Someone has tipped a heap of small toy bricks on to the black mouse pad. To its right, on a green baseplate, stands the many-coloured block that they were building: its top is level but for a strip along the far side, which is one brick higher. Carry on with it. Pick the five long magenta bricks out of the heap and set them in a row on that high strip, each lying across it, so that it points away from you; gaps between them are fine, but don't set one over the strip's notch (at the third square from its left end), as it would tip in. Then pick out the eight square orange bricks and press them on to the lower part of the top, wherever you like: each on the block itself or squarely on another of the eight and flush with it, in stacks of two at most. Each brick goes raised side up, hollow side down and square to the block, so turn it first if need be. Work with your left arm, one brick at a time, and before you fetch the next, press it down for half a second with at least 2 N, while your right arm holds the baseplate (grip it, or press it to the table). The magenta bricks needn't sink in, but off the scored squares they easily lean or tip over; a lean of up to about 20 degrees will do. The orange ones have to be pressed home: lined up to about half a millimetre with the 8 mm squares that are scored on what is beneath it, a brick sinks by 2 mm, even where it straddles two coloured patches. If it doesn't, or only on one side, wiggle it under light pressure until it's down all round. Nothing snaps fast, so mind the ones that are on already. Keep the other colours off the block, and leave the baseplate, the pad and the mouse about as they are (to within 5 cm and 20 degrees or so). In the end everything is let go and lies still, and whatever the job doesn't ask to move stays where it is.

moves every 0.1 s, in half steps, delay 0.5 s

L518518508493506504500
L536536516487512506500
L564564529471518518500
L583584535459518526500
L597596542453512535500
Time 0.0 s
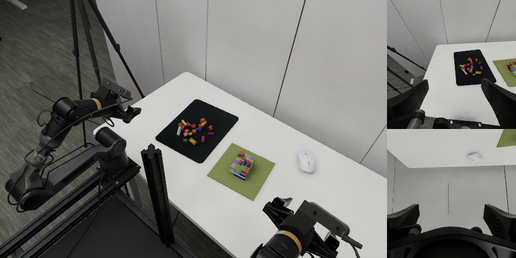C546 R569659332562545565428498569100 L444662435547551572580510440100

L600600545453506537500
L604600546459500535500
L602598550467496530500
L611592551475494517500
L612592552481492509500
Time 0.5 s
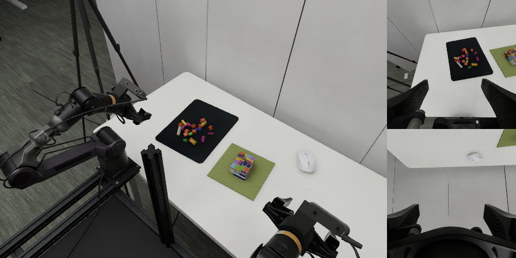C546 R569659332562545565428498569100 L454673439546569556572508431100

L608590551486490502500
L605588548489490497500
L587578542495492494500
L569572537499494493500
L548558529500498494500
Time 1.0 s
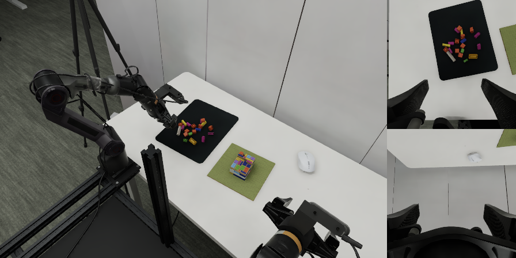C546 R569659332562545565428498569100 L474695447524592531571506430100

L536550524
L522528515
L514512509
L508502506
L508500506
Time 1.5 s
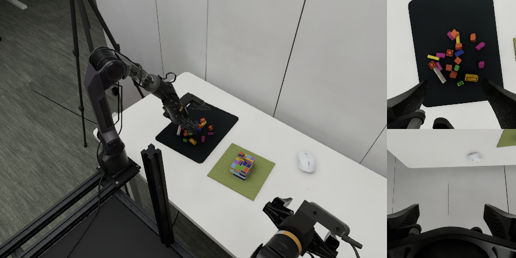C546 R569659332562545565428498569100 L490714456521594526575502434100

L508500506
L507500505
L504500504
hold
hold
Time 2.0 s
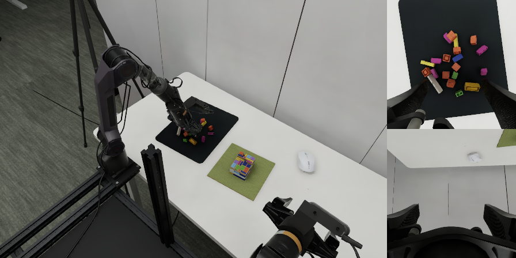C546 R569659332562545565428498569100 L493719457521594526574501433100

hold
hold
hold
L502488496499498496500
L502474490497496494500
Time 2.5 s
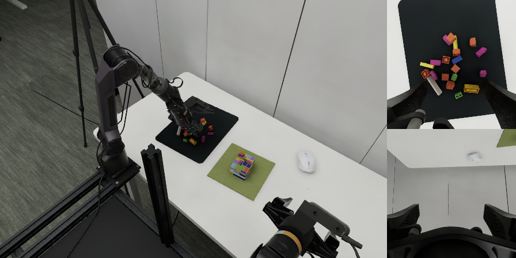C546 R569659332562545565428498569100 L494719458522594526575501433100

L521474470494490478500
L538480452489482464500
L545492443488480460500
L548498443491482460500
L536510462494488473500
L525522480497492484500
L515532492497494494460
L509536495499498499460
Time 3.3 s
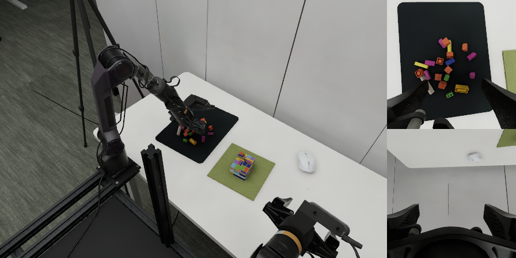C546 R569659332562545565428498569100 L498716454533591525579488439100

L502524493499500501460
L499512493499500501460
L499504493500502500473
L499504493500502500490
L499504493
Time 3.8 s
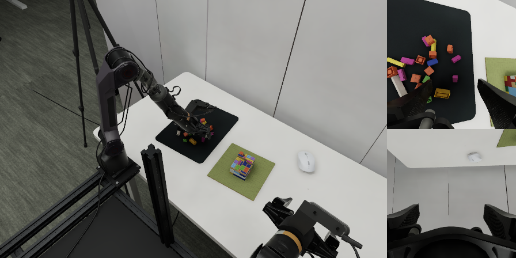C546 R569659332562545565428498569100 L506719450545586525580474446076

L498504491
L498504491
L496504493
L496502496
L496502498
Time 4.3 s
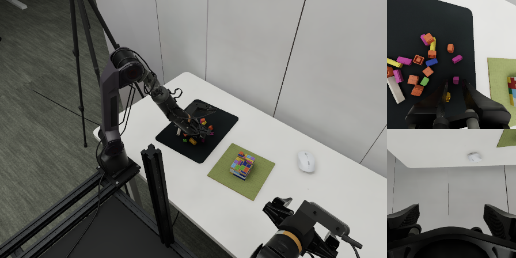C546 R569659332562545565428498569100 L506721450545586526580474446027

hold
hold
hold
hold
L503504500
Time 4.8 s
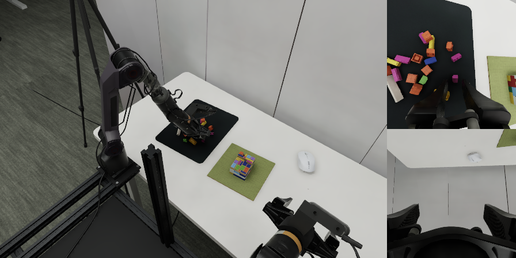C546 R569659332562545565428498569100 L506721449545586525580474445027

L506508500
L506510500
L507510502
L508508503
L510508505
L513506505
L514504506
L517502506
L517502506
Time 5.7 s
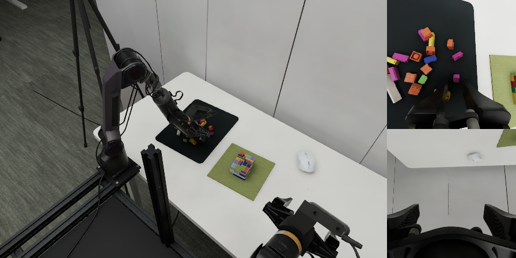C546 R569659332562545565428498569100 L506723449544586525580475446027

L515500508
L514496506
L511496506
L510496505
L510496505
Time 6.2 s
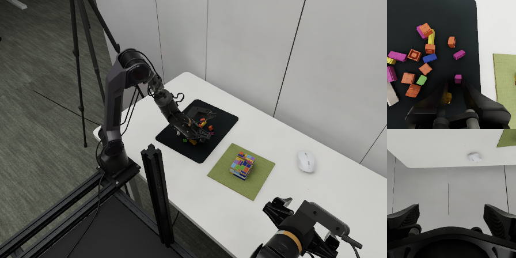C546 R569659332562545565428498569100 L506726449543587524580475446027

L510496505
L508496503
L504498502
hold
hold
hold
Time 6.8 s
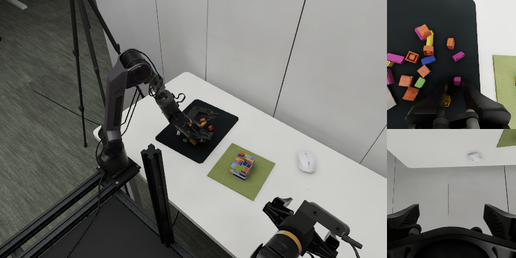C546 R569659332562545565428498569100 L507726449544586525580475446027

L499500499500500500483
L499500499500500500483
L499500499500500500492
hold
hold
hold
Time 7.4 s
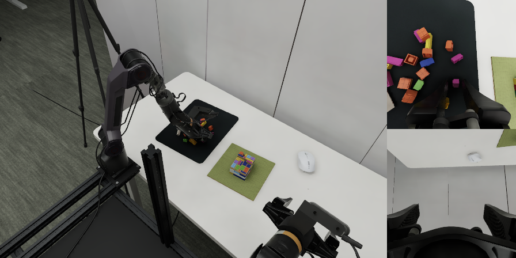C546 R569659332562545565428498569100 L508725450545586525580474446023

L500500500500500500495
L500500500500500500495
hold
hold
hold
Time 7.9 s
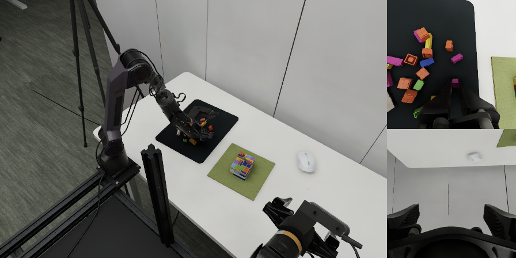C546 R569659332562545565428498569100 L508725450545586525580474446011

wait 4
L500498500
L499496499
L500492500
L500488500
L499484499
L497482500
L499476499503508506491
L499472499504516510491
L500476497512536519491
L502484496520552525491
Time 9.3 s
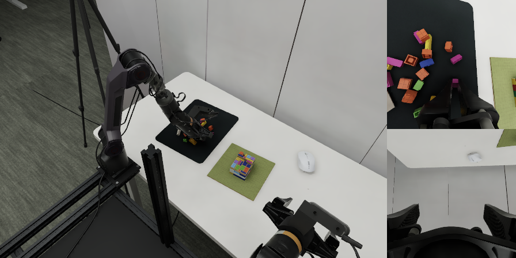C546 R569659332562545565428498569100 L508724450545586525580474445010

L500492497525566531491
L500494497528572534491
L500496497528576534491
L502498496527576535491
L500502494527574535491
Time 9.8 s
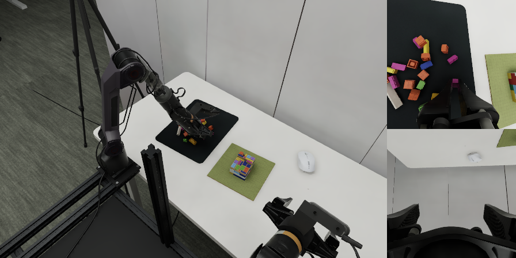C546 R569659332562545565428498569100 L508721449543587523574481436010

L499504496525572537491
L496506496526574538491
L496506498526576538491
L496506498525576539491
L496506498525574539491
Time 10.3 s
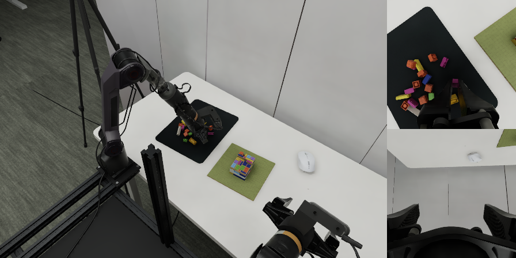C546 R569659332562545565428498569100 L509719449535592520533508406010

L496504498526574541491
L494504500526572541491
L493504501525572542491
L494506503525572542491
L494506503523572544491
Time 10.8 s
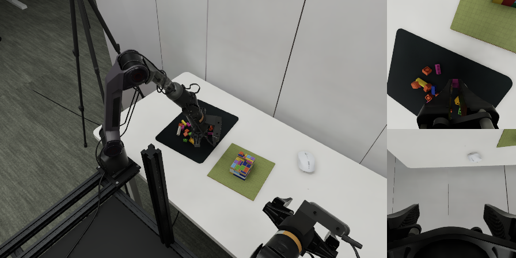C546 R569659332562545565428498569100 L511719449524595521478526406010

L493506504525572545491
L493504504526570547491
L493504504526568547491
L494506505522560542491
L493508507519552539491
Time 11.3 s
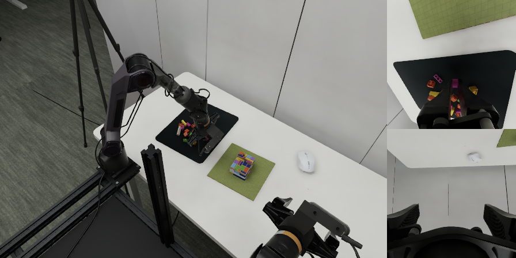C546 R569659332562545565428498569100 L512720448512595527428527436010

L494514508514534528491
L494522508510518518491
L494520508507506510491
L494516508505502506491
L497510506
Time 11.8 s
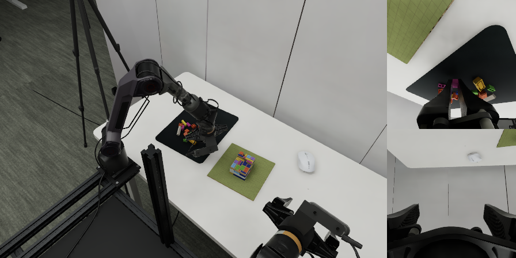C546 R569659332562545565428498569100 L513722446502592538402510481010

L498508504
L498506504
L498504504
L497504503
L497504503
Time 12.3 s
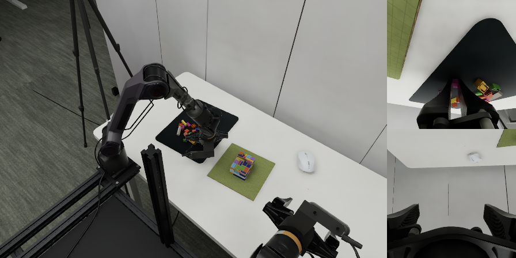C546 R569659332562545565428498569100 L513726447498591542400500494010

L497504503
L497504503
L497504503
L497504503
L497504503
L497502503
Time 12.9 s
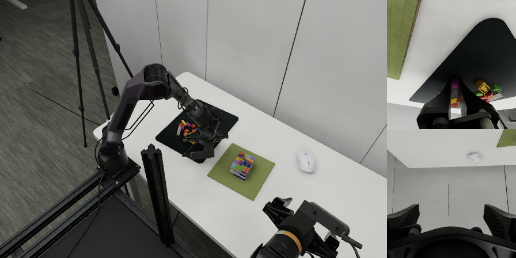C546 R569659332562545565428498569100 L513726447498590543400501494010

L497502503
hold
hold
L499502501500500500514
L499502501500500500513
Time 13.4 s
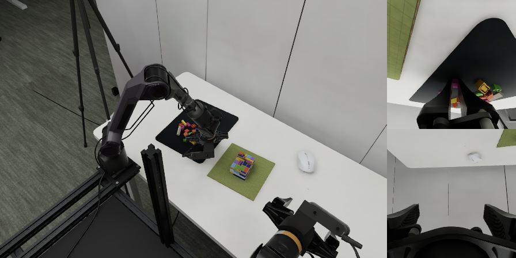C546 R569659332562545565428498569100 L513726447498590543400501494010

L500502500500500500509
L504502502
L504502502
L504502502
L504498499
L504494499
L506488497
L504482496
L504472496497490494500
L507464496495478491500
L509462498494454487518
L504462502494436484518
L498464504492422483509
L496470504491414481500
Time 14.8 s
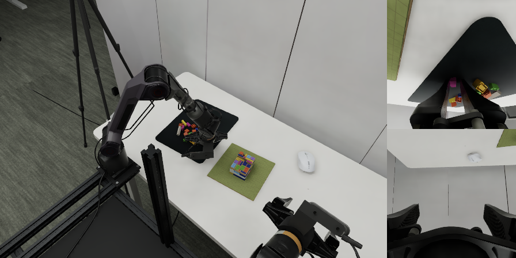C546 R569659332562545565428498569100 L512726447496590544400499494020

L494474503488412484500
L494478500487412485500
L494478497485412487500
L494478497484412488500
L496478496482412489500
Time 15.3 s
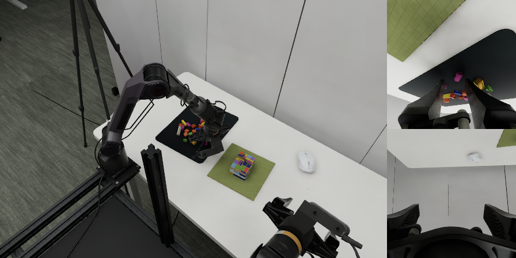C546 R569659332562545565428498569100 L514722447492592538408508462038

L499478496482412492500
L499482493481416493500
L499484493481418493500
L496494490483436496500
L496500490487452498500
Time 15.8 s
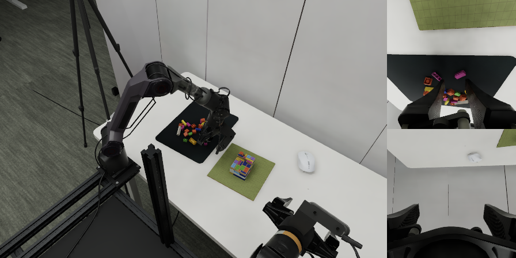C546 R569659332562545565428498569100 L514720449483596524447511416038

L496510490490472498500
L496516490493484498500
L498508491496492498500
L500500492496496498500
L499494490
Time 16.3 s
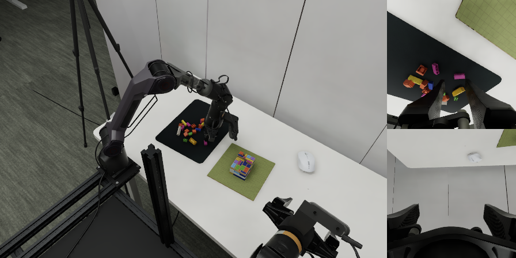C546 R569659332562545565428498569100 L513720450480598504497504400038

L498490491
L500490492
L500490492
L499490493
L499490496
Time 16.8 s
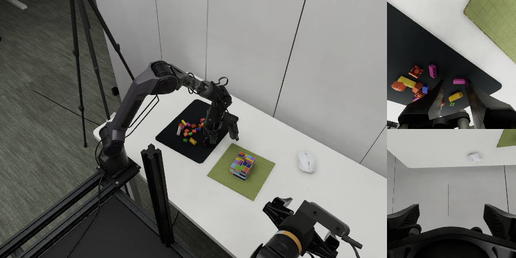C546 R569659332562545565428498569100 L512724449479598501504502400038

L497492497
L497494500
L497496500
hold
hold
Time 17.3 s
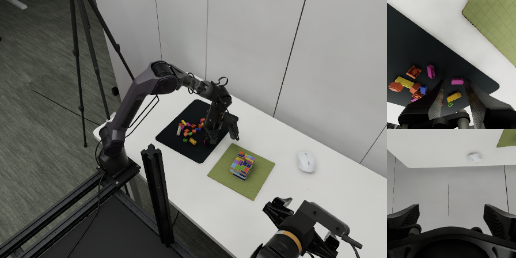C546 R569659332562545565428498569100 L512724449479598499506500400038

hold
hold
L500502497
L497504494
L497504494
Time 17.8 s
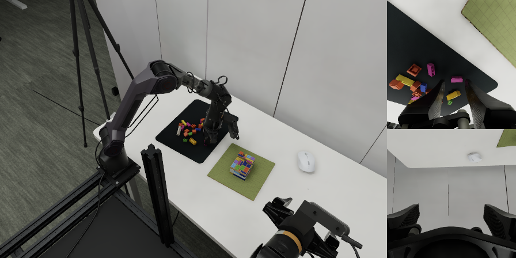C546 R569659332562545565428498569100 L512723448479598499506500400038

L499504493
L503506494
L504508499
L506512500
L506514500
L504516499
L504516499
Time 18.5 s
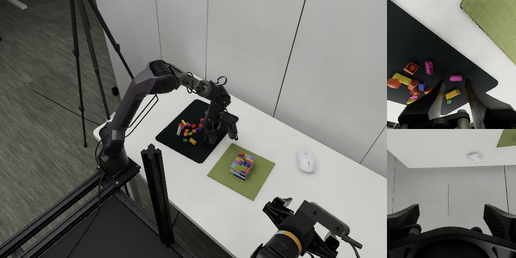C546 R569659332562545565428498569100 L511723448478598498506500400038

L504518499
L504520499
L503518497
L503514497
L503512500
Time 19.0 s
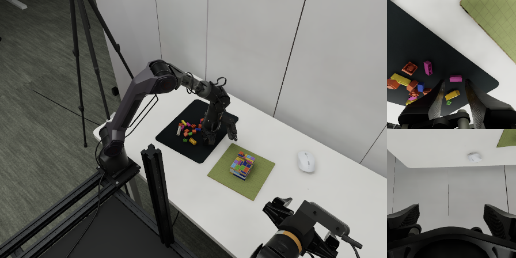C546 R569659332562545565428498569100 L510724448479598498506500400038

L503512500
L504512499
L503510497
L501506499
hold
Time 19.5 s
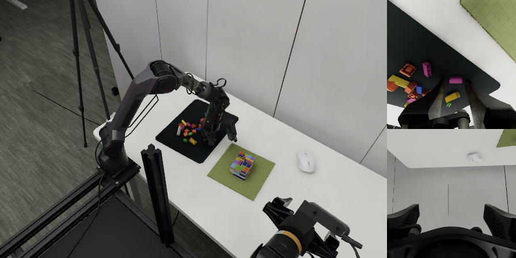C546 R569659332562545565428498569100 L510725448479598499506500400038

hold
hold
hold
L500500500500500500483
L500500500500500500483
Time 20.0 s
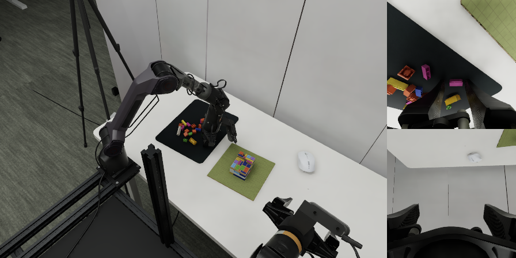C546 R569659332562545565428498569100 L511727448479598499506500400038

L500500500500500500492
hold
hold
hold
L500500500500500500491
L500500500500500500491
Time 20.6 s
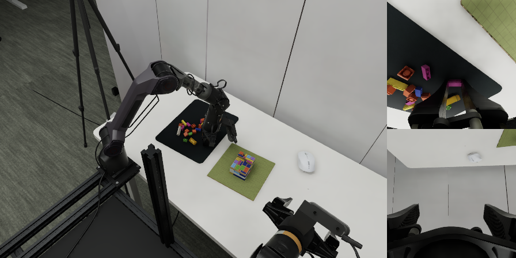C546 R569659332562545565428498569100 L511727448480598499506500400023

L500498500500500500493
L500500500500500500493
L500500500500500500493
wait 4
L500496500
L500494500
L500490500
L500488500
L500482500
L500476500
L501468499499492493490
L501460499497486484490
L503466497493468469490
L507476499492452456490
L511486503494440446490
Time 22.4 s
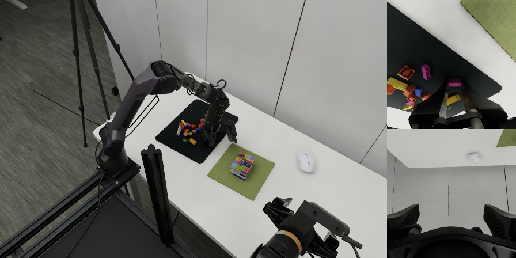C546 R569659332561545565428498569100 L510726448479598499506500400022

L514488504497434443490
L515488505504430445490
L517488506510428445490
L517486509520426447490
L515486513528428450490
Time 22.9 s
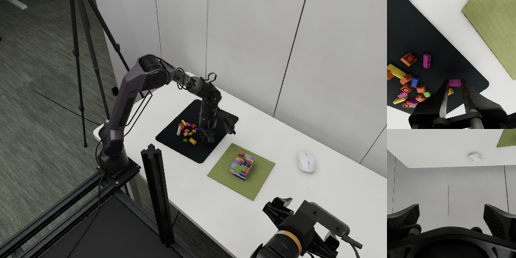C546 R569659332561545565428498569100 L510722445496600492523494403022

L515486511542434457490
L514484512550438463490
L508484515562446470490
L502488517569450478490
L498494515567460485490
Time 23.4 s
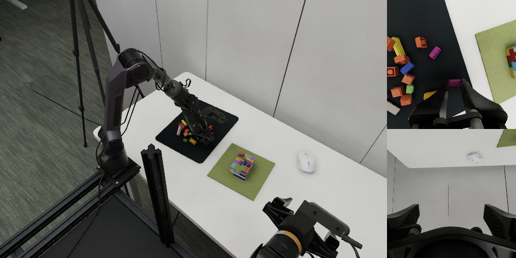C546 R569659332561545565428498569100 L510722443533594505562483424022

L495496513561466490490
L499504511541478492490
L507510510526486493490
L510512508510494493490
L510508505506498495490
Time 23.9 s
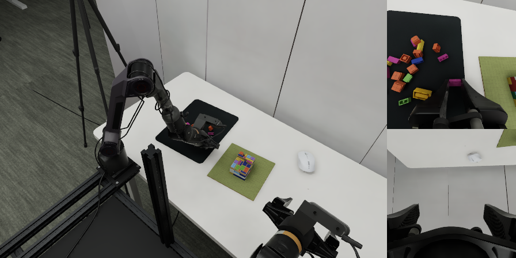C546 R569659332561545565428498569100 L513722443541574552584492446022

L511504501503498494490
L513504502
L514500501
L514496501
L514494501
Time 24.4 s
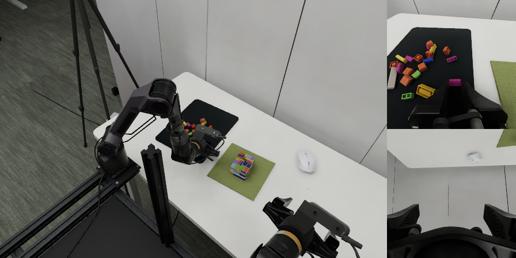C546 R569659332561545565428498569100 L511726444535559573590502456022

L514494501
L514496501
L513496502
L510496502
L507496502
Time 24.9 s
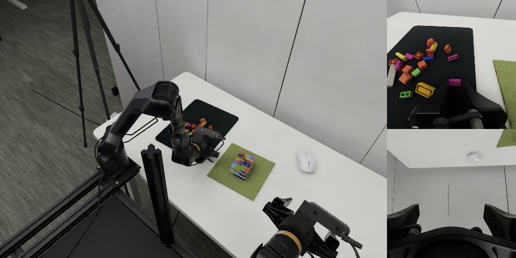C546 R569659332561545565428498569100 L510727444534559573590502457022

L504496502
hold
hold
hold
L500500500500500500514
L500500500500500500513
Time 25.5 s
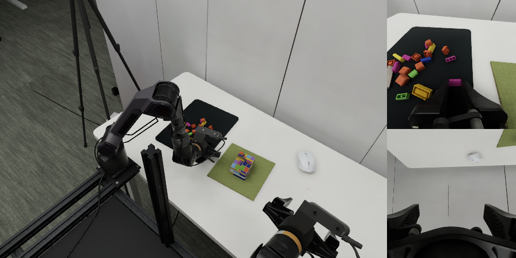C546 R569659332561545565428498569100 L512727444535558574590501456022

L500500500500500500508
hold
hold
hold
L499496499
L499492496
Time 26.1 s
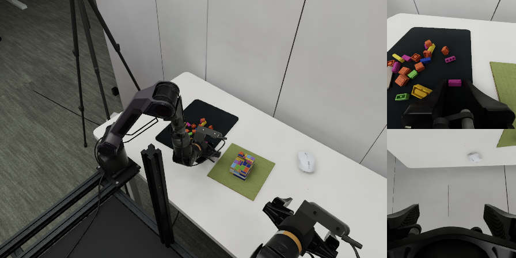C546 R569659332561545565428498569100 L512727444535558574590500456033

L497488494
L495482491
L495474491489500497505
L490470492479500495505
L489476494455498489500
L487486498436498486500
L492488497421498485500
L493488493416500485500
L493486490417506495500
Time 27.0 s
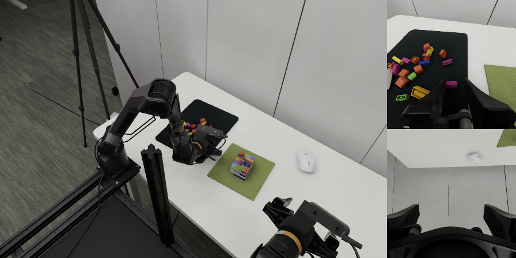C546 R569659332561545565428498569100 L514723443538558572590497456037

L494484487419510503500
L499480487427520518500
L501478489434526528500
L490488495445530547500
L482500498456538562500
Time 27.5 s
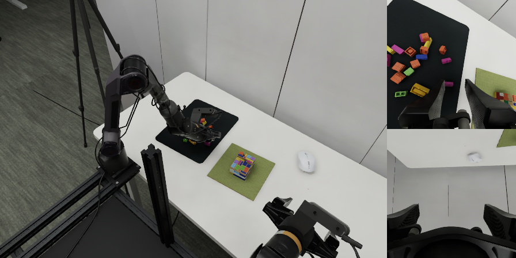C546 R569659332561545565428498569100 L513718444544579542589467468038

L479514498468536569500
L476520500478534571500
L476528497487524557500
L478532490494518544500
L480536483494512527500
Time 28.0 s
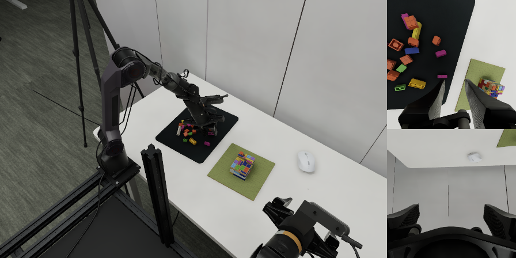C546 R569659332561545565428498569100 L516713445538593500589464474038

L484536482496506514500
L487522485497502508500
L492510488
L492506488
L491504490
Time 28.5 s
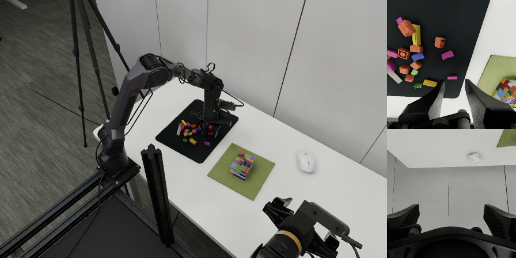C546 R569659332561545565428498569100 L514718448496599483590496457038

L491504490
L491502490
L492502491
L493502493
L495502494
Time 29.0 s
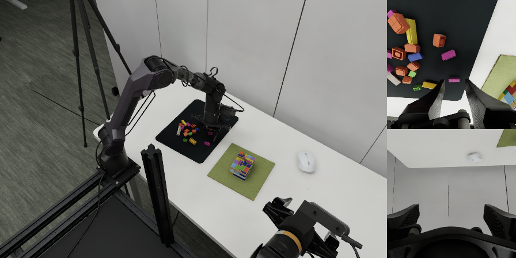C546 R569659332561545565428498569100 L514721447492598483590499456038

L496502496
L496500498
hold
hold
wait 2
L496504496
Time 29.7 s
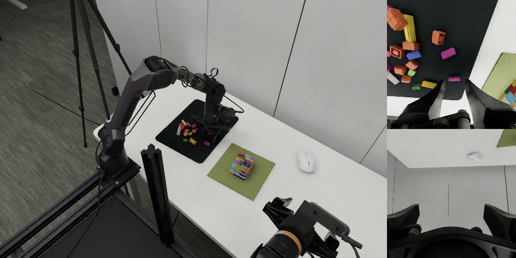C546 R569659332561545565428498569100 L513722446491598482590500456038

L493508493
L496510493
L503510497
L507510502
L507512502
L506514500
L507514499
L508512500
L508512500
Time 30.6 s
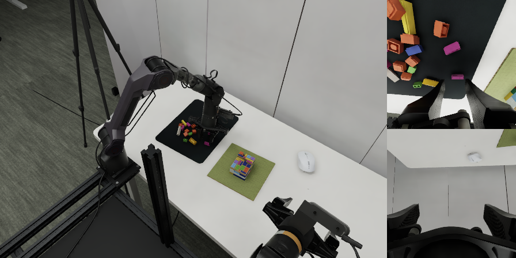C546 R569659332561545565428498569100 L511723444489597481590502455038

L508508500
L508506500
L508504500
L508502500
L508502500
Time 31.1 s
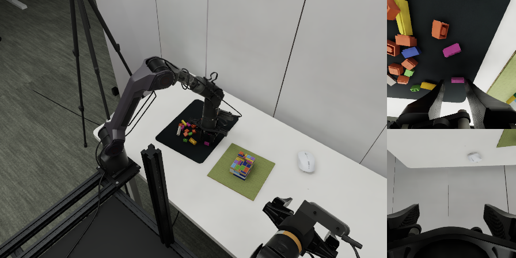C546 R569659332561545565428498569100 L511725444489598481590502456038

L507502502
L506502500
L504502499
hold
hold
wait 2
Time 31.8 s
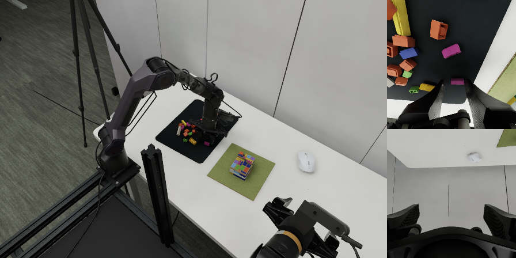C546 R569659332561545565428498569100 L511726444489598482590501456038

L500500500499500499484
L500500500499500499484
L500500500500500500491
L500498503
hold
hold
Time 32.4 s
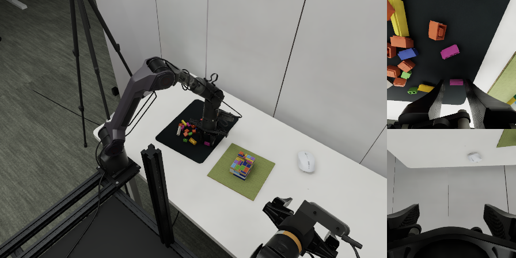C546 R569659332561545565428498569100 L511726444490598482590501456034

L500500503501500499492
L501500504501500499492
L500498503500500500493
L499498501500500500493
L499498501500500500493
L501500501
hold
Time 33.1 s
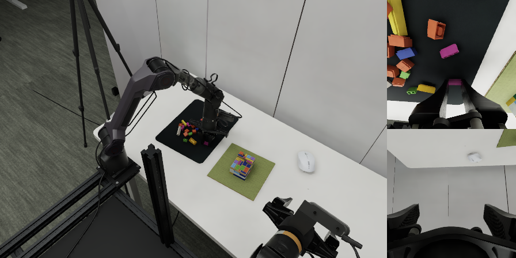C546 R569659332561545565428498569100 L511726444490598482590500456022

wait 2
R495516513502498511460 L500496500
R492530526505496523460 L501494501
R485548540504496537460 L501490501
R483556550503494548460 L501488501
R480560556499496555460 L501482501
R482560557496500561465 L501476501
R479560557490502566481 L506462497500508497490
R480562556485506567500 L510450493500514497490
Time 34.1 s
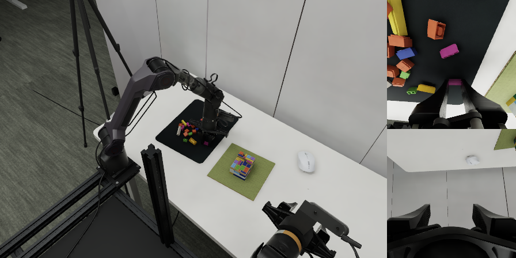C546 R568662334558548566428493569059 L511726444491598482590500456022

R480562556481512568500 L526448484502534490490
R479564557477514570500 L541452474502552485490
R479562557474518567500 L554456464504568480490
R480556558474520564500 L559456460505574479490
R481554560474524558500 L560454459505576479490
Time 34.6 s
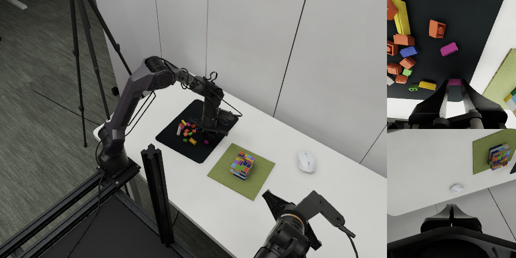C546 R564675344533571563435468569000 L512723444491598482589500455022

R481554560475526555500 L562454458505578479490
R481556560475528550500 L562454458507578478490
R481556560475530547500 L562454458508578479490
R480558558475530541500 L563456456508578479490
R481556560475532538500 L563456456510578478490
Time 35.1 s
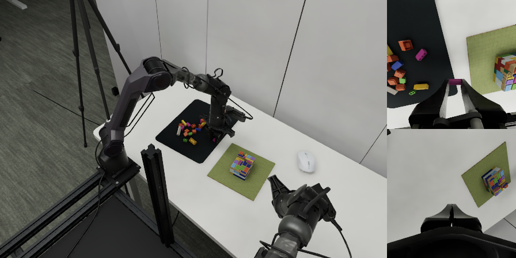C546 R559689355499589545462458583000 L521716439497599485566491425022

R481558560477534534500 L563462456511578479490
R481558560477534531500 L563468454512578481490
R480560558477536529500 L563476454511576482490
R479560560477536526500 L562484452512574484490
R479562560479536524500 L552496459511564488490
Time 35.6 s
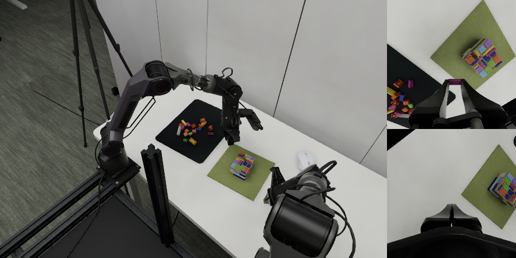C546 R555702365473592528493469595000 L535708432507599489516488402022

R479562560479536522500 L543504464508554490490
R482556554484532518500 L525516474506534495490
R484550547485530513500 L511524482503518497490
R487540533488522511500 L504518486500508500490
R489534524491516508500 L502510493
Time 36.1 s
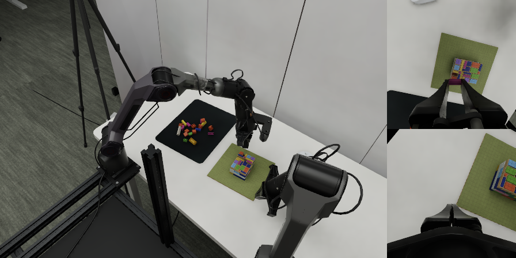C546 R553713376462590521518485597000 L548703424516598490467496406022

R492528512497508506500 L502506493
R494526508498504504500 L502504493
R496526504 L502502493
R497532500 L502502493
R496530496 L500500494
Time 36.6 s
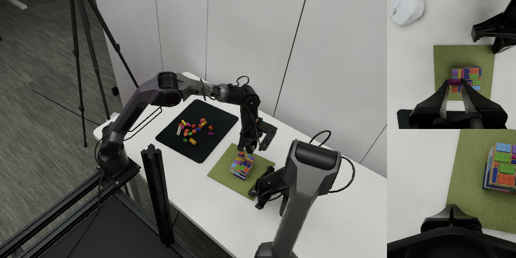C546 R550726386456588519540500592000 L553706420517598490446500416022

R499530493 L500500494
R499530490493502498500
R499530490493502498500
R501530489493502498500
R501530489493500498500
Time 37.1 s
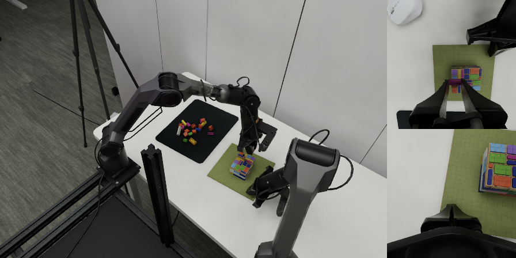C546 R549727388454586521542500591000 L553706420516598490445500416022

R501530489492500497500
R501530489492500497500
R501530489493500498500
R501530489494500497500
R501530489493500498500
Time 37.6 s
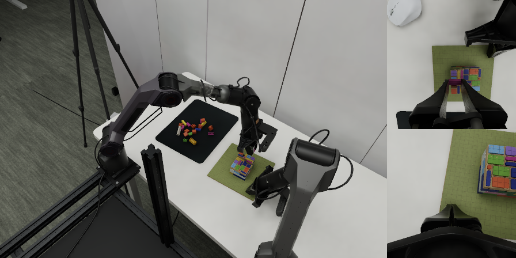C546 R548727389453586522542500591000 L553706419517598489445500417022

R501530489492500497500
R501530489492502497500
R501530489492502497500 L494492514504500502490
R501530489492500497500 L484486528508500506490
R502530487492500497500 L498492513507500507490
R501530489492500497500 L511496501507500505490
R501528489493502498500 L519498494
R501528489493502498500 L512512492
R501530489492500497500 L503518494
R502530487492500497500 L500520500
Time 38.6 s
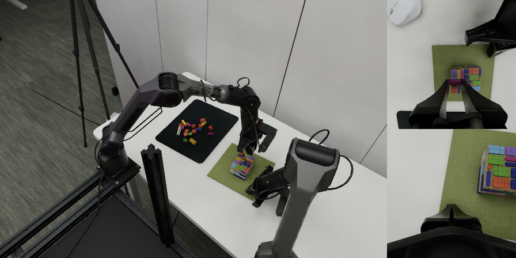C546 R548727389453586522542500591000 L552706420516598490445501417022

R502530487492500497500 L500516503
R501528489493502498500 L498516504
R501528489493502498500 L497520503
R501530489492500497500 L496522504
R502530487492502497500 L496520504
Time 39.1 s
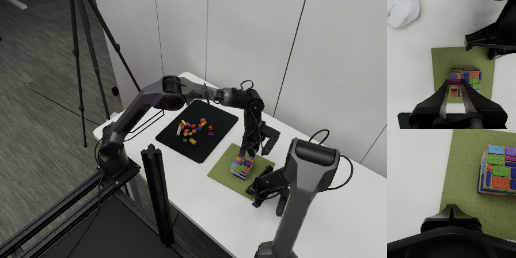C546 R548727389453586522542500591000 L555708418515599491444501417022

R501530489492500497500 L498514504
R501530489492500497500 L500508506
R501530489492500497500 L500506506
R501528489493500498500 L500504506
R501528489493500498500 L500504506
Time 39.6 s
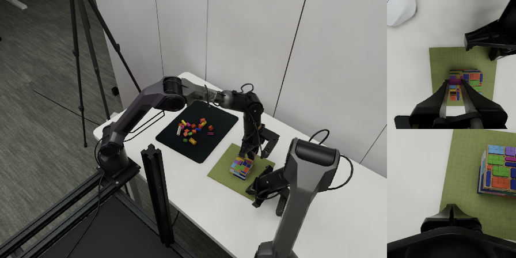C546 R548727389453586522542500591000 L554711417514599491444501417022

R501530489492500497500 L498504504
R502530487492500497500 L498502504
R501530489492500497500
R501530489493500498500
R501528489493500498500
R501528489493500495500
R502530487492500497500
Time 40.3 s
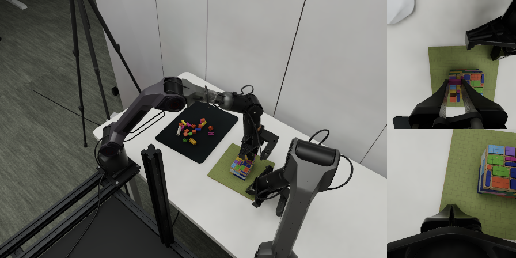C546 R548727389453586522542500591000 L554712417514599492444501417022

R502530487492500497500
R501530489492500497500 L500504500
R501528489493500498500 L500506497
R501528489494500497500 L500510497
R501530489493500495500 L499510496
R502530487492500497500 L499510499
R502530487492500497500 L499510499
R501530489492500497500 L500510500
R501530489493500498500 L500510500
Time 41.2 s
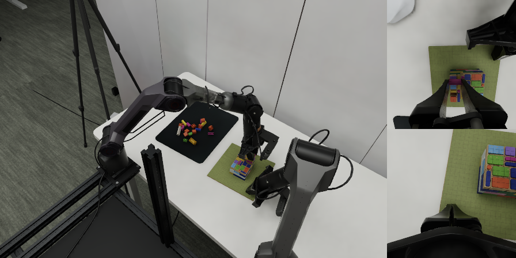C546 R548727389453586522542500591000 L554712418514599493445502417022

R501528489494500497500 L503508500
R501528489493500495500 L503508500
R502530487492500497500 L504506499
R502530487492502497500 L506506500
R501530489492500497500 L506506500
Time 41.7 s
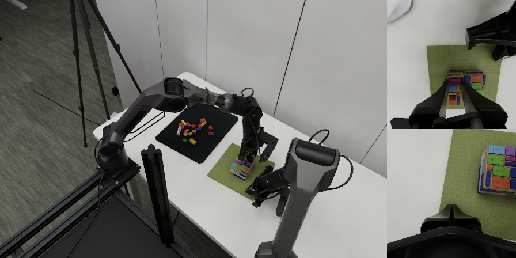C546 R548727389453586522542500591000 L554714417514599493445502417022

R501530489492500497500 L506506500
R502530487493500495500 L503506500
R501530489494500497500 L503504500
R501530489493500498500 L503504500
R502530487492500497500 L503504500
R502530487492502497500
R502530487492502497500
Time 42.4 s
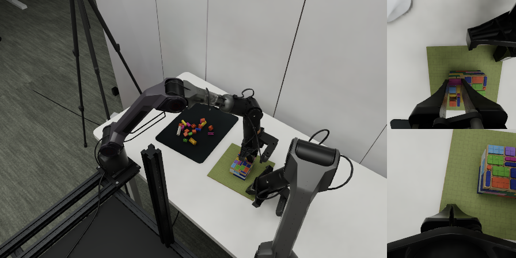C546 R548727389453586522542500591000 L554715417514599493445502417022

R502530487492500497500
R502530487492500497500
R502530487492500497500
R501530489492502497500
R501528489492502497500
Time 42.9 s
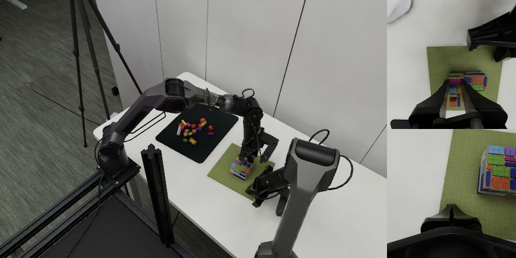C546 R548727389453586522542500591000 L554715417514599493444502417022

R501528489492500497500 L499508501
R502530487492500497500 L496512501
R501530489494500497500 L496512501
R502528487494500497500 L493518501
R501530486492500497500 L490524501
R501530486492500497500 L490524501
R501530486492502497500 L490524501
R502530487492500497500 L490524501
R502530487492500497500 L490524501
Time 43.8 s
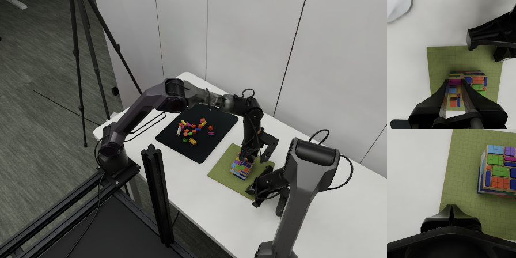C546 R548727389453586522542500591000 L554715417514599493445502417022

R501530486492500497500 L490524501
R502528487492500497500 L490524501
R502528487492500497500 L490524501
R502528487492502497500 L490522501
R502530487492500497500 L490524501
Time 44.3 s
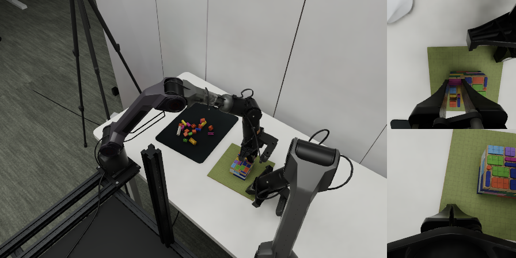C546 R548727389453586522542500591000 L554715417516599493445503417022

R502530487492500497500 L490524501
R502528487492500497500 L490524501
R502528487492500497500 L490522501
R502530487492500497500 L490522501
R501530486493500495500 L490524501
R502528487493500495500 L496512501
R502530487492500497500 L500500503
R501530486492500497500 L499502501498500504517
R502528487492500497500 L499504501498500504516
R502530487493500495500 L499502501500500503510
R502530487493500495500 L493500498
R502530487493500495500 L492500497
R501530486492500497500 L492502497
R501530486492500497500 L493498498
R502530487492500497500 L494492497
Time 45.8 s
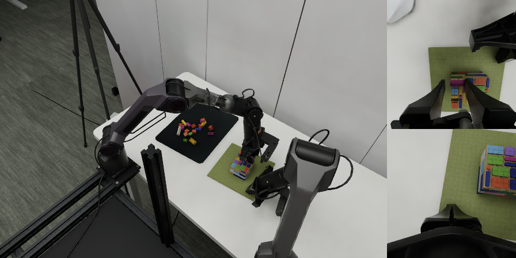C546 R548727389453586522543500590000 L555715418515599493445503417036

R502530487493500495500 L494490497
R502530487493500495500 L496486498
R501530486492500497500 L496480498
R501530486492500497500 L496474498
R501530486492500497500 L491460508503506500500
R502530487493500495500 L484446518506510497500
R502530487493500495500 L461446549517532498500
R501530486492500497500 L438452578526550498500
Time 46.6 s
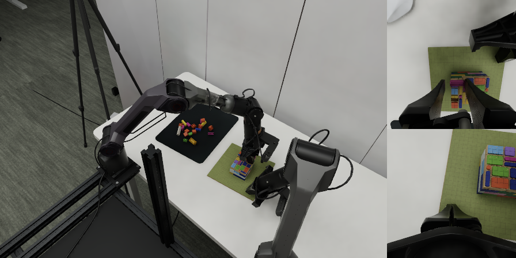C546 R548727389453586522543500590000 L555715418514599493445502417037

R501530486492500497500 L418474604532564503500
R502530487492500497500 L411490616535572506500
R502528487493500495500 L411498619532576509500
R502528487493500495500 L411504616531578510500
R502530487493500495500 L415504612528574513500
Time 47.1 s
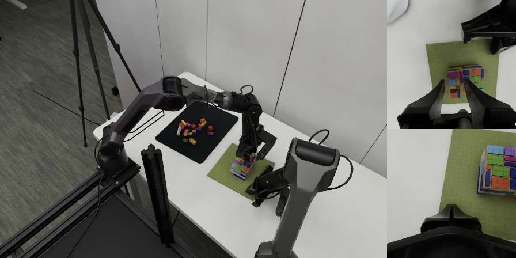C546 R548727389453586522543500590000 L550711420511599495436503423037

R501530486492500497500 L420504608525570513500
R502530487492500497500 L430504593521562514500
R501530486492500497500 L439504582516554512500
R502528487493500495500 L462508559511536506500
R502530487493500495500 L480514540508522500500
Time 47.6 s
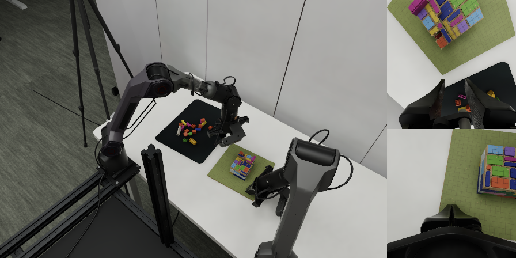C546 R548727389453586522543500590000 L532713441503599509407507465037

R502530487493500495500 L493518525506510497500
R501530486492500497500 L496524517504504499500
R501530486492500497500 L495516513
R502530487492500497500 L495504510
R502530487493500495500 L495494510
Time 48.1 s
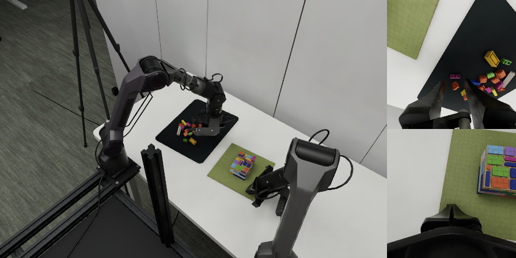C546 R548727389453586522543500590000 L519718456499598518400499502037

R502530487493500495500 L497490508
R502530487492500497500 L497490508
R501530486492500497500 L495490510
R501530486492500497500 L497492508
R502530487493500495500 L498492504
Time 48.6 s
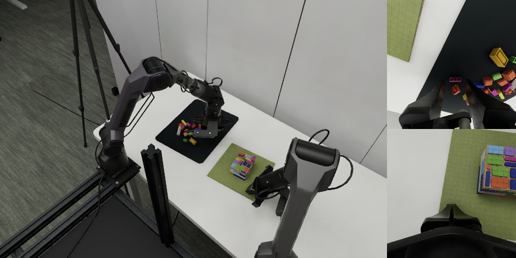C546 R548727389453586522543500590000 L519722458500598519400499506037

R502530487493500495500 L501492501
R502530487492500497500 L501494501
R501530486492500497500
R501530486492500497500
R502528487493500495500
R502528487493500495500
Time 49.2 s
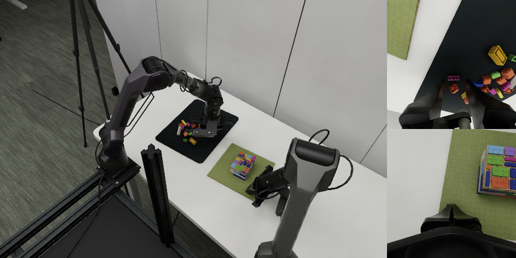C546 R548727389453586522543500590000 L518722459500598520400499506037

R502530487492500497500 L501504504
R502530487492500497500 L504510510
R502528487493500495500 L504512510
R502530487493500495500 L504512510
R502530487493500495500 L507514507
R502530487492500497500 L507514507
R501530486492500497500 L508514506
R501530486492500497500 L507512505
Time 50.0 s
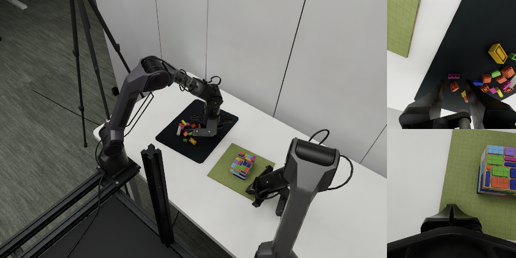C546 R548727389453586522543500590000 L518722460500598520400499505037

R502530487493500495500 L507512505
R502530487493500495500 L507514505
R501530486492500497500 L505514506
R501530486492500497500 L505514506
R501530486492500497500 L506512503
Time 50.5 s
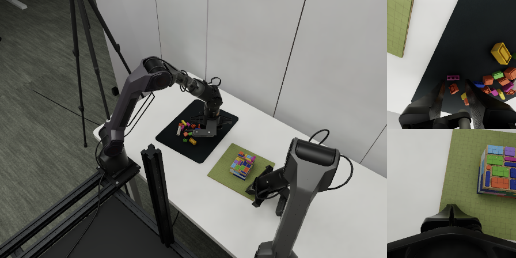C546 R548727389453586522543500590000 L518724460500598520400499505037

R502530487493500495500 L506508503
R502528487493500495500 L506506503
R502530487493500495500 L504506502
R501530486492500497500 L504506502
R501530486492500497500 L504506502
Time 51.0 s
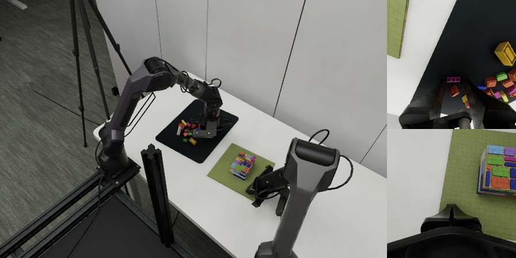C546 R548727389453586522543500590000 L518726461500598520400499505037

R501530486492500497500 L504504502
R502530487493500495500 L504500502
R502530487493500495500 L504498502
R502530487492500497500
R501530486492500497500
R501530486492500497500
R502530487493500495500
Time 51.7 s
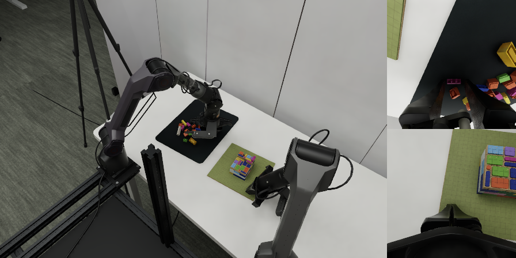C546 R548727389453586522543500590000 L519727461500598520400499505037

R502530487493500495500 L500500500500500500485
R502528487493500495500 L500500500500500500485
R501530486492500497500 L500500500500500500492
R501530486492500497500
R502530487492500497500
R502530487493500495500
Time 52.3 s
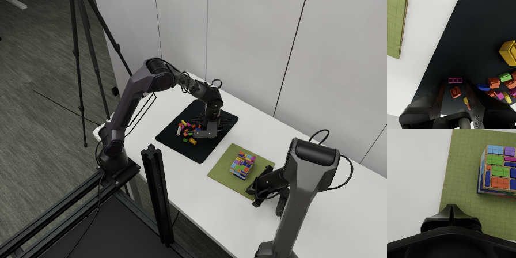C546 R548727389453586522543500590000 L519727461501598520400500505034

R502528487493500495500 L500500500500500500491
R502530487492500497500 L500500500500500500491
R501530486492500497500 L500500500500500500493
R502528487493500495500 L500500500500500500493
R502530487493500495500 L500500500500500500493
R502530487492500497500
R501530486492500497500
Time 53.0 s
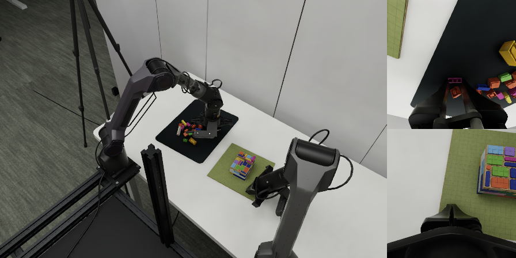C546 R548727389453586522543500590000 L519727461501598520400500505022

R501530486492500497500
R502530487493500495500
R502528487493500495500
R502530487492500497500
R501530486492500497500
R502530487493500495500
R502530487493500495500
R501530486492500497500
R501530486492500497500
R501530486492500497500
R502530487493500495500
R502530487493500495500 L500498500
R502530487492500497500 L500496500
R501530486492500497500 L500492500
R501530486492500497500 L500488500
R502528487493500495500 L500484500
R502528487493500495500 L499478499
R502530487493500495500 L497470497496494496490
R502530487492500497500 L497464497495486491490
R501530486492500497500 L497470494487466482490
R502530487493500495500 L495480488480450475490
R502528487493500495500 L492490485476438468490
R501530486492500497500 L495494486473432465490
R501530486492500497500 L499494487473428465490
R502530487493500495500 L501494486473426465490
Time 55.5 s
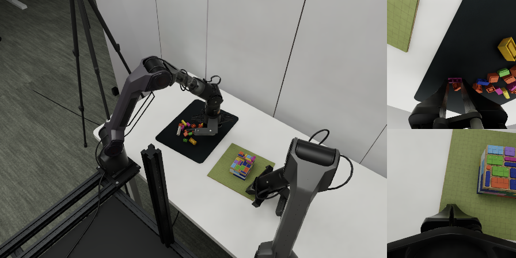C546 R548727389453586522543500590000 L520722462504598520400504502022

R502530487493500495500 L501494486475424466490
R501530486492500497500 L502494487476424468490
R501530486492500497500 L502494490477422469490
R501530486492500497500 L502494490477422469490
R502530487493500495500 L500494492477422472490
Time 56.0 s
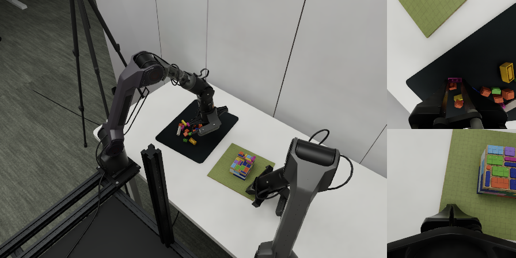C546 R548727389453586522543500590000 L519721461518598509411520459022

R502530487493500495500 L499494493479420473490
R502530487492500497500 L499494493479420473490
R501530486492500497500 L499494493481420474490
R501530486492500497500 L499494490483420475490
R502530487493500495500 L499494490483420475490
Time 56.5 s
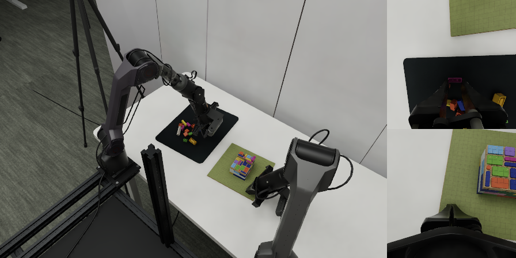C546 R548727389453586522543500590000 L518721459533594508448525418022

R502530487493500495500 L498494489484420477490
R502530487493500495500 L496496490486418475490
R501530486492500497500 L496498490487418477490
R501530486492500497500 L495498491488418478490
R502530487492500497500 L492506494491426481490
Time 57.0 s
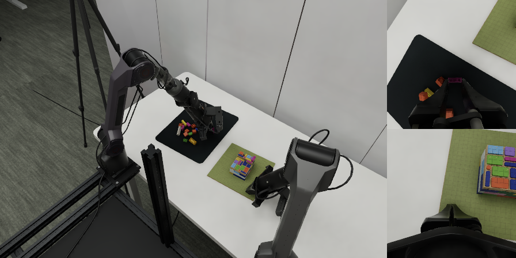C546 R548727389453586522543500590000 L517721458542589518503518402022

R501530486492500497500 L489514494492432483490
R501530486493500495500 L486524494495456488490
R502528487493500495500 L487528495497478494490
R502530487492500497500 L487526495499490499490
R501530486492500497500 L492520494
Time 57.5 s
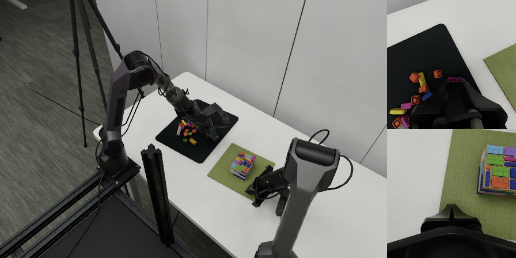C546 R548727389453586522543500590000 L518721456541584534557506418022

R502530487493500495500 L493516495
R502530487493500495500 L493514495
R502530487492500497500 L493512495
R501530486492500497500 L493508495
R501530486492500497500 L493504495
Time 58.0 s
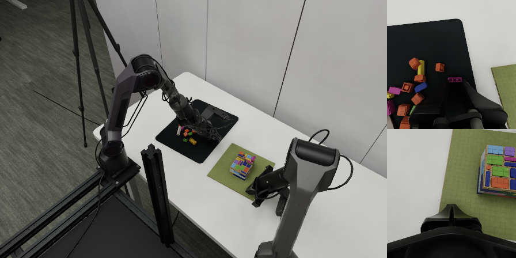C546 R548727389453586522543500590000 L517725455538583542575499434022

R502528487493500495500 L492504494
R502530487493500495500 L492504494
R502530487493500495500 L493504495
R501530486492500497500 L496502496
R501530486492500497500 L497500497
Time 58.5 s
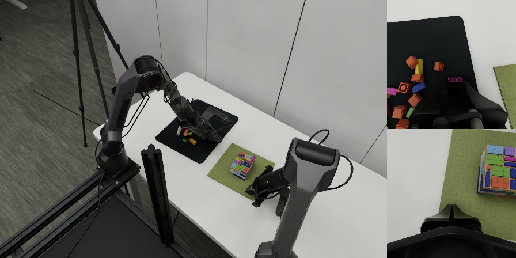C546 R548727389453586522543500590000 L517726455537583542575499434022

R501530486492500497500
R502530487493500495500
R502530487493500495500
R502530487492500497500
R501530486492500497500
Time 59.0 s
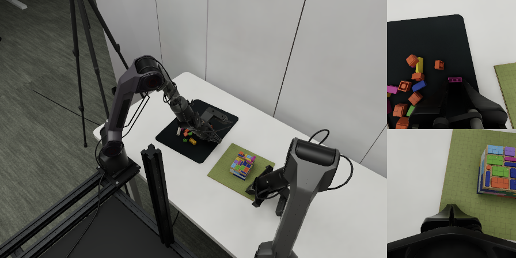C546 R548727389453586522543500590000 L516727455537583542575500434022

R501530486492500497500 L500500500500500500514
R502530487493500495500 L500500500500500500512
R502530487493500495500 L500500500500500500507
R502530487492500497500
R501530486492500497500
R501530486492500497500
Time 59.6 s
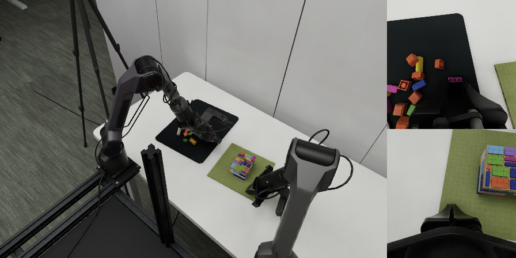C546 R548727389453586522543500590000 L516727455537583542575500434024

R502530487493500495500 L500496500
R502530487493500495500 L499492499
R502530487492500497500 L497486497
R501530486492500497500 L497480494
R501530486492500497500 L496470493501500499506
R502528487493500495500 L495464488502500496506
R502530487493500495500 L490462482508500490500
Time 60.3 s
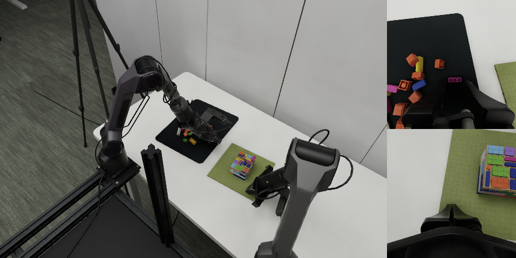C546 R548727389453586522543500590000 L516727455537583542575500434033

R502530487493500495500 L484464479513500485500
R501530486492500497500 L492484488511498488500
R501530486492500497500 L506498500508500490500
R501530486492500497500 L511506506505500493500
R502530487493500495500 L510512508
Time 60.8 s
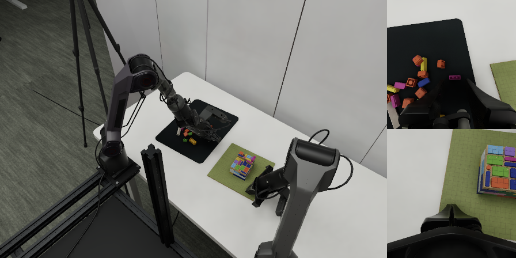C546 R548727389453586522543500590000 L515722453537582543575501434038

R502530487493500495500 L507516507
R501530486492500497500 L507516507
R501530486492500497500 L508512509
R501530486492500497500 L508506509
R502530487493500495500 L508500509
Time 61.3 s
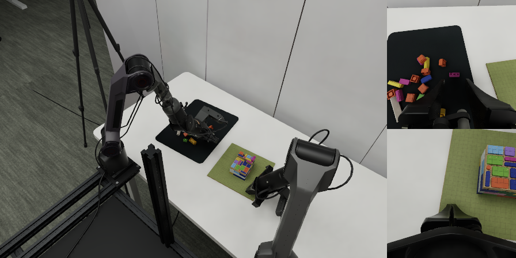C546 R548727389453586522543500590000 L514720452542577548575501434038

R502530487493500495500 L508498509
R501530486492500497500 L508498509
R501530486492500497500 L508496509
R501530486492500497500 L507496507
R502530487493500495500 L505498506
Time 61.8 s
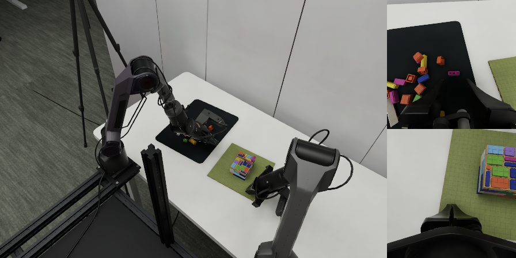C546 R548727389453586522543500590000 L514723452542577548574501433038

R502530487493500495500
R501530486492500497500
R501530486492500497500
R502530487492500497500
R502530487493500495500
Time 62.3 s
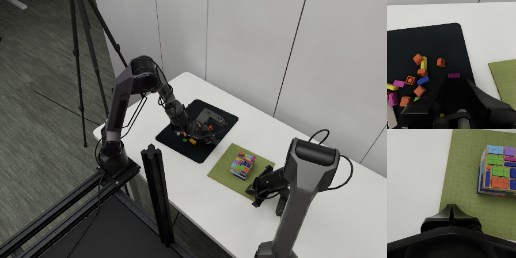C546 R548727389453586522543500590000 L515723453542577548575501434038

R502528487493500495500
R501530486493500495500 L500504503
R501530486492500497500 L501506507
R501530486492500497500 L504508507
R501530486492500497500 L505506506
R501530486492500497500 L504506504
R502530487493500495500 L504506504
R502528487493500495500 L504508504
R502530487492500497500 L504508504
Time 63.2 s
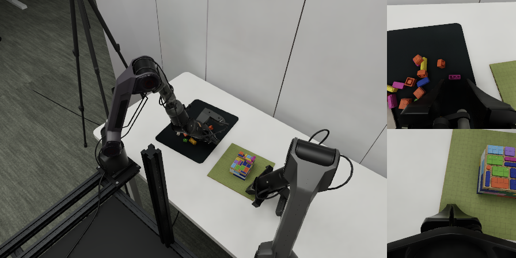C546 R548727389453586522543500590000 L515724454542577548575501434038

R501530486492500497500 L504508504
R501530486493500495500 L505508506
R502528487493500495500 L505506506
R502530487492500497500 L505506506
R501530486492500497500 L503504503
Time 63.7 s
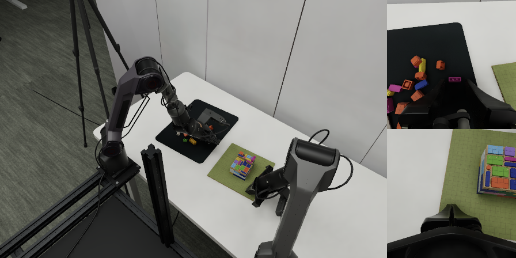C546 R548727389453586522543500590000 L516725454542577548575501434038

R502530487493500495500
R502530487493500495500
R501530486492500497500
R501530486492500497500
R501530486492500497500
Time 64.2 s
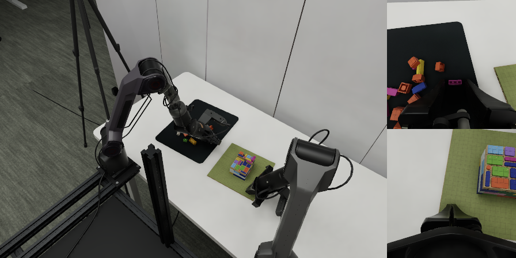C546 R548727389453586522543500590000 L517727456542577548575501434038

R502530487493500495500
R502530487493500495500
R502530487492500497500
R501530486492500497500
R501530486492500497500
R502528487493500495500
R502530487493500495500
R502530487493500495500 L500500500500500500483
R501530486492500497500 L500500500500500500483
R501530486492500497500 L500500500500500500492
R501530486492500497500
R502530487493500495500
R502530487493500495500
R501530486492500497500 L500500500500500500491
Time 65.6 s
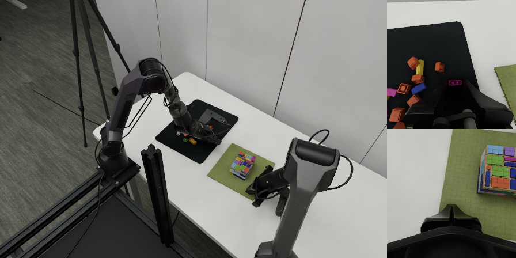C546 R548727389453586522543500590000 L517727456542577548575501434027

R501530486492500497500 L500500500500500500491
R501530486492500497500 L500500500500500500493
R502530487493500495500 L500500500500500500493
R502528487493500495500 L500500500500500500493
R501530486492500497500
R501530486492500497500
R502530487493500495500
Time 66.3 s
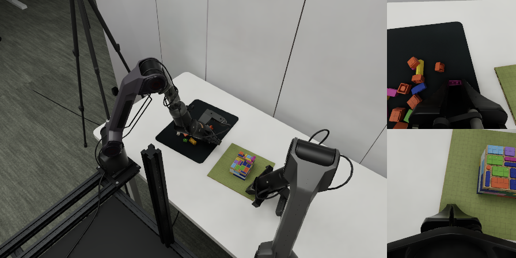C546 R548727389453586522543500590000 L517727456542577548575501434022

R502530487493500495500
R501530486492500497500
R501530486492500497500
R501530486492500497500
R502530487493500495500
R502530487493500495500
R502530487492500497500
R501530486492500497500
R501530486492500497500
R502530487493500495500
R502528487493500495500 L500498500
R502530487493500495500 L500494500
R501530486492500497500 L500492500
R501530486492500497500 L500488500
R501530486492500497500 L500482500
R502530487493500495500 L500478500
R502530487493500495500 L499474496496508504490
R502530487492500497500 L500470494493514507490
R501530486492500497500 L502476490491536514490
R501530486492500497500 L504484486489554521490
R502528487493500495500 L504492483491568529490
R502528487493500495500 L504494480496576534490
R502530487493500495500 L502496479501580537490
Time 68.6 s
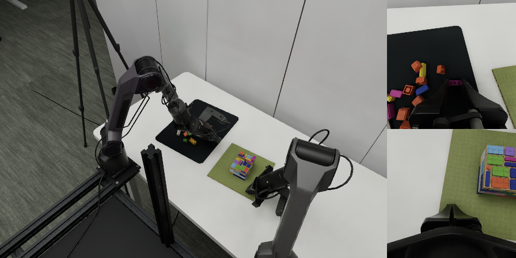C546 R548727389453586522543500590000 L517724456543577548573502432022

R501530486493500495500 L501496480504580537490
R501530486492500497500 L498496483509576540490
R502530487492500497500 L494500484514576542490
R501530486492500497500 L491504487516574545490
R502530487493500495500 L489506485516572545490
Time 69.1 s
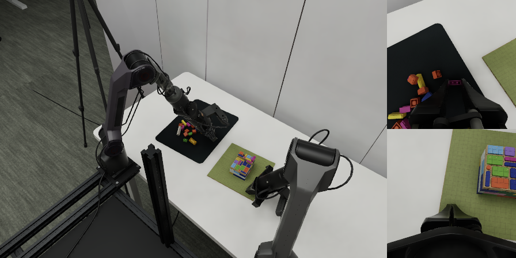C546 R548727389453586522543500590000 L518721455544586526542507409022

R502528487493500495500 L491506484519570548490
R502530487493500495500 L491506484520570549490
R501530486492500497500 L489506485524568551490
R501530486492500497500 L489506488526566552490
R501530486492500497500 L488504489529564552490
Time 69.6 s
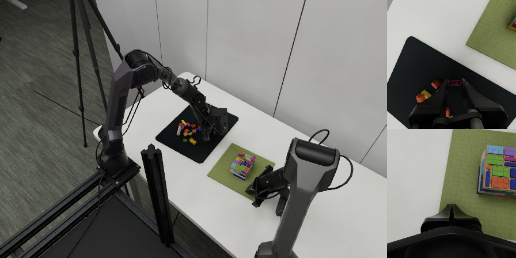C546 R548727389453586522543500590000 L519720455531594514488518402022

R501530486493500495500 L488502492530562554490
R502530487493500495500 L486502494531560555490
R502530487492500497500 L487502495534558555490
R501530486492500497500 L487504495533550551490
R501530486492500497500 L489504497530542545490
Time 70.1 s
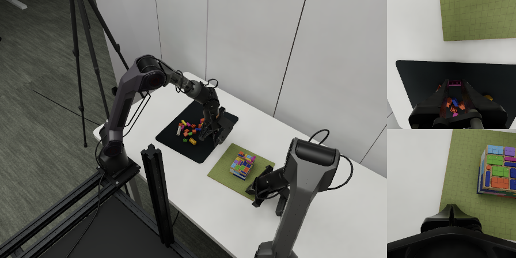C546 R548727389453586522543500590000 L520721454509597520439521424022

R502530487493500495500 L489510499521526532490
R502528487493500495500 L490518501512514522490
R501530486492500497500 L490516501505506512490
R501530486492500497500 L490512498504502507490
R502530487493500495500 L492508497503502506490
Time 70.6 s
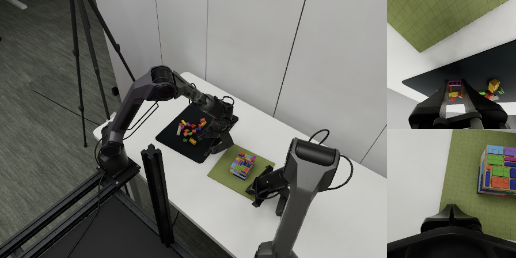C546 R548727389453586522543500590000 L521722452489590542409508459022

R502530487493500495500 L493508495
R502530487492500497500 L495506494
R501530486492500497500 L495504494
R501530486492500497500 L495504494
R502528487493500495500 L495504494
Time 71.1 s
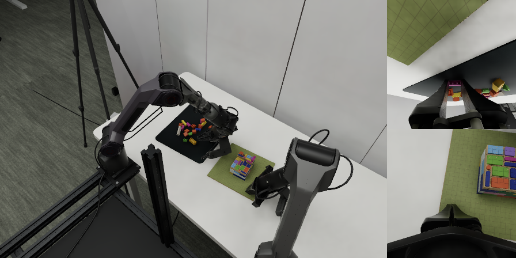C546 R548727389453586522543500590000 L520726453485586549406502467022

R502530487493500495500 L495504494
R501530486492500497500 L495504494
R501530486492500497500 L495504494
R501530486492500497500 L496502496
R502530487493500495500 L496502496
R502530487493500495500 L496502496
R501530486492500497500 L496502496
R501530486492500497500 L496502496
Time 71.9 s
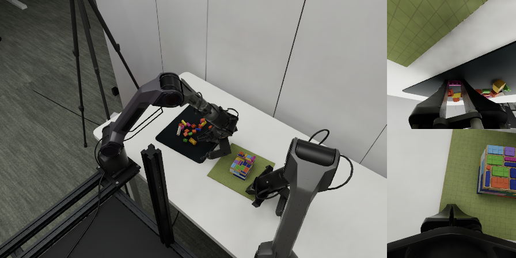C546 R548727389453586522543500590000 L520726453484585549405501468022

R502530487492500497500 L496502498
R502528487493500495500 L496502498
R502528487493500495500 L496502498
R502530487493500495500
R501530486492500497500
R501530486492500497500 L497502500500498500514
R501530486493500495500 L497502500500498500512
R502530487493500495500 L500500500500500500508
R501530486492500497500 L504502502
R501530486492500497500 L507502502
R501530486492500497500 L506500503
R502530487493500495500 L504496502
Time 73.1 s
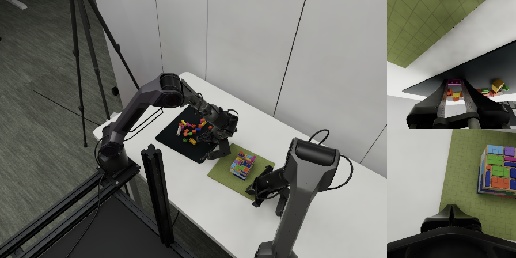C546 R548727389453586522543500590000 L519726452483585550405500468029

R502530487493500495500 L504492499
R502530487492500497500 L504486499
R501530486492500497500 L504480496
R501530486492500497500 L506472495499490493500
R502530487493500495500 L507462496496482487500
R502528487493500495500 L507458499495462477505
R502530487493500495500 L505456506497444470505
R501530486492500497500 L502456511497428464500
R501530486492500497500 L499458514495422464500
R501530486492500497500 L498458513495418464500
R502530487493500495500 L498460513495418467500
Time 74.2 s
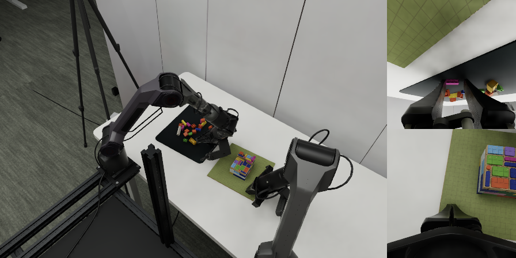C546 R548727389453586522543500590000 L519725450482586547407501464034

R502530487493500495500 L499460511493418469500
R501530486492500497500 L499460511494418470500
R501530486492500497500 L499460511493418471500
R501530486492500497500 L499460511493416471500
R501530486493500495500 L499460511490416474500
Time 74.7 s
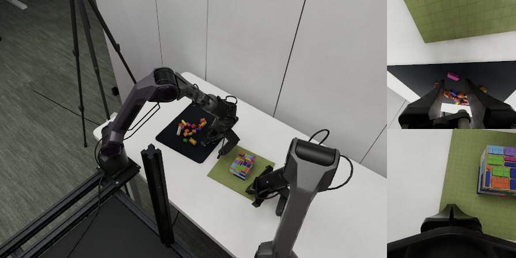C546 R548727389453586522543500590000 L519722451483592535436516425038

R502530487493500495500 L501460513491416476500
R501530486492500497500 L501462513488416478500
R501530486492500497500 L499464511490416480500
R501530486492500497500 L499464511487416482500
R502530487493500495500 L501466510485416484500
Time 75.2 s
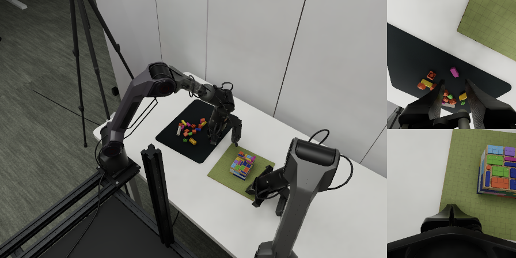C546 R548727389453586522543500590000 L518719451485597520490519402038

R502530487493500495500 L501468510485416487500
R501530486492500497500 L501470510484416488500
R501530486492500497500 L501472513483416491500
R501530486492500497500 L501474513482416492500
R502528487493500495500 L501478513482418495500
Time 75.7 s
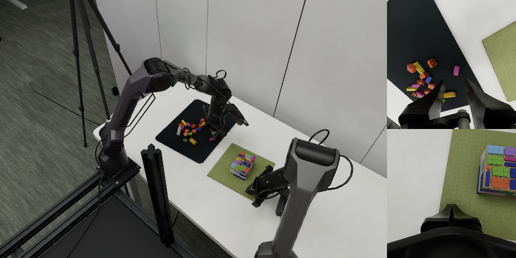C546 R548727389453586522543500590000 L517717452490599505547509412038

R502530487493500495500 L499484511479418498500
R502530487492500497500 L499490511476418500500
R501530486492500497500 L498496513474418502500
R502530487493500495500 L498500510474424504500
R502530487493500495500 L500502508474428504500
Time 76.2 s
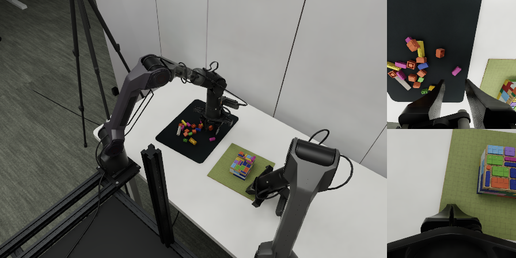C546 R548727389453586522543500590000 L516716452497599490588498453038

R501530486492500497500 L500508503480444505500
R501530486492500497500 L501512501486460502500
R501530486492500497500 L501518499493478501500
R502530487493500495500 L502522496497488500500
R502530487493500495500 L501512499
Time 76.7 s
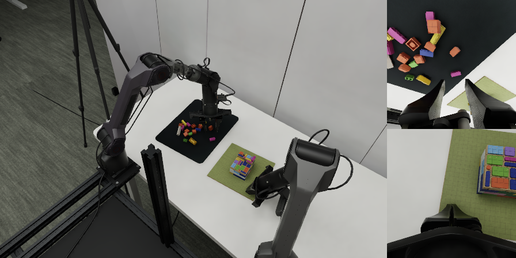C546 R548727389453586522543500590000 L516718453505597475600497509038

R501530486492500497500
R501530486492500497500 L500492503
R501530486492500497500 L499490501
R502530487493500495500 L499490501
R502530487493500495500 L499490501
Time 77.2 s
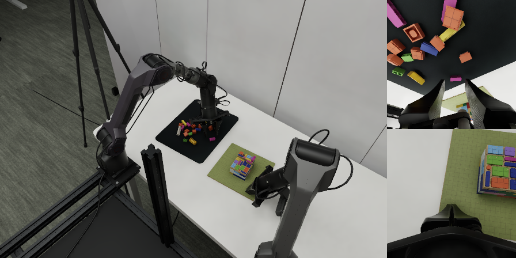C546 R548727389453586522543500590000 L517723452509595470595501530038

R502530487492500497500 L499492501
R501530486492500497500 L500492500
R501530486492500497500 L500494500
R502530487493500495500 L499496499
R502530487493500495500
R501530486492500497500
R501530486492500497500
R502530487492500497500
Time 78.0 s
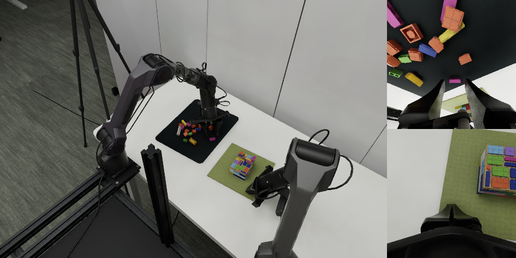C546 R548727389453586522543500590000 L517723452510595470595500532038

R502530487493500495500
R502530487493500495500 L501504499
R502530487493500495500 L503506497
R501530486492500497500 L503508497
R501530486492500497500 L503512497
R501530486492500497500 L503514497
R501530486493500495500 L503518497
R502530487493500495500 L503520497
R501530486492500497500 L504520499
R501530486492500497500 L506520497
R501530486492500497500 L506520497
R501530486493500495500 L506518497
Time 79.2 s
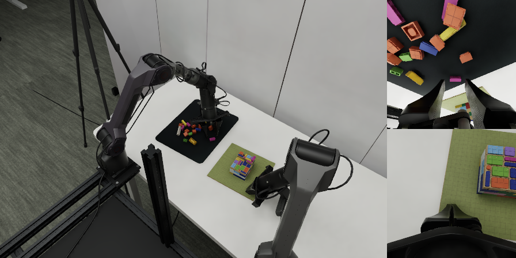C546 R548727389453586522543500590000 L517723452510595470595500532038

R501530486493500495500 L506514497
R501530486492500497500 L506512497
R501530486492500497500 L506512497
R502530487492500497500 L506512497
R502530487493500495500 L503510497
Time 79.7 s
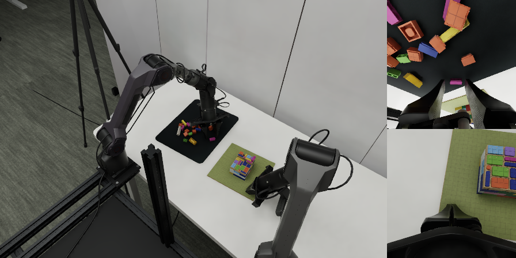C546 R548727389453586522543500590000 L517725452510595469594501533038

R502530487493500495500 L501504499
R501530486492500497500
R501530486492500497500
R502530487492500497500
R501530486493500495500
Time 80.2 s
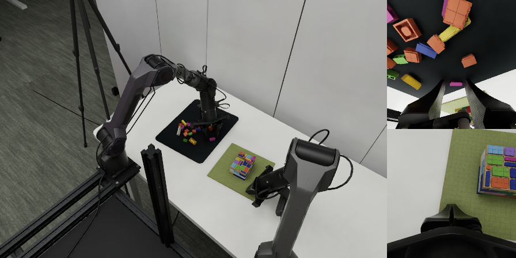C546 R548727389453586522543500590000 L517726451510595470594501533038

R502530487493500495500
R502530487492500497500
R501530486492500497500 L500500500500500500484
R501530486492500497500 L500500500500500500484
R502530487493500495500 L500500500500502500492
R502528487493500495500
R502530487492500497500
R501530486492500497500
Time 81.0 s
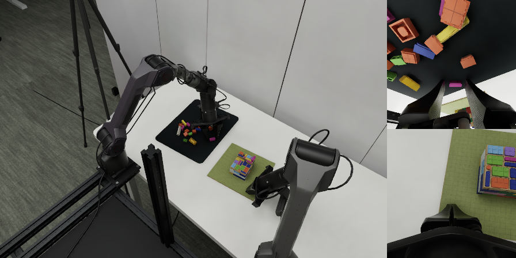C546 R548727389453586522543500590000 L518726451510595470595500532034

R501530486493500495500 L500500500500500500491
R502528487493500495500 L500500500500500500491
R502530487492500497500 L500500500500500500493
R501530486492500497500 L500500500500500500493
R501530486493500495500 L500500500500500500493
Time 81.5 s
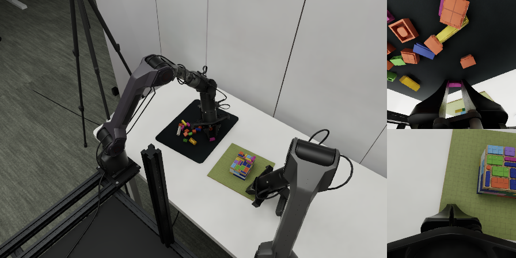C546 R548727389453586522543500590000 L518726451510595470595500532023

R502530487493500495500
R501530486492500497500
R501530486492500497500
R501530486492500497500
R502530487493500495500
R501530486493500495500
R501528486492500497500
R501530486492500497500
R501530486492500497500
R502530487493500495500
R502530487493500495500
R501530486492500497500
R501530486492500497500
R501530486492500497500 L500498500
R502530487493500495500 L500496500
R502530487493500495500 L500492500
R501530486492500497500 L500488500
R501530486492500497500 L500482500
R501530486492500497500 L500478500
R502530487493500495500 L500466500503500492490
R502530487493500495500 L504458502509500483490
R501530486492500497500 L504464502526500466490
R501530486492500497500 L506476503541502452490
R501530486492500497500 L508486506559506452490
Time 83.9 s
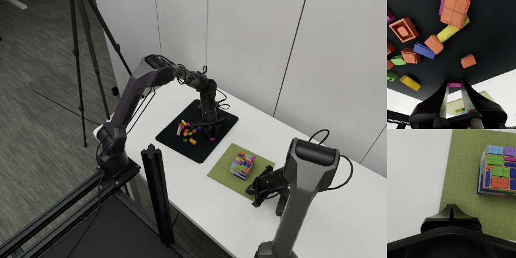C546 R548727389453586522543500590000 L517726451510595470595500532022

R502530487493500495500 L511486509570512458490
R502530487493500495500 L511486512578516470490
R502530487492500497500 L509484513582520480490
R501530486492500497500 L508484515584522491490
R501530486492500497500 L505484514584524500490
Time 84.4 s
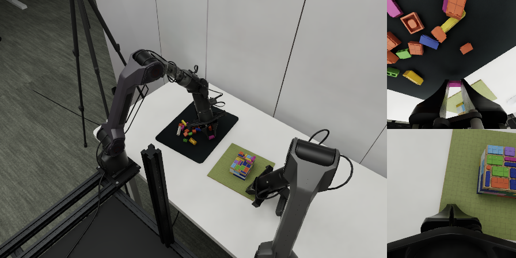C546 R548727389453586522543500590000 L517721449523595478594484530022

R502530487493500495500 L501486516584524513490
R502530487493500495500 L496486517583522517490
R501530486492500497500 L495492515581520524490
R501530486492500497500 L492496512579518528490
R501530486492500497500 L492496512568514527490
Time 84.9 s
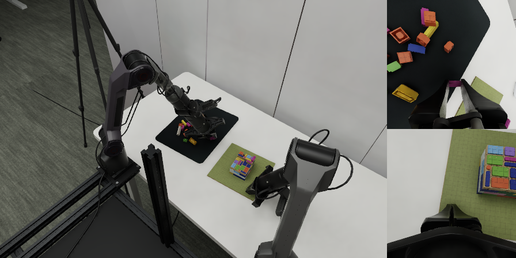C546 R548727389453586522543500590000 L518722449542589520590457501022

R502528487493500495500 L494496511560510524490
R502530487493500495500 L497504511540504515490
R502530487493500495500 L504510510525502507490
R501530486492500497500 L505510509511500501490
R501530486492500497500 L507506507506498497490
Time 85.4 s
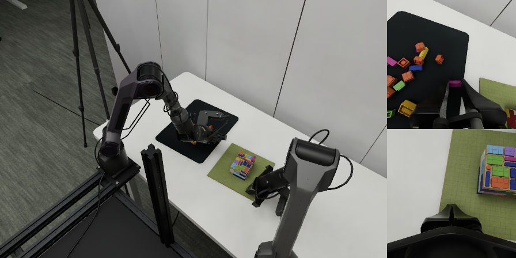C546 R548727389453586522543500590000 L519722450540571558591478464022

R502530487492500497500 L508502506505498493490
R502530487493500495500 L511500506505500493490
R502530487493500495500 L510500505
R501530486492500497500 L508500503
R501530486492500497500 L508500503
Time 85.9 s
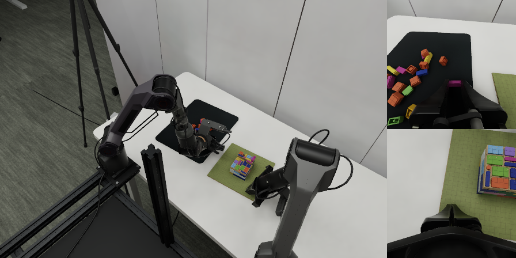C546 R548727389453586522543500590000 L516726451535560572590502456022

R501530486492500497500 L508500503
R502528487493500495500 L508500503
R502530487493500495500 L508500503
R502530487492500497500 L507500502
R501530486492500497500 L506500500
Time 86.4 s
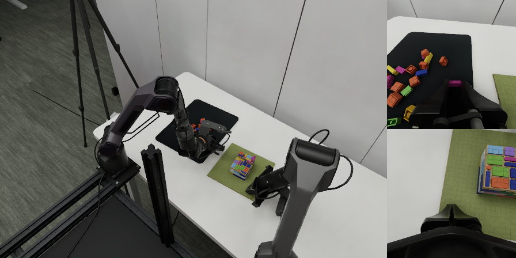C546 R548727389453586522543500590000 L516726451535558574590501456022

R501530486492500497500 L506500500
R502530487493500495500 L506500500
R502530487493500495500 L504500499
R501530486492500497500
R501530486492500497500
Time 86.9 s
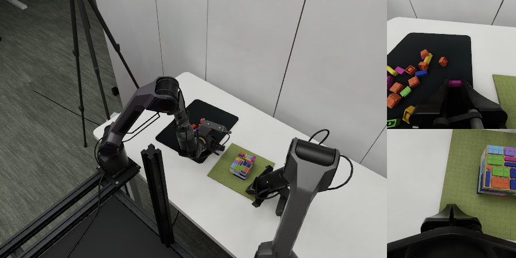C546 R548727389453586522543500590000 L517726451536557574590501456022

R501530486492500497500
R502530487493500495500 L500500500499500501514
R502530487493500495500 L500500500499500501513
R502528487493500495500 L500500500499500501508
R501530486492500497500 L497498503
R501530486492500497500 L496496504
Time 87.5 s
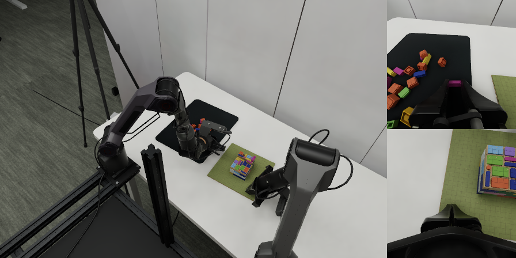C546 R548727389453586522543500590000 L517726451536557574590501456022

R502530487492500497500 L496496504
R502530487493500495500 L496492501
R502528487493500495500 L494490500
R502530487493500495500 L494484497
R501530486492500497500 L493480493
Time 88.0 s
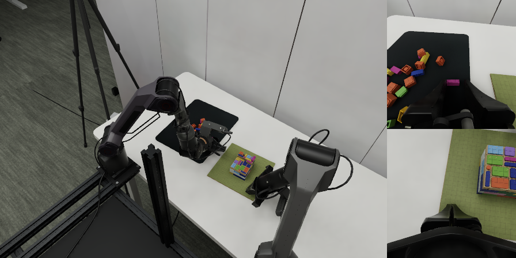C546 R548727389453586522543500590000 L518727451536558573589500455033

R501530486492500497500 L490476492490498495500
R501530486492500497500 L489472491481500493500
R501530486493500495500 L490474492460500488505
R502530487493500495500 L493478495443500482505
R502530487492500497500 L496482496429502481500
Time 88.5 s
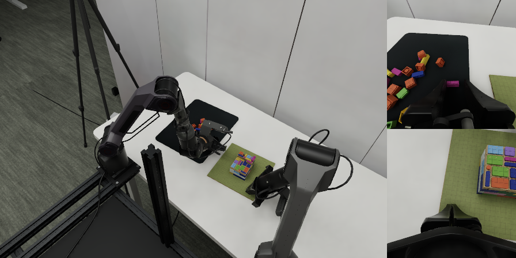C546 R548727389453586522543500590000 L518725451537558573589500455033

R501530486492500497500 L498482491423504483500
R501530486492500497500 L495482488424508493500
R502528487493500495500 L496480487426512502500
R502530487493500495500 L503476489436518515500
R502530487493500495500 L502476490443522527500
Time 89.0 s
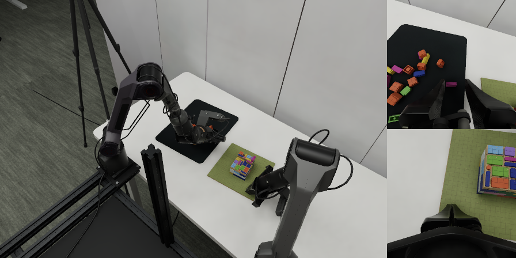C546 R548727389453586522543500590000 L518720450540567562589486457038

R502530487492500497500 L493484495457524547500
R501530486492500497500 L486498496467530562500
R501530486492500497500 L482514501480526567500
R502530487493500495500 L480522502490522566500
R502530487493500495500 L483532499496514552500
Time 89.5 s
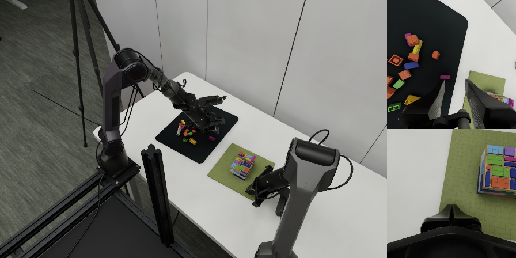C546 R548727389453586522543500590000 L519715450545588514587461469038

R502530487493500495500 L486536494498510537500
R501530486492500497500 L490538492499504520500
R501530486492500497500 L495536491499502511500
R501530486492500497500 L498524491
R502530487493500495500 L502512493
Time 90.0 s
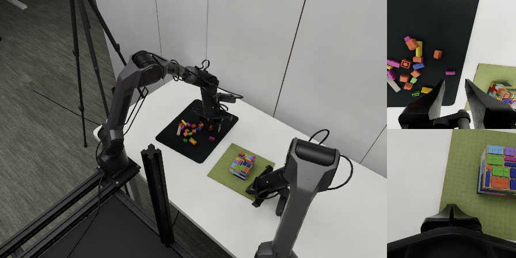C546 R548727389453586522543500590000 L518715452509599493590489458038

R501530486493500495500 L503502494
R501530486492500497500 L503500494
R501530486492500497500 L503500494
R501530486492500497500 L503500494
R502530487493500495500
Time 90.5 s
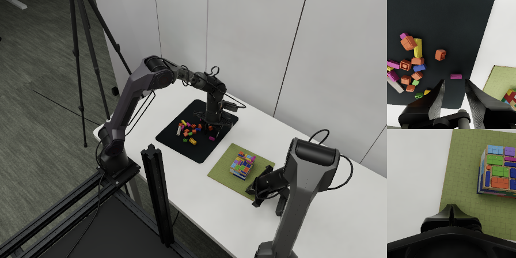C546 R548727389453586522543500590000 L516721452496600492590500456038

R502530487493500495500
R501530486492500497500
R501530486492500497500
R501530486492500497500
R502530487493500495500
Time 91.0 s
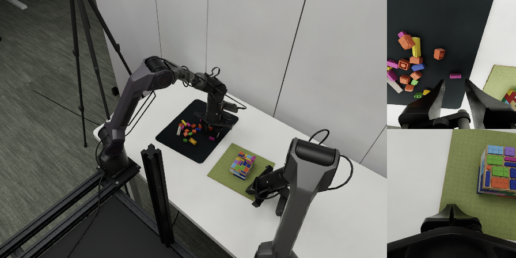C546 R548727389453586522543500590000 L517721451495600492589500455038

R502530487493500495500
R501530486492500497500 L501506501
R501530486492500497500 L503510500
R501530486492500497500 L503512500
R501530486493500495500 L503512500
R501528486493500495500 L503510500
R501530486492500497500 L503512500
R501530486492500497500 L500512500
R501530486492500497500 L499514499
R502530487493500495500 L499514499
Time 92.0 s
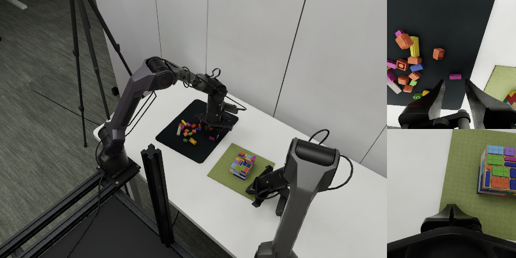C546 R548727389453586522543500590000 L517723451495600492589501455038

R501530486493500495500 L497514497
R502530487492500497500 L496516496
R501530486492500497500 L496516496
R501530486492500497500 L493514495
R502530487493500495500 L493510495
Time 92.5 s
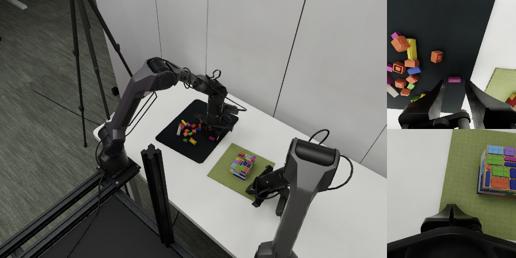C546 R548727389453586522543500590000 L517724451496600492589500455038

R501530486493500495500 L493508495
R501530486492500497500 L493506495
R501530486492500497500 L493506495
R502530487492500497500 L494506497
R501530486493500495500 L497504497
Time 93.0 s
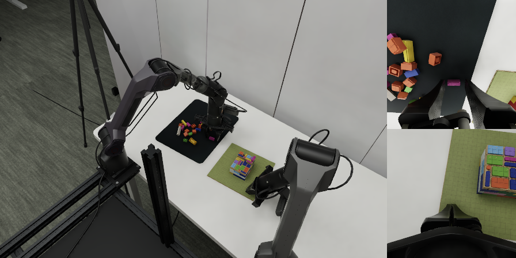C546 R548727389453586522543500590000 L518726451496600493589500455038

R502530487493500495500
R502530487493500495500
R501530486492500497500
R501530486492500497500
R501530486492500497500
R502530487493500495500
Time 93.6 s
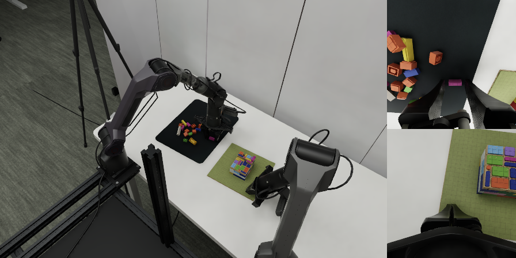C546 R548727389453586522543500590000 L517727451495600492589501455038

R502530487493500495500 L500500500500500500484
R501530486492500497500 L500500500500500500484
R501530486492500497500 L500500500500500500491
R501530486492500497500
R501530486492500497500
R501530486493500495500
R502530487493500495500 L500500500500500500492
R502530487492500497500 L500500500501500499492
R501530486492500497500 L500500500500500500493
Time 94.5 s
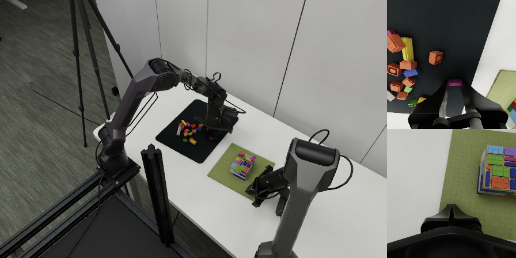C546 R548727389453586522543500590000 L517727451495600492589501455023

R501530486492500497500 L500500500500500500493
R502528487493500495500 L500500500500500500493
R502528487493500495500
R501530486493500495500
R501530486492500497500
R501530486492500497500
R501530486492500497500
R501530486493500495500
R502530487493500495500
R502530487492500497500
R501530486492500497500
R501530486493500495500
R502528487493500495500
R501530486492500497500
R501530486492500497500
R501530486492500497500 L500498500
R502530487493500495500 L500494500
R502530487493500495500 L500490500
R501530486493500495500 L500488500
R501530486492500497500 L500482500
R501530486492500497500 L501476501
R501530486492500497500 L507460496500508497490
R502530487493500495500 L510446491500516497490
R501530486493500495500 L528442477500540492490
R501530486492500497500 L544444465502560487490
R501530486492500497500 L555448456504576486490
R501530486492500497500 L559450449504582486490
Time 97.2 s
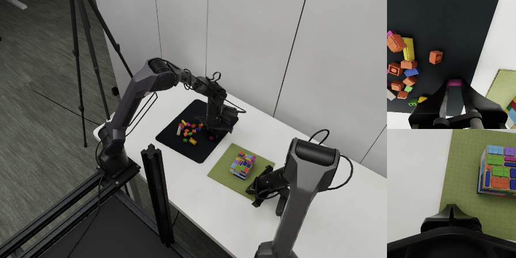C546 R548727389453586522543500590000 L517726451496600492589500455022

R502530487493500495500 L561450448504584483490
R502530487493500495500 L561450448504584483490
R501530486492500497500 L561450448504584483490
R501530486492500497500 L562450446504584483490
R501530486492500497500 L562452444505584482490
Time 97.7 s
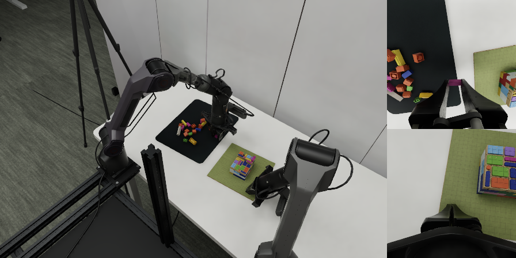C546 R548727389453586522543500590000 L523718445499600494569497427022

R502530487493500495500 L561456442506582483490
R502530487493500495500 L561466439506582486490
R501530486492500497500 L561472439506582486490
R501530486492500497500 L552484445506574489490
R501530486492500497500 L545494451503564492490
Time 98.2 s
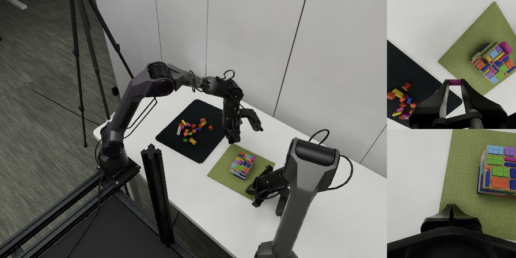C546 R548727389453586522543500590000 L534711437506600496520494402022

R502530487493500495500 L530510465500542494490
R502530487493500495500 L517522474500526497490
R502530487492500497500 L506528483499510499490
R501530486492500497500 L503530489
R502530487492500497500 L502520493
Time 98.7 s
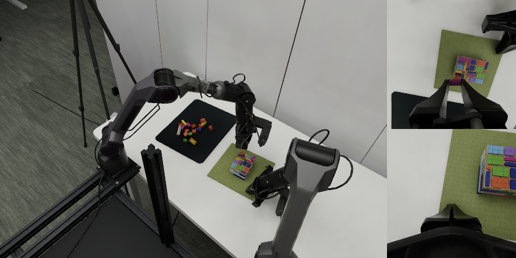C546 R548727389453586522543500590000 L548706425514599495458501409022

R502528487493500495500 L503510494
R502528487493500495500 L503500494
R502530487493500495500 L503498494
R502530487493500495500 L503498494
R501530486492500497500 L503496494
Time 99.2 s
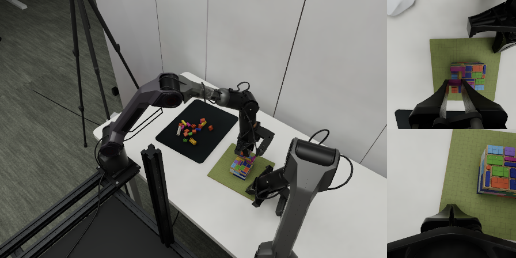C546 R548727389453586522543500590000 L550711421513599493445502417022

R501530486492500497500 L503496494
R501530486492500497500 L503496497
R502530487493500495500
R502530487493500495500
R501530486492500497500
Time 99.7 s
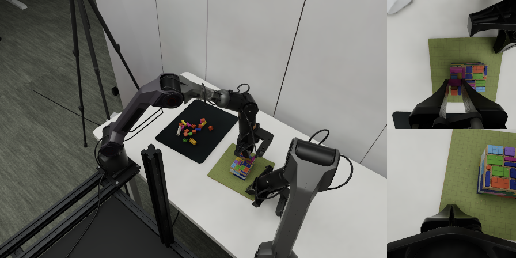C546 R548727389453586522543500590000 L550713421514599493445502417022

R501530486492500497500
R501530486492500497500
R502530487493500495500 L501502499
R502530487493500495500 L502504496
R501530486492500497500 L502508496
R501530486492500497500 L500510497
R501530486492500497500 L499514499
R502530487493500495500 L496516498
R501530486493500495500 L496518498
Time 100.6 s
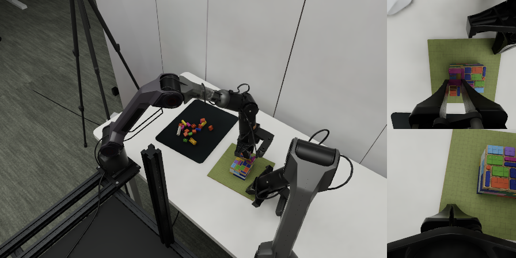C546 R548727389453586522543500590000 L551713420514599492445501416022

R502530487492500497500 L496516498
R501530486492500497500 L499514499
R501530486492500497500 L499512499
R502528487493500495500 L500508497
R501530486493500495500 L501506499
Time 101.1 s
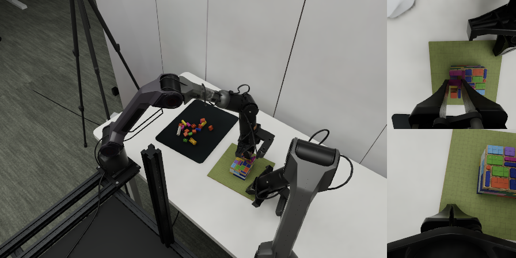C546 R548727389453586522543500590000 L552713420515599493445502417022

R502530487492500497500 L501504499
R501530486492500497500 L501504499
R501530486492500497500 L499504499
R502528487493500495500 L499504499
R502530487493500495500 L499504499
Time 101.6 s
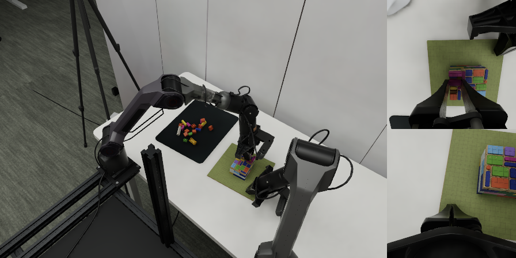C546 R548727389453586522543500590000 L551714420515599492445502417022

R502530487493500495500 L499504499
R502530487492500497500
R501530486492500497500
R501530486493500495500
R502530487493500495500
R501530486492500497500
R501530486492500497500 L497496500
R501530486492500497500 L494490500
R502530487493500495500 L493488498
R502530487493500495500 L490488498
R501530486492500497500 L490490498
R501530486492500497500 L492494500
R501530486492500497500 L493498501
R502530487493500495500 L493500501
R502530487493500495500 L496502501
R501530486492500497500 L496504501
R501530486492500497500 L499502501
R501530486492500497500
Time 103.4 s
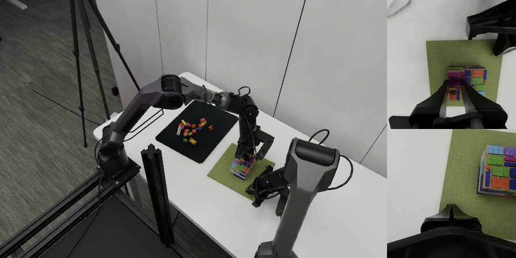C546 R548727389453586522543500590000 L551715419514599492445502417022

R502530487493500495500 L501502501
R501530486493500495500
R502530487492500497500
R501530486492500497500
R501530486492500497500
R502530487493500495500
R502530487493500495500
R502530487493500495500
R501530486492500497500
R501530486492500497500
R501530486492500497500
R501530486492500497500
R502530487493500495500
R502528487493500495500
R501530486492500497500
R501530486492500497500 L501502504
R502530487493500495500 L503504506
R502530487493500495500 L503504506
R501530486492500497500 L504502504
R501530486492500497500 L504500504
R501530486492500497500 L504500504
R502528487493500495500 L504500504
R502528487493500495500 L504500504
R501530486492500497500 L503500503
R502530487492500497500
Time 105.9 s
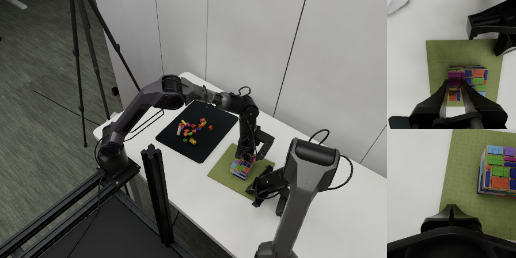C546 R548727389453586522543500590000 L551715419514599492445501417022

R502530487493500495500
R502528487493500495500
R502530487493500495500
R501530486492500497500
R501530486492500497500
R501530486492500497500
R502530487493500495500
R502528487493500495500 L499506501
R501530486492500497500 L496510501
R501530486492500497500 L496510501
R502530487493500495500 L493514501
R501530486493500495500 L490520501
R501530486492500497500 L490522501
R501530486492500497500 L492520500
R501530486492500497500 L492520500
R502530487493500495500 L490520501
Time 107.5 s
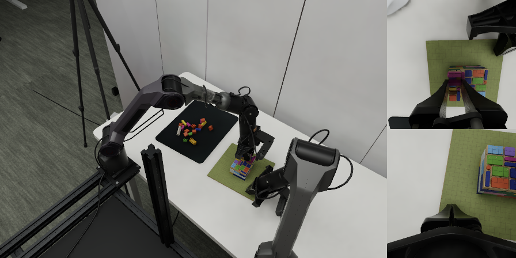C546 R548727389453586522543500590000 L551715419514599492445501417022

R501530486493500495500 L490520501
R501530486492500497500 L492520500
R501530486492500497500 L492520500
R501530486492500497500 L490520501
R502530487493500495500 L490520501
R502530487493500495500 L490520501
R501530486492500497500 L492520500
R501530486492500497500 L490520501
R501530486492500497500 L490520501
R502528487493500495500 L490520501
R502530487493500495500 L496510501
R501530486492500497500 L501498501
R501530486492500497500 L501498501500500503517
R501530486492500497500 L500500500500500503517
R502530487493500495500 L497498500501502501510
R502530487493500495500 L492498497
R501530486492500497500 L490498495
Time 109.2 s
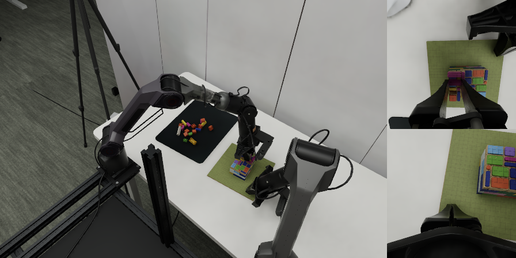C546 R548727389453586522543500590000 L551715419516598492445502417022

R501530486492500497500 L490500495
R501530486492500497500 L492496497
R502530487493500495500 L492492497
R501530486493500495500 L492488497
R501530486492500497500 L492484497
R501530486492500497500 L492478497
R501530486492500497500 L492474497
R501530486493500495500 L485460508498498504500
R501530486493500495500 L478446520
R501530486492500497500 L453446556497488506500
R501530486492500497500 L433452590495480507500
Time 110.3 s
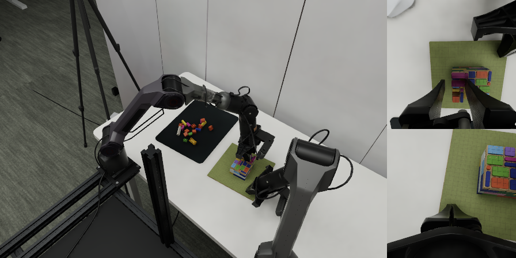C546 R548727389453586522543500590000 L552715420517598492445503416037

R501530486492500497500 L411472616494474511500
R501530486493500495500 L401486623492470512500
R501530486493500495500 L396494621489468512500
R501530486492500497500 L398496617488468508500
R501530486492500497500 L398496617488466505493
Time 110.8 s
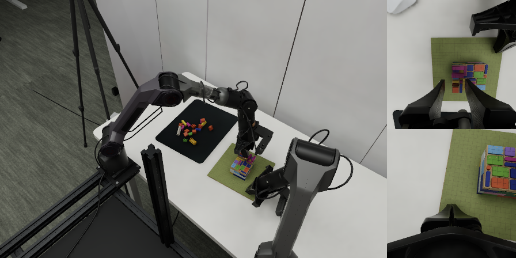C546 R548727389453586522543500590000 L549711424515599492447501415037

R501530486492500497500 L399496615490466504493
R501530486492500497500 L407496612490466501500
R501530486493500495500 L413498606492468500500
R501530486493500495500 L423500591493472498500
R501530486492500497500 L432506577493474498500
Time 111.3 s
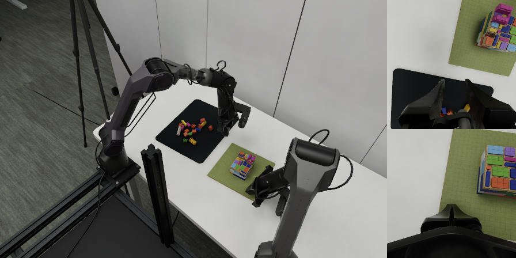C546 R548727389453586522543500590000 L531711450510599490468494405036

R501530486492500497500 L452520546493482501500
R501530486492500497500 L471528521494490500500
R501530486493500495500 L490530504
R501530486493500495500 L497530494
R502530487492500497500 L496516493
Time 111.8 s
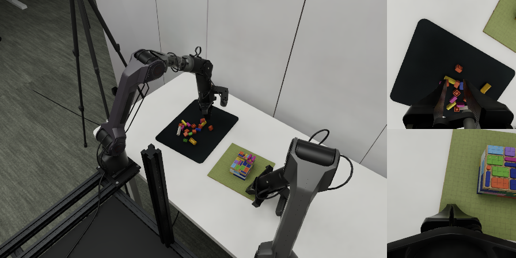C546 R548727389453586522543500590000 L513713474513598488491489401031

R501530486492500497500 L495504494
R501530486492500497500 L495494494
R501530486493500495500 L495492494
R502530487493500495500 L495492494
R501530486492500497500 L495490494
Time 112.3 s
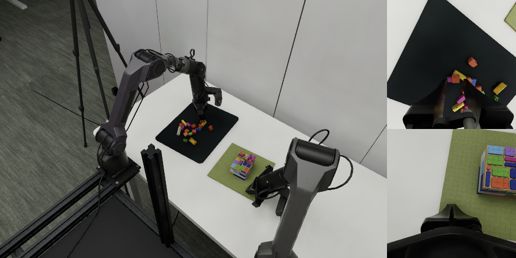C546 R548727389453586522543500590000 L509721478513598487497487401031

R501530486492500497500 L496490496
R501530486492500497500 L497492497
R501530486493500495500 L499492499
R502530487493500495500 L499494499
R501530486492500497500 L499496499
R501530486492500497500
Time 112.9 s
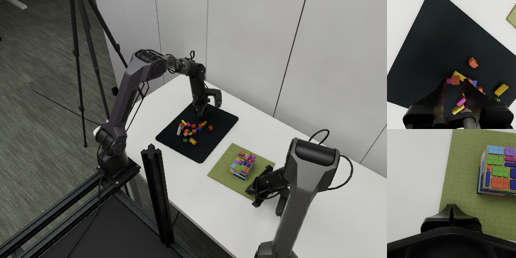C546 R548727389453586522543500590000 L509722478514598487497487401031

R501530486492500497500
R501530486492500497500
R501530486493500495500
R501530486493500495500
R501530486492500497500 L500502503
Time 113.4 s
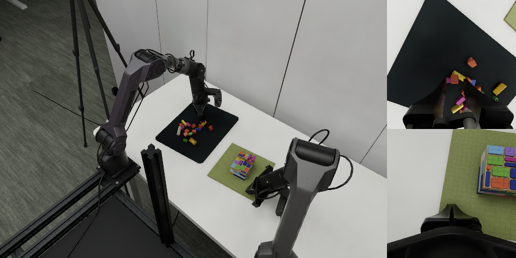C546 R548727389453586522543500590000 L509721478514598486497487401031

R501530486492500497500 L500506503
R501530486492500497500 L500508503
R501530486493500495500 L501510501
R501530486493500495500 L501514501
R501530486492500497500 L503516500
R501530486492500497500 L501520499
R501530486492500497500 L500522497
R501530486493500495500 L500524497
R502530487493500495500 L503524497
R501530486492500497500 L501520499
R501530486492500497500 L501518499
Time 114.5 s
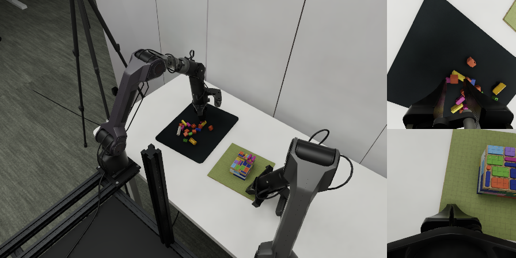C546 R548727389453586522543500590000 L509721477514598486497486401031

R501530486492500497500 L501514499
R501530486493500495500 L501514499
R501530486493500495500 L499514499
R501530486492500497500 L500514500
R501530486492500497500 L499512499
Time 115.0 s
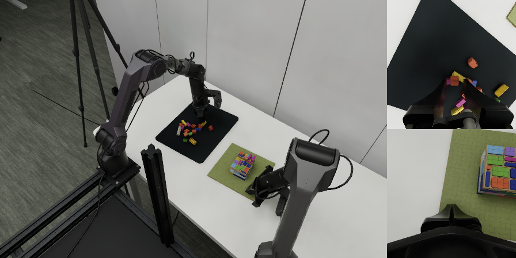C546 R548727389453586522543500590000 L509723477514598486497486401031

R501530486492500497500 L500506500
R501530486493500495500 L501502499
R501530486493500495500
R501530486492500497500
R501530486492500497500
R501530486492500497500
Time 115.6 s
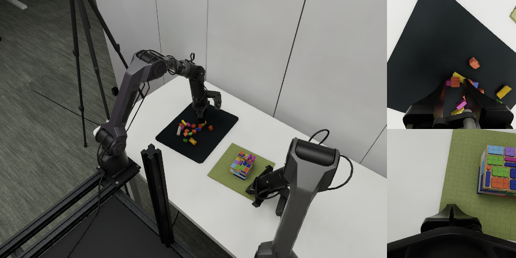C546 R548727389453586522543500590000 L508724477514598486498486401031

R501530486493500495500 L501500499500500500483
R501530486493500495500 L500500500500500500483
R501530486492500497500 L500500500500500500491
R501530486492500497500
R501530486492500497500
R501530486492500497500
R501530486493500495500 L500500500500500500493
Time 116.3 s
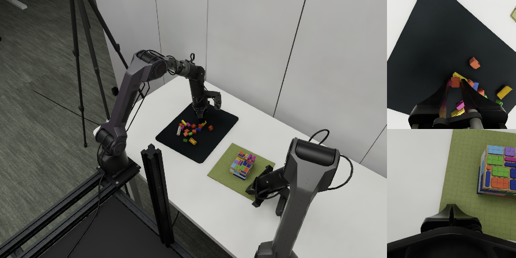C546 R548727389453586522543500590000 L508724477514598486498486401019

R502530487493500495500 L500500500500500500493
R501530486492500497500 L501500499500500500494
R501530486492500497500 L500500500500500500494
R501530486492500497500 L500500500500500500495
R501530486493500495500
R501530486493500495500
R501530486492500497500
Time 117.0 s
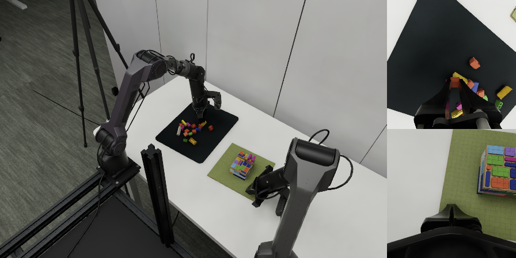C546 R548727389453586522543500590000 L508724477514598486498486401014

R501530486492500497500
R501530486492500497500
R501530486492500497500
R502530487493500495500
R501530486493500495500
R501530486492500497500
R501530486492500497500
R501530486492500497500
R501530486493500495500
R501530486493500495500
R501530486492500497500 L500498500
R501530486492500497500 L500494500
R501530486492500497500 L500490500
R501530486493500495500 L500488500
R501530486493500495500 L501482501
R502530487492500497500 L501476501
R501530486492500497500 L503464492503506503490
R501530486492500497500 L508454482505512506490
R502528487493500495500 L515466454512530513490
R501530486493500495500 L520482430519544521490
R501530486492500497500 L524496416523552525490
R501530486492500497500 L519504410524554527490
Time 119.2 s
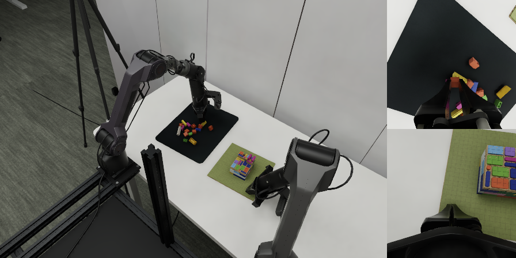C546 R548727389453586522543500590000 L508724477514598486497486401014

R501530486492500497500 L512508433522544521490
R502528487493500495500 L505510455519534515490
R501530486493500495500 L502516482512520508490
R501530486492500497500 L499524499508508503490
R501530486492500497500 L498522507506502500490
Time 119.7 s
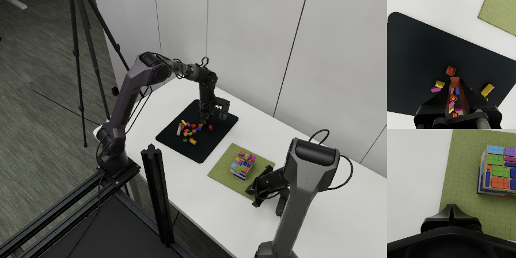C546 R548727389453586522543500590000 L514720465501600493473494404014

R501530486492500497500 L495520507
R501530486493500495500 L495514507
R502528487493500495500 L495512507
R501530486492500497500 L495508507
R501530486492500497500 L494506505
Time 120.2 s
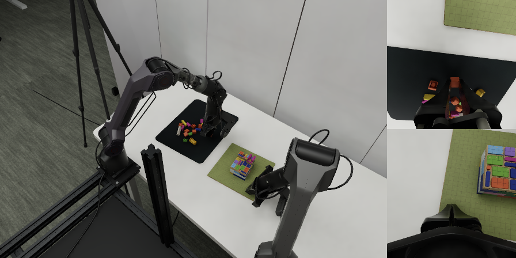C546 R548727389453586522543500590000 L516724456493600502456499410014

R502530487493500495500 L495502507
R501530486493500495500 L495502507
R501530486492500497500 L497502506
R501530486492500497500 L495500507
R501530486492500497500 L497500506
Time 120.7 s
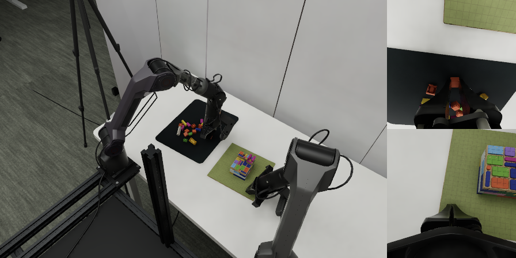C546 R548727389453586522543500590000 L516726456493600502456499410014

R501530486493500495500
R502530487493500495500
R501530486492500497500
R501530486492500497500
R501530486492500497500
R501530486493500495500
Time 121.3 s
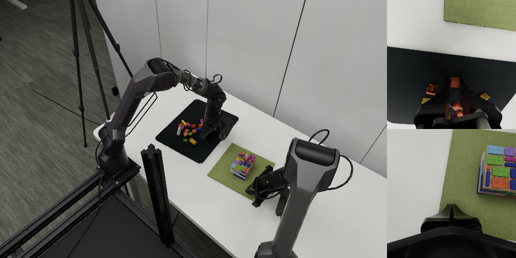C546 R548727389453586522543500590000 L515726456492600503456500410014

R501530486493500495500 L500500500500500500514
R501530486492500497500 L500500500500500500512
R501530486492500497500 L500500500500500500508
R501530486492500497500
R501530486493500495500
R501530486493500495500
R501530486492500497500 L500496500
R501530486492500497500 L500492500
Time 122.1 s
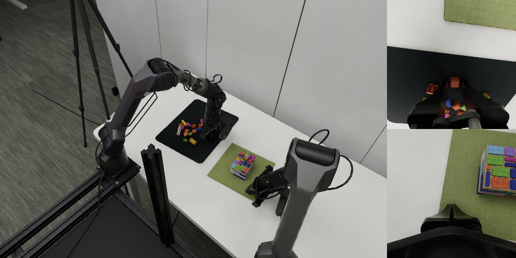C546 R548727389453586522543500590000 L515726456492600504456500410025

R501530486492500497500 L500486500
R501530486493500495500 L501480499
R501530486493500495500 L500468506501510499500
R501530486492500497500 L497460511506518497500
R501530486492500497500 L492462526510540496500
R501530486492500497500 L484470539514556495500
R501530486492500497500 L479476549517570495500
R501530486493500495500 L482478554522574494500
R501530486493500495500 L484476557523578495500
R501530486492500497500 L484476557524578497500
R501530486492500497500 L484476557526578498500
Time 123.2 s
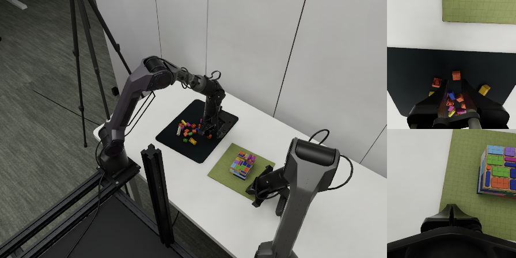C546 R548727389453586522543500590000 L515722458494600507445503417025

R501530486492500497500 L484478557527576500500
R501530486493500495500 L488480552525568504500
R501530486493500495500 L488484546524562505500
R501530486492500497500 L494498535518544502500
R501530486492500497500 L499512528511528501500
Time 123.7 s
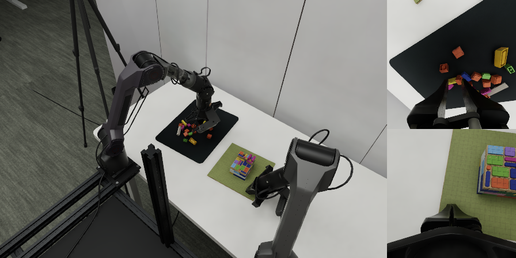C546 R548727389453586522543500590000 L511719469504598520411513456025

R501530486492500497500 L503522521507514499500
R501530486492500497500 L503530516503508500500
R502530487493500495500 L502522509
R501530486493500495500 L500512506
R502530487493500495500 L501502504
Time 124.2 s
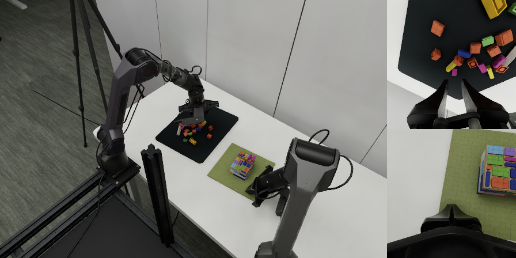C546 R548727389453586522543500590000 L508717477513594530401514498025

R501530486492500497500 L501498504
R501530486492500497500 L501498504
R501530486492500497500 L501498504
R501530486492500497500
R501530486493500495500
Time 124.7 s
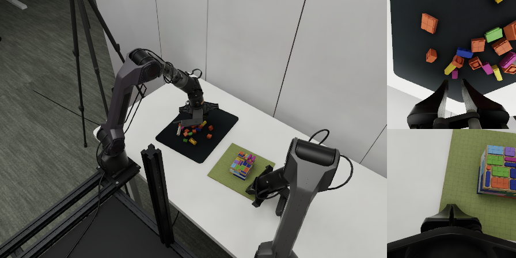C546 R548727389453586522543500590000 L509721479514594531401514503025

R502530487493500495500
R501530486492500497500
R501530486492500497500
R501530486492500497500
R501530486493500495500
R501530486493500495500 L501500504
R501530486492500497500 L501502507
R501530486492500497500 L502502509
R501530486492500497500 L503502506
R501530486493500495500 L501504504
R501530486493500495500 L503506503
R501530486492500497500 L503508503
R501530486492500497500 L503508503
R501530486492500497500 L501508504
R501530486493500495500 L503508506
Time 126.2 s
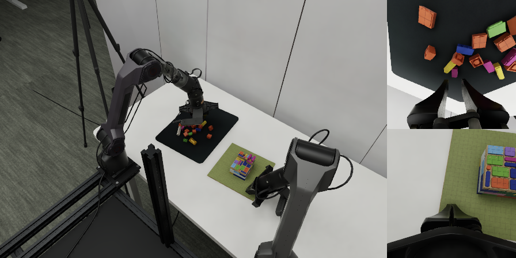C546 R548727389453586522543500590000 L509722481514594531401514503025

R501530486493500495500 L503508506
R501530486492500497500 L504508504
R501530486492500497500 L503506503
R501530486492500497500
R501530486493500495500
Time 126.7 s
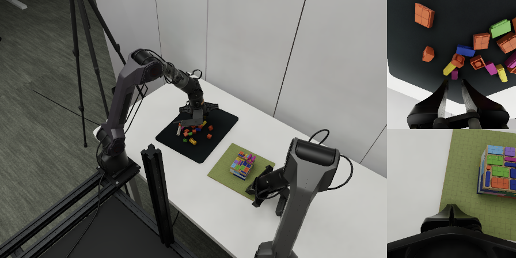C546 R548727389453586522543500590000 L509724481514594531401514503025

R501530486493500495500
R501530486492500497500
R501530486492500497500
R501530486492500497500
R501530486492500497500
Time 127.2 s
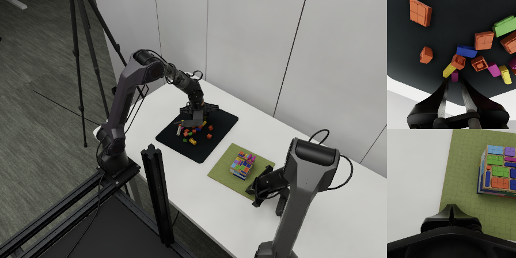C546 R548727389453586522543500590000 L509725482514594531401514504025

R501530486493500495500
R501530486493500495500
R501530486492500497500
R501530486492500497500
R501530486492500497500
R501530486493500495500 L500500500500500500485
R501530486493500495500 L500500500500500500485
R501530486492500497500 L500500500500500500492
R501530486492500497500
R501530486492500497500
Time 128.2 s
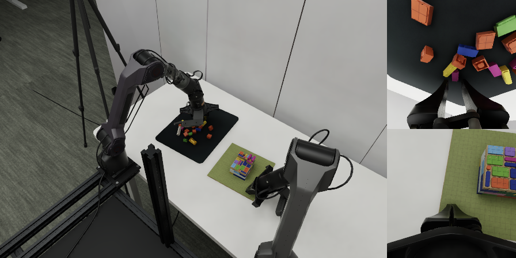C546 R548727389453586522543500590000 L509725482514594531401514503025

R501530486492500497500
R501530486493500495500
R502528487493500495500
R501530486492500497500
R501530486492500497500
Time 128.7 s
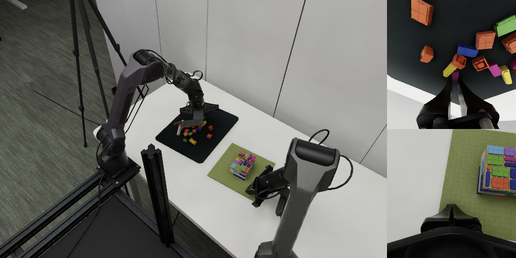C546 R548727389453586522543500590000 L509725482514594531401514503010

R501530486493500495500
R501530486493500495500
R501530486492500497500
R501530486492500497500
R501530486492500497500
R501530486492500497500
R502530487493500495500
R502530487493500495500
R501528486493500495500
R501530486492500497500
R501530486492500497500
R501530486492500497500
R501530486492500497500
R501530486493500495500
R502530487493500495500
R501530486492500497500 L500496500
R501530486492500497500 L500494500
R501530486492500497500 L500492500
R501530486493500495500 L499488499
R501530486493500495500 L499482499
R501530486492500497500 L499478499
R501530486492500497500 L499466499
R501530486492500497500 L497458497
R501530486493500495500 L497466497
R501530486493500495500 L496480496
R501530486492500497500 L496490496
R501530486492500497500 L496494496
R501530486492500497500 L496494496
R501530486493500495500 L496494496
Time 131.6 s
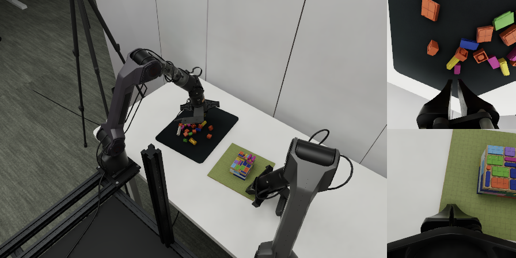C546 R548727389453586522543500590000 L510720482515593532401515504010

R501530486493500495500 L497494497
R501530486492500497500 L499496499
R501530486492500497500
R501530486492500497500
R501530486493500495500
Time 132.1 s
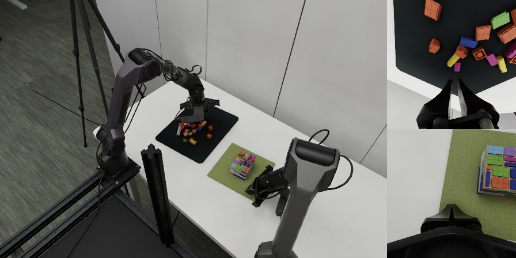C546 R548727389453586522543500590000 L510719482515594532401514503010

R501530486493500495500
R501530486492500497500
R501530486492500497500 L501488499499496499500
R501530486492500497500 L501476499497492497500
R501530486492500497500 L508482503485476492500
R501530486493500495500 L515492508475462487500
R502530487493500495500 L522504512465450483500
R501530486492500497500 L522518512458444481500
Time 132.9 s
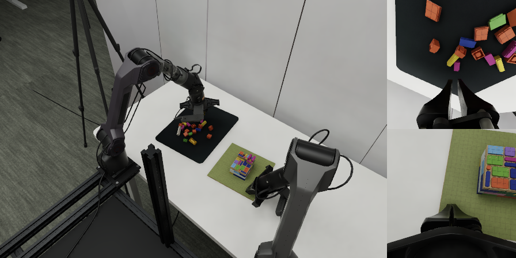C546 R548727389453586522543500590000 L510718482514594531401514503010

R501530486492500497500 L524522511453442481500
R501530486492500497500 L524522511450444481500
R501530486493500495500 L525520510447444478500
R501530486493500495500 L525520510446446476500
R501530486492500497500 L526520508445448475500
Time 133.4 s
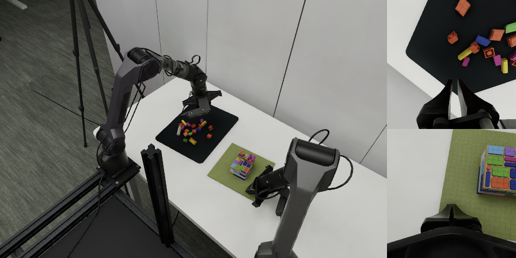C546 R548727389453586522543500590000 L513714485517596523405522479010

R501530486492500497500 L528520510443450473500
R501530486492500497500 L529518509442454472500
R501530486493500495500 L529518509443458470500
R501530486493500495500 L524520505453466475500
R501530486492500497500 L520524504460474480500
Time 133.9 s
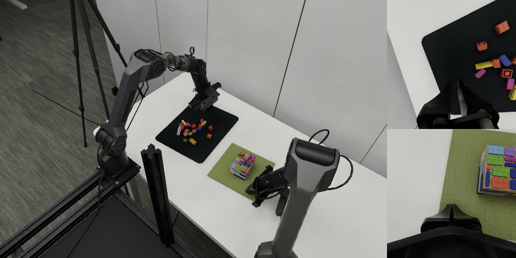C546 R548727389453586522543500590000 L518717489528596499425521438010

R501530486492500497500 L513532499474484489500
R501530486492500497500 L506536497483492494500
R501530486493500495500 L502532496493496498500
R501530486493500495500 L500528494
R501530486492500497500 L500524497
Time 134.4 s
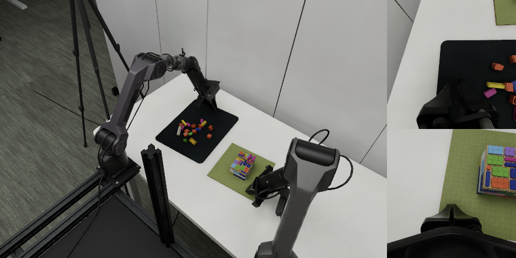C546 R548727389453586522543500590000 L523720492549584478450507414010

R501530486492500497500 L499524499
R501530486492500497500 L497522497
R501530486493500495500 L497520497
R501530486493500495500 L497516497
R501530486492500497500 L497516497
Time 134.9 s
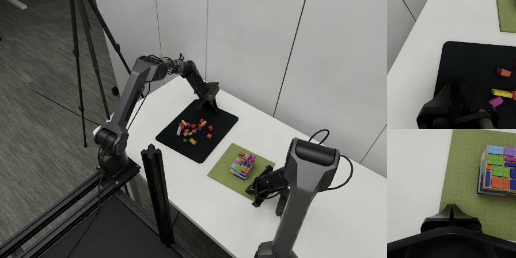C546 R548727389453586522543500590000 L524725492554580474455502411010

R501530486492500497500 L497514497
R501530486492500497500 L496510496
R501530486492500497500 L497506497
R501530486493500495500
R501530486493500495500
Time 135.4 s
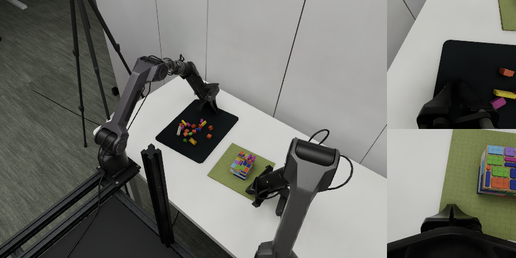C546 R548727389453586522543500590000 L524726492554580474455502411010

R501530486492500497500
R501530486492500497500
R501530486492500497500
R501530486493500495500
R501530486493500495500 L500500500500500500512
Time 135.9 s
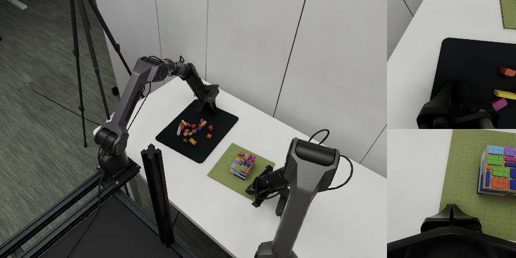C546 R548727389453586522543500590000 L524727491554580474456500410010

R501530486492500497500 L500500500500500500511
R501530486492500497500 L500500500500500500506
R501530486492500497500
R501530486493500495500
R501530486493500495500
R501530486492500497500 L500496500
R501530486492500497500 L499492501
R501530486492500497500 L496486501
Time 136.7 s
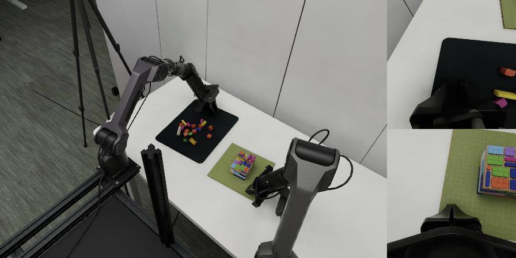C546 R548727389453586522543500590000 L524727492554580474456500410021

R501530486493500495500 L494480503
R501530486493500495500 L493470501499492501500
R501530486492500497500 L493462498498484504500
R501530486492500497500 L496462496498462507500
R501530486492500497500 L499466496501444510500
R501530486493500495500 L503470494502430509500
R501530486493500495500 L510470491504424507500
R501530486492500497500 L512470492506422503500
R501530486492500497500 L510468493507420499500
R501530486492500497500 L507468493510420493500
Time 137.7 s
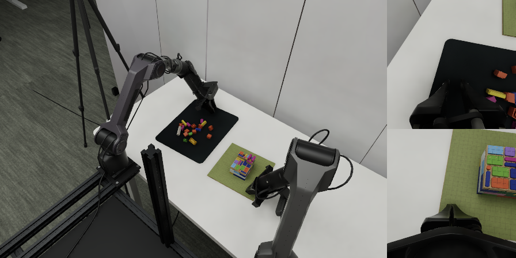C546 R548727389453586522543500590000 L522723491554582480468498405021

R501530486492500497500 L507470493513420488500
R501530486493500495500 L507472493515422484500
R501530486493500495500 L506474492518422481500
R501530486492500497500 L506480489520424477500
R501530486492500497500 L504484486523426471500
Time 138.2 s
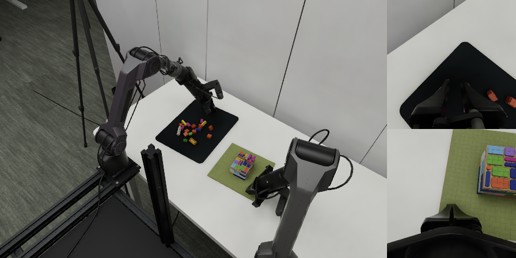C546 R548727389453586522543500590000 L521719488551585511520500402021

R501530486492500497500 L508488488526434469500
R501530486493500495500 L510494491528444469500
R501530486493500495500 L511506501522462477500
R501530486492500497500 L509514510515474481500
R501530486492500497500 L510518518509486489500
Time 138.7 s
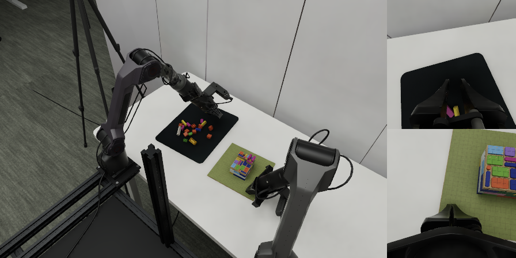C546 R548727389453586522543500590000 L521717484542578546569505428021

R501530486492500497500 L516516521506494492500
R501530486493500495500 L522502515506500495500
R501530486493500495500 L522490512506502495500
R501530486492500497500 L519484509506504495500
R501530486492500497500 L517484509507504496500
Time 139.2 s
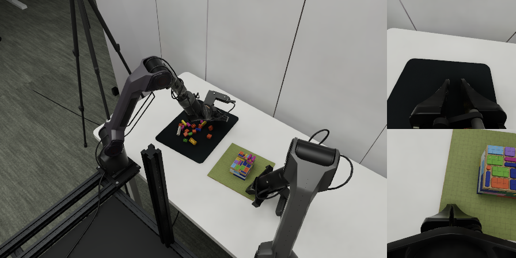C546 R548727389453586522543500590000 L521720483533565568589502455021

R501530486492500497500 L515486508507502496500
R501530486492500497500 L514486509506502495500
R501530486493500495500 L511488506504502496500
R501530486493500495500 L508492503
R501530486492500497500 L504494502
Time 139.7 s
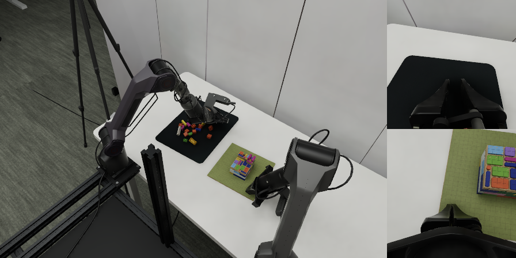C546 R548727389453586522543500590000 L522723483533565569590501456021

R501530486492500497500
R501530486492500497500
R501530486493500495500
R501530486493500495500
R501530486492500497500 L497488494496500498500
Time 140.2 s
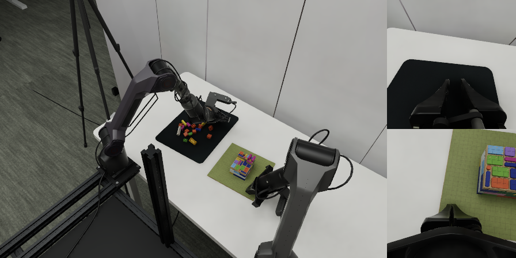C546 R548727389453586522543500590000 L524722484534562570590501456021

R501530486492500497500 L493476490492500494500
R501530486492500497500 L487470485474500486500
R501530486493500495500 L477478480454500479500
R501530486493500495500 L470484479436498477500
R501530486492500497500 L469486474426498478500
R501530486492500497500 L466488469421496488500
R501530486492500497500 L466486469421496496500
R501530486493500495500 L463488468424494512500
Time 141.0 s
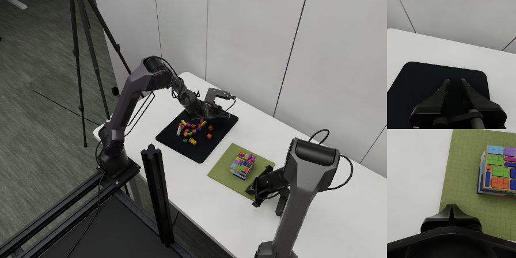C546 R548727389453586522543500590000 L524717484538564567590492456021

R501530486493500495500 L458490468429494526500
R501530486492500497500 L452500468437492544500
R501530486492500497500 L448512466442492555500
R501530486492500497500 L446524468453490561500
R501530486493500495500 L448528469464490562500
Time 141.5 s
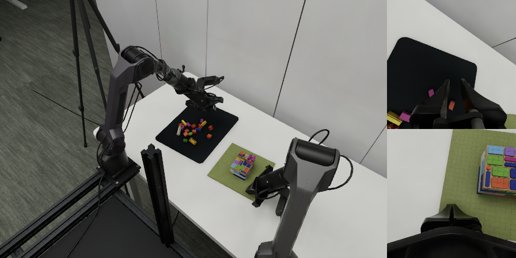C546 R548727389453586522543500590000 L518713481545584531588463472021

R501530486493500495500 L460534474478492547500
R501530486492500497500 L473538473486496535500
R501530486492500497500 L484540477491498519500
R501530486492500497500 L491538481494500511500
R501530486493500495500 L492526485495500507500
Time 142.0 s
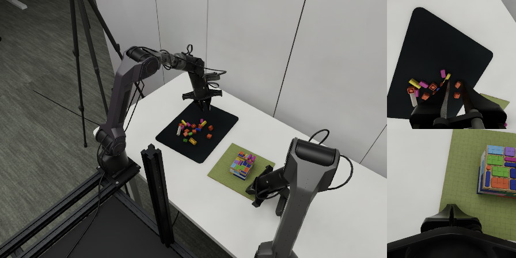C546 R548727389453586522543500590000 L511711479517598499598483490021

R501530486493500495500 L492516485494502505500
R501530486492500497500 L494510484496502504500
R501530486492500497500 L494508484496502504500
R501530486492500497500 L495508486496502504500
R501530486492500497500 L495508486496502504500
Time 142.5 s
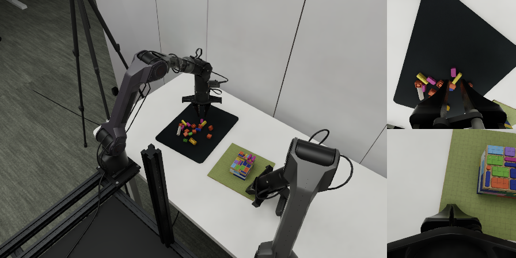C546 R548727389453586522543500590000 L508718477501600493600499494021

R501530486493500495500 L494508487
R502530487493500495500 L493506490
R501530486492500497500 L496504493
R501530486492500497500 L497502497
R501530486492500497500
R501530486493500495500
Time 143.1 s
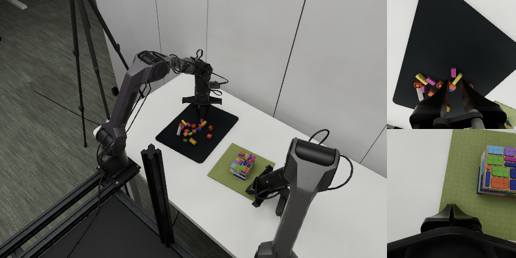C546 R548727389453586522543500590000 L507718476500600493600499493021

R501530486493500495500
R501530486492500497500 L501504501
R501530486492500497500 L501508504
R501530486492500497500 L501508504
R501530486493500495500 L504506507
R501530486493500495500 L504504507
R501530486492500497500 L507504507
R501530486492500497500 L507504507
R501530486492500497500 L507506507
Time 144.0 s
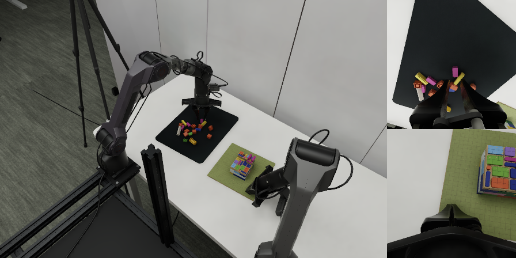C546 R548727389453586522543500590000 L507720475498600491600501493021

R501530486493500495500 L507506507
R501530486493500495500 L507508507
R501530486492500497500 L505508506
R501530486492500497500 L505510506
R501530486492500497500 L504506504
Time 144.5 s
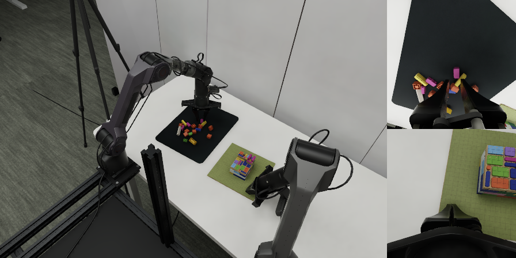C546 R548727389453586522543500590000 L506722475497599490600502493021

R501530486492500497500 L504504504
R501530486493500495500 L504502504
R501530486493500495500 L505500506
R501530486492500497500 L505500506
R501530486492500497500 L504500504
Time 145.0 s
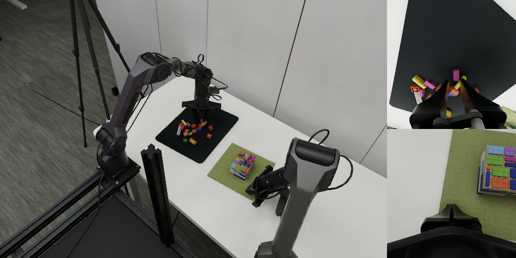C546 R548727389453586522543500590000 L506724475498600490600502493021

R501530486492500497500 L504498504
R501530486493500495500 L503498503
R501530486493500495500
R501530486492500497500
R501530486492500497500
R501530486492500497500
R501530486493500495500
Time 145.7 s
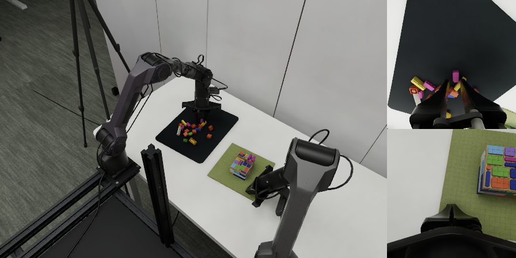C546 R548727389453586522543500590000 L507724475498600491600501493021

R501530486493500495500 L503500506
R501530486492500497500 L505500512
R501530486492500497500 L505500512
R501530486492500497500 L504500510
R501530486492500497500 L501498507
R501530486493500495500 L503498506
R501530486493500495500 L503498506
R501530486492500497500 L501498504
R501530486492500497500
R501530486492500497500
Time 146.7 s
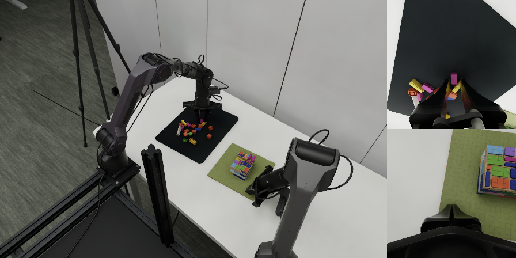C546 R548727389453586522543500590000 L508725476499600492600501493021

R501530486493500495500
R501530486493500495500
R501530486492500497500
R501530486492500497500
R501530486492500497500
R501530486493500495500
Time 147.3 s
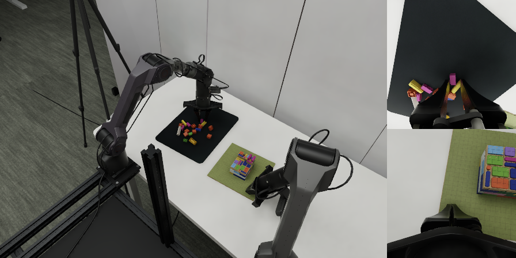C546 R548727389453586522543500590000 L508724476499600492600500492021

R501530486493500495500 L499500501500500500487
R501530486492500497500 L499500501500500500487
R501530486492500497500 L500500500500500500494
R501530486492500497500
R501530486493500495500
R501530486493500495500
R501530486492500497500 L500500500500500500493
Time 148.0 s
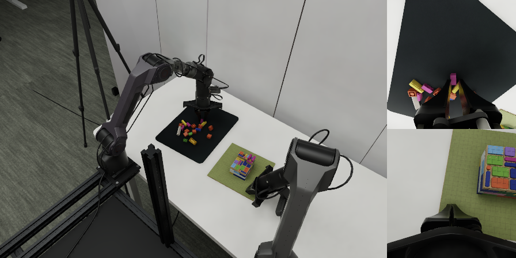C546 R548727389453586522543500590000 L508724477499600492600501493011

R501530486492500497500 L500500500500500500493
R501530486492500497500
R501530486492500497500
R501530486493500495500
R502530487493500495500
R501530486492500497500
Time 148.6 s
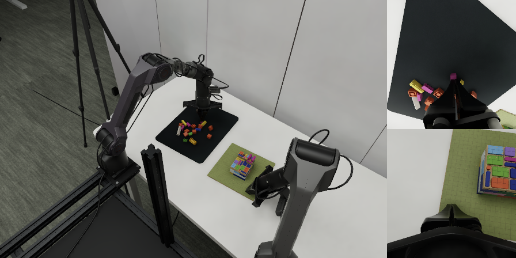C546 R548727389453586522543500590000 L508724477499600492600501493000

R501530486492500497500
R501530486492500497500
R501530486493500495500
R502530487493500495500
R501530486492500497500
R501530486492500497500
R501530486492500497500
R501530486493500495500
R501530486493500495500
R501530486492500497500
R501530486492500497500
R501530486492500497500 L500500500500500500523
R501530486492500497500 L500500500500500500523
R501530486493500495500 L500500500500500500515
R502530487493500495500
R501530486492500497500
R501530486492500497500
R501530486492500497500
R501530486493500495500 L500498500
R501530486493500495500 L500496500
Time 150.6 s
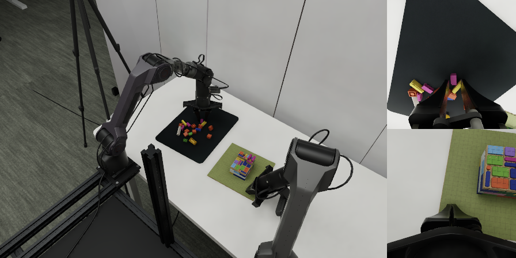C546 R548727389453586522543500590000 L508724477499600492600501493022

R501530486492500497500 L501490501
R501530486492500497500 L501488501
R501530486492500497500 L501484501
R501530486493500495500 L501480501
R501530486493500495500 L501460504501502499500
R501530486492500497500 L501438504501506499500
R501530486492500497500 L501450504501510499500
R501530486492500497500 L498472504501512499500
R501530486493500495500 L497496503503510500500
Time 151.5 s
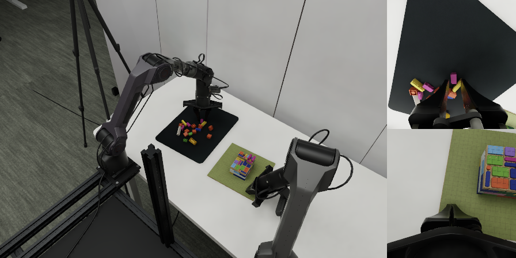C546 R548727389453586522543500590000 L508724476498600491600501493022

R501530486493500495500 L499506501
R501530486492500497500 L499512501
R501530486492500497500 L499518501
R501530486492500497500 L497518500
R501530486493500495500 L497514500
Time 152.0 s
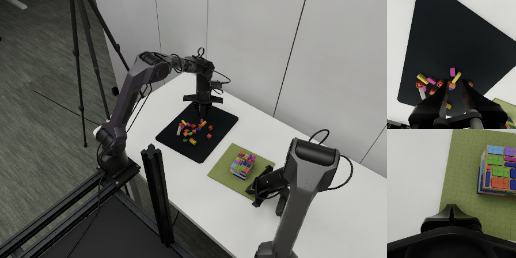C546 R548727389453586522543500590000 L508717477498600491599501488022

R501530486493500495500 L497510497
R501530486492500497500 L499508499
R501530486492500497500 L499508499
R501530486492500497500 L497506500
R501530486493500495500 L497504500
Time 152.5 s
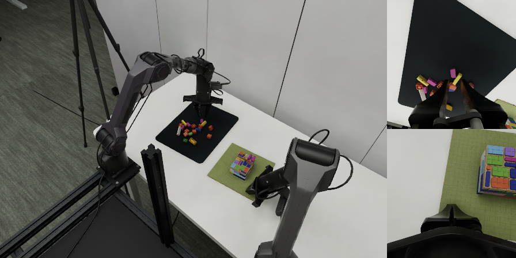C546 R548727389453586522543500590000 L508718477498600491599501487022

R501530486493500495500
R501530486492500497500
R501530486492500497500
R501530486492500497500
R501530486493500495500
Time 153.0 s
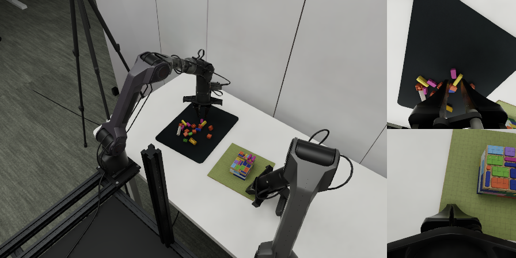C546 R548727389453586522543500590000 L508719477498600491599501487022

R501530486493500495500
R501530486492500497500
R501530486492500497500 L500490500500506500500
R501530486492500497500 L500480500500512500500
R501530486492500497500 L499478501501534499500
R501530486493500495500 L499476501501552499500
R502530487493500495500 L499476501504568499500
R501530486492500497500 L500480500503578500500
R501530486492500497500 L500482500503582500500
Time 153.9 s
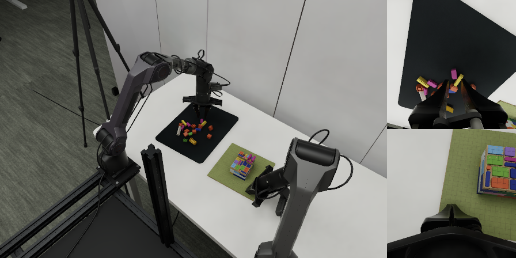C546 R548727389453586522543500590000 L507719477498600492599501485022

R501530486492500497500 L502484496503584500500
R501530486493500495500 L502486496503584500500
R501530486493500495500 L502486496501584501500
R501530486492500497500 L499492496500584503500
R501530486492500497500 L499494496500584503500
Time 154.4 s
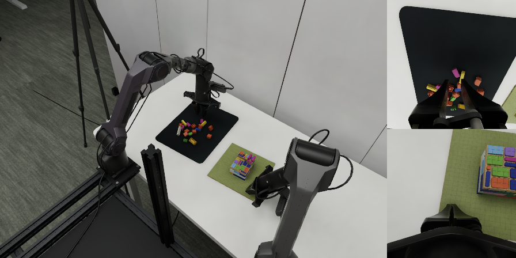C546 R548727389453586522543500590000 L506717478496600494585500447022

R501530486492500497500 L497496494500580503500
R501530486493500495500 L497500494498578504500
R501530486493500495500 L499508496500560503500
R501530486492500497500 L500514494501544501500
R501530486492500497500 L502524496500524500500
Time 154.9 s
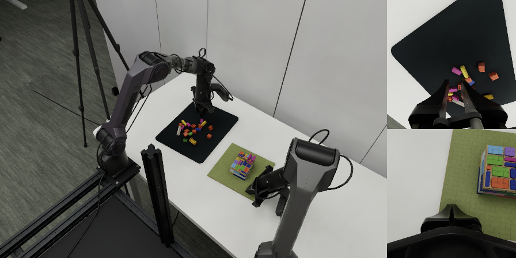C546 R548727389453586522543500590000 L506716479494600498541500409022

R501530486492500497500 L502530496500512500500
R501530486492500497500 L503522497
R501530486493500495500 L502514496
R502530487493500495500 L503506497
R501530486492500497500 L503504497
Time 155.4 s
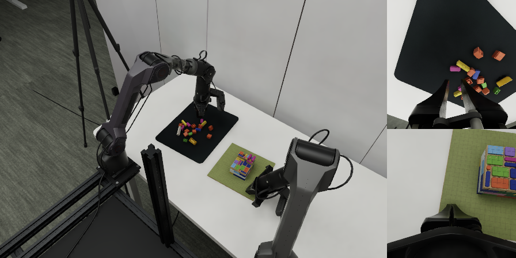C546 R548727389453586522543500590000 L505718479491600500498500400022

R501530486492500497500 L502504496
R501530486492500497500 L503502497
R501530486493500495500 L503502497
R501530486493500495500 L502502496
R501530486492500497500
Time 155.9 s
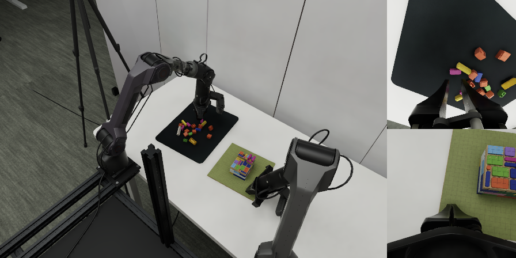C546 R548727389453586522543500590000 L505721479492600500495500400022

R501530486492500497500
R501530486492500497500
R501530486493500495500
R501530486493500495500
R501530486492500497500 L499506501
R501530486492500497500 L497514500
R501530486492500497500 L497512500
R501530486493500495500 L497512500
R501530486493500495500 L497510503
R501530486492500497500 L497510503
R501530486492500497500 L497512503
R501530486492500497500 L496512501
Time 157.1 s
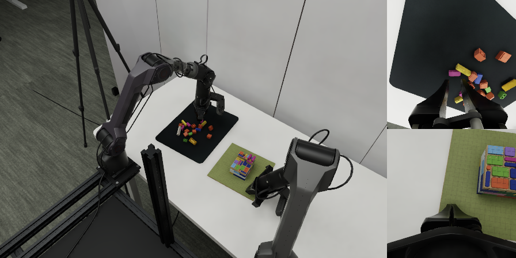C546 R548727389453586522543500590000 L505722479492600500495500400022

R501530486493500495500 L496512501
R501530486493500495500 L496512501
R501530486492500497500 L497512503
R501530486492500497500 L497508503
R501530486492500497500 L497506503
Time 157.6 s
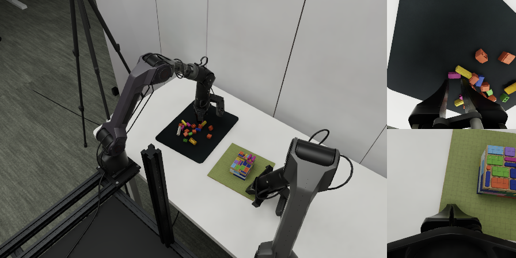C546 R548727389453586522543500590000 L505724479492600500495500400022

R501530486493500495500 L497506503
R501530486493500495500 L497506503
R501530486492500497500 L497506503
R501530486492500497500 L497506503
R501530486492500497500 L497506503
R501530486493500495500 L499506501
R501530486492500497500 L499504501
R501530486492500497500 L499504501
R501530486492500497500 L500504500
R501530486493500495500
R501530486493500495500
R501530486492500497500
R501530486492500497500
R501530486492500497500
R501530486493500495500
R501530486493500495500
R501530486492500497500
R501530486492500497500
R501530486492500497500
R501530486493500495500
R501530486493500495500 L500502500500500500492
R501530486492500497500 L500502500500500500492
R501530486492500497500 L499502499500500500495
R501530486492500497500 L499502496
R501530486493500495500 L499502496
R501530486493500495500 L499502496
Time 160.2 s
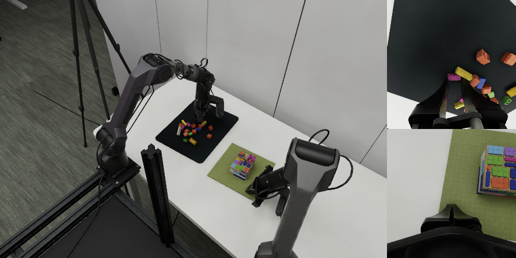C546 R548727389453586522543500590000 L505726479492600500494500400021

R501530486492500497500 L497502497
R501530486492500497500 L497502497
R501530486492500497500 L499502496
R501530486493500495500 L499502496
R501530486493500495500 L497502497
R501530486492500497500 L497502497
R501530486492500497500 L497502497
R501530486492500497500 L497502497
R501530486493500495500
R501530486493500495500
R501530486492500497500 L497502497
R501530486492500497500 L497502497
R501530486492500497500 L497502497
R501530486493500495500 L497502497499500501512
R501530486493500495500 L497502497499500501512
R501530486492500497500 L497502497499500501506
R501530486492500497500 L497500494
R501530486492500497500 L497500494
R501530486493500495500 L497500494
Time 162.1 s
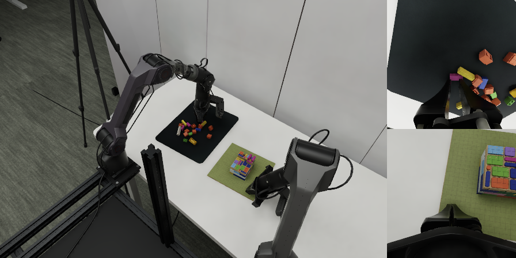C546 R548727389453586522543500590000 L505726479492600502494501400017

R501530486493500495500 L499498496
R501530486492500497500 L499496496
R501530486492500497500 L499492496
R501530486492500497500 L499488496
R501530486493500495500 L499484496
R501530486493500495500 L500478494
R501530486492500497500 L504462496497502503500
R501530486492500497500 L510446496498506504500
R501530486492500497500 L528442504500514506500
R501530486493500495500 L545442514504520502500
R501530486493500495500 L547446516506522500500
R501530486492500497500 L533454513506516500500
R501530486492500497500 L522470512506512500500
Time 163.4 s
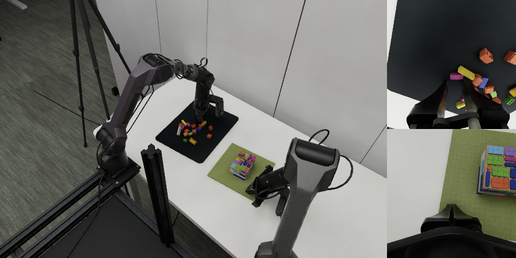C546 R548727389453586522543500590000 L504725479491600500494500400025

R501530486492500497500 L518480514504508499500
R501530486493500495500 L518484514506506497500
R501530486493500495500 L516478512506506497500
R501530486492500497500 L516478512507504496474
R501530486492500497500 L516478512507504496474
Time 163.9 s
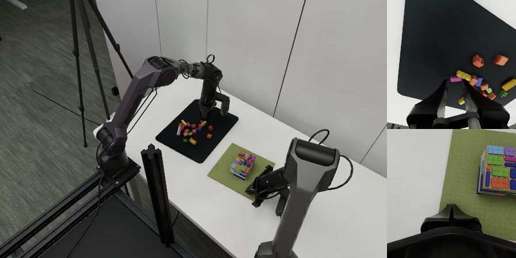C546 R548727389453586522543500590000 L510722479487599499484497401025

R501530486492500497500 L515482513507504493489
R501530486493500495500 L516480515507502493500
R501530486493500495500 L515478513507502493500
R501530486492500497500 L512474511506502495500
R501530486492500497500 L512472511506502495500
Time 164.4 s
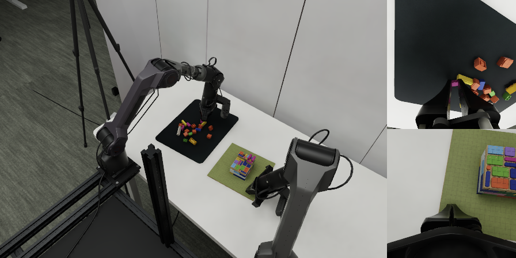C546 R548727389453586522543500590000 L510725479485599499482496402006

R501530486492500497500 L512472511506502495500
R501530486492500497500 L512472511506502495500
R501530486493500495500 L512474511506502495500
R501530486493500495500 L511476509504502496500
R501530486492500497500 L508482509
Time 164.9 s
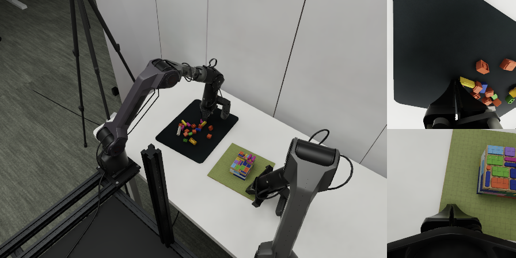C546 R548727389453586522543500590000 L511726480486599500482497402000

R501530486492500497500 L504488504
R501530486492500497500 L500494500
R501530486493500495500
R501530486493500495500
R501530486492500497500
R501530486492500497500
R501530486492500497500
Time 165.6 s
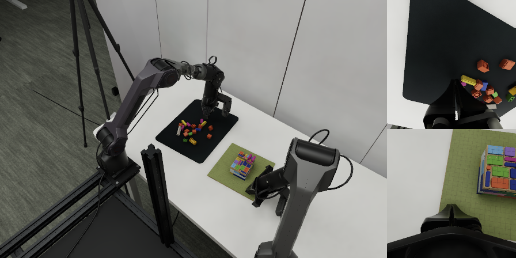C546 R548727389453586522543500590000 L512723481488599502481500402000

R501530486493500495500
R501530486493500495500 L497504500
R501530486492500497500 L496508498
R501530486492500497500 L496512498
R501530486492500497500 L496516498
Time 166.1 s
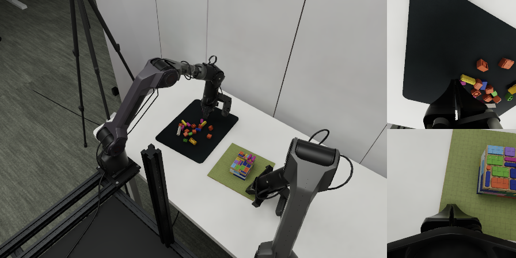C546 R548727389453586522543500590000 L512723481488599502481499402000

R501530486493500495500 L496520498
R501530486493500495500 L496524498
R501530486492500497500 L496526498
R501530486492500497500 L496528498
R501530486492500497500 L490526498
R501530486493500495500 L487522498
R501530486493500495500 L484518501
R501530486492500497500 L483514502
R501530486492500497500 L483512502
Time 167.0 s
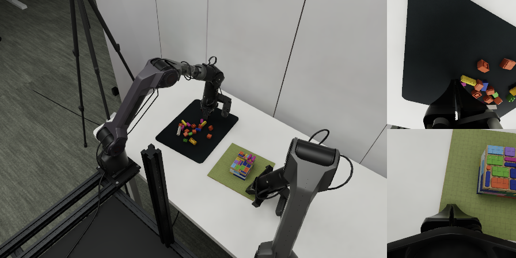C546 R548727389453586522543500590000 L512724481488599502481500402000

R501530486492500497500 L483510505
R501530486493500495500 L483506508
R501530486493500495500 L483506508
R501530486492500497500 L481506506
R501530486492500497500 L481506506
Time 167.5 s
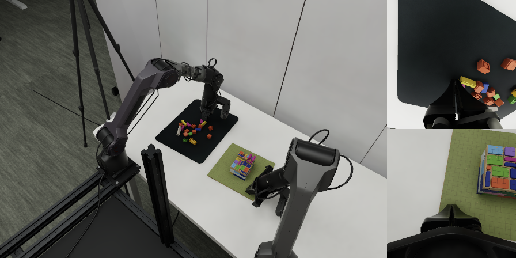C546 R548727389453586522543500590000 L511726480487599501480499402000

R501530486492500497500 L484506506
R501530486492500497500 L490506507
R501530486493500495500 L491506505
R501530486493500495500 L493506504
R501530486492500497500 L493506504
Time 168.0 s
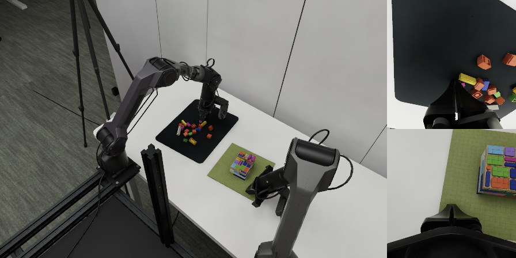C546 R548727389453586522543500590000 L509726480487599501480499402000

R501530486492500497500 L493508504
R501530486492500497500 L493506504
R501530486493500495500 L494506503
R501530486493500495500 L496504501
R501530486492500497500 L496504501
R501530486492500497500 L496504501
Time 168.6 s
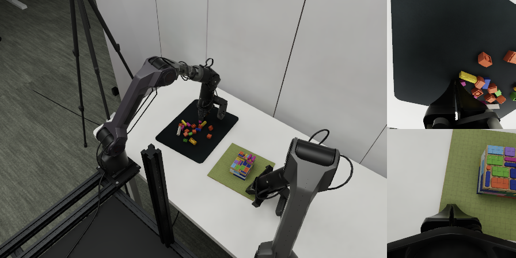C546 R548727389453586522543500590000 L508726481487599502480499402000

R501530486492500497500 L497504500
R501530486493500495500 L497504500
R501530486493500495500 L497504500
R501530486492500497500 L497504500
R501530486492500497500 L497504500
R501530486492500497500
R501530486493500495500
R501530486493500495500
R501530486492500497500
R501530486492500497500
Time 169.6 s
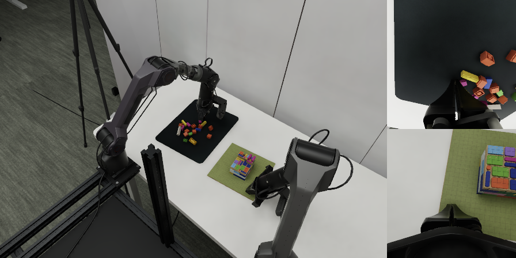C546 R548727389453586522543500590000 L508726481488599502480500402000

R501530486492500497500
R501530486493500495500 L500500497
R501530486493500495500 L500496497
R501530486492500497500 L503494497
R501530486492500497500 L506490497
R501530486492500497500 L506484497
R501530486493500495500 L509480498
R501530486493500495500 L507464496501498499533
R501530486492500497500 L506448495501496499533
R501530486492500497500 L495438491502488493522
R501530486492500497500 L486434488503480489500
R501530486493500495500 L488456489503482489500
R501530486493500495500 L497482494502486490500
R501530486492500497500 L509496498500492492500
R501530486492500497500 L514494501502494493500
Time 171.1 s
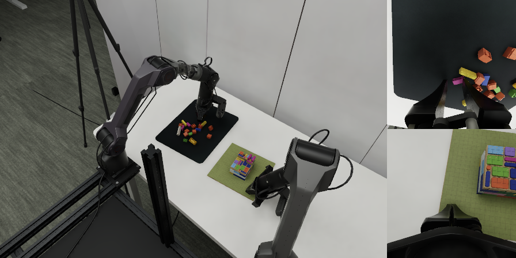C546 R548727389453586522543500590000 L506724481487599501481499402030

R501530486492500497500 L514496501502494493500
R501530486493500495500 L513502499502496493500
R501530486493500495500 L513506499502496493500
R501530486492500497500 L513502499500496494500
R501530486492500497500 L513496499500496494500
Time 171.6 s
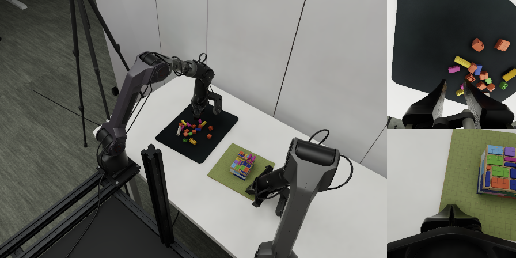C546 R548727389453586522543500590000 L502720479488599501488499401032

R501530486492500497500 L513492499502496496500
R501530486493500495500 L514490501503496494500
R501530486493500495500 L514488501502496493500
R501530486492500497500 L513488499500498494500
R501530486492500497500 L510490499
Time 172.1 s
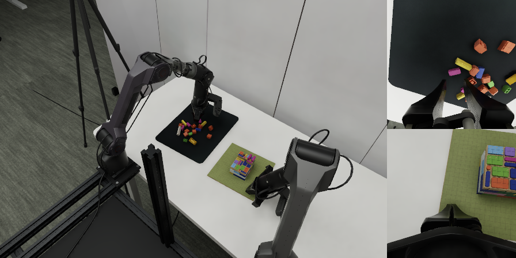C546 R548727389453586522543500590000 L502722479489599501489499401032

R501530486492500497500 L508490500
R501530486493500495500 L508490503
R501530486493500495500 L507490502
R501530486492500497500 L506492503
R501530486492500497500 L504494504
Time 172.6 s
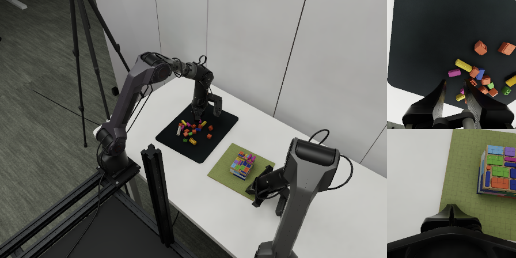C546 R548727389453586522543500590000 L503723479490599500490499401032

R501530486492500497500 L503498503
R501530486493500495500
R501530486493500495500
R501530486492500497500
R501530486492500497500 L503500500500492500494
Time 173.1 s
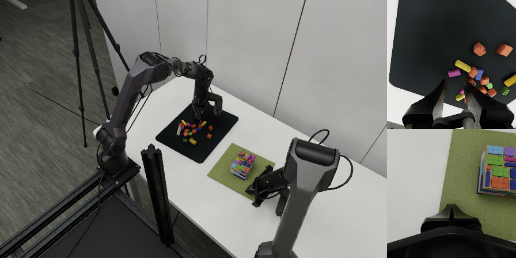C546 R548727389453586522543500590000 L503722479491600501491500400032

R501530486492500497500 L506500497500482500494
R501530486493500495500 L506500497500480500500
R501530486493500495500 L503504497499482501500
R501530486492500497500 L499508496497490503500
R501530486492500497500 L496512493497494503500
R501530486492500497500 L492516491496498504500
R501530486493500495500 L492518491496498504500
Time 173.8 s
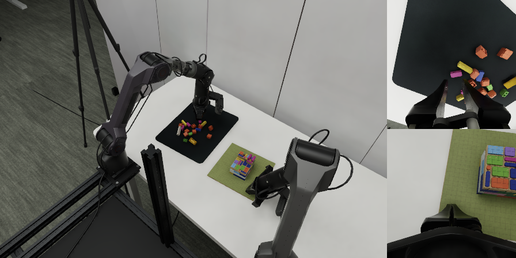C546 R548727389453586522543500590000 L505721480492600501495501400027

R501530486493500495500 L492518491496498504500
R501530486492500497500 L492516491497498506500
R501530486492500497500 L492516494
R501530486492500497500 L493514493
R501530486493500495500 L493510493
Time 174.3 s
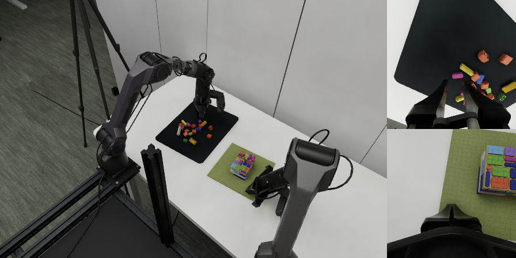C546 R548727389453586522543500590000 L506721480494600502501502400027

R501530486493500495500 L496506496
R501530486492500497500 L496504496
R501530486492500497500 L496504496
R501530486492500497500 L497502497
R501530486493500495500 L496502498
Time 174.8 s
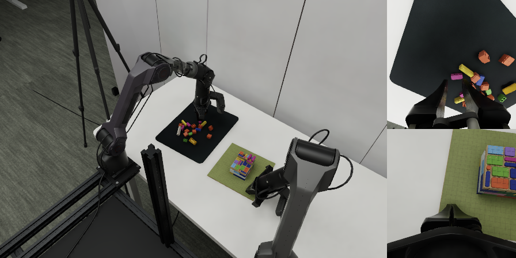C546 R548727389453586522543500590000 L505722480493600501502501400027

R501530486493500495500
R501530486492500497500
R501530486492500497500
R501530486492500497500
R501530486493500495500
R501530486493500495500 L496498498500494500500
R501530486492500497500 L494498497500488500500
R501530486492500497500 L496502498500490500500
R501530486492500497500 L499502501500494497500
R501530486493500495500 L500504503
R501530486493500495500 L501506504
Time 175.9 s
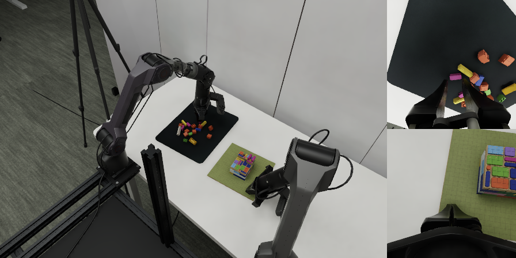C546 R548727389453586522543500590000 L505723479492600500502500400027

R501530486492500497500 L504506507
R501530486492500497500 L505508506
R501530486492500497500 L505510506
R501530486493500495500 L504510507
R501530486493500495500 L504506507
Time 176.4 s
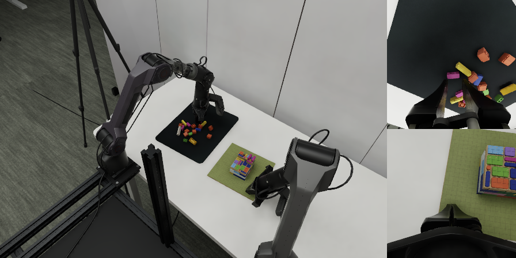C546 R548727389453586522543500590000 L503724478490599498506499400027

R501530486492500497500 L504504507
R501530486492500497500 L505502506
R501530486492500497500 L505502506
R501530486493500495500 L505502506
R501530486493500495500 L504502507
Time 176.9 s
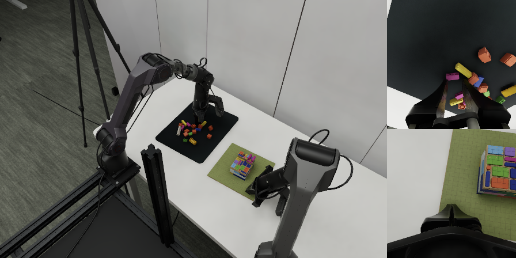C546 R548727389453586522543500590000 L503725478490599498506499400027

R501530486492500497500 L505502506
R501530486492500497500 L505502506
R501530486492500497500 L504500504
R501530486493500495500 L504500504
R501530486493500495500
R501530486492500497500
R501530486492500497500
R501530486492500497500 L497498497
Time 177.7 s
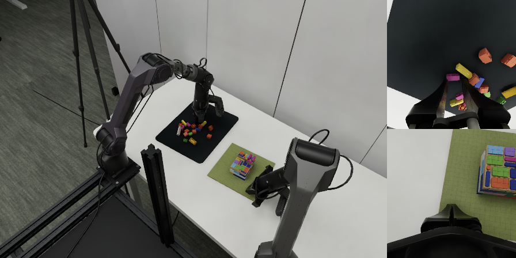C546 R548727389453586522543500590000 L503726478491600499506499400027

R501530486493500495500 L497498497
R501530486493500495500 L499498499499500501495
R501530486492500497500 L499498499499500501495
R501530486492500497500
R501530486492500497500
R501530486493500495500
R501530486493500495500
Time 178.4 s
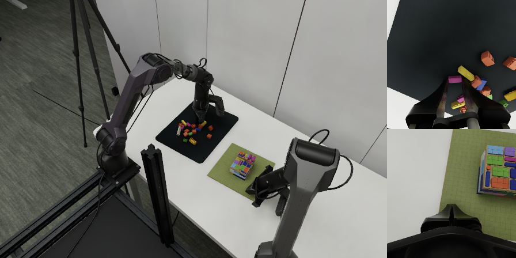C546 R548727389453586522543500590000 L504726479492600500506500400025

R501530486492500497500 L501498501501500499491
R501530486492500497500 L501498501501500499491
R501530486492500497500 L501500501501500499492
R501530486493500495500 L501500501501500499492
R501530486493500495500 L501500501501500499492
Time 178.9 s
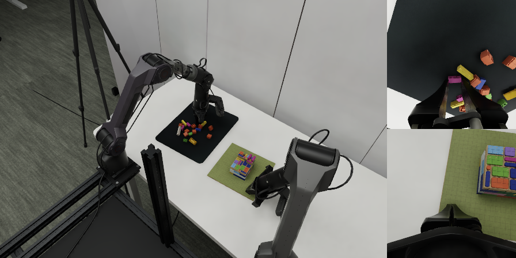C546 R548727389453586522543500590000 L504726478491600499507500400023

R501530486492500497500
R501530486492500497500
R501530486492500497500
R501530486492500497500
R501530486493500495500
R501530486493500495500
R501530486492500497500
R501530486492500497500
R501530486492500497500
R501530486493500495500
R501530486493500495500
R501530486492500497500
R501530486492500497500
R501530486492500497500 L500496500
R501530486493500495500 L500494500
R501528486493500495500 L500490500
R501530486492500497500 L501488501
R501530486492500497500 L500484500
R501530486492500497500 L500480500
R501530486493500495500 L499470499
R501530486493500495500 L500460500
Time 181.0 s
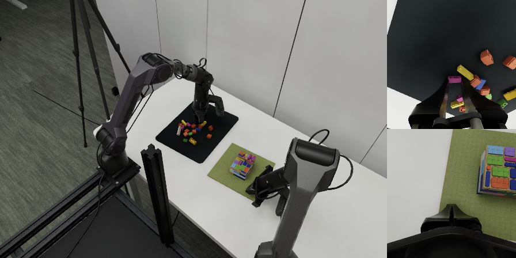C546 R548727389453586522543500590000 L504726478492600499507500400022

R501530486492500497500 L501468501
R501530486492500497500 L503478503
R501530486492500497500 L504488504
R501530486493500495500 L504490504
R501530486493500495500 L504490504
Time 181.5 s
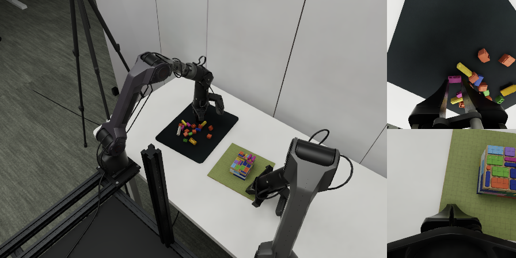C546 R548727389453586522543500590000 L504723478492600500507500400022

R502530485492500497500 L504492504
R501530486492500497500 L503494503
R501530486492500497500 L501496501
R501530486492500497500
R501530486493500495500
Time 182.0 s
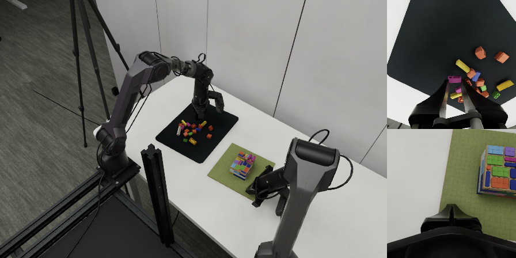C546 R548727389453586522543500590000 L503720478492600499507500400022

R501530486493500495500
R501530486492500497500
R501530486492500497500
R501530486492500497500 L506484495
R501530486493500495500 L509468489499504499490
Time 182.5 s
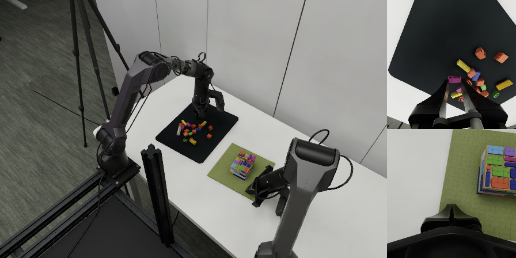C546 R548727389453586522543500590000 L504719479492600500507500400022

R501530486493500495500 L535462458495514488490
R501530486492500497500 L557464426492526480490
R501530486492500497500 L580468395491538473490
R501530486492500497500 L591474377490544468490
R501530486492500497500 L598478373490544466490
R501530486493500495500 L598478373492544464490
R501530486493500495500 L598480373493542466490
R501530486492500497500 L595482373493542466490
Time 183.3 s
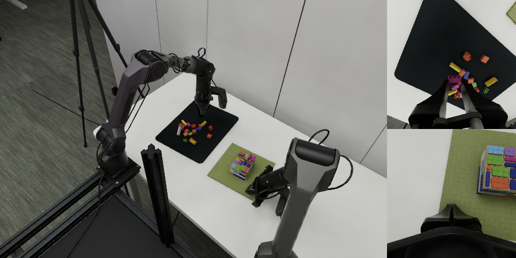C546 R548727389453586522543500590000 L509712473499600498499498400022

R501530486492500497500 L592486376495538467490
R501530486492500497500 L588488380495536467490
R501530486493500495500 L576498396496530474490
R501530486493500495500 L564508413497526479490
R501530486492500497500 L541528441496516487490
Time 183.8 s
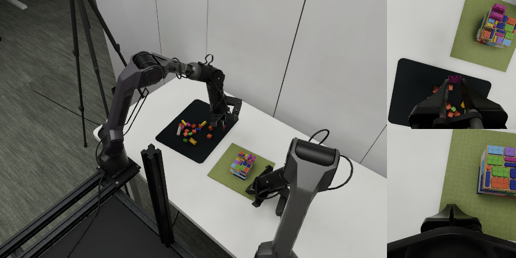C546 R548727389453586522543500590000 L529706448520597488467495406022

R501530486492500497500 L524540464498508491490
R501530486492500497500 L512548481
R501530486493500495500 L501552486
R501530486493500495500 L498542489
R501530486492500497500 L496530490
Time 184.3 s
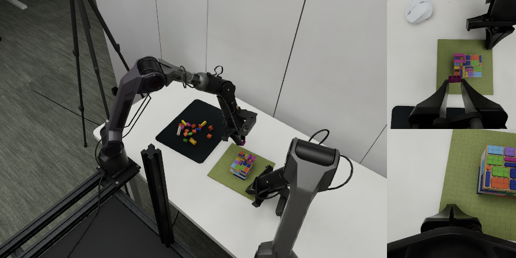C546 R548727389453586522543500590000 L545704427534591478446500416022

R501530486492500497500 L498520491
R501530486492500497500 L496518493
R501530486493500495500 L496518493
R501530486493500495500 L496518493
R501530486492500497500 L496514493
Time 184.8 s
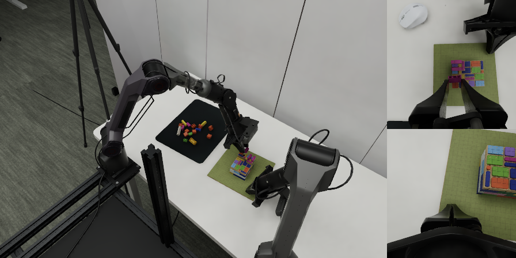C546 R548727389453586522543500590000 L547710424537590476444501417022

R501530486492500497500 L497510494
R501530486492500497500 L500504497
R501530486492500497500
R501530486493500495500
R501530486493500495500
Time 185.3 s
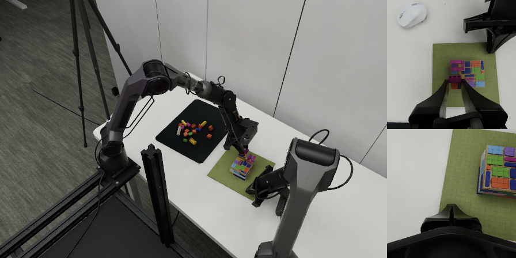C546 R548727389453586522543500590000 L547711423537590476444501417022

R501530486492500497500
R501530486492500497500 L495490507497500497490
R501530486492500497500 L492480512493502493490
R501530486493500495500 L483466523490502482490
R501530486493500495500 L478452536484502474490
R501530486492500497500 L498464518488502478490
R501530486492500497500 L517480495492502485490
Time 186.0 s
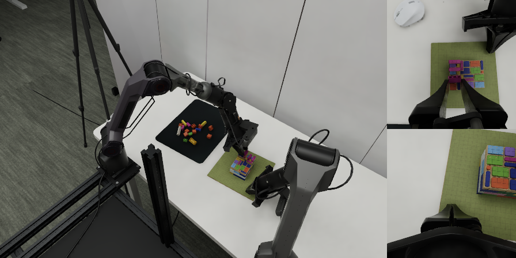C546 R548727389453586522543500590000 L546712423536590476444500417022

R501530486492500497500 L522492480496500493490
R501530486493500495500 L516506482
R501530486493500495500 L512514489
R501530486492500497500 L507516496
R501530486492500497500 L503514497
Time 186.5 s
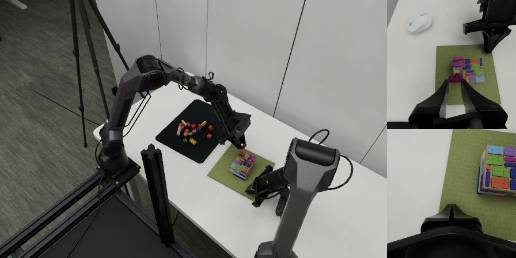C546 R548727389453586522543500590000 L545708427546583469443501418022

R501530486492500497500 L499514496
R501530486493500495500 L497516494
R501530486493500495500 L497518494
R501530486492500497500 L496518496
R501530486492500497500 L496512496
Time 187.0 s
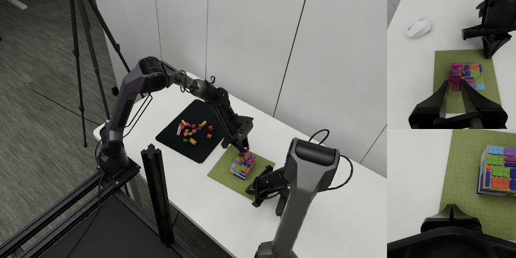C546 R548727389453586522543500590000 L547709424548582468443501418022

R501530486492500497500 L497506497
R501530486493500495500
R501530486493500495500
R501530486492500497500
R501530486492500497500
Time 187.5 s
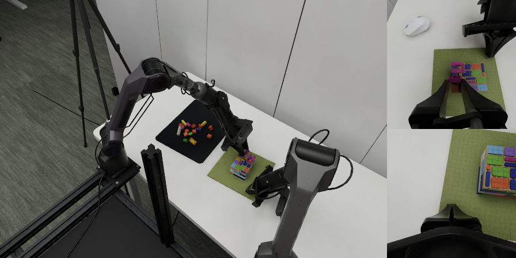C546 R548727389453586522543500590000 L547712423548582469444502417022

R501530486492500497500
R501530486492500497500
R501530486493500495500
R501530486493500495500
R501530486492500497500
R501530486492500497500
R501530486492500497500
R501530486493500495500 L497502497
R501530486493500495500 L496506493
R501530486492500497500 L496508493
R501530486492500497500 L497508494
R501530486492500497500 L499508499
R501530486493500495500 L500508500
R501530486493500495500 L501508501
R501530486492500497500 L501508501
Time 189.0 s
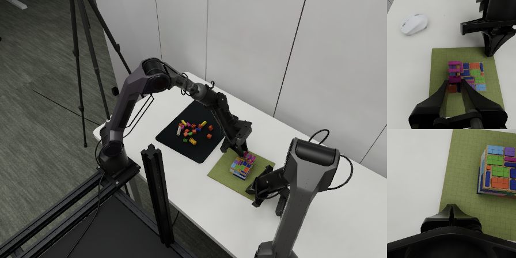C546 R548727389453586522543500590000 L547713422548582468443501418022

R501530486492500497500 L504508504
R501530486492500497500 L505508506
R501530486493500495500 L505508506
R501530486493500495500 L505508506
R501530486492500497500 L507508505
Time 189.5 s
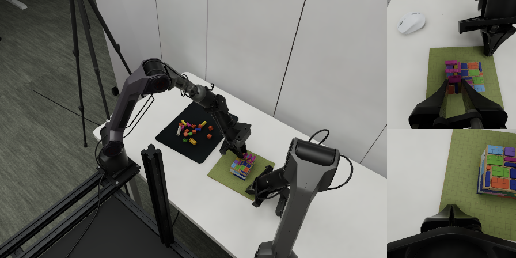C546 R548727389453586522543500590000 L546715421548582468443501418022

R501530486492500497500 L505508506
R501530486492500497500 L507508507
R501530486493500495500 L507506507
R501530486493500495500 L505508506
R501530486492500497500 L503506506
R501530486492500497500 L501506504
R501530486492500497500 L498504504
R501530486492500497500 L498504504
R501530486493500495500 L498502504
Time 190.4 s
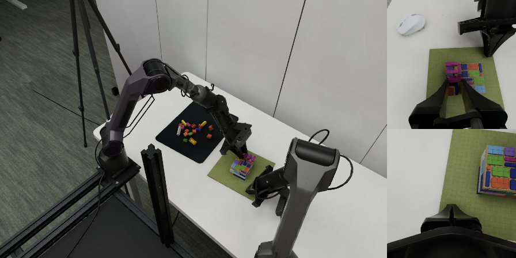C546 R548727389453586522543500590000 L547715421548581467443501418022

R501530486493500495500 L498502504
R501530486492500497500
R501530486492500497500
R501530486492500497500 L500500500
R501530486493500495500 L500496500
R501530486493500495500 L500492500
R501530486492500497500 L499488501
R501530486492500497500 L494474503
R501530486492500497500 L490460507
R501530486493500495500 L474462519
R502530485492500497500 L463466525
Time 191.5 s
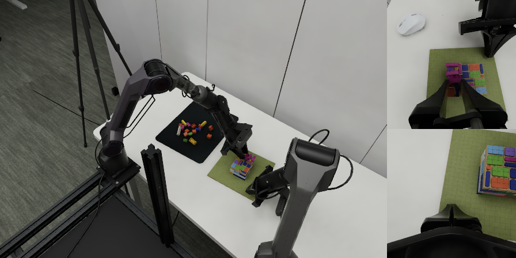C546 R548727389453586522543500590000 L547715421548581468443501418022

R502530485492500497500 L459470521
R502530485492500497500 L464472511496504496490
R501530486492500497500 L473472506496504496490
R501530486492500497500 L480470502496504496490
R502530485492500497500 L485470498495502494490
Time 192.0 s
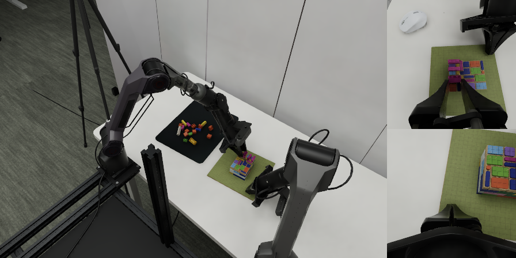C546 R548727390453586522543500590000 L545714424547583470444502417022

R501530486493500495500 L485470498495502494490
R501530486493500495500 L485472498495502494490
R502530485492500497500 L485472498495502494490
R502530485492500497500 L489472497493502495490
R502530485492500497500 L493472493493502495490
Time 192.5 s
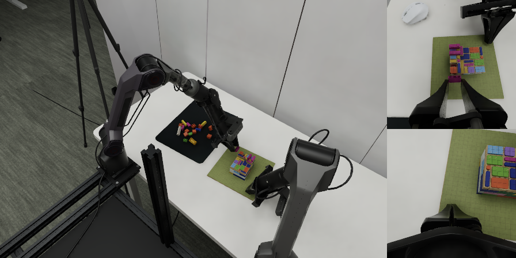C546 R548727390453586522543500590000 L539713429546584471443502418022

R501530486492500497500 L499472490495502494490
R501530486492500497500 L501472489495502494490
R502530485492500497500 L501472489495502494490
R501530486492500497500 L501472489495500494490
R501530486493500495500 L500478492
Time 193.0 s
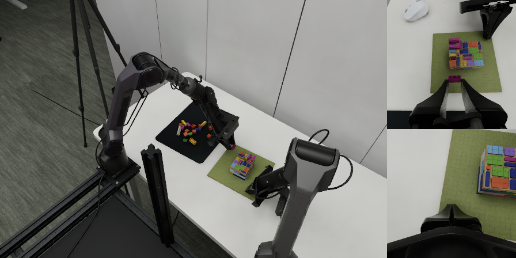C546 R548727390453586522543500590000 L536713430546583470443502418022

R502530485493500495500 L500488494
R502530485492500497500 L500494497
R502530485492500497500
R502530485492500497500
R501528486492500497500
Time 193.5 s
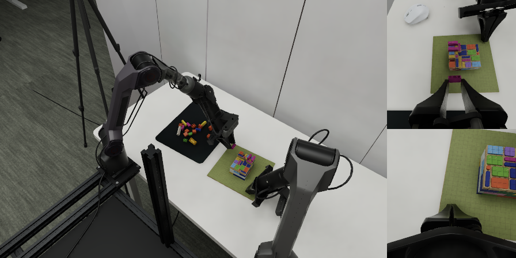C546 R548727390453586522543500590000 L536711430548582469443502418022

R501530486492500497500
R501530486492500497500
R502530485493500495500 L491490505501500504490
R502530485493500495500 L483480508503502506490
R501530486492500497500 L457500518512504525490
R502530485492500497500 L435522527521508541490
R502530485492500497500 L417542537534508553490
R501530486492500497500 L410548544542510559490
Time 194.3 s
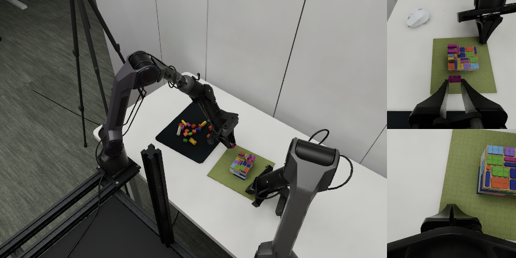C546 R548727390453586522543500590000 L536709429548581468443502418022

R502530485492500497500 L417544540548512556490
R502530485492500497500 L426540537550514552490
R501530486493500495500 L446538530541512539490
R501530486493500495500 L462538524533510530490
R502530485492500497500 L479540516520506517490
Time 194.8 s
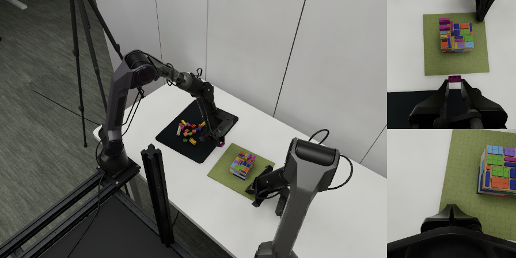C546 R548727390453586522543500590000 L523712433527593476441497420022

R502530485492500497500 L488542508511504509490
R502530485492500497500 L497536503506504503490
R501530486492500497500 L504530502
R501530486492500497500 L507522502
R502530485492500497500 L506520500
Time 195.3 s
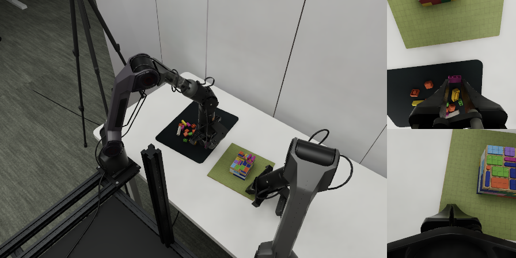C546 R548727390453586522543500590000 L511718439499600501435500424022

R502530485492500497500 L506516500
R501530486492500497500 L506514500
R501530486492500497500 L506510500
R501528486493500495500 L506510500
R501530486493500495500 L506510500
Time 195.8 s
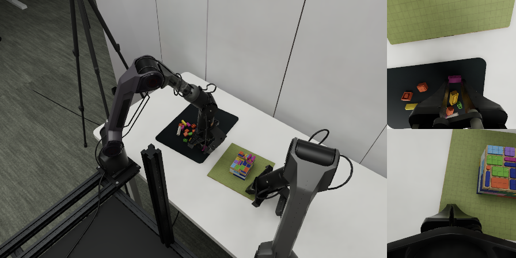C546 R548727390453586522543500590000 L509723440494600504435499424022

R502530485492500497500 L506510500
R502530485492500497500 L506508500
R502530485492500497500 L503504500
R502530485492500497500
R501530486492500497500
R501530486492500497500
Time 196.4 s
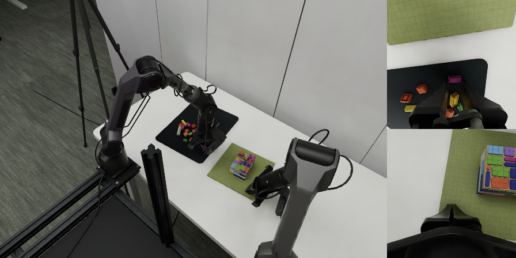C546 R548727390453586522543500590000 L509725440494600504434499424022

R502530485492500497500
R502528485493500495500
R501530486493500495500 L500500500500498500514
R501530486492500497500 L500500500500498500513
R502530485492500497500 L500500500500500500508
R502530485492500497500
R502530485492500497500
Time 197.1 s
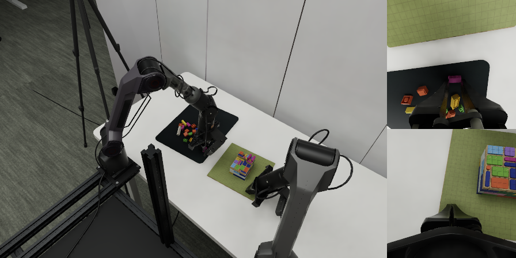C546 R548727390453586522543500590000 L509725440494600505434500425022

R501530486492500497500
R501530486492500497500 L500496500
R501528486493500495500 L500492500
R502528485493500495500 L500486500
R502530485492500497500 L501478499
R502530485492500497500 L503472500499490499500
R502530485492500497500 L503468500497480497500
R501530486492500497500 L501470501496458496500
R501530486492500497500 L504474502495438491500
R502530485492500497500 L506478503493422490505
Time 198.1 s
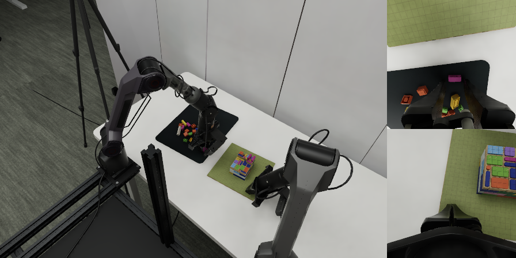C546 R548727390453586522543500590000 L509725440494600505434500425033

R502528485493500495500 L503480506491416490505
R501530486493500495500 L501482504489414491500
R501530486492500497500 L500484503489414491500
R502530485492500497500 L499486501489414494500
R502530485492500497500 L499486501489414494500
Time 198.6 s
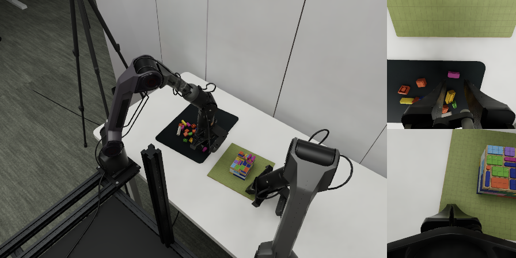C546 R548727390453586522543500590000 L509722439495600504446500416033

R501530486492500497500 L500486503489414494500
R502530485492500497500 L500486503486412494500
R502530485492500497500 L504486504486412494500
R501530486493500495500 L504486504487414495500
R501530486493500495500 L504486504487414495500
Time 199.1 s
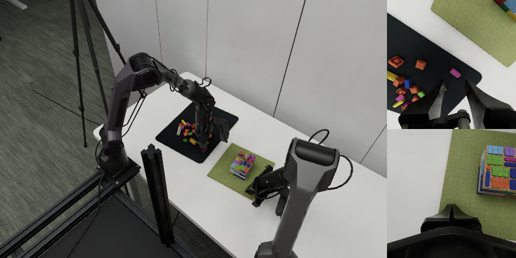C546 R548727390453586522543500590000 L508720439499600496506497400038

R502530485492500497500 L503486506486414496500
R502530485492500497500 L503488506486414496500
R502530485492500497500 L504486507485414498500
R502530485492500497500 L505486506485414498500
R501530486492500497500 L505486506483414499500
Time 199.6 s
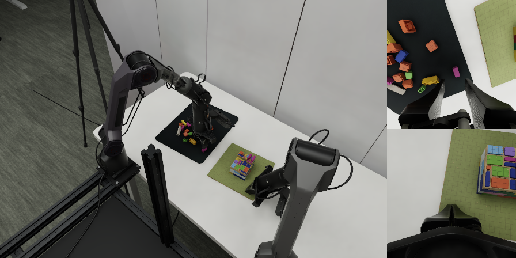C546 R548727390453586522543500590000 L506719438503599490560490420038

R501530486492500497500 L503488506483414499500
R502530485492500497500 L503488506483414499500
R502530485493500495500 L504488507482414501500
R501528486493500495500 L505488506480416499500
R501530486492500497500 L505490506479416500500
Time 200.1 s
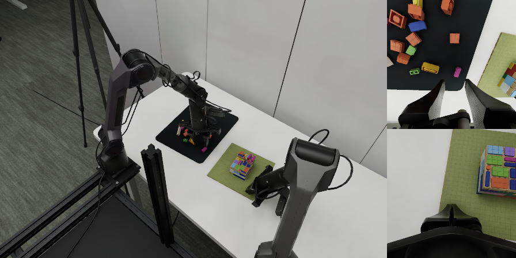C546 R548727390453586522543500590000 L506718438509598485593487467038

R502530485492500497500 L505490506480416502500
R502530485492500497500 L504492507479418503500
R501530486492500497500 L504494507480422502500
R502530485492500497500 L505500506484436501500
R502530485492500497500 L508506503487450501500
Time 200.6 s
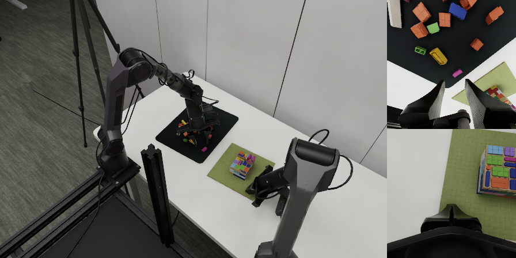C546 R548727390453586522543500590000 L506718437516597481596489524038

R501530486493500495500 L510514502493470498500
R501528486493500495500 L508524500496484498500
R502530485492500497500 L506520500497492500500
R502530485492500497500 L504510502
R502530485492500497500
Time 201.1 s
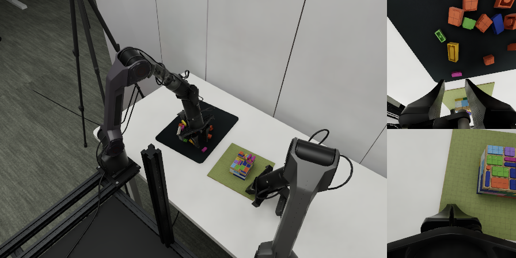C546 R548727390453586522543500590000 L507718437522595479573498568038

R501530486492500497500 L504498502
R501530486492500497500 L504498502
R502528485492500497500 L504498502
R502530485493500495500
R501530486493500495500
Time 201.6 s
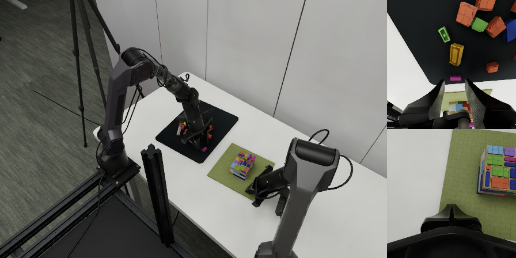C546 R548727390453586522543500590000 L508722437523595479566501575038

R501530486492500497500
R502530485492500497500
R502530485492500497500
R501530486492500497500
R501530486492500497500
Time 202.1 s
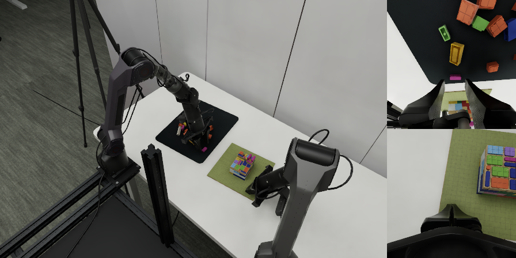C546 R548727390453586522543500590000 L508722437523595479565501576038

R502528485492500497500 L503504503
R502530485493500495500 L506510503
R501530486492500497500 L507510502
R501530486492500497500 L507510502
R502530485492500497500 L506508500
R502528485493500495500 L506508500
R501530486492500497500 L506508497
R501530486492500497500 L506510497
R502530485492500497500 L506510495
R502530485493500495500 L506510495
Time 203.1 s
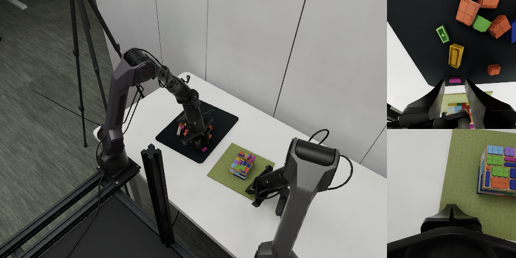C546 R548727390453586522543500590000 L509724437523595479565501576038

R501530486493500495500 L504506496
R502530485492500497500 L503502497
R502530485492500497500 L502500496
R502530485492500497500 L502500496
R501530486492500497500 L502500496
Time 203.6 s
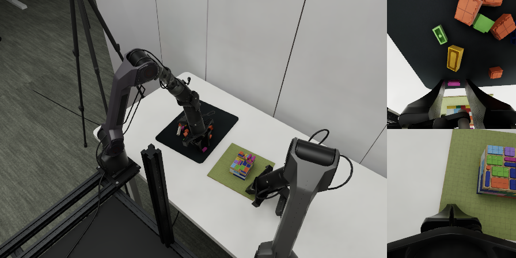C546 R548727390453586522543500590000 L509726437524595479565501576038

R501530486492500497500 L502500496
R502530485492500497500
R502530485492500497500
R501530486493500495500
R501528486493500495500
R502530485492500497500
R502530485492500497500
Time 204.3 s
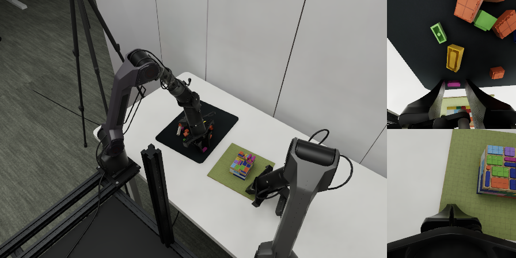C546 R548727390453586522543500590000 L510726437524595479565500576038

R502530485492500497500
R501530486492500497500 L500500500500500500484
R501530486492500497500 L500500500500500500484
R502530485492500497500 L500500500500500500491
R501528486493500495500
R501528486493500495500
R502530485492500497500
R502530485492500497500 L500500500500500500492
R502530485492500497500 L500500500500500500492
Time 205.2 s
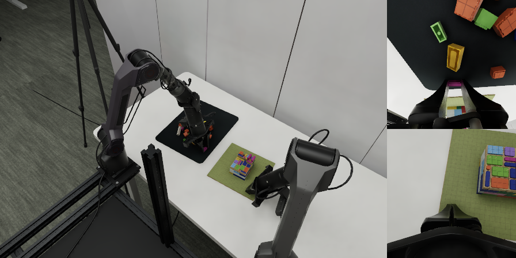C546 R548727390453586522543500590000 L510726437524595479565500576023

R501530486492500497500 L500500500500500500493
R501530486492500497500 L500500500500500500493
R502530485492500497500 L500500500500500500493
R501528486493500495500
R501530486493500495500
R502530485492500497500
R502530485492500497500
R502530485492500497500
R502530485492500497500
R501530486492500497500
R501530486492500497500
R502528485492500497500
R502528485493500495500
R501530486493500495500
R501530486492500497500
R502530485492500497500
R502530485492500497500 L500498500
R502530485492500497500 L500494500
R501530486492500497500 L500492500
R501530486492500497500 L500488500
R501528486493500495500 L501482501
R502530485493500495500 L501476501
R502530485492500497500 L500470500507504493490
R502530485492500497500 L501464499513508488490
R502530485492500497500 L497470497532518482490
R501530486492500497500 L497480497548526475490
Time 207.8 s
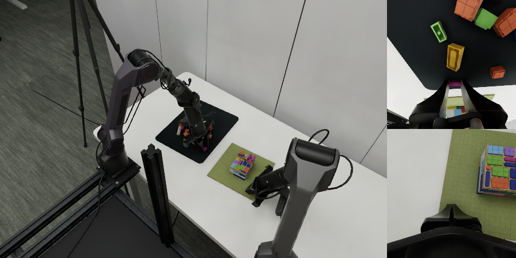C546 R548727390453586522543500590000 L510726437524595479565500576022

R501530486492500497500 L499488499559534476490
R502530485492500497500 L500492503566538481490
R502530485493500495500 L500492506570542491490
R501530486493500495500 L500492506571542495490
R501530486492500497500 L500492506571542503490
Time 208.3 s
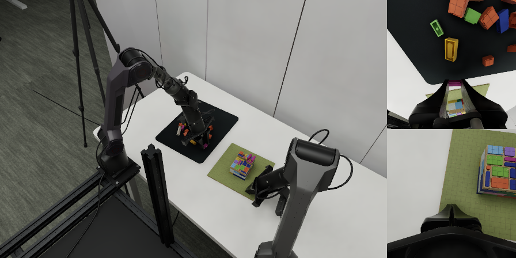C546 R548727390453586522543500590000 L510721436530595488569487571022

R502530485492500497500 L498490507572542511490
R502530485492500497500 L495492510573540518490
R502530485492500497500 L491498508571538522490
R501530486492500497500 L490502507569536529490
R501528486492500497500 L490500507569534532490
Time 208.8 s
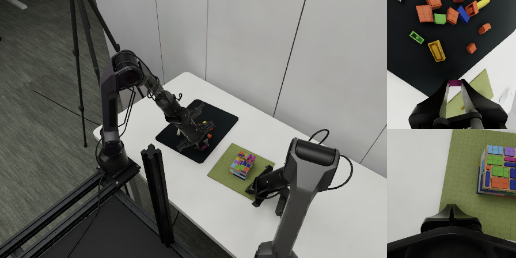C546 R548727390453586522543500590000 L510721435540589519583455534022

R502528485492500497500 L490500509569532535490
R502530485493500495500 L494498508569530535490
R501530486493500495500 L501498507561524528490
R501530486492500497500 L504498507553520525490
R502530485492500497500 L504508507535510514490
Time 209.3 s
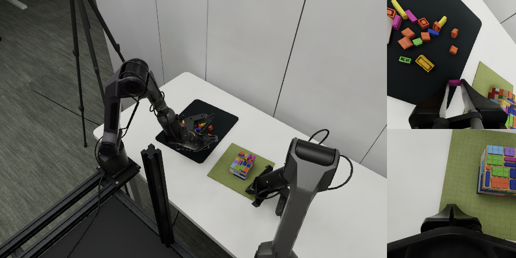C546 R548727390453586522543500590000 L510721435541579546591459490022

R502530485492500497500 L504516504519504507490
R502530485492500497500 L504516504508502500490
R501530486492500497500 L506512503
R502530485492500497500 L507508502
R502530485492500497500 L508506500
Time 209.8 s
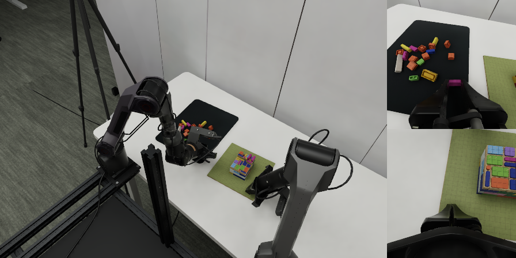C546 R548727390453586522543500590000 L508723437536561570590496457022

R501530486493500495500 L510502499
R501530486492500497500 L510500499
R502530485492500497500 L510500499
R502530485492500497500 L510500499
R501530486493500495500 L510500499
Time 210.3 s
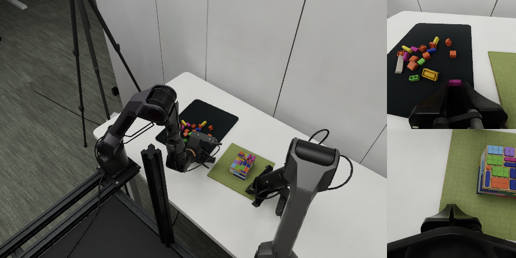C546 R548727390453586522543500590000 L507726437535559573590502456022

R501528486493500495500 L507500499
R502530485492500497500 L507500499
R502530485492500497500 L504500499
R502530485492500497500
R502530485492500497500
R501530486492500497500 L496500501
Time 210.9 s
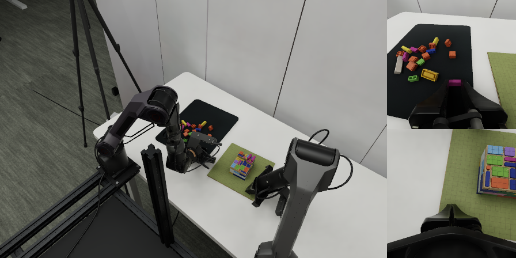C546 R548727390453586522543500590000 L507726437535558574590501456022

R501530486492500497500 L496500501
R502530485492500497500 L496500501
R502530485492500497500
R501530486493500495500
R501530486493500495500 L497500500500498500514
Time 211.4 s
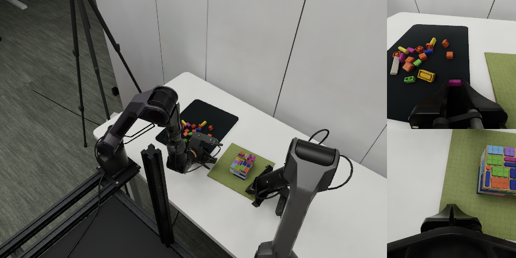C546 R548727390453586522543500590000 L509726437537557573589500455022

R502530485492500497500 L499500501500498500512
R502530485492500497500 L499500501500498500508
R502530485492500497500
R502530485492500497500
R501528486492500497500
R501528486492500497500 L499496499
R502530485492500497500 L499494496
R502530485493500495500 L497488494
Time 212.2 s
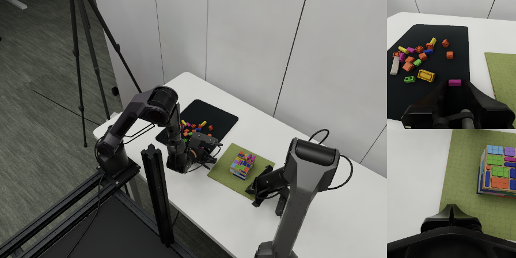C546 R548727390453586522543500590000 L508726437537557573589500455033

R501530486493500495500 L498482491
R501530486492500497500 L499476490490504498500
R502530485492500497500 L498474491480504496500
R502530485492500497500 L497480494462502491505
R502530485492500497500 L497486500447500486505
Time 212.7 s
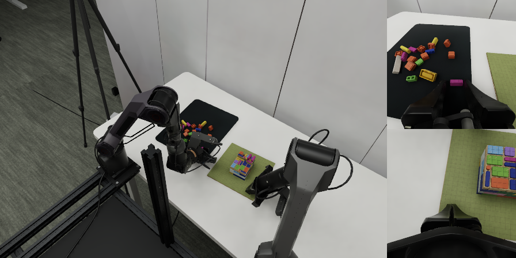C546 R548727390453586522543500590000 L508726437535557574590500457033

R502530485492500497500 L500490500434500484500
R502530485492500497500 L501490499426500484500
R501530486492500497500 L503490497424502491500
R501530486492500497500 L500490494425504498500
R502530485492500497500 L500488494432510511500
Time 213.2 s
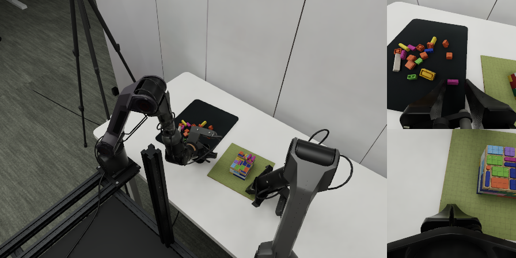C546 R548727390453586522543500590000 L508722436538566565590489458037

R502530485493500495500 L504482496438518521500
R501530486493500495500 L501482499453528537500
R502530485492500497500 L494484503465536551500
R502530485492500497500 L484496506481538560500
R502530485492500497500 L481502506494538562500
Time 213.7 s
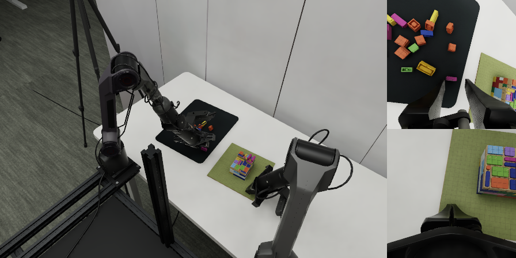C546 R548727390453586522543500590000 L508720436542587525590464475038

R501530486492500497500 L480514508503530551500
R501530486492500497500 L484520503505522538500
R502530485492500497500 L489528499505514523500
R502530485492500497500 L494532500502508511500
R501530486493500495500 L494522500503504506500
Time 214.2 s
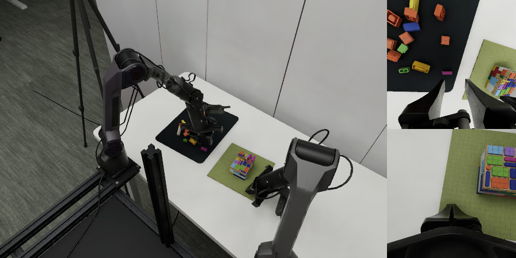C546 R548727390453586522543500590000 L510716437518598491592480467038

R501530486493500495500 L499512501
R502530485492500497500 L500504503
R502530485492500497500 L500504503
R502530485492500497500 L501504501
R501528486492500497500 L501504501
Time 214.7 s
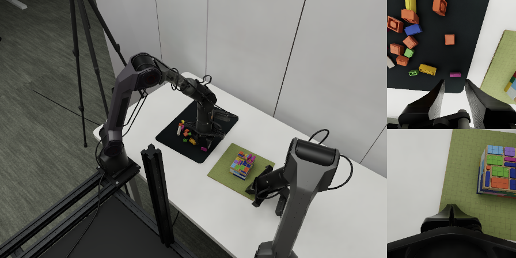C546 R548727390453586522543500590000 L508720437497600491590499456038

R501528486492500497500
R502530485492500497500
R502530485492500497500
R501530486493500495500
R502530485493500495500
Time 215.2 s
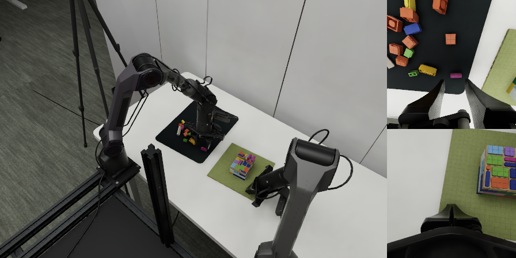C546 R548727390453586522543500590000 L508721437496600492590500456038

R502530485492500497500
R502530485492500497500
R502530485492500497500 L503504500
R502530485492500497500 L507510499
R501530486492500497500 L506512497
R501528486492500497500 L506510500
R501528486492500497500 L506508500
R501530486493500495500 L503508500
R502530485493500495500 L503510500
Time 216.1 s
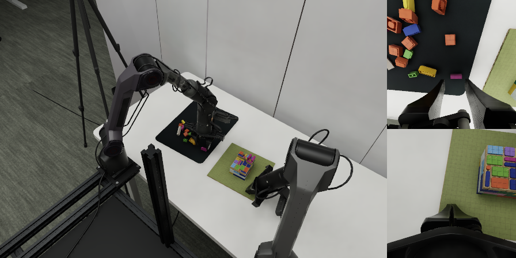C546 R548727390453586522543500590000 L508722437496600492589501455038

R502530485492500497500 L501512499
R502530485492500497500 L499512499
R502530485492500497500 L497512497
R502530485492500497500 L497508497
R501528486492500497500 L496506496
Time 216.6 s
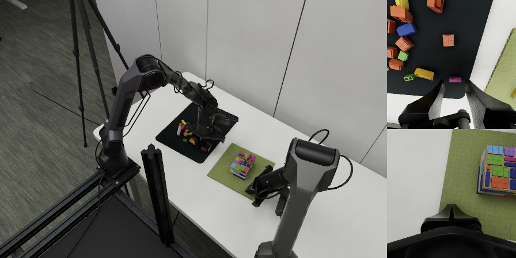C546 R548727390453586522543500590000 L508724437496600493589501455038

R501530486492500497500 L496502496
R502530485493500495500 L494502497
R502528485493500495500 L494502497
R502530485492500497500 L494502497
R502530485492500497500 L496502498
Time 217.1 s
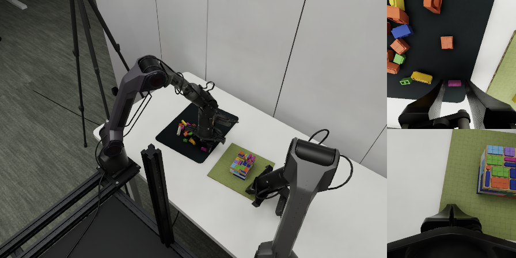C546 R548727390453586522543500590000 L509726437496600493589500455038

R502530485492500497500
R501530486492500497500
R502530485492500497500
R502530485492500497500
R502530485492500497500
R501530486493500495500
R501530486492500497500 L500500500500500500484
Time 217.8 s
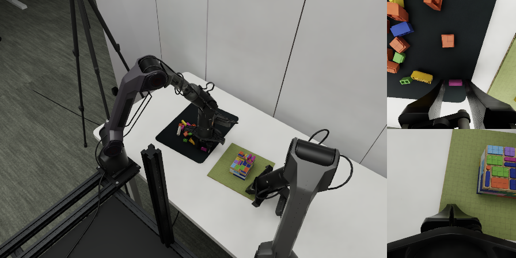C546 R548727390453586522543500590000 L508726437496600493589501455038

R502530485492500497500 L500500500500500500484
R502530485492500497500 L500500500500500500491
R501530486493500495500
R502530485492500497500
R502530485492500497500
R502530485492500497500 L500500500500500500492
R501530486492500497500 L500500500500500500492
R502530485492500497500 L500500500500500500493
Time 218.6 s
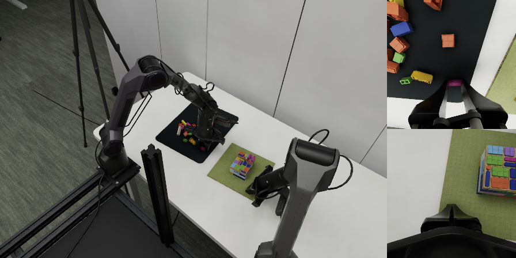C546 R548727390453586522543500590000 L508727437496600493589501455023

R502528485492500497500 L500500500500500500493
R501530486492500497500 L500500500500500500493
R501530486493500495500
R502530485493500495500
R502530485492500497500
R502530485492500497500
R502530485492500497500
R502530485492500497500
R502530485492500497500
R501530486492500497500
R501528486492500497500
R502530485492500497500
R502530485493500495500
R502530485493500495500
R501530486492500497500
R502530485492500497500 L500496500
R502530485492500497500 L500494500
R502530485492500497500 L500490500
R502530485492500497500 L500486500
R501530486492500497500 L501482499
R501530486492500497500 L503476500
R502528485493500495500 L506462497499508499490
R502530485493500495500 L514450495499516496490
R502530485492500497500 L533446489500540492490
R502530485492500497500 L552448483501560486490
R502530485492500497500 L564452475502576485490
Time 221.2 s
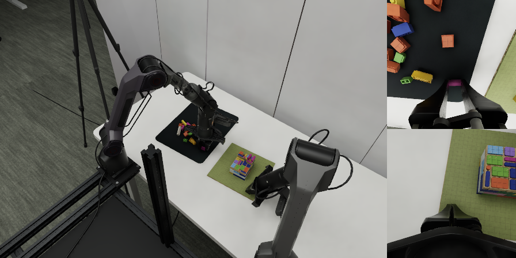C546 R548727390453586522543500590000 L508726437496600493589500455022

R502530485492500497500 L566452472502582482490
R501530486492500497500 L568452471504584483490
R502530485492500497500 L567454469504586483490
R502530485492500497500 L568456468504586483490
R501528486493500495500 L567462469505586485490
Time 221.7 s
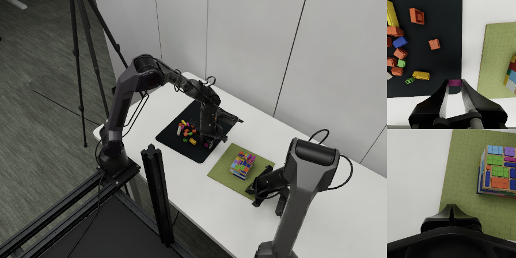C546 R548727390453586522543500590000 L513719436499600493577497436022

R501530486492500497500 L568464468505586485490
R502530485492500497500 L568464468508586485490
R502530485492500497500 L567470466508584485490
R501530486493500495500 L568474465508584485490
R502530485493500495500 L561486466508576488490
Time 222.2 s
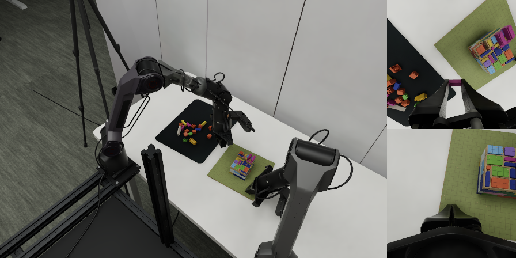C546 R548727390453586522543500590000 L527711431508599494527492404022

R502530485492500497500 L554496470506566489490
R502530485492500497500 L534512475505546493490
R502530485492500497500 L519524480502530496490
R502530485492500497500 L509530483500514497490
R501530486492500497500 L508530488500506497490
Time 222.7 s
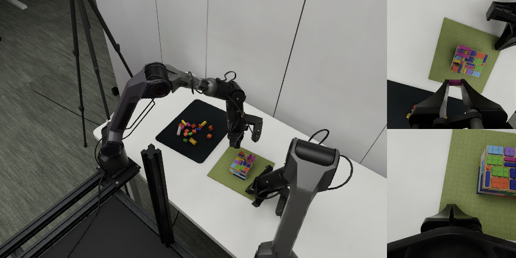C546 R548727390453586522543500590000 L542706426515599492468497405022

R501530486492500497500 L505520490
R502530485492500497500 L503510492
R502530485492500497500 L505502493
R501528486493500495500 L505498493
R502530485493500495500 L503498494
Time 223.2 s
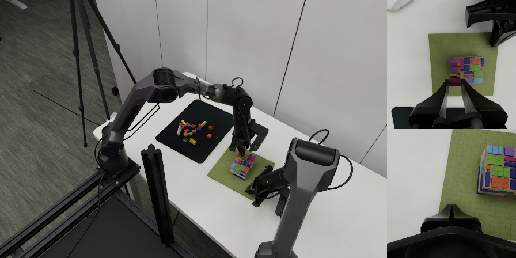C546 R548727390453586522543500590000 L547711423515598490444500417022

R502530485492500497500 L503498494
R502530485492500497500 L503498497
R502530485492500497500
R501530486492500497500
R501530486492500497500
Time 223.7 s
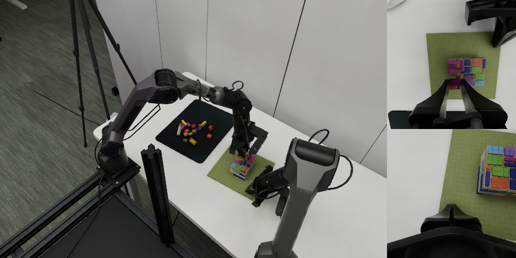C546 R548727390453586522543500590000 L547713422515598490444500417022

R502530485492500497500
R502530485493500495500
R502530485492500497500
R502530485492500497500 L503502500
R502530485492500497500 L504504502
R502530485492500497500 L503508500
R501530486492500497500 L504508502
R501530486492500497500 L504508502
R502530485493500495500 L503508500
R502530485493500495500 L503506500
R502530485492500497500 L503506500
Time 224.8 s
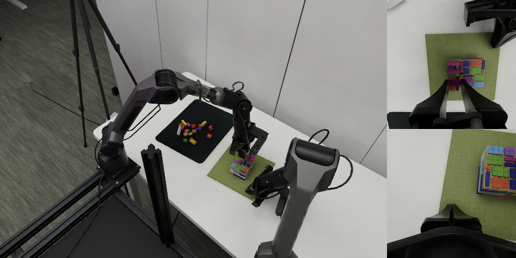C546 R548727390453586522543500590000 L547713422515598489444500417022

R502530485492500497500 L503506500
R502530485492500497500 L506506500
R502530485492500497500 L504506502
R501530486492500497500 L503506500
R501530486492500497500 L501504501
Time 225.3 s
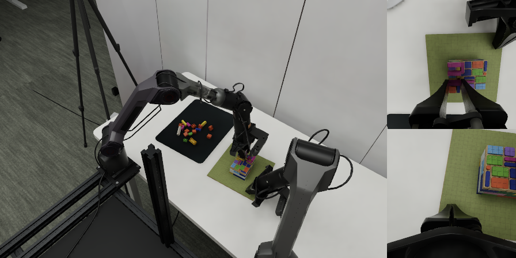C546 R548727390453586522543500590000 L547714422516598490444500417022

R502530485492500497500
R502530485493500495500
R501528486493500495500
R501530486492500497500
R502530485492500497500
R502530485492500497500
R501530486492500497500
R501530486492500497500
R502528485493500495500
R502528485493500495500
R501530486492500497500 L497506500
R502530485492500497500 L496512501
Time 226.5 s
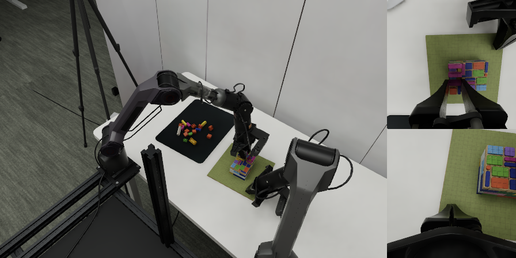C546 R548727390453586522543500590000 L548715422516598489444500417022

R502530485492500497500 L493516501
R501530486492500497500 L490522501
R501530486492500497500 L490522501
R502530485492500497500 L492522500
R502530485493500495500 L492522500
R501528486493500495500 L490522501
R502530485492500497500 L490522501
R502530485492500497500 L492522500
R502530485492500497500 L492522500
R501530486492500497500 L490522501
R502530485492500497500 L490522501
R502528485492500497500 L490522501
R501530486493500495500 L490522501
R501530486492500497500 L492522500
R502530485492500497500 L492522500
R502530485492500497500 L490522501
R502530485493500495500 L496510501
R501530486492500497500 L501498501
R502530485492500497500 L501500501500500503516
R502530485492500497500 L500502503500500503517
R501530486492500497500 L499500501500500500511
R501528486492500497500 L499492501
R502530485492500497500 L500488503
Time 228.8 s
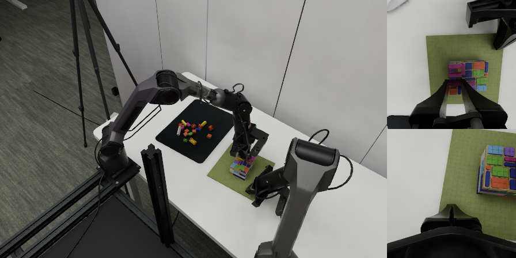C546 R548727390453586522543500590000 L548715422517598490444501417022

R502530485492500497500 L499488501
R501530486493500495500 L499488501
R501528486493500495500 L499486501
R502530485492500497500 L499484501
R502530485492500497500 L497486500
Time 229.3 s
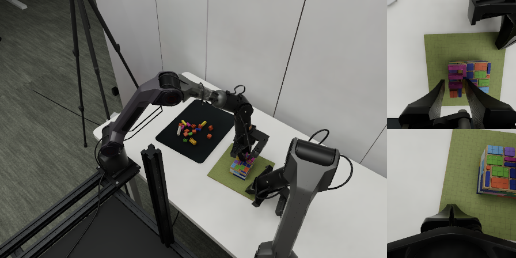C546 R548727390453586522543500590000 L548717422515598489444500417037

R502530485492500497500 L496486498
R502530485492500497500 L497484500
R502530485492500497500 L496480501
R501530486492500497500 L487468509
R501530486492500497500 L479456516501502501500
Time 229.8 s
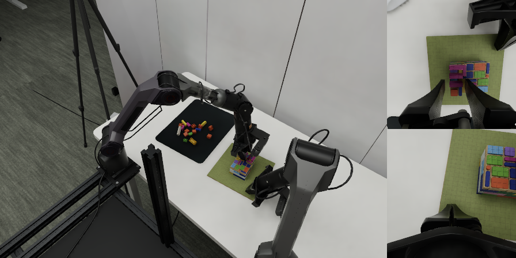C546 R548727390453586522543500590000 L549715422517598489444501417037

R502528485493500495500 L447464546506502503500
R502528485493500495500 L414478569508504503500
R501530486492500497500 L388502591511504506500
R502530485492500497500 L383514600513502505500
R502530485492500497500 L385520602514500504500
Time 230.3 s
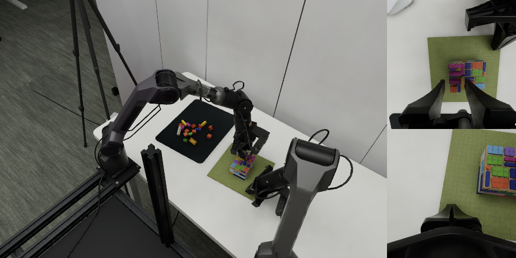C546 R548727390453586522543500590000 L548711422518598489444501417037

R502530485492500497500 L386522601513500502500
R502530485492500497500 L386524601513500502462
R501528486492500497500 L386524601511500503462
R502530485492500497500 L390524597511500503478
R502530485493500495500 L394524591511500503500
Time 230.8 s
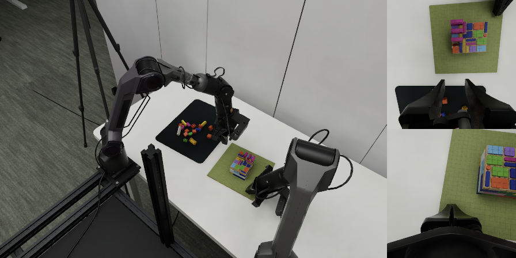C546 R548727390453586522543500590000 L530708436515599494443503418037

R501530486493500495500 L404524579511500503500
R502530485492500497500 L413524571510498505500
R502530485492500497500 L440530549507500505500
R502530485492500497500 L462536529
R502530485492500497500 L480542513
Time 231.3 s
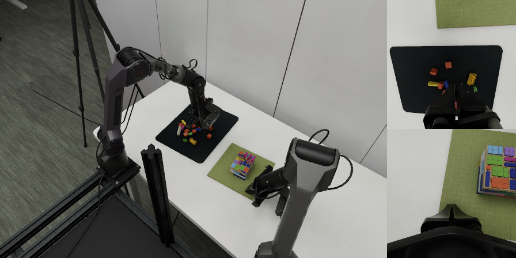C546 R548727390453586522543500590000 L507712457514599501445508417000

R502530485492500497500 L486548502
R501530486492500497500 L490536498
R501530486492500497500 L492522497
R502530485492500497500 L492512497
R502528485493500495500 L492512494
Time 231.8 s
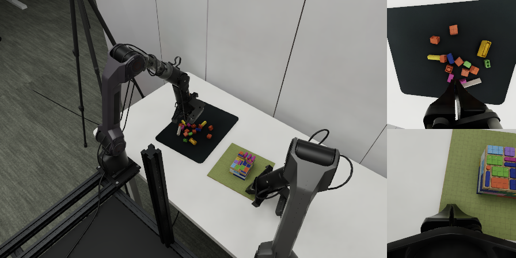C546 R548727390453586522543500590000 L494716469514599506446513417000

R502530485493500495500 L492512494
R502530485492500497500 L490510495
R502530485492500497500 L493508495
R502530485492500497500 L496506498
R501530486492500497500 L496504498
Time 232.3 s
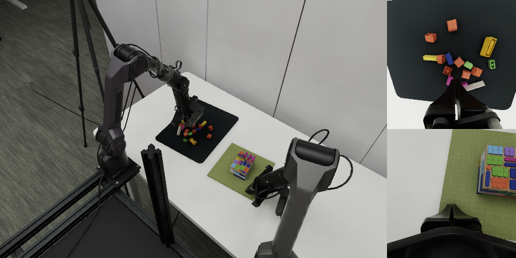C546 R548727390453586522543500590000 L494720469513599507445513418000

R501530486492500497500
R502530485492500497500
R502530485493500495500
R501530486493500495500
R502530485492500497500 L501504501
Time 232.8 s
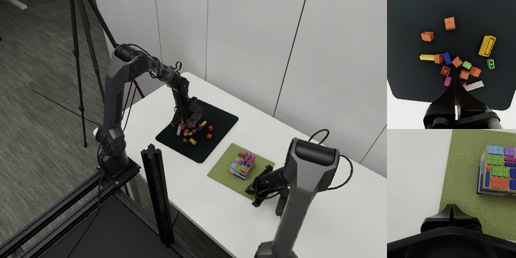C546 R548727390453586522543500590000 L493721469512599506445512418000

R502530485492500497500 L501510504
R502530485492500497500 L501514504
R502530485492500497500 L501514504
R501530486492500497500 L503512503
R501530486492500497500 L503512500
R502528485492500497500 L501514499
R502530485492500497500 L500516500
R501530486493500495500 L503510503
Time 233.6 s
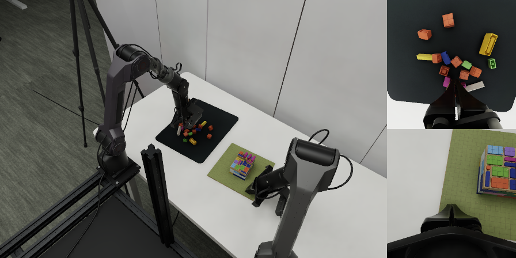C546 R548727390453586522543500590000 L492723469512599506444511418000

R501530486493500495500 L505504506
R502530485492500497500 L508500509
R502530485492500497500 L511496512
R502530485492500497500 L513494515
R502530485492500497500 L513494518
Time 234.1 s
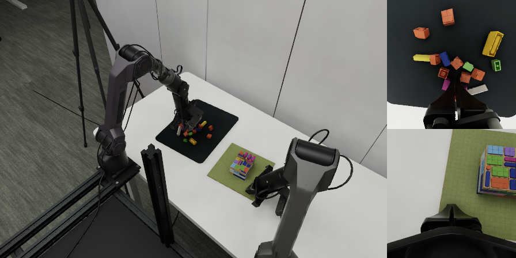C546 R548727390453586522543500590000 L492726469512599506444511418000

R502530485492500497500 L512494516
R501528486492500497500 L511494515
R501530486492500497500 L511496512
R502530485492500497500 L511496512
R502530485493500495500 L512496513
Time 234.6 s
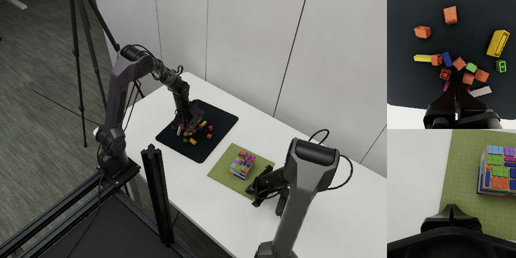C546 R548727390453586522543500590000 L493727471512599506445512418000

R501528486493500495500 L511494515
R502530485492500497500 L509494513
R502530485492500497500 L509494513
R502530485492500497500 L509496513
R502530485492500497500 L511496512
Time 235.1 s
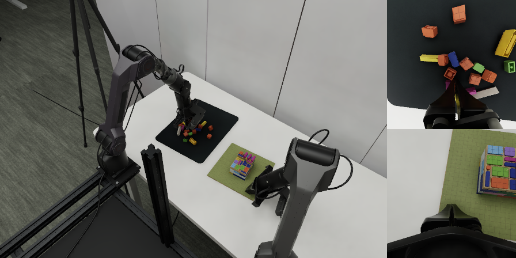C546 R548727390453586522543500590000 L495727473512599506445512417000

R501530486492500497500 L507496507
R502530485492500497500 L504494504
R502530485492500497500 L503494503
R502530485493500495500 L504494504
R501528486493500495500 L504494504
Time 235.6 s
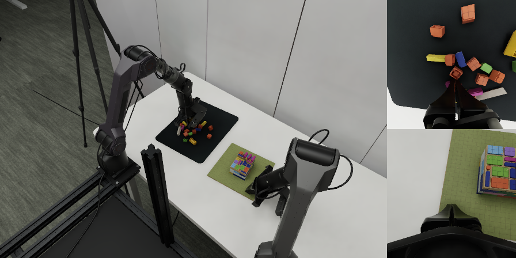C546 R548727390453586522543500590000 L496727475513599506445512417000

R502530485492500497500 L503496503
R502530485492500497500
R502530485492500497500
R502530485492500497500
R501530486492500497500
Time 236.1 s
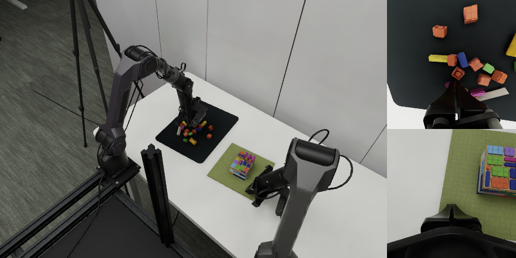C546 R548727390453586522543500590000 L497727476513599506445512417000

R501530486492500497500
R502530485492500497500
R502530485493500495500
R501528486493500495500 L500498500
R502530485492500497500 L499494499
R502530485492500497500 L499492499
R502530485492500497500 L497488497
R502530485492500497500 L497484497
R502530485492500497500 L497478497
R502530485492500497500 L497470497504508499500
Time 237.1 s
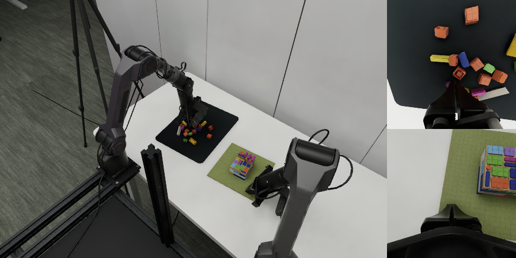C546 R548727390453586522543500590000 L497727476512599506445512417000

R501530486492500497500 L496462496507514502500
R501530486492500497500 L496464496514534506529
R502530485492500497500 L493472495519552512529
R502530485493500495500 L495478494522568515519
R502530485493500495500 L495482491525574518500
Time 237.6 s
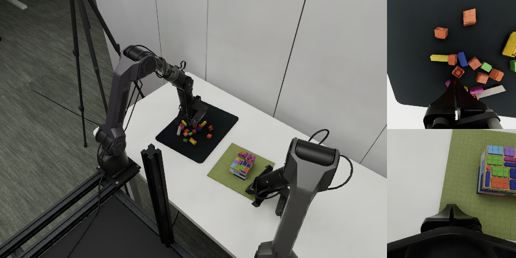C546 R548727390453586522543500590000 L497725475512599506445512417000

R502530485492500497500 L496484493525576518500
R502530485492500497500 L497484494525576518500
R502530485492500497500 L500486497525576518500
R502530485492500497500 L503486497525576518500
R502530485492500497500 L504490499523572520500
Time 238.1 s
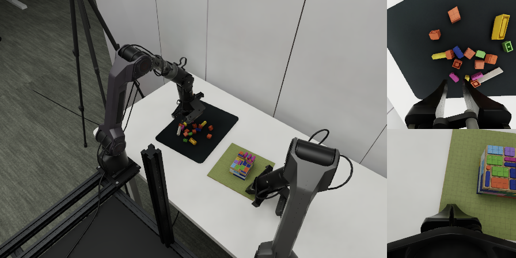C546 R548727390453586522543500590000 L496719476510599513423516438028

R501528486492500497500 L504492499522568518500
R502530485492500497500 L506502500518554514500
R502530485492500497500 L506512500511540509500
R501530486493500495500 L507522502507524505500
R501530486493500495500 L506532500503514500500
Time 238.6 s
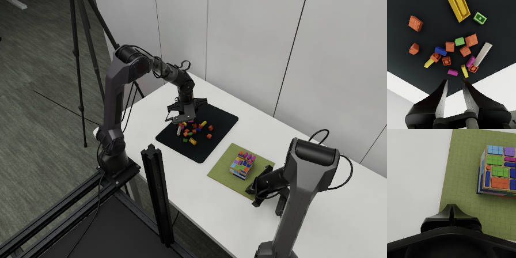C546 R548727390453586522543500590000 L495716476505597524401508487028

R502530485492500497500 L504528496500508500500
R502530485492500497500 L503518494
R502530485492500497500 L502508493
R502530485492500497500 L500504494
R502530485492500497500 L500504494
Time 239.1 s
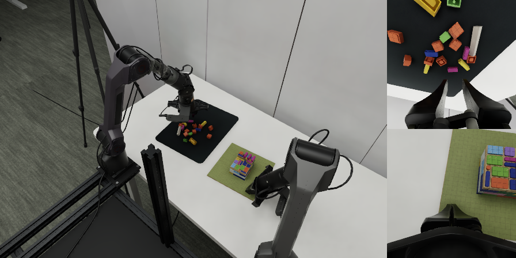C546 R548727390453586522543500590000 L496717478505595531401500516028

R501530486492500497500 L502504493
R502530485492500497500 L500504494
R502530485492500497500 L500502497
R501528486493500495500
R501530486493500495500
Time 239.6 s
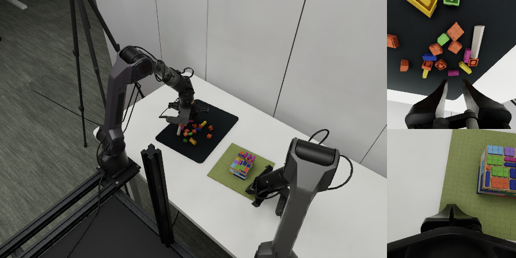C546 R548727390453586522543500590000 L496720478506595531402500519028

R502530485492500497500
R502530485492500497500
R502530485492500497500
R502530485492500497500 L503500497500490500500
R502530485492500497500 L506500497500482500500
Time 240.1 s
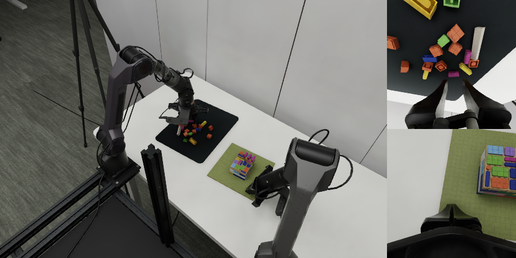C546 R548727390453586522543500590000 L496720477506595531402500519028

R501528486492500497500 L506504500500484500500
R501530486492500497500 L504504504501490501500
R502530485493500495500 L502504509
R502530485493500495500 L502504509
R502530485492500497500 L502504509
R502530485492500497500 L504506507
R502530485492500497500 L505502509
R502530485492500497500 L507498507
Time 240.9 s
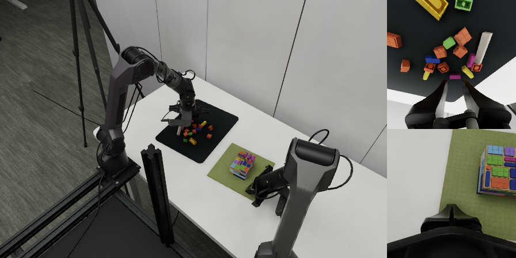C546 R548727390453586522543500590000 L497721477505595531401501512028

R502530485492500497500 L507496507
R501530486492500497500 L507496507
R501530486492500497500 L507496507
R502530485492500497500 L507496507
R502530485493500495500 L505496506
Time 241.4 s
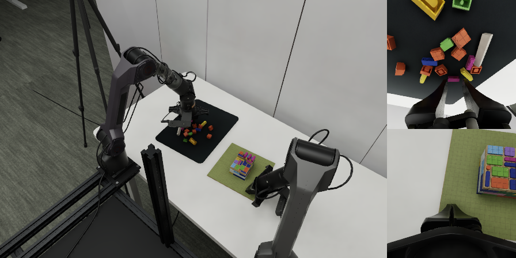C546 R548727390453586522543500590000 L496723477503595531401500511028

R502530485493500495500 L503498503
R502530485492500497500
R502530485492500497500
R502530485492500497500
R502530485492500497500
R502530485492500497500
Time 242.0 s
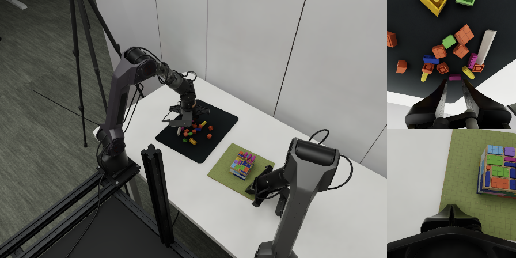C546 R548727390453586522543500590000 L497723477504595532401500511028

R501530486492500497500 L498502504
R501528486492500497500 L498504507
R502530485492500497500 L498506507
R502530485493500495500 L498508504
R502530485493500495500 L497510506
R502530485492500497500 L498510507
R502530485492500497500 L498510507
R502530485492500497500 L498508507
R502530485492500497500 L501508507
R502530485492500497500 L501508507
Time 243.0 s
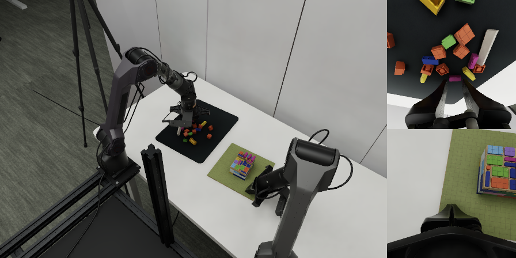C546 R548727390453586522543500590000 L497724478503595532401500512028

R502530485492500497500 L500506506
R502530485492500497500 L498504504
R502528485492500497500 L498502504
R502530485492500497500 L498500504
R501530486492500497500 L498500504
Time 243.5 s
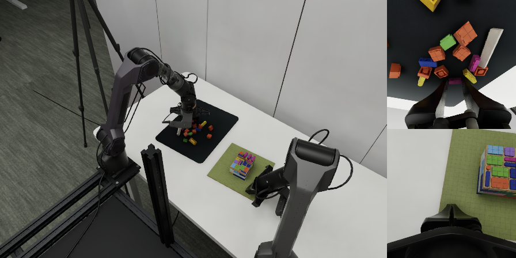C546 R548727390453586522543500590000 L497726478503595532401499512028

R502530485493500495500 L497500503
R502530485493500495500
R502530485492500497500
R502530485492500497500
R502530485492500497500
R502530485492500497500
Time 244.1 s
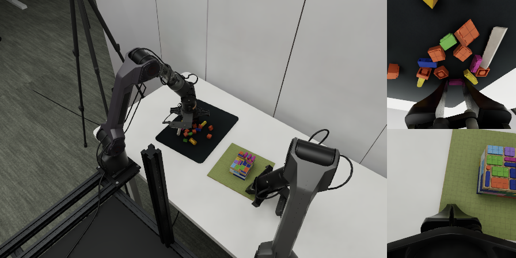C546 R548727390453586522543500590000 L497726479503595532401500512028

R502530485492500497500
R502530485492500497500
R502530485492500497500 L500500500500500500494
R502530485492500497500 L500500500500500500494
R501528486492500497500
R501528486492500497500
R502530485493500495500
R502530485492500497500
R502530485492500497500 L500500500500500500491
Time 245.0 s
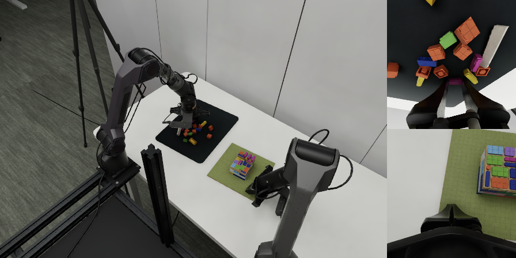C546 R548727390453586522543500590000 L497726479504595532401500511025

R502530485492500497500 L500500500500500500491
R501530486492500497500 L500500500500500500493
R502530485492500497500 L500500500500500500493
R502530485492500497500 L500500500500500500493
R501530486493500495500
R501528486493500495500
R502530485492500497500
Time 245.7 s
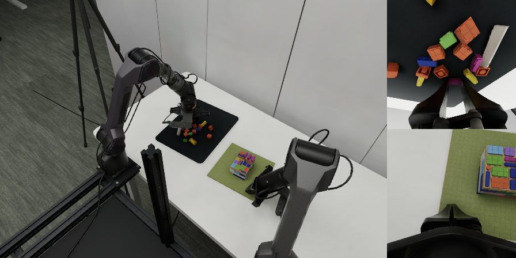C546 R548727390453586522543500590000 L497726479504595532401500511022

R502530485492500497500
R502530485492500497500
R502530485492500497500
R502530485492500497500
R501530486492500497500
R501530486492500497500
R502528485493500495500
R502530485493500495500
R501530486492500497500
R502530485492500497500
R502530485492500497500 L499498499
R502530485492500497500 L499496499
R502530485492500497500 L499492499
R501528486492500497500 L500488500
R502530485492500497500 L500482500
R502530485493500495500 L500478500
R501528486493500495500 L500472500500492494490
R502530485492500497500 L499466501501486489490
R502530485492500497500 L500472503500470473490
R502530485492500497500 L499482501499456460490
R502530485492500497500 L501492501494446449490
R501530486492500497500 L506492503491442443490
R501528486492500497500 L507492505489442443490
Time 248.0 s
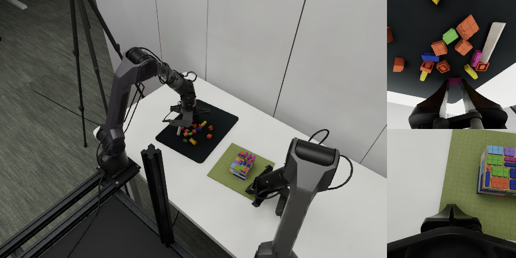C546 R548727390453586522543500590000 L498723480506594533401502511022

R502530485492500497500 L507492505486442440490
R502530485493500495500 L510492505482444441490
R501530486493500495500 L510492505479444441490
R502530485492500497500 L510490505472444442490
R502530485492500497500 L510490505469446442490
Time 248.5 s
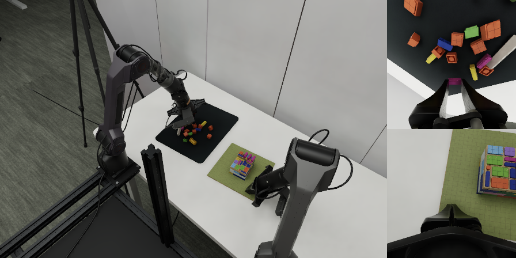C546 R548727390453586522543500590000 L497720481521591535407530478022

R502530485492500497500 L510494502465450443490
R502530485492500497500 L508498500462450443490
R502530485492500497500 L507502499457452444490
R502530485492500497500 L506502497454454447490
R502530485492500497500 L507500499452456447490
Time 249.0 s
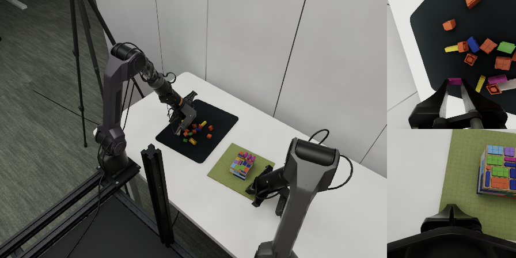C546 R548727390453586522543500590000 L497720482541584536442555440022

R501530486492500497500 L507500499449458447490
R501528486492500497500 L507502499447460448490
R502530485493500495500 L506504497447462448490
R502530485493500495500 L507504496453468454490
R502530485492500497500 L507504496459474461490
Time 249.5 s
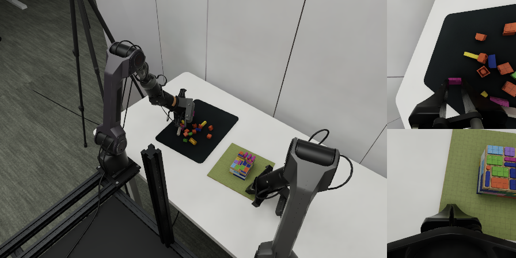C546 R548727390453586522543500590000 L497720484559574533489548413022

R502530485492500497500 L506512497472484475490
R502530485492500497500 L504522496484492485490
R502530485492500497500 L504520499493496493490
R502530485492500497500 L506514503
R502530485492500497500 L504506507
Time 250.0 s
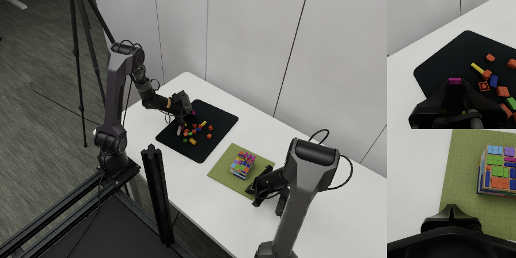C546 R548727390453586522543500590000 L498722484574562528526513404022

R501530486492500497500 L505504509
R501530486492500497500 L504500510
R502530485492500497500 L504498510
R502530485493500495500 L505494512
R502530485493500495500 L505494512
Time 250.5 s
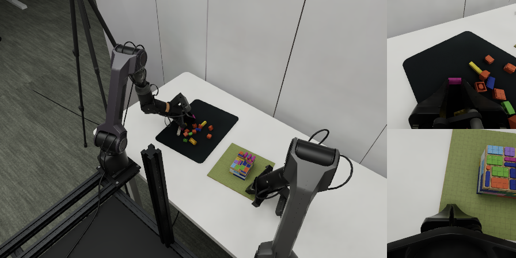C546 R548727390453586522543500590000 L498727482577559525531499405022

R502530485492500497500 L505494512
R502530485492500497500 L505494512
R502530485492500497500 L504496507
R502530485492500497500 L503498503
R502530485492500497500 L501498501
R502530485492500497500
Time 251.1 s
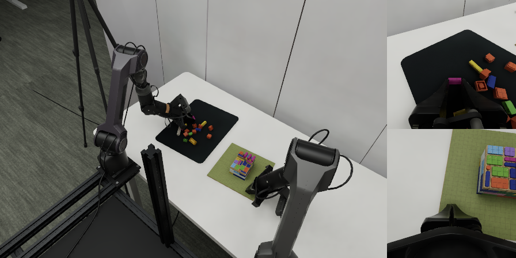C546 R548727390453586522543500590000 L498728482577559525531499405022

R502530485492500497500
R501530486492500497500
R501530486492500497500
R502530485493500495500 L500500500500502500514
R502530485493500495500 L500500500500502500512
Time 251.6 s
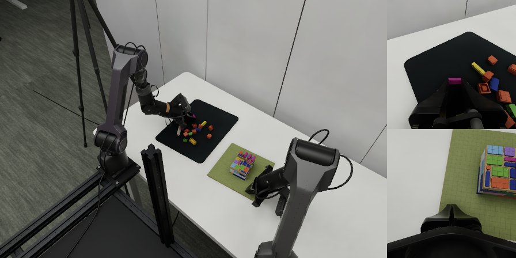C546 R548727390453586522543500590000 L498727483577558527532500405022

R502530485492500497500 L501500499500502500507
R502530485492500497500
R502530485492500497500
R502530485492500497500
R501528486492500497500 L497498497
R501528486492500497500 L496494498
R502530485492500497500 L493488498
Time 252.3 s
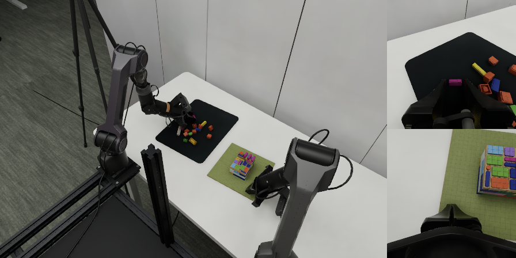C546 R548727390453586522543500590000 L498727484577557527532501405033

R502530485493500495500 L490482498
R502530485493500495500 L489474497505498509506
R502530485492500497500 L489470494509498519506
R502530485492500497500 L490472492518500541500
R502530485492500497500 L495474494524500556500
R502530485492500497500 L493474495525496566500
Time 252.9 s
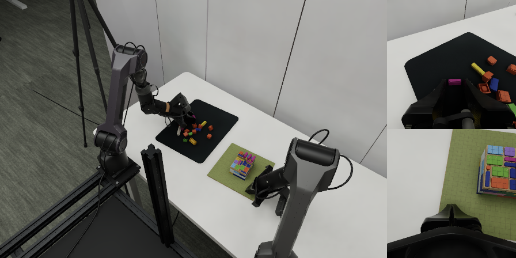C546 R548727390453586522543500590000 L498726484578557526531501405033

R501530486492500497500 L492474497522494572500
R501530486492500497500 L491470502511488568500
R502530485492500497500 L493468504502484565500
R502530485493500495500 L491472502486478559500
R501528486493500495500 L492478494473478557500
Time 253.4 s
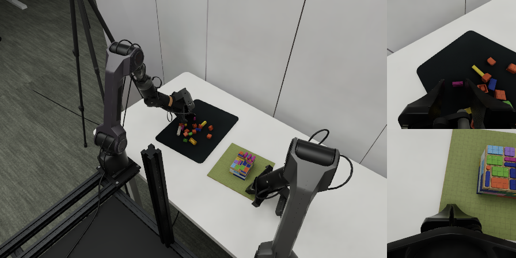C546 R548727390453586522543500590000 L497719484565569533528519406038

R502530485492500497500 L497494484454476550500
R502530485492500497500 L497512479442474547500
R502530485492500497500 L496528474437476538500
R502530485492500497500 L499534472436480531500
R501530486492500497500 L496538474451488520500
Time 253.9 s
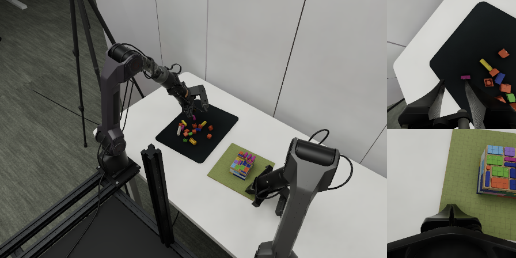C546 R548727390453586522543500590000 L498712486526587541521536409038

R502530485492500497500 L491540478463492512500
R502528485492500497500 L491538481477496507500
R501530486493500495500 L494536484487498504500
R501530486493500495500 L495522486491498502500
R502530485492500497500 L498510489
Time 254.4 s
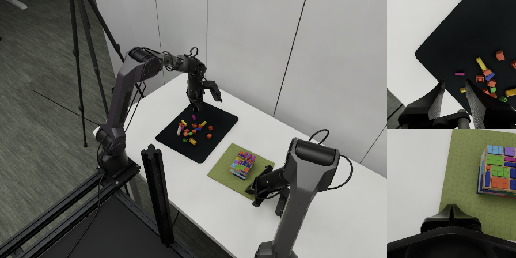C546 R548727390453586522543500590000 L500714486496599510529511405038

R502530485492500497500 L498504489
R502530485492500497500 L496502490
R502530485492500497500 L496502490
R502530485492500497500 L498502489
R501528486492500497500 L498502491
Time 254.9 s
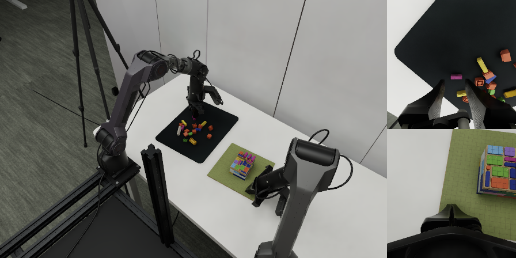C546 R548727390453586522543500590000 L499721485492600499531502405038

R501528486492500497500 L497502494
R502530485493500495500 L497502494
R502530485493500495500 L496502496
R502530485492500497500 L496502496
R502530485492500497500
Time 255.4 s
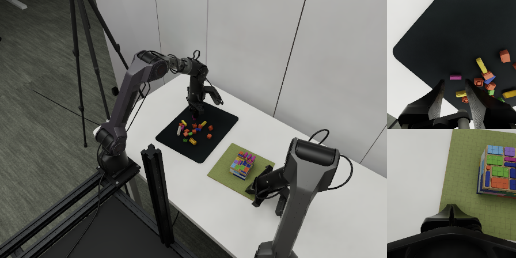C546 R548727390453586522543500590000 L499721484492600498532501405038

R502530485492500497500
R502530485492500497500
R502530485492500497500
R502530485492500497500 L497504500
R502530485492500497500 L493508498
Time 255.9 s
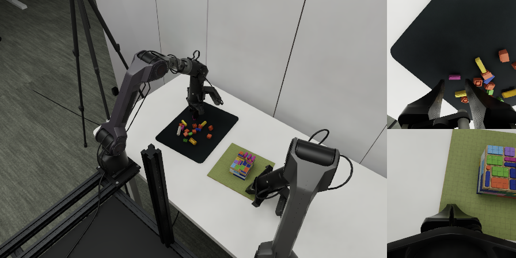C546 R548727390453586522543500590000 L499722484492600498532500405038

R502530485492500497500 L494510500
R502530485492500497500 L497512503
R501528486493500495500 L501510504
R502530485493500495500 L504512504
R502530485492500497500 L504512504
R502530485492500497500 L504512504
R502530485492500497500 L504512504
R502530485492500497500 L503512506
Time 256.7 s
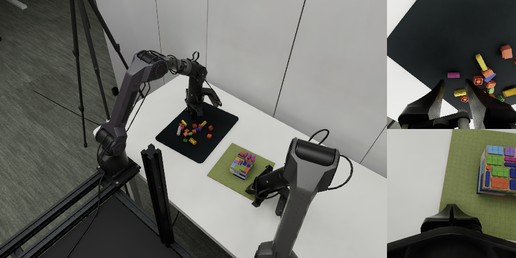C546 R548727390453586522543500590000 L497723483491599496532499405038

R502530485492500497500 L504510507
R501530486492500497500 L505506506
R501528486492500497500 L505504506
R502530485492500497500 L505502506
R502530485493500495500 L505502506
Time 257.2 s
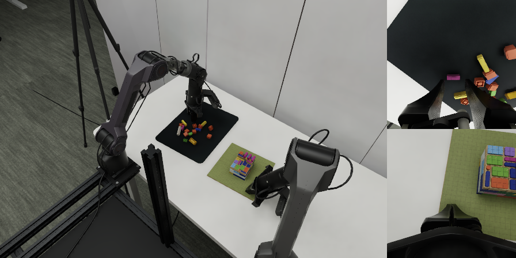C546 R548727390453586522543500590000 L497725482490599496532499405038

R501528486493500495500 L505502506
R502530485492500497500 L504502504
R502530485492500497500
R502530485492500497500
R502530485492500497500
R502530485492500497500
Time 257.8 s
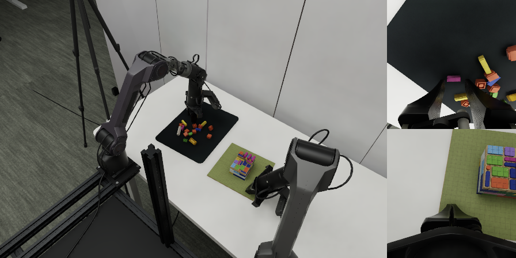C546 R548727390453586522543500590000 L497726483491600496532499405038

R502528485492500497500
R502530485492500497500
R501530486492500497500 L500498500500500500483
R502528485493500495500 L500498500500500500483
R502530485493500495500 L500500500500500500492
R502530485492500497500
R502530485492500497500
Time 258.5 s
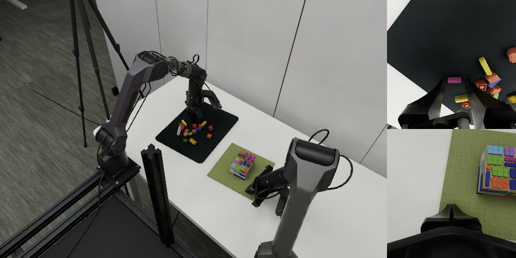C546 R548727390453586522543500590000 L497726483492600497532500405038

R502530485492500497500
R502530485492500497500 L500500500500500500491
R502530485492500497500 L500500500500500500491
R502530485492500497500 L500500500500500500493
R501528486492500497500 L500500500500500500493
R502530485492500497500 L500500500500500500493
R502530485493500495500
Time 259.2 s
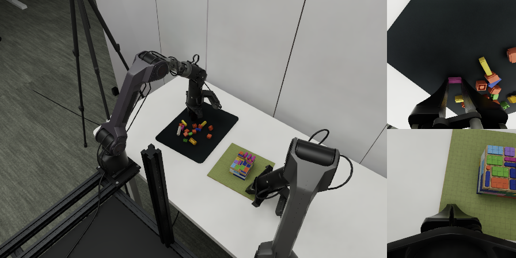C546 R548727390453586522543500590000 L497726483492600497532500405023

R501530486493500495500
R502530485492500497500
R502530485492500497500
R502530485492500497500
R502530485492500497500
R502530485492500497500
R502530485492500497500
R502530485492500497500
R502528485492500497500
R502530485492500497500
R502530485493500495500
R501528486493500495500
R502530485492500497500 L500496500
R502530485492500497500 L500494500
R502530485492500497500 L500490500
R502530485492500497500 L501486501
R502530485492500497500 L501482501
R502530485492500497500 L501476501
R502530485492500497500 L506460495501504499490
R502530485492500497500 L512446489500508497490
R502530485492500497500 L534444461500520494490
R502530485493500495500 L559448431499532493490
R502530485493500495500 L581450405498544489490
R502530485492500497500 L585454388496550487490
R502530485492500497500 L584456384496552487490
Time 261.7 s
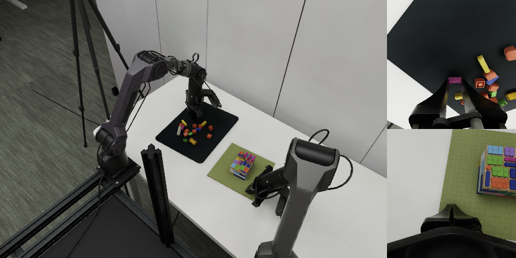C546 R548727390453586522543500590000 L497724483492600497532500405022

R502530485492500497500 L584458384496552487490
R502528485492500497500 L585460385498550486490
R502530485492500497500 L585462385497550484490
R502530485492500497500 L589458387497550481490
R501530486493500495500 L593456388498550480490
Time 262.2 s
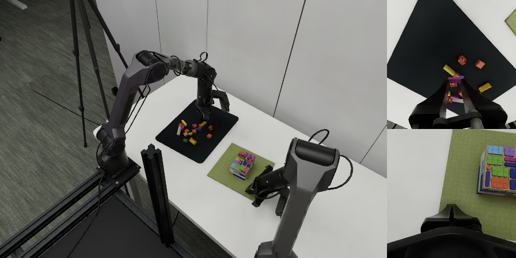C546 R548727390453586522543500590000 L510714469498600498507499400022

R502530485492500497500 L590460394498546480490
R502530485492500497500 L584466397498542480490
R502530485492500497500 L567486413496534487490
R502530485492500497500 L553500428498528491490
R502530485492500497500 L532516452497518494490
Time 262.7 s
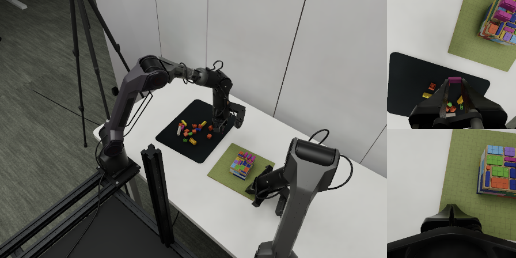C546 R548727390453586522543500590000 L528709446506600496471498404022

R502530485492500497500 L517526471499510496490
R502530485493500495500 L509528483
R502528485492500497500 L502532487
R502530485492500497500 L501522489
R502530485492500497500 L502510490
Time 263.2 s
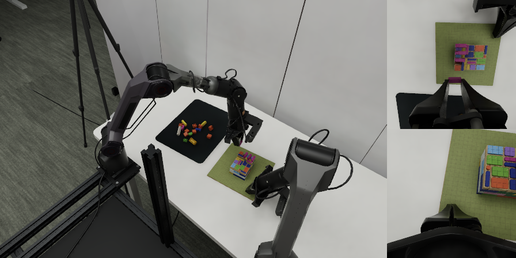C546 R548727390453586522543500590000 L542706428514599491447500415022

R502530485493500495500 L503502492
R502530485492500497500 L503500492
R502530485492500497500 L503500492
R502530485492500497500 L503500492
R502530485492500497500 L502500493
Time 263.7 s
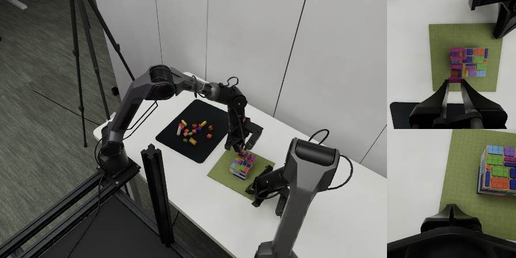C546 R548727390453586522543500590000 L543712426515598491445501416022

R502530485492500497500 L502500496
R502530485492500497500
R502530485492500497500
R502530485492500497500
R502530485492500497500
R502530485493500495500
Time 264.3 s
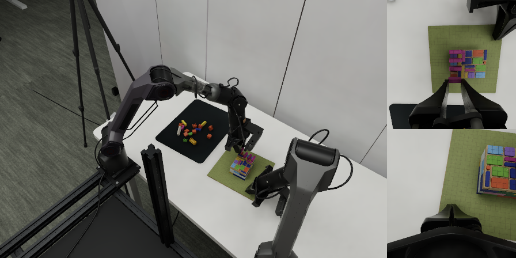C546 R548727390453586522543500590000 L543712425516598491445501417022

R502528485493500495500 L500502497
R502530485492500497500 L500506497
R502530485492500497500 L499508496
R502530485492500497500 L499510496
R502530485492500497500 L499510496
R502530485492500497500 L499512499
R501530486492500497500 L499512499
R501528486492500497500 L499510499
R502530485492500497500 L500508500
R502530485492500497500 L503506500
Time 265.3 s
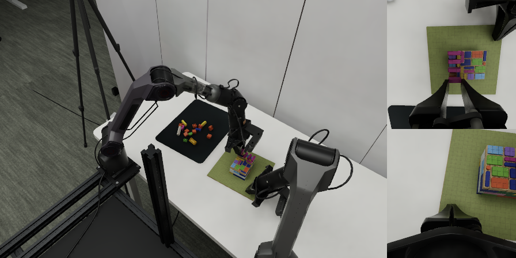C546 R548727390453586522543500590000 L543713425516598491445501417022

R502530485493500495500 L504504502
R502530485493500495500 L504504502
R502530485492500497500 L504504502
R502530485492500497500 L504502502
R502530485492500497500 L504504502
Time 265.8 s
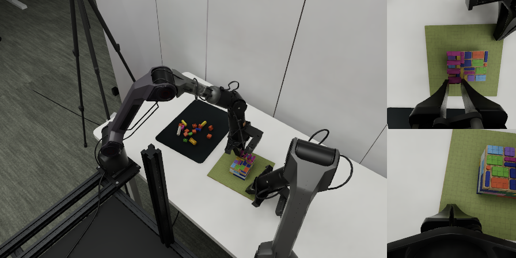C546 R548727390453586522543500590000 L543714424516598491445501417022

R502530485492500497500 L504504502
R502530485492500497500 L504502502
R502530485492500497500 L504502502
R502530485492500497500 L503502503
R502530485492500497500
R502530485492500497500
R502530485492500497500
R502530485492500497500
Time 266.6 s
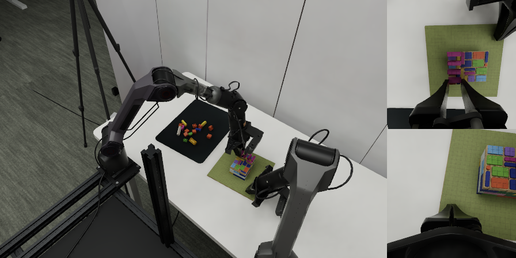C546 R548727390453586522543500590000 L544715424516598490445501417022

R502530485493500495500
R501530486493500495500
R502530485492500497500 L499506501
R502530485492500497500 L494512500
R502530485492500497500 L494512500
R502530485492500497500 L494516500
R502530485492500497500 L490520498
R502530485492500497500 L490520498
R501528486492500497500 L490520498
R502530485492500497500 L490520498
R502530485493500495500 L490520498
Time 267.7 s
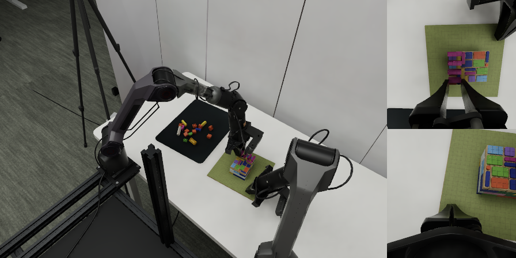C546 R548727390453586522543500590000 L544715425516598490445501417022

R502530485493500495500 L490520498
R502530485492500497500 L490520498
R502530485492500497500 L490520498
R502530485492500497500 L490520498
R502530485492500497500 L490520498
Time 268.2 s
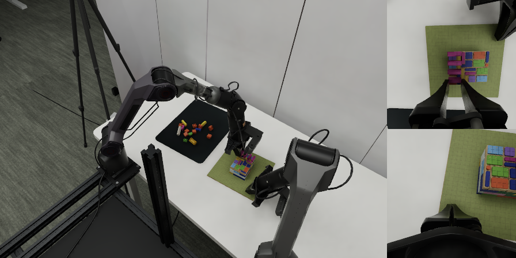C546 R548727390453586522543500590000 L544715425517598491445502417022

R502530485492500497500 L490520498
R502530485492500497500 L490520498
R501528486492500497500 L490520498
R501530486492500497500 L490520498
R502530485493500495500 L490520498
R502528485493500495500 L496508498
R502530485492500497500 L500496500
R502530485492500497500 L500498500500500503517
R502530485492500497500 L500500500500500503517
R502530485492500497500 L499498499500500503510
R502530485492500497500 L497488500
R502530485492500497500 L496484498
R501528486492500497500 L496484498
R502530485492500497500 L496482498
R502530485493500495500 L496480498
R502528485493500495500 L497478500
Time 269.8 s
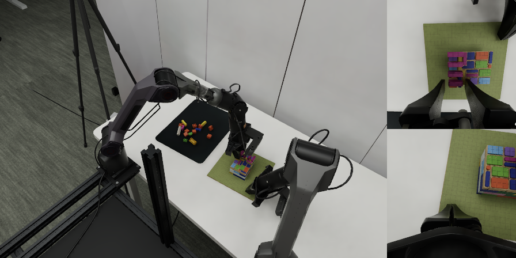C546 R548727390453586522543500590000 L544717425515598490445500417037

R502530485492500497500 L497480500
R502530485492500497500 L497478500
R502530485492500497500 L496476501
R502530485492500497500 L487466506500494500500
R502528485492500497500 L480456513500488503500
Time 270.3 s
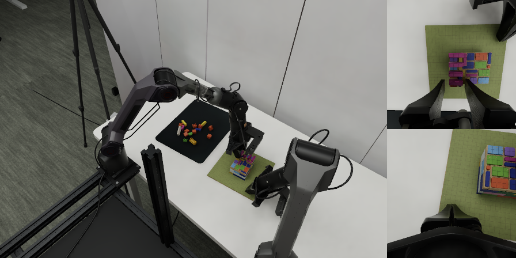C546 R548727390453586522543500590000 L544716425516598490445500416037

R502530485492500497500 L453464532498464507500
R501530486492500497500 L427478547497444511500
R502530485493500495500 L406496563496428514500
R502530485493500495500 L400504569495420515500
R502530485492500497500 L403510569496418514500
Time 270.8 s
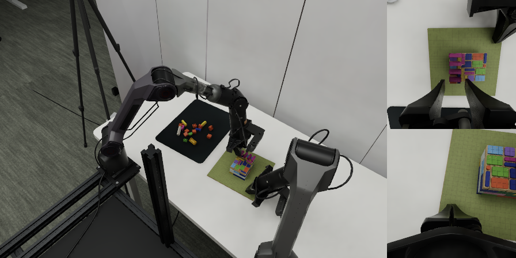C546 R548727390453586522543500590000 L544711424517598490446500416037

R502530485492500497500 L407514568497416511500
R502530485492500497500 L409518566498418510463
R502530485492500497500 L410518565498418510463
R502530485492500497500 L412518564498418510478
R502528485492500497500 L411516562500416508500
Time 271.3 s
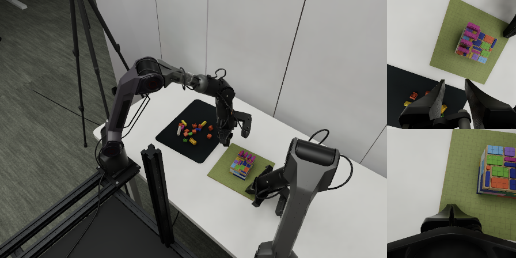C546 R548727390453586522543500590000 L529707433512599493486495401037

R502530485492500497500 L412518561500416508500
R501530486492500497500 L412518561501416507500
R502530485493500495500 L414518559501416507500
R502530485493500495500 L414518557500418506500
R502530485492500497500 L422518551501426504500
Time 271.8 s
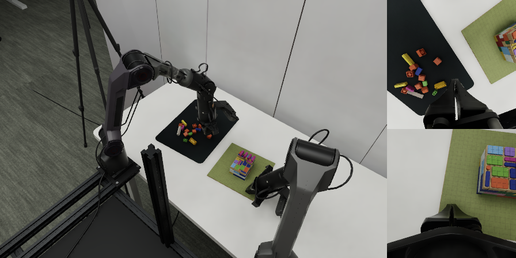C546 R548727390453586522543500590000 L511710445506600497544494410000

R502530485492500497500 L431518543501434504500
R502530485492500497500 L450526532501454504500
R502530485492500497500 L465532521501470501500
R502530485492500497500 L478538509501486501500
R502530485492500497500 L483544502500494503500
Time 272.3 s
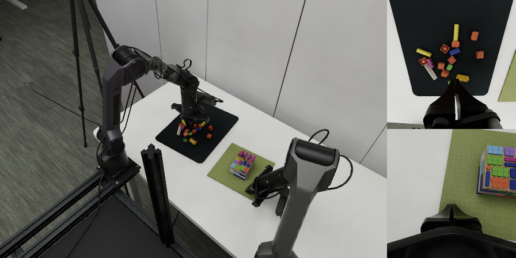C546 R548727390453586522543500590000 L494714456502600499587498451000

R502530485492500497500 L486534499
R502530485492500497500 L489520499
R502530485492500497500 L489512499
R502530485493500495500 L487508498
R501530486493500495500 L487508498
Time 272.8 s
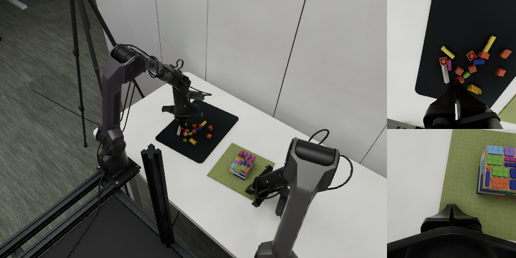C546 R548727390453586522543500590000 L488718461502600501597499476000

R502530485492500497500 L487508498
R502530485492500497500 L489508499
R502530485492500497500 L492506500
R502530485492500497500 L497502500
R502530485492500497500
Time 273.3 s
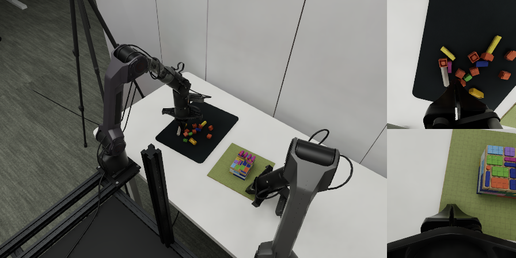C546 R548727390453586522543500590000 L487721461501600501597499476000

R502530485492500497500
R502530485492500497500
R502530485492500497500
R502530485492500497500 L499506499
R501530486492500497500 L500510497
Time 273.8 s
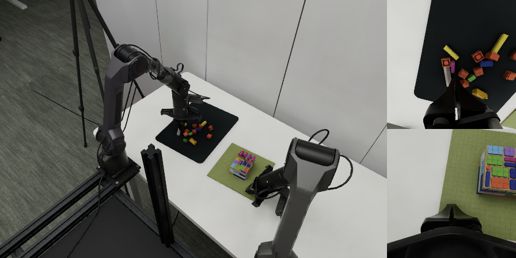C546 R548727390453586522543500590000 L486722461500600500597500476000

R502530485492500497500 L500512497
R502530485493500495500 L500510497
R502530485493500495500 L500510500
R502530485492500497500 L500510500
R502530485492500497500 L501510499
R502530485492500497500 L500510497
R502530485492500497500 L500510497
R502530485492500497500 L501512499
R502530485492500497500 L501512499
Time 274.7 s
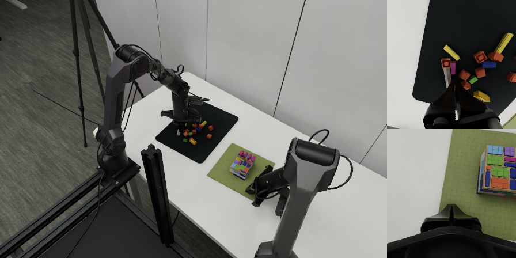C546 R548727390453586522543500590000 L486724461500600500597500477000

R502530485492500497500 L501510499
R502530485492500497500 L499506499
R502530485492500497500
R502530485492500497500 L494502500
R502530485493500495500 L491500502
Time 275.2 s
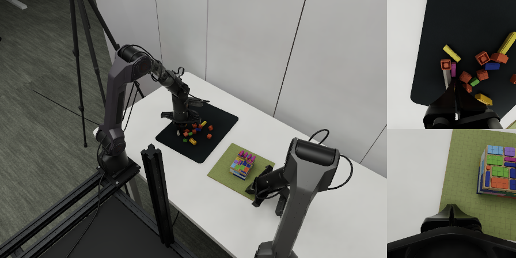C546 R548727390453586522543500590000 L486726461500600500597500477000

R502530485493500495500 L487500504
R502530485492500497500 L487500504
R502530485492500497500 L487498504
R502530485492500497500 L488496505
R502530485492500497500 L490496504
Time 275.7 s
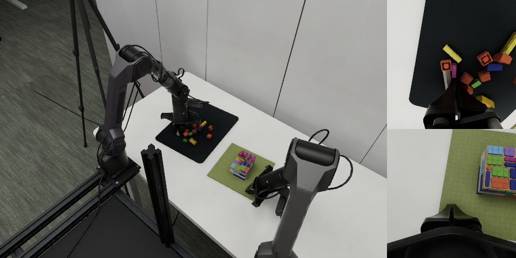C546 R548727390453586522543500590000 L485727461500600500597500477000

R502530485492500497500 L494496503
R502528485492500497500 L503494500501502499514
R502530485492500497500 L510496499501502499509
R502530485492500497500 L509496498501500499505
R501530486493500495500 L511494498500502500506
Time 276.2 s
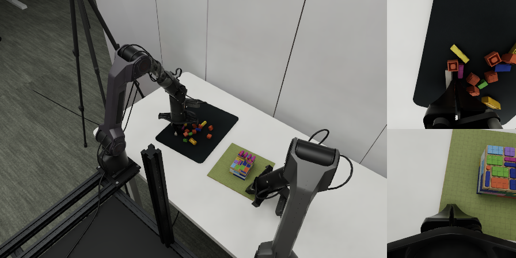C546 R548727390453586522543500590000 L483728461499600500597500477000

R502530485493500495500 L519496497500502500506
R502530485492500497500 L517494498
R502530485492500497500 L514496501
R502530485492500497500 L508496500
R502530485492500497500 L507496499
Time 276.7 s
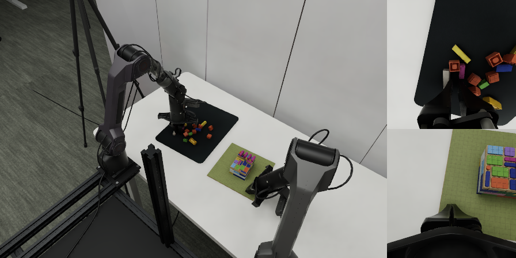C546 R548727390453586522543500590000 L482728461500600500597500478010

R502530485492500497500 L507496499
R502530485492500497500 L507496499
R502530485492500497500 L506496500
R502530485492500497500 L504498499
R502530485492500497500
R502530485492500497500
R502530485493500495500
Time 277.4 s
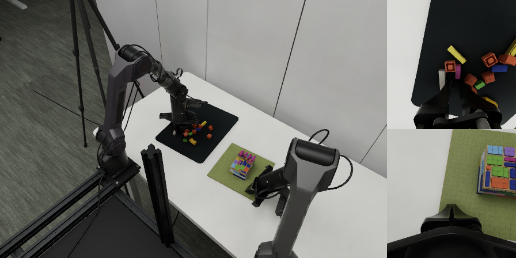C546 R548727390453586522543500590000 L484727461500600501597500477014

R502530485493500495500
R502530485492500497500
R502530485492500497500 L501498507
R502530485492500497500 L504496513
R502530485492500497500 L502496511
R502530485492500497500 L499498511
R502530485492500497500 L499498514
R502530485492500497500 L498498513
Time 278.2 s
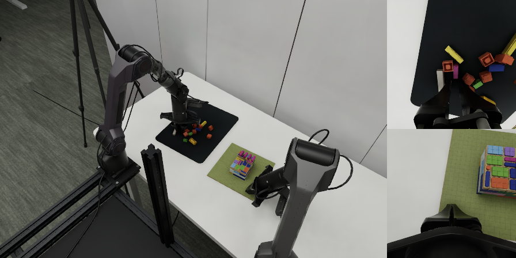C546 R548727390453586522543500590000 L485727461500600500597500477014

R502530485492500497500 L497498511
R502530485492500497500 L495502507
R502528485492500497500 L496504504
R502530485492500497500 L496504504
R502530485493500495500 L496504504
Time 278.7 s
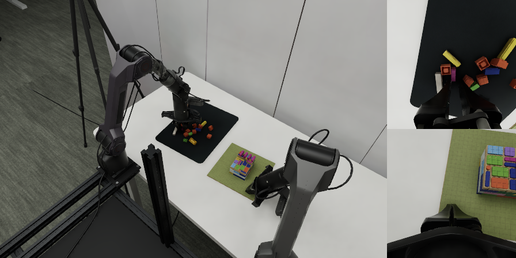C546 R548727390453586522543500590000 L486726463500600500597500477014

R502530485493500495500 L497504506
R502530485492500497500 L497502506
R502530485492500497500 L497502506
R502530485492500497500 L497500506
R502530485492500497500 L497500506
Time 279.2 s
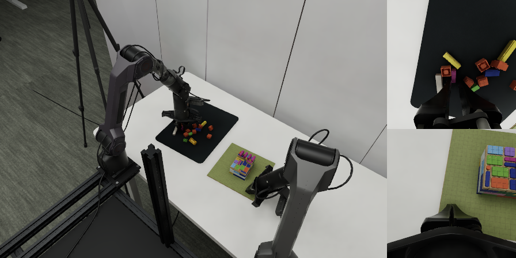C546 R548727390453586522543500590000 L486727463500600500597500477014

R502530485492500497500 L498500504
R502530485492500497500
R502530485492500497500
R502530485492500497500
R502530485492500497500
R502530485492500497500
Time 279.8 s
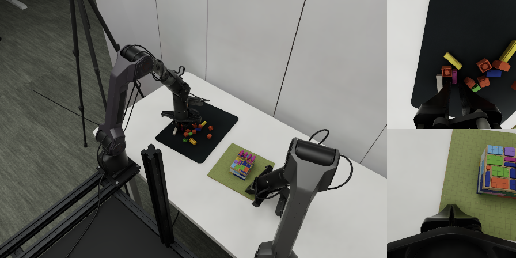C546 R548727390453586522543500590000 L486727463499600500597501477014

R502530485492500497500
R502530485493500495500
R502530485493500495500 L500500500501500499493
R502530485492500497500 L500500500501500499493
R502530485492500497500
R502530485492500497500
R502530485492500497500
R502530485492500497500
R502530485492500497500 L497500497500500500493
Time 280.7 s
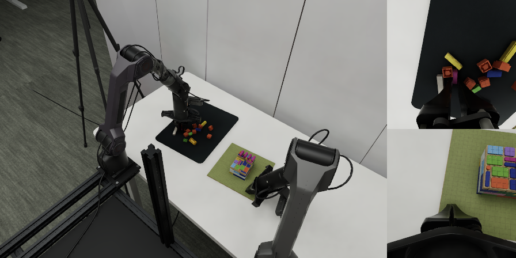C546 R548727390453586522543500590000 L486727464500600500597500477009

R502530485492500497500 L499500499499500501493
R501528486492500497500 L499500499499500501495
R502530485492500497500 L497500497499500501495
R502530485493500495500 L499500499499500501495
R502530485493500495500
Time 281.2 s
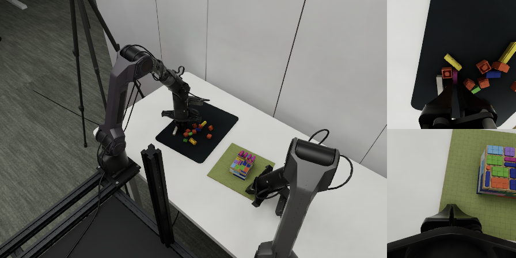C546 R548727390453586522543500590000 L486727464500600501597500477006

R502530485492500497500
R502530485492500497500
R502530485492500497500
R502530485492500497500
R502530485492500497500
R501530486492500497500
R502530485492500497500
R502530485492500497500
R502530485493500495500
R502530485492500497500
R502530485492500497500
R502530485492500497500
R502530485492500497500 L501498501
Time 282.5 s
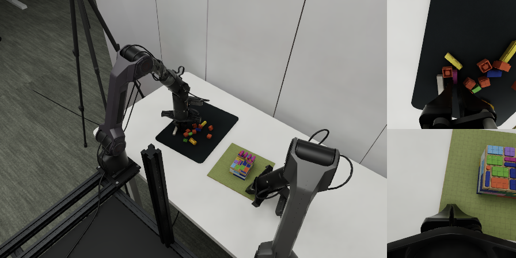C546 R548727390453586522543500590000 L486727464500600500597500477006

R502530485492500497500 L501496501
R502530485492500497500 L501492501
R502530485492500497500 L500488500
R501528486493500495500 L500484500
R502530485493500495500 L501480501
R502530485492500497500 L512468513503494497495
R502530485492500497500 L520458522503488497495
R502530485492500497500 L543464547501470499495
R502530485492500497500 L562478568500454497495
R502530485492500497500 L559496565499454499495
R502530485492500497500 L547510552500460500495
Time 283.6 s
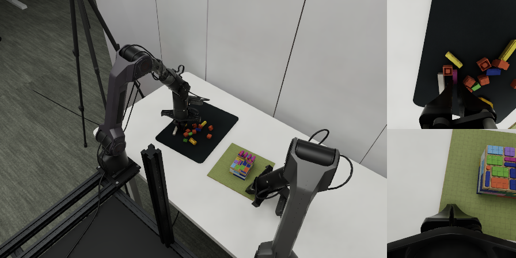C546 R548727390453586522543500590000 L486725463499600499597501477006

R502528485492500497500 L524524527499474501495
R502530485492500497500 L511532512499486501495
R502530485492500497500 L503528503
R502530485493500495500 L504520502
R502530485493500495500 L506512503
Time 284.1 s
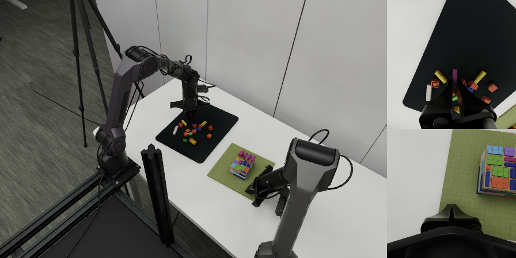C546 R548727390453586522543500590000 L496721474501600501600499497006

R502528485492500497500 L507510505
R502530485492500497500 L506506503
R502530485492500497500 L504504502
R502530485493500495500 L504504504
R502530485492500497500 L506504503
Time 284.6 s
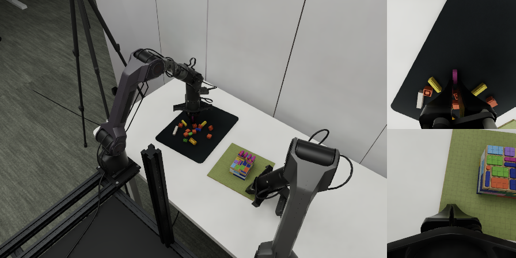C546 R548727390453586522543500590000 L498726476498600498600502505006

R502530485492500497500 L504504502
R502530485492500497500 L503504503
R502530485492500497500 L503504503
R502530485492500497500 L503502503
R501530486492500497500 L503502503
R502530485492500497500
R502530485492500497500
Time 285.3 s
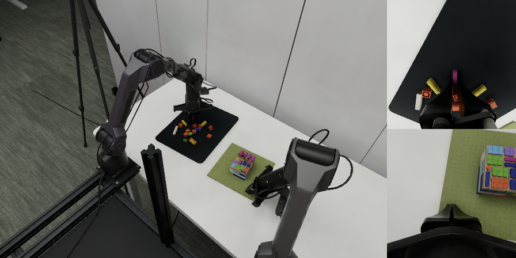C546 R548727390453586522543500590000 L498727476498600499600502506006

R502530485493500495500
R502530485493500495500
R502530485492500497500
R502530485492500497500
R502530485492500497500
R502530485492500497500 L501502501501500499514
R502530485492500497500 L501502501501500499512
R502530485492500497500 L501502501501500499508
R502530485492500497500 L495498494
R502528485492500497500 L493498493
R502530485493500495500 L493498493
R502530485492500497500 L493494493
R502530485492500497500 L495490494
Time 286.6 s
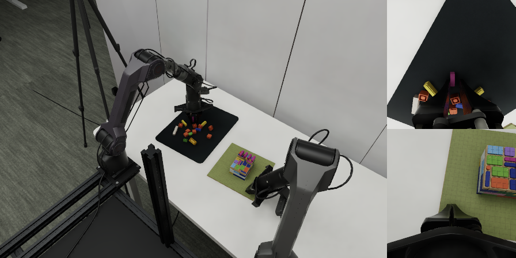C546 R548727390453586522543500590000 L499728477501600501600499506017

R502530485492500497500 L496484496
R502528485492500497500 L497478497
R502530485492500497500 L497470500500510500500
R502530485492500497500 L499464501500522497500
R502530485493500495500 L498466504502546496522
R502530485493500495500 L497470506502564496522
R502530485492500497500 L494476505503576494510
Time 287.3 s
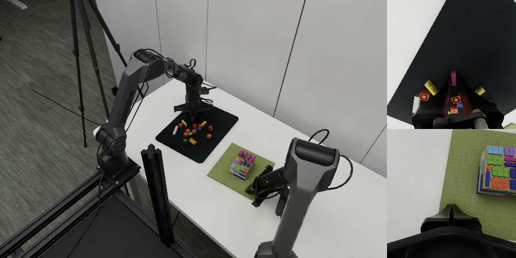C546 R548727390453586522543500590000 L498727477500600500600500506017

R502530485492500497500 L493478504502580493500
R502530485492500497500 L496480504502582493500
R502530485492500497500 L497480506503582492500
R502530485492500497500 L497480506506582492500
R502530485492500497500 L497480506508584490500
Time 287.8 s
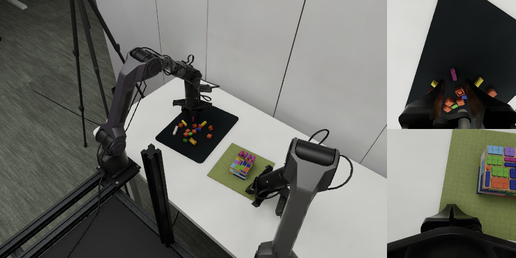C546 R548727390453586522543500590000 L497722478501600501598499480038

R502528485492500497500 L498480507508584490500
R502530485492500497500 L501482510509584489500
R502530485492500497500 L504484510512578489500
R502528485493500495500 L504488510512576489500
R502530485493500495500 L505498509510558491500
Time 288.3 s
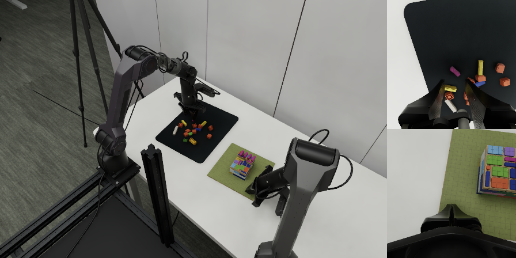C546 R548727390453586522543500590000 L495720479505600500571496429038

R502530485492500497500 L508508509509544492500
R502530485492500497500 L510518508506522492500
R502530485492500497500 L511526506503510494500
R502530485492500497500 L508522503
R502530485492500497500 L507512502
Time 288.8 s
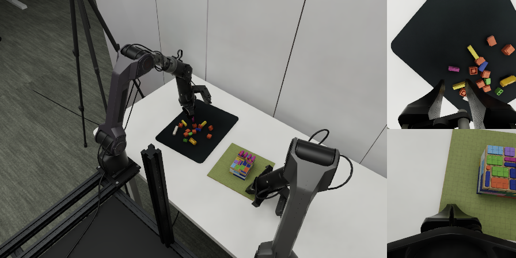C546 R548727390453586522543500590000 L493719481510599500521498402038

R502530485492500497500 L507502502
R502530485492500497500 L507500502
R502530485492500497500 L507500502
R502530485492500497500 L507500502
R502530485493500495500 L504500502
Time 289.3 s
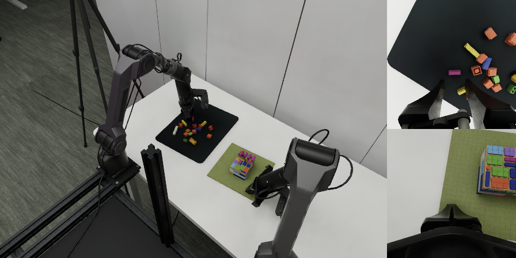C546 R548727390453586522543500590000 L494723482512599501506500400038

R501528486493500495500
R502530485492500497500
R502530485492500497500
R502530485492500497500
R502530485492500497500
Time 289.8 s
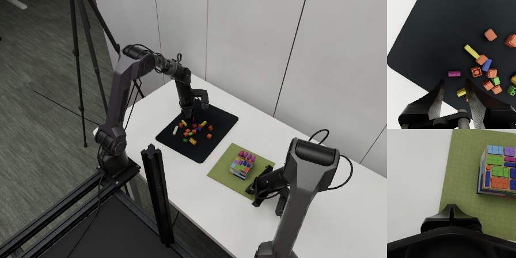C546 R548727390453586522543500590000 L495723481513599501507500400038

R502530485492500497500
R502530485492500497500 L500502503
R502530485492500497500 L498508504
R502530485492500497500 L500510503
R502530485492500497500 L500510503
R502530485492500497500 L501510501
R502530485493500495500 L500510500
R502528485493500495500 L500510500
R502530485492500497500 L500510500
R502530485492500497500 L500510500
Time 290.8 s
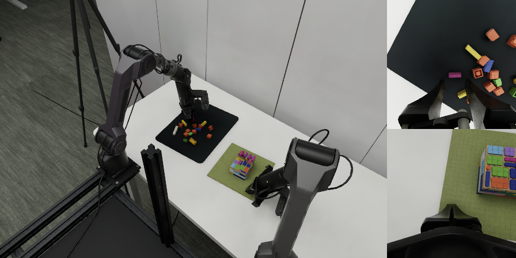C546 R548727390453586522543500590000 L495724482514599501506500400038

R502530485492500497500 L501512499
R502530485492500497500 L500508497
R502530485492500497500 L499504499
R502530485492500497500
R502530485492500497500
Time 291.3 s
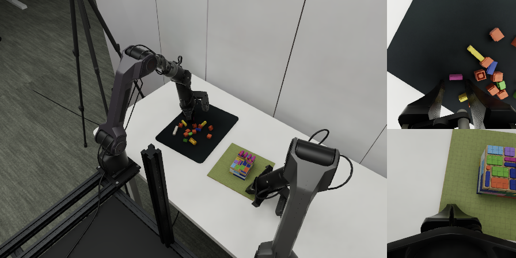C546 R548727390453586522543500590000 L495726482514599501507500400038

R502530485492500497500
R502530485492500497500
R502530485492500497500
R501530486493500495500
R502530485493500495500
R502530485492500497500
R502530485492500497500
R502530485492500497500
R502530485492500497500
R502530485492500497500
R502530485492500497500
R502530485492500497500 L501500499500500500484
R502530485492500497500 L500500500500500500484
R502530485492500497500 L500500500500500500491
R502530485492500497500 L500500500
R502530485492500497500
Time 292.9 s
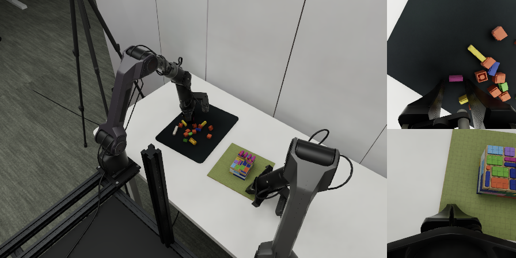C546 R548727390453586522543500590000 L495727482514599501507500400038

R502528485493500495500
R502530485493500495500
R502530485492500497500 L500500500500500500492
R502530485492500497500 L500500500500500500492
R502530485492500497500 L500500500500500500493
R502530485492500497500 L500500500500500500493
R502530485492500497500 L500500500500500500493
R502530485492500497500
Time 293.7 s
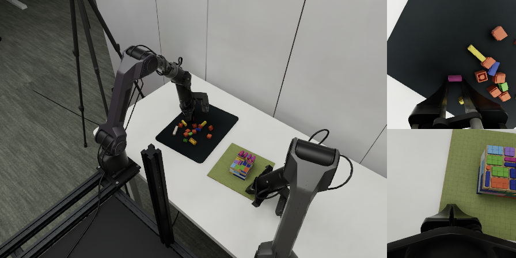C546 R548727390453586522543500590000 L495727482514599501507500400022

R502530485492500497500
R502530485492500497500
R502530485492500497500
R502530485492500497500
R502530485493500495500
R502530485493500495500
R502530485492500497500
R502530485492500497500
R502530485492500497500
R502530485492500497500
R502530485492500497500
R502530485492500497500
R502530485492500497500 L501496499
R502530485492500497500 L501494499
R502530485492500497500 L500492500
R502530485492500497500 L500488500
R502530485492500497500 L500482500
R502530485493500495500 L501476501
R502530485493500495500 L509462492500504500490
R502530485492500497500 L515450484500506500490
R502530485492500497500 L541444452499518501490
R502530485492500497500 L567444425499528501490
R502530485492500497500 L587446402500538503490
R502530485492500497500 L593446391501542501490
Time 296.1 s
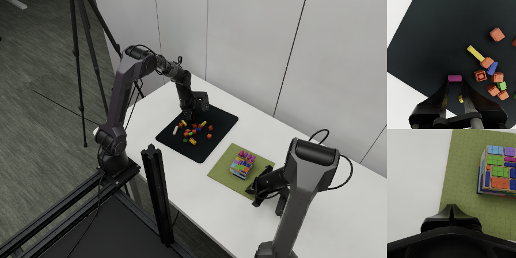C546 R548727390453586522543500590000 L495726482514599501506500400022

R502530485492500497500 L595448387501542501490
R502530485492500497500 L595450387503542500490
R502530485492500497500 L595452387503540500490
R502530485492500497500 L595452387504540499490
R502530485492500497500 L592458390503538497490
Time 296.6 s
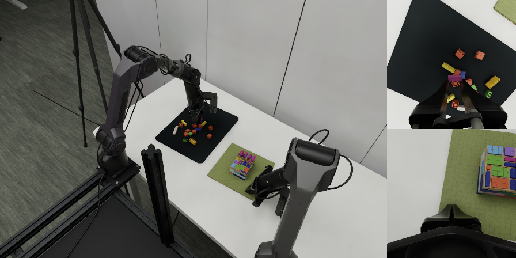C546 R548727390453586522543500590000 L506717469514599497491498400022

R502530485493500495500 L587468394503536500490
R502530485492500497500 L573486407501530501490
R502530485492500497500 L561496421503524503490
R502530485492500497500 L535514449503514503490
R502530485492500497500 L516528470503508503490
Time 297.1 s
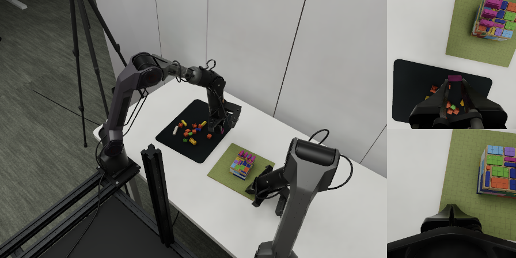C546 R548727390453586522543500590000 L527708445514599494461500408022

R502530485492500497500 L504534486
R502530485492500497500 L500536494
R502528485493500495500 L500524497
R502530485493500495500 L500514497
R502530485492500497500 L503504497
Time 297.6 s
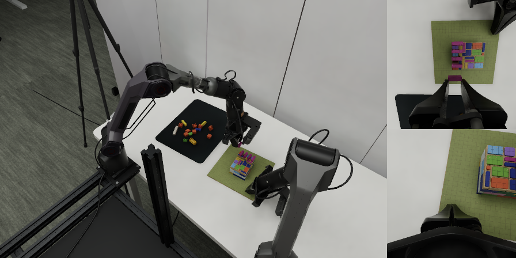C546 R548727390453586522543500590000 L540707428513599492445500416022

R502530485492500497500 L503502497
R502530485492500497500
R502530485492500497500
R502530485492500497500
R502530485492500497500
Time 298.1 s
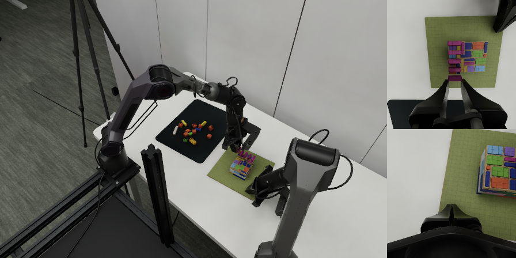C546 R548727390453586522543500590000 L540712427512599492445500417022

R502530485492500497500
R502530485492500497500
R502530485492500497500
R502530485493500495500
R502530485493500495500
R502530485492500497500 L501502499
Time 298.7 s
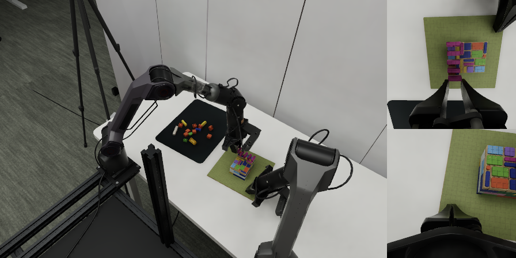C546 R548727390453586522543500590000 L540713427512599492444500417022

R502530485492500497500 L501506499
R502530485492500497500 L500508497
R502530485492500497500 L499510499
R502530485492500497500 L496512498
R502530485492500497500 L496514498
R502530485492500497500 L496514498
R502530485492500497500 L496512498
R502530485492500497500 L499508499
R502530485492500497500 L499504499
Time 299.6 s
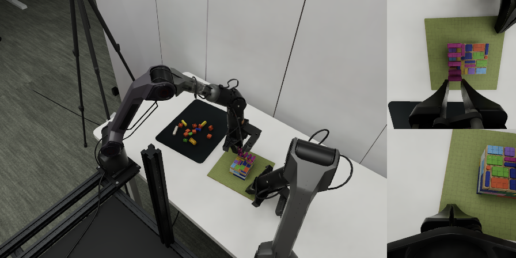C546 R548727390453586522543500590000 L541713427513599493444501417022

R502530485492500497500 L500502497
R502528485493500495500 L501504499
R502530485493500495500
R502530485492500497500
R502530485492500497500
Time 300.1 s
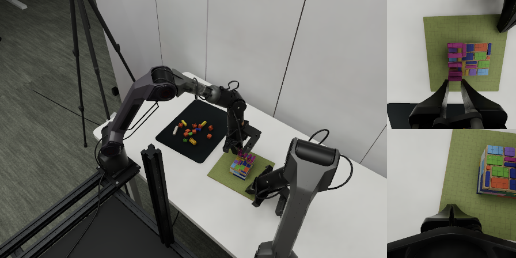C546 R548727390453586522543500590000 L541715427512599493444501417022

R502530485492500497500
R502530485492500497500
R502530485492500497500
R502530485492500497500
R502530485492500497500
R502530485492500497500
R502530485492500497500
R502530485493500495500
R502530485493500495500
R502530485492500497500
R502530485492500497500 L499496499
R502530485492500497500 L496492498
R502530485492500497500 L492490497
R502530485492500497500 L487488495
R502528485492500497500 L490492495
R502530485492500497500 L490496495
R502530485492500497500 L492498497
R502530485493500495500 L493500498
R502530485493500495500 L494502500
R502530485492500497500 L496504498
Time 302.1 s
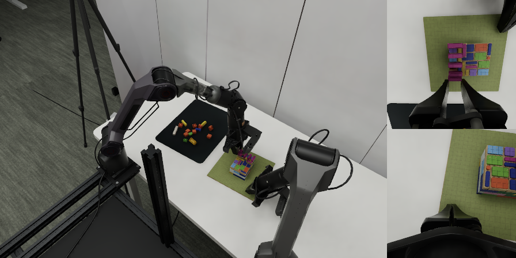C546 R548727390453586522543500590000 L541715427512599493444501417022

R502530485492500497500 L497502500
R502530485492500497500 L499502501
R502530485492500497500 L500502500
R502530485492500497500 L501502501
R502530485492500497500
R502530485492500497500
R502530485492500497500
R502530485492500497500
R502530485492500497500
R502530485493500495500
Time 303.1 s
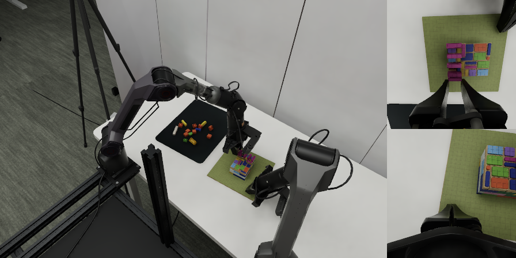C546 R548727390453586522543500590000 L541715426512599493444501417022

R502530485493500495500
R502530485492500497500
R502530485492500497500
R502530485492500497500
R502530485492500497500
R502530485492500497500
R502528485492500497500
R502530485492500497500 L497506500
R502530485492500497500 L494512500
R502530485493500495500 L496512501
R502530485493500495500 L493516501
R502530485492500497500 L492522500
R502530485492500497500 L489522499
R502530485492500497500 L490522501
R502530485492500497500 L492522500
R502530485492500497500 L492522500
R502530485492500497500 L492522500
R502530485492500497500 L492520500
R502530485492500497500 L492520500
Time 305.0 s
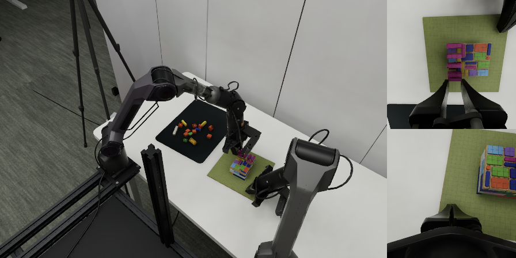C546 R548727390453586522543500590000 L541715426513599493444501417022

R502530485492500497500 L492522500
R502528485493500495500 L492522500
R502530485492500497500 L492522500
R502530485492500497500 L492520500
R502530485492500497500 L492520500
R502530485492500497500 L492522500
R502530485492500497500 L492522500
R502530485492500497500 L496510501
R502530485492500497500 L501498501
R502530485493500495500 L500500500500500503517
R502528485493500495500 L499502501500500503517
R502530485492500497500 L499500501500500500510
R502530485492500497500 L501486501
R502530485492500497500 L503480500
R502530485492500497500 L501480501
R502530485492500497500 L501478501
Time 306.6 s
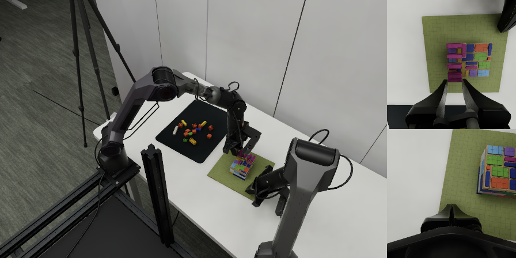C546 R548727390453586522543500590000 L541717426511599492444500417032

R502530485492500497500 L501476501
R502530485492500497500 L500480500
R502530485492500497500 L497482500
R502530485492500497500 L497478500
R502530485492500497500 L499474501
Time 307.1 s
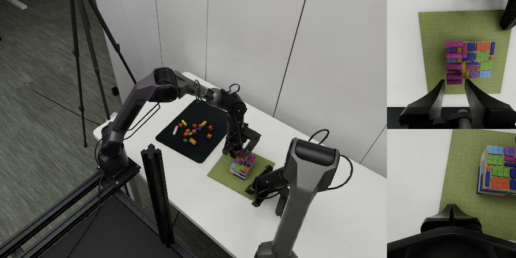C546 R548727390453586522543500590000 L541718426511599492444500417037

R502528485493500495500 L490464509
R502528485493500495500 L482454516
R502530485492500497500 L463462536501496501500
R502530485492500497500 L446474557501494501500
R502530485492500497500 L437490565501494501500
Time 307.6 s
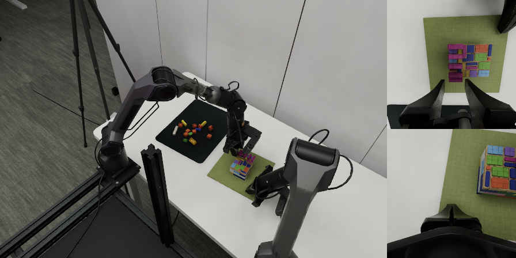C546 R548727390453586522543500590000 L542715426513599493444501417037

R502530485492500497500 L435506565500494503500
R502528485492500497500 L437514565500494503500
R502530485492500497500 L440518565500494503500
R502530485492500497500 L452512549
R502530485493500495500 L454514547499496501500
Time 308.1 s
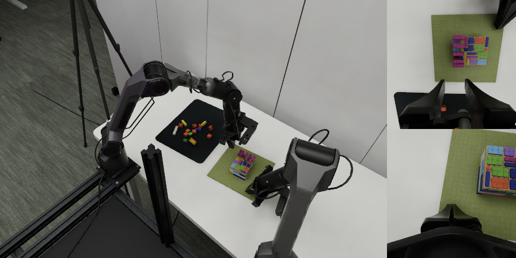C546 R548727390453586522543500590000 L537708432514599493446502416037

R502530485493500495500 L449518551499494501500
R502530485492500497500 L448520553499494501500
R502530485492500497500 L449518551499492501494
R502530485492500497500 L455516543500494500494
R502530485492500497500 L463512536500494500500
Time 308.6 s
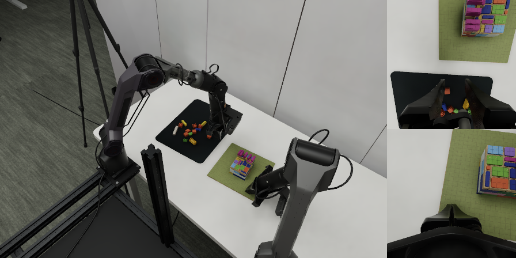C546 R548727390453586522543500590000 L525711445512599494450501414037

R502530485492500497500 L475508523
R502530485492500497500 L484514512
R502530485492500497500 L488520505
R502530485492500497500 L490524501
R502528485492500497500 L489522499
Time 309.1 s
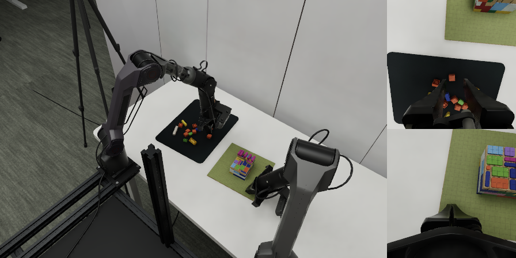C546 R548727390453586522543500590000 L517715455513599494454500411032

R502528485493500495500 L490524498
R502530485493500495500 L490524498
R502530485492500497500 L490526498
R502530485492500497500 L490526495
R502530485492500497500 L490520495
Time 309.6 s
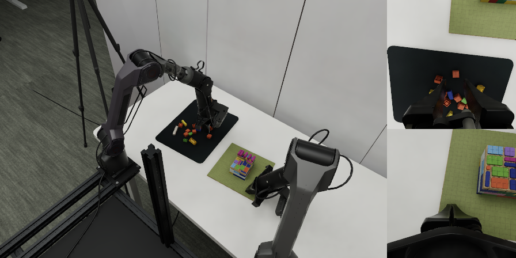C546 R548727390453586522543500590000 L515717457514599495455502411032

R502530485492500497500 L490514495
R502530485492500497500 L489510497
R502530485492500497500 L489510497
R502530485492500497500 L492508497
R502530485492500497500 L493504498
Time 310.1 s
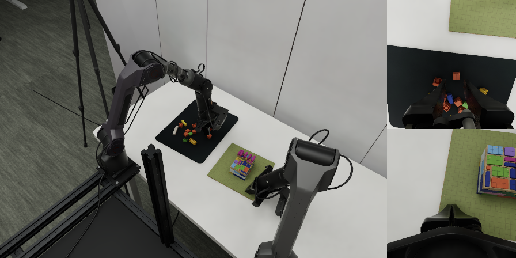C546 R548727390453586522543500590000 L515720458514599495455502411032

R502530485493500495500
R502530485493500495500
R502530485492500497500
R502530485492500497500
R502530485492500497500
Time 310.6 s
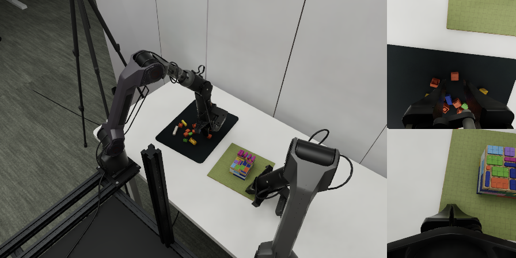C546 R548727390453586522543500590000 L514722457513599494455501411032

R502530485492500497500
R502530485492500497500
R502530485492500497500 L503506500
R502530485492500497500 L504510502
R502530485492500497500 L503512500
R502528485492500497500 L504512502
R502528485492500497500 L506512503
R502530485493500495500 L504512502
R502530485493500495500 L506512500
R502530485492500497500 L504512499
R502530485492500497500 L504512499
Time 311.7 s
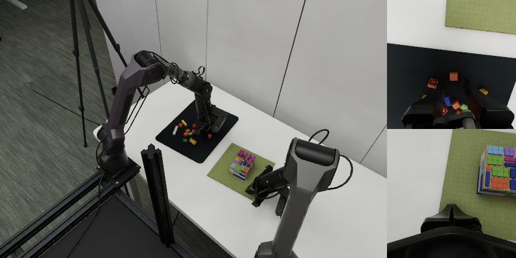C546 R548727390453586522543500590000 L514723457512599493455500411032

R502530485492500497500 L504512499
R502530485492500497500 L504508499
R502530485492500497500 L503504500
R502530485492500497500
R502530485492500497500
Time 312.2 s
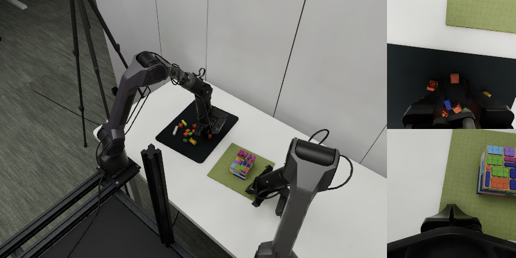C546 R548727390453586522543500590000 L514725457512599494455500411032

R502528485492500497500
R502530485492500497500
R502530485493500495500
R502530485493500495500
R502530485492500497500
R502530485492500497500
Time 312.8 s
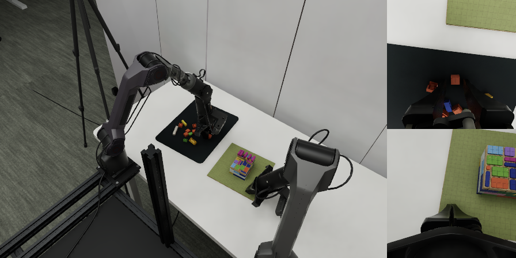C546 R548727390453586522543500590000 L514726457513599494455500411032

R502530485492500497500
R502530485492500497500
R502530485492500497500
R502530485492500497500 L500500500500500500482
R502528485492500497500 L501500499500500500482
R502530485492500497500 L501500499500500500491
R502530485492500497500
R502530485493500495500
R502530485493500495500
R502530485492500497500 L500500500500500500493
R502530485492500497500 L500500500500500500493
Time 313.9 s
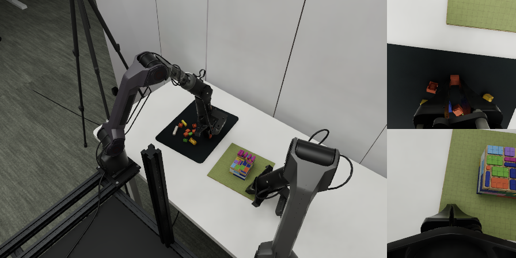C546 R548727390453586522543500590000 L514726457513599494455500411015

R502530485492500497500 L500500500500500500494
R502530485492500497500 L500500500500500500495
R502530485492500497500 L500500500500500500495
R502530485492500497500
R502528485492500497500
R502528485492500497500
R502530485493500495500
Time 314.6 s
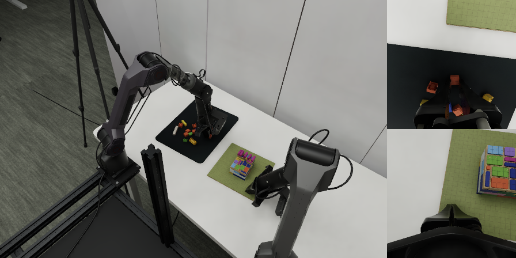C546 R548727390453586522543500590000 L514726457513599494455500411014

R502530485493500495500
R502530485492500497500
R502530485492500497500
R502530485492500497500
R502530485492500497500
R502530485492500497500
R502530485492500497500
R502530485492500497500
R502528485492500497500
R502528485492500497500 L500498500
R502530485493500495500 L500496500
R502530485493500495500 L500492500
R502530485492500497500 L500488500
R502530485492500497500 L500482500
R502530485492500497500 L501478501
R502530485492500497500 L508460490
R502530485492500497500 L514446482
R502530485492500497500 L535438449500506500490
R502530485492500497500 L555438421500510500490
R502530485492500497500 L569440394500512500490
R502530485492500497500 L572442383501510499490
R502530485493500495500 L574446382501508499490
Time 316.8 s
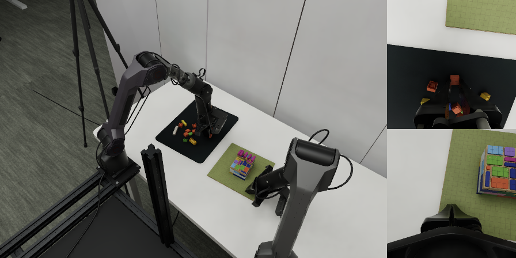C546 R548727390453586522543500590000 L515724456513599493455500411014

R502530485493500495500 L575448380501508499490
R502530485492500497500 L574452385501506499490
R502530485492500497500 L571462387503506500490
R502530485492500497500 L559480404
R502530485492500497500 L548494419
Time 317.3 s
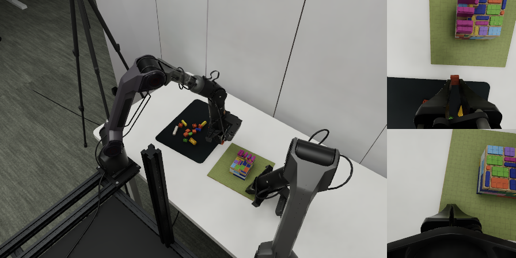C546 R548727390453586522543500590000 L527714437513599492449499414014

R502530485492500497500 L526512452
R502530485492500497500 L513524475
R502530485492500497500 L502530493
R502530485492500497500 L500530500
R502530485492500497500 L500520503
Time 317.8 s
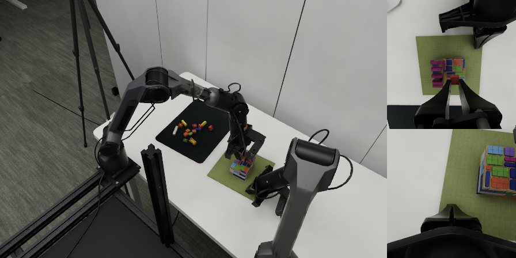C546 R548727390453586522543500590000 L543708412514599492444501417014

R502530485492500497500 L501510504
R502530485492500497500 L501502504
R502530485493500495500 L501498504
R502530485493500495500 L501498504
R502530485492500497500 L501498504
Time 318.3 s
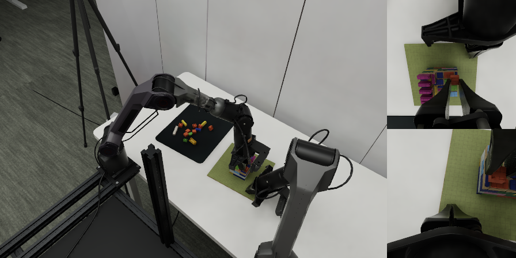C546 R548727390453586522543500590000 L544713406512599492444500417014

R502530485492500497500 L501498504
R502530485492500497500
R502530485492500497500
R502530485492500497500
R502530485492500497500
R502530485492500497500
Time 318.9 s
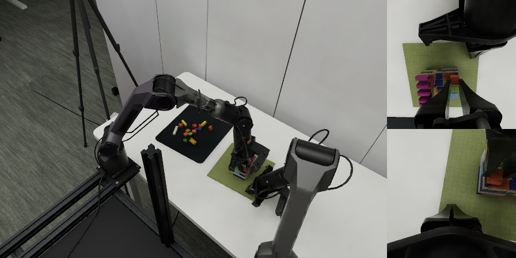C546 R548727390453586522543500590000 L544714406512599492445500417014

R502530485492500497500
R502528485492500497500 L499502499
R502530485492500497500 L499506496
R502530485493500495500 L499508496
R502530485493500495500 L499508496
R502530485492500497500 L500510497
R502530485492500497500 L500510500
R502530485492500497500 L501510499
R502530485492500497500 L501510499
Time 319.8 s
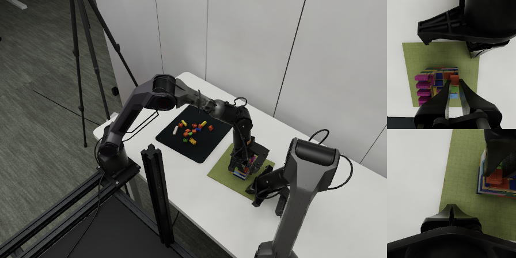C546 R548727390453586522543500590000 L544715406512599493445501417014

R502530485492500497500 L503510500
R502530485492500497500 L503508500
R502528485492500497500 L503506500
R502528485492500497500 L503506500
R502530485492500497500 L503506500
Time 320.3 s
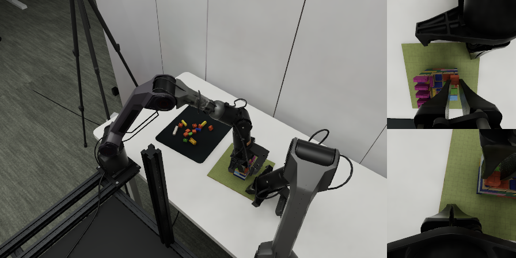C546 R548727390453586522543500590000 L544716406513599493445501417014

R502530485493500495500 L503504500
R502530485493500495500 L503504500
R502530485492500497500 L500504500
R502530485492500497500
R502530485492500497500
R502530485492500497500
R502530485492500497500
R502530485492500497500
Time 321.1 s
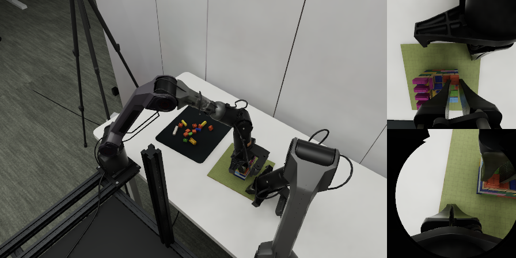C546 R548727390453586522543500590000 L545717406513599493445501417014

R502530485492500497500
R502530485492500497500
R502530485492500497500 L496506501
R502528485493500495500 L496512501
R502530485493500495500 L493516501
R502530485492500497500 L490520501
R502530485492500497500 L490522501
R502530485492500497500 L490522501
R502530485492500497500 L490520501
R502530485492500497500 L490520501
R502530485492500497500 L490520501
R502528485492500497500 L490520501
R502530485492500497500 L490522501
R502530485493500495500 L490522501
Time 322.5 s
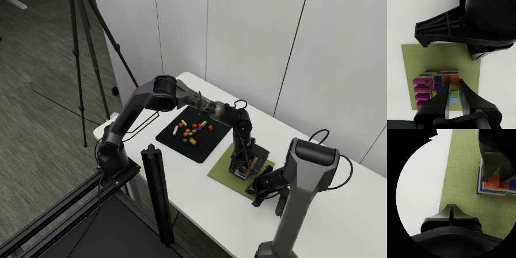C546 R548727390453586522543500590000 L545717406514599493445502417014

R502530485493500495500 L490520501
R502530485492500497500 L490520501
R502530485492500497500 L490520501
R502530485492500497500 L490520501
R502530485492500497500 L490520501
R502530485492500497500 L490520501
R502530485492500497500 L496510501
R502530485492500497500 L501498501
R502528485492500497500 L500498500500502503516
R502528485492500497500 L499500501500502503516
R502530485493500495500 L499500501499502501511
R502530485493500495500 L501494501
R502530485492500497500 L501494501
R502530485492500497500 L500494500
R502530485492500497500 L501494499
R502530485492500497500 L503492500
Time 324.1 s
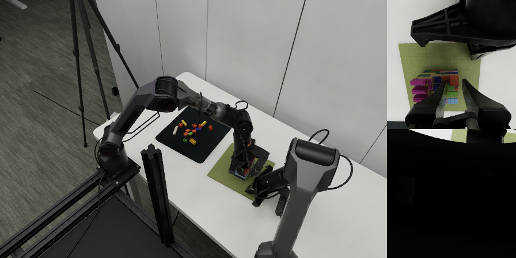C546 R548727390453586522543500590000 L545718406512599493445501417028

R502530485492500497500 L503488500
R502528485492500497500 L503484500
R502528485492500497500 L501482501
R502530485492500497500 L500478503
R502530485493500495500 L500474503
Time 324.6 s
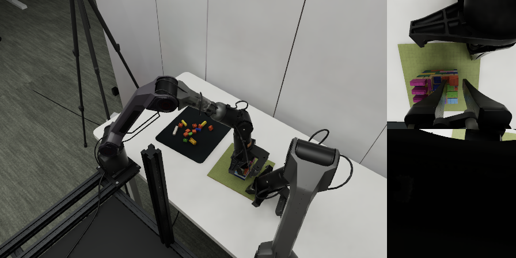C546 R548727390453586522543500590000 L545718406512599493444501417029

R502530485493500495500 L494462511501500499500
R502530485492500497500 L488448519
R502530485492500497500 L462452551504508499500
R502530485492500497500 L434466579507514502500
R502530485492500497500 L409486602508518506500
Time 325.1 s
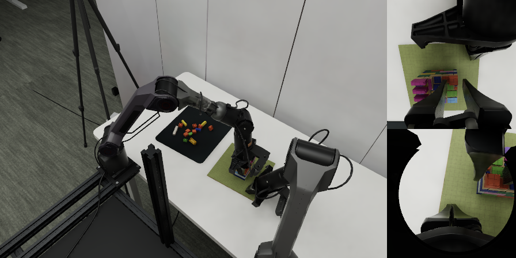C546 R548727390453586522543500590000 L545717405511599492444500417029

R502530485492500497500 L400498610510520508500
R502530485492500497500 L398504614508518506500
R502528485492500497500 L402506616508518503500
R502530485492500497500 L404508614508514503500
R502530485492500497500 L402508613507514502500
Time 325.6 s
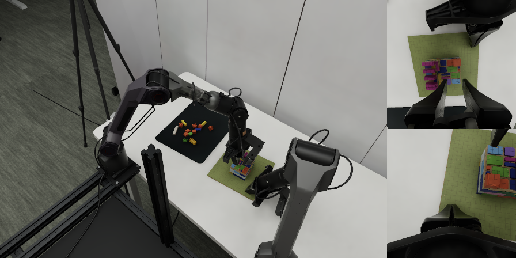C546 R548727390453586522543500590000 L538710413510599493440500420029

R502530485493500495500 L402508613507512502500
R502530485493500495500 L400508613506510500500
R502530485492500497500 L407510606507508499500
R502530485492500497500 L412512599506506500500
R502530485492500497500 L424516583506506500500
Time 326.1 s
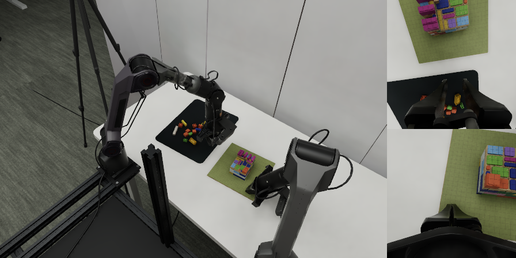C546 R548727390453586522543500590000 L517711436504600494433498426029

R502530485492500497500 L433518572506506500500
R502530485492500497500 L452528546504506502500
R502530485492500497500 L469538525503504503500
R502530485492500497500 L483542508
R502530485492500497500 L490542501
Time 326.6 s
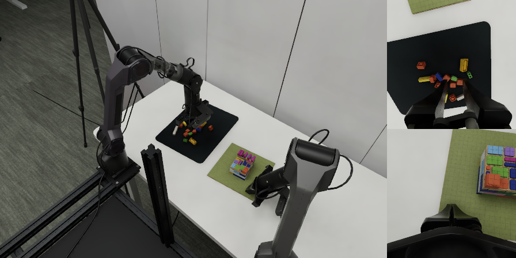C546 R548727390453586522543500590000 L499714458503600495430499429029

R502528485492500497500 L492528500
R502530485492500497500 L493516498
R502530485493500495500 L493506498
R502530485493500495500 L492504497
R502530485492500497500 L492504497
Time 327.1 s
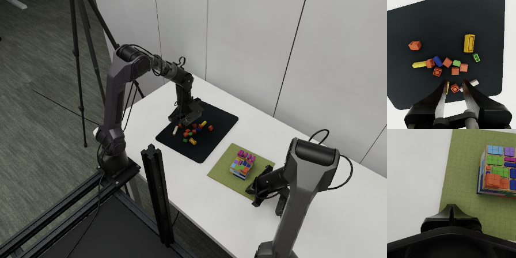C546 R548727390453586522543500590000 L492719466503600497429500430029

R502530485492500497500 L492504497
R502530485492500497500 L493504498
R502530485492500497500
R502530485492500497500
R502530485492500497500
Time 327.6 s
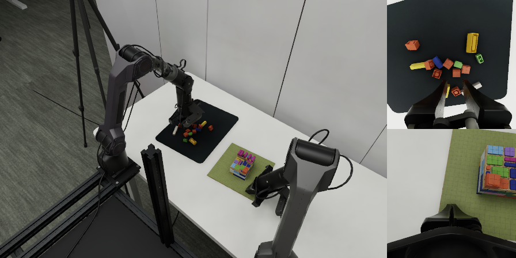C546 R548727390453586522543500590000 L492721467504600497429501430029

R502530485492500497500
R502530485492500497500
R502528485492500497500
R502530485492500497500 L500504503500500500496
R502530485493500495500 L501510507
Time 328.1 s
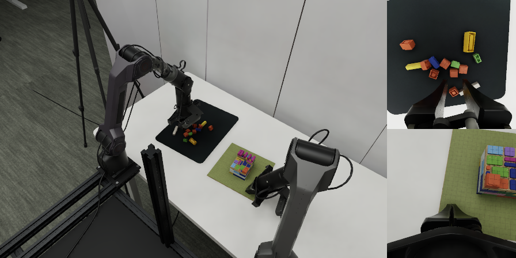C546 R548727390453586522543500590000 L491722466503600497428500430029

R502530485493500495500 L500512506
R502530485492500497500 L500514506
R502530485492500497500 L501512504
R502530485492500497500 L501512501
R502530485492500497500 L501512501
R502530485492500497500 L500512500
R502530485492500497500 L499514499
R502530485492500497500 L499514499
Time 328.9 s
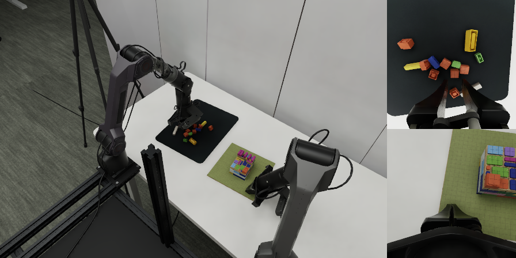C546 R548727390453586522543500590000 L491723466503600497428500430025

R502528485492500497500 L499512499
R502530485492500497500 L499508499
R502530485493500495500 L499504499
R502530485493500495500
R502530485492500497500
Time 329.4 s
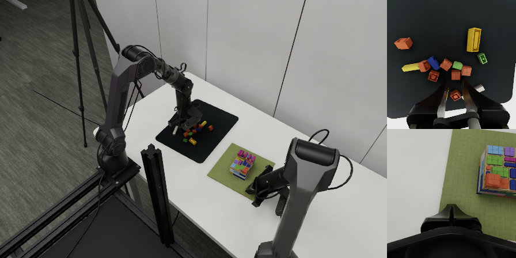C546 R548727390453586522543500590000 L491726467503600497428500430025

R502530485492500497500
R502530485492500497500
R502530485492500497500
R502530485492500497500
R502530485492500497500
R502530485492500497500
R502530485492500497500
R502530485492500497500
R502530485492500497500 L501500501500500500488
R502530485492500497500 L500500500500500500488
R502530485493500495500 L501500501501500499494
R502530485493500495500
R502530485492500497500
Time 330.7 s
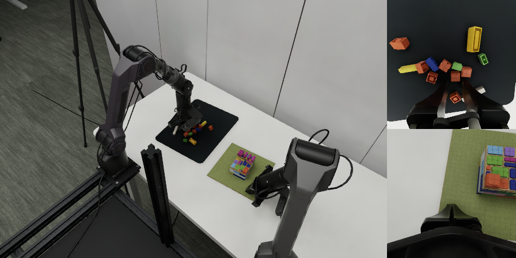C546 R548727390453586522543500590000 L491727467503600497428500430025

R502530485492500497500
R502530485492500497500 L500500500500500500494
R502530485492500497500 L500500500500500500494
R502530485492500497500 L500500500500500500494
R502530485492500497500
R502530485492500497500
R502530485492500497500
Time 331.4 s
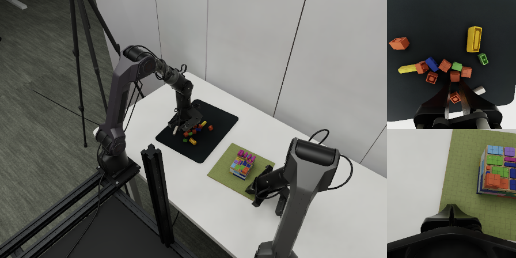C546 R548727390453586522543500590000 L491727467502600497428500431014

R502530485492500497500
R502530485493500495500
R502530485493500495500
R502530485492500497500
R502530485492500497500
R502530485492500497500
R502530485492500497500
R502530485492500497500
R502530485492500497500
R502530485492500497500
R502530485492500497500
R502530485492500497500
R502530485492500497500 L500496500
R502530485492500497500 L500494500
R502530485492500497500 L500490500
R502528485493500495500 L500488500
R502530485493500495500 L501482501
R502530485492500497500 L501478501
R502530485492500497500 L509462492
R502530485492500497500 L516450482
R502530485492500497500 L548446454499498501490
R502530485492500497500 L580446427
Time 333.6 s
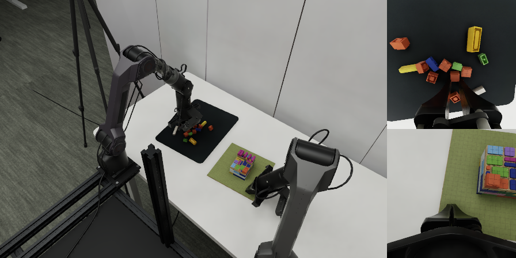C546 R548727390453586522543500590000 L491726467503600498428500431014

R502528485492500497500 L601450406499496501490
R502530485492500497500 L608450396497492500490
R502530485492500497500 L610452395497490500490
R502530485493500495500 L610454392497488500490
R502530485493500495500 L610460389497484500490
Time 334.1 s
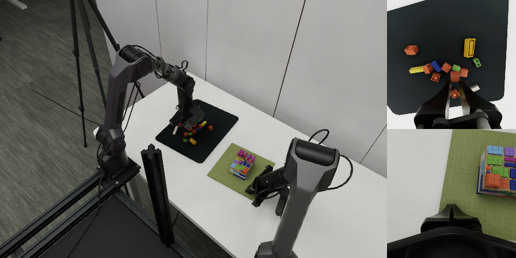C546 R548727390453586522543500590000 L495720463503600497428500430014

R502530485492500497500 L608466386497482500490
R502530485492500497500 L605470389496480498490
R502530485492500497500 L602472392497480497490
R502530485492500497500 L588484407497480500490
R502530485492500497500 L573492417497482500490
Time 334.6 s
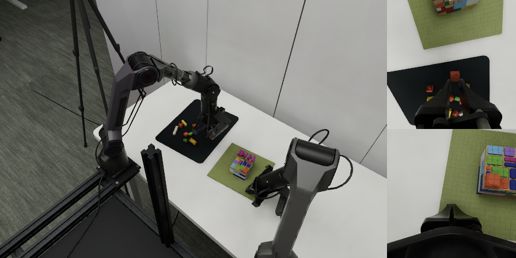C546 R548727390453586522543500590000 L518712442504600497431501427014

R502530485492500497500 L544510444499486501490
R502530485492500497500 L522524464499492501490
R502530485492500497500 L505530479
R502530485492500497500 L502532485
R502530485492500497500 L502520487
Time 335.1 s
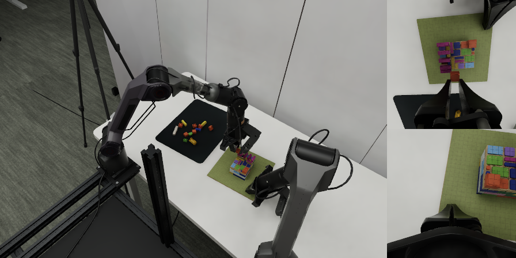C546 R548727390453586522543500590000 L539708422507600497441501419014

R502530485492500497500 L503510489
R502530485493500495500 L502502490
R502530485493500495500 L503498492
R502530485492500497500 L503498492
R502530485492500497500 L502498490
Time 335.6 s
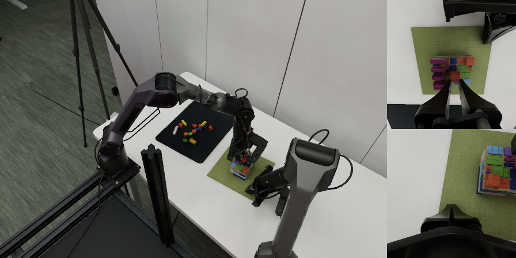C546 R548727390453586522543500590000 L542714416505600497445500417014

R502530485492500497500 L503498492
R502530485492500497500 L503498494
R502530485492500497500
R502530485492500497500
R502530485492500497500
R502530485492500497500
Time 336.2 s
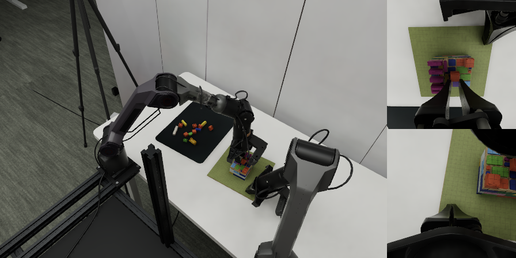C546 R548727390453586522543500590000 L542715416505600497445500417014

R502530485492500497500
R502530485492500497500 L501500499
R502530485493500495500 L500504497
R502530485493500495500 L499506496
R502530485492500497500 L499508496
R502530485492500497500 L499510496
R502530485492500497500 L497512497
R502530485492500497500 L496514498
R502530485492500497500 L494516500
R502530485492500497500 L496514498
R502528485492500497500 L497512500
R502528485492500497500 L500510500
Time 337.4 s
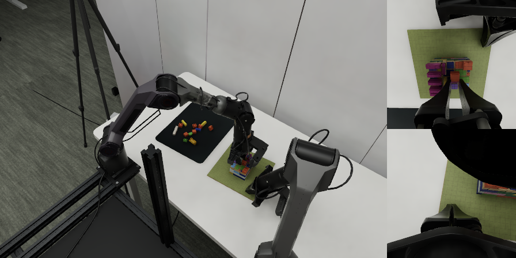C546 R548727390453586522543500590000 L543715414506600497445500417014

R502530485492500497500 L503506500
R502530485493500495500 L503504500
R502530485493500495500
R502530485492500497500
R502530485492500497500
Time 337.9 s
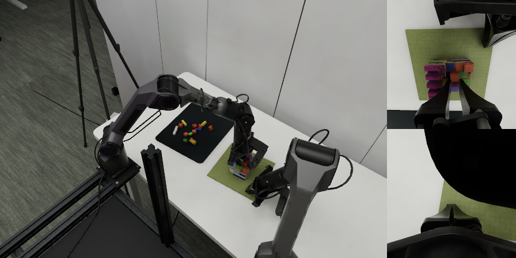C546 R548727390453586522543500590000 L543717414506600497445500417014

R502530485492500497500
R502530485492500497500
R502530485492500497500
R502530485492500497500
R502530485492500497500
R502530485492500497500
R502530485492500497500
R502530485492500497500
R502530485492500497500
R502530485493500495500 L497506500
R502528485493500495500 L496510501
R502530485492500497500 L493514501
R502530485492500497500 L490520501
R502530485492500497500 L490522501
R502530485492500497500 L492520500
R502530485492500497500 L490520501
R502530485492500497500 L490520501
R502530485492500497500 L490520501
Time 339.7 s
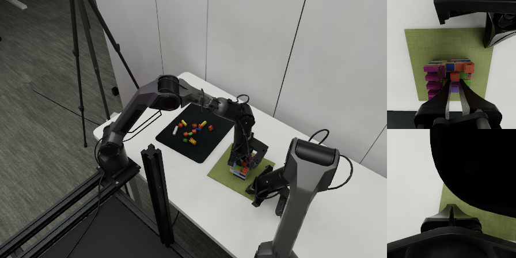C546 R548727390453586522543500590000 L543717414506600497445500417014

R502530485492500497500 L490520501
R502528485493500495500 L490520501
R502530485492500497500 L490520501
R502530485492500497500 L490520501
R502528485492500497500 L492520500
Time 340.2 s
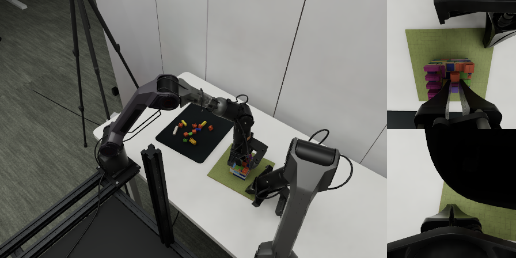C546 R548727390453586522543500590000 L543717414507600497445501417014

R502530485492500497500 L490520501
R502530485492500497500 L490520501
R502530485493500495500 L490520501
R502530485493500495500 L492520500
R502530485492500497500 L496508501
R502530485492500497500 L501496501
R502530485492500497500 L500498500500500503517
R502530485492500497500 L500500500500500503517
R502528485492500497500 L499500501500500500511
R502530485492500497500 L496498501
R502530485492500497500 L496498501
R502530485493500495500 L496498501
R502530485493500495500 L496494501
R502530485492500497500 L496490501
R502530485492500497500 L496488501
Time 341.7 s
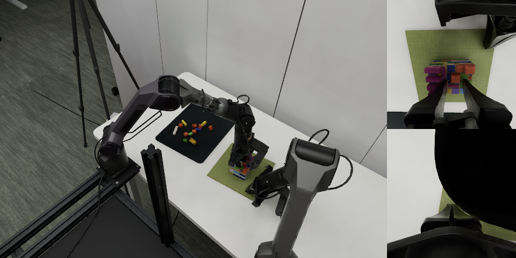C546 R548727390453586522543500590000 L544717414506600497445500417029

R502530485492500497500 L496484501
R502530485492500497500 L496478501
R502530485492500497500 L496472501
R502530485492500497500 L490458509501496501500
R502528485492500497500 L479446516500490503500
R502530485492500497500 L448452544500474503500
R502530485492500497500 L419464568501458504500
R502530485493500495500 L392484592500444506500
R502530485493500495500 L386496601500438506500
R502530485492500497500 L385502602503434503508
R502530485492500497500 L385506602503430503508
R502530485492500497500 L385506602503428500500
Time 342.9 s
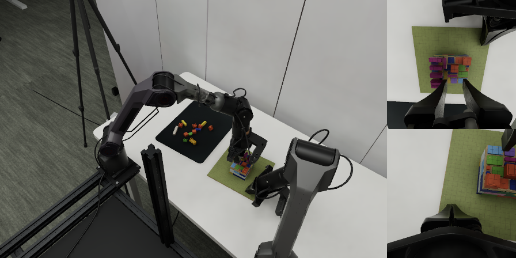C546 R548727390453586522543500590000 L539711417505600497451500413029

R502530485492500497500 L385508602504426499500
R502530485492500497500 L389508595504426499500
R502530485492500497500 L397510588504428499500
R502530485492500497500 L410512576504438499488
R502530485492500497500 L422514566504446499488
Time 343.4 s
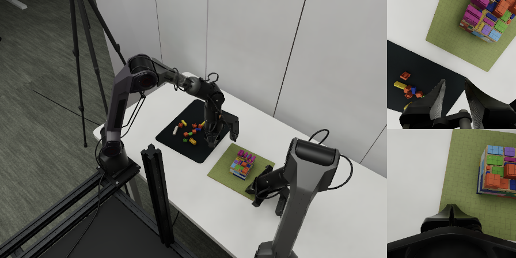C546 R548727390453586522543500590000 L515712436502600497496498400036

R502528485492500497500 L448522544501466499494
R502530485492500497500 L468528527501480499500
R502530485493500495500 L485532513503492500500
R502530485493500495500 L490538504
R502530485492500497500 L490526501
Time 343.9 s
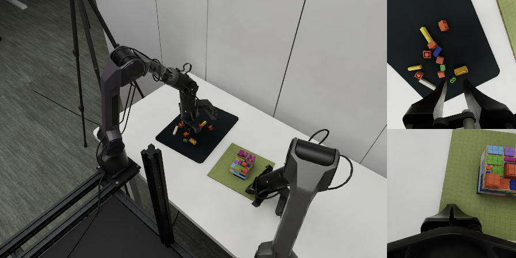C546 R548727390453586522543500590000 L494715453503600500545499411029

R502530485492500497500 L492514500
R502530485492500497500 L492504500
R502530485492500497500 L492502500
R502530485492500497500 L490502501
R502530485492500497500 L490502501
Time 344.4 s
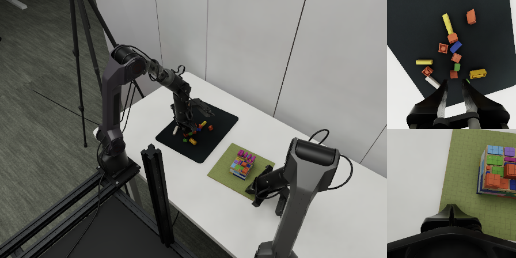C546 R548727390453586522543500590000 L489721457504600502556500417025

R502530485492500497500 L492502500
R502530485492500497500 L494502500
R502530485492500497500
R502530485492500497500
R502530485493500495500
R502530485492500497500
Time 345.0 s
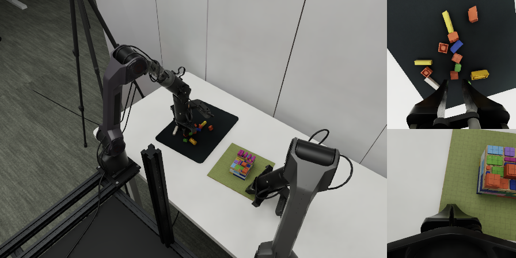C546 R548727390453586522543500590000 L489721457504600503556500417025

R502530485492500497500
R502530485492500497500 L499500499500492500500
R502528485492500497500 L499500496499484499500
R502530485492500497500 L499504496499486499500
R502530485493500495500 L501508499500492500500
R502530485493500495500 L504510502
R502530485492500497500 L504512502
R502530485492500497500 L504508502
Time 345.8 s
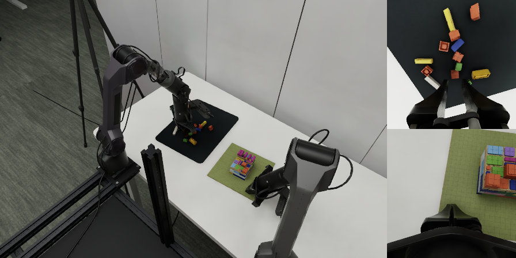C546 R548727390453586522543500590000 L488722457503600502557500418025

R502530485492500497500 L504504502
R502530485492500497500 L504500499
R502530485492500497500 L504500499
R502530485492500497500
R502530485492500497500
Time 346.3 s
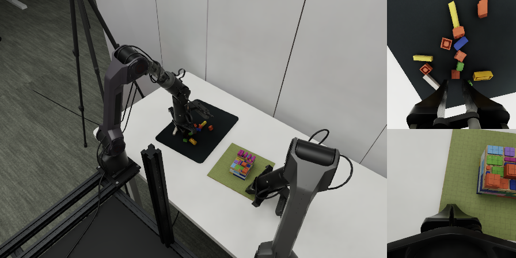C546 R548727390453586522543500590000 L488724457502600502562500421025

R502530485492500497500
R502530485492500497500
R502530485492500497500
R502530485492500497500
R502530485493500495500
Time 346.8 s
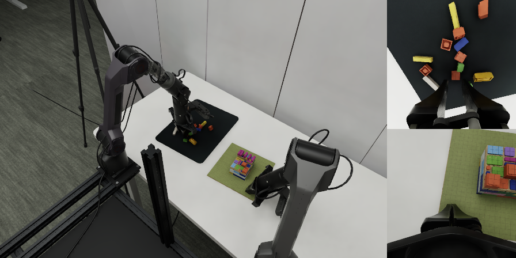C546 R548727390453586522543500590000 L488724457503600502562500421025

R502530485493500495500
R502530485492500497500
R502530485492500497500
R502530485492500497500 L504500499
R502530485492500497500 L504504499
R502530485492500497500 L503508500
R502530485492500497500 L501510501
R502530485492500497500 L501510501
R502530485492500497500 L501510501
R502530485492500497500 L500512500
R502530485492500497500 L500508500
R502528485493500495500 L500504500
R502530485493500495500
R502530485492500497500
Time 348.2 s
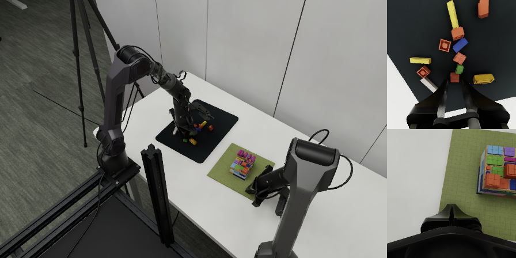C546 R548727390453586522543500590000 L488726457503600503562500421025

R502530485492500497500
R502530485492500497500
R502530485492500497500
R502528485492500497500
R502530485492500497500
R502530485492500497500
R502530485493500495500
R502530485492500497500
R502530485492500497500
R502530485492500497500 L500500500500500500488
R502530485492500497500 L500500500500500500488
R502528485493500495500 L500500500500500500494
R502530485492500497500
R502530485492500497500
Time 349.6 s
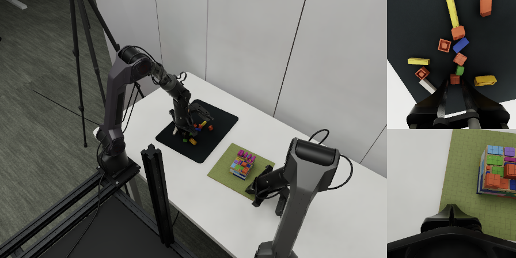C546 R548727390453586522543500590000 L488727457503600503562500421025

R502530485492500497500
R502530485492500497500 L500500500500500500493
R502530485492500497500 L500500500500500500493
R502530485492500497500 L500500500500502500494
R502530485492500497500 L500500500500500500494
R502530485493500495500 L500500500500500500494
R502530485493500495500
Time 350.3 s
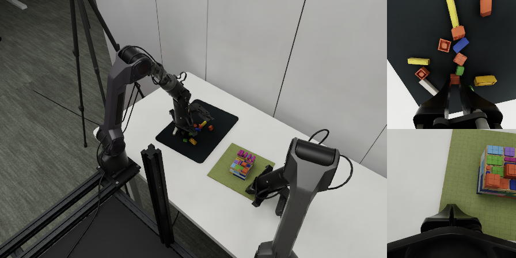C546 R548727390453586522543500590000 L488727457503600503562500421015

R502530485492500497500
R502530485492500497500
R502530485492500497500
R502530485492500497500
R502530485492500497500
R502530485492500497500
R502530485492500497500
R502528485492500497500
R502530485492500497500
R502530485492500497500
R502530485493500495500
R502528485493500495500
R502530485492500497500 L500498500
R502530485492500497500 L500494500
R502530485492500497500 L500492500
R502530485492500497500 L500488500
R502530485492500497500 L500482500
R502530485492500497500 L501476501
R502530485492500497500 L501464501
R502530485492500497500 L501456501
R502530485493500495500 L504464504
R502530485492500497500 L505474506
R502530485492500497500 L504484504
R502530485492500497500 L504486504
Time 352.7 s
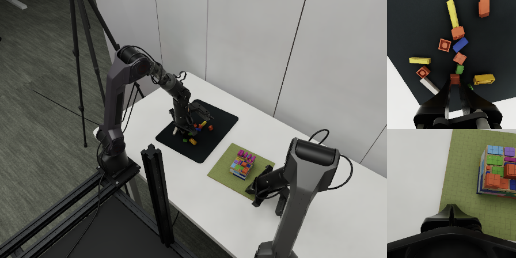C546 R548727390453586522543500590000 L488725457503600502562500421014

R502530485492500497500 L505488506
R502530485492500497500 L505488506
R502528485492500497500 L504490504
R502530485492500497500 L503494503
R502530485493500495500
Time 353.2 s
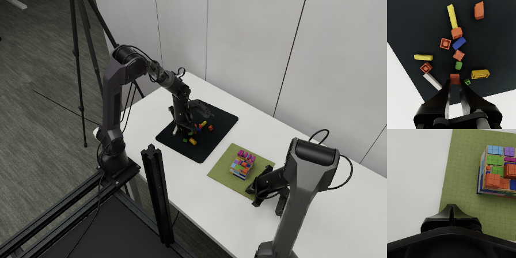C546 R548727390453586522543500590000 L488722456502600502562500421014

R502530485493500495500
R502530485492500497500
R502530485492500497500
R502530485492500497500
R502530485492500497500 L504484496500504500490
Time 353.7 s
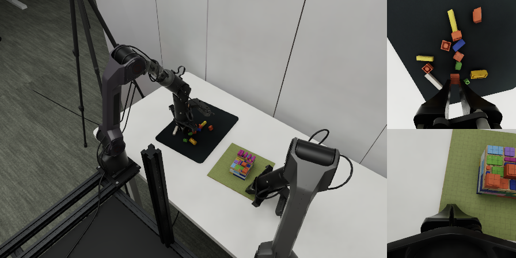C546 R548727390453586522543500590000 L488720457503600503562500421014

R502530485492500497500 L508468490500508500490
R502530485492500497500 L534464466499530501490
R502530485492500497500 L557468443499550501490
R502528485493500495500 L579470420498570504490
R502530485493500495500 L592470408498578504490
R502530485492500497500 L600470402498582504490
R502530485492500497500 L598478397500582506490
R502530485492500497500 L599484394500582506490
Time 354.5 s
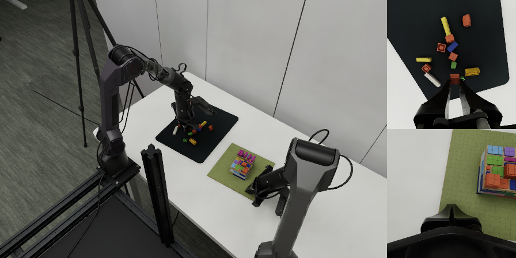C546 R548727390453586522543500590000 L492716454503600502555500416014

R502530485492500497500 L599486394500580506490
R502530485492500497500 L573492420500560506490
R502530485492500497500 L545500446501540504490
R502530485492500497500 L521506470500522503490
R502530485492500497500 L511508485498512504490
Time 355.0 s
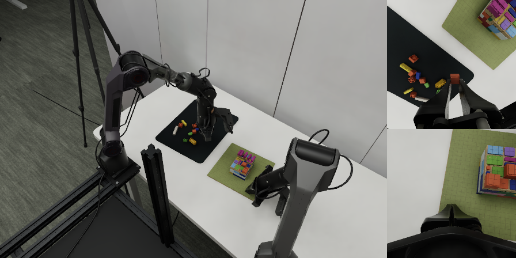C546 R548727390453586522543500590000 L513708436503600501502501400014

R502530485492500497500 L505508493498506504490
R502530485492500497500 L500508494
R502530485492500497500 L497510494
R502528485493500495500 L497510494
R502530485493500495500 L499510496
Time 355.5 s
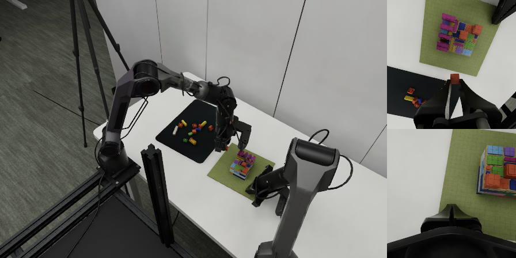C546 R548727390453586522543500590000 L527706423503600500469501405014

R502530485492500497500 L499508496
R502530485492500497500 L500504497
R502530485492500497500
R502530485492500497500
R502530485492500497500
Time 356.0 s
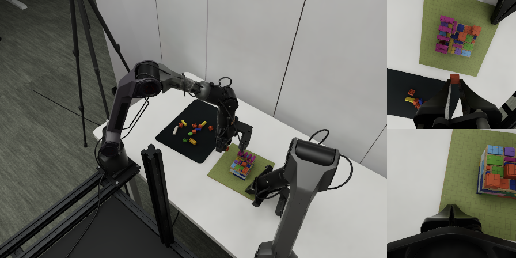C546 R548727390453586522543500590000 L527706423502600500467501406014

R502528485492500497500
R502530485492500497500
R502530485493500495500
R502528485493500495500 L513500485500510500490
R502530485492500497500 L530500470500520500490
R502530485492500497500 L545500457501528499490
R502530485492500497500 L546500456501530499490
R502530485492500497500 L540500461500526500490
R502530485492500497500 L527500473501520501490
R502530485492500497500 L514510482501512501490
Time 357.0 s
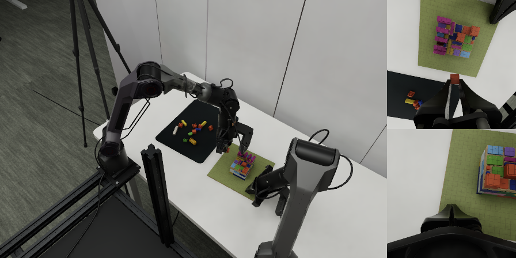C546 R548727390453586522543500590000 L529707422501600500464501407014

R502530485492500497500 L506518486500508500490
R502530485492500497500 L503522492
R502530485492500497500 L504518496
R502530485493500495500 L503518497
R502530485492500497500 L500520497
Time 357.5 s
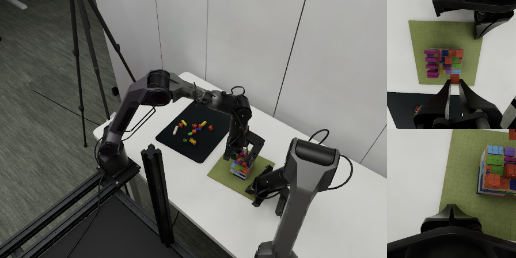C546 R548727390453586522543500590000 L537707413502600500448501415014

R502530485492500497500 L497522497
R502530485492500497500 L497524497
R502530485492500497500 L496522498
R502530485492500497500 L499514499
R502528485492500497500 L499510499
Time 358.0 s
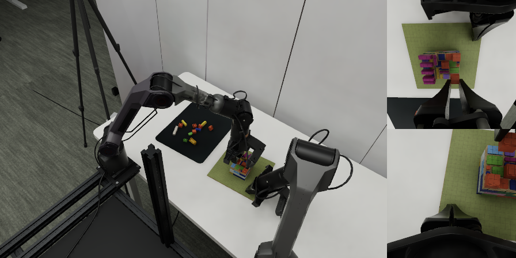C546 R548727390453586522543500590000 L538710412501600500445500416014

R502530485492500497500 L499506499
R502530485493500495500 L500506500
R502530485493500495500 L499506501
R502530485492500497500 L499506501
R502530485492500497500 L499504501
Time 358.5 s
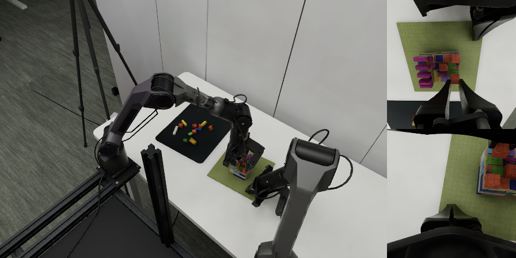C546 R548727390453586522543500590000 L537713411501600500445500416014

R502530485492500497500
R502530485492500497500
R502530485492500497500
R502530485492500497500
R502528485492500497500
R502530485492500497500
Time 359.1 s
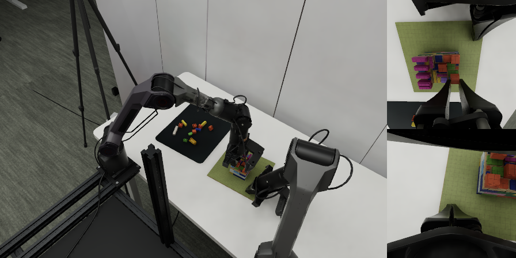C546 R548727390453586522543500590000 L537714411501600500445501417014

R502530485493500495500 L499502499
R502530485493500495500 L499506499
R502530485492500497500 L499508496
R502530485492500497500 L499508496
R502530485492500497500 L499510496
R502530485492500497500 L499510496
R502530485492500497500 L500510494
R502530485492500497500 L499512496
R502530485492500497500 L502512496
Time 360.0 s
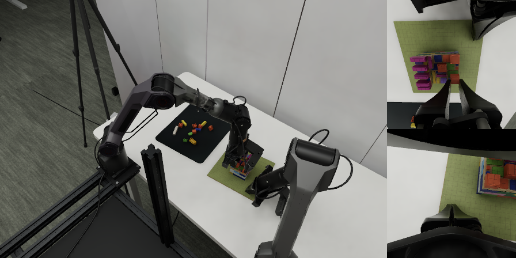C546 R548727390453586522543500590000 L537715411501600500445501417014

R502530485492500497500 L503510497
R502530485492500497500 L503508497
R502530485492500497500 L506504497
R502530485493500495500 L506504497
R502530485493500495500 L506504497
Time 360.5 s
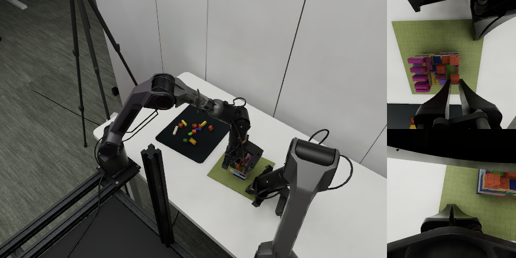C546 R548727390453586522543500590000 L537716411502600500445501417014

R502530485492500497500 L504504496
R502530485492500497500 L504504496
R502530485492500497500 L503504497
R502530485492500497500 L501504499
R502530485492500497500
R502530485492500497500
R502530485492500497500
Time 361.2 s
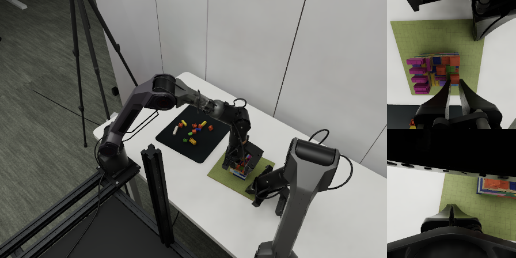C546 R548727390453586522543500590000 L537716411502600500445501417014

R502530485492500497500
R502530485492500497500
R502530485492500497500
R502530485493500495500
R502530485493500495500 L497498500
R502530485492500497500 L497492500
R502530485492500497500 L493490498
R502530485492500497500 L489488499
R502530485492500497500 L490492501
R502530485492500497500 L492496500
R502530485492500497500 L492500500
R502530485492500497500 L492502500
R502530485492500497500 L492504500
R502530485492500497500 L494504500
R502530485493500495500 L496502501
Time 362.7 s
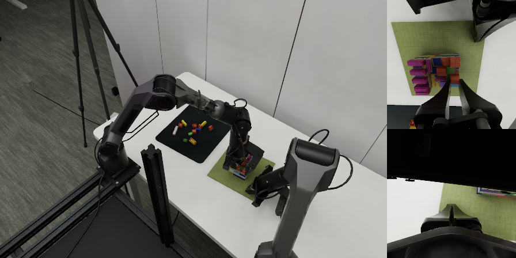C546 R548727390453586522543500590000 L538717411502600500445501416014

R502530485492500497500 L497502500
R502530485492500497500 L499502501
R502530485492500497500 L500502500
R502530485492500497500
R502530485492500497500
R502530485492500497500
R502530485493500495500
R502530485492500497500
R502530485492500497500
R502530485492500497500
R502530485492500497500
R502530485492500497500
R502530485492500497500
R502530485492500497500
R502528485493500495500
R502530485493500495500
R502530485492500497500 L497506500
R502530485492500497500 L494512500
R502530485492500497500 L494512500
R502530485492500497500 L493516501
R502530485492500497500 L490522501
R502530485492500497500 L490522501
R502530485492500497500 L490522501
R502530485492500497500 L490520501
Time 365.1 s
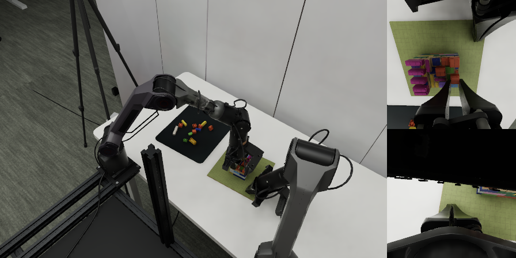C546 R548727390453586522543500590000 L537717411502600500445501416014

R502528485493500495500 L490520501
R502530485492500497500 L490520501
R502530485492500497500 L490522501
R502530485492500497500 L490520501
R502530485492500497500 L490522501
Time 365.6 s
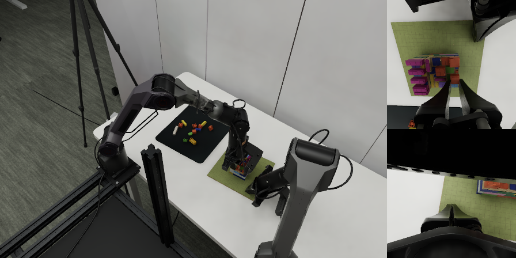C546 R548727390453586522543500590000 L537717411503600500445502416014

R502530485492500497500 L490522501
R502528485492500497500 L490520501
R502528485493500495500 L490520501
R502530485493500495500 L490520501
R502530485492500497500 L490522501
R502530485492500497500 L490522501
R502530485492500497500 L496510501
R502530485492500497500 L500498500
R502530485492500497500 L499500501501502504516
R502528485492500497500 L499500501501502504516
R502528485493500495500 L499500501500502503511
R502530485493500495500 L500498506
R502530485492500497500 L500498506
R502530485492500497500 L500498506
R502530485492500497500 L501498504
R502530485492500497500 L500494503
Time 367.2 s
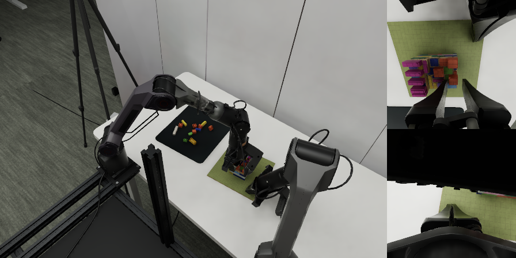C546 R548727390453586522543500590000 L537718410502600500445501417028

R502528485492500497500 L501490501
R502528485492500497500 L501486501
R502530485492500497500 L503484503
R502530485493500495500 L503478503
R502530485493500495500 L501472501
R502530485492500497500 L500458508499490499500
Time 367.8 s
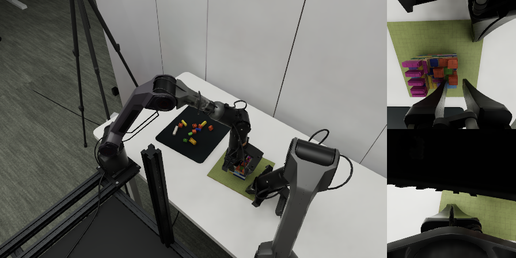C546 R548727390453586522543500590000 L537718410501600500444501417029

R502530485492500497500 L498446515497482497500
R502530485492500497500 L491448532492458497500
R502530485492500497500 L486452547487438498500
R502530485492500497500 L480462556483422499500
R502530485492500497500 L472470558481416503500
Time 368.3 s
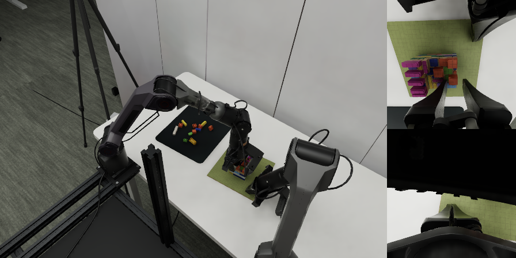C546 R548727390453586522543500590000 L537717410500600500444500417029

R502530485492500497500 L470476557481414503500
R502528485493500495500 L472478555481414503500
R502530485492500497500 L472480555480414505500
R502530485492500497500 L475480555480414505500
R502530485492500497500 L476482554480414505500
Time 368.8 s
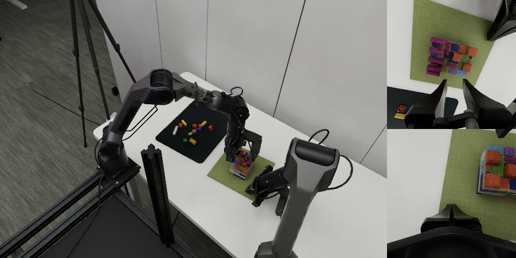C546 R548727390453586522543500590000 L534713418500600494475494403029

R502530485492500497500 L476484554481416506500
R502530485492500497500 L476484554481416506500
R502528485492500497500 L479484554481416506500
R502530485492500497500 L477486556478414506500
R502530485493500495500 L477486556478414506500
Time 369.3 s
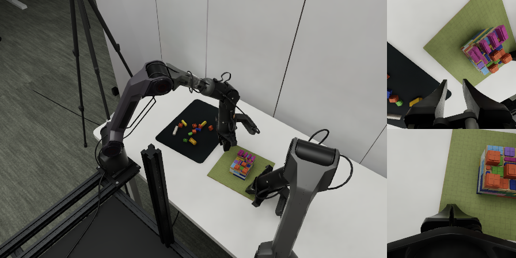C546 R548727390453586522543500590000 L528713430501598482534483408029

R502530485493500495500 L477488556478416506500
R502530485492500497500 L480490556477416507500
R502530485492500497500 L480492556477416507500
R502530485492500497500 L479494557476416509500
R502530485492500497500 L479496557476416509500
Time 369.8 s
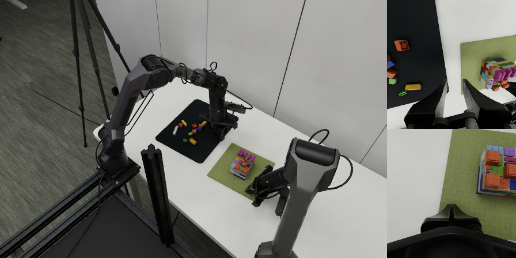C546 R548727390453586522543500590000 L522714442508596472581478445029

R502530485492500497500 L480496558476416509500
R502528485492500497500 L480498558473418509500
R502528485492500497500 L479498560473418509500
R502530485492500497500 L482500554473424506500
R502530485493500495500 L485498552476430506500
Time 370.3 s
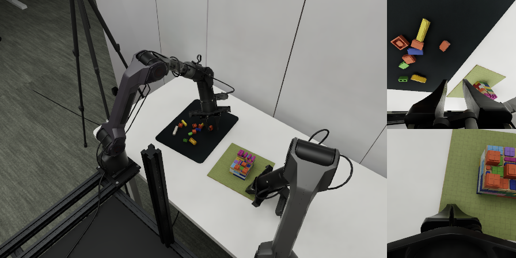C546 R548727390453586522543500590000 L518714453519592465598481502029

R502530485493500495500 L496506534481448503500
R502530485492500497500 L503514519487464501500
R502530485492500497500 L510518505494480500500
R502530485492500497500 L514520495499490499500
R502530485492500497500 L512510495
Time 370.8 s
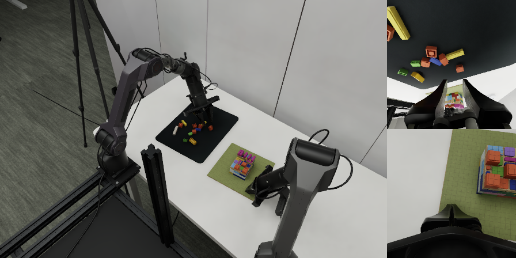C546 R548727390453586522543500590000 L513717464532587463582494556029

R502530485492500497500 L509498495
R502530485492500497500 L507490496
R502530485492500497500 L506488497
R502530485492500497500 L504486496
R502530485493500495500 L504486496
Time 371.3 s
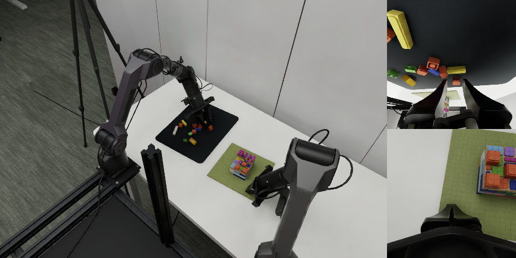C546 R548727390453586522543500590000 L513723468537586464569501572029

R502530485493500495500 L506488497
R502530485492500497500 L506488500
R502530485492500497500 L504490502
R502530485492500497500 L501494501
R502530485492500497500
R502530485492500497500
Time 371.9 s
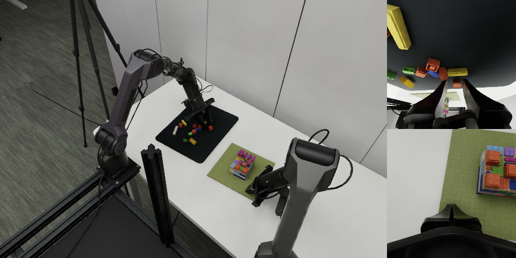C546 R548727390453586522543500590000 L514723467537585463569501573029

R502530485492500497500
R502530485492500497500
R502528485492500497500 L506502497
R502528485493500495500 L512504495
R502530485493500495500 L512504495
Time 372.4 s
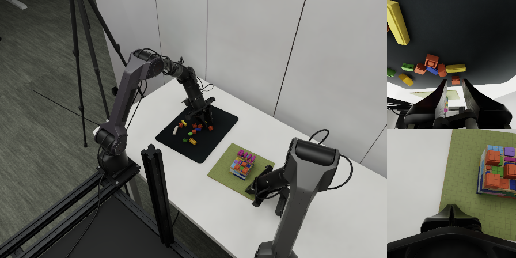C546 R548727390453586522543500590000 L514722467538585464569500573029

R502530485492500497500 L512506495
R502530485492500497500 L509508498
R502530485492500497500 L507512499
R502530485492500497500 L506514497
R502530485492500497500 L506514497
R502528485492500497500 L504516496
R502530485492500497500 L504516496
R502530485492500497500 L504518496
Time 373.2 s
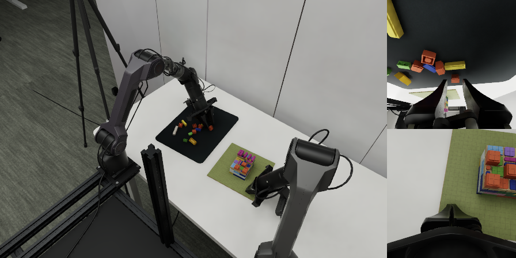C546 R548727390453586522543500590000 L516722466538585464569499572029

R502530485493500495500 L503518494
R502530485493500495500 L502514496
R502530485492500497500 L500512497
R502530485492500497500 L497510497
R502530485492500497500 L497510497
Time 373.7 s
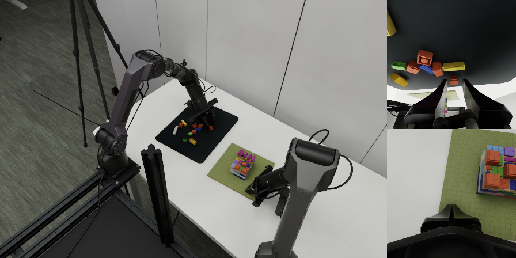C546 R548727390453586522543500590000 L517724466538585465569499573029

R502530485492500497500 L499508499
R502530485492500497500 L499506499
R502530485492500497500
R502530485492500497500
R502530485492500497500
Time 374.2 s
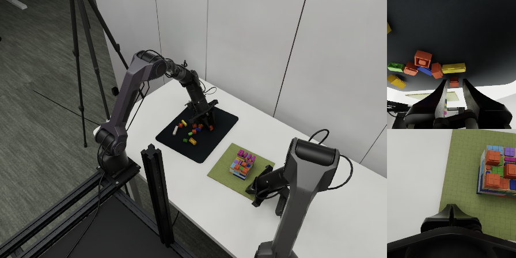C546 R548727390453586522543500590000 L518725465538585465569499573029

R502528485493500495500
R502530485492500497500
R502530485492500497500
R502530485492500497500
R502530485492500497500 L500500500500500500485
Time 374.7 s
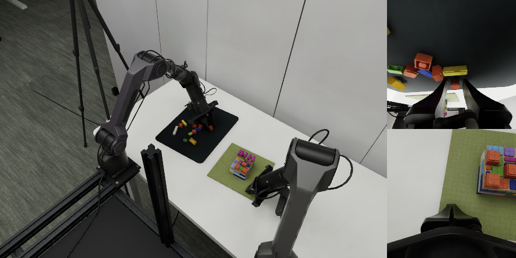C546 R548727390453586522543500590000 L518726465538585464569500573029

R502530485492500497500 L500500500500500500485
R502530485492500497500 L500500500500500500492
R502530485493500495500
R502530485493500495500
R502530485492500497500
R502530485492500497500 L500500500500500500493
R502530485492500497500 L500500500500500500493
R502530485492500497500 L500500500500500500494
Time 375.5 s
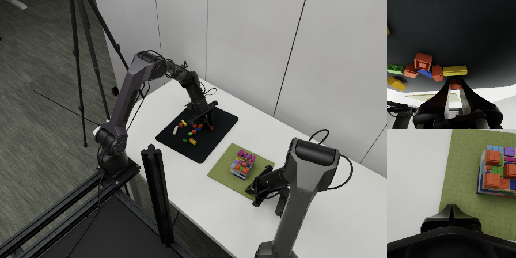C546 R548727390453586522543500590000 L518726465538585464569500573015

R502530485492500497500 L500500500500500500494
R502528485492500497500 L500500500500500500494
R502530485492500497500
R502530485492500497500
R502530485493500495500
R502530485493500495500
R502530485492500497500
R502530485492500497500
R502530485492500497500
R502530485492500497500
R502530485492500497500
R502530485492500497500
R502530485492500497500
R502530485492500497500
R502530485492500497500
R502530485492500497500 L500496500
R502530485493500495500 L500494500
R502528485493500495500 L500492500
R502530485492500497500 L500488500
R502530485492500497500 L500482500
R502530485492500497500 L500476500
R502530485492500497500 L500468500508506500490
R502530485492500497500 L500462500514512501490
R502530485492500497500 L499468499534526502490
R502530485492500497500 L499480501550536501490
R502530485492500497500 L501488504561544502490
R502530485492500497500 L502492509567550499490
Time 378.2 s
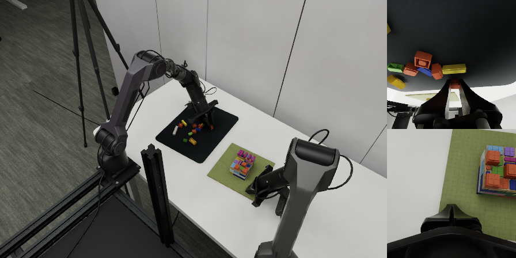C546 R548727390453586522543500590000 L518724465538585465569499573015

R502530485493500495500 L502492511568554498490
R502528485493500495500 L504490513568558498490
R502530485492500497500 L505490514567558499490
R502530485492500497500 L508488515565560498490
R502530485492500497500 L508488515564562496490
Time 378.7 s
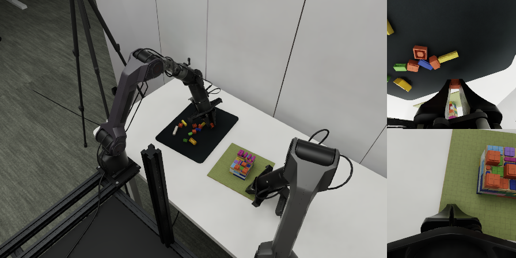C546 R548727390453586522543500590000 L518721464532593481582483555015

R502530485492500497500 L509486513564564496490
R502530485492500497500 L512484513563564495490
R502528485492500497500 L514484512561566493490
R502530485492500497500 L515482511560566492490
R502530485493500495500 L517482509560568489490
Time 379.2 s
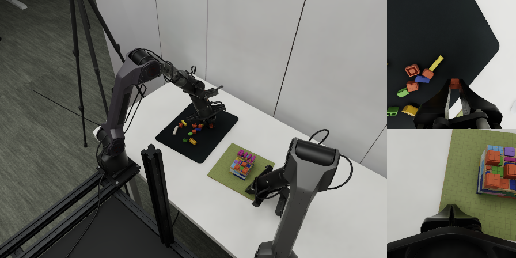C546 R548727390453586522543500590000 L518722464531595509595468507015

R502528485493500495500 L519482507557568486490
R502530485492500497500 L522482504556570484490
R502530485492500497500 L521484505556568482490
R502530485492500497500 L518490505553566479490
R502530485492500497500 L515496502545558478490
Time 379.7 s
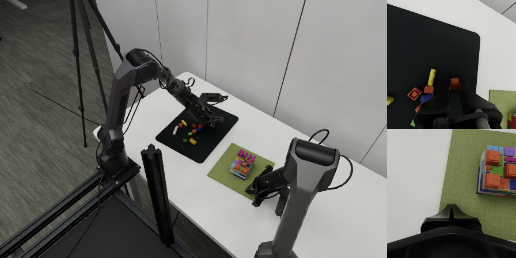C546 R548727390453586522543500590000 L517722466542586529585474453015

R502530485492500497500 L514498501539550478490
R502528485492500497500 L510506499525534483490
R502530485492500497500 L507516499515520489490
R502530485492500497500 L506516500506508492490
R502530485493500495500 L504512502503504494490
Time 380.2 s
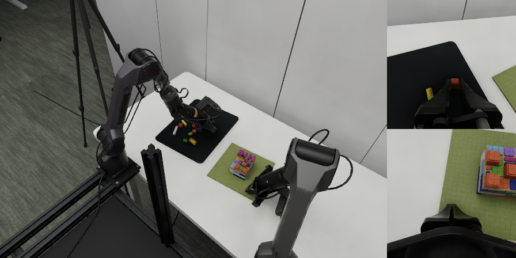C546 R548727390453586522543500590000 L520721467566568532550492414015

R502528485493500495500 L504506504
R502530485492500497500 L501502507
R502530485492500497500 L502498509
R502530485492500497500 L502496509
R502530485492500497500 L504494507
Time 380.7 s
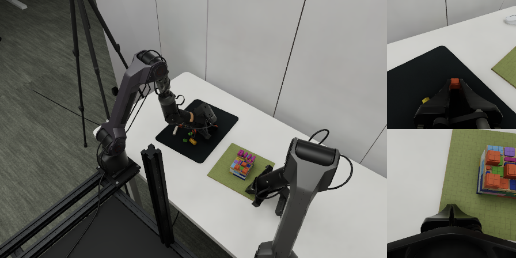C546 R548727390453586522543500590000 L522725466576559526532500405015

R502530485492500497500 L504492507
R502530485492500497500 L504492507
R502530485492500497500 L504494507
R502530485492500497500 L504494507
R502530485493500495500 L503494506
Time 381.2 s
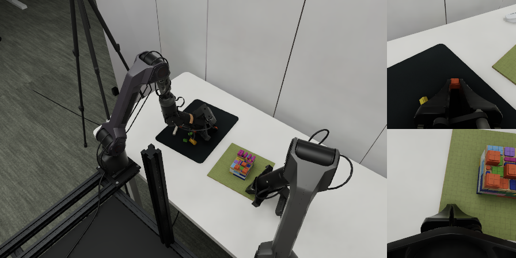C546 R548727390453586522543500590000 L522727466577559526532500405014

R502530485493500495500 L504496504
R502530485492500497500 L503496503
R502530485492500497500 L503498500
R502530485492500497500
R502530485492500497500
R502528485492500497500 L500500500500500500514
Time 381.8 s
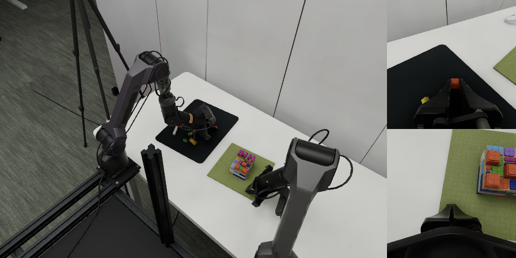C546 R548727390453586522543500590000 L522726467577558526532500405014

R502530485492500497500 L500500500500500500512
R502530485492500497500 L500500500500500500508
R502530485493500495500
R502530485493500495500
R502530485492500497500
R502530485492500497500 L499496499
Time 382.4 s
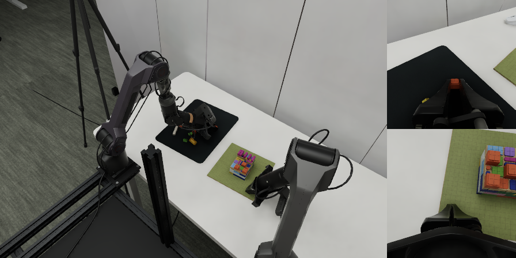C546 R548727390453586522543500590000 L522726467577557527532500405021

R502530485492500497500 L496492498
R502530485492500497500 L494488497
R502530485492500497500 L492482497
R502528485492500497500 L487474495504500510506
R502528485492500497500 L483470494506498519506
R502530485492500497500 L481472493508498539500
R502530485493500495500 L481476491510496553500
R502530485493500495500 L479478492504494561500
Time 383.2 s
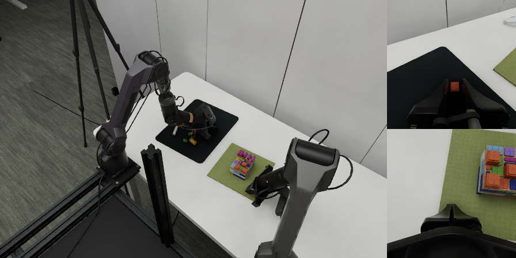C546 R548727390453586522543500590000 L522725467578557527532501405025

R502530485492500497500 L482474495496492561500
R502530485492500497500 L479478492480488558500
R502530485492500497500 L479482489469486555500
R502530485492500497500 L480500481457490547500
R502528485492500497500 L481512474448492541500
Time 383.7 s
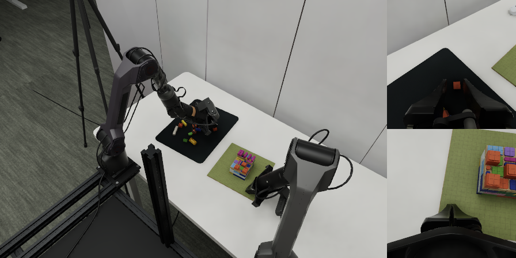C546 R548727390453586522543500590000 L520718467566569531530514406030

R502530485492500497500 L483534475457496530500
R502530485493500495500 L484544479468496521500
R502530485493500495500 L491546484481496512500
R502530485492500497500 L498542489490498507500
R502530485492500497500 L499526490493498504500
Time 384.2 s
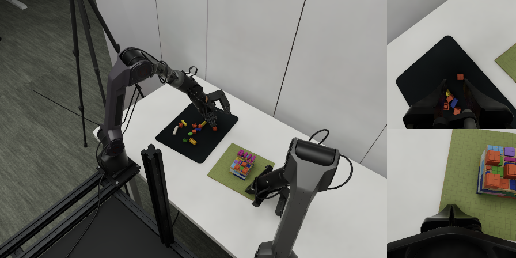C546 R548727390453586522543500590000 L519713468535591523530513405030

R502530485492500497500 L502512493
R502530485492500497500 L503500494
R502530485492500497500 L503498494
R502528485492500497500 L503500494
R502528485492500497500 L500500494
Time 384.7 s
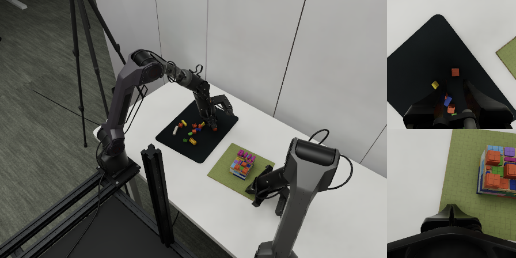C546 R548727390453586522543500590000 L517721466523597509530502405030

R502530485493500495500 L500500494
R502530485493500495500 L499500496
R502530485492500497500
R502530485492500497500
R502530485492500497500
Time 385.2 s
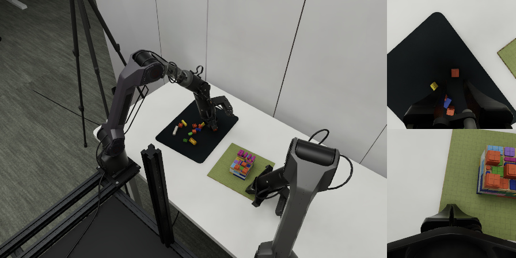C546 R548727390453586522543500590000 L518722466523597509531501405030

R502530485492500497500
R502530485492500497500
R502530485492500497500
R502528485492500497500
R502530485492500497500
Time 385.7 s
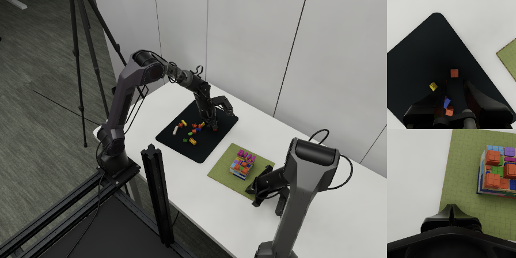C546 R548727390453586522543500590000 L518722466523597508532500405030

R502530485493500495500 L504504502
R502530485493500495500 L507508505
R502530485492500497500 L507512505
R502530485492500497500 L504514502
R502530485492500497500 L504514502
R502530485492500497500 L504512504
R502530485492500497500 L505510506
R502530485492500497500 L508508506
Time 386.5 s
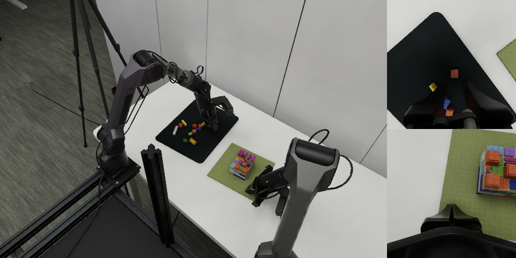C546 R548727390453586522543500590000 L518722466523597508532500405030

R502530485492500497500 L508508506
R502530485492500497500 L508510506
R502530485492500497500 L508510506
R502530485493500495500 L508510506
R502530485493500495500 L508506506
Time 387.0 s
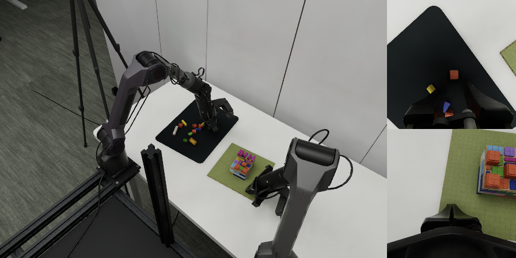C546 R548727390453586522543500590000 L518725465521598506532499405030

R502530485492500497500 L507504505
R502530485492500497500 L505500506
R502530485492500497500 L507500505
R502530485492500497500 L505500506
R502530485492500497500 L505500506
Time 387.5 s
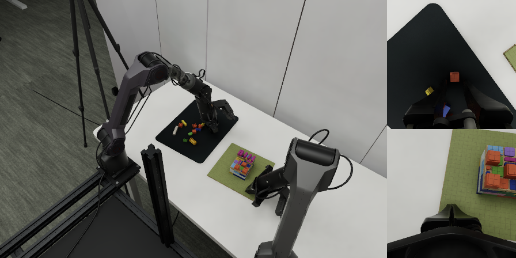C546 R548727390453586522543500590000 L518727466521598506532499405030

R502530485492500497500 L504500504
R502530485492500497500
R502530485492500497500
R502530485492500497500
R502530485492500497500
R502530485493500495500
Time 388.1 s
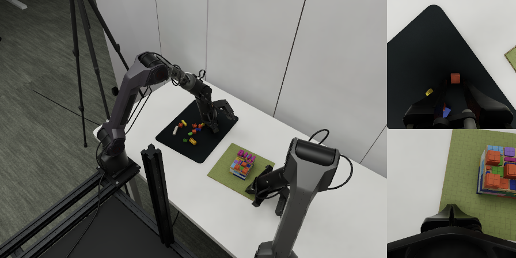C546 R548727390453586522543500590000 L519727466522597507532500405030

R502528485493500495500
R502530485492500497500 L500500500500500500483
R502530485492500497500 L500500500500500500483
R502530485492500497500 L500500500500500500492
R502530485492500497500
R502530485492500497500
R502530485492500497500
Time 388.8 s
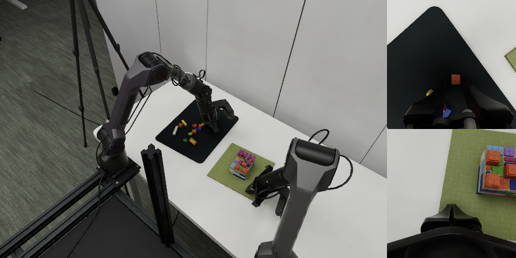C546 R548727390453586522543500590000 L519727466523597508532500405027

R502530485492500497500 L499500499500500500493
R502530485492500497500 L500500500500500500493
R502530485492500497500 L500500500500500500494
R502530485493500495500 L499500499500500500494
R502530485493500495500 L499500499500500500494
R502530485492500497500
R502530485492500497500
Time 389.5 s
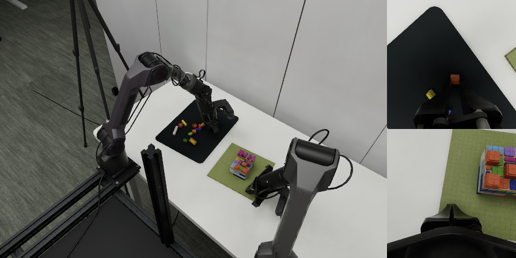C546 R548727390453586522543500590000 L519727466523597508532500405015

R502530485492500497500
R502530485492500497500
R502530485492500497500
R502530485492500497500
R502530485492500497500
R502530485492500497500
R502530485492500497500
R502530485493500495500
R502530485493500495500
R502530485492500497500
R502530485492500497500
R502530485492500497500 L500498500
R502530485492500497500 L500496500
R502530485492500497500 L500492500
R502528485492500497500 L500488500
R502530485492500497500 L500482500
R502530485492500497500 L499480499
R502530485493500495500 L502468490499504501490
R502530485493500495500 L504456483500508503490
R502530485492500497500 L518448448500528503490
R502530485492500497500 L534446418501546501490
R502530485492500497500 L545446392503562500490
R502530485492500497500 L550448376503568500490
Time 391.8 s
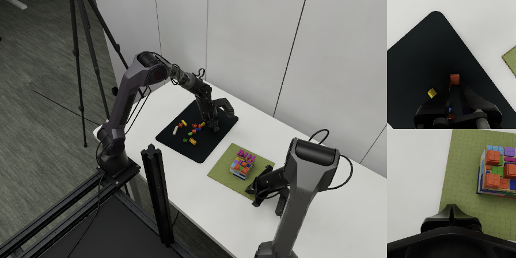C546 R548727390453586522543500590000 L519725466523597508532500405014

R502530485492500497500 L550450371501570499490
R502530485492500497500 L552450369500572497490
R502530485492500497500 L550456374500570497490
R502530485492500497500 L548462381500566497490
R502530485492500497500 L539480400499554499490
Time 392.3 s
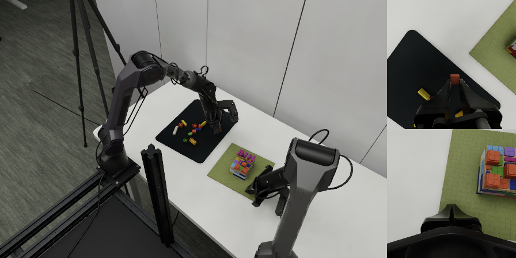C546 R548727390453586522543500590000 L523717456524597503512500401014

R502530485493500495500 L530496416499544501490
R502530485493500495500 L515518446497528503490
R502530485492500497500 L504532466498516504490
R502530485492500497500 L501536480499508501490
R502530485492500497500 L499538487
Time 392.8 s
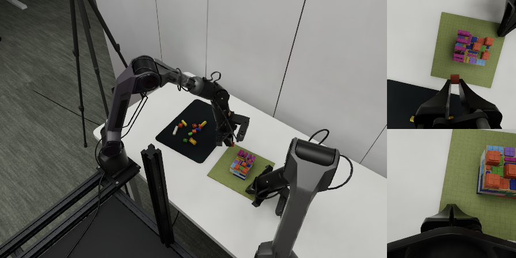C546 R548727390453586522543500590000 L535708429525596491460502408014

R502530485492500497500 L499528490
R502530485492500497500 L499516493
R502530485492500497500 L500508494
R502530485492500497500 L500506494
R502530485492500497500 L500504494
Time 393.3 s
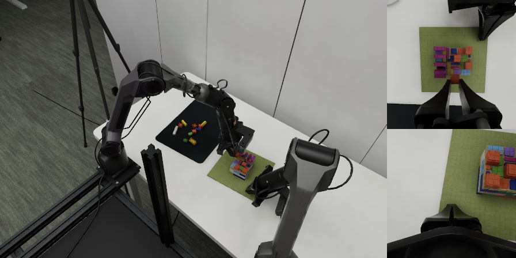C546 R548727390453586522543500590000 L537712420522596486446500416014

R502530485492500497500 L500504494
R502530485493500495500 L500504494
R502530485493500495500 L499504496
R502530485492500497500 L501502499
R502530485492500497500
R502530485492500497500
R502530485492500497500
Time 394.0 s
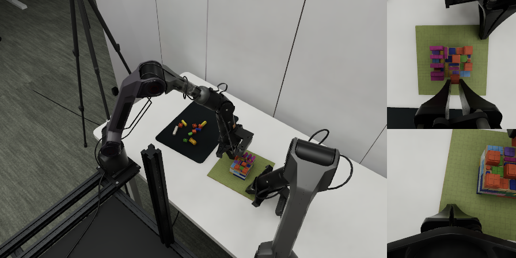C546 R548727390453586522543500590000 L537714419523596486446500416014

R502530485492500497500
R502530485492500497500 L502502496
R502530485492500497500 L502504493
R502530485492500497500 L502508493
R502530485492500497500 L502510496
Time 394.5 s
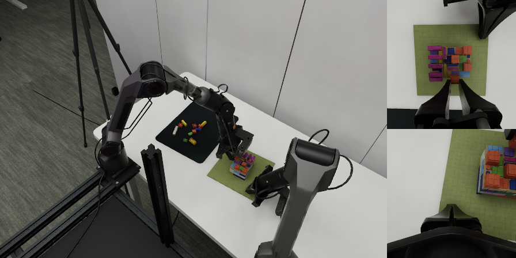C546 R548727390453586522543500590000 L537715419522597486445500416014

R502530485493500495500 L499512499
R502530485493500495500 L497512500
R502530485492500497500 L500512500
R502530485492500497500 L501510501
R502530485492500497500 L501508501
R502530485492500497500 L504504502
R502530485492500497500 L504502502
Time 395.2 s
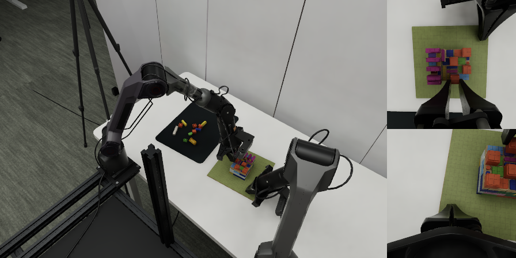C546 R548727390453586522543500590000 L537716418522596486445500416014

R502530485492500497500 L504502502
R502530485492500497500 L504502502
R502530485492500497500 L504502502
R502530485492500497500
R502530485493500495500
R502530485493500495500
R502530485492500497500
R502530485492500497500
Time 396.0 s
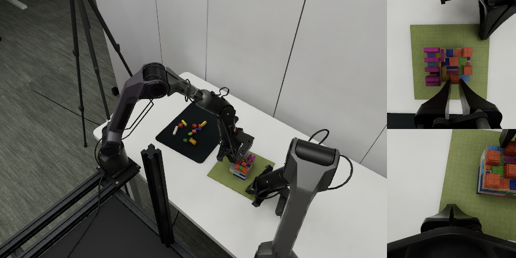C546 R548727390453586522543500590000 L537717418522596486445500416014

R502530485492500497500
R502530485492500497500
R502530485492500497500
R502530485492500497500
R502530485492500497500 L497506500
R502530485492500497500 L494510500
R502530485493500495500 L494516500
R502530485493500495500 L492520500
R502530485492500497500 L489520499
R502530485492500497500 L490520498
R502530485492500497500 L490518498
R502530485492500497500 L490518498
R502530485492500497500 L490518498
R502530485492500497500 L490518498
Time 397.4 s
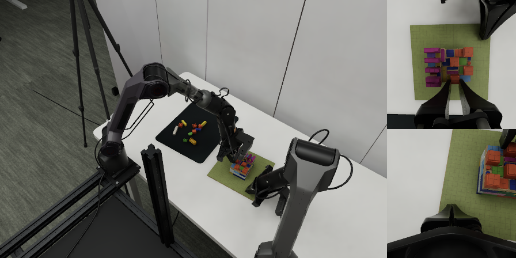C546 R548727390453586522543500590000 L538718418523596486445500417014

R502530485492500497500 L490518498
R502530485492500497500 L490518498
R502530485492500497500 L490518498
R502528485493500495500 L490518498
R502528485493500495500 L490518498
R502530485492500497500 L490518498
R502530485492500497500 L490518498
R502530485492500497500 L490516498
R502530485492500497500 L496506498
R502530485492500497500 L500494500
R502530485492500497500 L500496500500498503514
R502530485492500497500 L499498499500498503512
R502530485492500497500 L499498499500498503508
R502530485493500495500 L496496498
R502530485493500495500 L496496498
R502530485492500497500 L496496498
R502530485492500497500 L497492500
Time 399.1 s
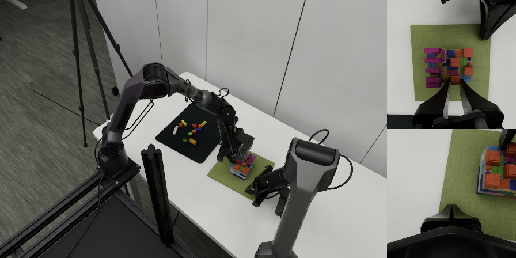C546 R548727390453586522543500590000 L538718418523596486445500417017

R502530485492500497500 L497488500
R502530485492500497500 L497486500
R502530485492500497500 L496484501
R502530485492500497500 L496478501
R502530485492500497500 L499474501
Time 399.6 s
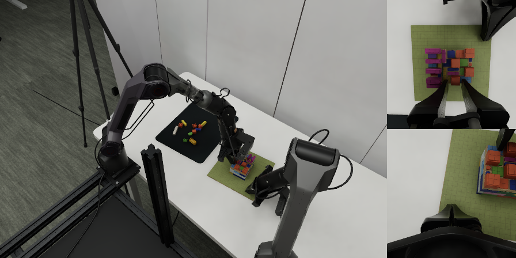C546 R548727390453586522543500590000 L538718418522596486446500416025

R502530485492500497500 L494460511500494500500
R502528485493500495500 L488450519500488503500
R502530485493500495500 L472456547495468510500
R502530485492500497500 L458468573494448517500
R502530485492500497500 L447482597490432522506
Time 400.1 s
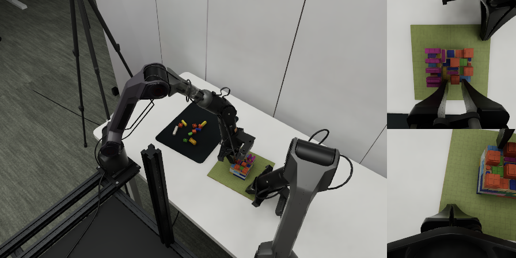C546 R548727390453586522543500590000 L538717418521597486446500416025

R502530485492500497500 L443490603492426526506
R502530485492500497500 L441496602492424526500
R502530485492500497500 L441502599493424528500
R502530485492500497500 L440510598491422529500
R502530485492500497500 L437514597493422531500
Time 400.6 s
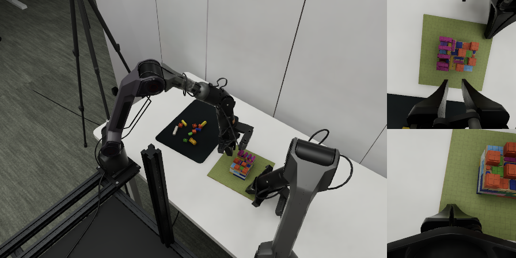C546 R548727390453586522543500590000 L534711424517598487463494407026

R502530485492500497500 L436516596494422529500
R502530485493500495500 L436514596494422529500
R502528485493500495500 L437514595497424530500
R502530485492500497500 L439516593497424530500
R502530485492500497500 L445516577499436525500
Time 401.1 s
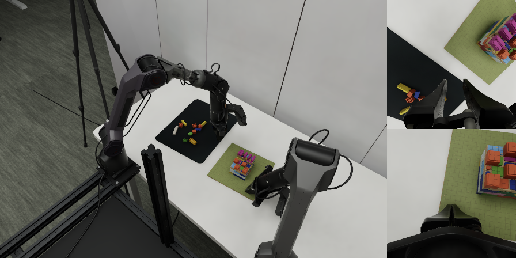C546 R548727390453586522543500590000 L523712444505599488517488402030

R502530485492500497500 L452514563499448520500
R502530485492500497500 L466518537501466513500
R502530485492500497500 L476524519500482508500
R502530485492500497500 L485516508498492504500
R502530485492500497500 L491508505
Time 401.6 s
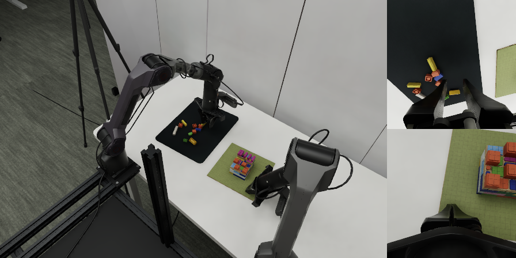C546 R548727390453586522543500590000 L512716463493599485567494426030

R502530485492500497500 L494502505
R502530485492500497500 L494498505
R502528485493500495500 L494498505
R502530485493500495500 L494498505
R502530485492500497500 L496498504
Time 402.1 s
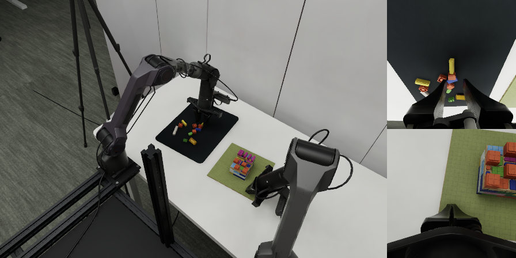C546 R548727390453586522543500590000 L507720468487598483580500439030

R502530485492500497500
R502530485492500497500
R502530485492500497500
R502530485492500497500
R502530485492500497500
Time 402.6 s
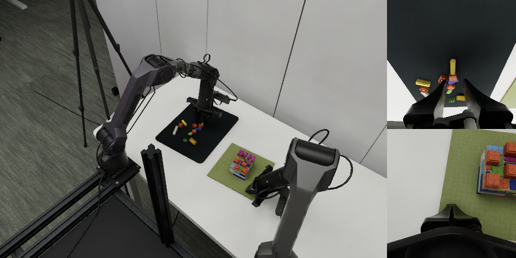C546 R548727390453586522543500590000 L506720469488598483580499440030

R502530485492500497500
R502530485492500497500 L496502498501500499494
R502530485493500495500 L492508497501500499494
R502530485493500495500 L493510495
R502530485492500497500 L497512497
R502530485492500497500 L500510500
R502530485492500497500 L500510500
R502530485492500497500 L499512499
R502530485492500497500 L497514497
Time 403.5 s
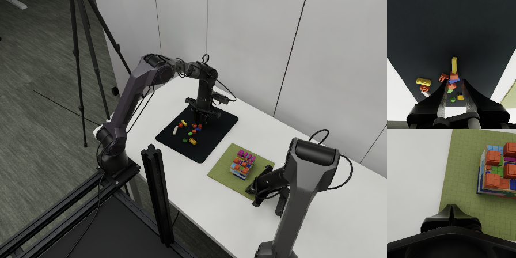C546 R548727390453586522543500590000 L505721468488598483580500440025

R502530485492500497500 L497514497
R502530485492500497500 L497516497
R502530485492500497500 L499512499
R502530485493500495500 L499510499
R502530485492500497500 L497510497
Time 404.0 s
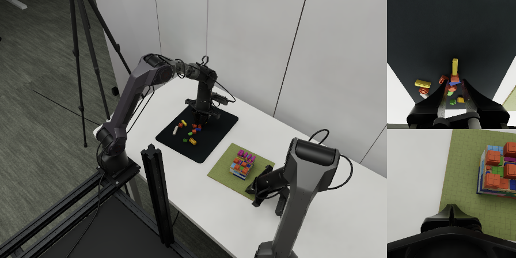C546 R548727390453586522543500590000 L505722468489598484580499441025

R502530485492500497500 L497510497
R502530485492500497500 L497510497
R502530485492500497500 L497508497
R502530485492500497500 L499506499
R502530485492500497500
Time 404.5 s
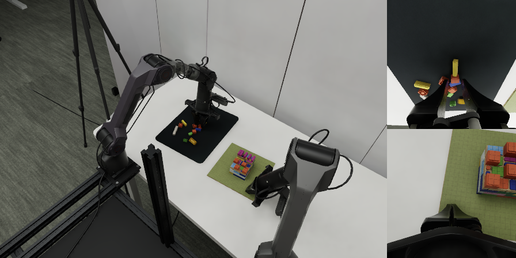C546 R548727390453586522543500590000 L505723468489598484581499441025

R502530485492500497500
R502528485493500495500
R502530485493500495500
R502530485492500497500
R502530485492500497500
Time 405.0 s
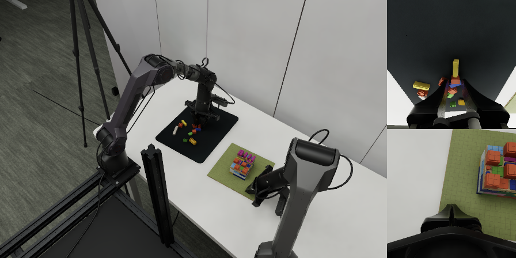C546 R548727390453586522543500590000 L505724468488598483581500441025

R502530485492500497500 L500500500500500500489
R502530485492500497500 L500500500500500500489
R502530485492500497500 L500500500500500500494
R502530485492500497500
R502530485492500497500
R502528485493500495500
R502530485493500495500 L500500500500500500493
R502530485492500497500 L500500500500500500493
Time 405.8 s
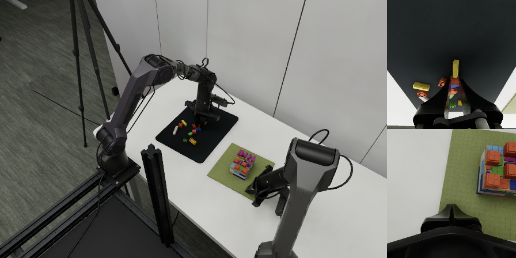C546 R548727390453586522543500590000 L505724468488598484580500441015

R502530485492500497500 L500500500500500500494
R502530485492500497500 L500500500500500500494
R502530485492500497500 L500500500500500500494
R502530485492500497500
R502530485492500497500
R502530485492500497500
R502530485492500497500
R502530485492500497500
R502530485493500495500
R502528485493500495500
R502530485492500497500
R502530485492500497500
R502530485492500497500
R502530485492500497500
R502530485492500497500
R502530485492500497500
R502530485492500497500 L500496500
R502530485492500497500 L500494500
R502530485492500497500 L500490500
R502530485493500495500 L500488500
R502530485493500495500 L501482499
R502530485492500497500 L501476499
R502530485492500497500 L500462500
R502530485492500497500 L501450501
R502530485492500497500 L504458502
R502530485492500497500 L504470502
R502530485492500497500 L503482503
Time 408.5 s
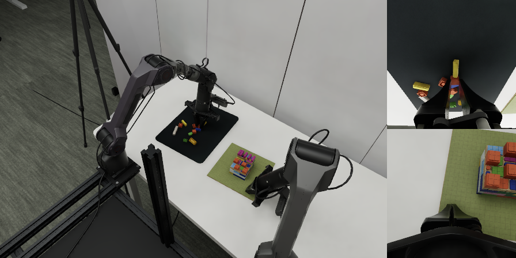C546 R548727390453586522543500590000 L504724468488598483580500441014

R502530485492500497500 L504484502
R502530485492500497500 L503484503
R502530485493500495500 L503484503
R502530485493500495500 L503488503
R502530485492500497500 L501492501
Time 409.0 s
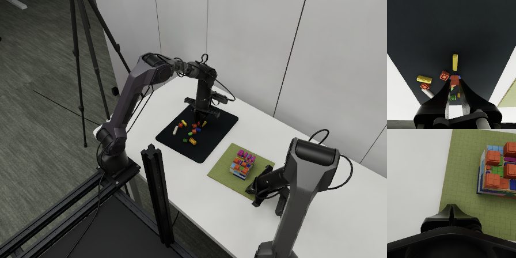C546 R548727390453586522543500590000 L504720467488598483580500440014

R502530485492500497500
R502530485492500497500
R502530485492500497500
R502530485492500497500
R502530485492500497500
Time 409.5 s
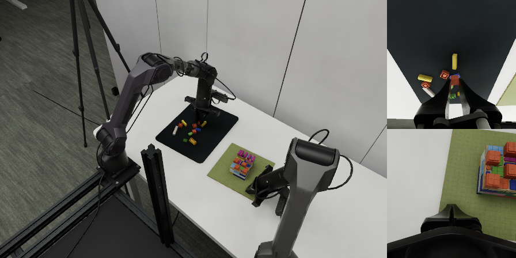C546 R548727390453586522543500590000 L505718468488598483580499440014

R502530485492500497500 L503490500499496496490
R502530485492500497500 L504478499499494490490
R502530485492500497500 L507482493500480470490
R502530485492500497500 L512492484500468452490
R502530485493500495500 L519508480507456439490
R502530485493500495500 L524512481516448437490
R502530485492500497500 L525512483530446443490
R502530485492500497500 L525512486542446451490
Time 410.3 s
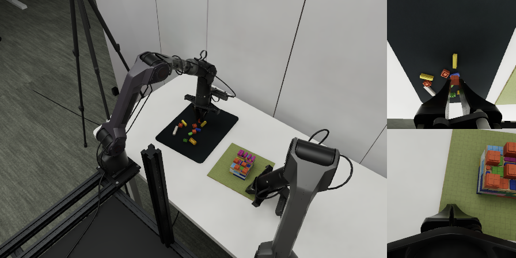C546 R548727390453586522543500590000 L505715468492598484581497442014

R502530485492500497500 L522510488554452467490
R502530485492500497500 L518510490563458480490
R502530485492500497500 L515508489570466496490
R502530485492500497500 L508506490575470508490
R502530485492500497500 L496510493580472522490
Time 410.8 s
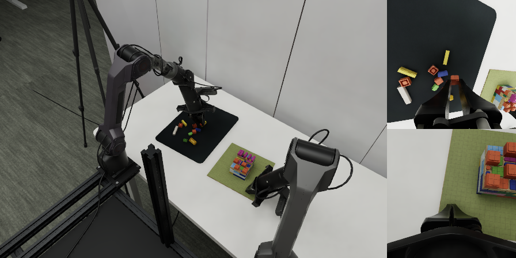C546 R548727390453586522543500590000 L507716462532595496589468467014

R502528485492500497500 L485516492581472532490
R502530485492500497500 L480518496569474532490
R502530485493500495500 L486512499561476528490
R502530485493500495500 L487518504542482519490
R502530485492500497500 L486526505525490513490
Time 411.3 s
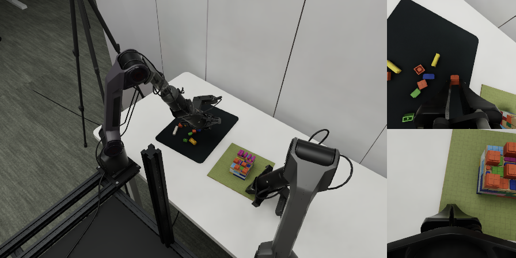C546 R548727390453586522543500590000 L514717458541582539591468473014

R502530485492500497500 L487524506514494506490
R502530485492500497500 L488518505508494503490
R502530485492500497500 L494512503507498502490
R502530485492500497500 L496510504507498502490
R502530485492500497500 L496506504507500502490
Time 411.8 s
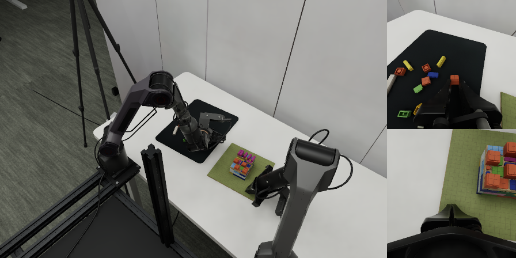C546 R548727390453586522543500590000 L513723456519561577598498478014

R502530485492500497500 L496502504507500502490
R502530485492500497500 L496498504507500502490
R502530485492500497500 L494498503506500503490
R502530485493500495500 L494498503506500503490
R502530485493500495500 L494498503506500503490
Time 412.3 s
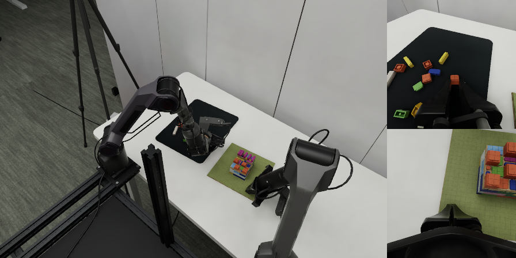C546 R548727390453586522543500590000 L512726456516560579598499481014

R502530485492500497500 L494500503
R502530485492500497500 L494500503
R502530485492500497500
R502530485492500497500
R502530485492500497500
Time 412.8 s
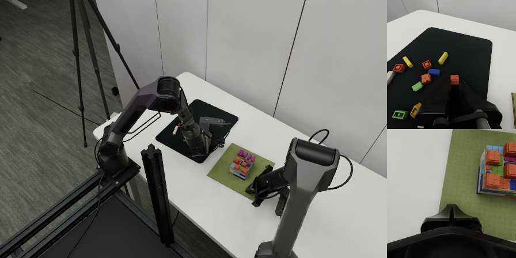C546 R548727390453586522543500590000 L512726456516559579598499481014

R502530485492500497500
R502528485492500497500
R502530485492500497500 L499502499500500500514
R502530485493500495500 L499502499500500500512
R502530485493500495500 L500502500500500500508
R502530485492500497500
R502530485492500497500
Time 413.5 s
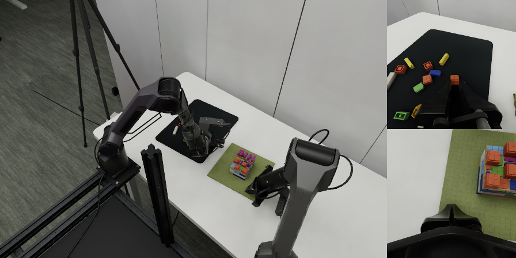C546 R548727390453586522543500590000 L512726456516558580598500481014

R502530485492500497500
R502528485492500497500 L499496499
R502530485492500497500 L497492497
R502530485492500497500 L497486494
R502530485493500495500 L499482493
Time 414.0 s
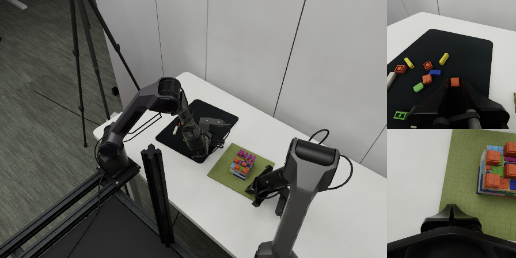C546 R548727390453586522543500590000 L512726456516558580598501480025

R502530485493500495500 L500472492493508501506
R502530485492500497500 L499466493487514504506
R502530485492500497500 L500468494473534506500
R502530485492500497500 L500474497461550508500
R502530485492500497500 L504478499457564509500
R502530485492500497500 L507478496457572512500
R502530485492500497500 L507478493464578517500
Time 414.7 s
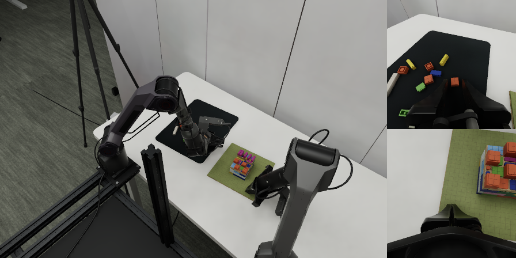C546 R548727390453586522543500590000 L512723455518558579598501478029

R502530485492500497500 L503476492471582518500
R502530485492500497500 L500478492479584522500
R502530485492500497500 L503476494485584525500
R502530485492500497500 L506476500492584526500
R502530485493500495500 L503478503496582531500
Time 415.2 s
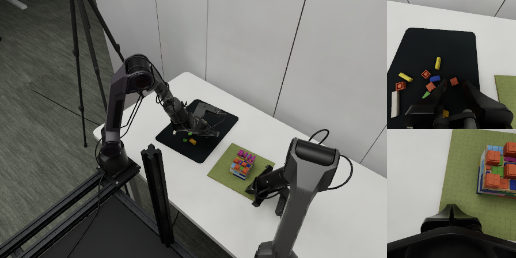C546 R548727390453586522543500590000 L511718456537577551584496446030

R502530485493500495500 L498486504498580534500
R502530485492500497500 L493498504500578538500
R502530485492500497500 L488508505501574540500
R502530485492500497500 L488514508501568540500
R502530485492500497500 L491520508501550531500
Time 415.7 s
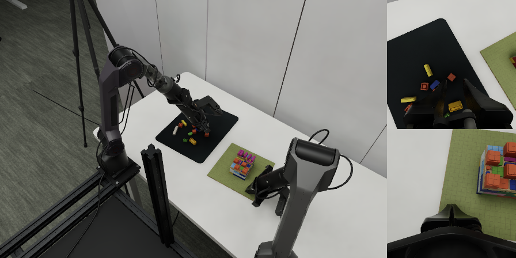C546 R548727390453586522543500590000 L511715456542589516542496409030

R502530485492500497500 L494524505500536524500
R502530485492500497500 L500528500499520514500
R502530485492500497500 L503530497498512507500
R502528485492500497500 L504518496499506501500
R502530485492500497500 L504504499
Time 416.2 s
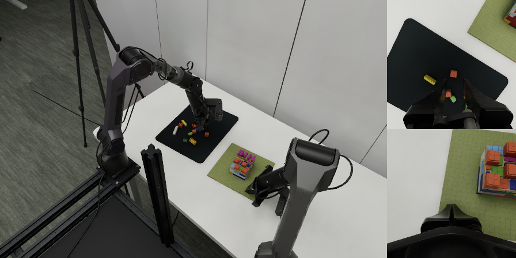C546 R548727390453586522543500590000 L511716458522598500493501400030

R502530485493500495500 L507496499
R502530485493500495500 L506496497
R502530485492500497500 L503496497
R502530485492500497500 L503496497
R502530485492500497500 L503496497
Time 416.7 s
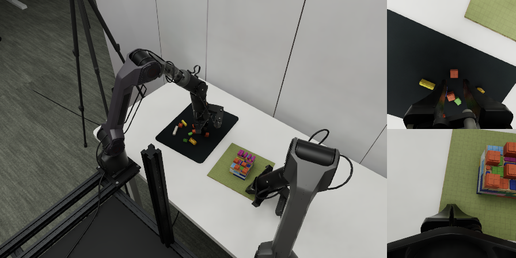C546 R548727390453586522543500590000 L510722459513599498481500402030

R502530485492500497500 L503496497
R502530485492500497500 L503496497
R502530485492500497500 L501496499
R502530485493500495500 L503496500
R502530485492500497500 L503496500
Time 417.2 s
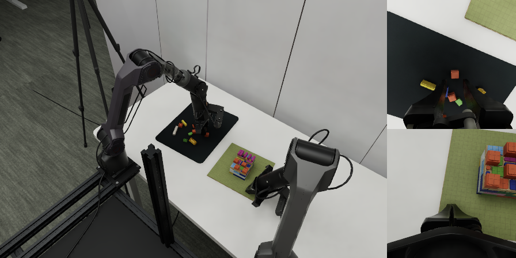C546 R548727390453586522543500590000 L510722459514599498480501402030

R502530485492500497500 L501496501
R502530485492500497500
R502530485492500497500
R502530485492500497500 L504502502
R502530485492500497500 L506508500
R502530485492500497500 L506512500
R502528485493500495500 L503516500
R502530485492500497500 L501518499
R502530485492500497500 L501518499
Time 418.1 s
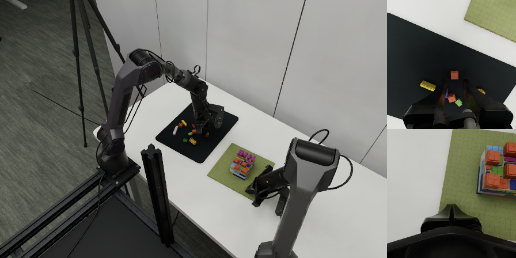C546 R548727390453586522543500590000 L511722459514599498480501402030

R502530485492500497500 L503520500
R502530485492500497500 L503520503
R502530485492500497500 L503520503
R502530485492500497500 L501520501
R502530485493500495500 L501516501
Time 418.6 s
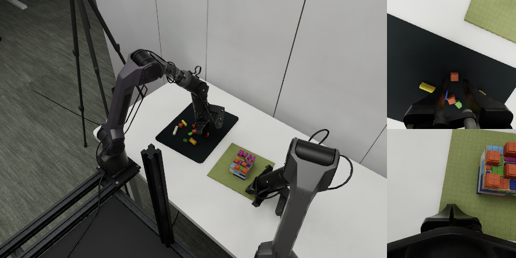C546 R548727390453586522543500590000 L511723459514599497480500402030

R502528485493500495500 L501512501
R502530485492500497500 L500510500
R502530485492500497500 L500510500
R502530485492500497500 L500510500
R502530485492500497500 L500510500
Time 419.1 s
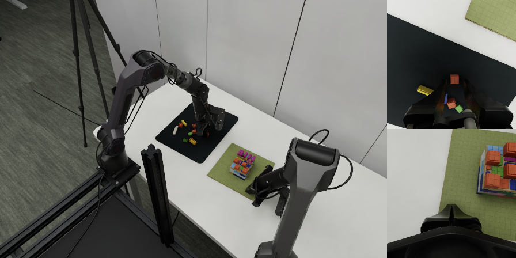C546 R548727390453586522543500590000 L512725459514599497480500402030

R502530485492500497500 L499508501
R502530485492500497500 L497504500
R502530485492500497500
R502530485492500497500
R502530485493500495500
R502530485493500495500
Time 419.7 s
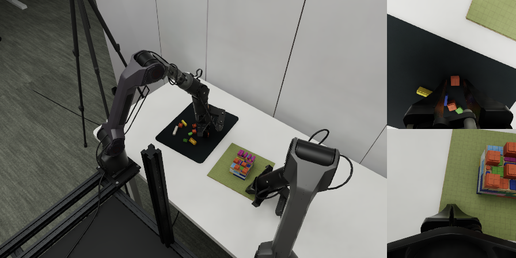C546 R548727390453586522543500590000 L512726459514599497480500402030

R502530485492500497500
R502530485492500497500
R502530485492500497500
R502530485492500497500
R502530485492500497500
R502530485492500497500 L500500500500500500483
R502530485492500497500 L500500500500500500483
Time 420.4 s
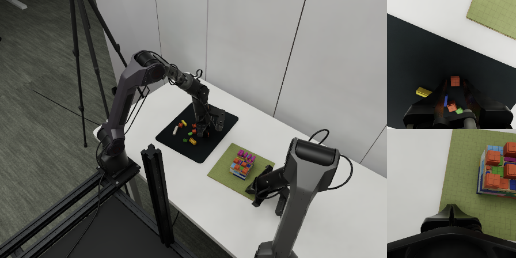C546 R548727390453586522543500590000 L512726459514599497480500402030

R502530485492500497500 L500500500500500500492
R502528485492500497500
R502528485493500495500
R502530485493500495500
R502530485492500497500 L500500500500500500493
R502530485492500497500 L500500500500500500493
R502530485492500497500 L500500500500500500494
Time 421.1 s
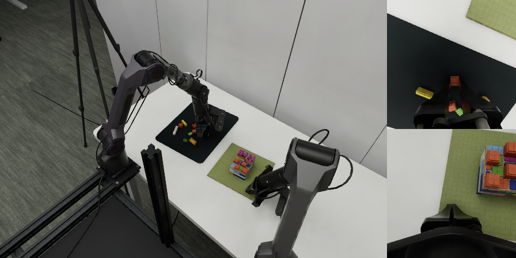C546 R548727390453586522543500590000 L512726459514599497480500402015

R502530485492500497500 L500500500500500500494
R502530485492500497500 L500500500500500500494
R502530485492500497500
R502528485492500497500
R502530485493500495500
R502530485493500495500
R502530485492500497500
R502530485492500497500
R502530485492500497500
R502530485492500497500
R502530485492500497500
R502530485492500497500
R502530485492500497500
R502530485492500497500
R502528485493500495500
R502530485493500495500 L500498500
R502530485492500497500 L500494500
R502530485492500497500 L500490500
R502530485492500497500 L500488500
R502530485492500497500 L500482500
R502530485492500497500 L501476501
R502530485492500497500 L506462495500502500490
R502530485492500497500 L511450488499504501490
R502530485492500497500 L526448466501510501490
R502530485492500497500 L539450448501514501490
R502530485493500495500 L542458443501516501490
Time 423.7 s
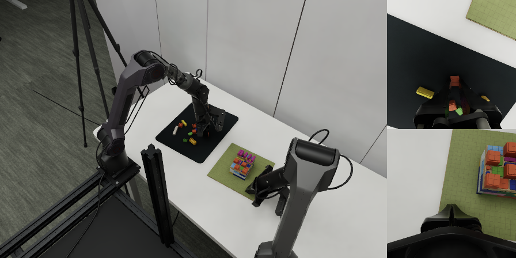C546 R548727390453586522543500590000 L512726459514599498480500402014

R502530485493500495500 L544460438500516500490
R502530485492500497500 L546460437501516499490
R502530485492500497500 L547458436501518499490
R502530485492500497500 L536466454501512499490
R502530485492500497500 L535466452503512500490
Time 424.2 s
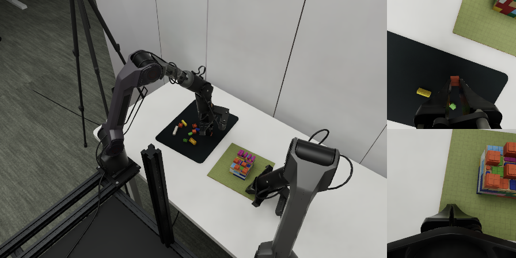C546 R548727390453586522543500590000 L516719452513599496475499403014

R502530485492500497500 L539466445504512499490
R502530485492500497500 L547464436503516497490
R502530485492500497500 L536470451501512499490
R502528485492500497500 L535472452501512499490
R502530485492500497500 L537474445503510500490
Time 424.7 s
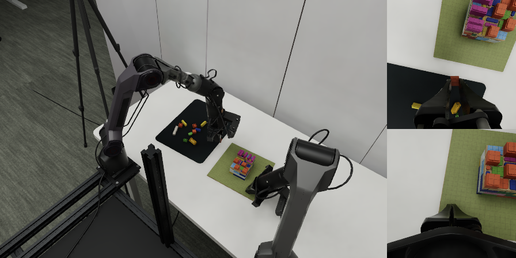C546 R548727390453586522543500590000 L524714440513599493465498407014

R502530485493500495500 L543474434503512500490
R502530485493500495500 L534480451503510500490
R502530485492500497500 L535482449503510500490
R502530485492500497500 L537484445503510500490
R502530485492500497500 L540482442503510500490
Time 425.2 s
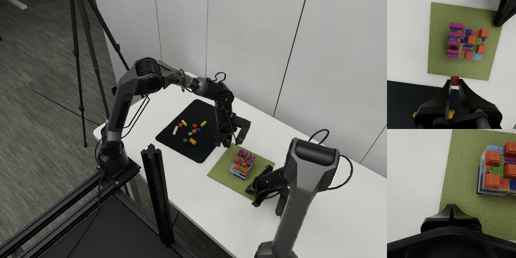C546 R548727390453586522543500590000 L532708428514599493456500410014

R502530485492500497500 L535490444503510500490
R502530485492500497500 L529498455501508501490
R502530485492500497500 L523504466501506501490
R502530485492500497500 L514512479
R502530485492500497500 L506514489
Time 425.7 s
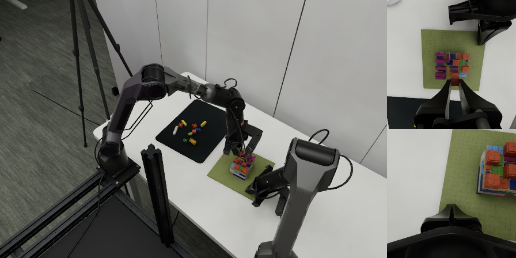C546 R548727390453586522543500590000 L540706416515599492449501414014

R502530485492500497500 L505514493
R502528485493500495500 L504510496
R502528485493500495500 L503512497
R502530485492500497500 L500514497
R502530485492500497500 L499518499
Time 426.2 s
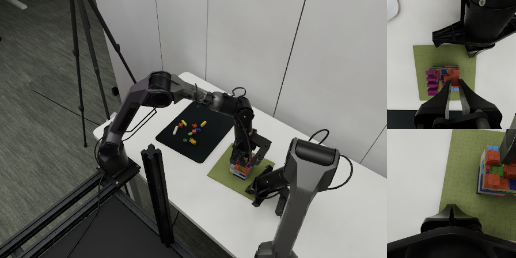C546 R548727390453586522543500590000 L545707407513599491445500417014

R502530485492500497500 L499518499
R502530485492500497500 L500512497
R502530485492500497500 L501506499
R502530485492500497500
R502530485492500497500
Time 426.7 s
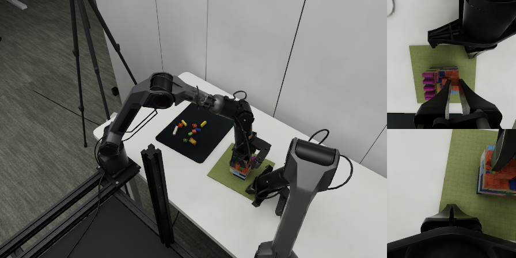C546 R548727390453586522543500590000 L545710406513599491444500417014

R502530485492500497500
R502530485493500495500
R502528485493500495500
R502530485492500497500
R502530485492500497500
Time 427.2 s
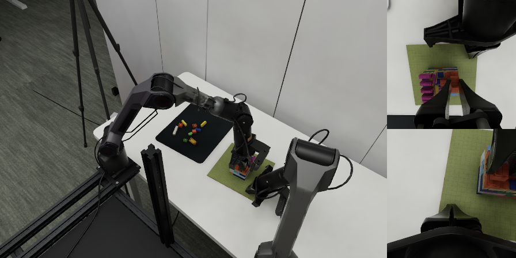C546 R548727390453586522543500590000 L545712406513599491444500417014

R502530485492500497500
R502530485492500497500
R502530485492500497500
R502528485492500497500
R502530485492500497500 L499502499
R502530485493500495500 L497506497
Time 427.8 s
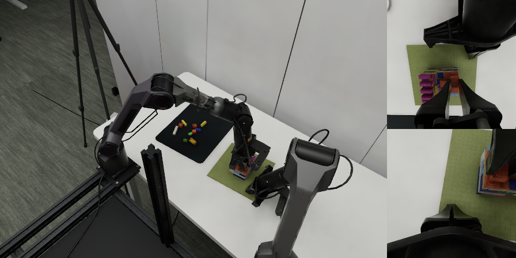C546 R548727390453586522543500590000 L545712406513599492445501417014

R502530485493500495500 L496508496
R502530485492500497500 L497510497
R502530485492500497500 L499510499
R502530485492500497500 L500510500
R502530485492500497500 L500510500
R502530485492500497500 L501508499
R502530485492500497500 L503506500
R502530485492500497500 L504504499
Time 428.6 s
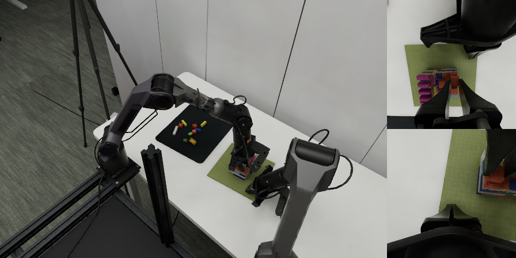C546 R548727390453586522543500590000 L544713406513599492445501417014

R502530485493500495500 L503504500
R502530485492500497500 L503504500
R502530485492500497500 L503504500
R502530485492500497500 L504504499
R502530485492500497500 L503504500
R502530485492500497500 L503504500
R502530485492500497500 L500504500
R502530485493500495500 L500504500
R502530485493500495500
R502530485492500497500
R502530485492500497500
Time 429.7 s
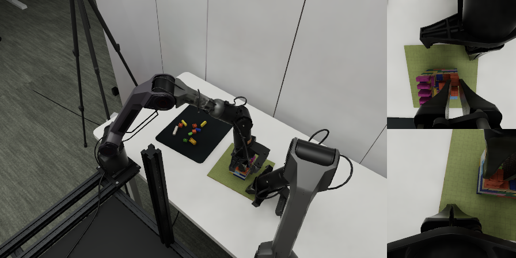C546 R548727390453586522543500590000 L545714406514599492445501417014

R502530485492500497500
R502530485492500497500
R502528485492500497500 L497506500
R502530485492500497500 L494512503
R502530485492500497500 L494512503
R502530485493500495500 L493516501
R502530485493500495500 L490522501
R502530485492500497500 L489522502
R502530485492500497500 L489522502
R502530485492500497500 L490522501
R502530485492500497500 L490522501
R502530485492500497500 L489520502
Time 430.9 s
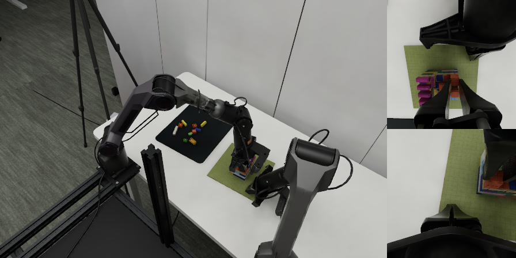C546 R548727390453586522543500590000 L545714406514599492445501417014

R502528485492500497500 L489520502
R502530485492500497500 L490522501
R502530485492500497500 L490522501
R502528485493500495500 L490520501
R502530485493500495500 L490520501
R502530485492500497500 L489522502
R502530485492500497500 L489522502
R502530485492500497500 L490520501
R502528485493500495500 L490520501
R502528485492500497500 L493510501
R502530485492500497500 L500498500
R502530485492500497500 L499500501501500504516
R502530485493500495500 L499502501501500504516
R502530485492500497500 L496500501500500503511
R502530485492500497500 L499490501
R502530485492500497500 L500490503
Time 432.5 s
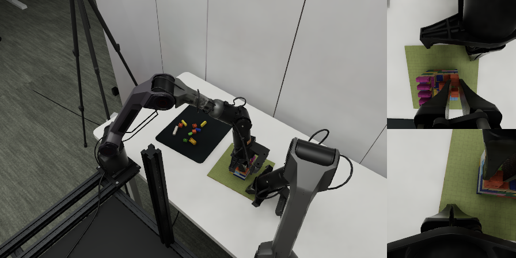C546 R548727390453586522543500590000 L545714406515599492445502417014

R502530485492500497500 L499490501
R502530485492500497500 L499490501
R502530485492500497500 L500486503
R502530485493500495500 L501484501
R502530485492500497500 L501480501
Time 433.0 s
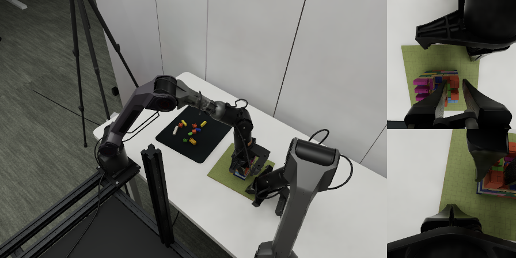C546 R548727390453586522543500590000 L545716405513599492445501417029

R502530485492500497500 L501480501
R502530485492500497500 L503476500
R502530485492500497500 L503474500
R502530485492500497500 L497462511500496497500
R502530485492500497500 L488452522500494497500
R502530485492500497500 L459460556499486496500
R502530485492500497500 L432474589497478497500
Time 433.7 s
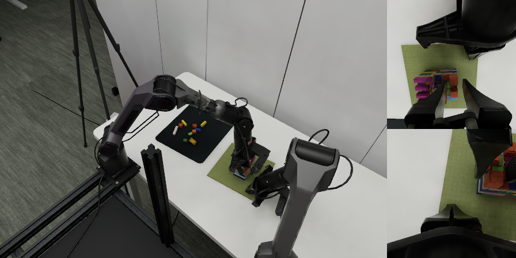C546 R548727390453586522543500590000 L545714405512599492444500417029

R502528485493500495500 L411498610496470498500
R502528485493500495500 L411508619493466495500
R502530485492500497500 L411514616493462493508
R502530485492500497500 L411516616495460491508
R502530485492500497500 L412518615499456490500
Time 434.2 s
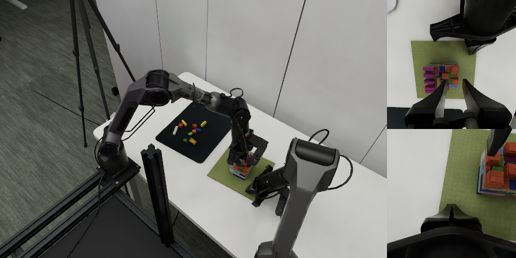C546 R548727390453586522543500590000 L541707410513599492448500415029

R502530485492500497500 L412518617501454489500
R502530485492500497500 L417518613503454489500
R502530485492500497500 L418518609503456489500
R502530485493500495500 L430520596505460490489
R502528485493500495500 L436520585503464492489
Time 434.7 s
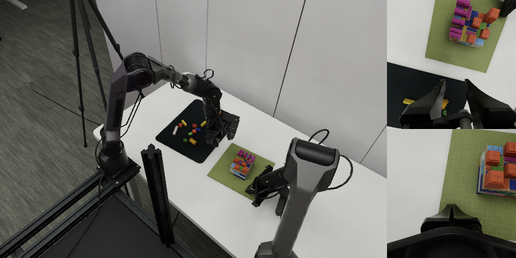C546 R548727390453586522543500590000 L520709435515599492472497404036

R502530485492500497500 L460528558505476493494
R502530485492500497500 L480534534503486494500
R502530485492500497500 L496542514502494496500
R502530485492500497500 L501544504
R502530485492500497500 L501532501
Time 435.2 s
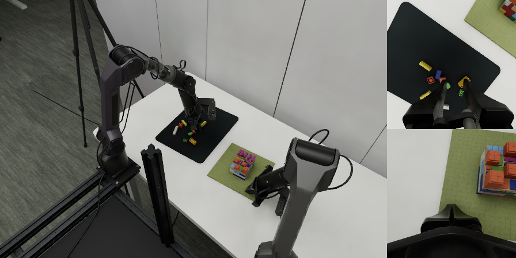C546 R548727390453586522543500590000 L502713457522598499503499400029

R502530485492500497500 L499518501
R502530485492500497500 L497510500
R502530485492500497500 L497508500
R502530485492500497500 L496508498
R502530485492500497500 L496508498
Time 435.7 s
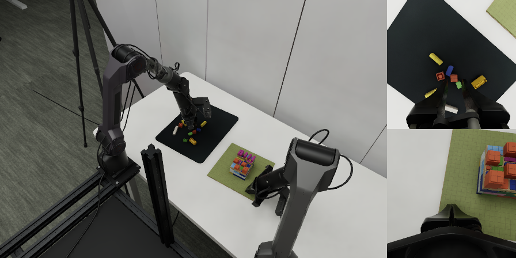C546 R548727390453586522543500590000 L499719463524597502510500401026

R502530485493500495500 L497506500
R502528485493500495500 L497504500
R502530485492500497500
R502530485492500497500
R502530485492500497500
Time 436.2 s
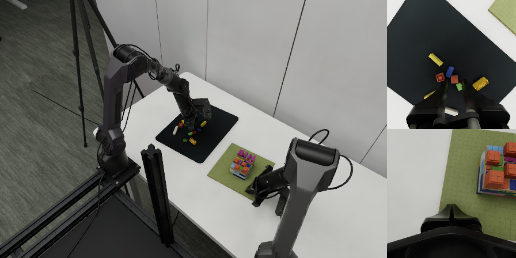C546 R548727390453586522543500590000 L499720463525597503511500401026

R502530485492500497500
R502530485492500497500
R502530485492500497500 L493506498498500507508
R502530485492500497500 L487512495498500513508
R502530485492500497500 L485514492498500515500
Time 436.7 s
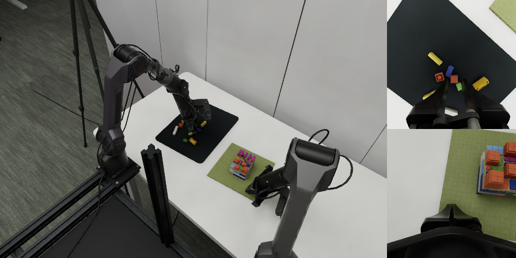C546 R548727390453586522543500590000 L499721463525597503511500401026

R502530485492500497500 L485512495499502517500
R502530485493500495500 L492506494499502514500
R502530485493500495500 L499502496500502508500
R502530485492500497500 L503502497
R502530485492500497500 L506504497
R502530485492500497500 L507506499
R502530485492500497500 L507506499
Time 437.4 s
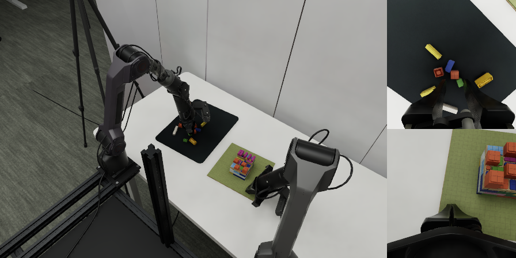C546 R548727390453586522543500590000 L496724462517598502513500401033

R502530485492500497500 L508506500
R502530485492500497500 L510506502
R502530485492500497500 L511506503
R502530485492500497500 L513506502
R502530485492500497500 L513502505501504499495
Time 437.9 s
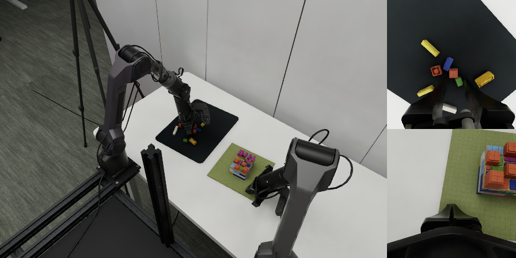C546 R548727390453586522543500590000 L495726462514599501513500401033

R502530485492500497500 L511498506501504499495
R502530485493500495500 L510498508501504499491
R502530485493500495500 L508498509501502499493
R502530485492500497500 L508498509
R502530485492500497500 L508498506
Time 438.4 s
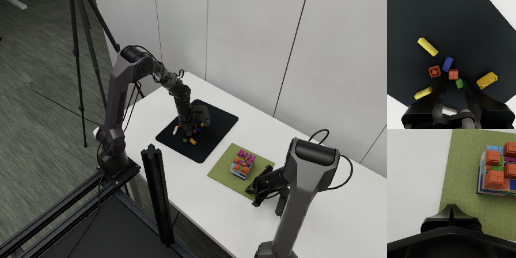C546 R548727390453586522543500590000 L494728461513599501513499401033

R502530485492500497500 L510498505
R502530485492500497500 L510498505
R502530485492500497500 L510498505
R502530485492500497500 L507498505
R502530485492500497500 L507498505
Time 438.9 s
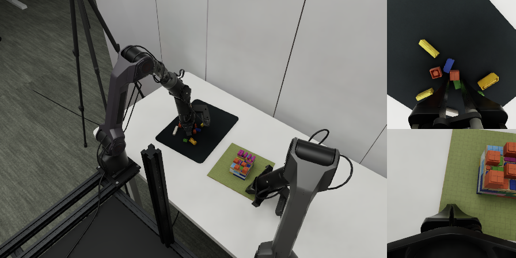C546 R548727390453586522543500590000 L495728462514599501512500401023

R502530485492500497500 L507498505
R502530485493500495500 L504498504
R502530485493500495500 L503498503
R502530485492500497500
R502530485492500497500
R502530485492500497500
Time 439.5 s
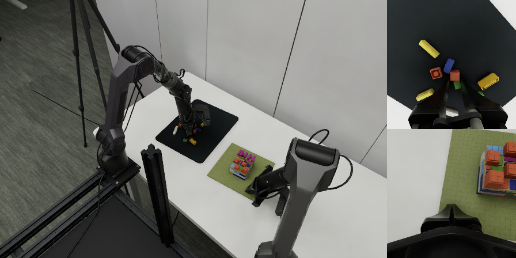C546 R548727390453586522543500590000 L495728462513599501512499401022

R502530485492500497500
R502530485492500497500
R502530485492500497500
R502530485492500497500
R502530485492500497500
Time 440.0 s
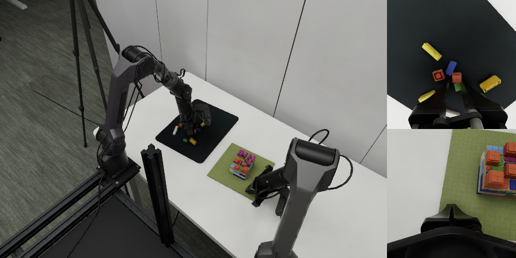C546 R548727390453586522543500590000 L496728463514599502512500401022

R502530485493500495500
R502530485493500495500 L500500497500500500491
R502530485492500497500 L499500499500500500491
R502530485492500497500
R502530485492500497500
R502530485492500497500
R502530485492500497500
R502530485492500497500 L499500499500500500493
R502528485492500497500 L499500499500500500493
R502530485492500497500 L499500499500500500494
R502530485493500495500 L499500499500500500494
R502530485493500495500 L500500500500500500494
R502530485492500497500
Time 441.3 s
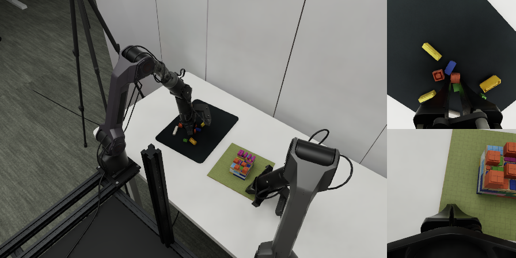C546 R548727390453586522543500590000 L496728463514599502512500401015

R502530485492500497500
R502530485492500497500
R502530485492500497500
R502530485492500497500
R502530485492500497500
R502530485492500497500
R502530485492500497500
R502530485492500497500
R502530485493500495500
R502530485493500495500
R502530485492500497500
R502530485492500497500
R502530485492500497500 L501498499
R502530485492500497500 L501494499
R502530485492500497500 L500490500
R502530485492500497500 L500488500
R502530485492500497500 L499484499
R502530485492500497500 L499482499
R502530485492500497500 L499472499
R502530485493500495500 L499462499
R502530485493500495500 L499470501
R502530485492500497500 L500482503
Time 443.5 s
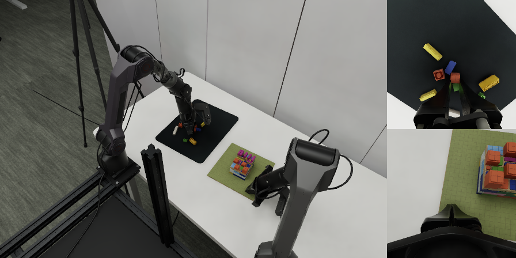C546 R548727390453586522543500590000 L496726463515599502512501401015

R502530485492500497500 L499492501
R502530485492500497500 L499496501
R502530485492500497500 L500496503
R502530485492500497500 L500496503
R502530485492500497500 L500496503
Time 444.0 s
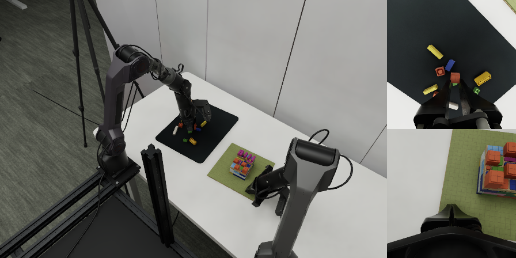C546 R548727390453586522543500590000 L496722463515599502512500401015

R502530485492500497500
R502530485492500497500
R502530485492500497500
R502530485493500495500
R502530485493500495500
R502530485492500497500
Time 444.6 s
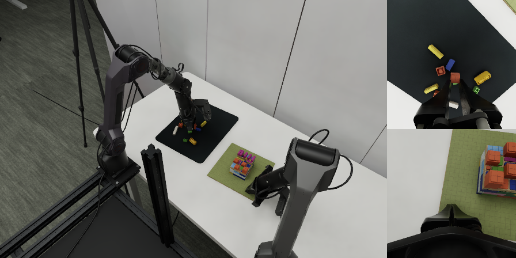C546 R548727390453586522543500590000 L496721463515599502512500401015

R502530485492500497500 L503484494500502500490
R502530485492500497500 L506470489500504500490
R502530485492500497500 L533462462499516501490
R502530485492500497500 L560464438499528501490
R502530485492500497500 L582464412499536501490
R502530485492500497500 L593464400499540501490
R502528485492500497500 L597466396499540501490
R502530485493500495500 L599470394499540501490
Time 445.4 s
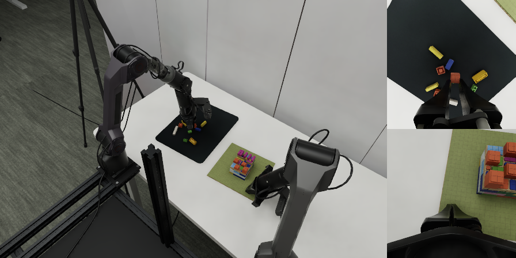C546 R548727390453586522543500590000 L497718462515599502510500400014

R502530485493500495500 L584482405499534501490
R502530485492500497500 L572490416497530503490
R502530485492500497500 L548496440497520503490
R502530485492500497500 L533500459498514504490
R502530485492500497500 L514506479500506503490
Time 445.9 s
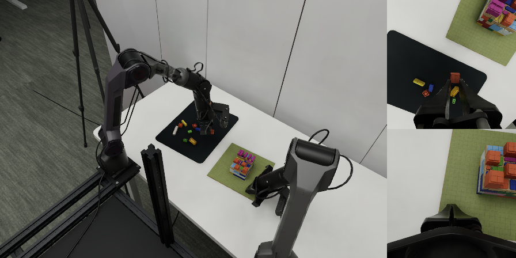C546 R548727390453586522543500590000 L514710447515599498486501401014

R502530485492500497500 L505510490
R502530485492500497500 L500510497
R502530485492500497500 L499510499
R502530485493500495500 L499510499
R502530485493500495500 L499510499
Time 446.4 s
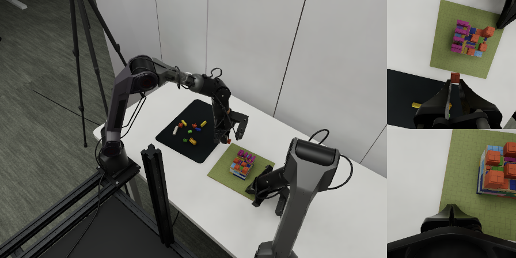C546 R548727390453586522543500590000 L529705431515599495466500406014

R502530485492500497500 L499508499
R502530485492500497500 L499506499
R502530485492500497500
R502530485492500497500
R502530485492500497500
R502530485492500497500
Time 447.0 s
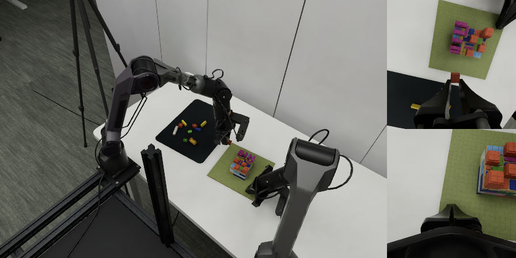C546 R548727390453586522543500590000 L530706430514599495465500406014

R502530485492500497500
R502530485492500497500 L512500486499504501490
R502530485493500495500 L524498473499508501490
R502530485493500495500 L543494455500514500490
R502530485492500497500 L554490446500516497490
R502530485492500497500 L549490453500514497490
R502530485492500497500 L543494458500512497490
R502530485492500497500 L537498464500510500490
R502530485492500497500 L534500469500508500490
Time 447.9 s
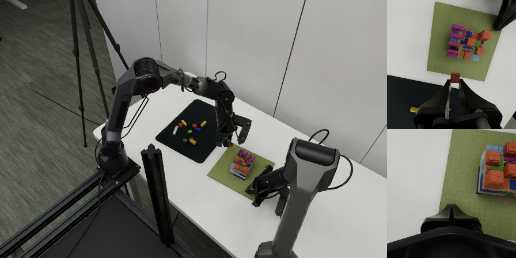C546 R548727390453586522543500590000 L532707427513599494463499407014

R502530485492500497500 L521498481
R502530485492500497500 L510506491
R502530485492500497500 L506512495
R502530485493500495500 L504516496
R502530485493500495500 L503512494
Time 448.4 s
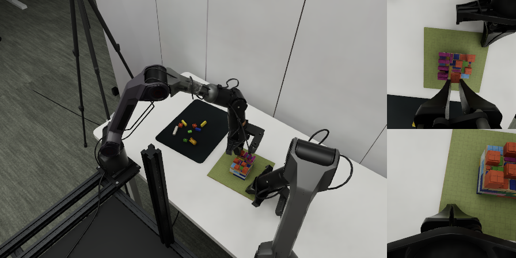C546 R548727390453586522543500590000 L541707418514599493454500411014

R502530485492500497500 L503514497
R502530485492500497500 L501516499
R502530485492500497500 L501518499
R502530485492500497500 L500518497
R502530485492500497500 L501512499
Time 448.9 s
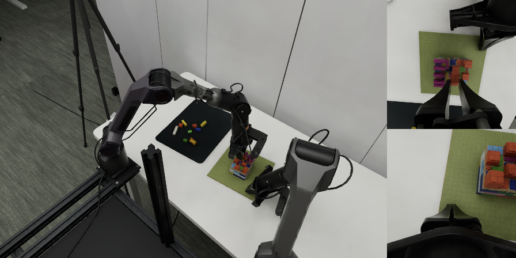C546 R548727390453586522543500590000 L543709415512599492452499412014

R502530485492500497500 L501506499
R502530485492500497500
R502530485492500497500
R502530485492500497500
R502530485493500495500
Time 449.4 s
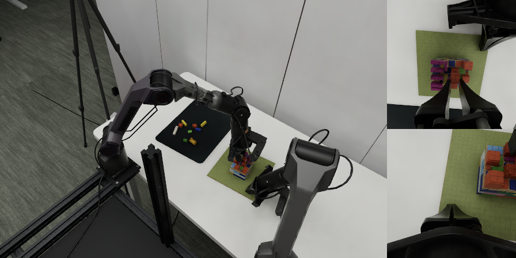C546 R548727390453586522543500590000 L542712415512599492452499412014

R502530485493500495500
R502530485492500497500
R502530485492500497500
R502530485492500497500
R502530485492500497500
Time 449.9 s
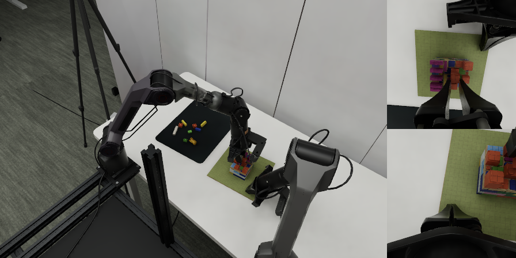C546 R548727390453586522543500590000 L542712414512599493452499412014

R502530485492500497500
R502530485492500497500
R502530485492500497500 L500502500
R502530485492500497500 L500506497
R502530485493500495500 L499508496
R502530485493500495500 L500508494
R502530485492500497500 L500508494
R502530485492500497500 L500510497
R502530485492500497500 L499512499
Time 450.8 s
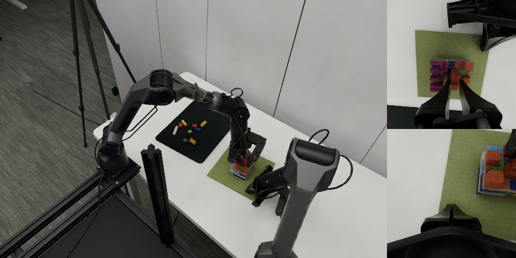C546 R548727390453586522543500590000 L542713414513599493452500412014

R502530485492500497500 L499514499
R502530485492500497500 L500512500
R502530485492500497500 L501510499
R502530485492500497500 L503508500
R502530485492500497500 L504506499
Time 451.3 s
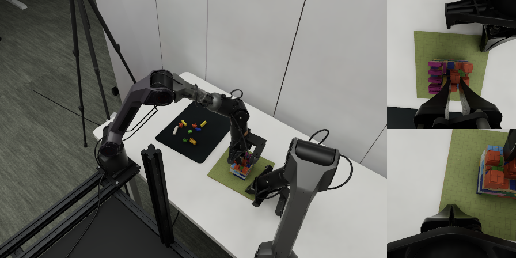C546 R548727390453586522543500590000 L543714414514599493452500412014

R502528485493500495500 L504504499
R502530485492500497500 L504504499
R502530485492500497500 L504504499
R502530485492500497500 L504504499
R502528485493500495500 L504504499
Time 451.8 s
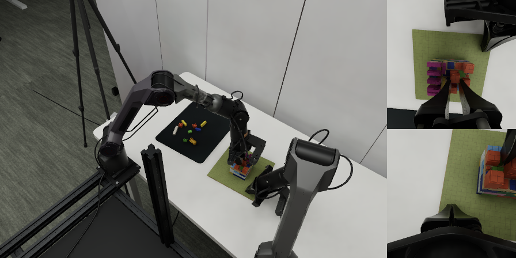C546 R548727390453586522543500590000 L542715414513599493452500412014

R502530485492500497500 L501504499
R502530485492500497500
R502530485492500497500
R502530485492500497500
R502530485492500497500
R502530485492500497500
R502530485493500495500
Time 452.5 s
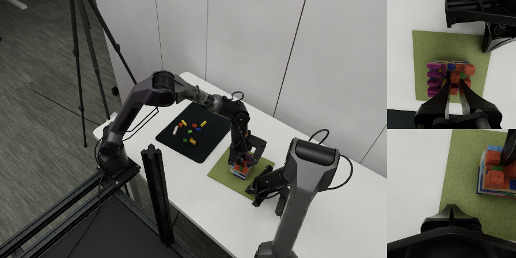C546 R548727390453586522543500590000 L543715414513599493452500412014

R502530485493500495500
R502530485492500497500 L497506500
R502530485492500497500 L496512501
R502530485492500497500 L496512501
R502530485492500497500 L493516501
R502530485492500497500 L490522501
R502530485492500497500 L489524502
R502530485492500497500 L490522501
R502528485492500497500 L490522501
R502530485492500497500 L489522502
R502530485493500495500 L489522502
R502530485493500495500 L490522501
R502530485492500497500 L490522501
R502530485492500497500 L489522502
R502530485492500497500 L490522501
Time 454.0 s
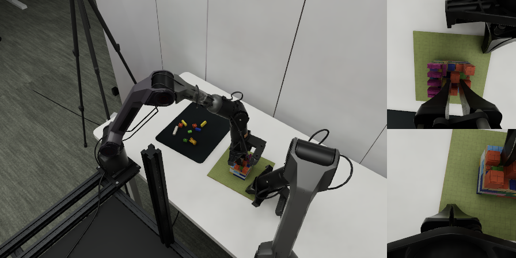C546 R548727390453586522543500590000 L543715414515599493452501412014

R502530485492500497500 L490522501
R502528485492500497500 L490522501
R502530485492500497500 L490522501
R502530485492500497500 L490522501
R502530485493500495500 L490522501
R502530485493500495500 L494510503
R502530485492500497500 L500498503
R502530485492500497500 L499500501500502503514
R502530485492500497500 L499502501500502503509
R502530485492500497500 L499502501501500501505
R502530485492500497500
R502530485492500497500
R502530485492500497500
R502530485492500497500 L497494500
R502530485492500497500 L499490501
R502530485493500495500 L500486500
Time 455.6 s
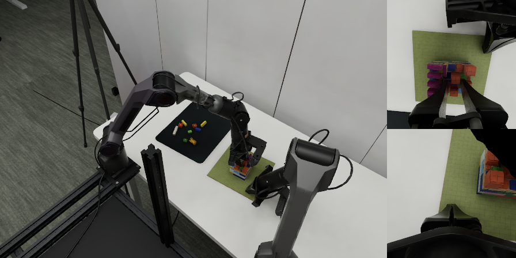C546 R548727390453586522543500590000 L543716414514599493452500412023

R502530485493500495500 L500482500
R502530485492500497500 L499478501
R502530485492500497500 L500474503
R502530485492500497500 L494460511504504499500
R502530485492500497500 L489448521509506498500
R502530485492500497500 L466452555523516501508
R502530485492500497500 L442464585535526506508
R502530485492500497500 L420486608543534515500
R502530485492500497500 L408502624547538522500
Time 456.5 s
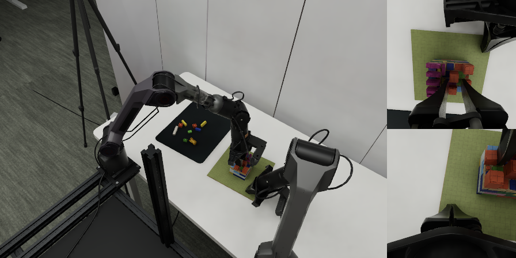C546 R548727390453586522543500590000 L543715413512599492452499412023

R502528485493500495500 L402512630547540528500
R502528485493500495500 L404514630544542530500
R502530485492500497500 L406514628541542533500
R502530485492500497500 L409514626539542534500
R502530485492500497500 L416514616532540533500
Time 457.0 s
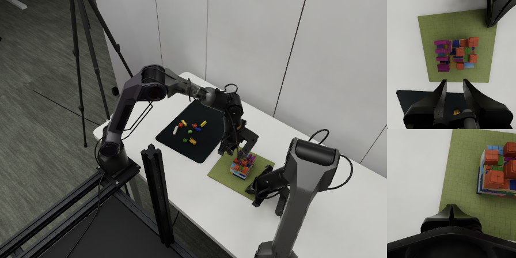C546 R548727390453586522543500590000 L534709424508599508440511421030

R502530485492500497500 L424512610527536532500
R502530485492500497500 L436512593521530529500
R502530485492500497500 L445516579517526525500
R502530485492500497500 L460524558510518518500
R502530485493500495500 L472530541505512512500
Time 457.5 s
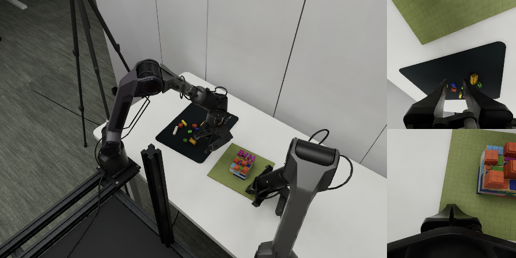C546 R548727390453586522543500590000 L514713449490593535417512445030

R502530485493500495500 L483532529503506506500
R502530485492500497500 L486534523
R502530485492500497500 L488524516
R502530485492500497500 L489512512
R502530485492500497500 L491504508
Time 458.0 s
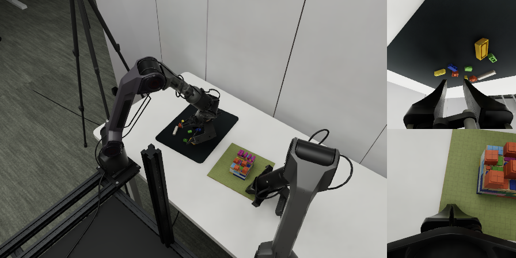C546 R548727390453586522543500590000 L504716464483586548408504462030

R502530485492500497500 L491502508
R502530485492500497500 L491502508
R502530485492500497500 L493502507
R502530485492500497500 L494500505
R502530485492500497500 L496500504
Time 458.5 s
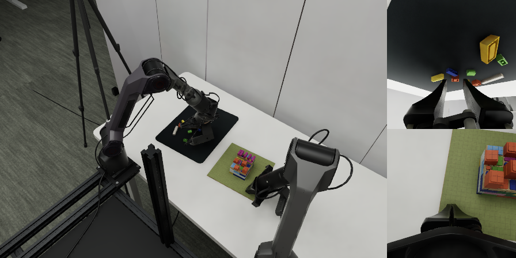C546 R548727390453586522543500590000 L503721467483585549407502464030

R502530485493500495500
R502530485493500495500
R502530485492500497500
R502530485492500497500
R502530485492500497500
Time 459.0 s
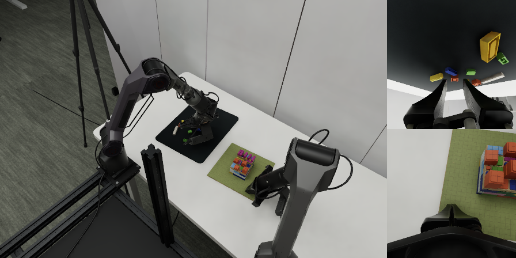C546 R548727390453586522543500590000 L503721467483585549407502464030

R502530485492500497500 L500500503
R502530485492500497500 L498502507
R502530485492500497500 L500502508
R502530485492500497500 L498504507
R502530485492500497500 L500506506
R502530485493500495500 L500508506
R502530485492500497500 L500510506
R502530485492500497500 L500510506
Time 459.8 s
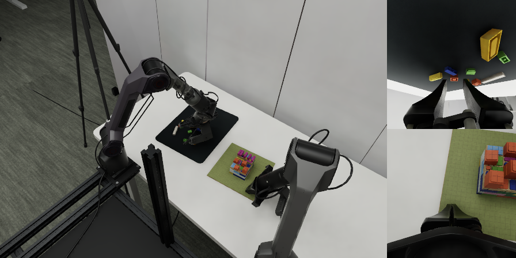C546 R548727390453586522543500590000 L502722468483585549407502464030

R502530485492500497500 L500510506
R502530485492500497500 L500510506
R502530485492500497500 L500510506
R502530485492500497500 L500512506
R502530485493500495500 L500508503
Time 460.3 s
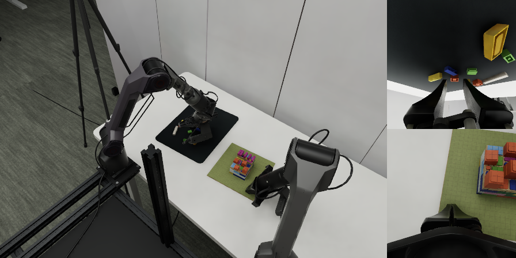C546 R548727390453586522543500590000 L502723469483585549407502464030

R502530485493500495500 L500506503
R502530485492500497500
R502530485492500497500
R502530485492500497500
R502530485492500497500
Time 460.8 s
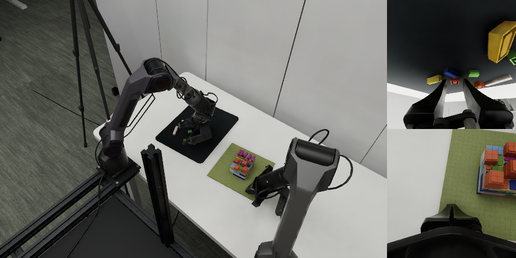C546 R548727390453586522543500590000 L502724470483585549407502464030

R502530485492500497500
R502530485492500497500
R502530485492500497500
R502530485492500497500
R502528485493500495500
R502530485492500497500
R502530485492500497500
R502530485492500497500 L500498500500500500483
R502530485492500497500 L500498500500500500483
R502530485492500497500 L500498500500500500492
R502530485492500497500
R502530485493500495500
R502530485493500495500
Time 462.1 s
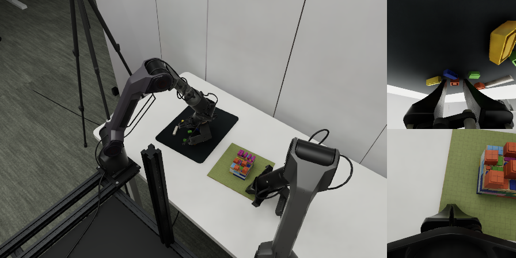C546 R548727390453586522543500590000 L501725471482585549407502464026

R502530485492500497500 L500500500500500500493
R502530485492500497500 L500500500500500500493
R502530485492500497500 L500500500500500500495
R502530485492500497500 L500500500500500500495
R502530485492500497500 L500500500500500500494
R502530485492500497500
R502530485492500497500
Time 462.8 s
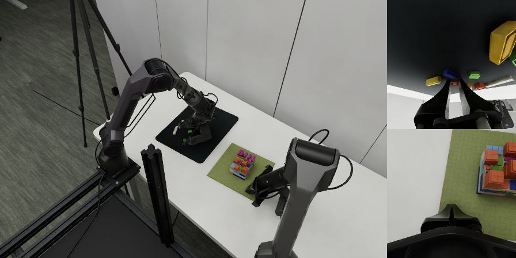C546 R548727390453586522543500590000 L501725471482585549407502464014

R502530485492500497500
R502530485492500497500
R502530485493500495500
R502530485493500495500
R502530485492500497500
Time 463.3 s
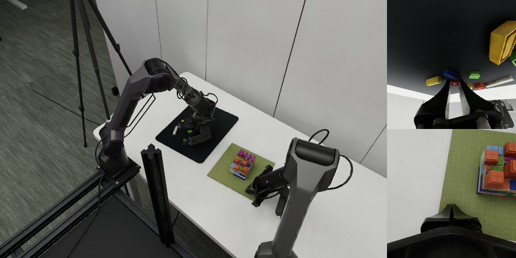C546 R548727390453586522543500590000 L501725471482585549407502464014

R502530485492500497500
R502530485492500497500
R502530485492500497500
R502530485492500497500
R502530485492500497500
R502530485492500497500
R502530485492500497500 L500496500
R502530485493500495500 L501494499
R502530485493500495500 L500490500
R502530485492500497500 L500488500
R502530485492500497500 L500482500
R502530485492500497500 L500478500
R502530485492500497500 L501470499499496490490
R502530485492500497500 L504462499498492483490
R502530485492500497500 L510470493495486462490
R502530485492500497500 L515484489491480446490
R502530485492500497500 L519496485485472433490
R502530485492500497500 L526498487481468428490
R502530485493500495500 L529498487477466427490
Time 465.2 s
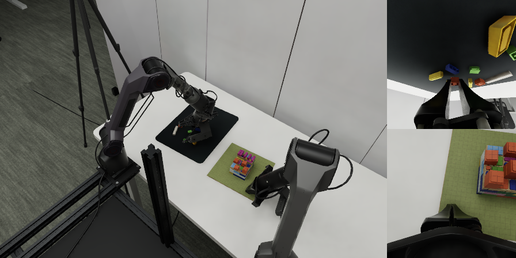C546 R548727390453586522543500590000 L502721471485586550407504464014

R502530485493500495500 L530496489472464428490
R502530485492500497500 L529496487467464430490
R502530485492500497500 L530494486462464434490
R502530485492500497500 L530494486459464437490
R502530485492500497500 L530492486452460438490
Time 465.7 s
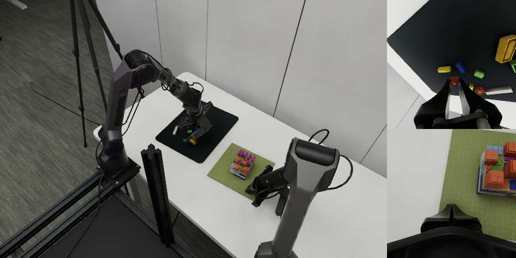C546 R548727390453586522543500590000 L503719470507590543419531449014

R502530485492500497500 L529492484446462441490
R502528485492500497500 L526496481445466445490
R502530485492500497500 L524502479440468449490
R502530485492500497500 L524504479439468450490
R502530485493500495500 L521506481445474458490
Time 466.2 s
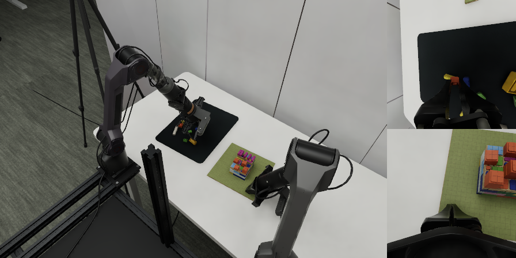C546 R548727390453586522543500590000 L508719469542586529460546421014

R502530485493500495500 L519508483451478464490
R502530485492500497500 L512516486467486476490
R502530485492500497500 L509524489479492486490
R502530485492500497500 L506522492490496492490
R502530485492500497500 L504516496496498496490
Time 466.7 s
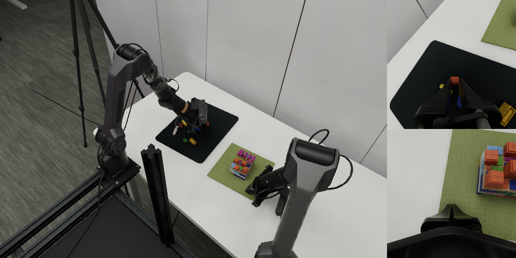C546 R548727390453586522543500590000 L512720467567574512496520402014

R502530485492500497500 L504510499
R502530485492500497500 L504508499
R502530485492500497500 L506504500
R502530485492500497500 L506500500
R502530485493500495500
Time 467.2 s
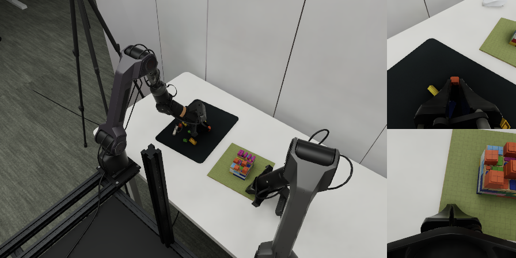C546 R548727390453586522543500590000 L514725465574567505506501400014

R502530485493500495500
R502530485492500497500
R502530485492500497500
R502530485492500497500
R502530485492500497500
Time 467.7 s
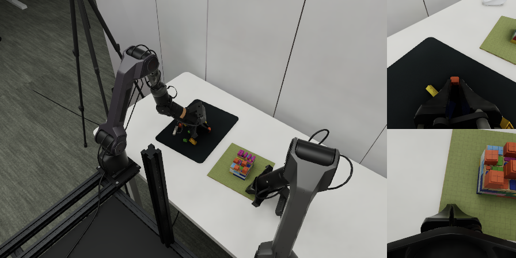C546 R548727390453586522543500590000 L514726465574567505505502400014

R502530485492500497500
R502530485492500497500
R502530485492500497500
R502530485492500497500
R502530485492500497500
R502530485493500495500 L499500501500500500514
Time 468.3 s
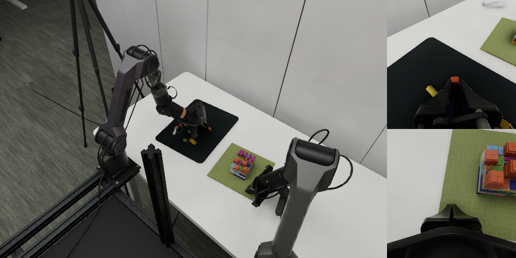C546 R548727390453586522543500590000 L514726465575566505506501400014

R502530485493500495500 L500500500500500500512
R502530485492500497500 L500500500500500500508
R502530485492500497500
R502530485492500497500
R502530485492500497500
R502530485492500497500 L497494500
R502530485492500497500 L497492500
R502530485492500497500 L494486500
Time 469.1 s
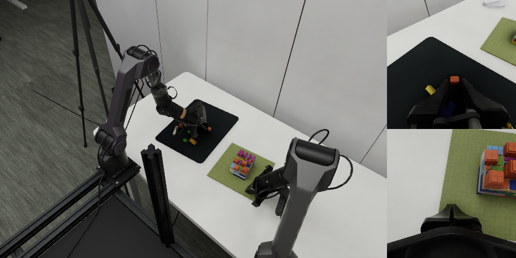C546 R548727390453586522543500590000 L514726465575566505507500400025

R502528485493500495500 L492480500
R502530485493500495500 L490470498508502506506
R502530485492500497500 L487464495514502512506
R502530485492500497500 L490460495528500528500
R502530485492500497500 L495460494540500542500
R502530485492500497500 L495456494546498553500
R502530485492500497500 L492452500544494557500
R502530485492500497500 L494454511533486554500
R502530485492500497500 L495464510518486538500
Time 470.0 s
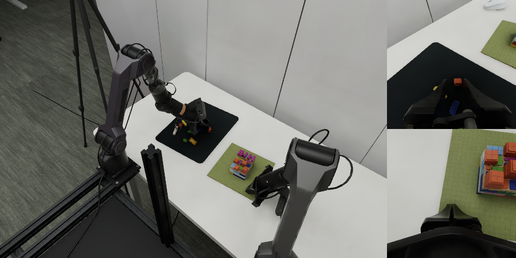C546 R548727390453586522543500590000 L514720466573567510506507400030

R502530485492500497500 L494468503508486541500
R502530485492500497500 L496476496492484548500
R502530485493500495500 L500482494480480556500
R502530485493500495500 L498510491463480558500
R502530485492500497500 L495532486450480558500
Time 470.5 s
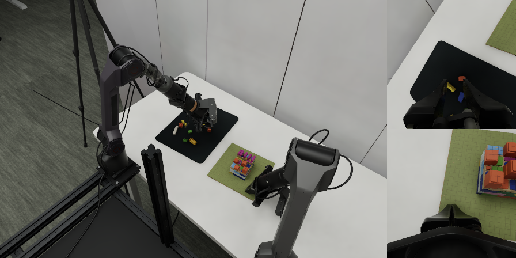C546 R548727390453586522543500590000 L514711466547582532500536407030

R502530485492500497500 L492542483448484547500
R502530485492500497500 L490542482450486537500
R502530485492500497500 L486540488463490525500
R502530485492500497500 L488538492475494517500
R502530485492500497500 L486536494487498509500
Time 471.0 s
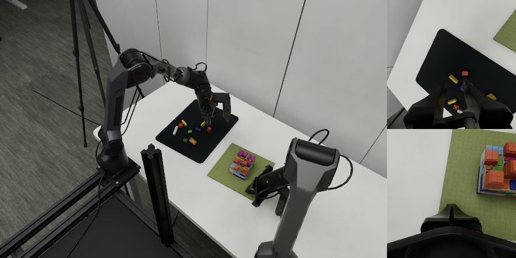C546 R548727390453586522543500590000 L516708467514595527500528404030

R502530485492500497500 L489534497494500505500
R502528485493500495500 L493520498
R502530485493500495500 L493512498
R502530485492500497500 L492506497
R502530485492500497500 L492504497
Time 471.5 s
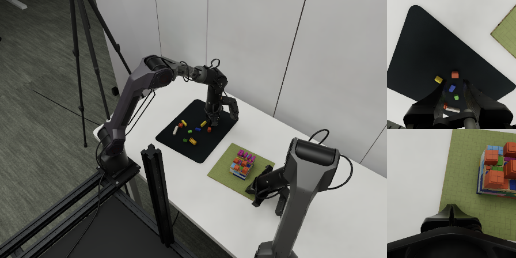C546 R548727390453586522543500590000 L517717465493600502505502400030

R502530485492500497500 L490502498
R502530485492500497500 L493502498
R502530485492500497500 L493502498
R502530485492500497500 L496500498
R502530485492500497500
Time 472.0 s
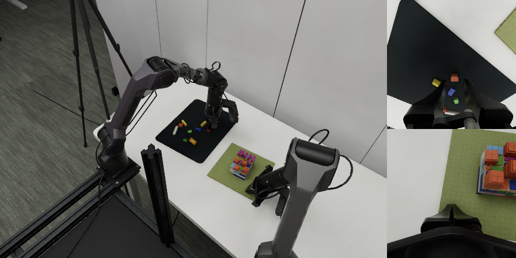C546 R548727390453586522543500590000 L516720465492600501505501400030

R502530485492500497500
R502530485493500495500
R502530485493500495500
R502530485492500497500
R502530485492500497500 L503506503
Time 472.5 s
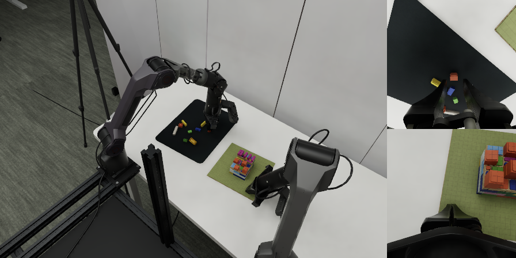C546 R548727390453586522543500590000 L515721465492600500505500400030

R502530485492500497500 L504514504
R502530485492500497500 L504516504
R502530485492500497500 L504514504
R502530485492500497500 L504512504
R502530485492500497500 L504510504
R502530485492500497500 L504512504
R502530485493500495500 L503512503
R502530485493500495500 L501512501
R502530485492500497500 L501514501
R502530485492500497500 L500514500
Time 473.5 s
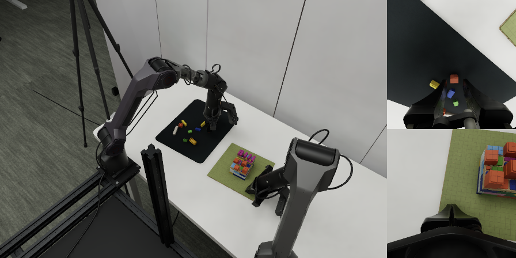C546 R548727390453586522543500590000 L515723465491600500505500400030

R502530485492500497500 L500516500
R502530485492500497500 L500512500
R502530485492500497500 L500508500
R502530485492500497500 L500506500
R502530485492500497500 L500504500
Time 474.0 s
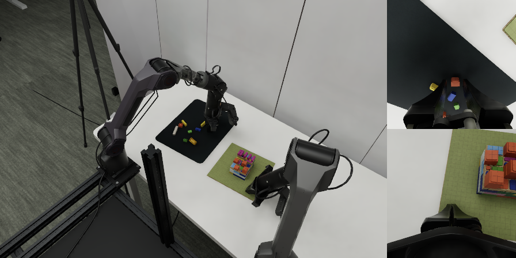C546 R548727390453586522543500590000 L516725465491600500505500400030

R502530485492500497500 L500504500
R502530485493500495500 L499504499
R502530485493500495500
R502530485492500497500
R502530485492500497500
R502530485492500497500
R502530485492500497500
R502530485492500497500
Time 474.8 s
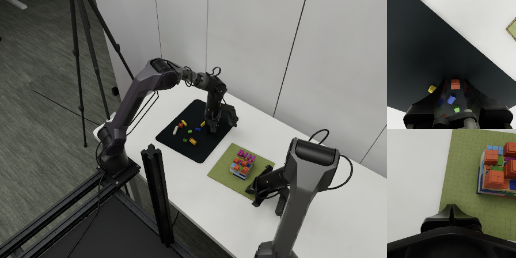C546 R548727390453586522543500590000 L515726465491600500505500400030

R502530485492500497500
R502528485492500497500 L500500500500500500483
R502530485492500497500 L501500501500500500483
R502530485493500495500 L501500501500500500492
R502530485493500495500
R502530485492500497500
R502530485492500497500
R502530485492500497500 L500500500500500500493
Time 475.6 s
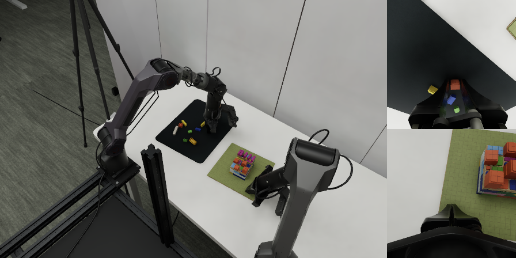C546 R548727390453586522543500590000 L515727465491600500505500400019

R502530485492500497500 L500500500500500500493
R502530485492500497500 L500500500500500500494
R502530485492500497500 L500500500500500500494
R502530485492500497500 L500500500500500500494
R502530485492500497500
R502530485493500495500
R502530485493500495500
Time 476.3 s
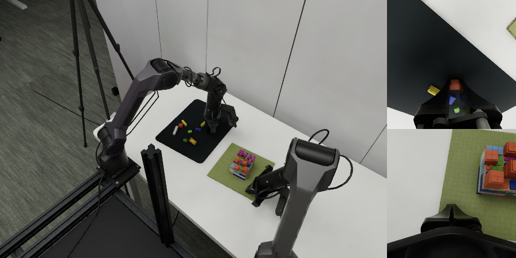C546 R548727390453586522543500590000 L515727465491600500505500400014

R502530485492500497500
R502530485492500497500
R502530485492500497500
R502530485492500497500
R502530485492500497500
R502530485492500497500
R502530485492500497500
R502530485492500497500
R502530485492500497500
R502530485492500497500
R502530485492500497500 L500496500
R502530485493500495500 L500494500
R502530485493500495500 L500490500
R502530485492500497500 L501488501
R502530485492500497500 L501482501
R502530485492500497500 L501476501
R502530485492500497500 L501466501506500495490
R502530485492500497500 L504456502511500488490
R502530485492500497500 L504462502524498473490
R502530485492500497500 L506476503535498458490
R502530485492500497500 L511484501538498447490
R502530485493500495500 L516486499534498439490
R502530485493500495500 L518486499527498435490
R502530485492500497500 L520484498522496432490
R502530485492500497500 L520484501512494430490
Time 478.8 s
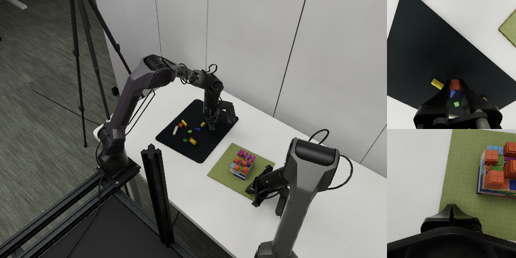C546 R548727390453586522543500590000 L514722465499600506506506400015

R502530485492500497500 L517482504505490428490
R502530485492500497500 L516482499496490428490
R502530485492500497500 L516484497489490429490
R502530485492500497500 L512492495486490440490
R502530485492500497500 L509496495484492447490
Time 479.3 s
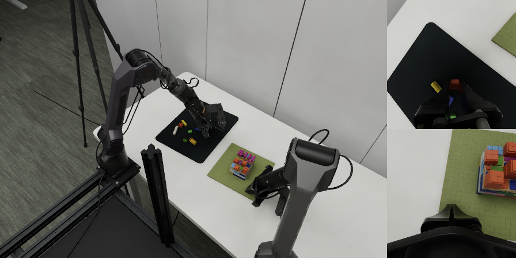C546 R548727390453586522543500590000 L515722464537589526515522403015

R502530485492500497500 L506506495490496466490
R502530485492500497500 L504516496494498478490
R502530485493500495500 L502516496498500491490
R502530485493500495500 L500512497
R502530485492500497500 L500508500
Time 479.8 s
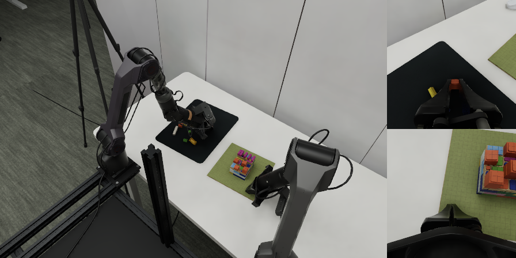C546 R548727390453586522543500590000 L517722464570565528530508405014

R502530485492500497500 L500506500
R502530485492500497500
R502530485492500497500 L503496503
R502530485492500497500 L503496503
R502530485492500497500 L500496503
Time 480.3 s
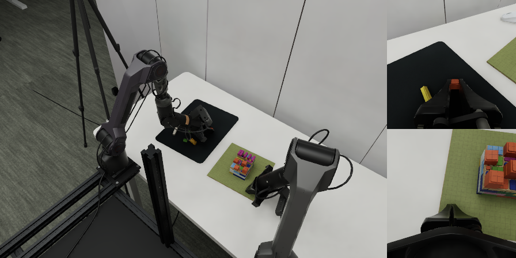C546 R548727390453586522543500590000 L518726463577559526532500405014

R502530485492500497500 L500496503
R502530485493500495500 L500496503
R502530485493500495500
R502530485492500497500
R502530485492500497500
R502530485492500497500
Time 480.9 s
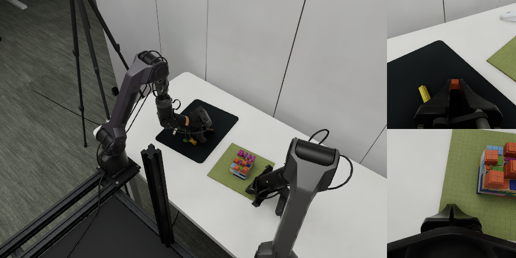C546 R548727390453586522543500590000 L518727463577558526531500405014

R502530485492500497500
R502530485492500497500
R502530485492500497500
R502530485492500497500 L500500500500500500514
R502530485492500497500 L500500500500500500512
R502530485493500495500 L500500500500500500508
R502530485493500495500
R502530485492500497500
R502530485492500497500
R502530485492500497500 L499498499
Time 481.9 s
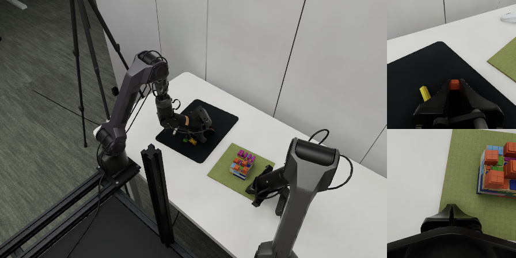C546 R548727390453586522543500590000 L518726463577558526532501405021

R502530485492500497500 L497494497
R502530485492500497500 L494488497
R502530485492500497500 L492482497
R502528485493500495500 L490472498503500506506
R502530485492500497500 L492466497506502513506
R502530485492500497500 L490464495508502530500
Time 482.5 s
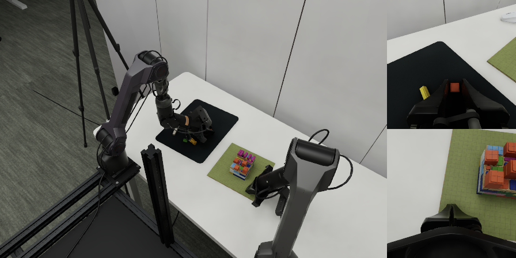C546 R548727390453586522543500590000 L518726463577558526532500405025

R502528485492500497500 L492466494512502543500
R502530485492500497500 L492468494509500551500
R502530485492500497500 L494466497505498553500
R502530485493500495500 L493468498495494554500
R502530485493500495500 L493472495485492554500
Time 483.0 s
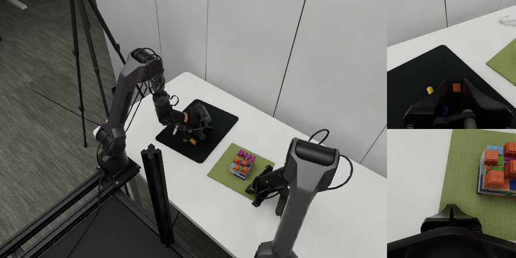C546 R548727390453586522543500590000 L516721464575559528532504405030

R502530485492500497500 L490486492472490555500
R502530485492500497500 L489496488461490555500
R502530485492500497500 L490516482457492547500
R502530485492500497500 L488532481455494543500
R502530485492500497500 L490540482467496532500
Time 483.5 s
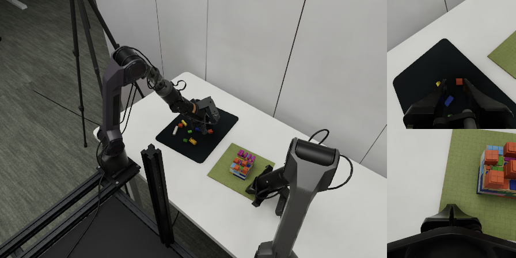C546 R548727390453586522543500590000 L515714464551580531529518406030

R502530485492500497500 L491540490476496521500
R502530485492500497500 L497536494488498511500
R502530485492500497500 L500534497494500505500
R502530485492500497500 L503520500
R502530485493500495500 L504508502
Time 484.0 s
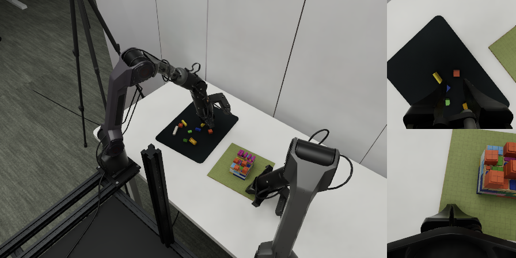C546 R548727390453586522543500590000 L514715463520597512531505405030

R502530485493500495500 L504500502
R502530485492500497500 L506498503
R502530485492500497500 L504498502
R502530485492500497500 L504498502
R502530485492500497500 L504496502
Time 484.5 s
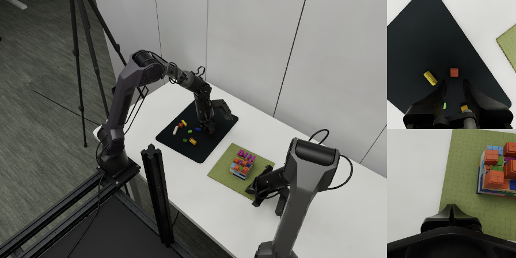C546 R548727390453586522543500590000 L513722461513599505532500405030

R502530485492500497500
R502530485492500497500
R502530485492500497500
R502530485492500497500
R502530485493500495500
R502530485493500495500
R502530485492500497500 L499508499
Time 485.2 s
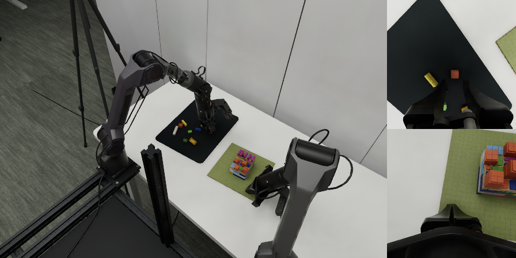C546 R548727390453586522543500590000 L514722462514599505532501405030

R502530485492500497500 L499514499
R502530485492500497500 L500512500
R502530485492500497500 L500512500
R502530485492500497500 L501510501
R502530485492500497500 L504510502
R502530485492500497500 L504512502
R502530485492500497500 L504512502
R502530485493500495500 L506512503
R502530485493500495500 L504512502
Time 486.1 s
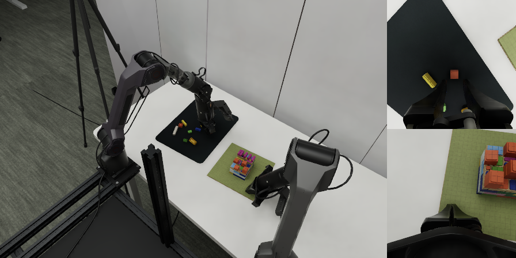C546 R548727390453586522543500590000 L513724462512599504532500405030

R502530485492500497500 L504510502
R502530485492500497500 L504506502
R502530485492500497500 L504504502
R502530485492500497500 L503504500
R502530485492500497500
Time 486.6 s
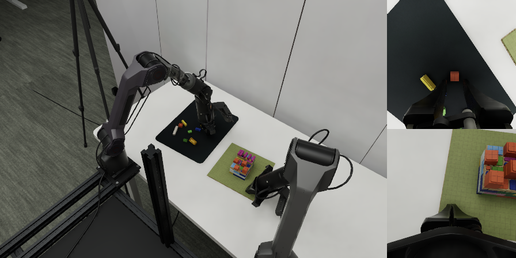C546 R548727390453586522543500590000 L513726462512599504532500405030

R502530485492500497500
R502530485492500497500
R502530485492500497500 L496502498
R502530485492500497500 L496502498
R502530485493500495500
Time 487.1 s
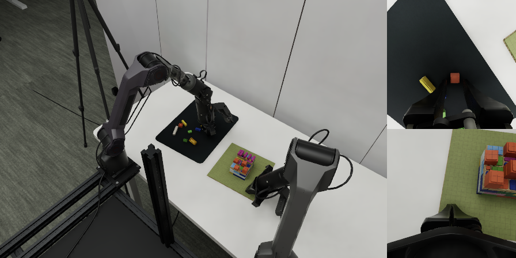C546 R548727390453586522543500590000 L514727462513599504532500405030

R502530485493500495500
R502530485492500497500
R502530485492500497500
R502530485492500497500
R502530485492500497500 L500500500500500500483
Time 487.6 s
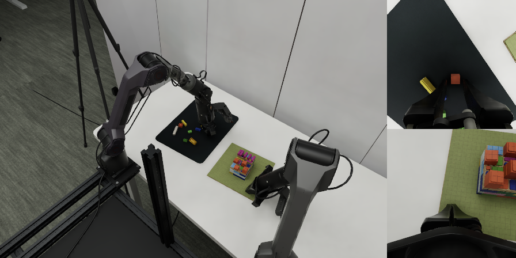C546 R548727390453586522543500590000 L514727462513599505532500405030

R502530485492500497500 L500500500500500500483
R502530485492500497500 L500500500500500500491
R502528485492500497500
R502530485492500497500
R502530485493500495500
R502530485493500495500 L500500500500500500493
R502530485492500497500 L500500500500500500493
R502530485492500497500 L500500500500500500494
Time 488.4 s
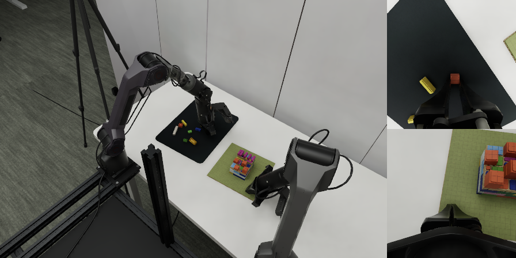C546 R548727390453586522543500590000 L514727462513599505532500405015

R502530485492500497500 L501500499500500500494
R502530485492500497500 L500500500500500500495
R502530485492500497500
R502530485492500497500
R502530485492500497500
R502530485492500497500
R502530485492500497500
R502530485493500495500
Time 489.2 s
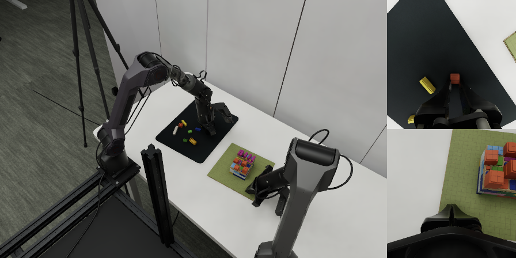C546 R548727390453586522543500590000 L514727462513599505532500405014

R502530485493500495500
R502530485492500497500
R502530485492500497500
R502530485492500497500
R502530485492500497500
R502530485492500497500
R502530485492500497500
R502530485492500497500 L500498500
R502530485492500497500 L500494500
R502530485493500495500 L500492500
R502530485493500495500 L500488500
R502530485492500497500 L500482500
R502530485492500497500 L500476500
R502530485492500497500 L505460490500504500490
R502530485492500497500 L511446482500510500490
R502530485492500497500 L528438448500528500490
R502530485492500497500 L545436416501546499490
R502530485492500497500 L558436388501560499490
R502530485492500497500 L563436376501566499490
R502530485493500495500 L566436370503568497490
R502530485492500497500 L564438369502568496490
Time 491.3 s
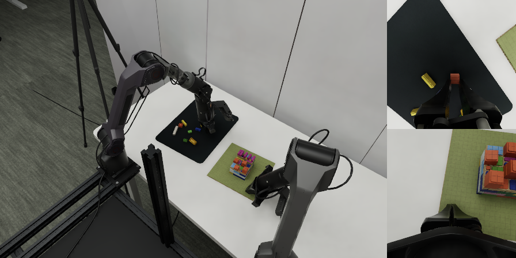C546 R548727390453586522543500590000 L514722460513599504529500404014

R502530485492500497500 L562444371502566496490
R502530485492500497500 L557450375502562496490
R502530485492500497500 L548468392500552497490
R502530485492500497500 L540488407500544500490
R502530485492500497500 L523512439500528503490
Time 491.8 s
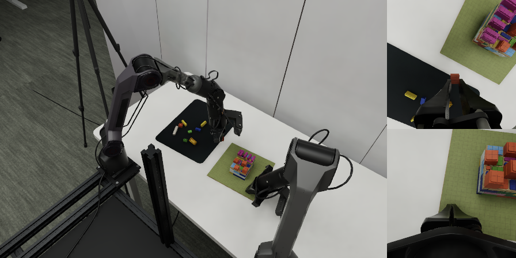C546 R548727390453586522543500590000 L526712438514599499487501401014

R502530485493500495500 L509526462500516503490
R502530485493500495500 L501530480499508501490
R502530485492500497500 L499530487
R502530485492500497500 L500522492
R502530485492500497500 L502512493
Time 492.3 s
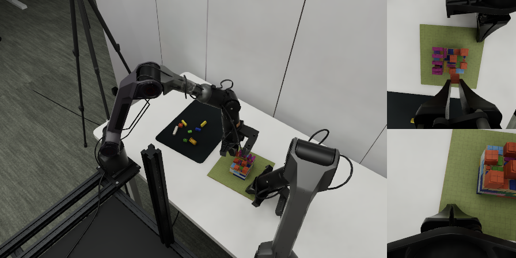C546 R548727390453586522543500590000 L537706415515599494451502413014

R502530485492500497500 L502502493
R502530485492500497500 L502498493
R502530485492500497500 L500498494
R502530485492500497500 L502498496
R502530485492500497500
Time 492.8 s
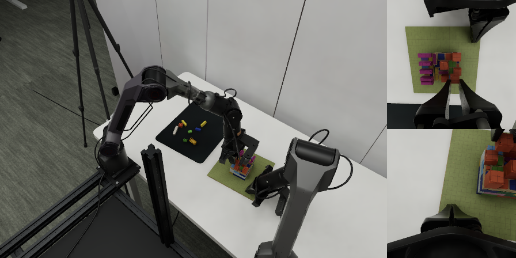C546 R548727390453586522543500590000 L536712412512599493447500415014

R502530485492500497500
R502530485493500495500
R502530485493500495500
R502530485492500497500
R502530485492500497500
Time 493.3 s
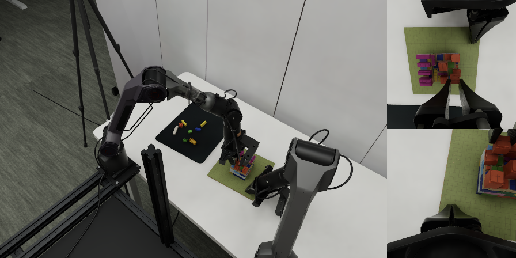C546 R548727390453586522543500590000 L537712412513599492446500416014

R502530485492500497500
R502528485492500497500 L500502497
R502530485492500497500 L500504497
R502530485492500497500 L499508496
R502530485493500495500 L499510496
R502530485493500495500 L497514497
R502530485492500497500 L496514498
R502530485492500497500 L496516498
R502530485492500497500 L496516498
R502530485492500497500 L497514500
R502530485492500497500 L497514500
R502530485492500497500 L499510501
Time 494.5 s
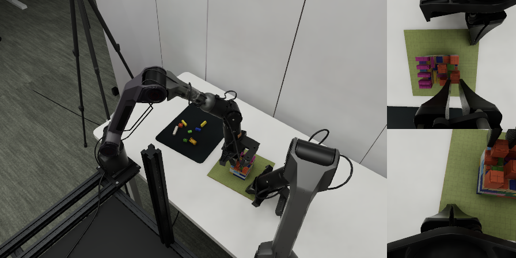C546 R548727390453586522543500590000 L537713411514599492446501416014

R502530485492500497500 L500508500
R502530485492500497500 L500508500
R502530485492500497500 L500506500
R502530485493500495500 L500506500
R502530485493500495500 L500506500
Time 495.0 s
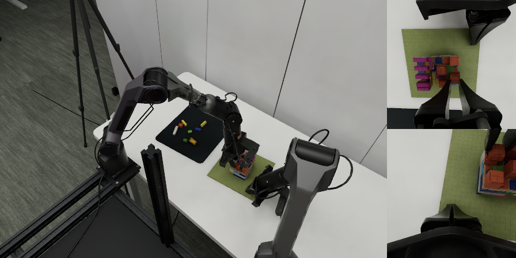C546 R548727390453586522543500590000 L537714411514599492446501416014

R502530485492500497500 L500506500
R502530485492500497500 L500506500
R502530485492500497500 L500504500
R502530485492500497500 L500504500
R502530485492500497500 L499504501
R502530485492500497500 L499504501
R502530485492500497500
R502528485493500495500
R502530485492500497500
R502530485492500497500
R502530485492500497500 L500504503
R502530485492500497500 L501504504
R502530485492500497500 L501504504
R502528485492500497500 L501504504
R502530485493500495500 L501504504
R502530485493500495500 L501504504
R502530485492500497500 L500504503
R502530485492500497500 L500504503
R502530485492500497500 L501504504
R502530485492500497500 L501504504
R502530485492500497500 L500504503
R502530485492500497500 L500504503
R502530485492500497500 L500504503
R502530485493500495500 L501504504
R502530485493500495500 L501504504
R502530485492500497500 L501504504
R502530485492500497500 L503504503
R502530485492500497500 L503504503
R502530485492500497500 L503504503
R502530485492500497500 L503504503
R502530485492500497500 L503504503
R502530485492500497500 L503504503
R502530485492500497500 L503504503
R502530485492500497500 L503504503
R502530485493500495500 L503504503
R502530485493500495500 L503504503
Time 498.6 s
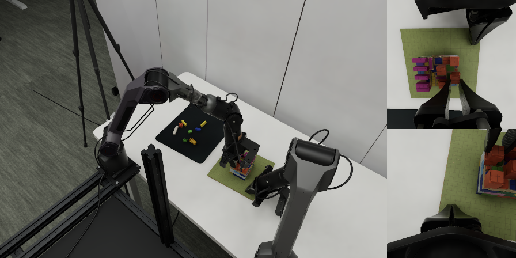C546 R548727390453586522543500590000 L537715411513599492445500416014

R502530485492500497500 L503504503
R502530485492500497500 L503504503
R502530485492500497500 L503504503
R502530485492500497500 L503504503
R502530485492500497500 L501502501
R502530485492500497500 L500498500
R502530485492500497500 L500494500
R502530485492500497500 L500492500
R502530485493500495500 L498478504
R502530485493500495500 L495462507
R502530485492500497500 L483444523501500501490
R502530485492500497500 L473424538503502503490
R502530485492500497500 L493436525
R502530485492500497500 L513456505
R502530485492500497500 L522476491
R502530485492500497500 L512492486
R502530485492500497500 L502502490
R502530485492500497500 L499502496
R502530485493500495500 L499498499
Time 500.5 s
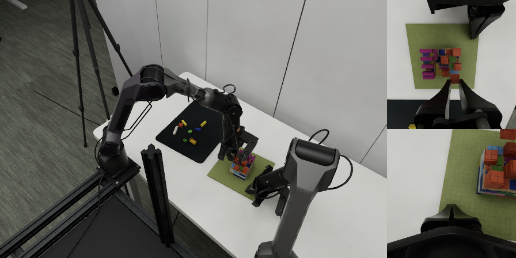C546 R548727390453586522543500590000 L535709414510599492446499416014

R502530485493500495500 L497498500
R502530485492500497500 L496500498
R502530485492500497500 L496502498
R502530485492500497500 L496502498
R502530485492500497500 L496496498
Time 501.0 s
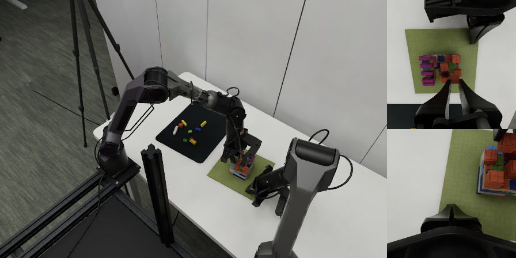C546 R548727390453586522543500590000 L538710412510599492445499416014

R502530485492500497500 L497492500
R502528485492500497500 L497488500
R502530485492500497500 L497486500
R502530485492500497500 L497486500
R502530485493500495500 L497486500
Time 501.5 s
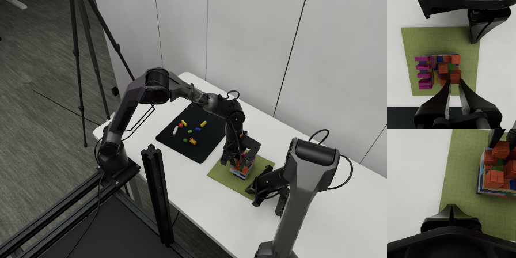C546 R548727390453586522543500590000 L537713411510599492445499416014

R502530485493500495500 L499486501
R502530485492500497500 L500488500
R502530485492500497500 L501490501
R502530485492500497500 L500494500
R502530485492500497500
R502530485492500497500
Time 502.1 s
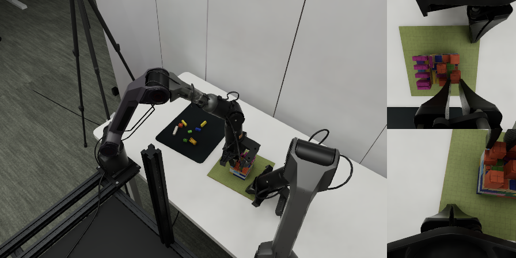C546 R548727390453586522543500590000 L537714411510599492445499416014

R502530485492500497500
R502530485492500497500
R502528485493500495500 L499504499
R502530485493500495500 L496508496
R502530485492500497500 L496510496
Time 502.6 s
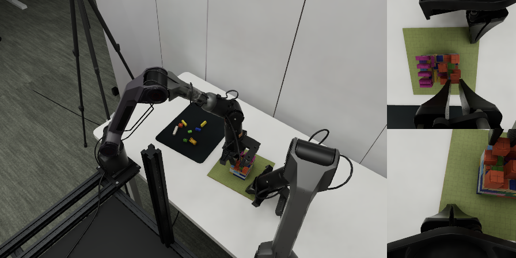C546 R548727390453586522543500590000 L537712411511599493445500416014

R502530485492500497500 L500510497
R502530485492500497500 L503510500
R502530485492500497500 L503512500
R502530485492500497500 L506512500
R502530485492500497500 L508510500
R502530485492500497500 L508510500
R502528485492500497500 L511508501
R502530485493500495500 L511506501
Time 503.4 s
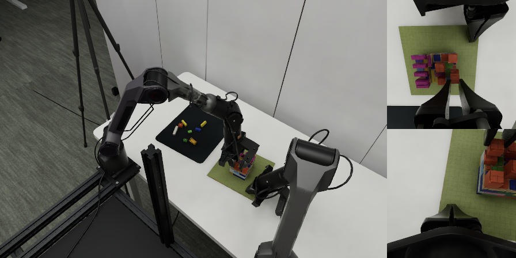C546 R548727390453586522543500590000 L536714411510599493445500417014

R502530485493500495500 L508506500
R502530485492500497500 L507508499
R502530485492500497500 L507508499
R502530485492500497500 L506506500
R502530485492500497500 L503506500
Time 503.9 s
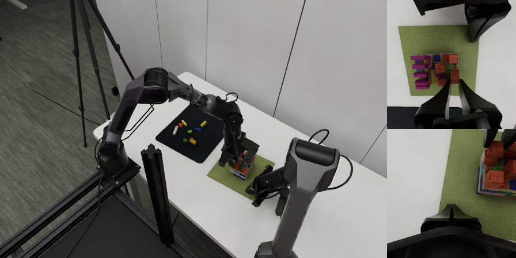C546 R548727390453586522543500590000 L536714411511599493445500417014

R502530485492500497500 L501504501
R502530485492500497500 L501504501
R502530485493500495500
R502530485493500495500
R502530485492500497500
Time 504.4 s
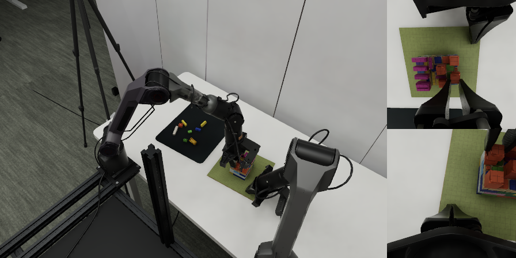C546 R548727390453586522543500590000 L537714411511599493445500417014

R502530485492500497500
R502530485492500497500
R502530485492500497500 L496508501
R502530485492500497500 L493512501
R502530485492500497500 L494512500
R502530485492500497500 L492518500
R502530485492500497500 L489522499
R502530485492500497500 L489524499
R502528485493500495500 L489522499
R502530485493500495500 L489522499
R502530485492500497500 L489522499
R502530485492500497500 L489522499
R502530485492500497500 L489522499
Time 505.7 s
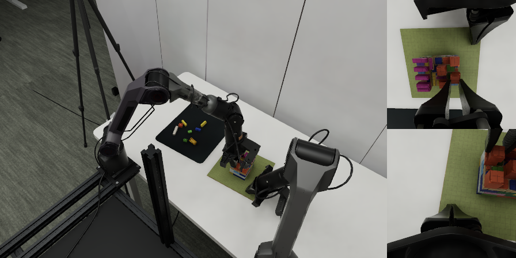C546 R548727390453586522543500590000 L537715411512599493445501417014

R502530485492500497500 L489522499
R502530485492500497500 L489522499
R502530485492500497500 L489522499
R502530485492500497500 L489522499
R502530485493500495500 L489522499
R502530485493500495500 L489522499
R502530485492500497500 L489522499
R502530485492500497500 L489522499
R502530485492500497500 L493514501
R502530485492500497500 L496508501
R502530485492500497500 L497506500
R502530485492500497500 L497502500
R502530485492500497500 L497504500
R502530485492500497500 L497504500
R502530485493500495500 L497504500
R502528485493500495500 L497504500
R502530485492500497500 L497504500
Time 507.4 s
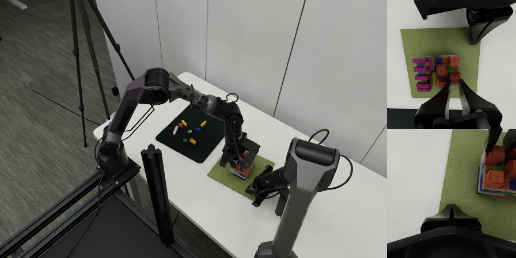C546 R548727390453586522543500590000 L537715411512599493445501417014

R502530485492500497500 L497504500
R502530485492500497500 L497504500
R502530485492500497500 L497504500
R502528485492500497500
R502528485492500497500
R502530485493500495500 L497504500
R502530485493500495500
R502530485492500497500
R502530485492500497500 L499498501
R502530485492500497500 L499494501
R502530485492500497500 L494492500
R502530485492500497500 L490490498
R502530485492500497500 L490494498
R502530485492500497500 L492496500
R502530485493500495500 L490500501
R502530485492500497500 L490502501
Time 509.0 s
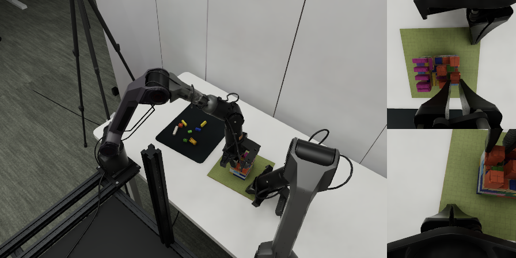C546 R548727390453586522543500590000 L537714411512599493445501417014

R502530485492500497500 L492504500
R502530485492500497500 L494506500
R502530485492500497500 L494506500
R502530485492500497500 L497506500
R502530485492500497500 L497506500
R502530485493500495500 L499506501
R502530485493500495500 L499506501
R502530485492500497500 L497506500
R502530485492500497500 L499506499
R502530485492500497500 L499506499
R502530485492500497500 L497506500
R502530485492500497500 L499506501
R502528485492500497500 L499506501
R502530485492500497500 L499506501
R502530485493500495500 L499506499
R502530485493500495500 L499506499
R502530485492500497500 L497506500
R502530485492500497500 L499506501
R502530485492500497500 L499506501
R502530485492500497500 L496510501
R502530485492500497500 L493514501
R502530485492500497500 L492518500
R502528485492500497500 L489524499
R502528485493500495500 L489524499
R502530485493500495500 L489524499
R502530485492500497500 L489524499
R502530485492500497500 L489524499
R502530485492500497500 L489524499
R502530485492500497500 L489524499
R502530485492500497500 L489522499
R502530485492500497500 L489522499
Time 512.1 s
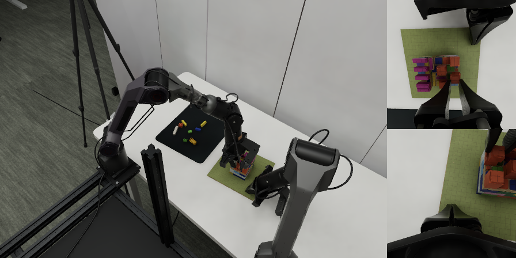C546 R548727390453586522543500590000 L537715411513599493445501417014

R502530485493500495500 L489524499
R502530485493500495500 L487524501
R502530485492500497500 L487524501
R502530485492500497500 L489522499
R502530485492500497500 L489524499
R502530485492500497500 L489522499
R502530485492500497500 L492518500
R502530485492500497500 L493512501
R502530485492500497500 L496504501
R502530485492500497500 L499498501
R502530485492500497500 L497494500
R502530485493500495500 L497490500
R502530485493500495500 L494478511
R502530485492500497500 L489466521
R502530485492500497500 L482456546501500501490
R502530485492500497500 L476448563
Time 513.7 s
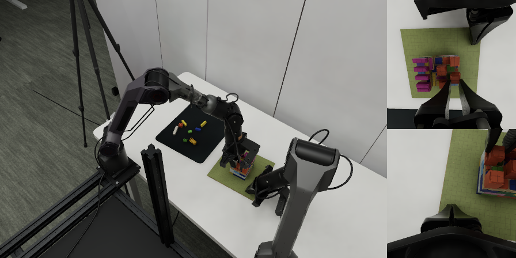C546 R548727390453586522543500590000 L537715411512599493445501417014

R502530485492500497500 L474444570503500500490
R502530485492500497500 L494456541
R502530485492500497500 L515466511
R502530485492500497500 L520470498503504497490
R502530485492500497500 L515482492503504497490
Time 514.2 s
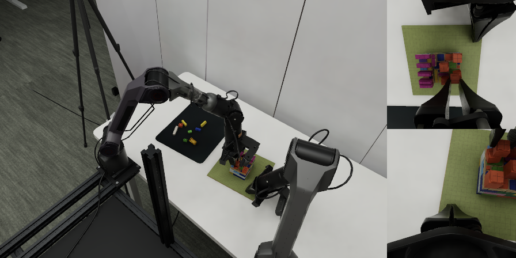C546 R548727390453586522543500590000 L536713414510599493446500416014

R502530485493500495500 L505494490
R502530485493500495500 L503496492
R502530485492500497500 L503494492
R504530483492500497500 L503494494
R504530483492500497500 L502496493
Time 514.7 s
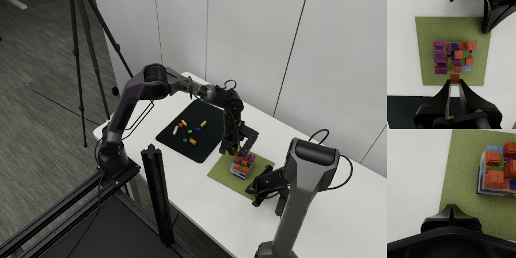C546 R548727390453586522543500590000 L536710421509599494446499416014

R502530485492500497500 L500498494
R502530485492500497500 L500500494
R502530485492500497500 L500494494
R502530485492500497500 L502488496
R502530485492500497500 L502488496
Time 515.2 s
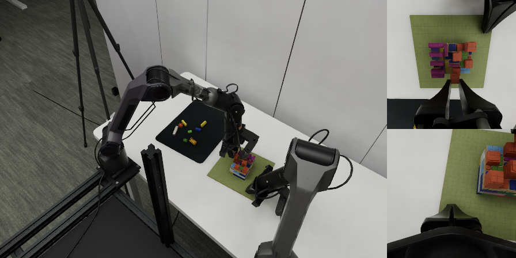C546 R548727390453586522543500590000 L536713420508600494446499416014

R502530485492500497500 L502488496
R502530485492500497500 L502488496
R502530485493500495500 L502488496
R502530485493500495500 L502490496
R502530485492500497500 L500490497
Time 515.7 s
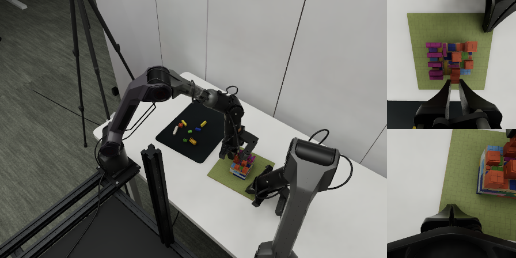C546 R548727390453586522543500590000 L536714420508599494446499416014

R504530483492500497500 L499490499
R504530483492500497500 L501490501
R502530485492500497500 L503492503
R502530485492500497500 L501494501
R502530485492500497500 L501496501
R502530485492500497500
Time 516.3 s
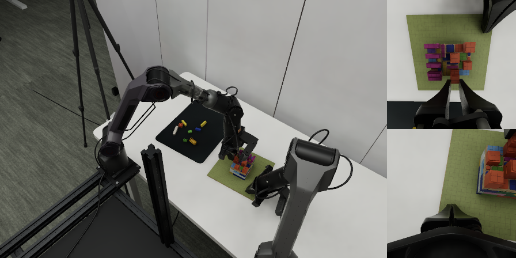C546 R548727390453586522543500590000 L536715419509599494445500416014

R502530485492500497500
R502530485492500497500
R502530485492500497500 L503500497
R502530485492500497500 L506502495
R502530485492500497500 L506504495
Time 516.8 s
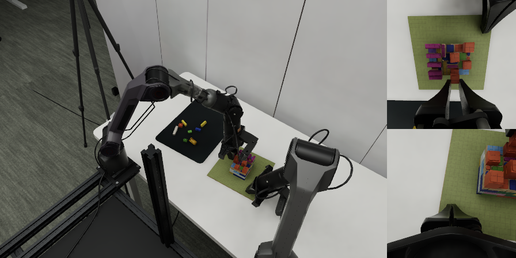C546 R548727390453586522543500590000 L536714419509599494445500416014

R502530485493500495500 L506506495
R502530485493500495500 L504508496
R502530485492500497500 L503510497
R502530485492500497500 L506510497
R502530485492500497500 L507512499
R502530485492500497500 L509510498
R502530485492500497500 L510508499
R502530485492500497500 L510506499
R502530485492500497500 L507506499
R502530485492500497500 L506508497
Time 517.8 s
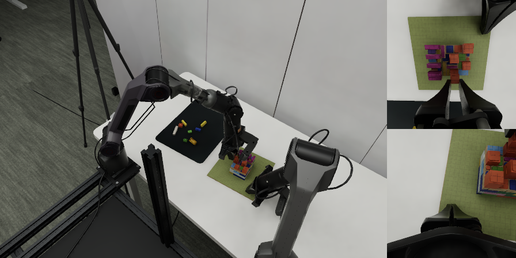C546 R548727390453586522543500590000 L536714418509599494445500416014

R502530485492500497500 L506506497
R502530485492500497500 L504506499
R502530485493500495500 L503504500
R502530485493500495500 L501504499
R502530485492500497500 L501504499
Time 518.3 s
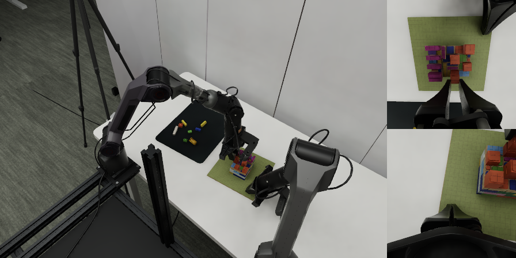C546 R548727390453586522543500590000 L537714418509599494445500416014

R502530485492500497500
R502530485492500497500
R502530485492500497500
R502530485492500497500
R502530485492500497500
R502530485492500497500 L500496500
R502530485492500497500 L500492500
R502530485493500495500 L494490500
R502530485493500495500 L490488498
R502530485492500497500 L490492498
R504530483492500497500 L489496499
R504530483492500497500 L489498499
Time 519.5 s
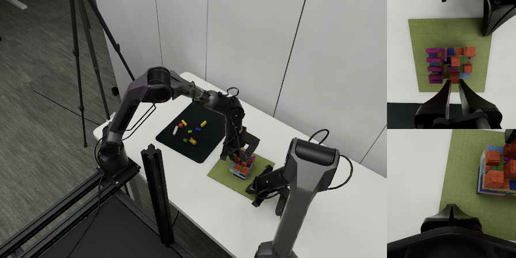C546 R548727390453586522543500590000 L537714418510599494445501416014

R502530485492500497500 L489500499
R502530485492500497500 L490502498
R502530485492500497500 L492504500
R502530485492500497500 L493504498
R502530485492500497500 L494504500
R502530485492500497500 L496504501
R502530485492500497500 L497504500
R502530485493500495500 L497504500
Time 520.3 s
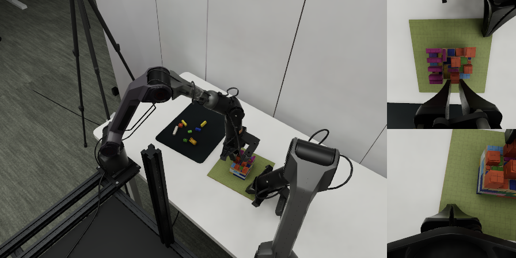C546 R548727390453586522543500590000 L538714418510599495446501416014

R502530485493500495500 L497504500
R502530485492500497500 L496504501
R502530485492500497500 L496504501
R502530485492500497500 L496504501
R502530485492500497500 L496504501
R502530485492500497500 L496502501
R502530485492500497500 L496502501
R502530485492500497500 L496502501
R502530485493500495500 L496502501
R502530485493500495500
R502530485492500497500
R502530485492500497500
R502530485492500497500 L497496500
R502530485492500497500 L497492500
R502530485492500497500 L493490498
R502530485492500497500 L489488499
R502530485492500497500 L487492498
R502530485492500497500 L486494499
R502530485492500497500 L489498499
R502530485492500497500 L492500500
R502530485493500495500 L496500498
R502530485493500495500 L496502498
R502530485492500497500 L496502498
R502530485492500497500 L497502500
R504530483492500497500 L499502499
R502530485492500497500 L500502500
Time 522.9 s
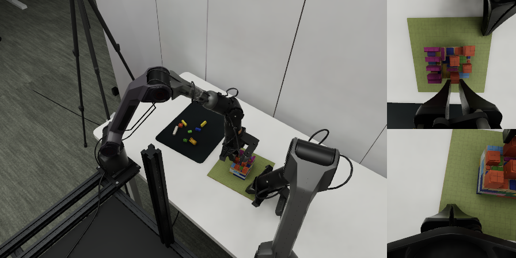C546 R548727390453586522543500590000 L537715418510599495445501416014

R502530485492500497500
R502530485492500497500
R502530485492500497500
R502530485492500497500
R502530485493500495500
R502530485493500495500
R502530485492500497500
R504530483492500497500
R504530483492500497500
R502530485492500497500
R502530485492500497500
R502530485492500497500
R502530485492500497500
R502530485492500497500 L497506500
R502530485492500497500 L496512501
R502530485492500497500 L493516501
R502530485493500495500 L490520501
R502530485493500495500 L489522499
R502530485492500497500 L489520499
R504530483492500497500 L490520501
R502530485492500497500 L492520500
R502530485492500497500 L489520499
R502530485492500497500 L490520501
R502530485492500497500 L490520501
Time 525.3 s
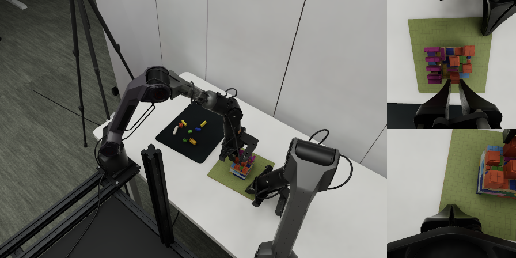C546 R548727390453586522543500590000 L537715418512599495445502417014

R502530485492500497500 L489520499
R502530485492500497500 L489520499
R502530485492500497500 L489520499
R502530485492500497500 L489520499
R502530485493500495500 L492520500
R502530485493500495500 L490520501
R502530485492500497500 L490520498
R504530483492500497500 L494508500
R502530485492500497500 L500496500
R502530485492500497500 L500498500500498503514
R502530485492500497500 L500500500500500503512
R502530485492500497500 L499500501500500503508
R502530485492500497500 L504484502
R502530485492500497500 L507480502
R502528485493500495500 L507480502
R502530485492500497500 L507478502
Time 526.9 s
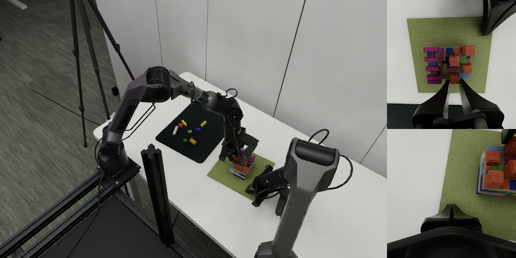C546 R548727390453586522543500590000 L536716418510599494445501417021

R502530485492500497500 L508476500
R502530485492500497500 L507474502
R502530485492500497500 L507472502
R502530485492500497500 L507468502
R502530485493500495500 L507466502
R502530485493500495500 L507458502502490496500
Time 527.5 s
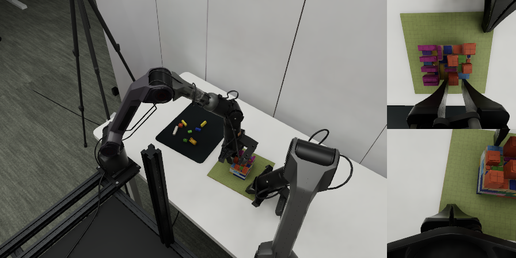C546 R548727390453586522543500590000 L536717418508599494445500417025

R502530485492500497500 L507452499502482496500
R504530483492500497500 L506456495503460497500
R504530483492500497500 L508464488501444499500
R502530485492500497500 L508474482504430499500
R502528485492500497500 L508480479503422497500
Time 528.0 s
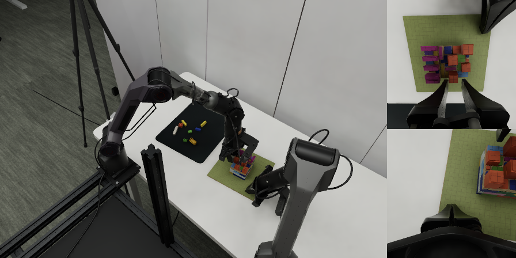C546 R548727390453586522543500590000 L536715418508600494445499417025

R502530485492500497500 L508480479504420496500
R502530485492500497500 L508480482503418494500
R502530485493500495500 L509480481505420493500
R502530485493500495500 L509482481505420490500
R502530485492500497500 L509482481505420487500
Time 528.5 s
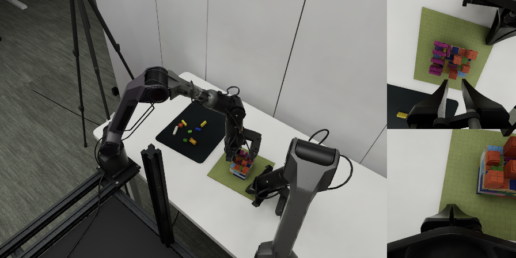C546 R548727390453586522543500590000 L536711417508600498470500405025

R504530483492500497500 L507484481505418487500
R502530485492500497500 L508484482504420486500
R502530485492500497500 L508486482502420485500
R502530485492500497500 L509490483502430485500
R502530485492500497500 L508494485502440485500
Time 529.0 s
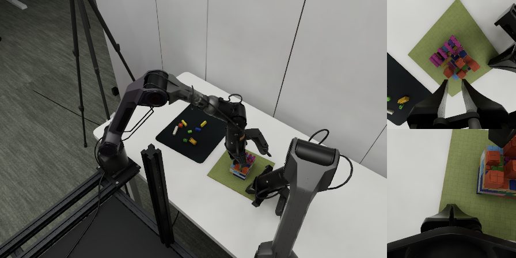C546 R548727390453586522543500590000 L536710412507599507532505405025

R502528485492500497500 L508506490503462489500
R502530485492500497500 L506516495502478493500
R502530485492500497500 L504514496502490496500
R502530485493500495500 L503508497
R502530485493500495500 L503502497
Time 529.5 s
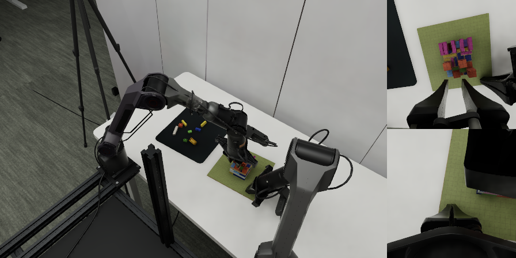C546 R548727390453586522543500590000 L536710407508599515576503435025

R502530485492500497500 L503498497
R504530483492500497500 L503498497
R502530485492500497500 L503498497
R502530485492500497500
R502530485492500497500
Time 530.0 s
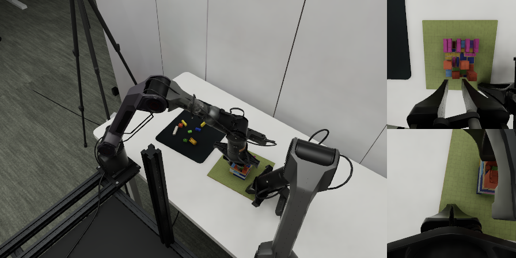C546 R548727390453586522543500590000 L536712407508598517585502447025

R502530485492500497500
R502530485492500497500
R502530485492500497500
R502530485492500497500
R502530485493500495500
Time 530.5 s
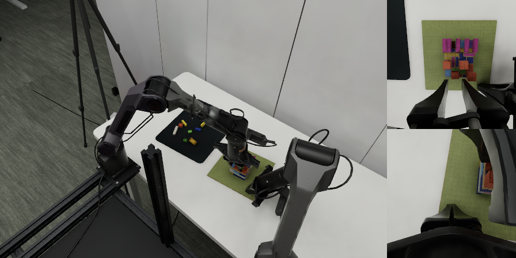C546 R548727390453586522543500590000 L537712406509598518585502447025

R502530485493500495500 L501500501497502500475
R502530485492500497500 L501500501494502503475
R504530483492500497500 L504502504488502508489
R504530483492500497500 L505504506482502510500
R502530485492500497500 L505508509480502513500
R502530485492500497500 L501512510481502515500
R502530485492500497500 L500514506484502512500
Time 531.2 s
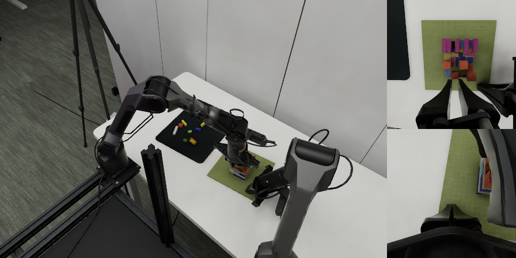C546 R548727390453586522543500590000 L537712406509598518584502446006

R502530485492500497500 L500514503487500509500
R502530485492500497500 L500516500491500505500
R502530485492500497500 L500516500496500504500
R502530485492500497500 L497518500
R502530485493500495500 L493520501
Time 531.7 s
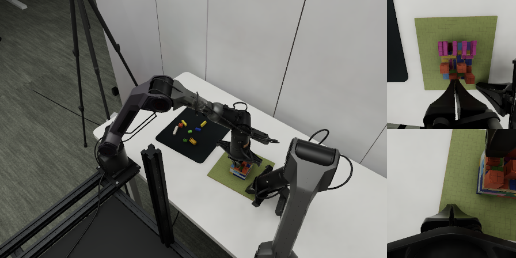C546 R548727390453586522543500590000 L538713407505600508583500444000

R502530485493500495500 L493518501
R502530485492500497500 L493520501
R502530485492500497500 L490526501
R502530485492500497500 L489526502
R502530485492500497500 L490526501
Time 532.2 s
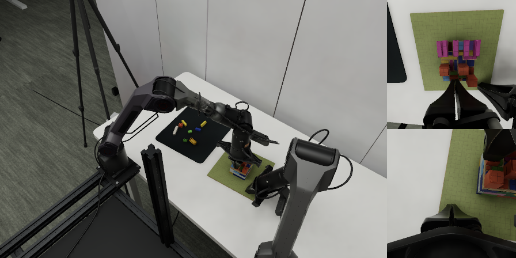C546 R548727390453586522543500590000 L538715407502600504583501444000

R502530485492500497500 L490526501497498506500
R502530485492500497500 L490526501497498506500
R502530485492500497500 L490526501497498506500
R502530485492500497500 L490526501497498506500
R502530485492500497500 L490524501497498506500
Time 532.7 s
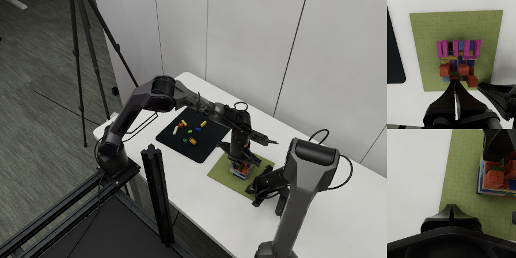C546 R548727390453586522543500590000 L538715407504600504583499444000

R502530485493500495500 L490524501497498506500
R502530485493500495500 L490524501
R502530485492500497500 L490524501
R504530483492500497500 L490524501
R504530483492500497500 L490524501
R502530485492500497500 L490524501
R502530485492500497500 L490524501
R502530485492500497500 L493518501
R502530485492500497500 L496510501
R502530485492500497500 L497504500
R502530485492500497500 L499496501497498506500
R502530485492500497500 L500490500
R502530485492500497500 L500486500
R502530485493500495500 L500478500
R502530485493500495500 L501472501
R502530485492500497500 L495458510496494501514
R504530483492500497500 L488446516493490501505
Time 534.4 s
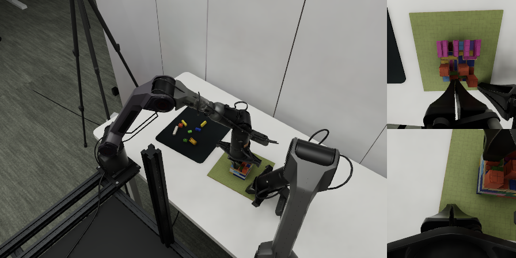C546 R548727390453586522543500590000 L538715407503600504583499444000

R502530485492500497500 L461450546482470501507
R502530485492500497500 L436460572473454500506
R502530485492500497500 L416480589466438501514
R502530485492500497500 L415494594465432500510
R502528485492500497500 L421500588468428497505
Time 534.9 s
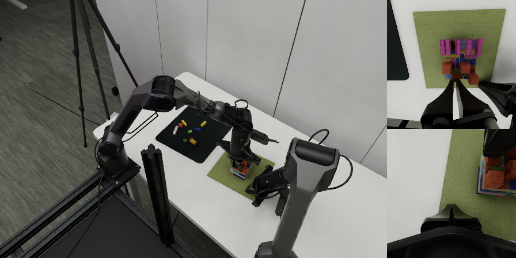C546 R548727390453586522543500590000 L537713408501600503584501445005

R502530485492500497500 L425502584468426494500
R502530485492500497500 L431500582471426491500
R502530485493500495500 L434500582474426492500
R502530485493500495500 L435500580475424490500
R502530485492500497500 L437500579478424490500
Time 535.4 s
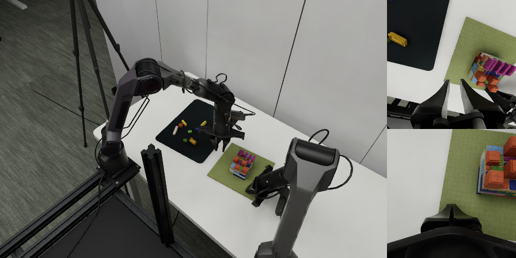C546 R548727390453586522543500590000 L521708423501599485598496480020

R504530483492500497500 L438500581481424488500
R502530485492500497500 L439500579482424486500
R502530485492500497500 L439502582485422487500
R502530485492500497500 L438502583487422485500
R502530485492500497500 L438504583488422487500
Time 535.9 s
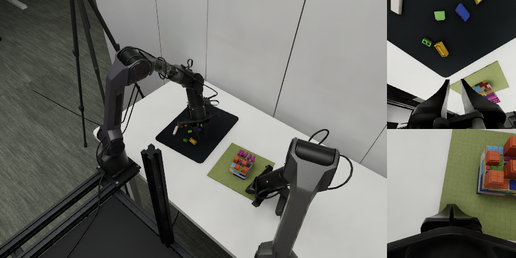C546 R548727390453586522543500590000 L505710440516594470594496535020

R502530485492500497500 L436504585491424487500
R502530485492500497500 L445506577492434488500
R502530485492500497500 L454510566493442490500
R502530485493500495500 L477520543495462491500
R502530485493500495500 L495528524497478494500
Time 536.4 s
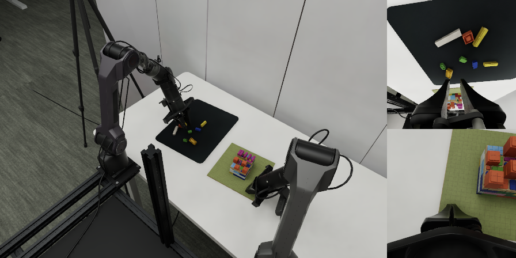C546 R548727390453586522543500590000 L493713455536590474564497577020

R502530485492500497500 L508532512499490496500
R504530483492500497500 L515530505499494496500
R502530485492500497500 L513518502
R502530485492500497500 L511508501
R502530485492500497500 L508500500
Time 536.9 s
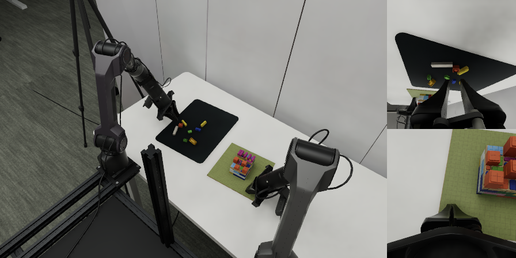C546 R548727390453586522543500590000 L482716470550586489522499597020

R502530485492500497500 L508498500
R502530485492500497500 L507498499
R502530485492500497500 L507498499
R502530485493500495500 L507498499
R502530485492500497500 L504498499
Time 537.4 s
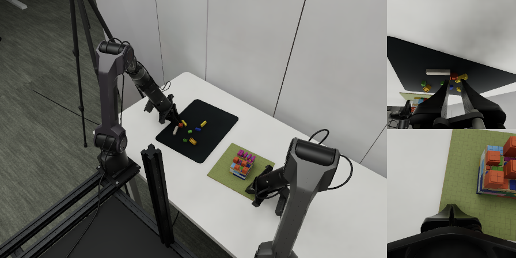C546 R548727390453586522543500590000 L482721471551586491518499598020

R502530485492500497500
R504530483492500497500
R502530485492500497500
R502530485492500497500
R502530485492500497500
R502530485492500497500 L506500497
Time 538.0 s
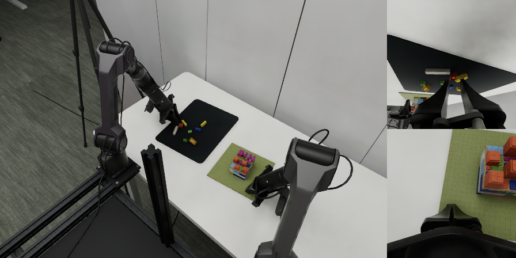C546 R548727390453586522543500590000 L483721471551585491518499598020

R502530485492500497500 L510502496
R502530485493500495500 L511504498
R502530485493500495500 L509504498
R502530485492500497500 L506506500
R504530483492500497500 L504508502
R504530483492500497500 L503510503
R502530485492500497500 L503512503
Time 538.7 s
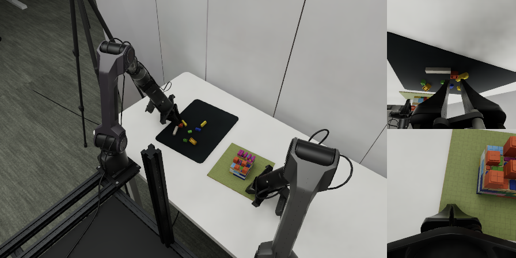C546 R548727390453586522543500590000 L484721470552585491518500598020

R502530485492500497500 L501512504
R502530485492500497500 L501512504
R502530485492500497500 L501512504
R502530485492500497500 L501512504
R502528485492500497500 L500508503
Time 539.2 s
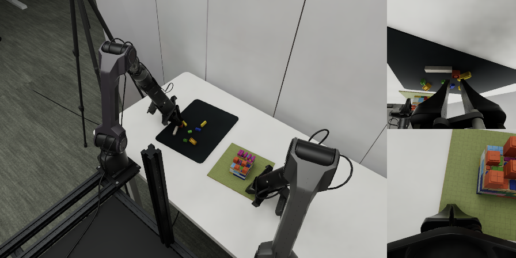C546 R548727390453586522543500590000 L486722469553584489519500598020

R502530485492500497500 L498506504
R502530485493500495500 L496504504
R502530485493500495500 L496504504
R502530485492500497500 L496504504
R504530483492500497500 L496504504
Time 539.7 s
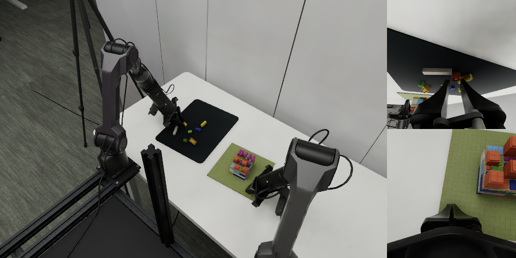C546 R548727390453586522543500590000 L487723469553584490519500598020

R502530485492500497500 L497504503
R502530485492500497500
R502530485492500497500
R502530485492500497500
R502530485492500497500
R502530485492500497500
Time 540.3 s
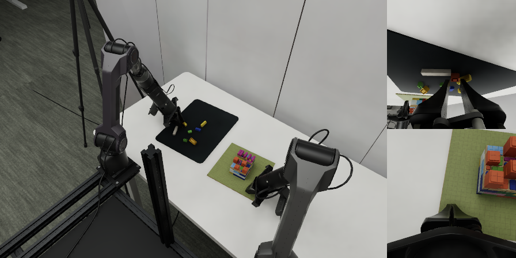C546 R548727390453586522543500590000 L487724470552585491518500598020

R502530485492500497500
R502530485493500495500 L500500500499500501494
R502530485493500495500 L500500500500500500494
R502530485492500497500
R504530483492500497500
R502530485492500497500
R502530485492500497500
R502530485492500497500 L500500500500500500493
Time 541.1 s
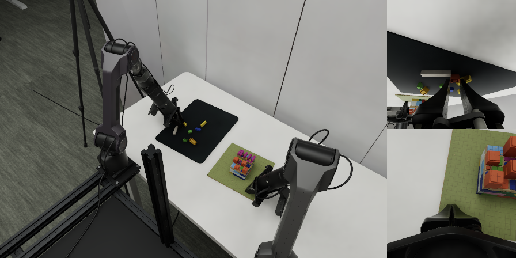C546 R548727390453586522543500590000 L487724470552585491518499598017

R502530485492500497500 L500500500500500500493
R502530485492500497500 L499500501500500500495
R502530485492500497500 L500500500500500500495
R502530485492500497500 L500500500500500500494
R502530485493500495500
R502530485493500495500
R502530485492500497500
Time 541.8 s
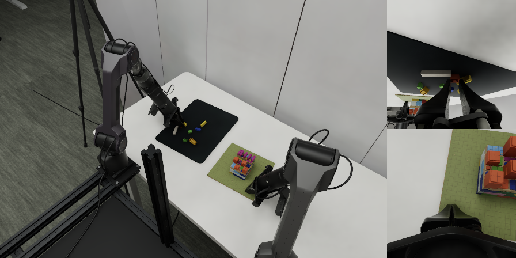C546 R548727390453586522543500590000 L487724470552585491518499598014

R504530483492500497500
R504530483492500497500
R502530485492500497500
R502530485492500497500
R502530485492500497500
R502530485492500497500
R502530485492500497500
R502530485492500497500
R502530485492500497500
R502530485493500495500
R502530485493500495500 L500496500
R502530485492500497500 L500494500
R504530483492500497500 L500492500
R502530485492500497500 L500488500
R502530485492500497500 L500482500
R502530485492500497500 L500476500
R502530485492500497500 L504468502507506502490
R502530485492500497500 L507460502514510504490
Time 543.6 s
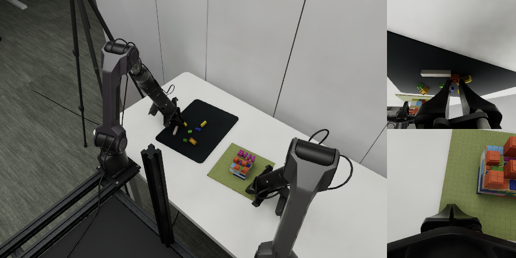C546 R548727390453586522543500590000 L487724470552585491518500598014

R502530485492500497500 L513466502532522509490
R502530485493500495500 L517478506547532514490
R502530485493500495500 L517490509559540517490
R502530485492500497500 L515496511563546521490
R504530483492500497500 L516496512563548524490
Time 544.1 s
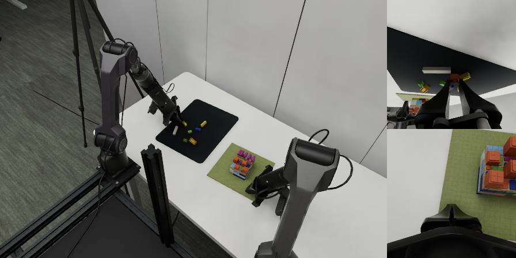C546 R548727390453586522543500590000 L487721470550586492519498598014

R502530485492500497500 L518494514564546526490
R502530485492500497500 L519492515562546527490
R502530485492500497500 L519492515562546530490
R502530485492500497500 L518492516559546533490
R502530485492500497500 L518490516559548535490
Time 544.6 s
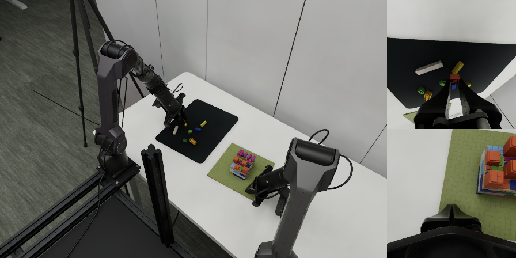C546 R548727390453586522543500590000 L490720469541591509544472585014

R502530485492500497500 L516492515558548540490
R502530485493500495500 L515496513555544542490
R502530485492500497500 L514498512554542545490
R502530485492500497500 L514498512553542546490
R502530485492500497500 L513498515551540548490
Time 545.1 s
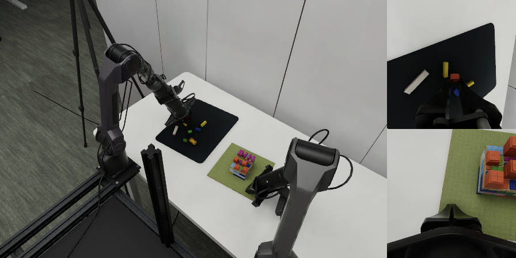C546 R548727390453586522543500590000 L493720471531589532572456553014

R502530485492500497500 L513498515551538548490
R502530485492500497500 L513498515545530543490
R502530485492500497500 L516498515539524534490
R502530485492500497500 L515506513526514520490
R502530485493500495500 L512514511517508509490
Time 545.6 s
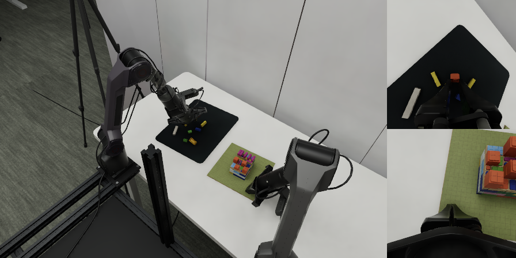C546 R548727390453586522543500590000 L497721473521579558596472505014

R502530485493500495500 L511512509508504500490
R502530485492500497500 L514506506506502497490
R504530483492500497500 L515502508506502495490
R502530485492500497500 L514500506506502495490
R502530485492500497500 L514496506504502496490
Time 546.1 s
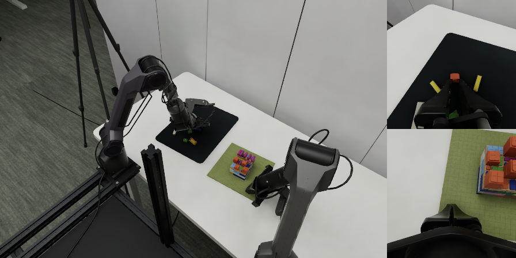C546 R548727390453586522543500590000 L497724474513568572598500482014

R502530485492500497500 L514494506
R502530485492500497500 L513494505
R502530485492500497500 L513494505
R502530485492500497500 L513494505
R502530485492500497500 L513494505
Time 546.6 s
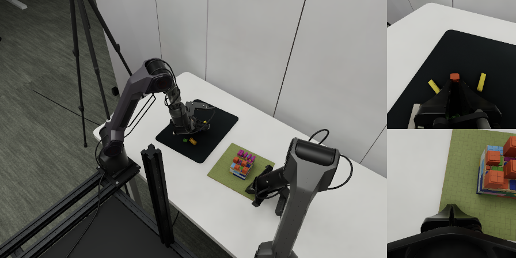C546 R548727390453586522543500590000 L497727475513567573598501481014

R502530485493500495500 L510494505
R502528485493500495500 L507494505
R502530485492500497500 L504496502
R504530483492500497500 L501496501
R502530485492500497500
R502530485492500497500
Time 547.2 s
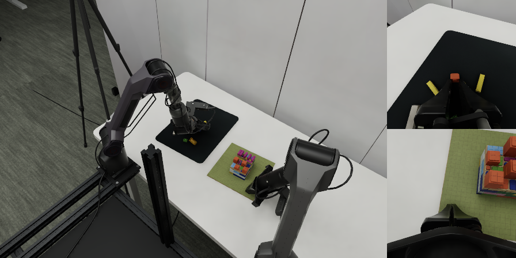C546 R548727390453586522543500590000 L498727475514567573598501481014

R502530485492500497500
R502530485492500497500 L500498500501500499514
R502530485492500497500 L500498500501500499513
R502530485493500495500 L500500500500500500509
R502530485493500495500
R502530485492500497500
R504530483492500497500
R504530483492500497500 L497498497
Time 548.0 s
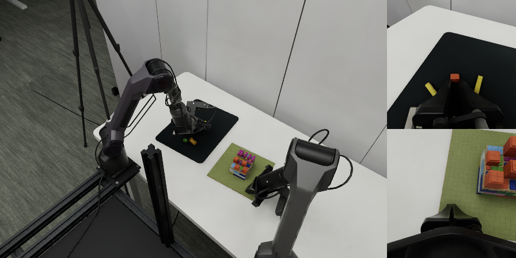C546 R548727390453586522543500590000 L499727475514566574598500480021

R502530485492500497500 L499494496
R502530485492500497500 L498488491
R502530485492500497500 L496484490
R502530485492500497500 L495478491492498494505
R502530485492500497500 L492476491483498491505
R502530485492500497500 L490478492467498479500
R502530485492500497500 L489480497453498469500
R502530485493500495500 L490482498439498466500
R502530485493500495500 L496482496434502466500
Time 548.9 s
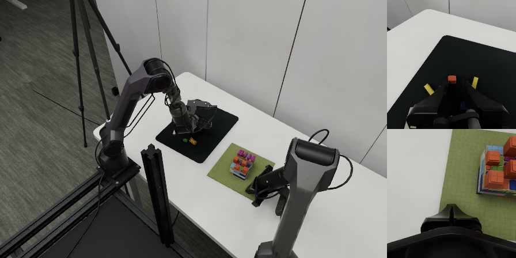C546 R548727390453586522543500590000 L500724475516565574598499480027

R502530485492500497500 L500480494432506475500
R504530483492500497500 L503474497433510485500
R504530483492500497500 L501474499439518504500
R502530485492500497500 L496476498443520517500
R502530485492500497500 L487488501450524537500
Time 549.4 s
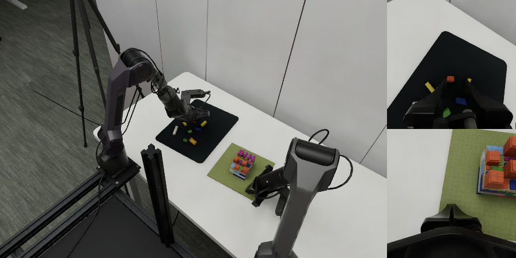C546 R548727390453586522543500590000 L500719475526576559597479484030

R502530485492500497500 L483502502452524551500
R502530485492500497500 L479516503463520558500
R502530485492500497500 L477524505472516558500
R502530485492500497500 L483532496482512543500
R502530485492500497500 L485536492487508531500
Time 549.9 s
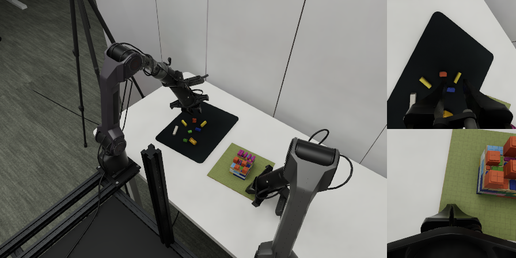C546 R548727390453586522543500590000 L502713476535592516594466490030

R502530485493500495500 L486536491494504517500
R502530485493500495500 L490534492495500510500
R502530485492500497500 L493522495497500506500
R504530483492500497500 L495514494
R504530483492500497500 L496506496
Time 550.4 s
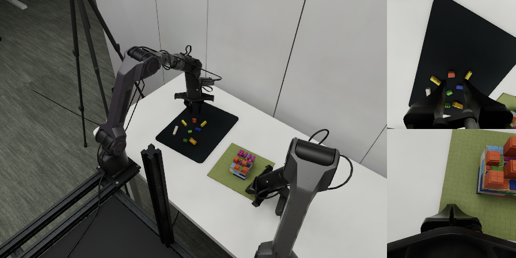C546 R548727390453586522543500590000 L500716479504600494598495481030

R502530485492500497500 L496504496
R502530485492500497500 L496504496
R502530485492500497500 L494504497
R502530485492500497500 L494504497
R502530485492500497500 L496504496
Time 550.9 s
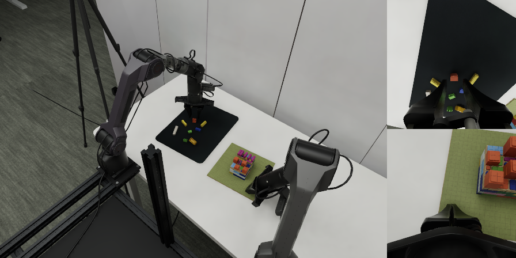C546 R548727390453586522543500590000 L499720478499600492598499480030

R502530485492500497500 L497504497
R502530485492500497500 L497502497
R502530485493500495500
R502530485493500495500
R502530485492500497500
R504530483492500497500
R502530485492500497500 L500504503
R502530485492500497500 L500508503
R502530485492500497500 L500512503
R502530485492500497500 L500514500
R502530485492500497500 L501514501
R502530485492500497500 L500512503
R502530485492500497500 L501510501
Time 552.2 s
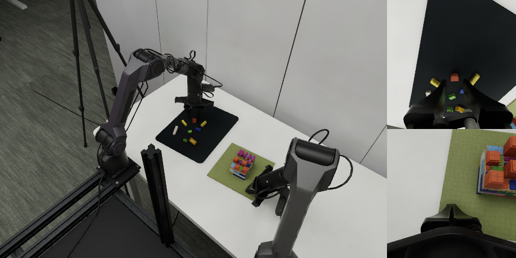C546 R548727390453586522543500590000 L499721477498600491598500480030

R502530485493500495500 L501510501
R502530485493500495500 L501512501
R502530485492500497500 L501512501
R504530483492500497500 L501512501
R502530485492500497500 L501510501
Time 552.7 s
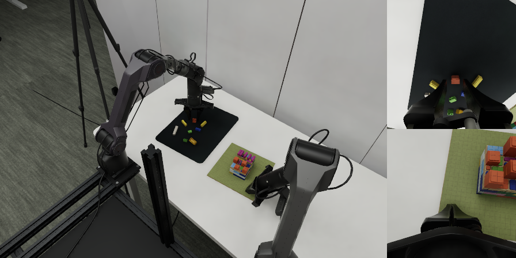C546 R548727390453586522543500590000 L499724477498600491598501480030

R502530485492500497500 L501508501
R502530485492500497500 L504504502
R502530485492500497500 L503502503
R502530485492500497500
R502530485492500497500
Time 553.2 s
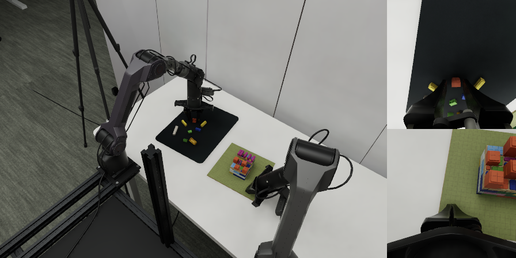C546 R548727390453586522543500590000 L498725477497600491598501480030

R502530485493500495500
R502530485493500495500
R502530485492500497500
R504530483492500497500
R502530485492500497500
R502530485492500497500
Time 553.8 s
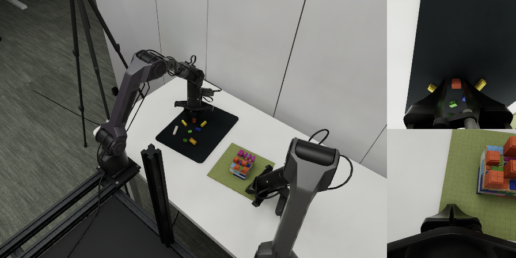C546 R548727390453586522543500590000 L498726477498600491598501480030

R502530485492500497500
R502530485492500497500
R502530485492500497500 L500500500500500500484
R502530485492500497500 L500500500500500500484
R502530485492500497500 L500500500500500500491
R502530485492500497500
R502530485493500495500
R502530485493500495500
R502530485492500497500 L500500500500500500493
R504530483492500497500 L501500501500500500493
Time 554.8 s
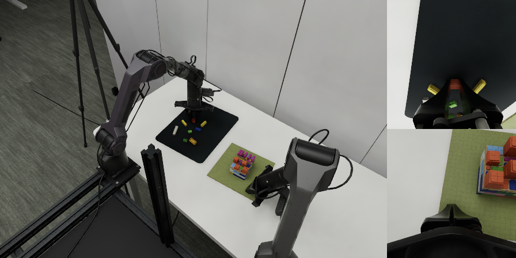C546 R548727390453586522543500590000 L498726477498600491598501480015

R504530483492500497500 L500500500500500500494
R502530485492500497500 L500500500500500500494
R502530485492500497500 L500500500500500500494
R502530485492500497500
R502530485492500497500
R502530485492500497500
R502530485492500497500
R502530485492500497500
R502530485492500497500
R502530485493500495500
R502530485493500495500
R502530485492500497500
R504530483492500497500
R504530483492500497500
R502530485492500497500
R502530485492500497500
R502530485492500497500 L500498500
R502530485492500497500 L500494500
R502530485492500497500 L500490500
R502530485492500497500 L500488500
R502530485492500497500 L501482501
R502530485493500495500 L501476501
R502530485492500497500 L501468501507506499490
R502530485492500497500 L500460500511512498490
R502530485492500497500 L499466499527528494490
R502530485492500497500 L497478497537542493490
R502530485492500497500 L499488499546552488490
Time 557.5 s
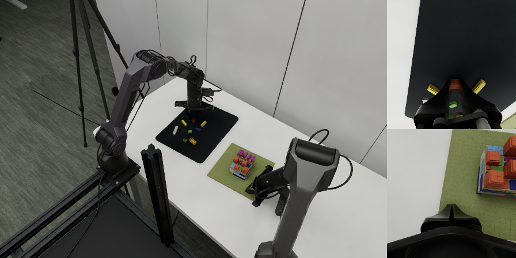C546 R548727390453586522543500590000 L499726477498600491598500480014

R502528485492500497500 L501490504549558485490
R502530485493500495500 L503490506548562481490
R502530485493500495500 L505490506548564478490
R502530485492500497500 L507490502545564472490
R504530483492500497500 L507490502543564470490
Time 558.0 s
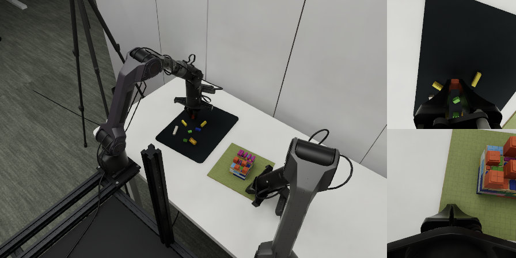C546 R548727390453586522543500590000 L498721478501600506594501465014

R502530485492500497500 L506490503539562462490
R502530485492500497500 L506488503535560458490
R502530485492500497500 L509488498527554449490
R502530485492500497500 L509492495520548444490
R502530485492500497500 L506500492512538448490
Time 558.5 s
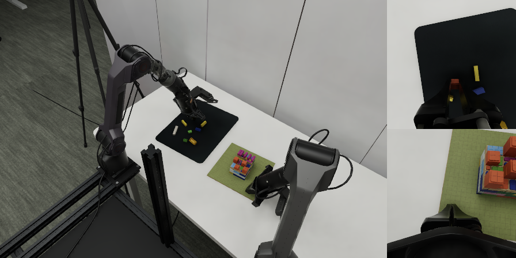C546 R548727390453586522543500590000 L498722478524592532571506429014

R502530485492500497500 L503502489507528454490
R502530485493500495500 L503510489503518470490
R502530485493500495500 L502518490501508483490
R502530485492500497500 L500520494500504492490
R504530483492500497500 L500516497
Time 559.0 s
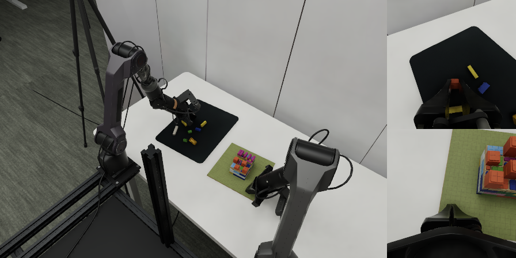C546 R548727390453586522543500590000 L499722480563570532541505409014

R504530483492500497500 L499510501
R502530485492500497500 L498506504
R502530485492500497500 L498500507
R502530485492500497500 L500498508
R502530485492500497500 L500498508
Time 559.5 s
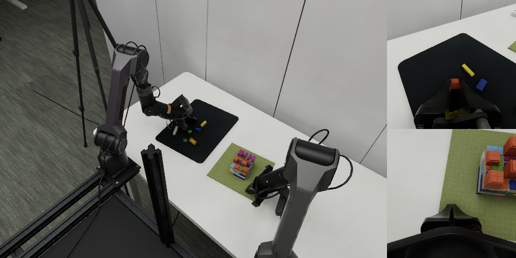C546 R548727390453586522543500590000 L499726478577558525531501405014

R502530485492500497500 L500498508
R502530485492500497500 L498498507
R502530485492500497500 L498498507
R502530485493500495500 L498498507
R502530485493500495500 L498498507
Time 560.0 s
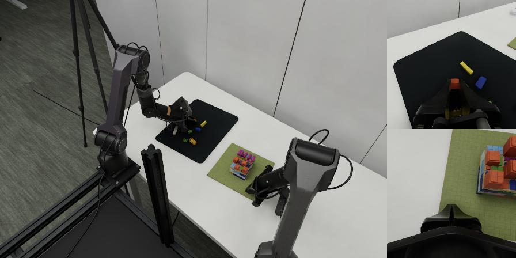C546 R548727390453586522543500590000 L500727478578558525530501405014

R502530485492500497500 L498498504
R504530483492500497500
R504530483492500497500
R502530485492500497500
R502530485492500497500
R502530485492500497500 L500498500500500500514
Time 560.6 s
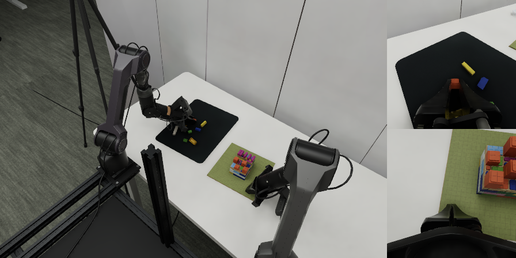C546 R548727390453586522543500590000 L499727478578557526531500405014

R502530485492500497500 L500498500500500500512
R502530485492500497500 L501500499500500500508
R502530485492500497500
R502530485493500495500
R502530485493500495500
R502530485492500497500 L499496499
R504530483492500497500 L496492498
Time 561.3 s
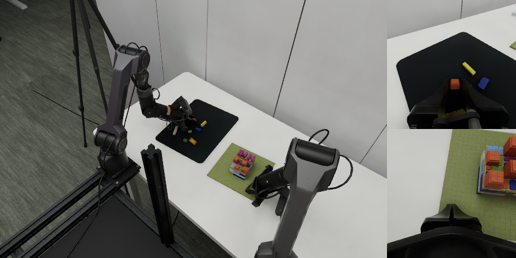C546 R548727390453586522543500590000 L499727479578557526532500405025

R504530483492500497500 L494488497
R502530485492500497500 L492482494
R502530485492500497500 L489472491504500510506
R502530485492500497500 L486466488509502519506
R502530485492500497500 L488462489521500541500
R502530485492500497500 L491460487528500555500
R502530485492500497500 L488458489527498565500
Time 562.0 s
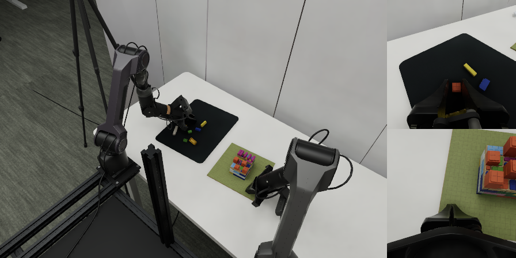C546 R548727390453586522543500590000 L499725480578556527532501405025

R502530485493500495500 L483456491519492569500
R502530485492500497500 L483466494500486565500
R502530485492500497500 L483472499489482556500
R502530485492500497500 L485484495483486537500
R502530485492500497500 L486508488464486535500
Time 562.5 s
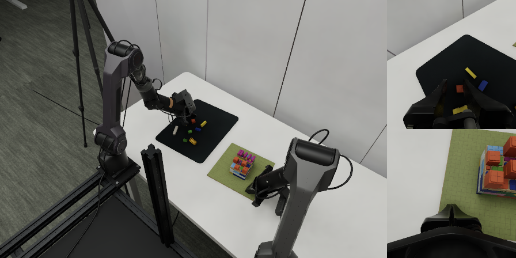C546 R548727390453586522543500590000 L498715480566566536529522407030

R502530485492500497500 L494526484446484536500
R502530485492500497500 L497540481438484532500
R502530485492500497500 L493550477438486527500
R502530485492500497500 L490552480454492518500
R502530485493500495500 L491550484467494511500
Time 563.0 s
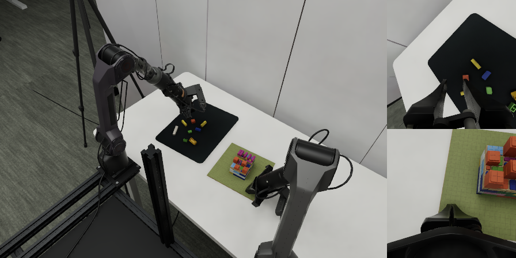C546 R548727390453586522543500590000 L496708480533585540525533409030

R502530485493500495500 L495544488481498506500
R502530485492500497500 L498540491490500504500
R504530483492500497500 L497526494494500503500
R504530483492500497500 L499512499
R502530485492500497500 L499506499
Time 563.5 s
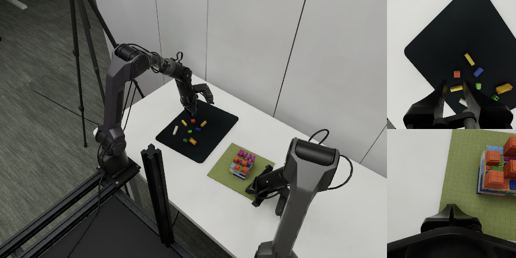C546 R548727390453586522543500590000 L497716479515598511531506405030

R502530485492500497500 L497504497
R502530485492500497500 L497502497
R502530485492500497500 L497502497
R502530485492500497500 L497502497
R502530485492500497500 L497502497
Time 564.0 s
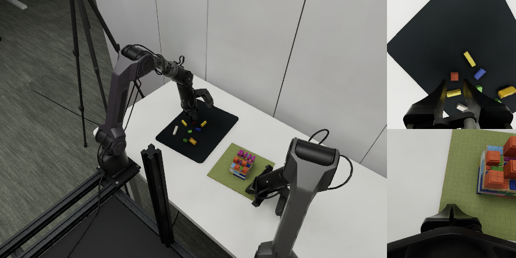C546 R548727390453586522543500590000 L497722478514599505531501405030

R502530485492500497500
R502530485493500495500
R502530485493500495500
R502530485492500497500
R504530483492500497500
R504530483492500497500 L497506500
R502530485492500497500 L496510501
R502530485492500497500 L497512500
R502530485492500497500 L499510499
R502530485492500497500 L500510500
R502530485492500497500 L501512501
R502530485492500497500 L501512501
R502530485492500497500 L501512501
R502530485493500495500 L501512501
R502530485493500495500 L501512501
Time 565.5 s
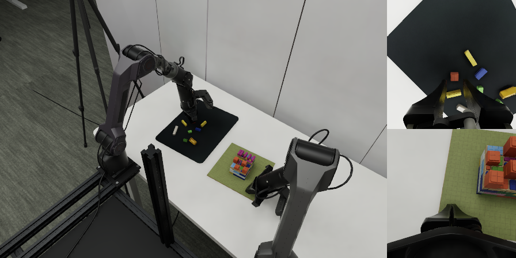C546 R548727390453586522543500590000 L496723478513599504531500405030

R502530485492500497500 L501512499
R504530483492500497500 L501512499
R504530483492500497500 L501510499
R502530485492500497500 L500508497
R502530485492500497500 L500506497
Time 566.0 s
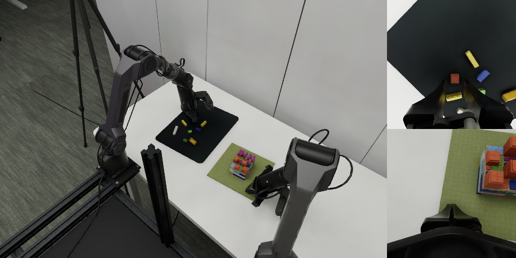C546 R548727390453586522543500590000 L496725478513599504531500405030

R502530485492500497500 L500504497
R502530485492500497500 L500504497
R502530485492500497500 L500504497
R502530485492500497500 L499504499
R502530485492500497500
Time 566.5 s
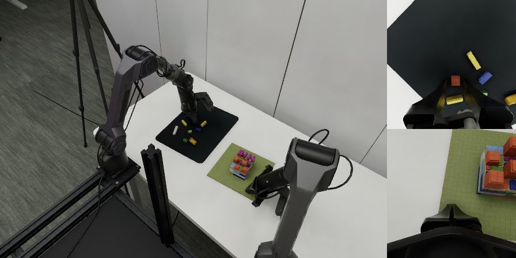C546 R548727390453586522543500590000 L497727478513599504532500405030

R502530485493500495500
R502530485493500495500
R502530485492500497500
R504530483492500497500
R504530483492500497500
R502530485492500497500 L500500500500500500483
R502530485492500497500 L500500500500500500483
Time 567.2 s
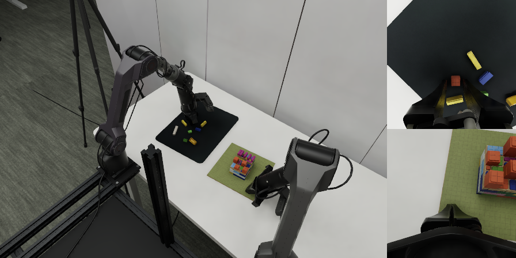C546 R548727390453586522543500590000 L496727478513599505532500405030

R502530485492500497500 L500500500500500500491
R502530485492500497500
R502530485492500497500
R502530485492500497500
R502530485492500497500 L500500500500500500493
R502530485493500495500 L500500500500500500493
R502530485493500495500 L500500500500500500495
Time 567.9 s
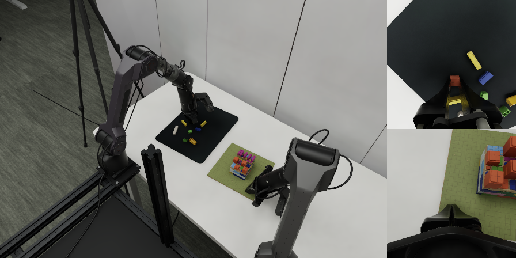C546 R548727390453586522543500590000 L496727478513599505532500405015

R502530485492500497500 L500500500500500500495
R504530483492500497500 L500500500500500500495
R504530483492500497500
R502530485492500497500
R502530485492500497500
R502530485492500497500
R502530485492500497500
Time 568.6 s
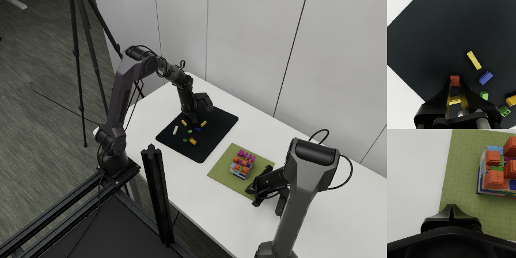C546 R548727390453586522543500590000 L496727478513599505532500405014

R502530485492500497500
R502530485492500497500
R502530485493500495500
R502530485493500495500
R502530485492500497500
R504530483492500497500
R504530483492500497500
R502530485492500497500
R502530485492500497500 L500496500
R502530485492500497500 L500494500
R502530485492500497500 L500490500
R502530485492500497500 L500488497
R502530485492500497500 L499482499
R502530485492500497500 L500476500
R502530485492500497500 L506460492499498501490
R502530485493500495500 L511448482499496501490
R502530485493500495500 L532444449496488504490
R502530485492500497500 L555444421496480504490
R504530483492500497500 L570448396495474507490
R504530483492500497500 L575448386497472506490
R502530485492500497500 L575448383500470506490
R502530485492500497500 L575450383501468504490
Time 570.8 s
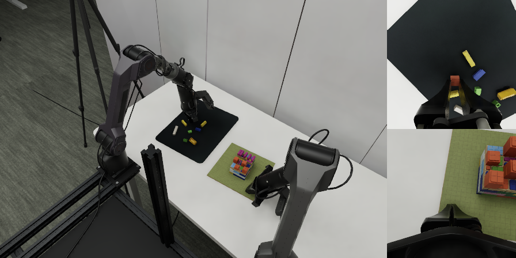C546 R548727390453586522543500590000 L497723476513599503534499406014

R502530485492500497500 L577452382503466503490
R502530485492500497500 L577452382504466502490
R502530485492500497500 L577454382507464499490
R502530485492500497500 L577458382509462498490
R502530485493500495500 L571466387507462496490
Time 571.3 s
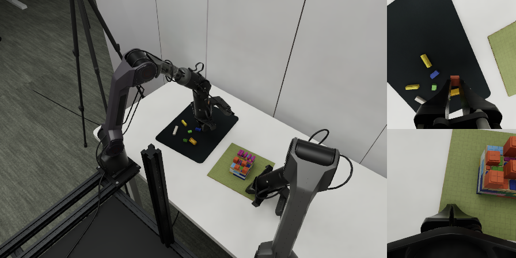C546 R548727390453586522543500590000 L511715453508600502550498413014

R502530485492500497500 L566472391509460495490
R502530485492500497500 L557484408506464495490
R504530483492500497500 L548494424506468495490
R502530485492500497500 L528510453506478497490
R502530485492500497500 L513522475506486500490
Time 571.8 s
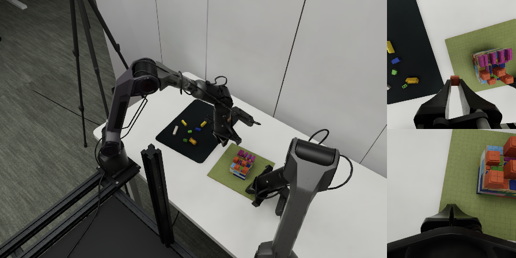C546 R548727390453586522543500590000 L527707426507600506569500427014

R502528485492500497500 L502528490506494500490
R502530485492500497500 L502528496
R502530485493500495500 L501516499
R502530485493500495500 L503506500
R502530485492500497500
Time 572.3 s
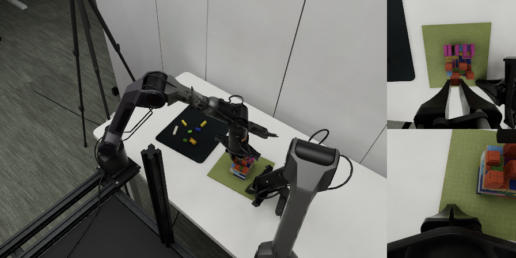C546 R548727390453586522543500590000 L537708408508599510582500443014

R504530483492500497500 L504496502
R504530483492500497500 L503496503
R502530485492500497500 L504496502
R502530485492500497500 L503496500
R502530485492500497500
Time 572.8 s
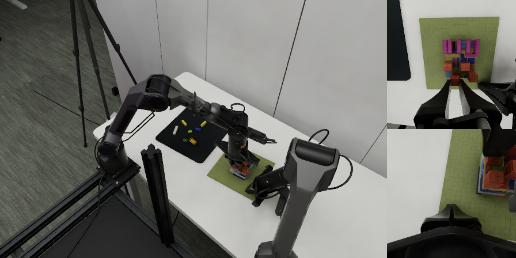C546 R548727390453586522543500590000 L536712407506599511584501445014

R502530485492500497500
R502530485492500497500
R502530485493500495500
R502528485493500495500
R502530485492500497500
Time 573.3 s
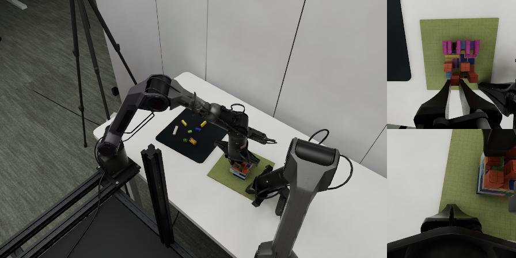C546 R548727390453586522543500590000 L537712408507599513583501445014

R504530483492500497500 L500502500499498499490
R502530485492500497500 L501504499
R502530485492500497500 L500506497499496499490
R502530485492500497500 L497510497500494500490
R502530485492500497500 L496512498
R502530485492500497500 L496514498
R502530485492500497500 L494516500
R502530485492500497500 L494518500
R502530485492500497500 L496516498
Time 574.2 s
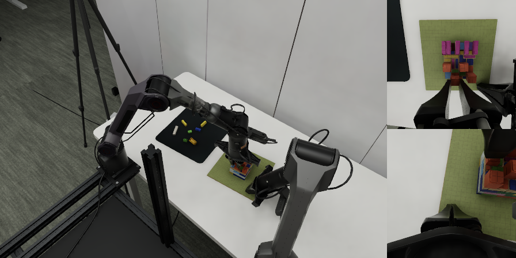C546 R548727390453586522543500590000 L537712407508599513584500446014

R502530485492500497500 L497514500
R502530485493500495500 L499512499
R502530485493500495500 L500508500
R502530485492500497500 L500506500
R504530483492500497500
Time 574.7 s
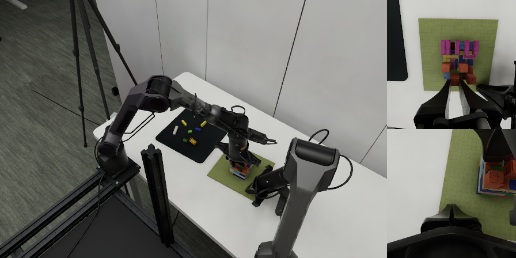C546 R548727390453586522543500590000 L538713407508599513585500447014

R504530483492500497500
R502530485492500497500
R502530485492500497500
R502530485492500497500
R502528485492500497500
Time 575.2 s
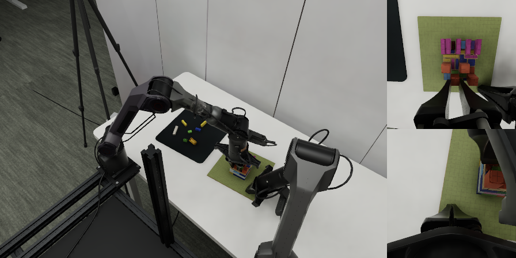C546 R548727390453586522543500590000 L537715407507599513585501447014

R502530485492500497500
R502530485492500497500
R502530485493500495500
R502530485493500495500
R502530485492500497500
R504530483492500497500
R502530485492500497500 L499506501
R502530485492500497500 L496510501
R502530485492500497500 L496510501
R502530485492500497500 L491516502
R502530485492500497500 L489520502
R502530485492500497500 L489522502
R502530485492500497500 L489522502
R502530485492500497500 L489520502
R502530485493500495500 L489520502
R502530485493500495500 L489520502
R502530485492500497500 L489520502
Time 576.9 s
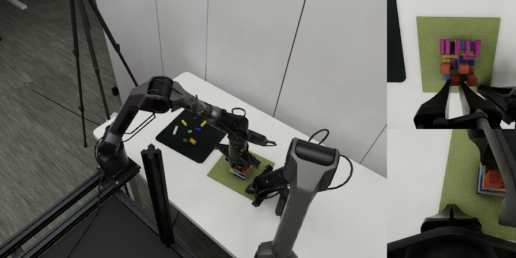C546 R548727390453586522543500590000 L538715407508599513585500447014

R504530483492500497500 L489520502
R504530483492500497500 L489520502
R502530485492500497500 L489520502
R502530485492500497500 L489520502
R502530485492500497500 L489520502
R502530485492500497500 L489520502
R502530485492500497500 L489520502
R502530485492500497500 L489520502
R502530485492500497500 L494510503
R502530485493500495500 L499498501
R502530485493500495500 L499498501500498503514
R502530485492500497500 L499500501500498503513
R504530483492500497500 L497502503500500503509
R504530483492500497500 L496500501
R502530485492500497500 L496498501
R502530485492500497500 L496498501
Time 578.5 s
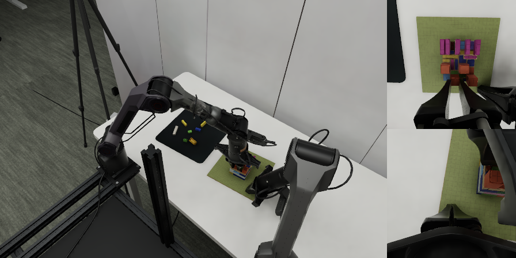C546 R548727390453586522543500590000 L538715407508599513585500447016

R502530485492500497500 L499494501
R502530485492500497500 L499490501
R502530485492500497500 L499488501
R502528485492500497500 L497486500
R502530485492500497500 L497482500
R502528485493500495500 L497478500
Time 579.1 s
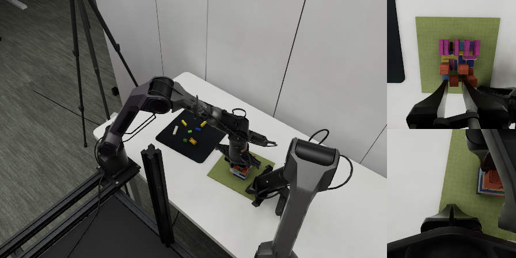C546 R548727390453586522543500590000 L538715407508599513585500447026

R502530485493500495500 L493464495
R502530485492500497500 L488450492500498497500
R502514487492500497500 L467448476507500493500
R501502489492500497500 L448454461512500489500
R500486492492500497500 L444468462513500491500
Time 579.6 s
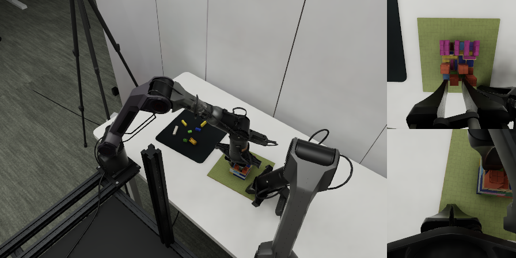C546 R548727390453586522543500590000 L538714407507599514585501448026

R502470493494500497500 L455480471512500492500
R509460486 L477488486507498493500
R512452478 L490494495504498496500
R521456454 L496496501
R529462433 L496498501
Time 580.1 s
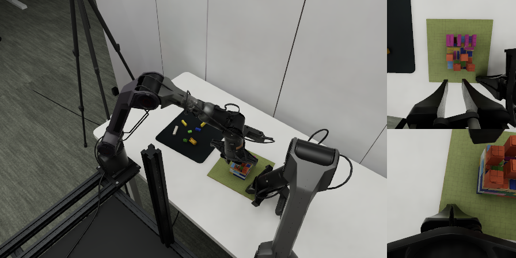C546 R548727389454586521543501590000 L532706403510598518585501447026

R526472433496498504500 L496498501
R521478440496496504500 L496498501
R515480448497496503500
R512482454
R509484459
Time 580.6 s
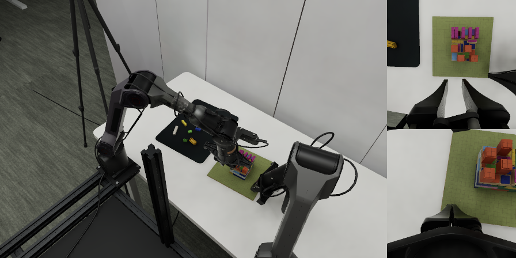C546 R551720387457588521543500590000 L529704401512597522585501448026

R506488465498496504500
R501492472498496504500
R500492476498496504500
R500492476
R501492475
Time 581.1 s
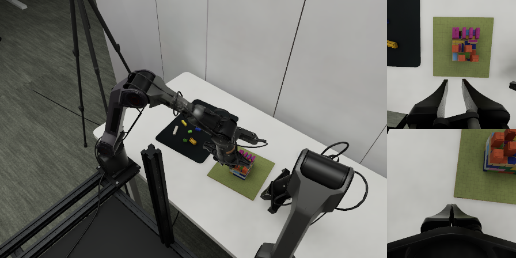C546 R558715377457588521545501589000 L528704401513597522585501448026

R501492475
R498492477
R495494483
R492496485
R492496488
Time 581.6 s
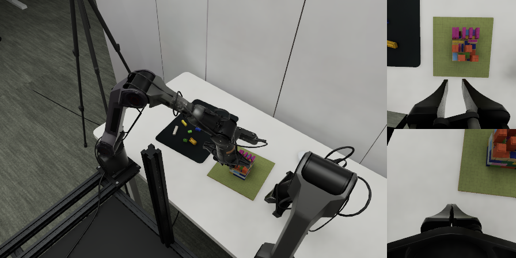C546 R560714373456588521544501590000 L528704401513597522585501448026

R492496488
R492498488
R492498488
R495498491
R496498496
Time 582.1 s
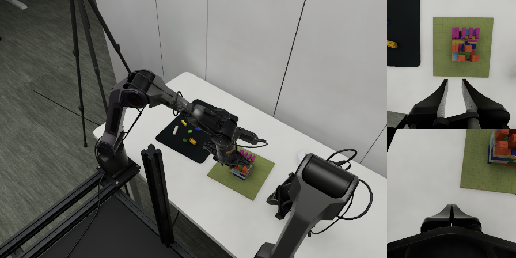C546 R561713371456588521544501590000 L528704401513597522585501448026

hold
hold
hold
hold
hold
hold
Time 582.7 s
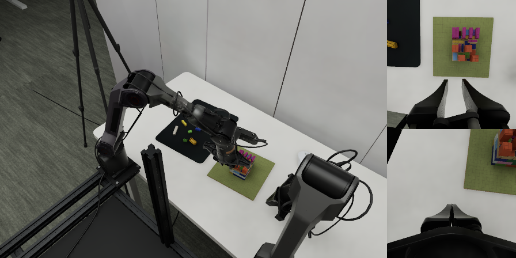C546 R560712370455587520543502590000 L528704401513597522585501448026

hold
hold
hold
hold
hold
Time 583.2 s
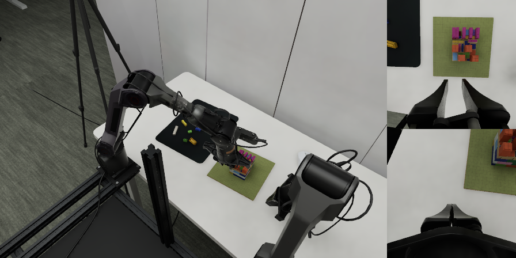C546 R560712370455587520543502590000 L528704401513597522585501448026

hold
hold
hold
hold
hold
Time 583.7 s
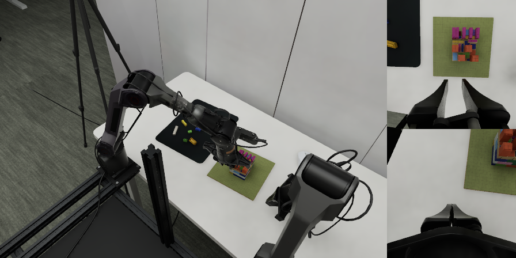C546 R560712370455587520543502590000 L528704401513597522585501448026

done
